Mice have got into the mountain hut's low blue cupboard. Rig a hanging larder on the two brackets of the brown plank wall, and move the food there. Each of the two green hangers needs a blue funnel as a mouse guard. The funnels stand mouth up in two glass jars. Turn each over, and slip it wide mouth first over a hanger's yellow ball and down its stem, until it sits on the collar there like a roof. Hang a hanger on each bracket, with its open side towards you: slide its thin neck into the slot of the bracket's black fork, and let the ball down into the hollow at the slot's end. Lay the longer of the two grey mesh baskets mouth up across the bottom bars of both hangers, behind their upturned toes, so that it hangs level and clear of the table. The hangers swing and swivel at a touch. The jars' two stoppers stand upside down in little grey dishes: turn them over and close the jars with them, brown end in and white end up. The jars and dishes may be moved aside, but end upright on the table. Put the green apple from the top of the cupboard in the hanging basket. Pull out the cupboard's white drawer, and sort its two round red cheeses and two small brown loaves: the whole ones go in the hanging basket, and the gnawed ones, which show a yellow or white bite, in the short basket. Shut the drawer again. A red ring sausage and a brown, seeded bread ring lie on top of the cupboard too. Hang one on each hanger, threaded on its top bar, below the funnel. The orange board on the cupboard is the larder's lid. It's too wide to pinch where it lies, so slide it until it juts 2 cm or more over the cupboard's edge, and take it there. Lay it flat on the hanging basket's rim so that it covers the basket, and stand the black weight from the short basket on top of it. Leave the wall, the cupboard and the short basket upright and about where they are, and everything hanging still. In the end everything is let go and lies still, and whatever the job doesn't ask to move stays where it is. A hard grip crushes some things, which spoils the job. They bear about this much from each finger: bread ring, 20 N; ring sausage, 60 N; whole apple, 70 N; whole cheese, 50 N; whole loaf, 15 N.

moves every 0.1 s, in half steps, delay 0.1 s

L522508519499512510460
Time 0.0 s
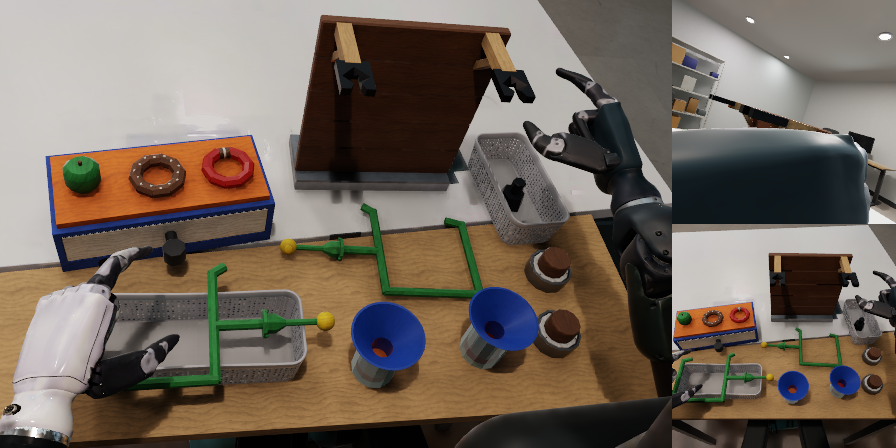C551 R583614394413467537547470583078e621647299 L482637330565543563464445575076e477658229

L546518538497524522460
L537512531498520516477
L537506531500520518493
L546516536499526526500
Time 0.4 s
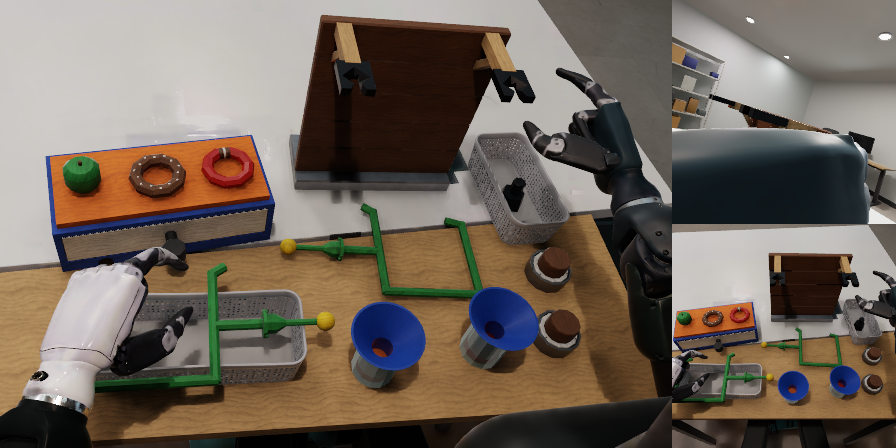C551 R583614394413467537547470583078e621647299 L488639335567550555477443579034e473659236

L555514541500530530500
L552512540500528530500
L552514537502528531500e452482565
L550514536504528531500e448478566
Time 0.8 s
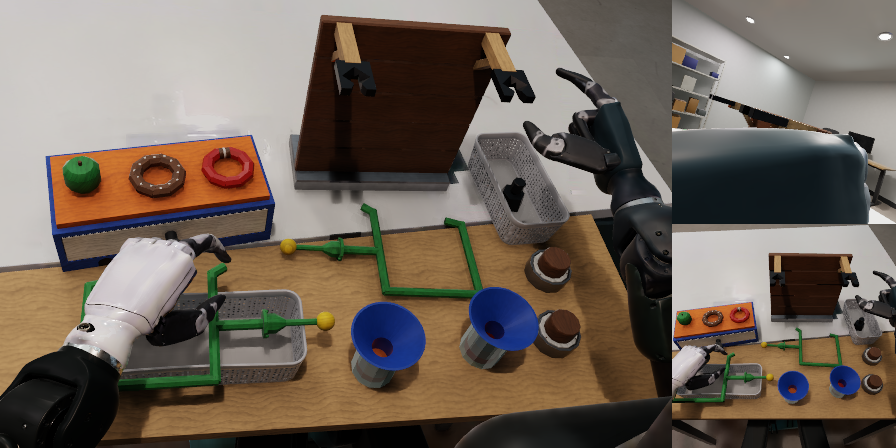C551 R583614394413467537547470583078e621647299 L498643342565563543503441581032e467658247

L549514532504526533500
L547512532506526533500
L549510530506526533500e463472570
L545512530506524533500e459466570
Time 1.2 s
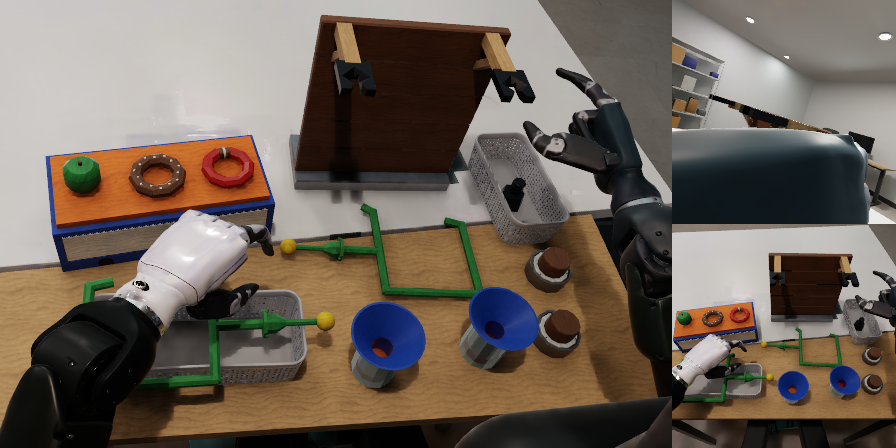C551 R583614394413467537547470583078e621647299 L507646348556575534530443576032e461654259

L541512527508524533500
L541512525508524533500
L542512523508526533500e475460572
L540512523508524533500e471454573
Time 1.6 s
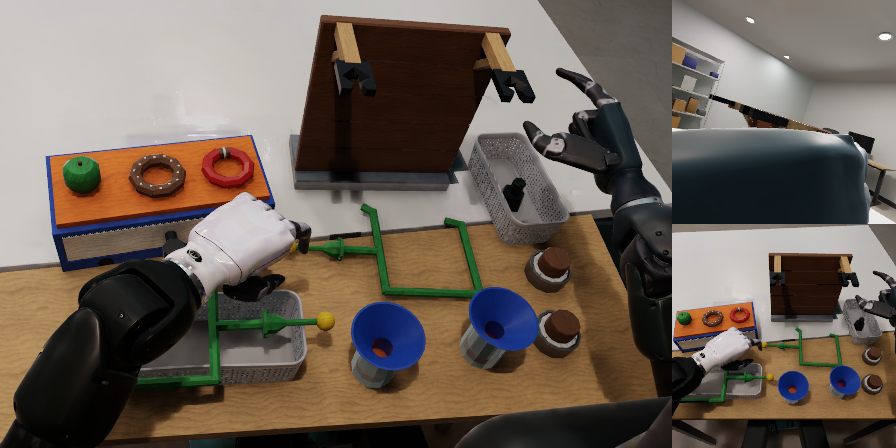C551 R583614394413467537547470583078e621647299 L516649352544585530554449567032e456648272

L532512522510524533500
L531508524510522531500
L534512518510524531500
L534512516512524532500e490450567
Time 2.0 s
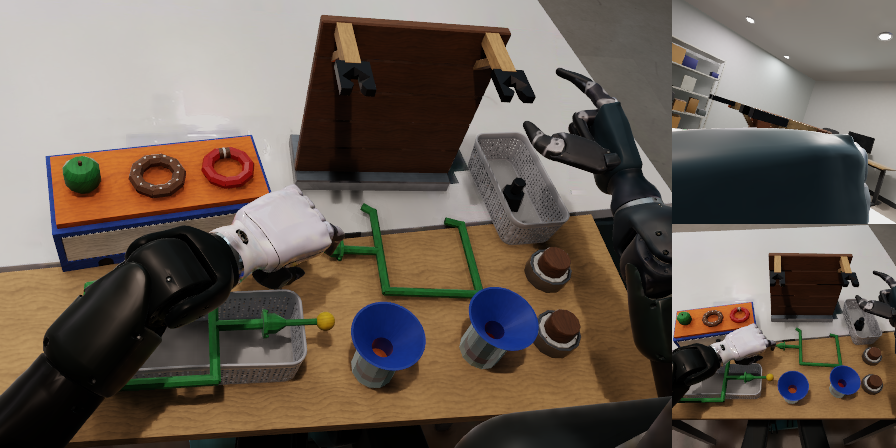C551 R583614394413467537547470583078e621647299 L522652356529591530574459554032e453641284

L533514514510524531500e486442567
L522514515512524534500
L518514514512524532500
L519516506511524529500e502452551
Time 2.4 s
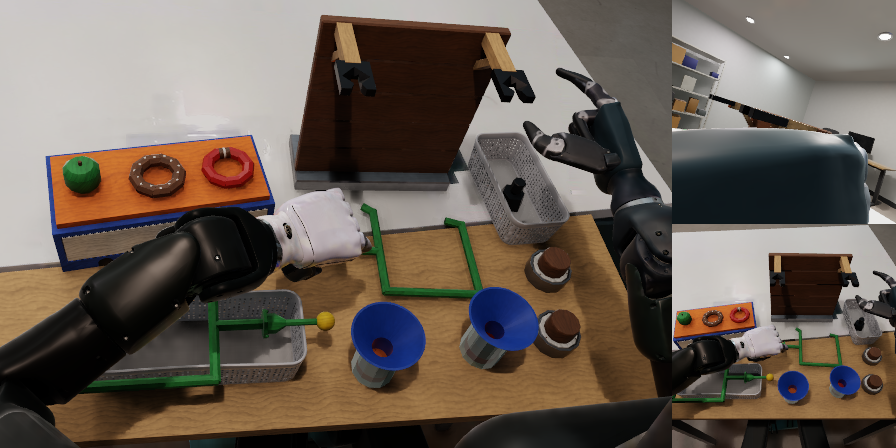C551 R583614394413467537547470583078e621647299 L528656358514593533589474538032e453633296

L516510504506516519500e493454541
L507506505506516517500
L501508506508516519500
L506512501508516519500
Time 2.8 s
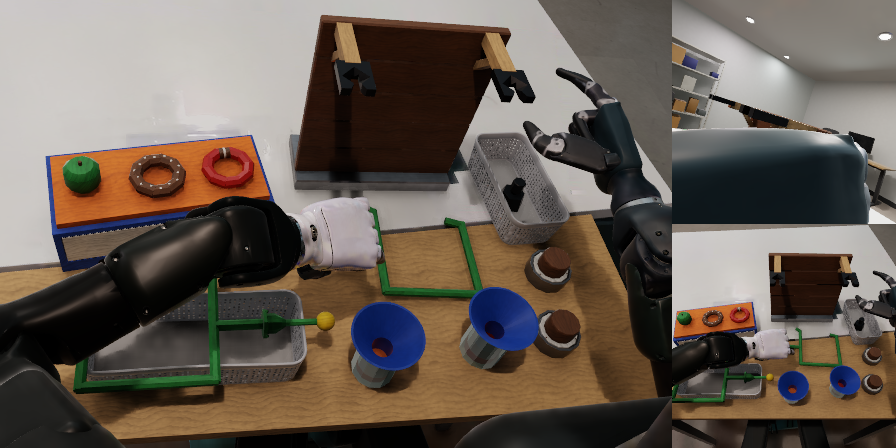C551 R583614394413467537547470583078e621647299 L531658358505593536596485525032e453626303

L506512499506516519500e500450536
L504514498504518521500e499440542
L498510504506518521500
L497502506505510513500
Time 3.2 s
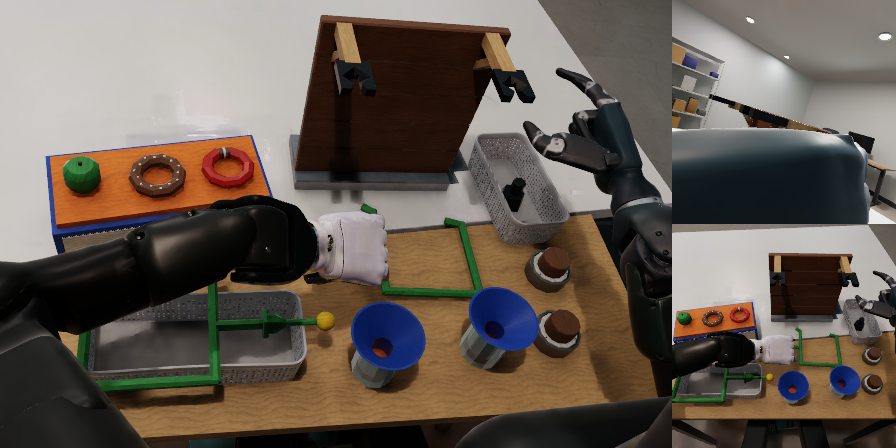C551 R583614394413467537547470583078e621647299 L532661357498592539599497512032e454619309

L500502500501504506500
hold
hold
L498504498
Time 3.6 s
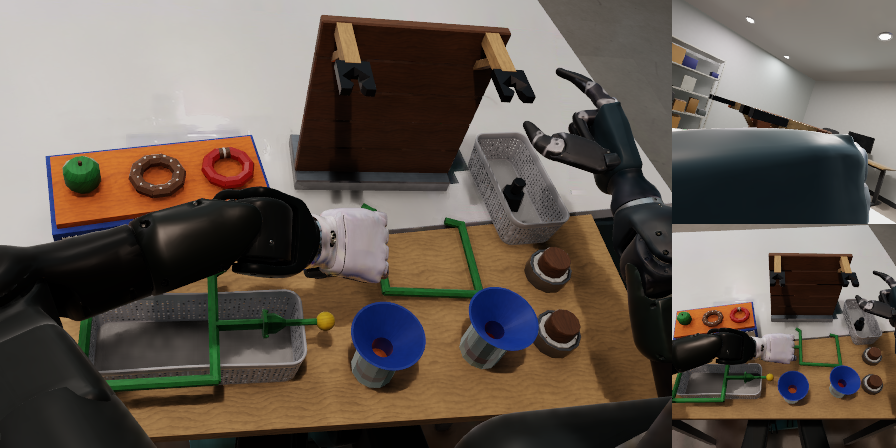C551 R583614394413467537547470583078e621647299 L532661358496592540599500510032e454617311

L498504498
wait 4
L527510507
L555518515
L553514510
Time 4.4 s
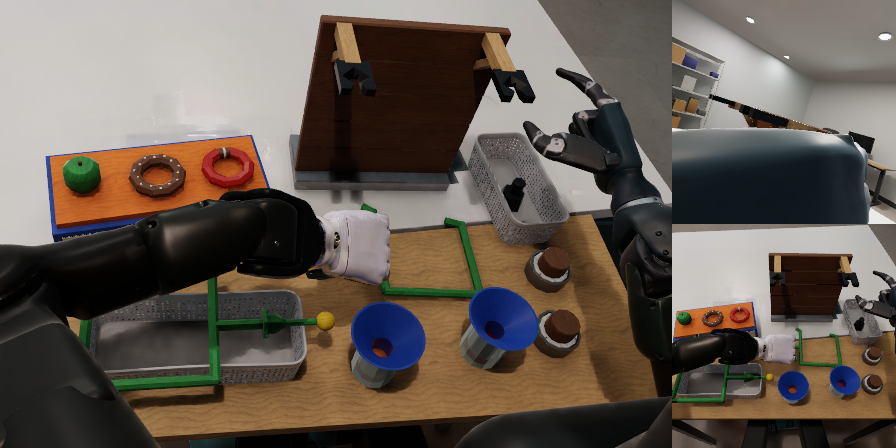C551 R583614394413467537547470583078e621647299 L532662358495592540599501510032e455617311

L555512511500502496500e538484533
L552514516e540476535
L546510516
L539514511
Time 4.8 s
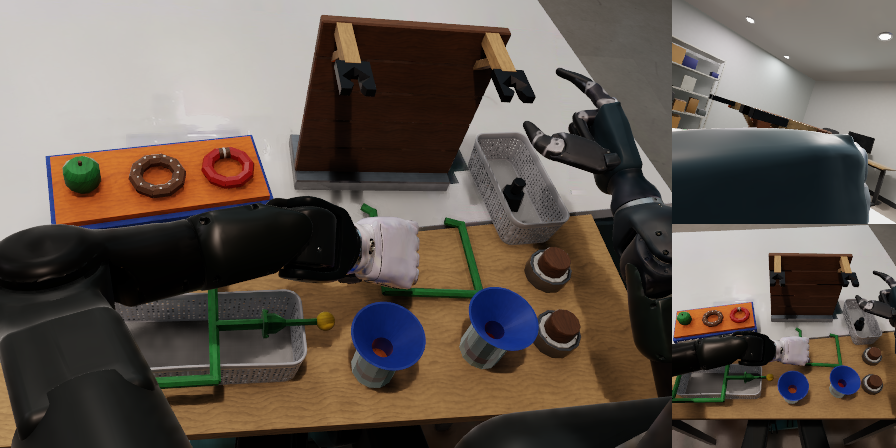C551 R583614394413467537547470583078e621647299 L544667361495592540600502509032e464617317

L525522509498502496500
L513522508e516482516
L507520507e510472517
L501514510
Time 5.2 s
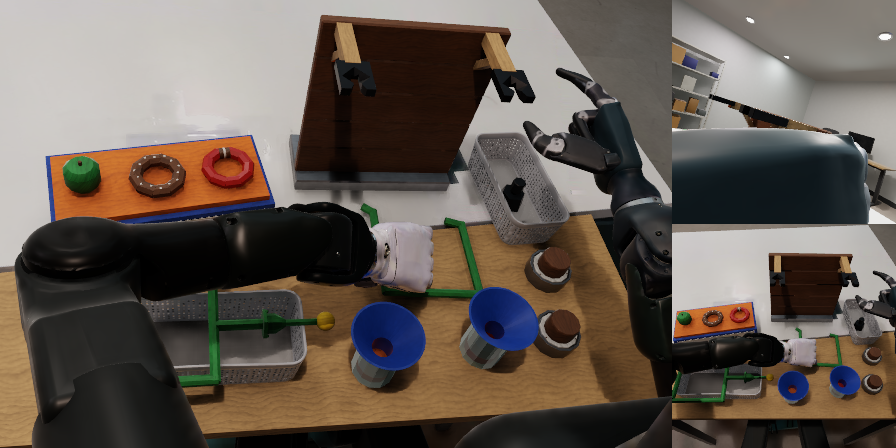C551 R583614394413467537547470583078e621647299 L548671362497592539600500508032e469616320

L501510512
L501514508
L502514504e507486509
L502510502e507482511
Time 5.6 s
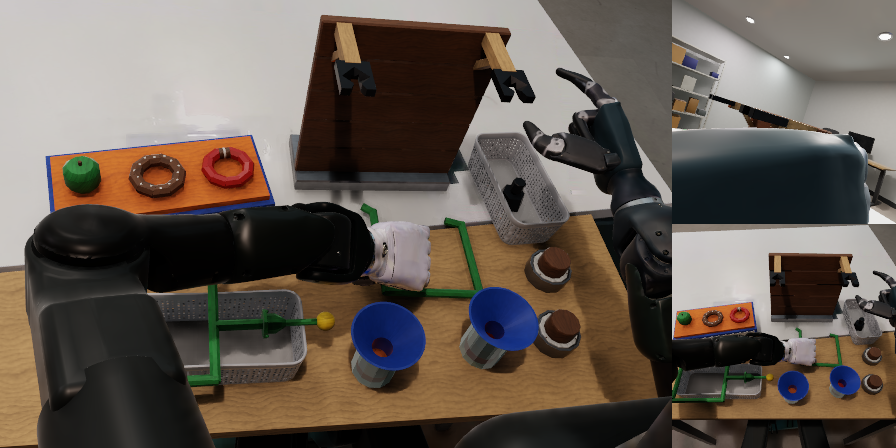C551 R583614394413467537547470583078e621647299 L548673364497592539600500508032e470614322

L502506504
L501502506500498498485
L502504504500498498485
L502502502500498498479
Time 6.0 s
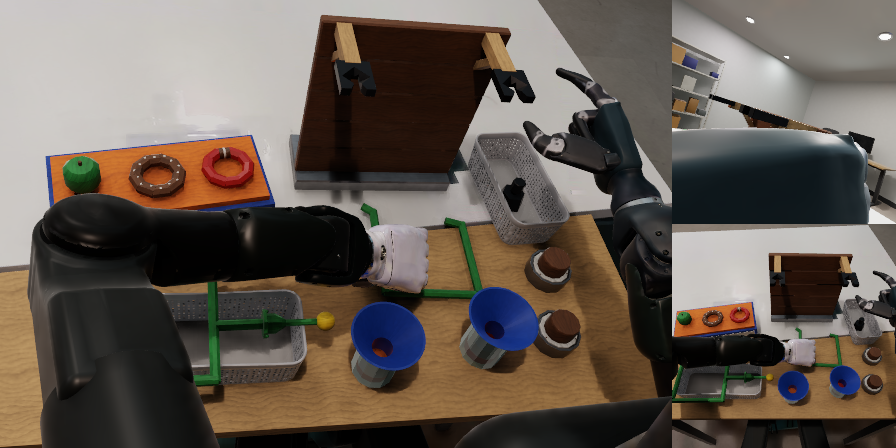C551 R583614394413467537547470583078e621647299 L548674365496592540600501508021e471612323

L504500500500498498485e503492504
L504500500500500498495e503490504
L502500500498500498495
L502500500498500498495
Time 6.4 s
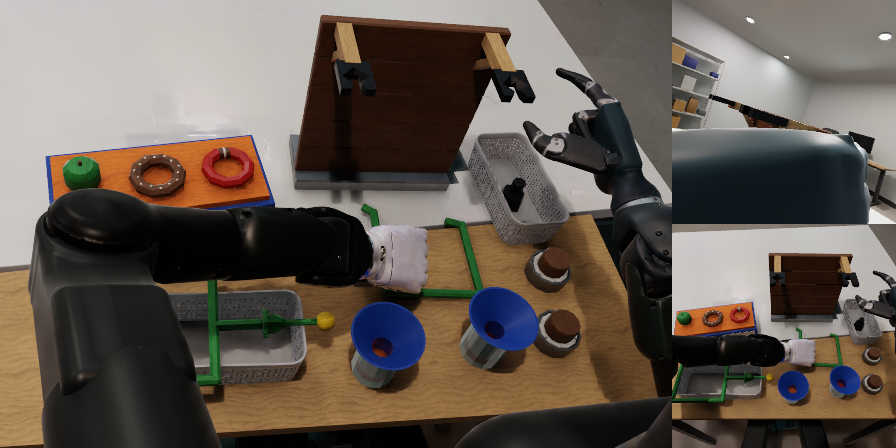C551 R583614394413467537547470583078e621647299 L548675365496592540600501508009e471612323

hold
hold
hold
hold
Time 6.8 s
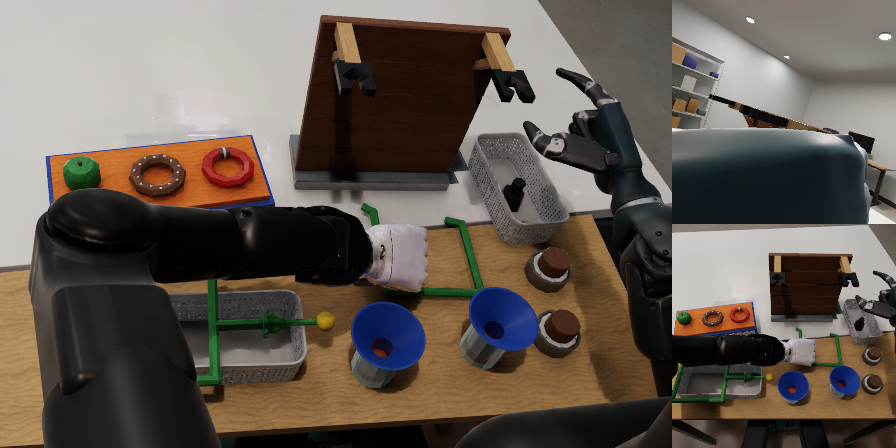C551 R583614394413467537547470583078e621647299 L548675365497592540600500508009e471611323

L500478498
L500454496
R498512484512502487460 L502436504498496496495
R496522465523506475460 L500428514497490492495
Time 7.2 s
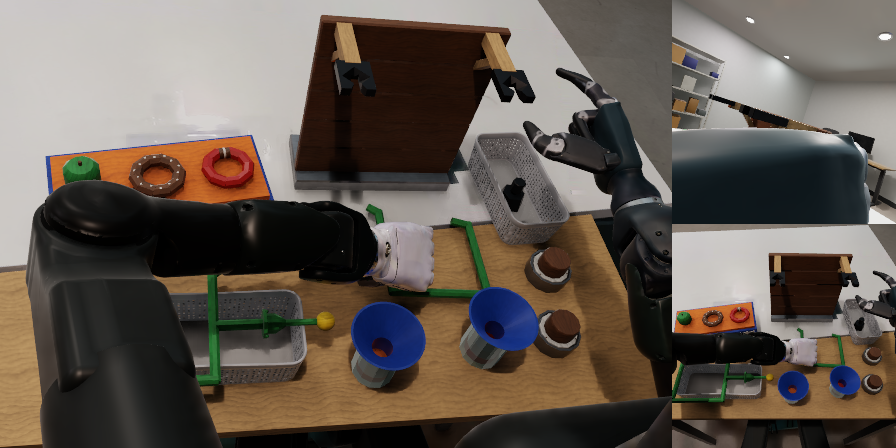C551 R583614394413468537547468582067e622647298 L549670364498593537600499508009e471609324

R489536454524504471477 L500436514490484485495
R484538450522502470493 L503446510485480478495
R482532449524502471500 L501454510481478476495
R478526447526502471500 L499456508479478477495e483492494
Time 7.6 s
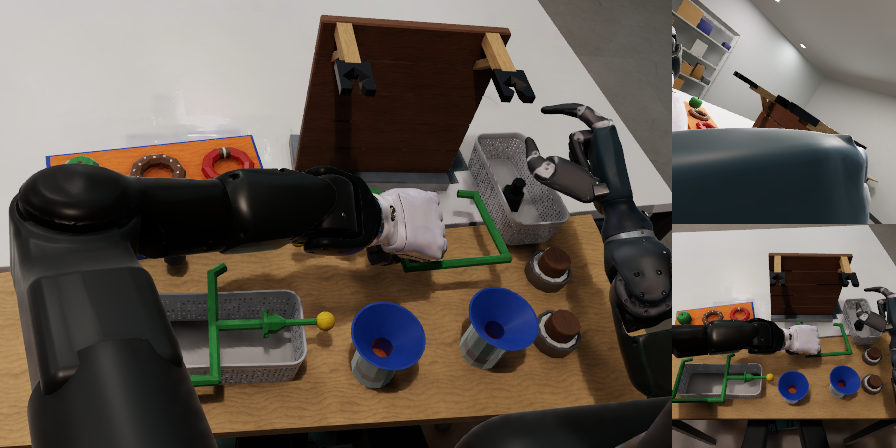C551 R581618386409479535541445573034e624650291 L551659365507596528597488519009e468606324

R474522447525500473500 L497460506477476477495e483494494
R472516446525498473500 L495458507476478479495
R470512446527496473500 L495458505476480479495
R469510444529496475500 L495458505476480479495
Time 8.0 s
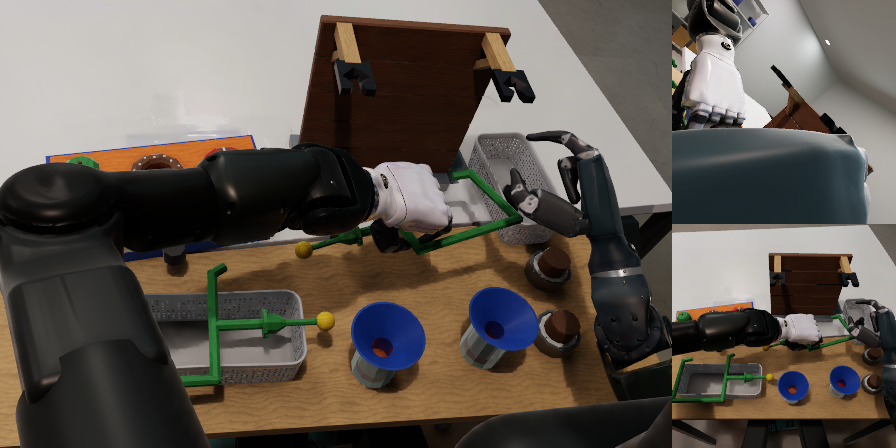C551 R576620377406489533530427561034e626652284 L552651364519597514591478534009e465605323

R469510444529494475500 L496460503474480479495
R467510442527492477500 L494464501472480479495
R467510442529492477500 L490468501472482481495
R465510439529492477500 L488470499470482480495
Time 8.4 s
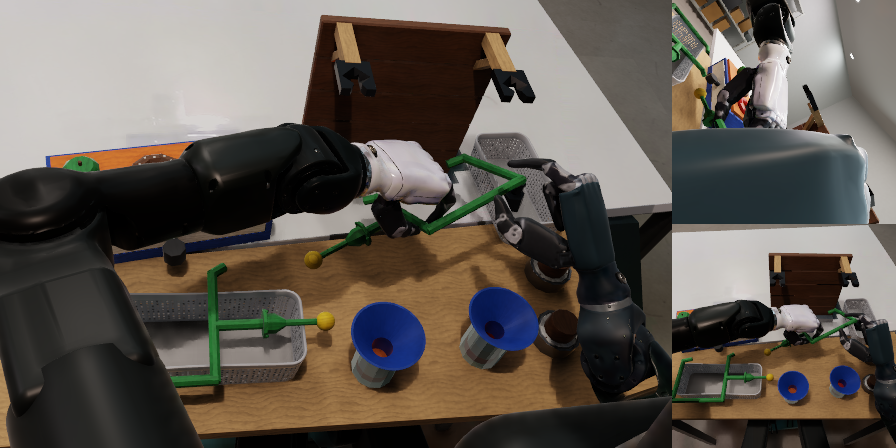C551 R568621365404501528512410542033e629653279 L553642364535594496581472552009e463606322

R465510439529490477500 L486476496468484482495
R463510439531486480500 L487480492468484482495
R459516443529484479500 L487480492470484480495e486528480
R456520444525484477500 L485480492470486480495e486530480
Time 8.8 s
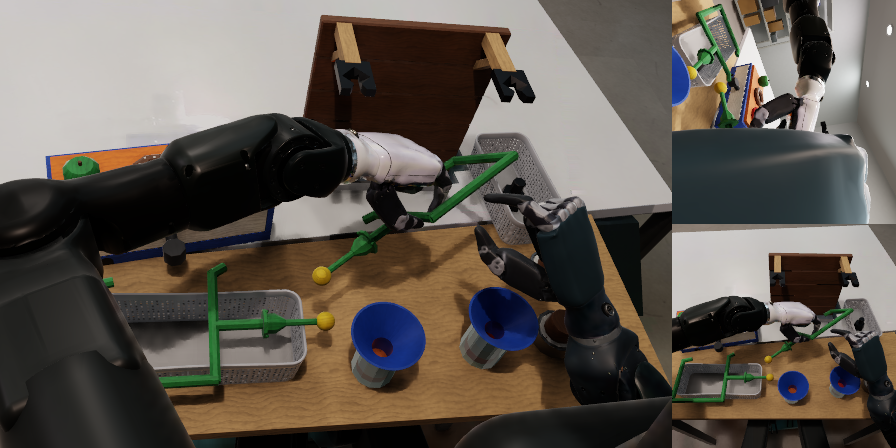C551 R560622353403510522495402520033e631653276 L551636363549585480571475566009e460608319

R474516469514490486500e527484513 L487480490469488476495
R493506489504496497500e526482515 L489480493469488476495
L486482496471486476495
L487484494471488476495
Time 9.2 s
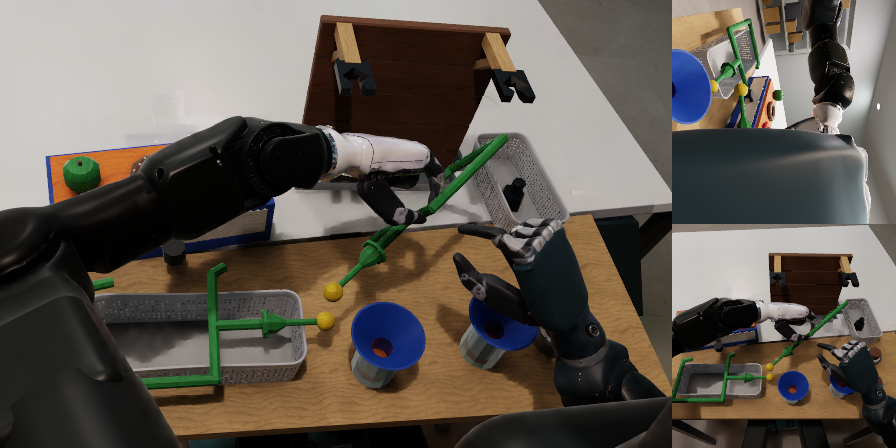C551 R556625347403516518486402511033e634651277 L550631361564569467561479576009e458613316

L487484492471488474495
L489484493473488475495
Re513490510 L487484492473488475495
Re515490512 L489482495473490473495
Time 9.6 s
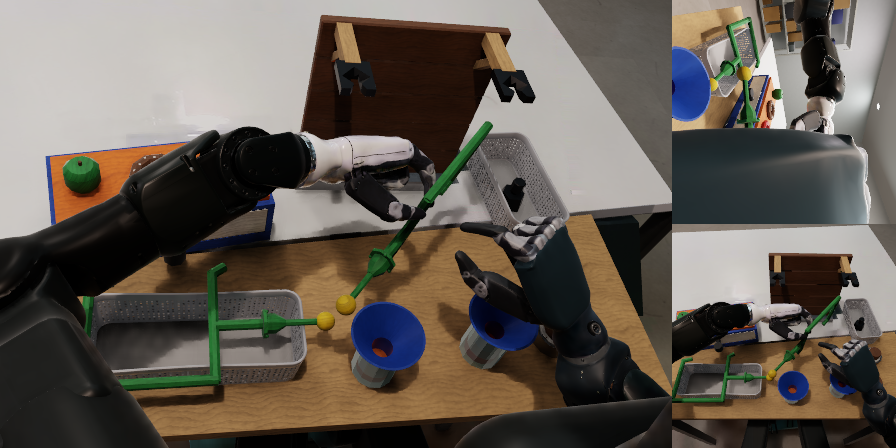C551 R556625347403516518486402511033e635651278 L549627359578549460552486584009e457618312

L489480495471490472495
L489480495471490472495
L489476491473492473495
L491478491477496477495e488508484
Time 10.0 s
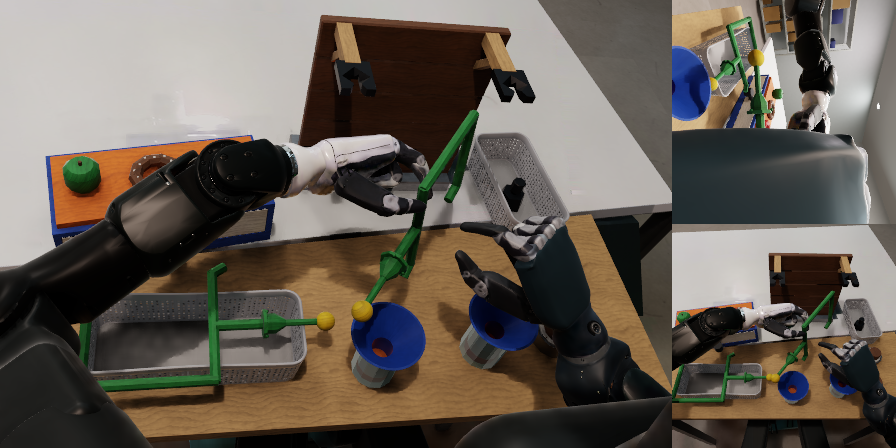C551 R556625347403516518485402511033e636650279 L547622358588524458544494589009e456623308

L493484493484498484495e487498490
L493488493489498489495
L495484491491500489495
L495486491491500491495
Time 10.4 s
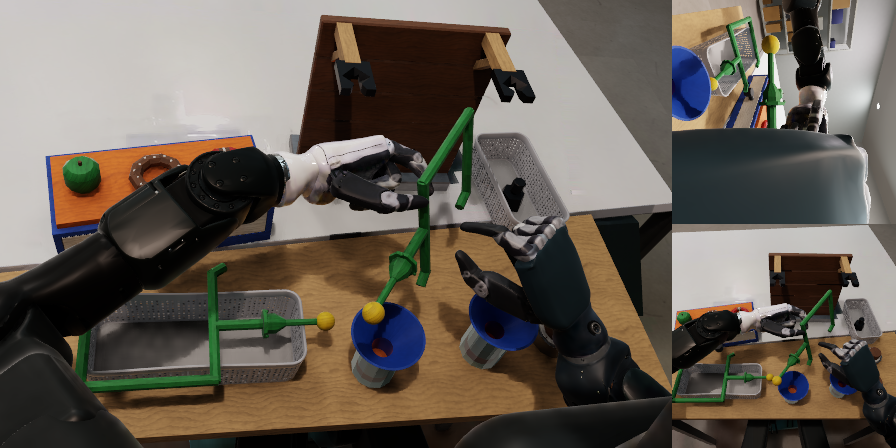C551 R556625347403516518485402511033e636649279 L547618357590508457543500590009e455624306

L495486493491500491495e488488499
Re507494507 L495488493491500491495e486484500
Re509494507 L495492493493502495495
L498488496
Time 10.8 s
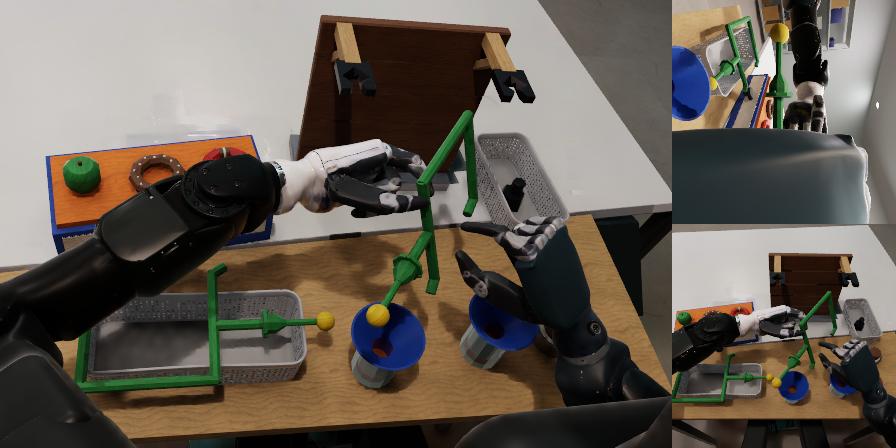C551 R556625347403516518486402511033e637649280 L546617355590498457543504590009e453624305

L498492498
L498494500
L498496502
L498496500
L498496500
L498496500
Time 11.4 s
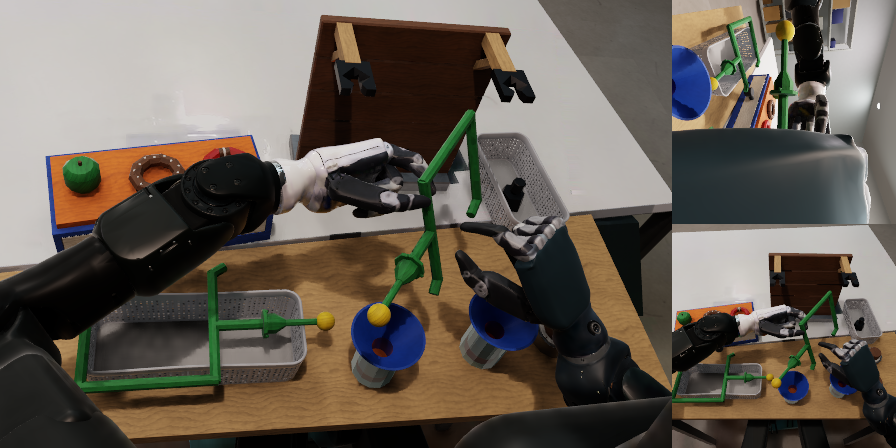C551 R556625347403516518485402511033e637649280 L546616355590497456544504590009e453623305

hold
hold
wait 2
R482502500496502500500
R470504498494504499500
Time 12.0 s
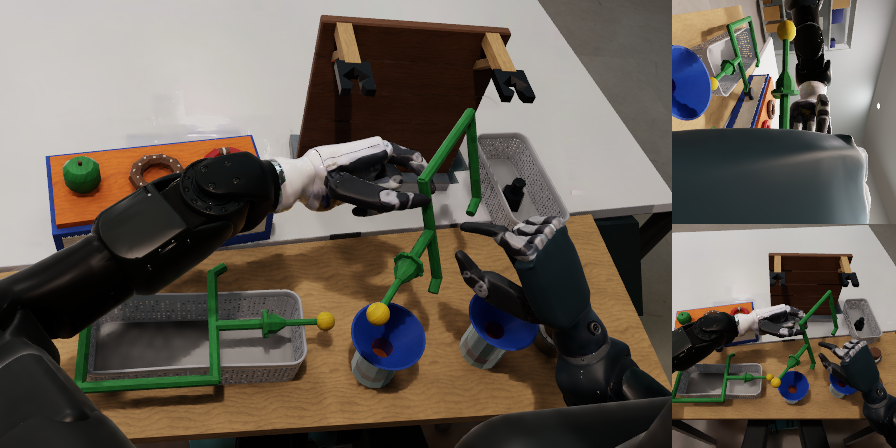C551 R556625348403517518485402512033e637649280 L546616355590497456544504590009e453623305

R468504496
R470504496498500502500
R475506503
R477506503
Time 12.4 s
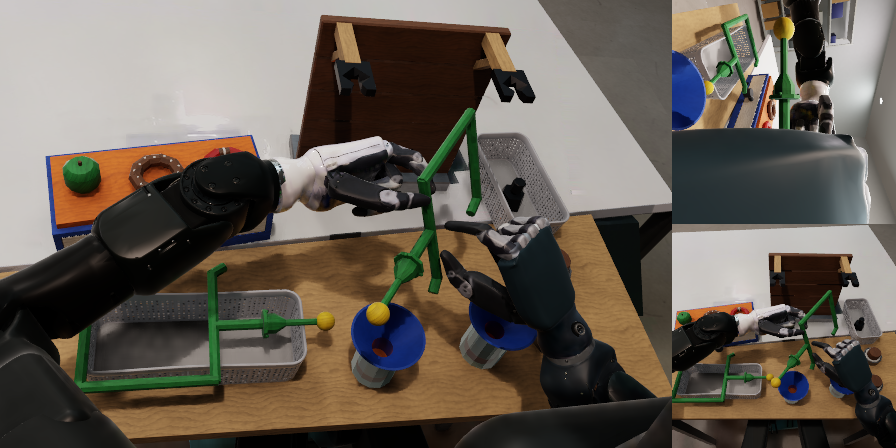C551 R552626348403517519486402514033e634650280 L546616355590497456544504590009e453623305

R481504504
R481504504
R479504504
R481506504
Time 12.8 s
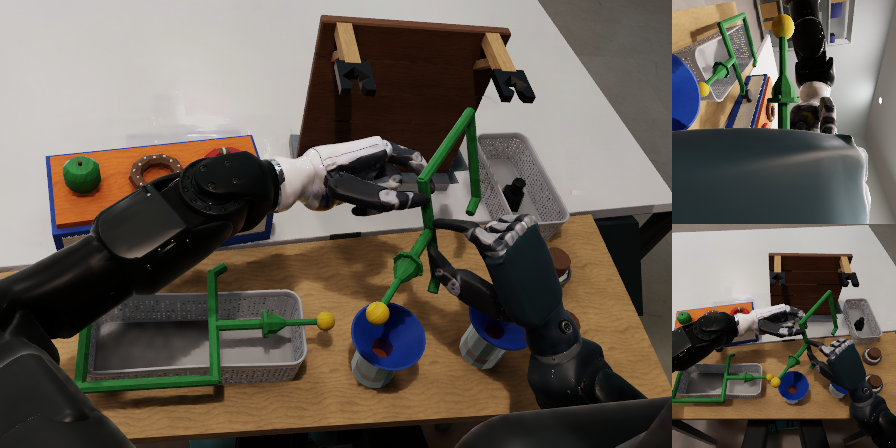C551 R549626348403516520486402514033e631651281 L545616355590497457543504590009e453623305

R484504502
R488504503
R492502501500500500469
R494504499498500498469
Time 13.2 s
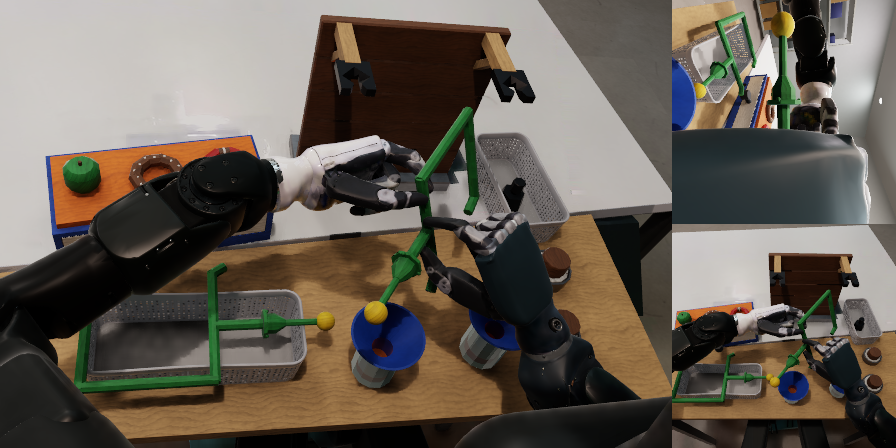C551 R547626349403516519487402515020e629652282 L545616355590498457543504590009e452623305

R496502500498500498495
R496504500
R496504500
R496502500
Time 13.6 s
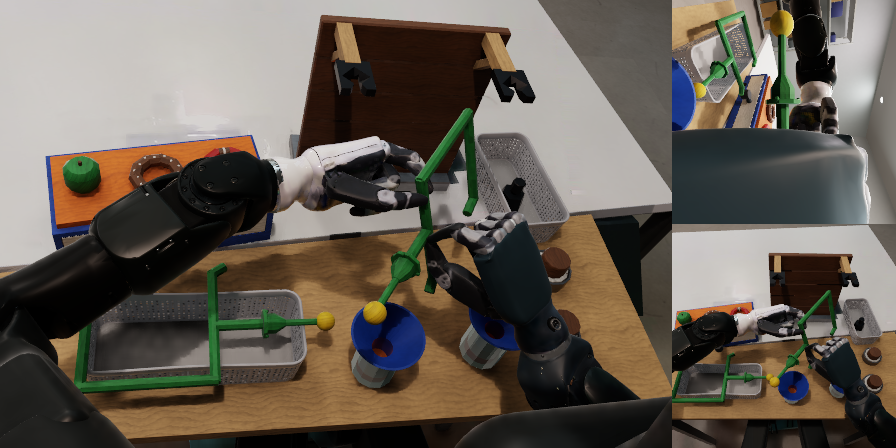C551 R546626349403517520486402515000e629652282 L545616355590498457543505590009e452623305

hold
hold
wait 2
R498502498500498500523
R500502498500498500523
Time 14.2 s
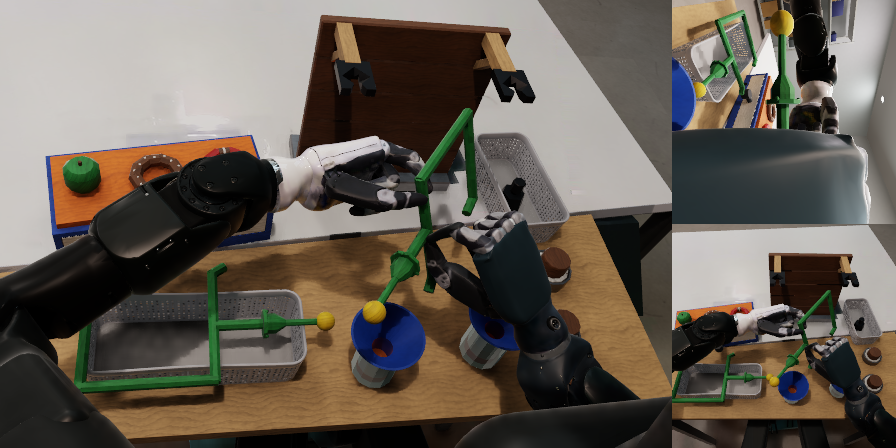C551 R546627349404517520486402515002e629652282 L545616355591498458543504590009e452623305

R500500498500498500514
R498496498502498500505 L505508491
L505508491
L505508493
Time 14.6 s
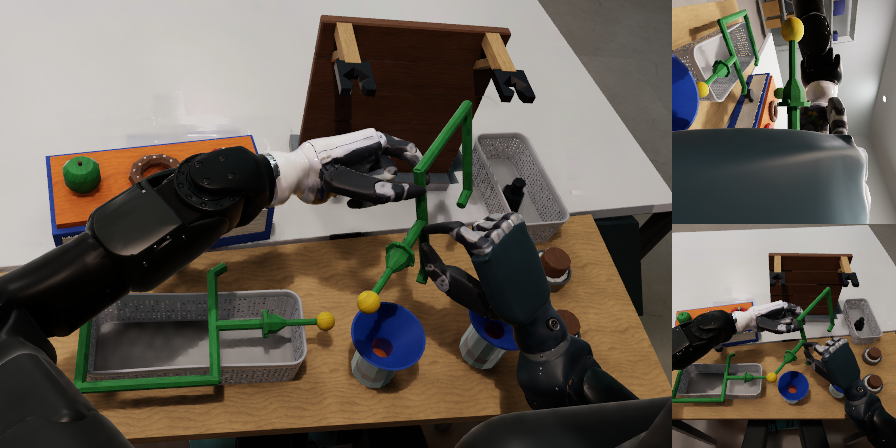C551 R546627349404518520485402516016e629652282 L544615356591497459541503591009e452623305

L505504495
R500500504 L495498507
R494502503 L491500509
R494502503 L493500507
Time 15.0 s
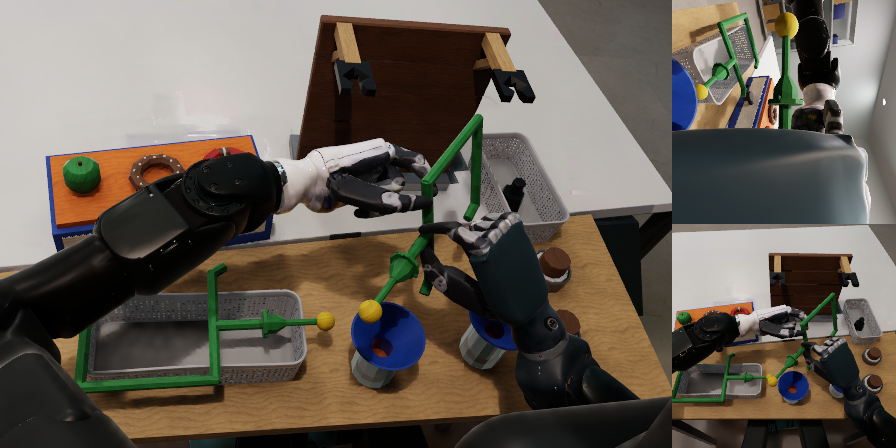C551 R545627349403518519485402515017e629652283 L546616354590497456544504590009e453623306

L495500505
L498500504
hold
hold
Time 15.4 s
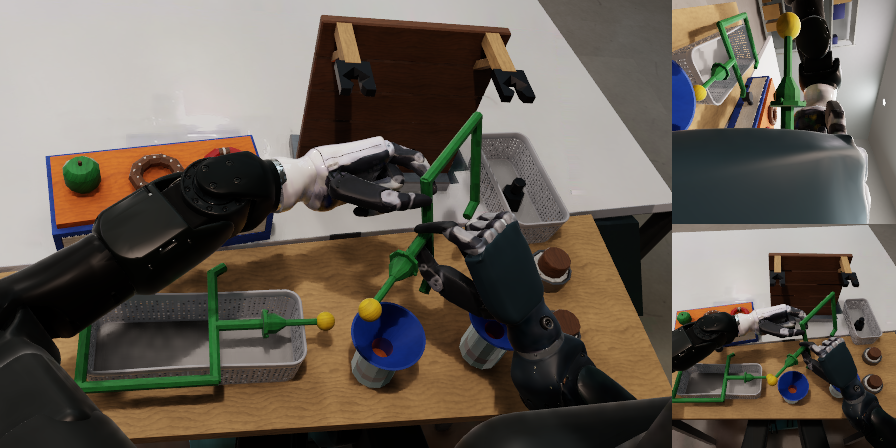C551 R544627349403517518485402515017e628652283 L546615354590497456544504590009e453623306

hold
hold
hold
R500502500500500500479
R500502500500500498479
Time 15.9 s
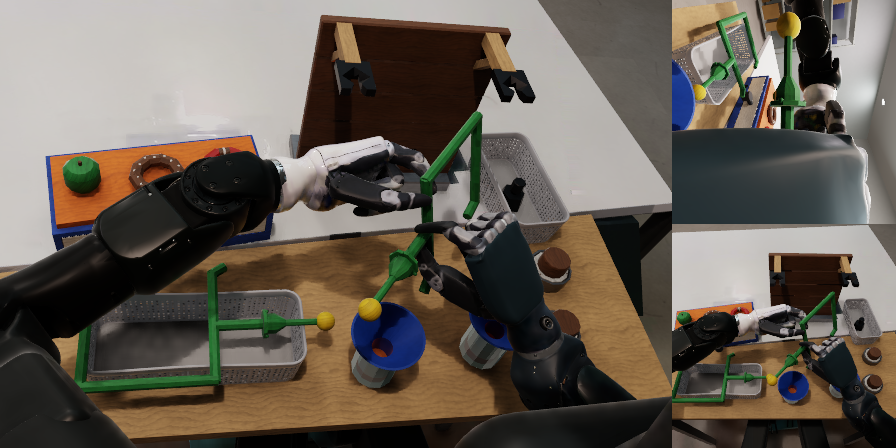C551 R544627349403517519485402514013e627652283 L546615354590497456544504590009e453623306

R502502502498500498495 L498498502
R502502500498500498495
R500502500498500500495
hold
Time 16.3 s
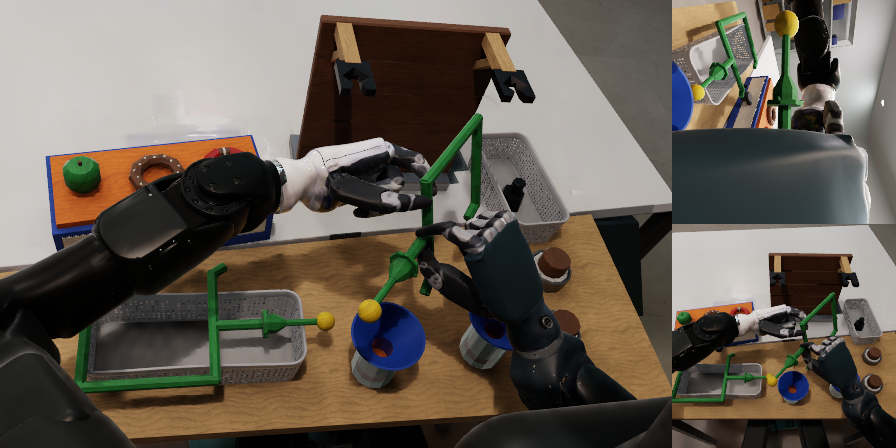C551 R544627349403517518485402514009e627652283 L546616354590497456544504590009e453623305

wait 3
L500498502500498500517
L500498502500500500517
L500500502500500500509
hold
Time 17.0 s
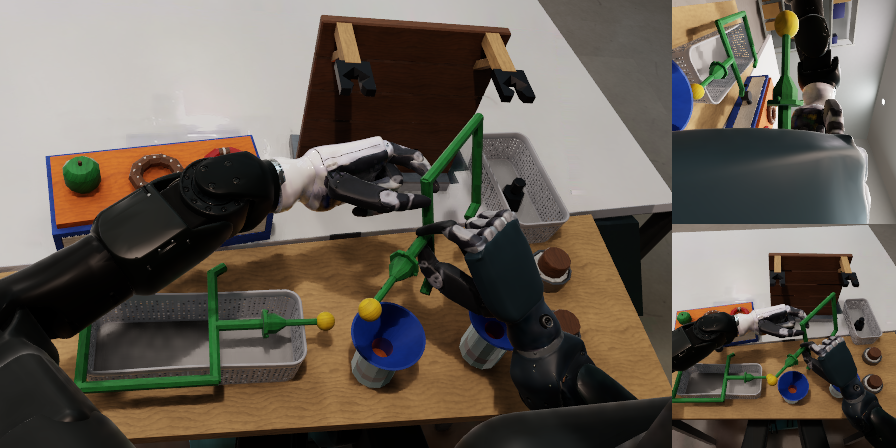C551 R544627349403517519485402515009e627652283 L546615354590497456544504590015e453623305

L502500496
L502500496
hold
L484518500
L465534504
L457544507509494507508
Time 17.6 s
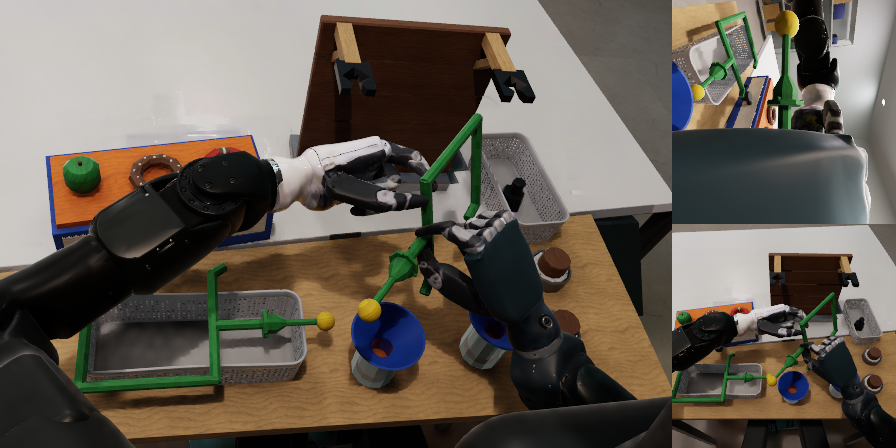C551 R544627349403518519485402515009e627652283 L544616355590497456544503590016e452623305

L457550505517490512508
L466542494524490515505
L475538489528488517500
R498496504490496501495 L480534483530488518500
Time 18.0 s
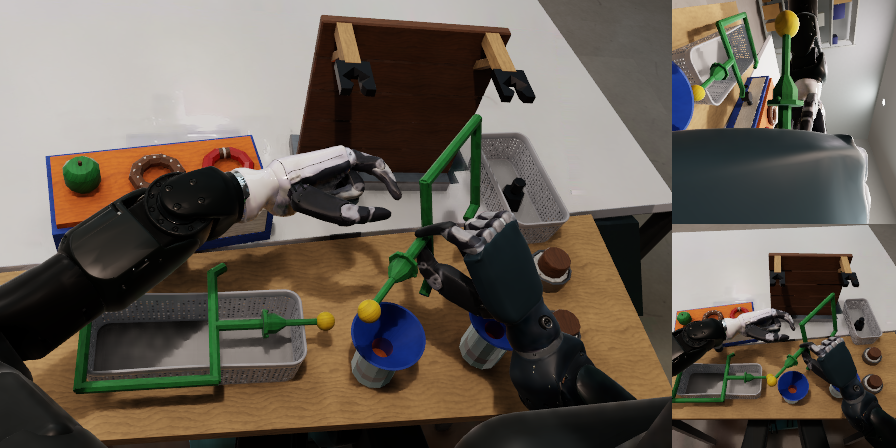C551 R544627349403518519485402515009e627652283 L537623356592510462538492592021e448624300

R493492505479490504495 L482534482530490520500
R492484503475484507495 L483534478530492520500
R492480503473482507495 L485532474532494518500
R495478507471480507495 L487534472532494518500
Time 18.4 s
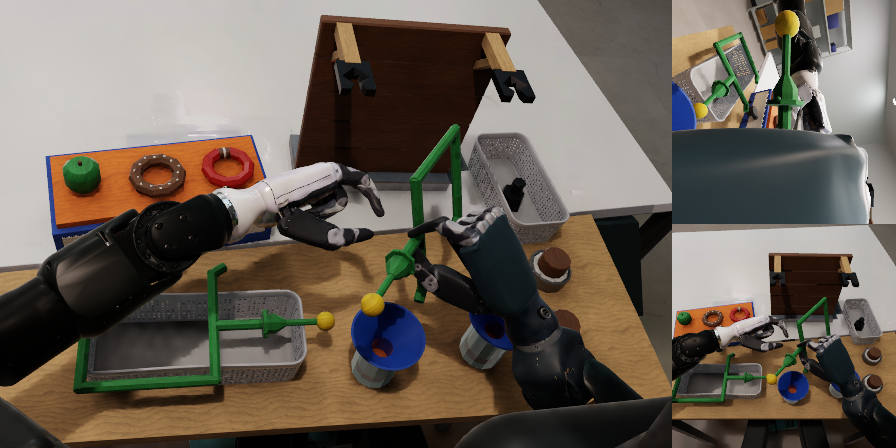C551 R542628349402517508486406531009e628651285 L534629353592531474534475591021e444625295

R495476507471480509495 L489536473530494518500
R495476505473480507495 L489534473530492518500
R496476503475478507495 L489534473532492518500
R498474504475476507495 L487534470530490518500
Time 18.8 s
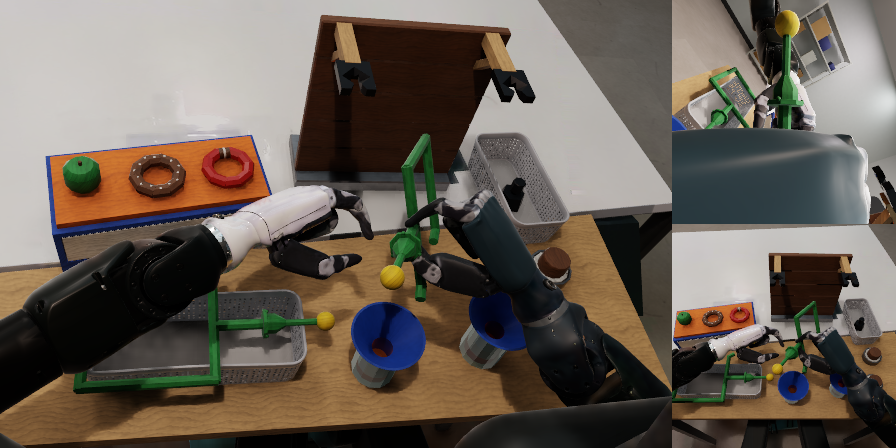C551 R541626350401511490485415551009e630649289 L532634348588547489534457584021e441626289

R499476506475476507495 L487534470530490518500
R502476504477476505495 L488534468530490518500
R502476504477476505495 L488534466530488518500e494526449
R503480504488486503495 L486534464528488517500e497528445
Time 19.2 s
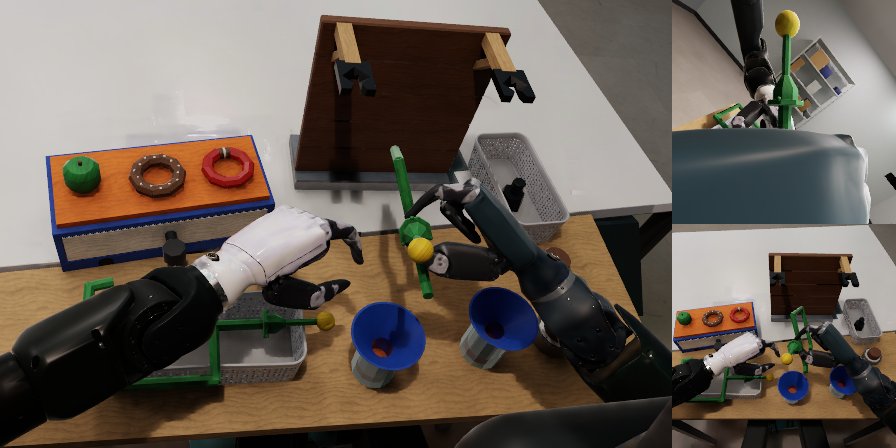C551 R540622350404501471480427565009e632645295 L530639343581559508535441573021e439628281

R503488504 L486532464528488516500
R502494502 L486530466528488517500
L486530464528488517500
L490528465528490519500
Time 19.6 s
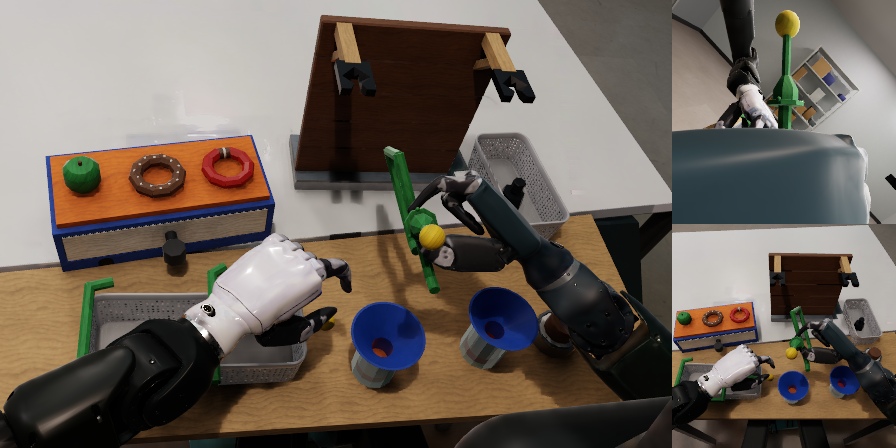C551 R541621351405500468478429566009e633643297 L527644338571564529538430560021e438633272

R500496500 L492530465528490521500
L498524468528492521500e515530445
L502524466526494521500e519534444
L512520471524494521500
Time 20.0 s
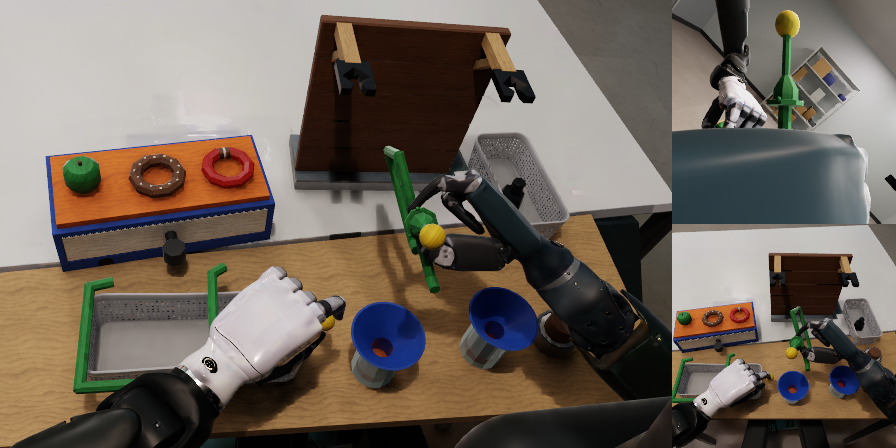C551 R541621351405500467477429566009e633643297 L525649332558566548548425546021e439636264

L517516476525496523500
L520508484524498521500
L521508490516498518500e533534474
L519504494514498516500e536538472
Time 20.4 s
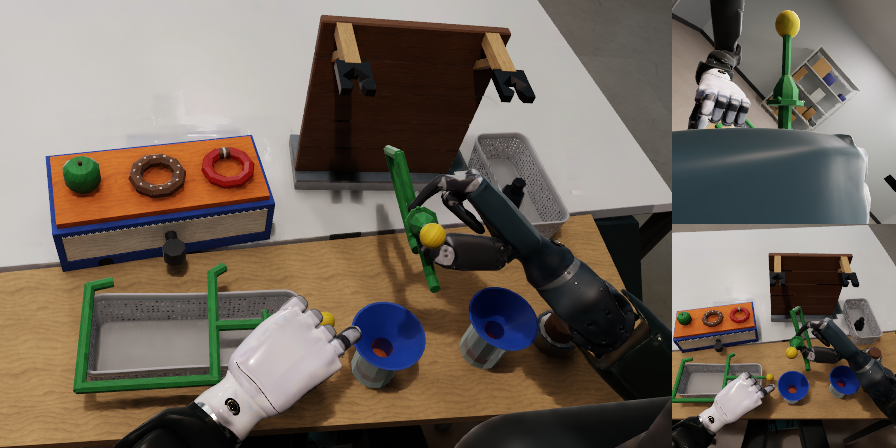C551 R541621351405500467477429566009e633643297 L528651329547565560558426534021e442640259

L513502495509498507500
L512502497507498507500
L514504500508498513500
L518504498510498513500e526522489
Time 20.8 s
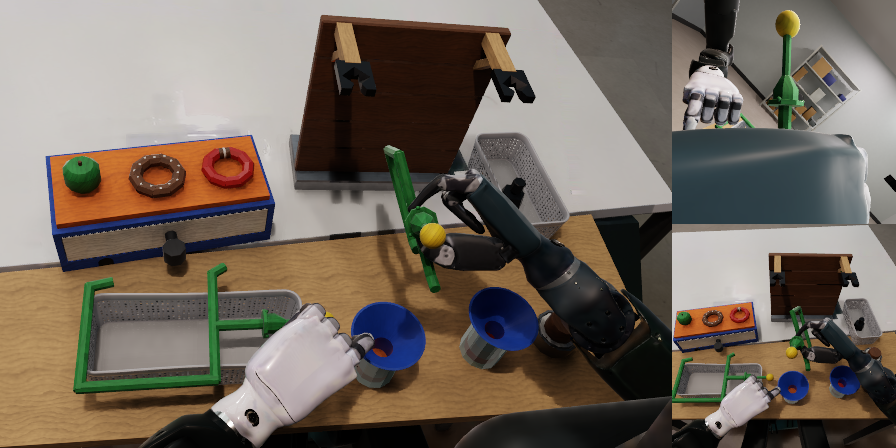C551 R541621351405500467477429566009e633643297 L530652329540563566565429529021e446645256

L514502498507500507500e524520487
L506502497
hold
hold
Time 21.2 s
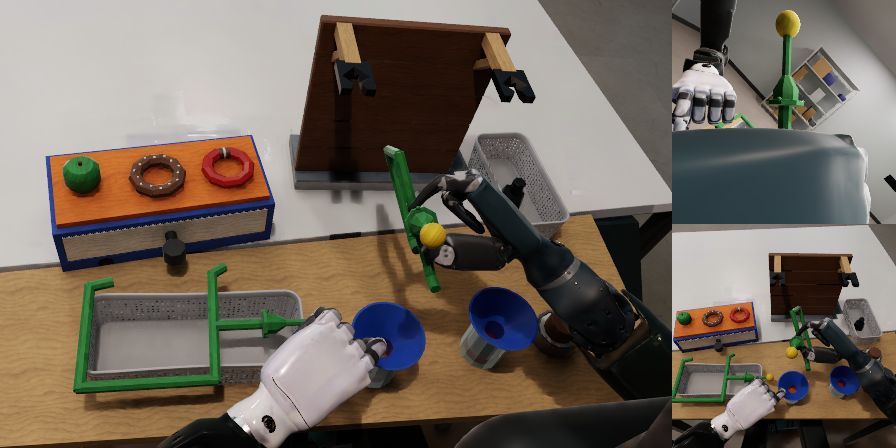C551 R541621351405500467477429566009e633643297 L533652328536562570568432525021e450648255

hold
hold
L505508509
L508514519
L509514523
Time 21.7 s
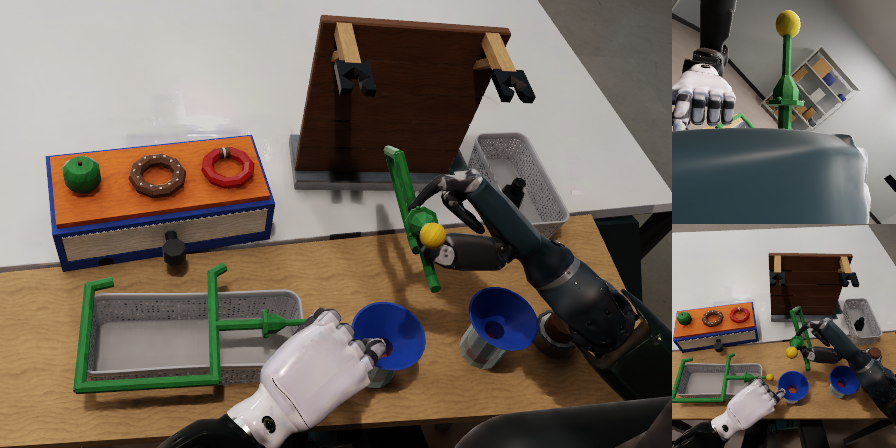C551 R541621351405500467477429566009e633643297 L533653329535563569569432526021e451648255

L508506517
L508504513e516510504
L509504511e516510502
L507504513
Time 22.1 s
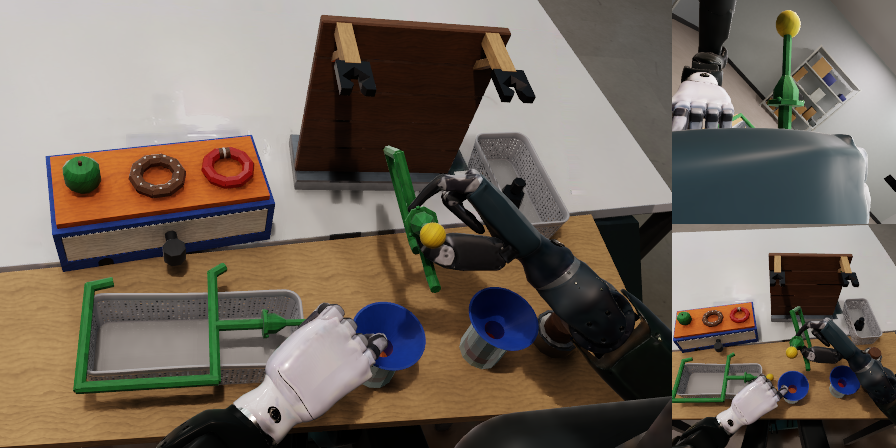C551 R541621351405500467477429566009e633643297 L534656332535563569569433526021e453649257

L507508511
L505506509
L505504507
L505502505
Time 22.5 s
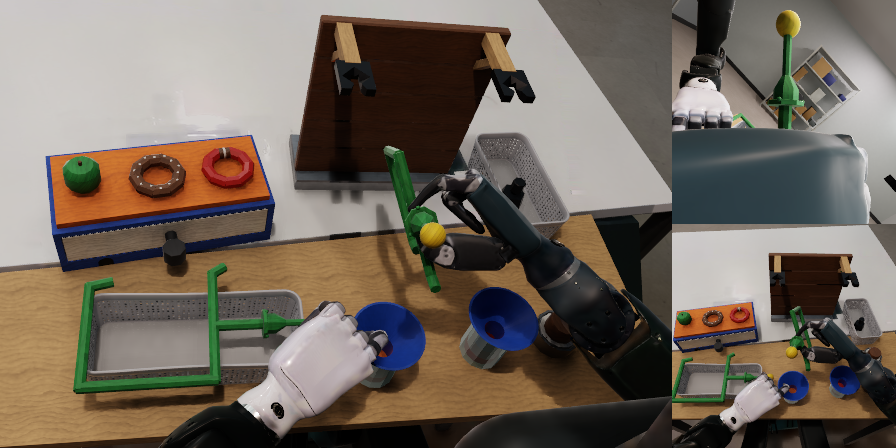C551 R541621351405500467477429566009e633643297 L535657334535563569569432527021e454651257

L505500505502500500476
L504498502502500500476
L502496502502500498495
L502496502
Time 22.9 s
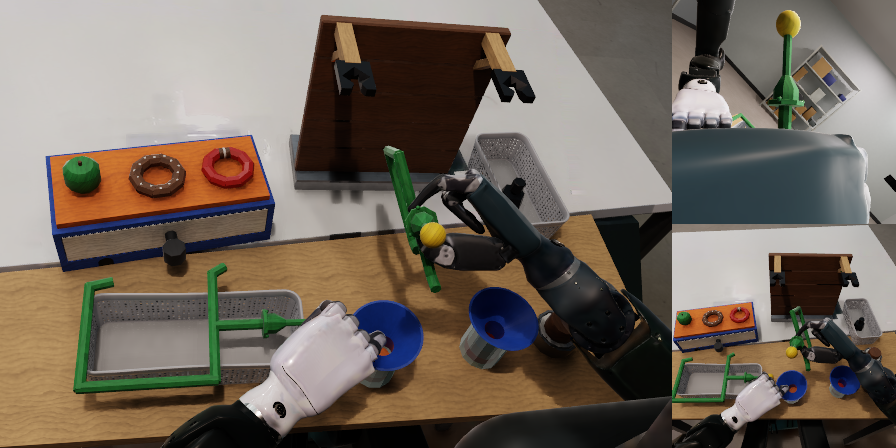C551 R541621351405500467477429566009e633643297 L535658334535563570569432526001e455651258

hold
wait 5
L500476502
L498452504
L498438502
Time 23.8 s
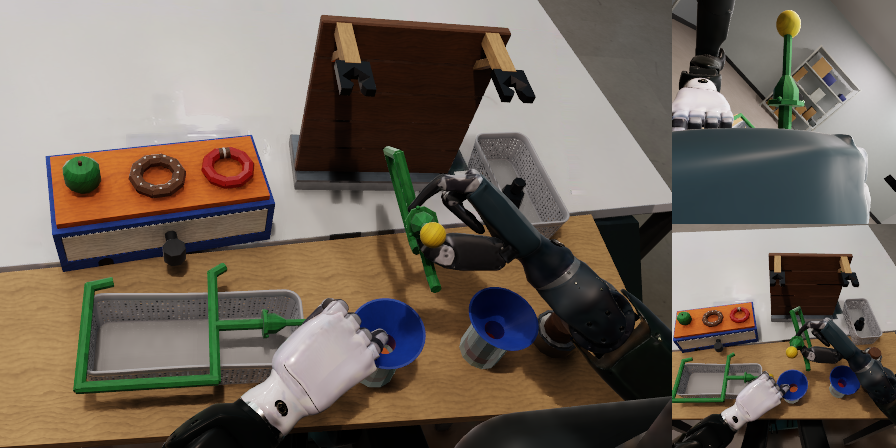C551 R541621351405500467477429566009e633643297 L536655334535562570568432526001e455651258

L498438502
L503452494492504497500
L506462487485508490500
L509478479480510485500
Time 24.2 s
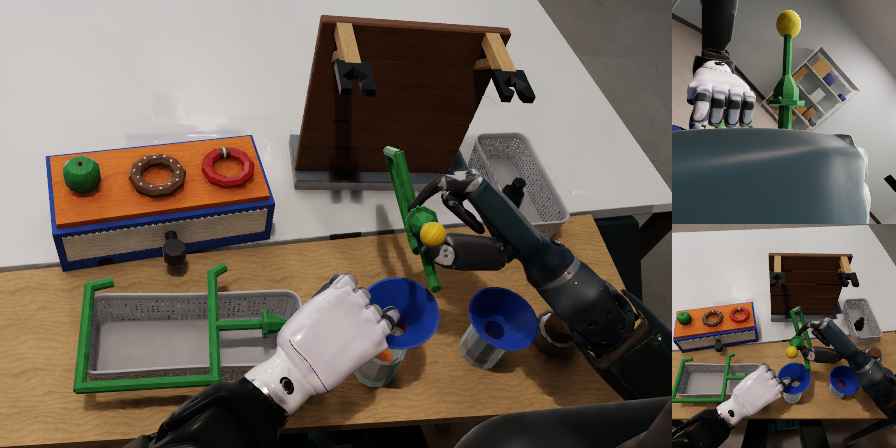C551 R541621351405500467477429566009e633643297 L536645334539564567566431528001e453649262

L507490473474512485500
L505498472469512486500
L503500474467512486500
L501498476467510486500
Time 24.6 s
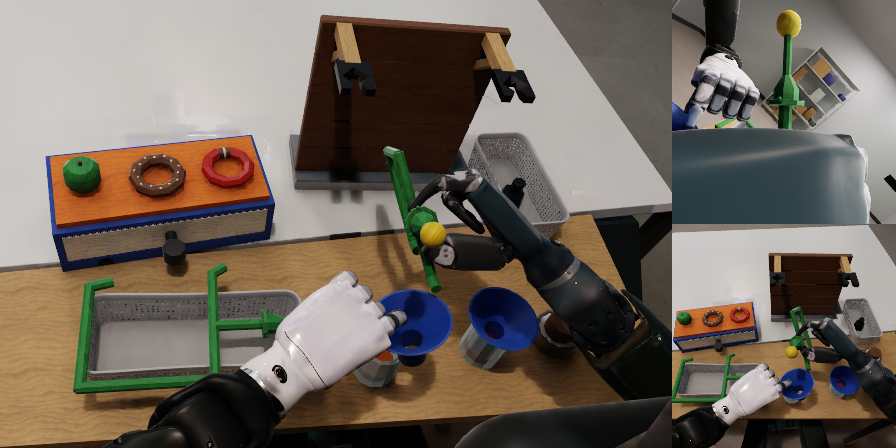C551 R541621351405500467477429566009e633643297 L538642329550569553561429535001e451648264

L499496478467508486500e492494497
L496492479465508486500e492494499
L496490479466510484500
L496484479468510484500
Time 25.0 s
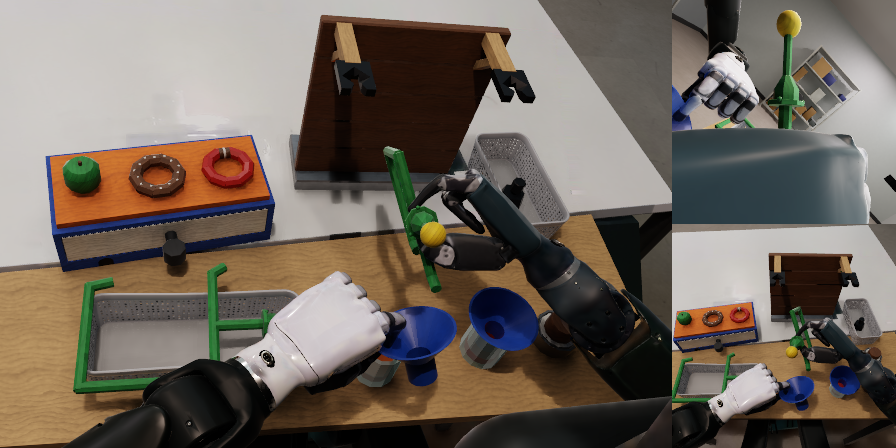C551 R541621351405500467477429566009e633643297 L539641324563572528554433550001e450646264

L496480483470510484500
L493476487470510484500
L491474491468508484500
L489472495468508484500
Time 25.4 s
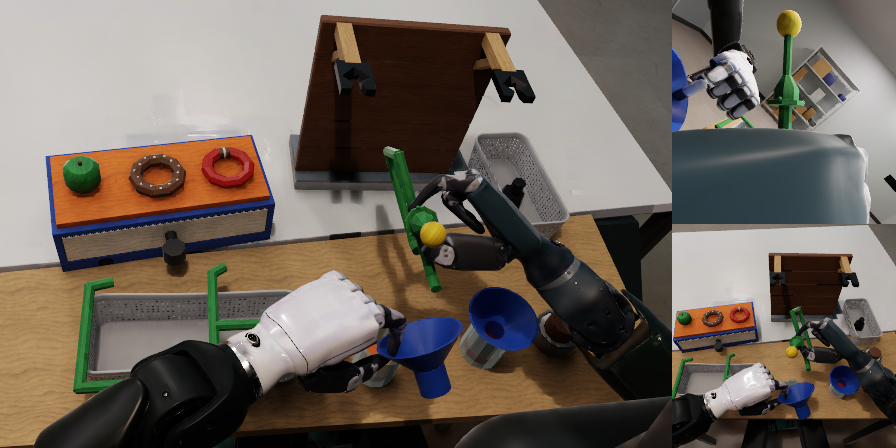C551 R541621351405500467477429566009e633643297 L539637320573567509551438560001e447644266

L491470495468510482500
L490468497468510482500
L490466497468508484500e497494510
L488466497470510484500e497494510
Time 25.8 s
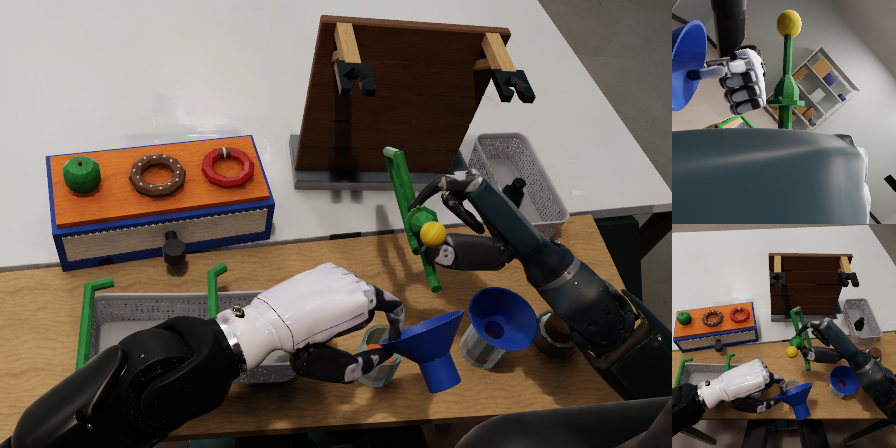C551 R541621351405500467477429566009e633643297 L538629318583554485547448571001e445641269

L491464495470510482500
L491466493468512484500
L491468493468514484500
L489468495469514486500
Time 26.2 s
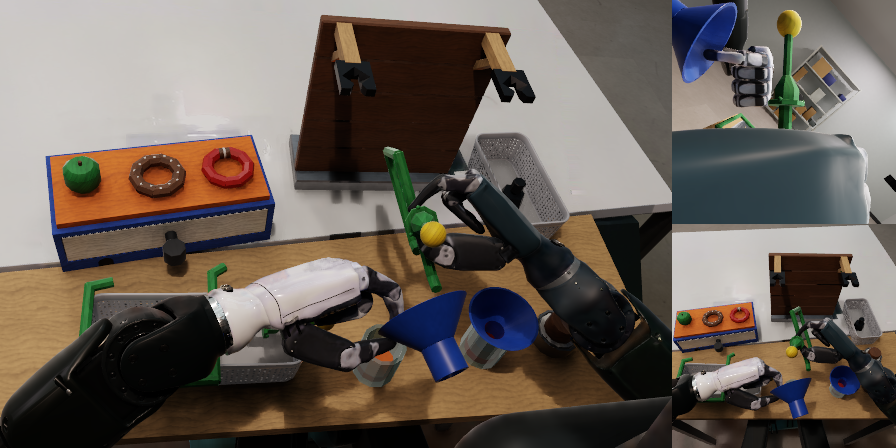C551 R541621351405500467477429566009e633643297 L537622316587539469546457578001e445640271

L489466493469514486500
L489466493469514486500
L489468493467514486500
L490468497467514486500
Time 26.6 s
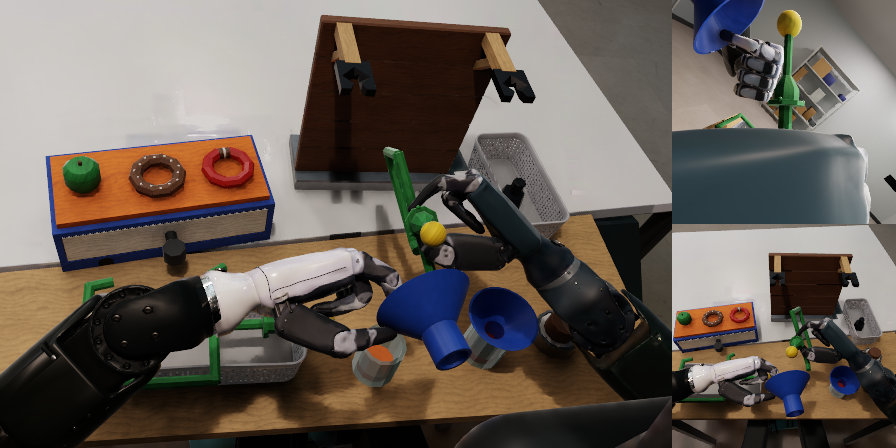C551 R541621351405500467477429566009e633643297 L535614315586517452551472581001e443638274

L492468499468516484500e486476518
L492468503468514484500e483472522
L491470509467512486500
L494472513469510488500
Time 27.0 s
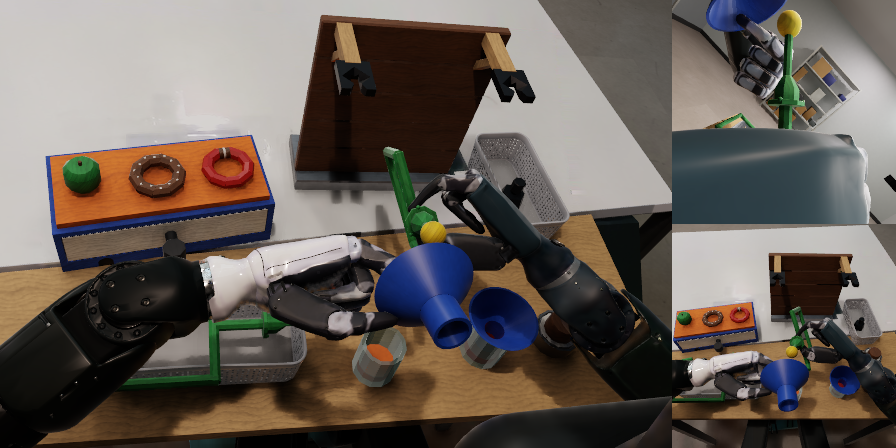C551 R541621351405500467477429566009e633643297 L533607315581494442557485581001e442634277

L498476514469508490500
L501478512473508491500e487472523
L501482510477508491500e485466524
L501488510479508493500
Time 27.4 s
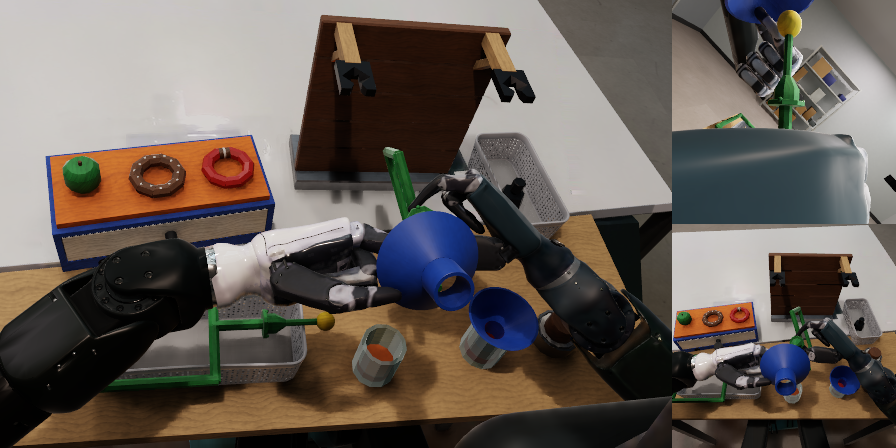C551 R541621351405500467477429566009e633643297 L533603317577476441560496580001e441632280

L501486510481508494500
L501488506481508494500e491476521
L503486504481510494500e489470523
L500492504490506499500
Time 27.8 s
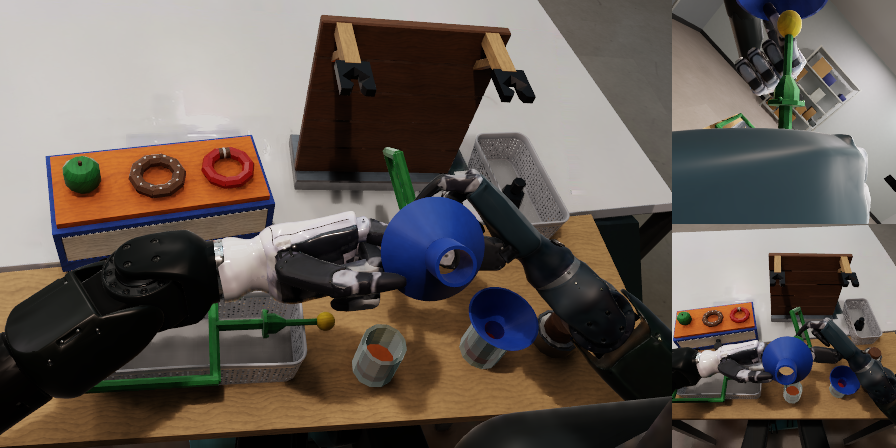C551 R541621351405500467477429566009e633643297 L534600319571462441566506575001e440628284

L498496504
L498496502
hold
L498496500
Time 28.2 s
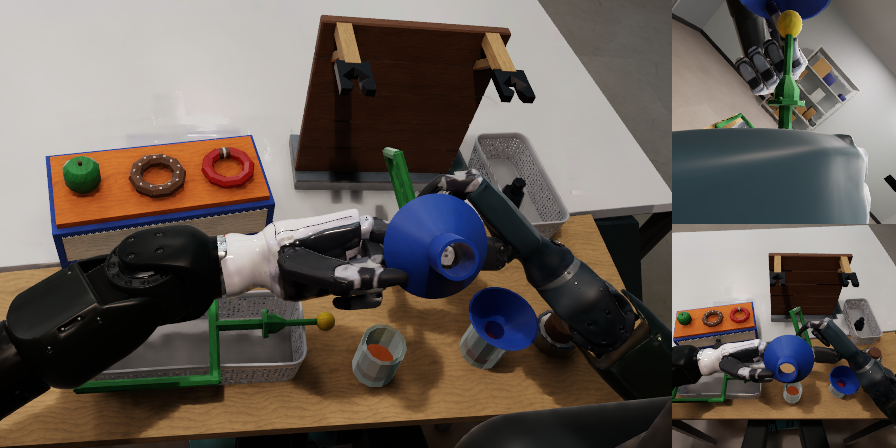C551 R541621351405500467477429566009e633643297 L534600319570461440567508574001e439626286

L498498500
hold
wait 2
L505506509502496486500
L510512517503492474500
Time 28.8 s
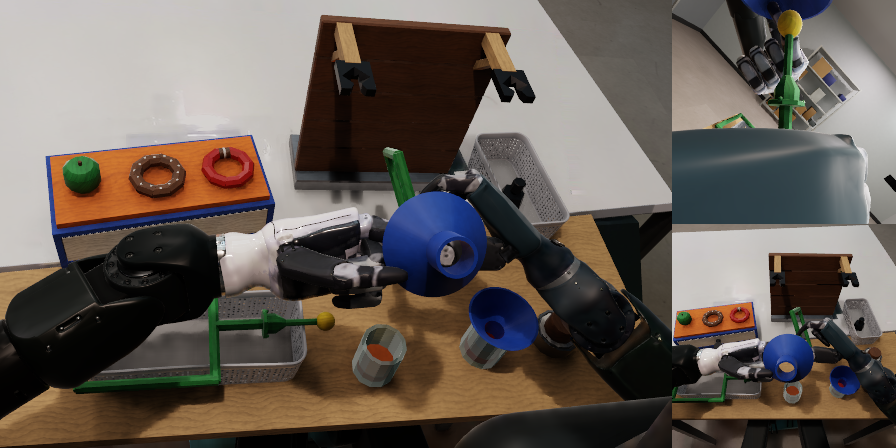C551 R541621351405500467477429566009e633643297 L533599320570460441566506575001e440627286

L511526522498496482500
L509532523497500494500
L505532527
L505530529
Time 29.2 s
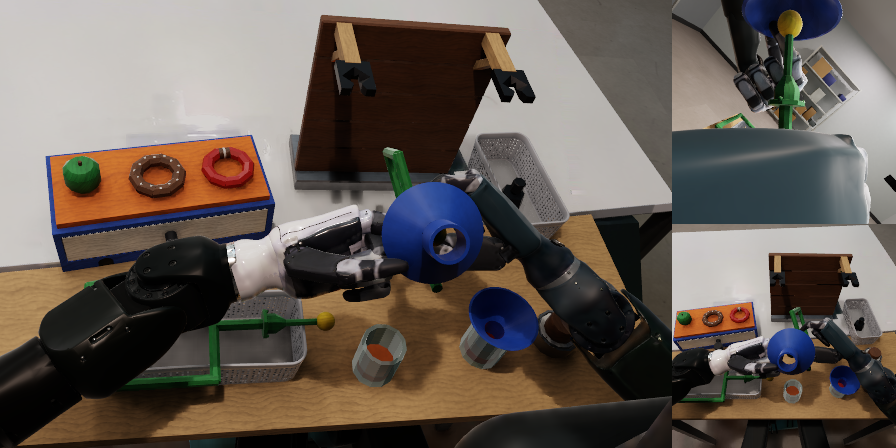C551 R541621351405500467477429566009e633643297 L535603325568453443564500577001e445633286

L505530527
L505530527
L507530529
L506532531
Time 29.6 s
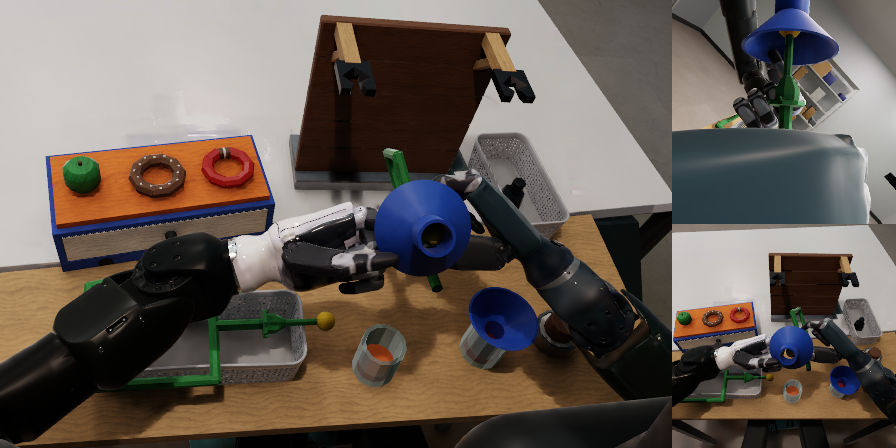C551 R541621351405500468477429566009e633643297 L535608330567453442565499576001e448635288

L505528527
L504518517
L504514515
L503514512
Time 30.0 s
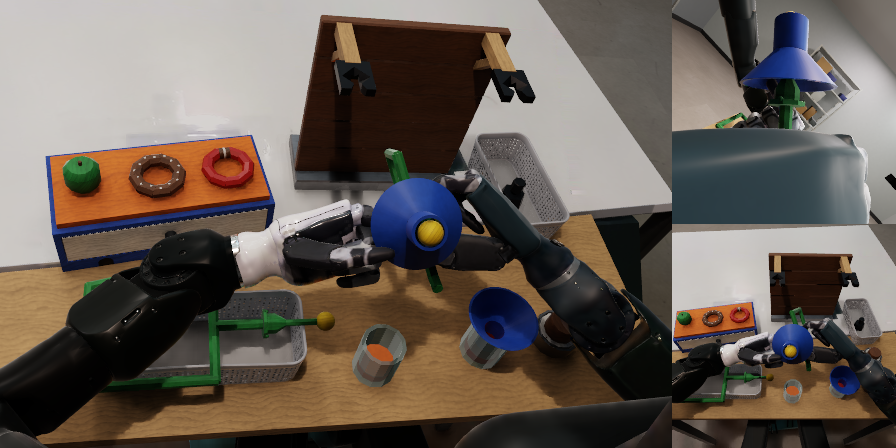C551 R541621351405500467477429566009e633643297 L535613335568453444564500577001e452636290

L503512510
L505510509
L505510507
L503508504
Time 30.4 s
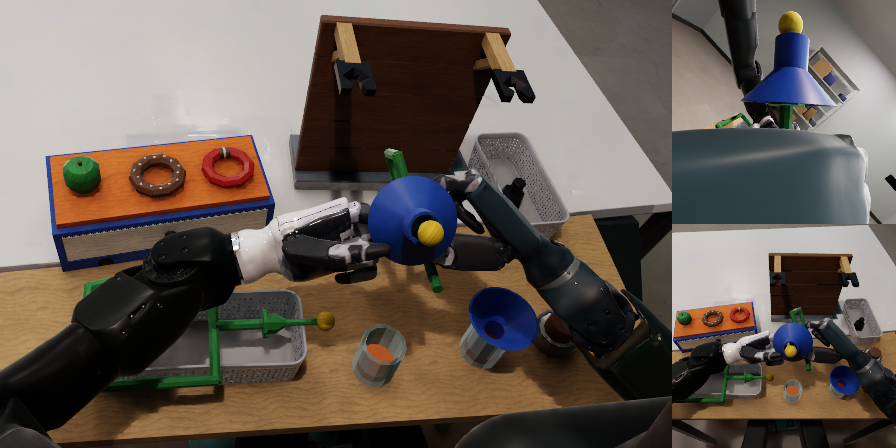C551 R541621351406500467477429566009e633643297 L535616338568453444564500577001e453637291

L503506504
L504504500502502500523
L504502498502502500523
L504502497502502502514
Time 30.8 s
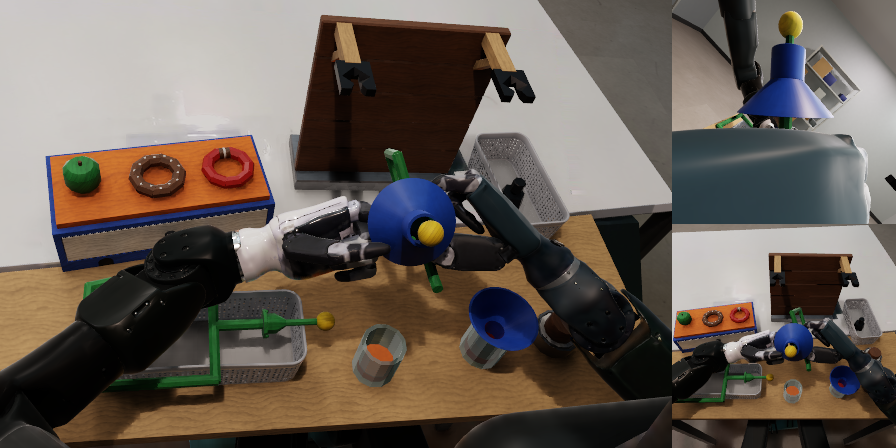C551 R541621351406500467477429566009e633643297 L535617339568453444564500577010e454637292

L502502496
L502502496
L502502498
hold
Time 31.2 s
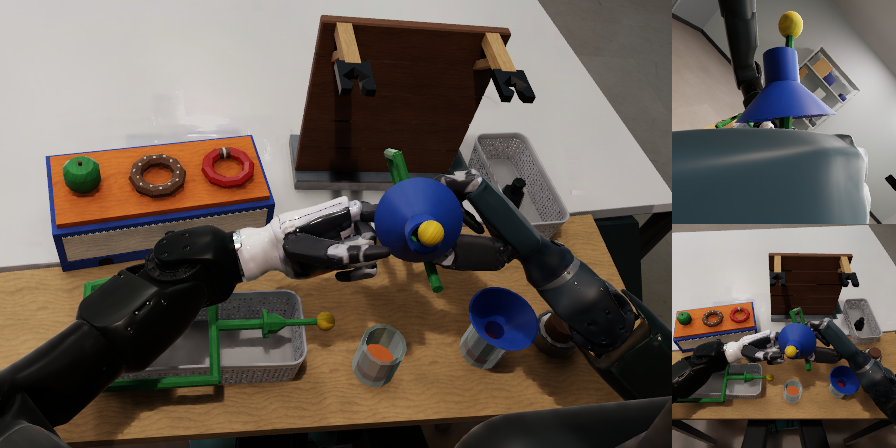C551 R541621351406500467477429566009e633643297 L535617339568453444564500577017e454637292

hold
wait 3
L488512515
L476522531500498498500
L473530537503492504500
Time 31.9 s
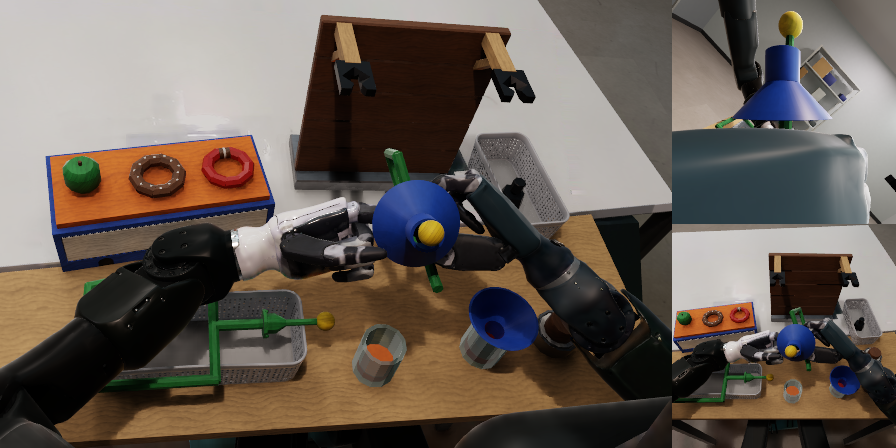C551 R541621351405500467477429566008e633643297 L534618340568454442565500576017e454637293

L476530529507490511500
L474528515512484518509
L473526507518480520509
L466524496519476522506
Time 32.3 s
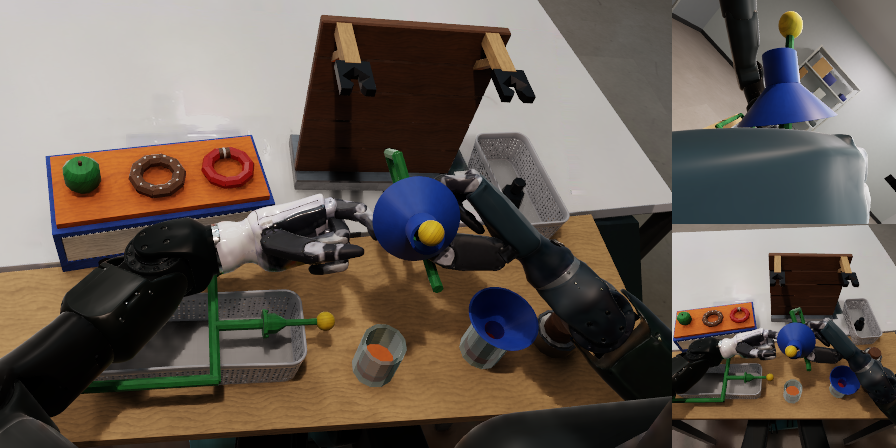C551 R541621351405500467477429566008e633643297 L530625344575465445559500581021e453636293

L465526488521476523500e466504448
L462526479522476521500e467508438
L462526479520474519500
R492506517487504505495 L463528475520474521500
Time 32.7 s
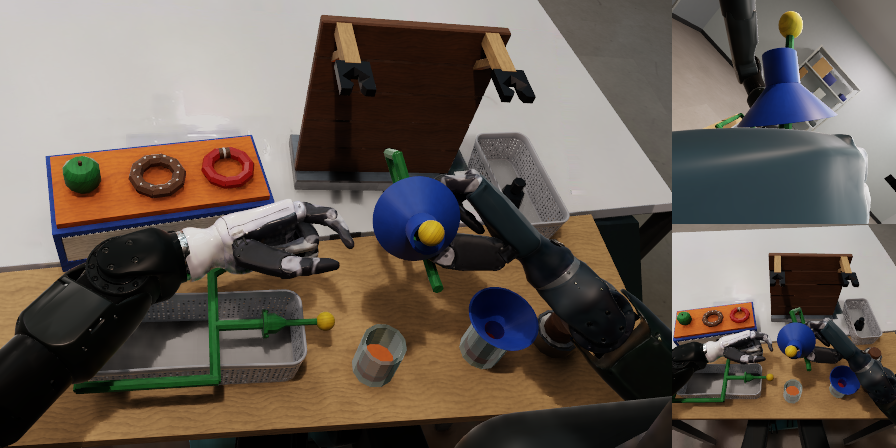C551 R541621351405500467477429566008e632643297 L525629342588487454546495589023e446635284

R482512534473508509495 L461526475521476523500
R475516543466510512495 L463526473519476522500
R469512539468508514495 L463526473519474522500e479506425
R469510541468508516495 L463526471517474522500e483508421
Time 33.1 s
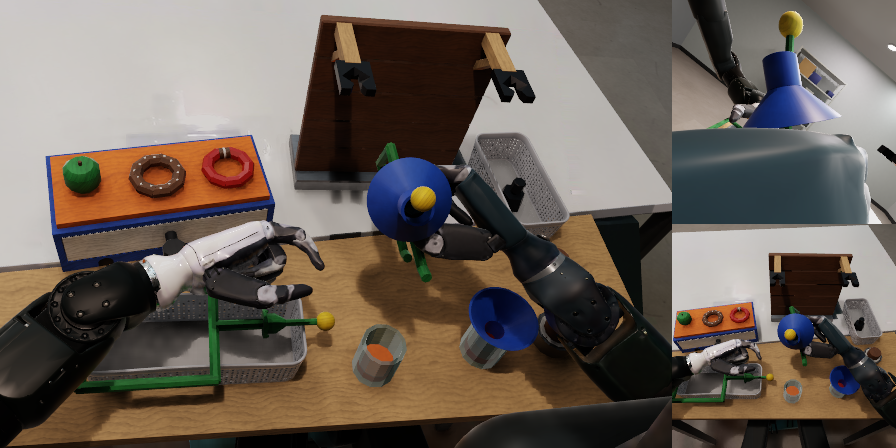C551 R539623357404489473485440579008e628645298 L518634338595509469532486594023e439633273

R467510540468508516495 L463526473515472522500
R467510540468506516495 L463528471513474524500
R465510540468506516495 L463526473513474524500
R465512540468506512495 L463526473513474526500
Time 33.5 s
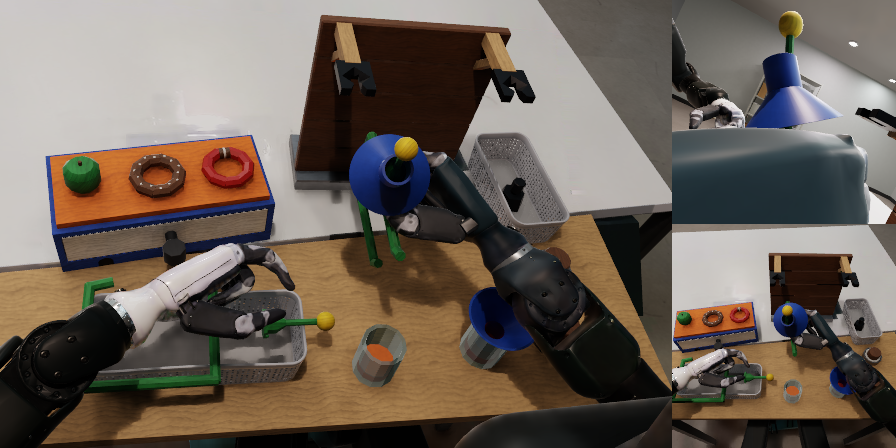C551 R534626365405473483495459591008e619647299 L512639334595528489518477596023e436633260

R463512538466506512495 L463524471511474526500
R465512536467506508495 L463522469511474526500
R466514534465506506495 L461522469511474527500
R471512527471506503495 L462520467509474527500
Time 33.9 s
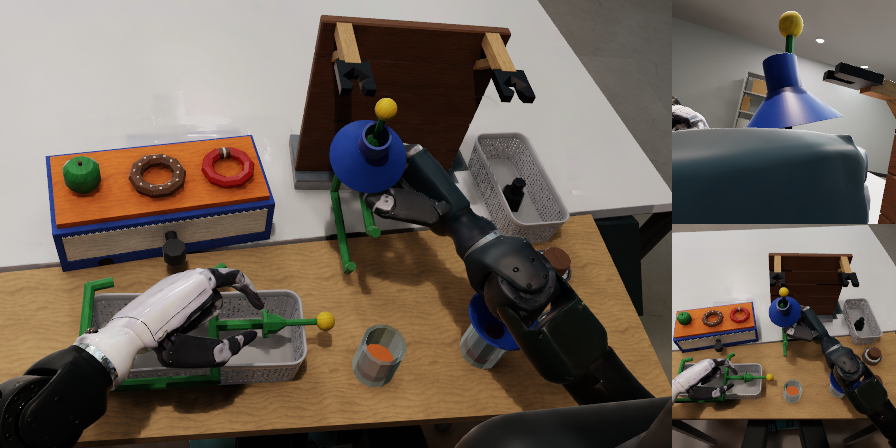C551 R529630373406465496503482598008e610648302 L505643329588547510506469595023e433629248

R476508519476504499495e483484526 L462520467507474527500e500488436
R483504510486500500495e503482527 L464520465505476527500e504490436
R492498503 L464522465505476527500
L464520467503476527500
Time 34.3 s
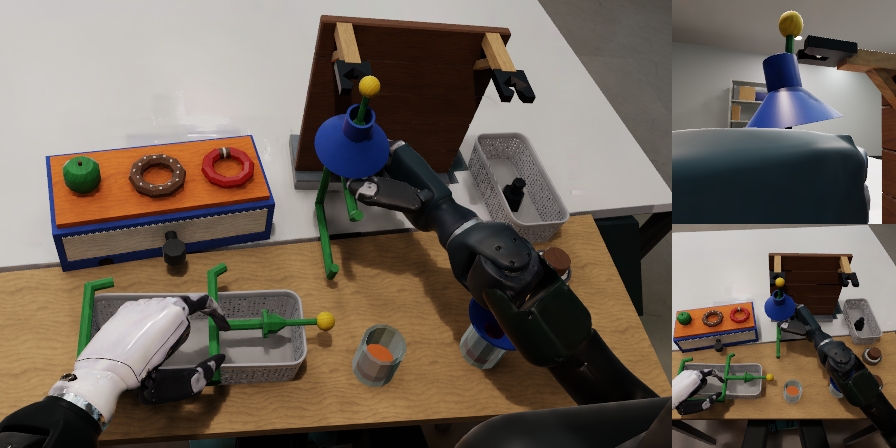C551 R525631377407463504506497600008e606646305 L497647324573563527497463593023e432627237

L467518472499478522500
Re518486516 L474514479500484518500
Re522482519 L480512483498488514500e525518461
L484510486499490510500e538532454
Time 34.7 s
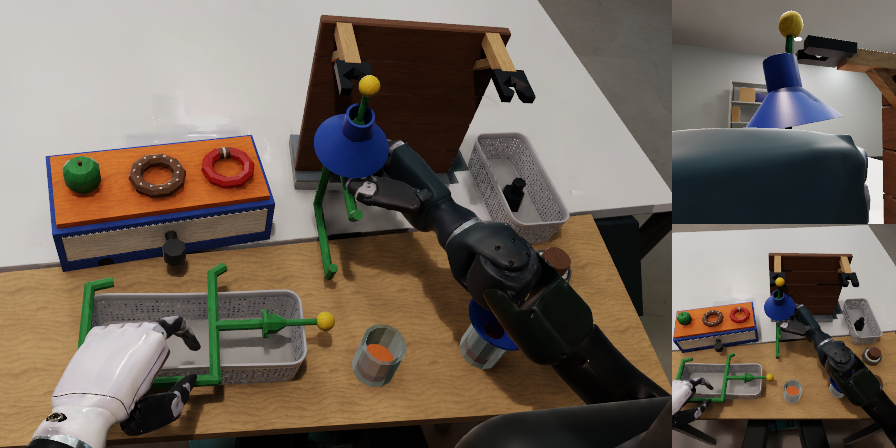C551 R525632377407463504505498600008e608645307 L491650320557573537491460591023e433626230

L485510488499490506500
L487510488497490506500
Re522480521 L487510490497492506500e534526468
Re525476523 L489506491500490504500
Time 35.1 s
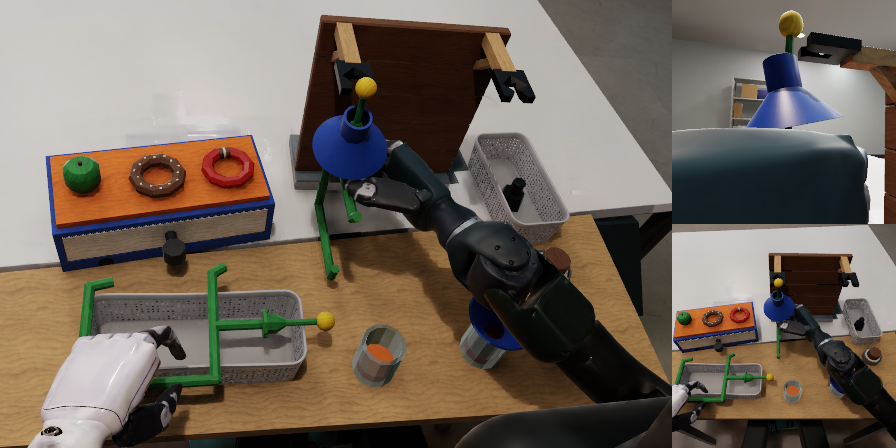C551 R525631377407463504505497600008e609643308 L488652319550577539489460591023e439630224

L489508491499492506500
L493506493
L495504495
Re512486514 L498502498e518512488
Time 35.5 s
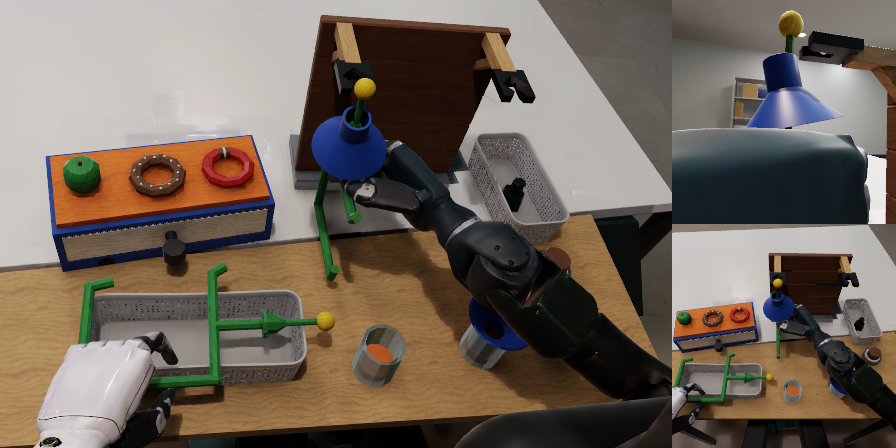C551 R525632377407464503504496600008e612641310 L486653318546579541487460591023e443633221

Re512486514 Le517514490
hold
hold
hold
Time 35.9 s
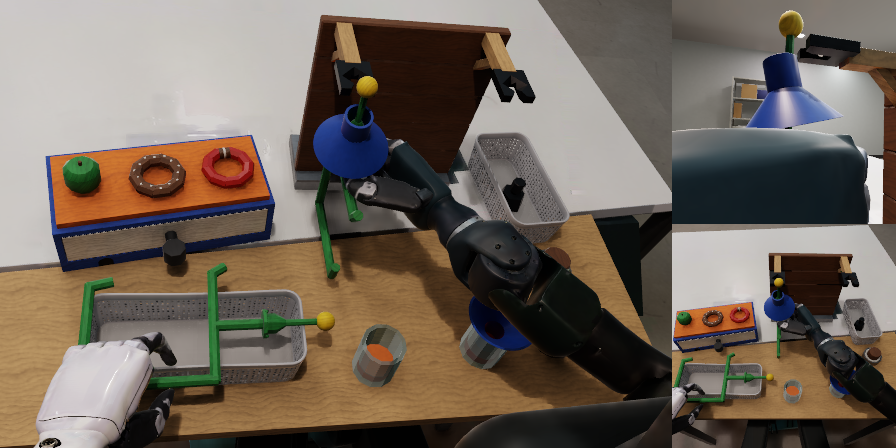C551 R525631377407464503505496600008e613640312 L486653318546579541486460591023e445634220

hold
hold
hold
hold
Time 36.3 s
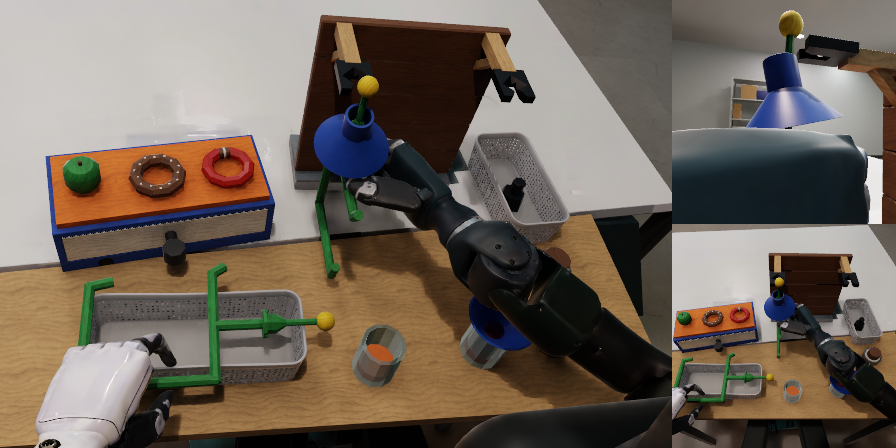C551 R525631377407464503505497600008e613639312 L486653318546579541487460591023e445634220

hold
R493504505500502498495
R485508510498502498495
R488504513
R493500511e503478523
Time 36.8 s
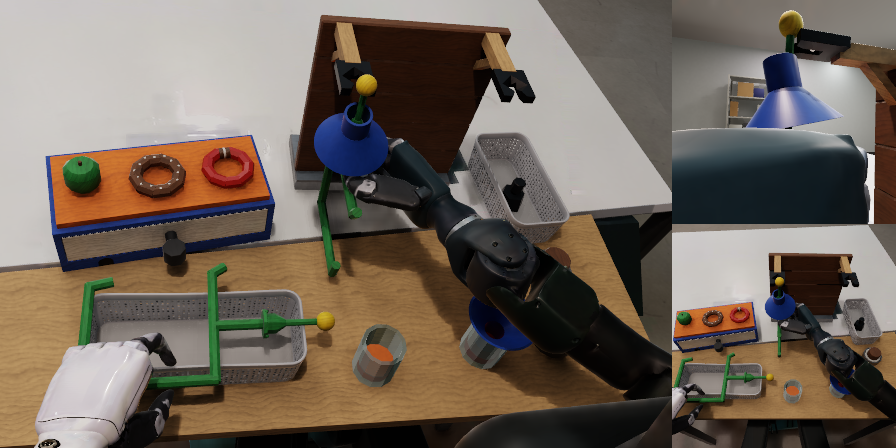C551 R525633379407465505507497600008e613639313 L486653318546579541486460591023e445634220

R497500510e509476523
R499500510
R501500512
R499500510
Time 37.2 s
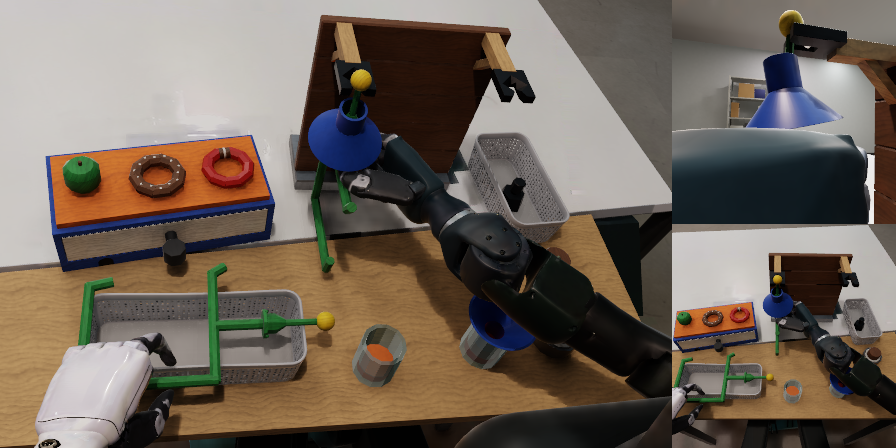C551 R524632381407464505506497600008e613636316 L486653318546579541486460591023e445634220

R497500508e504482517
R495502507e504480519
R496500516
R496500520
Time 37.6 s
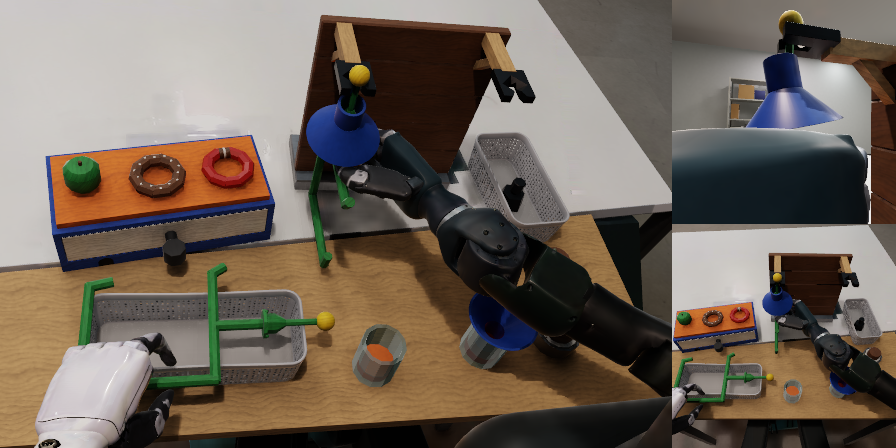C551 R523632382407464505506498600008e613633318 L486653318546579541486460591023e445634220

R492498519
R490498519
R491498511
R494506503
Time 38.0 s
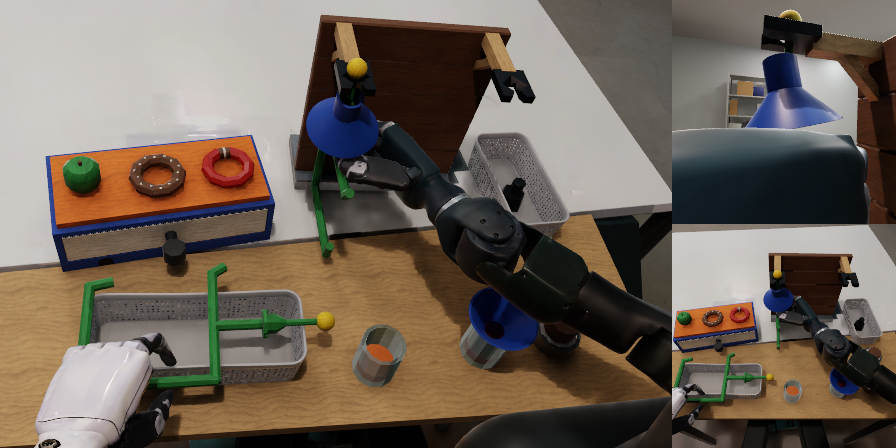C551 R523633386406466505506497600008e611631320 L486653318546579541486460591023e445634220

R498512500e502494504
R498518498e502496504
R502518500
R500520500
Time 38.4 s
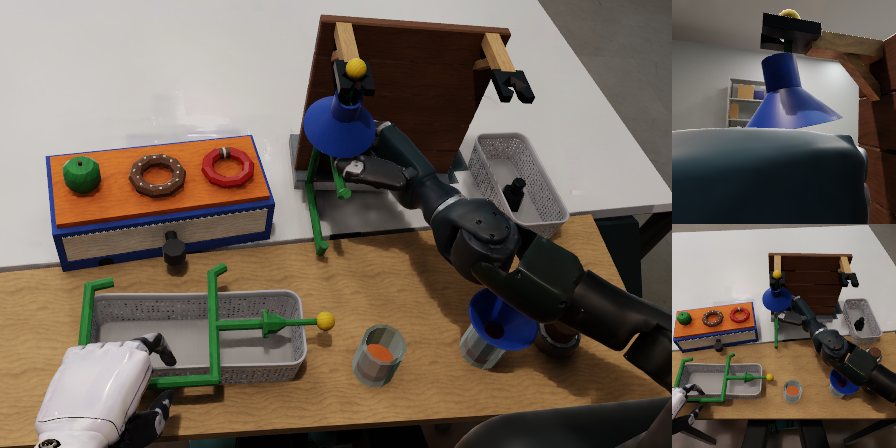C551 R522633386407463504506497600008e611631321 L486653318546579541486460591023e445634220

R504520502
R507520505497502496495
R507518505497502496495
R505518505
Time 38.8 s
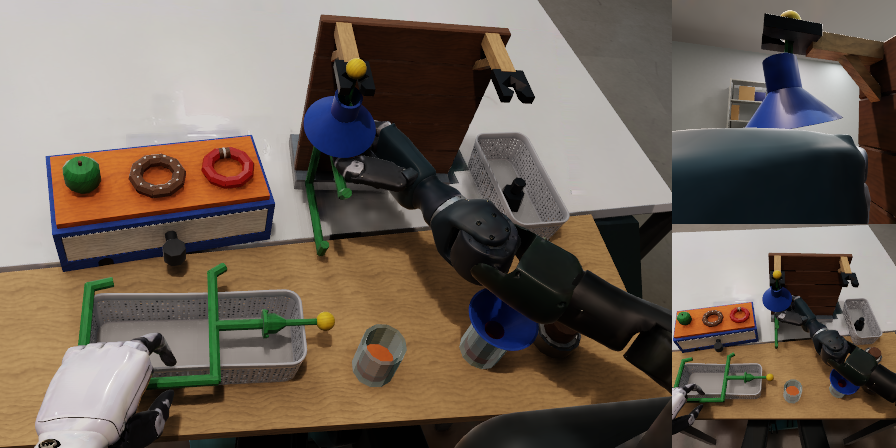C551 R522633386407462503505496600008e611631321 L486653318546579541487460591023e445634220

R503518504
R503518504
R505518505
R505518505497502496495
R504514502
R506516503
R503514504
R503514504
R504514502
R506514503
R506514503
R506514503
R506514503
R506514503
R504510498
R503508492
R505510495
R504512497
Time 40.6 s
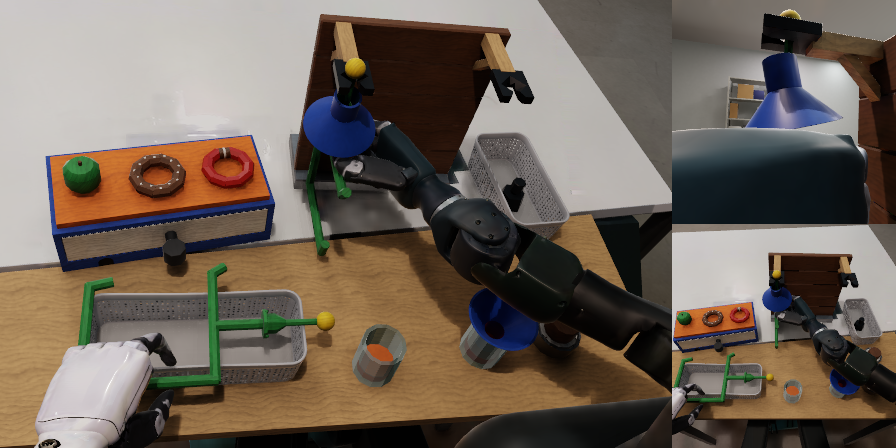C551 R522633386407463504506496600008e611630321 L486653318546579541487460591023e445634220

R502512496498500498522
R502510496498500498522
R502510496498500500512
R501506494
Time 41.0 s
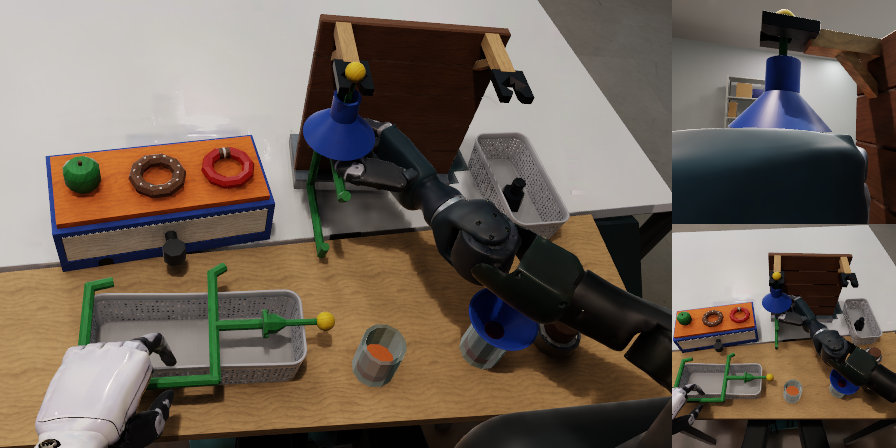C551 R522634387407464505507497600020e611631321 L486653318546579541487460591023e445634220

R501506494
R499506494
R498506496
R500506496
R500506496
R500506498
R500506498
R500506498
R498504498
R500504500
R500504500
R500504500
R500504500
R500504500
R500504500
R500504500
hold
R514502502 L509514505500500500507
R528500503 L517526512500500500507
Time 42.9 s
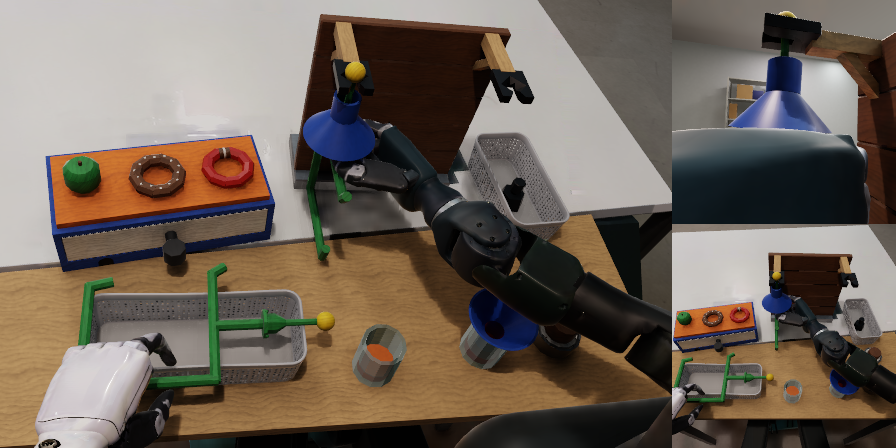C551 R523634386407463505506497600020e611631320 L486653318545579541487460591024e446635220

R528500505 L517522510498500498505e542540501
R528500505 L513514512e549542498
R528502505 L510512513
R529502508 L509512511
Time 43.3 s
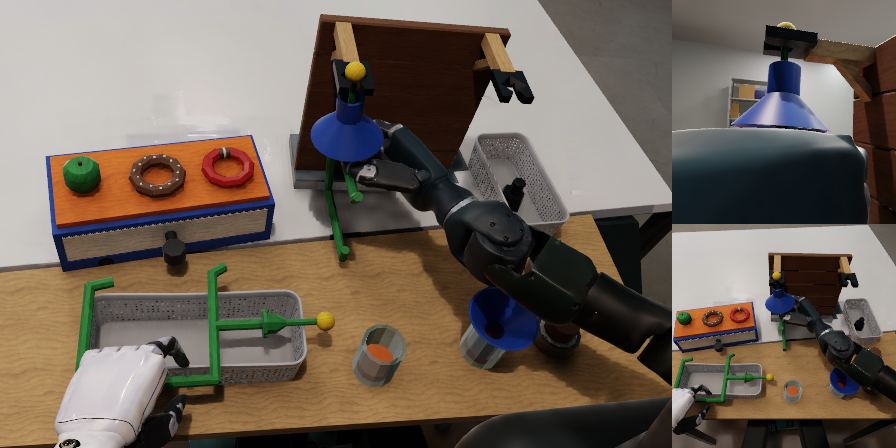C551 R526633386407464504505497600020e614630320 L489657319546579540487461591027e451641220

R529502510 L507506509e536526498
R527500509 L503502506e543528495
R519486508 L499500506
R515472510505502507500 L500502504
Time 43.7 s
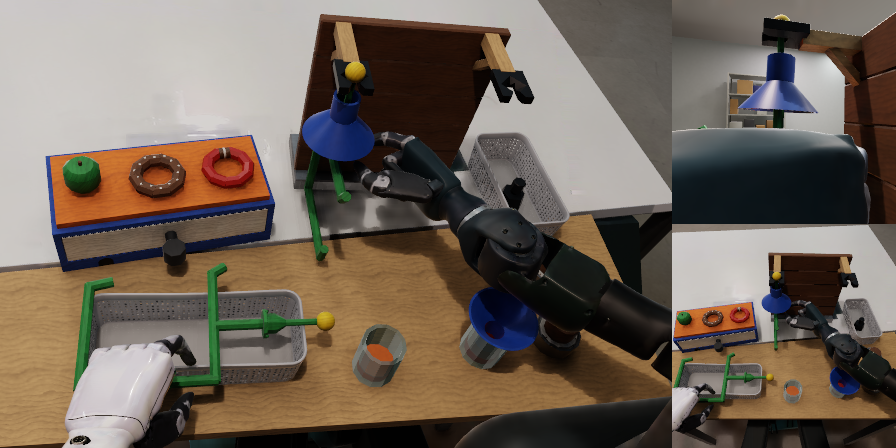C551 R531638386406467505506499600020e618631319 L490659320546579541487461591027e458646220

R511468509505502507500 Le533518496
R505468507505500507500 L502502502502500500485e541522495
R501468508505500507500 L502502504502498498485
R497466508507500507500 L500504502500498500478
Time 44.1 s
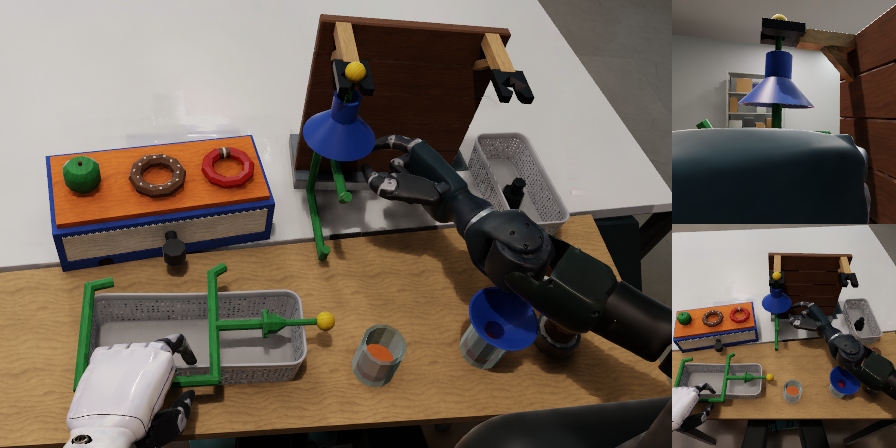C551 R533639386406468506506500600020e620631318 L491659321546578542487460591022e463649219

R497466508507502507500 L498502500500498500484e510506499
R497466508505502507500 L500502500500500500493
R497476506503500504500 L500502500500500500493
R498482504 L500500500500500500493
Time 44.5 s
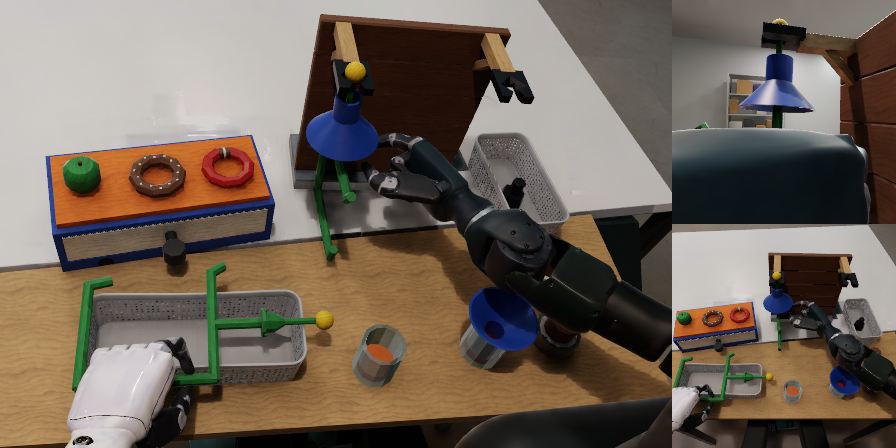C551 R533638386406466505506499600020e620631318 L491659321546578542486460590010e465649219

R498486502
R500492502
hold
hold
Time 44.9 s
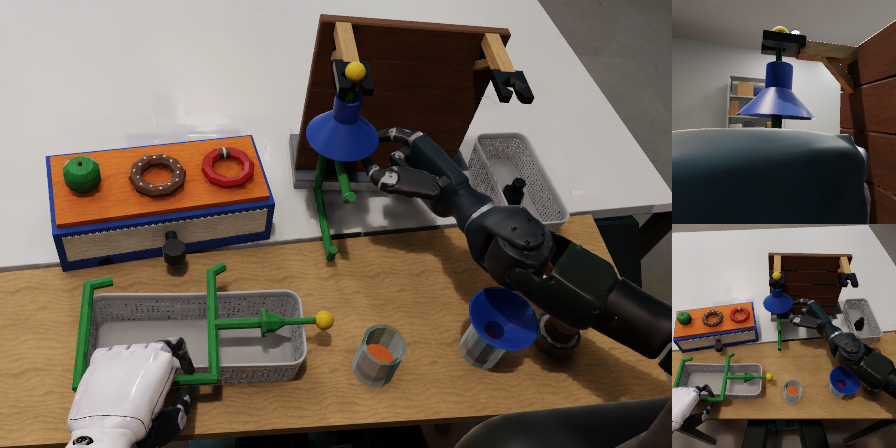C551 R533636387406465505506498600020e620630318 L491659321546578542486460590010e465649219

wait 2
R523502479489504507511 L500480502
R543502457478506513511 L500458502
R543512461479504510507 L500460502
R543512457476504511500 L503452510512500503493e530524520
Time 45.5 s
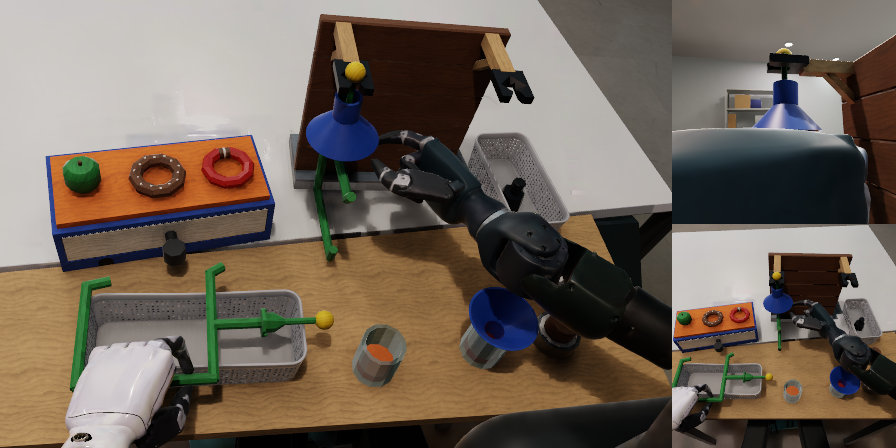C551 R536634382409459509507506600028e624632316 L490657320545579541486461591010e465650220

R543496447474504519500 L506450515515500506493e544532523
R529496457482502512500e543500477 L506460515514500502493
R531496457482502512500e543494479 L510472521521500509493
R534480450478502519500 L515480526530500516493e547522508
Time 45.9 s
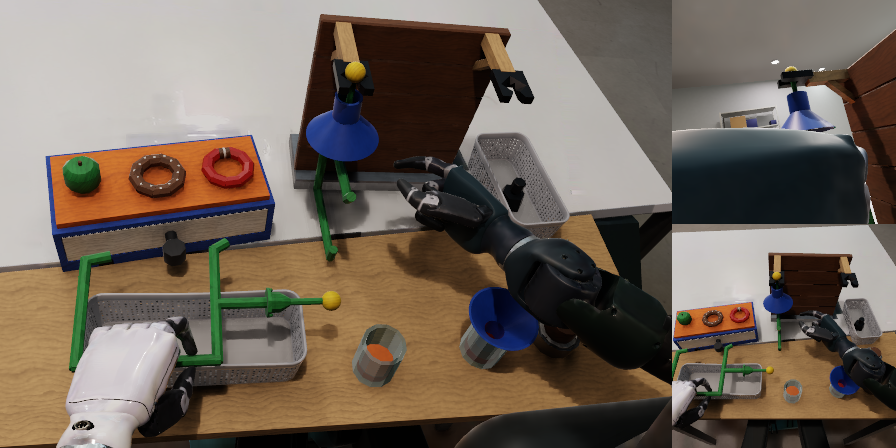C551 R543632374415451518508523597029e632634310 L491650322542578546488454588010e470653223

R525484461486500514500 L518484518521500509493e544520505
R525496463484502514500 L518484518521498507493
R524494455475504521500e530506469 L517476524530498516493
R521488444473502527500e528508465 L525472523534500518493
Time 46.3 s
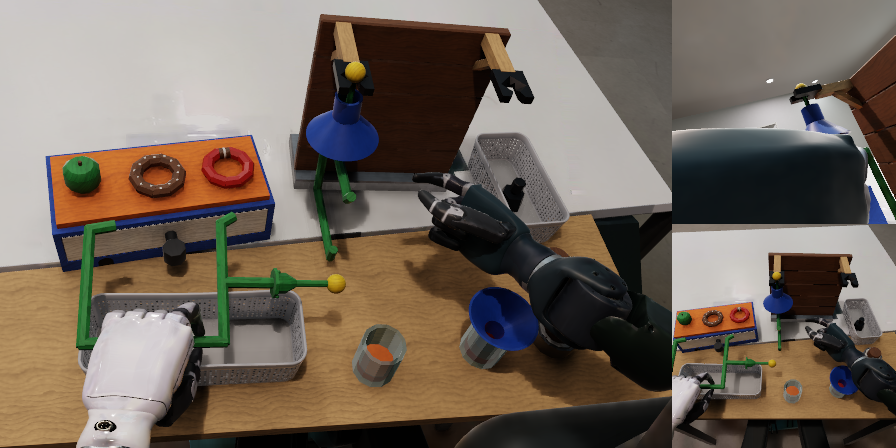C551 R547628367422443526505536593029e638634305 L493647326533573560494439579010e477656223

R519486446475500527500 L526472521534500518493
R514494449473500527500 L526470521536500518493
R513498455472502529500 L526470519536500520493
R509500459472502529500 L526470517534500520493
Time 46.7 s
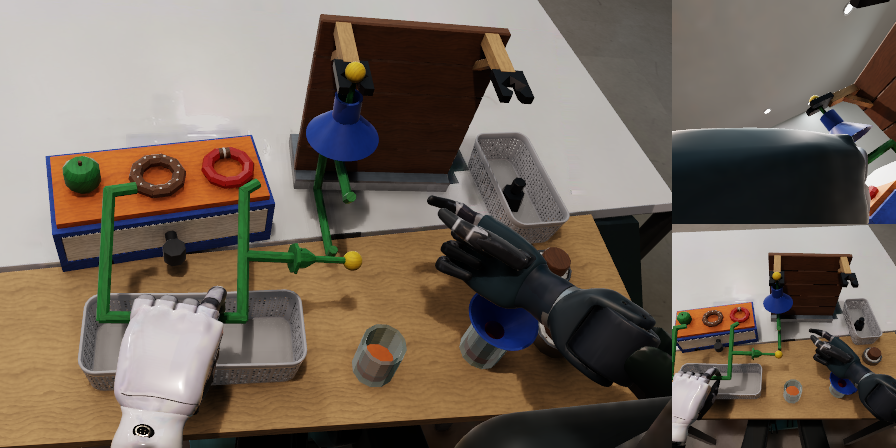C551 R550625357434435537496553585029e641637298 L497641330521561576505421561010e483658224

R505502460472502529500 L526470517532500520493e498504514
R499504462472500529500 L526472515532502522493e488502517
R496506465472500529500 L527472513531502526493
R494506469472498529500 L525474513531502526493
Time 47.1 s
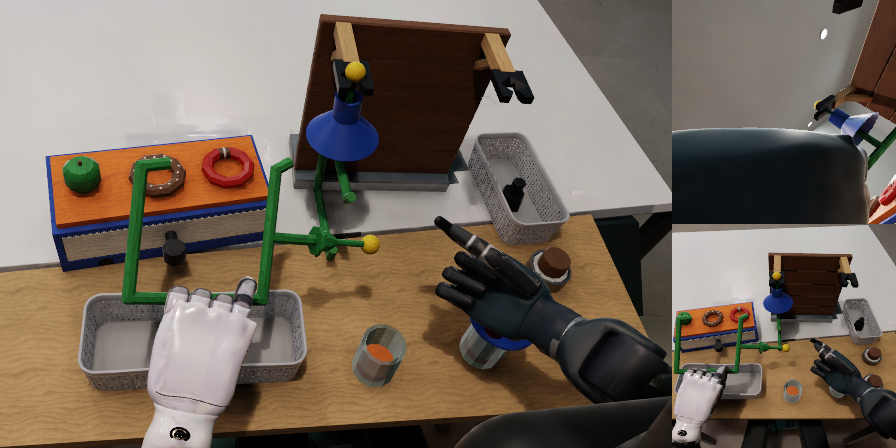C551 R551624350448431550484566574029e641641291 L502637333512546588519412543010e485659226

R491504471472498529500 L525474513531502524493
R491502473472498529500 L523474513529500526493
R487500472472496529500 L521474511529500526493e489504527
R487498474473494527500 L521472511531502526493e484504528
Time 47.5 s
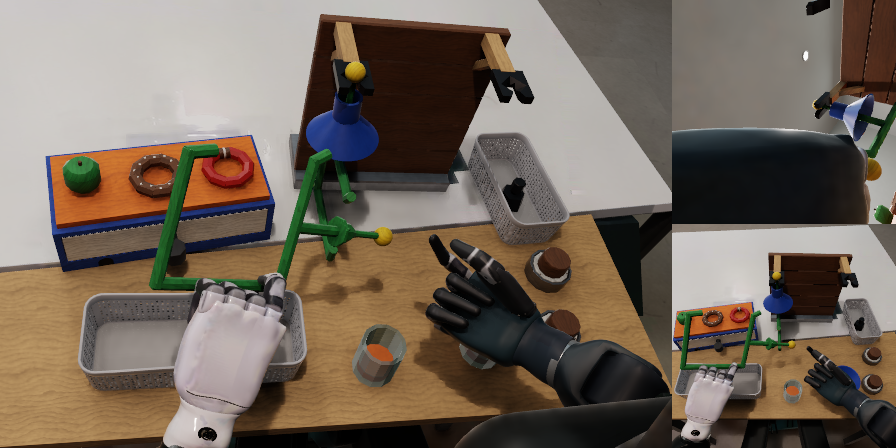C551 R550624345460434563470575559029e638646286 L506633335504530595538411526010e486660230

R487494476473492527500 L523472511531502528494
R488492480471492527500 L519472510531500528494
R488492484471494527500 L519472510531500526494
R486492486473492525500e470522478 L519472510531500528494
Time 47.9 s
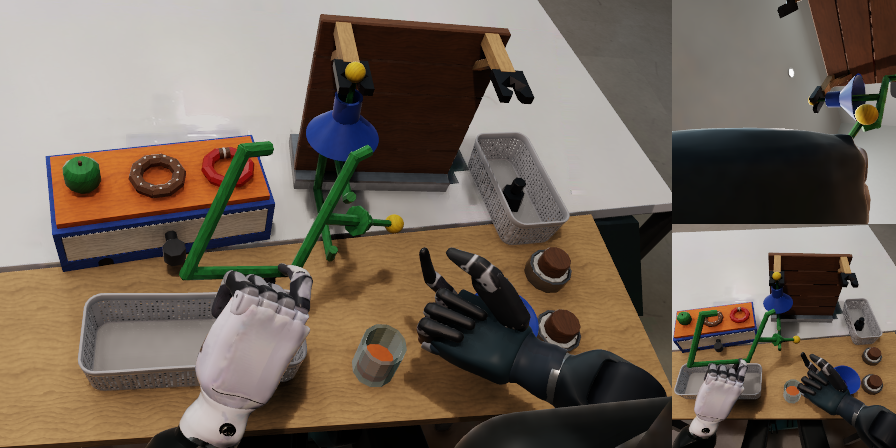C551 R548624342467440573455578543029e636648283 L510629337501513599554416510010e484661234

R484494486473490525500e468522480 L521474509531500528494
R481490488473490525500 L521474509531502528494
R479488489473488525500 L521474509529502528494
R480490496473488523500 L521474509531500530494
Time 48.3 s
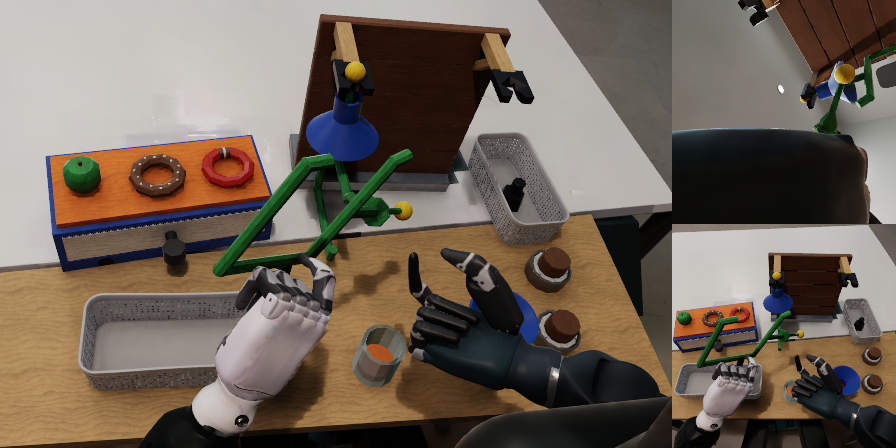C551 R545622339471451582439576524029e631652280 L514626338500493600569428495010e483662240

R484492500473488521500 L521474507531500528494
R490496501484494512500 L514482504518502516494
R490496501487494510500e476510495 L512484503516502514494e511504522
R488498501480490512500e474510495 L514486504520502519494e513504524
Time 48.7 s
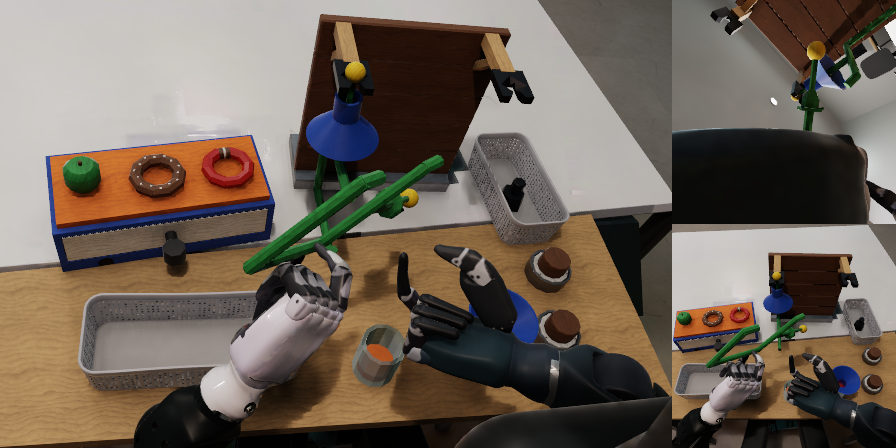C551 R542620338471463588428569505029e628653281 L517623340503476597582445484010e482662246

R488494501482490514500 L513484506520500517494
R492496499491496509500 L513484506520500517494
R494498497 L514484504520500517494
R496500498 L514484502520500517494
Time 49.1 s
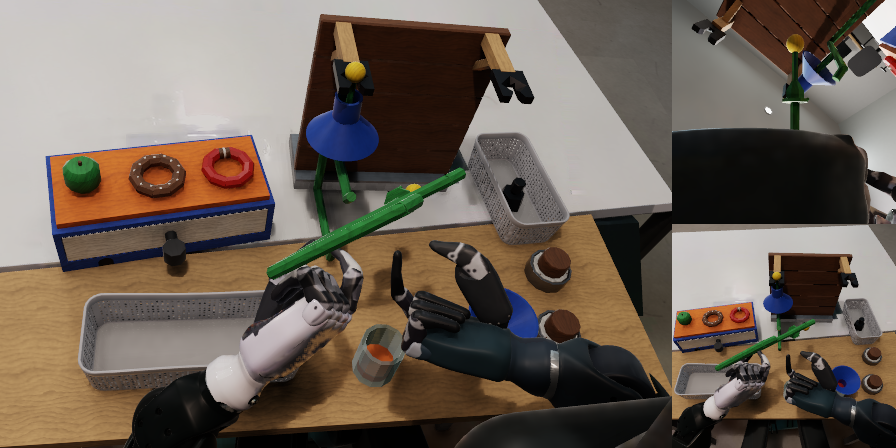C551 R541620339469469590423564496029e625654281 L520622341506466594588458479010e483663250

L512486501517502512494
L506490499509502505494
L504492498
L502494496
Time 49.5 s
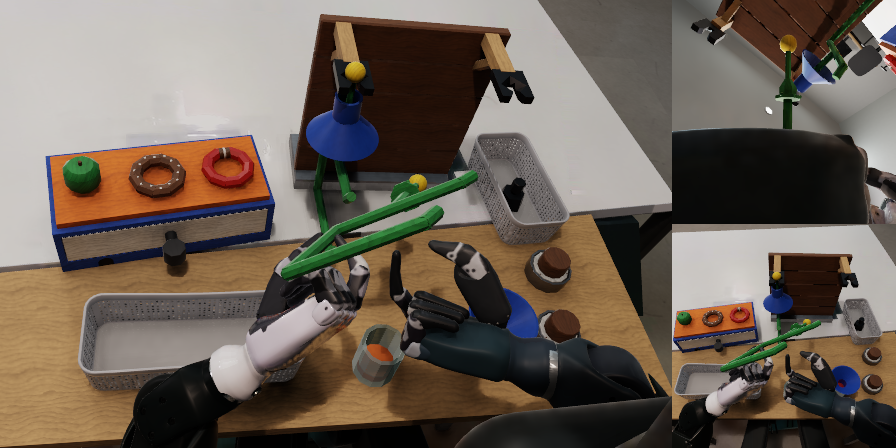C551 R541620339469469590423564496029e625654280 L521621342508460591591465477010e482663253

L502494496
L502494496
L502496498
L502496498
L502496498
hold
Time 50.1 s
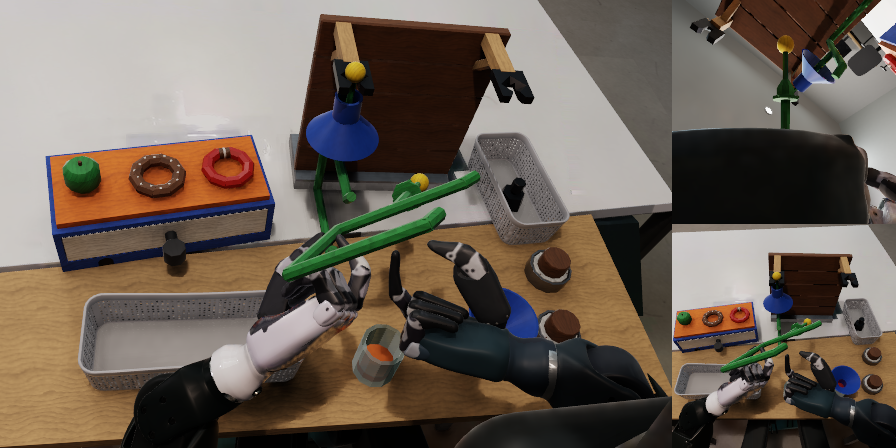C551 R541620338469469590423563495029e624654281 L522620341508459591591466476010e482663253

hold
R492492517
R486486531500498500500
R489484527
R491486525
R489488525
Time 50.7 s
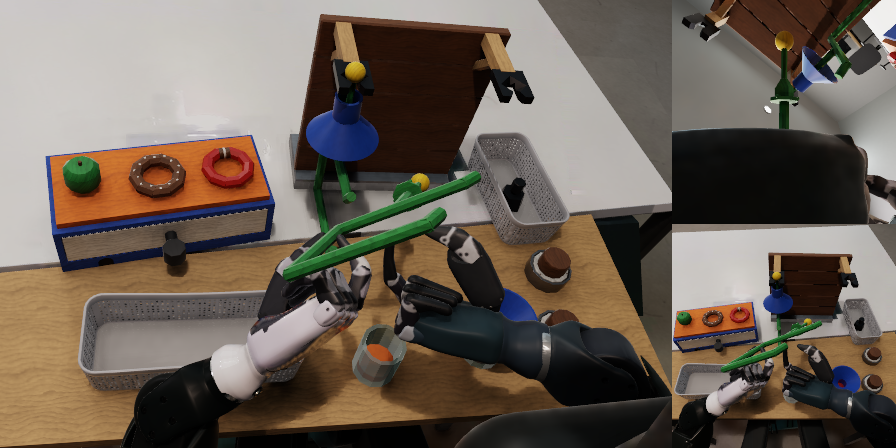C551 R539618342468469590423564495029e623653285 L522620341509459591591466476010e482663253

R491488527500498500500e476500519
R494490517e477502509
R494490513
R493492511
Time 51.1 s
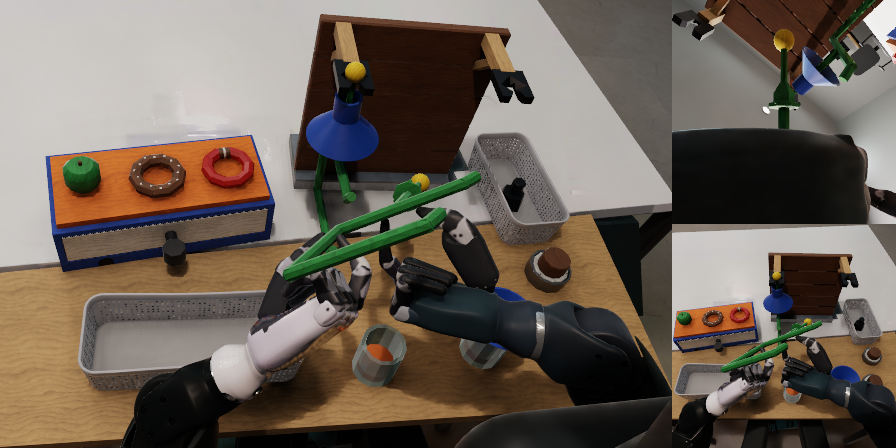C551 R538617346468470590424564494029e620653288 L522620341509459591591466476010e482663253

R492490513
R492490513
R495492511
R497494510
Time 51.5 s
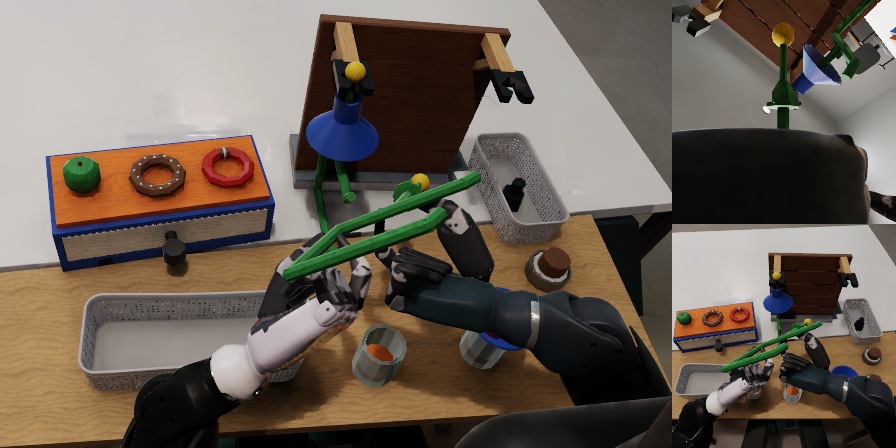C551 R536616348468469590423564494029e618653290 L522620341509459591591466476010e482663253

R497494508
R497496506502498500467
R500498502502498500467
R502498502500500500493e492504497
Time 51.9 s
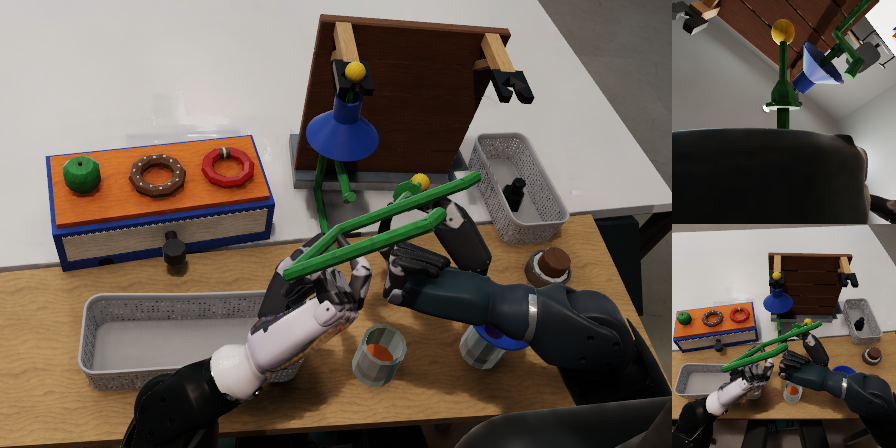C551 R536615349467469589423564494010e617652291 L522620341509459591591466476010e482663253

R502498502500500500494e492504497
R502498502500502500494
hold
hold
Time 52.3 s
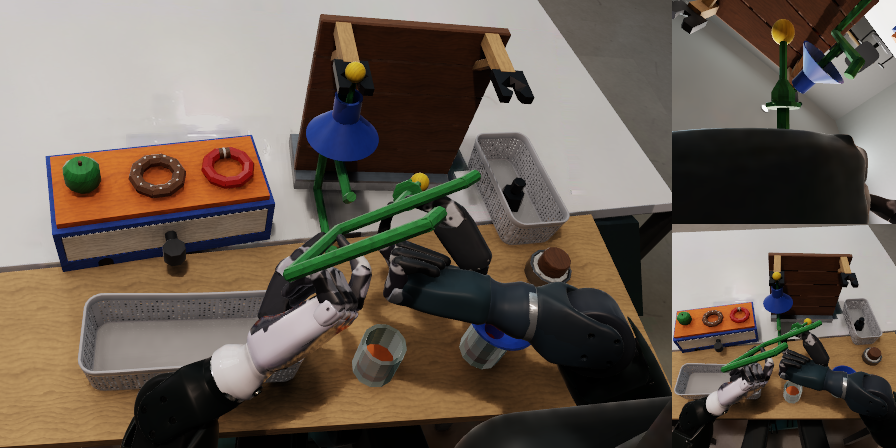C551 R536615350467469589424564493010e617652291 L522620341508459591591466476010e482663253

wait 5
L500502500500500500522
L500502500500500500522
L500500500500500500513
L498498500500500500505
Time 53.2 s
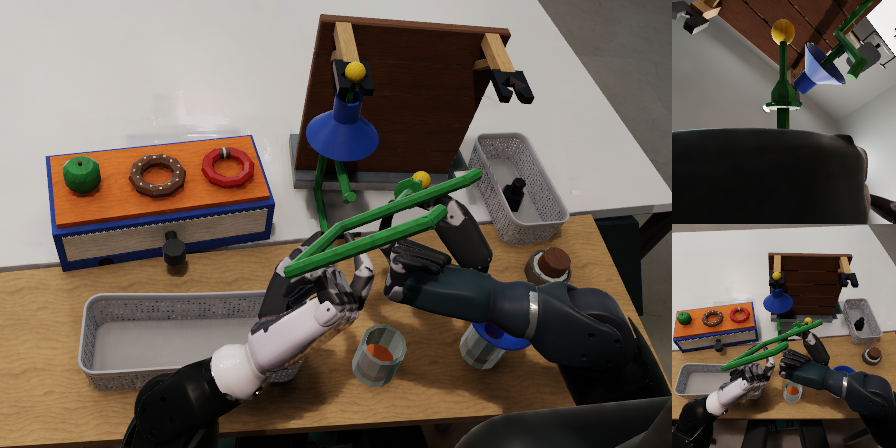C551 R536615350467469589424564494010e616652291 L522620341509458591591466476021e482663253

hold
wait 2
L496506483
L492512467
L491516461
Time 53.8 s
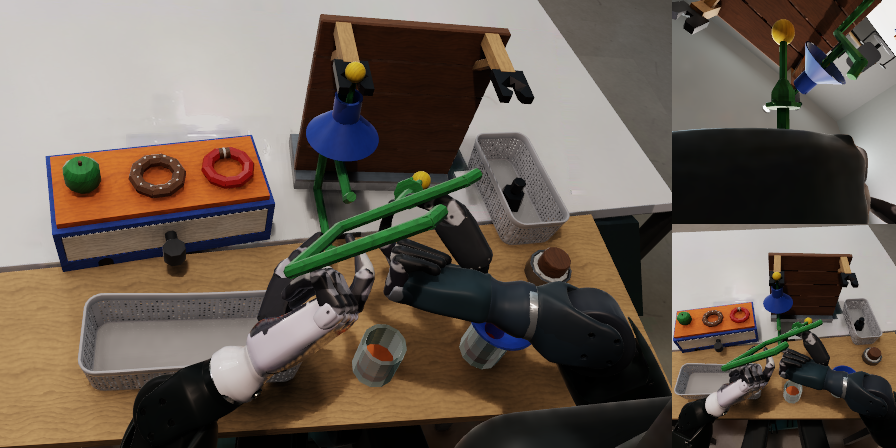C551 R536615350467469589424564494010e616652291 L522620340509458590591467475022e482663252

L490518463
R507492507514508498494 L497514475495502495500
R514484516527516495494 L503512488491502493500
R516478514533518496494 L508508497491502493500
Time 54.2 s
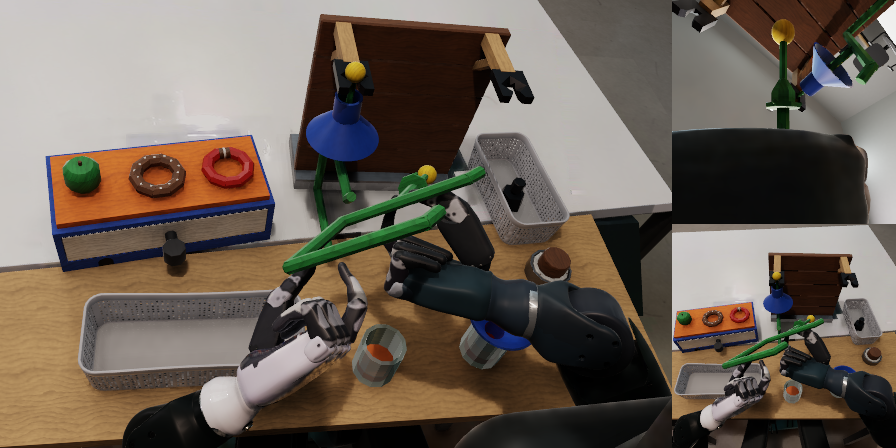C551 R537613352471464589424565502010e616652291 L520623334509459591591465475023e481662245

R517478510535516494494 L512508501489504493500
R517480508535514492494 L514508504489504491500
R519482508535514490494 L514506504489504491500
R519484508533516490494 L516508504487504488500
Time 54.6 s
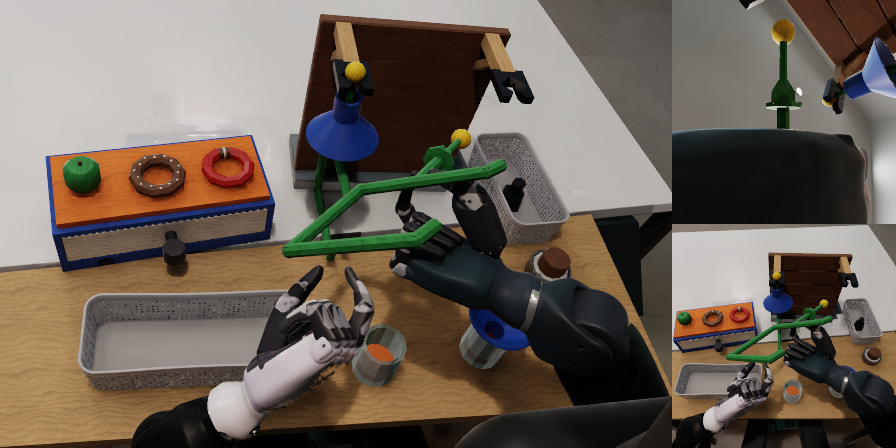C551 R541607354480443579428564528010e617653291 L523624334510464593588460475023e483662244

R519484506533514490494 L516508504487504488500
R518482504533514490494 L520510504483504488500
R518484504534514488494 L520510504483504488500
R516480504534514488494 L524512503482506486500
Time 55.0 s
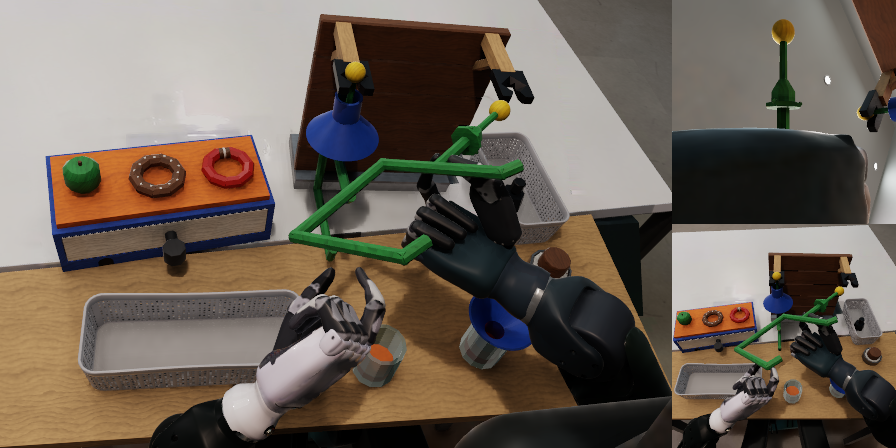C551 R544604355484428567436559549010e618652291 L525625335510471595585453477023e485663244

R516478504536514488494 L526514505480506485500
R516478504534514488494 L528514505480506485500
R516480504534514486494e528482517 L530514506478506485500
R516480504534514486494e532480520 L535518506474508483500
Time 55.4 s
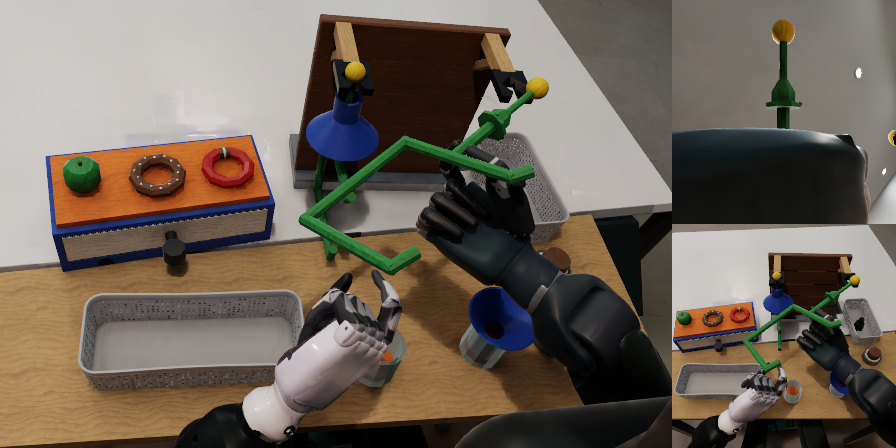C551 R548599356484413547448548571010e621651292 L531628336512484598579442481023e490663243

R518482504534514484494 L538520505474508483500
R518482504534514484494 L542522505472508484500
R518482504534514484494 L544524503468508484500
R516484504532514484494 L548524502466508484500
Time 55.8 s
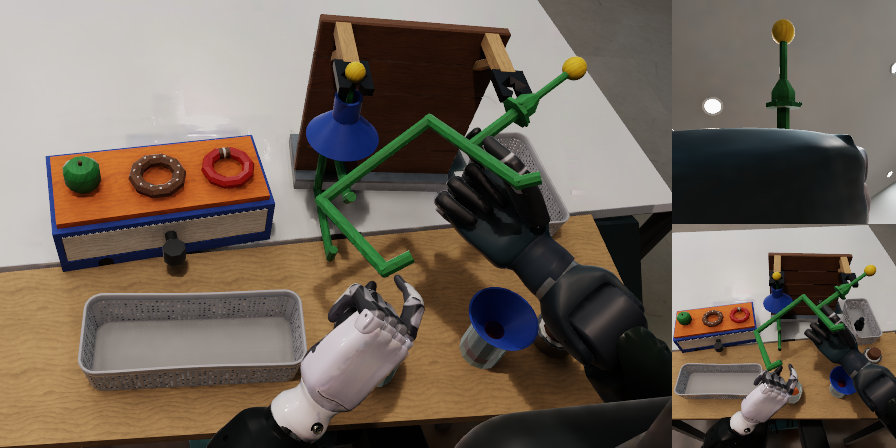C551 R551595356478406527461533586010e626648294 L538633338517502599572431489023e495664243

R514484502532514484494 L552526502465508486500e512500503
R512486499532514482494 L554528501463510487500e501502510
R510490499532512482494 L557532499465512492500
R504496497533510480494 L557530499465510494500
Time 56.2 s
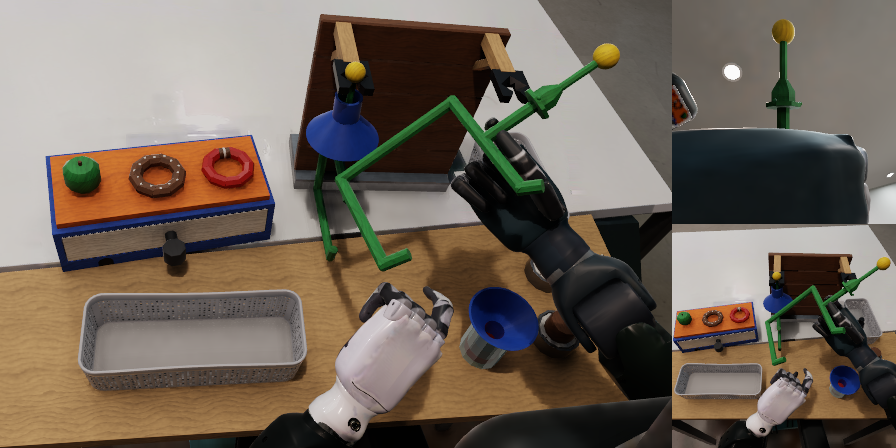C551 R553592355470405510471519594010e628646296 L546638338522523595565424504023e498664243

R499500494531510478494 L559528499465510494500e509502523
R495502493531508476494 L559524497466508496500e500502532
R495502491531508476494 L557524499468510500500
R495504493531508476494 L553522496470508500500
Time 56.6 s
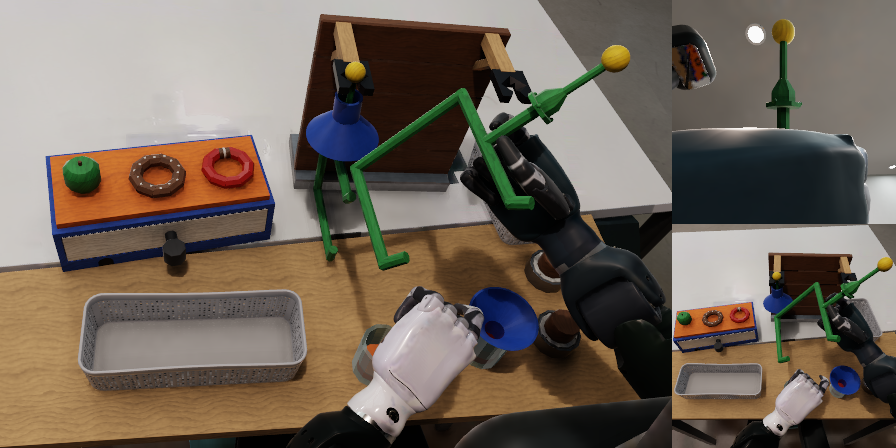C551 R553592353455412489480498598010e632643298 L558647338529549582563426522023e501664246

R495504493531506478494 L551518494474506501500
R495506493531506476494 L543516493478504501500e502500532
R493506493531506476494 L537514494480504502500e485502539
R493506493533504476494 L521506496492504503500
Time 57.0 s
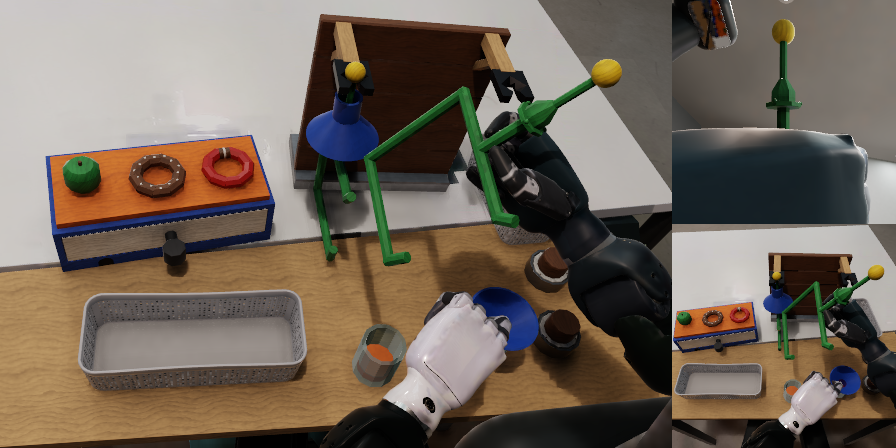C551 R551593351440425473483479596010e636639300 L567651336531564571564431534023e505664250

R493506493533504476494 L506500501
R491508495531504474494 Le471500525
R491510495529502473494 Le462500532
R490512497529502473494
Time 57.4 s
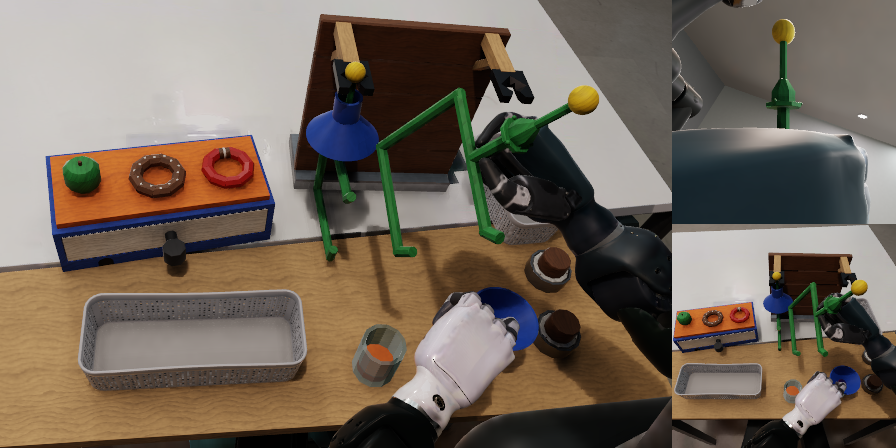C551 R549595349428444460481461590010e639635303 L569651336531565569564432535023e502664254

R488512497531502474494
R488512497530500471494 Le473498525
R488514499530498471494 Le468496528
R488516501530498471494e505472523
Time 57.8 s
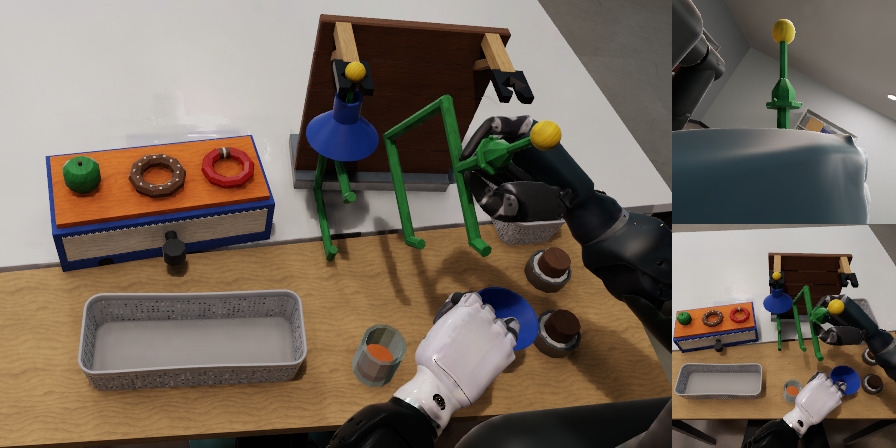C551 R546598348419467451472447580010e641630307 L569651336531565569565432535023e498664257

R486518500528500471494e504474521
R492508503516500482494
R494508503514500484494 Le482498518
R492510501518498482494 Le482498518
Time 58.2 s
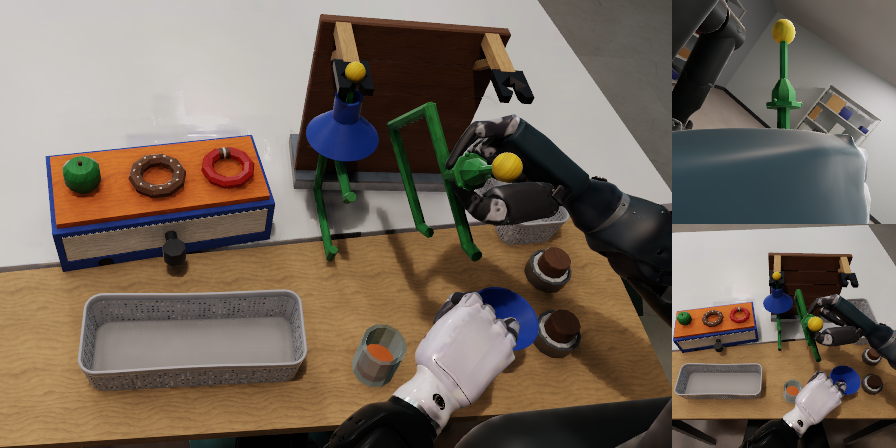C551 R544600347416488447463440571010e642626310 L569651336531565569565432535023e496664259

R492512499519498480494
R492510501517498480494
R494510503516500482494
R494508503516500482494
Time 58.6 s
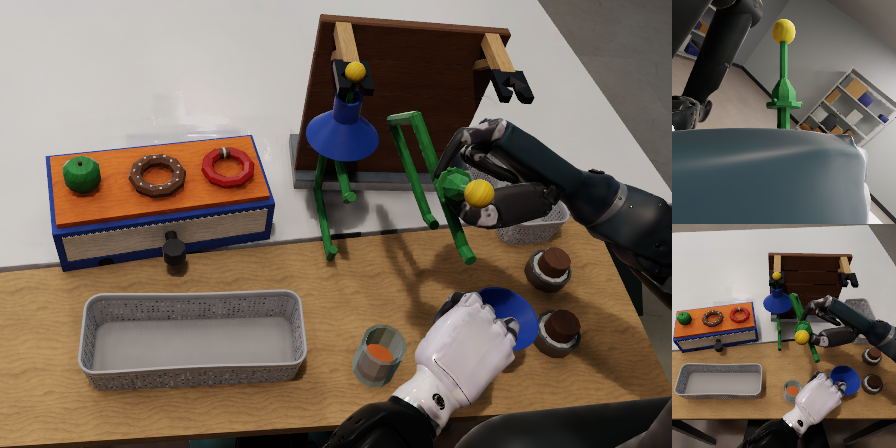C551 R542603347417505445454437563010e642622313 L569651336531565569565432534023e494664261

R496506503512498485494
R498502504507500493494
R500500504
hold
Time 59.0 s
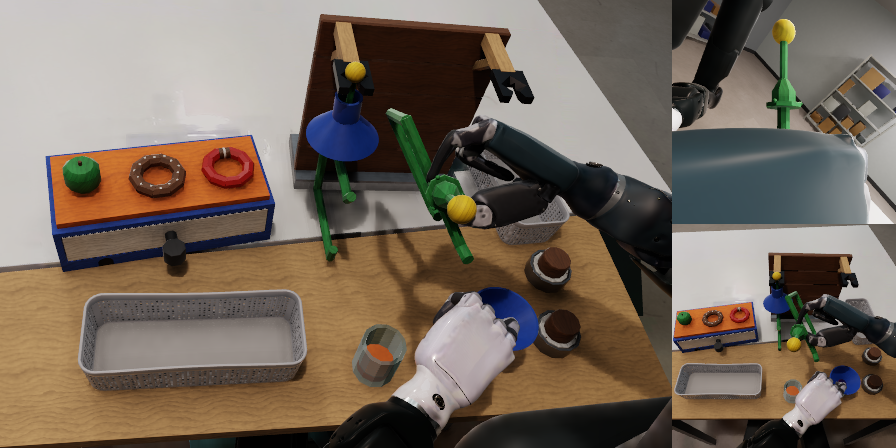C551 R541604346418515445449436558010e642620315 L569651336531565569565432534023e494664261

R502500504
R502500504
R502500504
R502500504
hold
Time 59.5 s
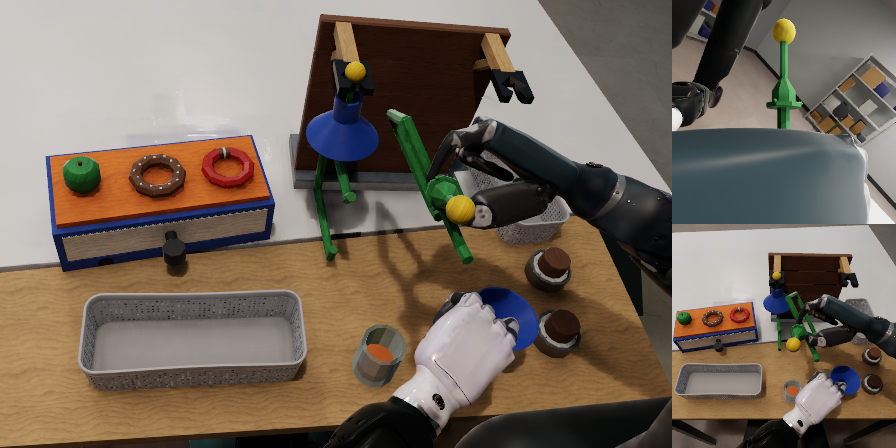C551 R541604347418515445449436558010e642620315 L569651336531565569565432535023e494664261

hold
L505508511
L508516517
L510516519
L508506513
L507502511
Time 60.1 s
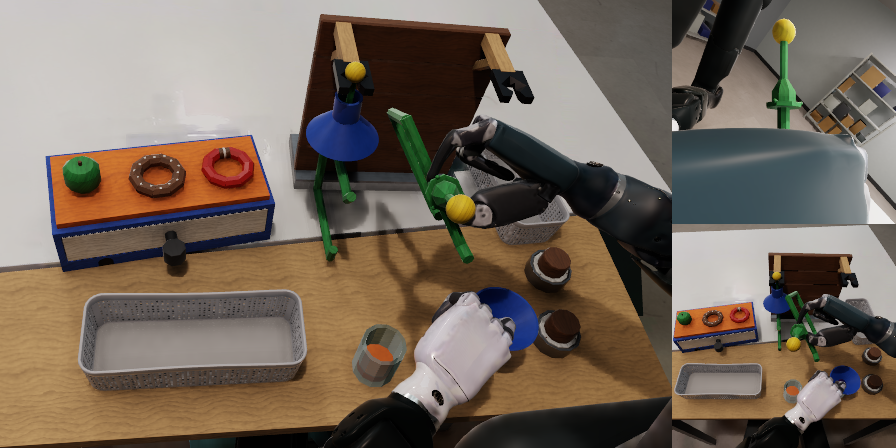C551 R541604347418516445449436558010e642619315 L570655339530566568566434535023e494664262

L507502511
L507504511
L507504511
L505502509
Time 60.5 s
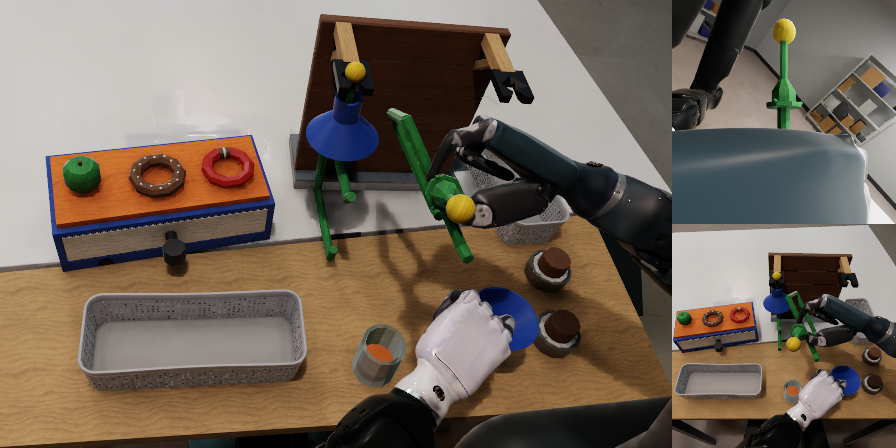C551 R541604347418516445449436558010e642619315 L571657340530566568566434535023e495664263

L505500507
L505500507
L503498504502500498474
L502496502502500498474
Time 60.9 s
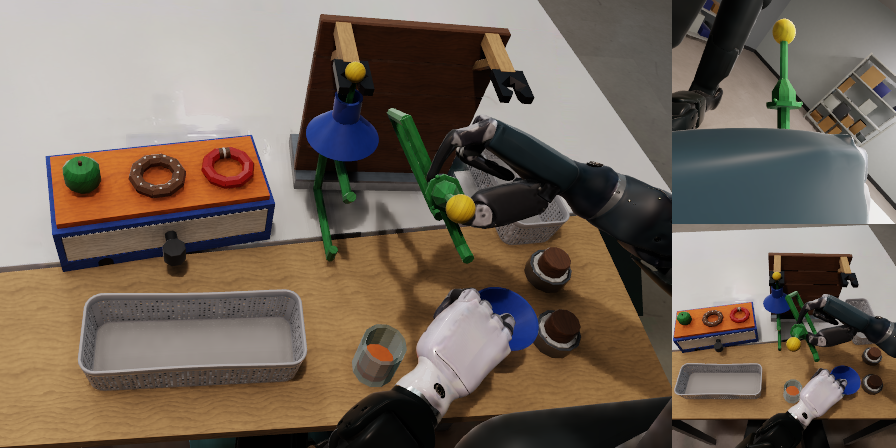C551 R541604347418516445449436558010e642619315 L571658342530566568566434535016e496663264

L502494502502500498494
L502496500
L502496500
L502494500
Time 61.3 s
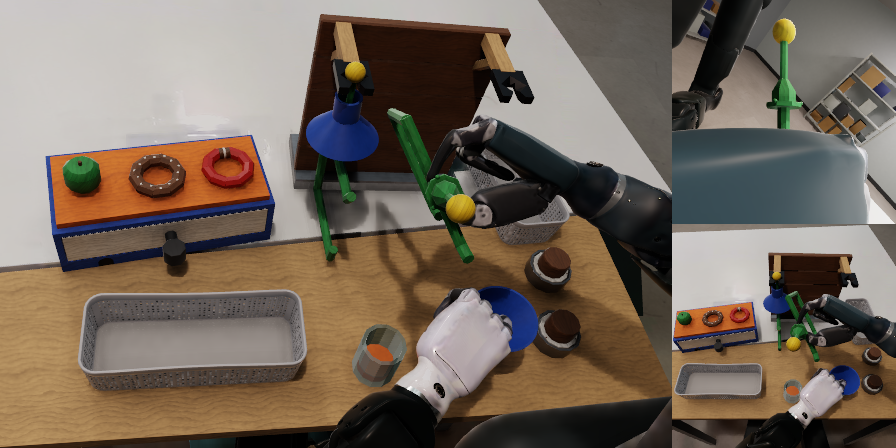C551 R541604347418516445449436558010e642619315 L571658342530566569566433535000e496663264

L500496500
hold
hold
hold
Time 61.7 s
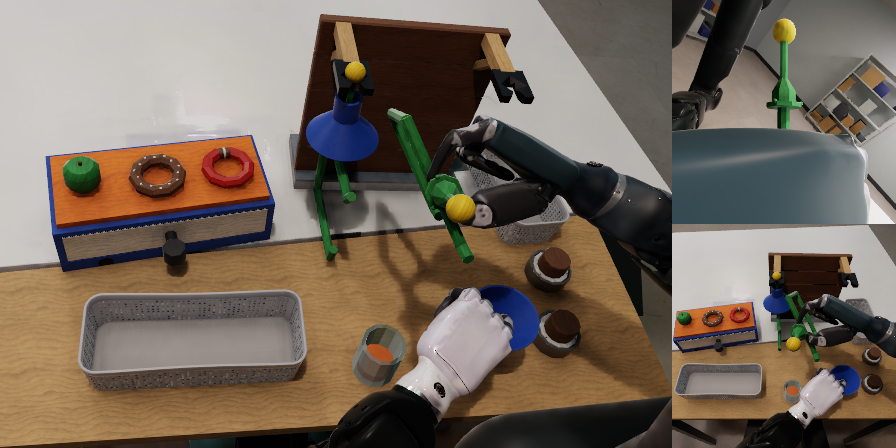C551 R541604347418516445449436558010e642619315 L571658342531566569566433535001e496663264

hold
L500478500
L500456502
L502440502
L504436502
L510448487497508492500
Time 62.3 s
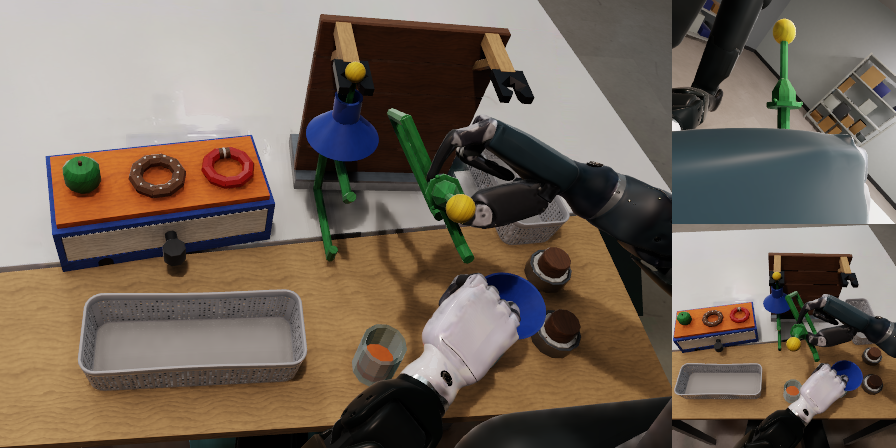C551 R541604347418516445449436558010e642619315 L571650342530566569565433536001e497663267

L515458474492514483500e490496519
L514478463485518478500e481498506
L511490461483520476500
L501500462479516477500
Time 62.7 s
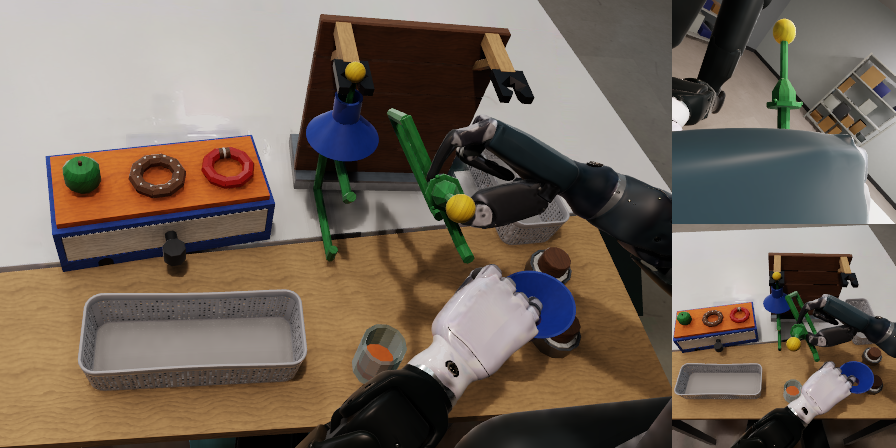C551 R541604347418516445449436558010e642619315 L575642337546566560559427535001e496663269

L494504463477514477500
L490504465475512475500
L486504468475510475500
L481500474473508477500
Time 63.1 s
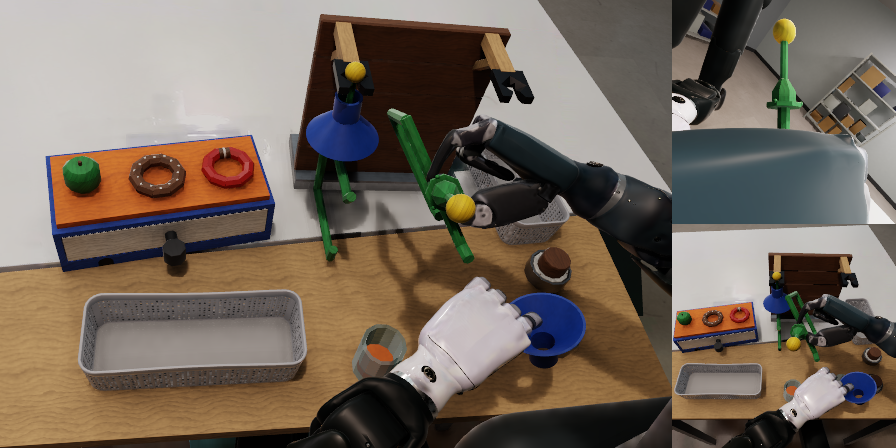C551 R541604347418516445449436558010e642619315 L574641330564564543549423542001e493663265

L479498477473508477500
L478490481473508477500
L476488483473508477500
L474480483475508475500
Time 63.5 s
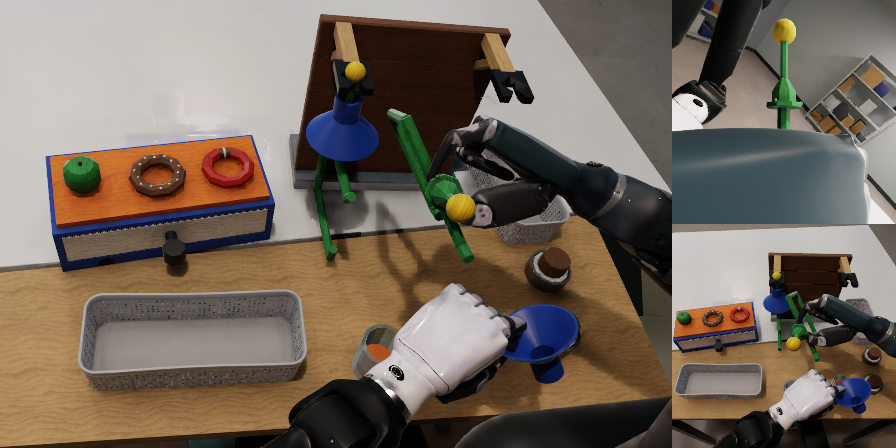C551 R541604347418516445449436558010e642619315 L571638325578557526537424553001e490663261

L474480485475508475500
L474476485475510477500
L472472484475510477500
L471468486477512475500
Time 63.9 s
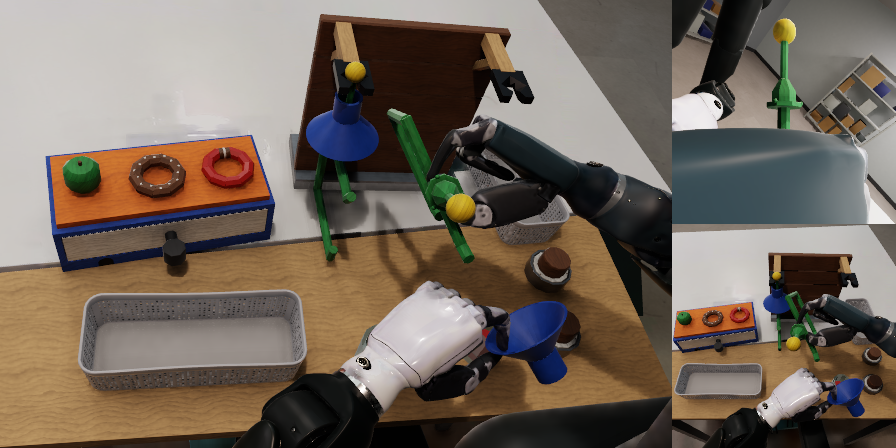C551 R541604347418516445449436558010e642619315 L566632322589543511527428565001e487663259

L471468486477512475500
L470466484477514477500
L470462482477516477500
L470462482476516479500
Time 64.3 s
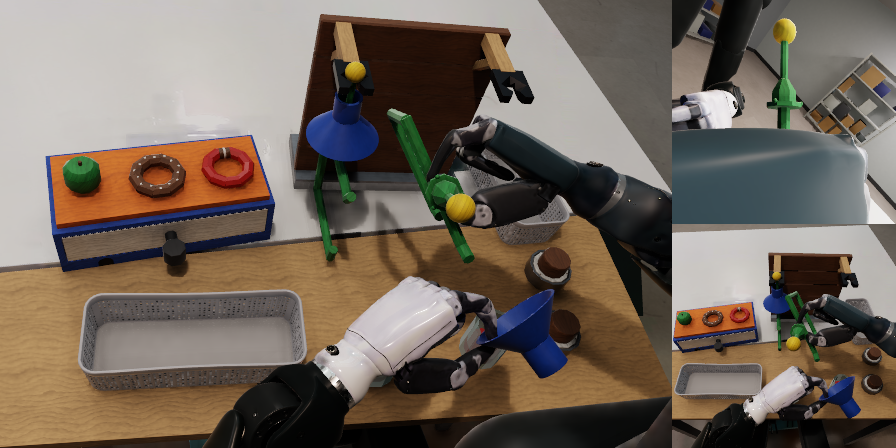C551 R541604347418516445449436558010e642619315 L560624319597525496520436574001e484663258

L470460482478516479500
L468456482481518478500
L468454480481520478500
L468456480478520479500
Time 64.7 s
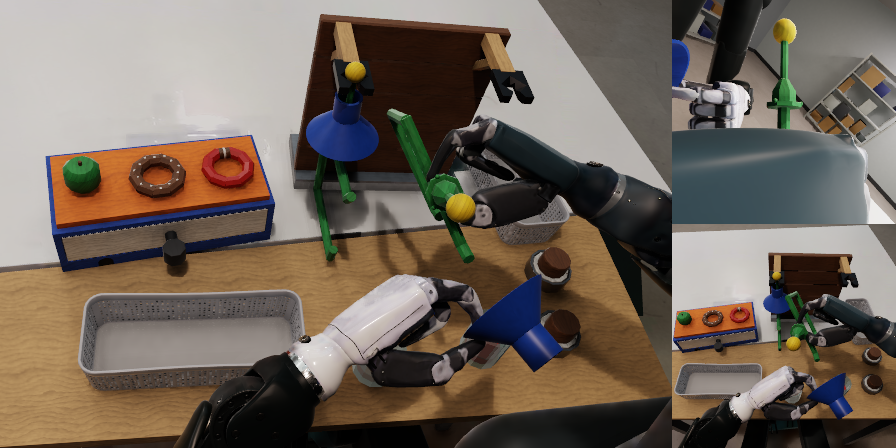C551 R541604347418516445449436558010e642619315 L554615315598505481519446582001e480662258

L468454480480520479500
L470454480480520479500
L470454480480520479500
L472456483480520481500
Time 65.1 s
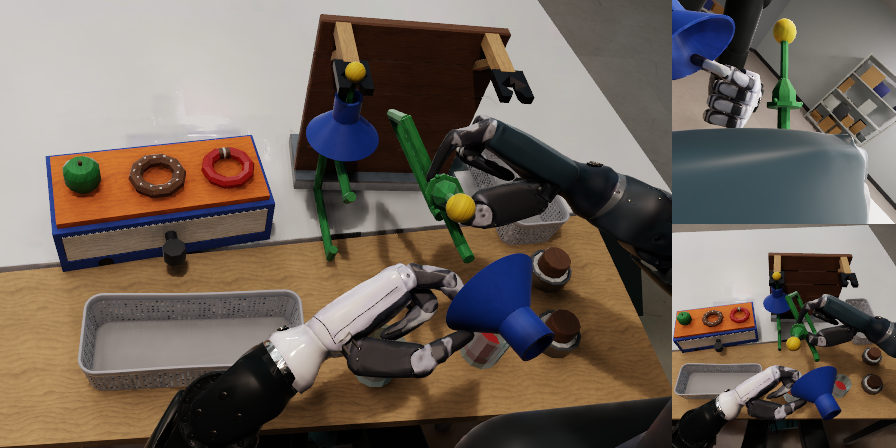C551 R541604347418516445449436558010e642619315 L548606312593485468523457587001e477661259

L471456486478520481500e457484519
L473456491478520481500e449480524
L475462493478520485500
L478464495476520485500
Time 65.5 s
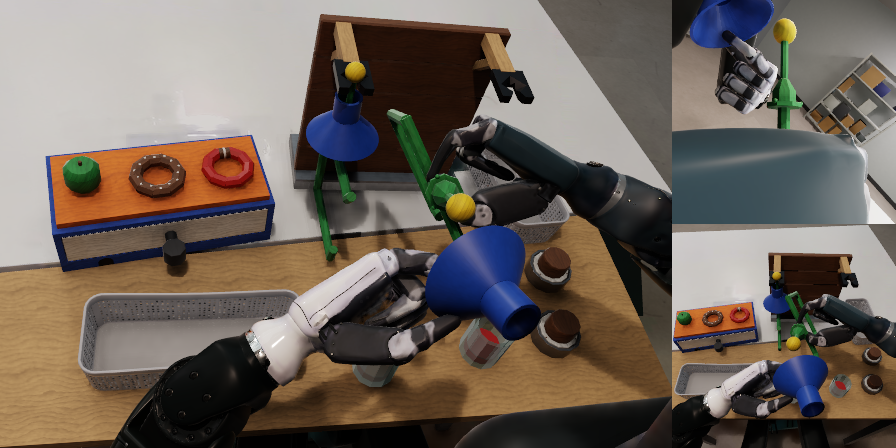C551 R541604347418516445449436558010e642619315 L541597309584464460530469590001e471659262

L480464502476520483500e463480526
L481466508478516485500e454474529
L485472508479514489500
L489476509483514490500
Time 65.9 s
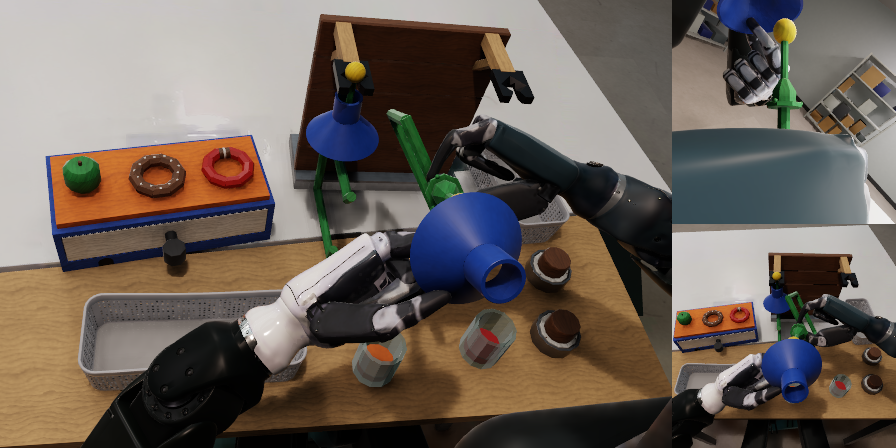C551 R541604347418516445449436558010e642619315 L537590311573447458538481591001e465655266

L493478507485512492500e464474530
L495478509485510494500e456468533
L495482507486512496500
L498488502494508497500
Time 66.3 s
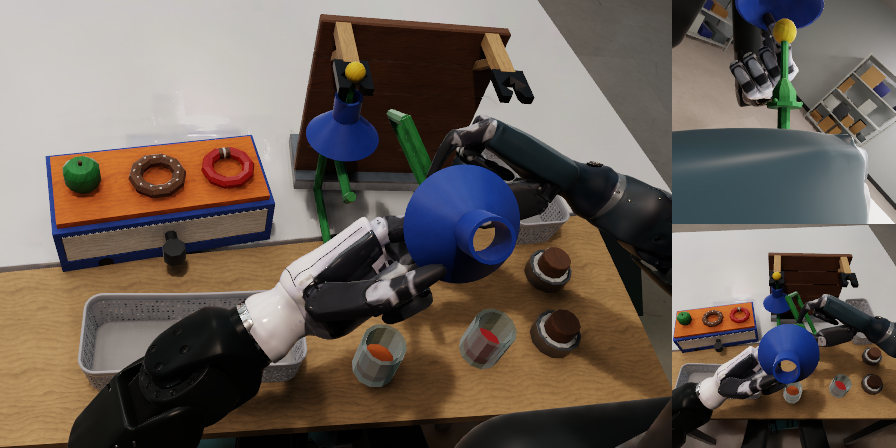C551 R541604347418516445449436558010e642619315 L536586313567438460543490589001e460652270

L500494500e489490511
Le491492505
hold
hold
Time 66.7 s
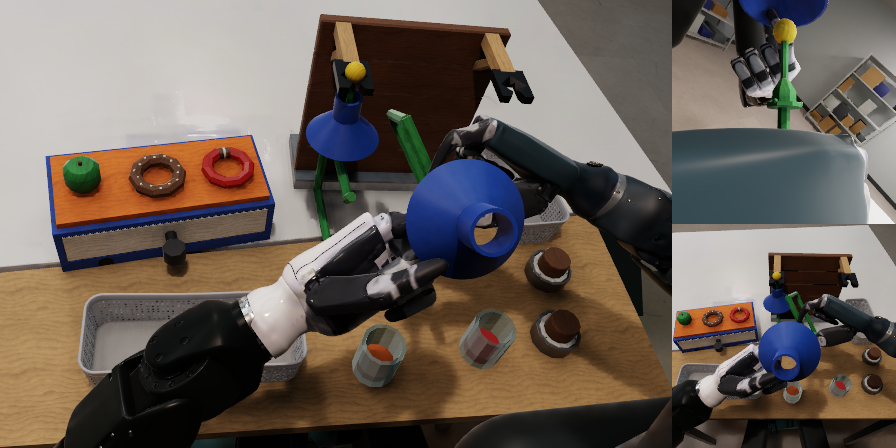C551 R541604347418516445449436558010e642619315 L536585313565436460546492588001e459650273

hold
hold
hold
hold
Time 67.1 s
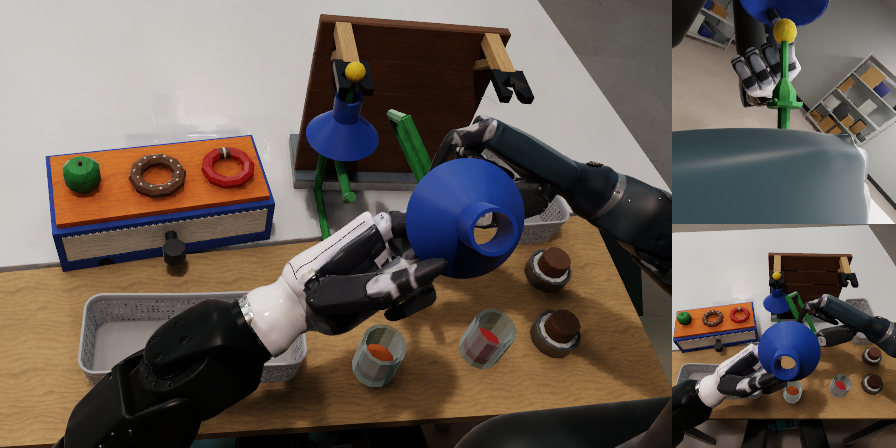C551 R541604347418516445449436558010e642619315 L535584313565436459546491588001e458650273

L504508515504502497500
L509516529511502495500
L510524535506500499500e499492524
L506526533e487486521
L505530529
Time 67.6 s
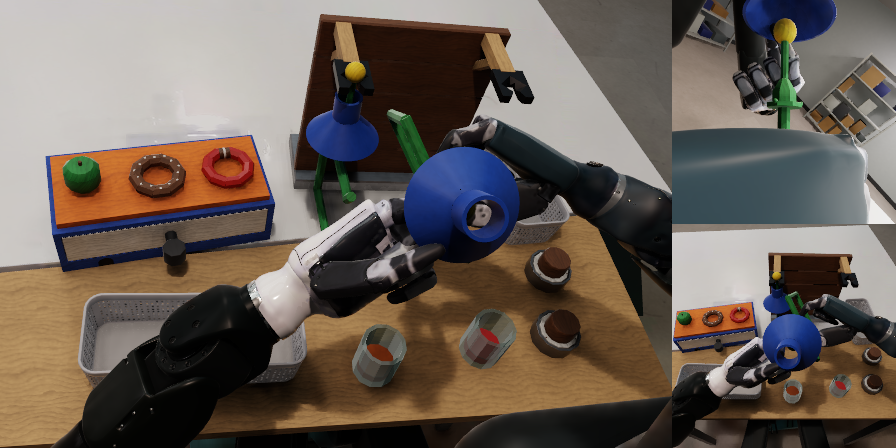C551 R541604347418516445449436558010e642619315 L536587318563435457547487587001e460650275

L504530531
L502528531
L502528531
L504528531
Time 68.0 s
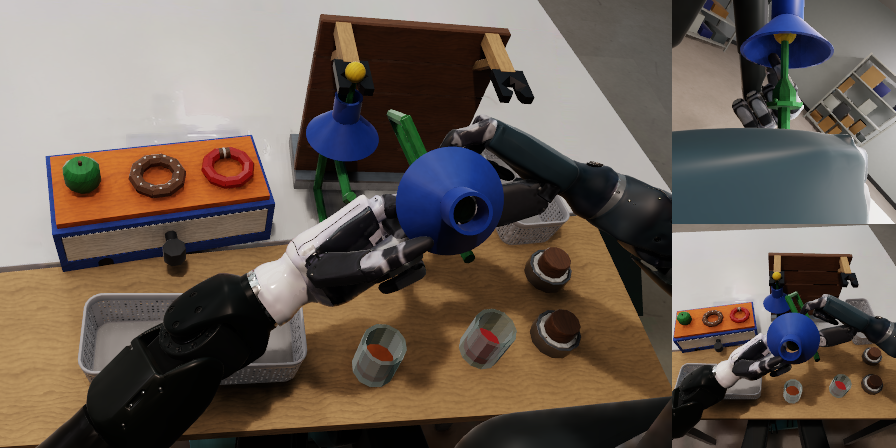C551 R541604347418516445449436558010e642619315 L536593324564436457547488587001e459649277

L504528533
L503522525
L504516519
L502514516
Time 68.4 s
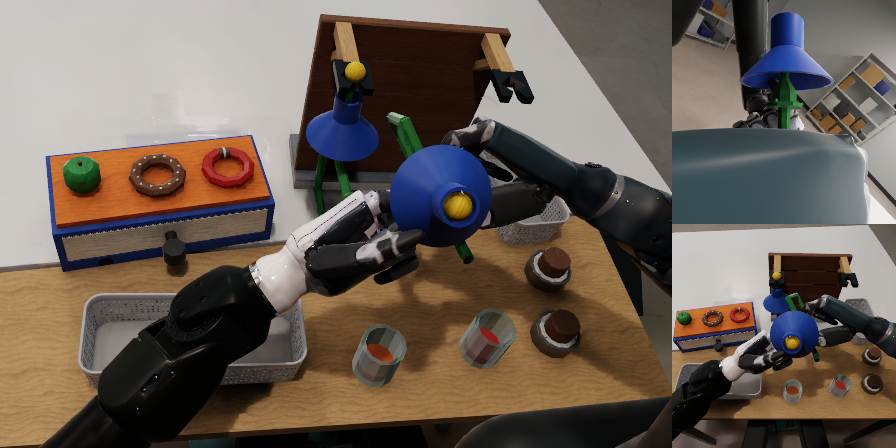C551 R541605347418516446449437559010e642619315 L537598329564436457547488587001e461650279

L503510512
L503510512
L503510510
L503510508
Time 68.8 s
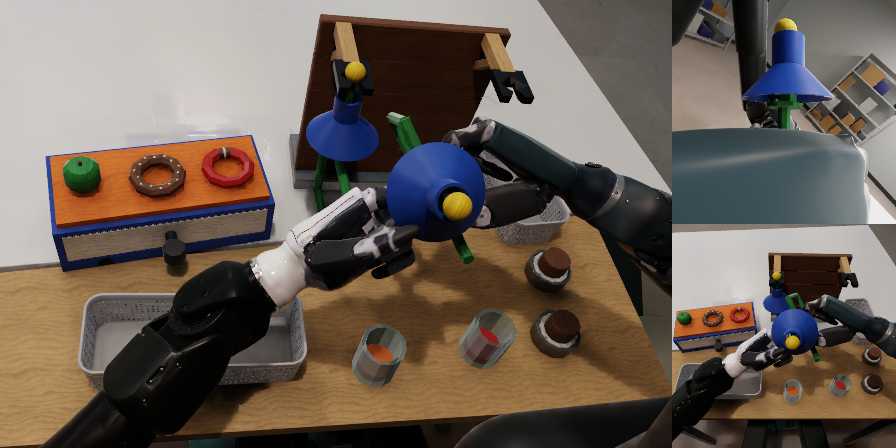C551 R541605347418516446449437559010e642619315 L537600332564436457547488588001e463650280

L503508506
L503506504
L504504500502502500523
L502502498502502500523
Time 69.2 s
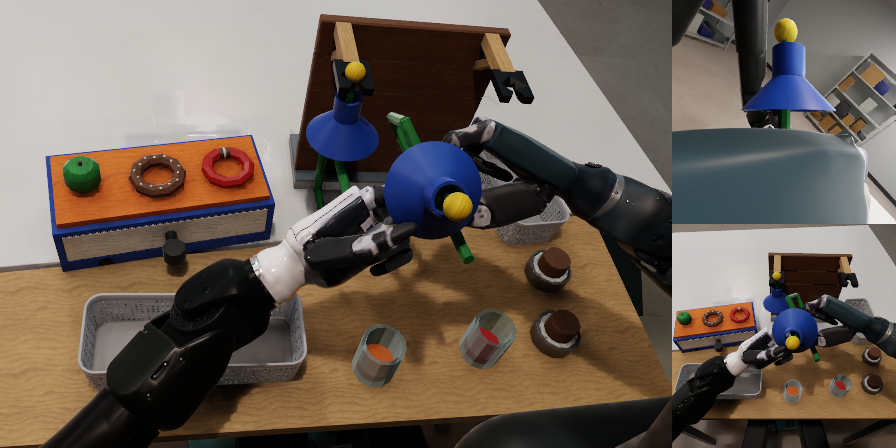C551 R541605347418516445449437559010e642619315 L537601334564436457547488588003e463650281

L502500498502500500514
hold
hold
hold
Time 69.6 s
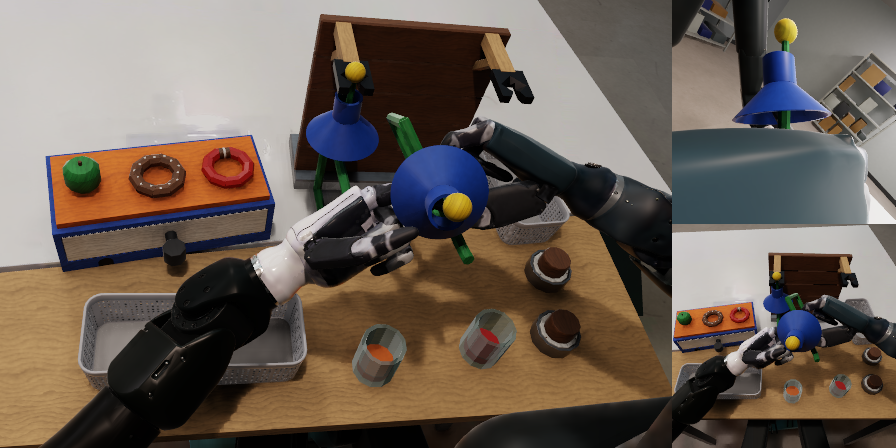C551 R541605347418516445449437559010e642619315 L537601334564436457547487587017e463650281

hold
hold
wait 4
L490514513
L479528526
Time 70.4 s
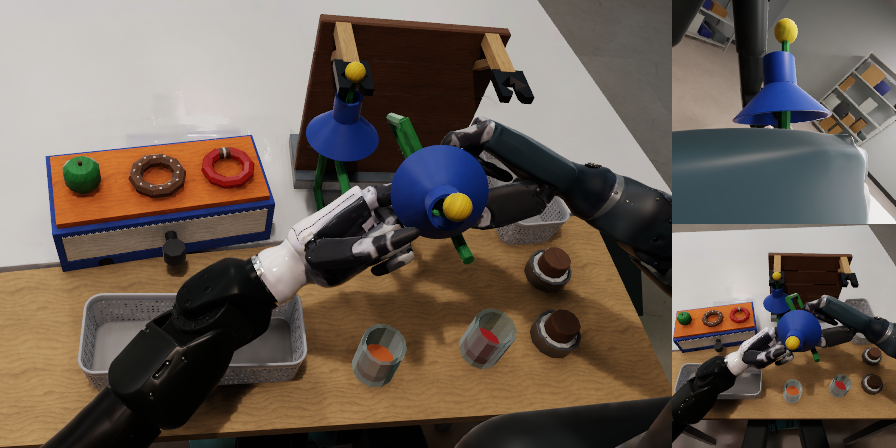C551 R541605347418516445449437559010e642619315 L537602334563437456547487587017e464650281

L476534529503496504500
L477532525505492509500
L482526516508486513507
L485522506510482517507
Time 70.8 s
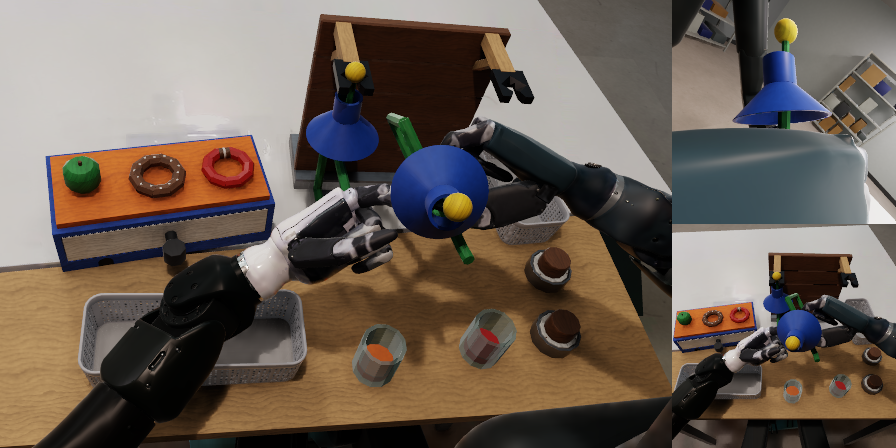C551 R541605347418516445449437559010e642619315 L534608338567440456545486588018e463650281

L484522500513480522505
L480526498515478524500
L478528499515476524500
L478528497515476526500
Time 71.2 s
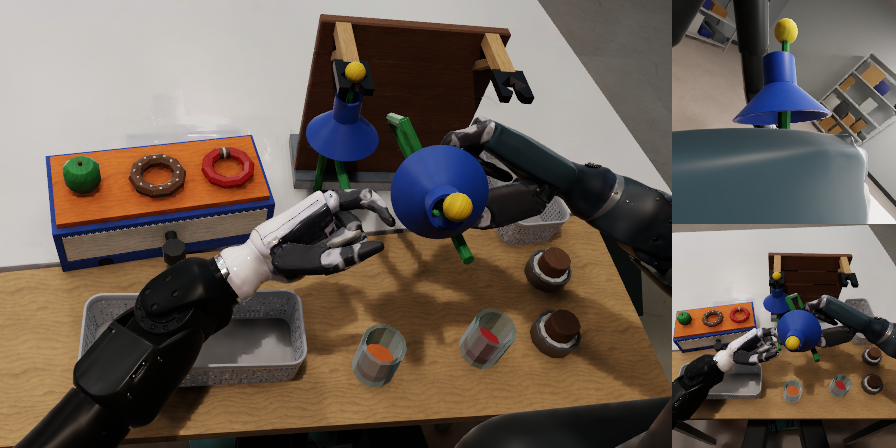C551 R541605347418516445449437559010e642619315 L532613338581457460536482592021e458648278

L478528495517478526500
L476526495517478526500e480498467
R516516520488508499494 L478526495515480526500e484500466
R533532540476516499494 L478526495513480526500
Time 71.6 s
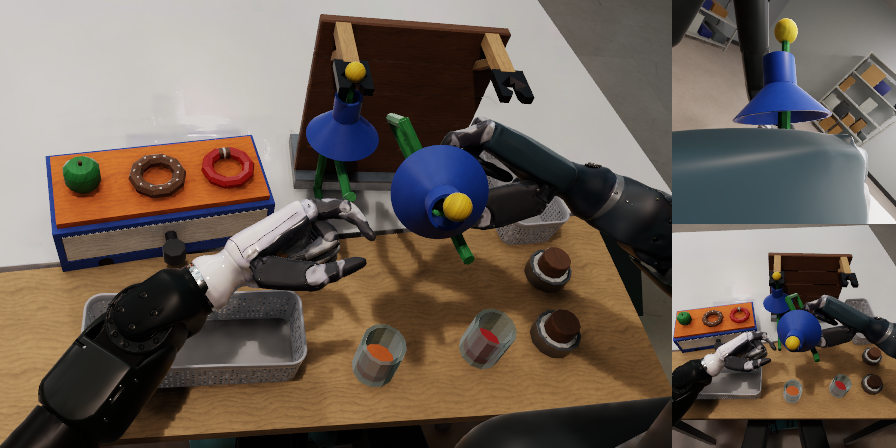C551 R541605347418515445449437559010e642619315 L528618337592479468526475593021e454647273

R530530538478514499494 L484520498508486517500
R533536540476514501494 L482522498508486519500
R537538545469516504494 L482528500511482526500
R540544551465518506494 L476532497513480530500
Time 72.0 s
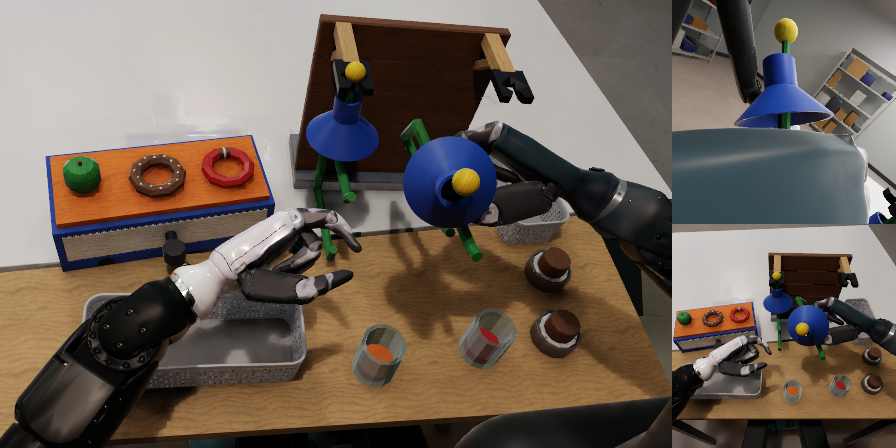C551 R546610354414506450455447572010e644621312 L526622336597496477521470593021e450646268

R539548547465516506494 L476532495513480530500
R539546545465514508494 L477534493511480529500
R541544545465516510494 L477536493509480529500
R543544545467516510494 L475536493508480531500
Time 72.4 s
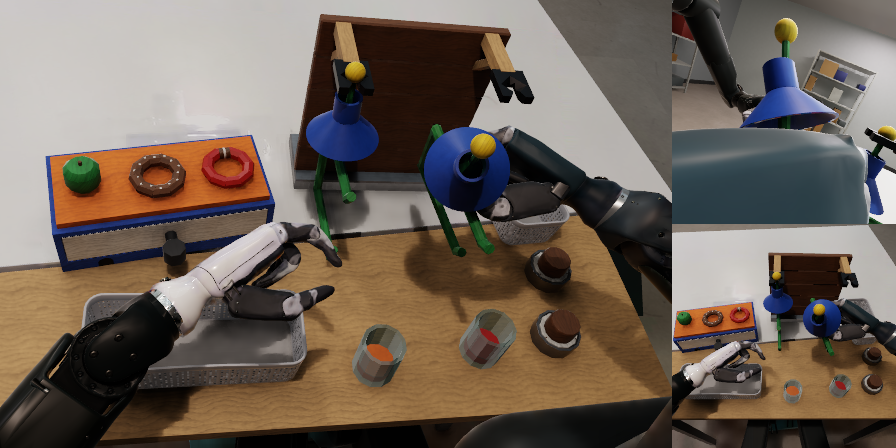C551 R554618363409491460465464586010e646623309 L523629335598519491515464592021e446643263

R541544543466516512494 L475534493510480531500
R541542545468516514494 L473532493508480531500e490494463
R541540545468516514494 L473532493506478531500e492496463
R541538547470518516494 L471532492507478529500
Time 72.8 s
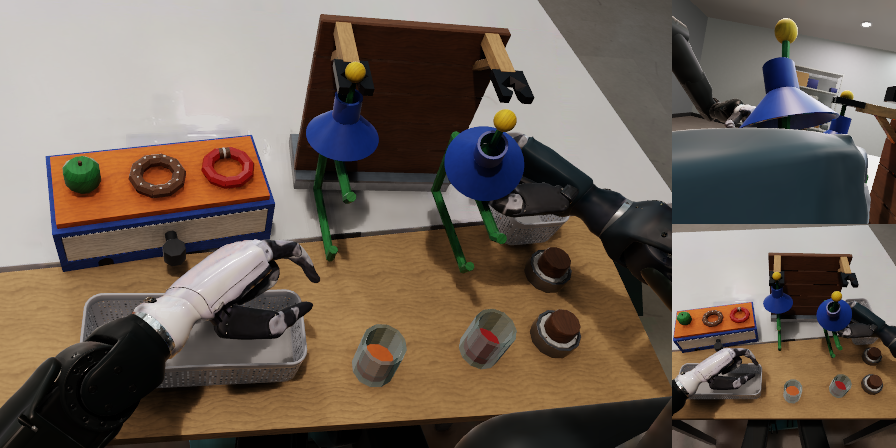C551 R562625372407475473477481596010e646626306 L518636335591541507511460591021e443642257

R539536545470518516494 L471532490507478529500
R532532538474514515494 L469534490504476531500
R526528531478512511494 L469532486503478529500
R514514518487508507494 L465532486501478528500
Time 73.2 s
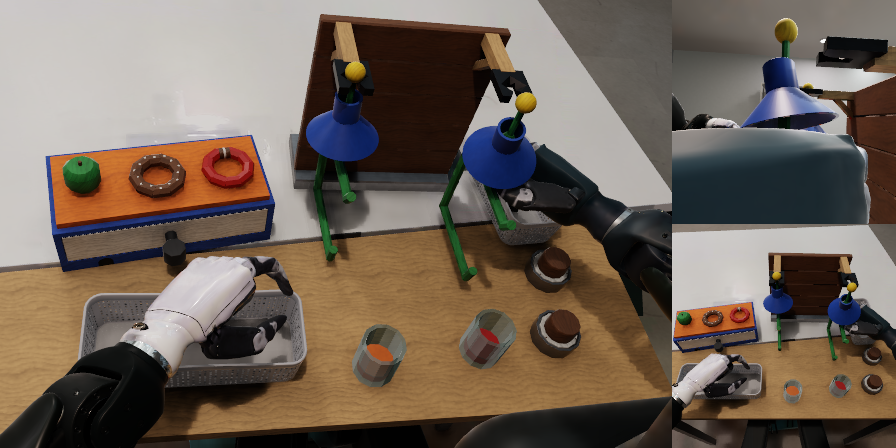C551 R569630380408462489489497599010e644629305 L512642334577559523506457590021e443641251

R503506504496502503494 L463532486498476530500e525520459
L466532484498476530500e565552443
L468530482497474524500
L468530482496472520500
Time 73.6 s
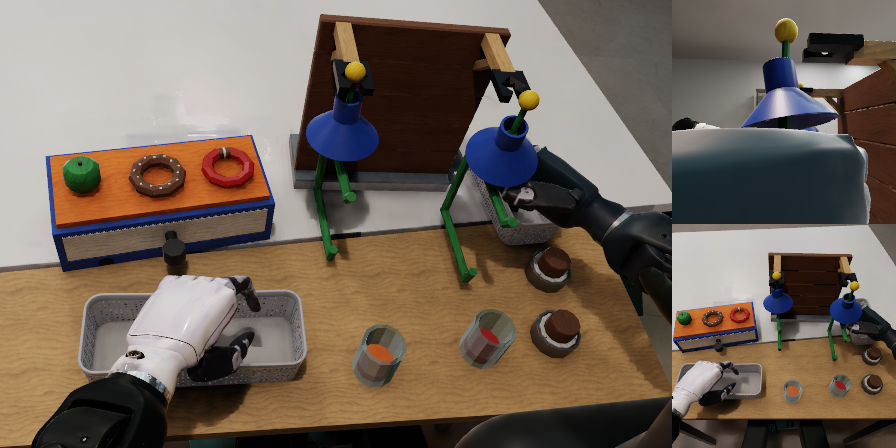C551 R570632381408461492491501600010e643630305 L504649332556575535502456590021e448645243

L470526482494476517500e568538456
L480518485495482509500
L485514488497488508500
L483516490495488507500e541518481
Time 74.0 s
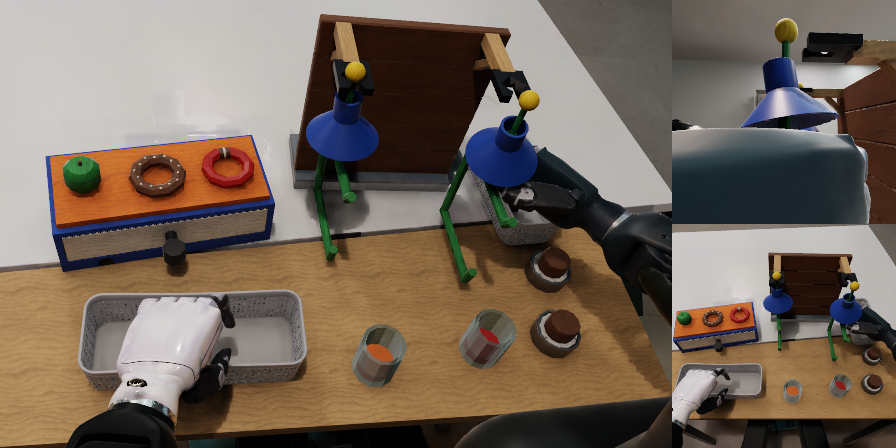C551 R570632381409460492491501600010e643630305 L499653330541582540495458591021e459652237

L485516490495490507500e549522482
L495508493498494502500
L495506495498494502500
L489508495497492506500e539514491
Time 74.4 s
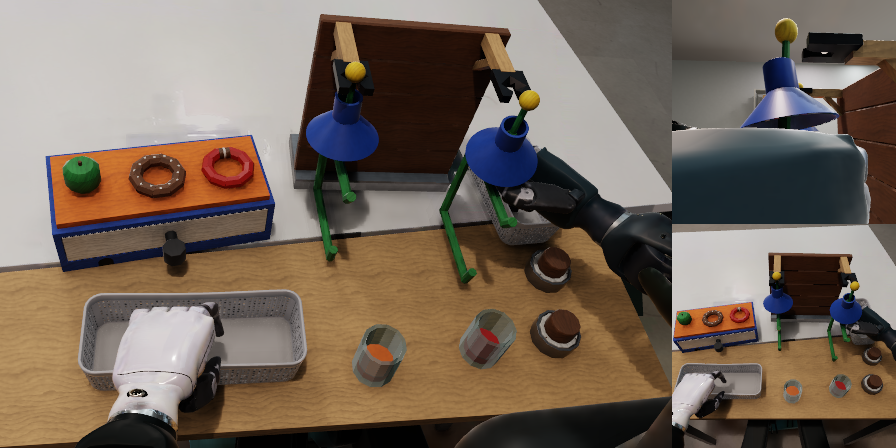C551 R570632381409460492491501600010e643630305 L496656328534585540491460591021e466655234

L489508493497492506500e550518488
L491508493498492504500
L493508495498494502500
L497504496e527508495
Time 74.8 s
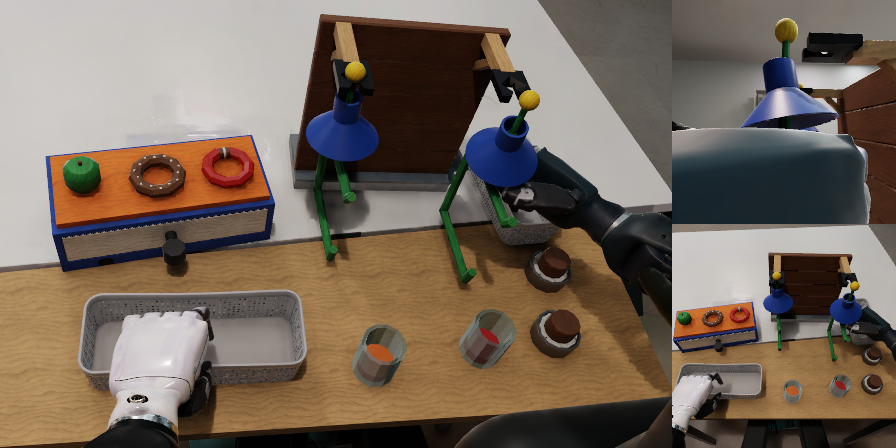C551 R570632381409460492491501600010e643630305 L494657328528587541488461591021e472657232

Le523508497
hold
hold
hold
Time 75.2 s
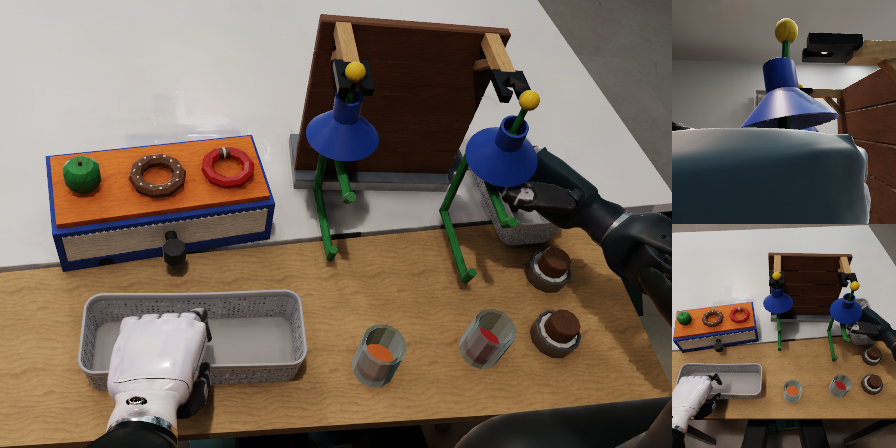C551 R570632381409460492491501600010e643630305 L494657327528587541488461591021e475658232

hold
R497494512502502500494
R493488523506502499494
R493494521
R490496515
R491502509
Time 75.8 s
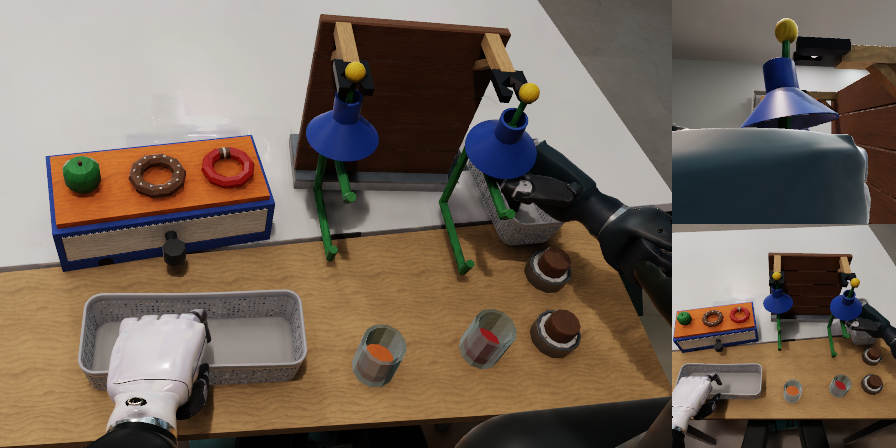C551 R570631384409459493492499600010e642630307 L494657327528587540487462591021e475658232

R493500509
R495498509
R495498509
R495500509
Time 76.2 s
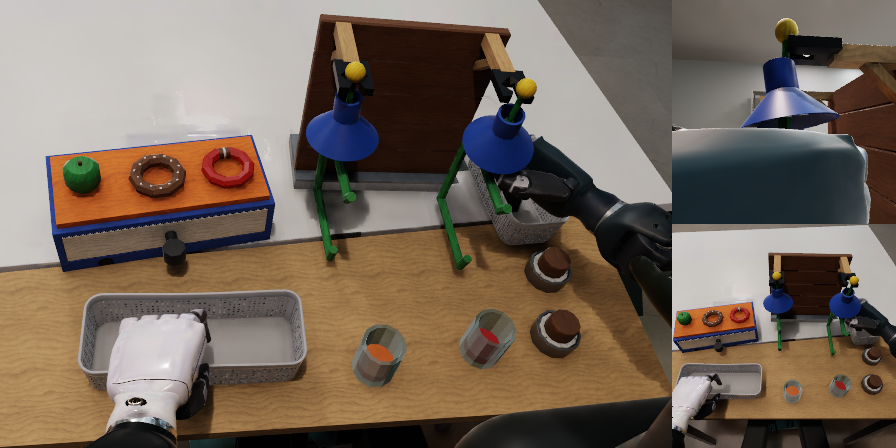C551 R570631386409459493492499600010e640630308 L494657327528587541487461591021e475658232

R495500509
R494498513
R496498518
R495498524
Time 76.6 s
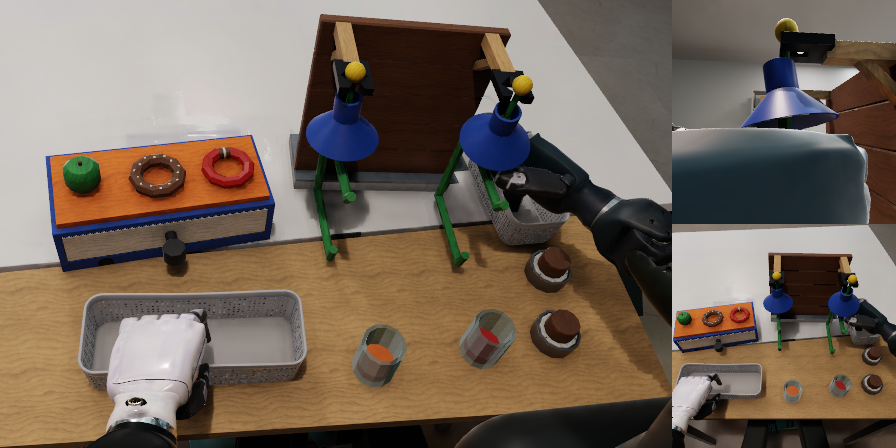C551 R569632388409459492492500600010e639629310 L494657327528587540487461591021e475658232

R495498524
R496496518
R497502508500500498494
R498510502
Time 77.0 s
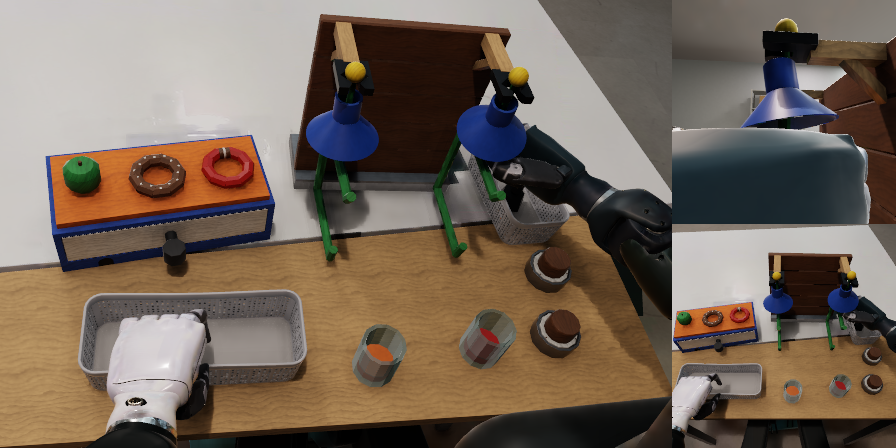C551 R569632391409459493492499600010e636628312 L494657327528587540487461591021e475658232

R498516500
R500518500
R500514500
R500512500
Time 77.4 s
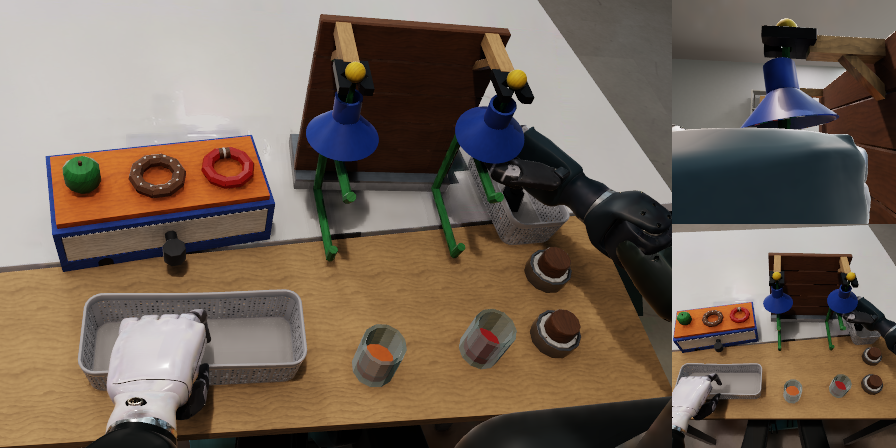C551 R569633391409459492492499600010e635629312 L494657327528587540488461591021e475658232

R500512500
R500512500
R500510500
R502510500
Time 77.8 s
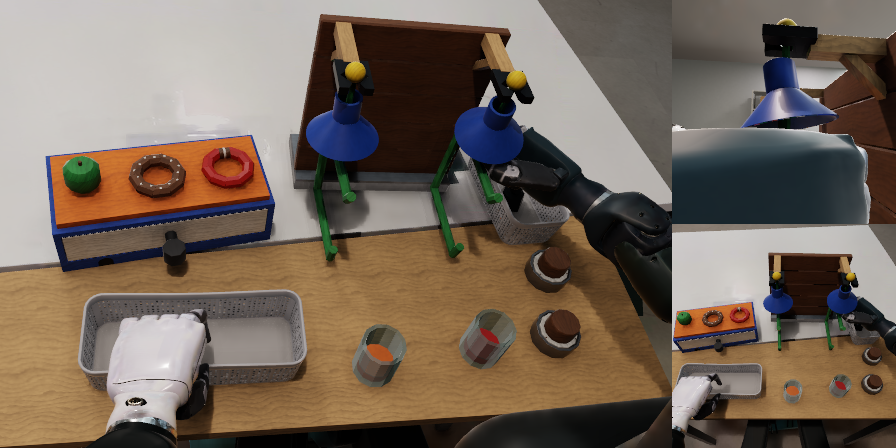C551 R569633391409459492492498600010e635629312 L494657327528587540488461591021e475658232

R502508500
R502508500
R500510500
R502506500
R502504500
R502504500
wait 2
R502502502498500500526 L502508496500500500509
R502502502498500500526 L503516492500500500509
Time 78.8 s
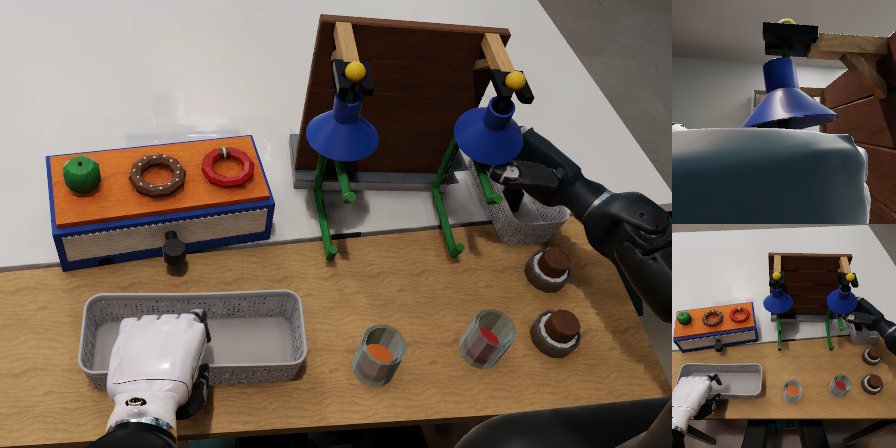C551 R569633391409459491492498600010e635629312 L494657327528587540488461591021e475658232

R506500503498502500515 L503522492500500498506
R508494501 L502526496e546508485
R522494501 L502524498e549510492
R530496502 L502516502
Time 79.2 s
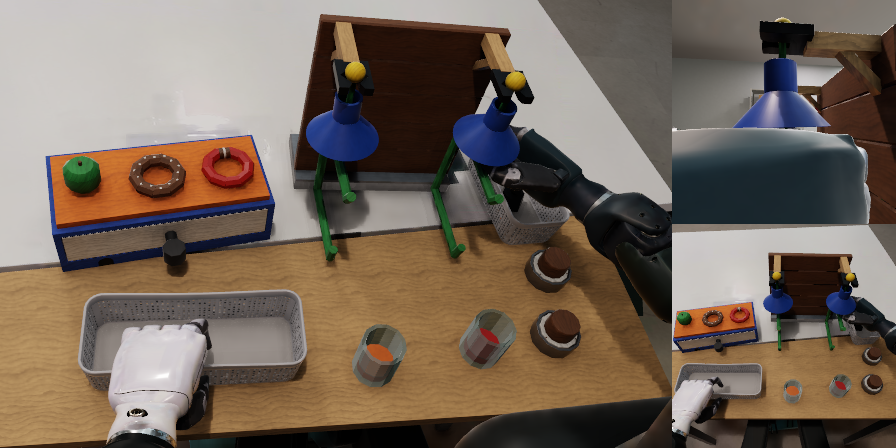C551 R570634392409460493492499600026e635629312 L494661326527587540489461592027e479658228

R530498502 L500510502
R528500501 L500504502
R522498499 L498502502
R520496498 Le516504502
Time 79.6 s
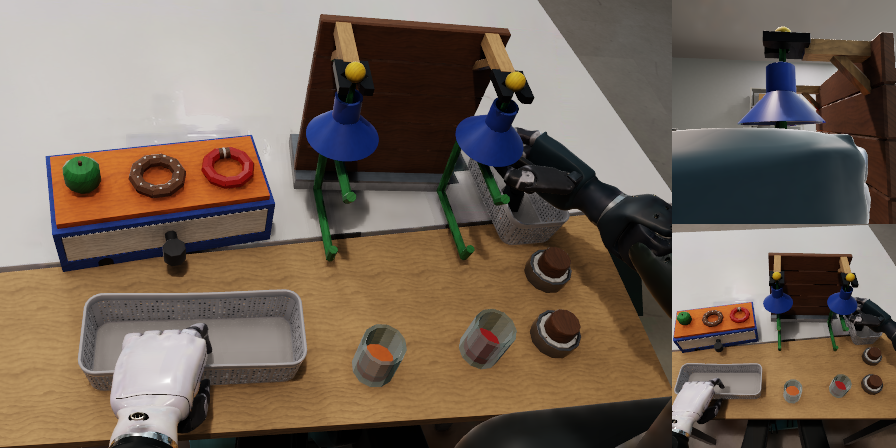C551 R574635392408460493492500600026e637628312 L494664326528587540488462592027e482659228

R518494500 L500500502e518504502
R516494500 L502502502
R516494500
R514492500 L498502500
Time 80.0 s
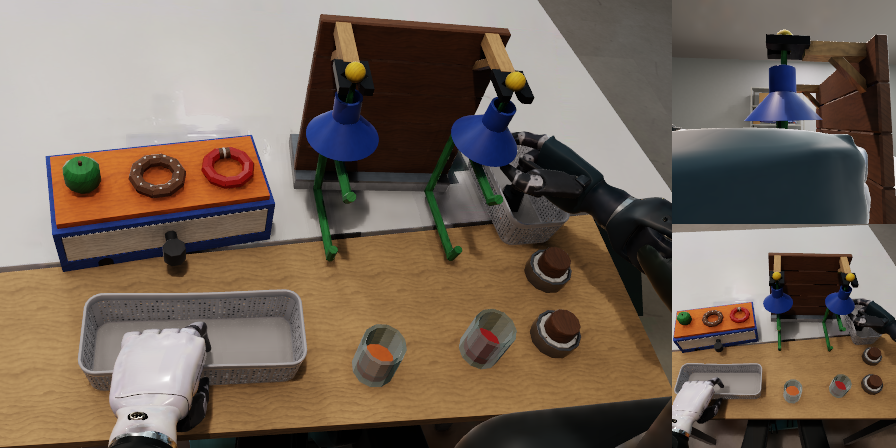C551 R577636392408461493492501600026e638628311 L494663327528587541488461591027e484660228

R510492501 L498500502500500500470
R504492500 L500500502500500500470
R500490500 L500500502500500500493
R500490500
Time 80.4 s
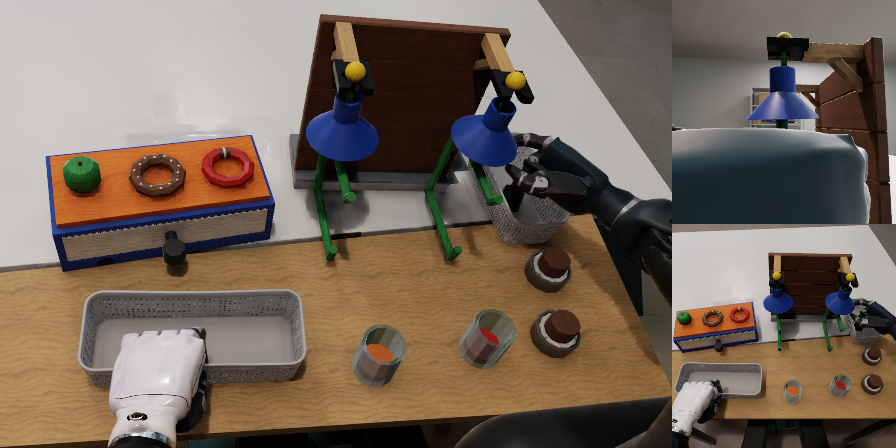C551 R579636392408461493492501600026e639627311 L493664326528587540488462592004e484660228

R500490500
R500492500
R500494500
hold
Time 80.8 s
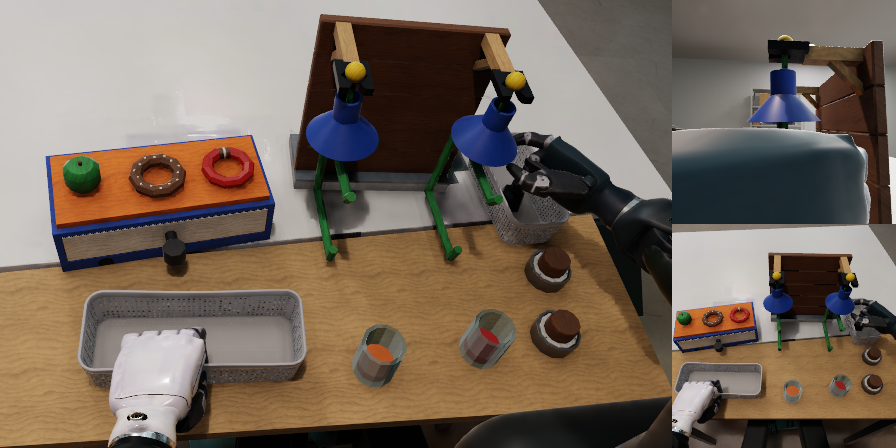C551 R579636392408460493492500600026e639627311 L493664326528587540488462592004e484660228

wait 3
R521510480507506491500 L502478502
R541522463515512480500 L503458506
R538526468510510483500 L501460510
R536512468514508484500 L502456516508500501500
R532494468524510481500 L508452517506500501500e515512542
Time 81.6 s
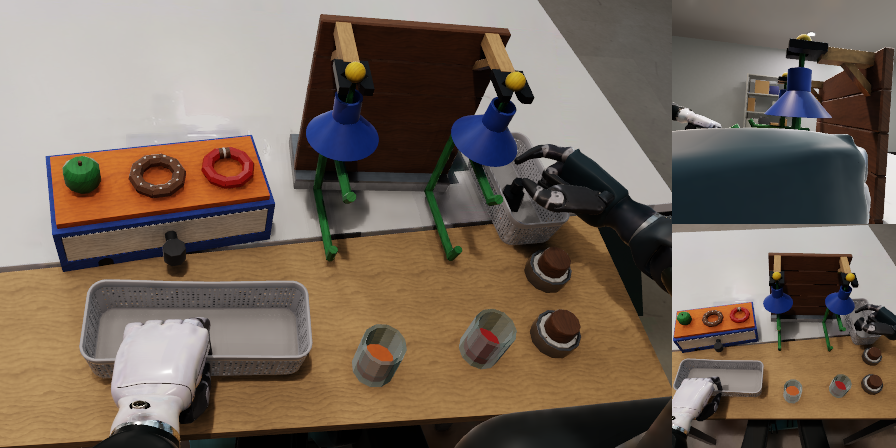C551 R585637387405469495497492600026e646628304 L495659327528588539488463592004e484661232

R526482465526508483500 L526448531516504498500e530516548
R520484468522506485500 L545450546525508497500
R512488471520506486500e518510466 L547460542523510497500
R509484473522506489500e512512467 L554464537519510492500
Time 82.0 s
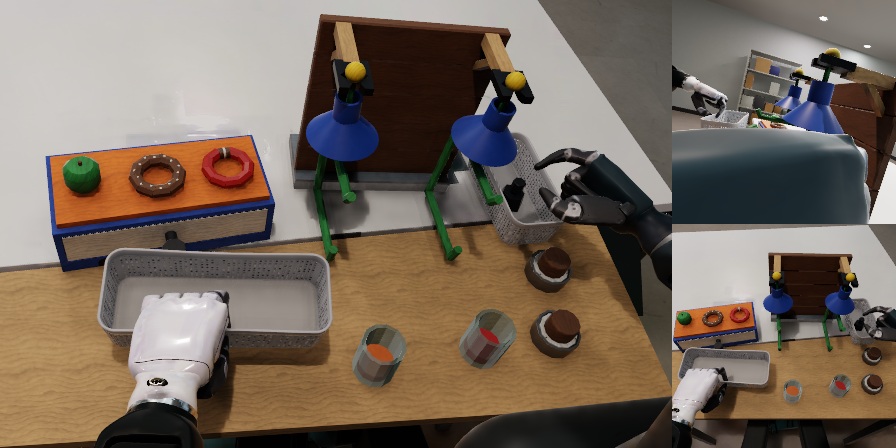C551 R588633381402481495500475597026e652627298 L500651332530584545491455589004e488663239

R507484473521508490500 L560466533515510490500
R505488474517506490500 L563468530513510490500
R505486474518506488500 L566476520505512491500
R507482475520508486500 L571484513499514492500
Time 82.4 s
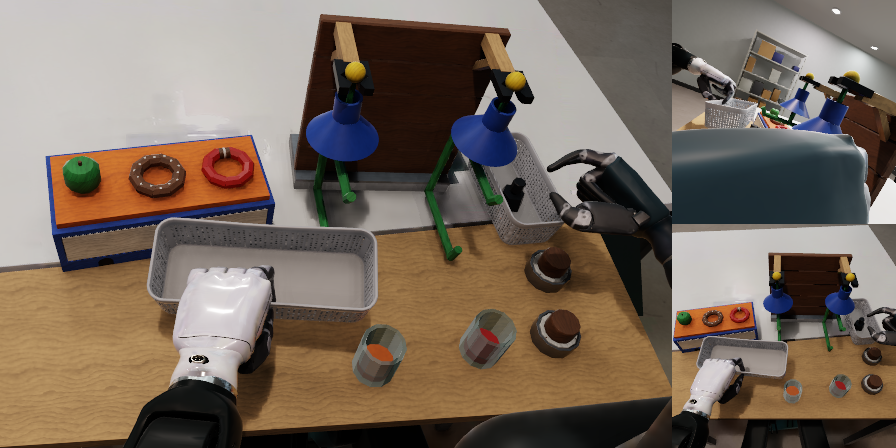C551 R589629377401487496501462593026e655628293 L510647337538578550494448585004e494664244

R507484475520508488500 L571488509495514493500
R509484475520510488500 L572486505496514498500
R509484475520512488500 L574482501498514500500e544498534
R507484475518510488500e510508469 L573480497498514500500
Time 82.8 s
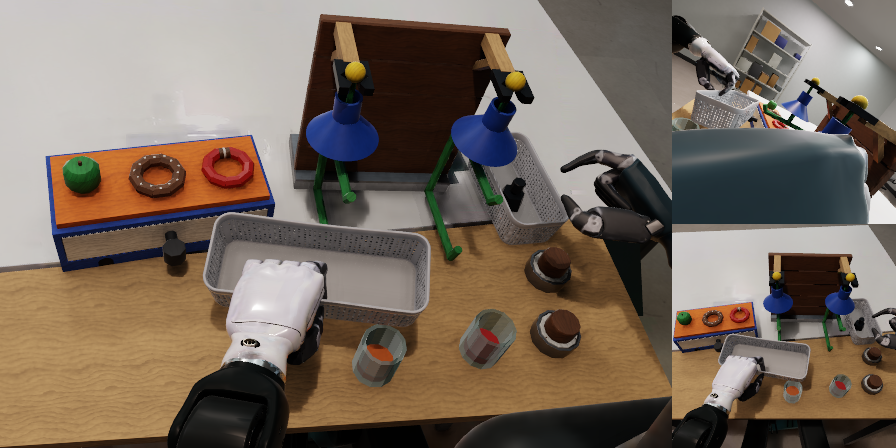C551 R589625372400496500502448586026e658628288 L523645339544579543500451587004e500665251

R510482469522512487500 L568484488497516512500
R511474463526516485500 L563492481495518524500
R509474457526518485500 L542490489500512514500
R511474457526518485500 L518488498504504502500e482500516
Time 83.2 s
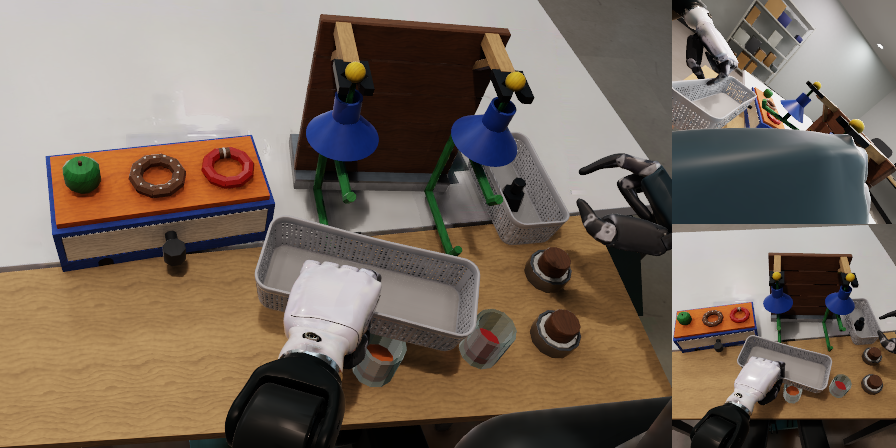C551 R591619366401506510503432574026e660628281 L537645336541585534515457589004e507664256

R513476459524518485500 L502494502e471502511
R512480465520516488500 L498494502
R510484471515512490500 L498494502
R508494485507508495500 L500494502
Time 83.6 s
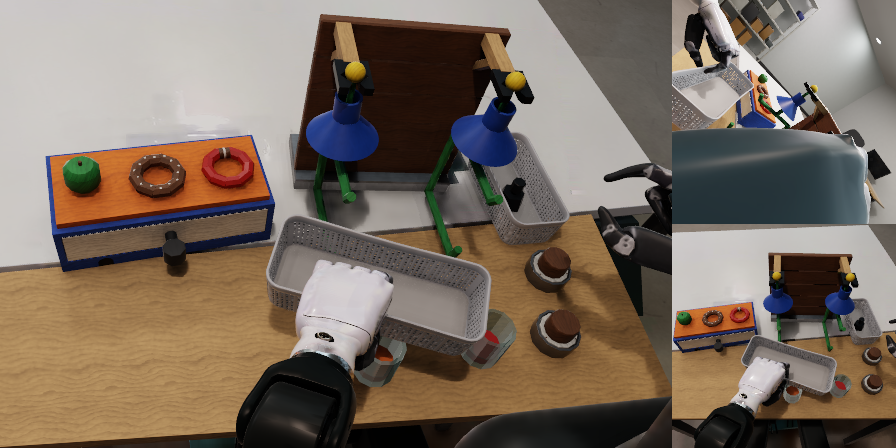C551 R593613359403513522504421561026e663628275 L538645335540585534517457589004e505664258

R508494487506508497500 L500496502
R507492489509510495500
R506490487509508495500
R506492487507508495500
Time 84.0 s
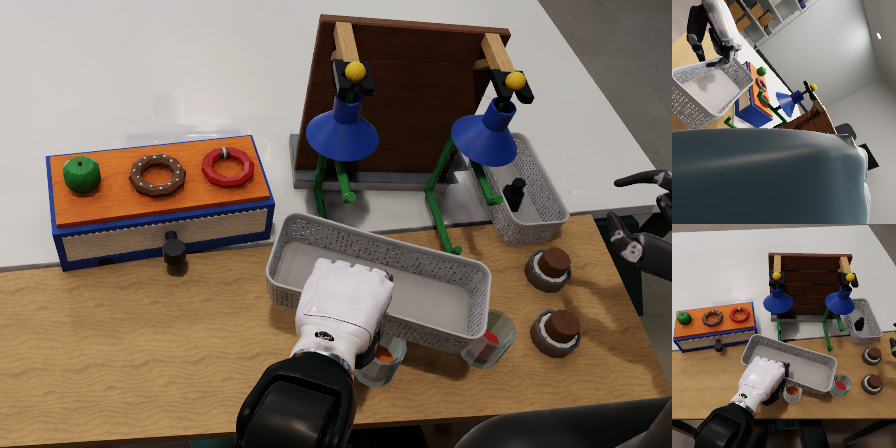C551 R594612356405515528504418557026e663629272 L538644336540585534516457589004e505664258

R508492487507508495500e492516481 Le487500505
R508490487509508495500e488520480 Le487500505
R505494491506506499500
R501500494
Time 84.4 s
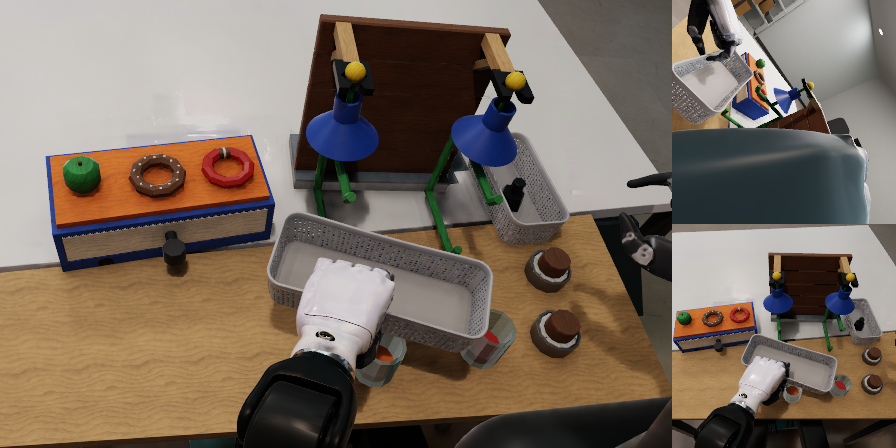C551 R595609354407517533502414552026e663630269 L538644336540585534516456589004e504664259

hold
hold
hold
hold
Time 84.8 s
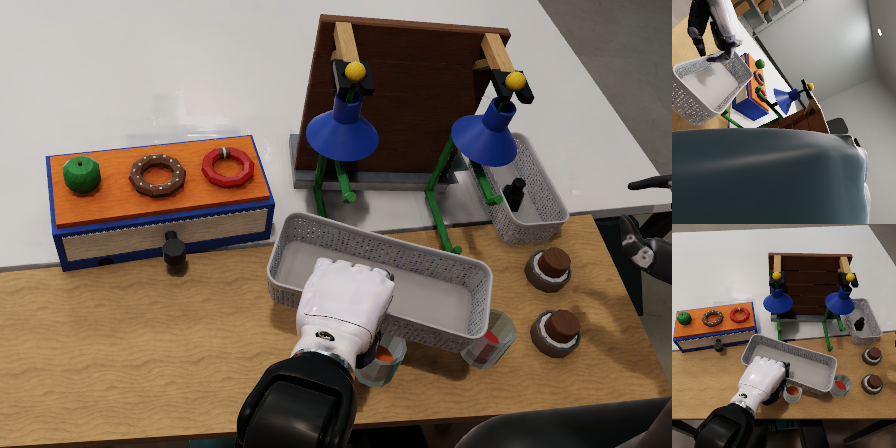C551 R595609353407517533503414551026e663630269 L538644336540585535516456589004e504664259

hold
hold
hold
L509506525498498500500
L518512549498494500500
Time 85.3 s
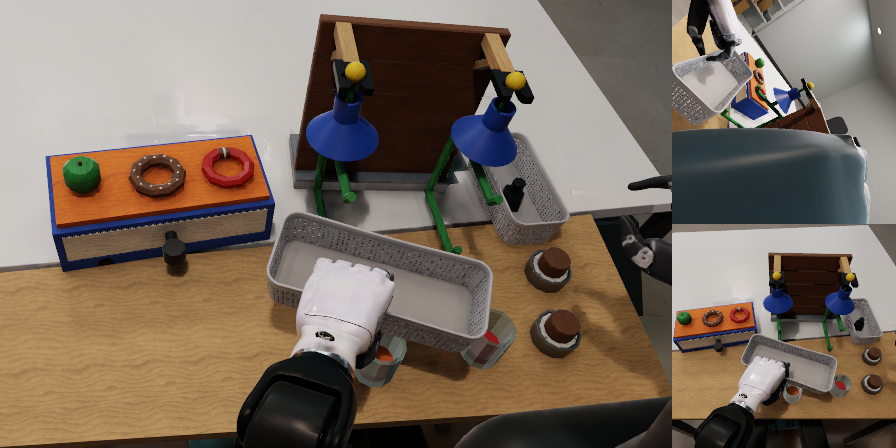C551 R595610353407517533503414551026e662631269 L538644336540585535516456589004e504664260

L524516565496492500500
L528514568494492499500
L522508551496496500500
L524504551496494500500
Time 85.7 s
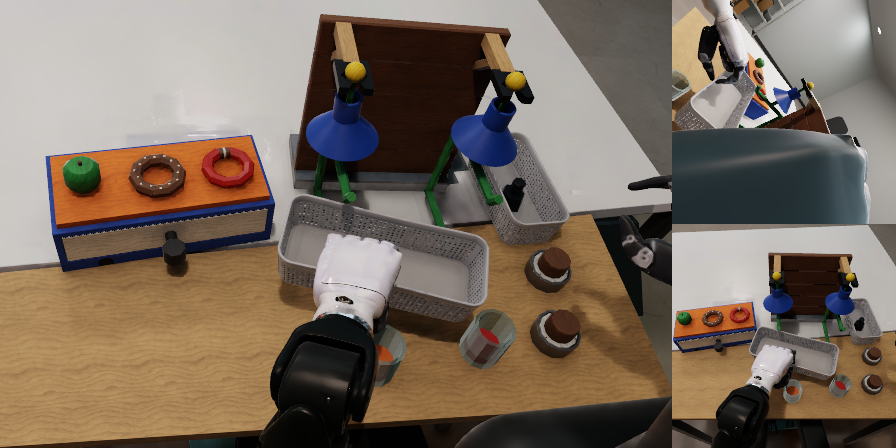C551 R595610353407517533503414551026e662631269 L541647347537586534512459590004e508663265

L525508561496490500500
L529506558496492498500
L533506556502492498500
L537506561508490499500
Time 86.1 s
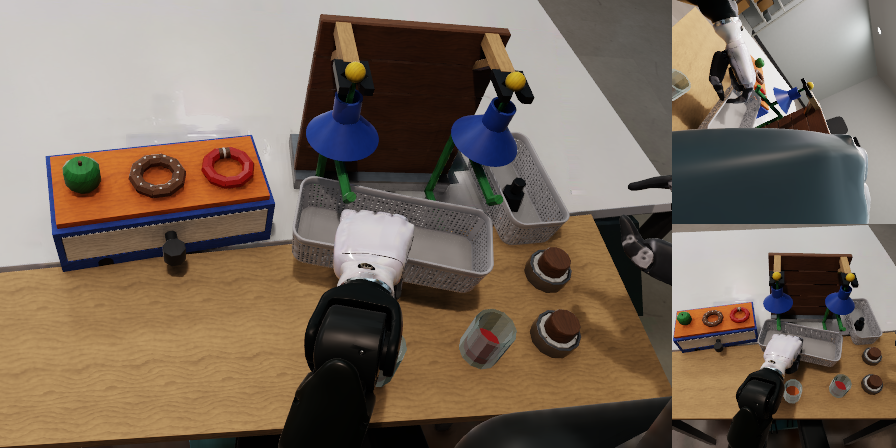C551 R595610353407517533503414551026e662631269 L546649359535587536506460592004e515660273

L535508545504494498500
L525506547494494499500
L507508559488490501500
L498508548490490499500
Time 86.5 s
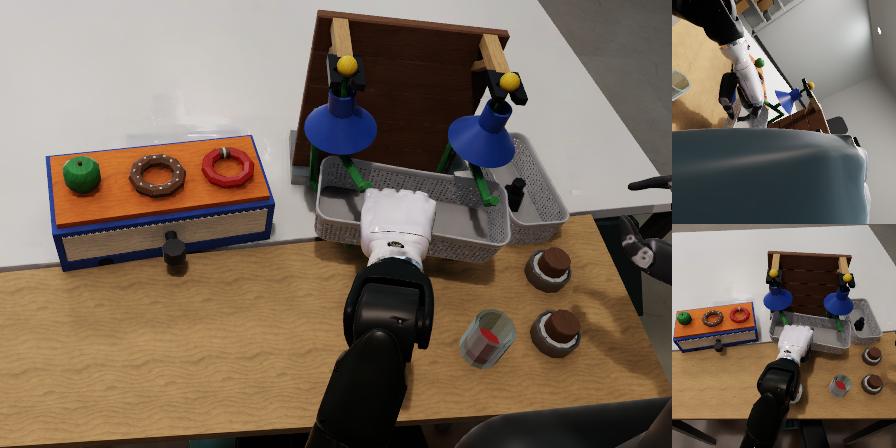C551 R595610353407517533503414551026e662631269 L553648369534585539501458591004e521657278

L495508540496492500500
L504506537498494500500
L507502525
L505510511498498500500
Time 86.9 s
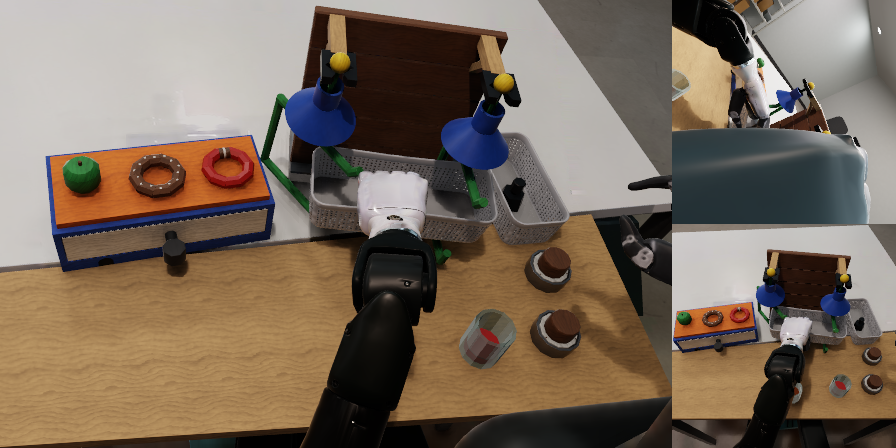C551 R595610353407517533503414551026e662631269 L552651377531587538496461592004e522654284

L502520504
L500524502496498498500
L500524500494498497500
L498524498494498499500
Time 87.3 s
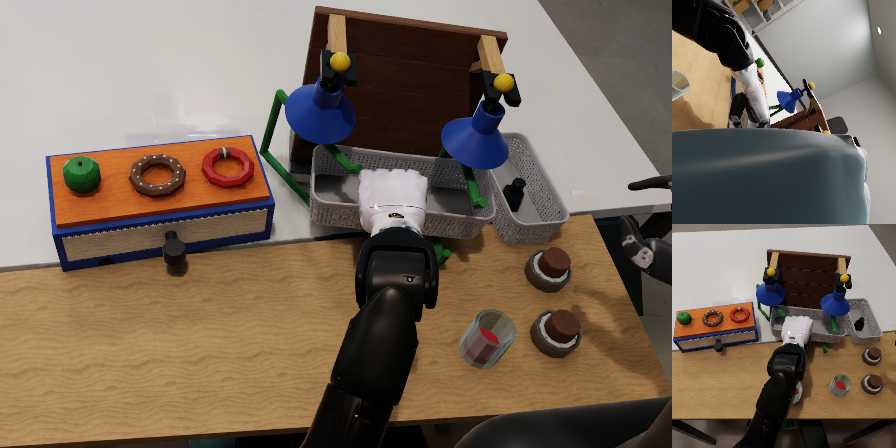C551 R595610353407517533503414551026e662631269 L552653378531587538495461592004e523654285

L500522498
L500520498494498497500e511500491
L502520496e511500489
L507520495
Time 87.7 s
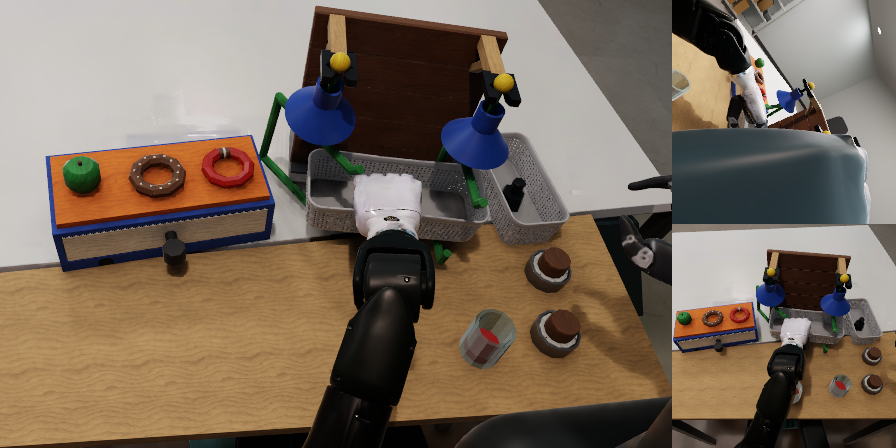C551 R595610353407517533503414551026e662631269 L551655379531587538493463592004e523654285

L507516495498502500525
L505514495498502502525
L505512495496502500514
L503512494496502500505
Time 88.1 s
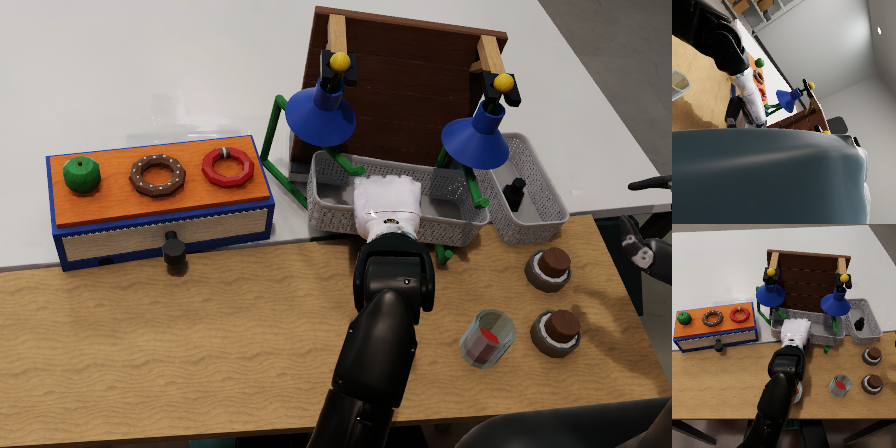C551 R595610353407517533503414551026e662631269 L551656379531587538492462592018e524654284

L503510494
L503510494
L502508496
L502506496
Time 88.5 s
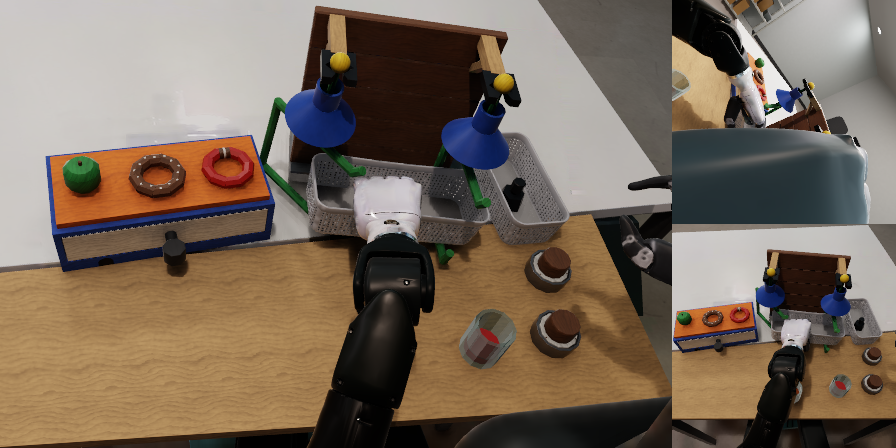C551 R595610353407517533503414551026e662631269 L551656379531587538493462592019e524654284

L502504498
hold
hold
hold
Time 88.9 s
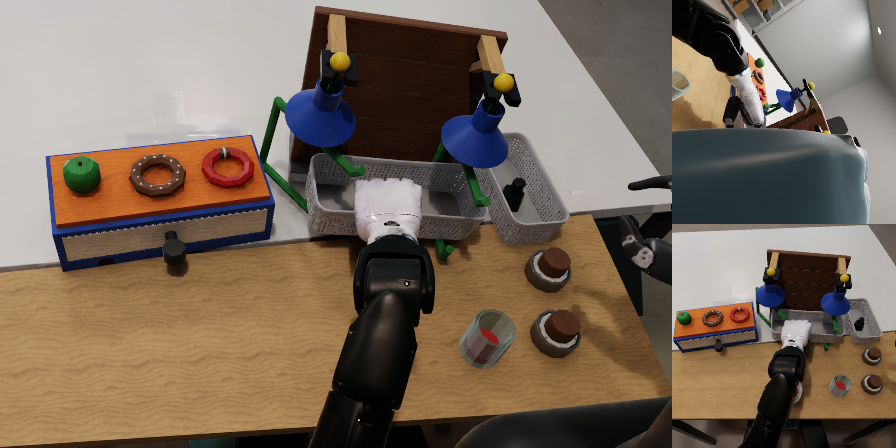C551 R595610353407517533503414551027e662631269 L551657379531587537493463593019e524654284

hold
L500498502499500506500
L500496504499502512500
L499492506498502514493
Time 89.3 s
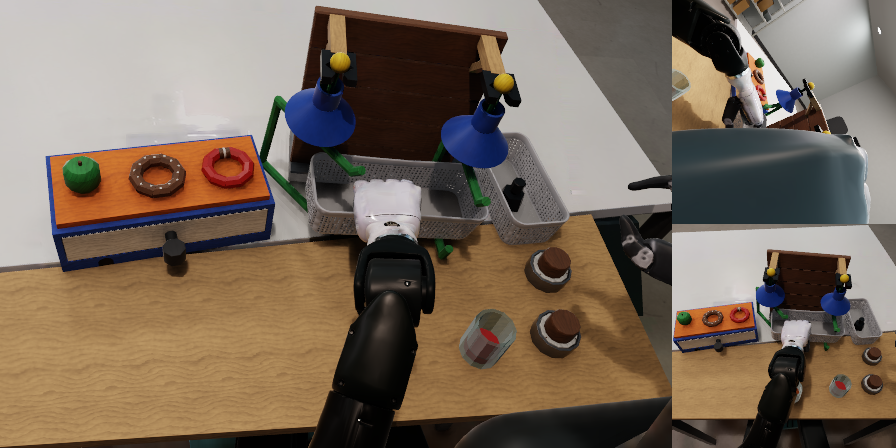C551 R595610353407517533503414551027e662631269 L551658378529589536494464593019e524654284

L501488508500502514493
L501488506503502508482
L502490504504502502483
L500492504
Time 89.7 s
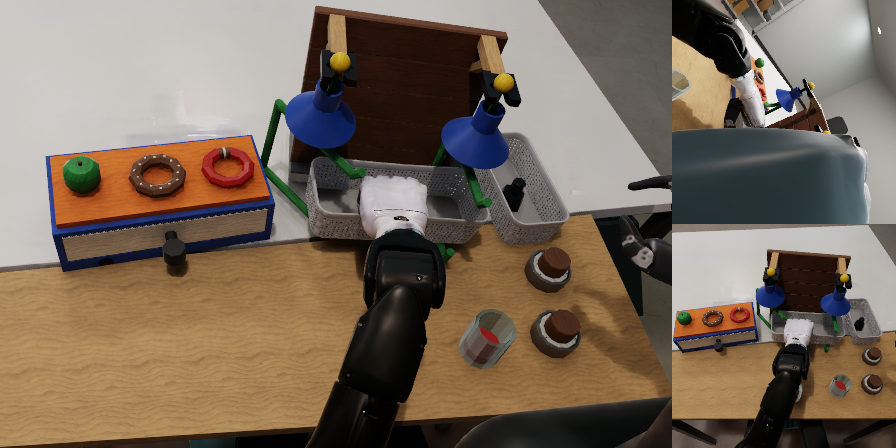C551 R595610353407517533503414551027e662631269 L552657379524591535497465594004e524653286

L500494504
L500494504
L493484493503498494500
L484474482505496489500
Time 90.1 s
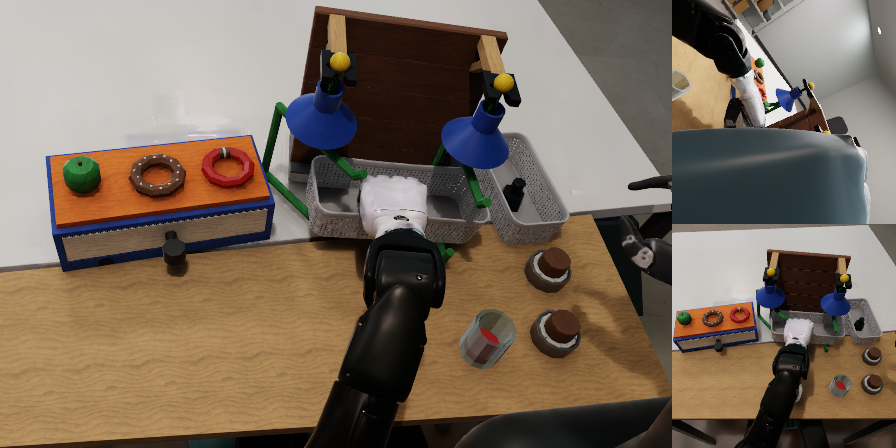C551 R595610353407517533503414551027e662631269 L552657379524591535497465594004e524653286

L484470470506500487500
L484472462505506489500
L482474449505510495500
L477478441506510499500
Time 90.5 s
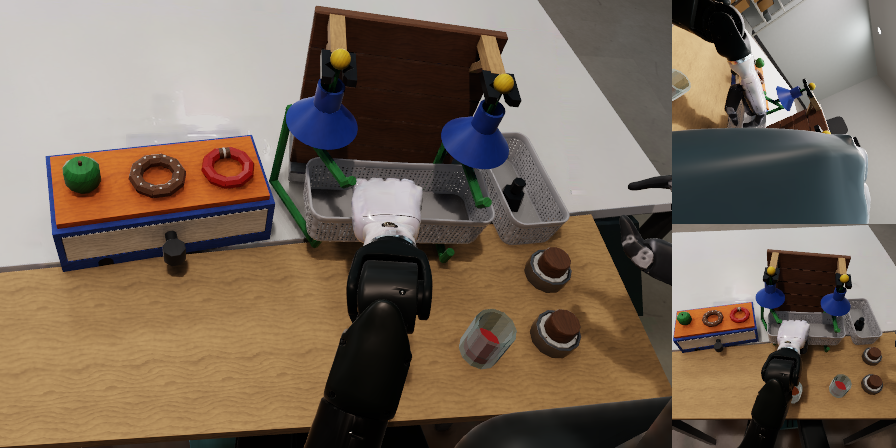C551 R595610353407517533503414551027e662631269 L549651373531588537497462592004e522656281

L474484434504510498500
L468490432502508498500
L472492446
L468494446502504500500
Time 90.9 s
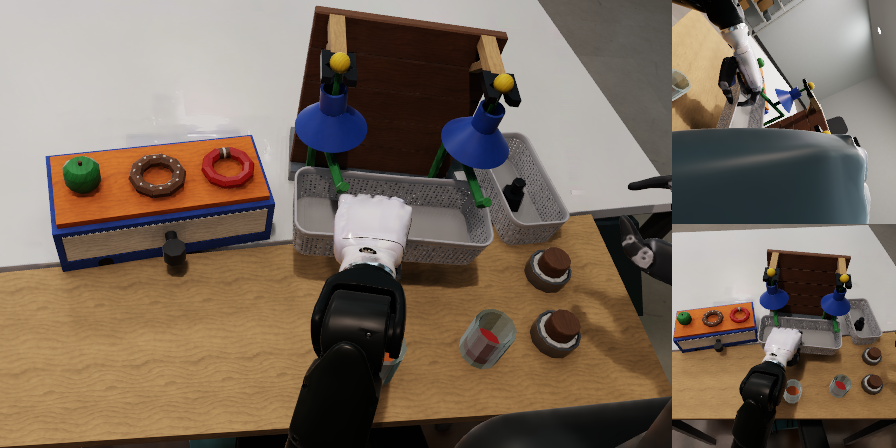C551 R595610353407517533503414551027e662631269 L545647362534586538502459591004e517659275

L465494439
L459494441502504500500
L452500444500500500500e455514458
L444502447
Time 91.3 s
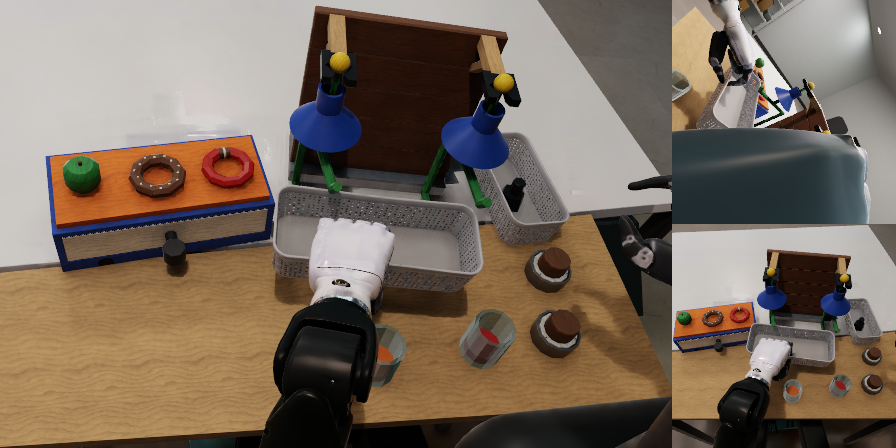C551 R595610353407517534503414551027e662631269 L538645350535586538506458590004e510662267

L443504451500494498500
L439504458498490498500
L432506464496488500500
L429504467498486500500
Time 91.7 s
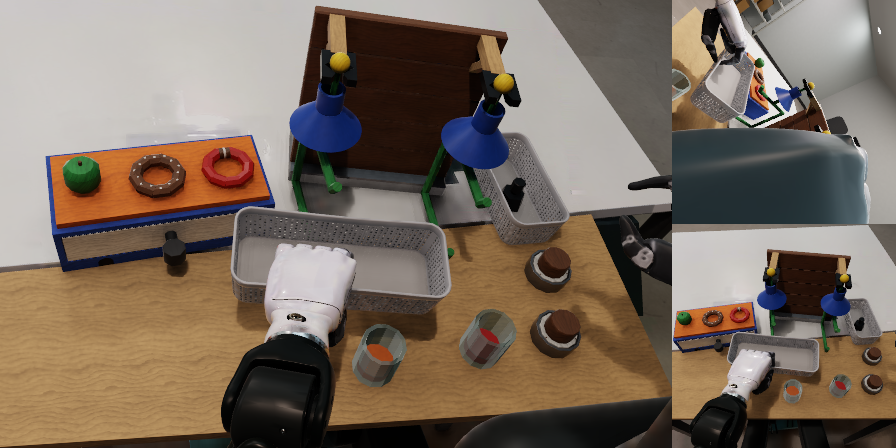C551 R595610353407517534503414551027e662631269 L527645341534586539503458591004e503664260

L427504473496484500500e482502466
L428506477496484498500e485502472
L433506484496486498500
L453504488498490500500
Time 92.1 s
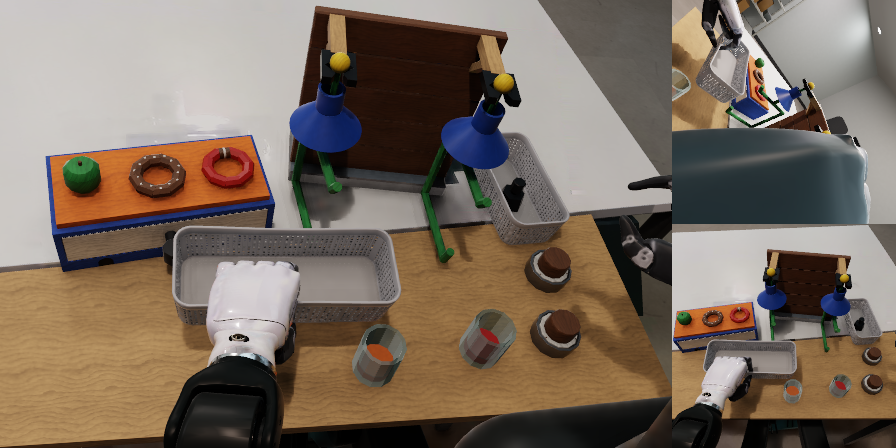C551 R595610353407517534503414551027e662631269 L514646337531587539494460592004e498664255

L461502491498490500500
L467504492498492498500e499500492
L468504494498492498500e501500492
L472504495496492500500
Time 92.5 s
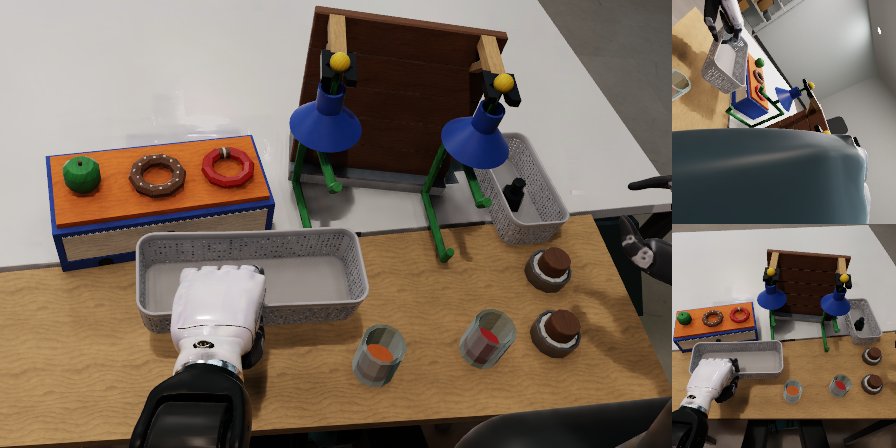C551 R595610353407517534503414551027e662631269 L506647335528587540489461591004e494664253

L480502496496494500500
L484500496
L484500498500496498500
L484500496
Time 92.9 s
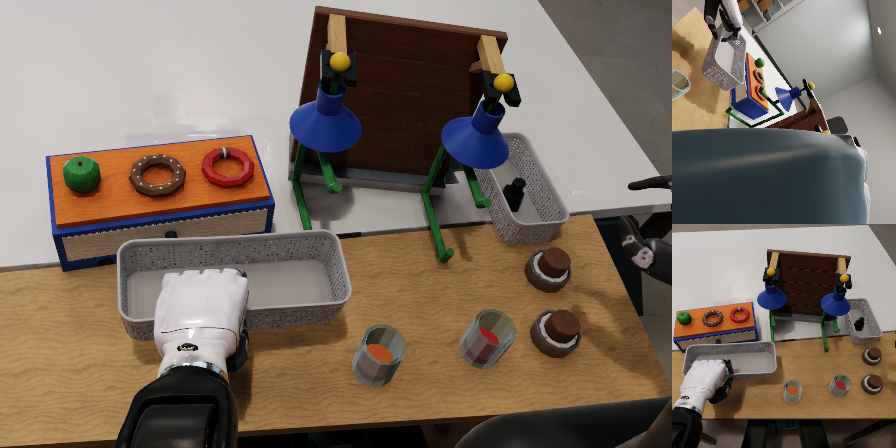C551 R595610353407517534503414551027e662631269 L502648335526588539487463592004e494664252

L482500496500494498500
L486500498e506500497
L492500499
hold
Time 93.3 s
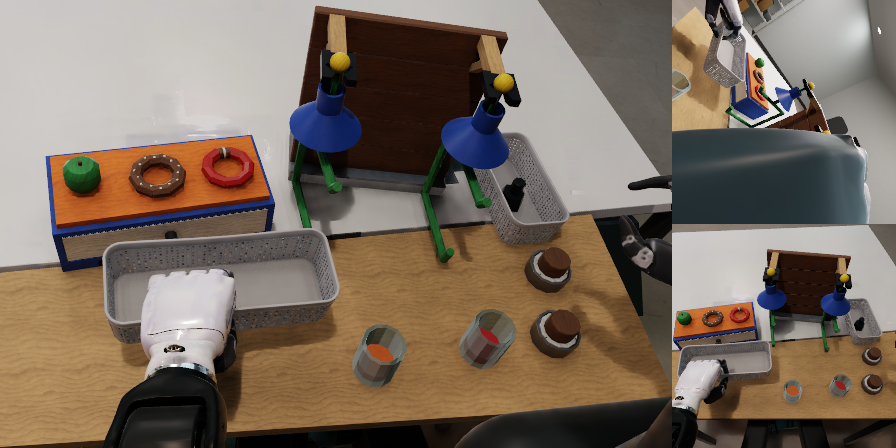C551 R595610353407517534503414551027e662631269 L499648334526588539484464592004e492664252

hold
hold
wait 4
R473510509506498499470
R446518516512494497470
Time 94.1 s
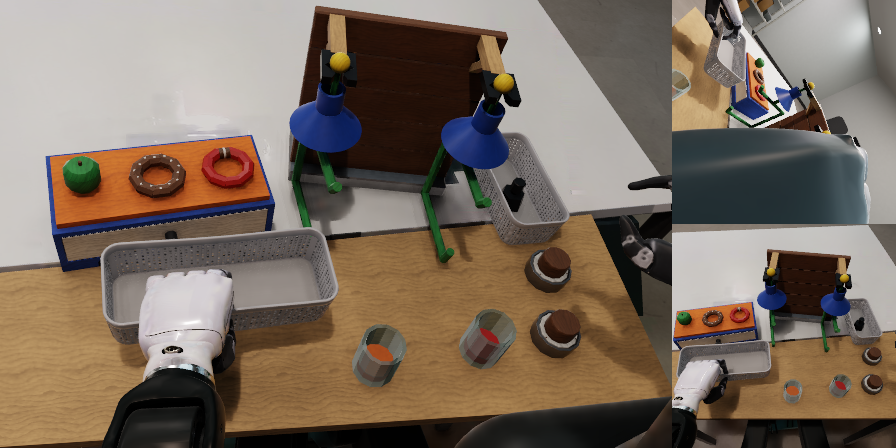C551 R595610353407517534503414551027e662631269 L499648334526588540483464592004e493664251

R427520521514492500494
R448508514510494503500e451544524
R448508514508494501500e447542524
R439516519510496497500
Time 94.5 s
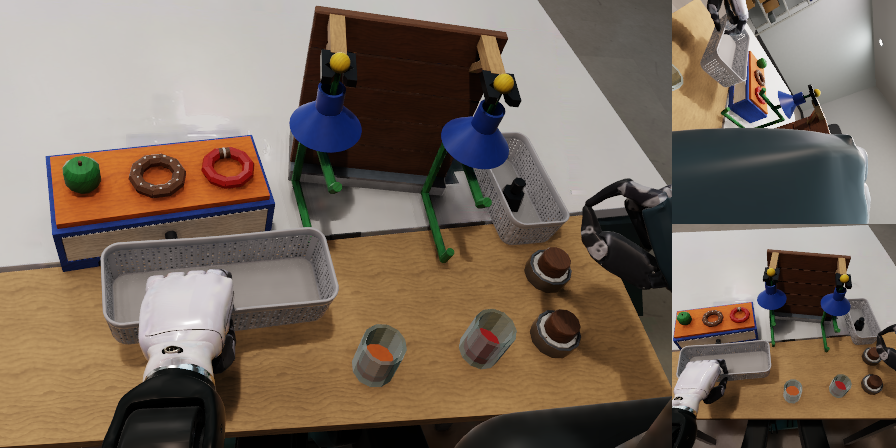C551 R584613356407517532499410544000e654638274 L499648334526588540483464592004e493664251

R429518522513494495500
R423518519511494493500
R425516521511496491500e435532536
R425516521511496493500e432532532
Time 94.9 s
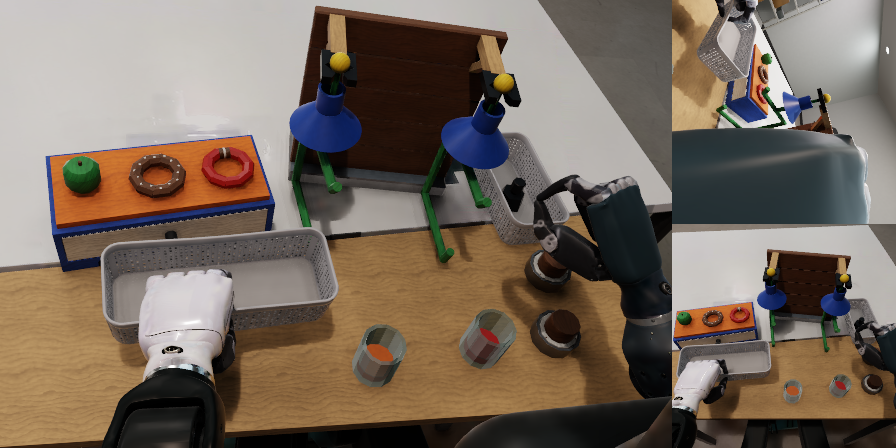C551 R573617360408520533493407536000e644644280 L499648334526588540483464592004e493664251

R423518521509498491500
R421516521510500487500
R423512519510498487500
R425514521510500485500
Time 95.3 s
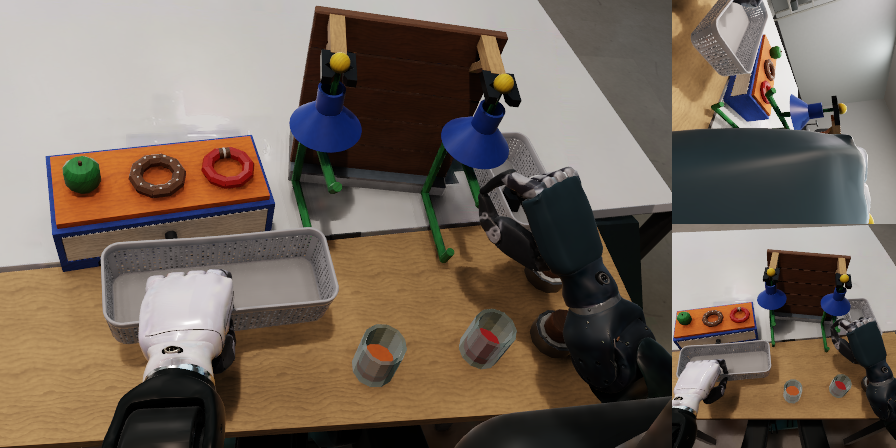C551 R559621364409525534485405529000e633649286 L499648334526588540483464592004e493664251

R425516523510502483500e432514528
R425516521508500485500e427516523
R427522521501500488500
R430528526499502488500
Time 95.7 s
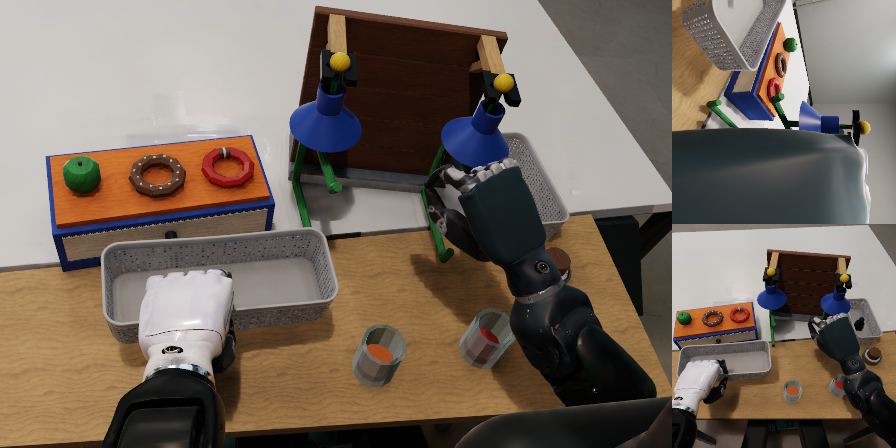C551 R546626368414534538474406523000e621651291 L499648334526588540483464592004e493664251

R434528526499502488500
R437536525497502488500
R443538525497504490500e433506508
R451536522495504491500e436508500
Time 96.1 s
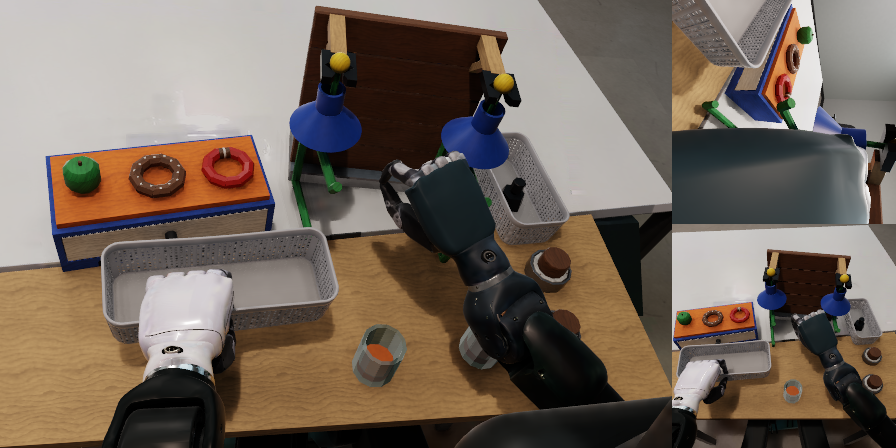C551 R535633373418542540466409524000e612651295 L499648334526588540483464592004e493664251

R464522512494500497500
R467508504
R468504500
R468500498500500500500
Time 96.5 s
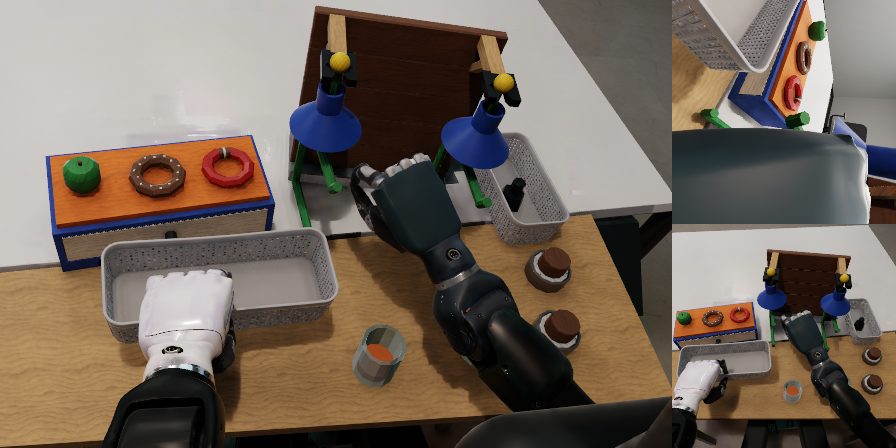C551 R528638375420545540463411527000e603652295 L499648334526588540483464592004e493664251

R476496499e465504492
R480494500e467506490
R482498500
R482504498
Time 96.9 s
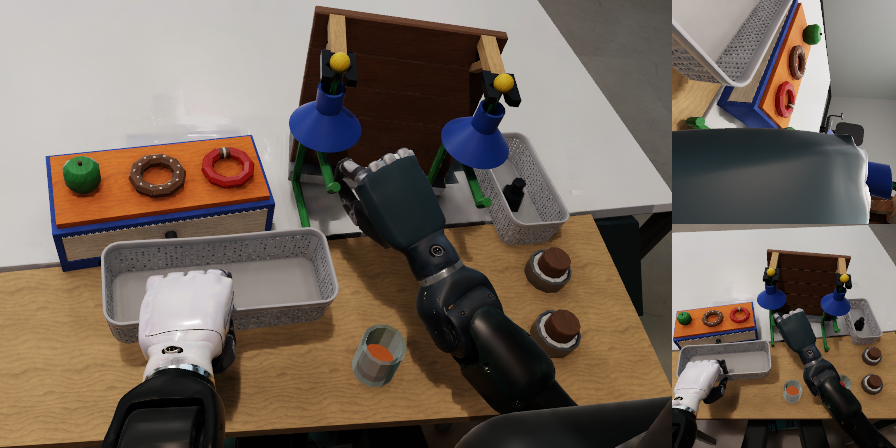C551 R524636375420544540464411526000e598653295 L499648334526588540483464592004e493664251

R486504496
R486502496
R484504496
R486504498e481502492
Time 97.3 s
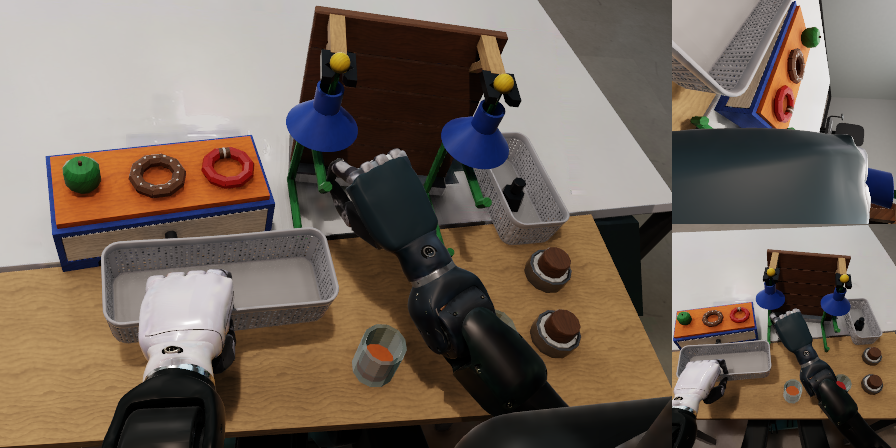C551 R522636374420544540464411526000e596653294 L499648334526588540483464592004e493664251

R492502499e485502492
R496502500
R500504500
R500504500
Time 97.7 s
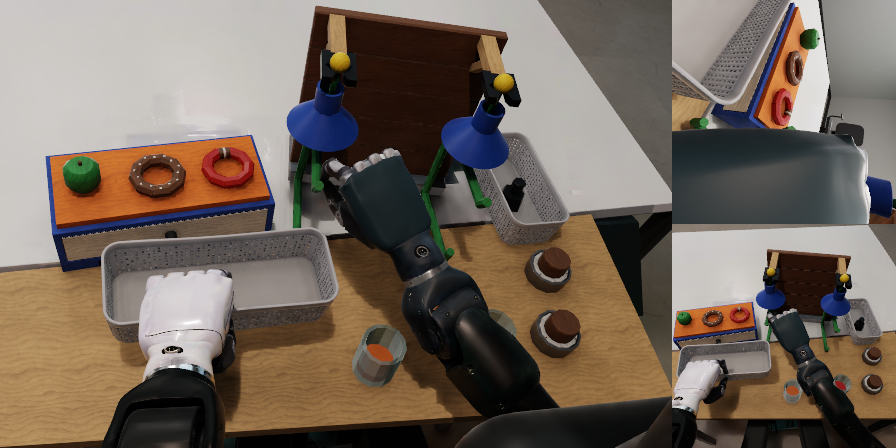C551 R520636374420544540464411526000e593653294 L499648334526588540483464592004e493664251

R498504500
R498504500
hold
hold
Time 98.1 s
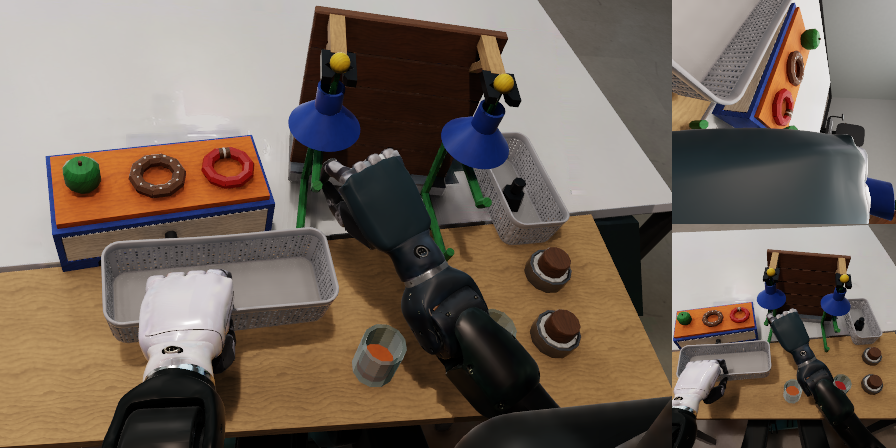C551 R520636374420545540464411527000e594653293 L499648334526588540483464592004e493664251

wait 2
R523496493
R548492486500502500500
R568480484503504504538
R578476487505506507538
R570478488505506507521
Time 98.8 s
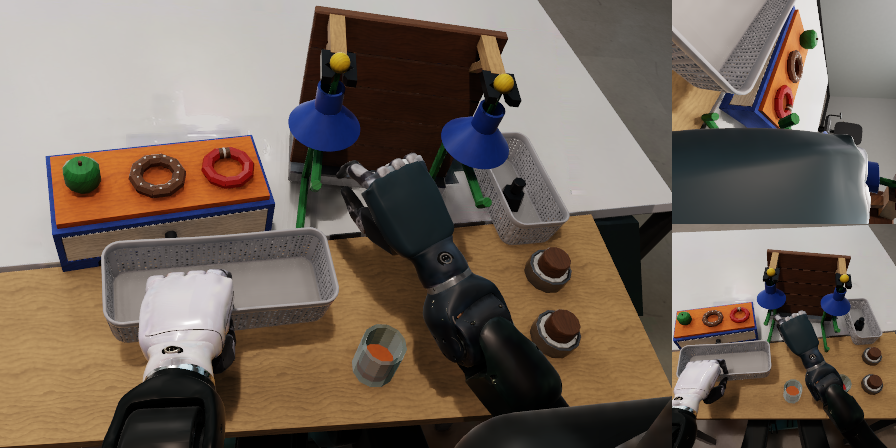C551 R527633371420543541465410526021e599655290 L499648334526588540483464592004e493664251

R568476488505506507505
R570472486505506507500
R574470485505506507500
R552482490
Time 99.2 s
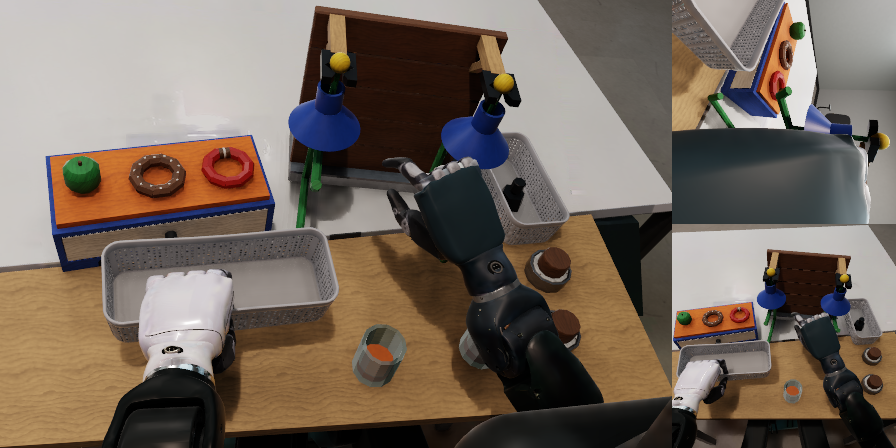C551 R540628369419537546471407524031e607656286 L499648334526588540483464592004e493664252

R552482490504504502500 L527498509500506500500
R560474485506506503500 L552496518500514500500
R572468485508508503500 L567494526498518498500
R552482490504506502500 L544494519500512500500
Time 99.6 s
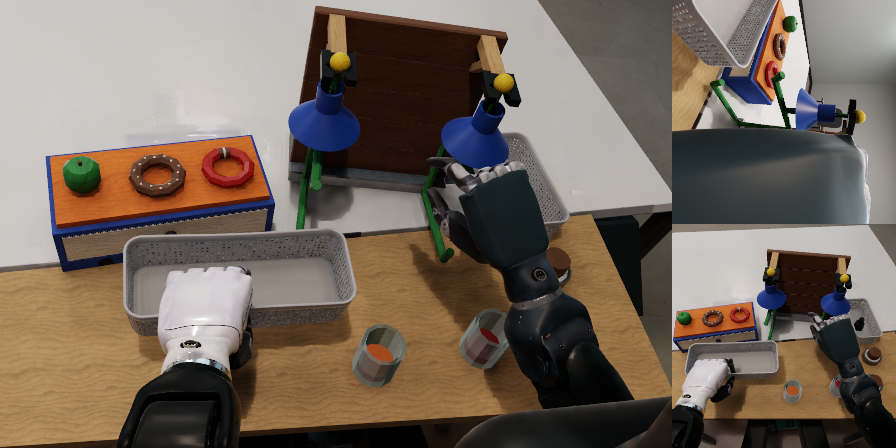C551 R550623367420533550474406521031e613656283 L505648336529588538488464592004e496664254

R553482492504508500500 L546494520502510500500
R564478490504510500500 L554498521500512500500
R576472489506512499500 L570494525500516498500
R553484492504508498500 L544494519500510498500
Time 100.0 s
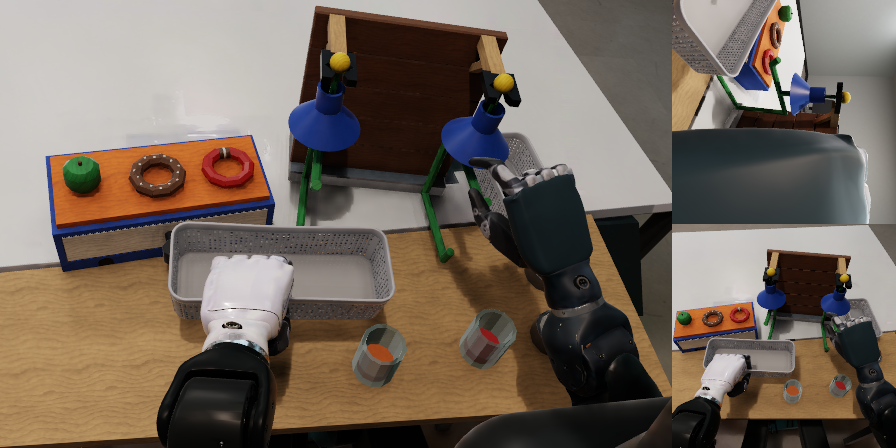C551 R561619365422531555475405520031e619656279 L515647339532588535496464593004e501664259

R555486495502510496500 L544494519500510498500
R567484496502514496500 L554498523500512500500e509496527
R579478495505516495500 L568498524500514500500e513494530
R557486497502510496500 L544496517500508500500
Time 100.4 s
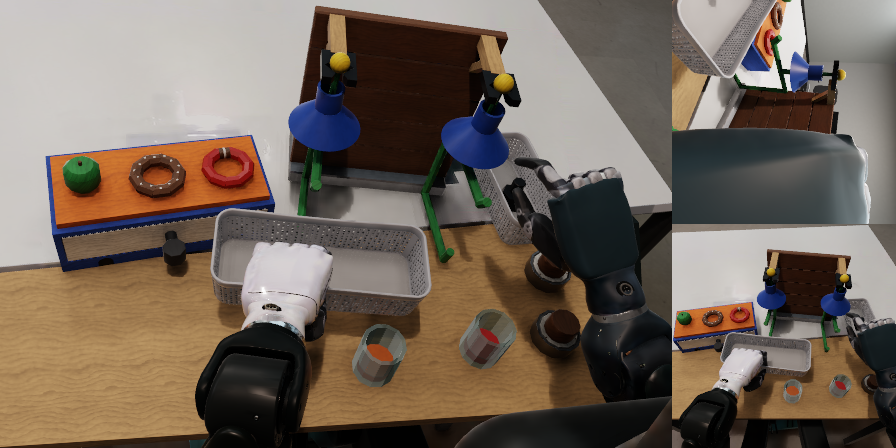C551 R570616364427532560475405519032e625655277 L523647342535588533502464593004e504664263

R555486495502510496500e522496481 L542496521500506498500
R567484494503514494500e523496477 L547500528500504498500
R577480493503516494500 L559502531500506500500
R551488494503510494500 L542498521
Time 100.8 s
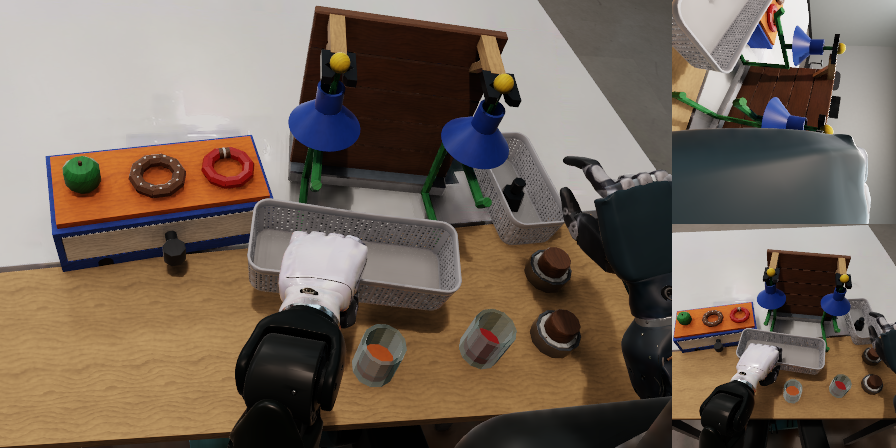C551 R584613363434533568474406520032e631654273 L534648347537588531507464593004e508663267

R551486494503510494500 L532498522e505494523
R563482492501514494500 L531500526e505494525
R572480491501516492500 L533502528498502500500
R553484492503512494500 L524500521
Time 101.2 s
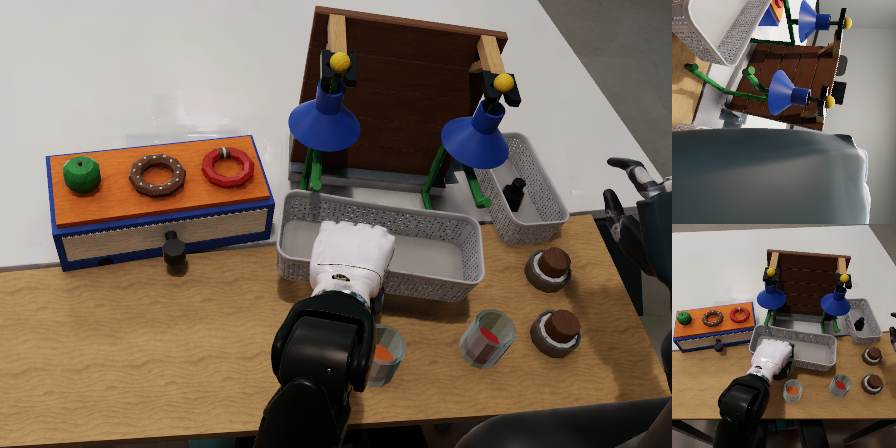C551 R595611362442536573471407522032e636652269 L541648351537588530509465593004e511661271

R543488493500510496500e514494486 L518498518
R541488495500510496500e510496487 L516500516
R537488494502508496500 L514500516
R529490493500506496500 L512498514
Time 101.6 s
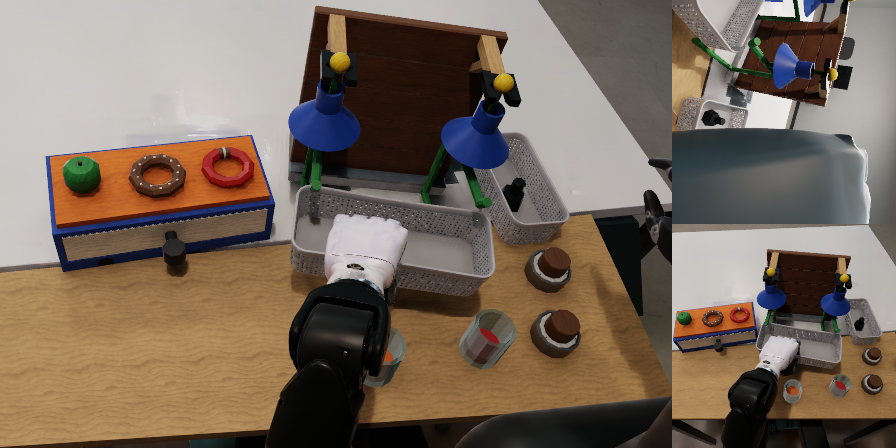C551 R604609362448537577470408524032e639651267 L544649354538588529509465593004e513661273

R523490495 L509498511
R519490494500504498500 L507500509
R517492496e501500494 L507500509
R515492496502504498500 L507498509
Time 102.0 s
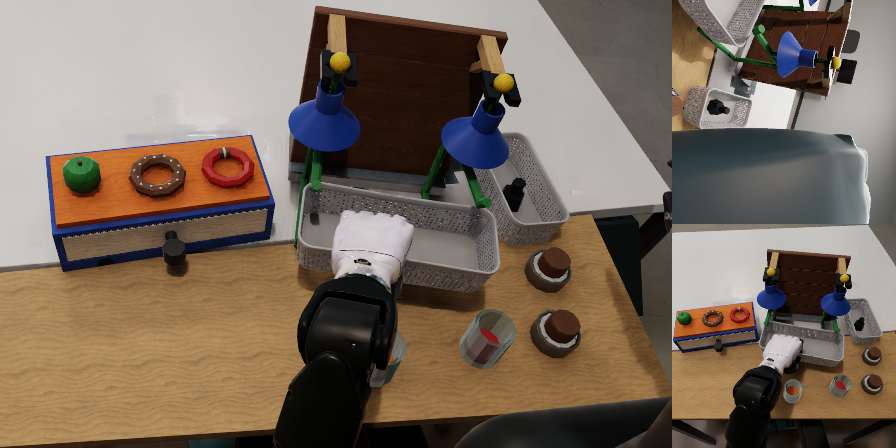C551 R609608361452538579469408525032e642649265 L546649356538588529509465593004e514660274

R515492496 L505498509
R513494495500502498500 L505498509
R508494497 L503498506
R502496498 L502498504
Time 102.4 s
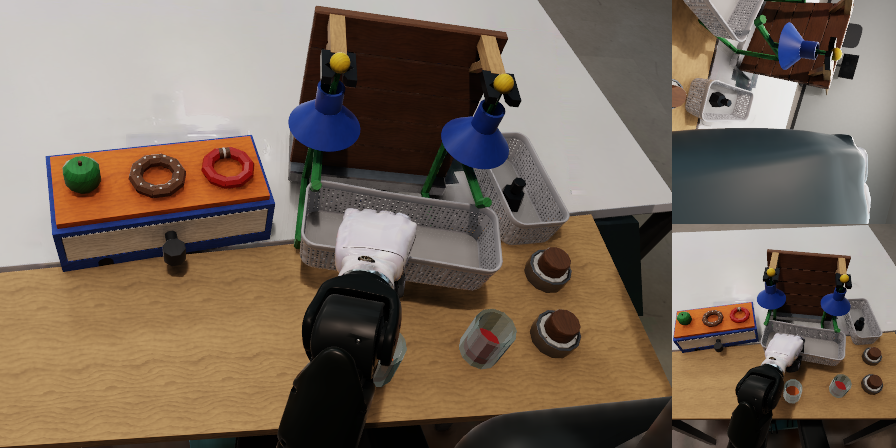C551 R611607361454538580469409526032e642649265 L547650357538588529509465593004e515660275

R500496498 L502498502
R500496498
R500496498
R498496498
R498496498
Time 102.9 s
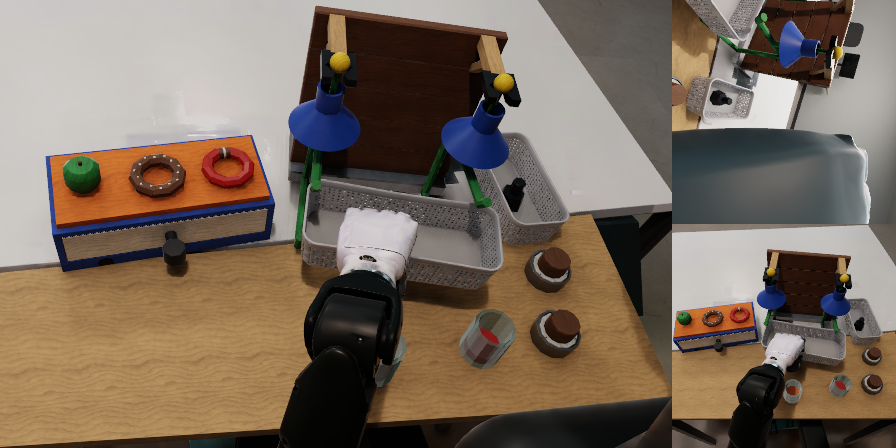C551 R612607361455539580468409526032e642649264 L547649357538588529509465593004e515660275

hold
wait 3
L497502524498496500500
L494504548
L496504564496494500500
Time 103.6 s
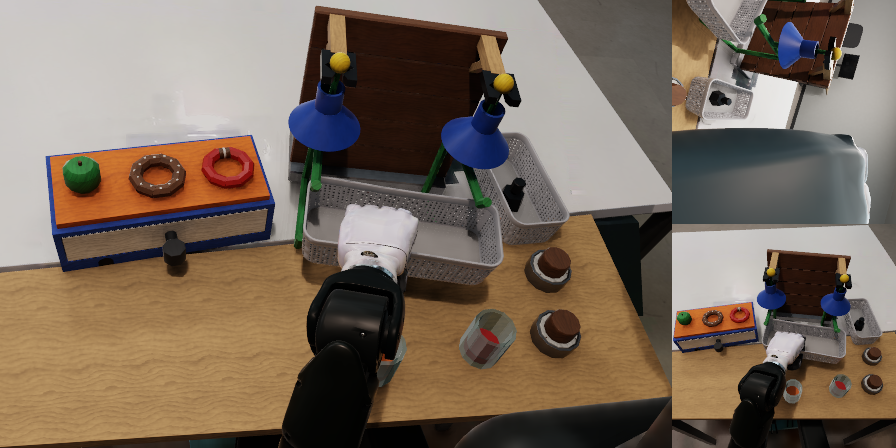C551 R612606360455538580468409526032e643649264 L547650360538588529508466594004e515659277

L500504566496494500500
L504500565498494500500
L503500557
L500498534498498498500
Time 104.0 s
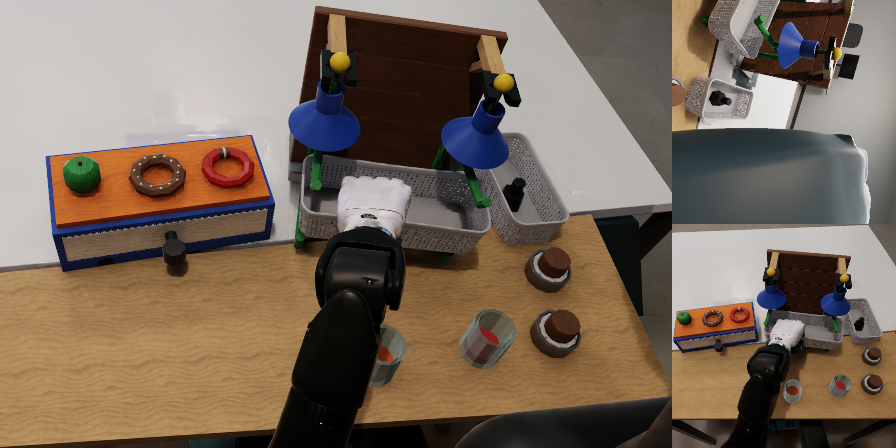C551 R612606360455538580468409526032e643649264 L547651373536589529504468595003e516655285

L495508522498498498500
L496518520496498500500
L497516512
L493514505
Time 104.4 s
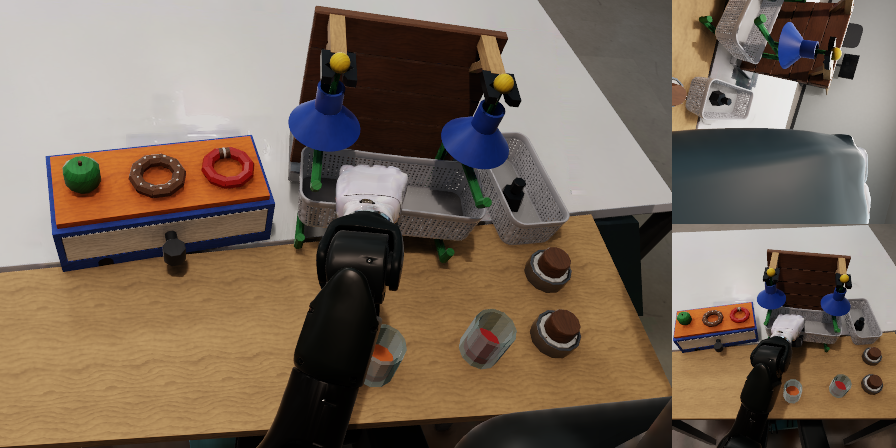C551 R612606360455538580468409526032e643649264 L546653377535589528502469595003e516654289

L490514501
L490520499
L488520499
L492518497
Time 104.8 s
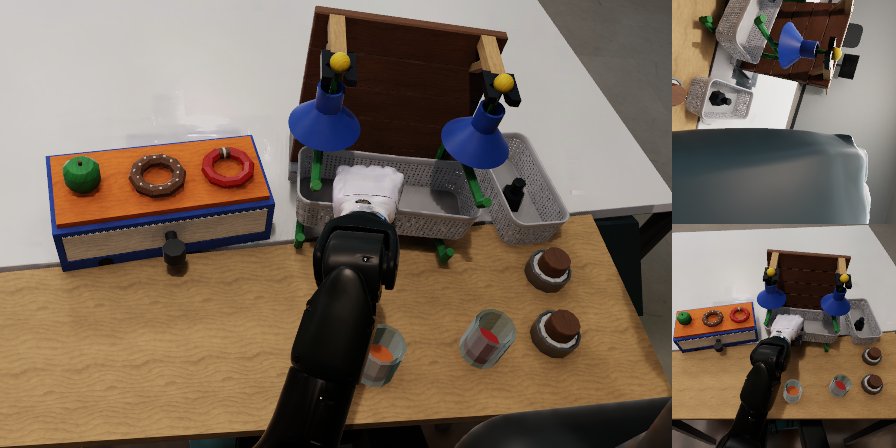C551 R612606360455538580468409526032e643649264 L546655378536589529502469595003e515654289

L492516497496500500500
L495518495
L493518495
L494514497
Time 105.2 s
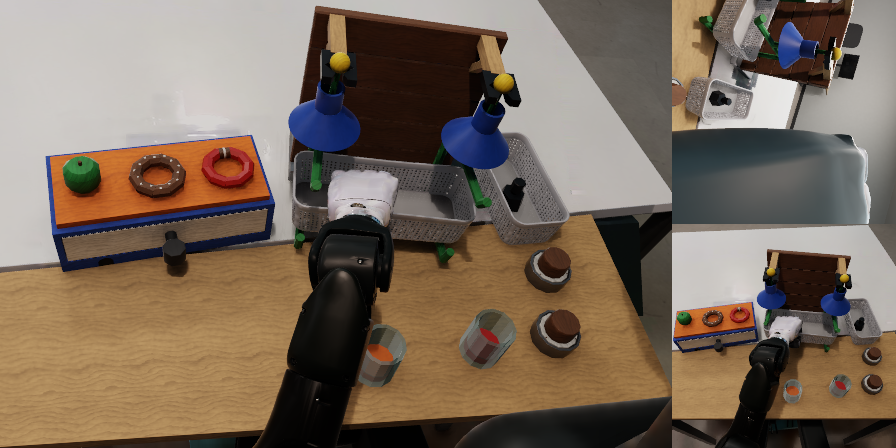C551 R612606360455538580468409526032e643649264 L545657378536589528501470595003e515654288

L496510498
L500506498498502500525
L500506498498502500525
L500506498498502500514
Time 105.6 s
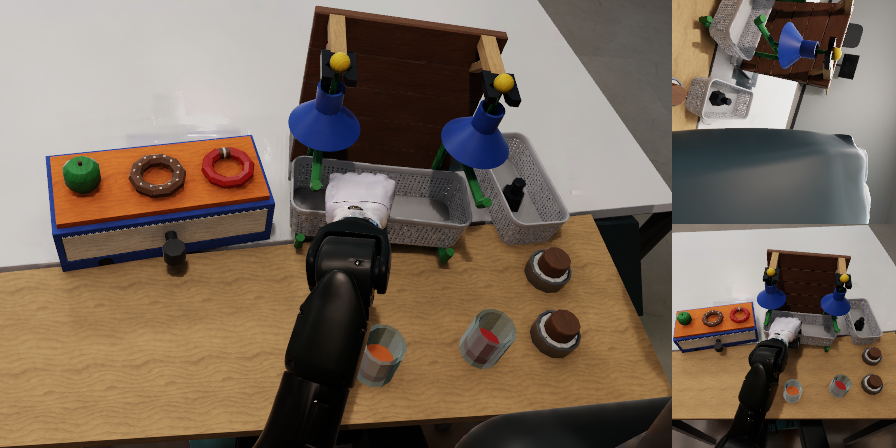C551 R612606360455538580468409526032e643649264 L544658378536589527501470595012e515654288

L498506496498502500505
L498506496
L498506498
L498504498
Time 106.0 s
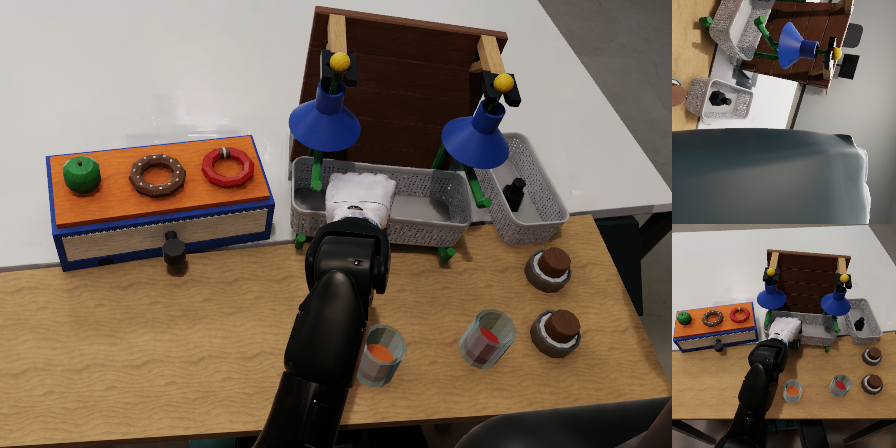C551 R612606360455538580468409526032e643649264 L545658378536589527501470595019e515654288

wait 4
L506486501
L512470499
L513460493
L514452488
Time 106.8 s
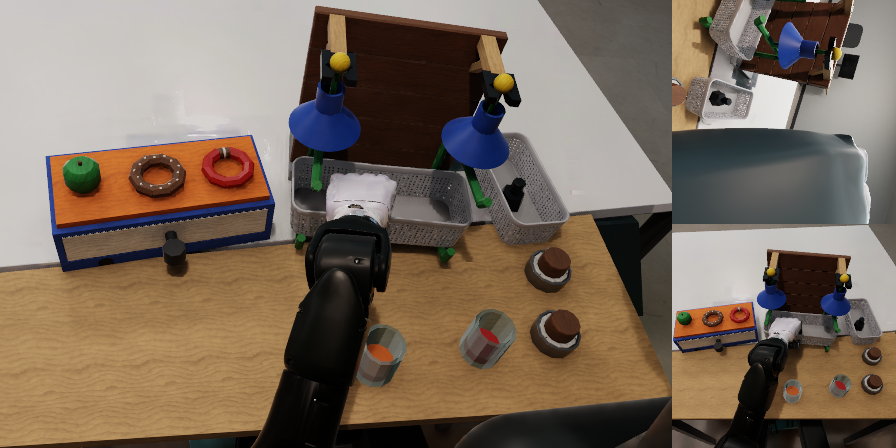C551 R612606360455538580468409526032e643649264 L545657377536590525502472596019e515654288

L507466463
L501478440
L500494454
L494502451500502502500
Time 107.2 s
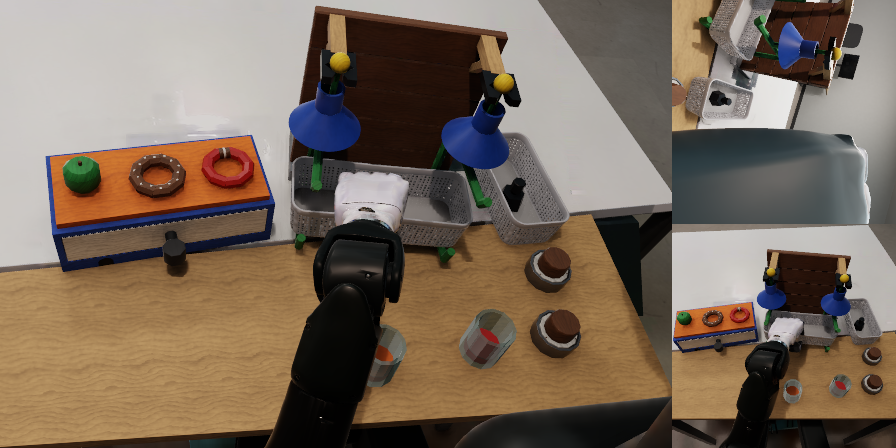C551 R612606360455538580468409526032e643649264 L546650370536589527503470595019e516655285

L489498438503504506500
L488504452510512513523
L487516474512520520523
L480522485513522526512
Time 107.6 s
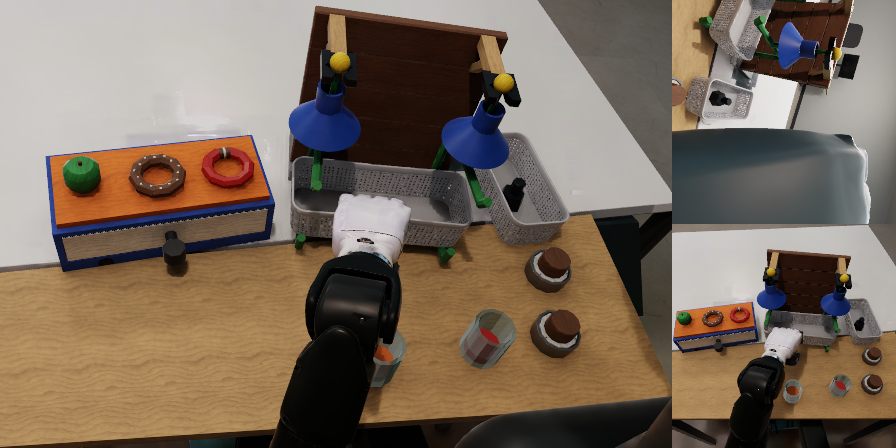C551 R612606360455538580468409526032e643649264 L545650361533590529510466594034e513658279

L473522487515522526505
L468522484515524526500
L462524483513522528500
L453522486513522530500
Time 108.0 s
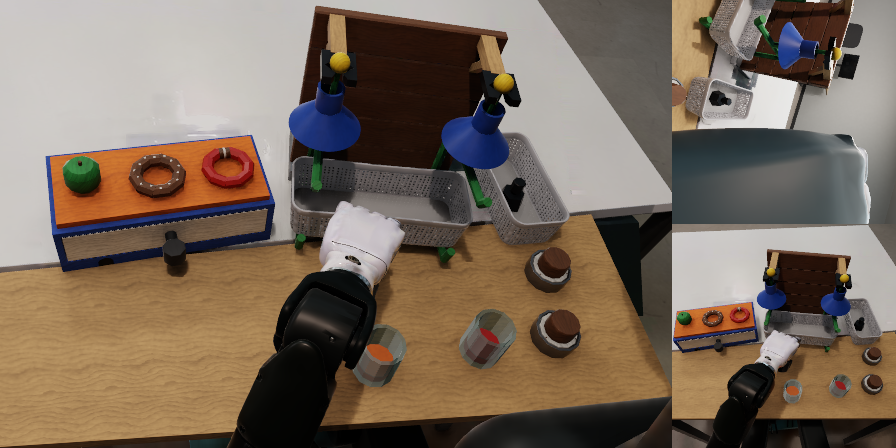C551 R612606360455538580468409526032e643649264 L540654358522592533532461586039e499660277

L449522486513524530500e400492496
L439518491513522530500e387482500
L430516494512522532500
L425506505511520529500
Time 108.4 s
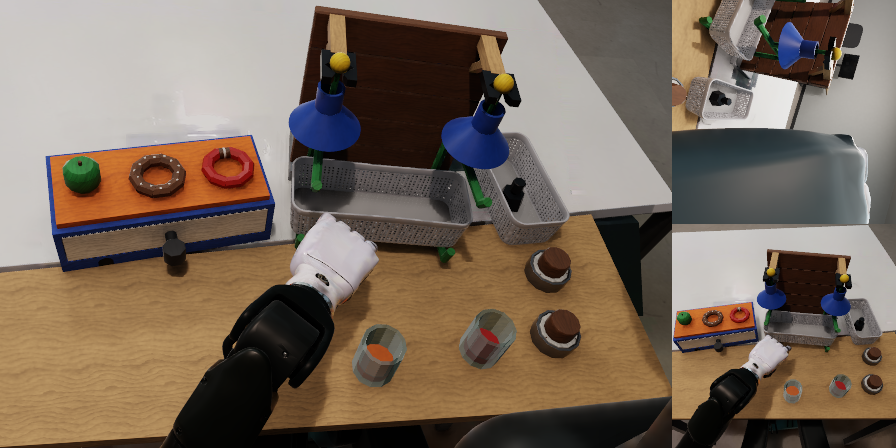C551 R612606360455538580468409526032e643649264 L530659355510592538553463576040e481658276

L422500511509518527500
L438494515508514521500e400446524
L435490520506510519500e400436528
L428484526507512523500
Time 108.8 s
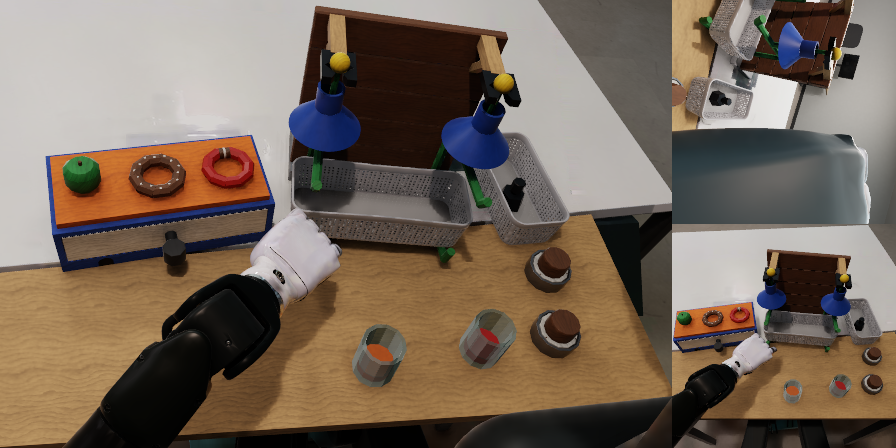C551 R612606360455538580468409526032e643649264 L520659355502591541566468568040e465652277

L422480531507512523500
L424478529506512521500e419422522
L422476529504508519500e421414523
L422476529504506519500
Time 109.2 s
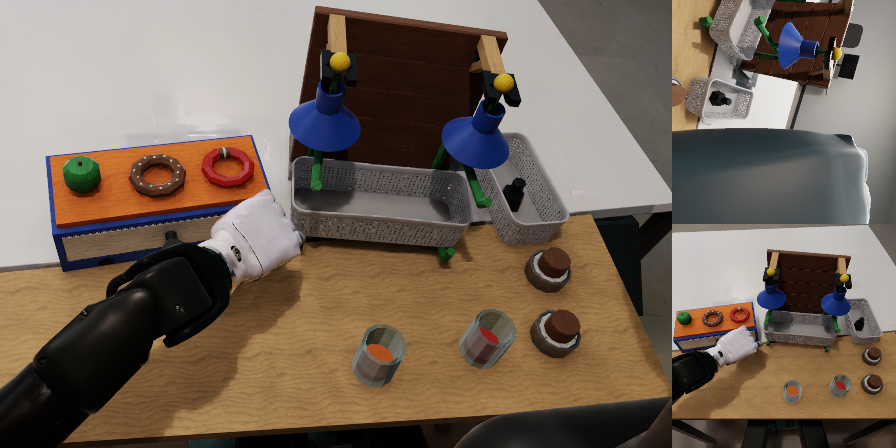C551 R612606360455538580468409526032e643649264 L505657359493590544577477559040e448639281

L449480522503504512500
L462486514501504510500
L469488510501506510500e464442514
L466488512501504510500e462436514
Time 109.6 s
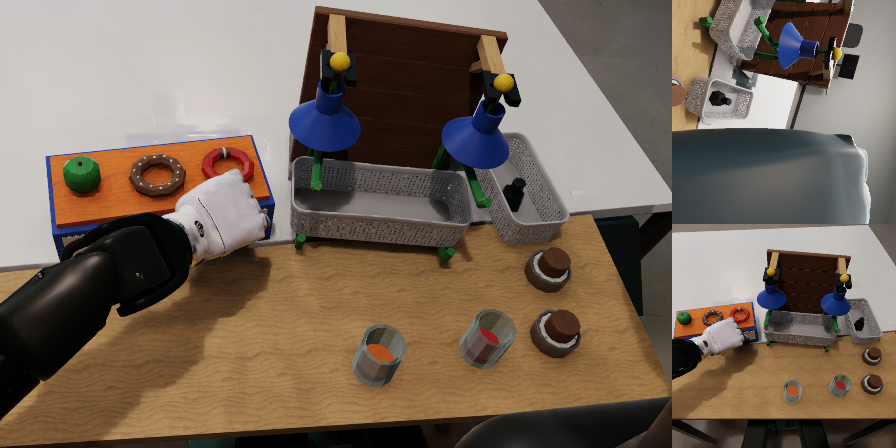C551 R612606360455538580468409526032e643649264 L496655362488589544581483556040e440629283

L464484514503500510500
L474484513503500506500
L483490508e481458510
L485494506500502504500e480454512
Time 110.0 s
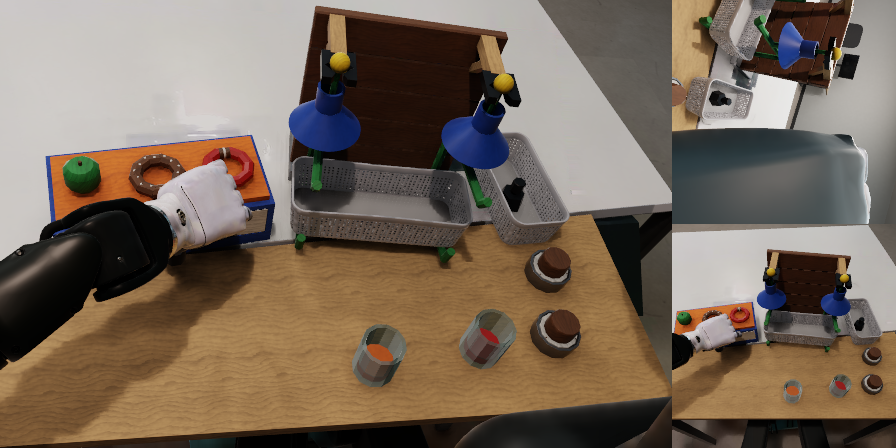C551 R612606360455538580468409526032e643649264 L490653363484588545583487555040e435620284

L479490510501502506500
L482488512503502504500
L485492508
L491496505e491472509
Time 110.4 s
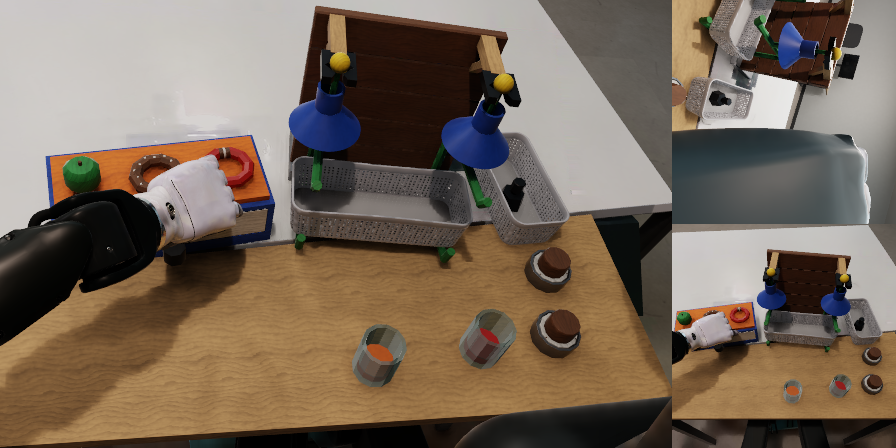C551 R612606360454538580468409526032e643649264 L487652364483588545584489554040e432615285

L498496504e493474509
L497492506
L501492506
L502494504
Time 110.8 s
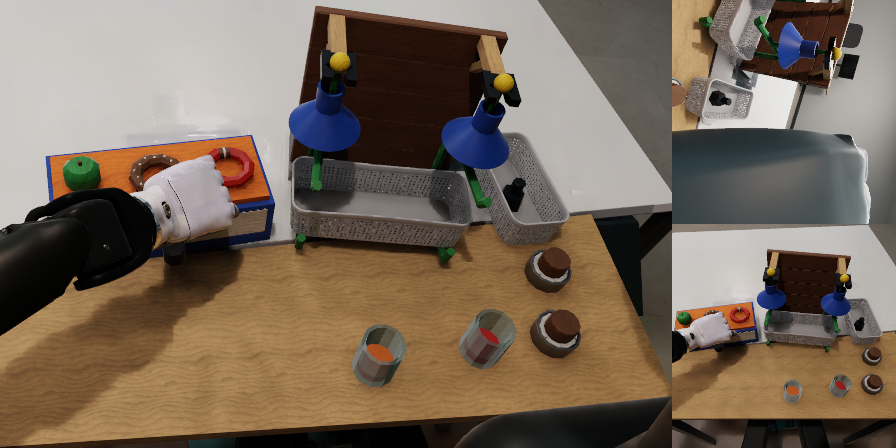C551 R612606360454538580468409526032e643649264 L486652364482588545584490553040e431612286

L502496504
L500496502
hold
hold
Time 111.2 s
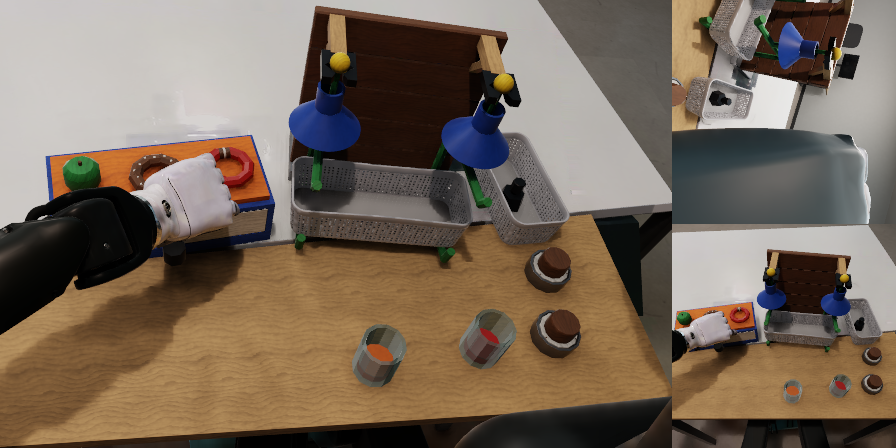C551 R612606360454538580468409526032e643649264 L486652365482587545584490553040e431612285

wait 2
L490518485
L481534474
L474542467
L478544479496498503500e492496485
L483538494e496494498
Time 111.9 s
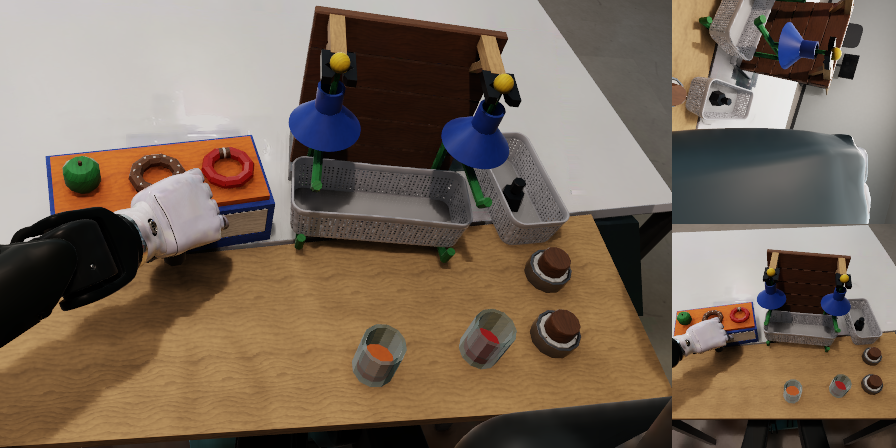C551 R612606360454538580468409526032e643649264 L483656361483587546584488553040e430612282

L486530500
L491512505
L495510507
L497514508
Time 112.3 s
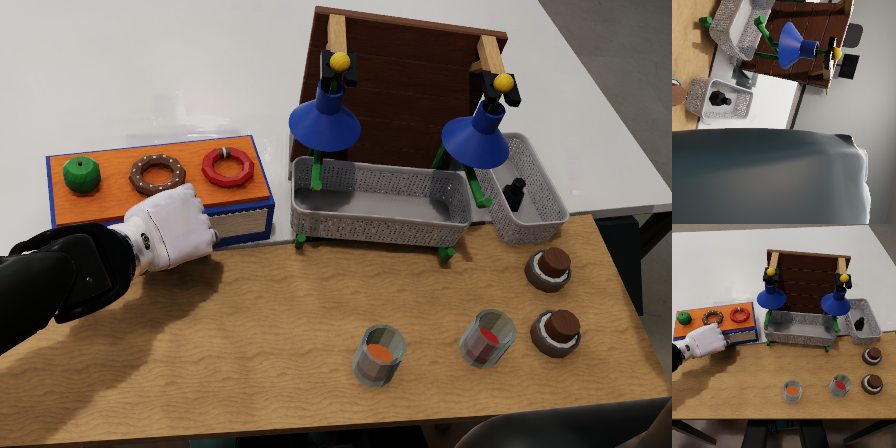C551 R612606360454538580468409526032e643649264 L481661361482588544584490554040e429612281

L497518506
L499518506e503496510
L499516506e501492510
L497508506
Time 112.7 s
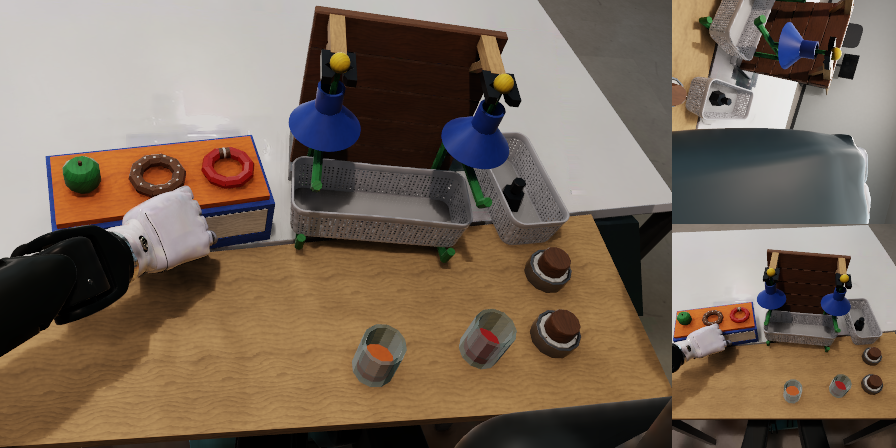C551 R612606360454538580468409526032e643649264 L480664362481588544584490554040e430612282

L499504506
L500504504502500500460
L502502502500500500460
L502502500500500500477
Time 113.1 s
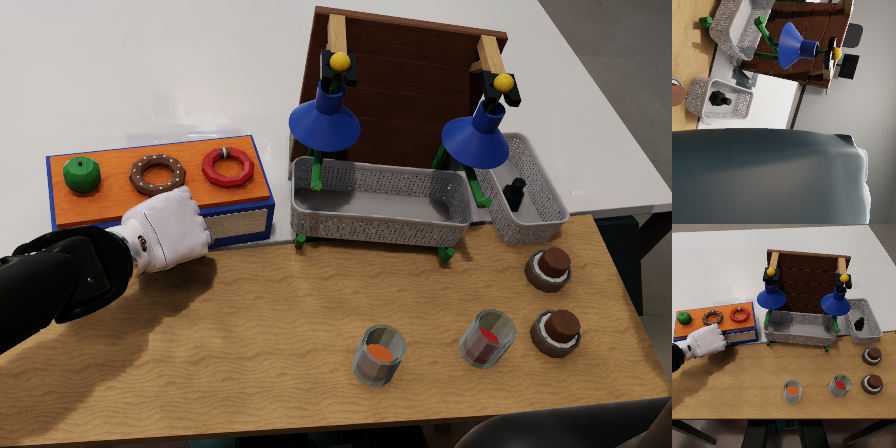C551 R612606360454538580468409526032e643649264 L480665363481587545584490554027e430612283

L502502500500500500477
L502502500500500500477
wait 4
L511502477
L518502454
L522502438
L522502434
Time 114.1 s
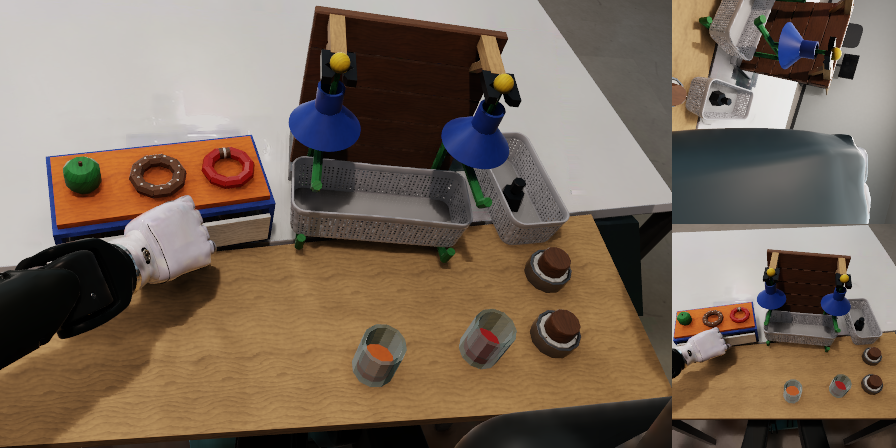C551 R612606360454538580468409526033e643649264 L481665358481587545583490554027e429612281

L520504438
L519504446
L513502457
L510502465
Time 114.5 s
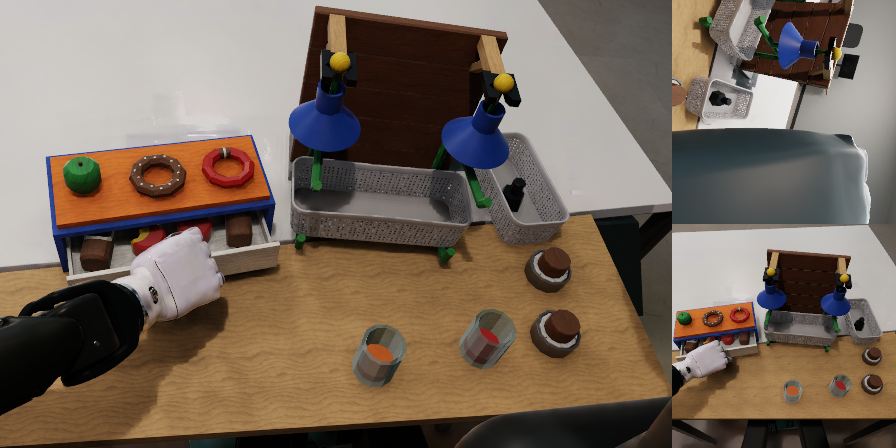C551 R612606360454538580468409526033e643649264 L485665349481587545583490554027e427612275

L510502471
L507502475
L507502477
L507502479
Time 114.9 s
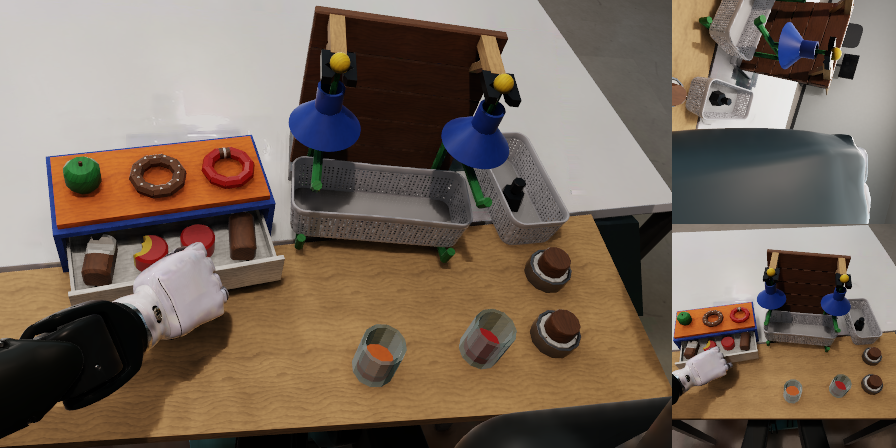C551 R612606360454538580468409526033e643649264 L486665344481587545583490554027e427613273

L504502480
L504502482
L504502484
L504502484
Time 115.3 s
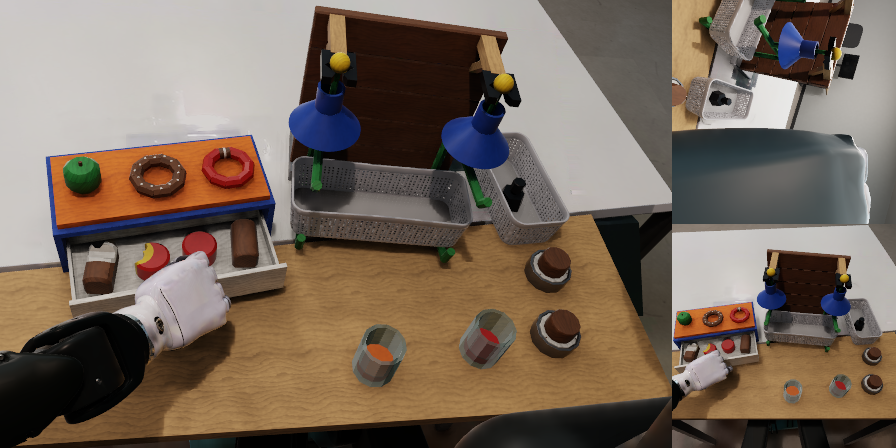C551 R612606360454538580468409526033e643649264 L487665341481587545583490554027e426613271

L503502488500502500519e501510488
L501502492500502500519e501510490
L501504494498500502512
L500502496498500502505
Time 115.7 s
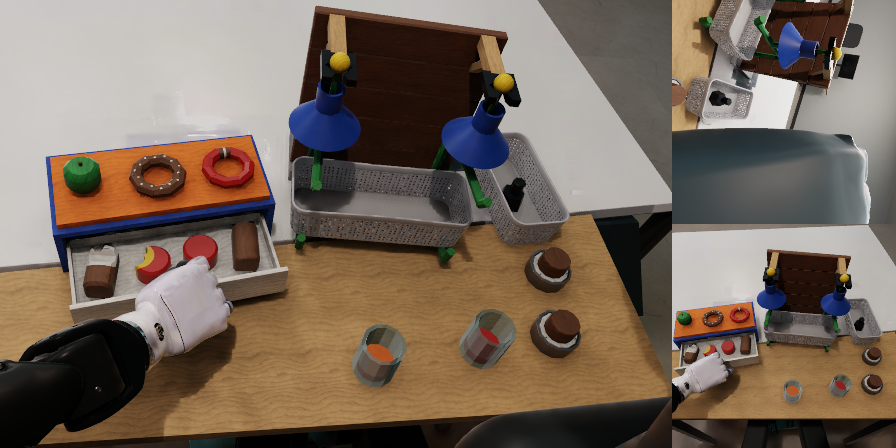C551 R612606360454538580468409526033e643649264 L488665340481587545583490554035e426614270

L500502496
hold
hold
hold
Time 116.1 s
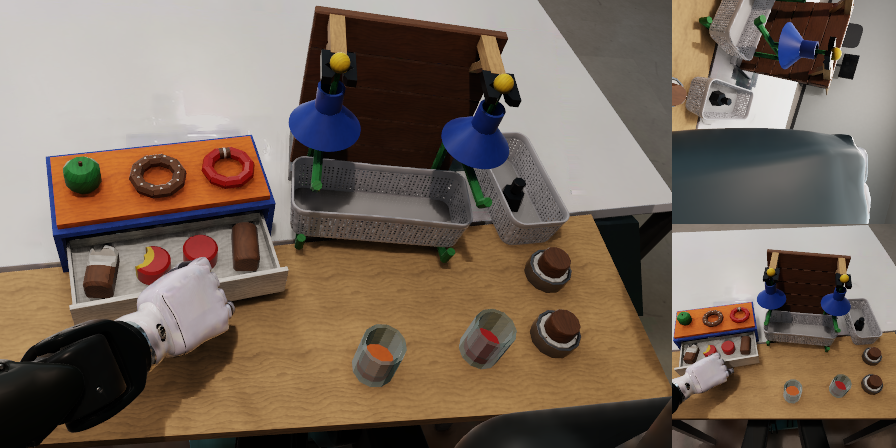C551 R612606360454538580468409526033e643649264 L488665340481587545583490554036e426614270

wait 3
L500476498
L500452496
L512432520506498499514
L525420545512496497514
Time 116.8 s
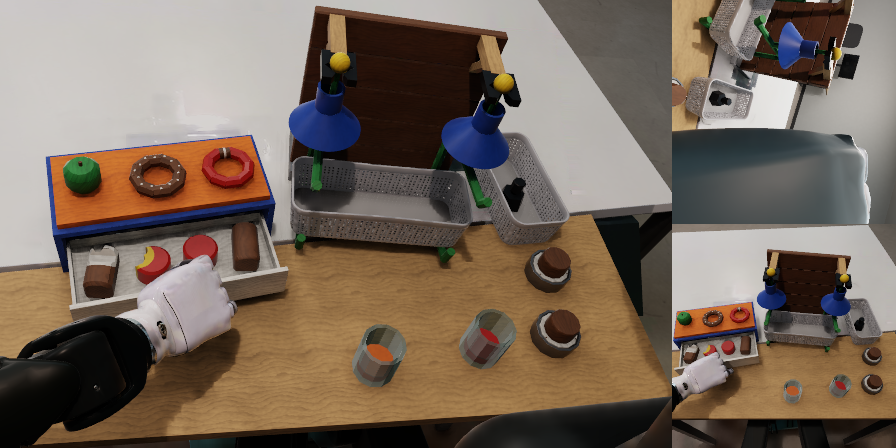C551 R612606360454538580468409526033e643649264 L489662338481588544584491554036e426612270

L520438565506488497508
L509458578500480498500
L501472575498478500500e531520558
L500486564493478495500e532524552
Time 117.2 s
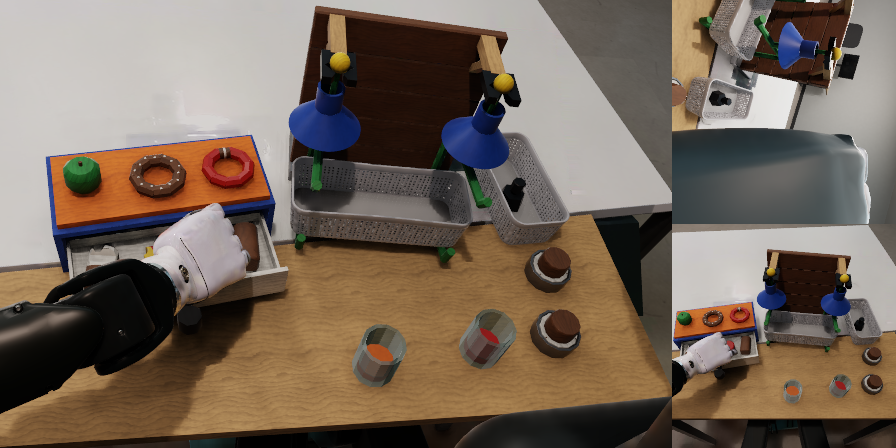C551 R612606360454538580468409526033e643649264 L490651350476587542578491562048e429612280

L500504550485478494500
L499508540486480496500
L502504534488484497500
L501506528489486495500
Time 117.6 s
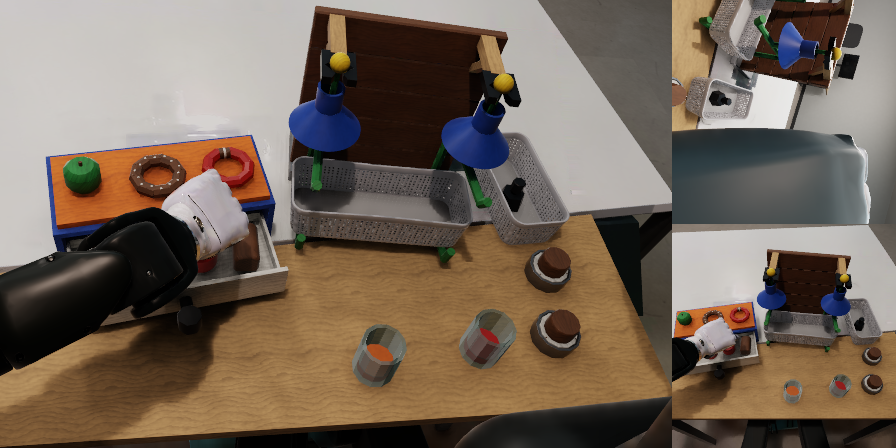C551 R612606360454538580468409526033e643649264 L489653358473591530568496573048e434615288

L499504524490486497500e521516523
L500504520492488497500e520518519
L504504515493492495500
L501508510490490497500
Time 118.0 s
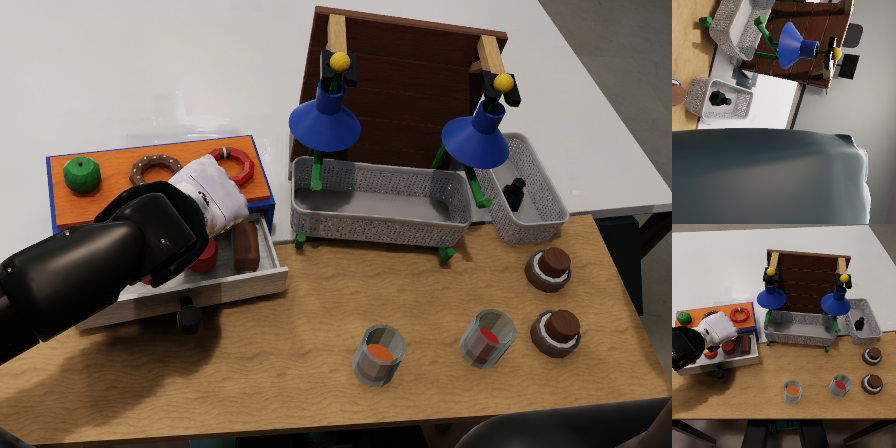C551 R612606360454538580468409526033e643649264 L488654362473594522561499579048e438617292

L499508512488488499500
L500506514490488499500
L501500512496492500500
L503498506
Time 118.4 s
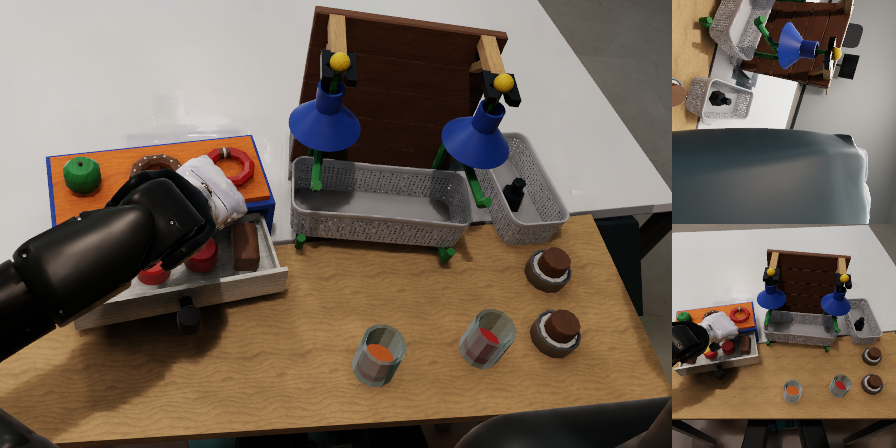C551 R612606360454538580468409526033e643649264 L488656363472595513556505583048e440618295

L502496502
L500496502
hold
hold
hold
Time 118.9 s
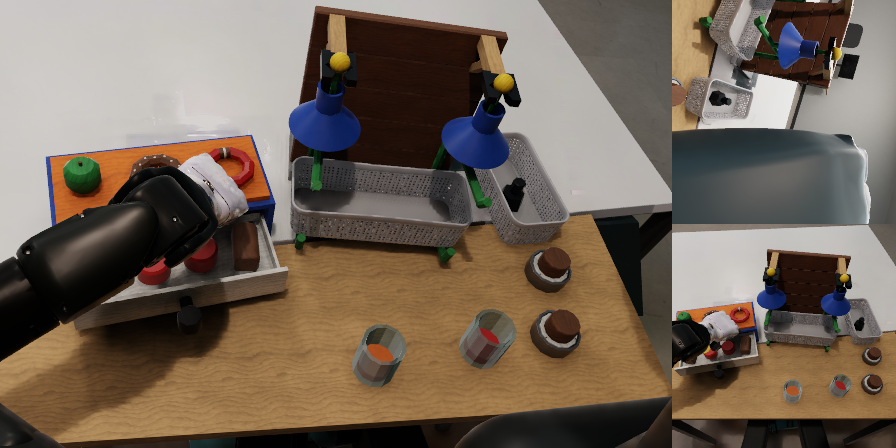C551 R612606360454538580468409526033e643649264 L488656364472595513555505583048e440618295

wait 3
L502516498
L502528496
L505534495
L503526494
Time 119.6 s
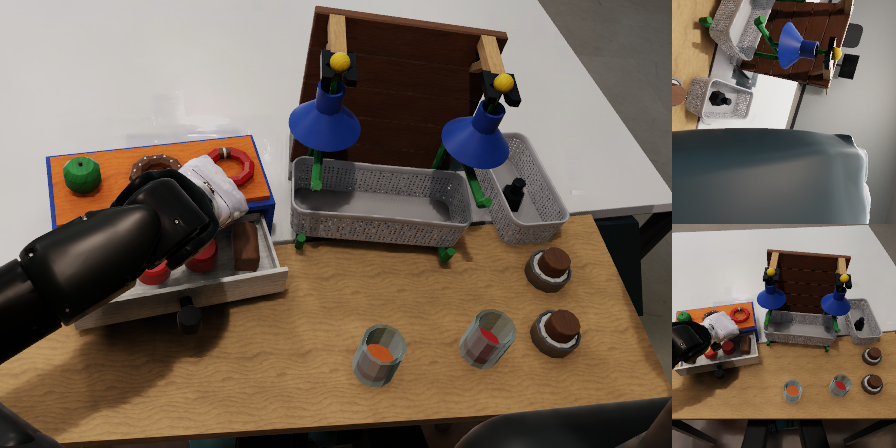C551 R612606360454538580468409526033e643649264 L488657364472595512554505584048e441619295

L500520496
L500518500
L500522498e507524489
L500522498e509524489
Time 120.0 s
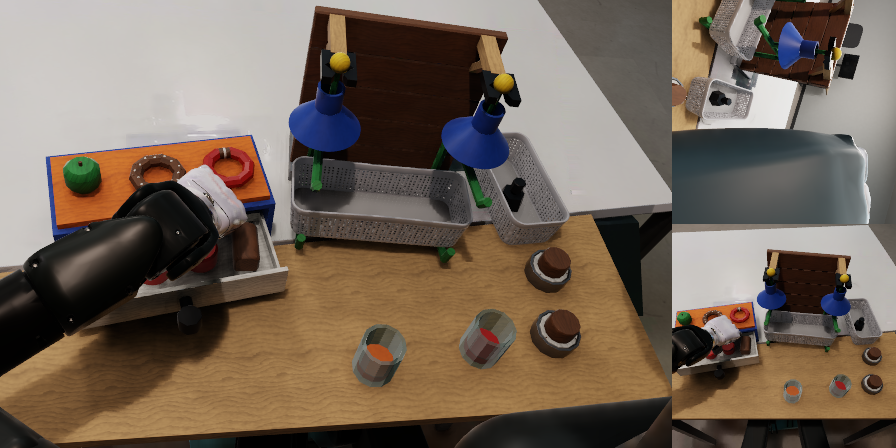C551 R612606360454538580468409526033e643649264 L488661364472595512554505584048e441621294

L500522496
L500516498
L500510500
L500508502
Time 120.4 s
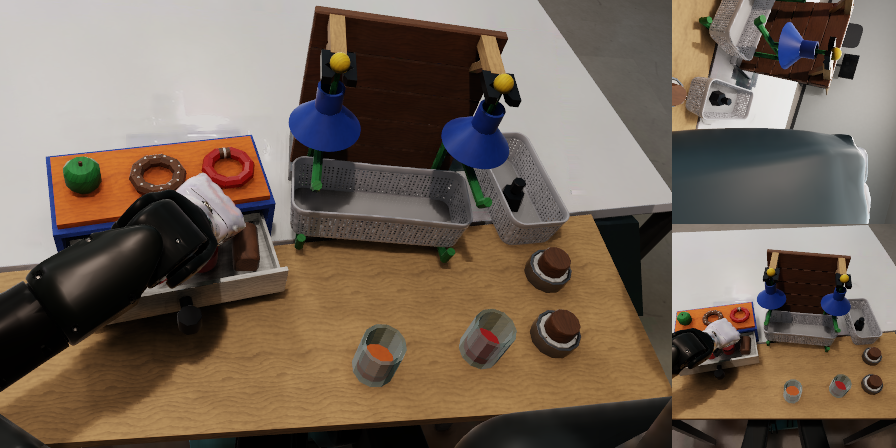C551 R612606360454538580468409526033e643649264 L488664364472595511554506584048e442624293

L500508500500504500495
L502506498500504500495
L502504498500502500489
L500504498500502500495
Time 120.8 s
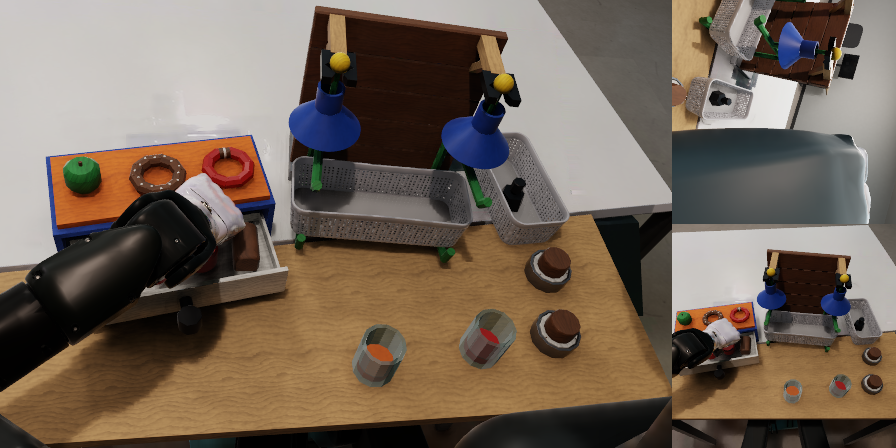C551 R612606360454538580468409526033e643649264 L488664364472595512554505584046e442624293

L500504498500502500489
L500504498500500500495
L500502498500500500489
L500502498500500500495
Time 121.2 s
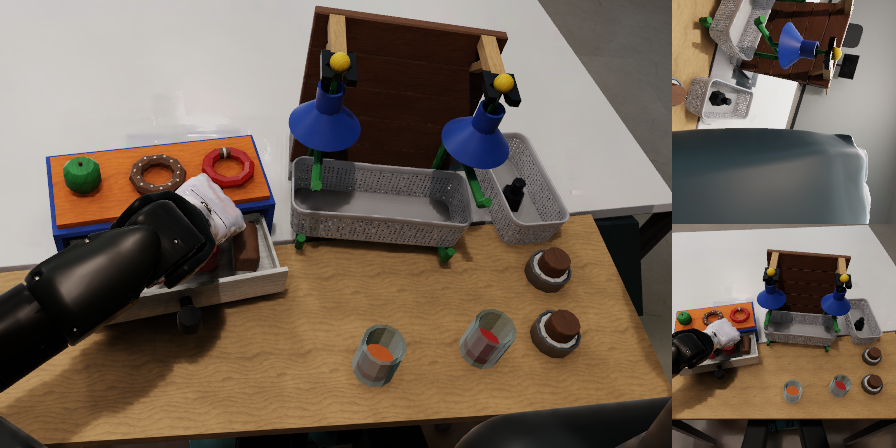C551 R612606360454538580468409526033e643649264 L488665364473595512555505584041e442624293

L500502500500500500495
L500502500500500500495
L500502498500500500505
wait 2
L500478498
L502454498
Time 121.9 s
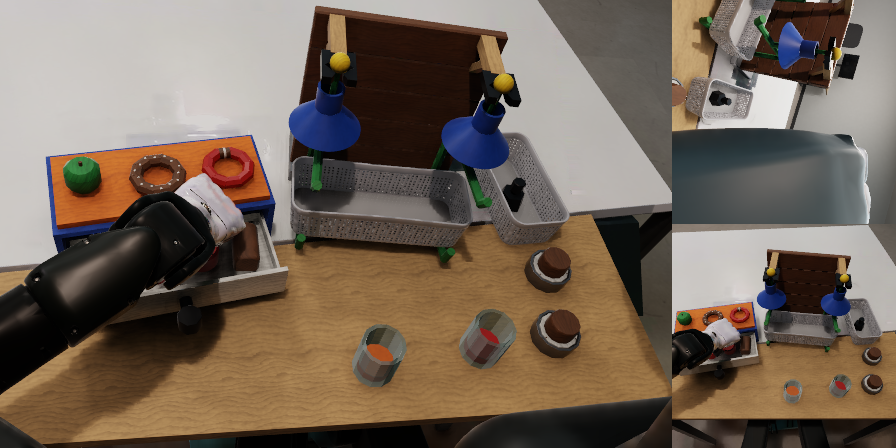C551 R612606360454538580468409526033e643649264 L488665364473595512555505584041e442624293

L506436503502504500500
L507424511508506501500
L524428503509518505500
L543434493511532507500
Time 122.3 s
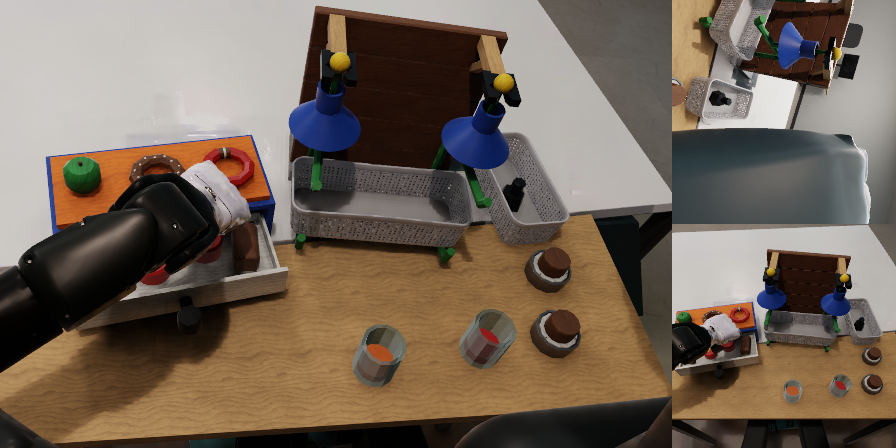C551 R612606360454538580468409526033e643649264 L490656362472595513558506581041e441620295

L560446487511538509500
L564458486509538509500
L568464486509538509500
L574464489511536507500
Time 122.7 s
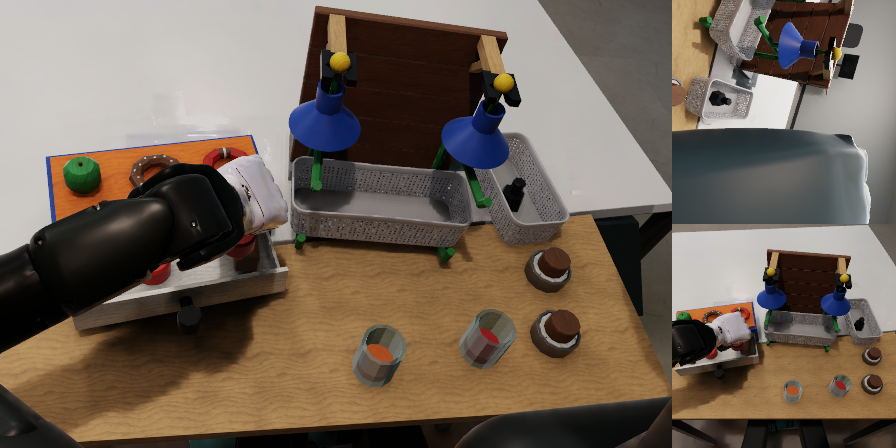C551 R612606360454538580468409526033e643649264 L500648359471593525576506565041e442616299

L551472494510524503500
L553476498510522503500e514474532
L562476501510526503500e521470539
L566468504512526503500
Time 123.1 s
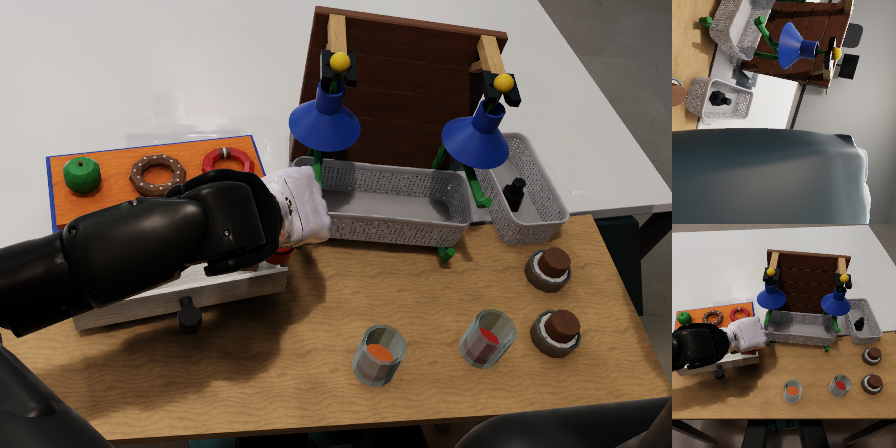C551 R612606360454538580468409526033e643649264 L511646356473591533586507550041e445614305

L568478518511520505500
L569492530509516511500
L572498535507514513500
L567498546512510520500e573466563
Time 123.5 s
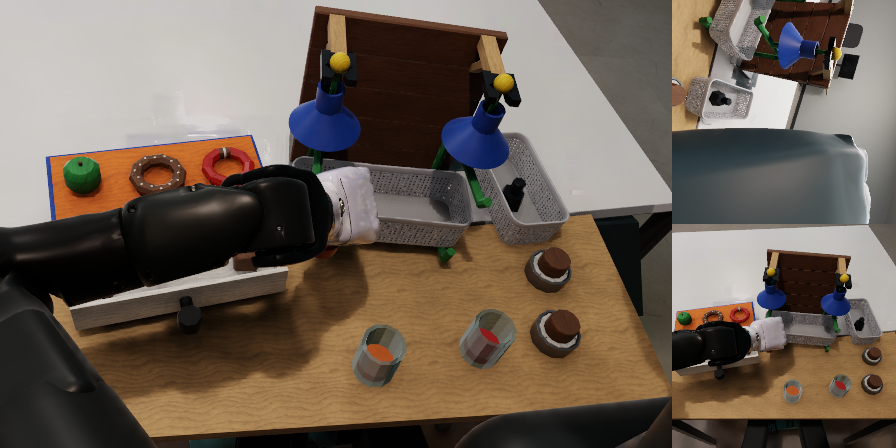C551 R612606360454538580468409526033e643649264 L524644359474588541592509539041e454611313

L562498554515506528500e581456566
L547492542513504522500
L535490545512502520500
L522496553511498524500e558456539
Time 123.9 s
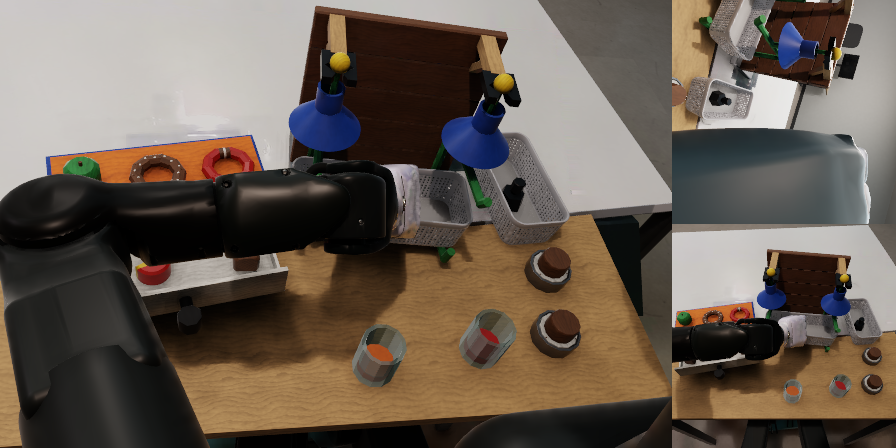C551 R612606360454538580468409526033e643649264 L534646367463580547591521536041e467607323

L508496569508498517500e541450531
L503488577505502505500
L492486568
L489502561
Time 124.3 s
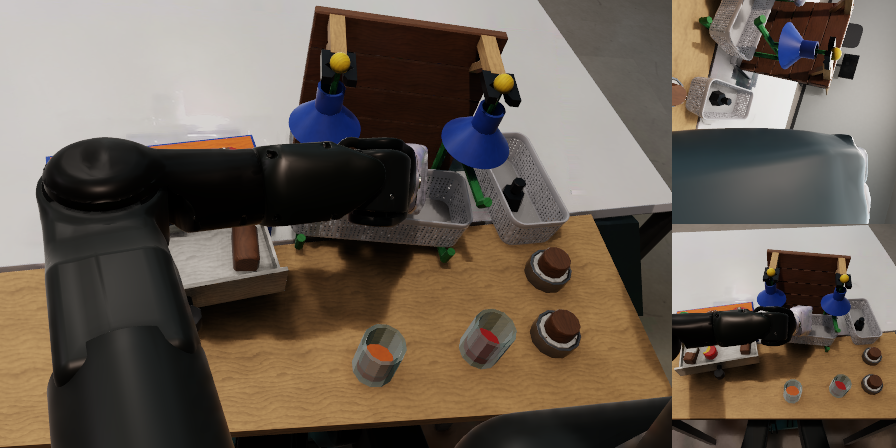C551 R612606360454538580468409526033e643649264 L535648380456575550588527538041e474601328

L491512559
L495508542e517472512
L497514522e513476510
L502516514
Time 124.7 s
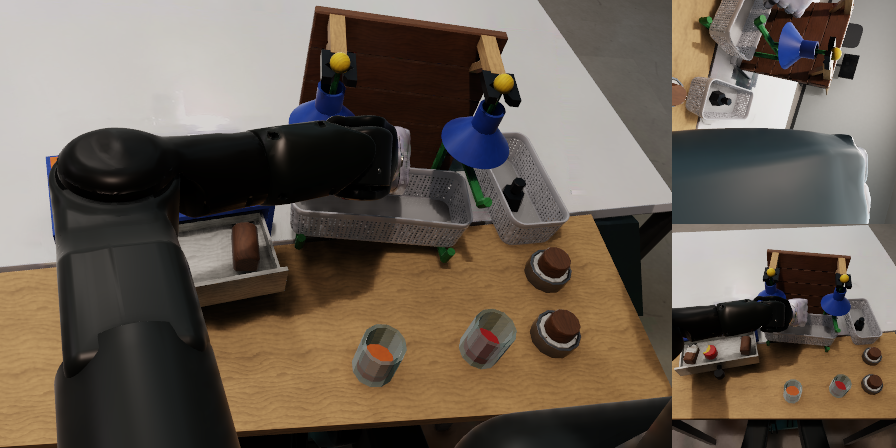C551 R612606360454538580468409526033e643649264 L532652388455575549588528538041e476599329

L503520510
L503518506
L503518504
L503514506e508496503
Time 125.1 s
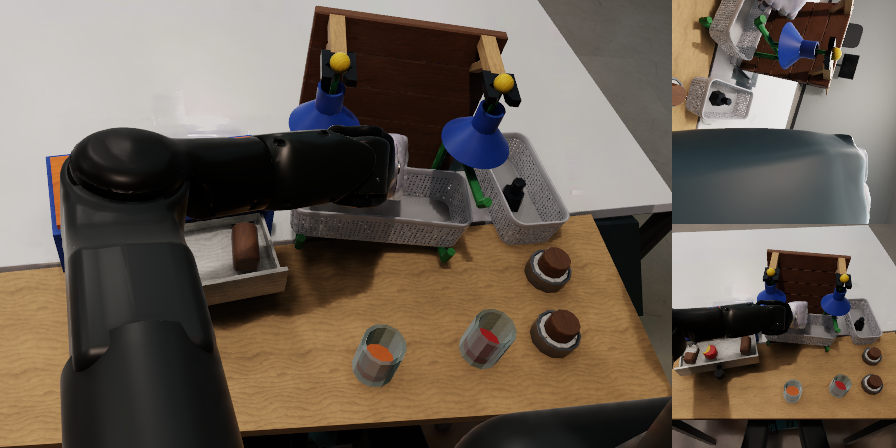C551 R612606360454538580468409526033e643649264 L532656389455574550588528538041e477600329

L503510506e509490505
L501508506
L505500509
L505498507
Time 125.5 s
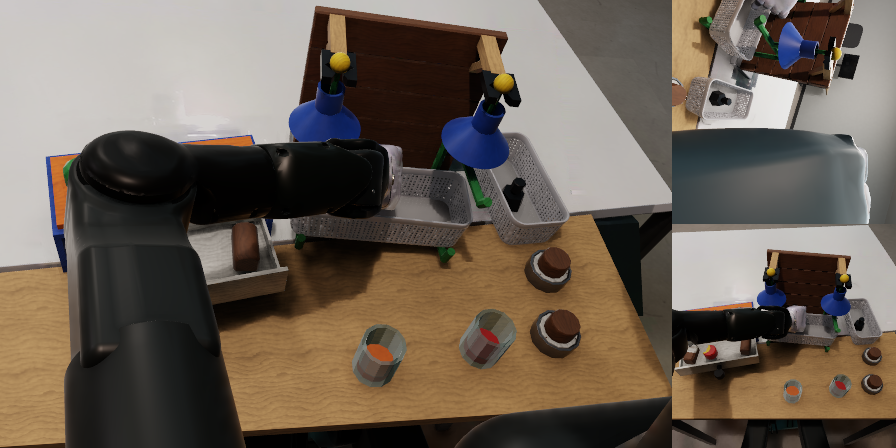C551 R612606360454538580468409526033e643649264 L532661389455575549588528538041e478600329

L505498505
L505496505
L505496505502500498514
L503496504502500498511
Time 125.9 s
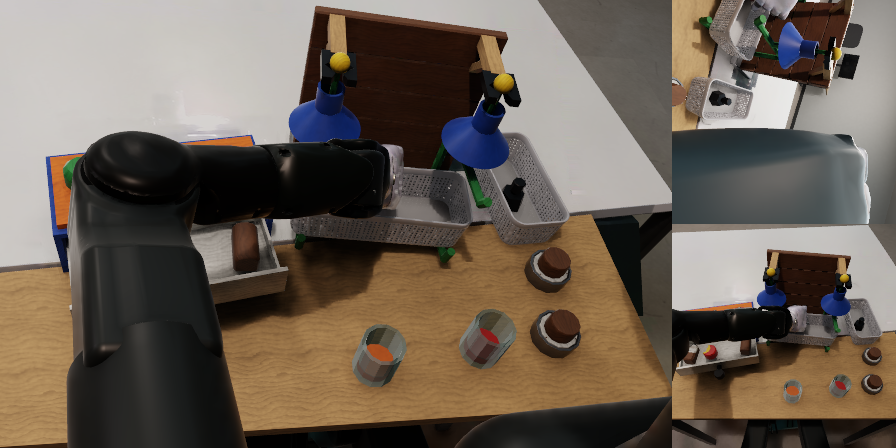C551 R612606360454538580468409526033e643649264 L532661390455575549588528538041e479601329

L503494504
L503494504
L502492504
L504494502
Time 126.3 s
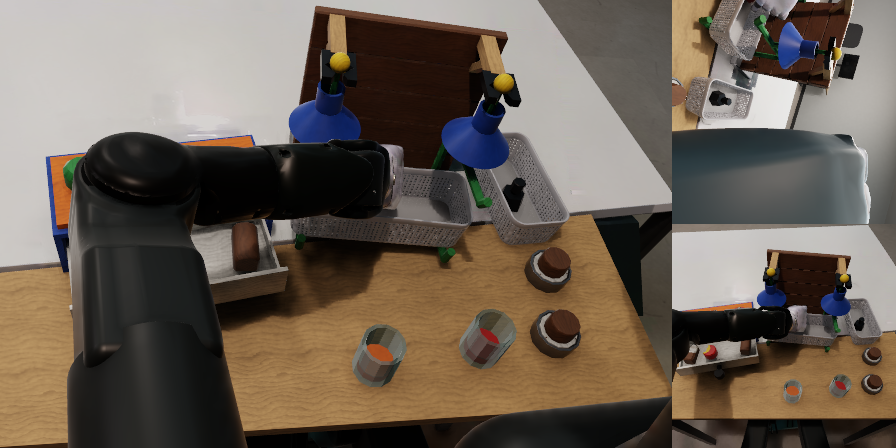C551 R612606360454538580468409526033e643649264 L533661390455575549588528538043e479600329

L502496502
L502496502
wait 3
L500478496
L501456492
L501440494
L496438498
L499448476
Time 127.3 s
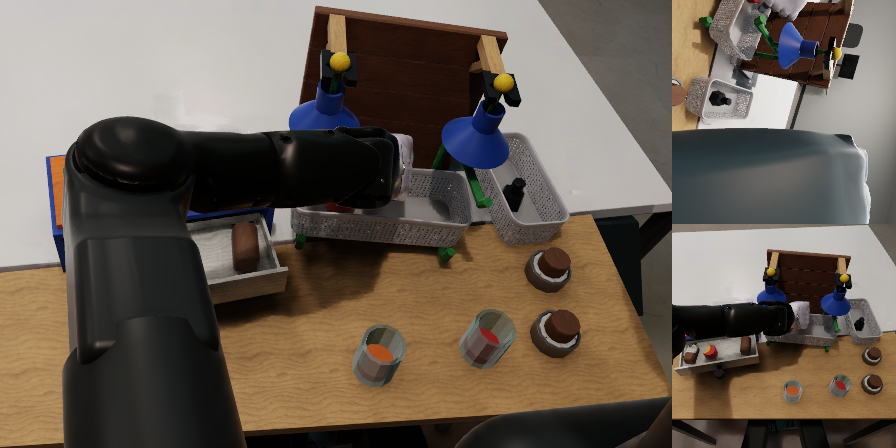C551 R612606360454538580468409526033e643649264 L534653389456575550589527538043e477597330

L504458454
R471508507496492500507 L507476444
R444518511492482501507 L504488446
R426522515490476501500 L504496446
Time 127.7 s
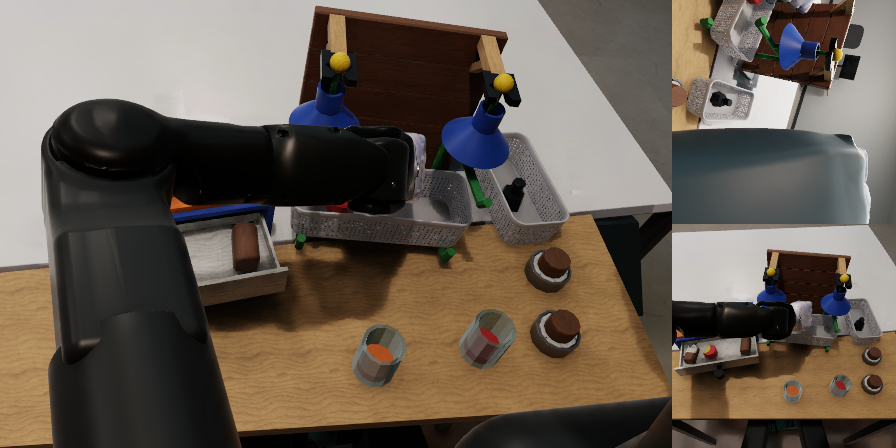C551 R610607361453540579467409526035e642649265 L535647380456574551589527538043e474593329

R448514512494484501500 L502500464
R446510510494484499500 L488498464496500500509
R434514510492480499500 L475494457492498497509
R422516511492476499500 L468490450493498495505
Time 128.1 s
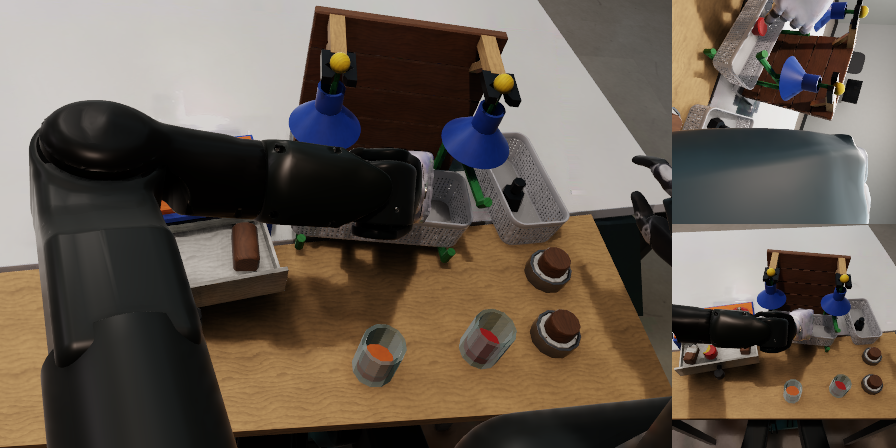C551 R599610362444544570463411527036e641649270 L536645372457575550589526537047e472593329

R451508508496484500500 L478494469
R451508506494484499500 L461492475494500497500
R437514506490480499500 L443486471493502493500
R423518507490476497500 L427482467493502493500
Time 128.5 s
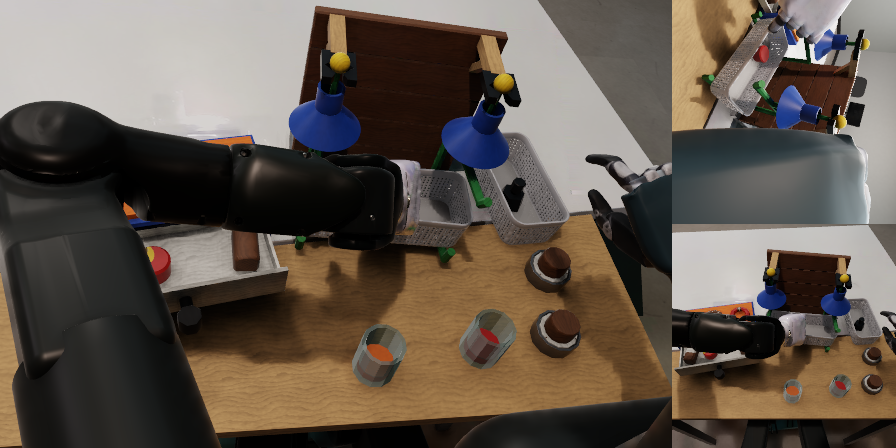C551 R588613364436548560459413526037e639649275 L530643365460578548590524535049e465592326

R449508506496486500500 L448490480
R449508504494486497500 L448496484496496498500
R435514502491482495500 L440498481493494495500
R421516503491476495500 L422498478493490495500
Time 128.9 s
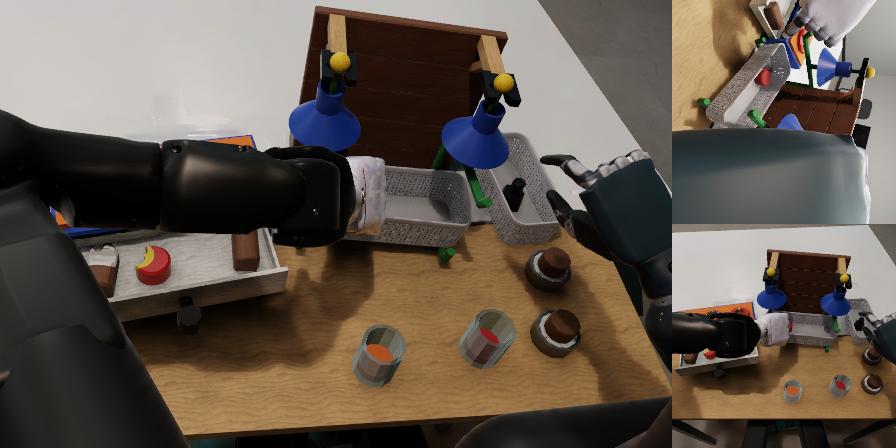C551 R577616364431552550454415526037e637649280 L520641361463581546591522535049e453590319

R447506504496484498500 L445498487496492498500
R449508504495486495500 L448506494495488495500
R436514500491482493500 L441510501495484493500
R420516498491478493500e486482553 L423512505495476493500
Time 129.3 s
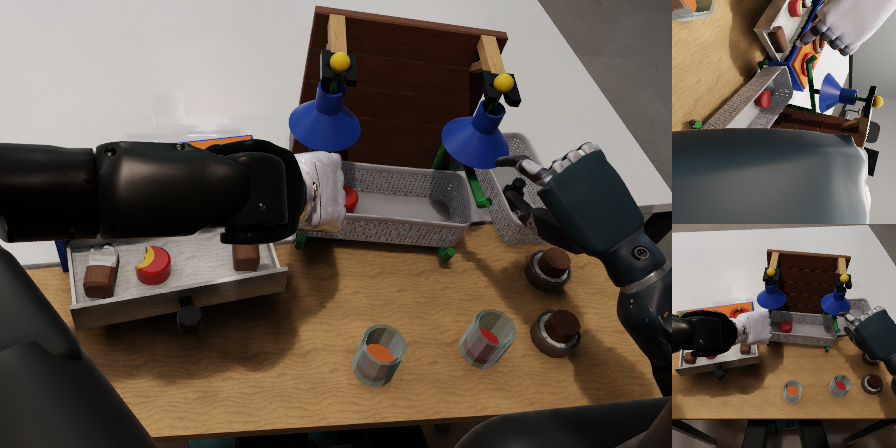C551 R566619365428557539448418525037e634648287 L510640360464584541590519540049e445588313

R448506500497486496500e497482538 L447508502497484496500
R450506500495488493500 L455504507499484494500
R441510501493484491500 L452502512499480490500
R425514501491480489500 L440502517499476488500e470516462
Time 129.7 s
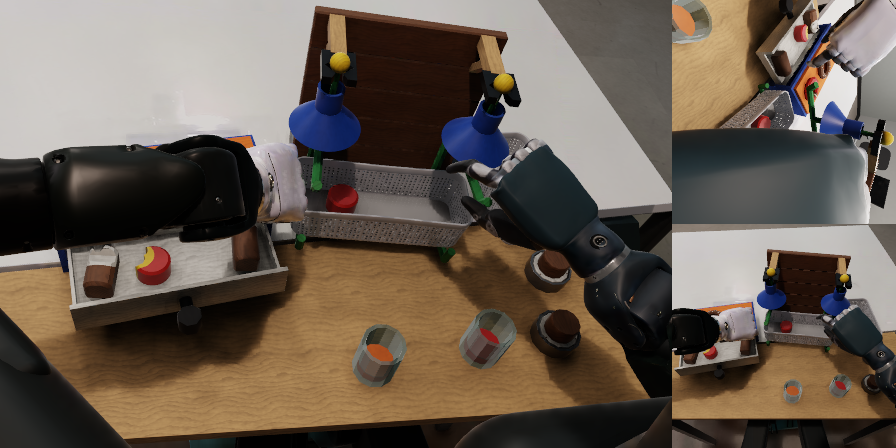C551 R555623364427563528442422523037e632646294 L500641361463586536585516550049e439589306

R448506500495486491500 L459502509499484492500e481516474
R446506497497486492500e487478543 L459506507499484492500
R434514494495484487500e482472550 L450504512499482490500
R424518495494482483500 L438502517499478488500
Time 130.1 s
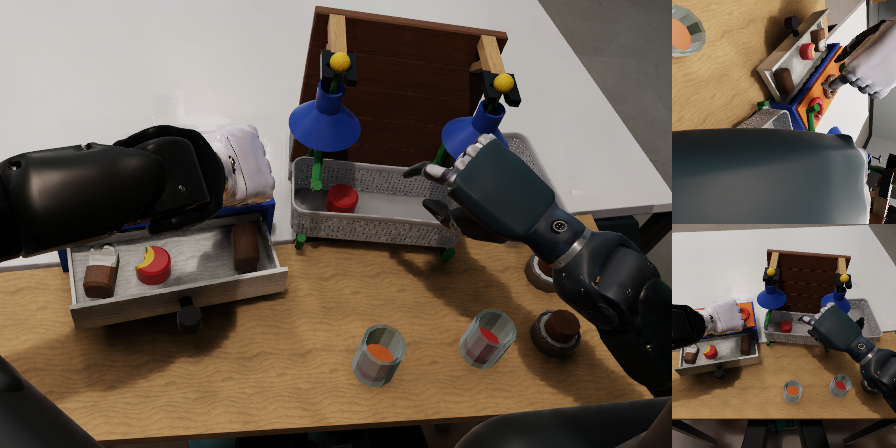C551 R544626363430569517434428520037e628643301 L492641364465588533580509560049e435591301

R452504500497488490500 L454500511501484492500
R450504498497488490500 L450500510501484492500
R436514494496486483500 L438500515501480488500
R423516491496482481500e459462557 L423498519502476486500
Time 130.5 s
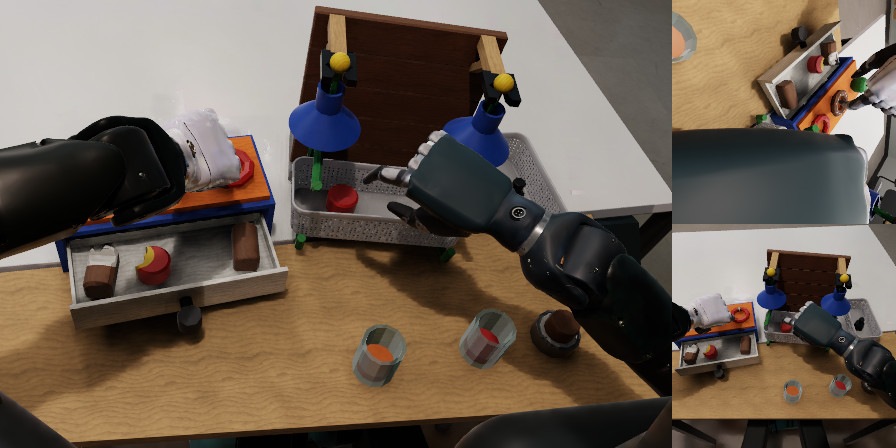C551 R534629364436576510426435518037e623639309 L483640368468590531573503568049e431591296

R425512491498482480500e459456559 L419498518503478488500
R434512498501486476500 L421498517505480489500
R434512500501488478500 L420500514503480488500
R434514496503488478500 L420506512503482490500
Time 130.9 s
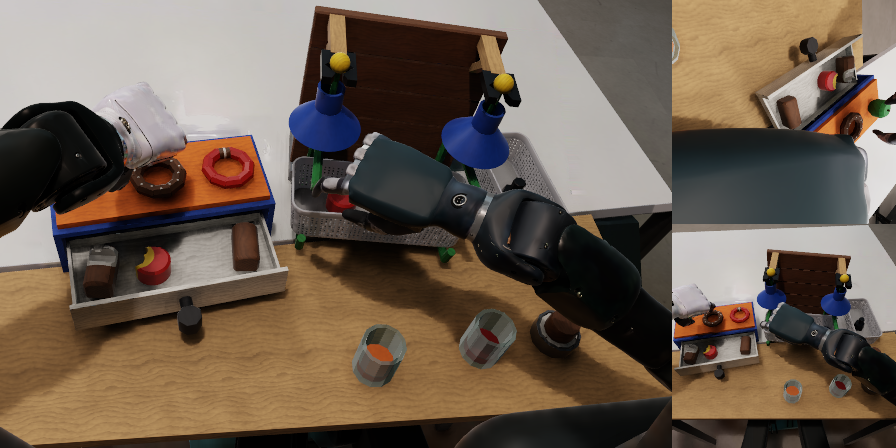C551 R522634363447585502416447512037e615632318 L469638373473591530563493578049e428591290

R438518495503488476500e448456544 L420510512505484495500e489516473
R440518495503488476500e451450542 L422514511505486495500e491518475
R443524501504490470500 L453514502502492496500
R443530505506492465500 L478510495
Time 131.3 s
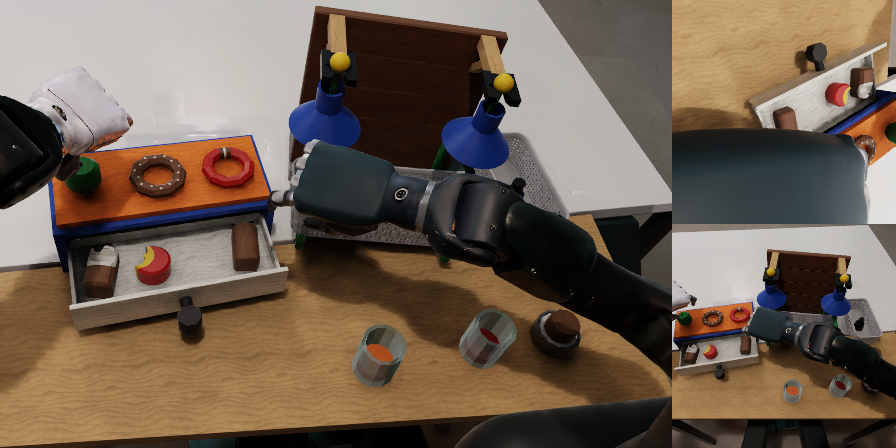C551 R512639362460592499408460505037e607626325 L456639376475591532555486583049e426593286

R449534506507492463500 L496504498
R457530507508492465500e434442530
R471514507507494479500e457448525
R482508514509496479500 L500502496
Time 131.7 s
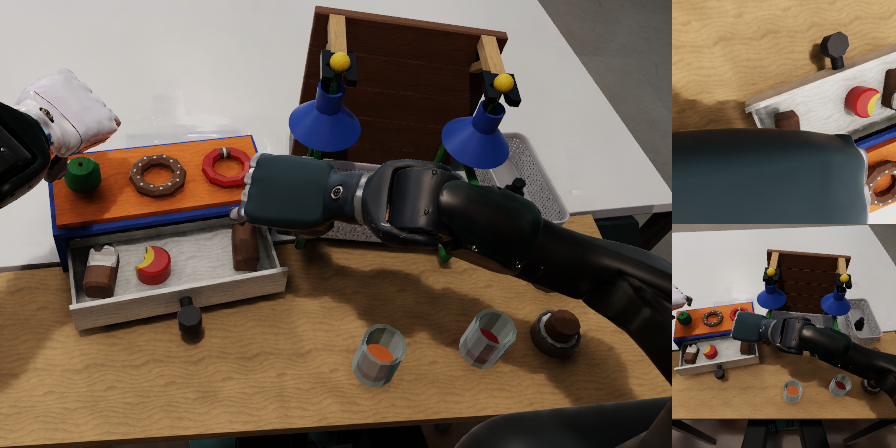C551 R504648363486599501401486500037e594617330 L453640376474591531553486584049e425593285

R488512519509498477500
R488514515507496479500
R487510505504496486500
R493506507504498486500e478464511
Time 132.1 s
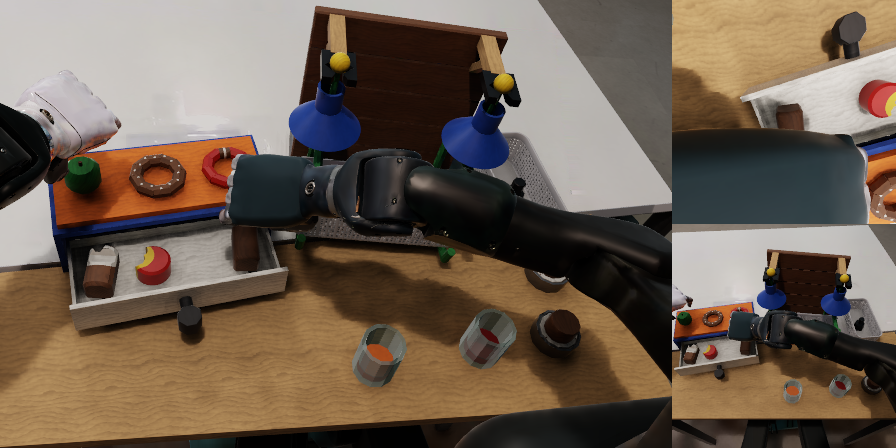C551 R502651366498600504400498499037e588611333 L453640376474591531553487584049e425593285

R497506508506498485500e478458511
R496500516508498485500
R494500515507498489500
R495504511506498487500
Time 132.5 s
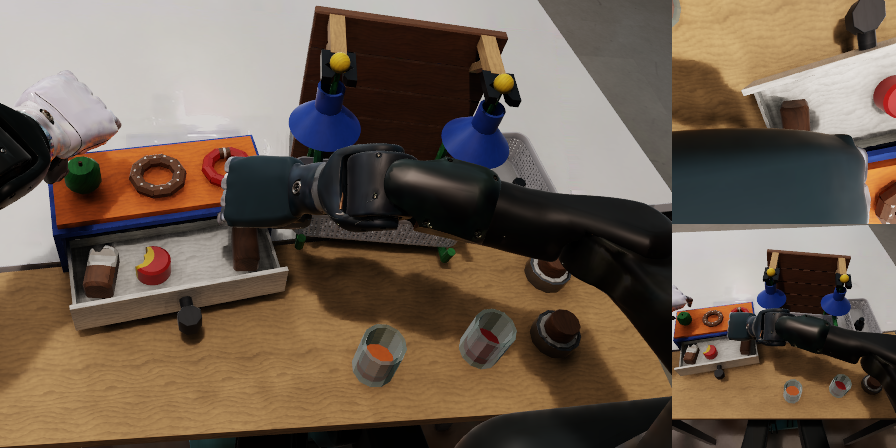C551 R503653368508599507400508499037e584606334 L453640376474591531553487584049e425593285

R496504503503498490500e479472504
R496500502e487476505
R496494503
R498494504
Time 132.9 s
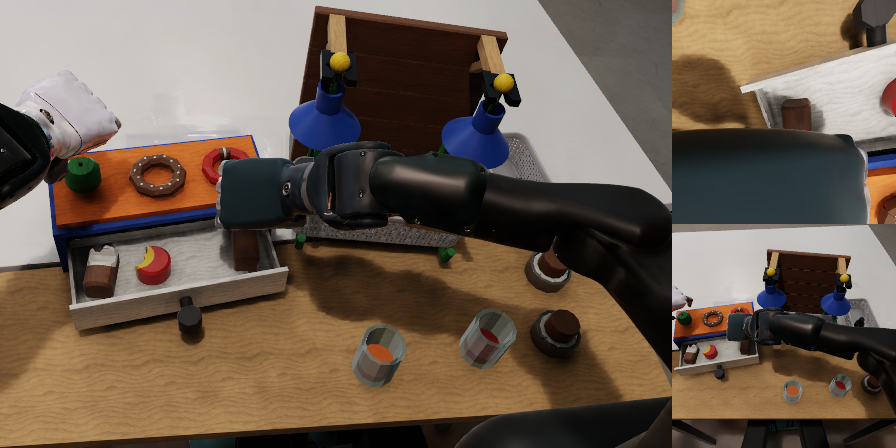C551 R502654369513599509401514498037e581602335 L453640376474591531553487584049e425593285

R498498502
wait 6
R493512493506490499505 L498520502500500500505
R488524486510482497505 L498536504498500500505
R490524487506486497500 L498534502
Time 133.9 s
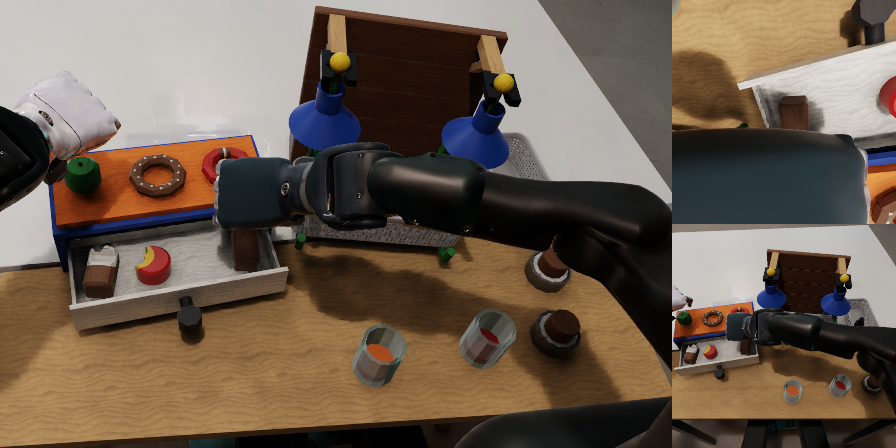C551 R501654369512598512401513495038e581602335 L452641376474591532553486584050e425594285

R497528492502494498500 L502530500
R500530498e494500499 L500526502
R502532496e494498499 L498528502
R504518498 L500518502
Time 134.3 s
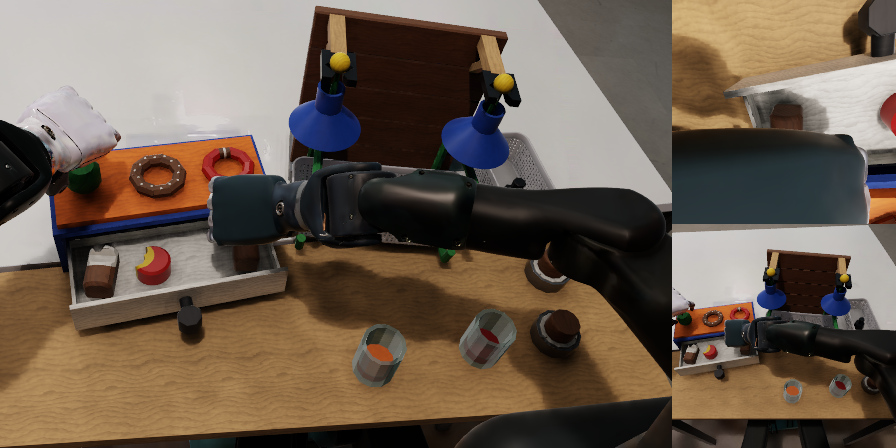C551 R500660368513598515401514491039e580603334 L452647376474592531553487584051e426596285

R500510500 L500510500
R498512500 L502504500
R500516500 L502504500
R500518498 L502504502
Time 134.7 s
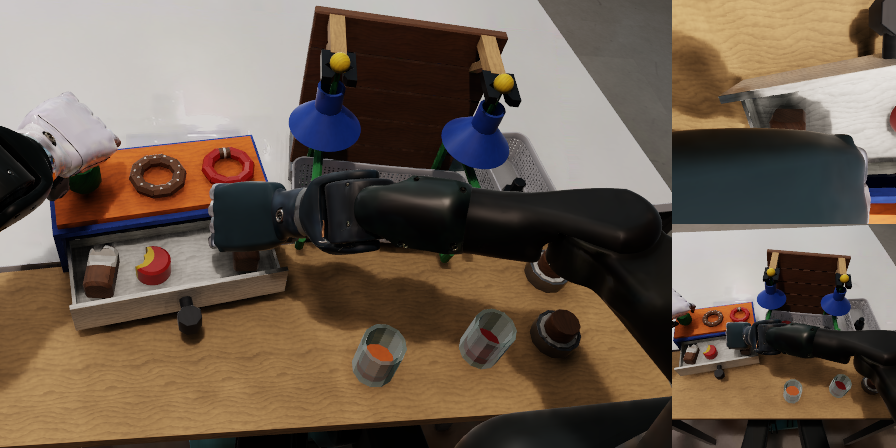C551 R500661368513598515401514491039e579603334 L452648376474592530553487584051e427597286

R502520498 L502504502
R500516498e494496499 L500504500502500500495
R500510498e494492501 L500502500502500500495
R500504500500498498495 L500504500500498500489
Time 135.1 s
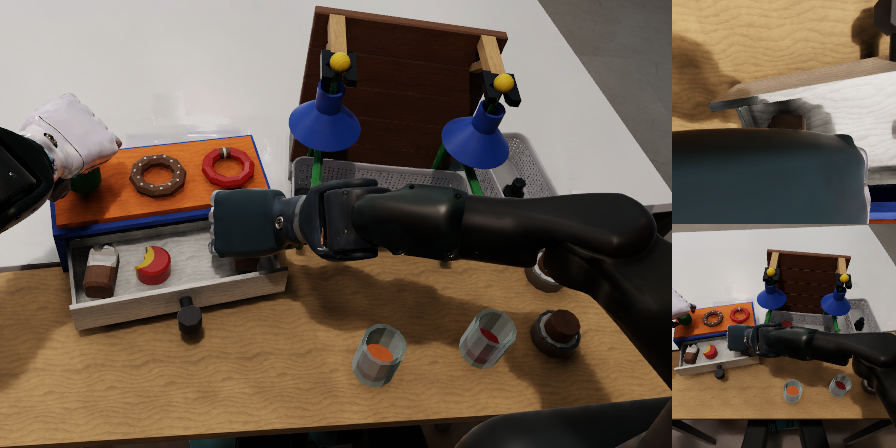C551 R501665368513598515401514491039e579604333 L452649376474592531554487583051e427598286

R498498502500498500495 L498500502500498500495
R498500498500500500489 L500500500500500500489
R500502498500500500495 L500498500500500500495
R500502498500500498489 L500500500500500500489
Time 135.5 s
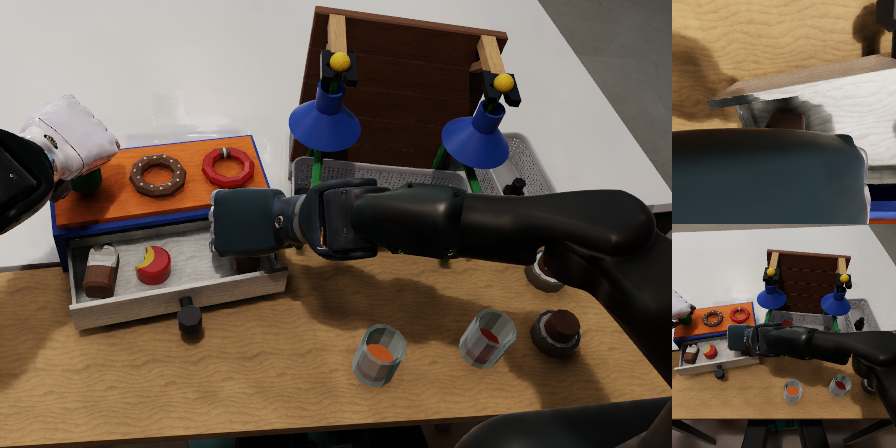C551 R500664368512598515401514491033e578604334 L452649376474592531553487584041e427598286

R500502498500500500495 L500500500500500500495
R500502498500500500489 L500500500500500500489
R500502498500498500495 L500500500500500500495
R500500500500498500495 L500500500500500500495
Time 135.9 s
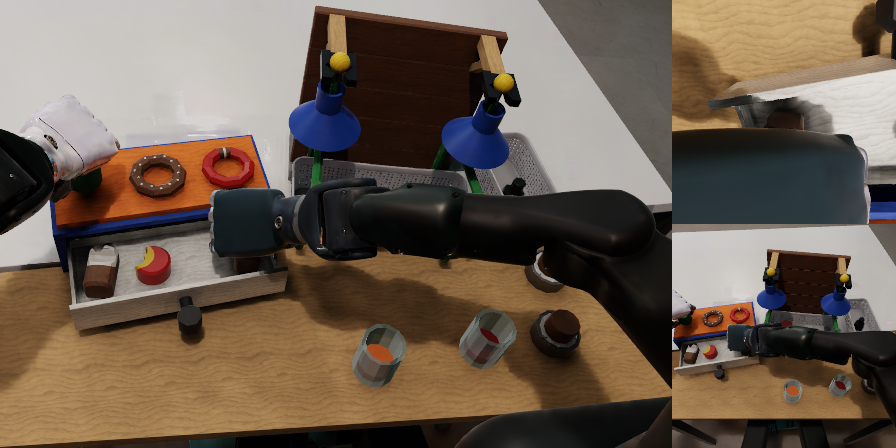C551 R500665368513598515401514491031e578603334 L452649376474592531553487584040e427598286

R500500500500500500495 L500500500500500500495
R500500500500500500505 L500500500500500500505
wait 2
R502476500
R504452500500502502500
R502436500
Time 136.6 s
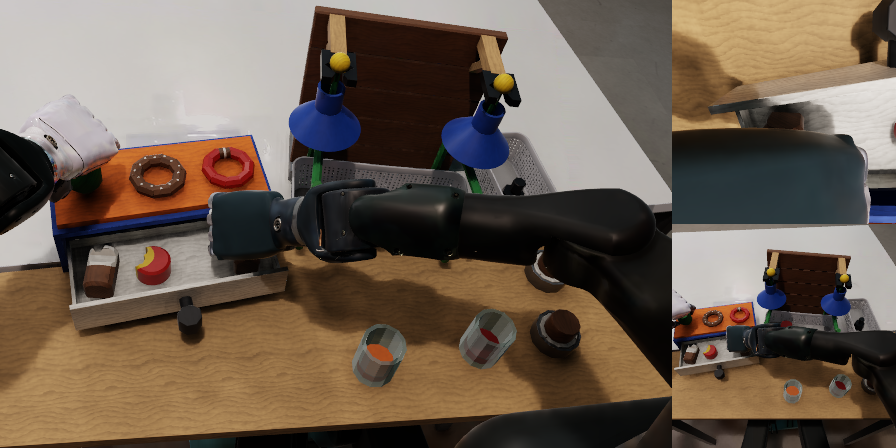C551 R500664367513598515402515490031e578603334 L452649376474592531553487584040e427598286

R505430509502506504500
R506438503499512512500
R508446497498516518500
R530454484492522517500
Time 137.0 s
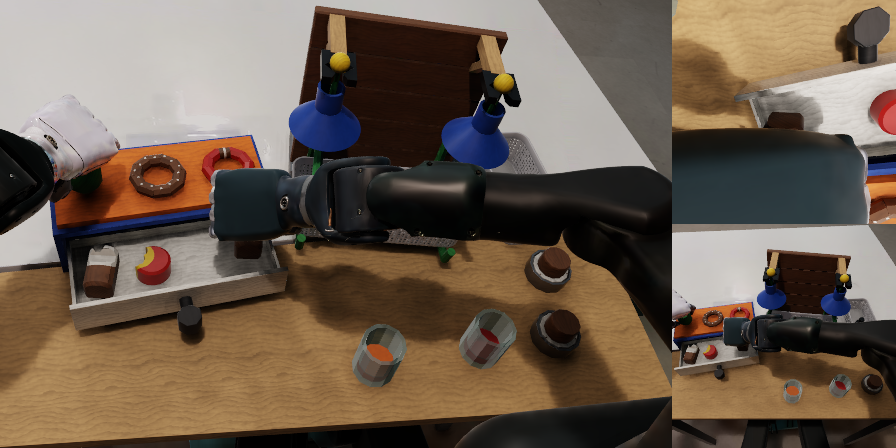C551 R500652366509599513401510494031e583598336 L452649376474592531553487584040e427598286

R548456472486526518500
R564468469491518511500
R572478472498508504500
R576482473502504500500
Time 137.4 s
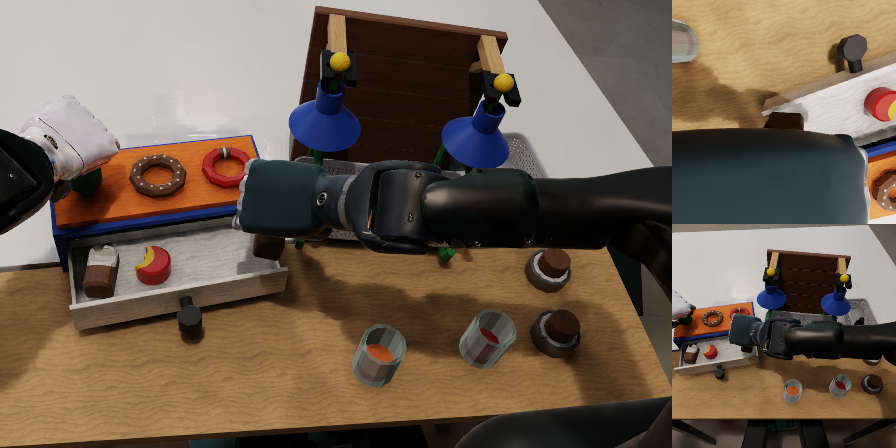C551 R508645359501600507400501506031e593598338 L452649376474592531553487584040e427598286

R552486486
R556496505502508496500e545524493
R569502516503510490500e550526490
R581510516499510490500
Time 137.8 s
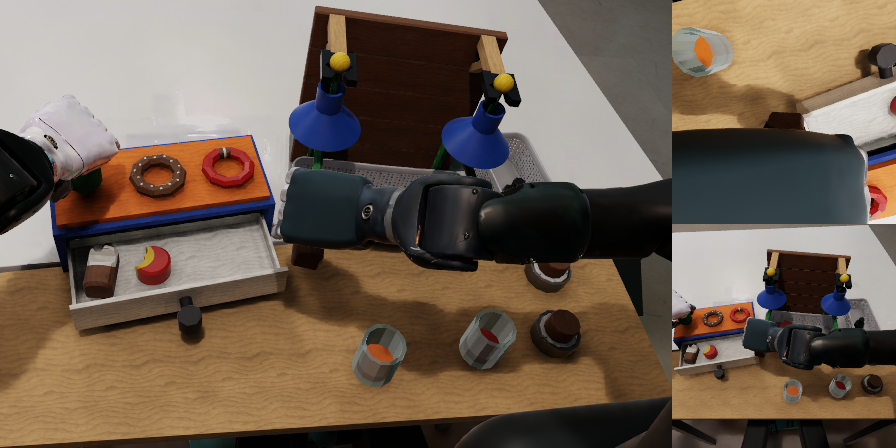C551 R519642357503600509400502509031e603599338 L452649376474592531553487584040e427598286

R557506513501508492500
R556500523505508489500
R563500530506506485500e535498494
R574500535508506481500e541496495
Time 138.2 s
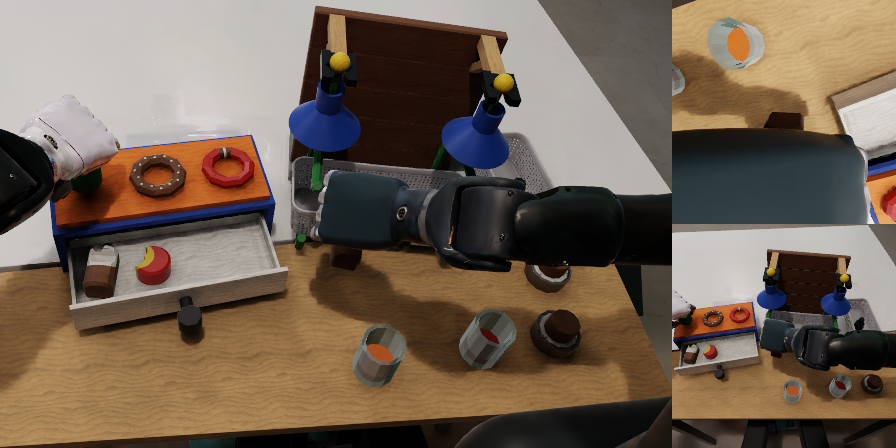C551 R530644359511599510401510513031e610599337 L452649376474592531553487584040e427598286

R551500526505508489500
R552500522506506481500
R564500524510504471500
R552496522511502477500
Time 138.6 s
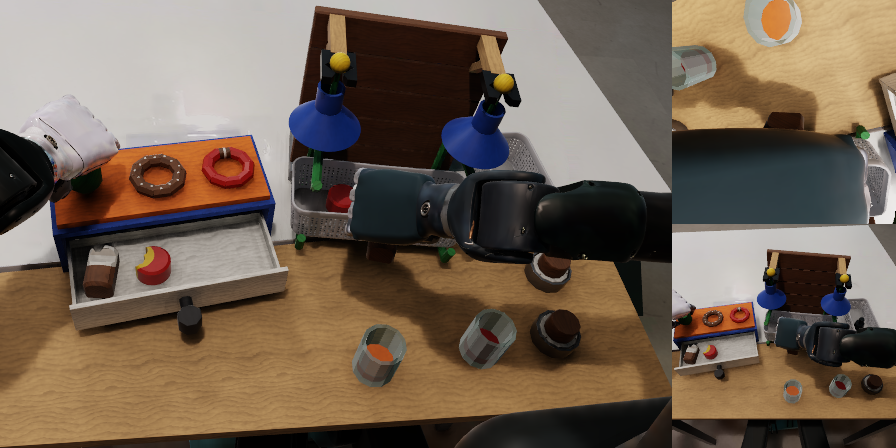C551 R541645363524596513404522517031e615598336 L452649376474592531553487584040e427598286

R540494533511502477500
R539500543510504469500
R527500564507504479500
R505498575505502495500
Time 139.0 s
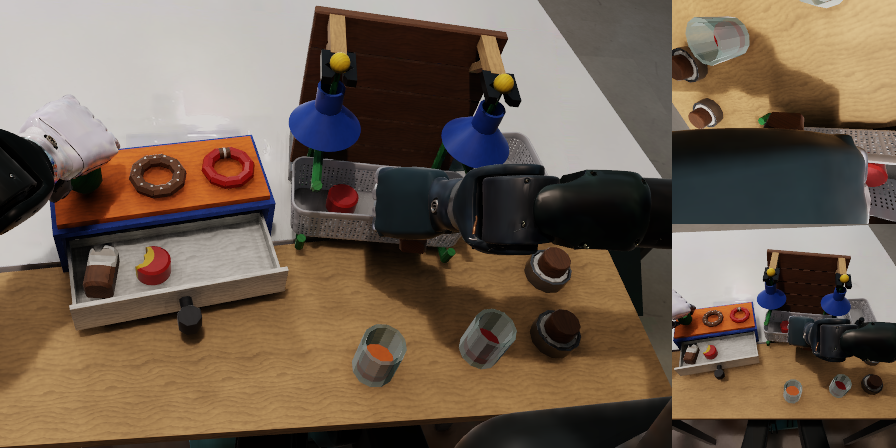C551 R550646370541590518409538520031e615594337 L452649376474592531553487584040e427598286

R497496560
R499502556e483484506
R499508560e477482505
R501502544
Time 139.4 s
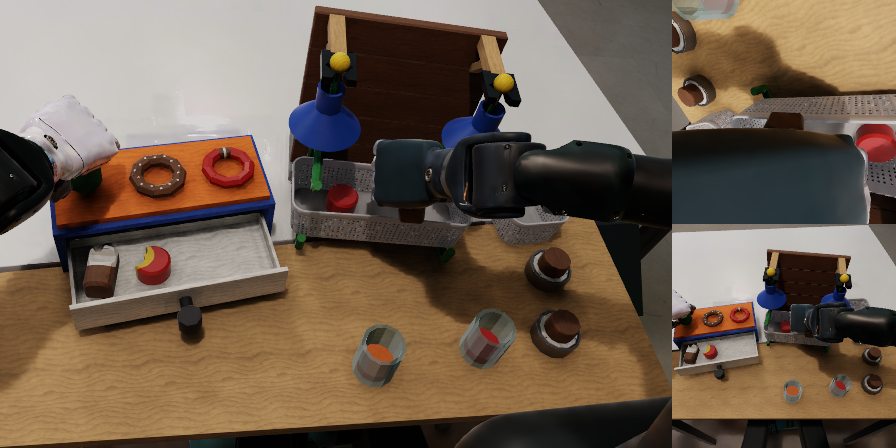C551 R550647382541589519410538520031e612591338 L452649376474592531553487584040e427598286

R503510527
R502524516
R507536511
R507536505
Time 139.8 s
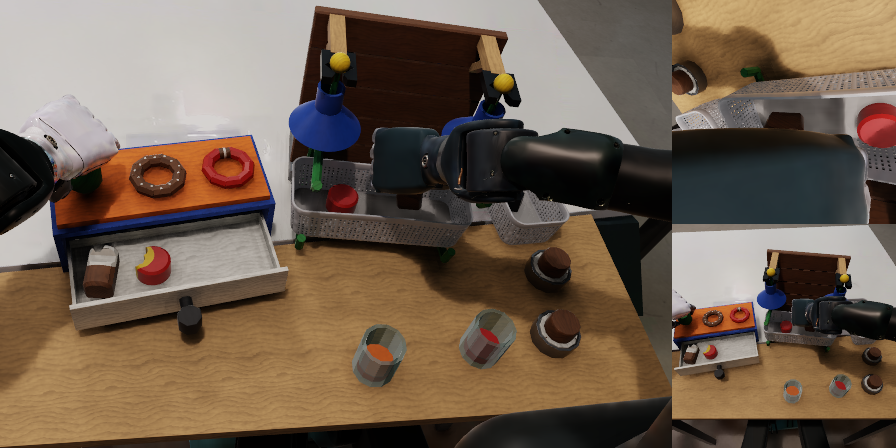C551 R551649388541589520410537521031e610591338 L452649376474592531553487584040e427598286

R506532501e494508499
R504526502e494502501
R502518504
R500514502
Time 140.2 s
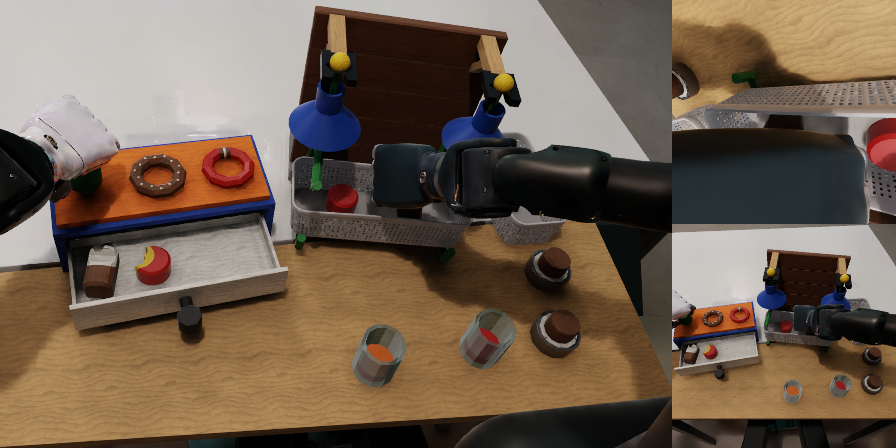C551 R552655388543588519410539520031e610593338 L452649376474592531553487584040e427598286

R498514502
R500516500
R502512500
R500508502
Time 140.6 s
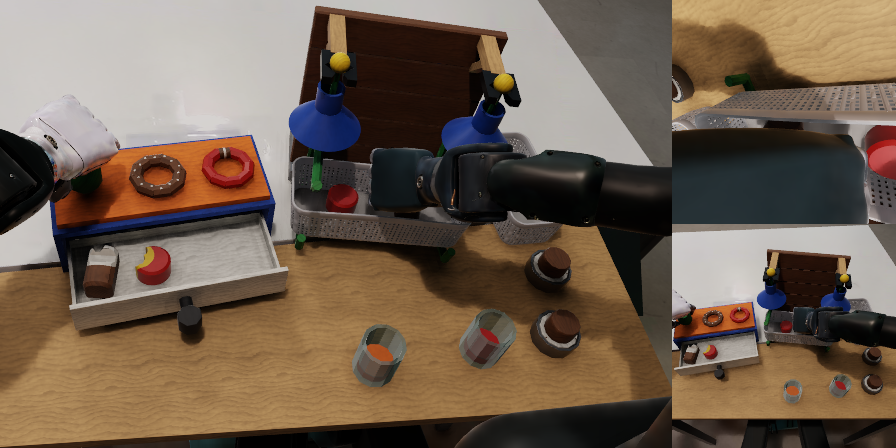C551 R552658388542589519410539520031e609594338 L452649376474592531553487584040e427598286

R498504504
R498500504500502500514
R498500504500500502513
hold
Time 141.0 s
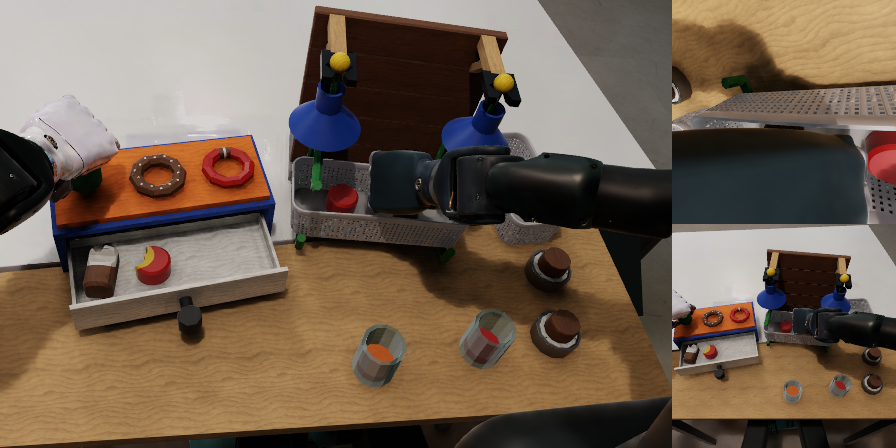C551 R552659388542589519410539521033e609595338 L452649376474592531553487584040e427598286

hold
hold
hold
hold
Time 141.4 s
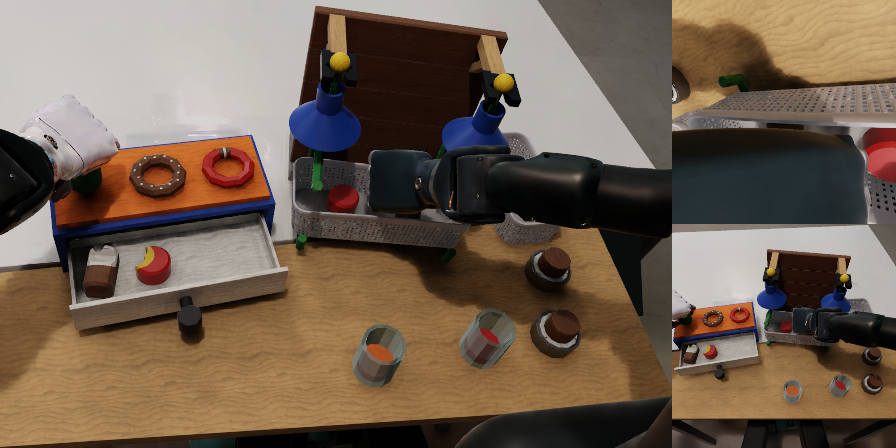C551 R552659389542589519410538520034e609595338 L452649376474592531553487584040e427597286

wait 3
R500474498 L502476500
R500448498500502500500 L504452500
R497442490 L532446504502508500500
R494442485 L556450507506516499500
R494454479 L566464504504518498500
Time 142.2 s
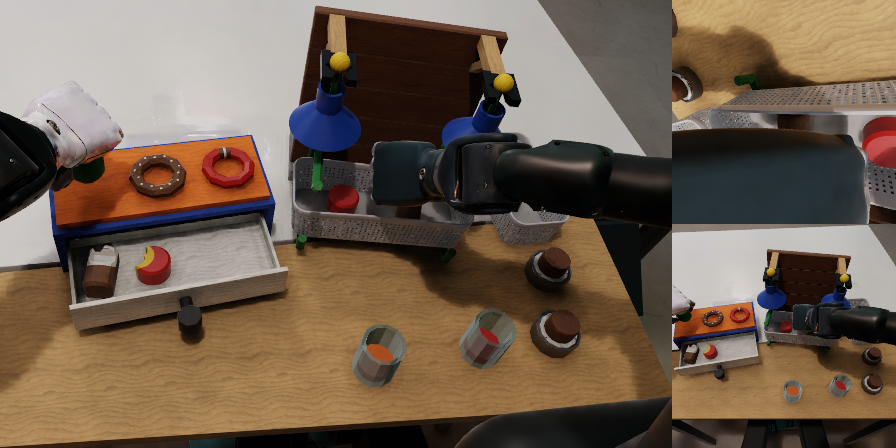C551 R552653386543589518410539521034e610591338 L455643376474591532555487582040e426595286

R500468468 L573478497500518500500
R504480454 L578484491500520500500
R505488444 L580486490500522498500
R504490446500500504516 L577492483498522500500
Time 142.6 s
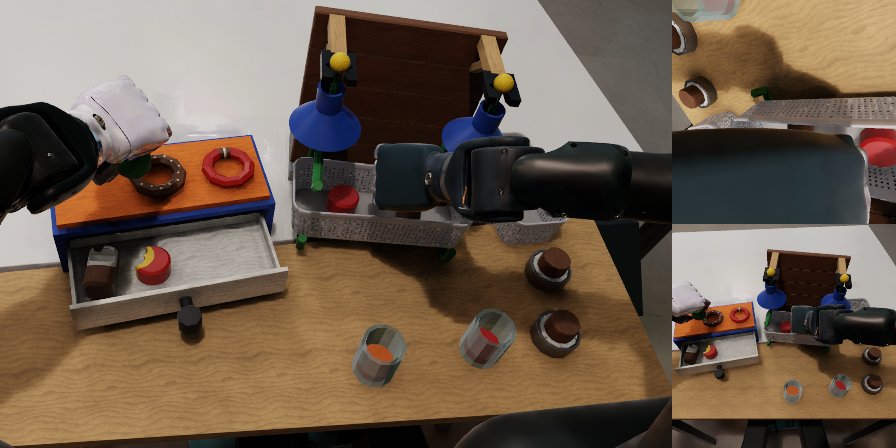C551 R551648379543589519410539521034e612589338 L469639375479591535565486575040e428594289

R506490450499502508516 L576498475496524502500
R508492451497502510509 L576502471494524499500e512514516
R508496471497502506500 L546500483496514500500e507512509
R508496485497502512500 L547498481498514500500
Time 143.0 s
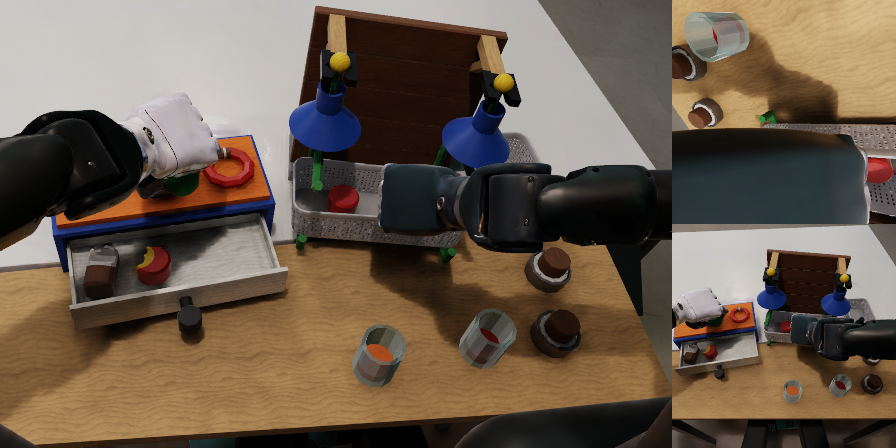C551 R551646369538591517408535520047e617589337 L482639371484592535575488565040e429595292

R509494489496506520500 L556506471496520502500
R512494485493506525500 L569506464496526502500
R511498491496504516500 L545504477496516502500
R517498492496504514500e536528482 L545500479496516500500
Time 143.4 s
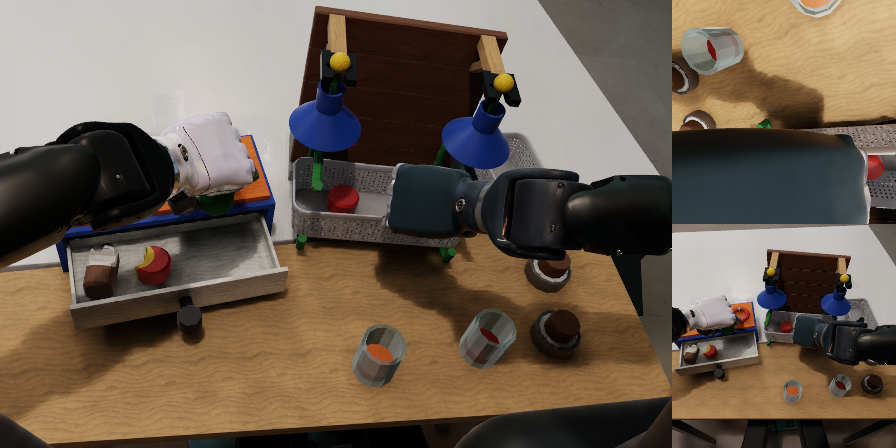C551 R552645367527595514405523522048e622592336 L492640365488593534582490556040e431597294

R515492490498504520500e545534477 L558500473496520502500
R520494488497506524500 L571502466496524502500
R517500490496504516500 L549500478498518500500
R521494494500504516500 L548498486500514500500
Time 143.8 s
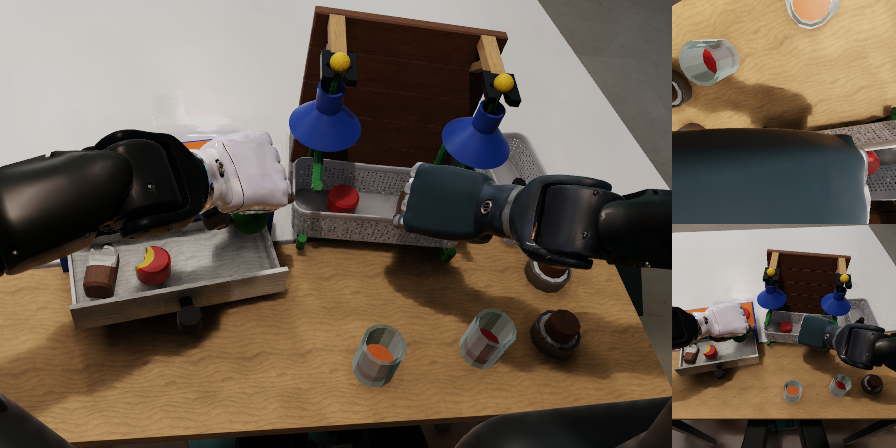C551 R554643365514598511404512524048e630596332 L503640360491594534588492546040e434597298

R523486495502506520500 L562498485500516500500
R529486495503508523500e553540460 L579496483500522498500
R535484496503508525500e556548454 L581496496502518498500
R537490492501508524500 L578498507504512498500
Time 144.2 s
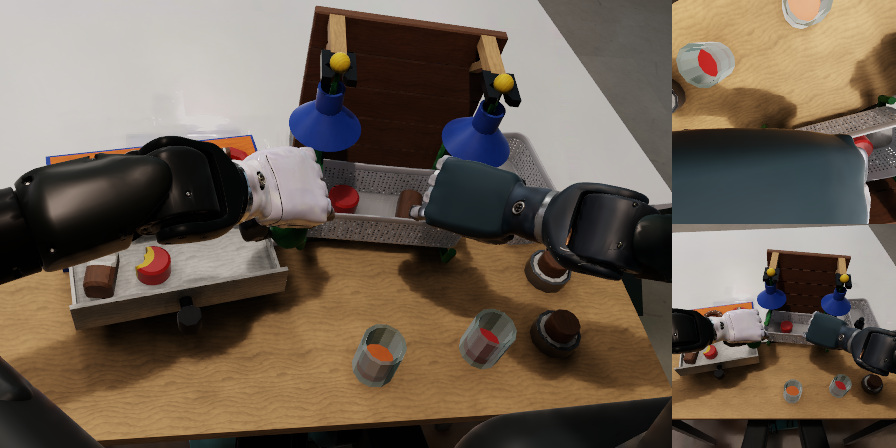C551 R557639365500599513404496527048e637600327 L514641358495594533593492537040e438599303

R541492493501508522500 L579498512504510498500
R548484500505514527500 L549498510504506498500e532498532
R558482505507520529500e554546434 L521496507
R544494503504514517500e535548448 L502496504
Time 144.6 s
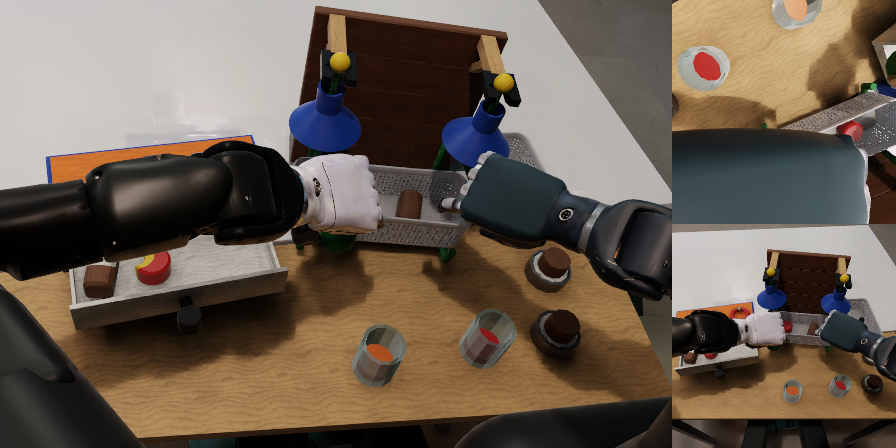C551 R564635365482597517408477533048e647606319 L526641358498594535595491531040e445601310

R534504506501512512500 L500494504
R527498511505512513500 L500496504
R528490517507512513500e510536469 L500496504
R522492515505510509500e504538470 L500496502
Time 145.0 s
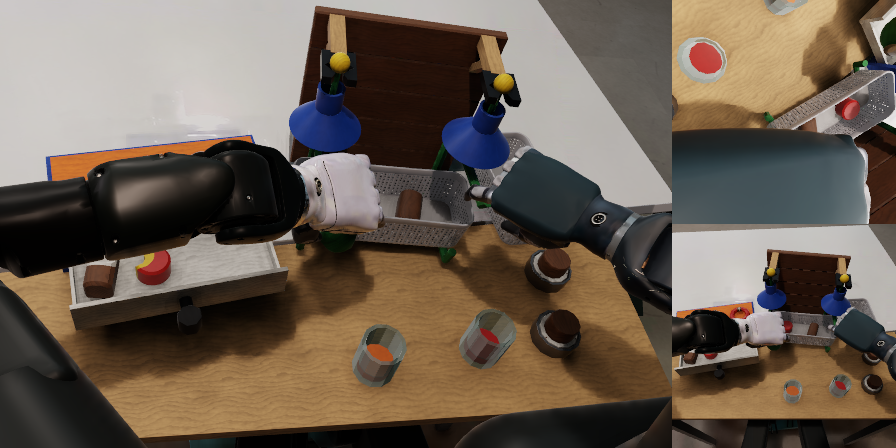C551 R570633367474594523414466539048e651612312 L526641358498593535595491530040e445601311

R519502512501510506500
R511506507499506506500
R511504509502506504500
R511500511503506504500e490536483
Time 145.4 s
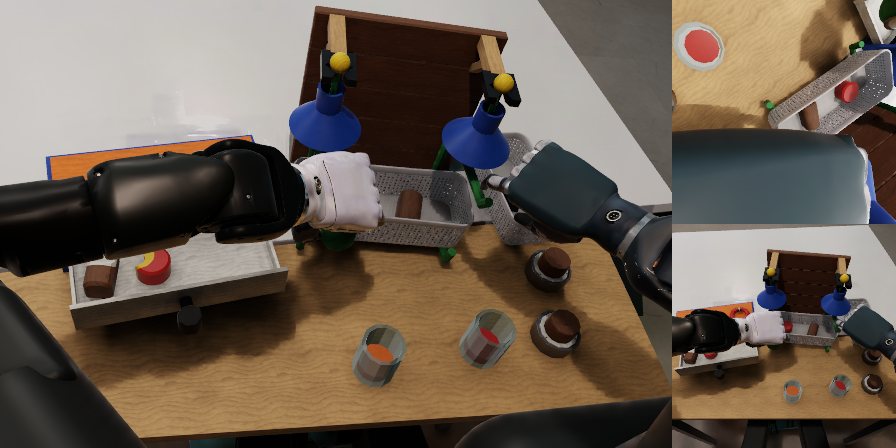C551 R573632370471592526418462543048e652617308 L526641359498593536595490531040e445600311

R511498511503508504500e486540480
R509506507499508506500
R504508502
hold
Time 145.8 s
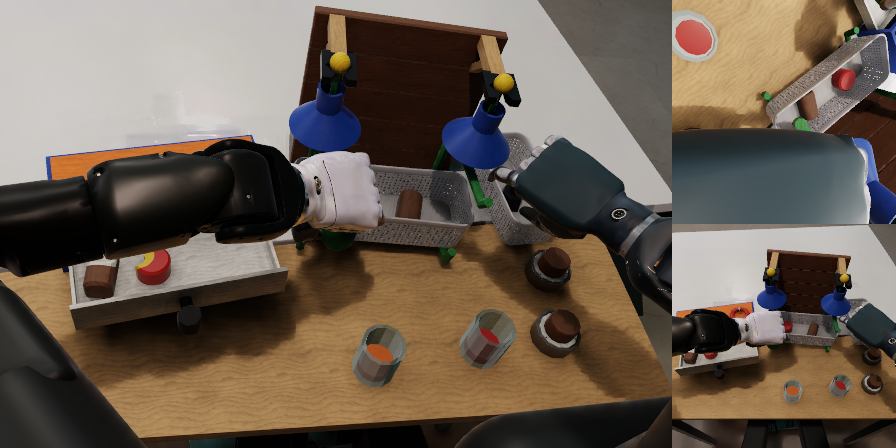C551 R576632372470591529421459546048e651622305 L526641359498593536595490531040e445600311

Re495512495 Le500490502
Re495512495 Le500490502
hold
hold
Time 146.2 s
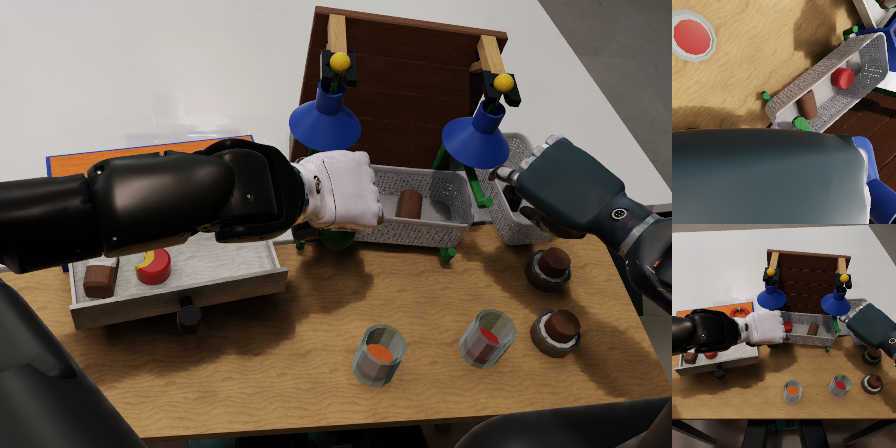C551 R575632372469590530422458546048e650623305 L526641359498593536595490531040e445599311

hold
hold
hold
hold
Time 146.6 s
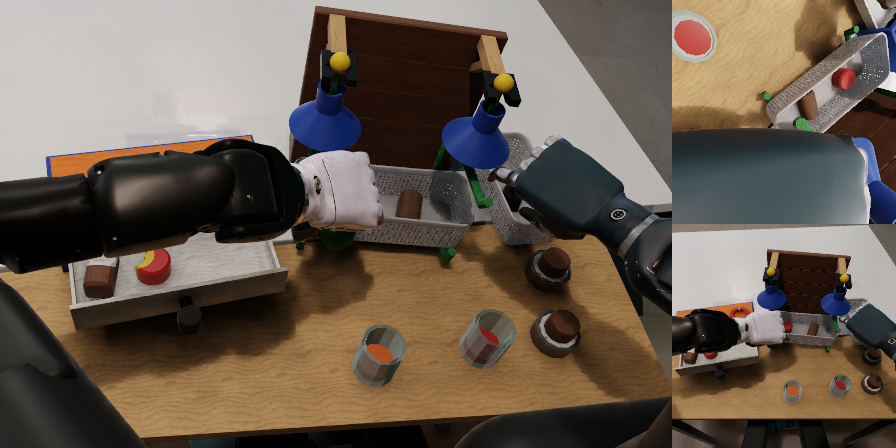C551 R575632372469590530422458546048e650623305 L526641359498593536595490531040e446599311

hold
L524504517500496498500
L548508536502492496500
L554508533502494496500
L552514535504498502500
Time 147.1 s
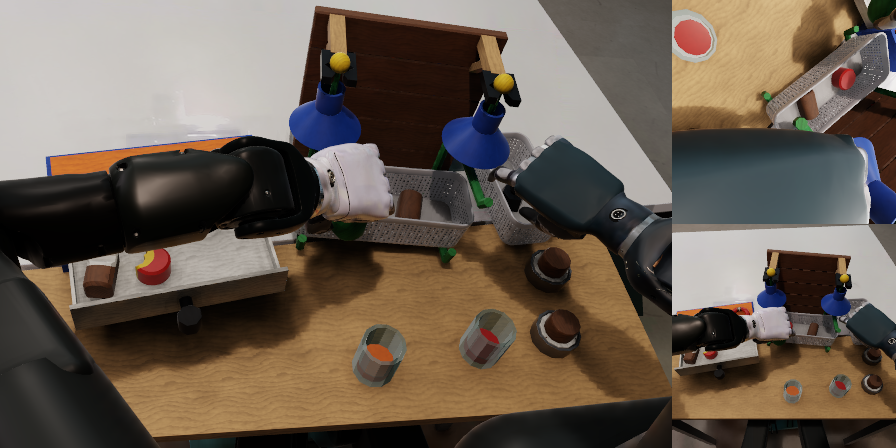C551 R575632372469590530422458546048e650623305 L531641363499593537593488534040e450601314

L549520546503498508500
L545520548503496510500
L540512551
L535510561500502500500
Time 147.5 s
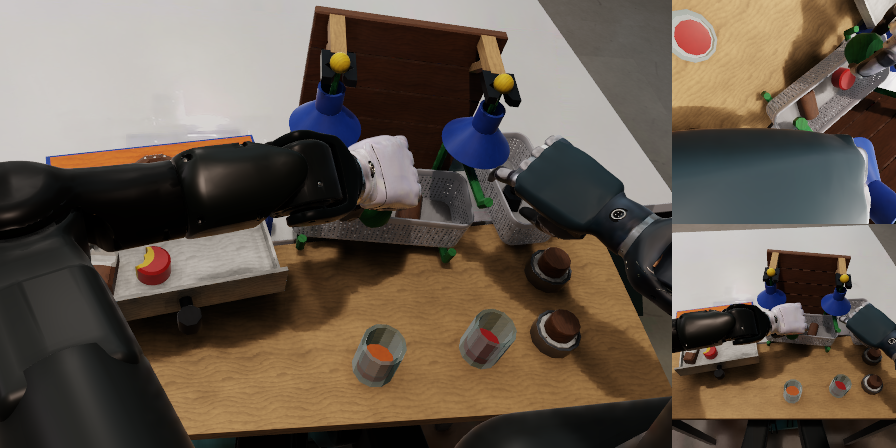C551 R575632372469590530422458546048e650623305 L539645372494592539593491537040e460603321

L526506551
L520510551500500502500
L522516551500502504500
L520514537
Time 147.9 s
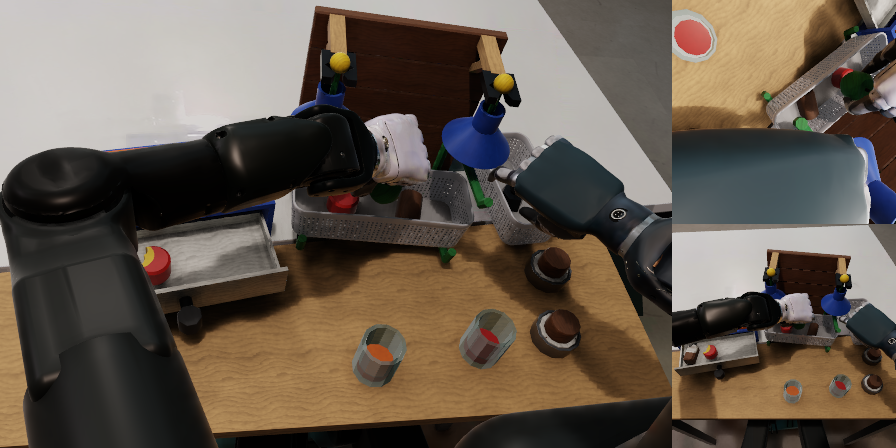C551 R575632372469590530422458546048e650623305 L542647384493592539592491537040e468602325

L512522516499502508500
L505532505499502510500
L506536503499502510500
L504532500499502510500
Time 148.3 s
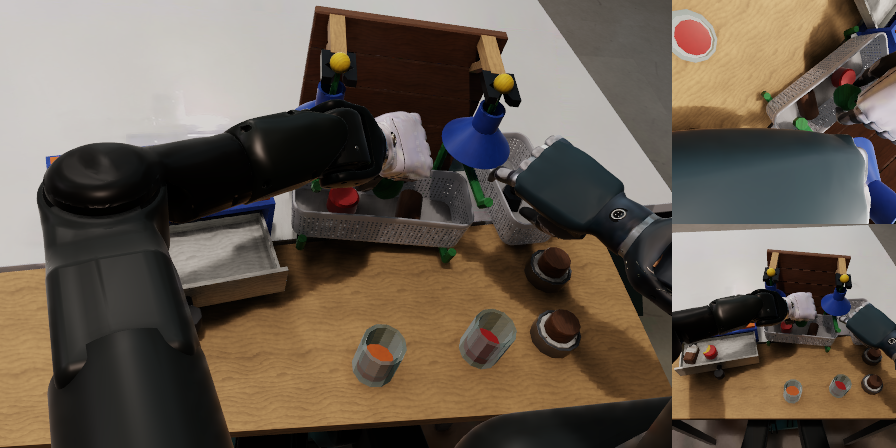C551 R575632372469590530422458546048e650623305 L544651388489592539593495537040e474602327

L504528498497502508500e515492508
L504524497497502506500e513490508
L502516502499502506500
L504512502499502506500
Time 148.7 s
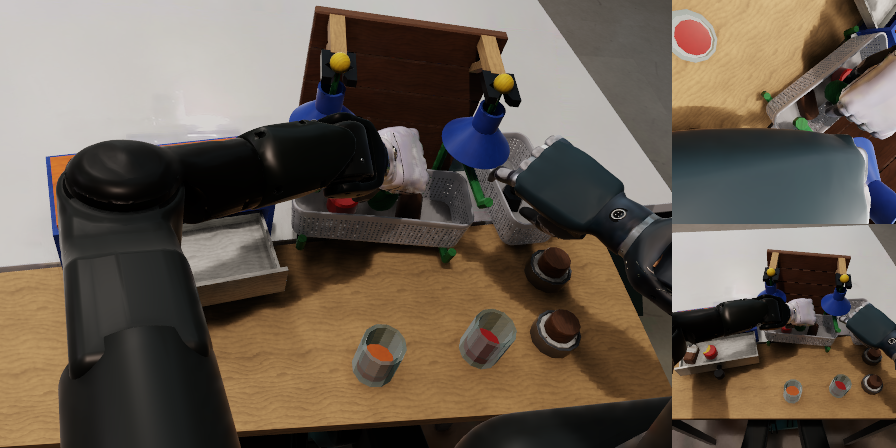C551 R575632372469590530422458546048e650623305 L543656388484591538593501537040e477602328

L504514500
L504514498
L504512497
L502510496500500502514
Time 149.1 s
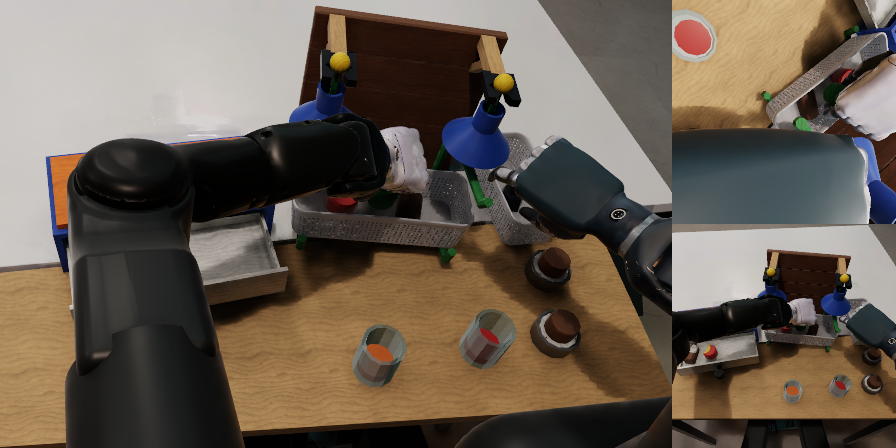C551 R575632372469590530422458546048e650623305 L544657389483591538593502537040e478602329

L504506497500502502513e504494502
L502506496e504492502
L502502496
hold
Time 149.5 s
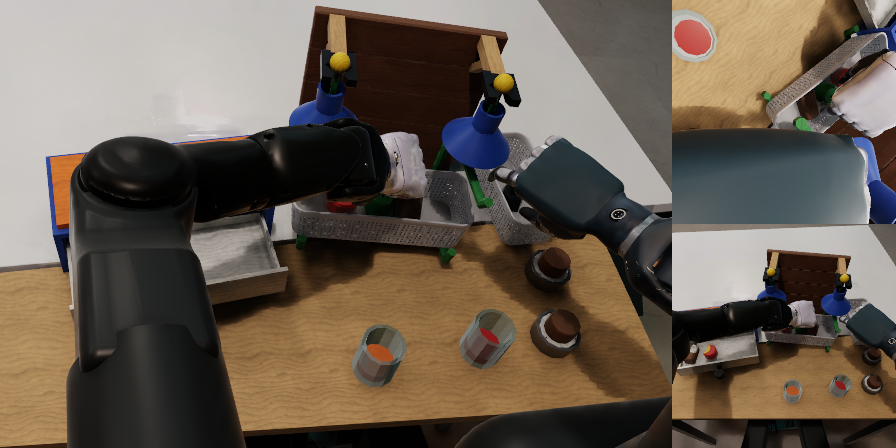C551 R575632372469590530422458546048e650623304 L544659389482591538593503536043e478601329

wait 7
R505494491 L500478496501500494500
R508488483 L501456492501498490500
R510480471 L499442478502498486500
R512476465e508508481 L494442465502498484500
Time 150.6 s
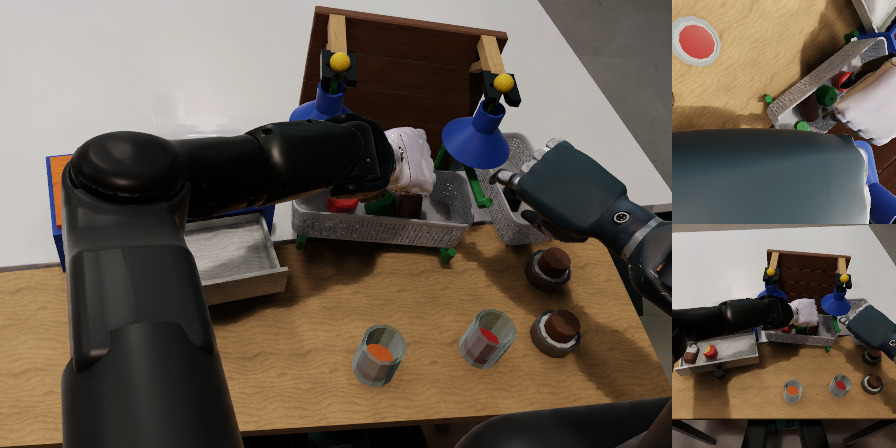C551 R575631370469591529421458546048e651623304 L546655387486592538593500536043e477600329

R504478464e500518482 L491462444501500490500
R494486467 L486480432
R487494474 L489496444
R478498483 L480504447501500494496
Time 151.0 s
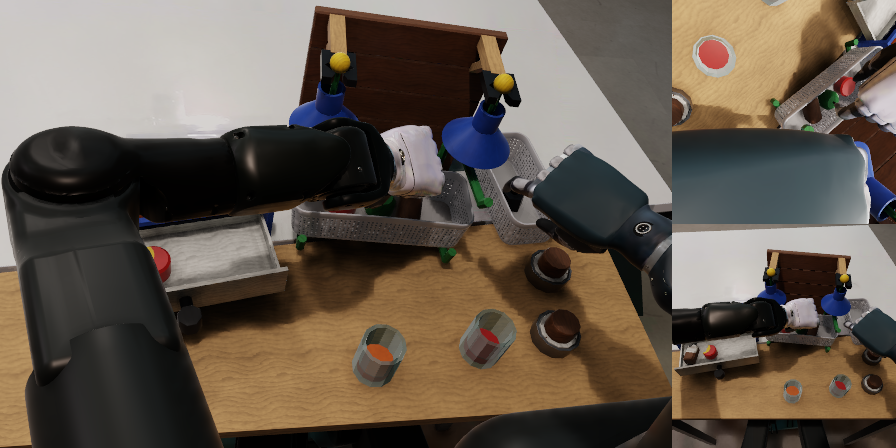C551 R577627364470591530421459546048e651625302 L545645376493592539593492536043e467599326

R469500486e467530504 L469508442503496488500
R467496486e463532506 L465514443503496488500
R455500487499488506500 L456518444504494486500e440562442
R451502492501482506500 L451518442506494483500e434574426
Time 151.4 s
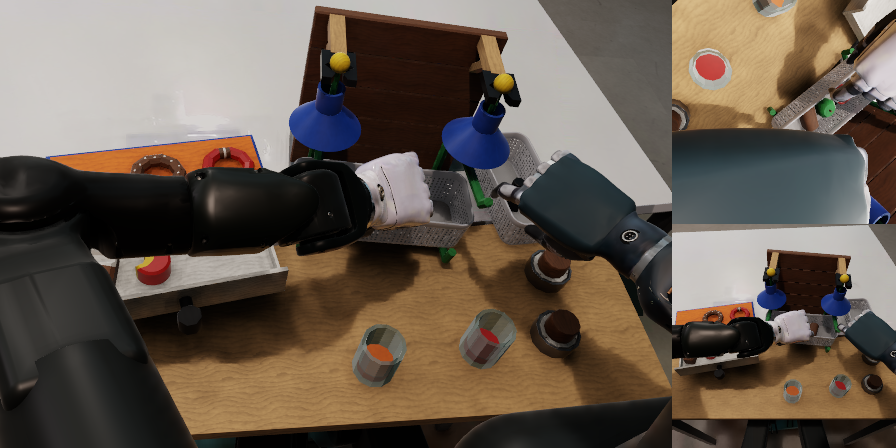C551 R572628361470591530421459546048e647629302 L541645366499590543592484537043e458603320

R448506494499480506500 L443524435506492481500
R466504496497488506500 L459524457501494490500
R458504497500486504496 L458520463501494494500
R440506497499480506500 L452510460509492493500e459554421
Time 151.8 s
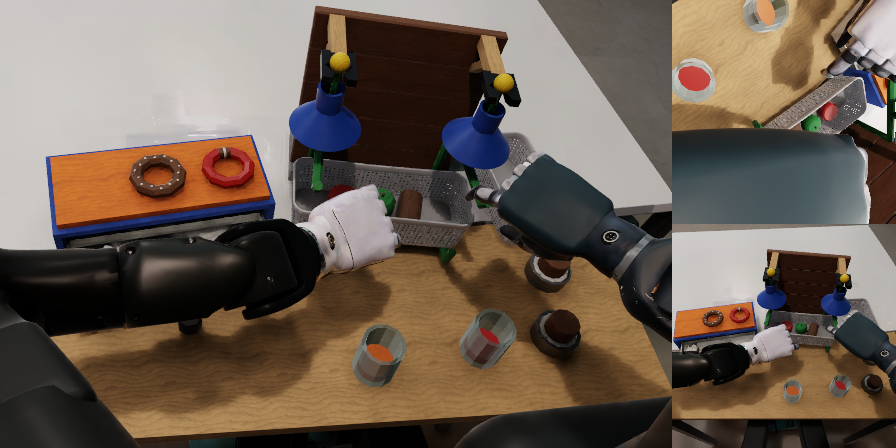C551 R566628361465590527419457539048e644631303 L533648357505589545589475539043e449613308

R426510495497476506500 L438518448509490491500e450564395
R452504498498486504500 L457526459501494494500
R448504498498486502500 L455524458500496498500
R434508496498480502500 L448508460508496499500
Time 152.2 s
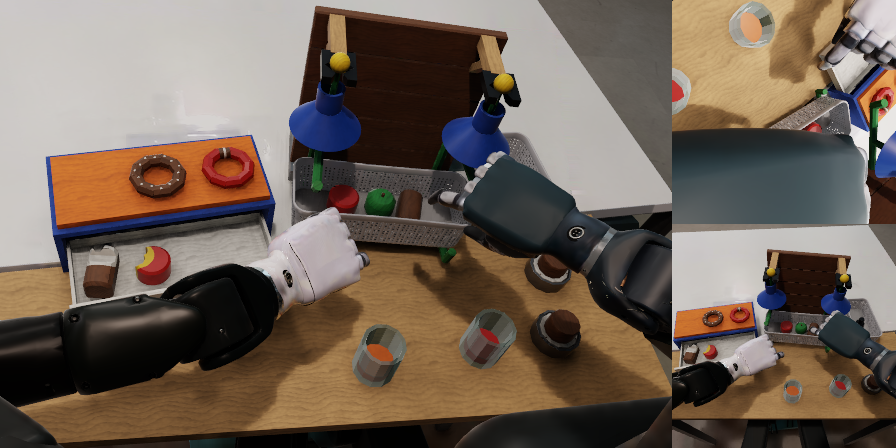C551 R555631361460589521416455530048e638632307 L524650350508585551585467542043e441621293

R418510494498476504500 L433514452506494499500e458522400
R446502496500486504500 L454514466502494500500e477528421
R444502495500486502500 L454516462502496502500
R432506496500482500500 L451510456507502507500
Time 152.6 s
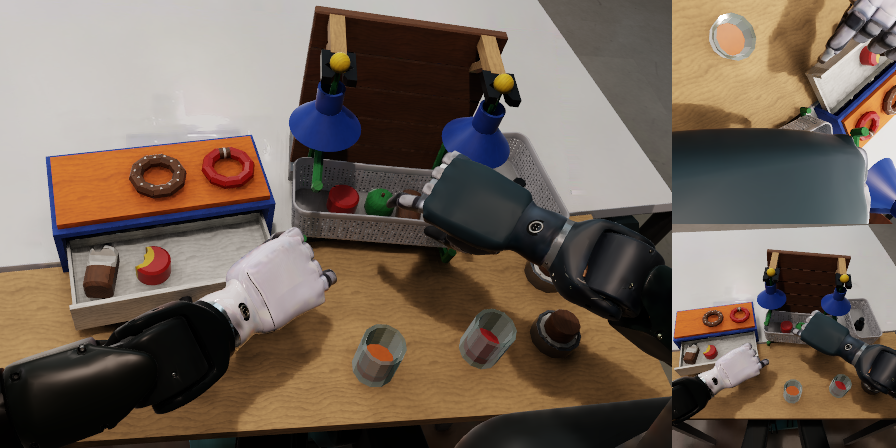C551 R544633360457589515413455521048e631633311 L515650343507582556583464542043e434623280

R418506494500480500500 L434510450509502511500
R442500495500486502500 L454512462505500509500e476490435
R440500497500488502500 L456510462503504510500e479486437
R432506500500486500500 L455506456507508513500
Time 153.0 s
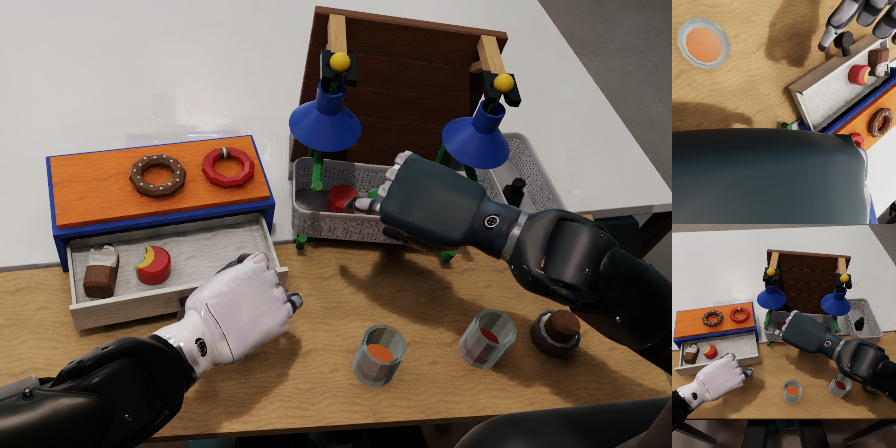C551 R533635360457589510411455513048e623633315 L506651337504579561586466539043e428619268

R418508494500482498500e447478538 L440506450508508519500
R436500494502488500500e462476532 L454510460502506514500
R437500502502490498500 L458508461500508516500
R431504508500490496500 L457504457502512518500
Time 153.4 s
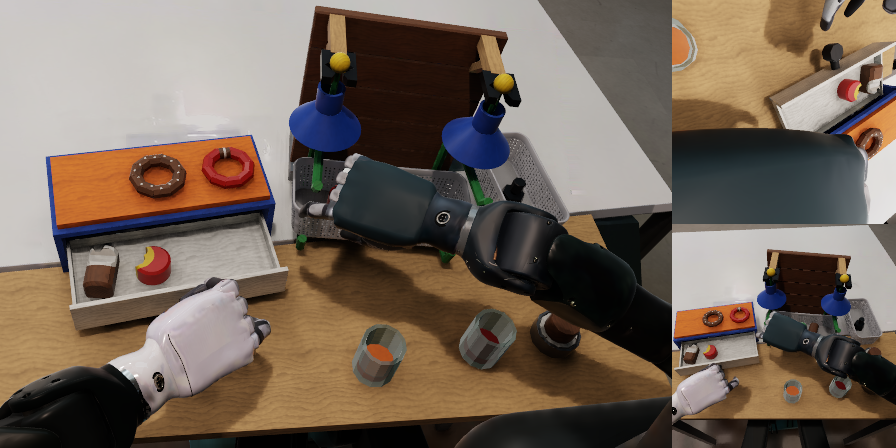C551 R521638359458590507410457505048e615630320 L498651329501576565590472533043e424612259

R419506506500488496500 L449504452501514522500
R436500498502490498500 L462506465500510518500
R436506496500492496500e451474524 L480506481499504510500
R430514498499492494500e441468525 L495506489
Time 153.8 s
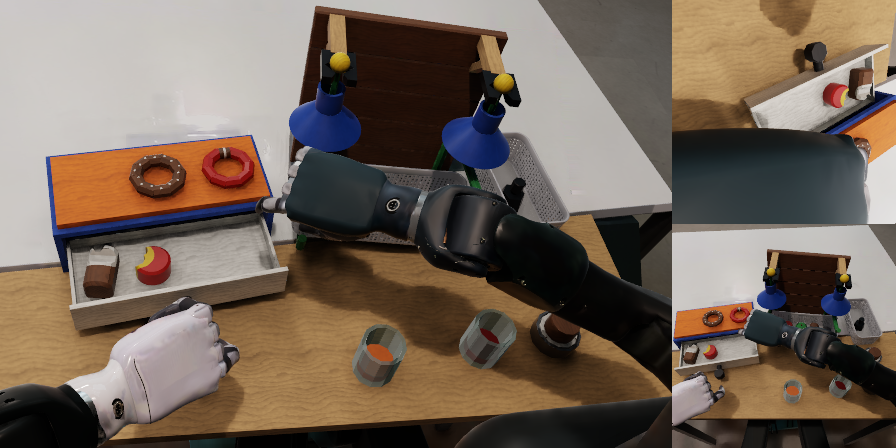C551 R509640361460592504408460501048e605627324 L490650323497575566595481526043e420602253

R422516499499492492500 L499504492
R440504497500494496500 L501504494
R438508493501492494500 L500504496
R432518494499492490500 L500504496
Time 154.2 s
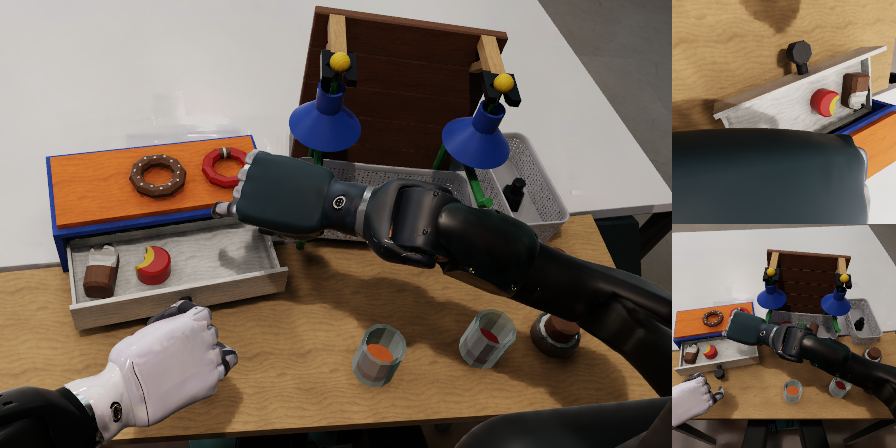C551 R498644361465594502406465498048e594623327 L490651323497575566595481526043e420602253

R429520491499492488500 L500502496
R439510489501492492500e438462511
R449506486503490492500e450460510
R461506493507492489500
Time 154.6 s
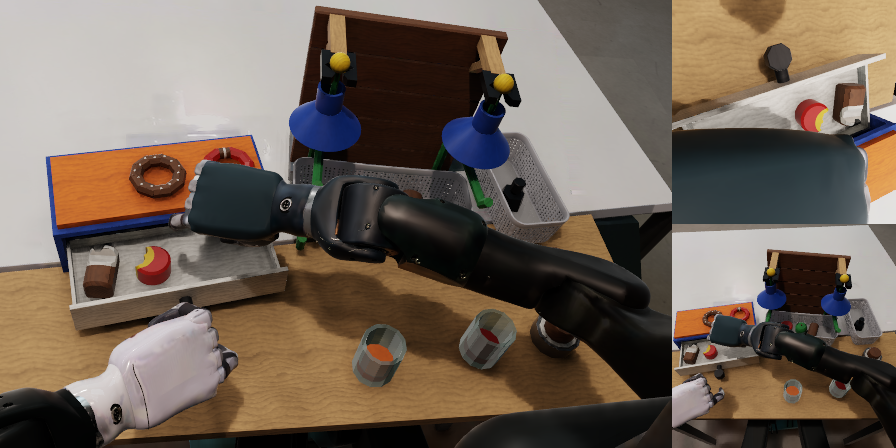C551 R487650360472596499404472494048e582619328 L490651322497575566595482525043e420602253

R465504494505492491500
R467502490503492492500
R473502493503494494500
R477500493502494496500e475472505
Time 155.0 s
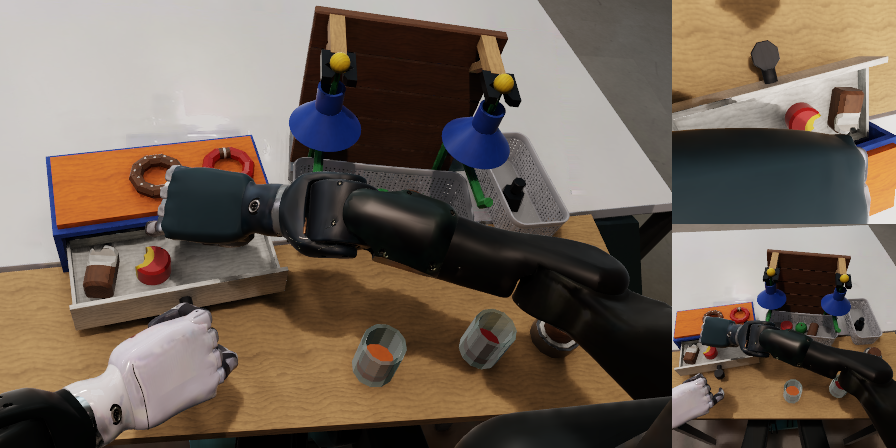C551 R482651359479598501403479490048e575615328 L490651322497575566595482525043e420602253

R481500492502494496500e479470508
R482498498504496497500
R482498500504496497500
R484500496
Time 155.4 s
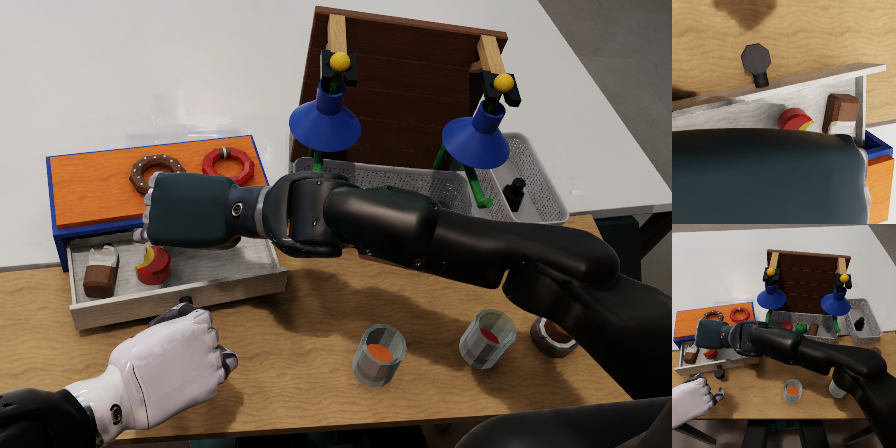C551 R479653358482598501402483487048e571611328 L490651322497575566595482525043e420602253

R488498497
R492496497e494486503
R496496498e497486506
R498494502
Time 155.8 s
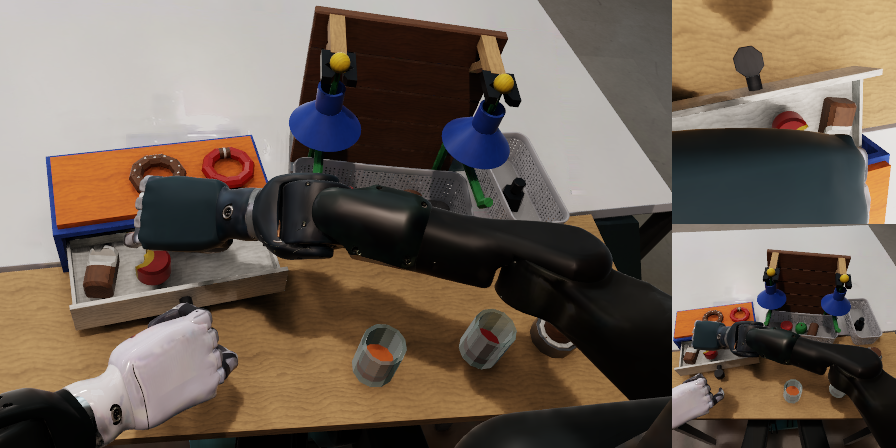C551 R477654357483599501402484486048e569610328 L490651322497575566595482525043e420602253

R498494504
R498494502
R500494502
hold
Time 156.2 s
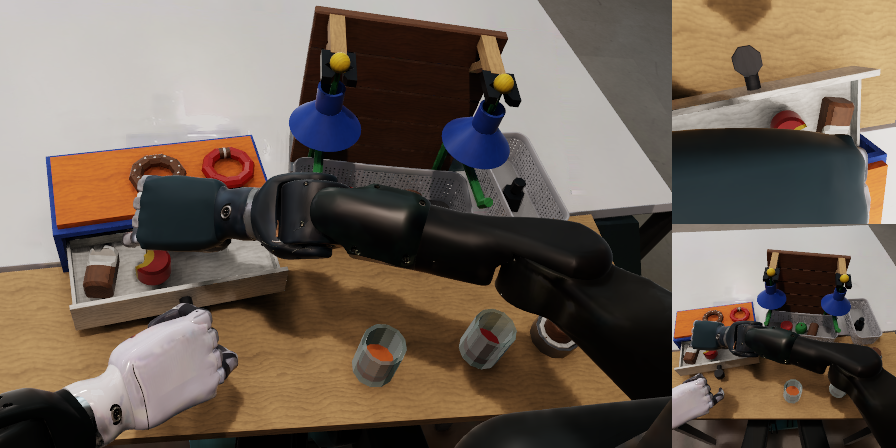C551 R477653357483599502402484485048e569609328 L490651322497575566595482525043e420602253

hold
hold
R498520500
R496536500
R498538500
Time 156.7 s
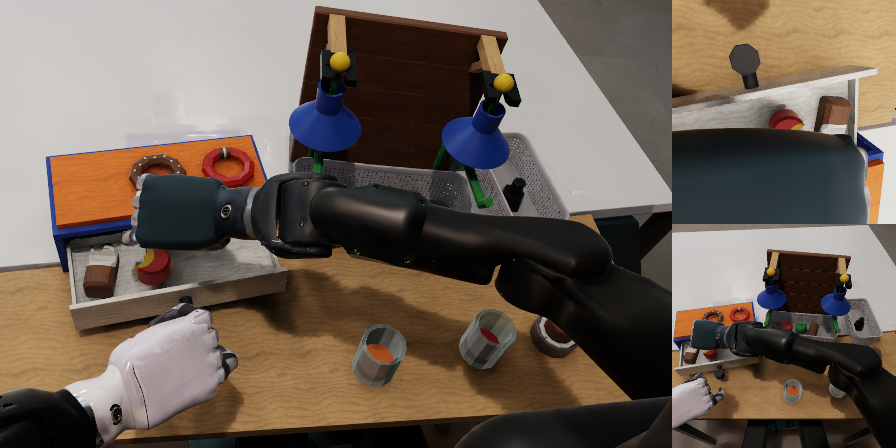C551 R476654358482598502403482485048e569609328 L490651322497575566595482525043e420602253

R497536494
R497530496
R498526496e491500495
R498524496e490498497
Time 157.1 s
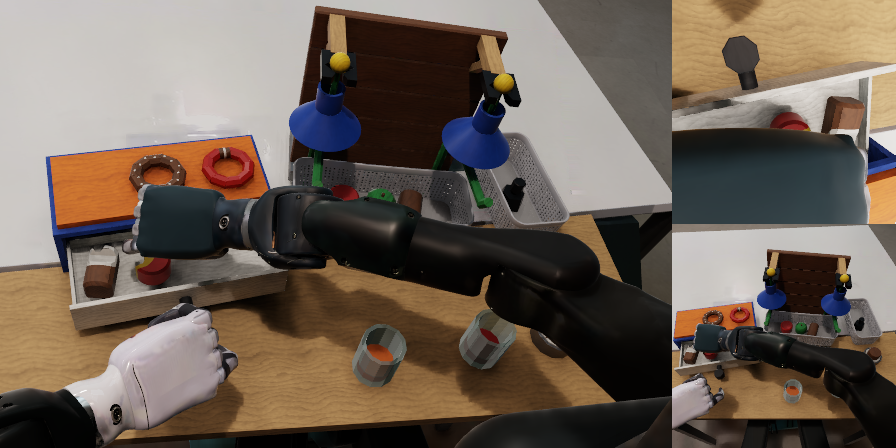C551 R476659358482598502403482486048e567611326 L490651322497575566595482525043e420602253

R500520498
R498514500
R498516498
R498514498
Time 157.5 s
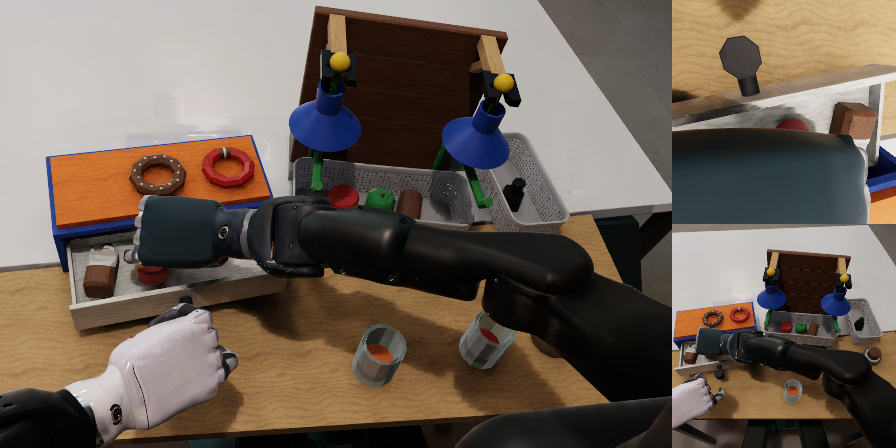C551 R476662358483598502403483485048e566611326 L490651322497575566595482525043e420602253

R498512496
R498512496498500500500
R498510496498500500495
R498508496498500500495
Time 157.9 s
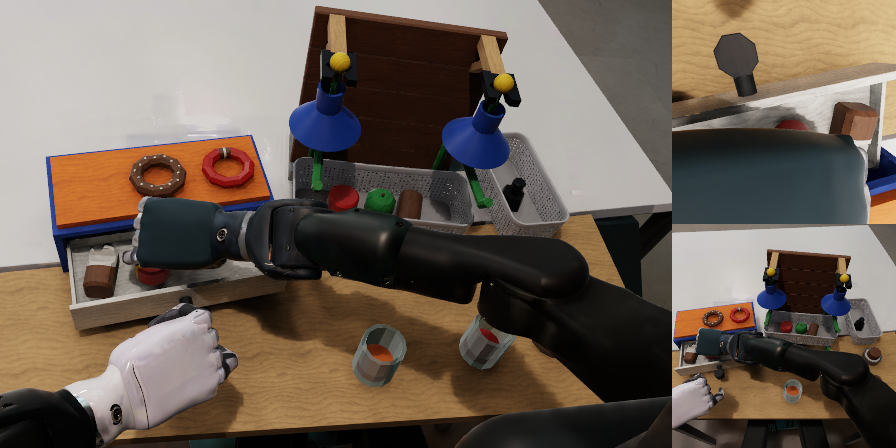C551 R476664358482598502403482486048e565612325 L490651322497575566595482525043e420602253

R498506496498500498489
R500504496500500498489
R500504496500500500489
R502504496498500498489
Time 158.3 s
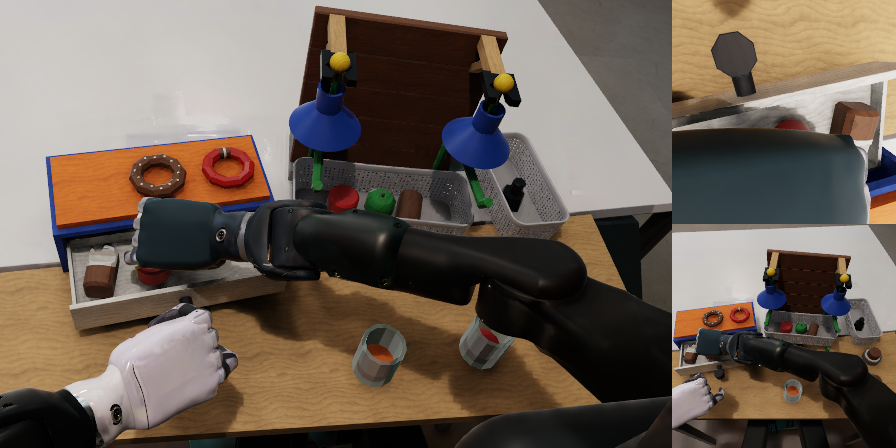C551 R475664358482598502403482486034e564612325 L490651322497575566595482525043e420602253

R502504498498500498489e500494502
R502504500500500498489
R500502500502500500495
R500502500500500500495
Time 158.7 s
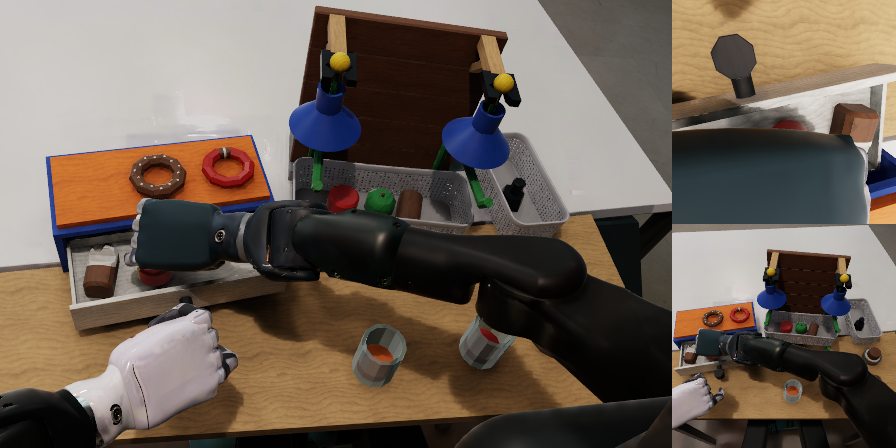C551 R475664358483598502402483486030e564612325 L490651322497575566595482525043e420602253

R502502498498500500495
R502502498500500500505
hold
hold
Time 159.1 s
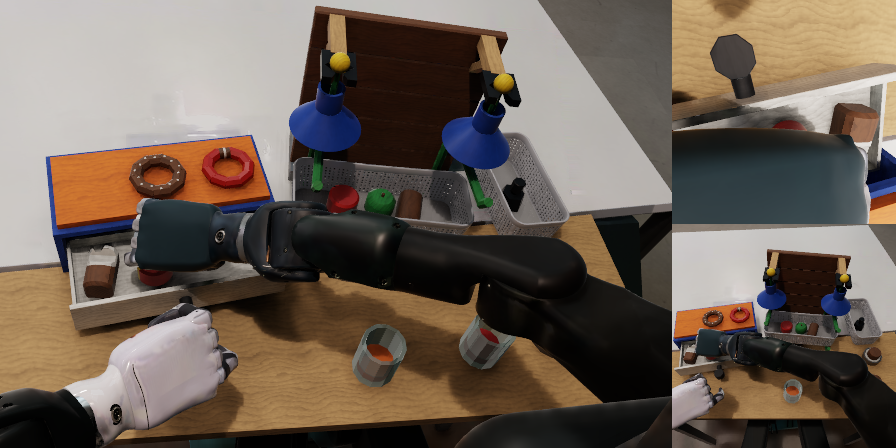C551 R475664358482598502402483486030e564612325 L490651322497575566595482525043e420602253

hold
hold
R502478502
R502452504500502500500
R511432509500502502500
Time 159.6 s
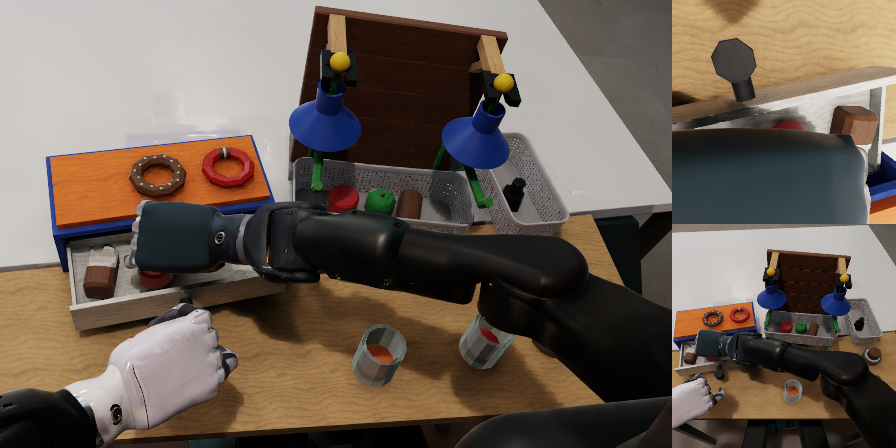C551 R476664356484599501402484486030e566611326 L490651322497575566595482525043e420602253

R522422517501504506500
R547432524503510508500
R564446524503512506500
R574456521503512506500
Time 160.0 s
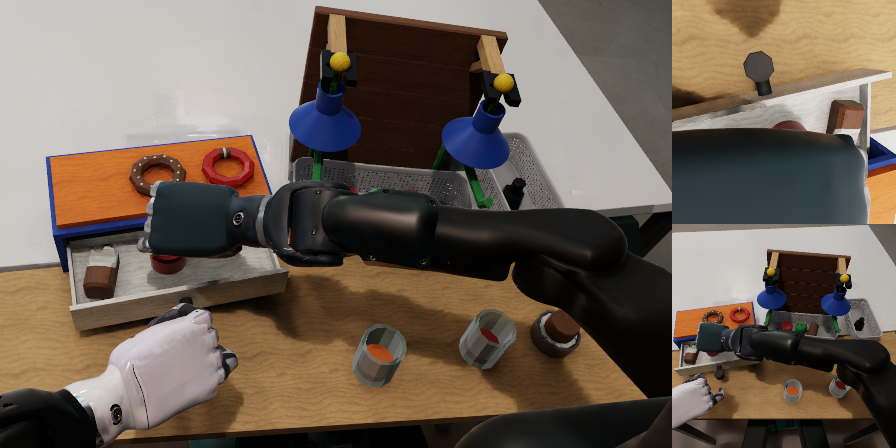C551 R481653356483598501402483488030e574607331 L490651322497575566595482525043e420602253

R554470519502510504500
R557476513502508502500 L482498516498504502500
R565474510506510503500 L464494532496506503500
R576470507506510503500 L450488548499504508500
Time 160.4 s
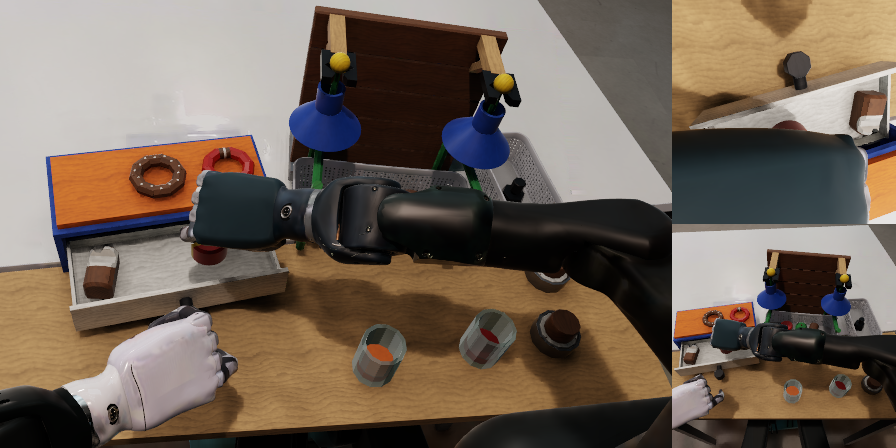C551 R491650358482598502402482493030e585606334 L491652322499576565596482523043e420601253

R557478511504508502500 L465486540501502506500
R557478511506508501500 L465486538502504504500
R566474508506510501500 L461488542500506504500
R576474507506512501500 L449486552499504506500
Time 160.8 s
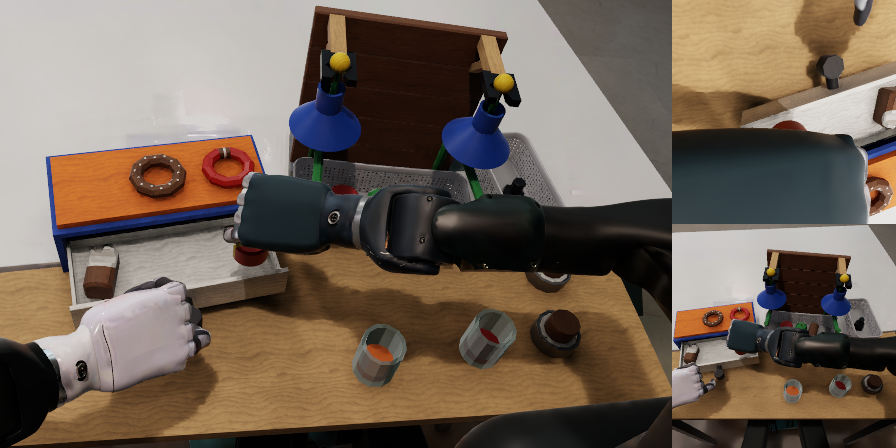C551 R505647356483598505402483497030e598606335 L482651329498578563597486519043e419597256

R557480511506510501500e553514492 L465486540
R557482511506510501500e554520488 L465490540502504504500
R566484506504512500500 L461498540497506506500
R578486505504514498500 L454498549497504508500e501482538
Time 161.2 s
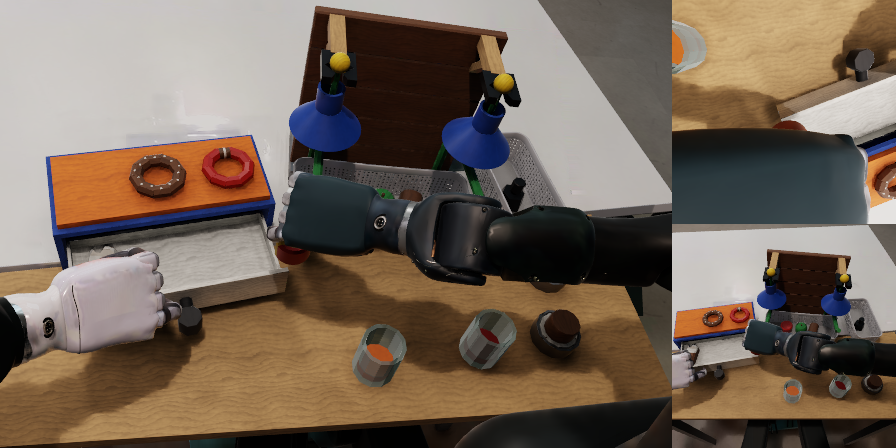C551 R515644357484598509401484502030e607607335 L475650335498579561598490516043e419595258

R557484511506512501500 L471494539e502478534
R557484513506512501500e547520481 L473496537502504504500
R567484512504512497500e551524476 L469502539502506504500
R577488509502514496500 L463508542499506506500
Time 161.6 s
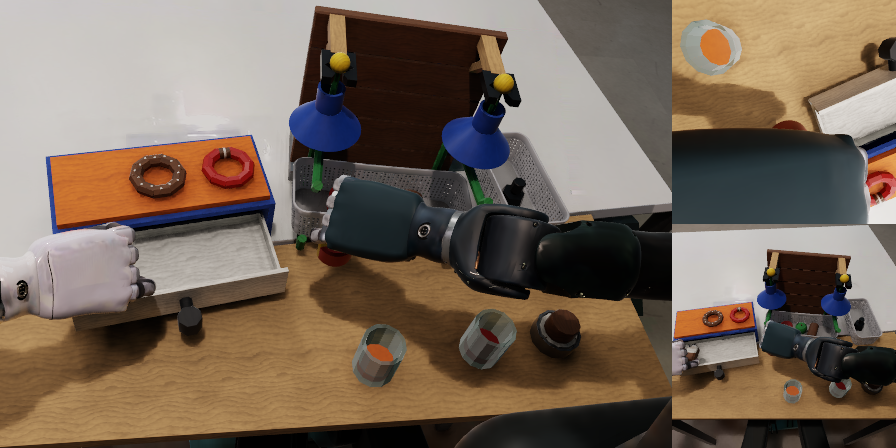C551 R528643357488598512401487509030e618609332 L467651342497580560599494514043e419592264

R557490509504512498500 L476504531e504488533
R557490509502512498500 L483506528500502502500e504484533
R567488510500514496500e547508477 L483508528
R579488514501516494500e554510472 L478508534502504502500
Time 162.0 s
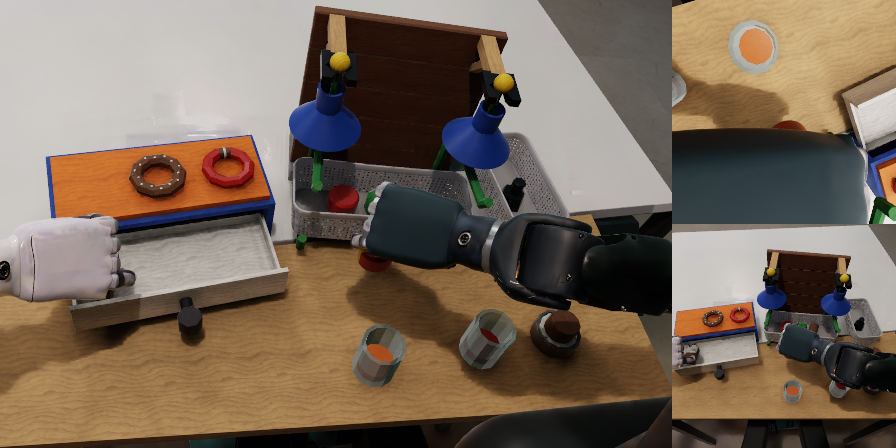C551 R538643356492599513401490514030e626610329 L462654346496582558599497511043e420591269

R557492509502512498500 L487508523
R558496507500512496500 L497502512e504484521
R568494504499514494500 L503498504e502476516
R580492508499516492500 L503492506
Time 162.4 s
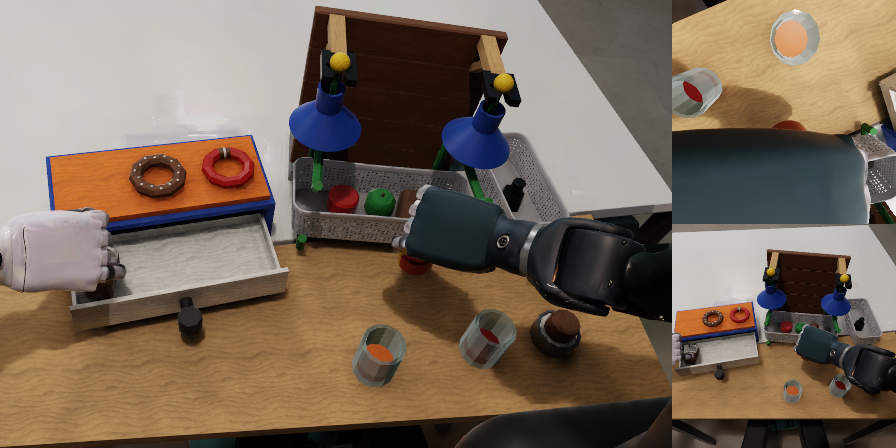C551 R552644357498599512403495523030e635612324 L458657349496582557600498510043e421591274

R555490509500512496500e535502478 L503488510
R557494511498512496500e533504476 L501492506
R566500508497514494500
R580502508495516491500 Le503478512
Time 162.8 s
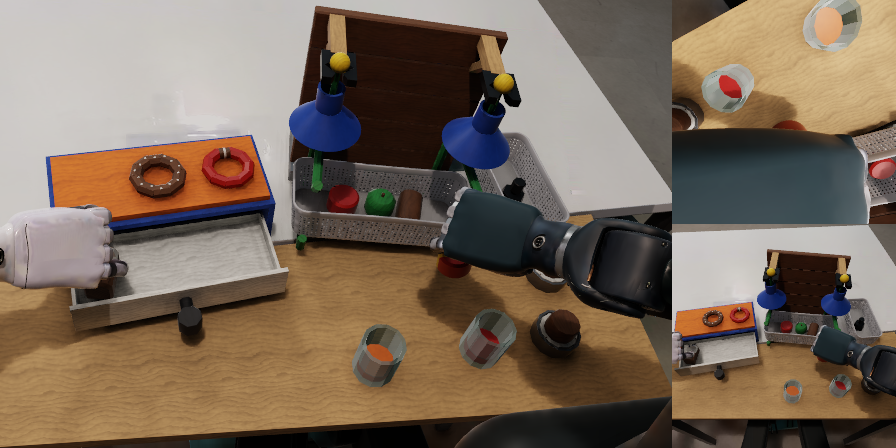C551 R564644357504599510405501530030e642611320 L459656350496581558600498509043e421589275

R557496509499512494500 Le502476514
R556496519501514494500 L498496504
R563498526499516494500 L500494504
R575498531497520494500
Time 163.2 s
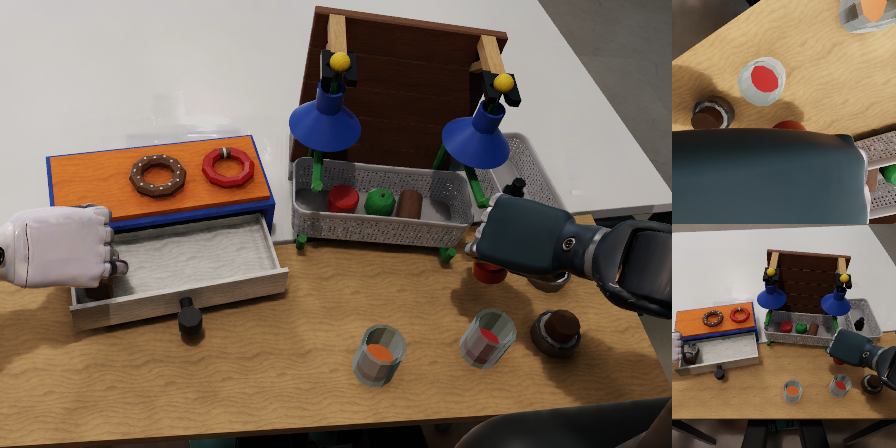C551 R575646358510599506408507538030e648608317 L459655350496581558600498509043e422587276

R557496527500514496500
R548492538504514500500 Le503482512
R550492550504518502500 Le503482512
R559490562504522502500
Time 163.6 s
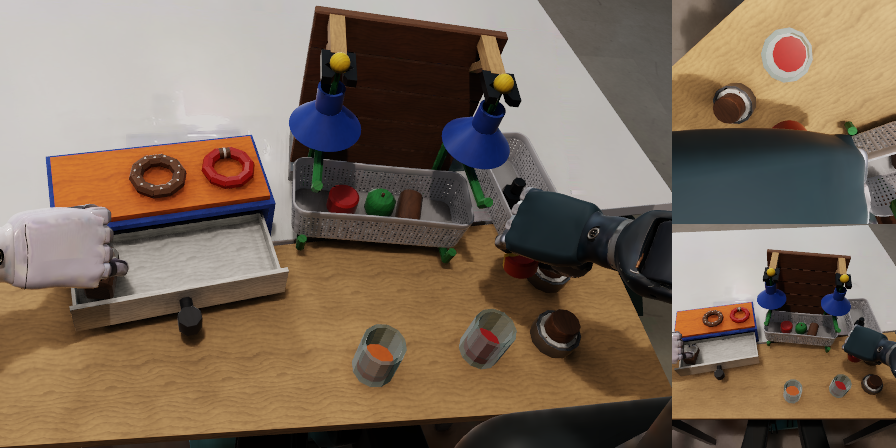C551 R586647363513599502412510546030e653606314 L459656350496582558600498509043e422586277

R543490545504514502500 L502498504
R530492552505512505500e500506496
R524496567507514507500e492512503
R527498578507518509500
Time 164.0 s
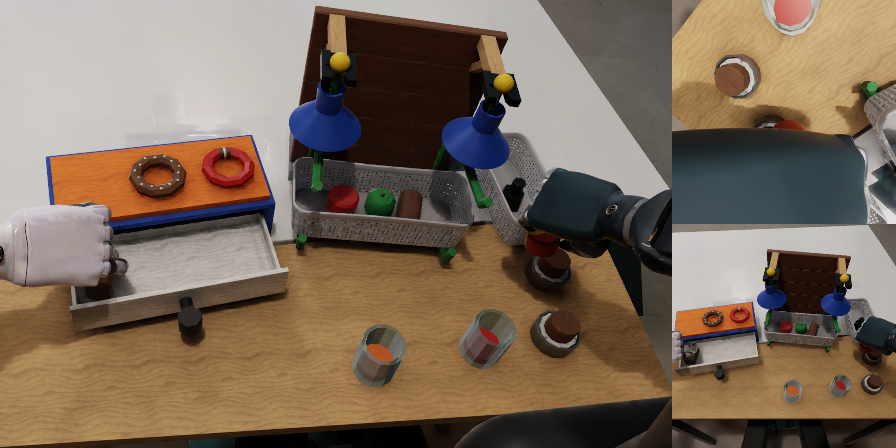C551 R595648373512599502417509555030e654605313 L459655350496581558600498509043e422585278

R515498578509514509500 Le503486508
R508492582511512509500 Le503486510
R502488585513510510500
R498484564511506507500
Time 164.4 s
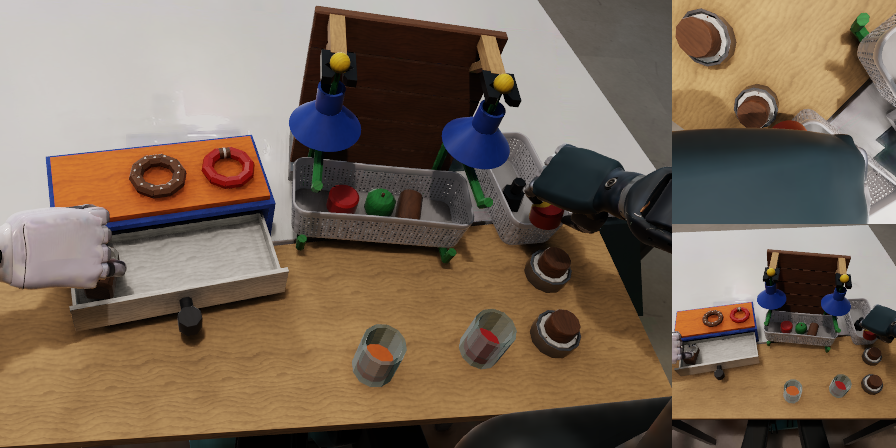C551 R599650384508600504422504563029e652607314 L458656350496581558600498510043e422583278

R494488564509504505500
R493492576512504503500
R492494584512506503500
R487492559507504505500
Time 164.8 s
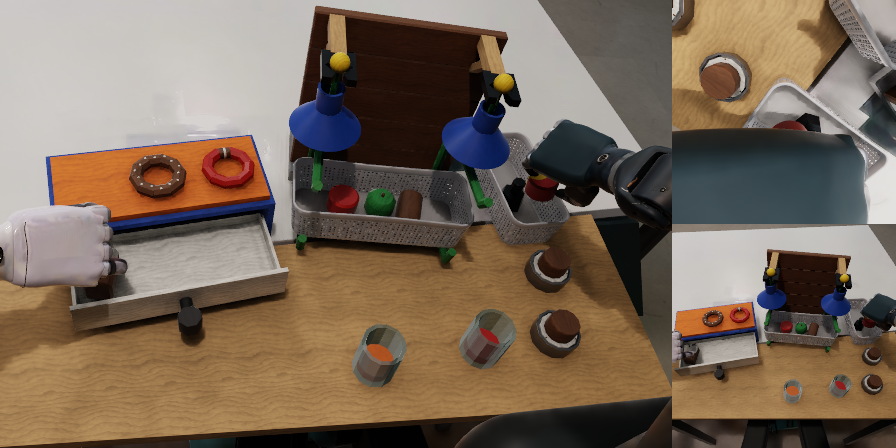C551 R600651399505599510425497566029e646608319 L459655350496581558600498509043e422583279

R483490558508502501500
R483492573508500497500
R482492582508500497500 Le503488508
R481484556506500501500 Le503488508
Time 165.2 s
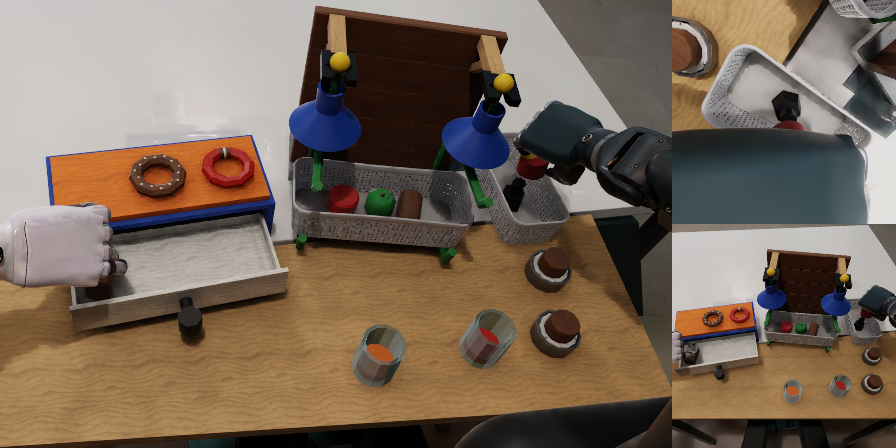C551 R600653409506599512426496568029e638609323 L459655350496581558600498509043e422583279

R480494546
R482506550
R486504537
R484508518
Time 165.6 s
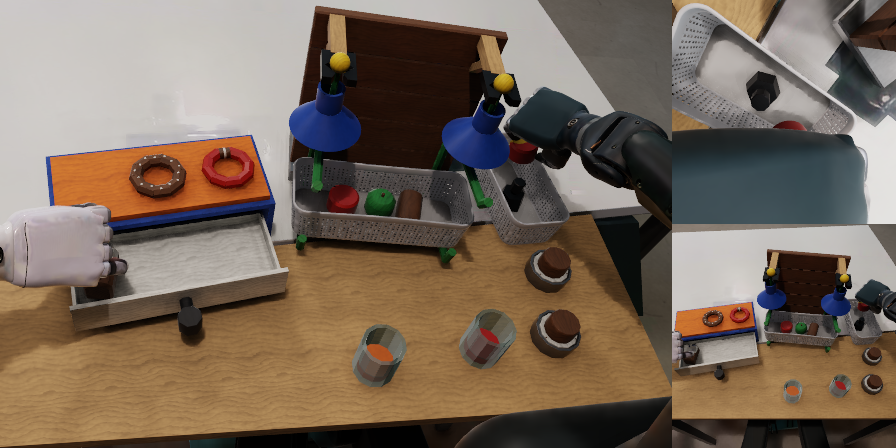C551 R599655419506599513427496568029e628608329 L459655350496581558600498509043e423582280

R489514511
R495522507502500498500
R495514505e487496507
R493510505e489494507
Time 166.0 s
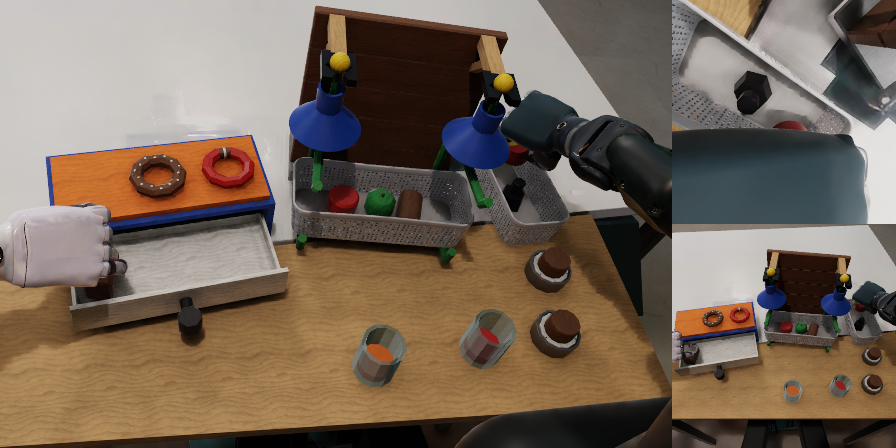C551 R598660420507599514426496567029e624609330 L459655350496581558600498509043e423582280

R499504508
R497498512
R493500509
R493502509
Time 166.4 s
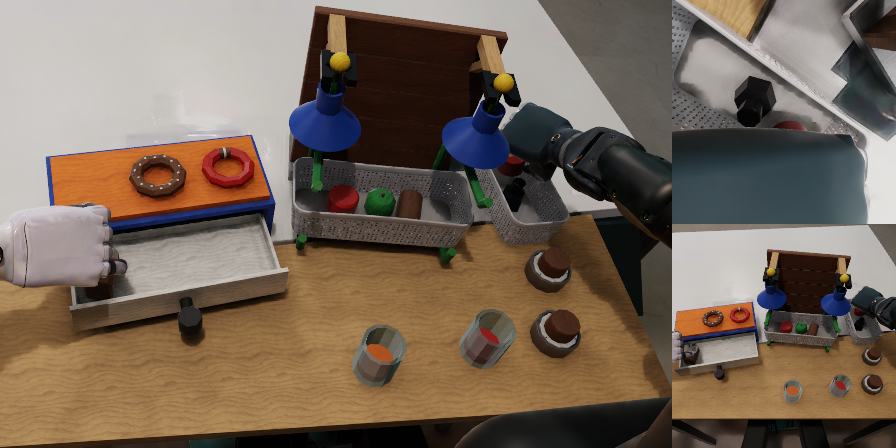C551 R598664420508599513426497567029e623609330 L459655350496581558600498509043e423581280

R493502507 Le503490506
R495498507 Le503490506
R493492511
R495490509504500502523
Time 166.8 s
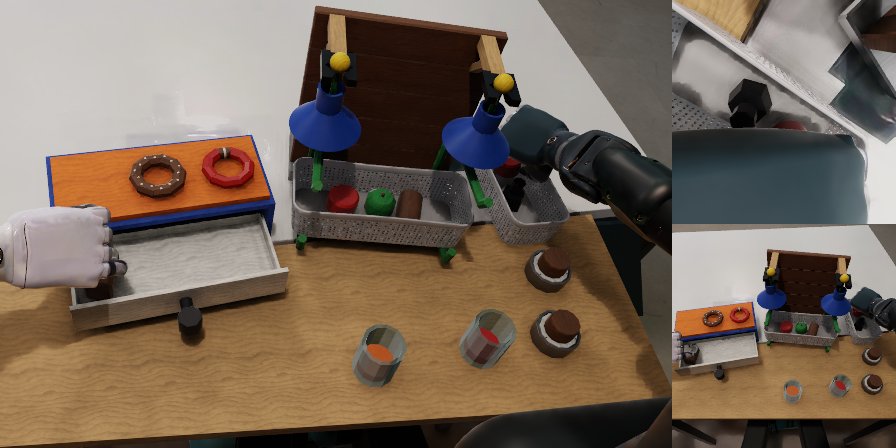C551 R598665420507599513426496568029e621610331 L459656350496581558600498509043e423581281

R493490507504500502523
R493488507504500502511
R495488507
R495488507
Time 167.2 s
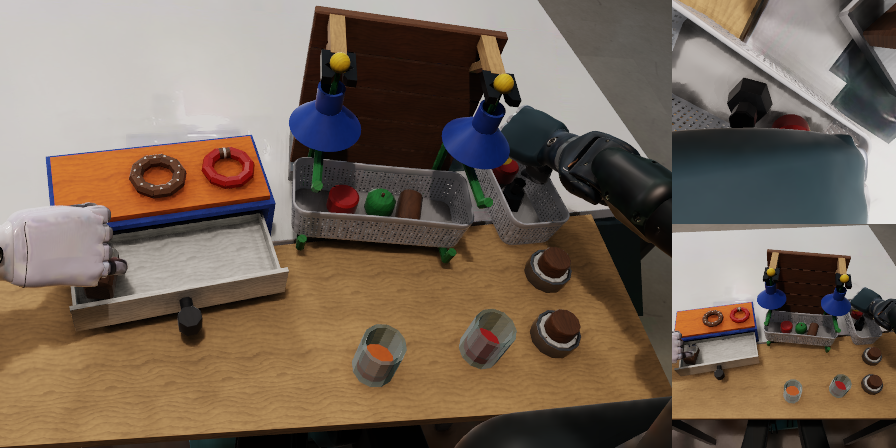C551 R598665420507599513427496568042e620610331 L459655350496581558600498509043e423581281

R495490507
R495492505
R496494503
R500496502
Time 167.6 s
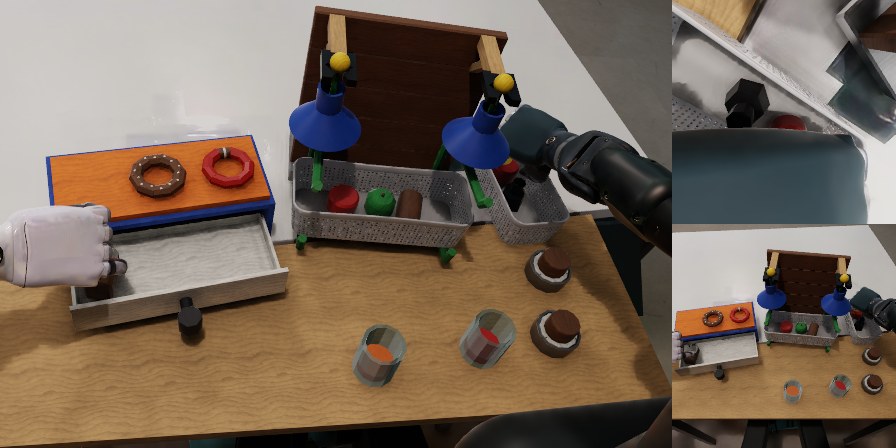C551 R597665421507599514426496567042e620610331 L459655350496581558600498509043e423580281

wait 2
L510512497
L519522496
L517522494
L504526497
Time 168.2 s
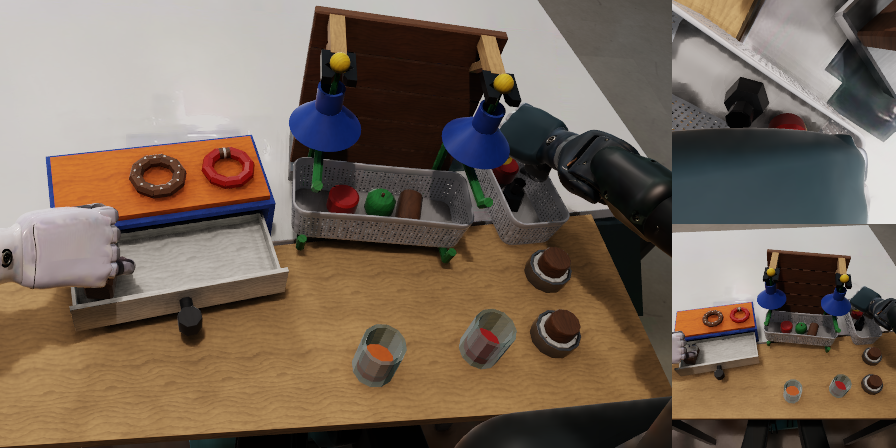C551 R597665421507599514426495567042e620610331 L461656351497580559600497509043e423581282

L496526502
L496526500
L498524498
L498522498
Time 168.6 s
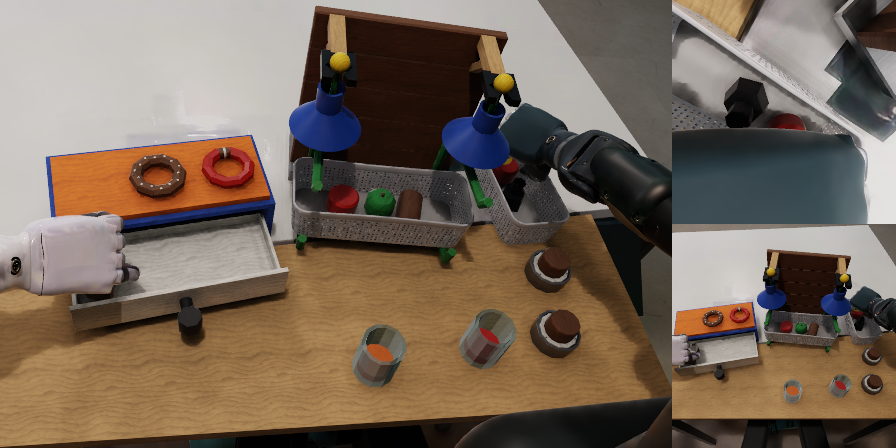C551 R597665421507599514426495567042e620610331 L461660351497581559600497509043e424584283

L498522500
L498522500
L500518500
L500512498
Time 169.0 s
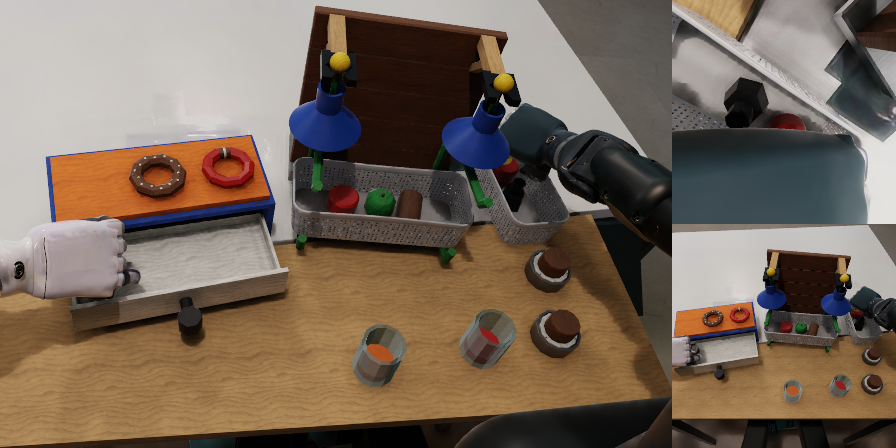C551 R597665421507599514426495567042e620610331 L461663352497581559600497509043e425586285

L498508498500498500495
L498506498500498500495
L498506496498500500489
L498504496498500500489
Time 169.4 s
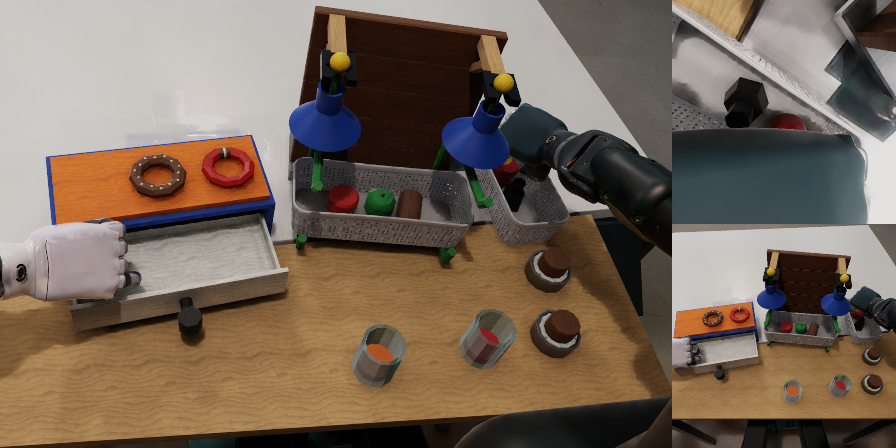C551 R597665421507599515426495567042e620610331 L461664352497581559599497510038e425587285

L498504496498500502489
L498504498498500500489
L498502498500500500489
L500504498498500500495
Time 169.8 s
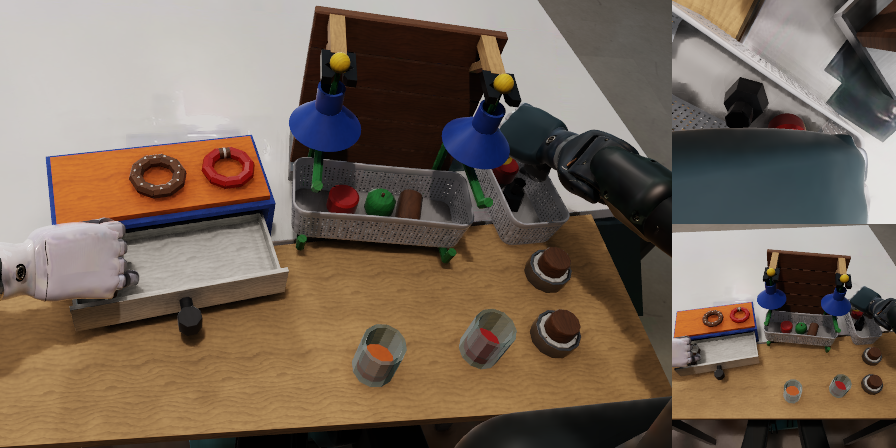C551 R597665421507599515426495567042e620610331 L461664352497581559599497510031e425587285

L498502498500500502495
L500502498500500500495
L498502498500500500505
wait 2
R504474502 L500478498
R505448505500502502500 L504456498
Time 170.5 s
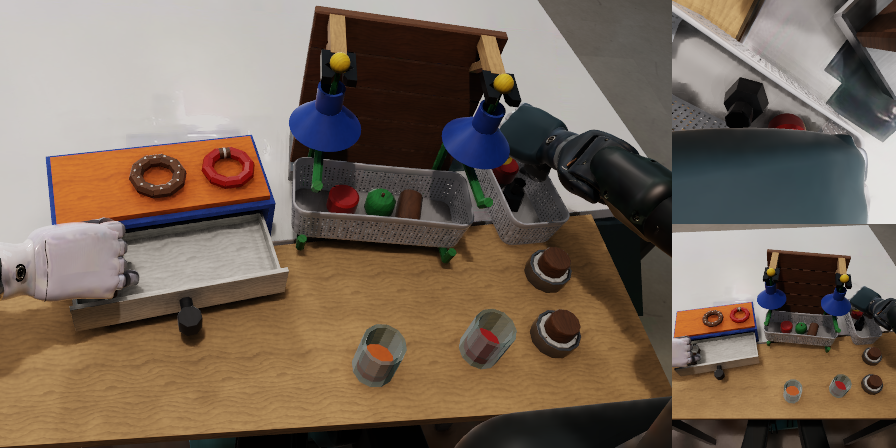C551 R597665421507599514426496567042e621610331 L462664352497581559599497510031e425586285

R508434503 L506440501
R508434497500500502500 L509432509506500499500
R508458467496490503500 L523442513509502495500
R511476441491484505500 L533456514509502491500
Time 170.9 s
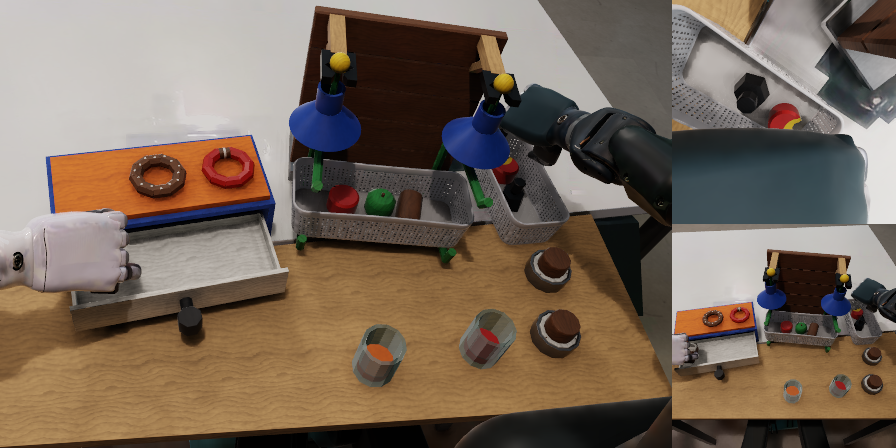C551 R596654420506599514425495566042e627606330 L463656350498581558600497509031e424581282

R520490432489484505500 L537466513507502491500
R527500427490486503500 L546470516509502489500
R523500422492488503500e575476463 L556470521510502487500
R521498424492488503500e569472464 L560472519510502487500
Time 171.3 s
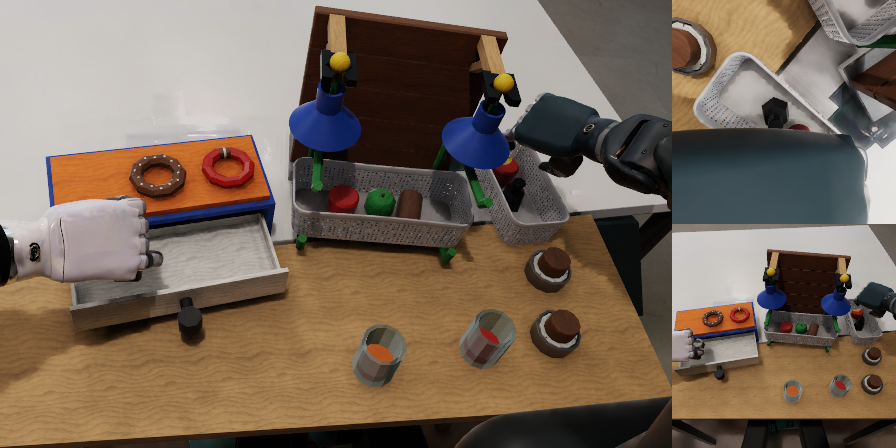C551 R596650407499600509419494558042e640603325 L470651352503579561599490508031e424581283

R521492428492488499500 L568478520507500489500
R517490427492488499500 L574482521505500491500
R511492425492488501500 L580486520505502491500e513528526
R511492425492486497500 L581484514505500491500e513530524
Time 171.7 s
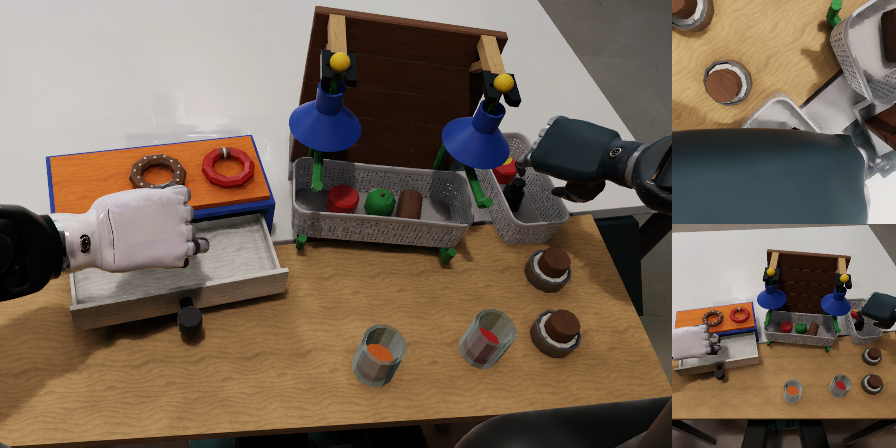C551 R596648395498600505414495551042e650599319 L481648355508577564598484508031e425582286

R511492427491484495500 L580488506503500490500
R509490427491482495500 L582490502501500492500
R509496455495490495500 L554490503
R509498461497488492500e517466490 L555490499501502494500
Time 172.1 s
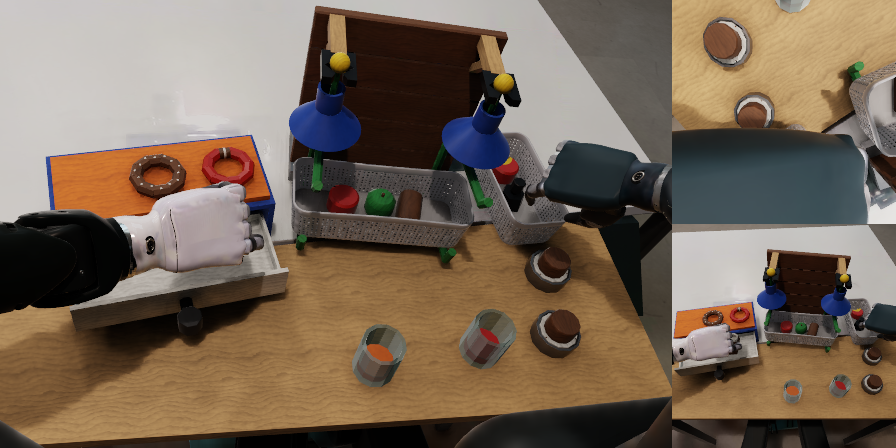C551 R596646380499600500408499540042e657594313 L497647356511576564597479508031e428588292

R506498454495482489500e515458492 L563490499
R504490448495478489500 L579490497501502494500e523536529
R504486470499486494500 L559490497501504494500e514532516
R503492490 L553500496498502496500
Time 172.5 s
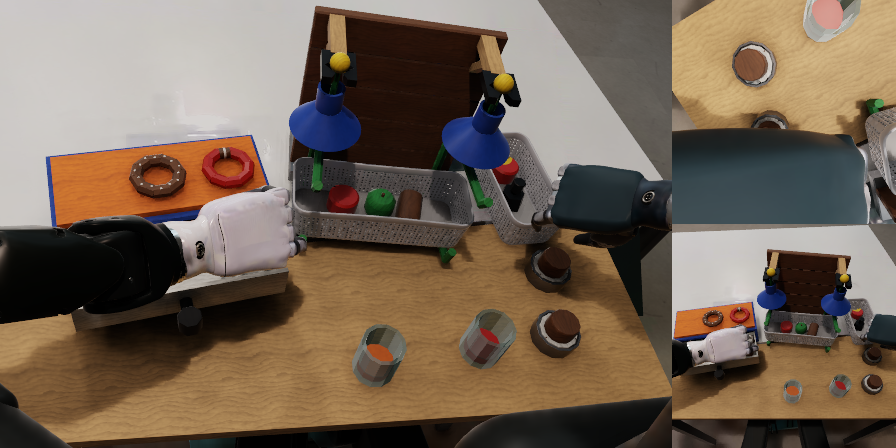C551 R597646371505600497405506530042e660589312 L509646356513576564597476508031e432592297

L561508495496500500500
Re500480504 L581506494495502495500
Re497476506 L557498499e524536521
R502496500 L551508508498498498500e530544520
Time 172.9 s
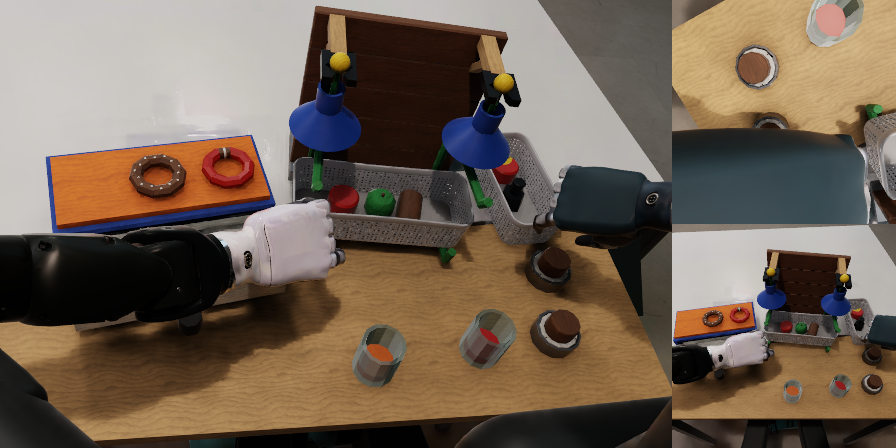C551 R597645371506600498404506528042e661587311 L518648355513578562597477509031e436596301

R500494502 L557522515494494501500
L577526513494496501500
L578520518496498502500
L576520517496502502500e562546538
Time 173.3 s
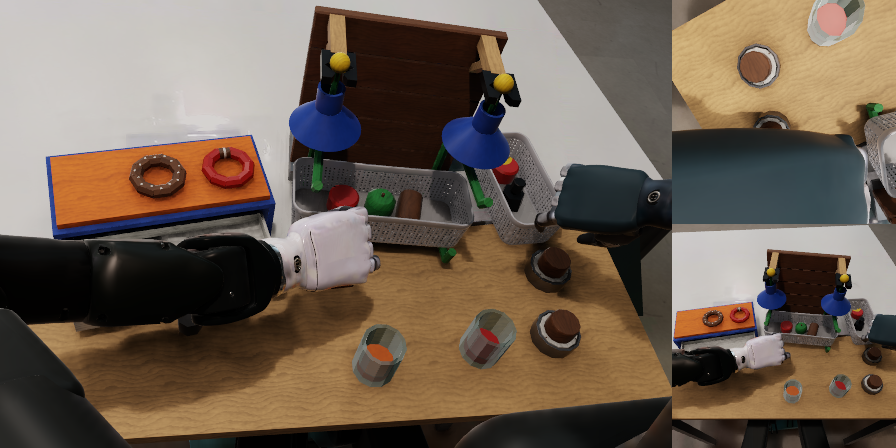C551 R598645371506600498404507528042e660585312 L530653356510581558597479513031e445605308

Re497482506 L576520519496502503500e564546534
Re497480506 L549512512
L551512508501508508500
R498496502 L557518511504512517500
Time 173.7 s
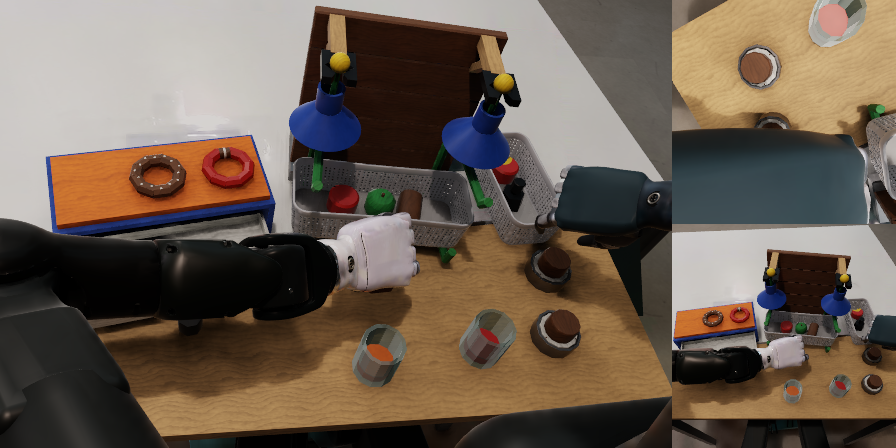C551 R598645371506600497404507528042e660584312 L542658359508583555597482513031e456612315

L567516512506516517500
L559514509508516515500
L543516509508514515500
L534518506506512515500
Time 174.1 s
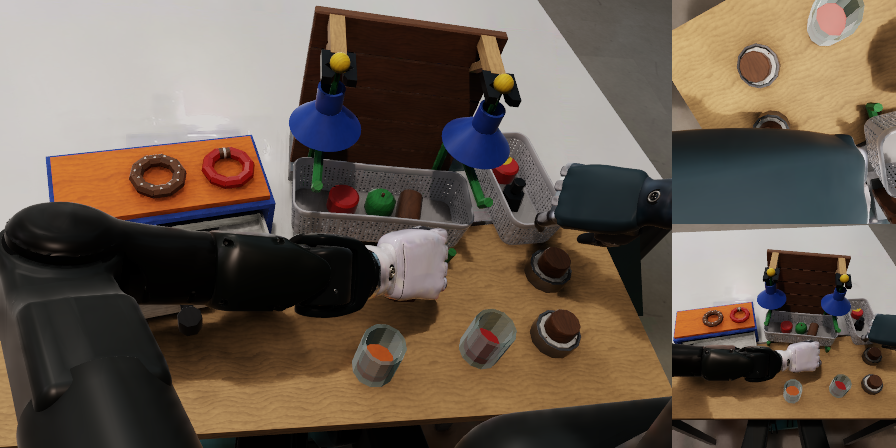C551 R598645371506600498404507528042e660583312 L552663360504582556600493504031e466613320

L521506507505508509500
Re498484504 L511504505
Re497484506 L503508506
L501512506
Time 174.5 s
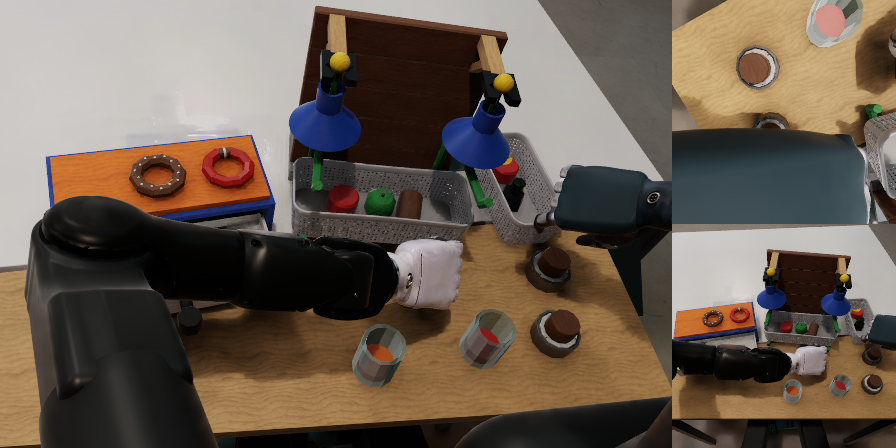C551 R598645370506600497404506528042e660582313 L555666360502582558600498500031e471613322

L502512502e503518492
L506512501e503518492
L504512500
L504504502
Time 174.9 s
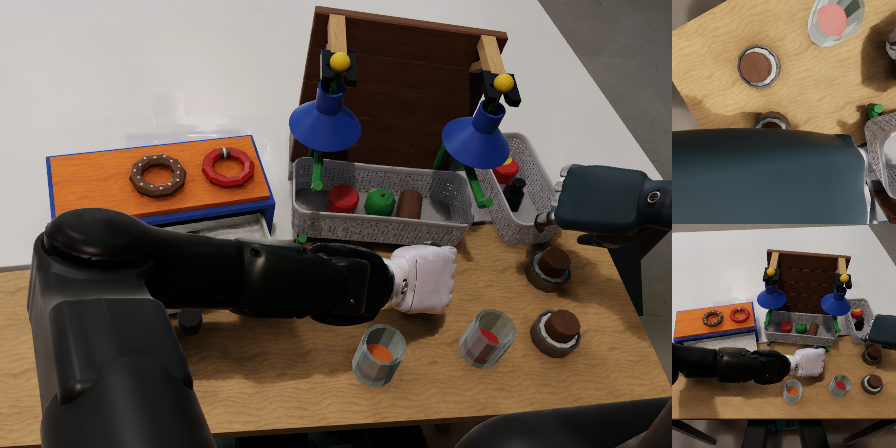C551 R598645371506600498404507528043e660581313 L555670360501581558600499500031e471615321

L504502502
L504504502
L504502502500500498517
Re498490504 L502500502500500498517
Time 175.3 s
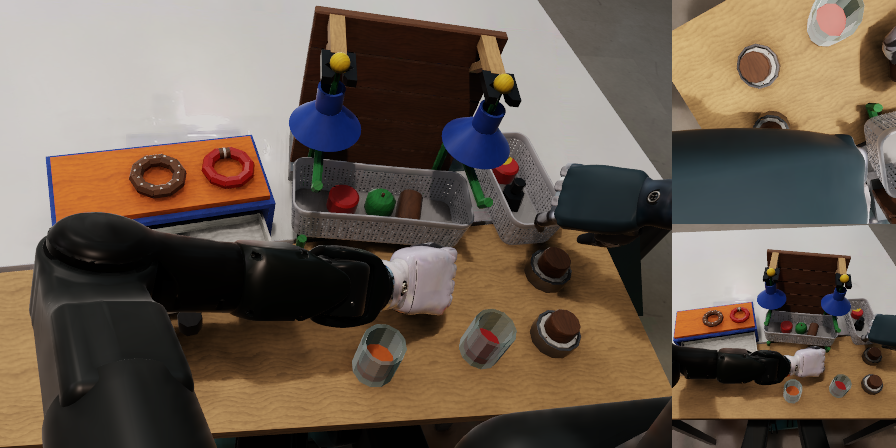C551 R598645371506600498404506528043e659581313 L555670361502581559600498500031e471616321

Re498490504 L500500502500500500508
L502496502
L502496502
L502496502
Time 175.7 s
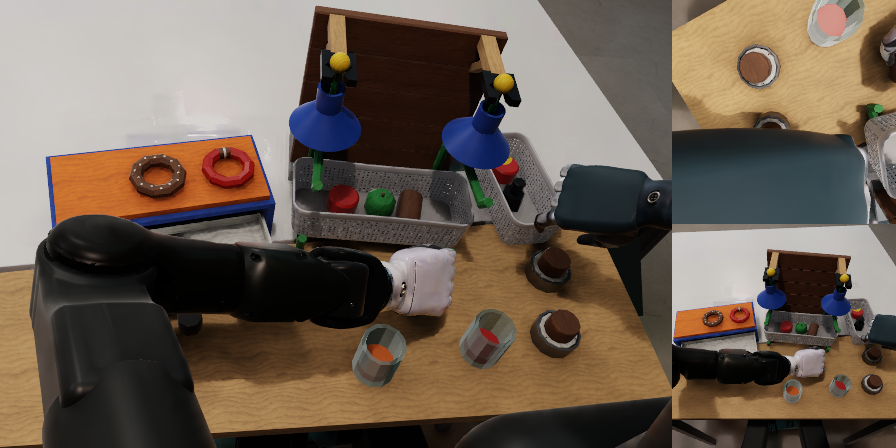C551 R598645371506600497404507528043e659580313 L555671360502581558600498500038e471617321

hold
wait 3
L500476502
L500454500
L494444499501498492500
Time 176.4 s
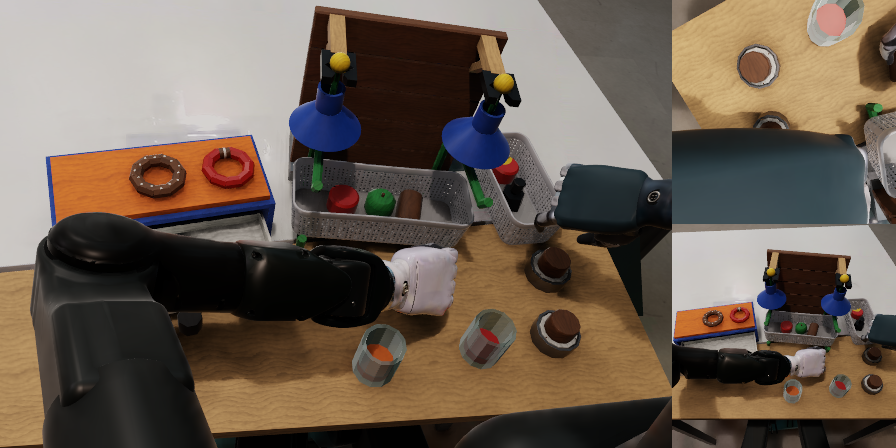C551 R597645371506600498404506528043e659580313 L556669360502582558600498500038e471616321

L482446502502494484500
R476504481498500498500 L466474498502488480495
R454508462496498498500 L456492495502486480495
R438510450494494497500 L452510484498486480489
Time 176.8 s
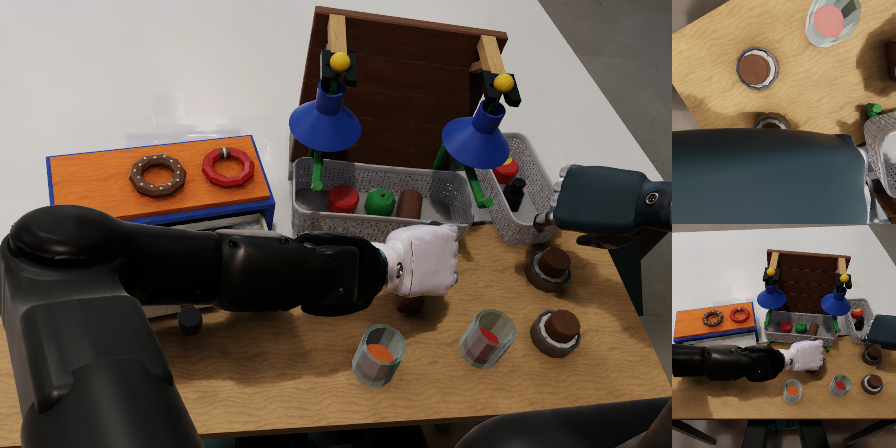C551 R597645370507600498405507529043e659580313 L554660361507580560599489503038e466613320

R452510466496494498500 L465510488498490486495
R452506466498492500500 L461510487500488486489
R449506458500490500500 L454506484504486482495
R438506448498486500500 L442512477502484482489e451554422
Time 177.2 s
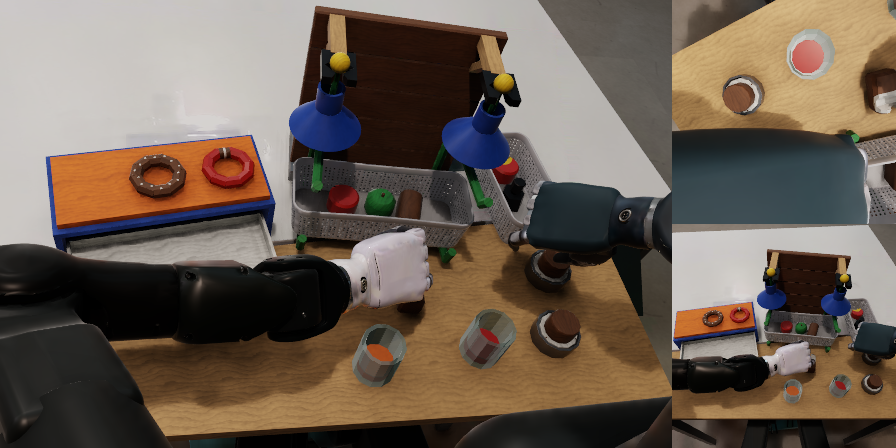C551 R587646362507600496404508526043e656582317 L546660358513578561596476511027e457619311

R433516454498484500500 L435518474502480484495e451560409
R430526461500482502500 L433520468502480482490
R430532463500482502500 L432520466502480482495
R457522475498488500500 L454514478501486490493e476536429
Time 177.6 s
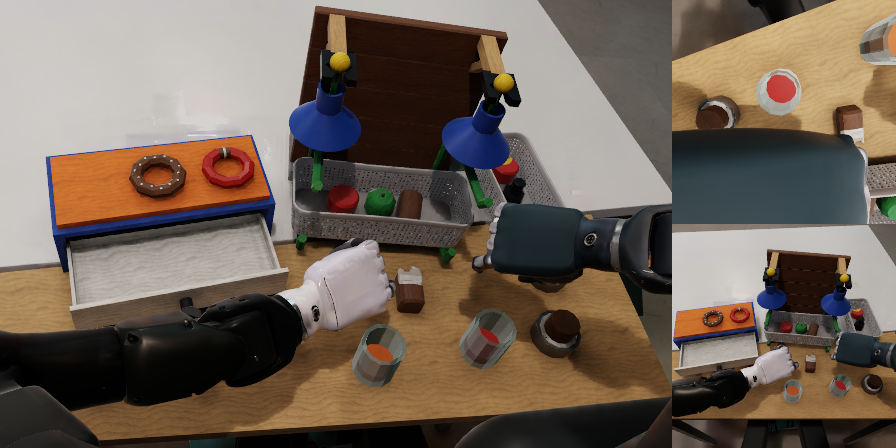C551 R575648354507600497402507517043e651586321 L535662354514574566591464520015e449628297

R454526494496492500500 L453512476503486494495e481540421
R442530513498494502500e455544525 L444512467507484493495
R429534520498494502500e442552529 L431520457507480491495
R451524506 L451518470500486496500e487526422
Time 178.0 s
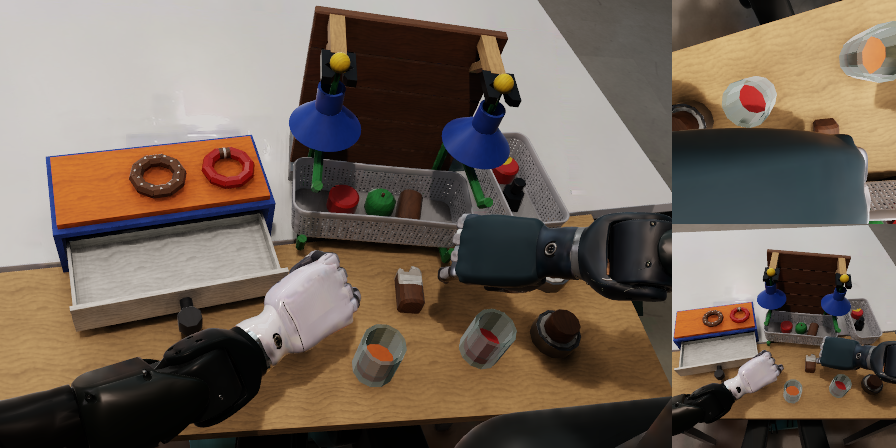C551 R566653354506600496401507512043e644591325 L525662350512569571586457527002e444634283

R458528515494496499500 L455514468502488498500e491526420
R456540527490496499500 L444508465508484499500
R447544538488498499500 L433514456506482499500
R461528520492496499500 L427514455505482505500e486506402
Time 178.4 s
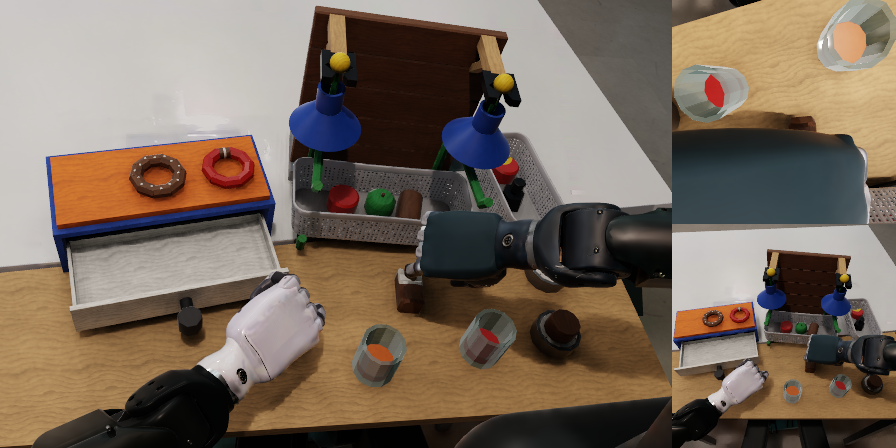C551 R558659359507599491401508510043e636597329 L515664344506565576583454533000e441637268

R477508505 L429510455507482509500e494508399
R490502497 L437514454503484506500
L458514467502490504500
L462506479503490506500e507506444
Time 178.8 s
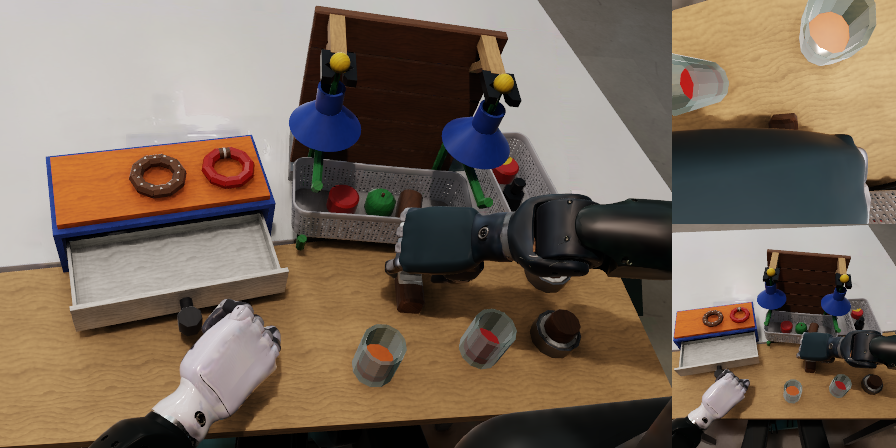C551 R554661360506599489401507509043e631598331 L503665337495562579581456540000e439638253

L463500486503490506500e513510445
L468504484502492504500
L476504485502494504500
L477502489502494504500e514510463
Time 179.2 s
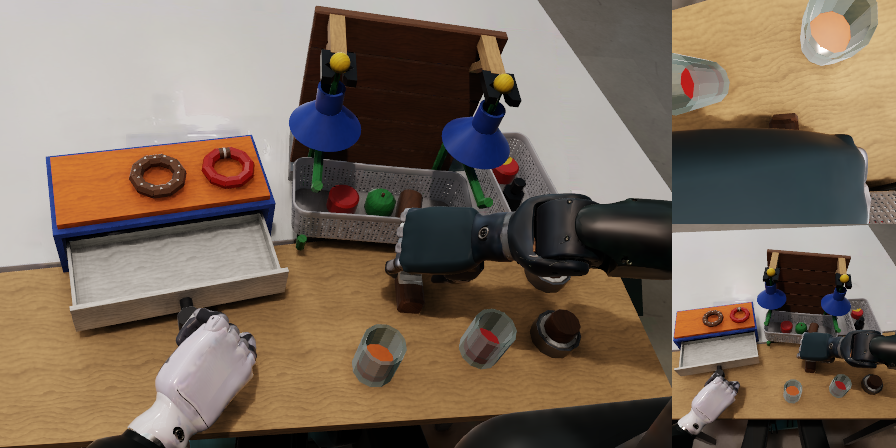C551 R554661361507599489401508509043e631598331 L496665335488559580580458543000e440638244

L479500493502494504500e519514462
L485502492502494502500
L487502490
L487500492502498504500
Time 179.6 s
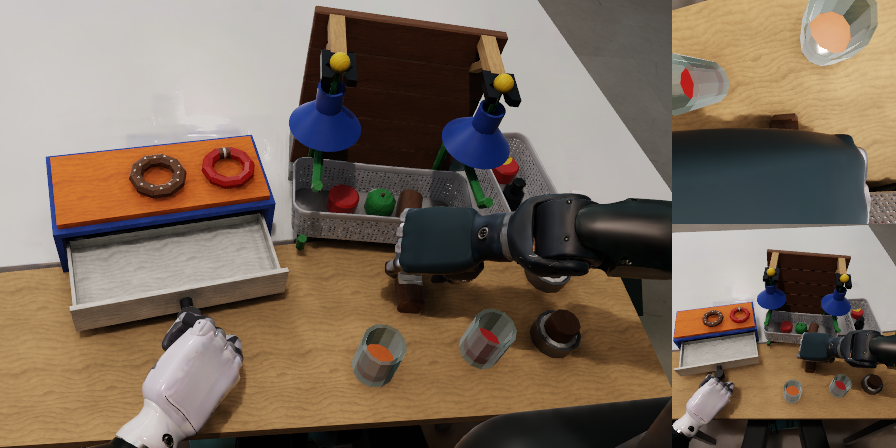C551 R554661360507599489401508509043e631598331 L492665334483558580580460545000e442640239

L487500494e515508474
L488500497e517510478
L497502496
L501504494
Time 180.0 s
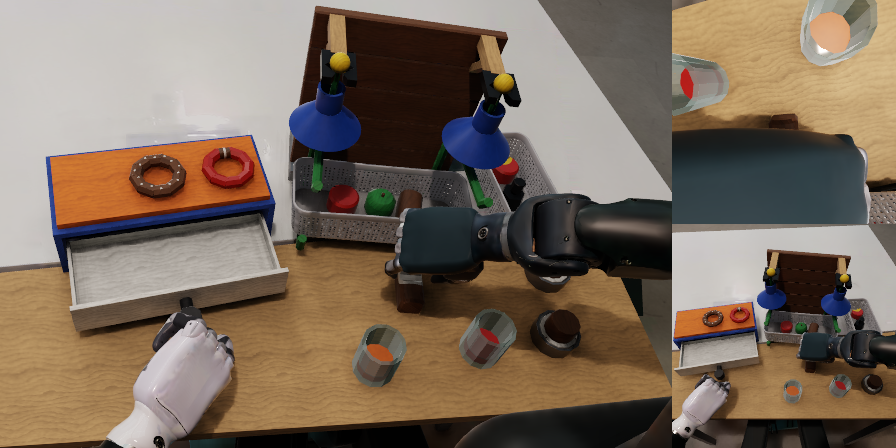C551 R554661360507599489401508508043e631598331 L490665334481556580580461546000e444640236

hold
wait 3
R504524497500496500500 L494500517
R509548491500492498500 L489500537
R509554491 L483496554
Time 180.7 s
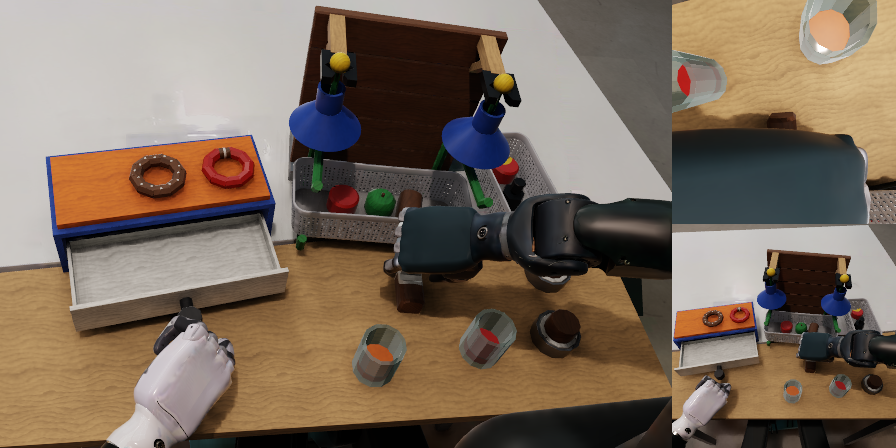C551 R554663361506599490400507507043e631599331 L490666334482557580580462546000e444641237

R505550491498500500500 L483492560e505512543
R499528494 L483492560e507512543
R501518494 L483492560
R500508500500500502495 L483492560
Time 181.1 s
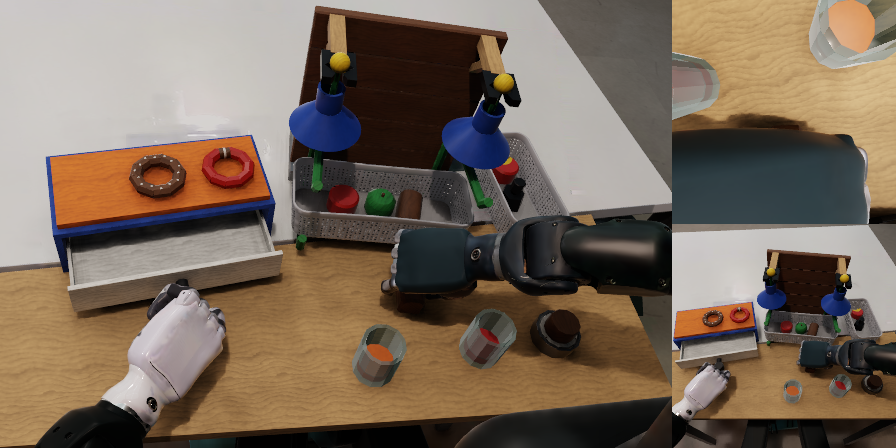C551 R555670359507599490400508505043e631603330 L486666344482557580580462546000e444642244

R500504502500500500495 L485492557
R500502500500500500489 L489492539
R500500500502500500495 L492492533
R502500500502500500489 L492492533
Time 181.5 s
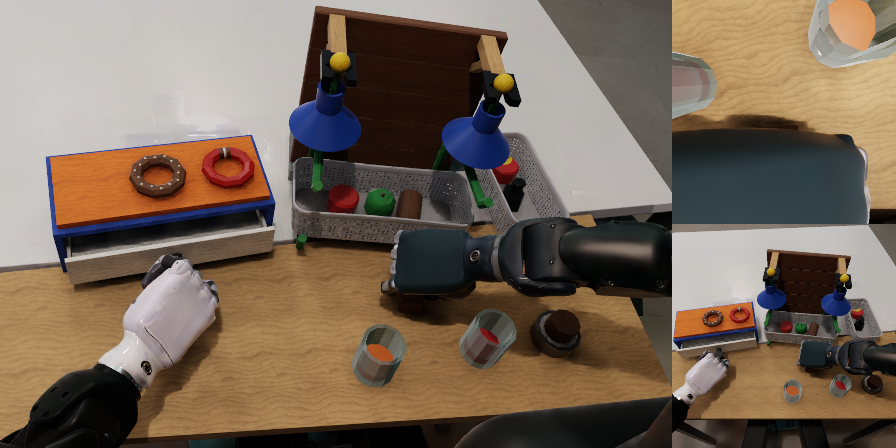C551 R554671360507599490400507505037e630604330 L484666352481557580580462546000e444643251

R502502500500500500495 L492492531
R502502500500500500489 L495492528
R500500500500500500489 L495492522
R500500498500500500489 L496492520
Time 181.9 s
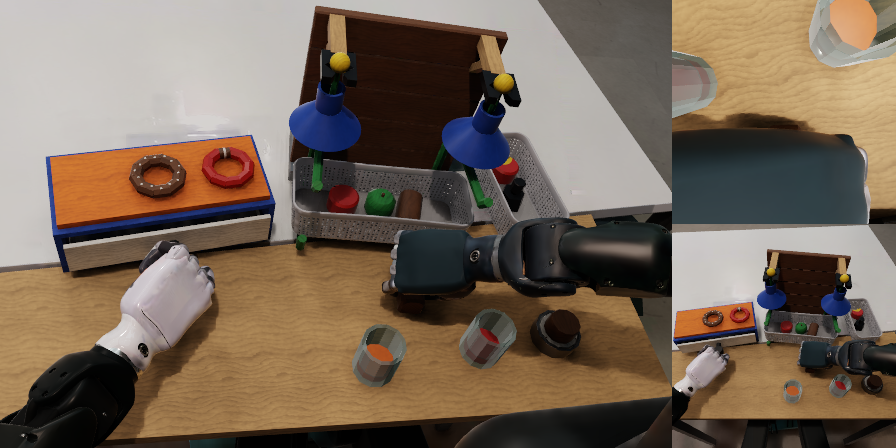C551 R555671360507599490400508505031e630604330 L482666357481557580580462546000e444643255

R502500500500500500495 L496492520
R502500500500500500495 L498492516
R500500500500500500495 L498494516
R500500500500500500505 L496494516
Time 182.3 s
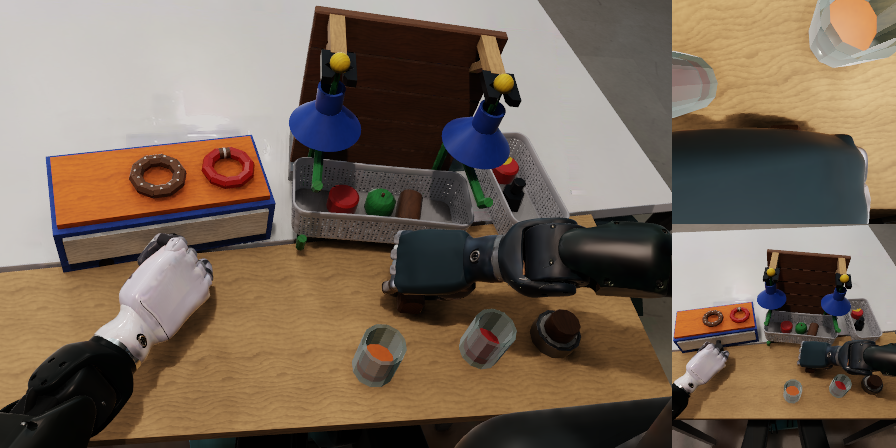C551 R554671360507599490400507505031e630604330 L482666359481557580580462546000e444643257

L499494512
L499494508
L499494508
L499494508
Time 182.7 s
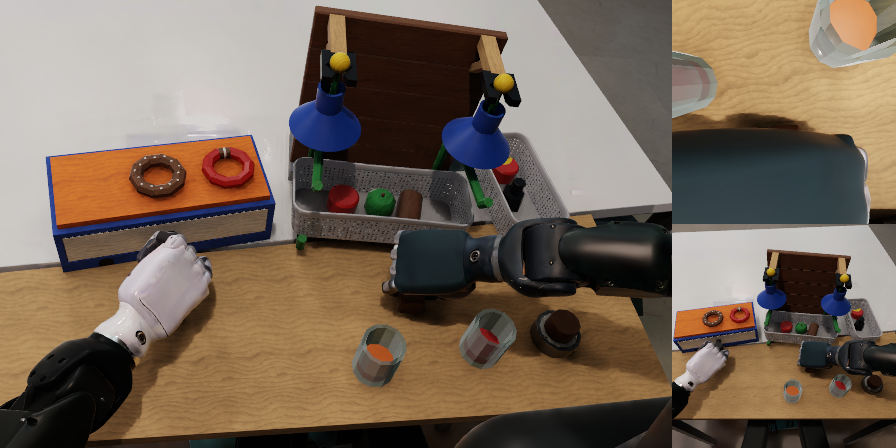C551 R554671360507599490400507505031e631603330 L481666360481557580580462546000e444643257

L499494508
L499494508
L499494508
L499494508
L499494508
L499494508
L499494508
L499494508
L499494508
R500476500 L505482489500498498500
R500452498500502500500 L512470467498498496500
R516428484504502498500 L505448472492500483526
R527412475508502499500 L488442486481500474526
R540420473506502499500 L474442517480496483515
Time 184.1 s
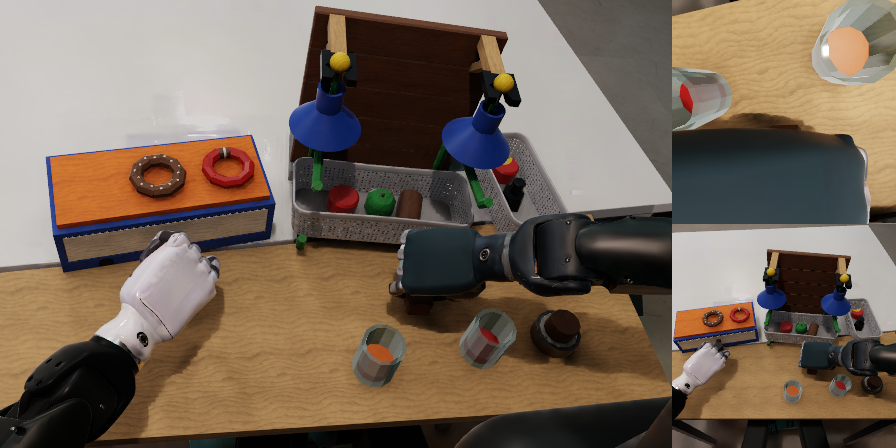C551 R556664355509599490401509504031e634599329 L484660355488563577576456548013e442641255

R549432480506504499500 L473446537483494492505
R555438482506506499500 L478448546483492492500
R537456490504506498500 L488460535491496495500e474460547
R546466504502514498500 L486462535488496499500e472450551
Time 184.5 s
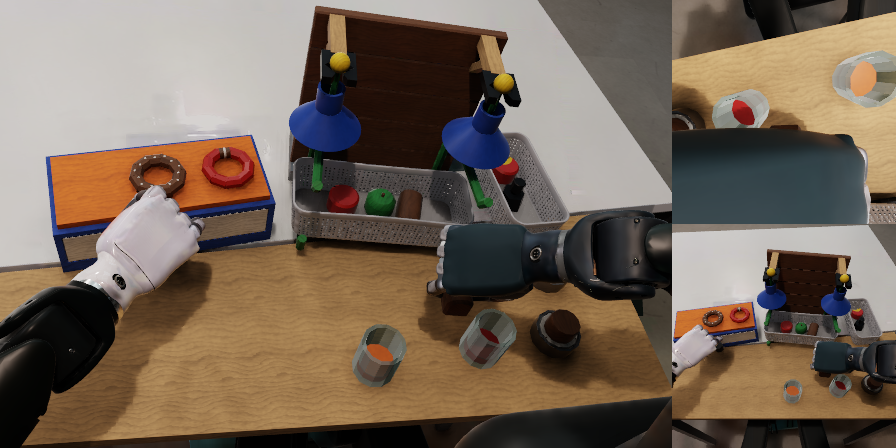C551 R564652349509599492401510506031e643591326 L480652360491574566570457557020e438635262

R561470509500522496500 L481464538480492498500
R573470511498526496500 L478456546480490498500
R573476527498528496500 L481458544478492495500
R569482543498532498500 L479464542477490493500e485444561
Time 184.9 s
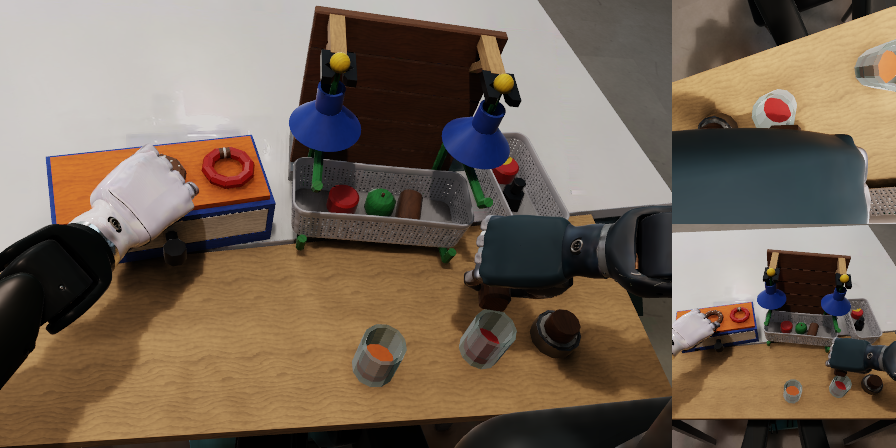C551 R573648350510599490402512517031e649587322 L477648365491582556566463565020e434628271

R559486543500528498500e525498477 L479468538482488496500e486444551
R554490551498530498500e516504484 L476476535480488498500
R554498555494532497500 L478486532475486493500
R541500545494526497500 L483490526480490496500
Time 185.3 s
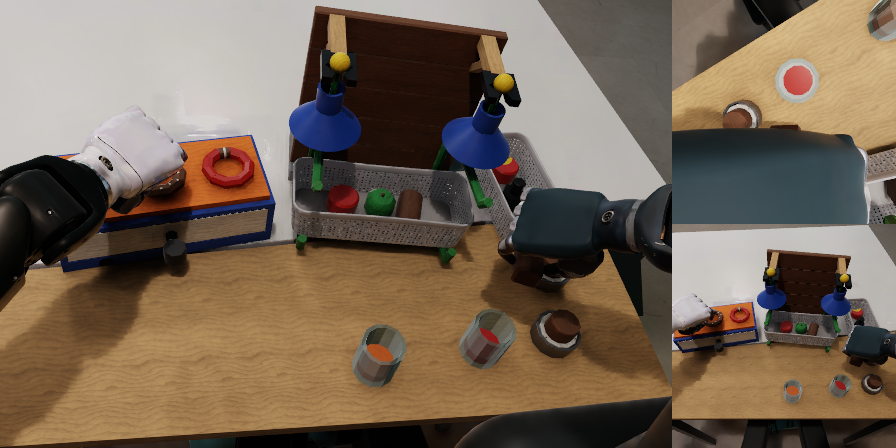C551 R585646359508599486408513537031e654585318 L473644372492592538558474577020e433619282

R534500550494526499500 L489498523478492497500
R533504560490530499500 L491512521470492496500e508464547
R524502549492522499500 L494506519480494498500e504466537
R514498552492520501500 L496494514494496501500
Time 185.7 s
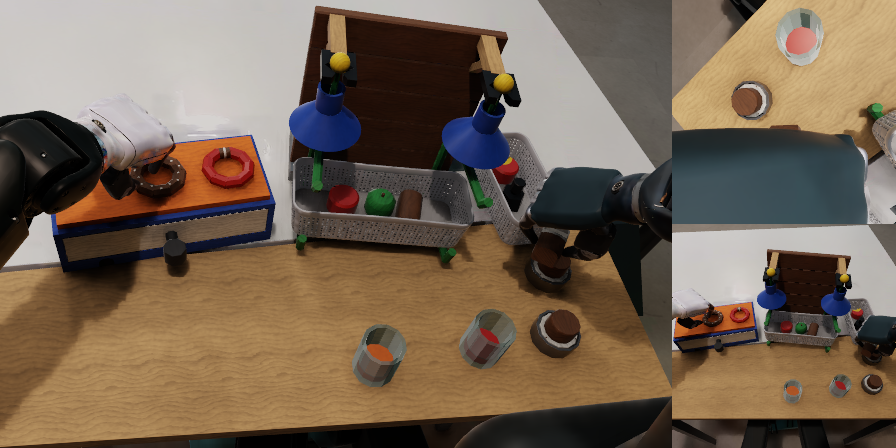C551 R594648369506597478418518554031e653585319 L470646376493598521552486584020e434614289

R517498560490526503500 L500494504
R515496556494522501500
R503496559491520505500
R498498566487524507500 Le492480501
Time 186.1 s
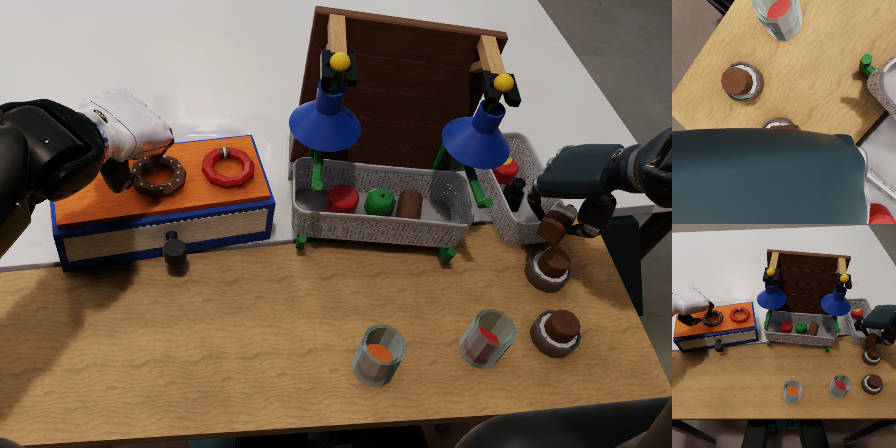C551 R598649379501596471427521565031e649586322 L469646377492598519552488585020e434612291

R497494562491522505500 Le492478501
R493500562490522499500 L496494502
R496508568487526494500 L498494504
R490504551492518497500
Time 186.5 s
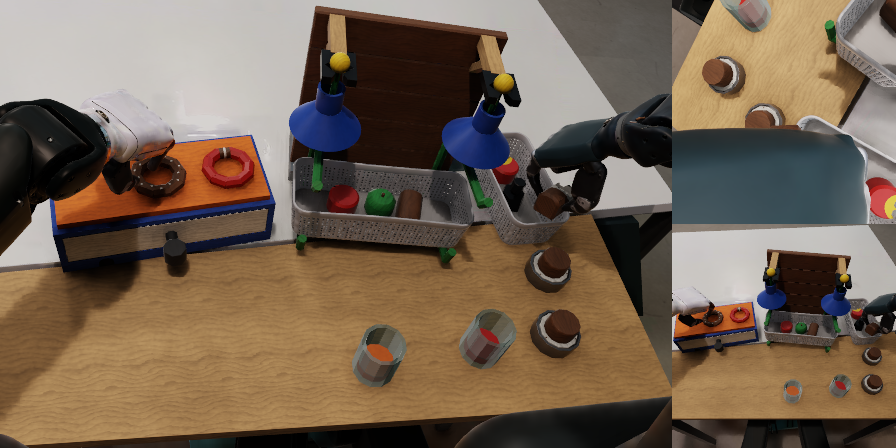C551 R600649389495593464437525573031e642588327 L470646376491598518552489585020e434610291

R482510532489516491500
R489520523482520482500
R486532516490512487500
R477534507 Le494484499
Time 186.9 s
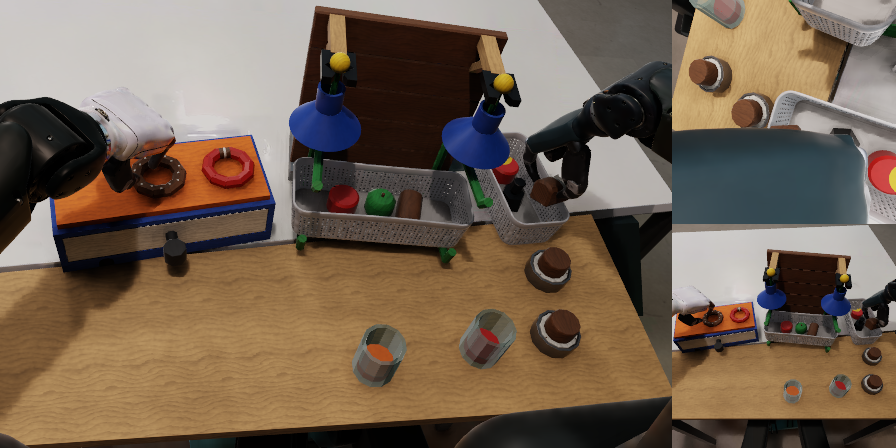C551 R601653398496590456453537580031e627590334 L470646377492598518552488585020e433610291

R488536501498498500500 Le494482501
R498524498
R500520498
R496518500
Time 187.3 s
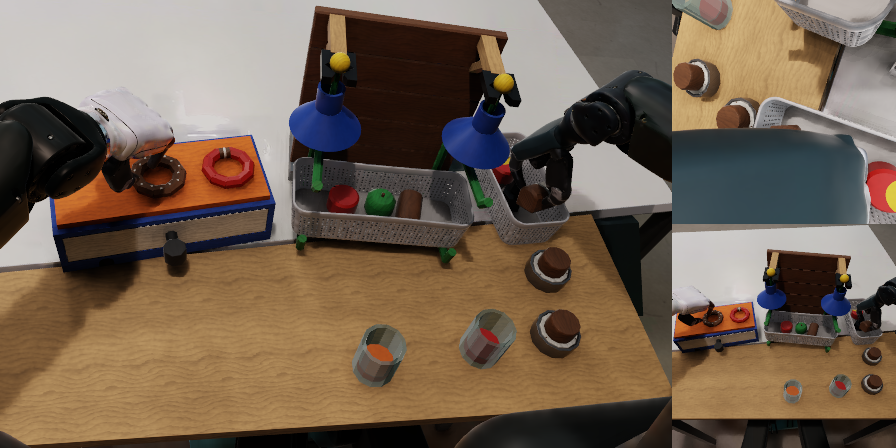C551 R599658398496589455453538580031e622593335 L470646377492598518551489585020e433608291

R498520500
R498520498
R498518498
R496516500
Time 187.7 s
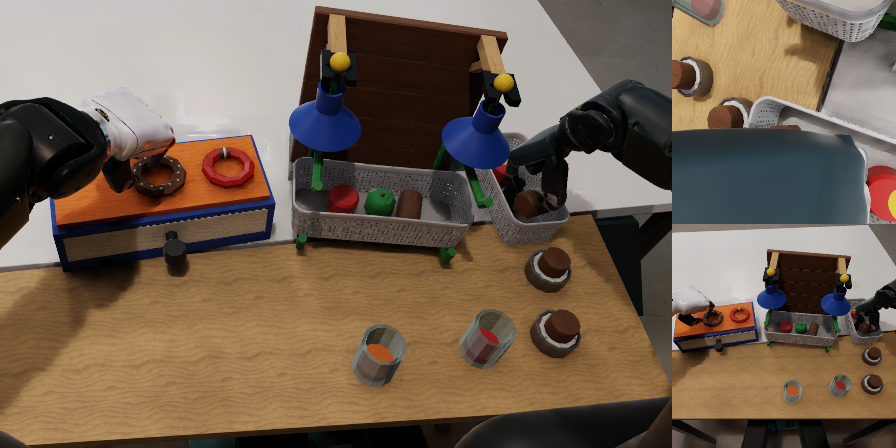C551 R599662398496589455453538580031e621595335 L470646377492598518552489585020e433608292

R496510500 Le496488500
R496508500 Le496486500
R498506500
R498504500500500500514
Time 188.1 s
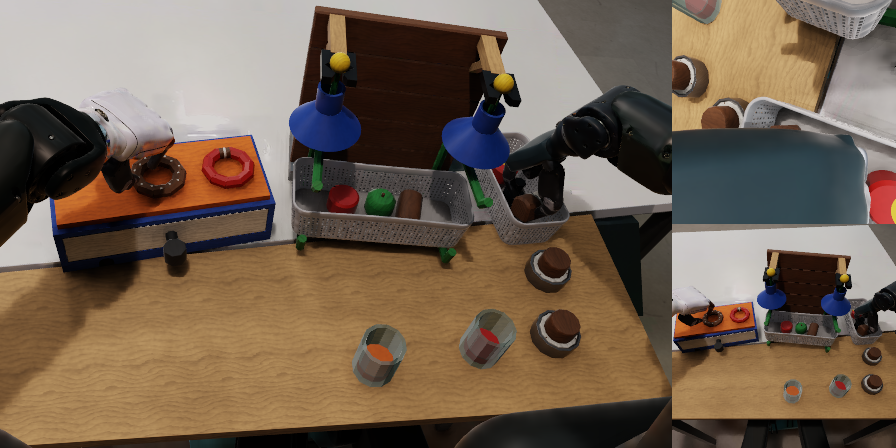C551 R599664398496589455453538580031e621596335 L470646377492598518551489585020e432606292

R498502500500500500513
hold
hold
hold
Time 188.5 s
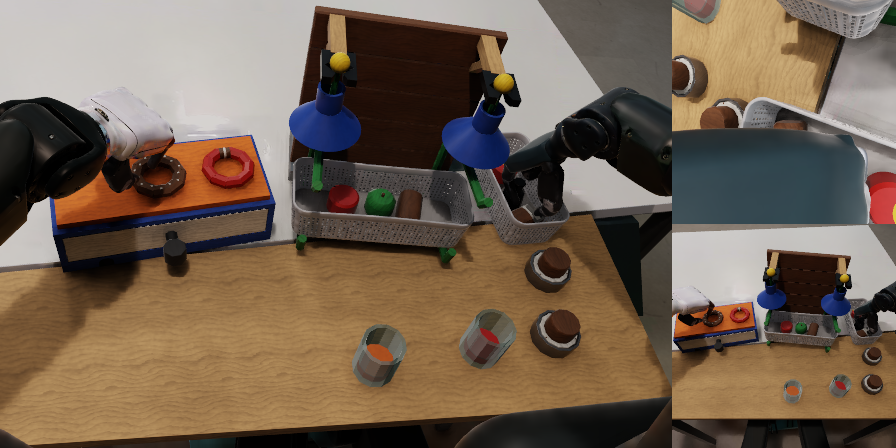C551 R599664398496589455453538580034e621596335 L470646377492598518551489585020e432606292

hold
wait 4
L500512498
L498522498
L497526496
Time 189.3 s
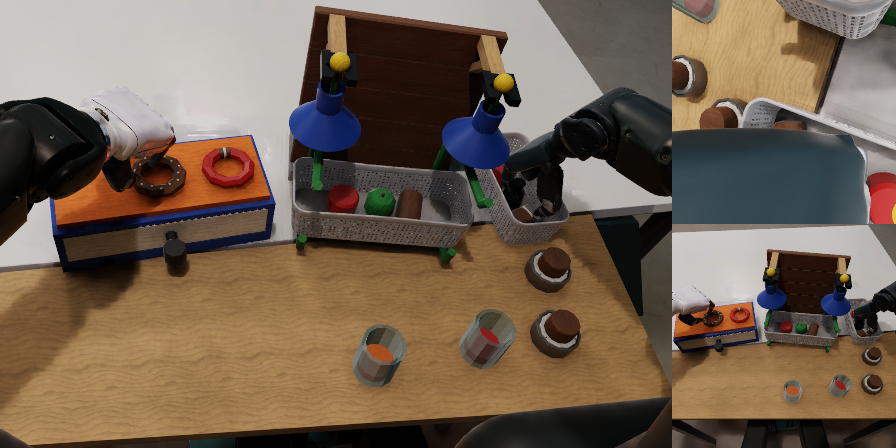C551 R599664398497589455453538580034e620596335 L470646377492598519552488585020e432606292

L497524494
L498520496
L500520498
L500524498
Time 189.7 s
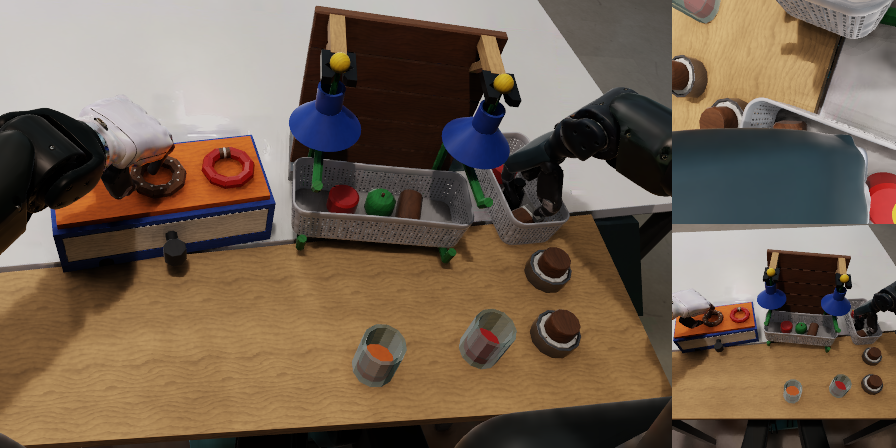C551 R599664398497589455453538580034e620596335 L470648377493598519552487585020e432607291

L500520498
L498516498
L500512500
L500512498500500500493
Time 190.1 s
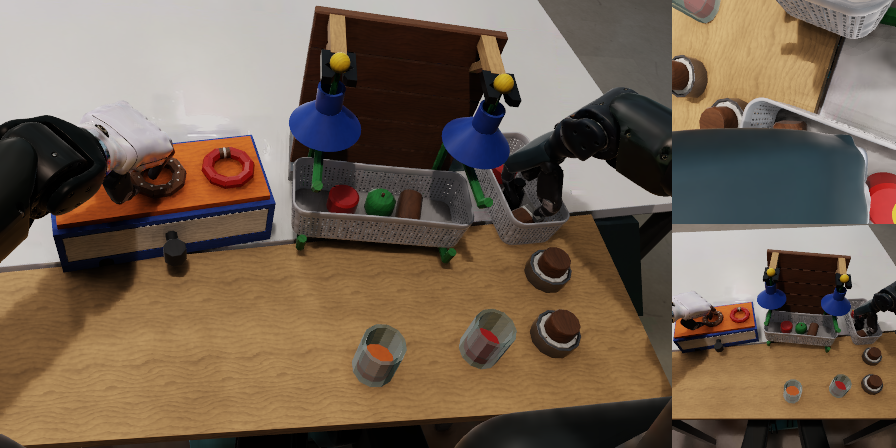C551 R599664398497589455453538580034e620596335 L469650377493598519551487585020e432608291

L500514498500500500493
L498514498498500500489
L498512496498500502489e498496502
L500512496498500502493e498494502
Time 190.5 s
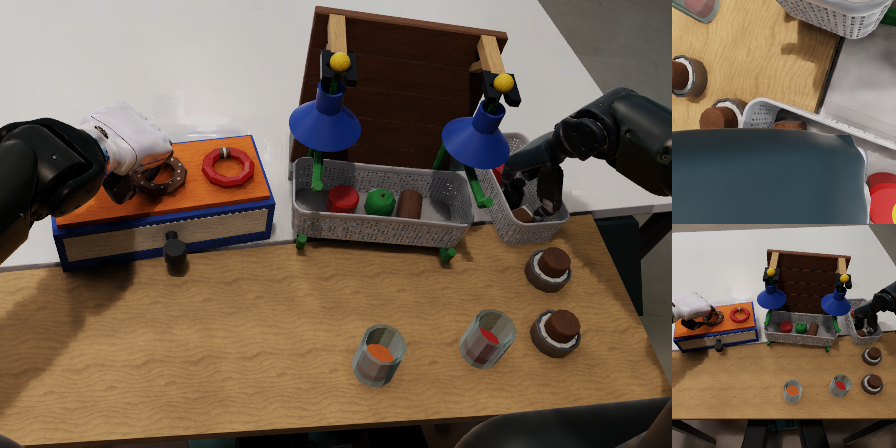C551 R599664398497589455453538580034e620596335 L469651377493598520551486585012e433609291

L498510496498500502495
L500510496496500500495
L501512494496500500495
L500508496
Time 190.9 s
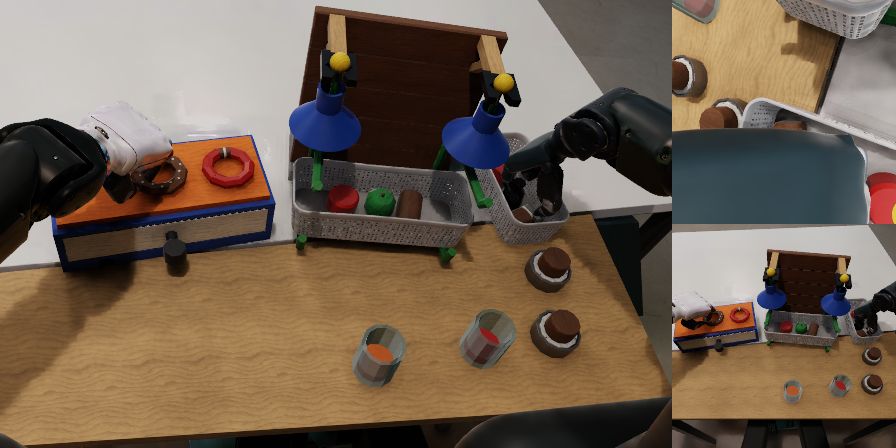C551 R599664398497589455453538580034e620596335 L469651377493598520551486585010e432608291

L500508496
L500508496
L500508496
L500508496
L500506496
L500506498
L500506496
L500506496
L500506496
L498506498
L500506496
L500506496
R502474502 L498490496
R503448504 L501474494
R500432504 L499460494
R503424508504502502500 L498448500
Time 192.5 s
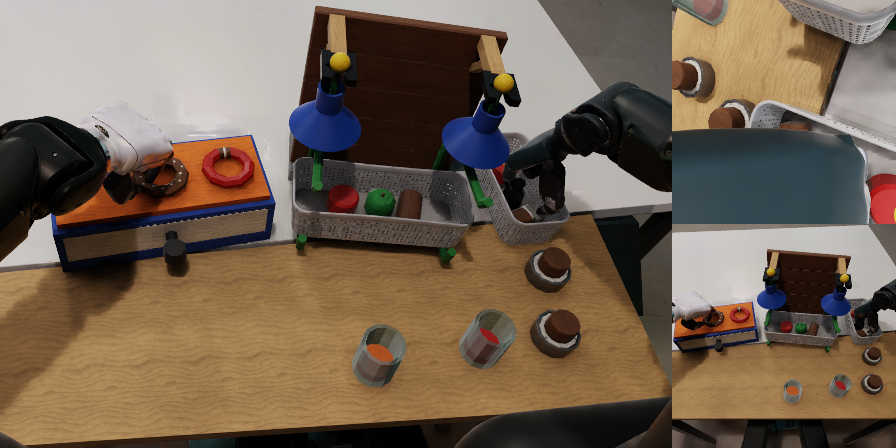C551 R599661397499589454453540579034e621594335 L470651376493598517551488585005e432607291

R501450506 L497454506
R503476504 L499466510506500501500
R502492500 L499478508
R500496498 L499478508
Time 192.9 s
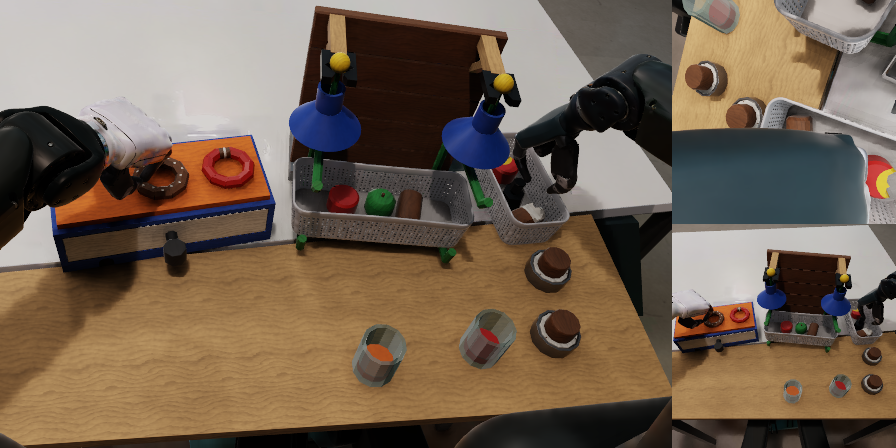C551 R599653399498590456453538580034e623589336 L470648375493598516551490585000e431605291

R500498496 L499478508
R502498496 L499478508
L499484506
L500492504
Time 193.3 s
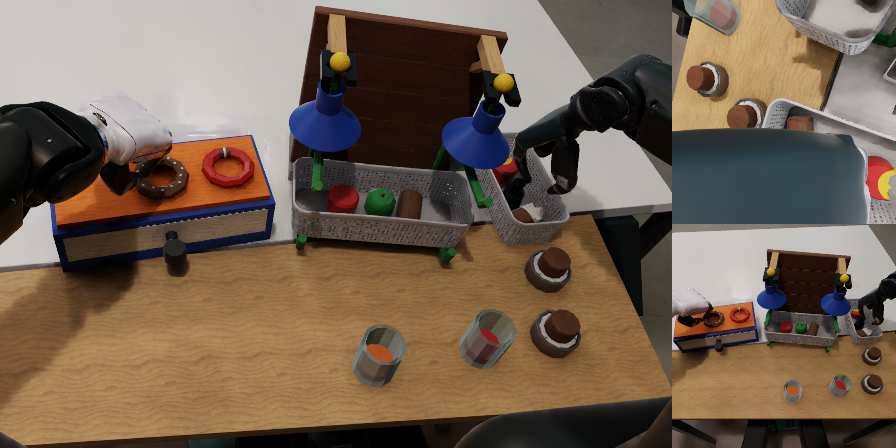C551 R599653398497590456453538580034e624589336 L470646376493598518551489585000e431604291

L500496502
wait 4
L504506498484500498527
L506514497468500496527
L505516505480502498516
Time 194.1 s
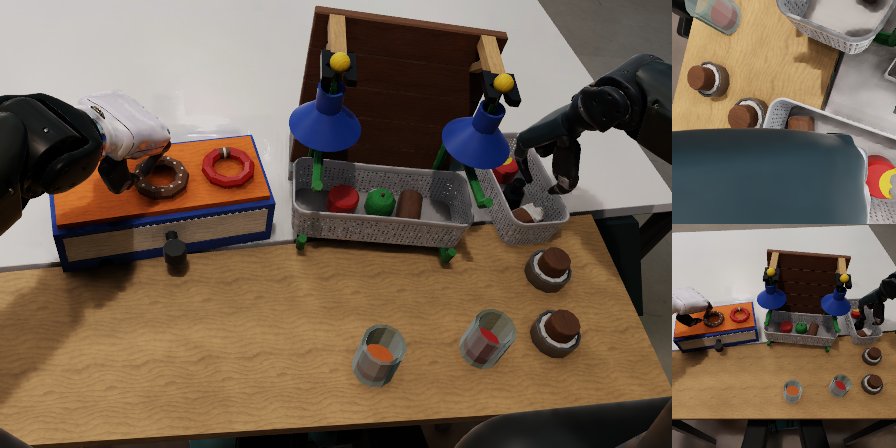C551 R599652398497590456453538580034e624589336 L469646375494599510550494586013e432604292

L509520507496502500505
L504524500
L504518498
L502520498
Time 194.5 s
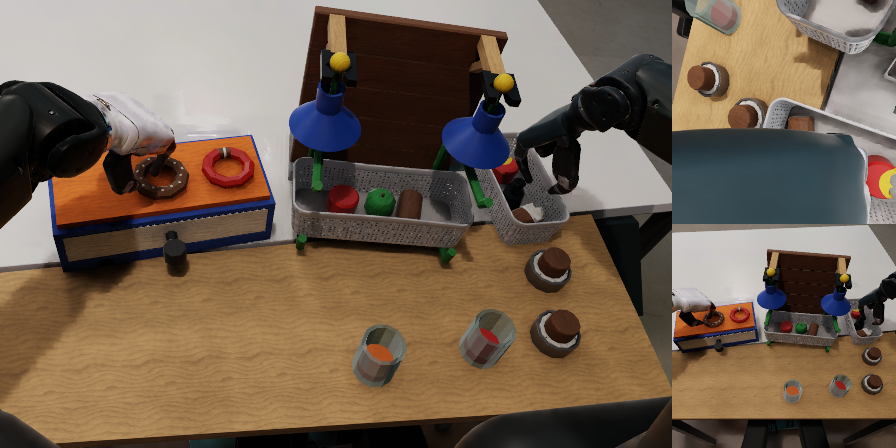C551 R599652398497590456453538580034e624589336 L470648376495600505550498586021e433603295

L502520498
L502524498e500500502
L500522498e500496502
L498516498
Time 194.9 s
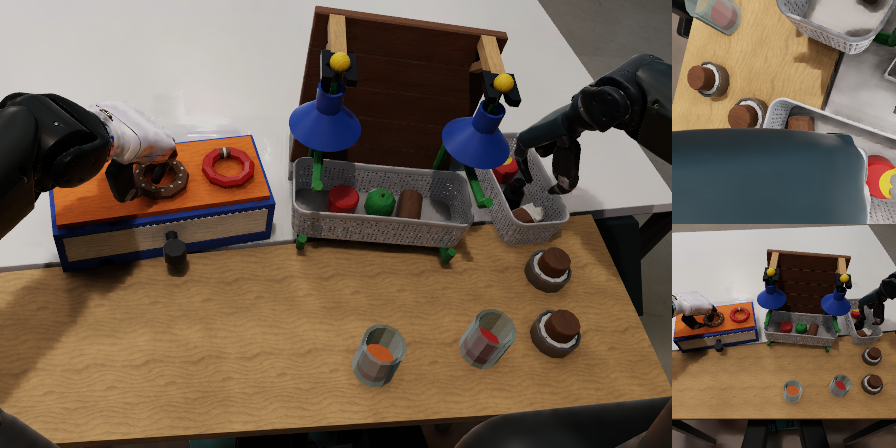C551 R599652398497590456453538580034e624589336 L470652375494600504551499586021e434604295

L502506502
L502504502502502500496
L500504502
L502506500500500500488
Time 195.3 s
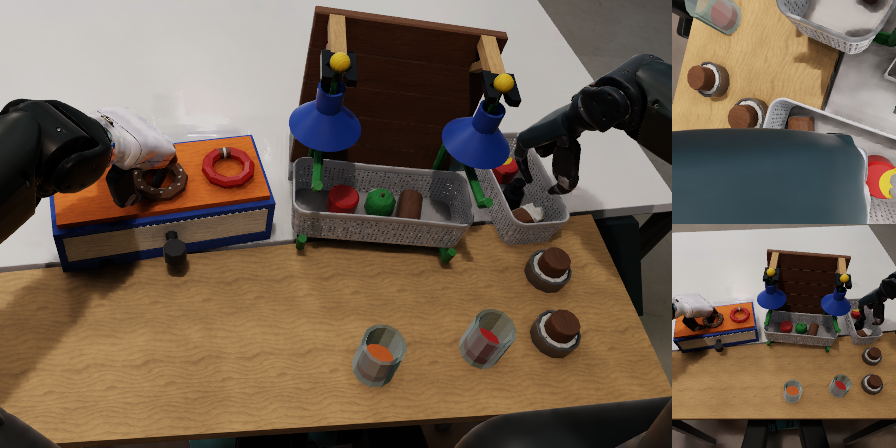C551 R599652398497590456453538580034e624589336 L470653375494600504551499586021e434604295

L502506500500500500493
L500504498500502500491
L500504498500502500495
L500504500500500500493
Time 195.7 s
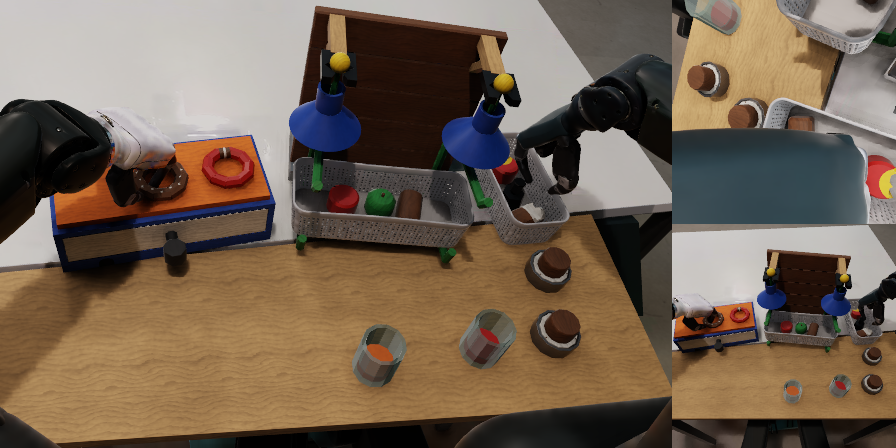C551 R599652398497590456453538580034e624589336 L470653375495600505551499586014e434604295

L502502500500500500495
L500502500500500500495
hold
hold
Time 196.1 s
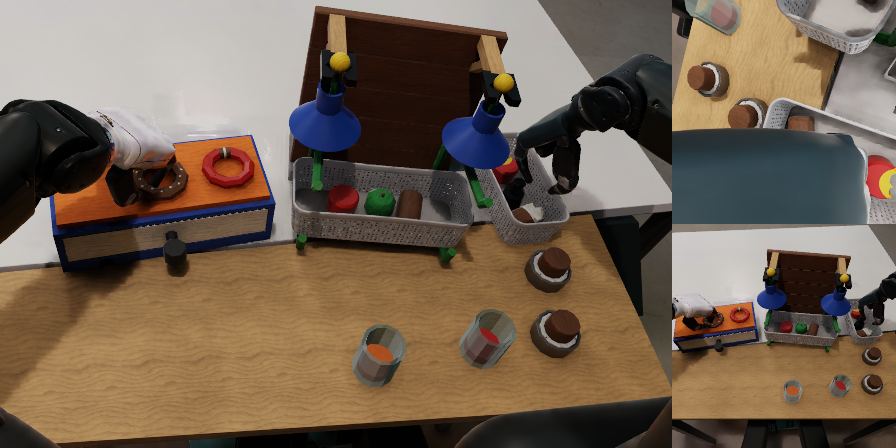C551 R599652398497590456453538580034e625589335 L470653376495600505551498586014e434604295

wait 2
R514496500512492499500 L502476500
R529490497524482499500 L504452500502502500490
R538490505531480494500 L521450496516512500490
R539492511532484488500 L531456496529520497490
R527490509534488488500 L542478485531526498490
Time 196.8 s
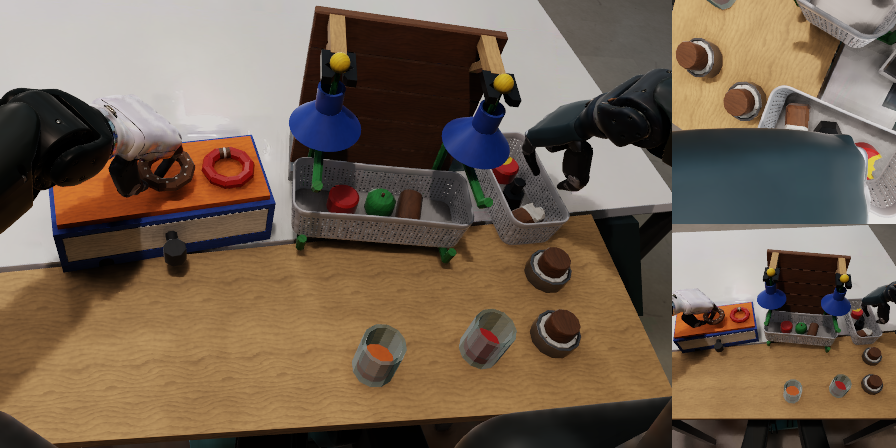C551 R602649400503596472445525580034e633588332 L473646376495599512556493583014e432602294

R521490507534490488500 L543498475526526499490
R528484499536492488500 L550508468524528501490
R531480496535496490500 L552512466524528501490
R523492493519498494500 L555516462524528501490
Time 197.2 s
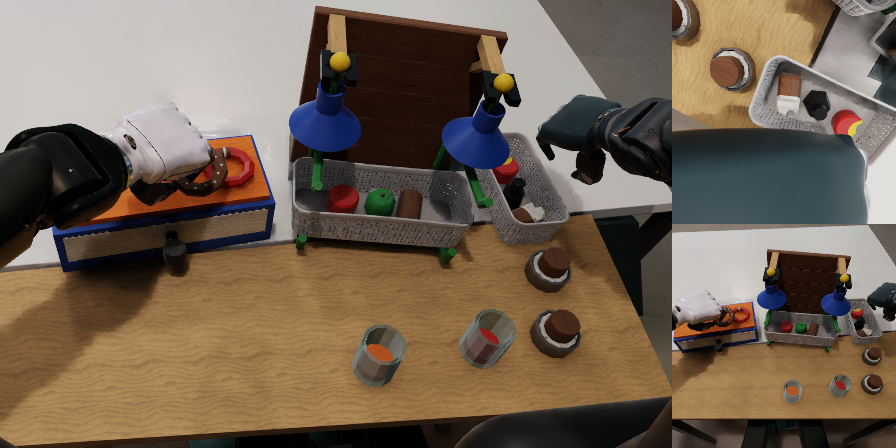C551 R606645402511599498442508581034e641588328 L483644372499594534570477567014e430605289

R511504493e516524486 L557520461524528501490
R504504498e507530491 L559520461524526501490e500518484
R498510496 L559518461524526503490e501520488
R498512496 L561516463526526503490
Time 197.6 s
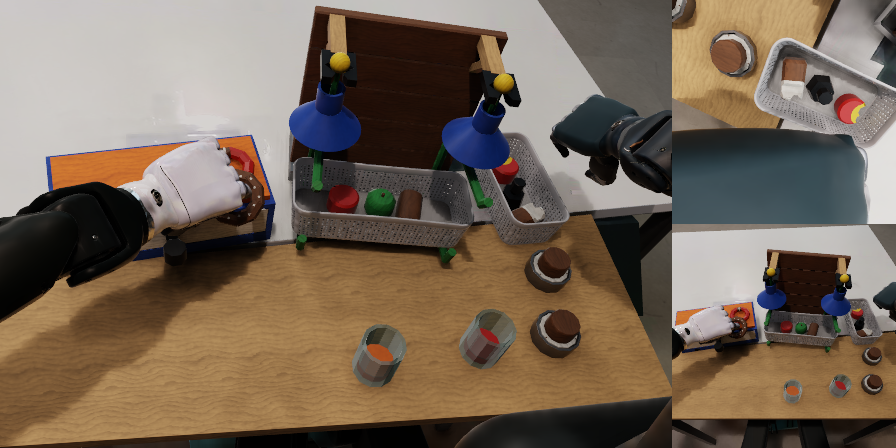C551 R609644402514599504442505581034e644590325 L494647366505586551582468547014e430610286

R498506498 L565514466528526499490
L571514466526524499490
Re503524494 L572512468527524497490
Re503528492 L547506479515514496490
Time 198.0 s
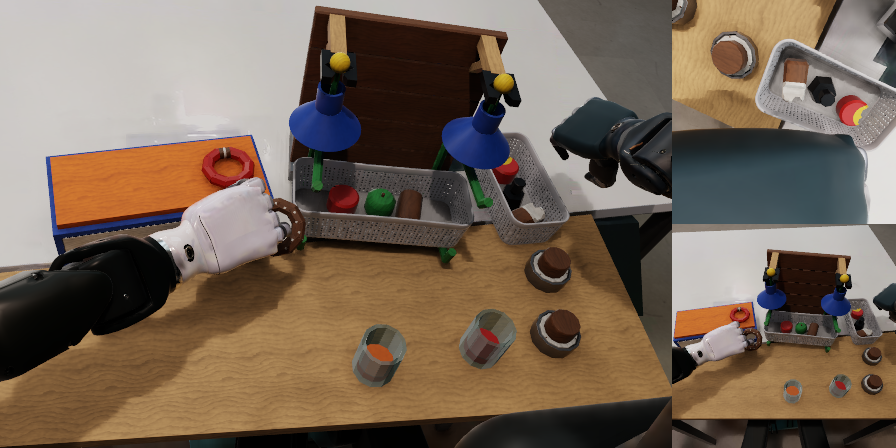C551 R609644401514599504442505581034e645591325 L506649360513573567590463523014e432616284

R498508496 L548502488517510496490
R502506496 L559492495529514495490
L577484495533516492490
R502496502 L577484499533514492490
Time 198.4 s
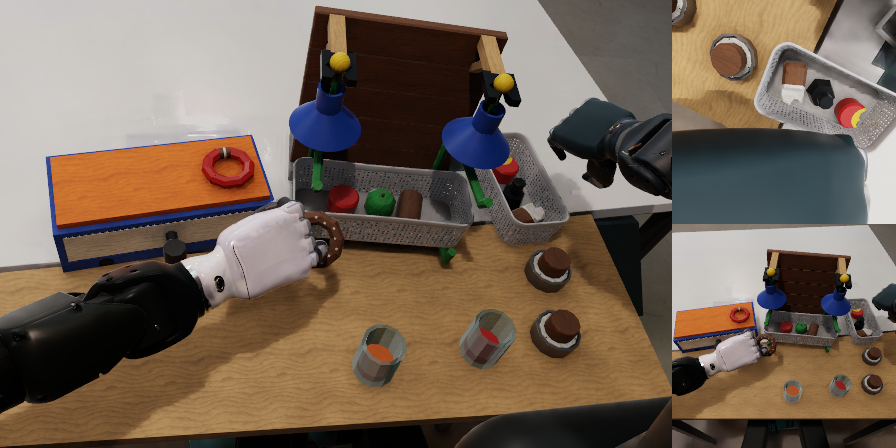C551 R609645401513599504441505581034e645594324 L517648358522560577591459506014e436622285

Re501522494 L548488500519508494490
Re501524494 L548486504519506496490
R500504498 L557478509531506498490
R502504498 L550482506523506495490e539540507
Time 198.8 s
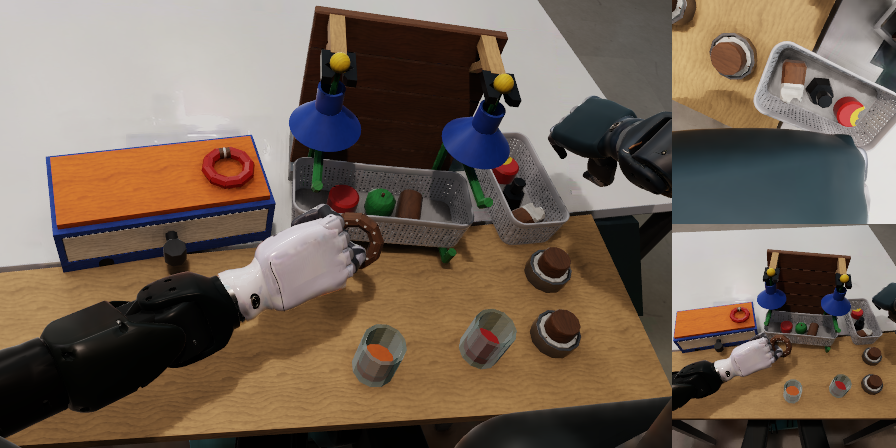C551 R609644401513599504441505581034e645596324 L526646358527547584590458494014e441627288

L554482504521506496490e544542505
L559480509528506499490
Re501520494 L552484504520506498490
Re499520494 L556480507520502498490
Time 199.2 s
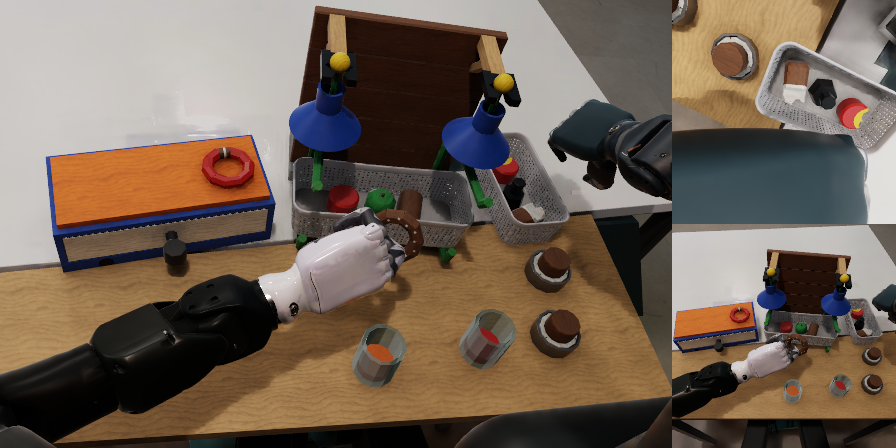C551 R609645401514599504441506581034e645597323 L538642359532528590590460481014e451635291

R498504498 L563478512528500501490e559536515
L559480511524502501490e557534511
L557478509520502500490
L552486506520500504490
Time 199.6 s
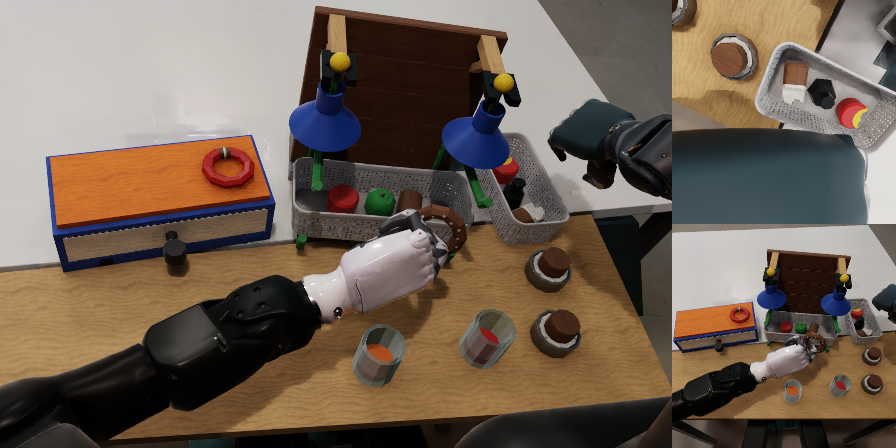C551 R609645401514599503442505581034e645599323 L549638361533513593590466473014e461641294

L550484506518500504490
L544480505516500502490e543518507
Re498516496 L533480510514500500490e538518505
Re498518496 L525486511508500499490
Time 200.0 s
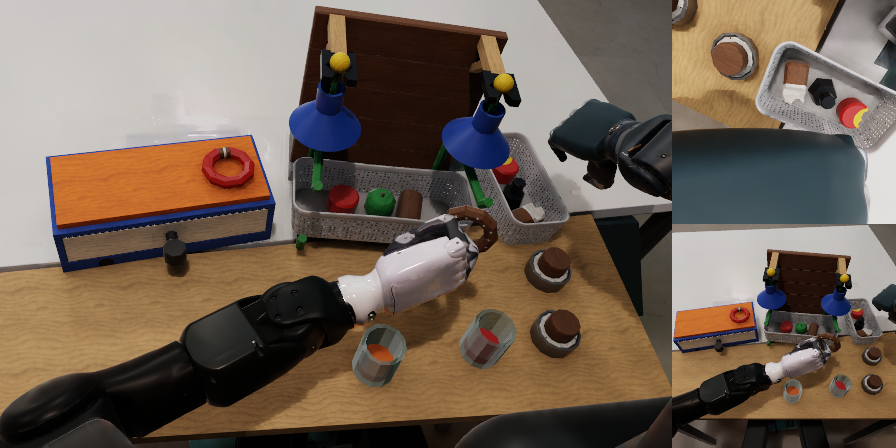C551 R609645401514599504441506581034e645600323 L558636362533502594591474469014e468643297

L519494508506498501490
L515492508506498501490
L515492508506500501490
L513490510
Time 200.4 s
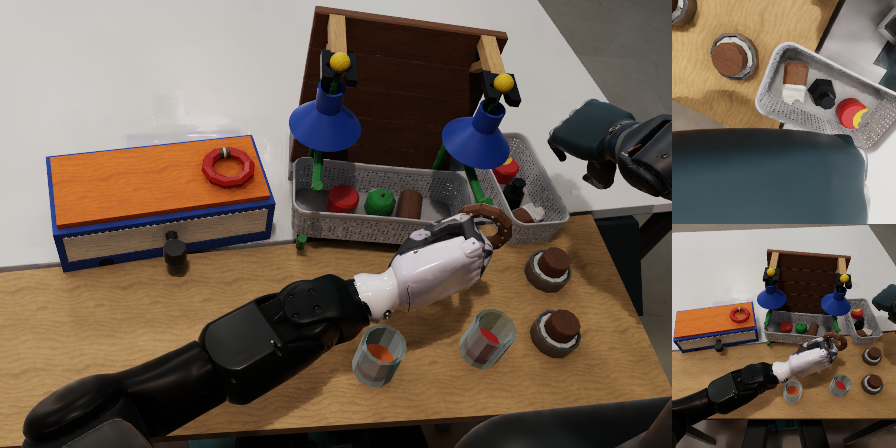C551 R609645401514599504441505581034e644601322 L562636363533499594592476468014e472645298

L513488510506500501490e520508502
L513488508506500501490e520508500
L505492505
hold
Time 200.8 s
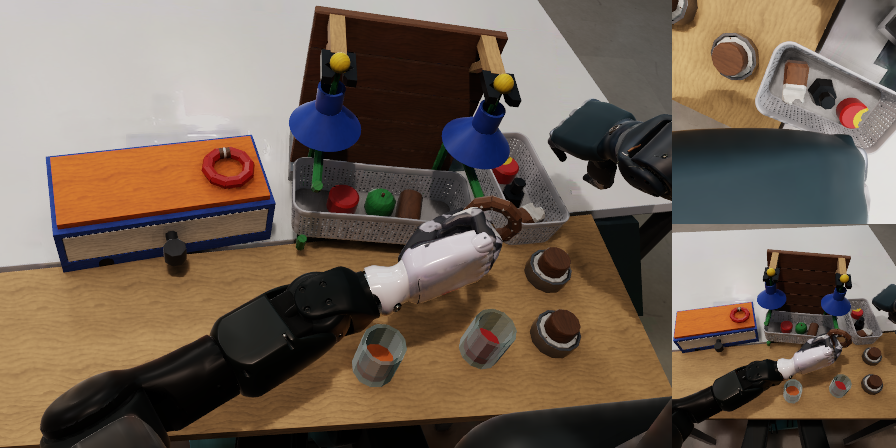C551 R609645401514599503441505581035e644602322 L564634365533496594592479467014e475645299

hold
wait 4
L497498510494498513490
L492496519487496527490
L490488529493498521490
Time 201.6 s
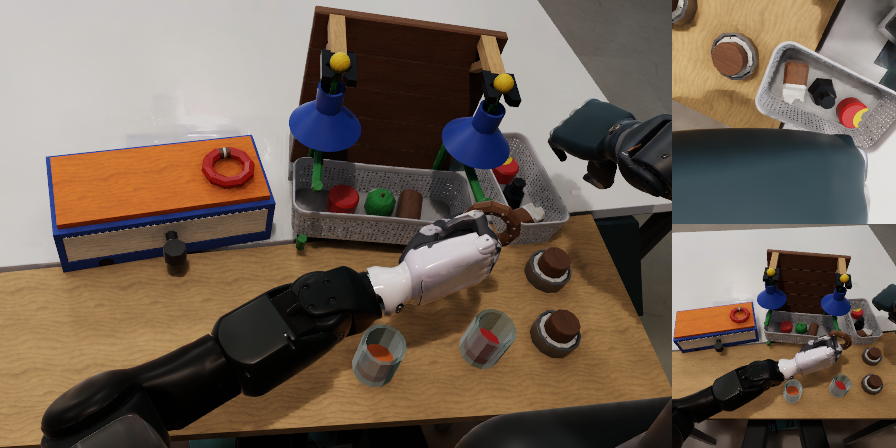C551 R609645401514599504441505581035e644602322 L564637365532503595594484469014e475644300

L491488537500500514490
L493504537500500514490
L495512538500498516490
L498514536508502513490
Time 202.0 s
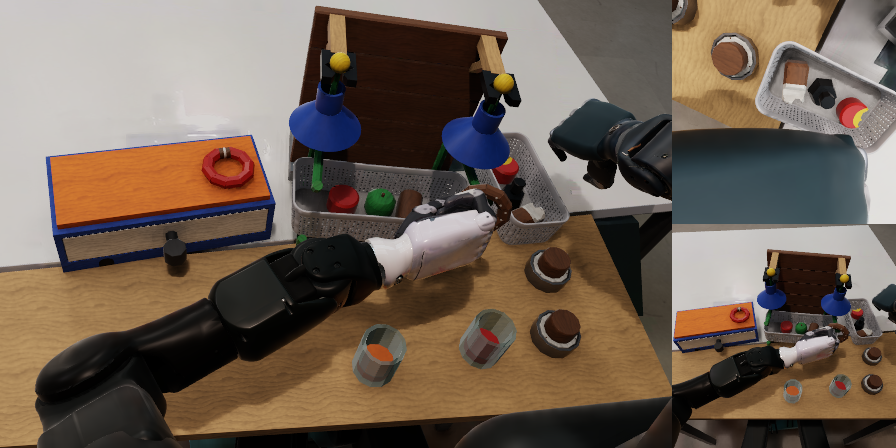C551 R609645401514599504441505581035e644602322 L562637372530508595595494470014e473639305

L502514532513506510490e505478525
L501510522509504505490e504484519
L504500521512504501490
L504496521514506498490
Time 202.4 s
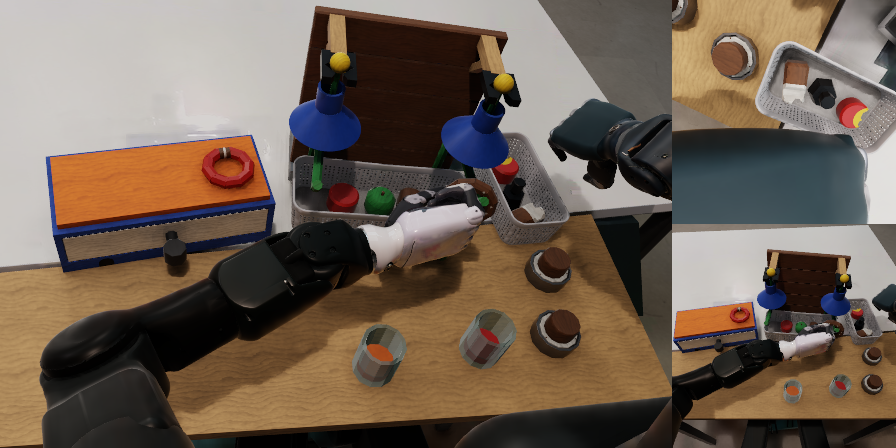C551 R609645401514599504441505581035e644602322 L561641378531506595595501469014e474636309

L504500521512504497490
L502498514510502497490
L505496511508504499490
L505496513508504499490
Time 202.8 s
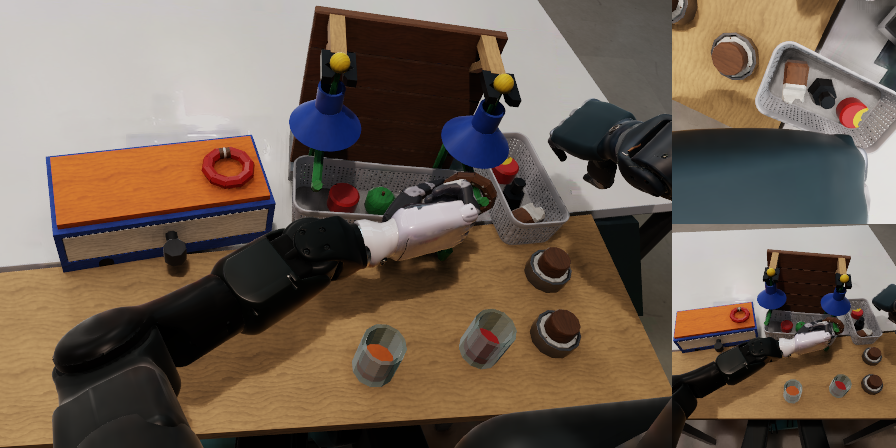C551 R609645401514599504441505581035e644602322 L561640381534497594594502466014e476635310

L502496516508504499490
L502496516508504499490
L501496512506500499514
L501496506502500500512
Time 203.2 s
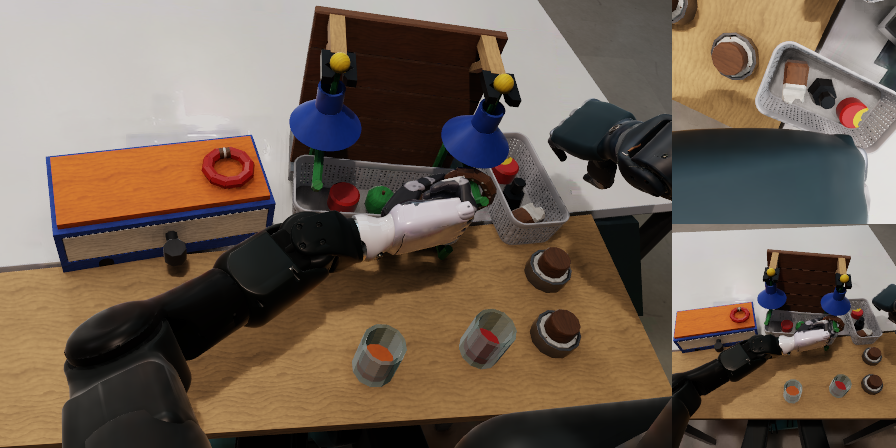C551 R609645401514599504441505581035e644602322 L562640383536493593593503464014e478635311

L500498502500500500506
L500496500
L500494502
L500496502
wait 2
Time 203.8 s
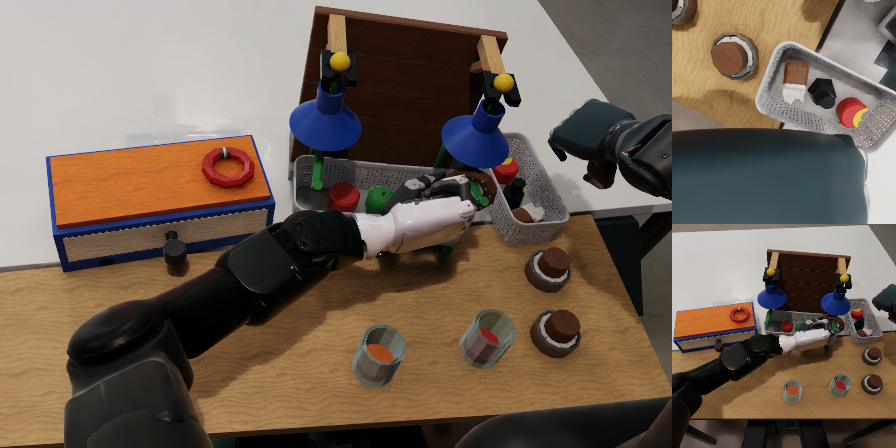C551 R609645401514599504441505581035e644602322 L562640384536492593593504464016e478635311

hold
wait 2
L491502477
L481504455
L467504442497498496500
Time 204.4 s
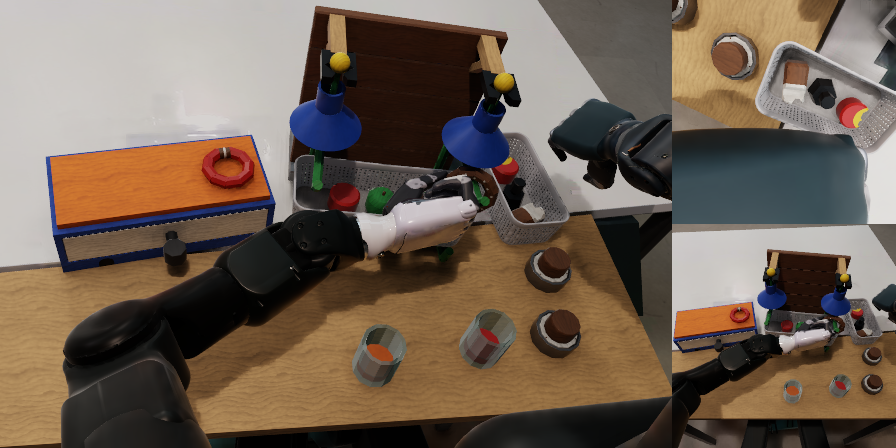C551 R609645401514599504441505581035e644602322 L562639381537491593593503464016e477635310

L455504438493494491500
L467506460495494493500
L464496478488490486508
L455478489483486476508
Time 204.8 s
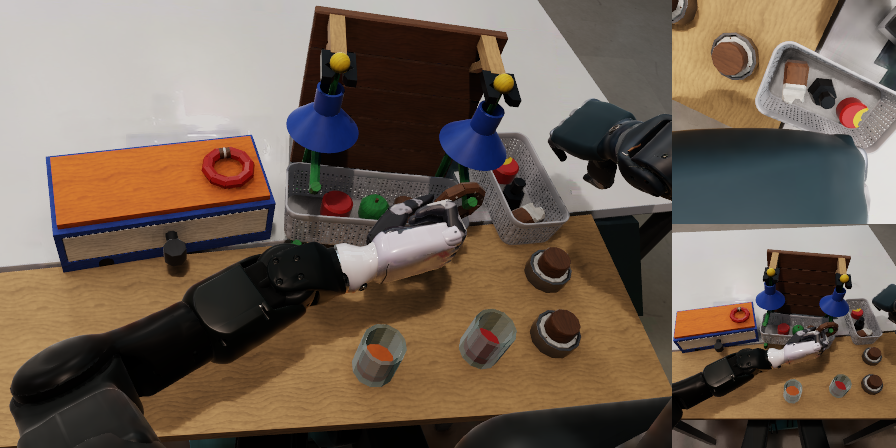C551 R609645401514599504441505581035e644602322 L556638372534492594594497466018e468638303

L448466484482484470505
L444470483480482469500
L446468483480482469500e484530448
L446468483480484469500e488528448
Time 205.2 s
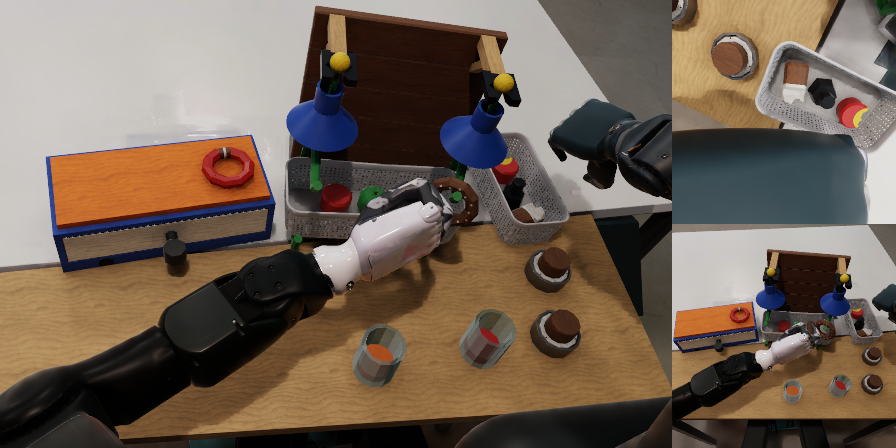C551 R609645401514599504441505581035e644602322 L547630370522498597594474478021e464642296

L443470487480482469500
L441472491479482471500
L438476497477482473500
L437478502477480475500
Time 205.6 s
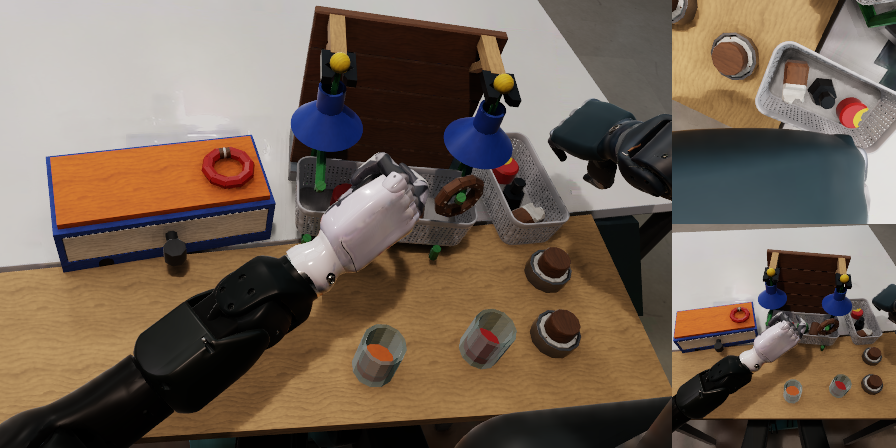C551 R609645401514599504441505581035e644602322 L536622368511508599588452494021e462645289

L435488508474480479500
L436496510472480481500
L436502514472478484500
L438502517473478487500
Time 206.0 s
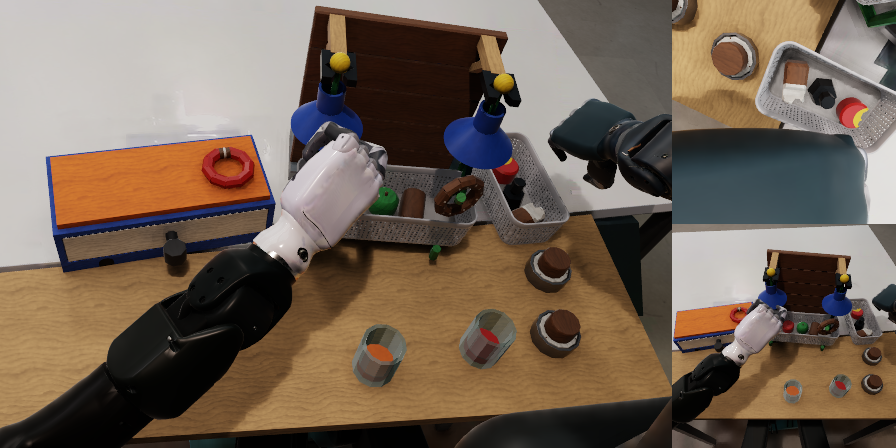C551 R609645401514599504441505581035e644602322 L523620371500526597578440517021e460645286

L439506519471478486500
L441508521471478488500
L443512523471480492500
L445512526471480492500
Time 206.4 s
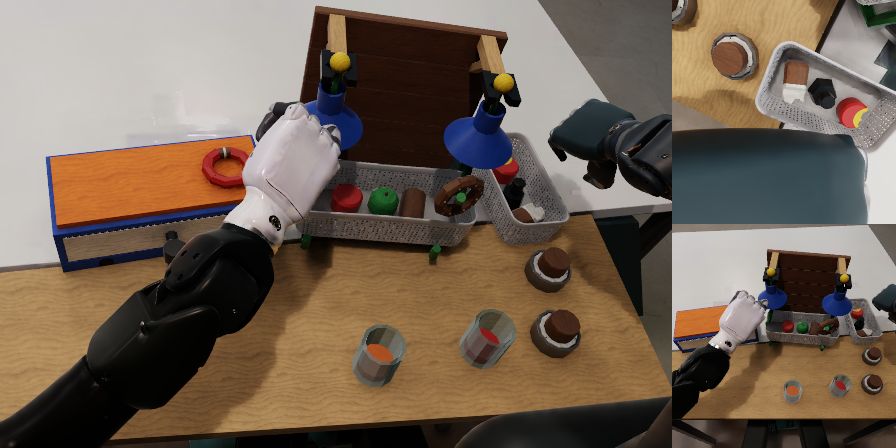C551 R609645401514599504441505581035e644602322 L511623374488547587568440542021e458644287

L449516526468480494500
L455520525468482496500
L459520523468482498500
L459524523466484498500
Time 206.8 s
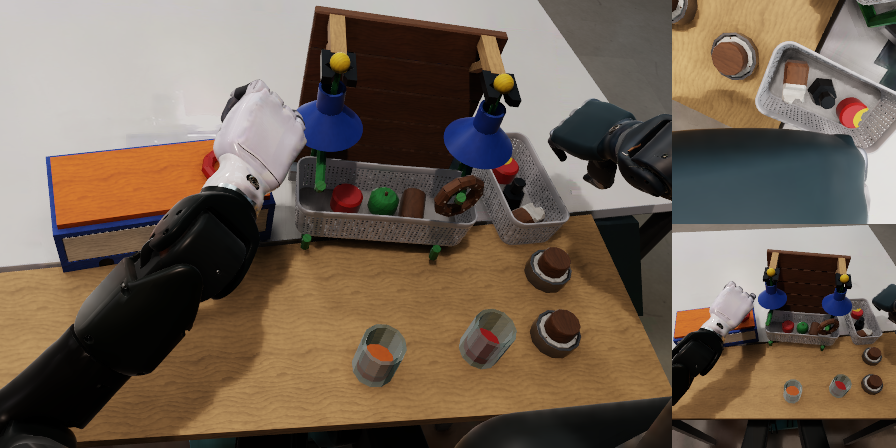C551 R609645401514599504441505581035e644602322 L501627379480567572558449563021e457640291

L465526520466486498500
L468528518466486498500
L474530515464488500500
L478530511466488500500
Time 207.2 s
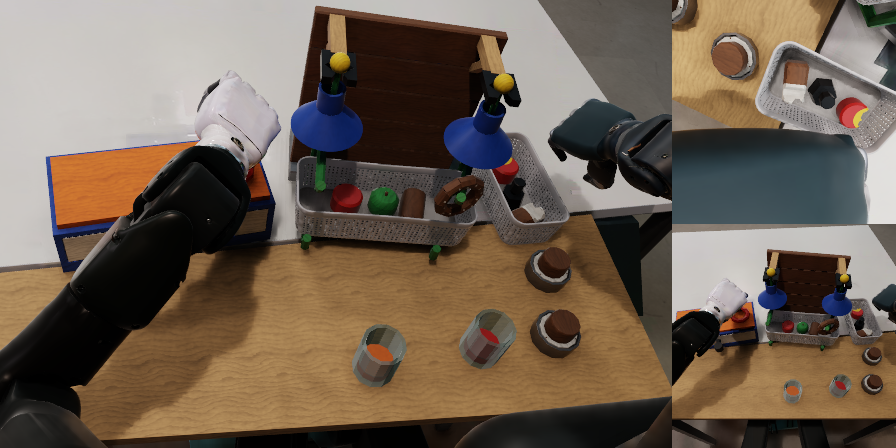C551 R609645401514599504441505581035e644602322 L494635382475583550550467580021e457636298

L489514509480494500500
L496516503482496500500e494474519
L494524501478494501500e491472521
L490522503478494501500
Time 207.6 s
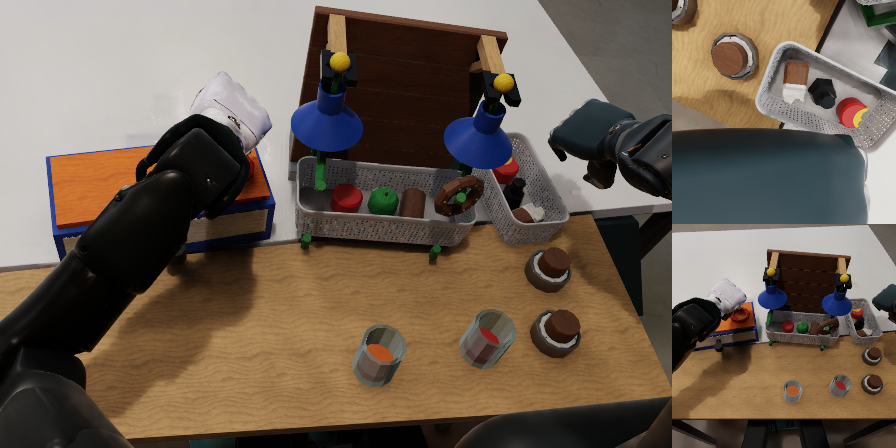C551 R609645401514599504441505581035e644602322 L492640383474591533546482587021e458631302

L492510503486496500500
L496510500488496501500
L498514498486498500500
L500516498486498500500e490476513
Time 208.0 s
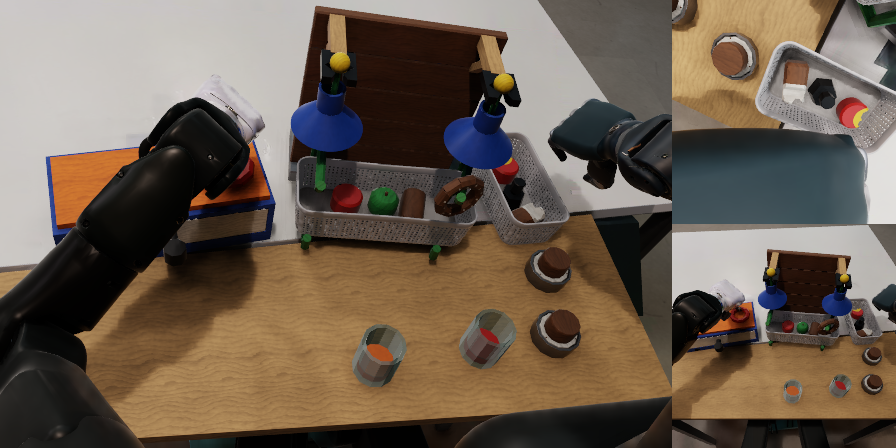C551 R609645401514599504441505581035e644602322 L491642383472593523543490590021e457628305

L502516498486498500500e488472515
L496512500486498500500
L494506501492496501500
L496502500
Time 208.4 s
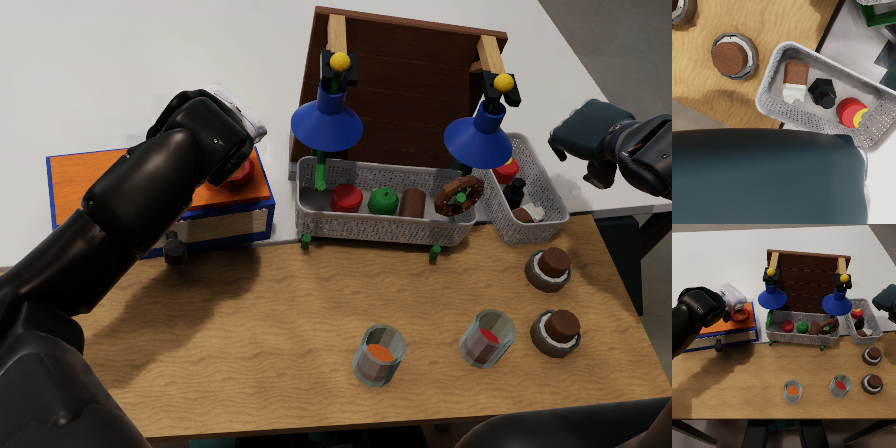C551 R609645401514599504441505581035e644602322 L492645383473595514543499591021e457624308

Le492490501
Le492490501
hold
hold
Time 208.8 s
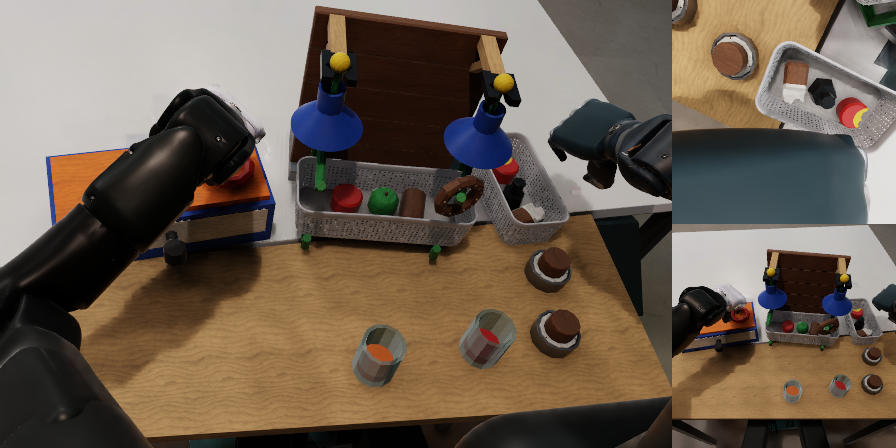C551 R609645401514599504441505581035e644602322 L491646382472595511541502591021e456623308

hold
hold
R479508506507492511485
R458516511511482522485
R448526510513478528482
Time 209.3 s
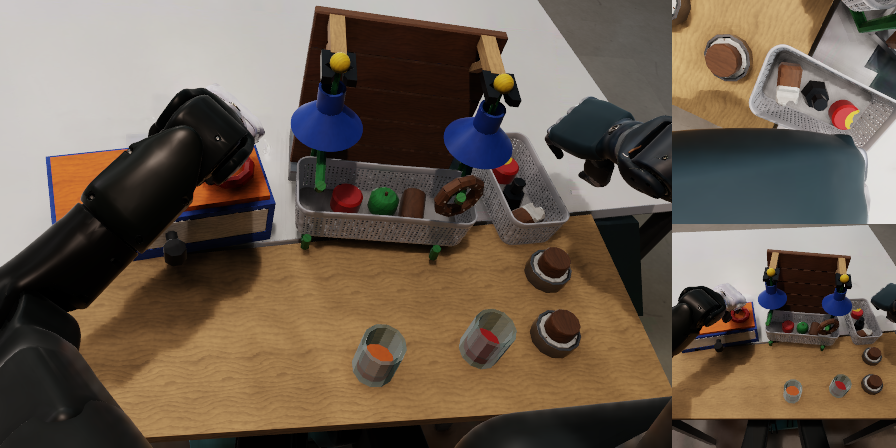C551 R606645402509599508438499578029e644603322 L491646383472595511541501591021e456623308

R449532508511478527488
R445536507511478527491
R442534509511478527495
R445532507511478527500
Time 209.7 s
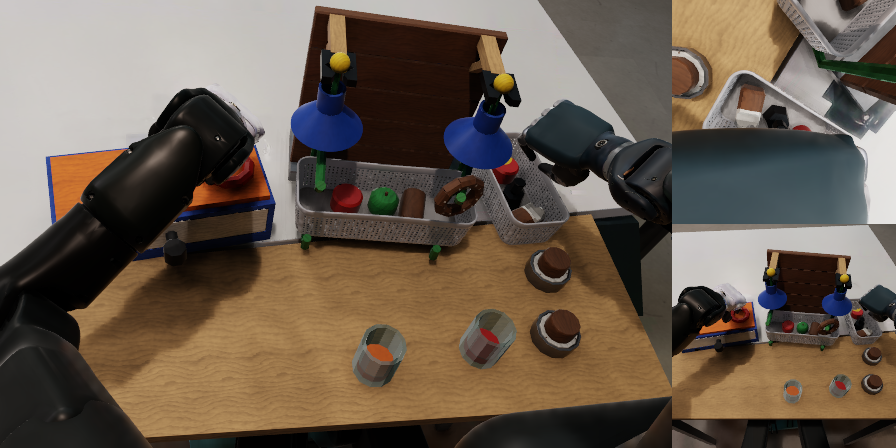C551 R595649405488598518428479566007e643610320 L491646383472595511541501591021e456623308

R447532508511480527500
R453530506509482525500
R457528507508484521500
R465516504505492513500
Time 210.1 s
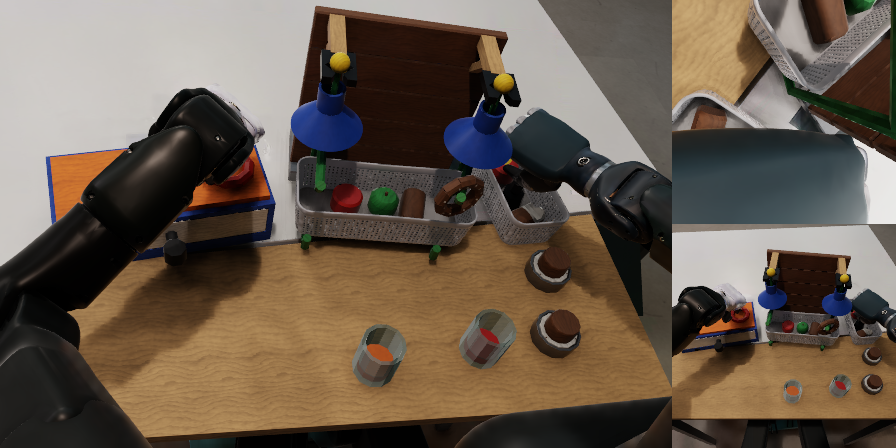C551 R585654407468592522424461553005e639616319 L491646383472595511541501591022e456623308

R471506503
R474498501
R477496503
R482496502
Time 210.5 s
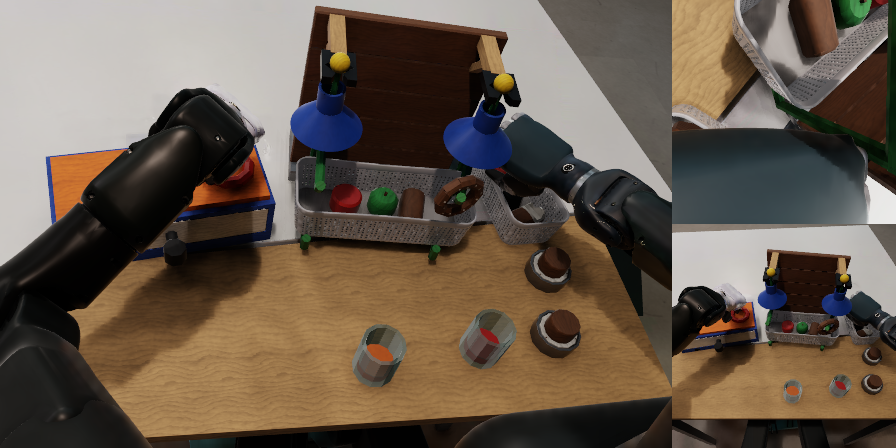C551 R580656407464591522425458551005e635619320 L491646383472595511541501591022e456623308

R480496502
R479494504
R477494503
R484494502
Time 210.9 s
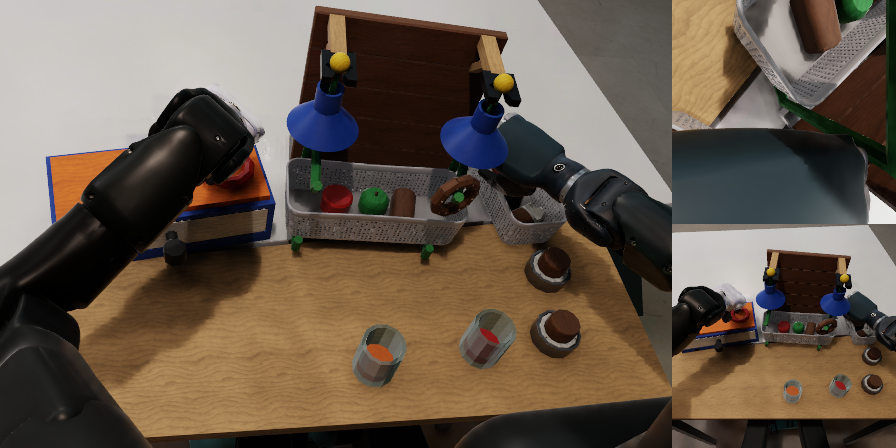C551 R578657407464591522425458551005e634619321 L491646383472595511541501591022e456623308

R484494502
R484494502
R484492502
R484492502
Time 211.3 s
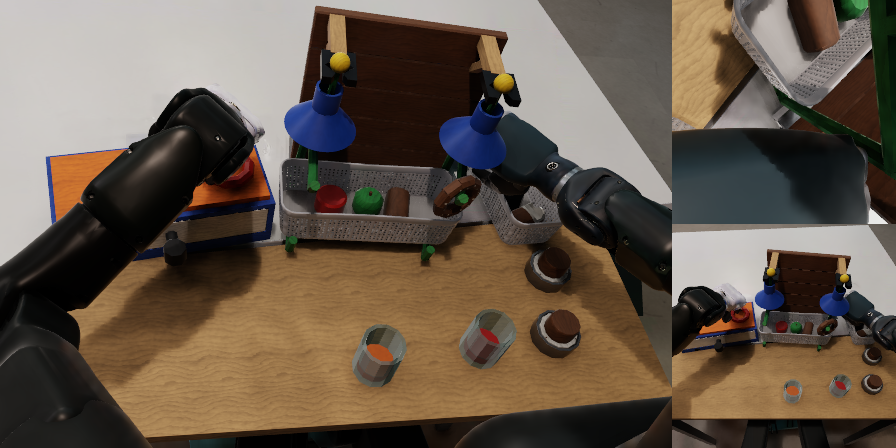C551 R576656407464591522425458552005e632620321 L491646383472595511541501591022e456623308

R484494502
R486494502
R490494503
R494492501
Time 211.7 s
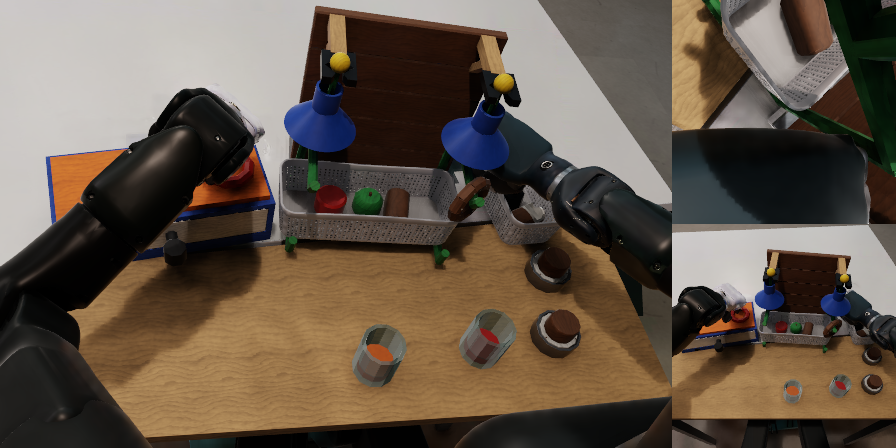C551 R574656407464590522425457551005e631620321 L491646383472595511541501591022e456623308

R496492502
R498494502
R498494502
R498494502
R498494502
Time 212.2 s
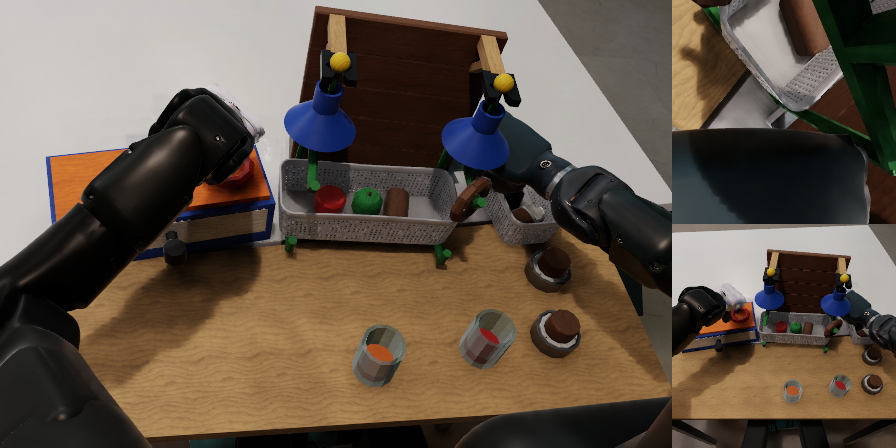C551 R574656407464590522425457551005e631620322 L491646383472595511541501591022e456623308

hold
hold
hold
hold
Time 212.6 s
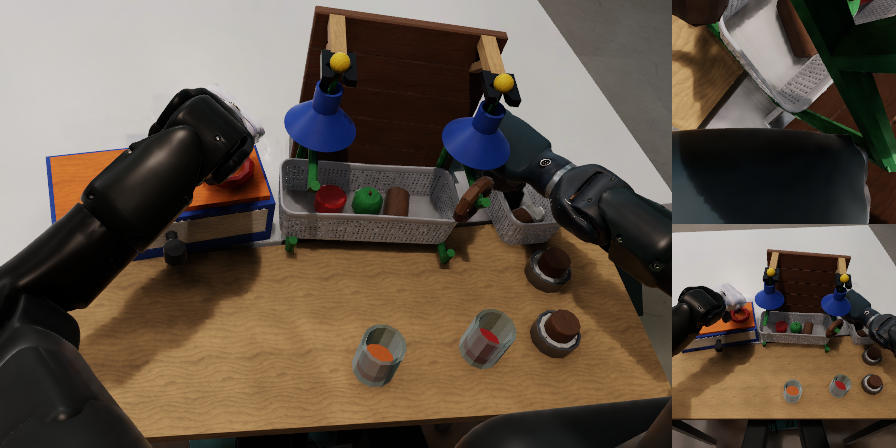C551 R573655408463590523425457551005e631620322 L491646383472595511541501591022e456623308

hold
R508500501
R516500504
R518500502
R520502502498502502500
R522502501
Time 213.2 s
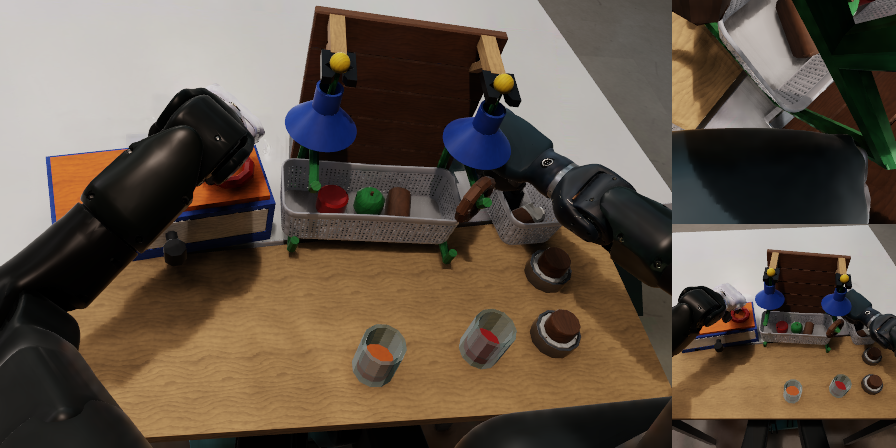C551 R574655408463590523425457550005e631619322 L491646383472595511541501591022e456623308

R525500497
R523494495490504513500
R523488493481506524500
R521486492477508527509
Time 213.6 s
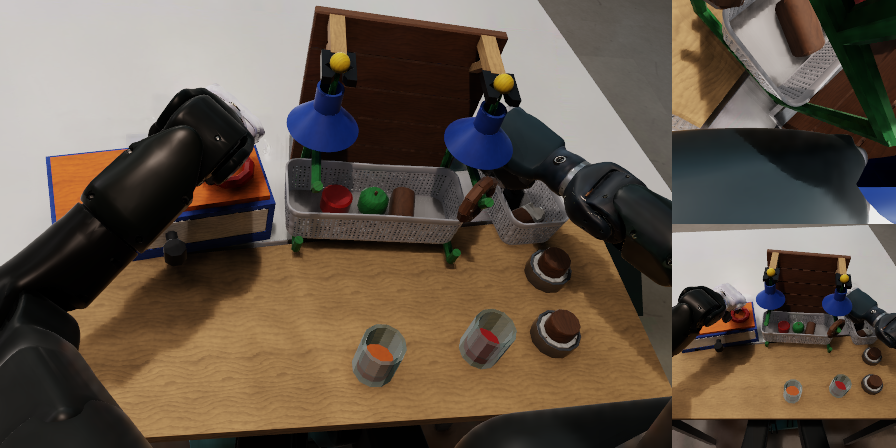C551 R577653408458589520429455553005e634619321 L491646383472595511541501591022e456623308

R523486493477508527509
R521488492477508527514
R521490492477508527512
R519490492477508527517
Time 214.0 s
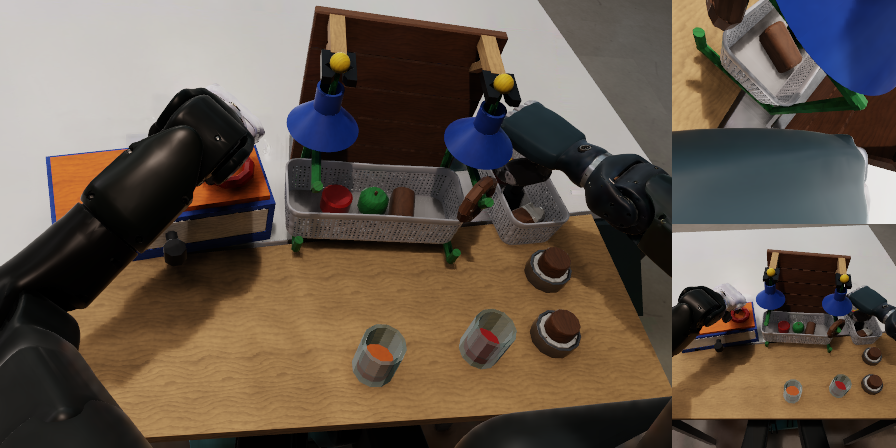C551 R579649406441581508441451564014e636618320 L491646383472595511541501591022e456623308

R517490492476508529513
R517490492476510529514e515492496
R517490492477510527510e515492496
R513492493477508525506
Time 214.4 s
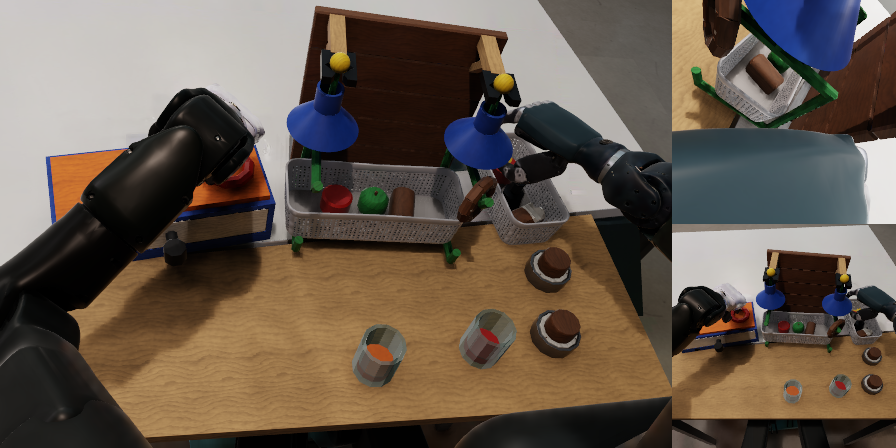C551 R580645405425566500456451575031e638618319 L491646383472595511541501591022e456623308

R503492492477508527500
R503494492476508529500
R503496490476508529500
R503496490476508529500
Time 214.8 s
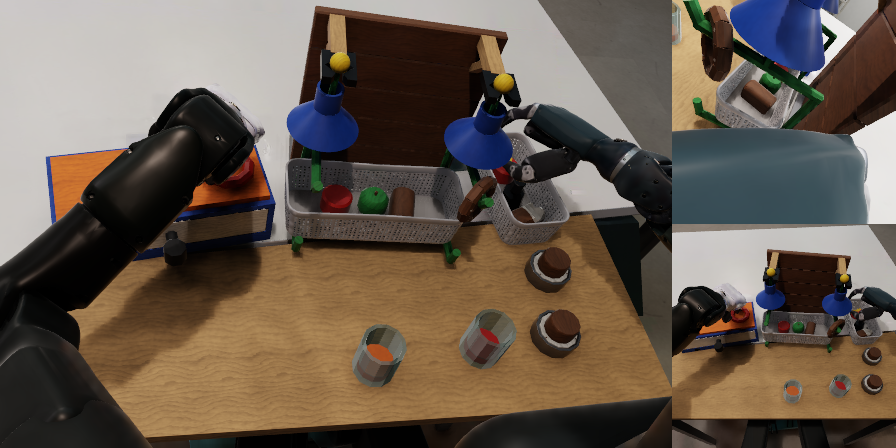C551 R581643403415553495467455583033e639618318 L491646383472595511541501591022e456623308

R499498490474508529500
R495498489474508529500
R493498487476508529500
R490500487476508529500
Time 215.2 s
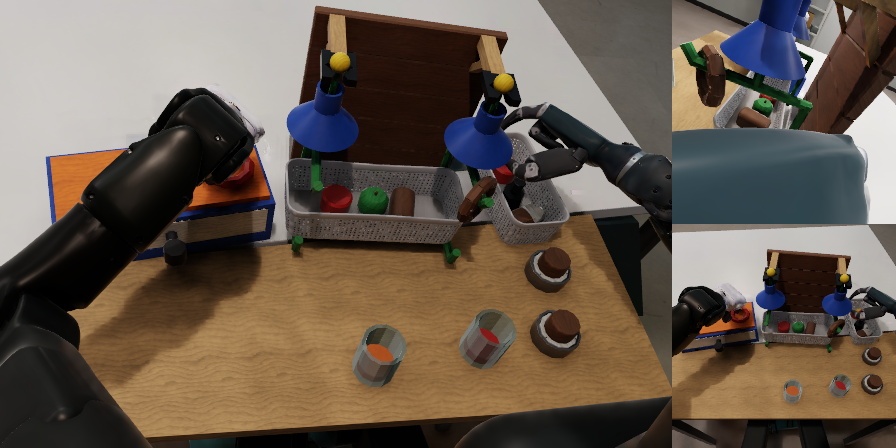C551 R581641402405531493482466592033e638620317 L491646383472595511541501591022e456623308

R488500486476506529500
R486500486476506531500
R486500486476508531500
R484502484474506531500
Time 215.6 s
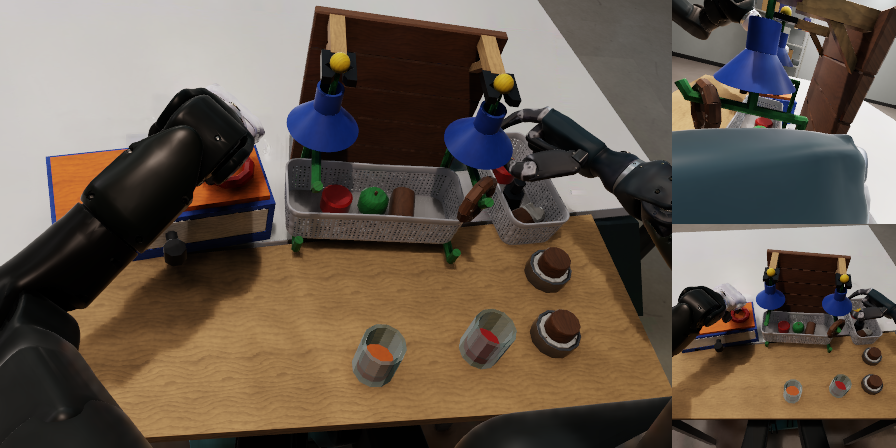C551 R579639400401509495493479597033e637624315 L491646383472595511541501591022e456623308

R482502484476506529500
R484502486479506528500
R485502488481506526500
R489502493483506520500
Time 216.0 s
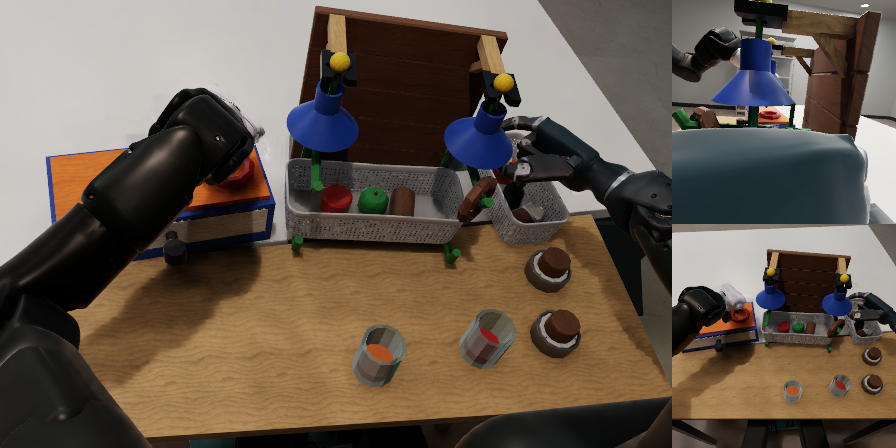C551 R576638398401489499500493600033e635628313 L491646383472595511541501591022e456623308

R489502493486506518500
R489500493485506520500
R487502490483506522500
R493506493488504513500
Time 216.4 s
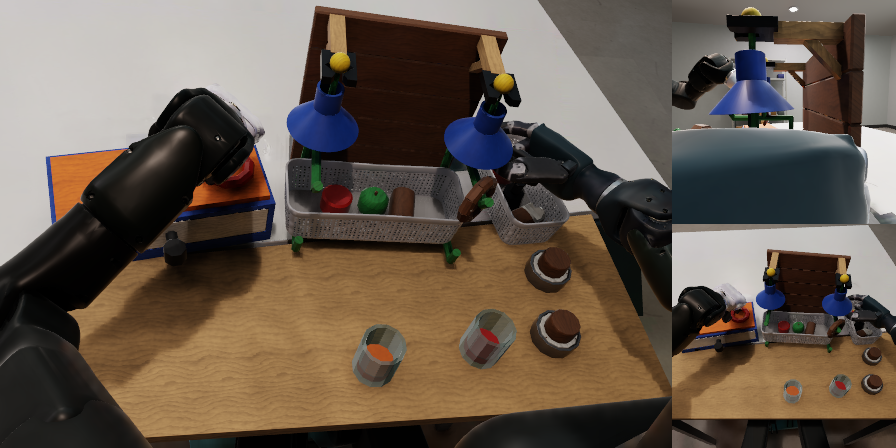C551 R574637397403476505504504600033e634631311 L491646383472595511541501591022e456623308

R497506496495502505500e506500497
Re508494499
R502504498
R506500501
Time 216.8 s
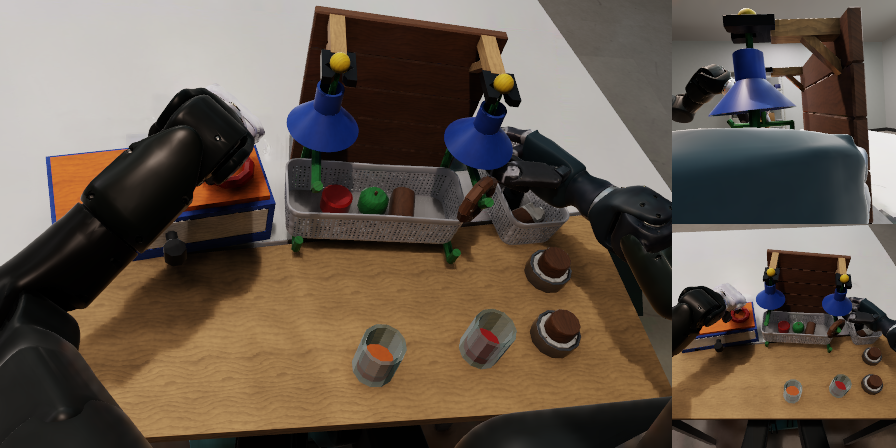C551 R572638396404472507505509600033e633632311 L491646383472595511541501591022e456623308

R504498500
hold
hold
hold
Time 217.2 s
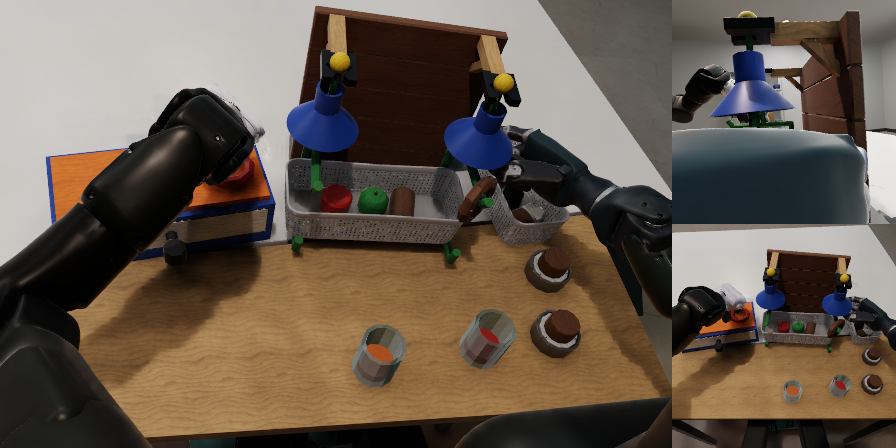C551 R572638396404472507505508600033e634632311 L491646383472595511541501591022e456623308

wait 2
R491504495
R483506492500498498500
R485508490
R486504496
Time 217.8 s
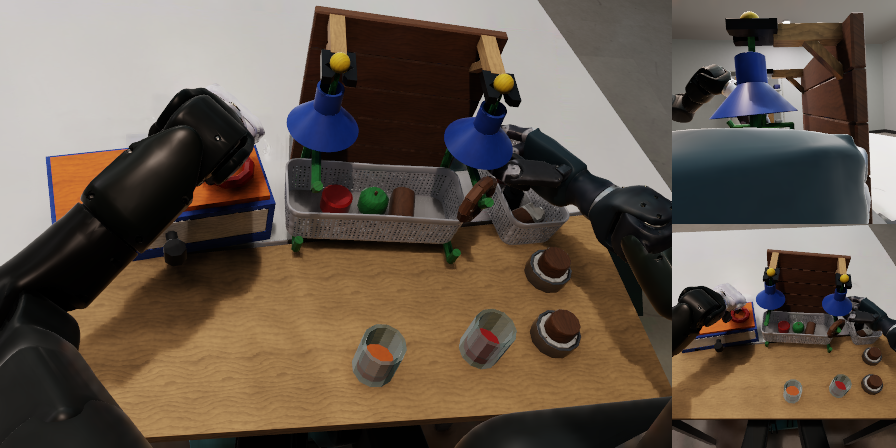C551 R572637396404472507505507600033e634632311 L491646383472595511541501591022e456623308

R486500498e503490506
R486502498e507488507
R488502499
R492496503
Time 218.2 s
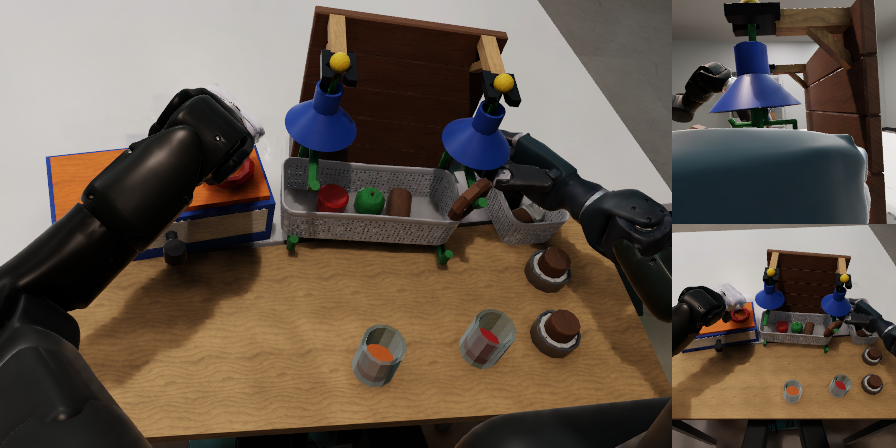C551 R569639395404472507505509600033e634631311 L491646383472595511541501591022e456623308

R490496501
R486498498
R486498500
R486500500e505486511
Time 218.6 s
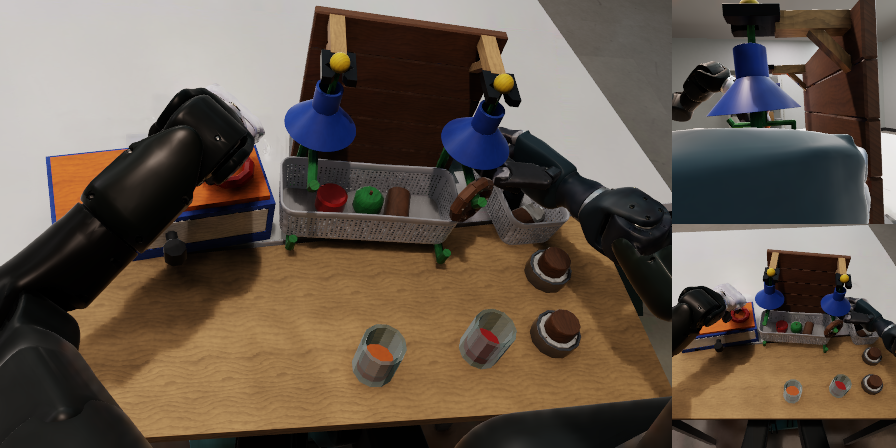C551 R569638395404472507505508600033e634631311 L491646383472595511541501591022e456623308

R488498501e507486509
R492500499
hold
hold
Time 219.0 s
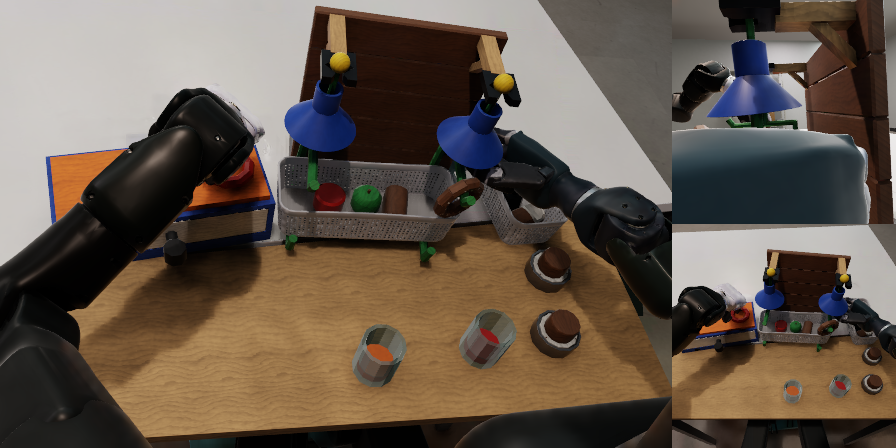C551 R566638395404472507505508600033e634629312 L491646383472595511541501591022e456623308

hold
hold
hold
hold
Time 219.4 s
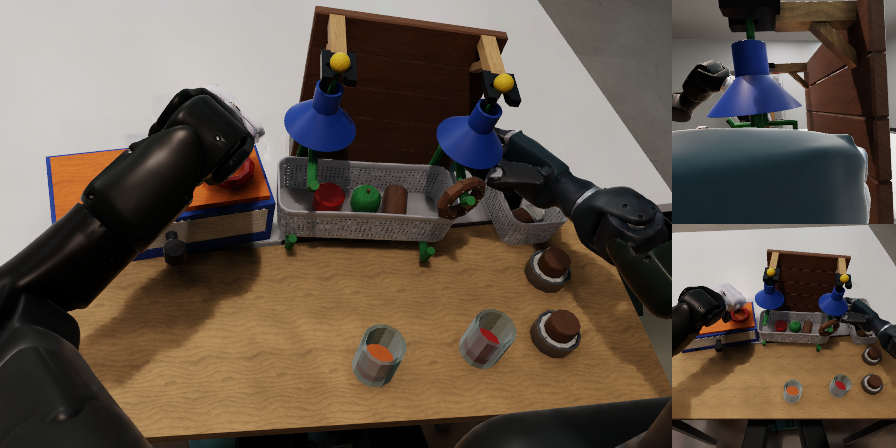C551 R566638395404472507505508600033e634629312 L491646383472595511541501591022e456623308

hold
hold
hold
hold
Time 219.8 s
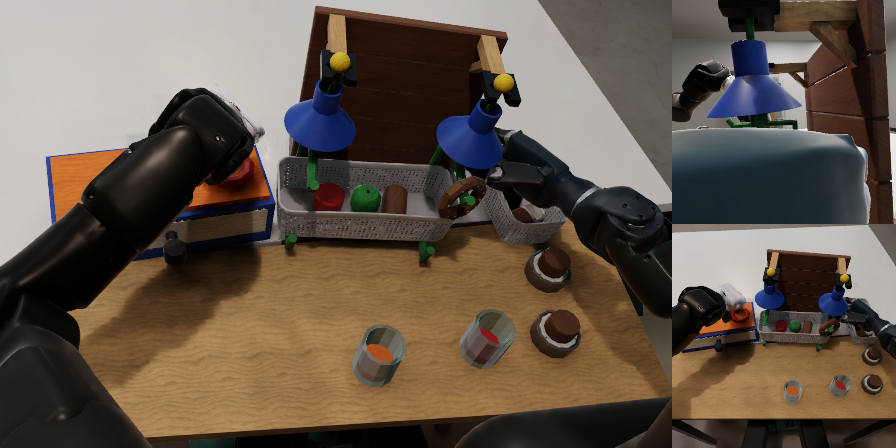C551 R566638395404472507505508600033e634629313 L491646383472595511541501591022e456623308

hold
hold
hold
hold
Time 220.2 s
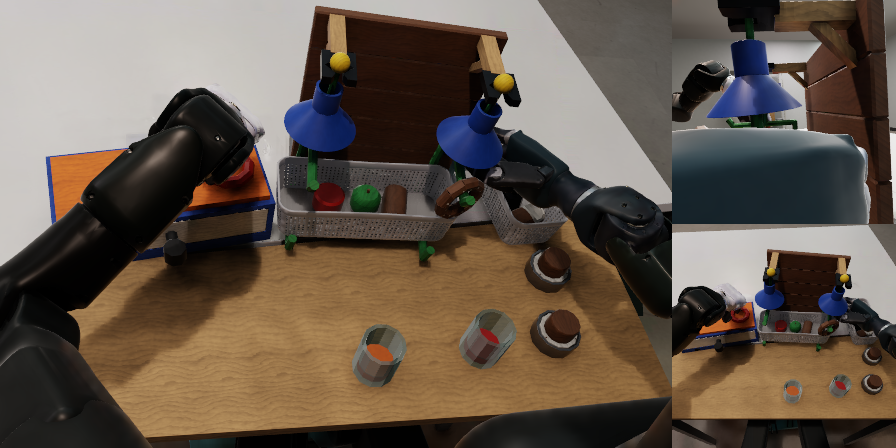C551 R566638395404472507505508600033e634629313 L491646383472595511541501591022e456623308

hold
hold
hold
hold
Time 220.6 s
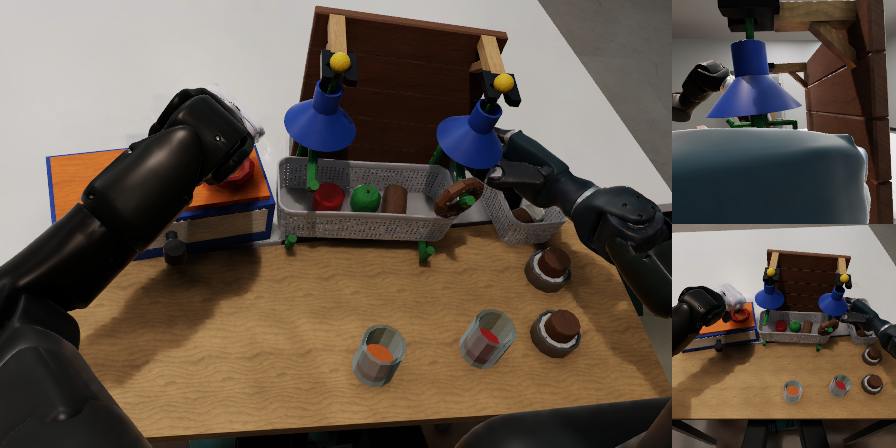C551 R566638395404472507505508600033e634629313 L491646383472595511541501591022e456623308

hold
hold
hold
hold
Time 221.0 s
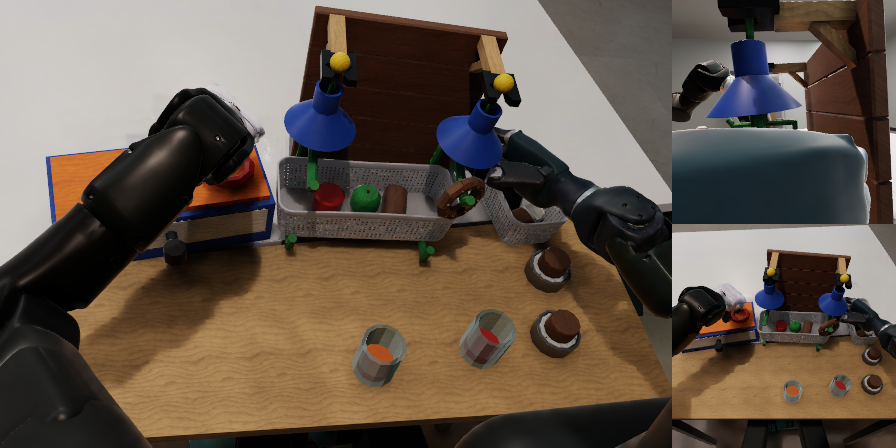C551 R566638395404472507505508600033e634629313 L491646383472595511541501591022e456623308

hold
hold
hold
hold
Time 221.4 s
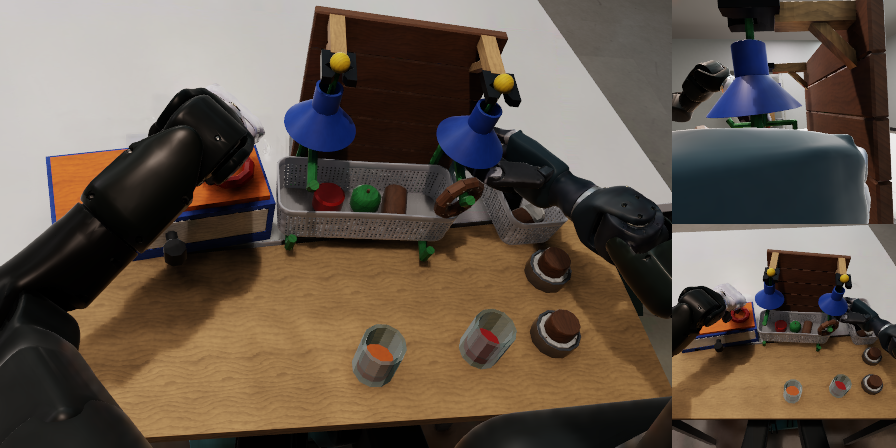C551 R566638395404472507505508600033e634629313 L491646383472595511541501591022e456623308

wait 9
R504500500 L500516500
R506502501 L498530500
R506502499 L498530498
R508502499 L498530496
R510502499 L500526498e490496497
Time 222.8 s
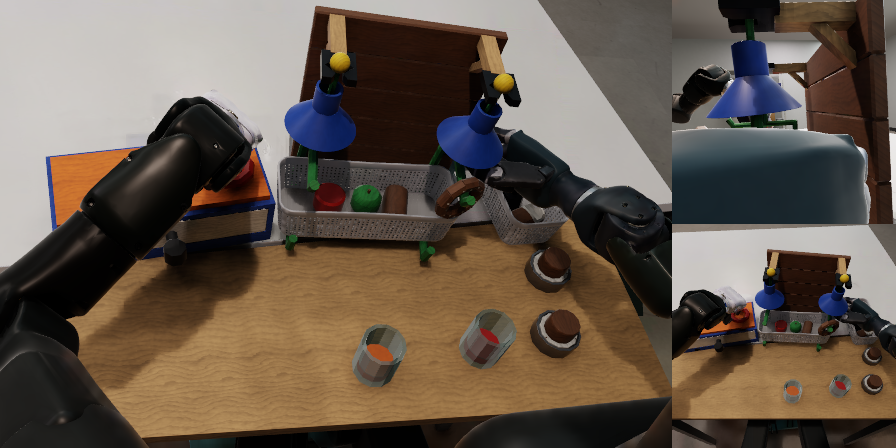C551 R567638395404472507505508600033e634629313 L490649383472595512541501591022e456624307

R510504499e516486502 L502522498e488490499
R512504499e518484502 L496514498
R518506502 L496504502
R522504503 L500504500500500500495
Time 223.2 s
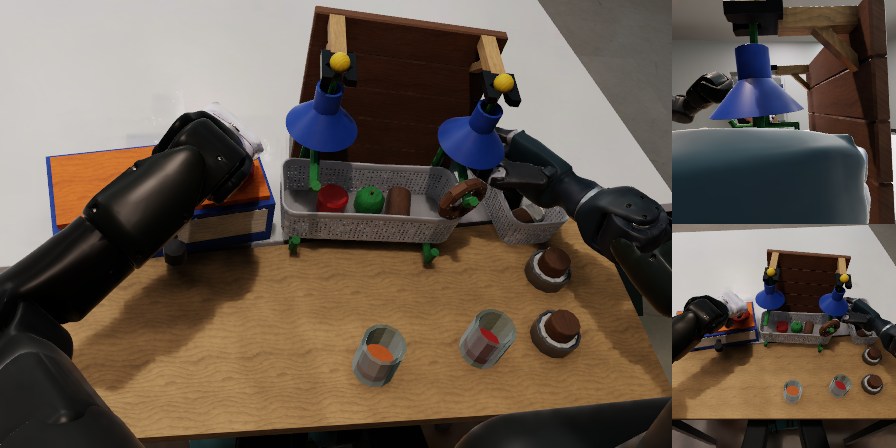C551 R567638394404472506504508600033e636627313 L491653383472595512541501591022e455623307

R522508501 L500504500500500498495
R522510499 L498504500
R518510500 L498504498
R512510499 L498504498498500500479
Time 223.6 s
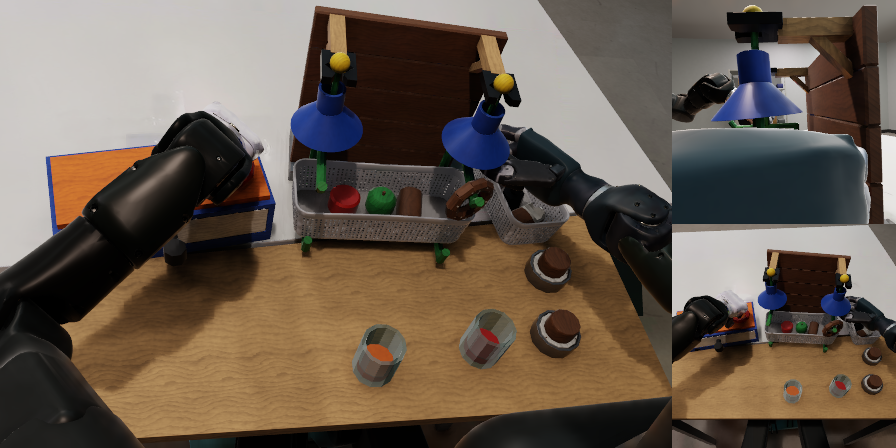C551 R570637395404472505504507600033e638626313 L491653383472595512542500591022e455623307

R508510499e508494499 L500504498498500500479e496494502
R508508499e508494499 L500502500500500500490
R508510501 L498502498500500502490
R508506503 L500502500500498500490
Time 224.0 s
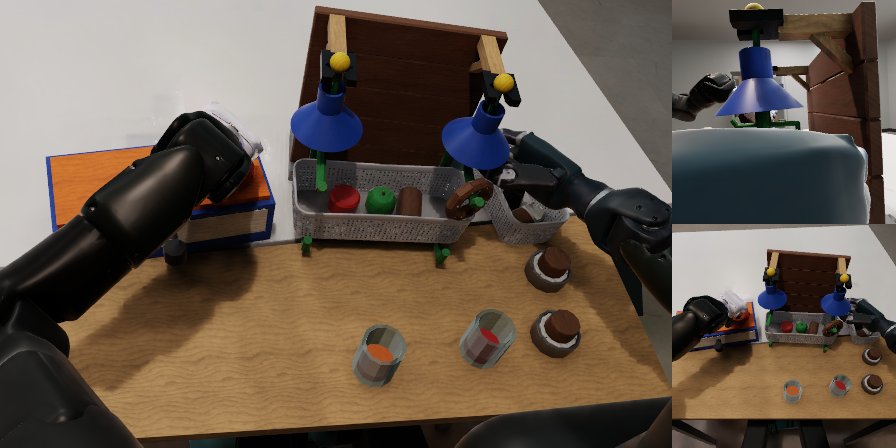C551 R570638394404472505503508600033e638626313 L491653383473595512542500591013e454623307

R506506501
R504504500
hold
hold
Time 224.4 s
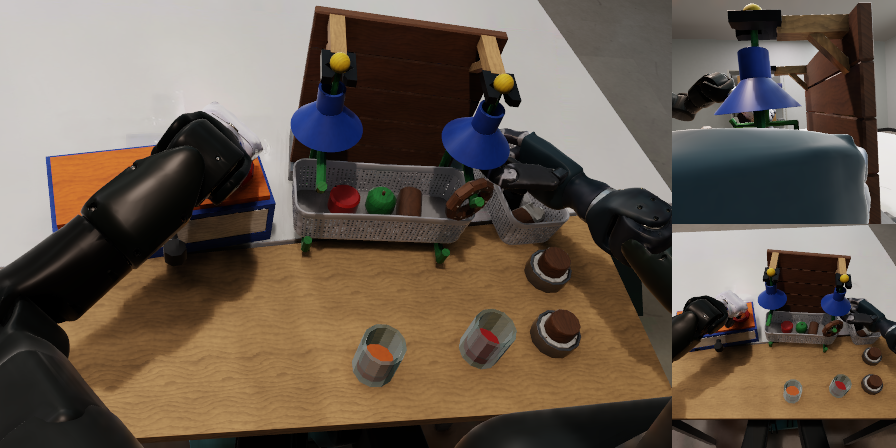C551 R571638395404472506504508600033e639626313 L491653383473595512541500591013e454623307

hold
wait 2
R516502502504496484500 L498476500
R532502504506492468500 L498454500502502500490
R541496509509492459500 L498452504518502498490
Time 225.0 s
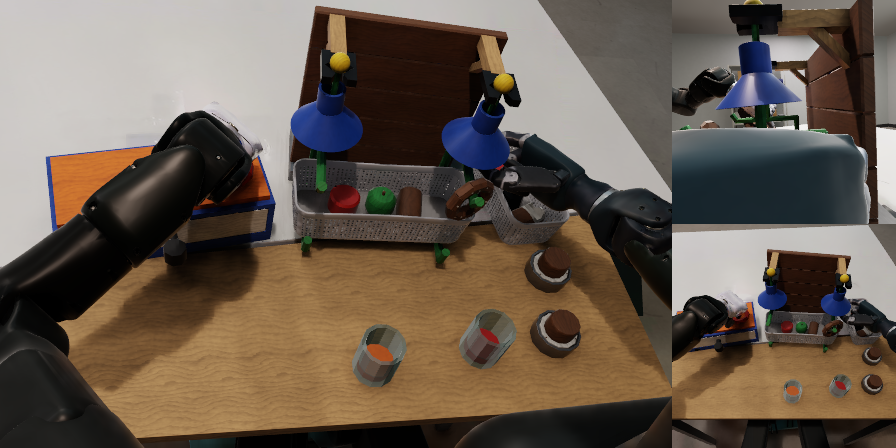C551 R572640394402478504503507600033e640624313 L491652382473596511541501591013e454623306

R543490511511492459500 L501456508537504494490
R541488511511490461500 L502474500539506493490
R539492509509490461500 L499492490535506494490
R539492509509492459500e522436517 L499494490537506496490
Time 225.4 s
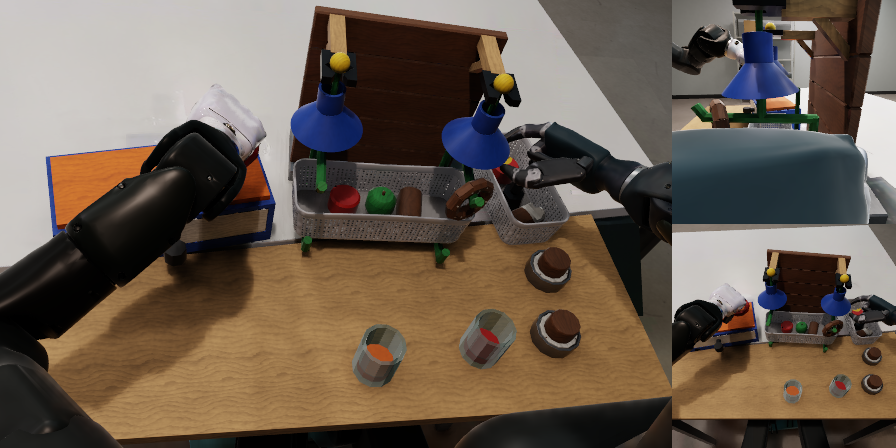C551 R581640396400505498498500600033e645614316 L492644384476591533544480587013e451625302

R539492509509492459500e520436517 L501494490536508498490e501558442
R541492511511492459500 L502496486536508500490e509562441
R537490511511492461500 L508500483534508498490
R533494508509492461500 L513502479534510500490
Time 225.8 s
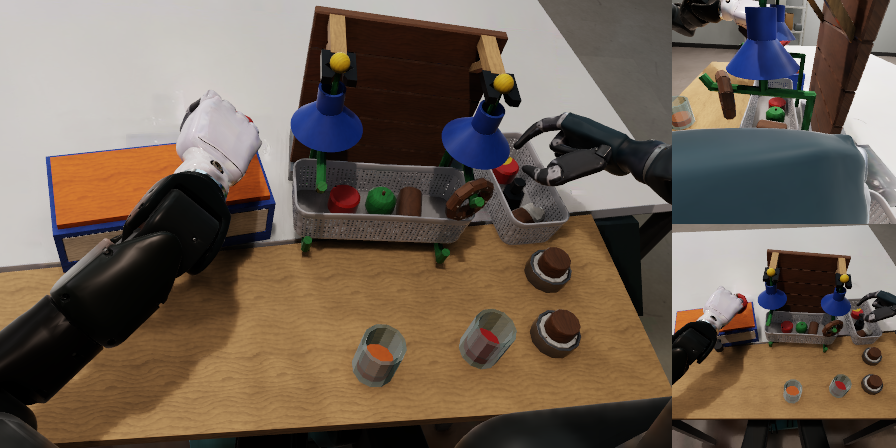C551 R589640398406533495492495600033e648604318 L492641383478578558549457576013e450634292

R531494508509490461500 L509498479536508504490
R529494508509490461500 L507498475534508506490e519548442
R529494508509492461500 L509500473534508506490e525550441
R526494505509492461500e498452514 L512500471534510506490
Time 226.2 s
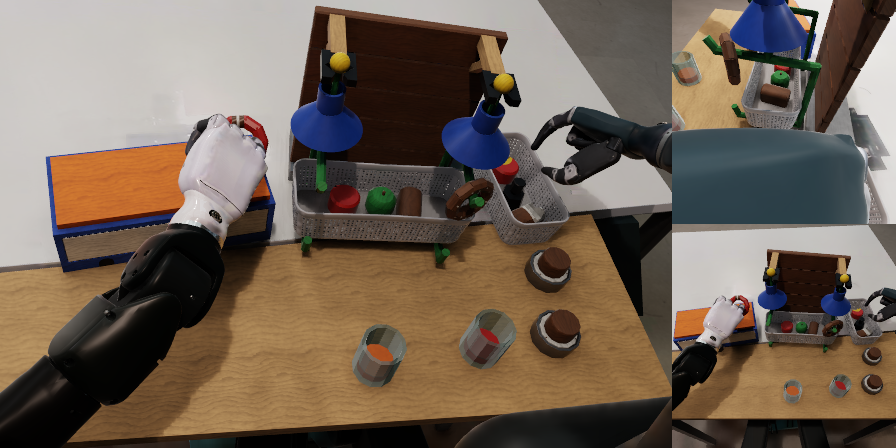C551 R595641399419558492485492599033e649597320 L494639379480559578557442558013e451641282

R524496505509492461500e494452513 L510498471531510508490
R525492509511492459500 L508494471531510510490e524534451
R523492511511492461500 L510492469533510512490e530536451
R517494508509490461500 L512498467531510512490
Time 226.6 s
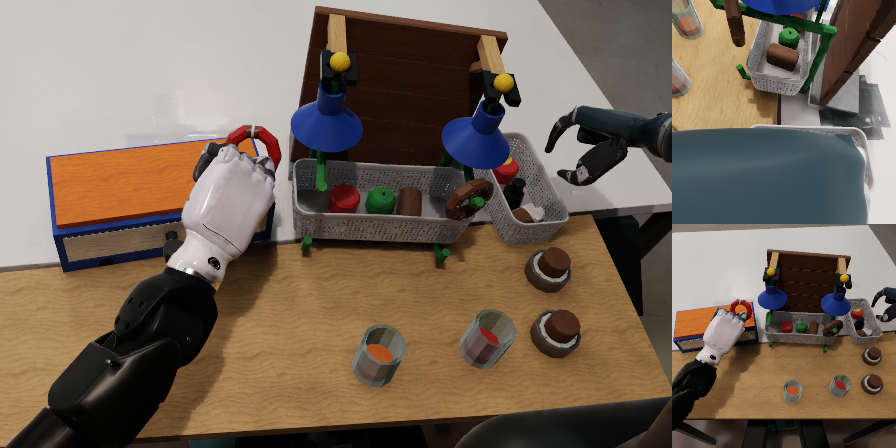C551 R600642400435576492478492597033e649590322 L497637375483538591565435539013e454647274

R516498504507490461500 L514496469531510514490
R507500505509490463500 L514490471530510518490e524522471
R502504504509490463500 L517490472528512519490e529524473
R502506502507490463500 L519496476526510519490
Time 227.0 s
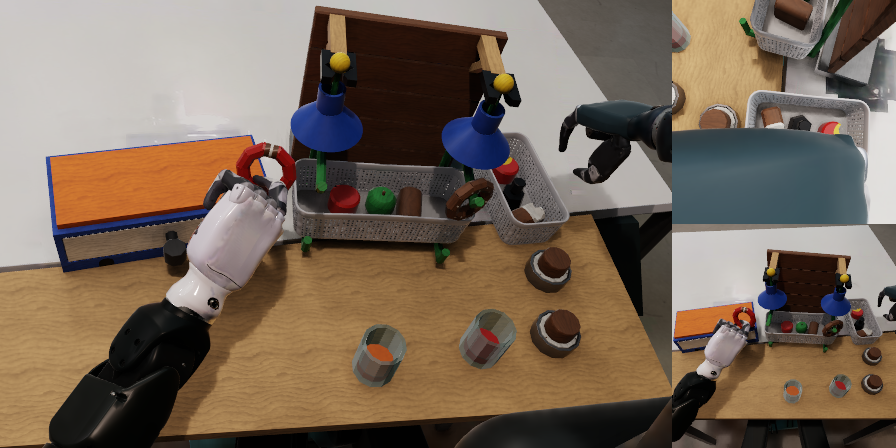C551 R606642401462593495470493595034e646585324 L501635368490512599576437515013e458651267

R498506502507490463500 L521496478525510523490
R498504502509492463500e488574499 L522494483523510527490
R493520493505494472500 L524494487521510527490e520512498
R492532487498496484500 L513494495514506518490e531518496
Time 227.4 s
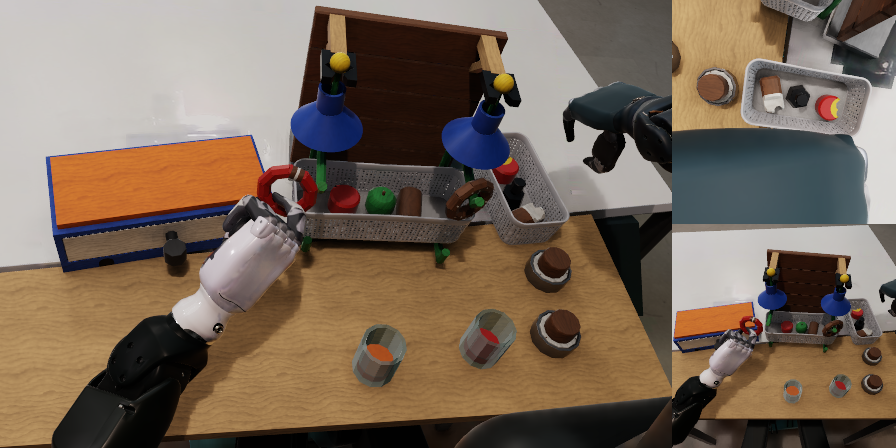C551 R608639404488599502463494593034e644589326 L506635363496496600585448501013e460653265

R493522491500496482500 L508494501510502513490
R498512498503496478500e486528502 L512500497510502519490
R495516495502494480500 L512498497510504519490
R491516495499496488500 L508496499508504513490e518508502
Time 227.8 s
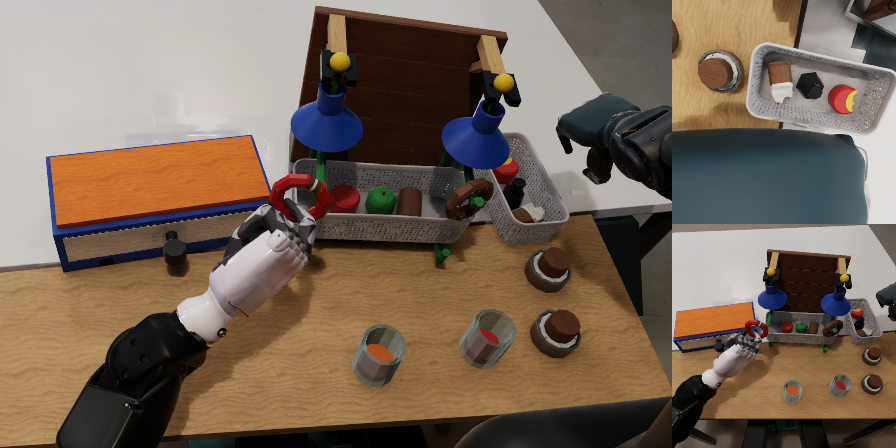C551 R610644403506600503460500591034e641595326 L510635362502487599592462493013e463655265

R493512495502496484500 L506494503509502511490e524510503
R494508497505496478500e484528502 L507498507507498511490
R492508499505494476500e482534500 L511502505505500513490
R487514494499496488500 L507500505503502508490
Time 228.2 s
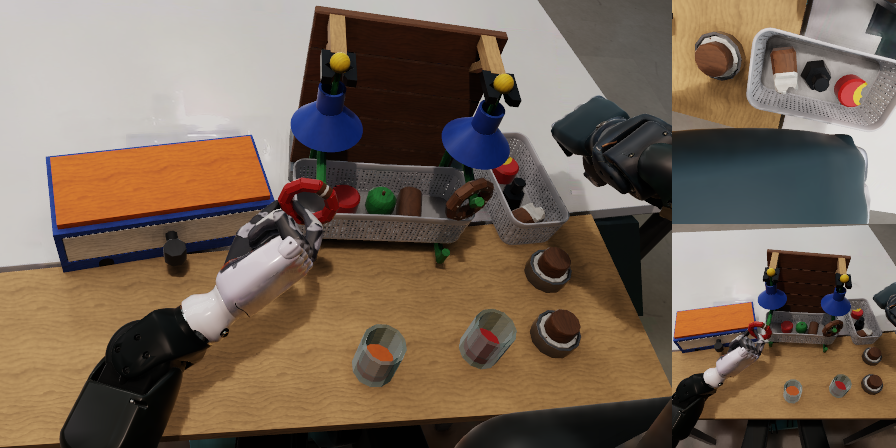C551 R610645403518598506458503591034e640597327 L511635362504482598595471490013e465655266

R489514493 L503496504
R494506497 L500494504
R494502499 L500494502
R494502499 L500494502
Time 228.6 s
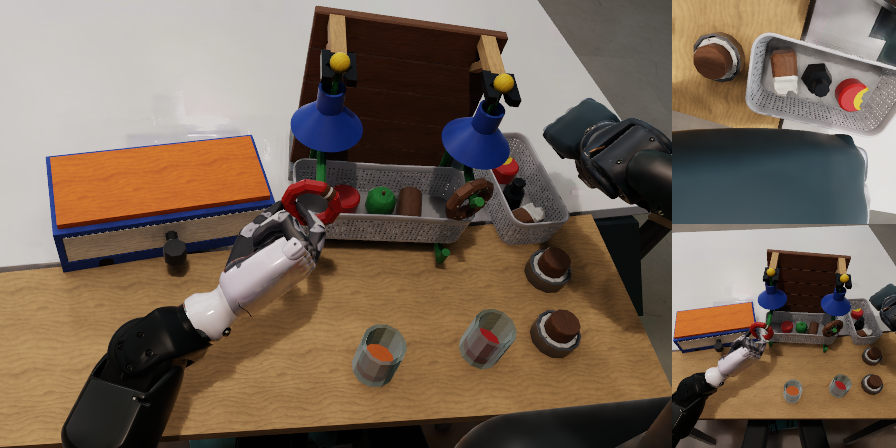C551 R609646403522597506456504590034e638600327 L512636363506481598596474490013e465655267

R496500498
hold
hold
hold
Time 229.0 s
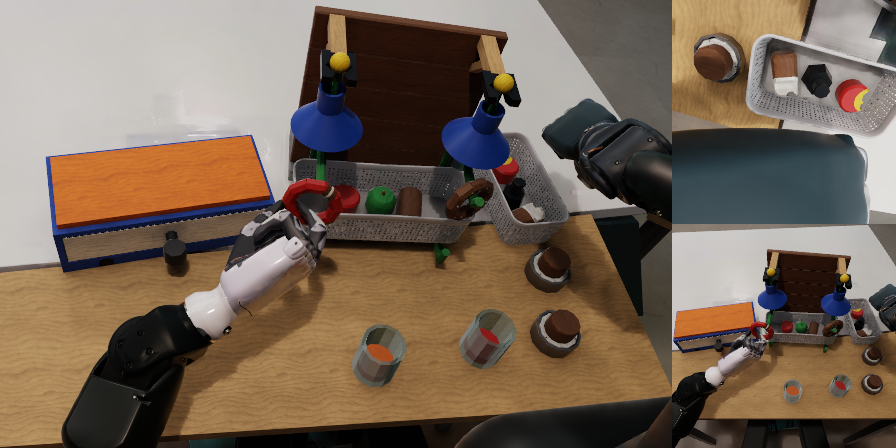C551 R608646402523597506456504590034e638600327 L513635363506481598596475489013e465655267

hold
L503498506500498504490
L507496511497498506490
L506498517
L501502522498500502490
L501508526498500504490
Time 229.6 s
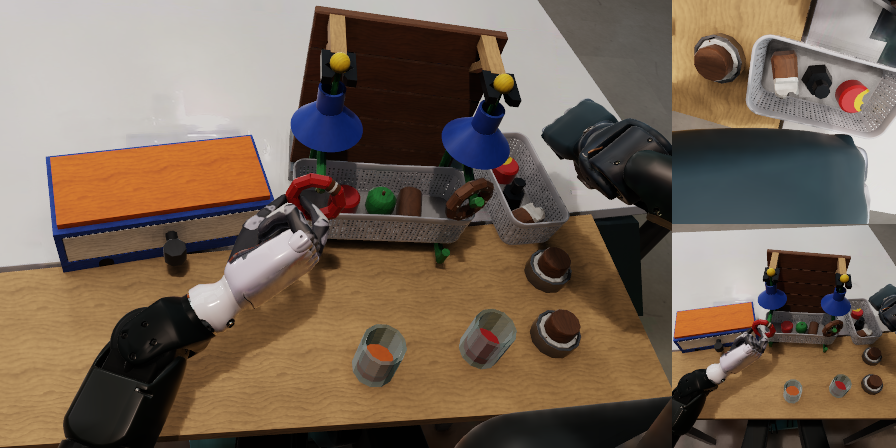C551 R608646402523597506456505590034e638600327 L513635365506483598597477490013e465655269

L500506530497500506490
L502510531501504506490
L502512531503504504490
L502514531512506503490
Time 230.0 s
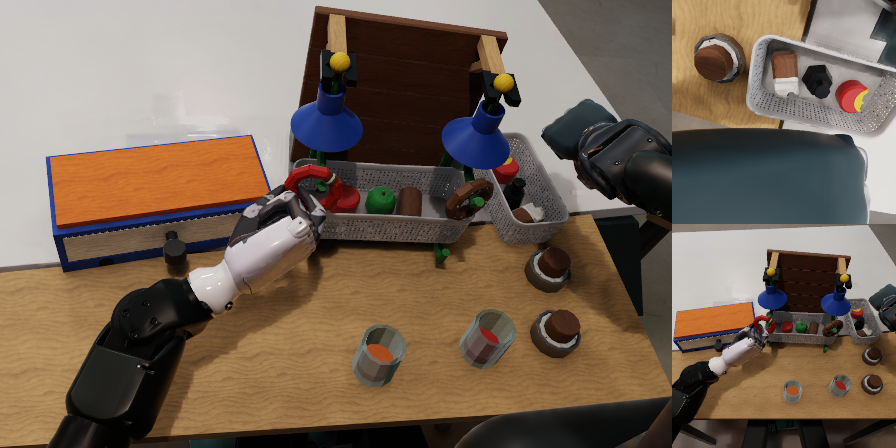C551 R608646402523597506456505590034e638600327 L513638370507485599598481490013e465653274

L505514529516508502490
L503512523510504501490
L506504521506504499490
L508500519506506497490
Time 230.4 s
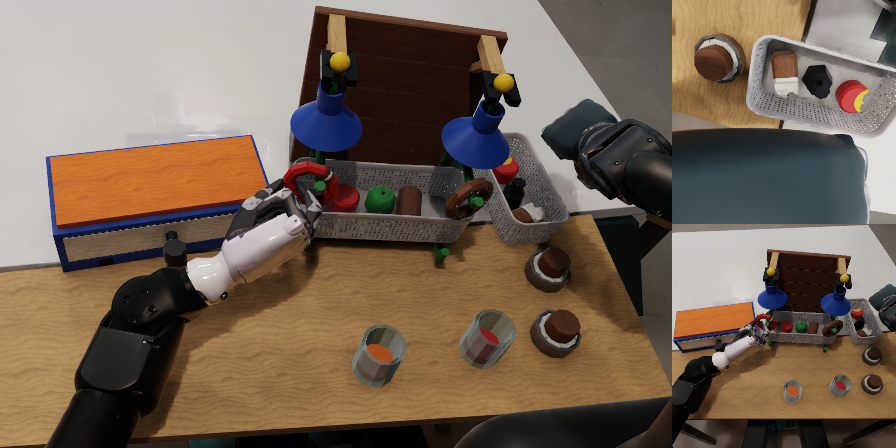C551 R608646402523597506456505590034e638600327 L512641375511478597598484485013e468652280

L508498521504504497490
L505494513
L503494510
L501498512
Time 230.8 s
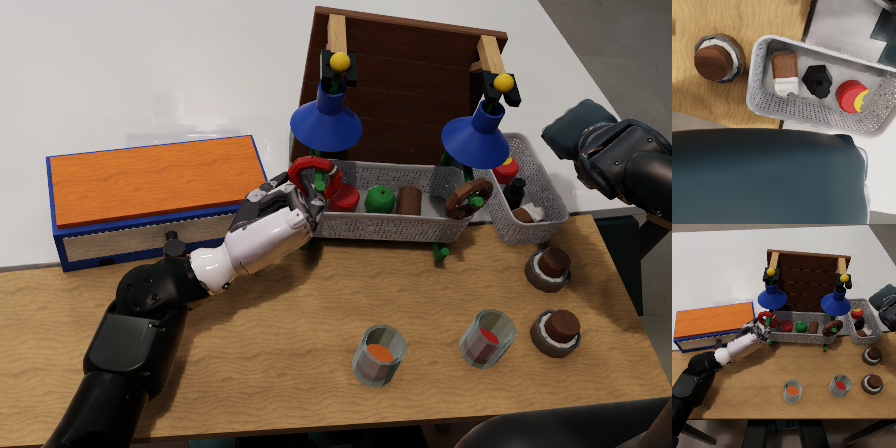C551 R608646402523597506456505590034e638600327 L514641379514475596597485482013e470651285

L502498514500502498490
L502496514498502496490
L503494510
L503496504500500498514
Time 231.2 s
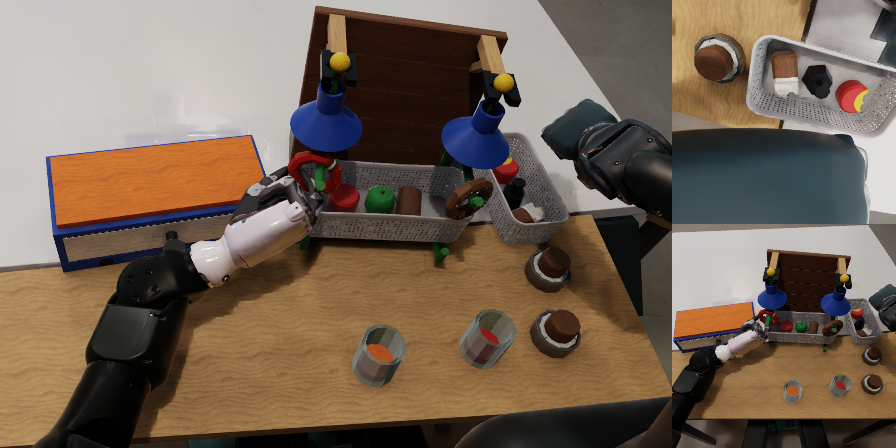C551 R608646402523597506456505590034e638600327 L514642381515476596597484481013e470650288

L502498500500500498513
L500498500500500498507
hold
hold
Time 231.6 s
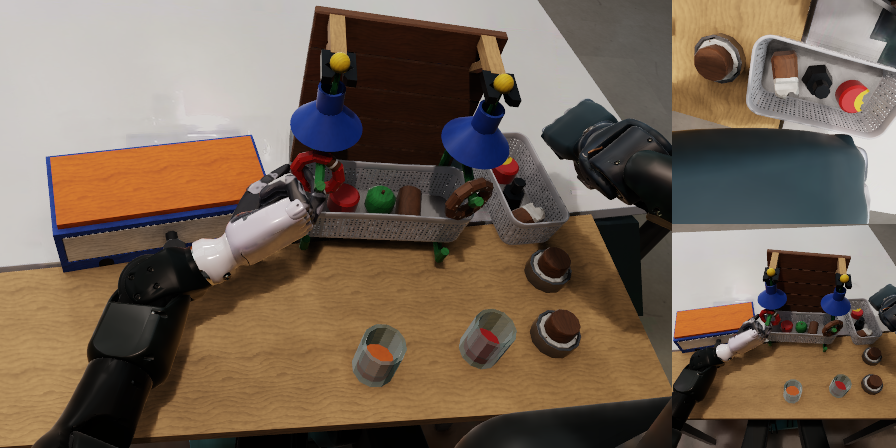C551 R608646402523597506456505590034e638600327 L514641382515476596597483481016e470650288

hold
hold
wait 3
L500504498500500500514
L498510496500500502514
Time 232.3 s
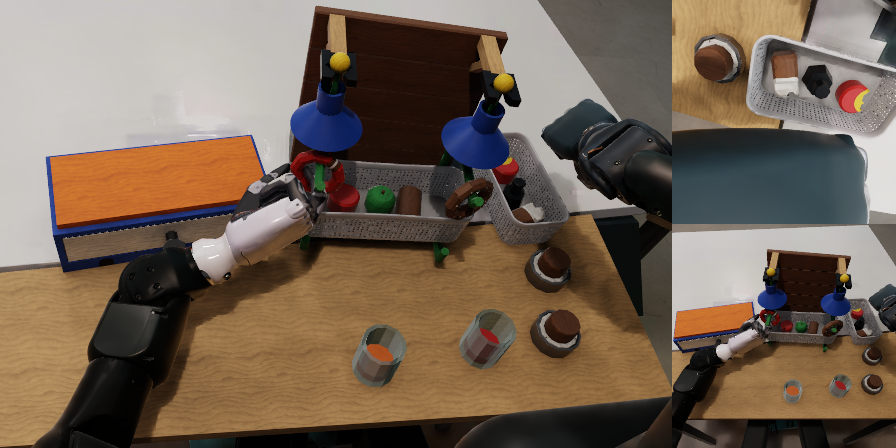C551 R608646402523597506456505590034e638600327 L514641382515476596597483481016e471650288

L497510488500500502508
L498506484
L496508481
L494510481
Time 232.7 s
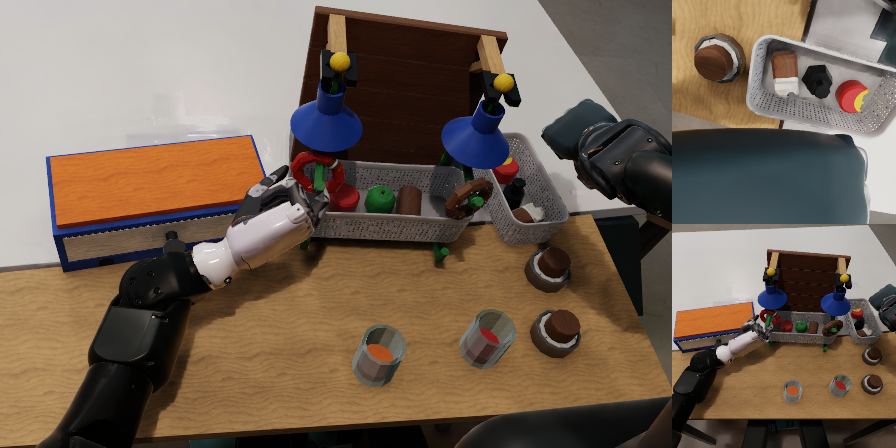C551 R608646402523597506456505590034e638600327 L515641380515475596596483480027e470651287

L492510483
L494510483
L494512483
L495512489
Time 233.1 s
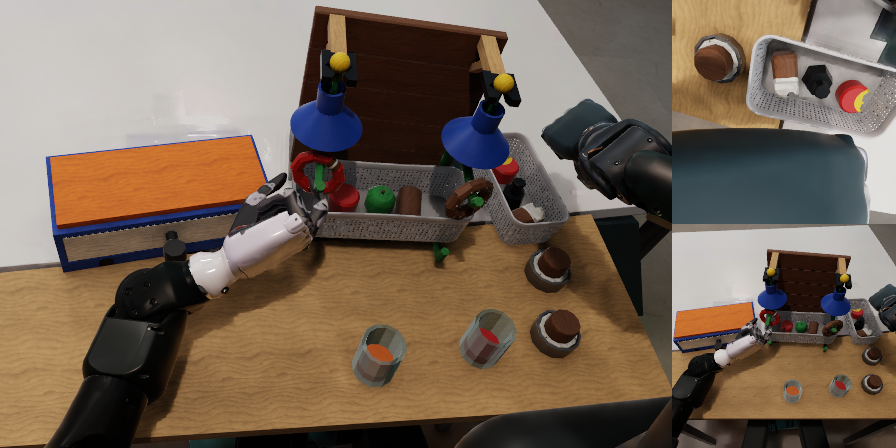C551 R608646402523597506456505590034e638600327 L514641377515474595596482480027e469651284

L495512495
L496508500
L496508500
L496508500
L496508500
L498506500
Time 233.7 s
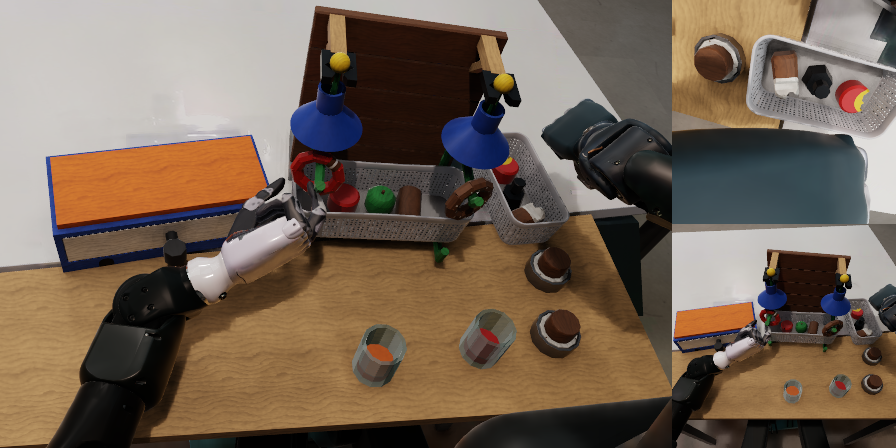C551 R608646402523597506456505590034e638600327 L514642376515475596596483480027e469652283

hold
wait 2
L488500484
L478500467500498498500
L459502471493494491500
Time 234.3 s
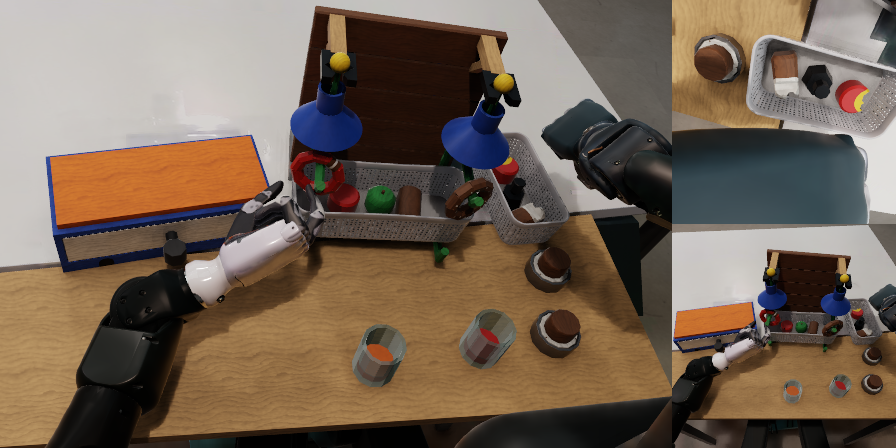C551 R608646402523597506456505590034e638600327 L513642374516475596597484480027e468652281

L448500482486492484500
L445490505481490478515
L451484522479488471515
L462480532480490469508e520508504
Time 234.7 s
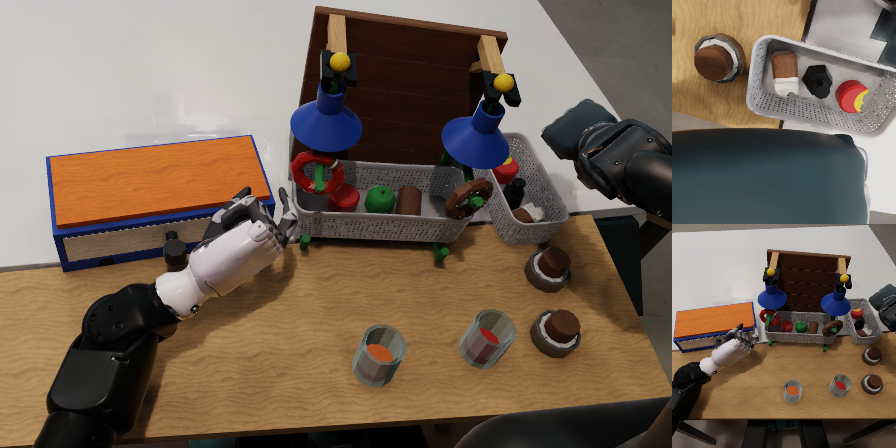C551 R608646402523597506456505590034e638600327 L503642372507485599595470488036e465653275

L470480533480490469500e525508509
L474478535480490465500
L476480535480490467500
L475482539482490470500
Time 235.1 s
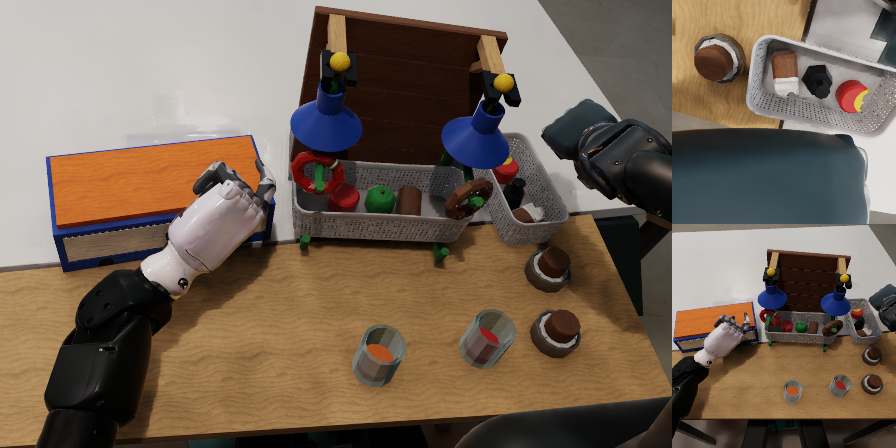C551 R608646402523597506456505590034e638600327 L496640379498502600586449503039e467654276

L479480540482490470500
L481484540480488469500
L479488540479488471500
L481488538479490471500
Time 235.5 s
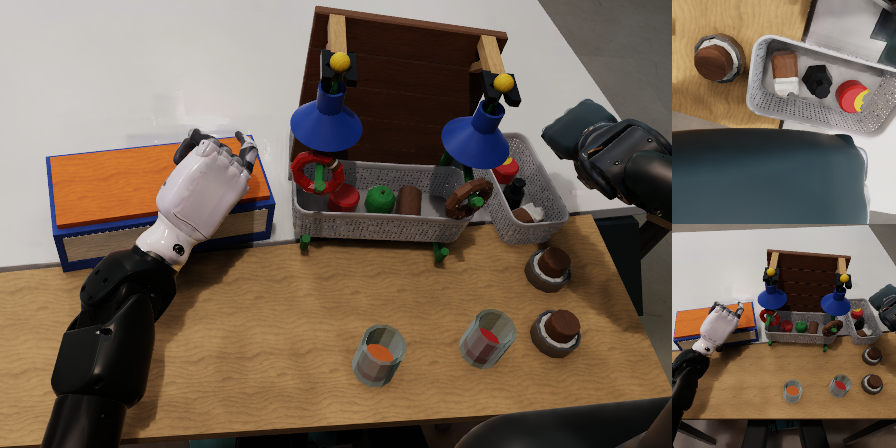C551 R608646402523597506456505590034e638600327 L491639386491519598573435519039e470653280

L479490538477490471500
L481492538477488473500
L481494538477488473500
L486492537475490473500e488478533
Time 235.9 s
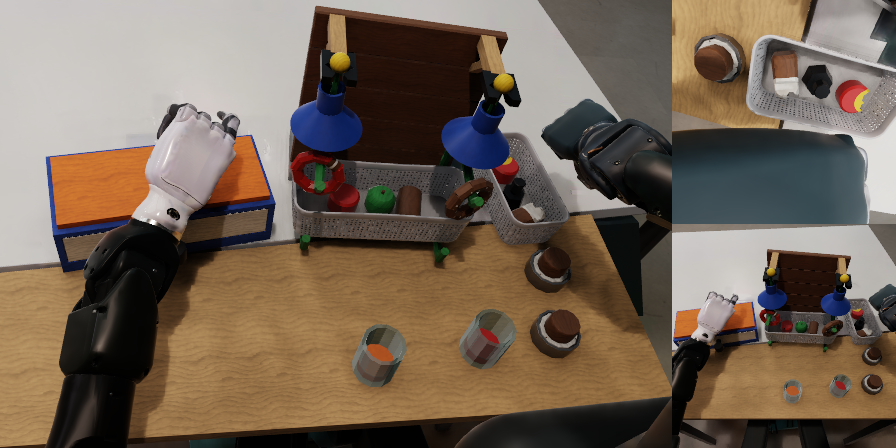C551 R608646402523597506456505590034e638600327 L486640392488537592560428536039e472653284

L486492537475490475500e480474536
L482492534474492479500
L480490532475492477500
L483490528475494477500
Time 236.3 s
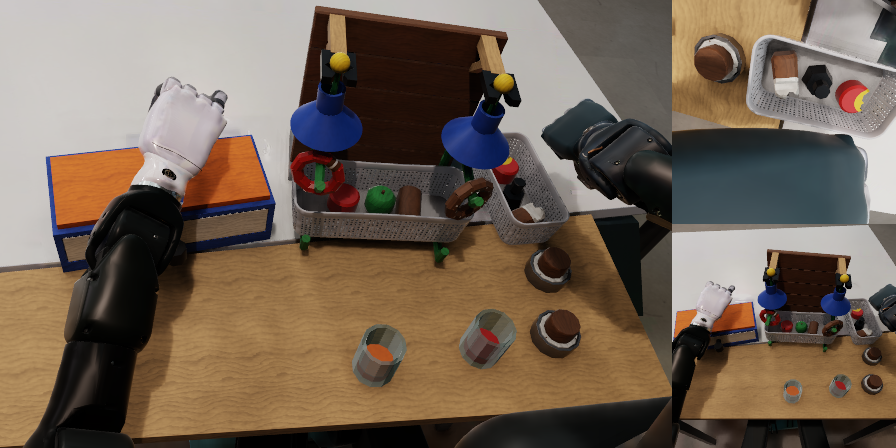C551 R608646402523597506456505590034e638600327 L482642399491559580541429557039e470648290

L485490526473494477500e475464537
L485490522472494479500e467458536
L477488521472494483500
L478488517472494481500
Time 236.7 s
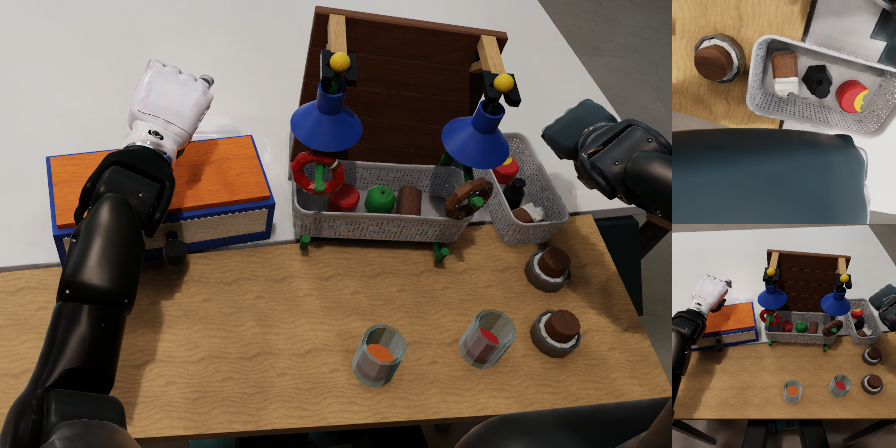C551 R608646402523597506456505590034e638600327 L480643403499576565527438573039e467643297

L482486514472494479500
L485486510472494479500e476456533
L485488508470494478500e472452531
L477490503470494482500
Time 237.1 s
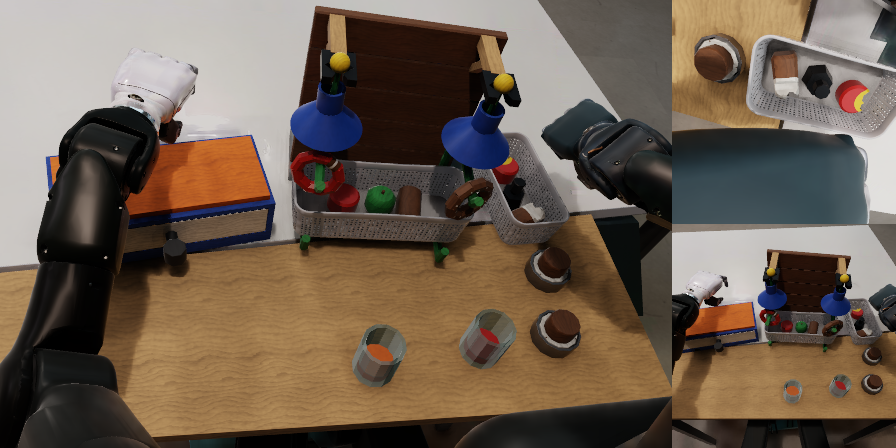C551 R608646402523597506456505590034e638600327 L477644404511588546516453587039e464636303

L480488502472494481500
L484488498472494479500
L484488496471492476500
L485490494471492474500
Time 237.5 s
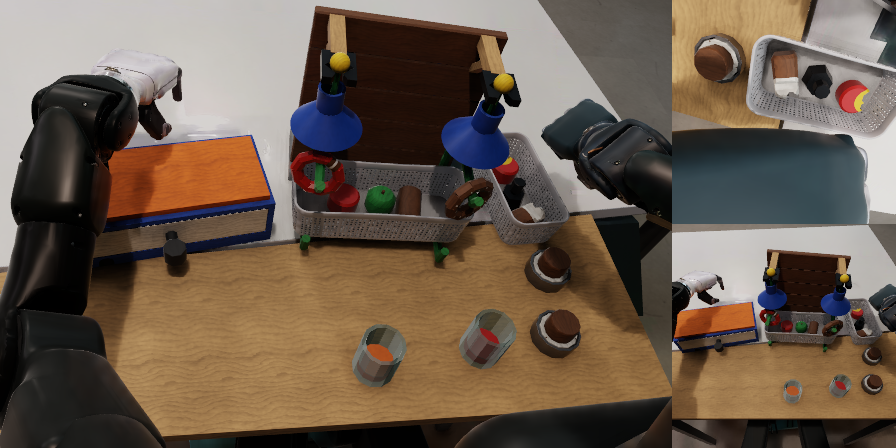C551 R608646402523597506456505590034e638600327 L474645402520594527509470595039e462630307

L487490492473492475500e485458520
L485492490473492475500e484460518
L482494486473492477500
L486496486473492477500
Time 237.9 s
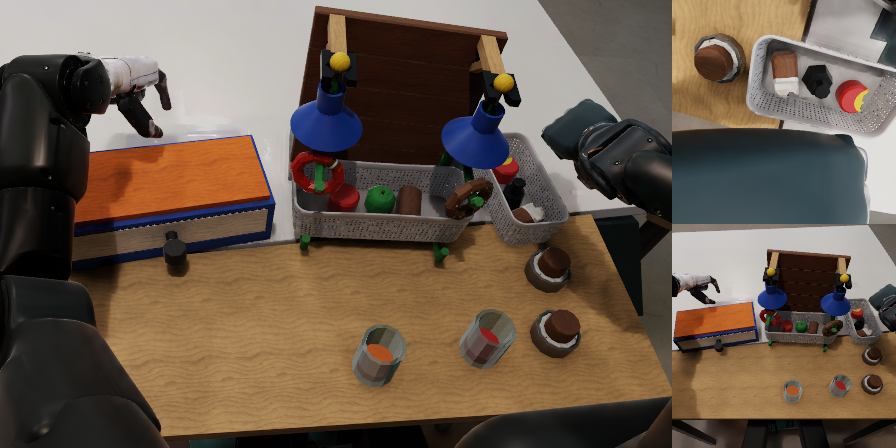C551 R608646402523597506456505590034e638600327 L471645399536593508501491600039e460623311

L490494487476492479500
L493492493484494482500
L495492493490494487500
L497496492489496489500
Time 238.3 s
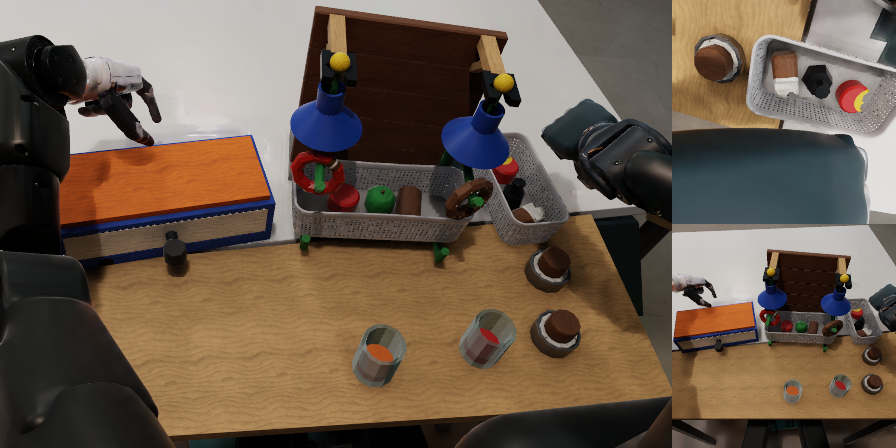C551 R608646402523597506456505590034e638600327 L469647395548587493497509600039e459618313

L497496492488496486500e486478502
L497496492488496486500e484476502
L489498493491494493500
L494496499497496496500
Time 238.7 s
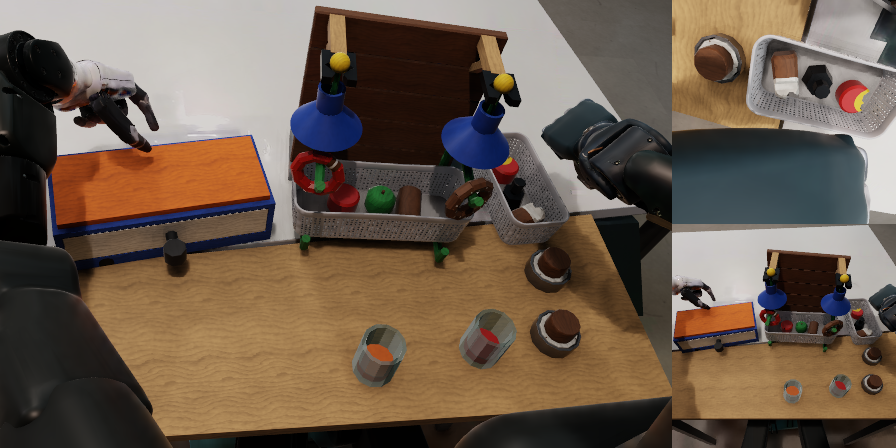C551 R608646402523597506456505590034e638600327 L468647393556582487496518598039e457615314

L500496502
L504494502
L503492504
L504494502
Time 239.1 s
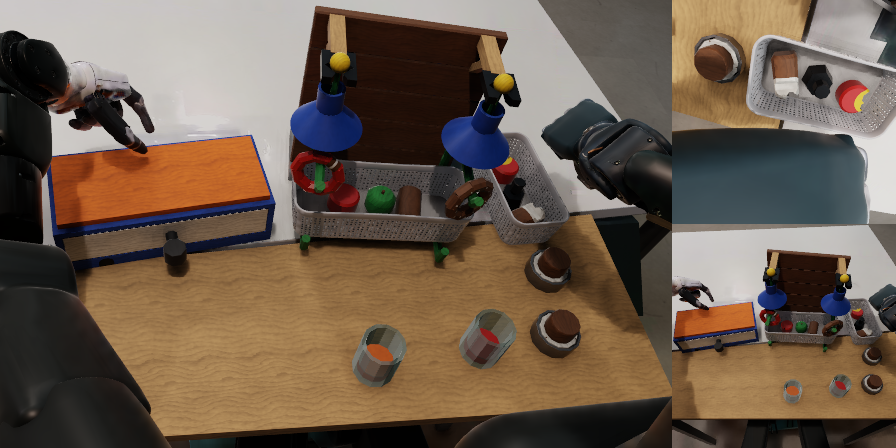C551 R608646402523597506456505590034e638600327 L467648392556581487495520598039e456615314

L503494504
L502496502
L502496502
hold
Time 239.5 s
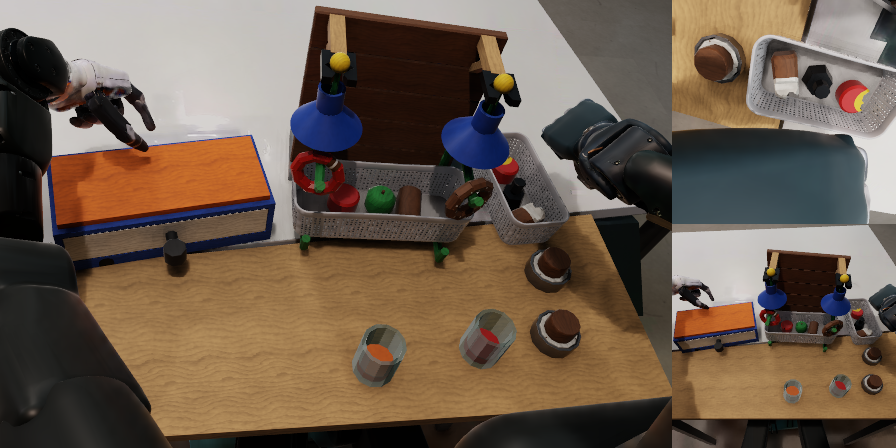C551 R608646402523597506456505590034e638600327 L467647393557581487495519598039e456615314

hold
L502512500
L504526498
L504534497
L505540495498502500500
L508530481
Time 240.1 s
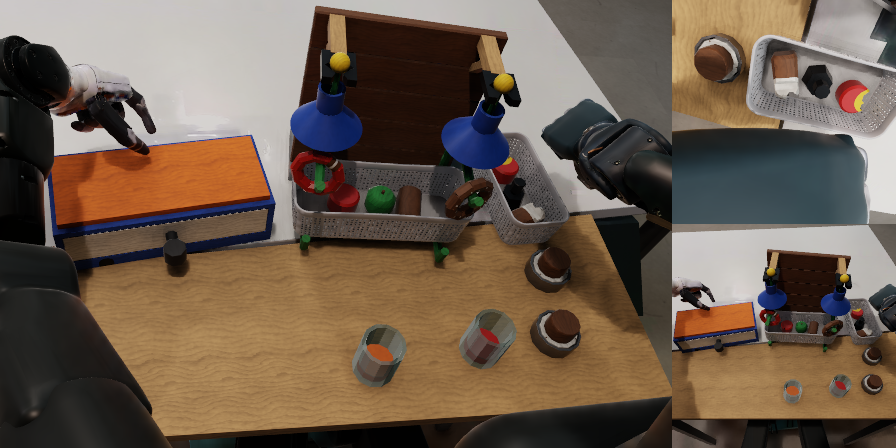C551 R608646402523597506456505590034e638600327 L468650393557581487495519598039e456616313

L512514467
L511510459e473532458
L507512463e471522460
L496516467
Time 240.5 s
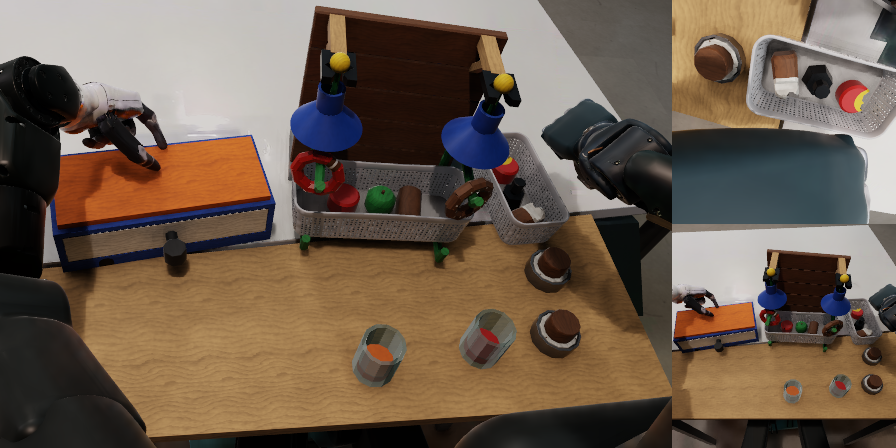C551 R608646402523597506456505590034e638600327 L471651388558580487496519598039e455621309

L497512475
L501512478
L503510478
L503510478e482504482
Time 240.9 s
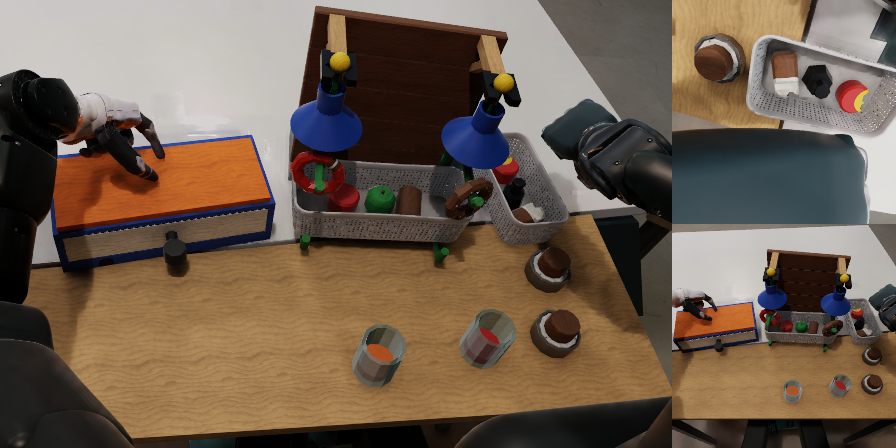C551 R608646402523597506456505590034e638600327 L472651385557581488496518598039e452623305

L503510478e480500481
L496512485
L495512487
L497510490
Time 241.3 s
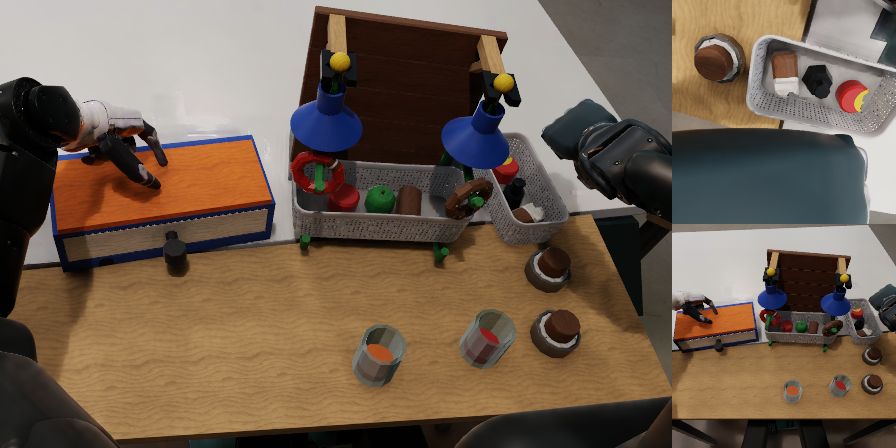C551 R608646402523597506456505590034e638600327 L473651382557581487496519598039e450623302

L497510490
L497510494
L497508496
L497508496
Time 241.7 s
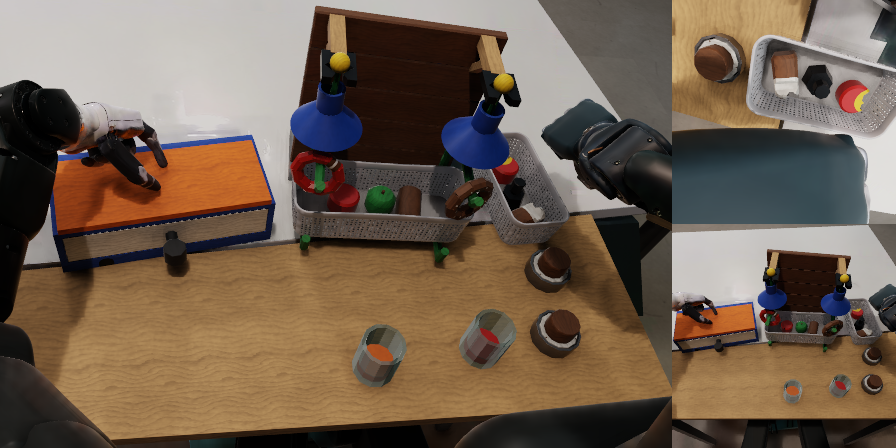C551 R608646402523597506456505590034e638600327 L473651382557581487496518598039e449623302

L497508496
L498508496
L498508496
L498508496
L498506496
L500506496
L500506496
L500504498
L500504498
L500504498
L498504498
L498504498
L500504498
L500504498
L498504498
L498504498
hold
L495488507492500499500
L492474517486502498500
L485472540486502498500
L480472562490500497500
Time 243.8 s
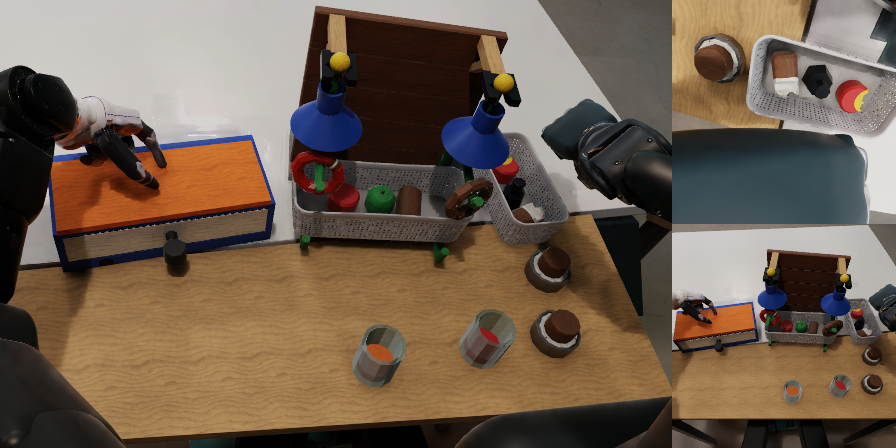C551 R608646402523597506456505590035e638600327 L472651382559578479498527596039e450620305

L482482562
L493490556
L501498538508498501500
L505506525506498501500
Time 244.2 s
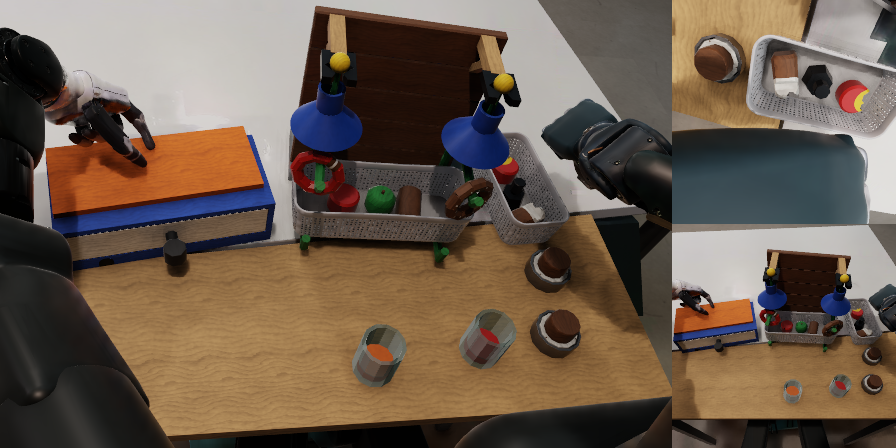C551 R608646402523597506456505590035e638600327 L468650389560576476498532595039e455609316

L507510513
L507512509
L512512497e486514484
L516512488e475524473
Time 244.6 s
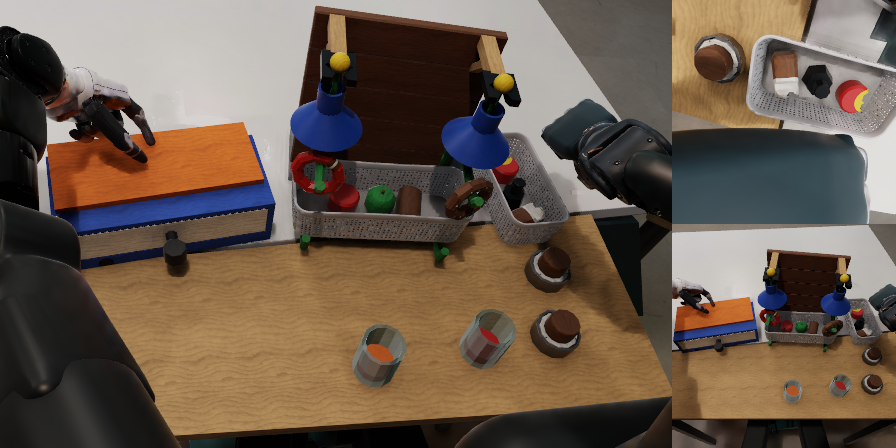C551 R608646402523597506456505590035e638600327 L468650391561576478497530595039e456608316

L513512473
L514512467
L511512477
L511510479
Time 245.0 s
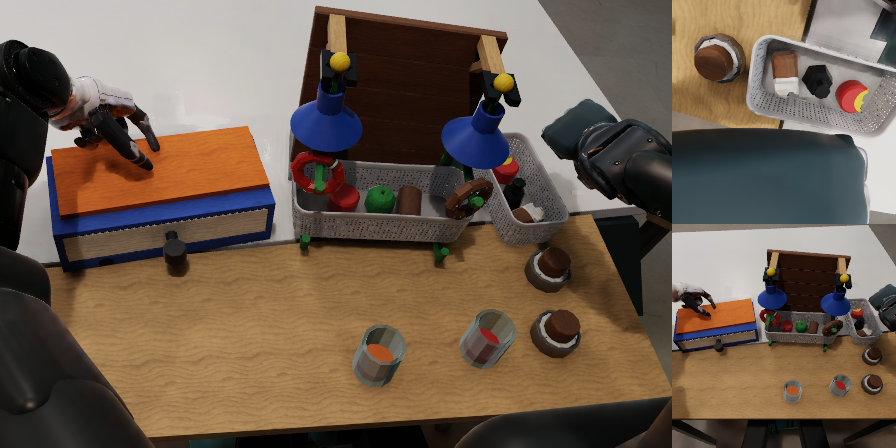C551 R608646402523597506456505590035e638600327 L469651388560577480496528596039e451612311

L511510477
L511510475
L510510481
L510510483e486500486
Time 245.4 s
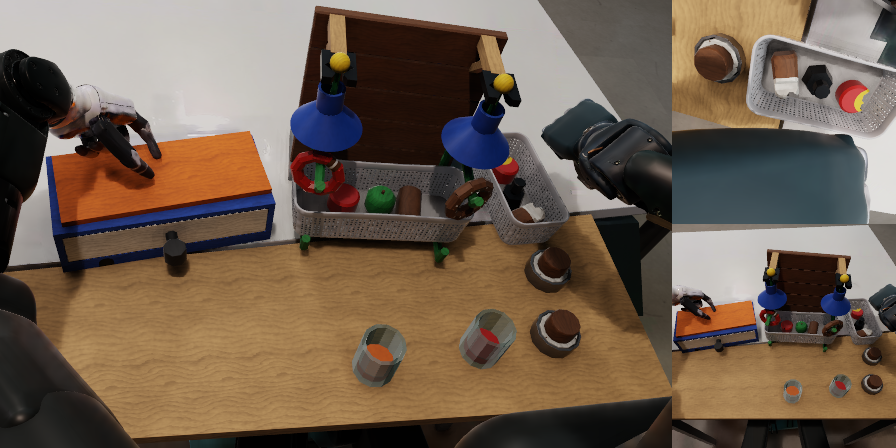C551 R608646402523597506456505590035e638600327 L470651385560577480496528596039e449615307

L510510481e484498484
L509512479
L510510481
L508510485
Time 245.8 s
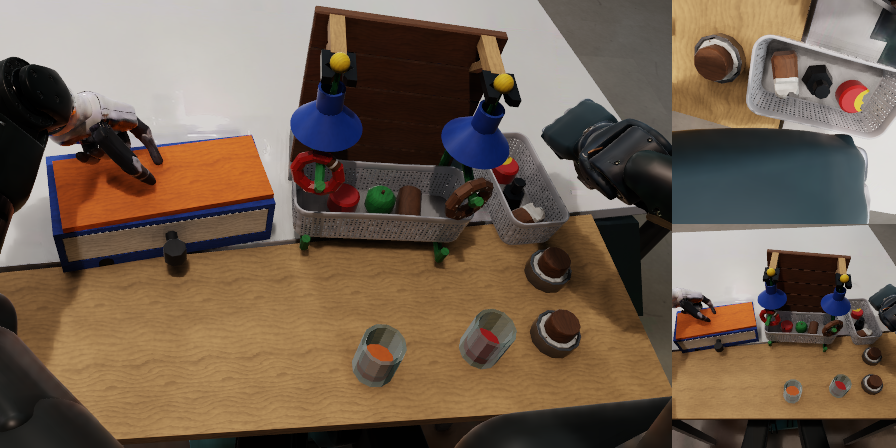C551 R608646402523597506456505590035e638600327 L471651382560577480496528596040e446615305

L507510491
L507510493
L507510495
L507510495
L507510495
L507510495
L507510495
L507510495
L507510495
L507510495
L507510495
L507510495
L510488501495502509500
L513468510492502519500
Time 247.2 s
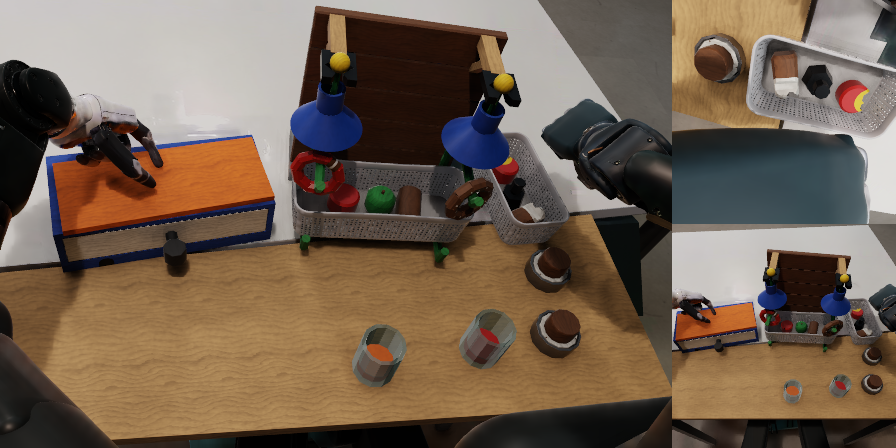C551 R608646402523597506456505590035e638600327 L471651382560578480496529596040e446614305

L504466537491504527500
L497468560495504528500
L497468562502502520500
L503472555507502507500
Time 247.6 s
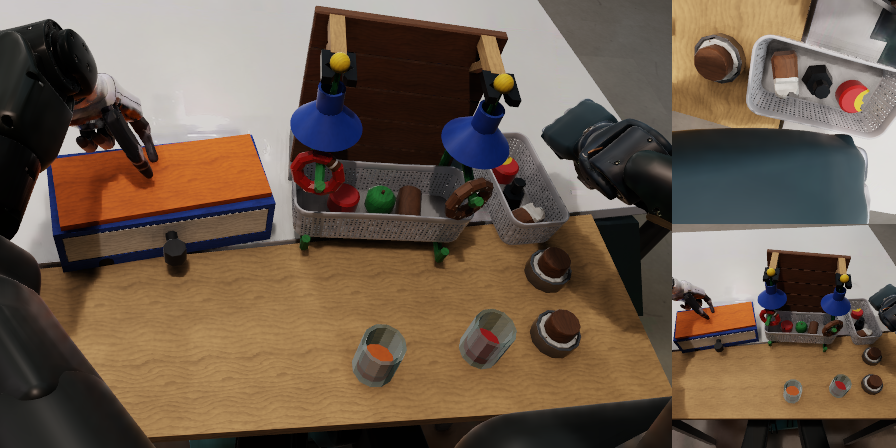C551 R608646402523597506456505590035e638600327 L470650385546583469490539592040e451607313

L504476553510504499500
L504478549512504499500
L510486535510502499500
L513492526510502499500
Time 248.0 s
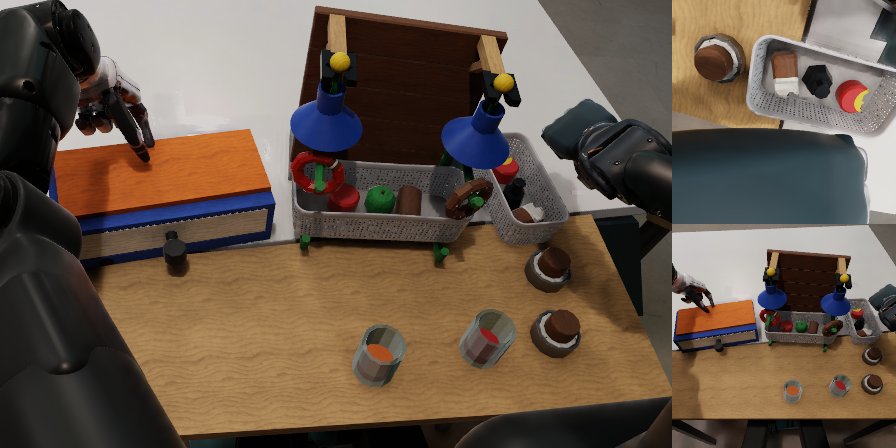C551 R608646402523597506456505590035e638600327 L468650390545584469490539591040e457602319

L514498520510502499500
L514498516508502499500
L515502512506502499500e500496502
L515508512506504499500e500498500
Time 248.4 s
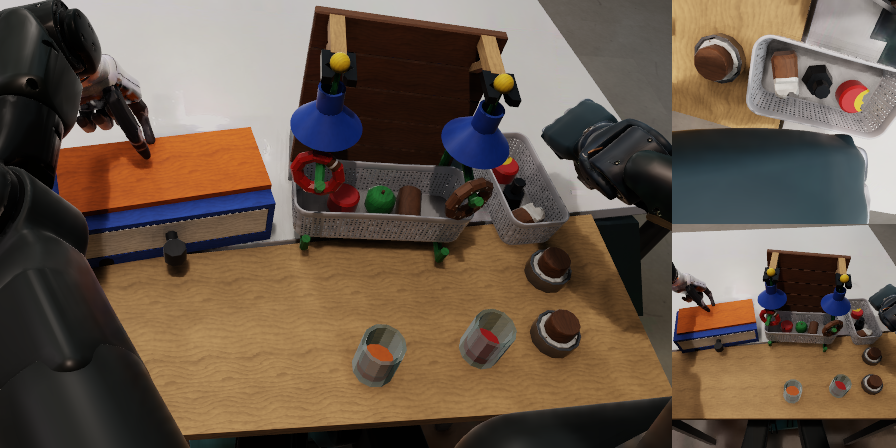C551 R608646402523597506456505590035e638600327 L468650392545584470489538592040e457602320

L511512507506504503500
L513512506506502503500
L516514502
L514512502
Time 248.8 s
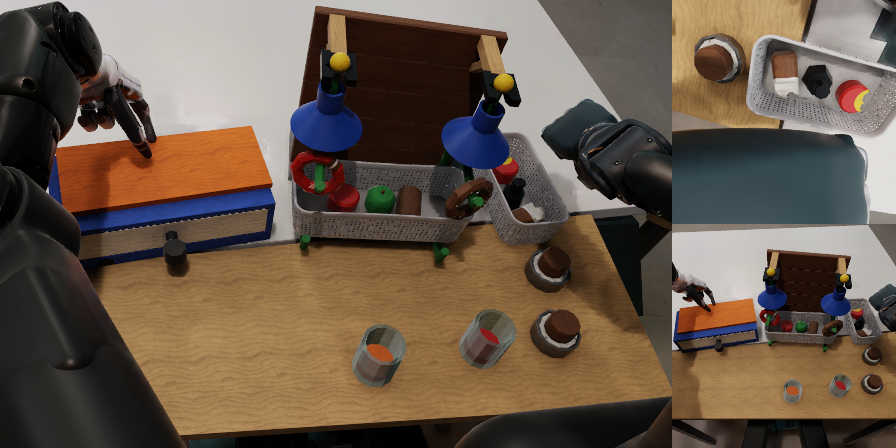C551 R608646402523597506456505590035e638600327 L468650392545585472490536593040e456602319

L514512502
L514512504
L514512504
L514512504
L514512504
L514512504
L514510504
L514510502
L514512504
L514512504
L514512504
L514512504
L510514497
L505516491
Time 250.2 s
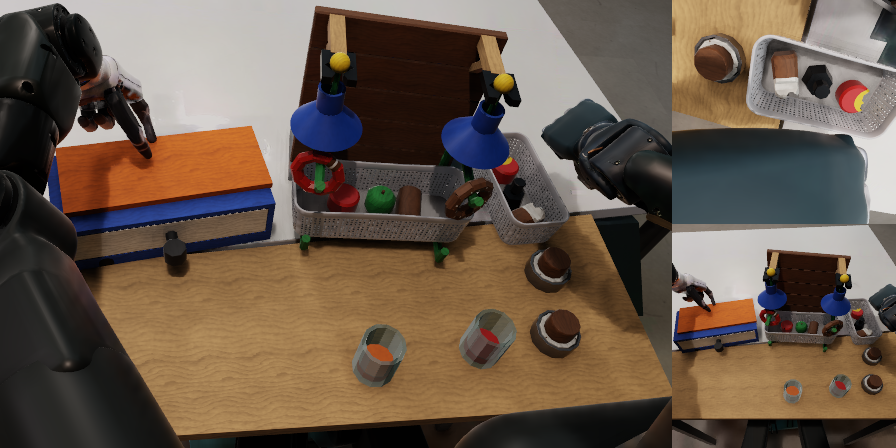C551 R608646402523597506456505590035e638600327 L468650392545585473489535593040e456602318

L508518485
L511518479
L513518473496504498500
L514518471494504497500
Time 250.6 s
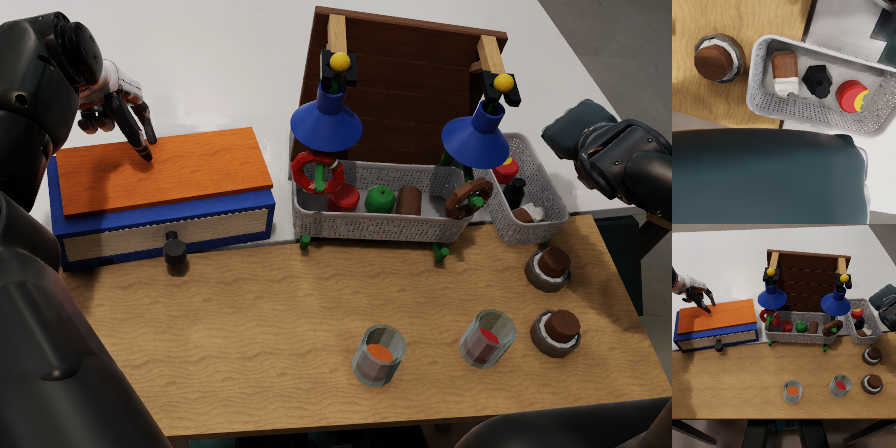C551 R608646402523597506456505590035e638600327 L468650391544586476489532594040e453604316

L514518469494502499500
L514518467494502499500
L516518466494504497500
L516518468494504497500
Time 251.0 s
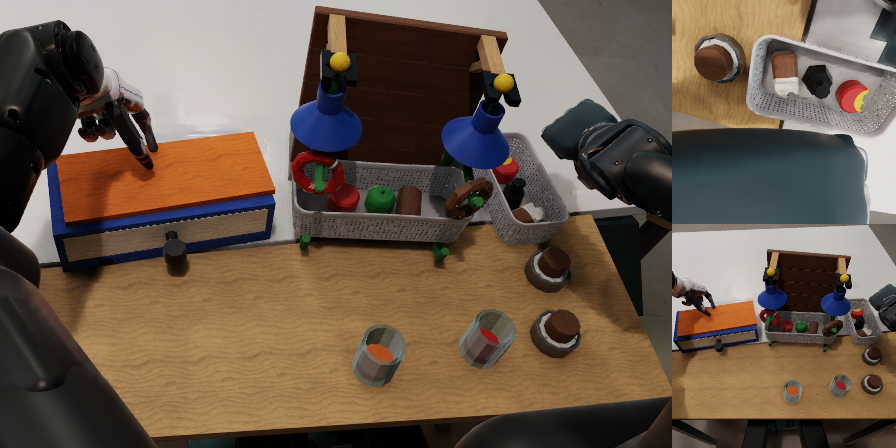C551 R608646402523597506456505590035e638600327 L469650388544586476489532594040e450606313

L516518468496504500500
L516518468496504500500
L516518468494504499500
L516518470494504497500
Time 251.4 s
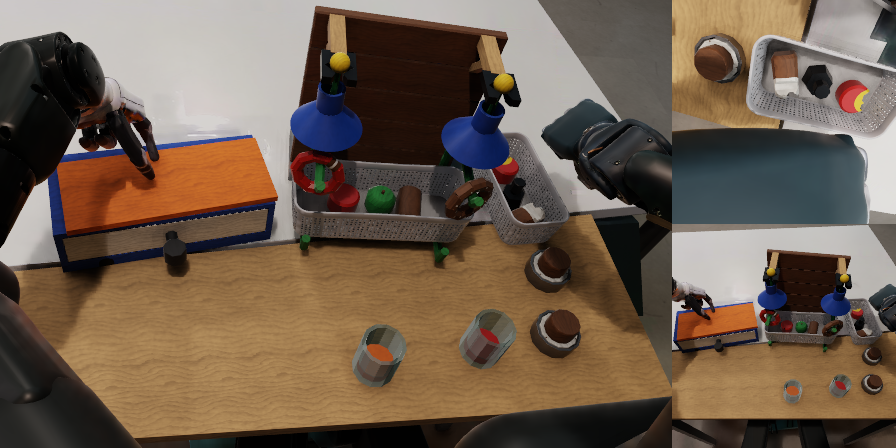C551 R608646402523597506456505590035e638600327 L470650384544587476489532594040e447608309

L515518474494504497500e488502486
L515518474494504497500e487500488
L516516472494504499500
L515516474494504499500
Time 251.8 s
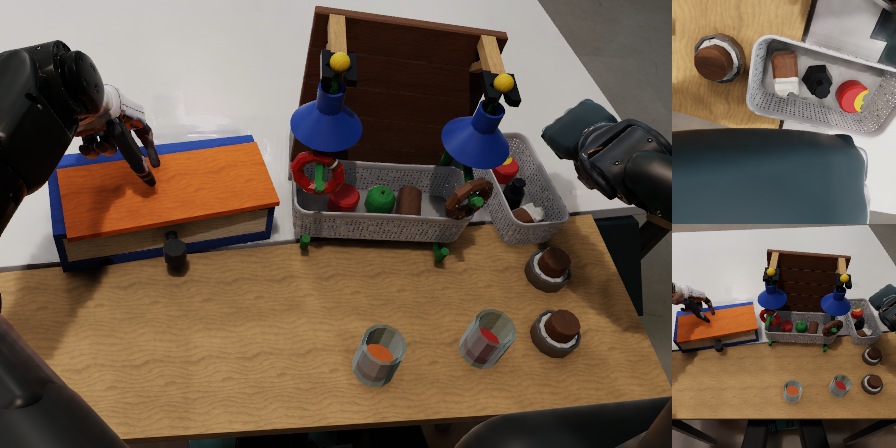C551 R608646402523597506456505590035e638600327 L471650381545586476489532594040e444608307

L515514478494504499500
L513512477494504499500
L512512481494504499500
L512512485494504499500
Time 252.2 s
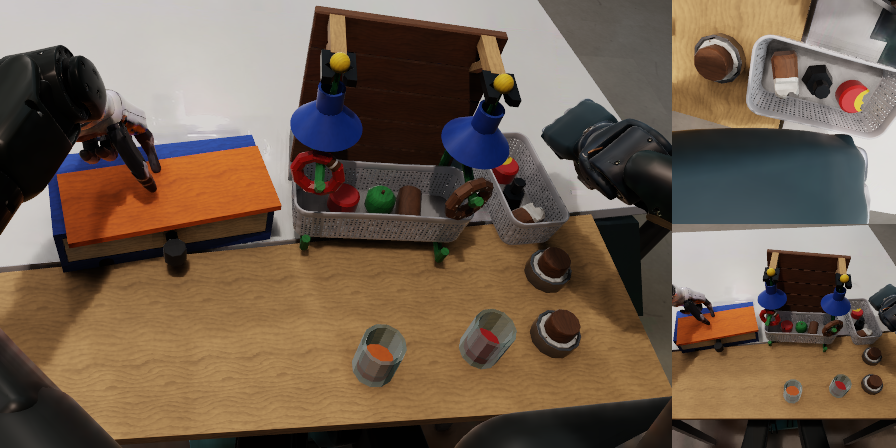C551 R608646402523597506456505590035e638600327 L472650379544586475489532594040e443608305

L513512490
L513512490
L513512490
L511512489
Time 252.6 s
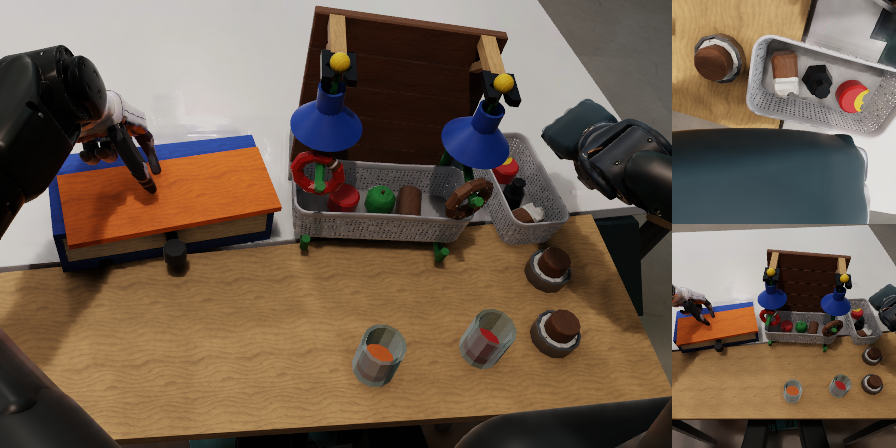C551 R608646402523597506456505590035e638600327 L472650379544586475489533594040e443609305

L511512489
L513512490
L513512490
L511512489
L511512489
L513512490
L513512490
L514514482
L515516476
L517516476
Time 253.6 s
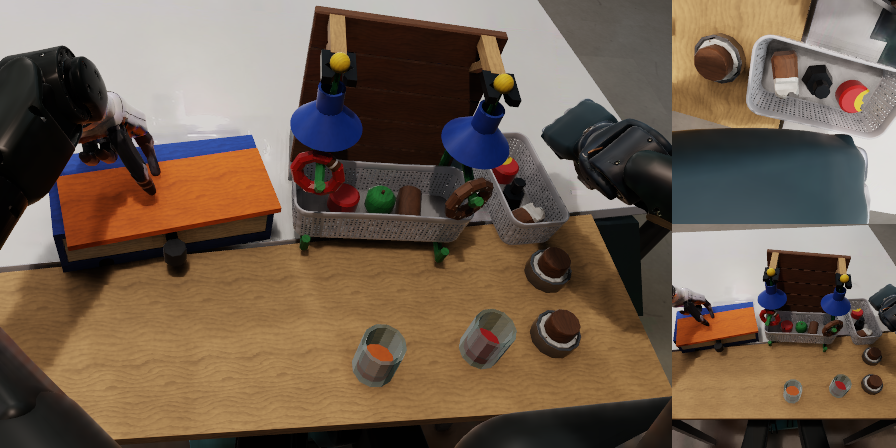C551 R608646402523597506456505590035e638600327 L472650378543587475489533594040e444611305

L519516474497502496500
L519516474497504496500
L521514476497504496500
L519514474494504497500
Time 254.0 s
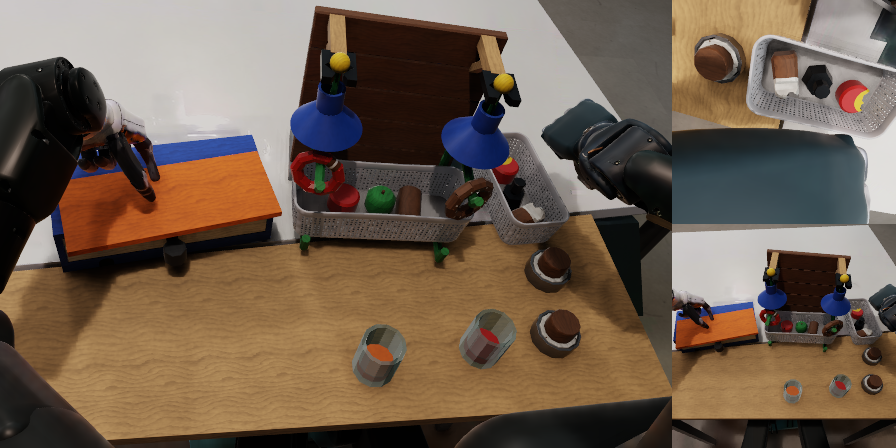C551 R608646402523597506456505590035e638600327 L472650376543587476488532594040e446618303

L519512478494504497500
L518514482495504495500
L516514486494504497500
L516514488496504498500
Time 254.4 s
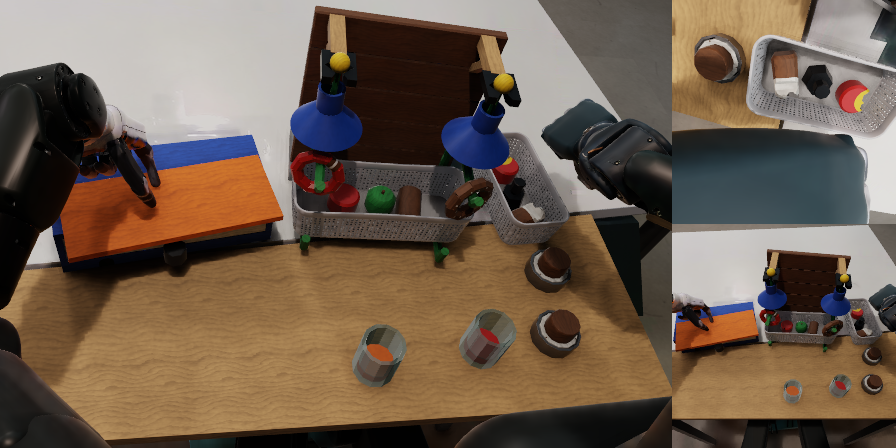C551 R608646402523597506456505590035e638600327 L472651374543587476488532594040e447620302

L516514488494504497500
L513514490494504497500
L513514490494504497500
L513514490494504497500
L513514490494504497500
L513512490496504498500
L513514490496504498500
L513514490494504497500
L513514490494504497500
L513514490494504497500
L511498493497506496500
L507484495497506492500
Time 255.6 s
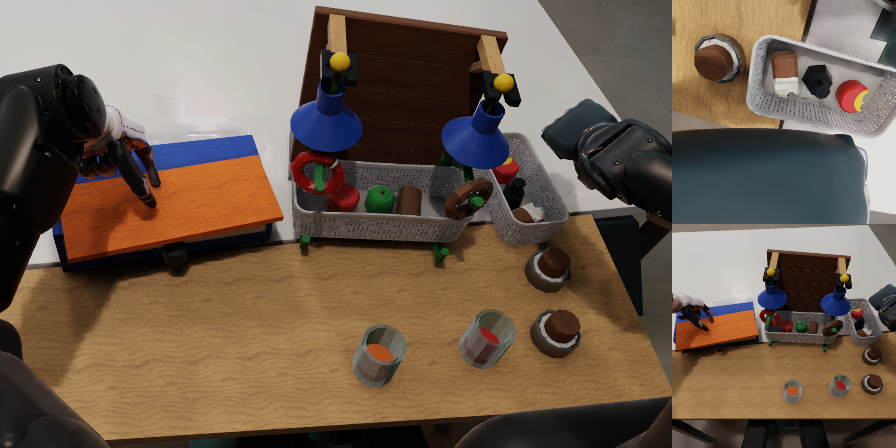C551 R608646402523597506456505590035e638600327 L472651374544587476488532594040e447621302

L507470493502506484500
L504456497508504481500
L507452505525506477485e473494473
L513452512537508476485e470504462
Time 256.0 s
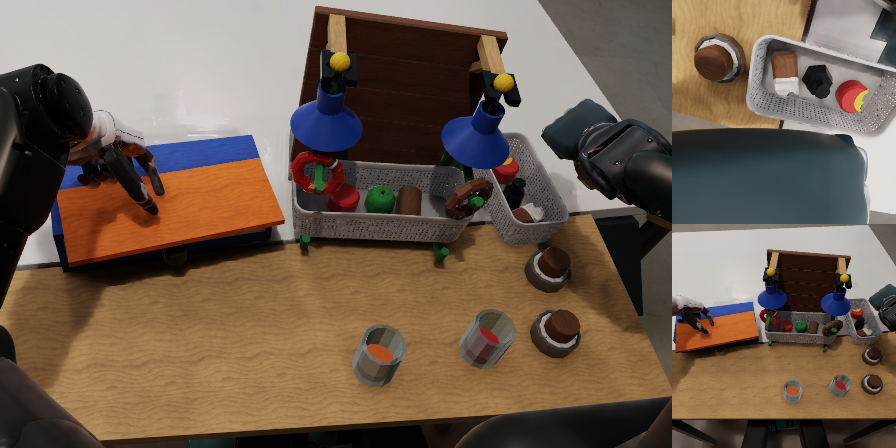C551 R608646402523597506456505590035e638600327 L474649370553580473495535593039e446622300

L509464505539504477493
L516470500538504472500
L519472494536500470500
L519472492534496468500
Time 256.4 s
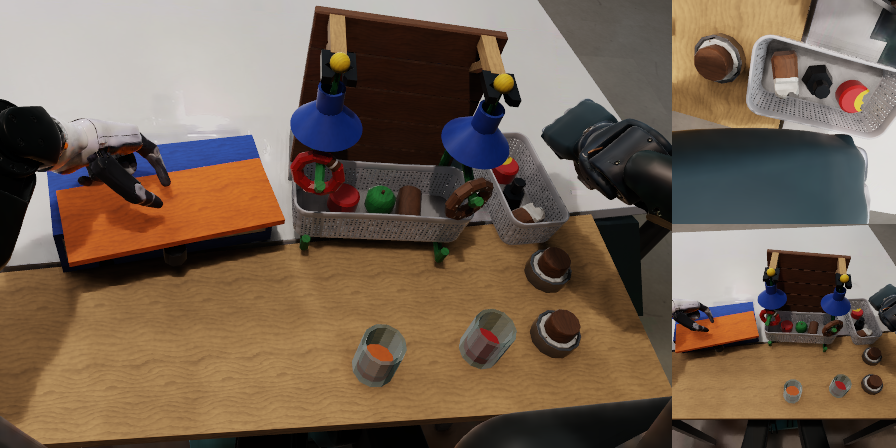C551 R608646402523597506456505590035e638600327 L476645370566574487502516599031e443626291

L519468490530492465500
L515464490528488465500
L514462488524484465500
L512462485520482464500
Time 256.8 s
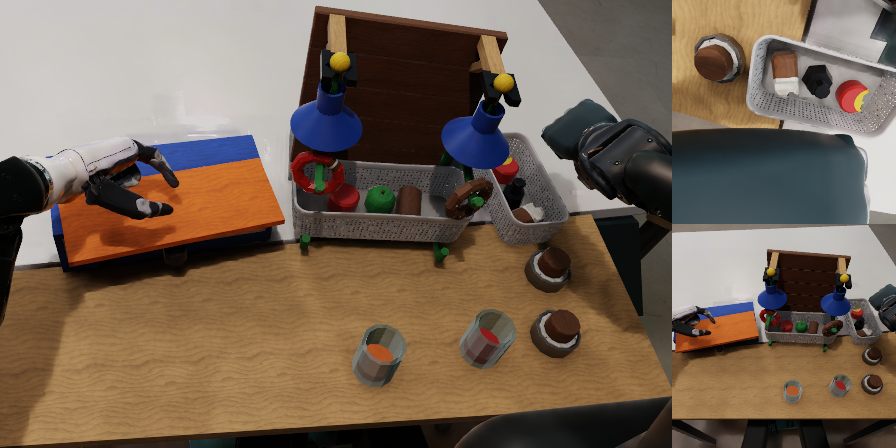C551 R608646402523597506456505590035e638600327 L479642367579561500498502600031e445635282

L512462485515482461500
L510462485513480461500
L506462487509478463500
L506462485505478462500e528532465
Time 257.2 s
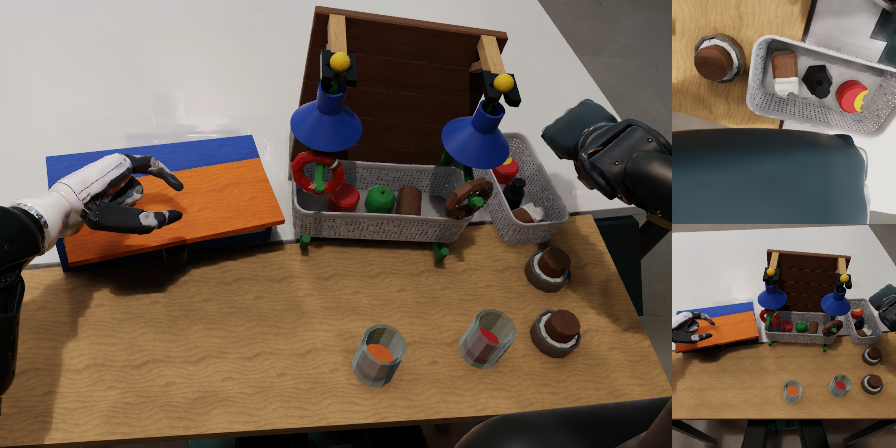C551 R608646402523597506456505590035e638600327 L482638362592536515485498599031e450645272

L506462483502480464500e457480442
L504468480498482466500
L495484475489484474500
L498478480491484471500e454464460
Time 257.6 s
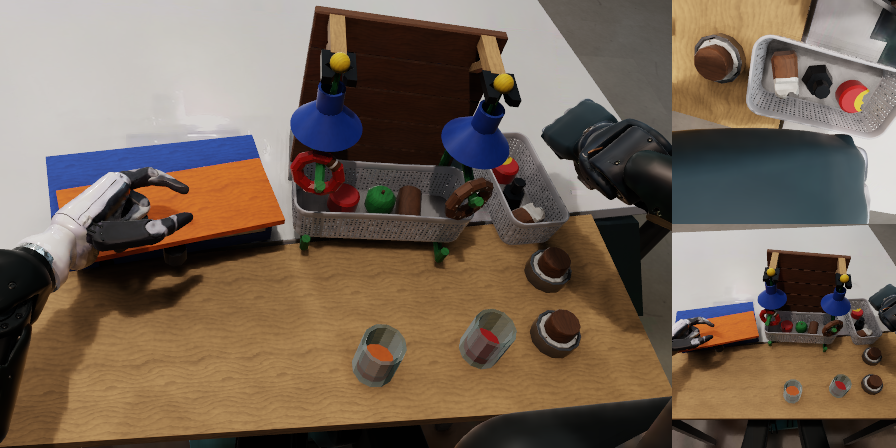C551 R608646402523597506456505590035e638600327 L483634358596510526473508596031e447644262

L504478482489486471500
L502480484487486470500
L501482488485486470500e478478479
L499490488483486472500e480480481
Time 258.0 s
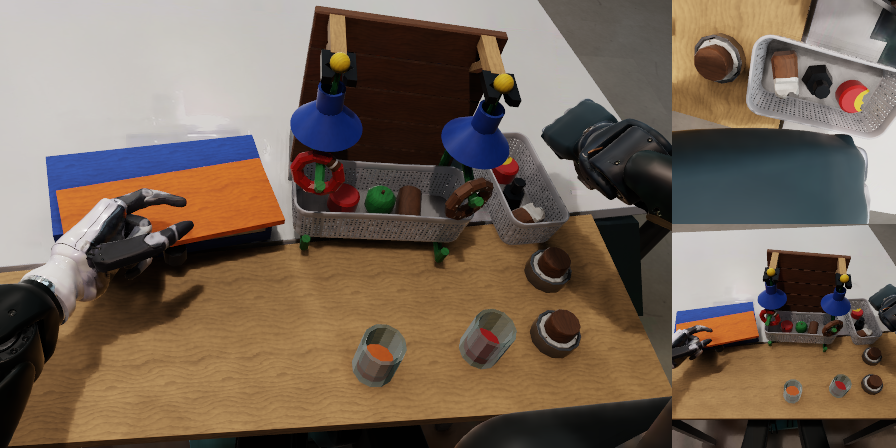C551 R608646402523597506456505590035e638600327 L484634354593492536468528591031e441640255

L497494492483486474500
L497496494481486474500
L498500496479486473500e491488491
L498502496479486475500
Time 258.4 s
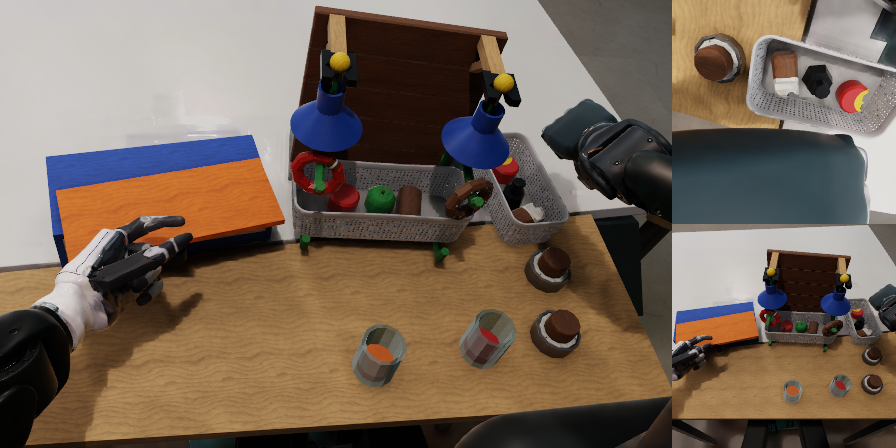C551 R608646402523597506456505590035e638600327 L484637351587480546468550581031e440638251

L494502497481484478500
L496502500479484475500
L500506502477486475500e485482504
L500506504479486475500e479476510
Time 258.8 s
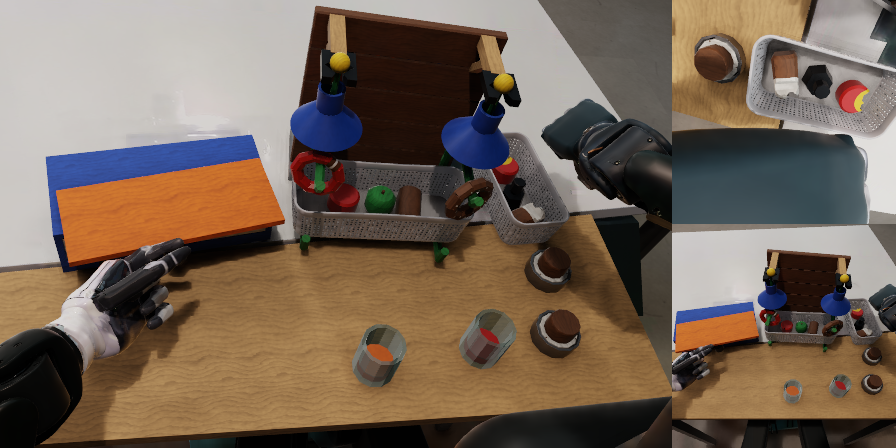C551 R608646402523597506456505590035e638600327 L484642349579476557471567568031e439638249

L491510507476484479500
L488508513478484479500
L490508519478482479500
L487508523478480479500e486484529
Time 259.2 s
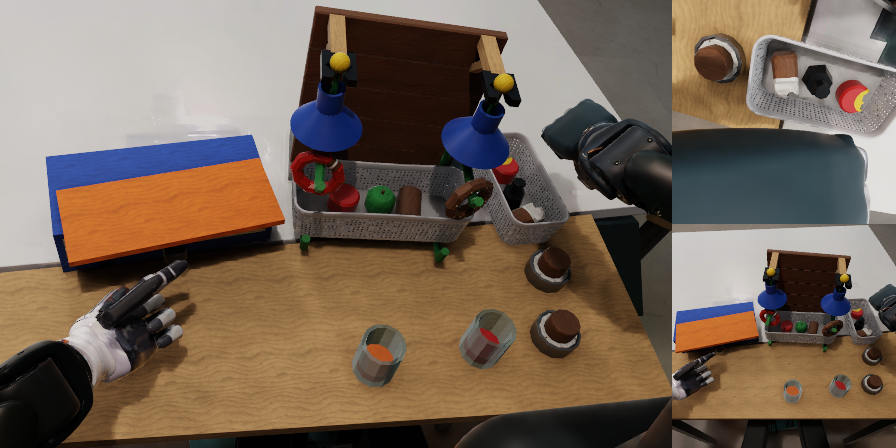C551 R608646402523597506456505590035e638600327 L483649348567477570480586548031e437635249

L485504526482480482500e482478532
L481500524485484488500
L483494524489484491500
L490488519495490495500
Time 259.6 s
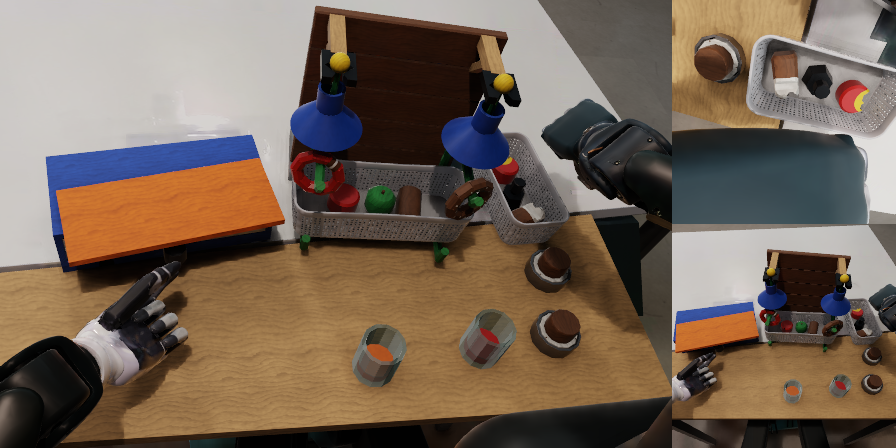C551 R608646402523597506456505590035e638600327 L481655350556480581487594532031e436634252

L491484521498492496500e491488521
L489484523499490494500e489486521
L487486523498490496500
L485484522498490496500
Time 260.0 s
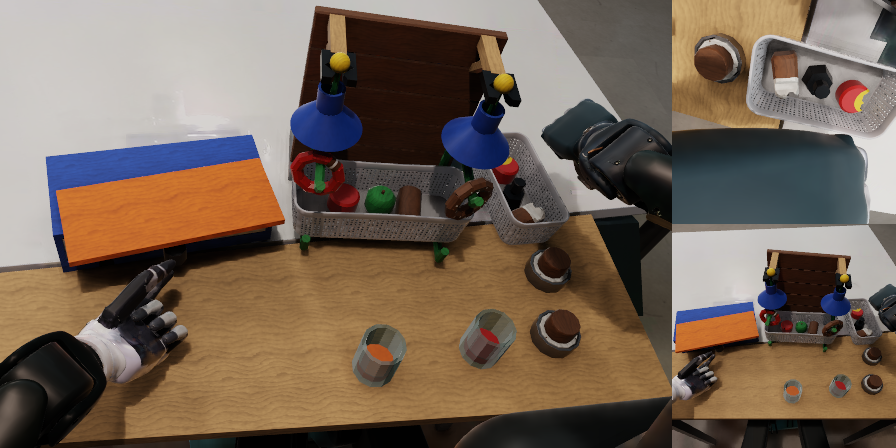C551 R608646402523597506456505590035e638600327 L479656352550482585489596526031e436633254

L487486521497490496500
L490484519498492498500
L496480518
L498478514
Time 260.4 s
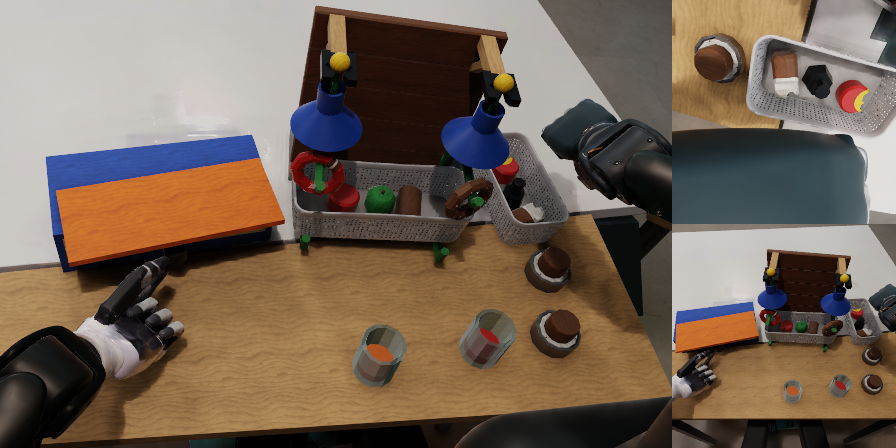C551 R608646402523597506456505590035e638600327 L478658353546485587490597522031e436633255

L498478514
L498478514
L499480512
L497484510
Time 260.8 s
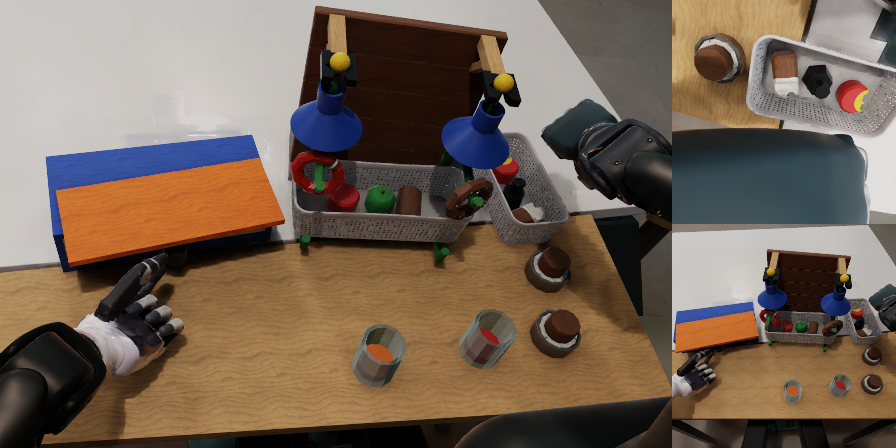C551 R608646402523597506456505590035e638600327 L477657354546485588490597522031e436633256

L500490504
L500494502
hold
hold
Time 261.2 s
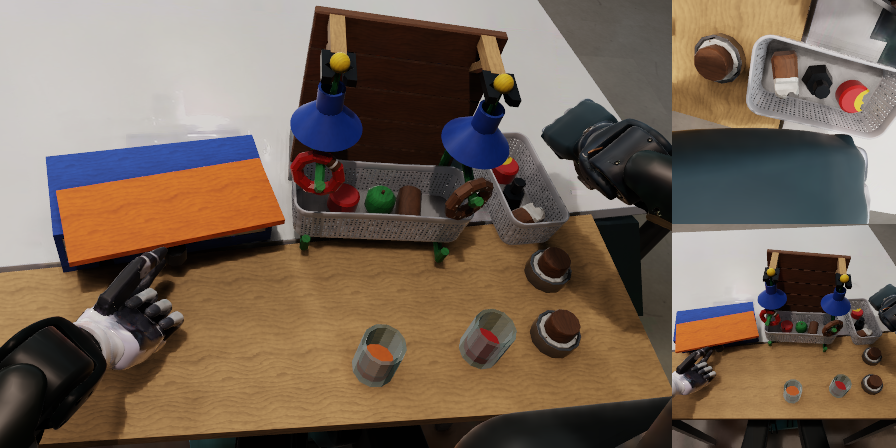C551 R608646402523597506456505590035e638600327 L477655355545484588490597523031e436633257

hold
L497500512
L494502519
L495502522500502500500
L501502512
L499500512
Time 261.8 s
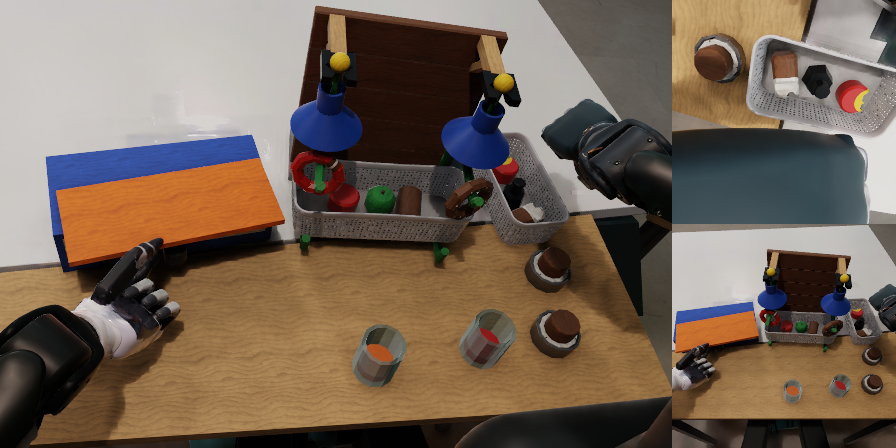C551 R608646402523597506456505590035e638600327 L475655358544484588489597523031e436633259

L501502512
L498502514
L503502508e493488511
L501502506e491486509
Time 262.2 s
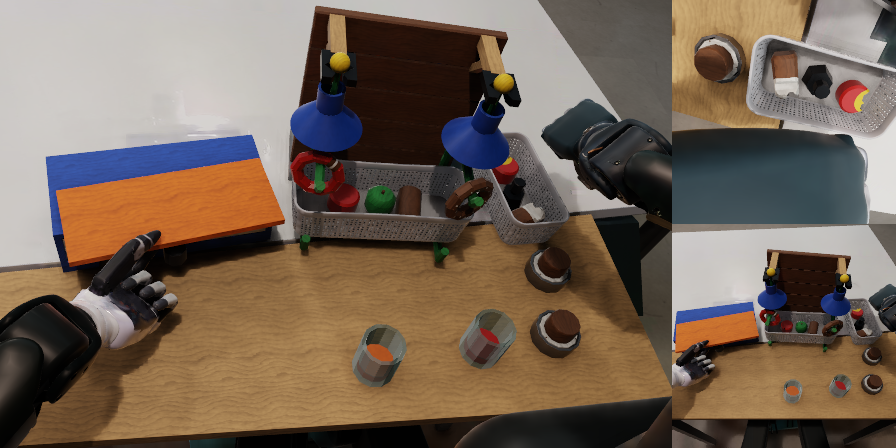C551 R608646402523597506456505590035e638600327 L475656360545484588490597523031e436633261

L497500506
L495498505502500500471
L498498502502500500471
L500500500500502500495
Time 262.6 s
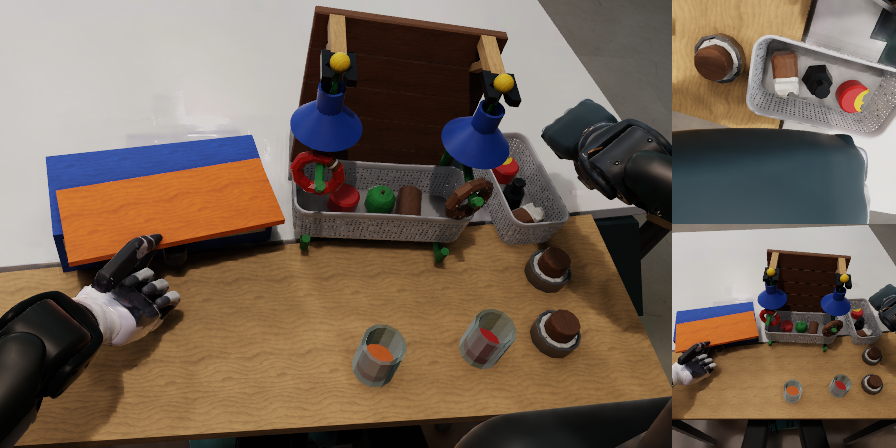C551 R608646402523597506456505590035e638600327 L475656361545483588490597523009e435632262

L500500500500502500495
L498500500500500500495
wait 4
L501488494500504498495
L499476488498508496495
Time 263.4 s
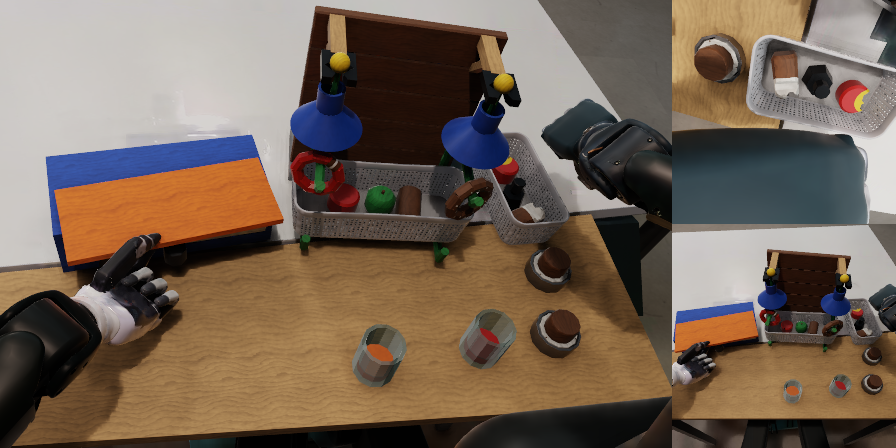C551 R608646402523597506456505590035e638600327 L475656361545484588491597523009e434631262

L496476469498514498495
L495476457500516500495
L499486441500518502495
L506492430500520502495e465440459
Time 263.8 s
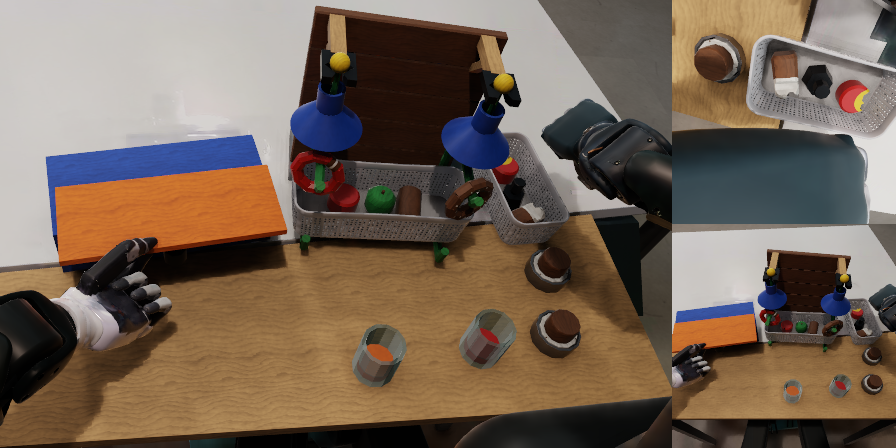C551 R608646402523597506456505590035e638600327 L475651357552483584494597523009e431626259

L523496430498522500495e468442468
L532500433496522502495
L525500457498516502495
L542498471500512502495
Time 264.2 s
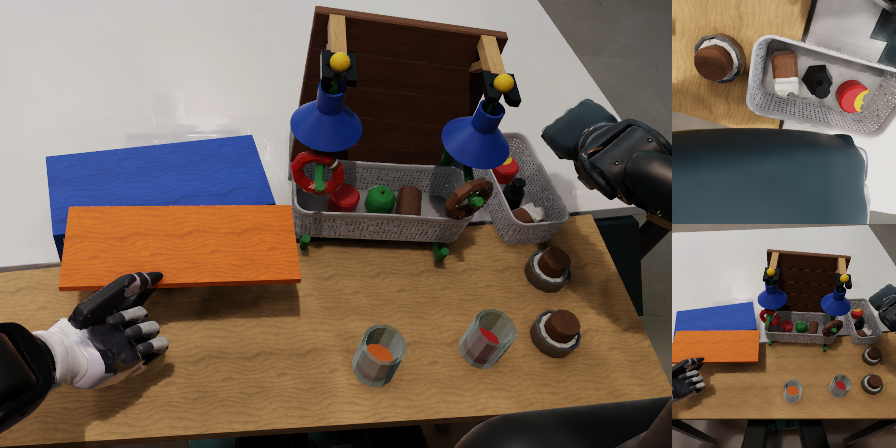C551 R608646402523597506456505590036e638600327 L480649343565483574498597524009e425616253

L559498477500510502495e502502514
L555496482500508500495e500500518
L559496493502510500495
L566494502502508500495
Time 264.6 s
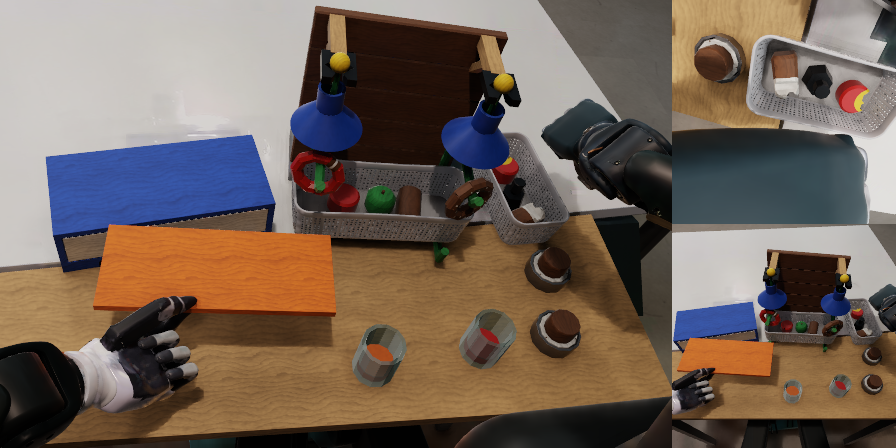C551 R608646402523597506456505590036e638600327 L489650338570485570499597523009e426617255

L570492502502506498495
L574492505502506498495
L576496507
L575494509
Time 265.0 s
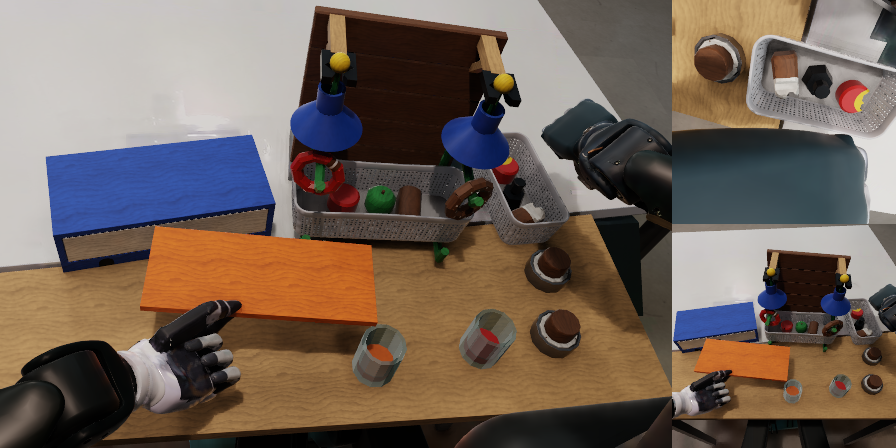C551 R608646402523597506456505590036e638600327 L502650338573486567499597522009e430624260

L573496509
L567498510
L559498509
L541496507
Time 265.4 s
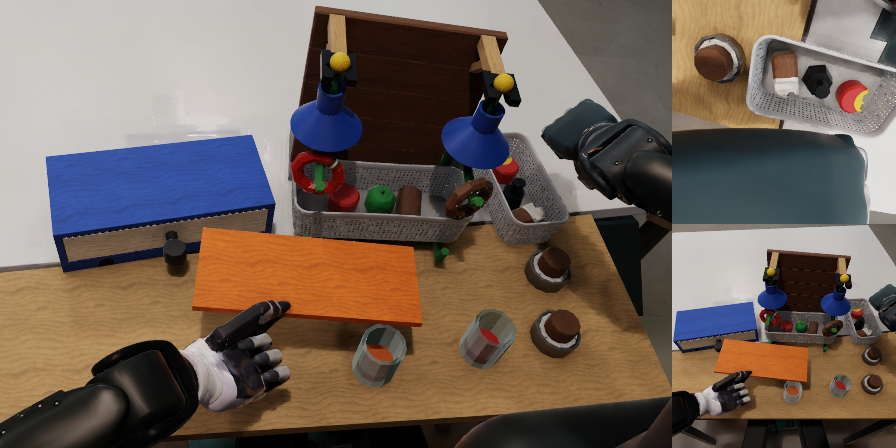C551 R608646402523597506456505590036e638600327 L514651340573485567499597523009e437633267

L532498506e515506528
L527500507e513502530
L527500507
L523498507
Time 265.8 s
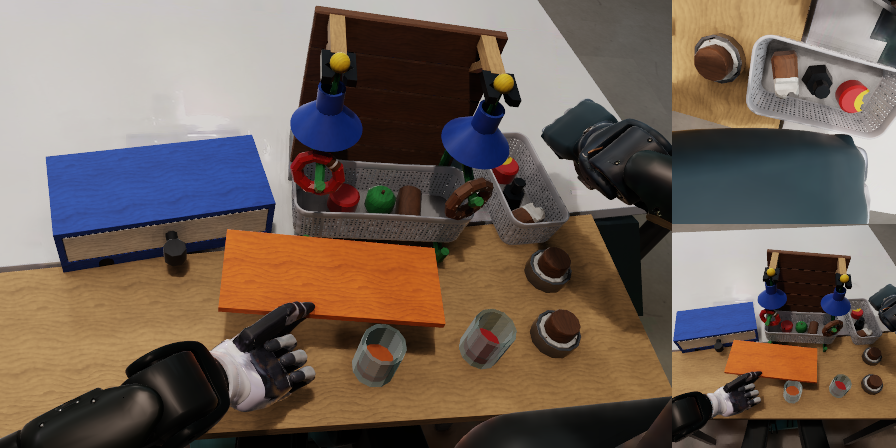C551 R608646402523597506456505590036e638600327 L521651340573485566500597523009e441636272

L519498506
L511500505
L511500505
L513500506
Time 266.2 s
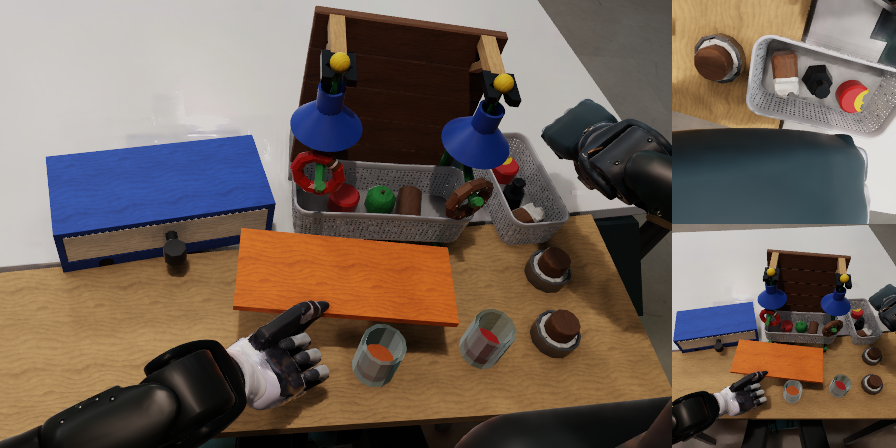C551 R608646402523597506456505590036e638600327 L524651341573484566501597523009e444638274

L515500506e510502517
L511500505e504498517
L505498505
L502496504
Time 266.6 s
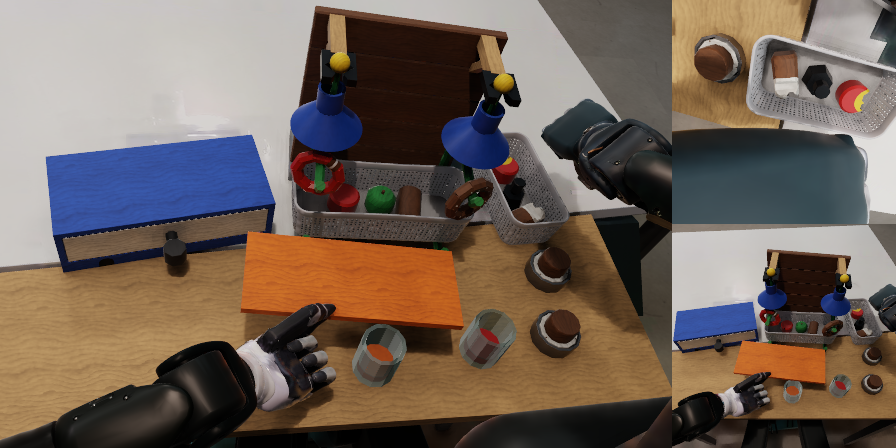C551 R608646402523597506456505590036e638600327 L526653341573485566500598522009e445638276

L502494504
L502496504
L500496504
hold
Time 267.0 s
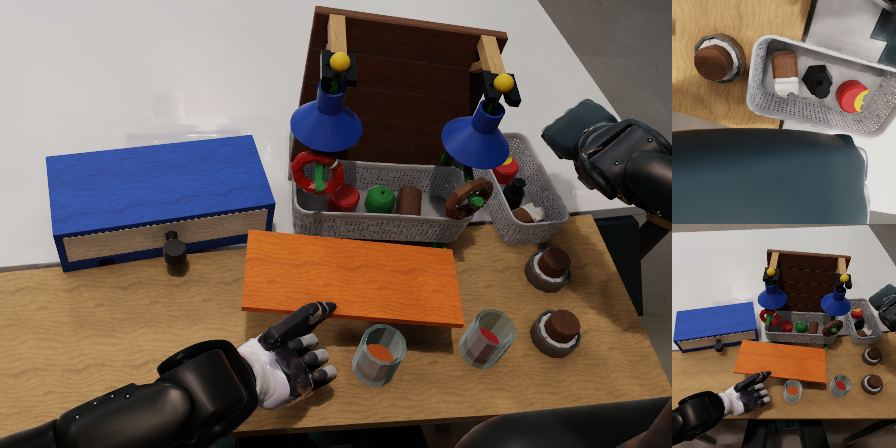C551 R608646402523597506456505590036e638600327 L526652342573485566500597523009e445638277

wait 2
L501500512500500496495
L499502524501500494495
L502502536
L507500541
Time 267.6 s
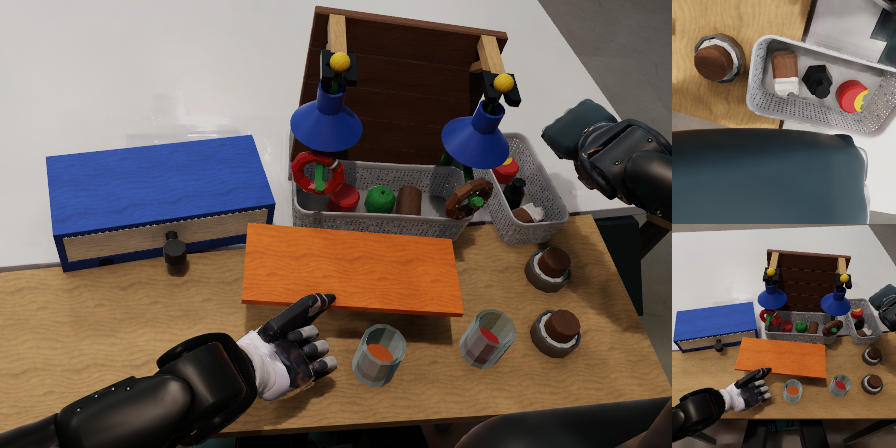C551 R608646402523597506456505590036e638600327 L526652344572482567502597524009e445638277

L513494544498500498495
L517494544
L521496541
L525498539
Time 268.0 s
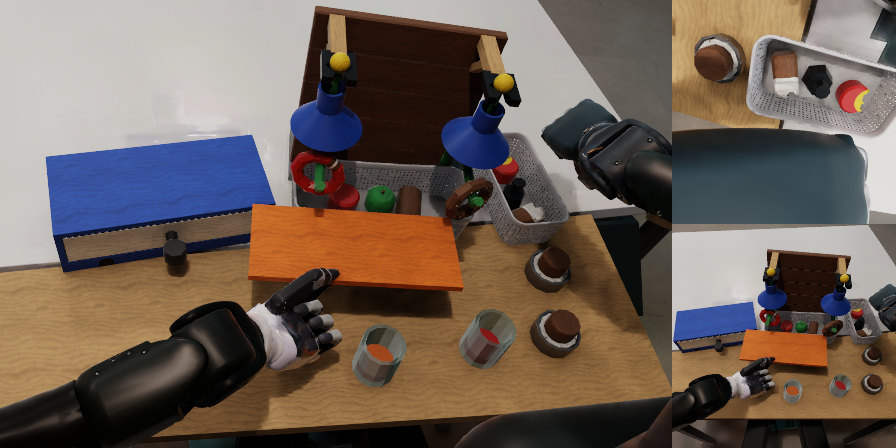C551 R608646402523597506456505590036e638600327 L527652354571483568502597523009e448637284

L527498542500500500495
L531498542498500500495
L533500542
L531500542498500498495
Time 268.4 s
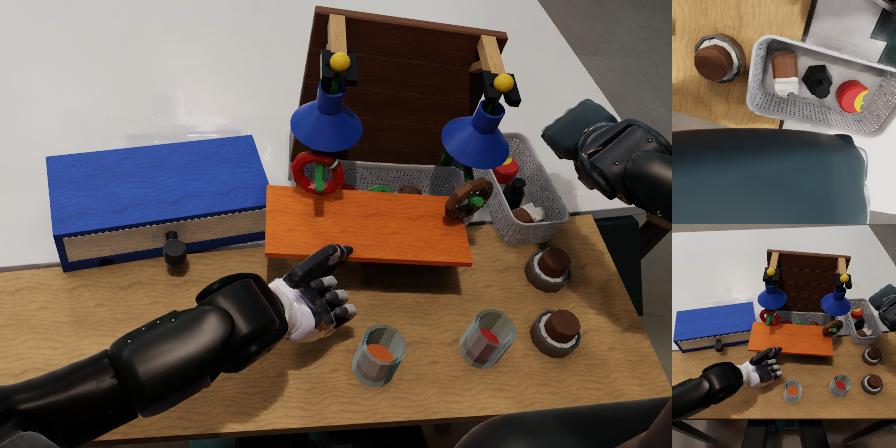C551 R608646402523597506456505590036e638600327 L532652362570483569502597522009e454637291

L527500542e523486541
L524500535e518484538
L515496528
L510496521
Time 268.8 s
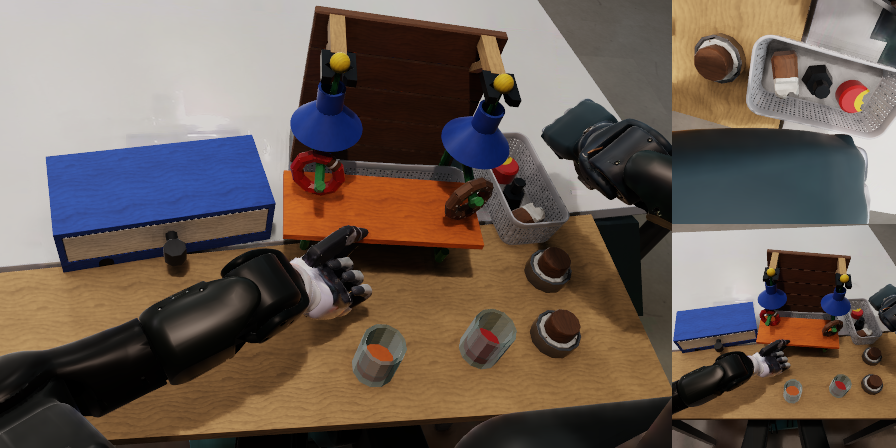C551 R608646402523597506456505590036e638600327 L536653370570483569502598522009e458636298

L508500519
L508500515
L507500511
L505500511
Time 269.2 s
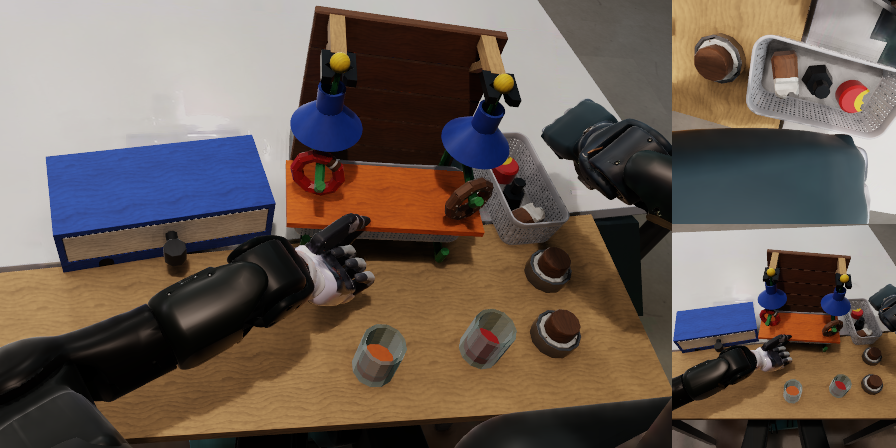C551 R608646402523597506456505590036e638600327 L537653374570483570502598522009e460635301

L503500512
L503500512
L503498510e499486512
L503498504e497488510
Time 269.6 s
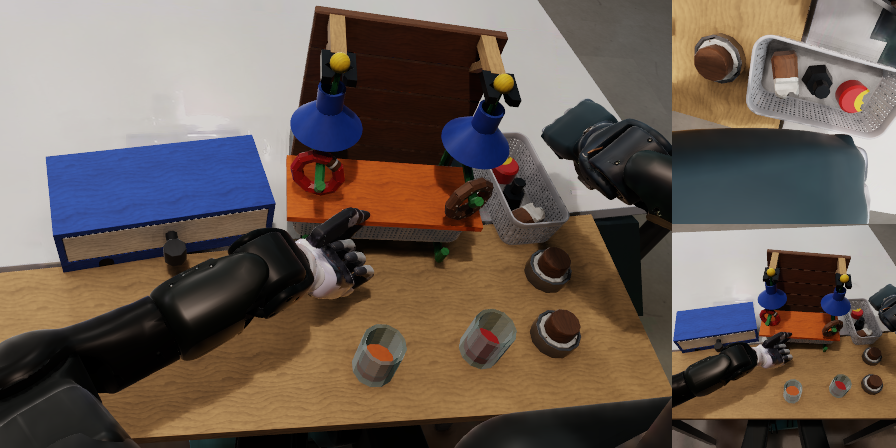C551 R608646402523597506456505590036e638600327 L537653376570483569502598522009e461634302

hold
hold
hold
hold
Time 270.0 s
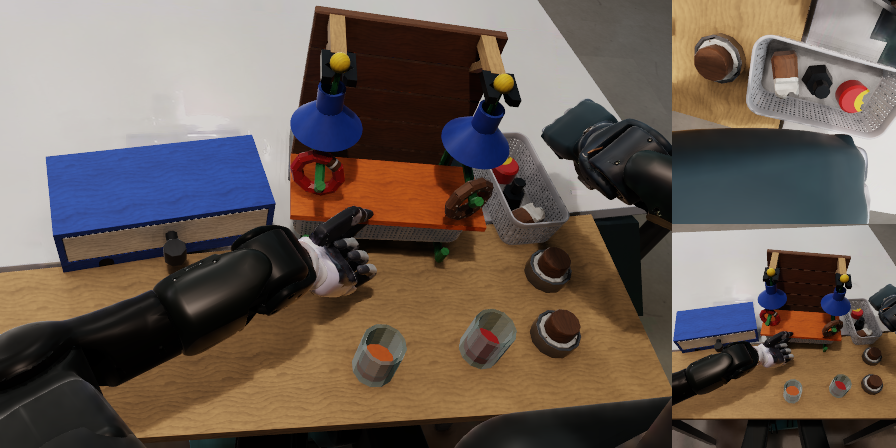C551 R608646402523597506456505590036e638600327 L538653376571483568502598522009e461633303

L496506502
L494512503
L496512502498502500495
L498510500
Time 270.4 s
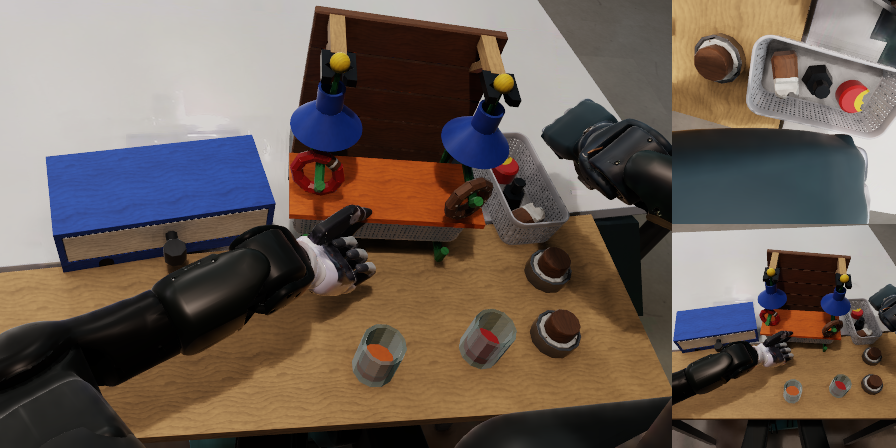C551 R608646402523597506456505590036e638600327 L537653377570482569503597522009e461633303

L500506498498502500514
L500506498498500500506
L500504498
L500504498
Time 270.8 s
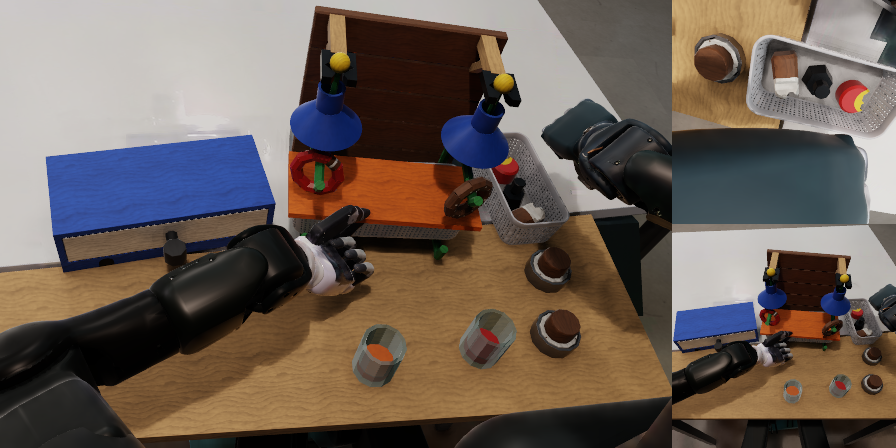C551 R608646402523597506456505590036e638600327 L537654377571482569504598522010e461633303

L500504498
L499506494500500500512
L499506490500500500512
L497506488500500500510
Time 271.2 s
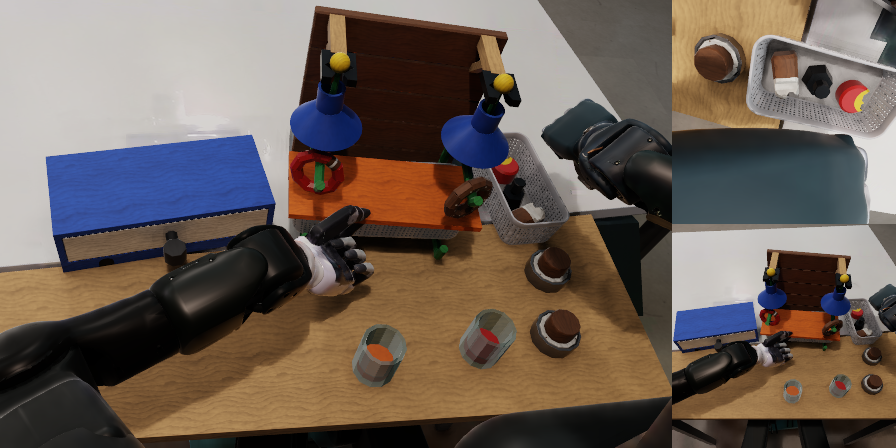C551 R608646402523597506456505590036e638600327 L537654377571482569504598521014e460633303

L496506485500500502507
L501506474500500502505
L506504468
L505506474
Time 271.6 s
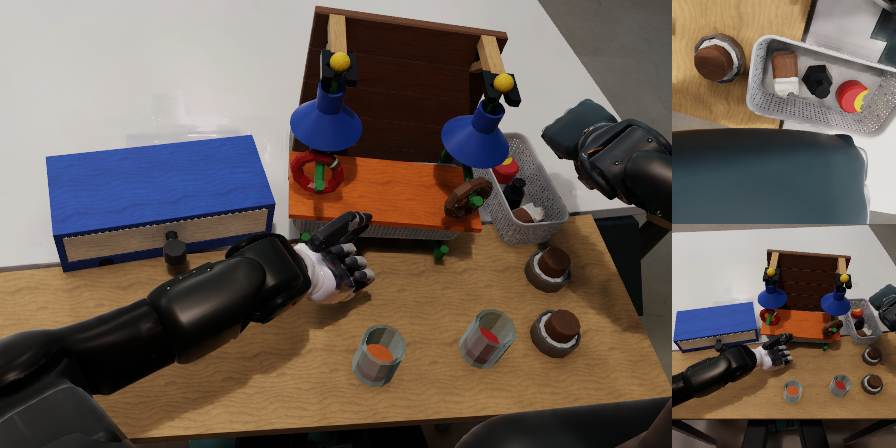C551 R608646402523597506456505590036e638600327 L537654374571481568504597522020e460634302

L510504485498498500477
L513502493500498502477
L517502494500500502495
L519500492
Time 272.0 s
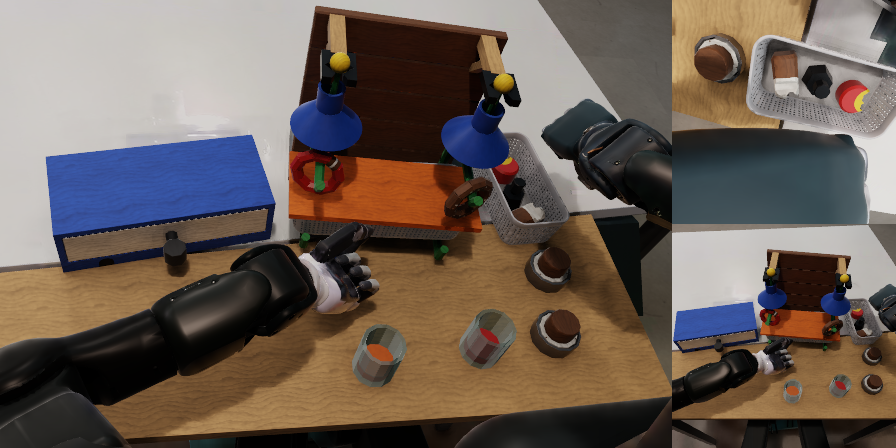C551 R608646402523597506456505590036e638600327 L539654371571482569504598521000e460635301

L517498494
L517498496
L517500496
L513500495
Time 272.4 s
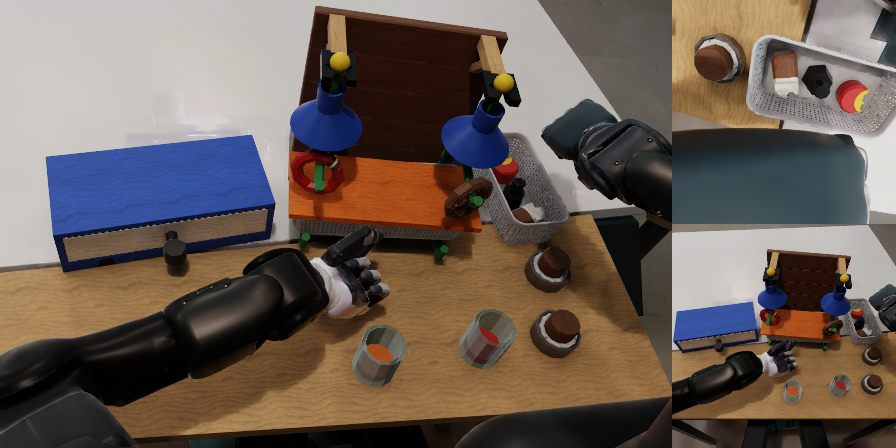C551 R608646402523597506456505590036e638600327 L541654370571483569504598521000e462636301

L506500497
hold
hold
hold
hold
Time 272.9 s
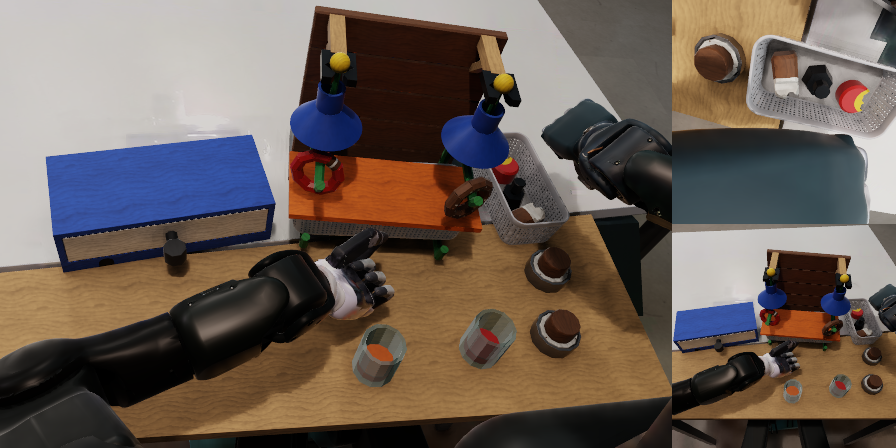C551 R608646402523597506456505590036e638600327 L543654370571483569504598521000e463636302

hold
L515498510503506506500
L524498519507510513500
L528494519507512513500
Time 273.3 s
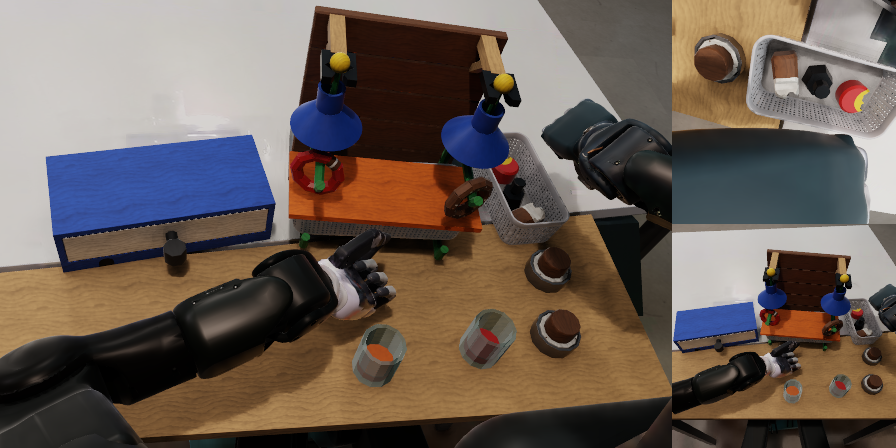C551 R608646402523597506456505590036e638600327 L544654370572484567502598522000e464636303

L518492518503508504500
L512494520
L507496513
L505494511
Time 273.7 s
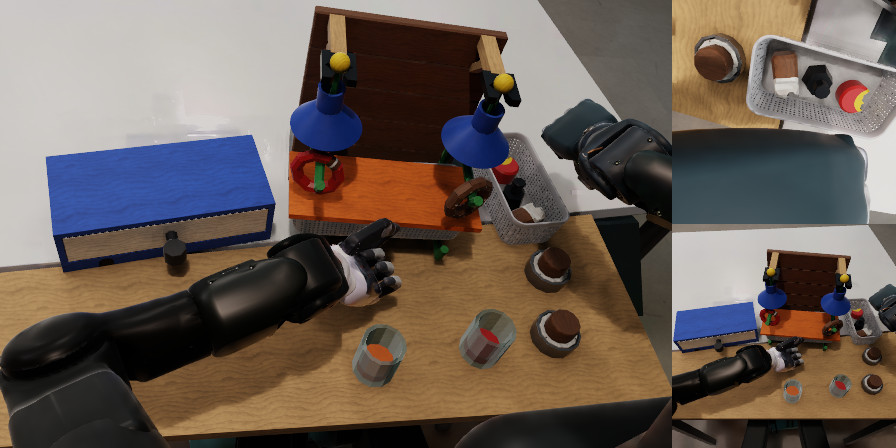C551 R608646402523597506456505590036e638600327 L547654374575486564498597524000e467634307

L503496512
L500498514
L500496514
L500496514
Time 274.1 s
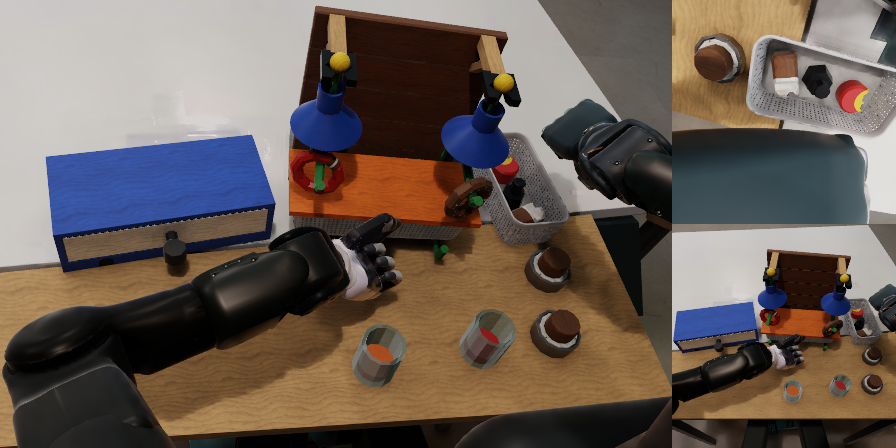C551 R608646402523597506456505590036e638600327 L547654376576486564498597524000e467633308

L503496512
L503496508
L502496504e497488510
L502494502e497488508
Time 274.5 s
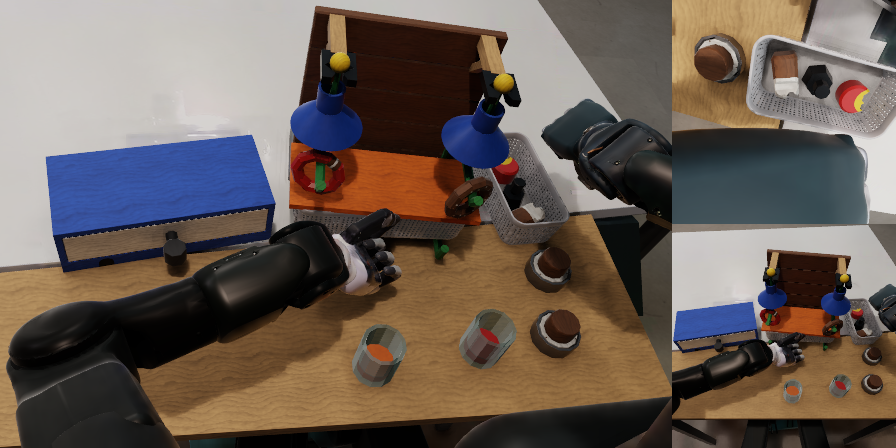C551 R608646402523597506456505590036e638600327 L548654378576486564498597524000e468632309

L500494504
L498496504
L498498502
hold
hold
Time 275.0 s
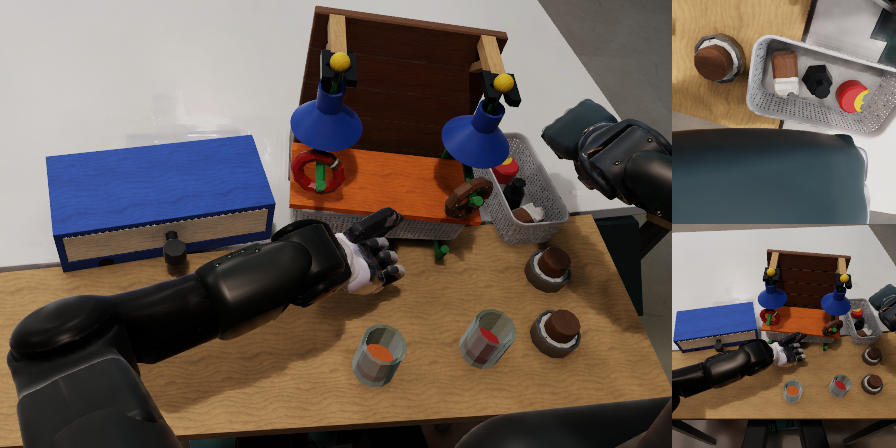C551 R608646402523597506456505590036e638600327 L548654378576485563499597524000e468631310

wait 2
R491500507496502516500 L494498479
R482500514490504531500 L489496456502498500500
R477498523490508535500 L474496447516502502500
R469500526490508533500e471530505 L462500447528508501500
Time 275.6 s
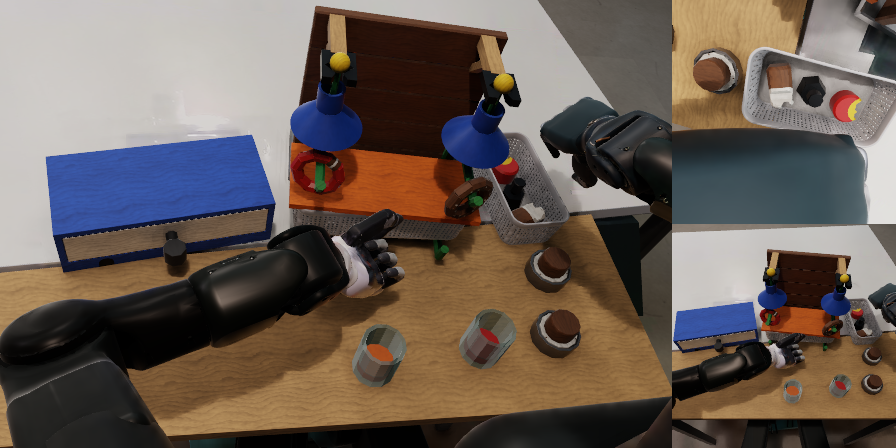C551 R607646403513599502457504590036e638600327 L547651375575483563500597526000e466631308

R463512522488506533500e467538504 L455500454532506504500
R462528514486506537500 L456500460532504506500
R473540507484506536500 L464496461534504504500e471528438
R479540506486506535500 L468496464534502506500e478532435
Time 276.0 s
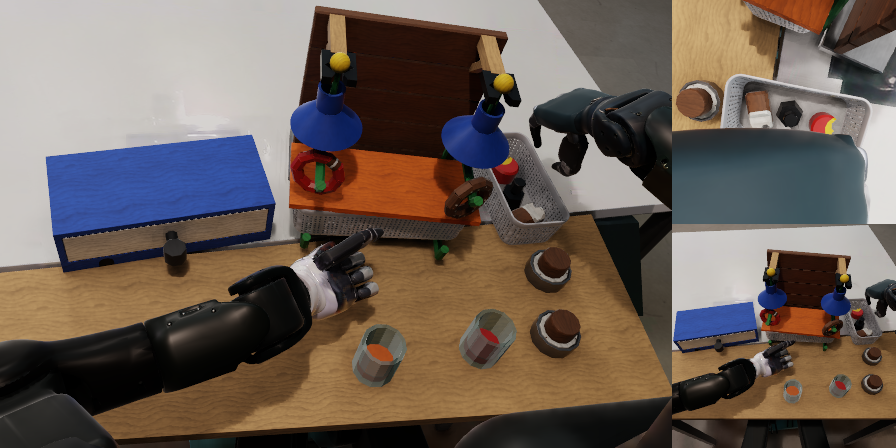C551 R601648408487599493461501592036e632605328 L539647367579469553498586552000e456634298

R491544505492504519500 L470498462532500506540
R498554500 L472496464531500508540
R497558496 L470494468533498510540
R495556495 L472494468533498512534e489522444
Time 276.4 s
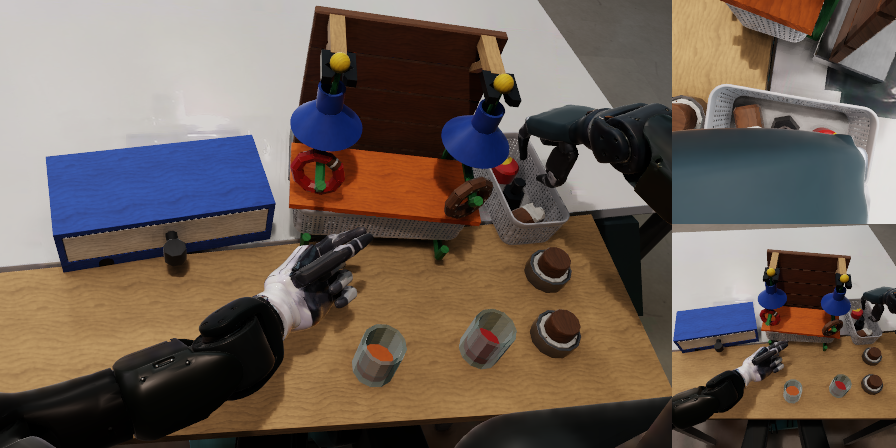C551 R599656409475596489463501593036e629609328 L533644361581461543494569573037e452638288

R497548496 L471496470531498514522e493524445
R497540496 L471498474528496516509
R496526498 L468498478528496519500
R496516500 L468492482530496520500
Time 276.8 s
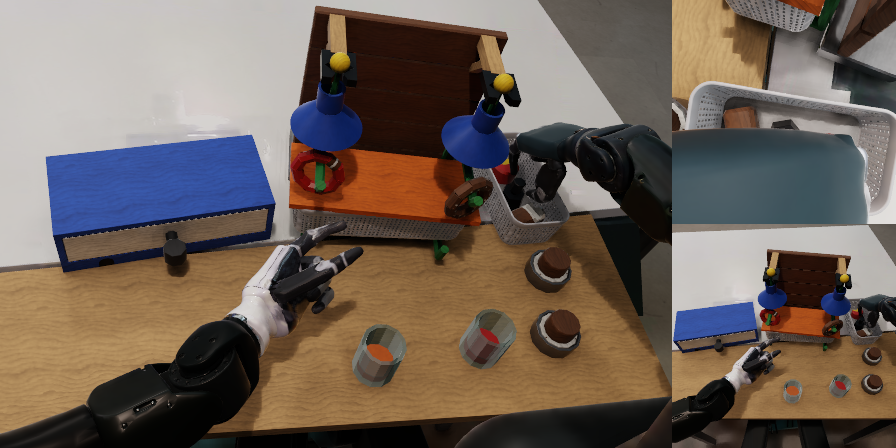C551 R599664409474596489463501593036e627613327 L528641356585461535487548587063e449640280

R498508502502500500496 L470492482530496522500e491510459
R498504500 L472492481527496523500e493512455
R498504500500500500465 L470498480525496523500
R500502500500500498466 L474498481523498523500
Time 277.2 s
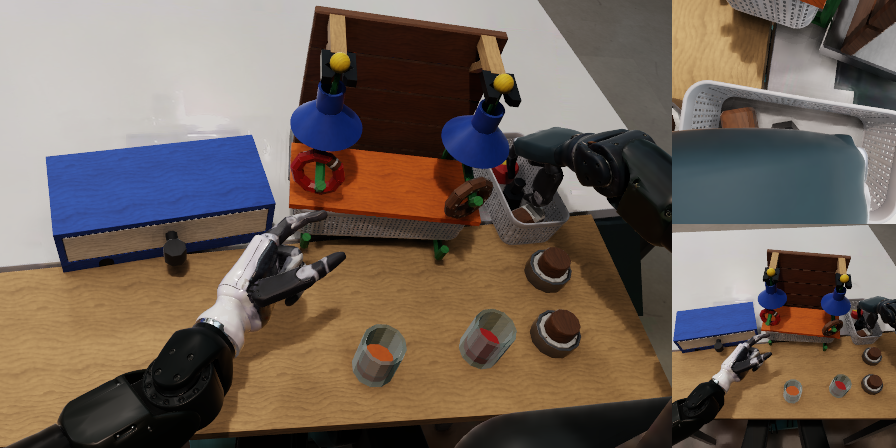C551 R599665409474596489463501593026e627613327 L522637353590467528479524595063e447641274

R498500500500500500489 L483498488514498514500
R498500500500500500488 L485496490512498514500e497506475
R498500502500500500488 L485496488516498516500e499508474
L485498490514496516500
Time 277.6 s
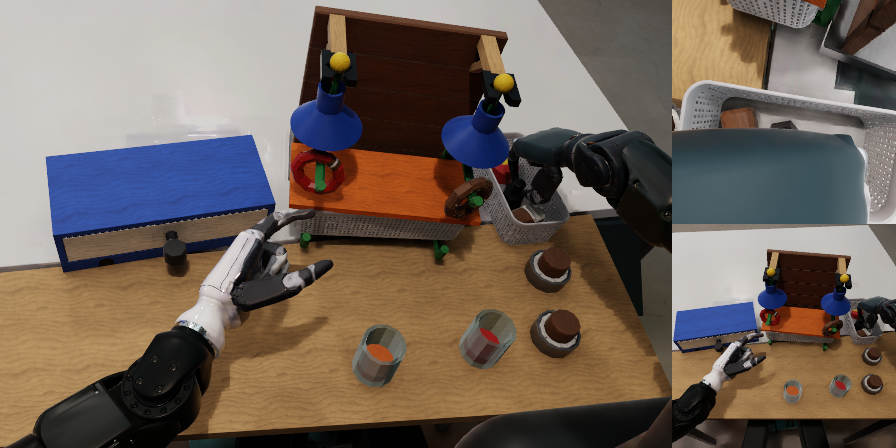C551 R599665409474596489463501593015e627613327 L519635351593475525476508597063e444639271

L491502493507498511500
L491500493509498511500
L489500491512498516500e498502482
L487500490512498518500e496502479
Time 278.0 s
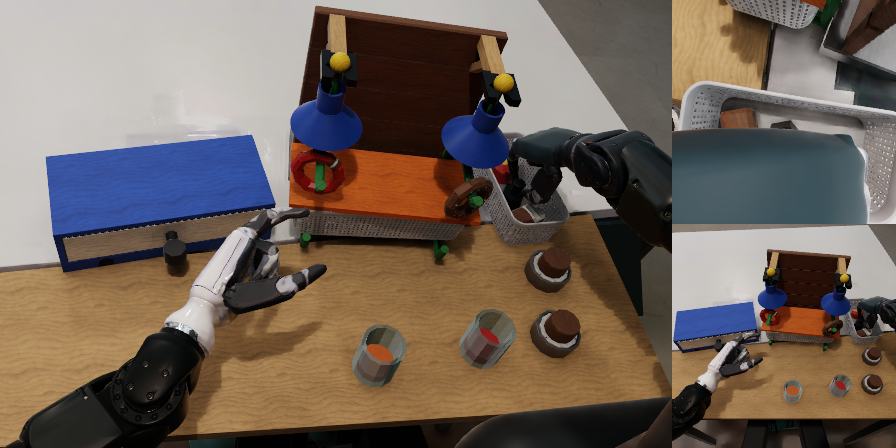C551 R598665409474596489463501593016e626613327 L517634349595481524475498597063e443639269

L489502493508498513500
L495504495503498506500
L498504496
L500506496
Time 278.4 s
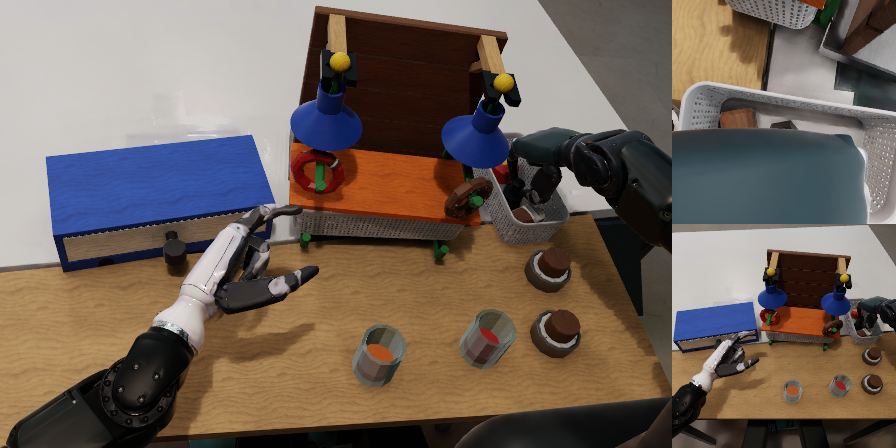C551 R598665409474596489463501593016e626613327 L515633348596486524475491596063e442639267

L500506498
L500504498
L500504498
L500504498
hold
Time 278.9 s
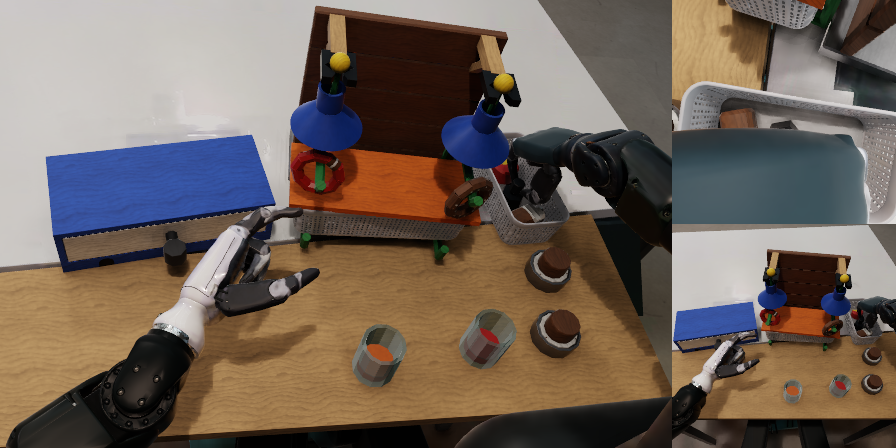C551 R598665409474596489463501593016e626613327 L516634348596487524475491596063e442639266

hold
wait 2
R504482502 L493496495510500513500
R505464505 L485494490521500525500
R508446503 L479492489523498529500
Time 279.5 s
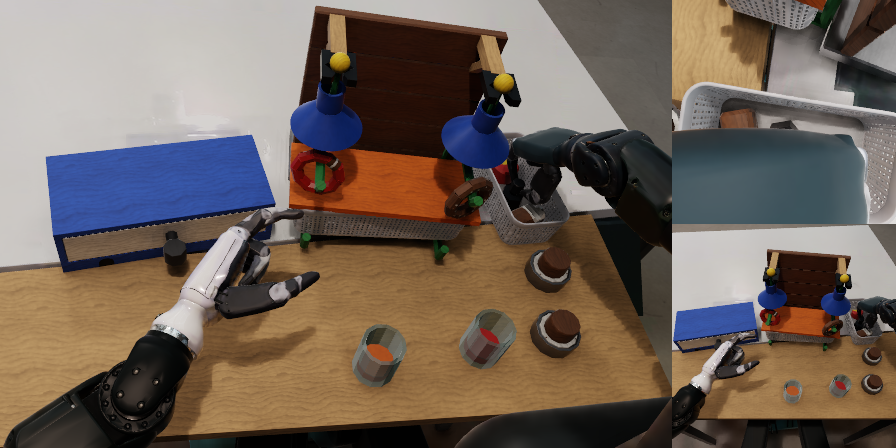C551 R598665408474596488463502593016e627613327 L515634347597492523476484596063e441638266

R507426507 L479490489522498531500
R507414507504498500490 L481488490522498531500
R508412503504496500490 L479490493522496531500e484484486
R512422485504484500490 L479490493522496531500e484484486
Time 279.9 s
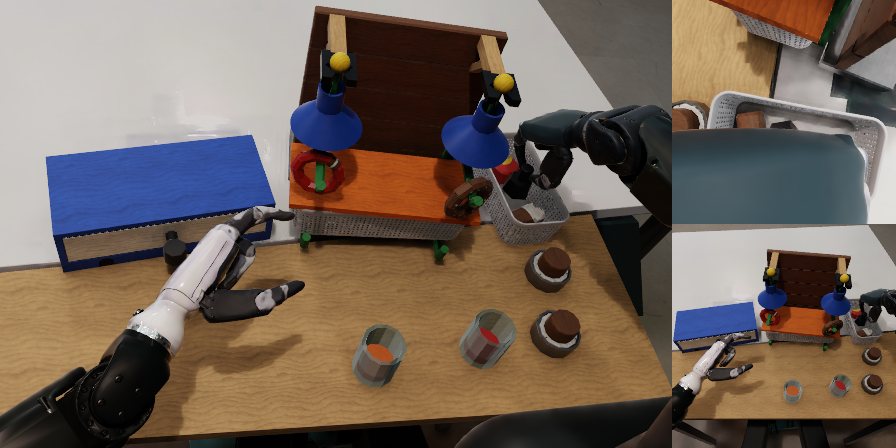C551 R598655407475596486461503592016e630608328 L512632345596509525480464591063e437634264

R514430469504474500490 L481492492520498531500
R520448448502472498490 L483496490516498530500
R524462436502474498490 L483496492515498528500
R523478440500480498490 L487494494511498522500
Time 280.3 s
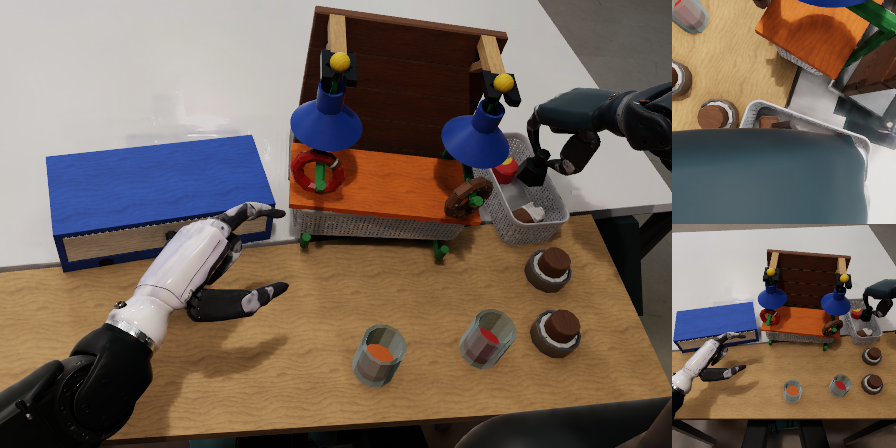C551 R597643402476596484447501585016e638603326 L509631343593525528487449585063e434630262

R517486440498480498490 L486494496512498520500
R508488432500476498490 L486492496514498520500
R503488428500476500490 L484492498513498522500
R499492427500476500490 L484492498513498522500
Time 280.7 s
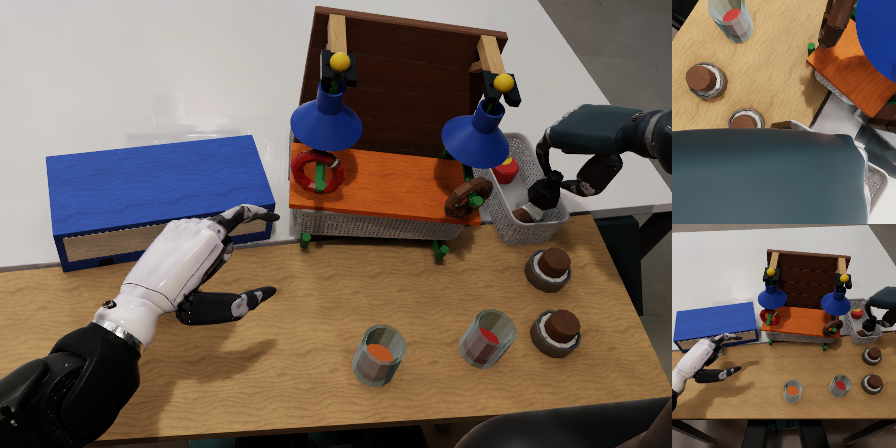C551 R597640390480596480433501575016e648602320 L507631341588536532495441581063e431626261

R493494429500476498490 L486492498513496522500
R485494428500476498490 L486492498511496522500
R492494453500484498490 L490492499507498513500
R485498456500484498490 L494494501503500504500
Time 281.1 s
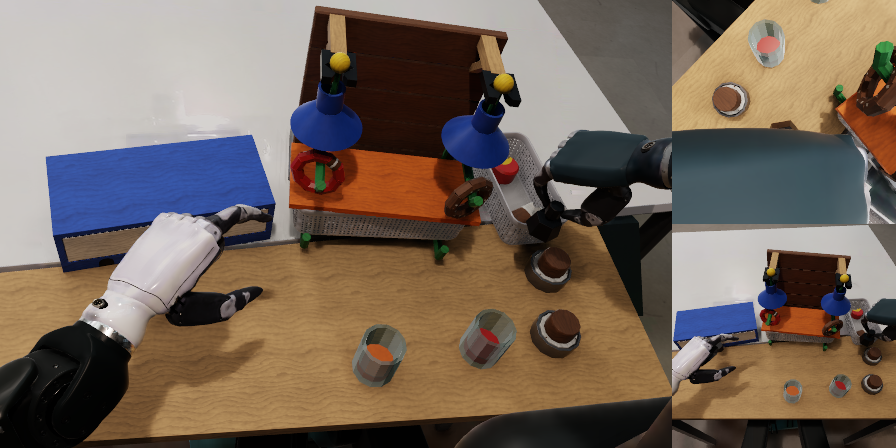C551 R593639374483596477421501561016e654602314 L504631341580547538503434575063e429623260

R472500450500482500490 L500496502
R459502439498476500490 L502496500
R471502454498482498490 L502496500
R462500461500480498490
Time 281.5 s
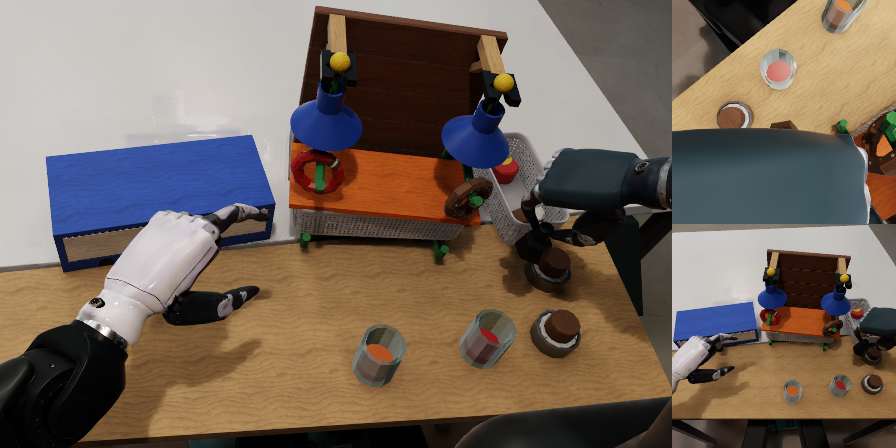C551 R588639366486596475414501552016e655602313 L504630341579548538504434575063e428622260

R448498462500476500490
R434496460502472500490
R453494472502482500490
R448494480502484500490
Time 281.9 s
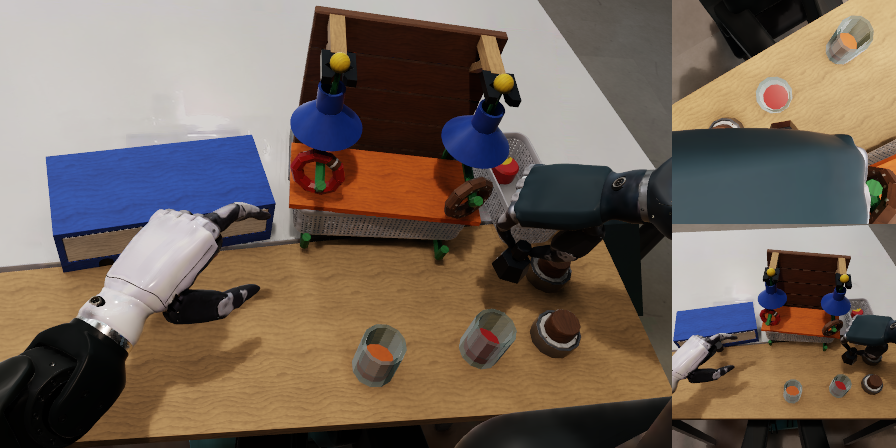C551 R578639358490596473407501538016e652604315 L504630341579547538504433574063e428622260

R438496482500482498490
R422494482502478500490
R445492489502484500490
R448494500502492500490
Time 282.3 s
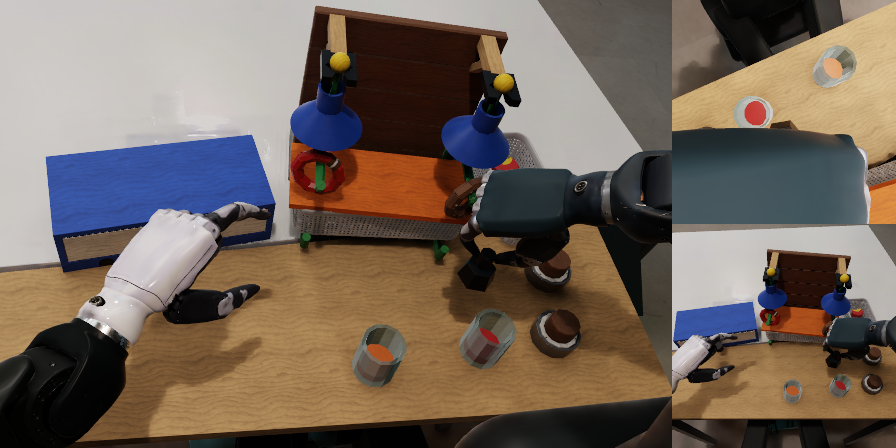C551 R566639354493596472404501527016e645606320 L504630341579547538504433574063e428622260

R438498511
R428498513
R432496516502502500490
R447496522502506500490
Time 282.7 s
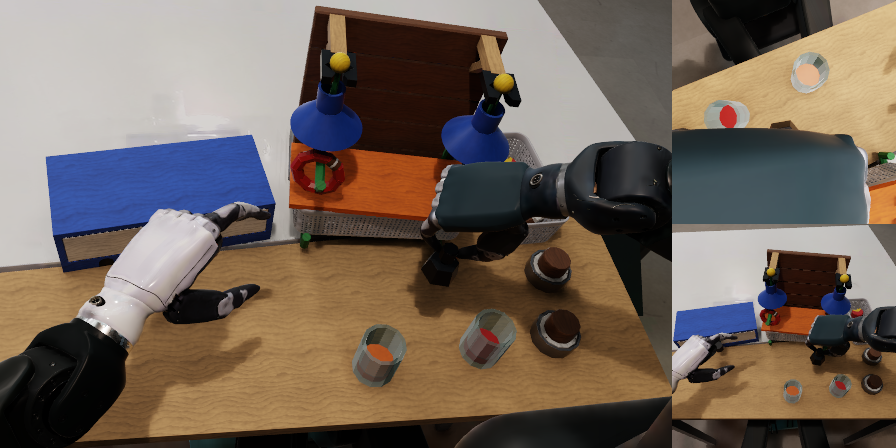C551 R557640355494596472403501525016e637607325 L504630341579547538504433574064e428622260

R457496521500506500490
R468496518500506500490e468488518
R478494513e482486514
R484492514
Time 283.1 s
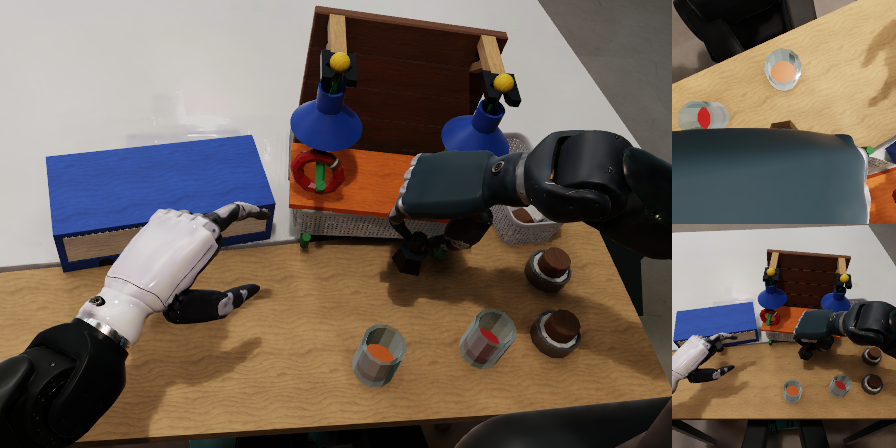C551 R548640359493596472404502529016e628608329 L504630341579547538504433574064e428622260

R488494515502504500490
R488496515
R488496515
R488496515502502500490
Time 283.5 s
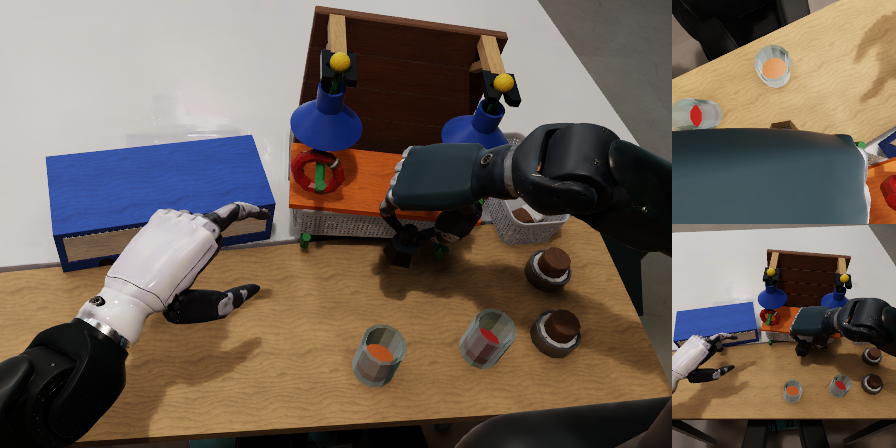C551 R546640361493596472405502531016e625607331 L504630341579547538504433574064e428622260

R488494515
R491494511502502500490
R495494507
R498496504
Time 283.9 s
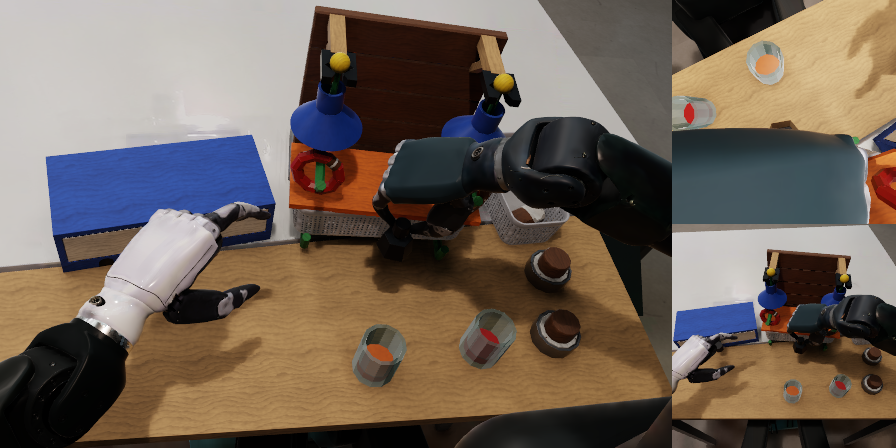C551 R544640363492596472405502532016e623607331 L504630341579547538504433574064e428622260

R502496504
R502496502
R502496502
R502496504
R502496504
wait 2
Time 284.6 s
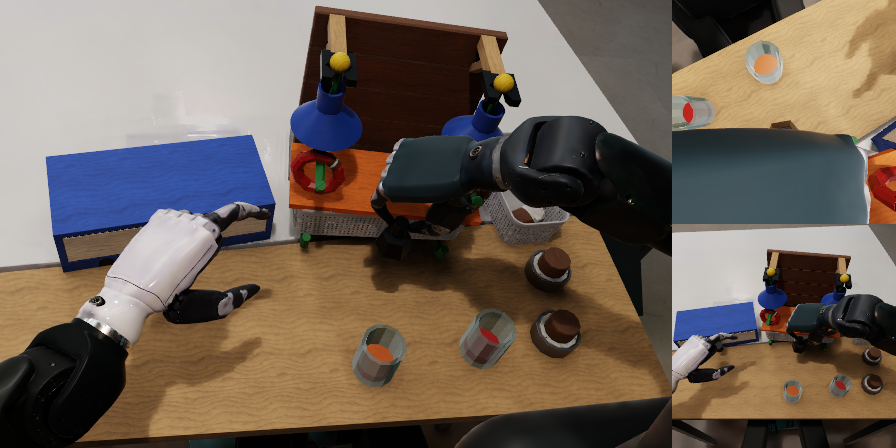C551 R543640363492596473405501532016e622606332 L504630341579547538504433574064e428622260

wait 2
R496498516500506500490
R490498531500512500490
R489498541500514500490
R489498541500514500490
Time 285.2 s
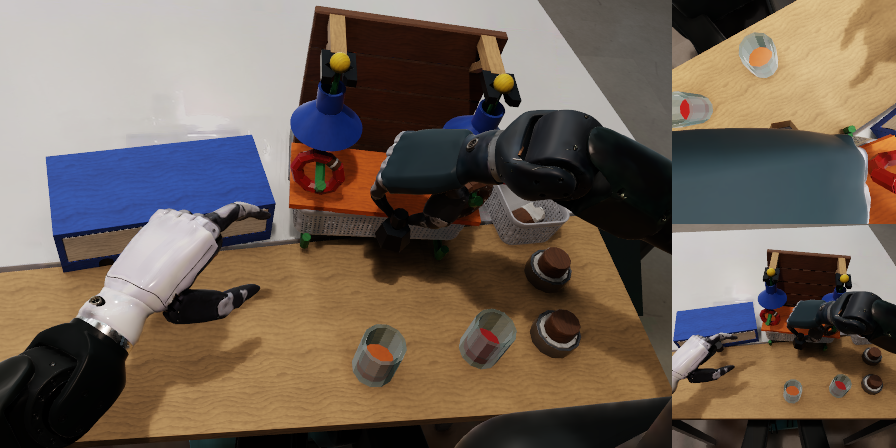C551 R543640367491596473407502537016e621606332 L504630341579547538504433574064e428622260

R493496543500516502490
R494496546500516502490
R496496546502518502490
R498494546502520502490
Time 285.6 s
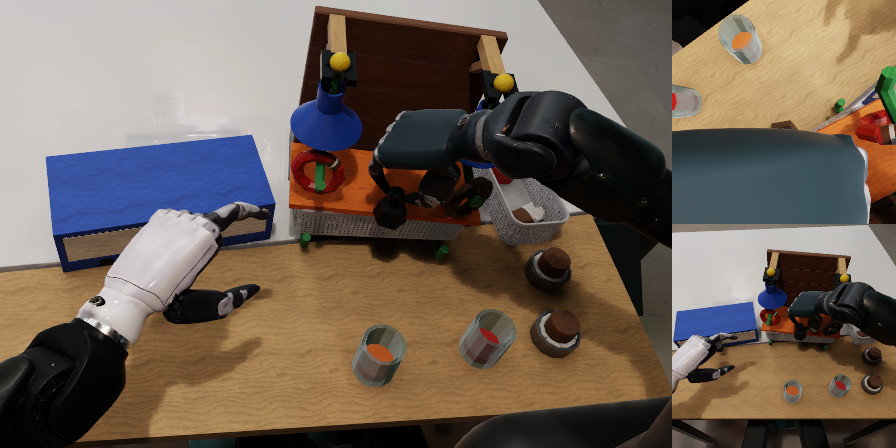C551 R543640376489596474412503548016e617605334 L504630341579547538504433574064e428622260

R499500542500524502490
R499504538500524502490
R496504520500514500490
R494504515500514500490
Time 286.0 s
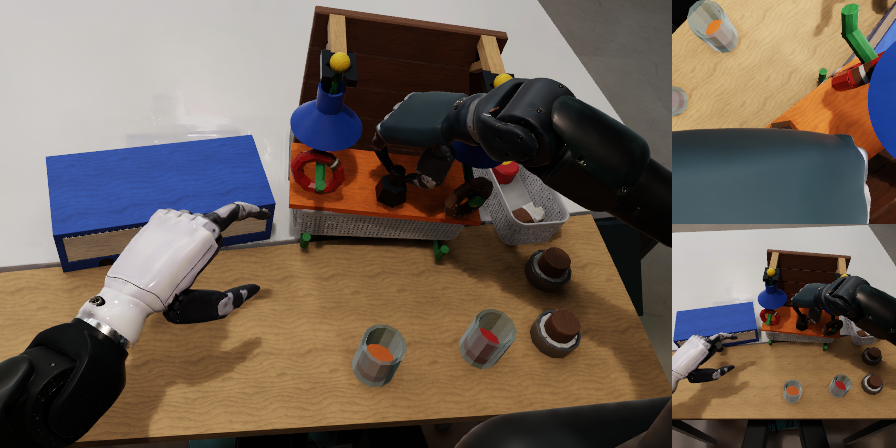C551 R544641384485596477421502561016e613605335 L504630341579547538504433574064e428622260

R494504517500516500490
R496506516500514500490
R495504509500508500490e480516498
R495506507500508500490e480520496
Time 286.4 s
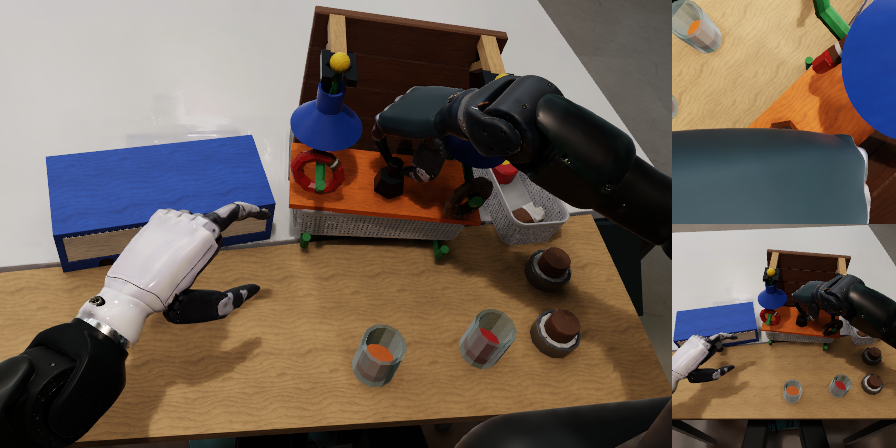C551 R544641388483596480428502569016e610605335 L504630341579547538504433574064e428622260

R491512505498508504490
R492514501
R498514500
R500512498
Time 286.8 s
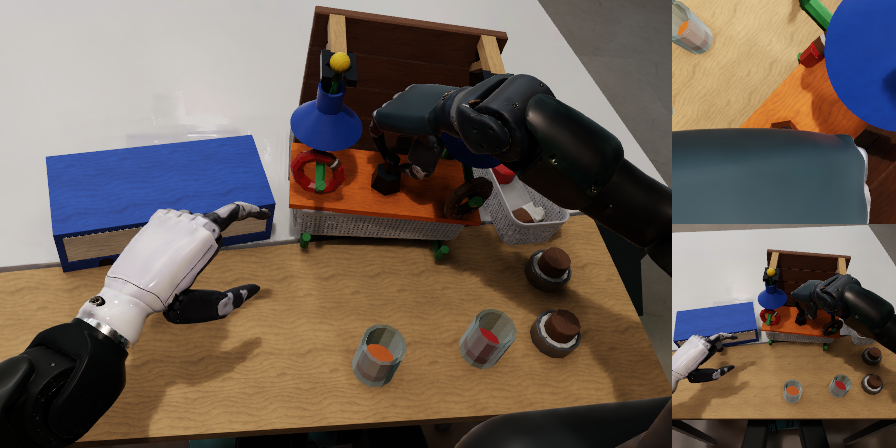C551 R543642390482596480430501572016e607607335 L504630341579547538504433574064e428622260

R500508498498500500517
R498506498498500500517e493514495
R498504498500500500510e495514495
R495508495
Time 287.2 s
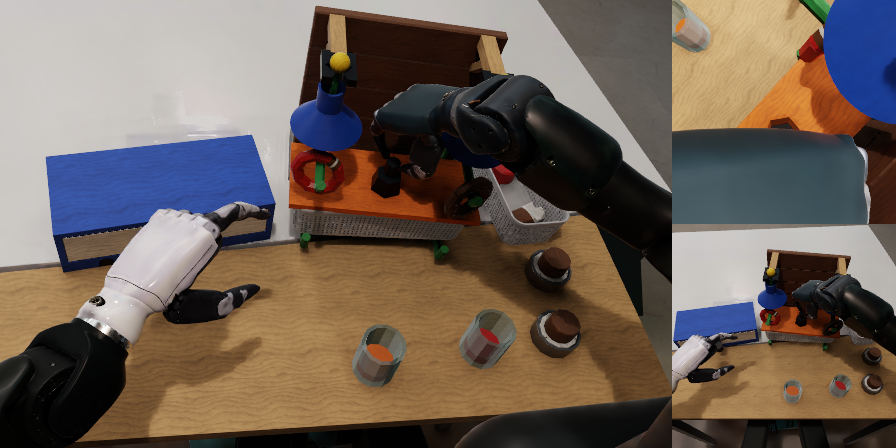C551 R544642390481596481431501573022e607608334 L504630341579547538504433574064e428622260

R497510494
R498506496
R498504496
R498504498
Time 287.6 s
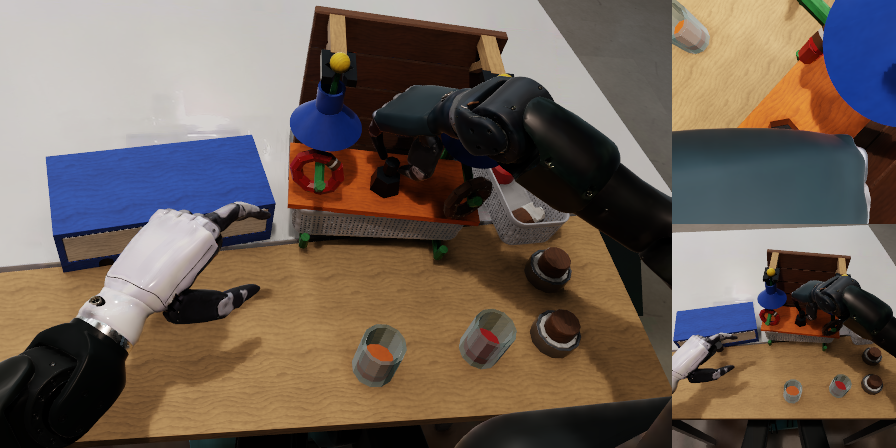C551 R543642390481596481431501573023e606609334 L504630341579547538504433574064e428622260

hold
hold
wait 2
R502488500500500502507
R504474502500500502507
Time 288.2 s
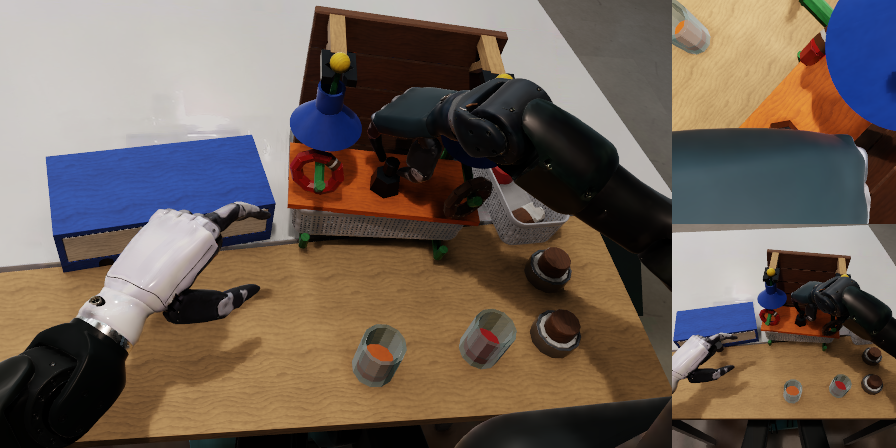C551 R543643390481596480431501572024e606609334 L504630341579547538504433574064e428622260

R506466503
R502460502
R503466492502488502500
R504478480502478502500
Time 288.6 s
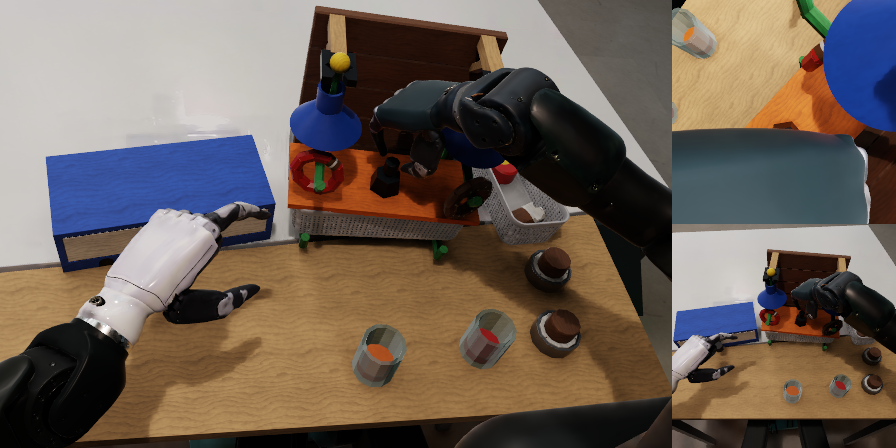C551 R543640389481596479430502572027e606608335 L504630341579547538504433574064e428622260

R508490469502472500500
R507496459502468500500
R506502448500466500500
R505504442500468502500
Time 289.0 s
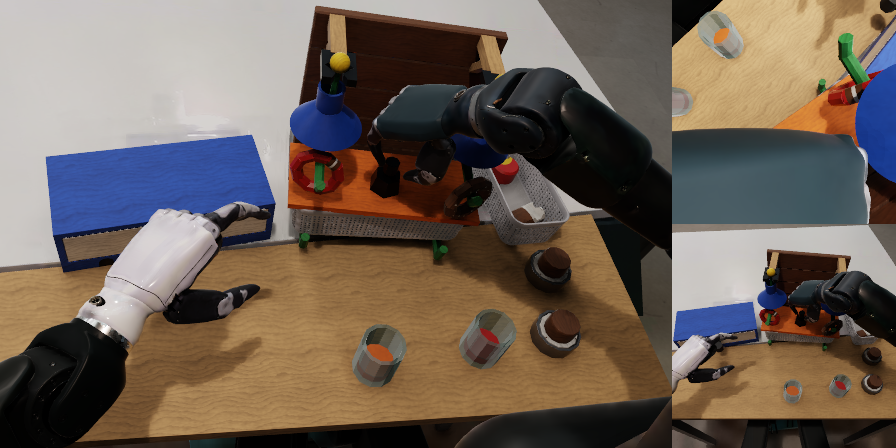C551 R542637381486596475416502554027e612607334 L504630341579547538504433574064e428622260

R510504437502470502500
R514504431500472500500
R515504458500486500500e537490494
R534502468505496505522e554496484
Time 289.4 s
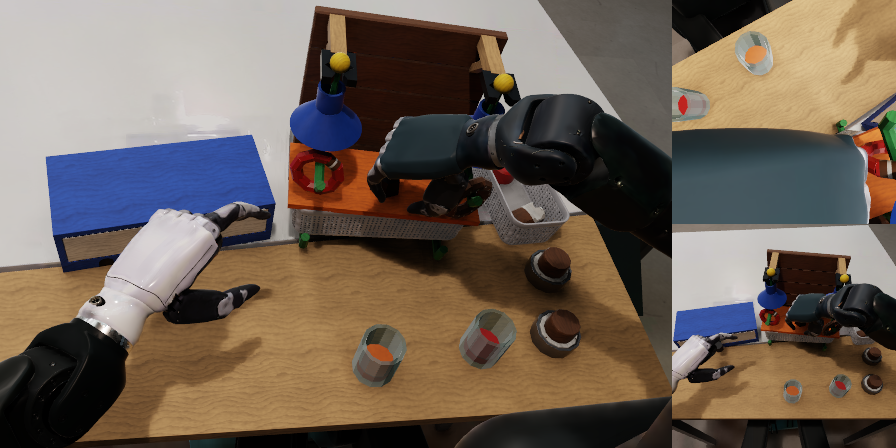C551 R542637368490596473406500535027e620609331 L504630341579547538504433574064e428622260

R553500462509498509522
R546500469507500507511
R559508481505504505500
R568506484507504507500
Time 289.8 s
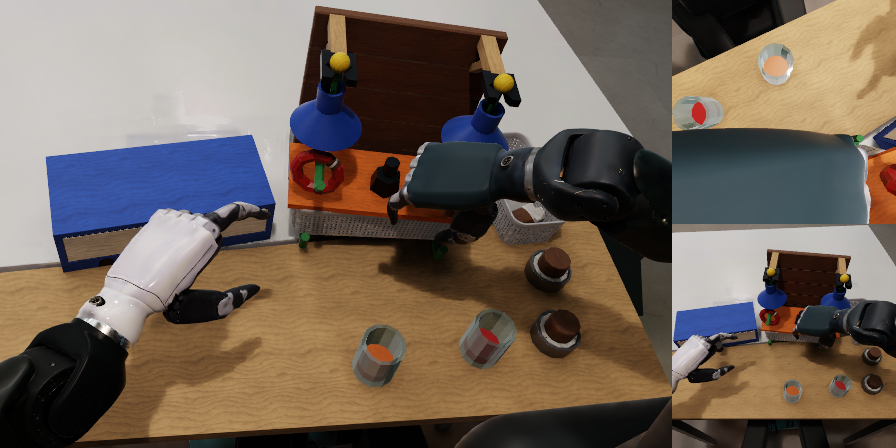C551 R549638360487596476405495532047e630610327 L504630341579547538504433574064e428622260

R583508484509504507500
R588516486508506503500
R588522488504510500500
R588522490504512500500
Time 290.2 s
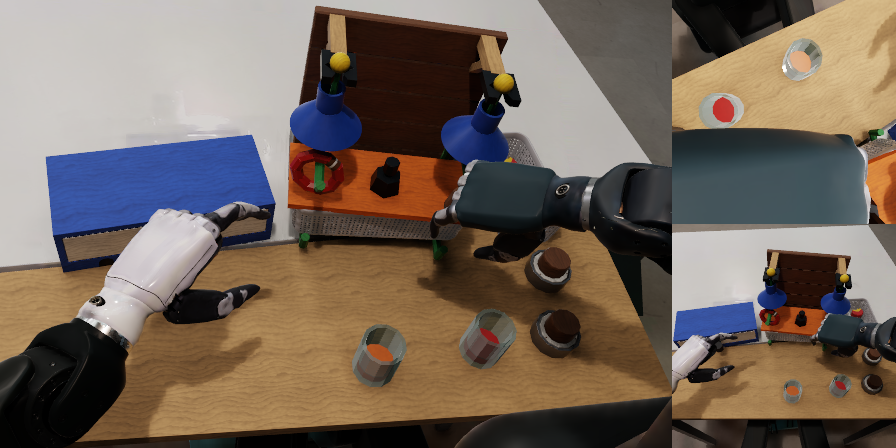C551 R562639357482597481406489533047e643612319 L504630341579547538504433574064e428622260

R563516494504508500500
R563520494502510496500
R567522494500514496500
R577528493500516496500
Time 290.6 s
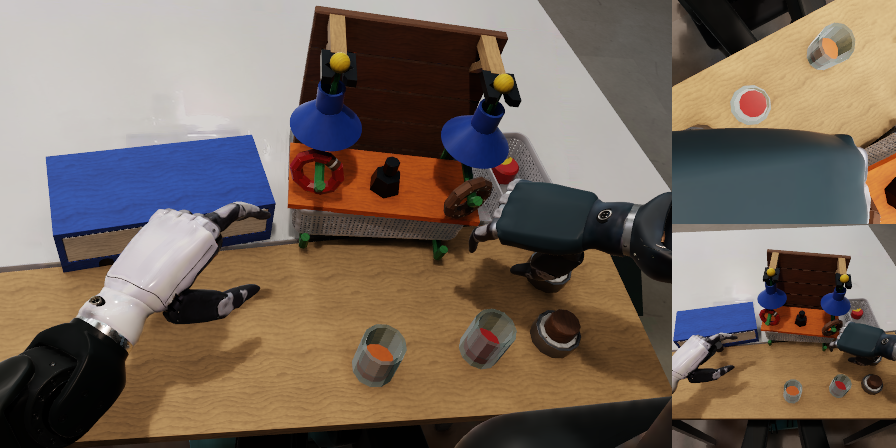C551 R574643356481597484408488538047e653612310 L504630341579547538504433574064e428622260

R561520495500514496500
R559524493500514496500
R565528492503516494500
R576534489501518494500
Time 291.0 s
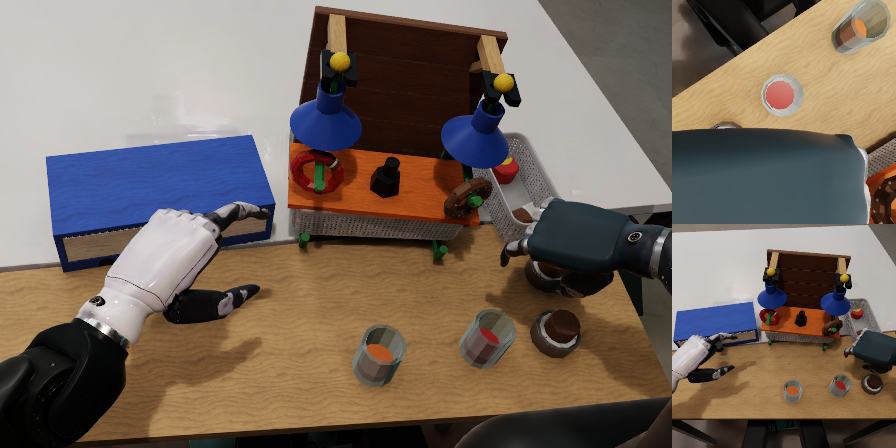C551 R585647355482597487412490546047e660611302 L504630341579547538504433574064e428622260

R556526491498514496500
R549524492499514494500
R545522495501512494500
R541522495500512496500
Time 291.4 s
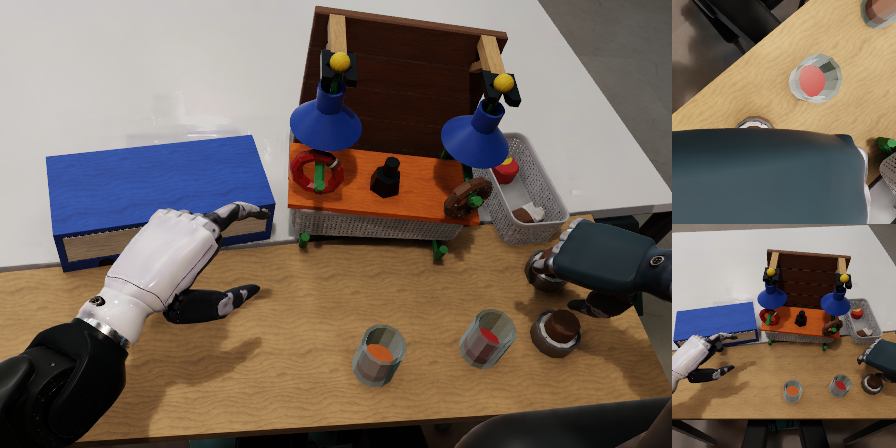C551 R594652353484598488415493553047e664611296 L504630341579547538504433574064e428622260

R535518496500510496500
R531514498500508498500
R522508501502506498500
R520506502502506498500
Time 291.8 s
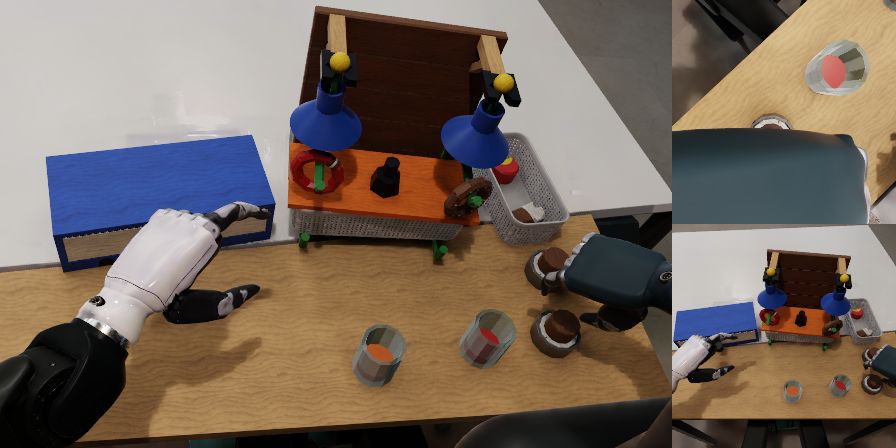C551 R600656352486598488418495557047e667611292 L504630341579547538504433574064e428622260

R516506502
R518506502502506498500
R520506502502506498500
R518506500
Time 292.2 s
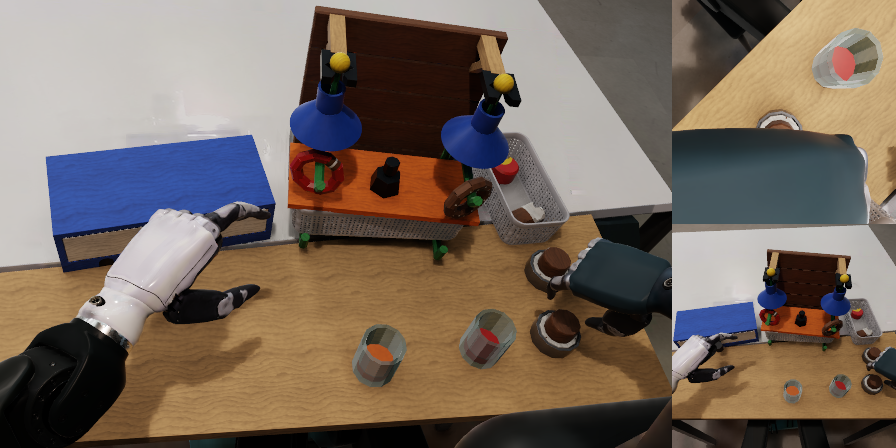C551 R603658351486598489420496559047e667611290 L504630341579547538504433574064e428622260

R516504502500504498500
R512502503
R507498505
R507498505
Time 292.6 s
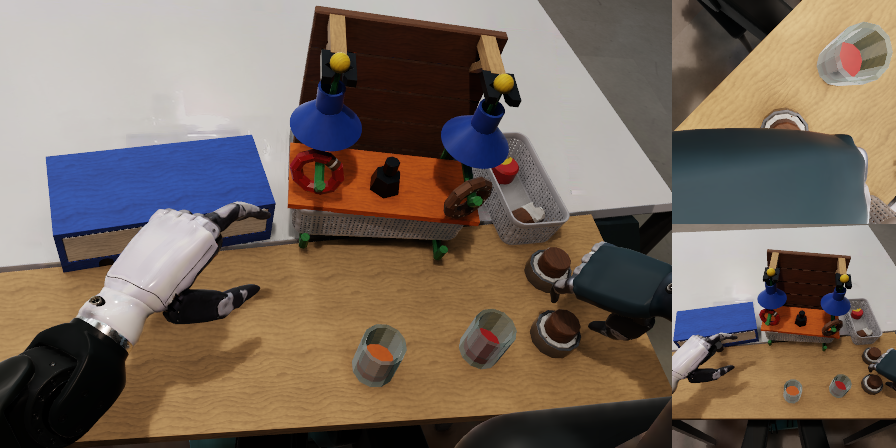C551 R604659351486598489420496560047e668611289 L504630341579547538504433574064e428622260

R506498503
R506498503
R504498502
hold
hold
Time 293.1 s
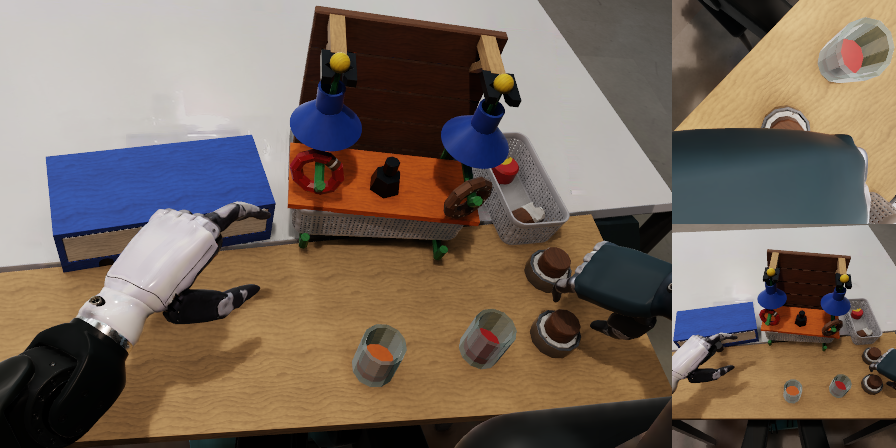C551 R605659351487598489421496561047e668611289 L504630341579547538504433574064e428622260

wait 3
R496514498
R493526495
R491530493
R487528490
R489522493
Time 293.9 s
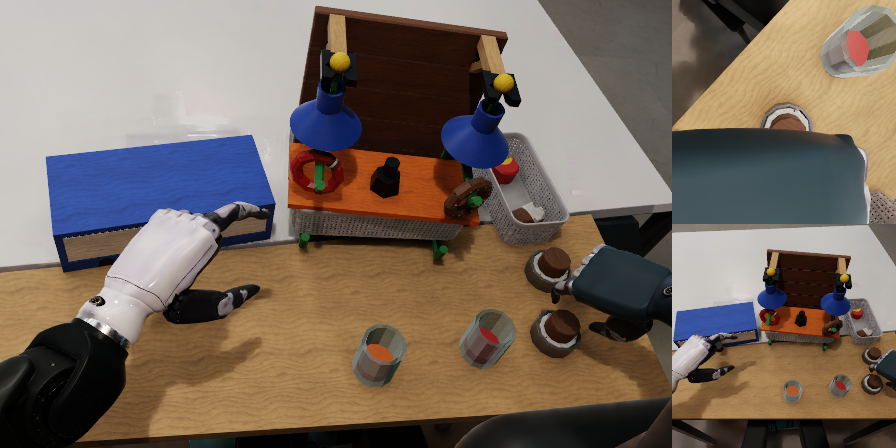C551 R605661352488599491421496562047e667613288 L504630341579547538504433574064e428622260

R491520495
R492520497
R493520495
R493516495
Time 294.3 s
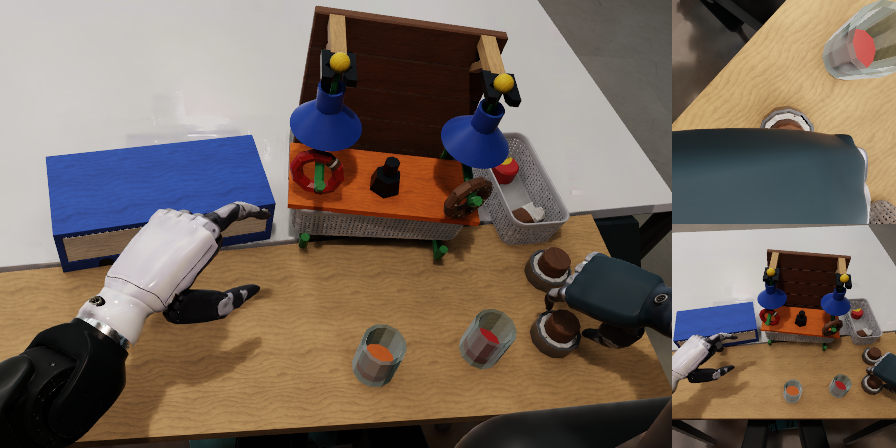C551 R605664352488599491421496562047e667615288 L504630341579547538504433574064e428622260

R493514495
R492510497498498502496
R494506499
R494504499500498502460
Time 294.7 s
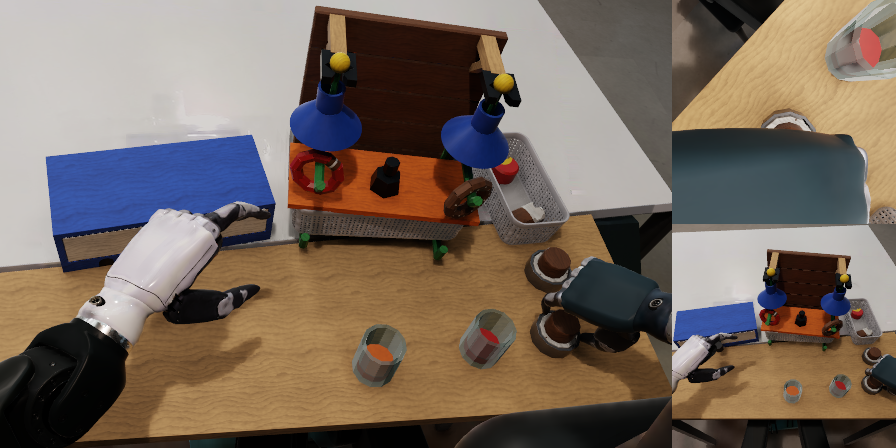C551 R605667351488599490422497562047e666616288 L504630341579547538504433574064e428622260

R492502497500498502460
R492502497500498504468
R492502497500498504468
R494502497500498502468
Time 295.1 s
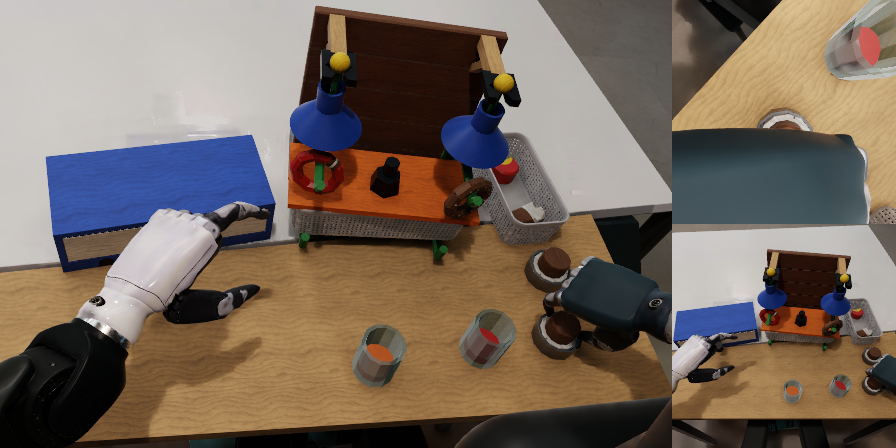C551 R604667352487599491421496562036e666616288 L504630341579547538504433574064e428622260

hold
hold
hold
hold
hold
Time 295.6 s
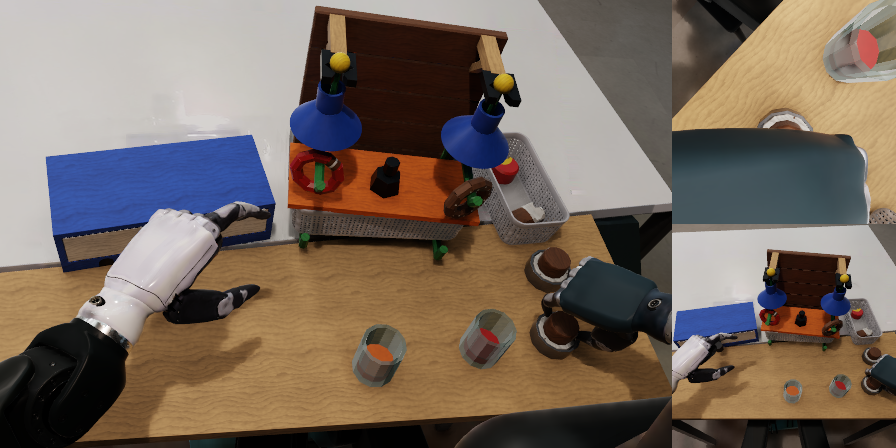C551 R604667351487599491421495561036e666616288 L504630341579547538504433574064e428622260

R502486502 L522494501493506489500
R503472504 L542490501487512478500
R503462504 L558486505485520472500
R505456507 L562488507485522472500
R501444510 L559488511487520474500
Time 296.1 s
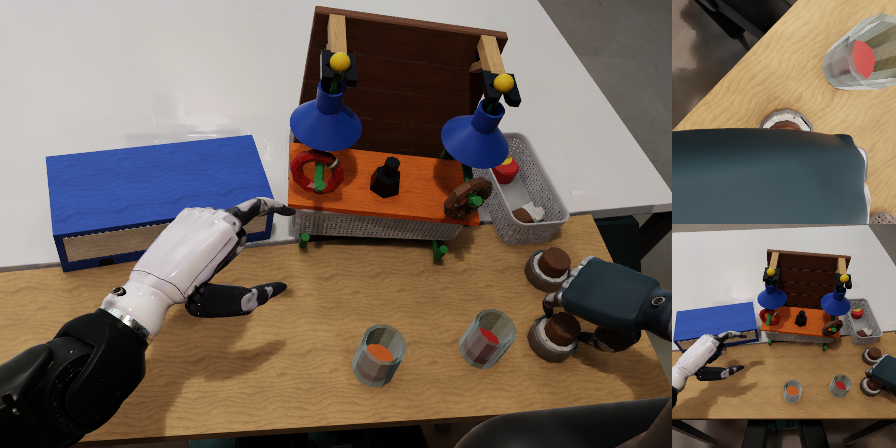C551 R603664350486598488421496561036e667615288 L511628341588538527501439579064e431625264

R497438510504502498490 L557488511487522474500
R478444511504504517490 L555486509487522474500
R462454514500506532490 L553486508487522476500
R458464513498506536490 L554486504489522474500
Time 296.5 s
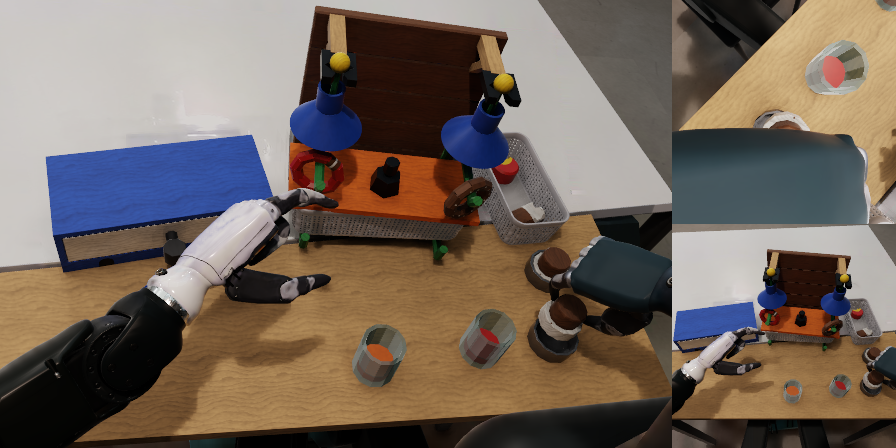C551 R600654351479597488421491561036e667612290 L522625343597523511503447585064e437631272

R456468511497506538490e487534490 L552486506489522474500e547540530
R453474504495506540490e483542488 L550488504489522474500e551542526
R450478498495504542490 L548484504489522473500
R452480496493504539490 L546486502489522473500
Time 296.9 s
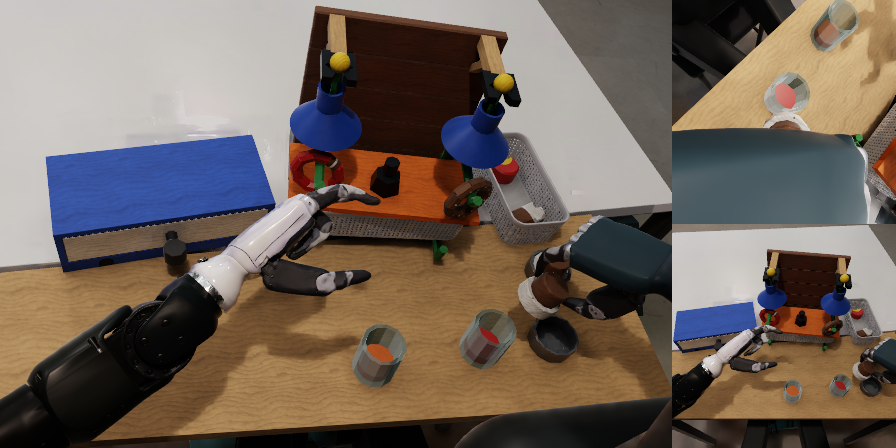C551 R591648352453587487429472564036e665617289 L531623344600506495508453588064e445637278

R456480497491504539490 L546484502489522473500
R458480495491504539490 L532492500494514485500e545534508
R458482495491504539490 L514498500498506496500e531528494
R461482493489504539490
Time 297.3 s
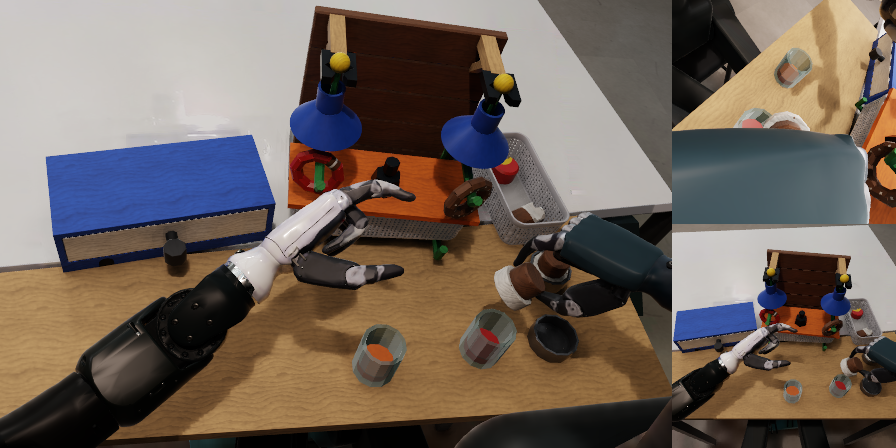C551 R582643351431570484440457568036e662624286 L538620344598491482512456589064e453642283

R461482493487504539490 L500508498
R463480491489504539490 L500506500
R463480491489506539490 L500506500e516518486
R465480492487506539490 L500504500e520522484
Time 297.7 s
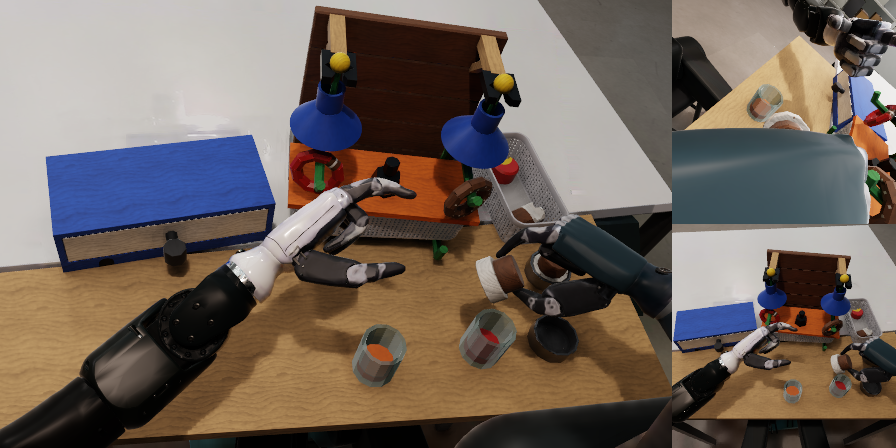C551 R574639350414548481455448572036e657632284 L538620344598491482512457589064e455644282

R467480492487504539490
R469480492487504539490
R469480490487504541490
R469480490487504541490 Le520518488
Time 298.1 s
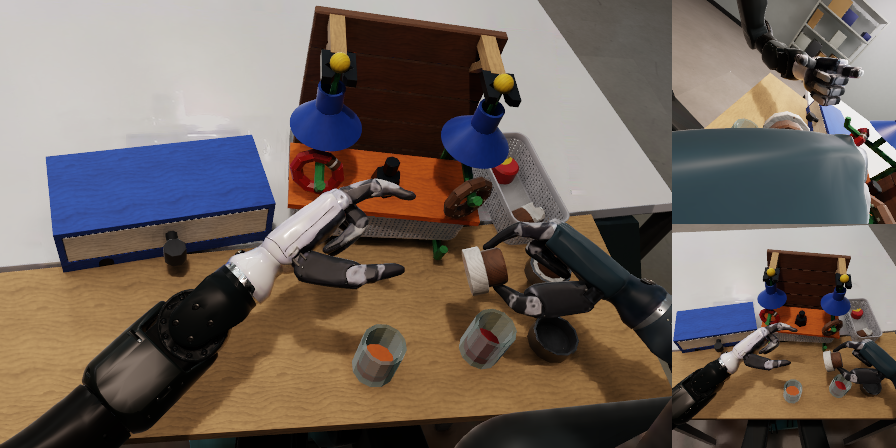C551 R567635348404521480471444578036e650639280 L538620344598490482512457590064e457646280

R471480490485504539490 Le522520487
R471480490485502539490
R473478491485502539490
R473480491483502538490
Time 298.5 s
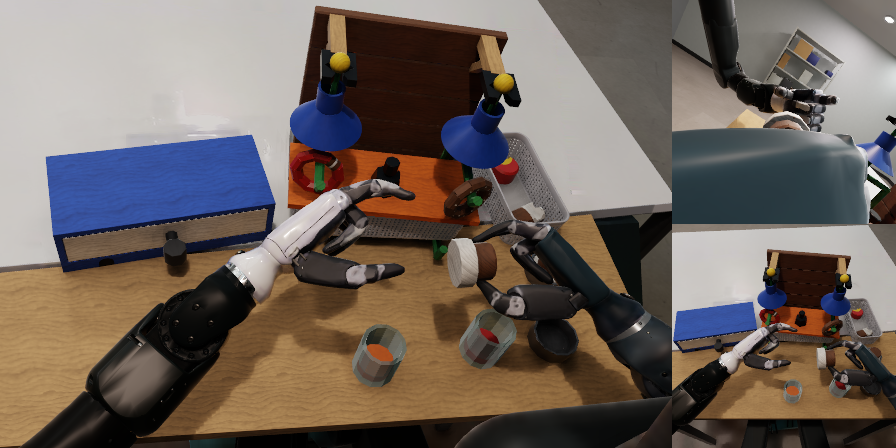C551 R562631346402493481487447584036e642647276 L538620344598490482512457590064e459648279

R475478491483502538490
R475482491486500535490 Le520516488
R479484491488500529490 Le522518489
R483488492491500523490
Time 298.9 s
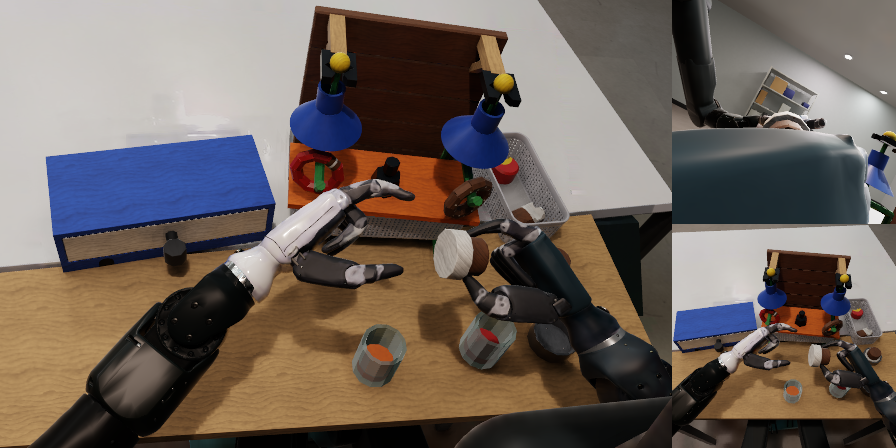C551 R557627344407468483500455589036e634652272 L538620344598491482512457589064e460649278

R489492495494500515490
R490494497494500515490
R490490497492500517490
R488490497492500517490 Le519514490
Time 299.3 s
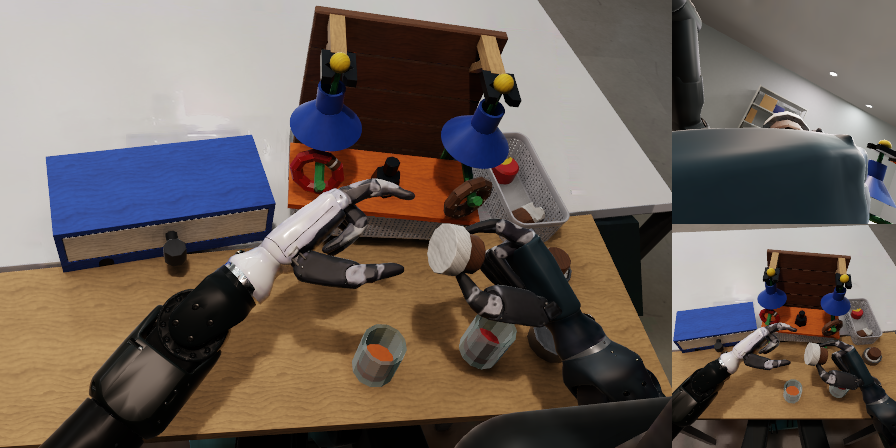C551 R555625343411456485505459591036e629655270 L538620344598490483512457590064e462650278

R488490497492500517490 Le521514490
R492492497494500513490
R496496498497500506490
hold
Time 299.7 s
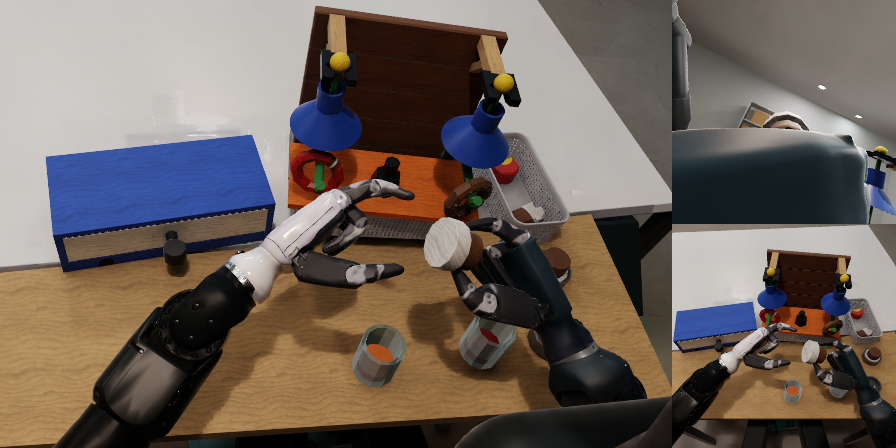C551 R554623343416448488509463593036e625657268 L538620344598490483512457590064e464652277

hold
hold
hold
hold
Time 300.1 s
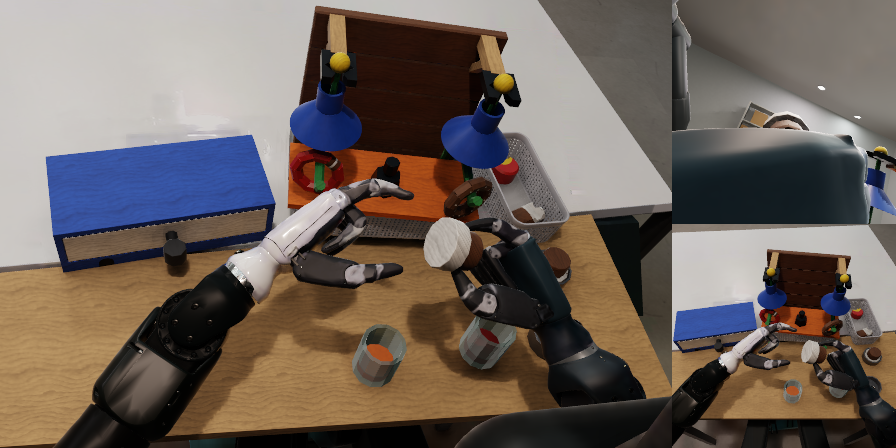C551 R553623343416447488509464593036e625657268 L538620344598491483512457590064e464652277

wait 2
L518498498500504504500
L531494496499506506500
L531490496499508506500
L527490495
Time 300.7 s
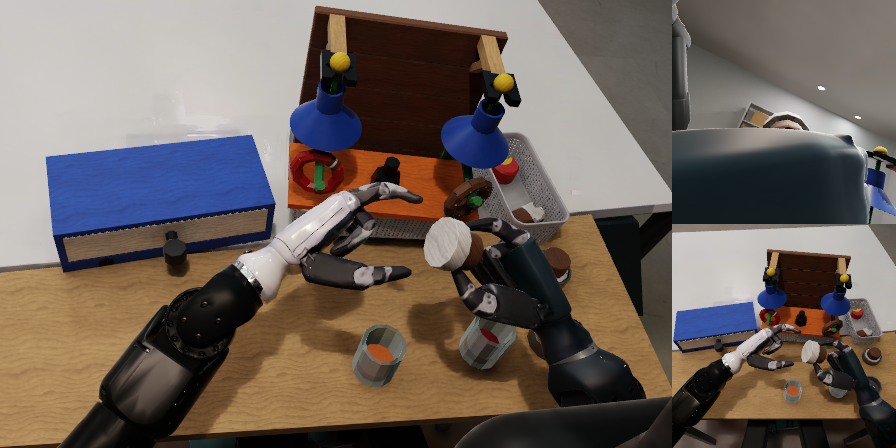C551 R554623343416447488509464593036e625657268 L540621344598493482514459590064e465652277

L523494495
L519494494e520510498
L516494498e520510498
L514494498
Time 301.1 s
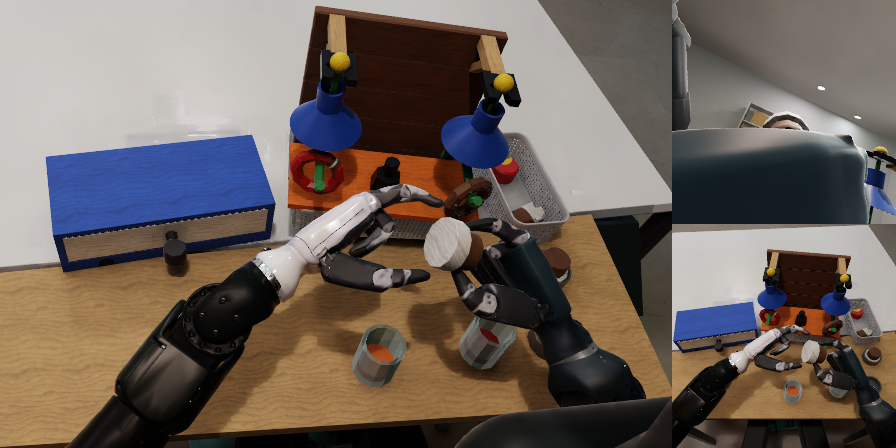C551 R554623343416447488509464593036e625657268 L545620343598495479517459590064e467652279

L515498496
L513498495
L510498497
L508498499
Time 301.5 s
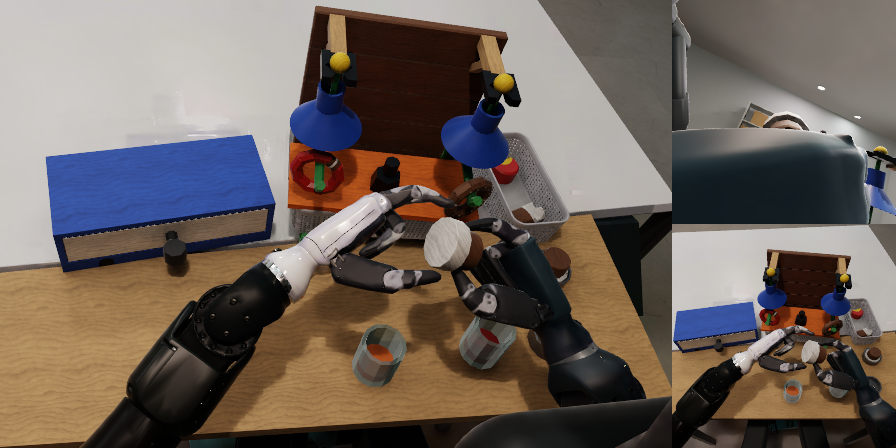C551 R554623343416447488509464593036e625657268 L548620342598495479517459589064e470653279

L504498500500498498460
L502498500500498498460
L500498500500498498460
L500498500500498498460
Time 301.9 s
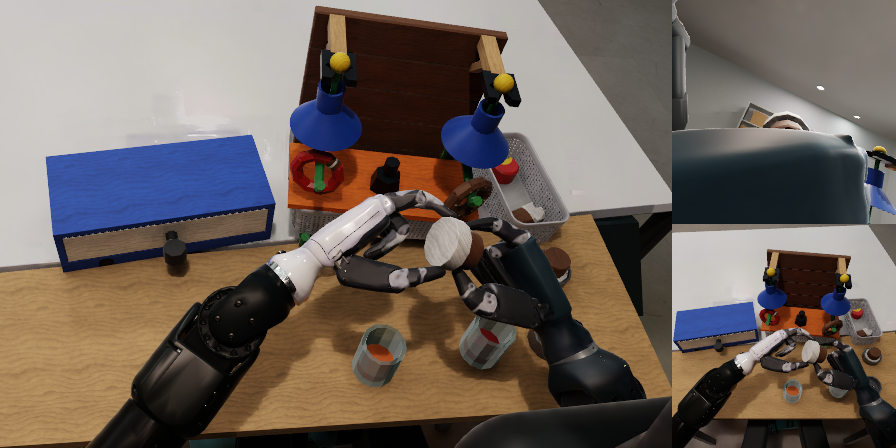C551 R554623343416447488510464593036e625657268 L548620342598495479517459590049e470654279

L500498500500500498460
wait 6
R502498500502500500522
R504498502502500500522
R522512505500502500513
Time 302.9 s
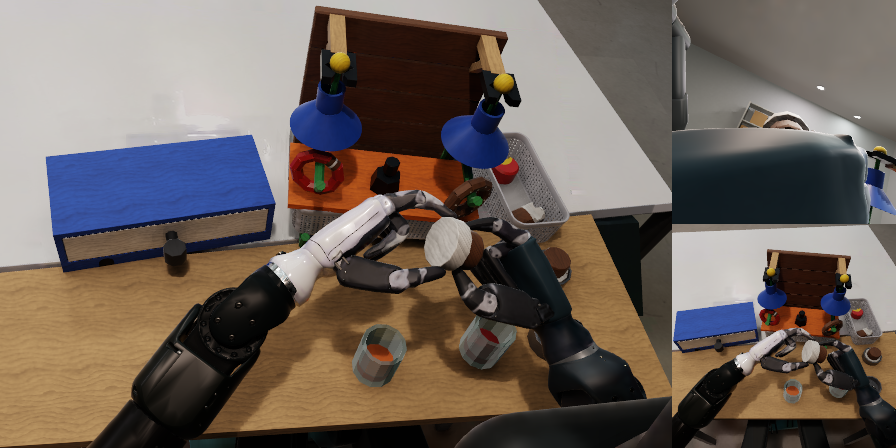C551 R554623343416447488509464593036e625657268 L548620342598494479517459590049e470654279

R541524507
R551528510505506491500
R555526513510510483500
R542522515513506473500 L501508492504506515490
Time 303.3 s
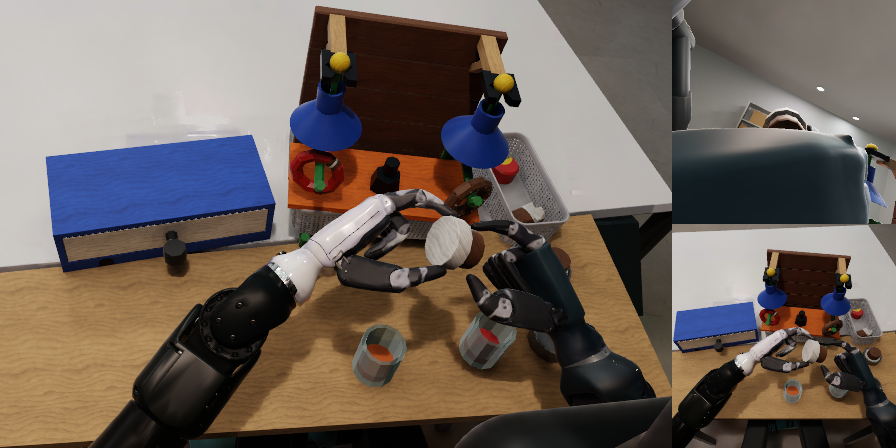C551 R560626344415448488511461591047e629656267 L549619342598494479516459590049e470654280

R532526520512504465500 L502516486511512527490
R528524521515502461500 L499522492512512536490
R527520523515500461500 L498526498512512538490
R529520526513500461500 L498526498512512536490
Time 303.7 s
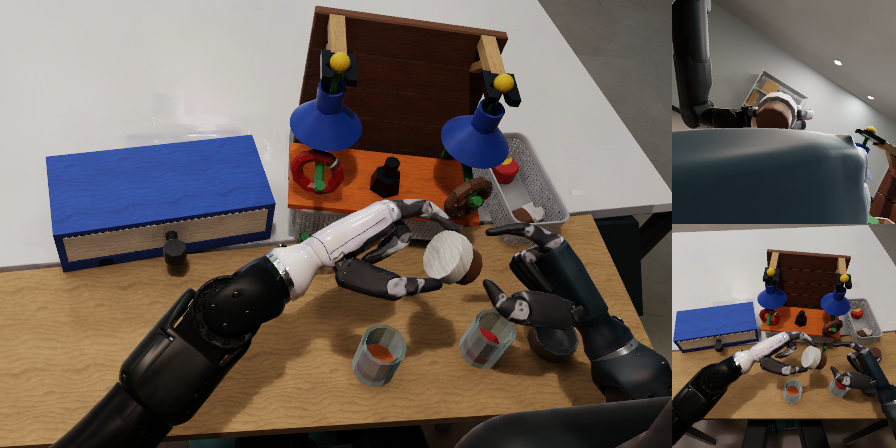C551 R565630346407466487505452588047e636652269 L549622340596508474527458586049e466651282

R529520526513500461500e535474526 L496526500512512536490
R529524524513498461500e533474526 L494526499510512535490
R527524523513498463500 L494526499510512535490
R529522524511498461500 L494526499510514535490
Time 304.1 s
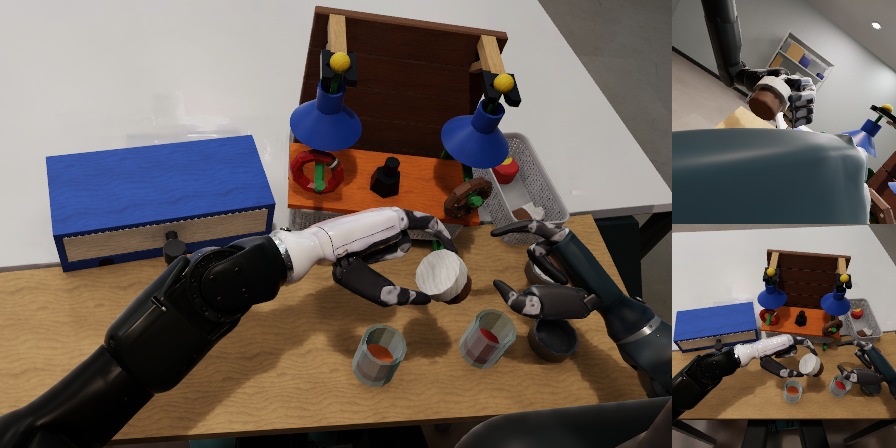C551 R570635351401496484489445583047e643647274 L549629339587535466547461579049e460643289

R531520524511496461500 L494526497510514537490
R533520526513498461500 L492526499508512537490
R533520528511498461500 L490524499508512535490
R533520526509496461500 L488524499508512535490
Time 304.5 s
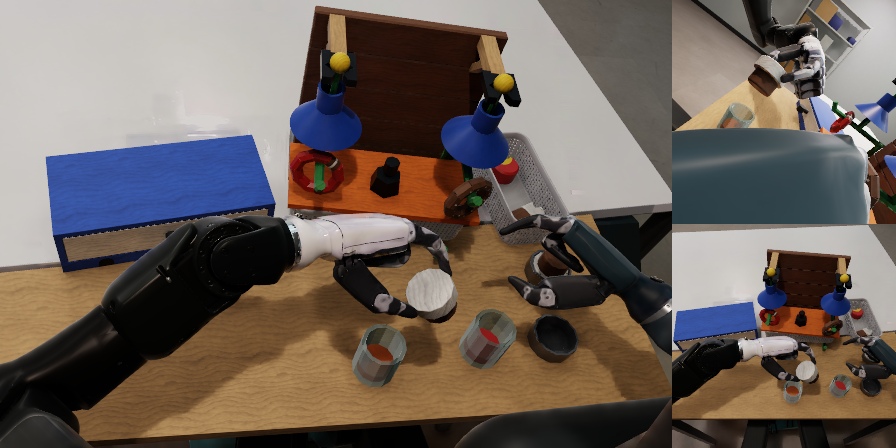C551 R576639355404522483473443578047e650640279 L548635337572557460563470572049e457636296

R535520528509496461500 L488526501508512537490
R539520529509498461500 L488524499506512537490
R537518529509498461500 L488522499506512535490
R539518531507498461500 L486522498506512535490e508468533
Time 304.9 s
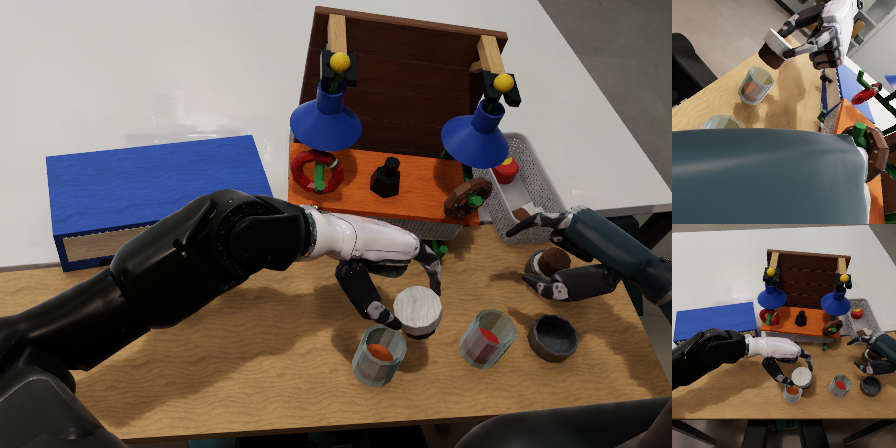C551 R582644359414548483457448574047e654634285 L546641336552574457575485565049e456629303

R541518531507498461500 L484522496504512537490
R542518533507498461500e522450537 L488526499503510529490
R543518531505496460500e520450537 L492532499504508521490
R546516534505498458500 L494522499501504512490
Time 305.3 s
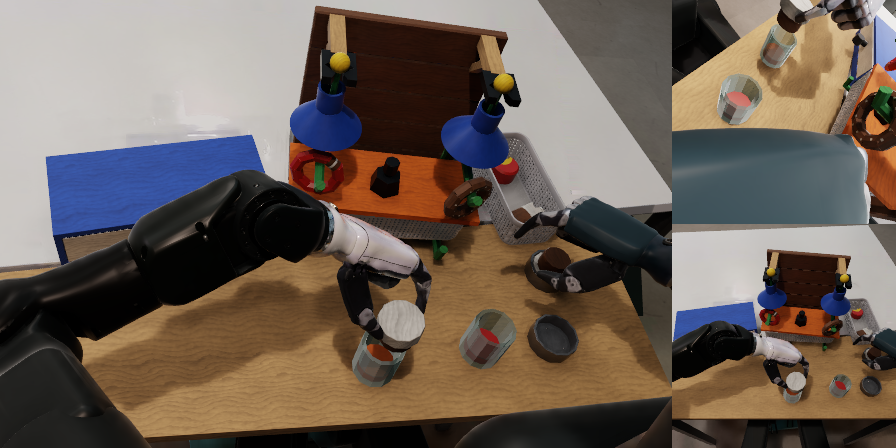C551 R589649364430569483443459571047e658626290 L543647335532584456581500559049e457624308

R544514536507498461500 L498508500
R544514534505498460500
R546516534503500460500
R527504523503500476500
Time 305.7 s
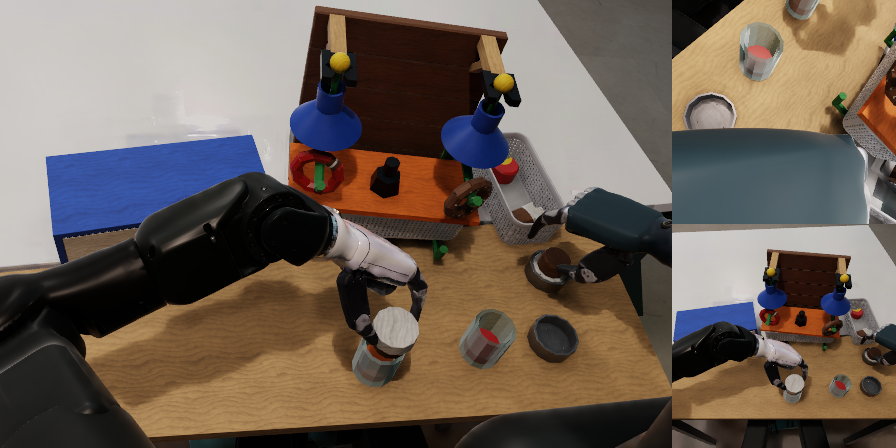C551 R597654370452586484432475569047e659620296 L543650335528585455582504557049e457624309

R524502521502500482500
R528510519503500476500e504472521 Le504510497
R530512520503500476500e504470521 Le504510497
R520502517502500484500
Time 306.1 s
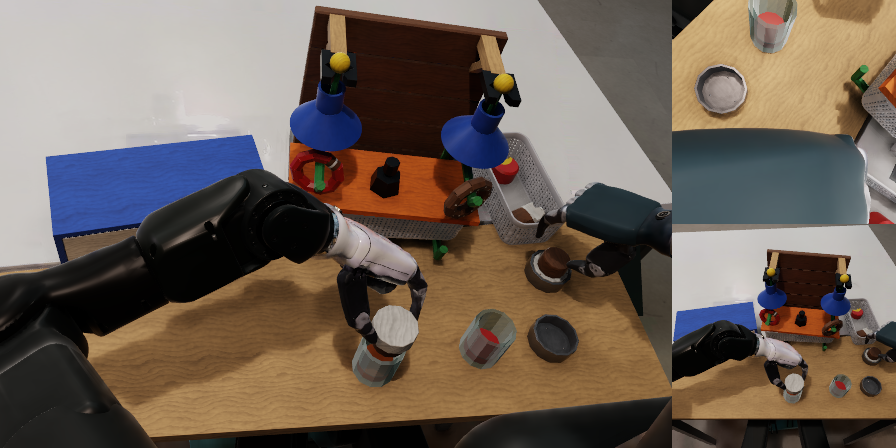C551 R602656373466593485429485568047e659616300 L543649335527585455582504557049e457624309

R518502516501502488500
R519506512502502486500
R517508510500500486500
R513508510499500488500
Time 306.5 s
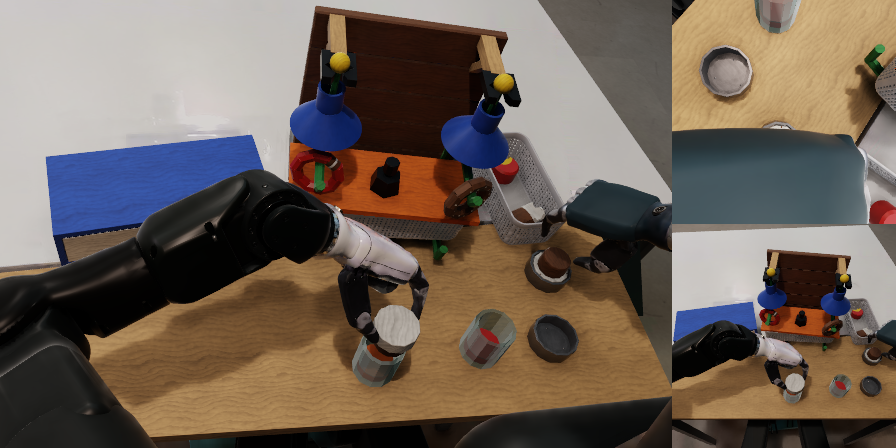C551 R605657375473595486428490568047e659614302 L543649335527585455582504557049e458624309

R513506512501500488500
R513508510499500488500
R509506507499500492500
R505502505
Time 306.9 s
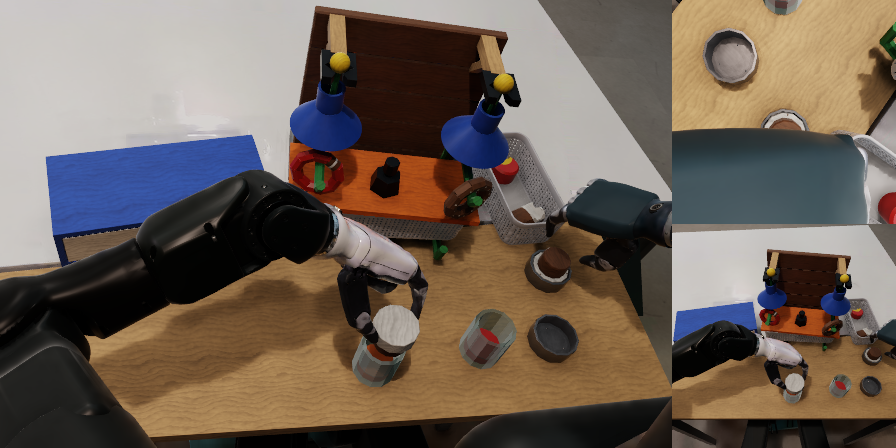C551 R608659377481597486427496569047e658613303 L543649335527585455582504557049e458624308

Re503488504
Re503488504
hold
R503496504
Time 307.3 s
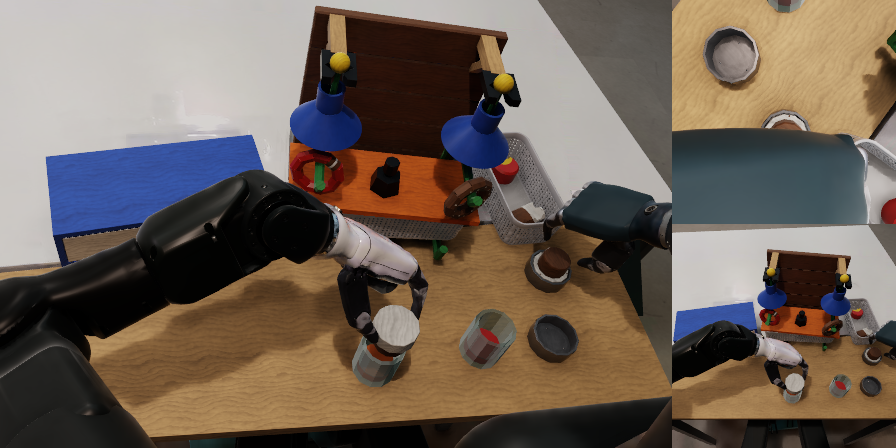C551 R607660377483597485426498568047e658612304 L543649335527585455582504557049e458624308

hold
hold
hold
hold
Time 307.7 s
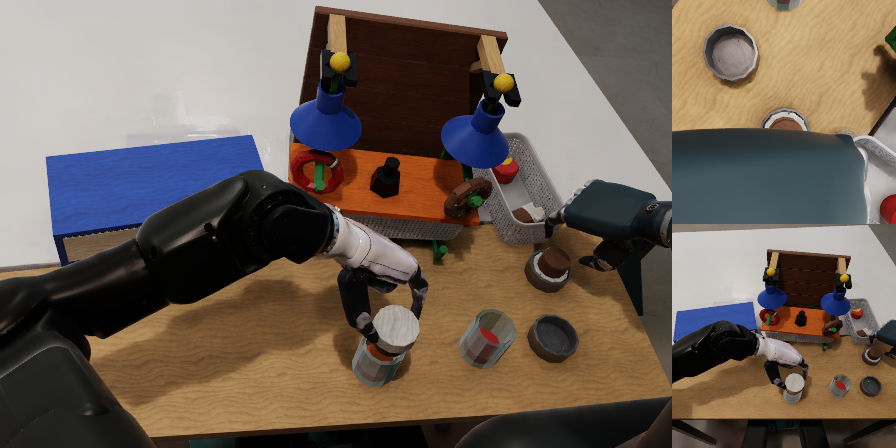C551 R608659377483598486427497568047e658612304 L543649335527585455582504557049e458625308

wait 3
R497518496 L500504500496500498490
R493530493 L498508500494498497490
R493532491 L498508500494498497490
R491534489 L500506498
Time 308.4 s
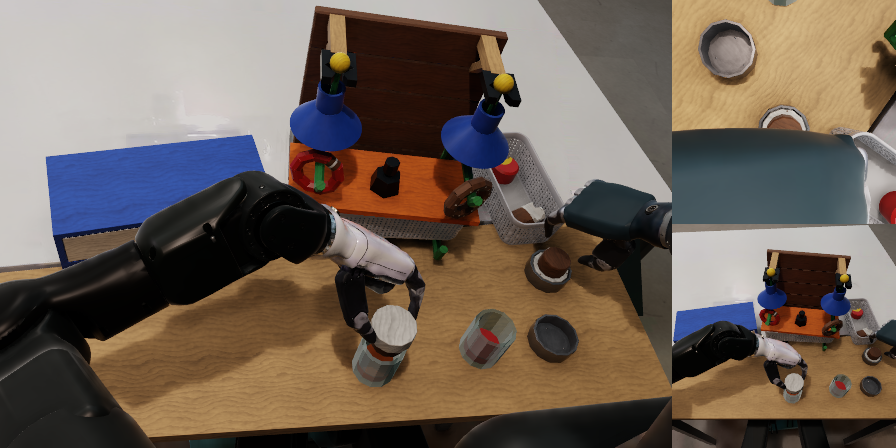C551 R608660378483598487427496568048e658612304 L542650335528585455582504558049e458625308

R493530493 L502506502
R495522493 L502504500
R497518496 L502504500
R498518498 L502506500
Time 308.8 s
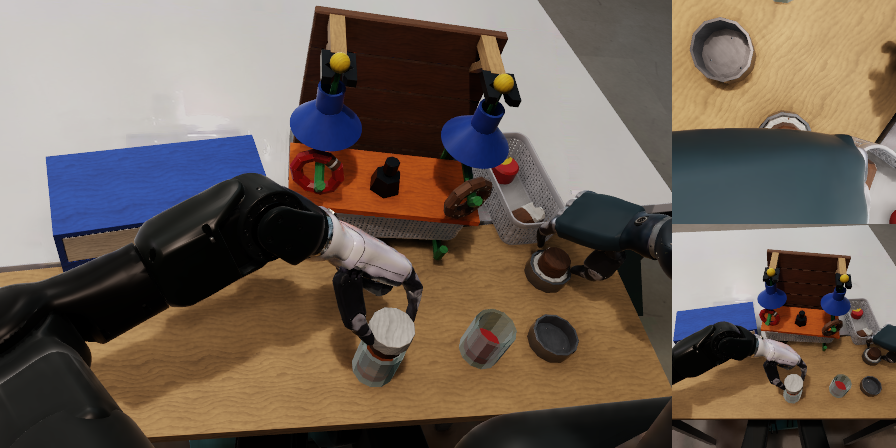C551 R607665377483598486427497568048e657614304 L542652335528584453582505558049e458626308

R498516496 L502508502
R497514494 L502508502
R497510496500500500496 L502510500
R497508496 L502514498
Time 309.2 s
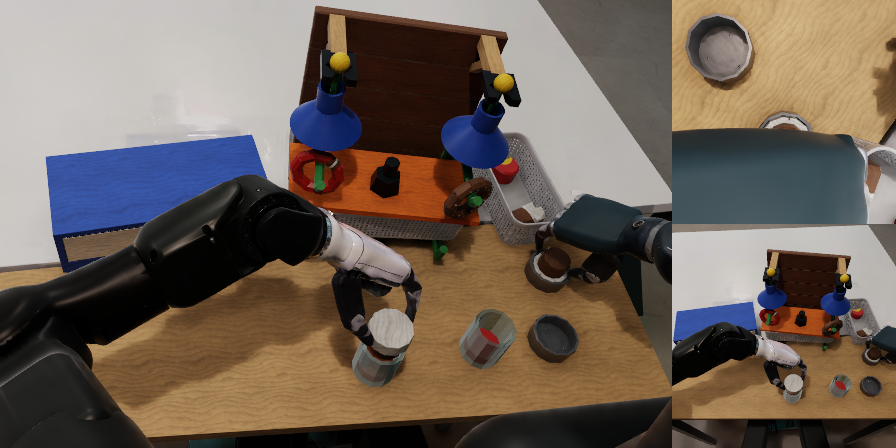C551 R607666377482598486427496569048e657615303 L542653336528583453582505557049e458626307

R498506496 L502512498
R496504498e502494504 L502506498
R498504498e500494504
hold
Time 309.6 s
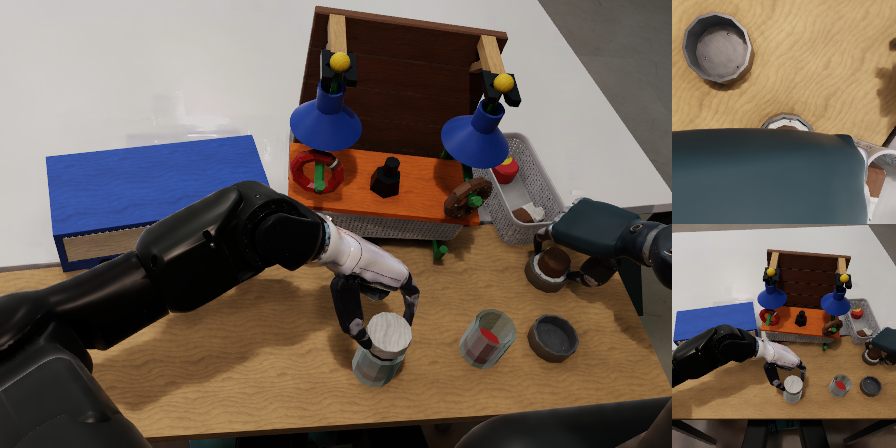C551 R607668376482598487428496569048e657616303 L542654336528583453582505558049e458627307

hold
hold
hold
hold
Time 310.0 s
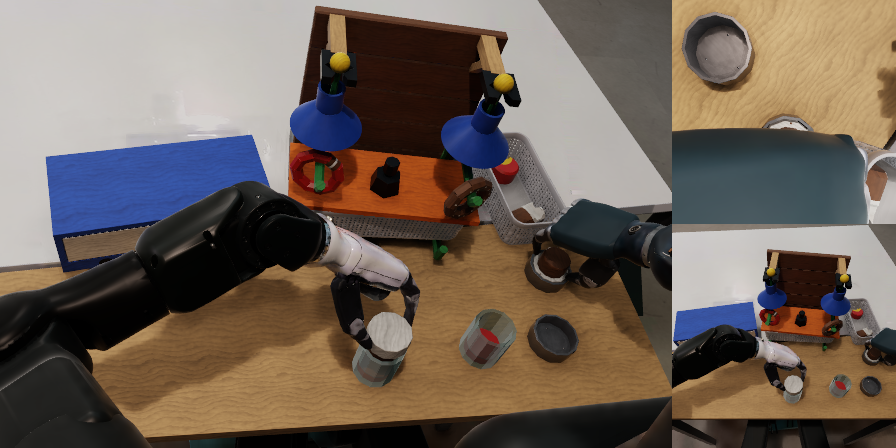C551 R607668376483598486427497569048e657615303 L542654336529583453582505558049e458627307

R498500500500500500460 L500506500
R498500500500500500460 L500512500
R500500500498500500465 L500514500
R500500500498500500465 L500512498
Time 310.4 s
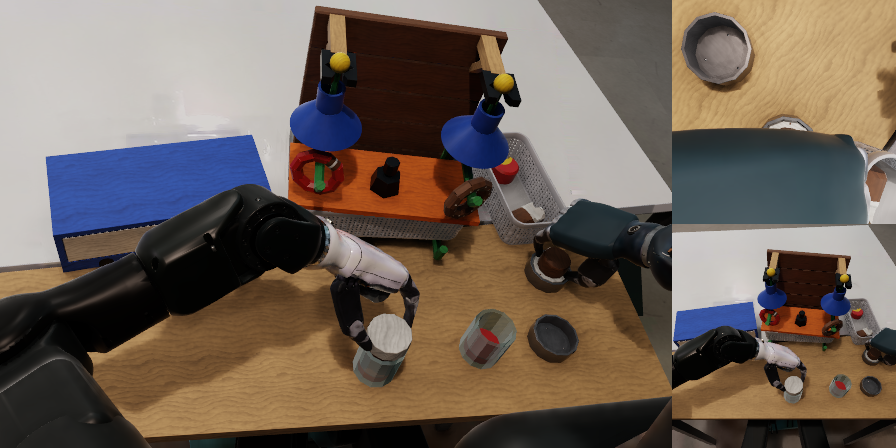C551 R606668376483598486427497569039e657615303 L542656336529583453582504558049e458628306

R500500500500500500465 L500512500
L500508500500500502517
L500502500500500502517
L498500500500500500513
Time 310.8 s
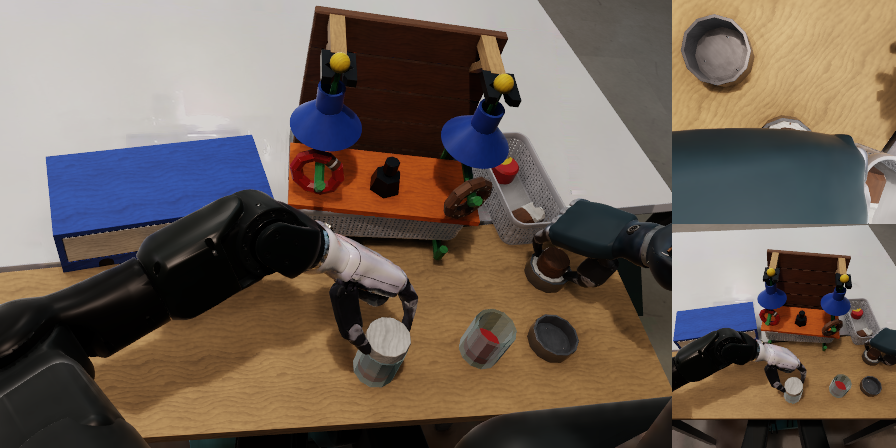C551 R606668376482597486427497568039e657615304 L543657335529583453582504558052e459629306

hold
hold
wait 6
R500486502 L498494498500500500511
R502474504 L496490498500500500511
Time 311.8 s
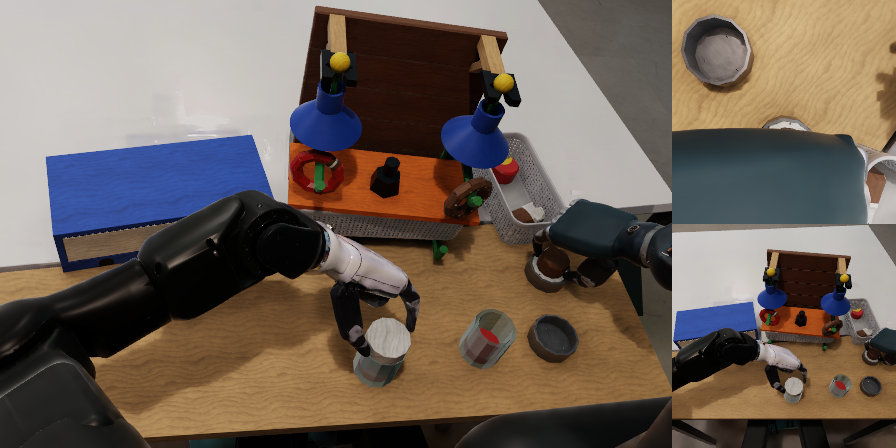C551 R606668376482597486427497568039e657615304 L543658335529583453582504557057e459629306

R502458504 L498468500502500500506
R500444504 L498448502
R499434508 L501440508505496489500
R499432510 L504442517509490477500
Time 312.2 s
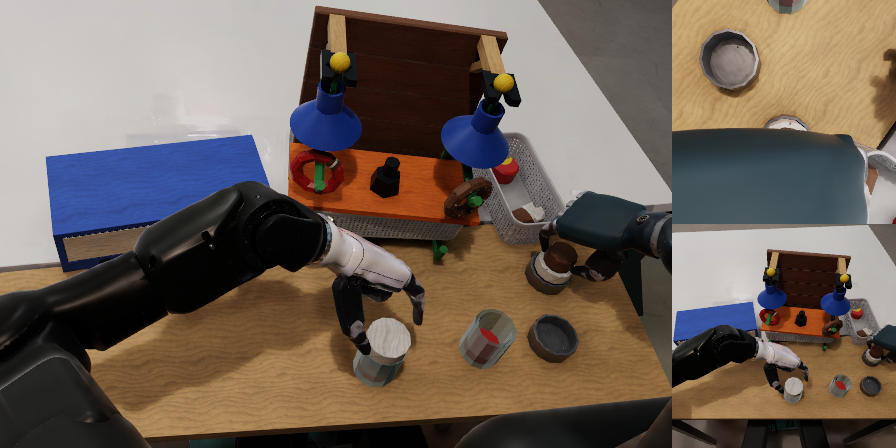C551 R606662375483597484427499568039e658612304 L543651335530583453582503558065e458627306

R482444496502502514490 L504454519510486469500
R466458482501500528490 L502464514510486467500
R455474472498500536490 L501470512510484465500
R451486468495502538490 L500470514510482465500e498546451
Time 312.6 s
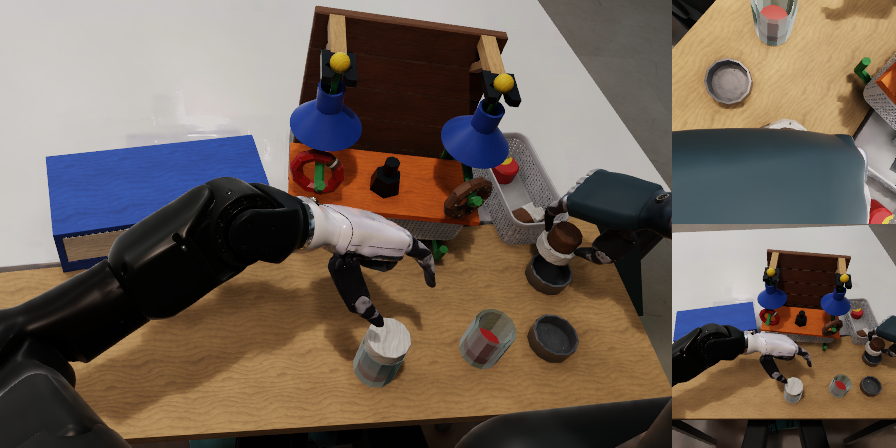C551 R601651374471594484428489568039e660609303 L544641339551578464574481564065e455630302

R451486468495502540490 L499472512508482465500
R453486468495502540490 L501470512509482463500
R455486468493502539490 L499470510511484463500
R456486466493502539490 L497470510510482465500
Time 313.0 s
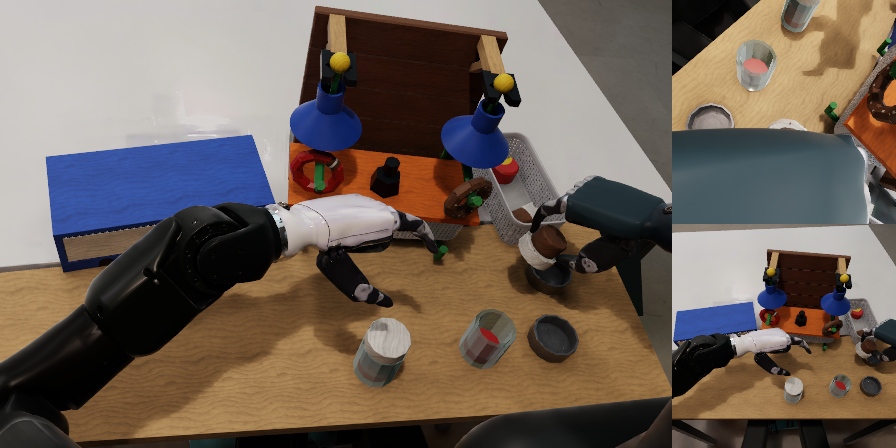C551 R594648369450585482433475569039e661613299 L543635342570566475561462570065e455637294

R457484469493504539490 L495470509508480465500
R457484469491504539490 L495468507506482465500
R459484469491504539490 L491468505506482465500
R461482471491502539490 L489468507508480465500
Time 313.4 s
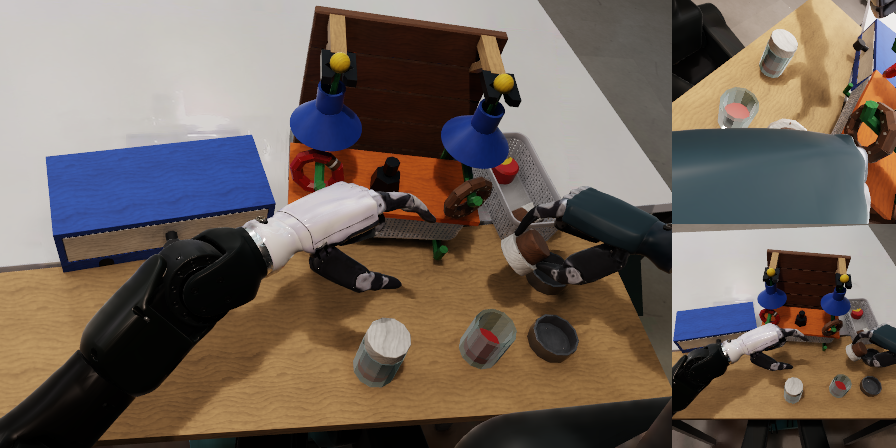C551 R584643362427565479444460572039e661620294 L542627345589545491537442573065e458645285

R461484471489502539490 L487470505506480465500
R461482473489504539490 L488470503505482462500
R459480473489502541490 L492482501503490478500
R461480475489502541490 L498498500501496494500
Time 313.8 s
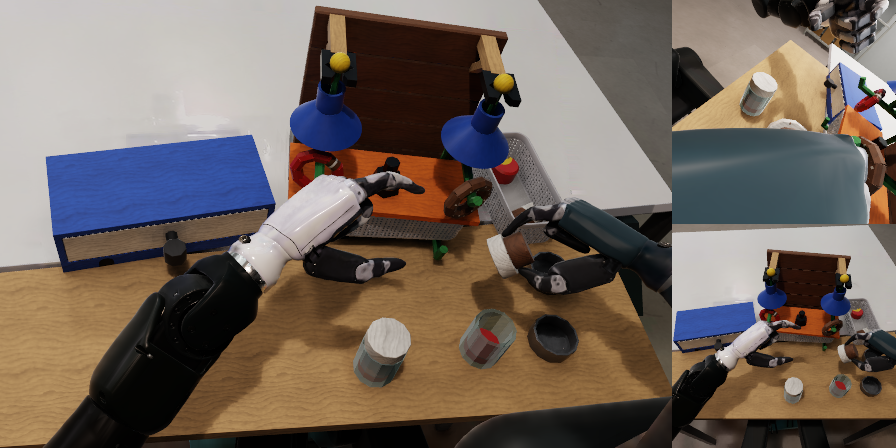C551 R577640357412542477457453577039e658627289 L540620346597523504513433573065e463651278

R462480477489504539490
R462478479487504539490
R462478481487504539490
R461478485487504539490
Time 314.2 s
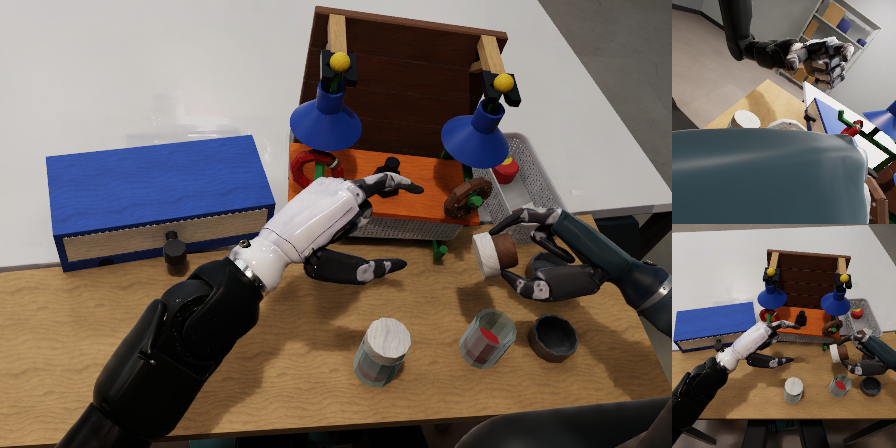C551 R570635353404516476471450582039e653635285 L539620346597522505512433573065e465652277

R463478486487504541490
R463476486485504540490
R465478486485502539490
R465476488485502539490
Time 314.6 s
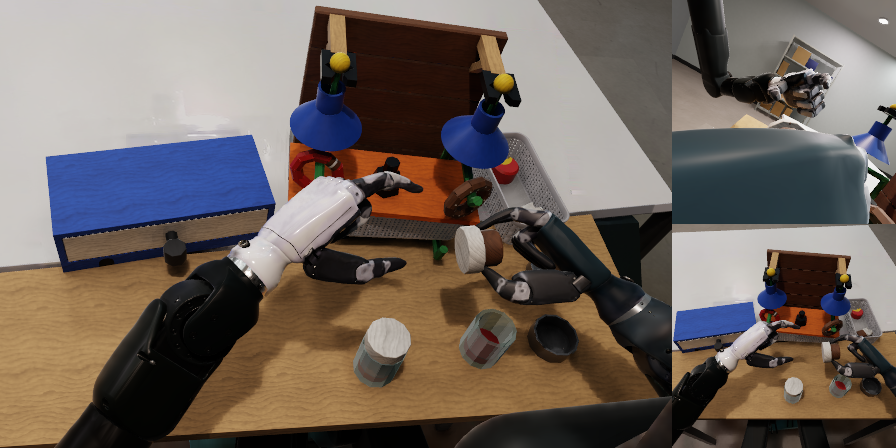C551 R564632351403489478486453587039e646643281 L539620346597522505511433573065e465652277

R469480488486502537490
R473484489488500531490
R477488491489500523490
R484490496494502515490
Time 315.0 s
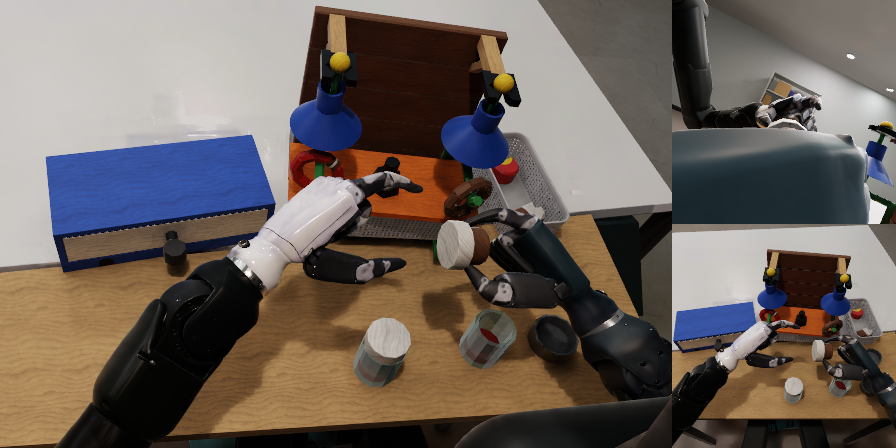C551 R558628349407468480495459591039e638649279 L539620346597522505511433573065e464652277

R488492497494502515490 Le490494503
R489490495492500517490 Le490494503
R489490495492500517490
R488490497492502517490
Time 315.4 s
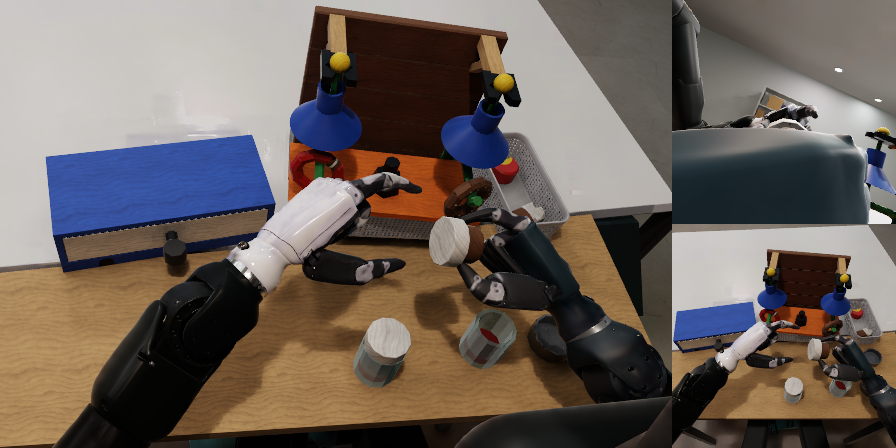C551 R556627348411458482499463593039e634651277 L539620346597522506511433573065e464652276

R488490497494502515490
R492492497497500510490
R496494498
R500496498
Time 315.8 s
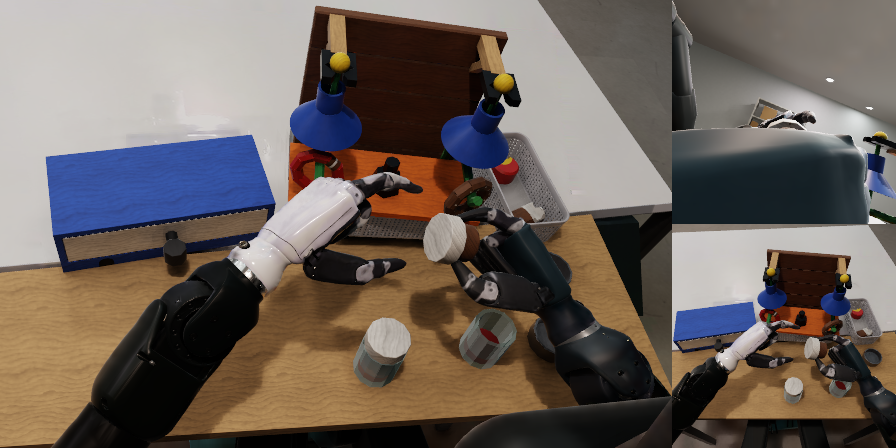C551 R554626348414451484502466594039e631653276 L539620346597522506511432573065e464652277

R500496500
R500496500
R500496500
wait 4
L518504502498502498500
L530508504496504498500
L532508502496506498500
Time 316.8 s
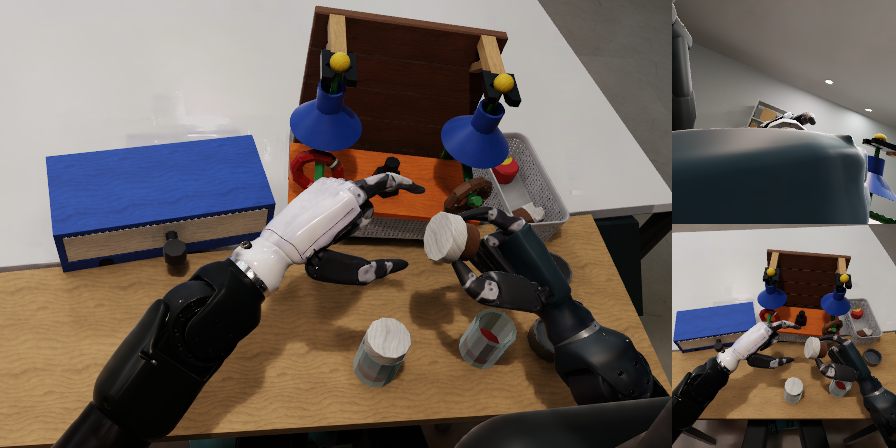C551 R554625347415450484502466594039e631653276 L541620346598522505511433573065e464652277

L526506503
L524506503
L520504500
L516504502
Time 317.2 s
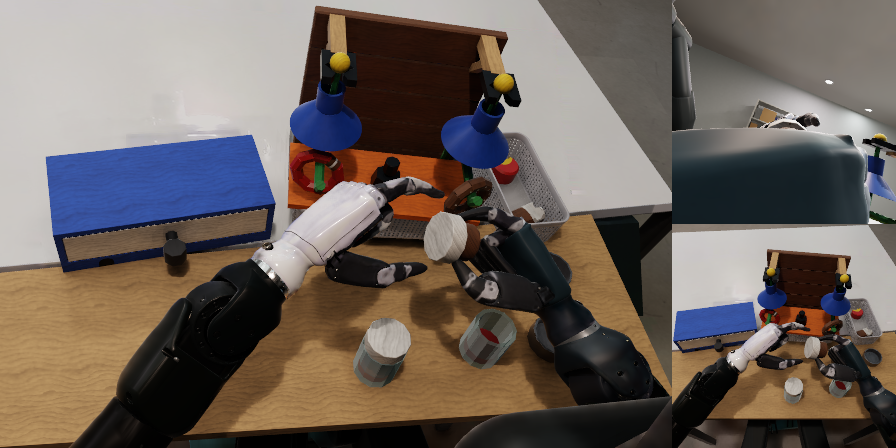C551 R554625347415450484502466594039e631653276 L546621346598520502512433574065e468653279

L514504504
L516504502
L516504502
L512504501
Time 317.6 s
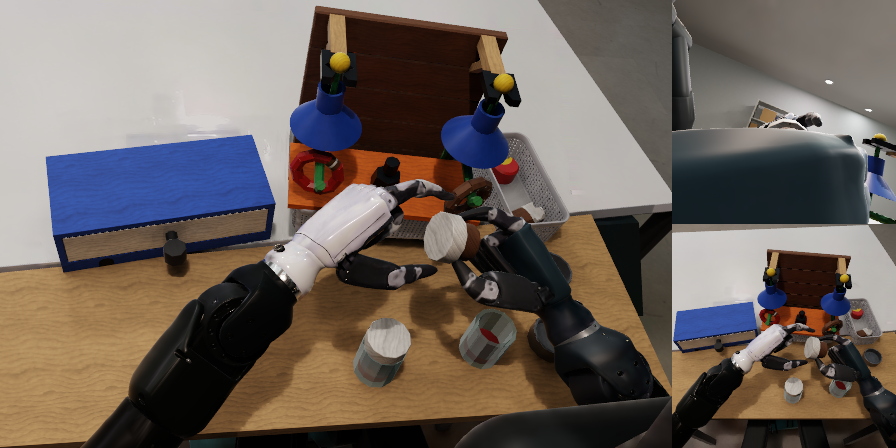C551 R554625347415450484502466594039e631653276 L548622346598520502512433574065e470654280

L510504503
L506504503500498502460
L504502502500498502460
L502502502500498500460
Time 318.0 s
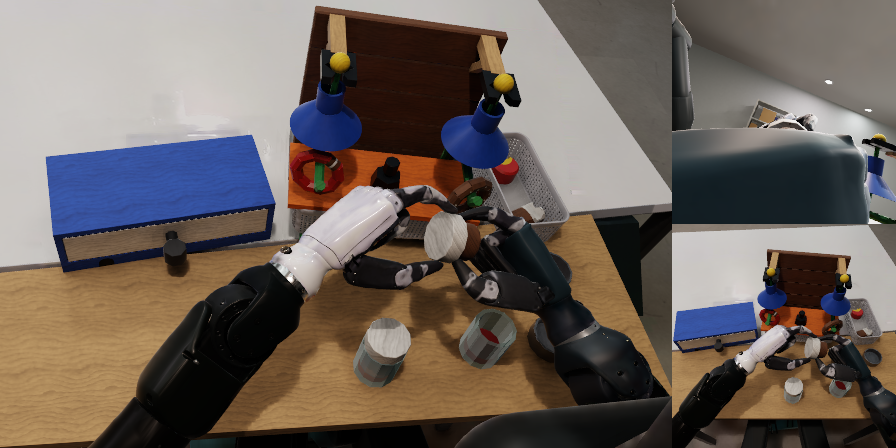C551 R554625348415450485503466594039e631653276 L550622346598521502513434574049e471654280

L502502502500498500460
L502502502500498500460e496496503
Le496496503
hold
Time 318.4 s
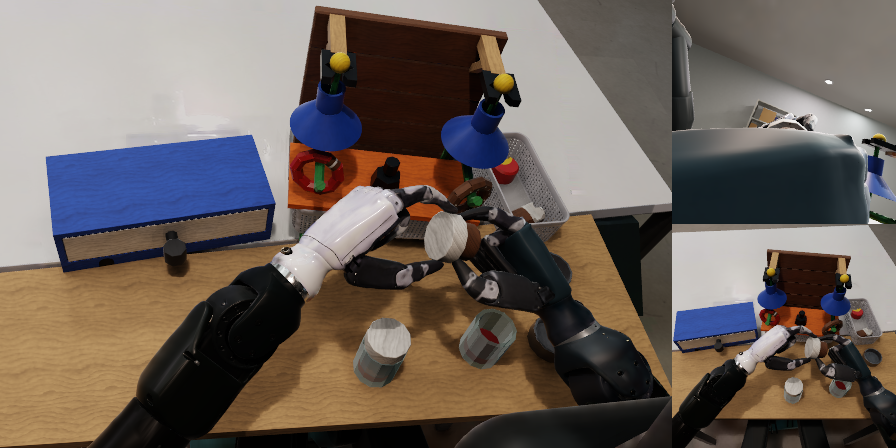C551 R555625348415450485503466594039e631653276 L550622346598520503512434574049e471654280

hold
hold
R500500500500500500519
R500500500500500500519
R522512505500500498514
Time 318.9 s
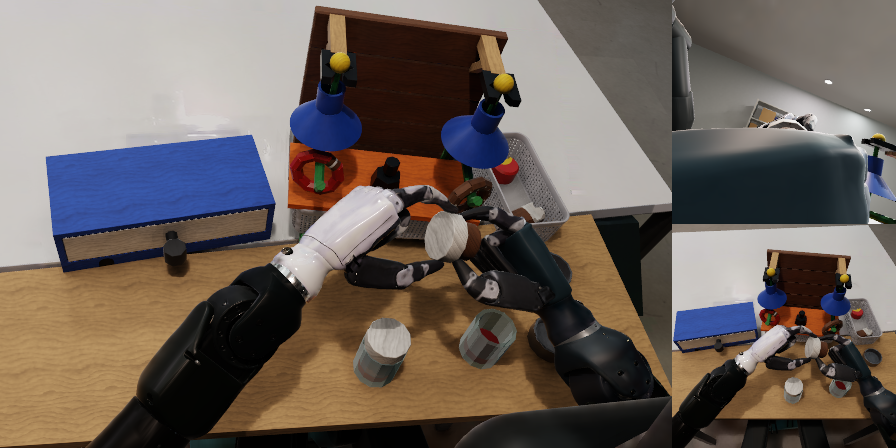C551 R555625348415450485503466594039e631653276 L550622346598521503512433574049e470654280

R543524509
R555526513505506491500
R561522515510514483500
R551506512519518478500
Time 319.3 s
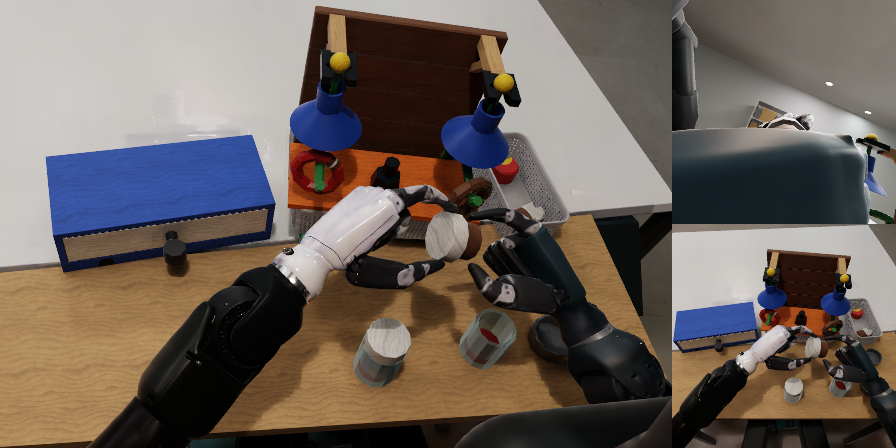C551 R561627348414452484503463593047e634652275 L550622346598520503511434574049e470654280

R547494514523520477500e520492484
R543484511525520477500e518492488 L515506494504510515490
R541480511523522477500 L532514488507518527490e481472542
R541482511523522477500 L535516492508520533490
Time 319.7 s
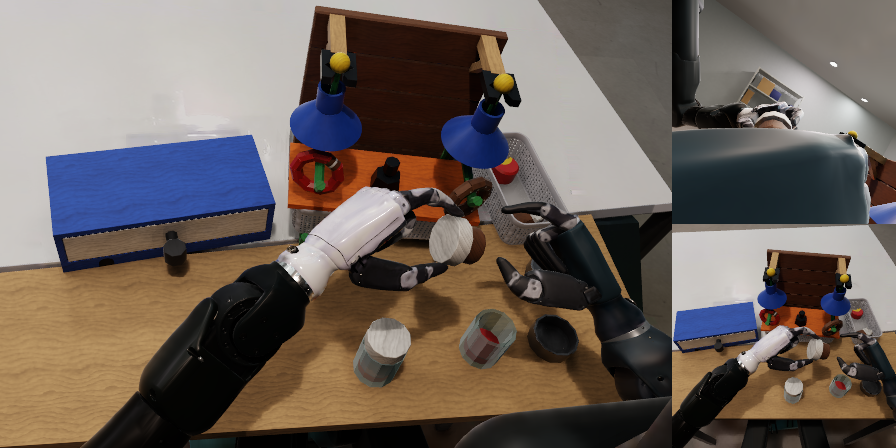C551 R568626351407466488508449586047e638650273 L551623346597523501515434573049e470653281

R541484511523522475500 L534520498510518533490
R541484511521524474500 L534520502510518533490
R541482511521524474500 L534520500508518533490
R541482511521524476500 L532518502510518533490
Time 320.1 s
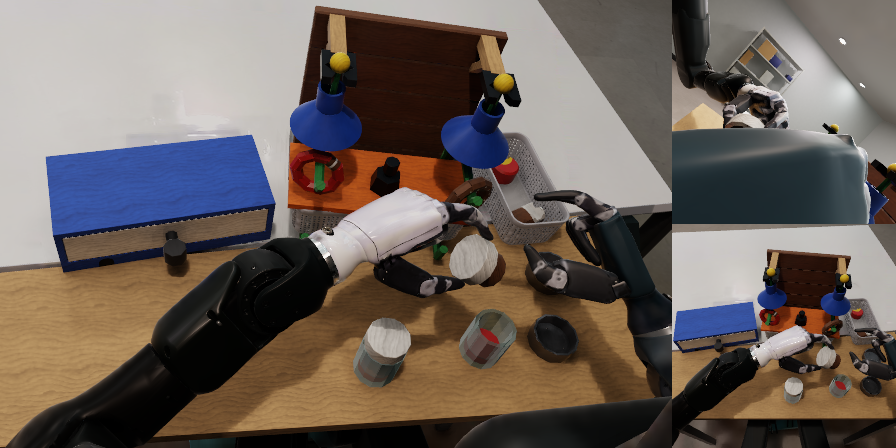C551 R576621353401486500510432572048e643648271 L560628344587547489543437565049e468646293

R543482513521524476500 L530518500510518533490
R543482511521524474500 L530518500510518533490
R543482511521526474500 L530516500510518531490
R543480511519526476500 L530516502512518532490
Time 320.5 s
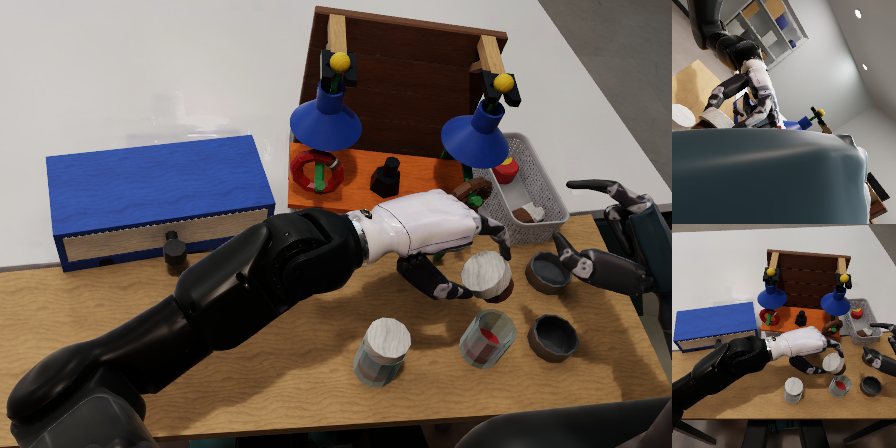C551 R583617355401501515508419558048e646646270 L565633343572567482564446555049e470638303

R541482509519526476500 L528516501512518534490
R543480507519526476500 L528516499512518534490
R543480507517526476500 L528514499512516532490
R545480508517528476500 L526514499512516532490
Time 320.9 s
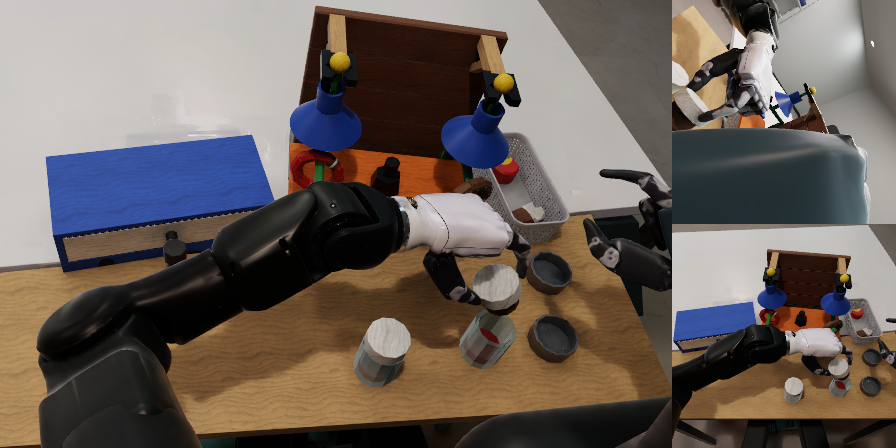C551 R590613356407514533503411545048e648644268 L570638343552583480581460543049e474630313

R545478508517528476500 L524514501512516534490
R546478506517528476500 L522514501512516534490
R546480504517528476500 L522514501514516534490
R530490502508516487500e487512488 L516506500510510519490
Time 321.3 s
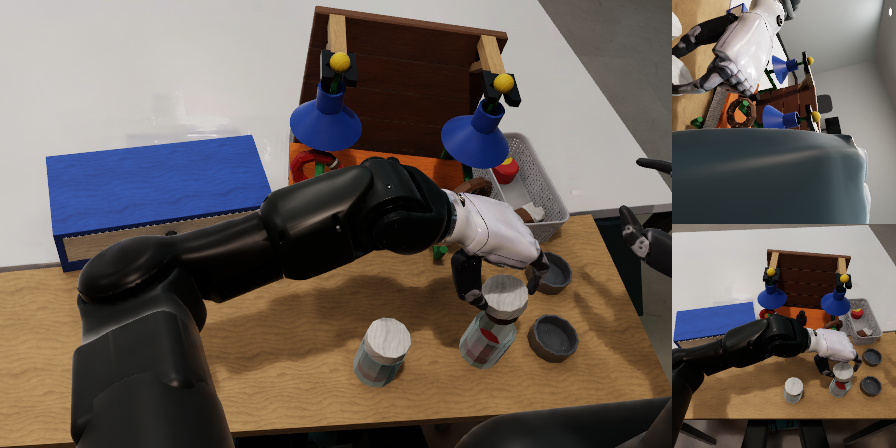C551 R598608358418524553495406534048e650643267 L574643343529594483592478531049e481622321

R526490501505514489500e481516490 L514504500508508517490
R528488501508518487500 L510510501508508519490
R526490501507518489500 L510510501508508519490
R522494503505514493500 L508504499505506513490
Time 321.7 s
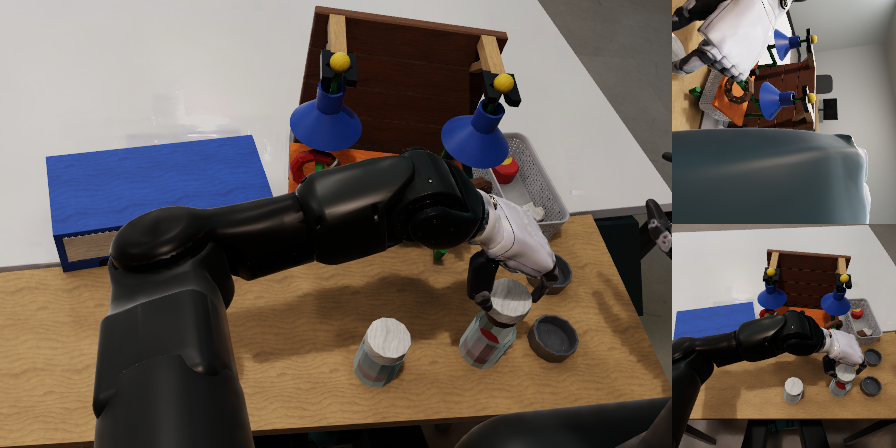C551 R603606358426528562488405529048e649644266 L576645343516598486596488526049e486617325

R512500501502506498500e478516495 L504508500503504508490
R508502501e474520495 L502514500503504508490
R506504503 L502518498503504508490
R506504503 L504516498503504506490
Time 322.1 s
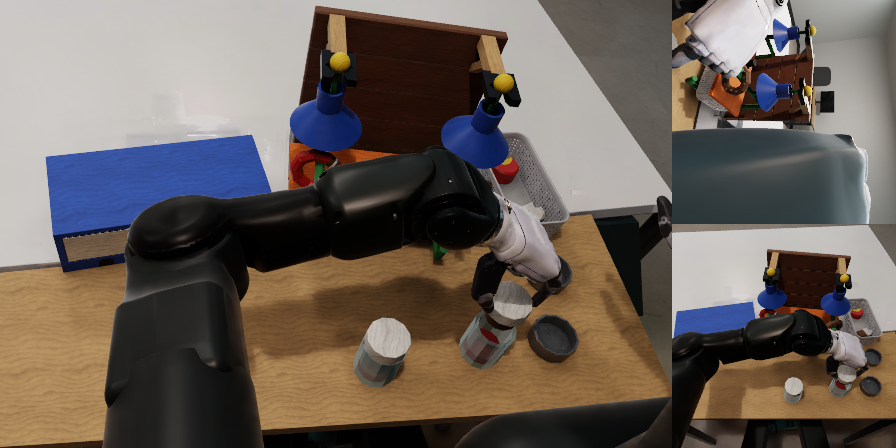C551 R605604357430527566487404526048e646646265 L577647343508599489597495523049e489615327

R504504502 L502514500503504506490
R504504502 L500512500501502506490
R504504502e488508499 L500506498
R504502502e488508501
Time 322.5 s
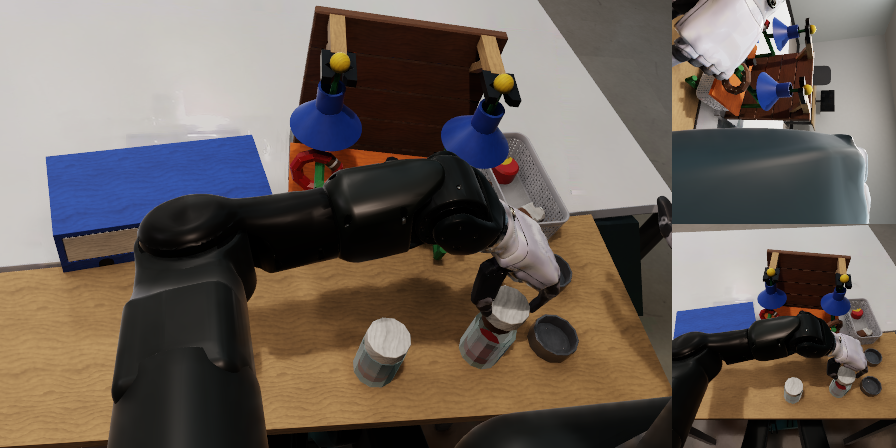C551 R605604358430528566487404526048e646647265 L577649343504599490598498521049e491614327

hold
hold
hold
L502504496498502504490
L503506492495500505490
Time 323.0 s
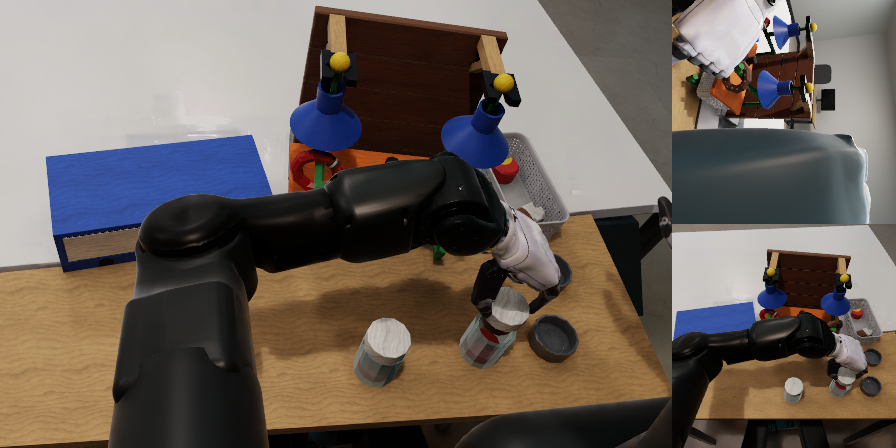C551 R606605358431528567488404527048e645648265 L577650343503599490598499521049e491614327

L503506494
L502508496
L502508498
L502510500
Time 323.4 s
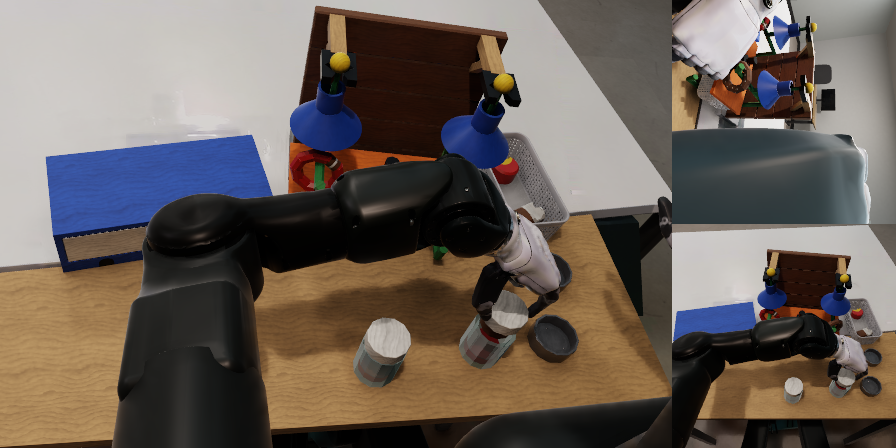C551 R606605358431528567488404527048e644648265 L577651343501599489598501521049e492614327

L502510500
L504508500
L504510500
L504512500
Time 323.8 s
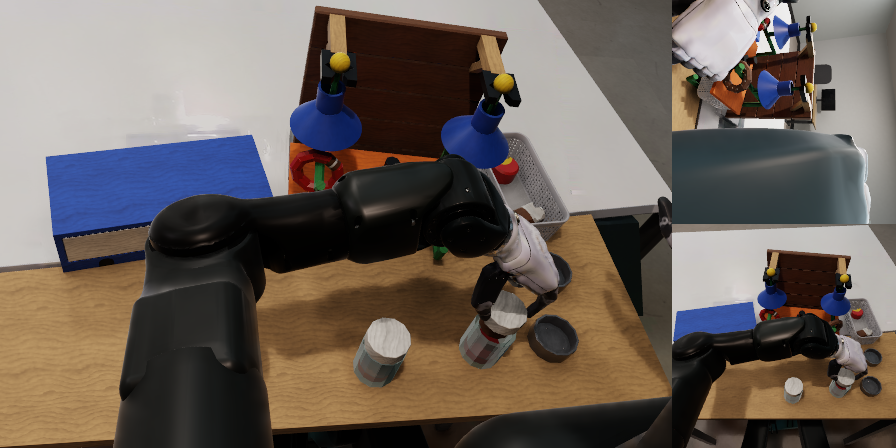C551 R606605358431528567488404527048e644648265 L578652343501599489598502521049e493614327

L500516498e496498502
L497522494e494498499
L493524495
L496510500
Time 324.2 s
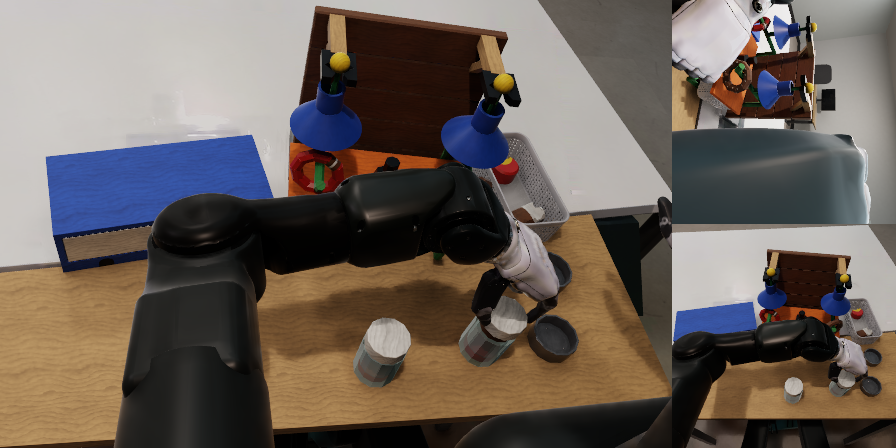C551 R606605358431528567488404527048e644648265 L578654343500599489598502520049e493614327

hold
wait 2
L500508498
L500514498
L500512500
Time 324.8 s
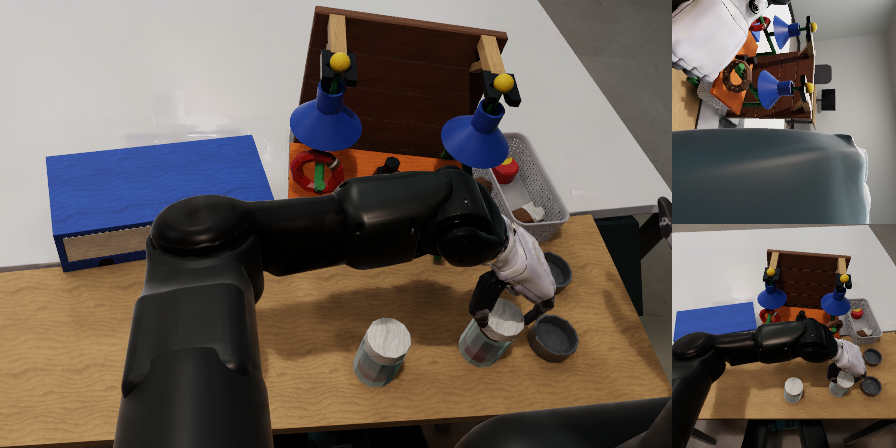C551 R606605358431528567488404527048e644648265 L578655343501599489598502520049e493615327

L500512498
L500512500
L500508498500502500520
L500506500500502500520
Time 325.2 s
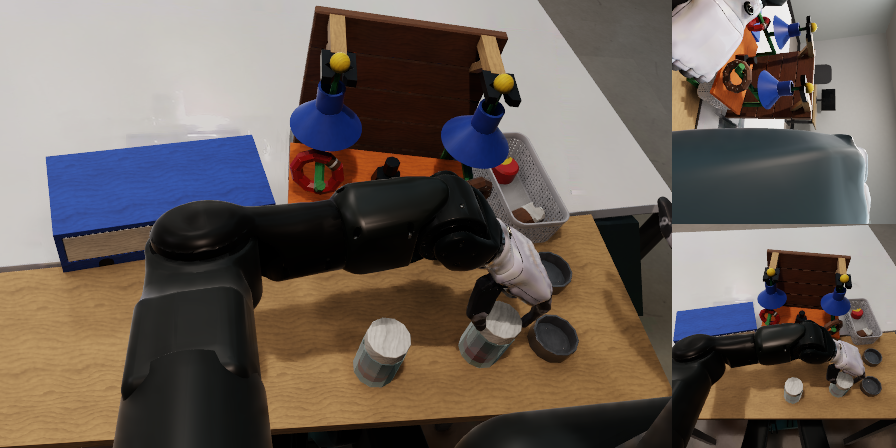C551 R606605358431528567488404527048e644648265 L578657343502599488598501521049e493616327

L498506500500500500514
L500504498500500500505
hold
hold
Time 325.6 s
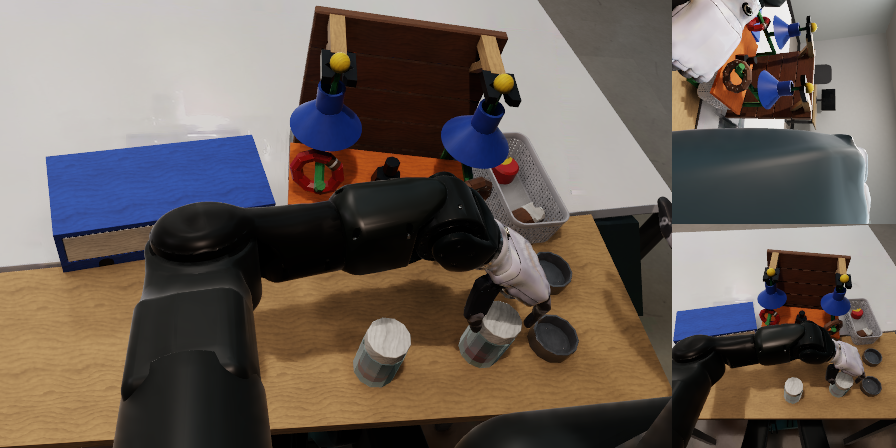C551 R606605358431528567488404527048e644648265 L578658343501599488598501521060e492616327

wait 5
L498492500500500500508
L496484500500500500508
L496464500500502500505
L496448502
L485442504497492492500
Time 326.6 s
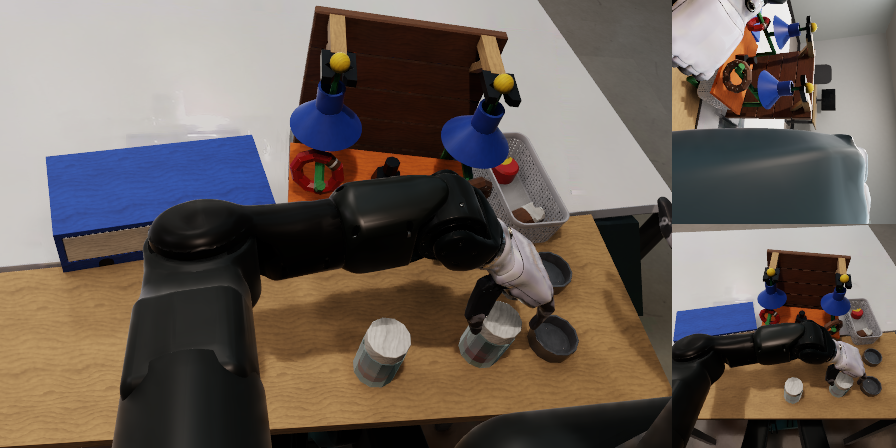C551 R606605358431528567488404527048e644648265 L578655342501599487598501520065e491615327

L474446501494488483500
L451464502491480477500
L437480502489476471500
L428490499489474471500
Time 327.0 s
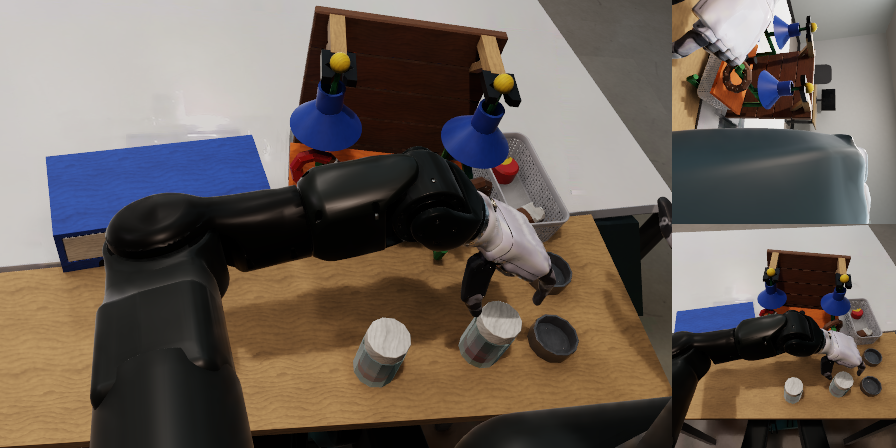C551 R606605358431528567488404527048e644648265 L573645342515598485595489528065e483615325

L424494499489472471500
L422492499493470471500
L420494498495468473500
L418494498497468475500
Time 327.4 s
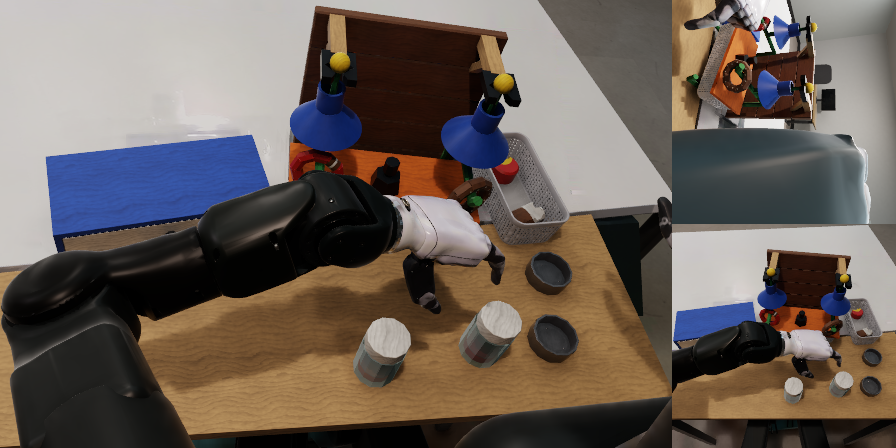C551 R606605358431528567488404527048e644648265 L561642342536592485586474543065e467623315

L418498496499468478500
L444502497497478488500
L444504495499480490500
L436494496502474484500e463534421
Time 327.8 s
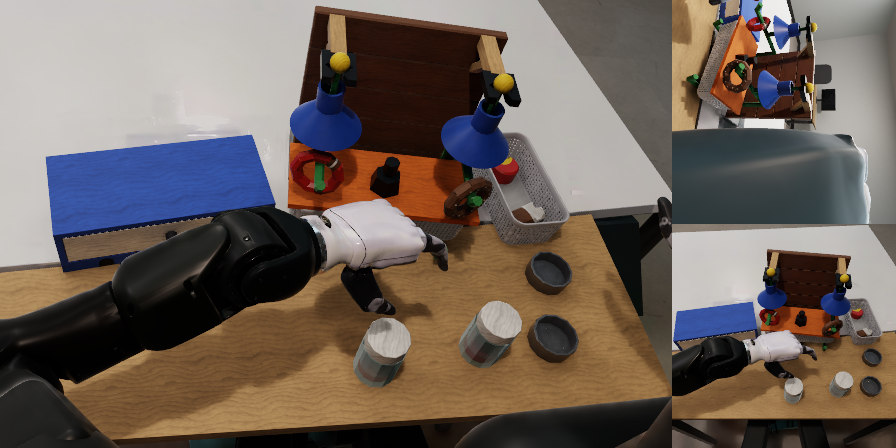C551 R606605358431528567488404527048e644648265 L547641342551586493572463559065e454629301

L442498497501478488500e472532430
L440506495499476488500
L432500496502472486500
L442502497501476492500
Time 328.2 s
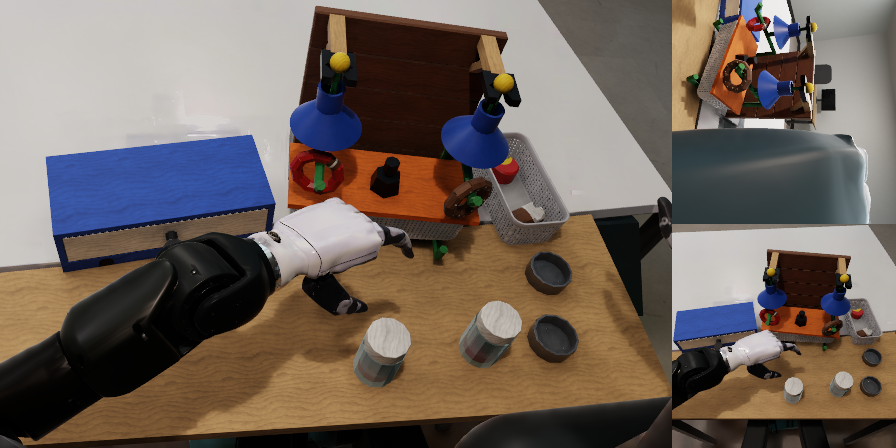C551 R606605358431528567488404527048e644648265 L536638342561579505556453568065e448635287

L440504495501474494500e482520429
L432496492503470490500e488524416
L443500491501476490500
L439504491503476494500
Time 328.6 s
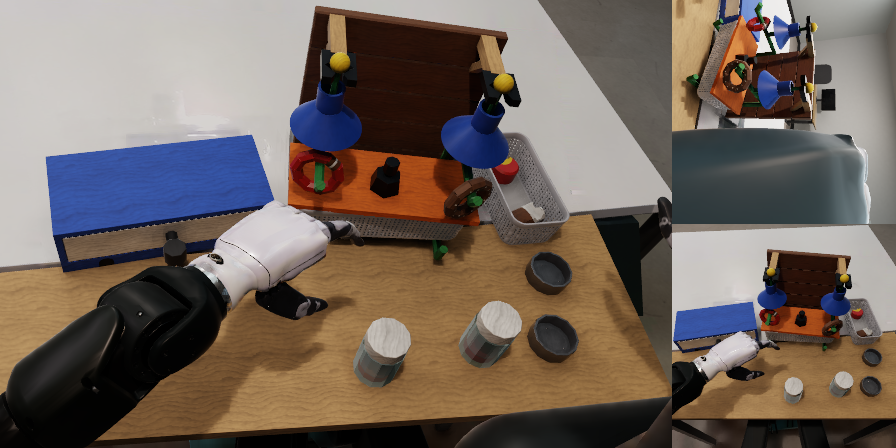C551 R606605358431528567488404527048e644648265 L524637341563575518540448575065e443638273

L431500492505472495500
L438500493503474494500e502518430
L439504491502474496500e513524429
L435500488505472495500
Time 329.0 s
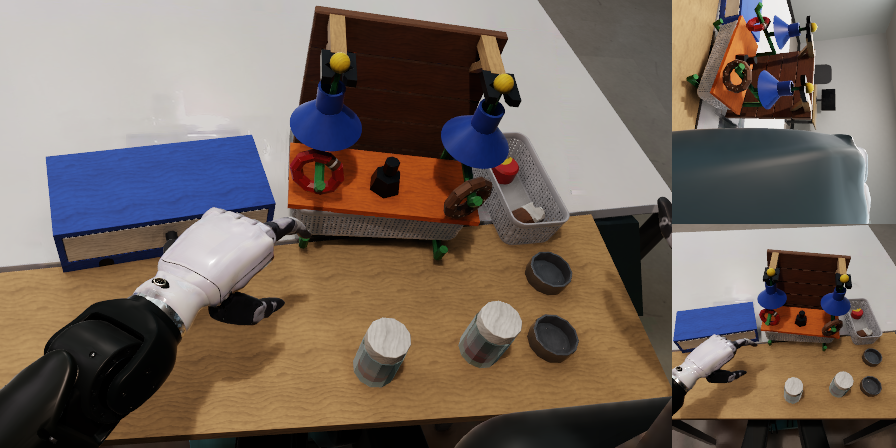C551 R606605358431528567488404527048e644648265 L511636341561572533524443579065e441639260

L445502487504476497500
L439502489504474498500e518516438
L431498488504470498500e526520433
L441500487502474498500
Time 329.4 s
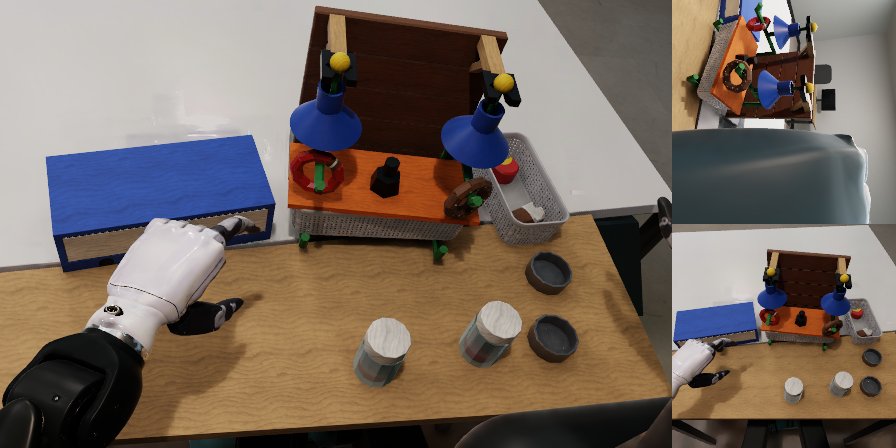C551 R606605358431528567488404527048e644648265 L501636340556569545511440579065e443642250

L444502483502476500500
L437500484506474501500e533518444
L441500485504476500500e542524449
L469504488500486498500
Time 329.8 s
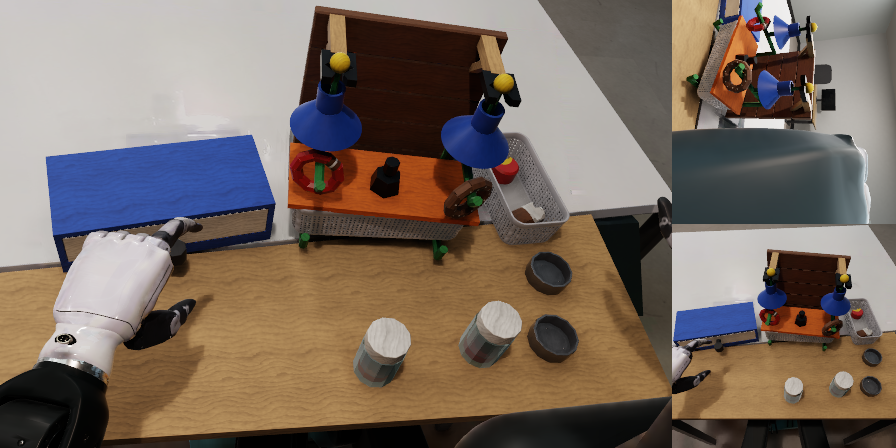C551 R606605358431528567488404527048e644648265 L488634338547567558498436577065e447644239

L477502489500490500500
L473498489502488502500e531516478
L471498488502488502500e539522479
L479498491502490498500
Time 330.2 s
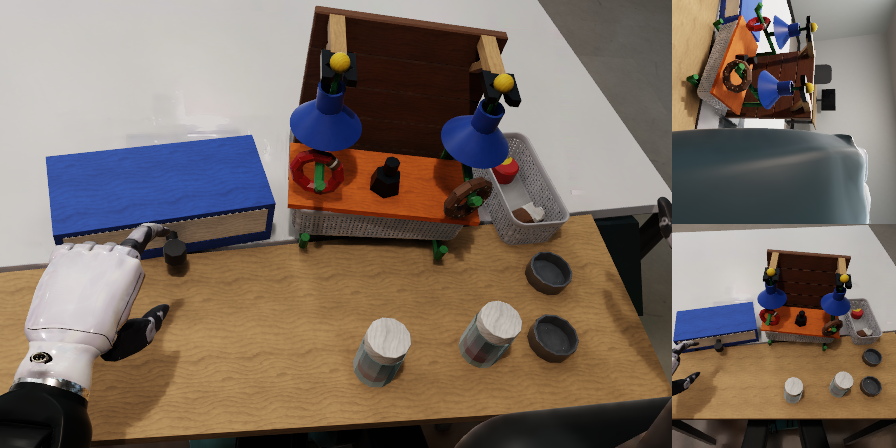C551 R606605358431528567488404527048e644648265 L481635336540567563490435575065e453647233

L483500494502492500500
L485500494502494500500
L485498494502494500500e529516493
L485498494e533520496
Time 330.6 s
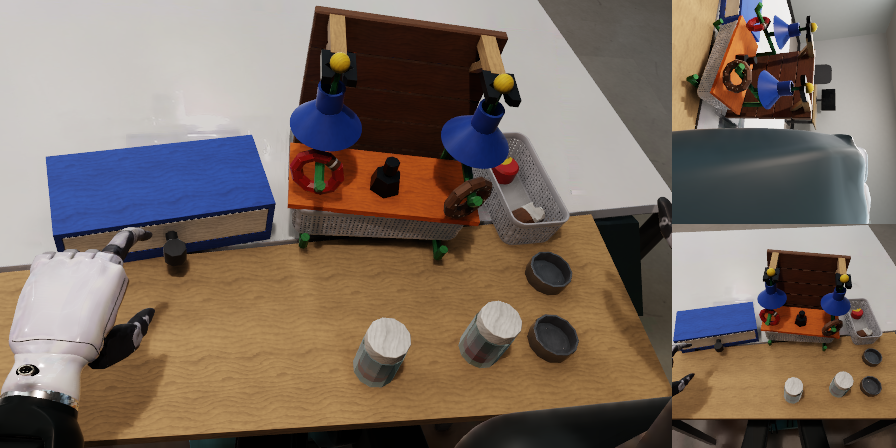C551 R606605358431528567488404527048e644648265 L478635334536566566486434574065e456649231

L487498494502494500500
L490500497
L496502498
hold
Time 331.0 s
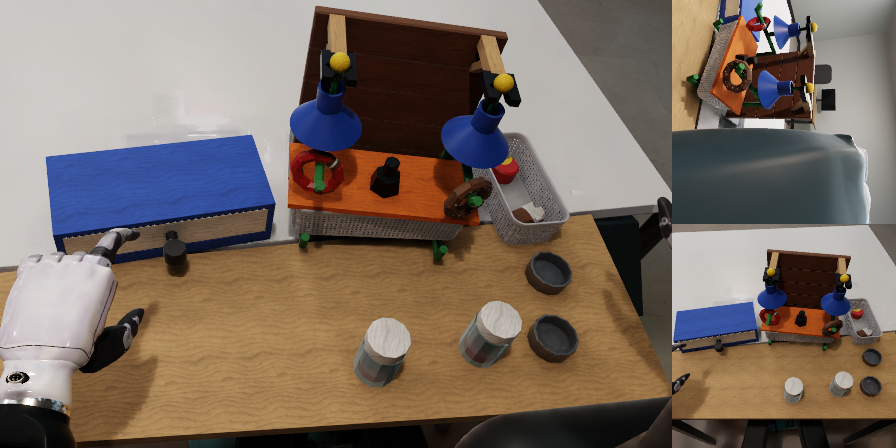C551 R606605358431528567488404527048e644648265 L476634333534565568484433573065e460651230

hold
hold
hold
hold
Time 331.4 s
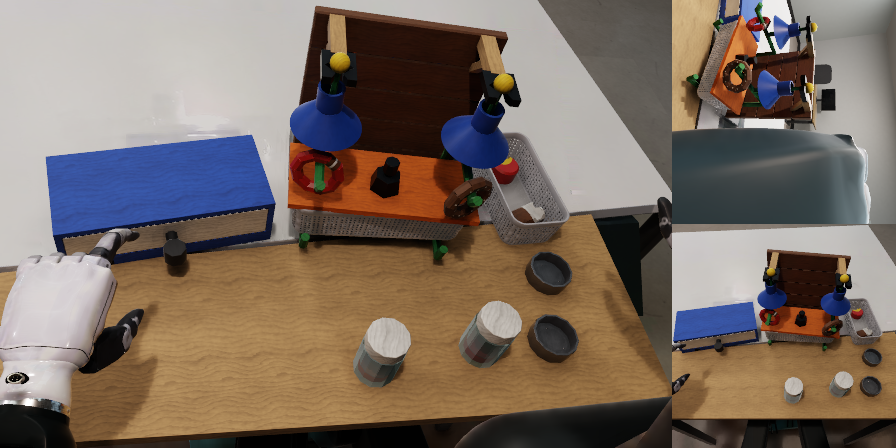C551 R606605358431528567488404527048e644648265 L475634333534565568484433573065e460651230

hold
hold
hold
hold
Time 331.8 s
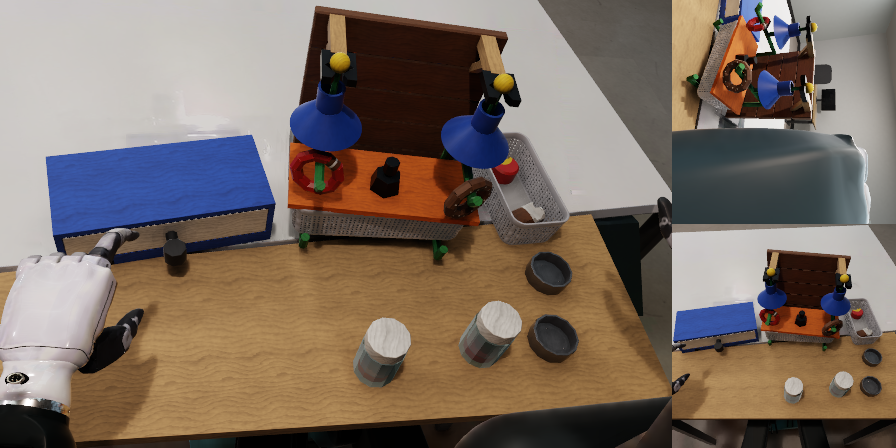C551 R606605358431528567488404527048e644648265 L475634333534565568484433572065e461651230

hold
hold
hold
hold
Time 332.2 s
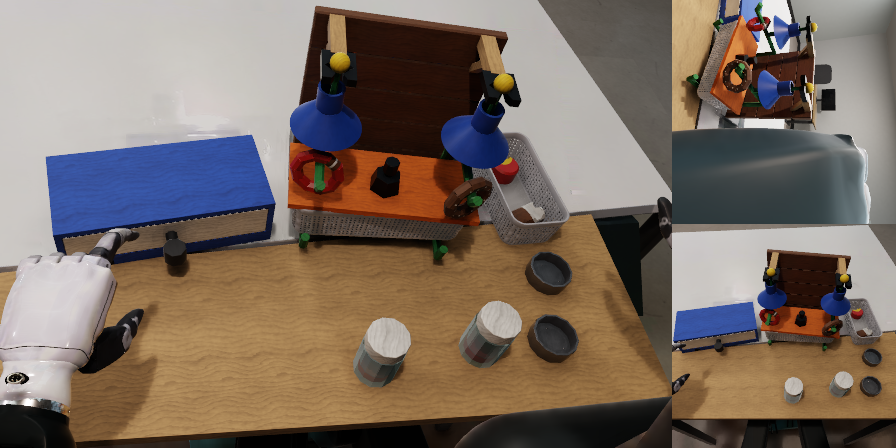C551 R606605358431528567488404527048e644648265 L475634333534565568484433572065e461651230

done
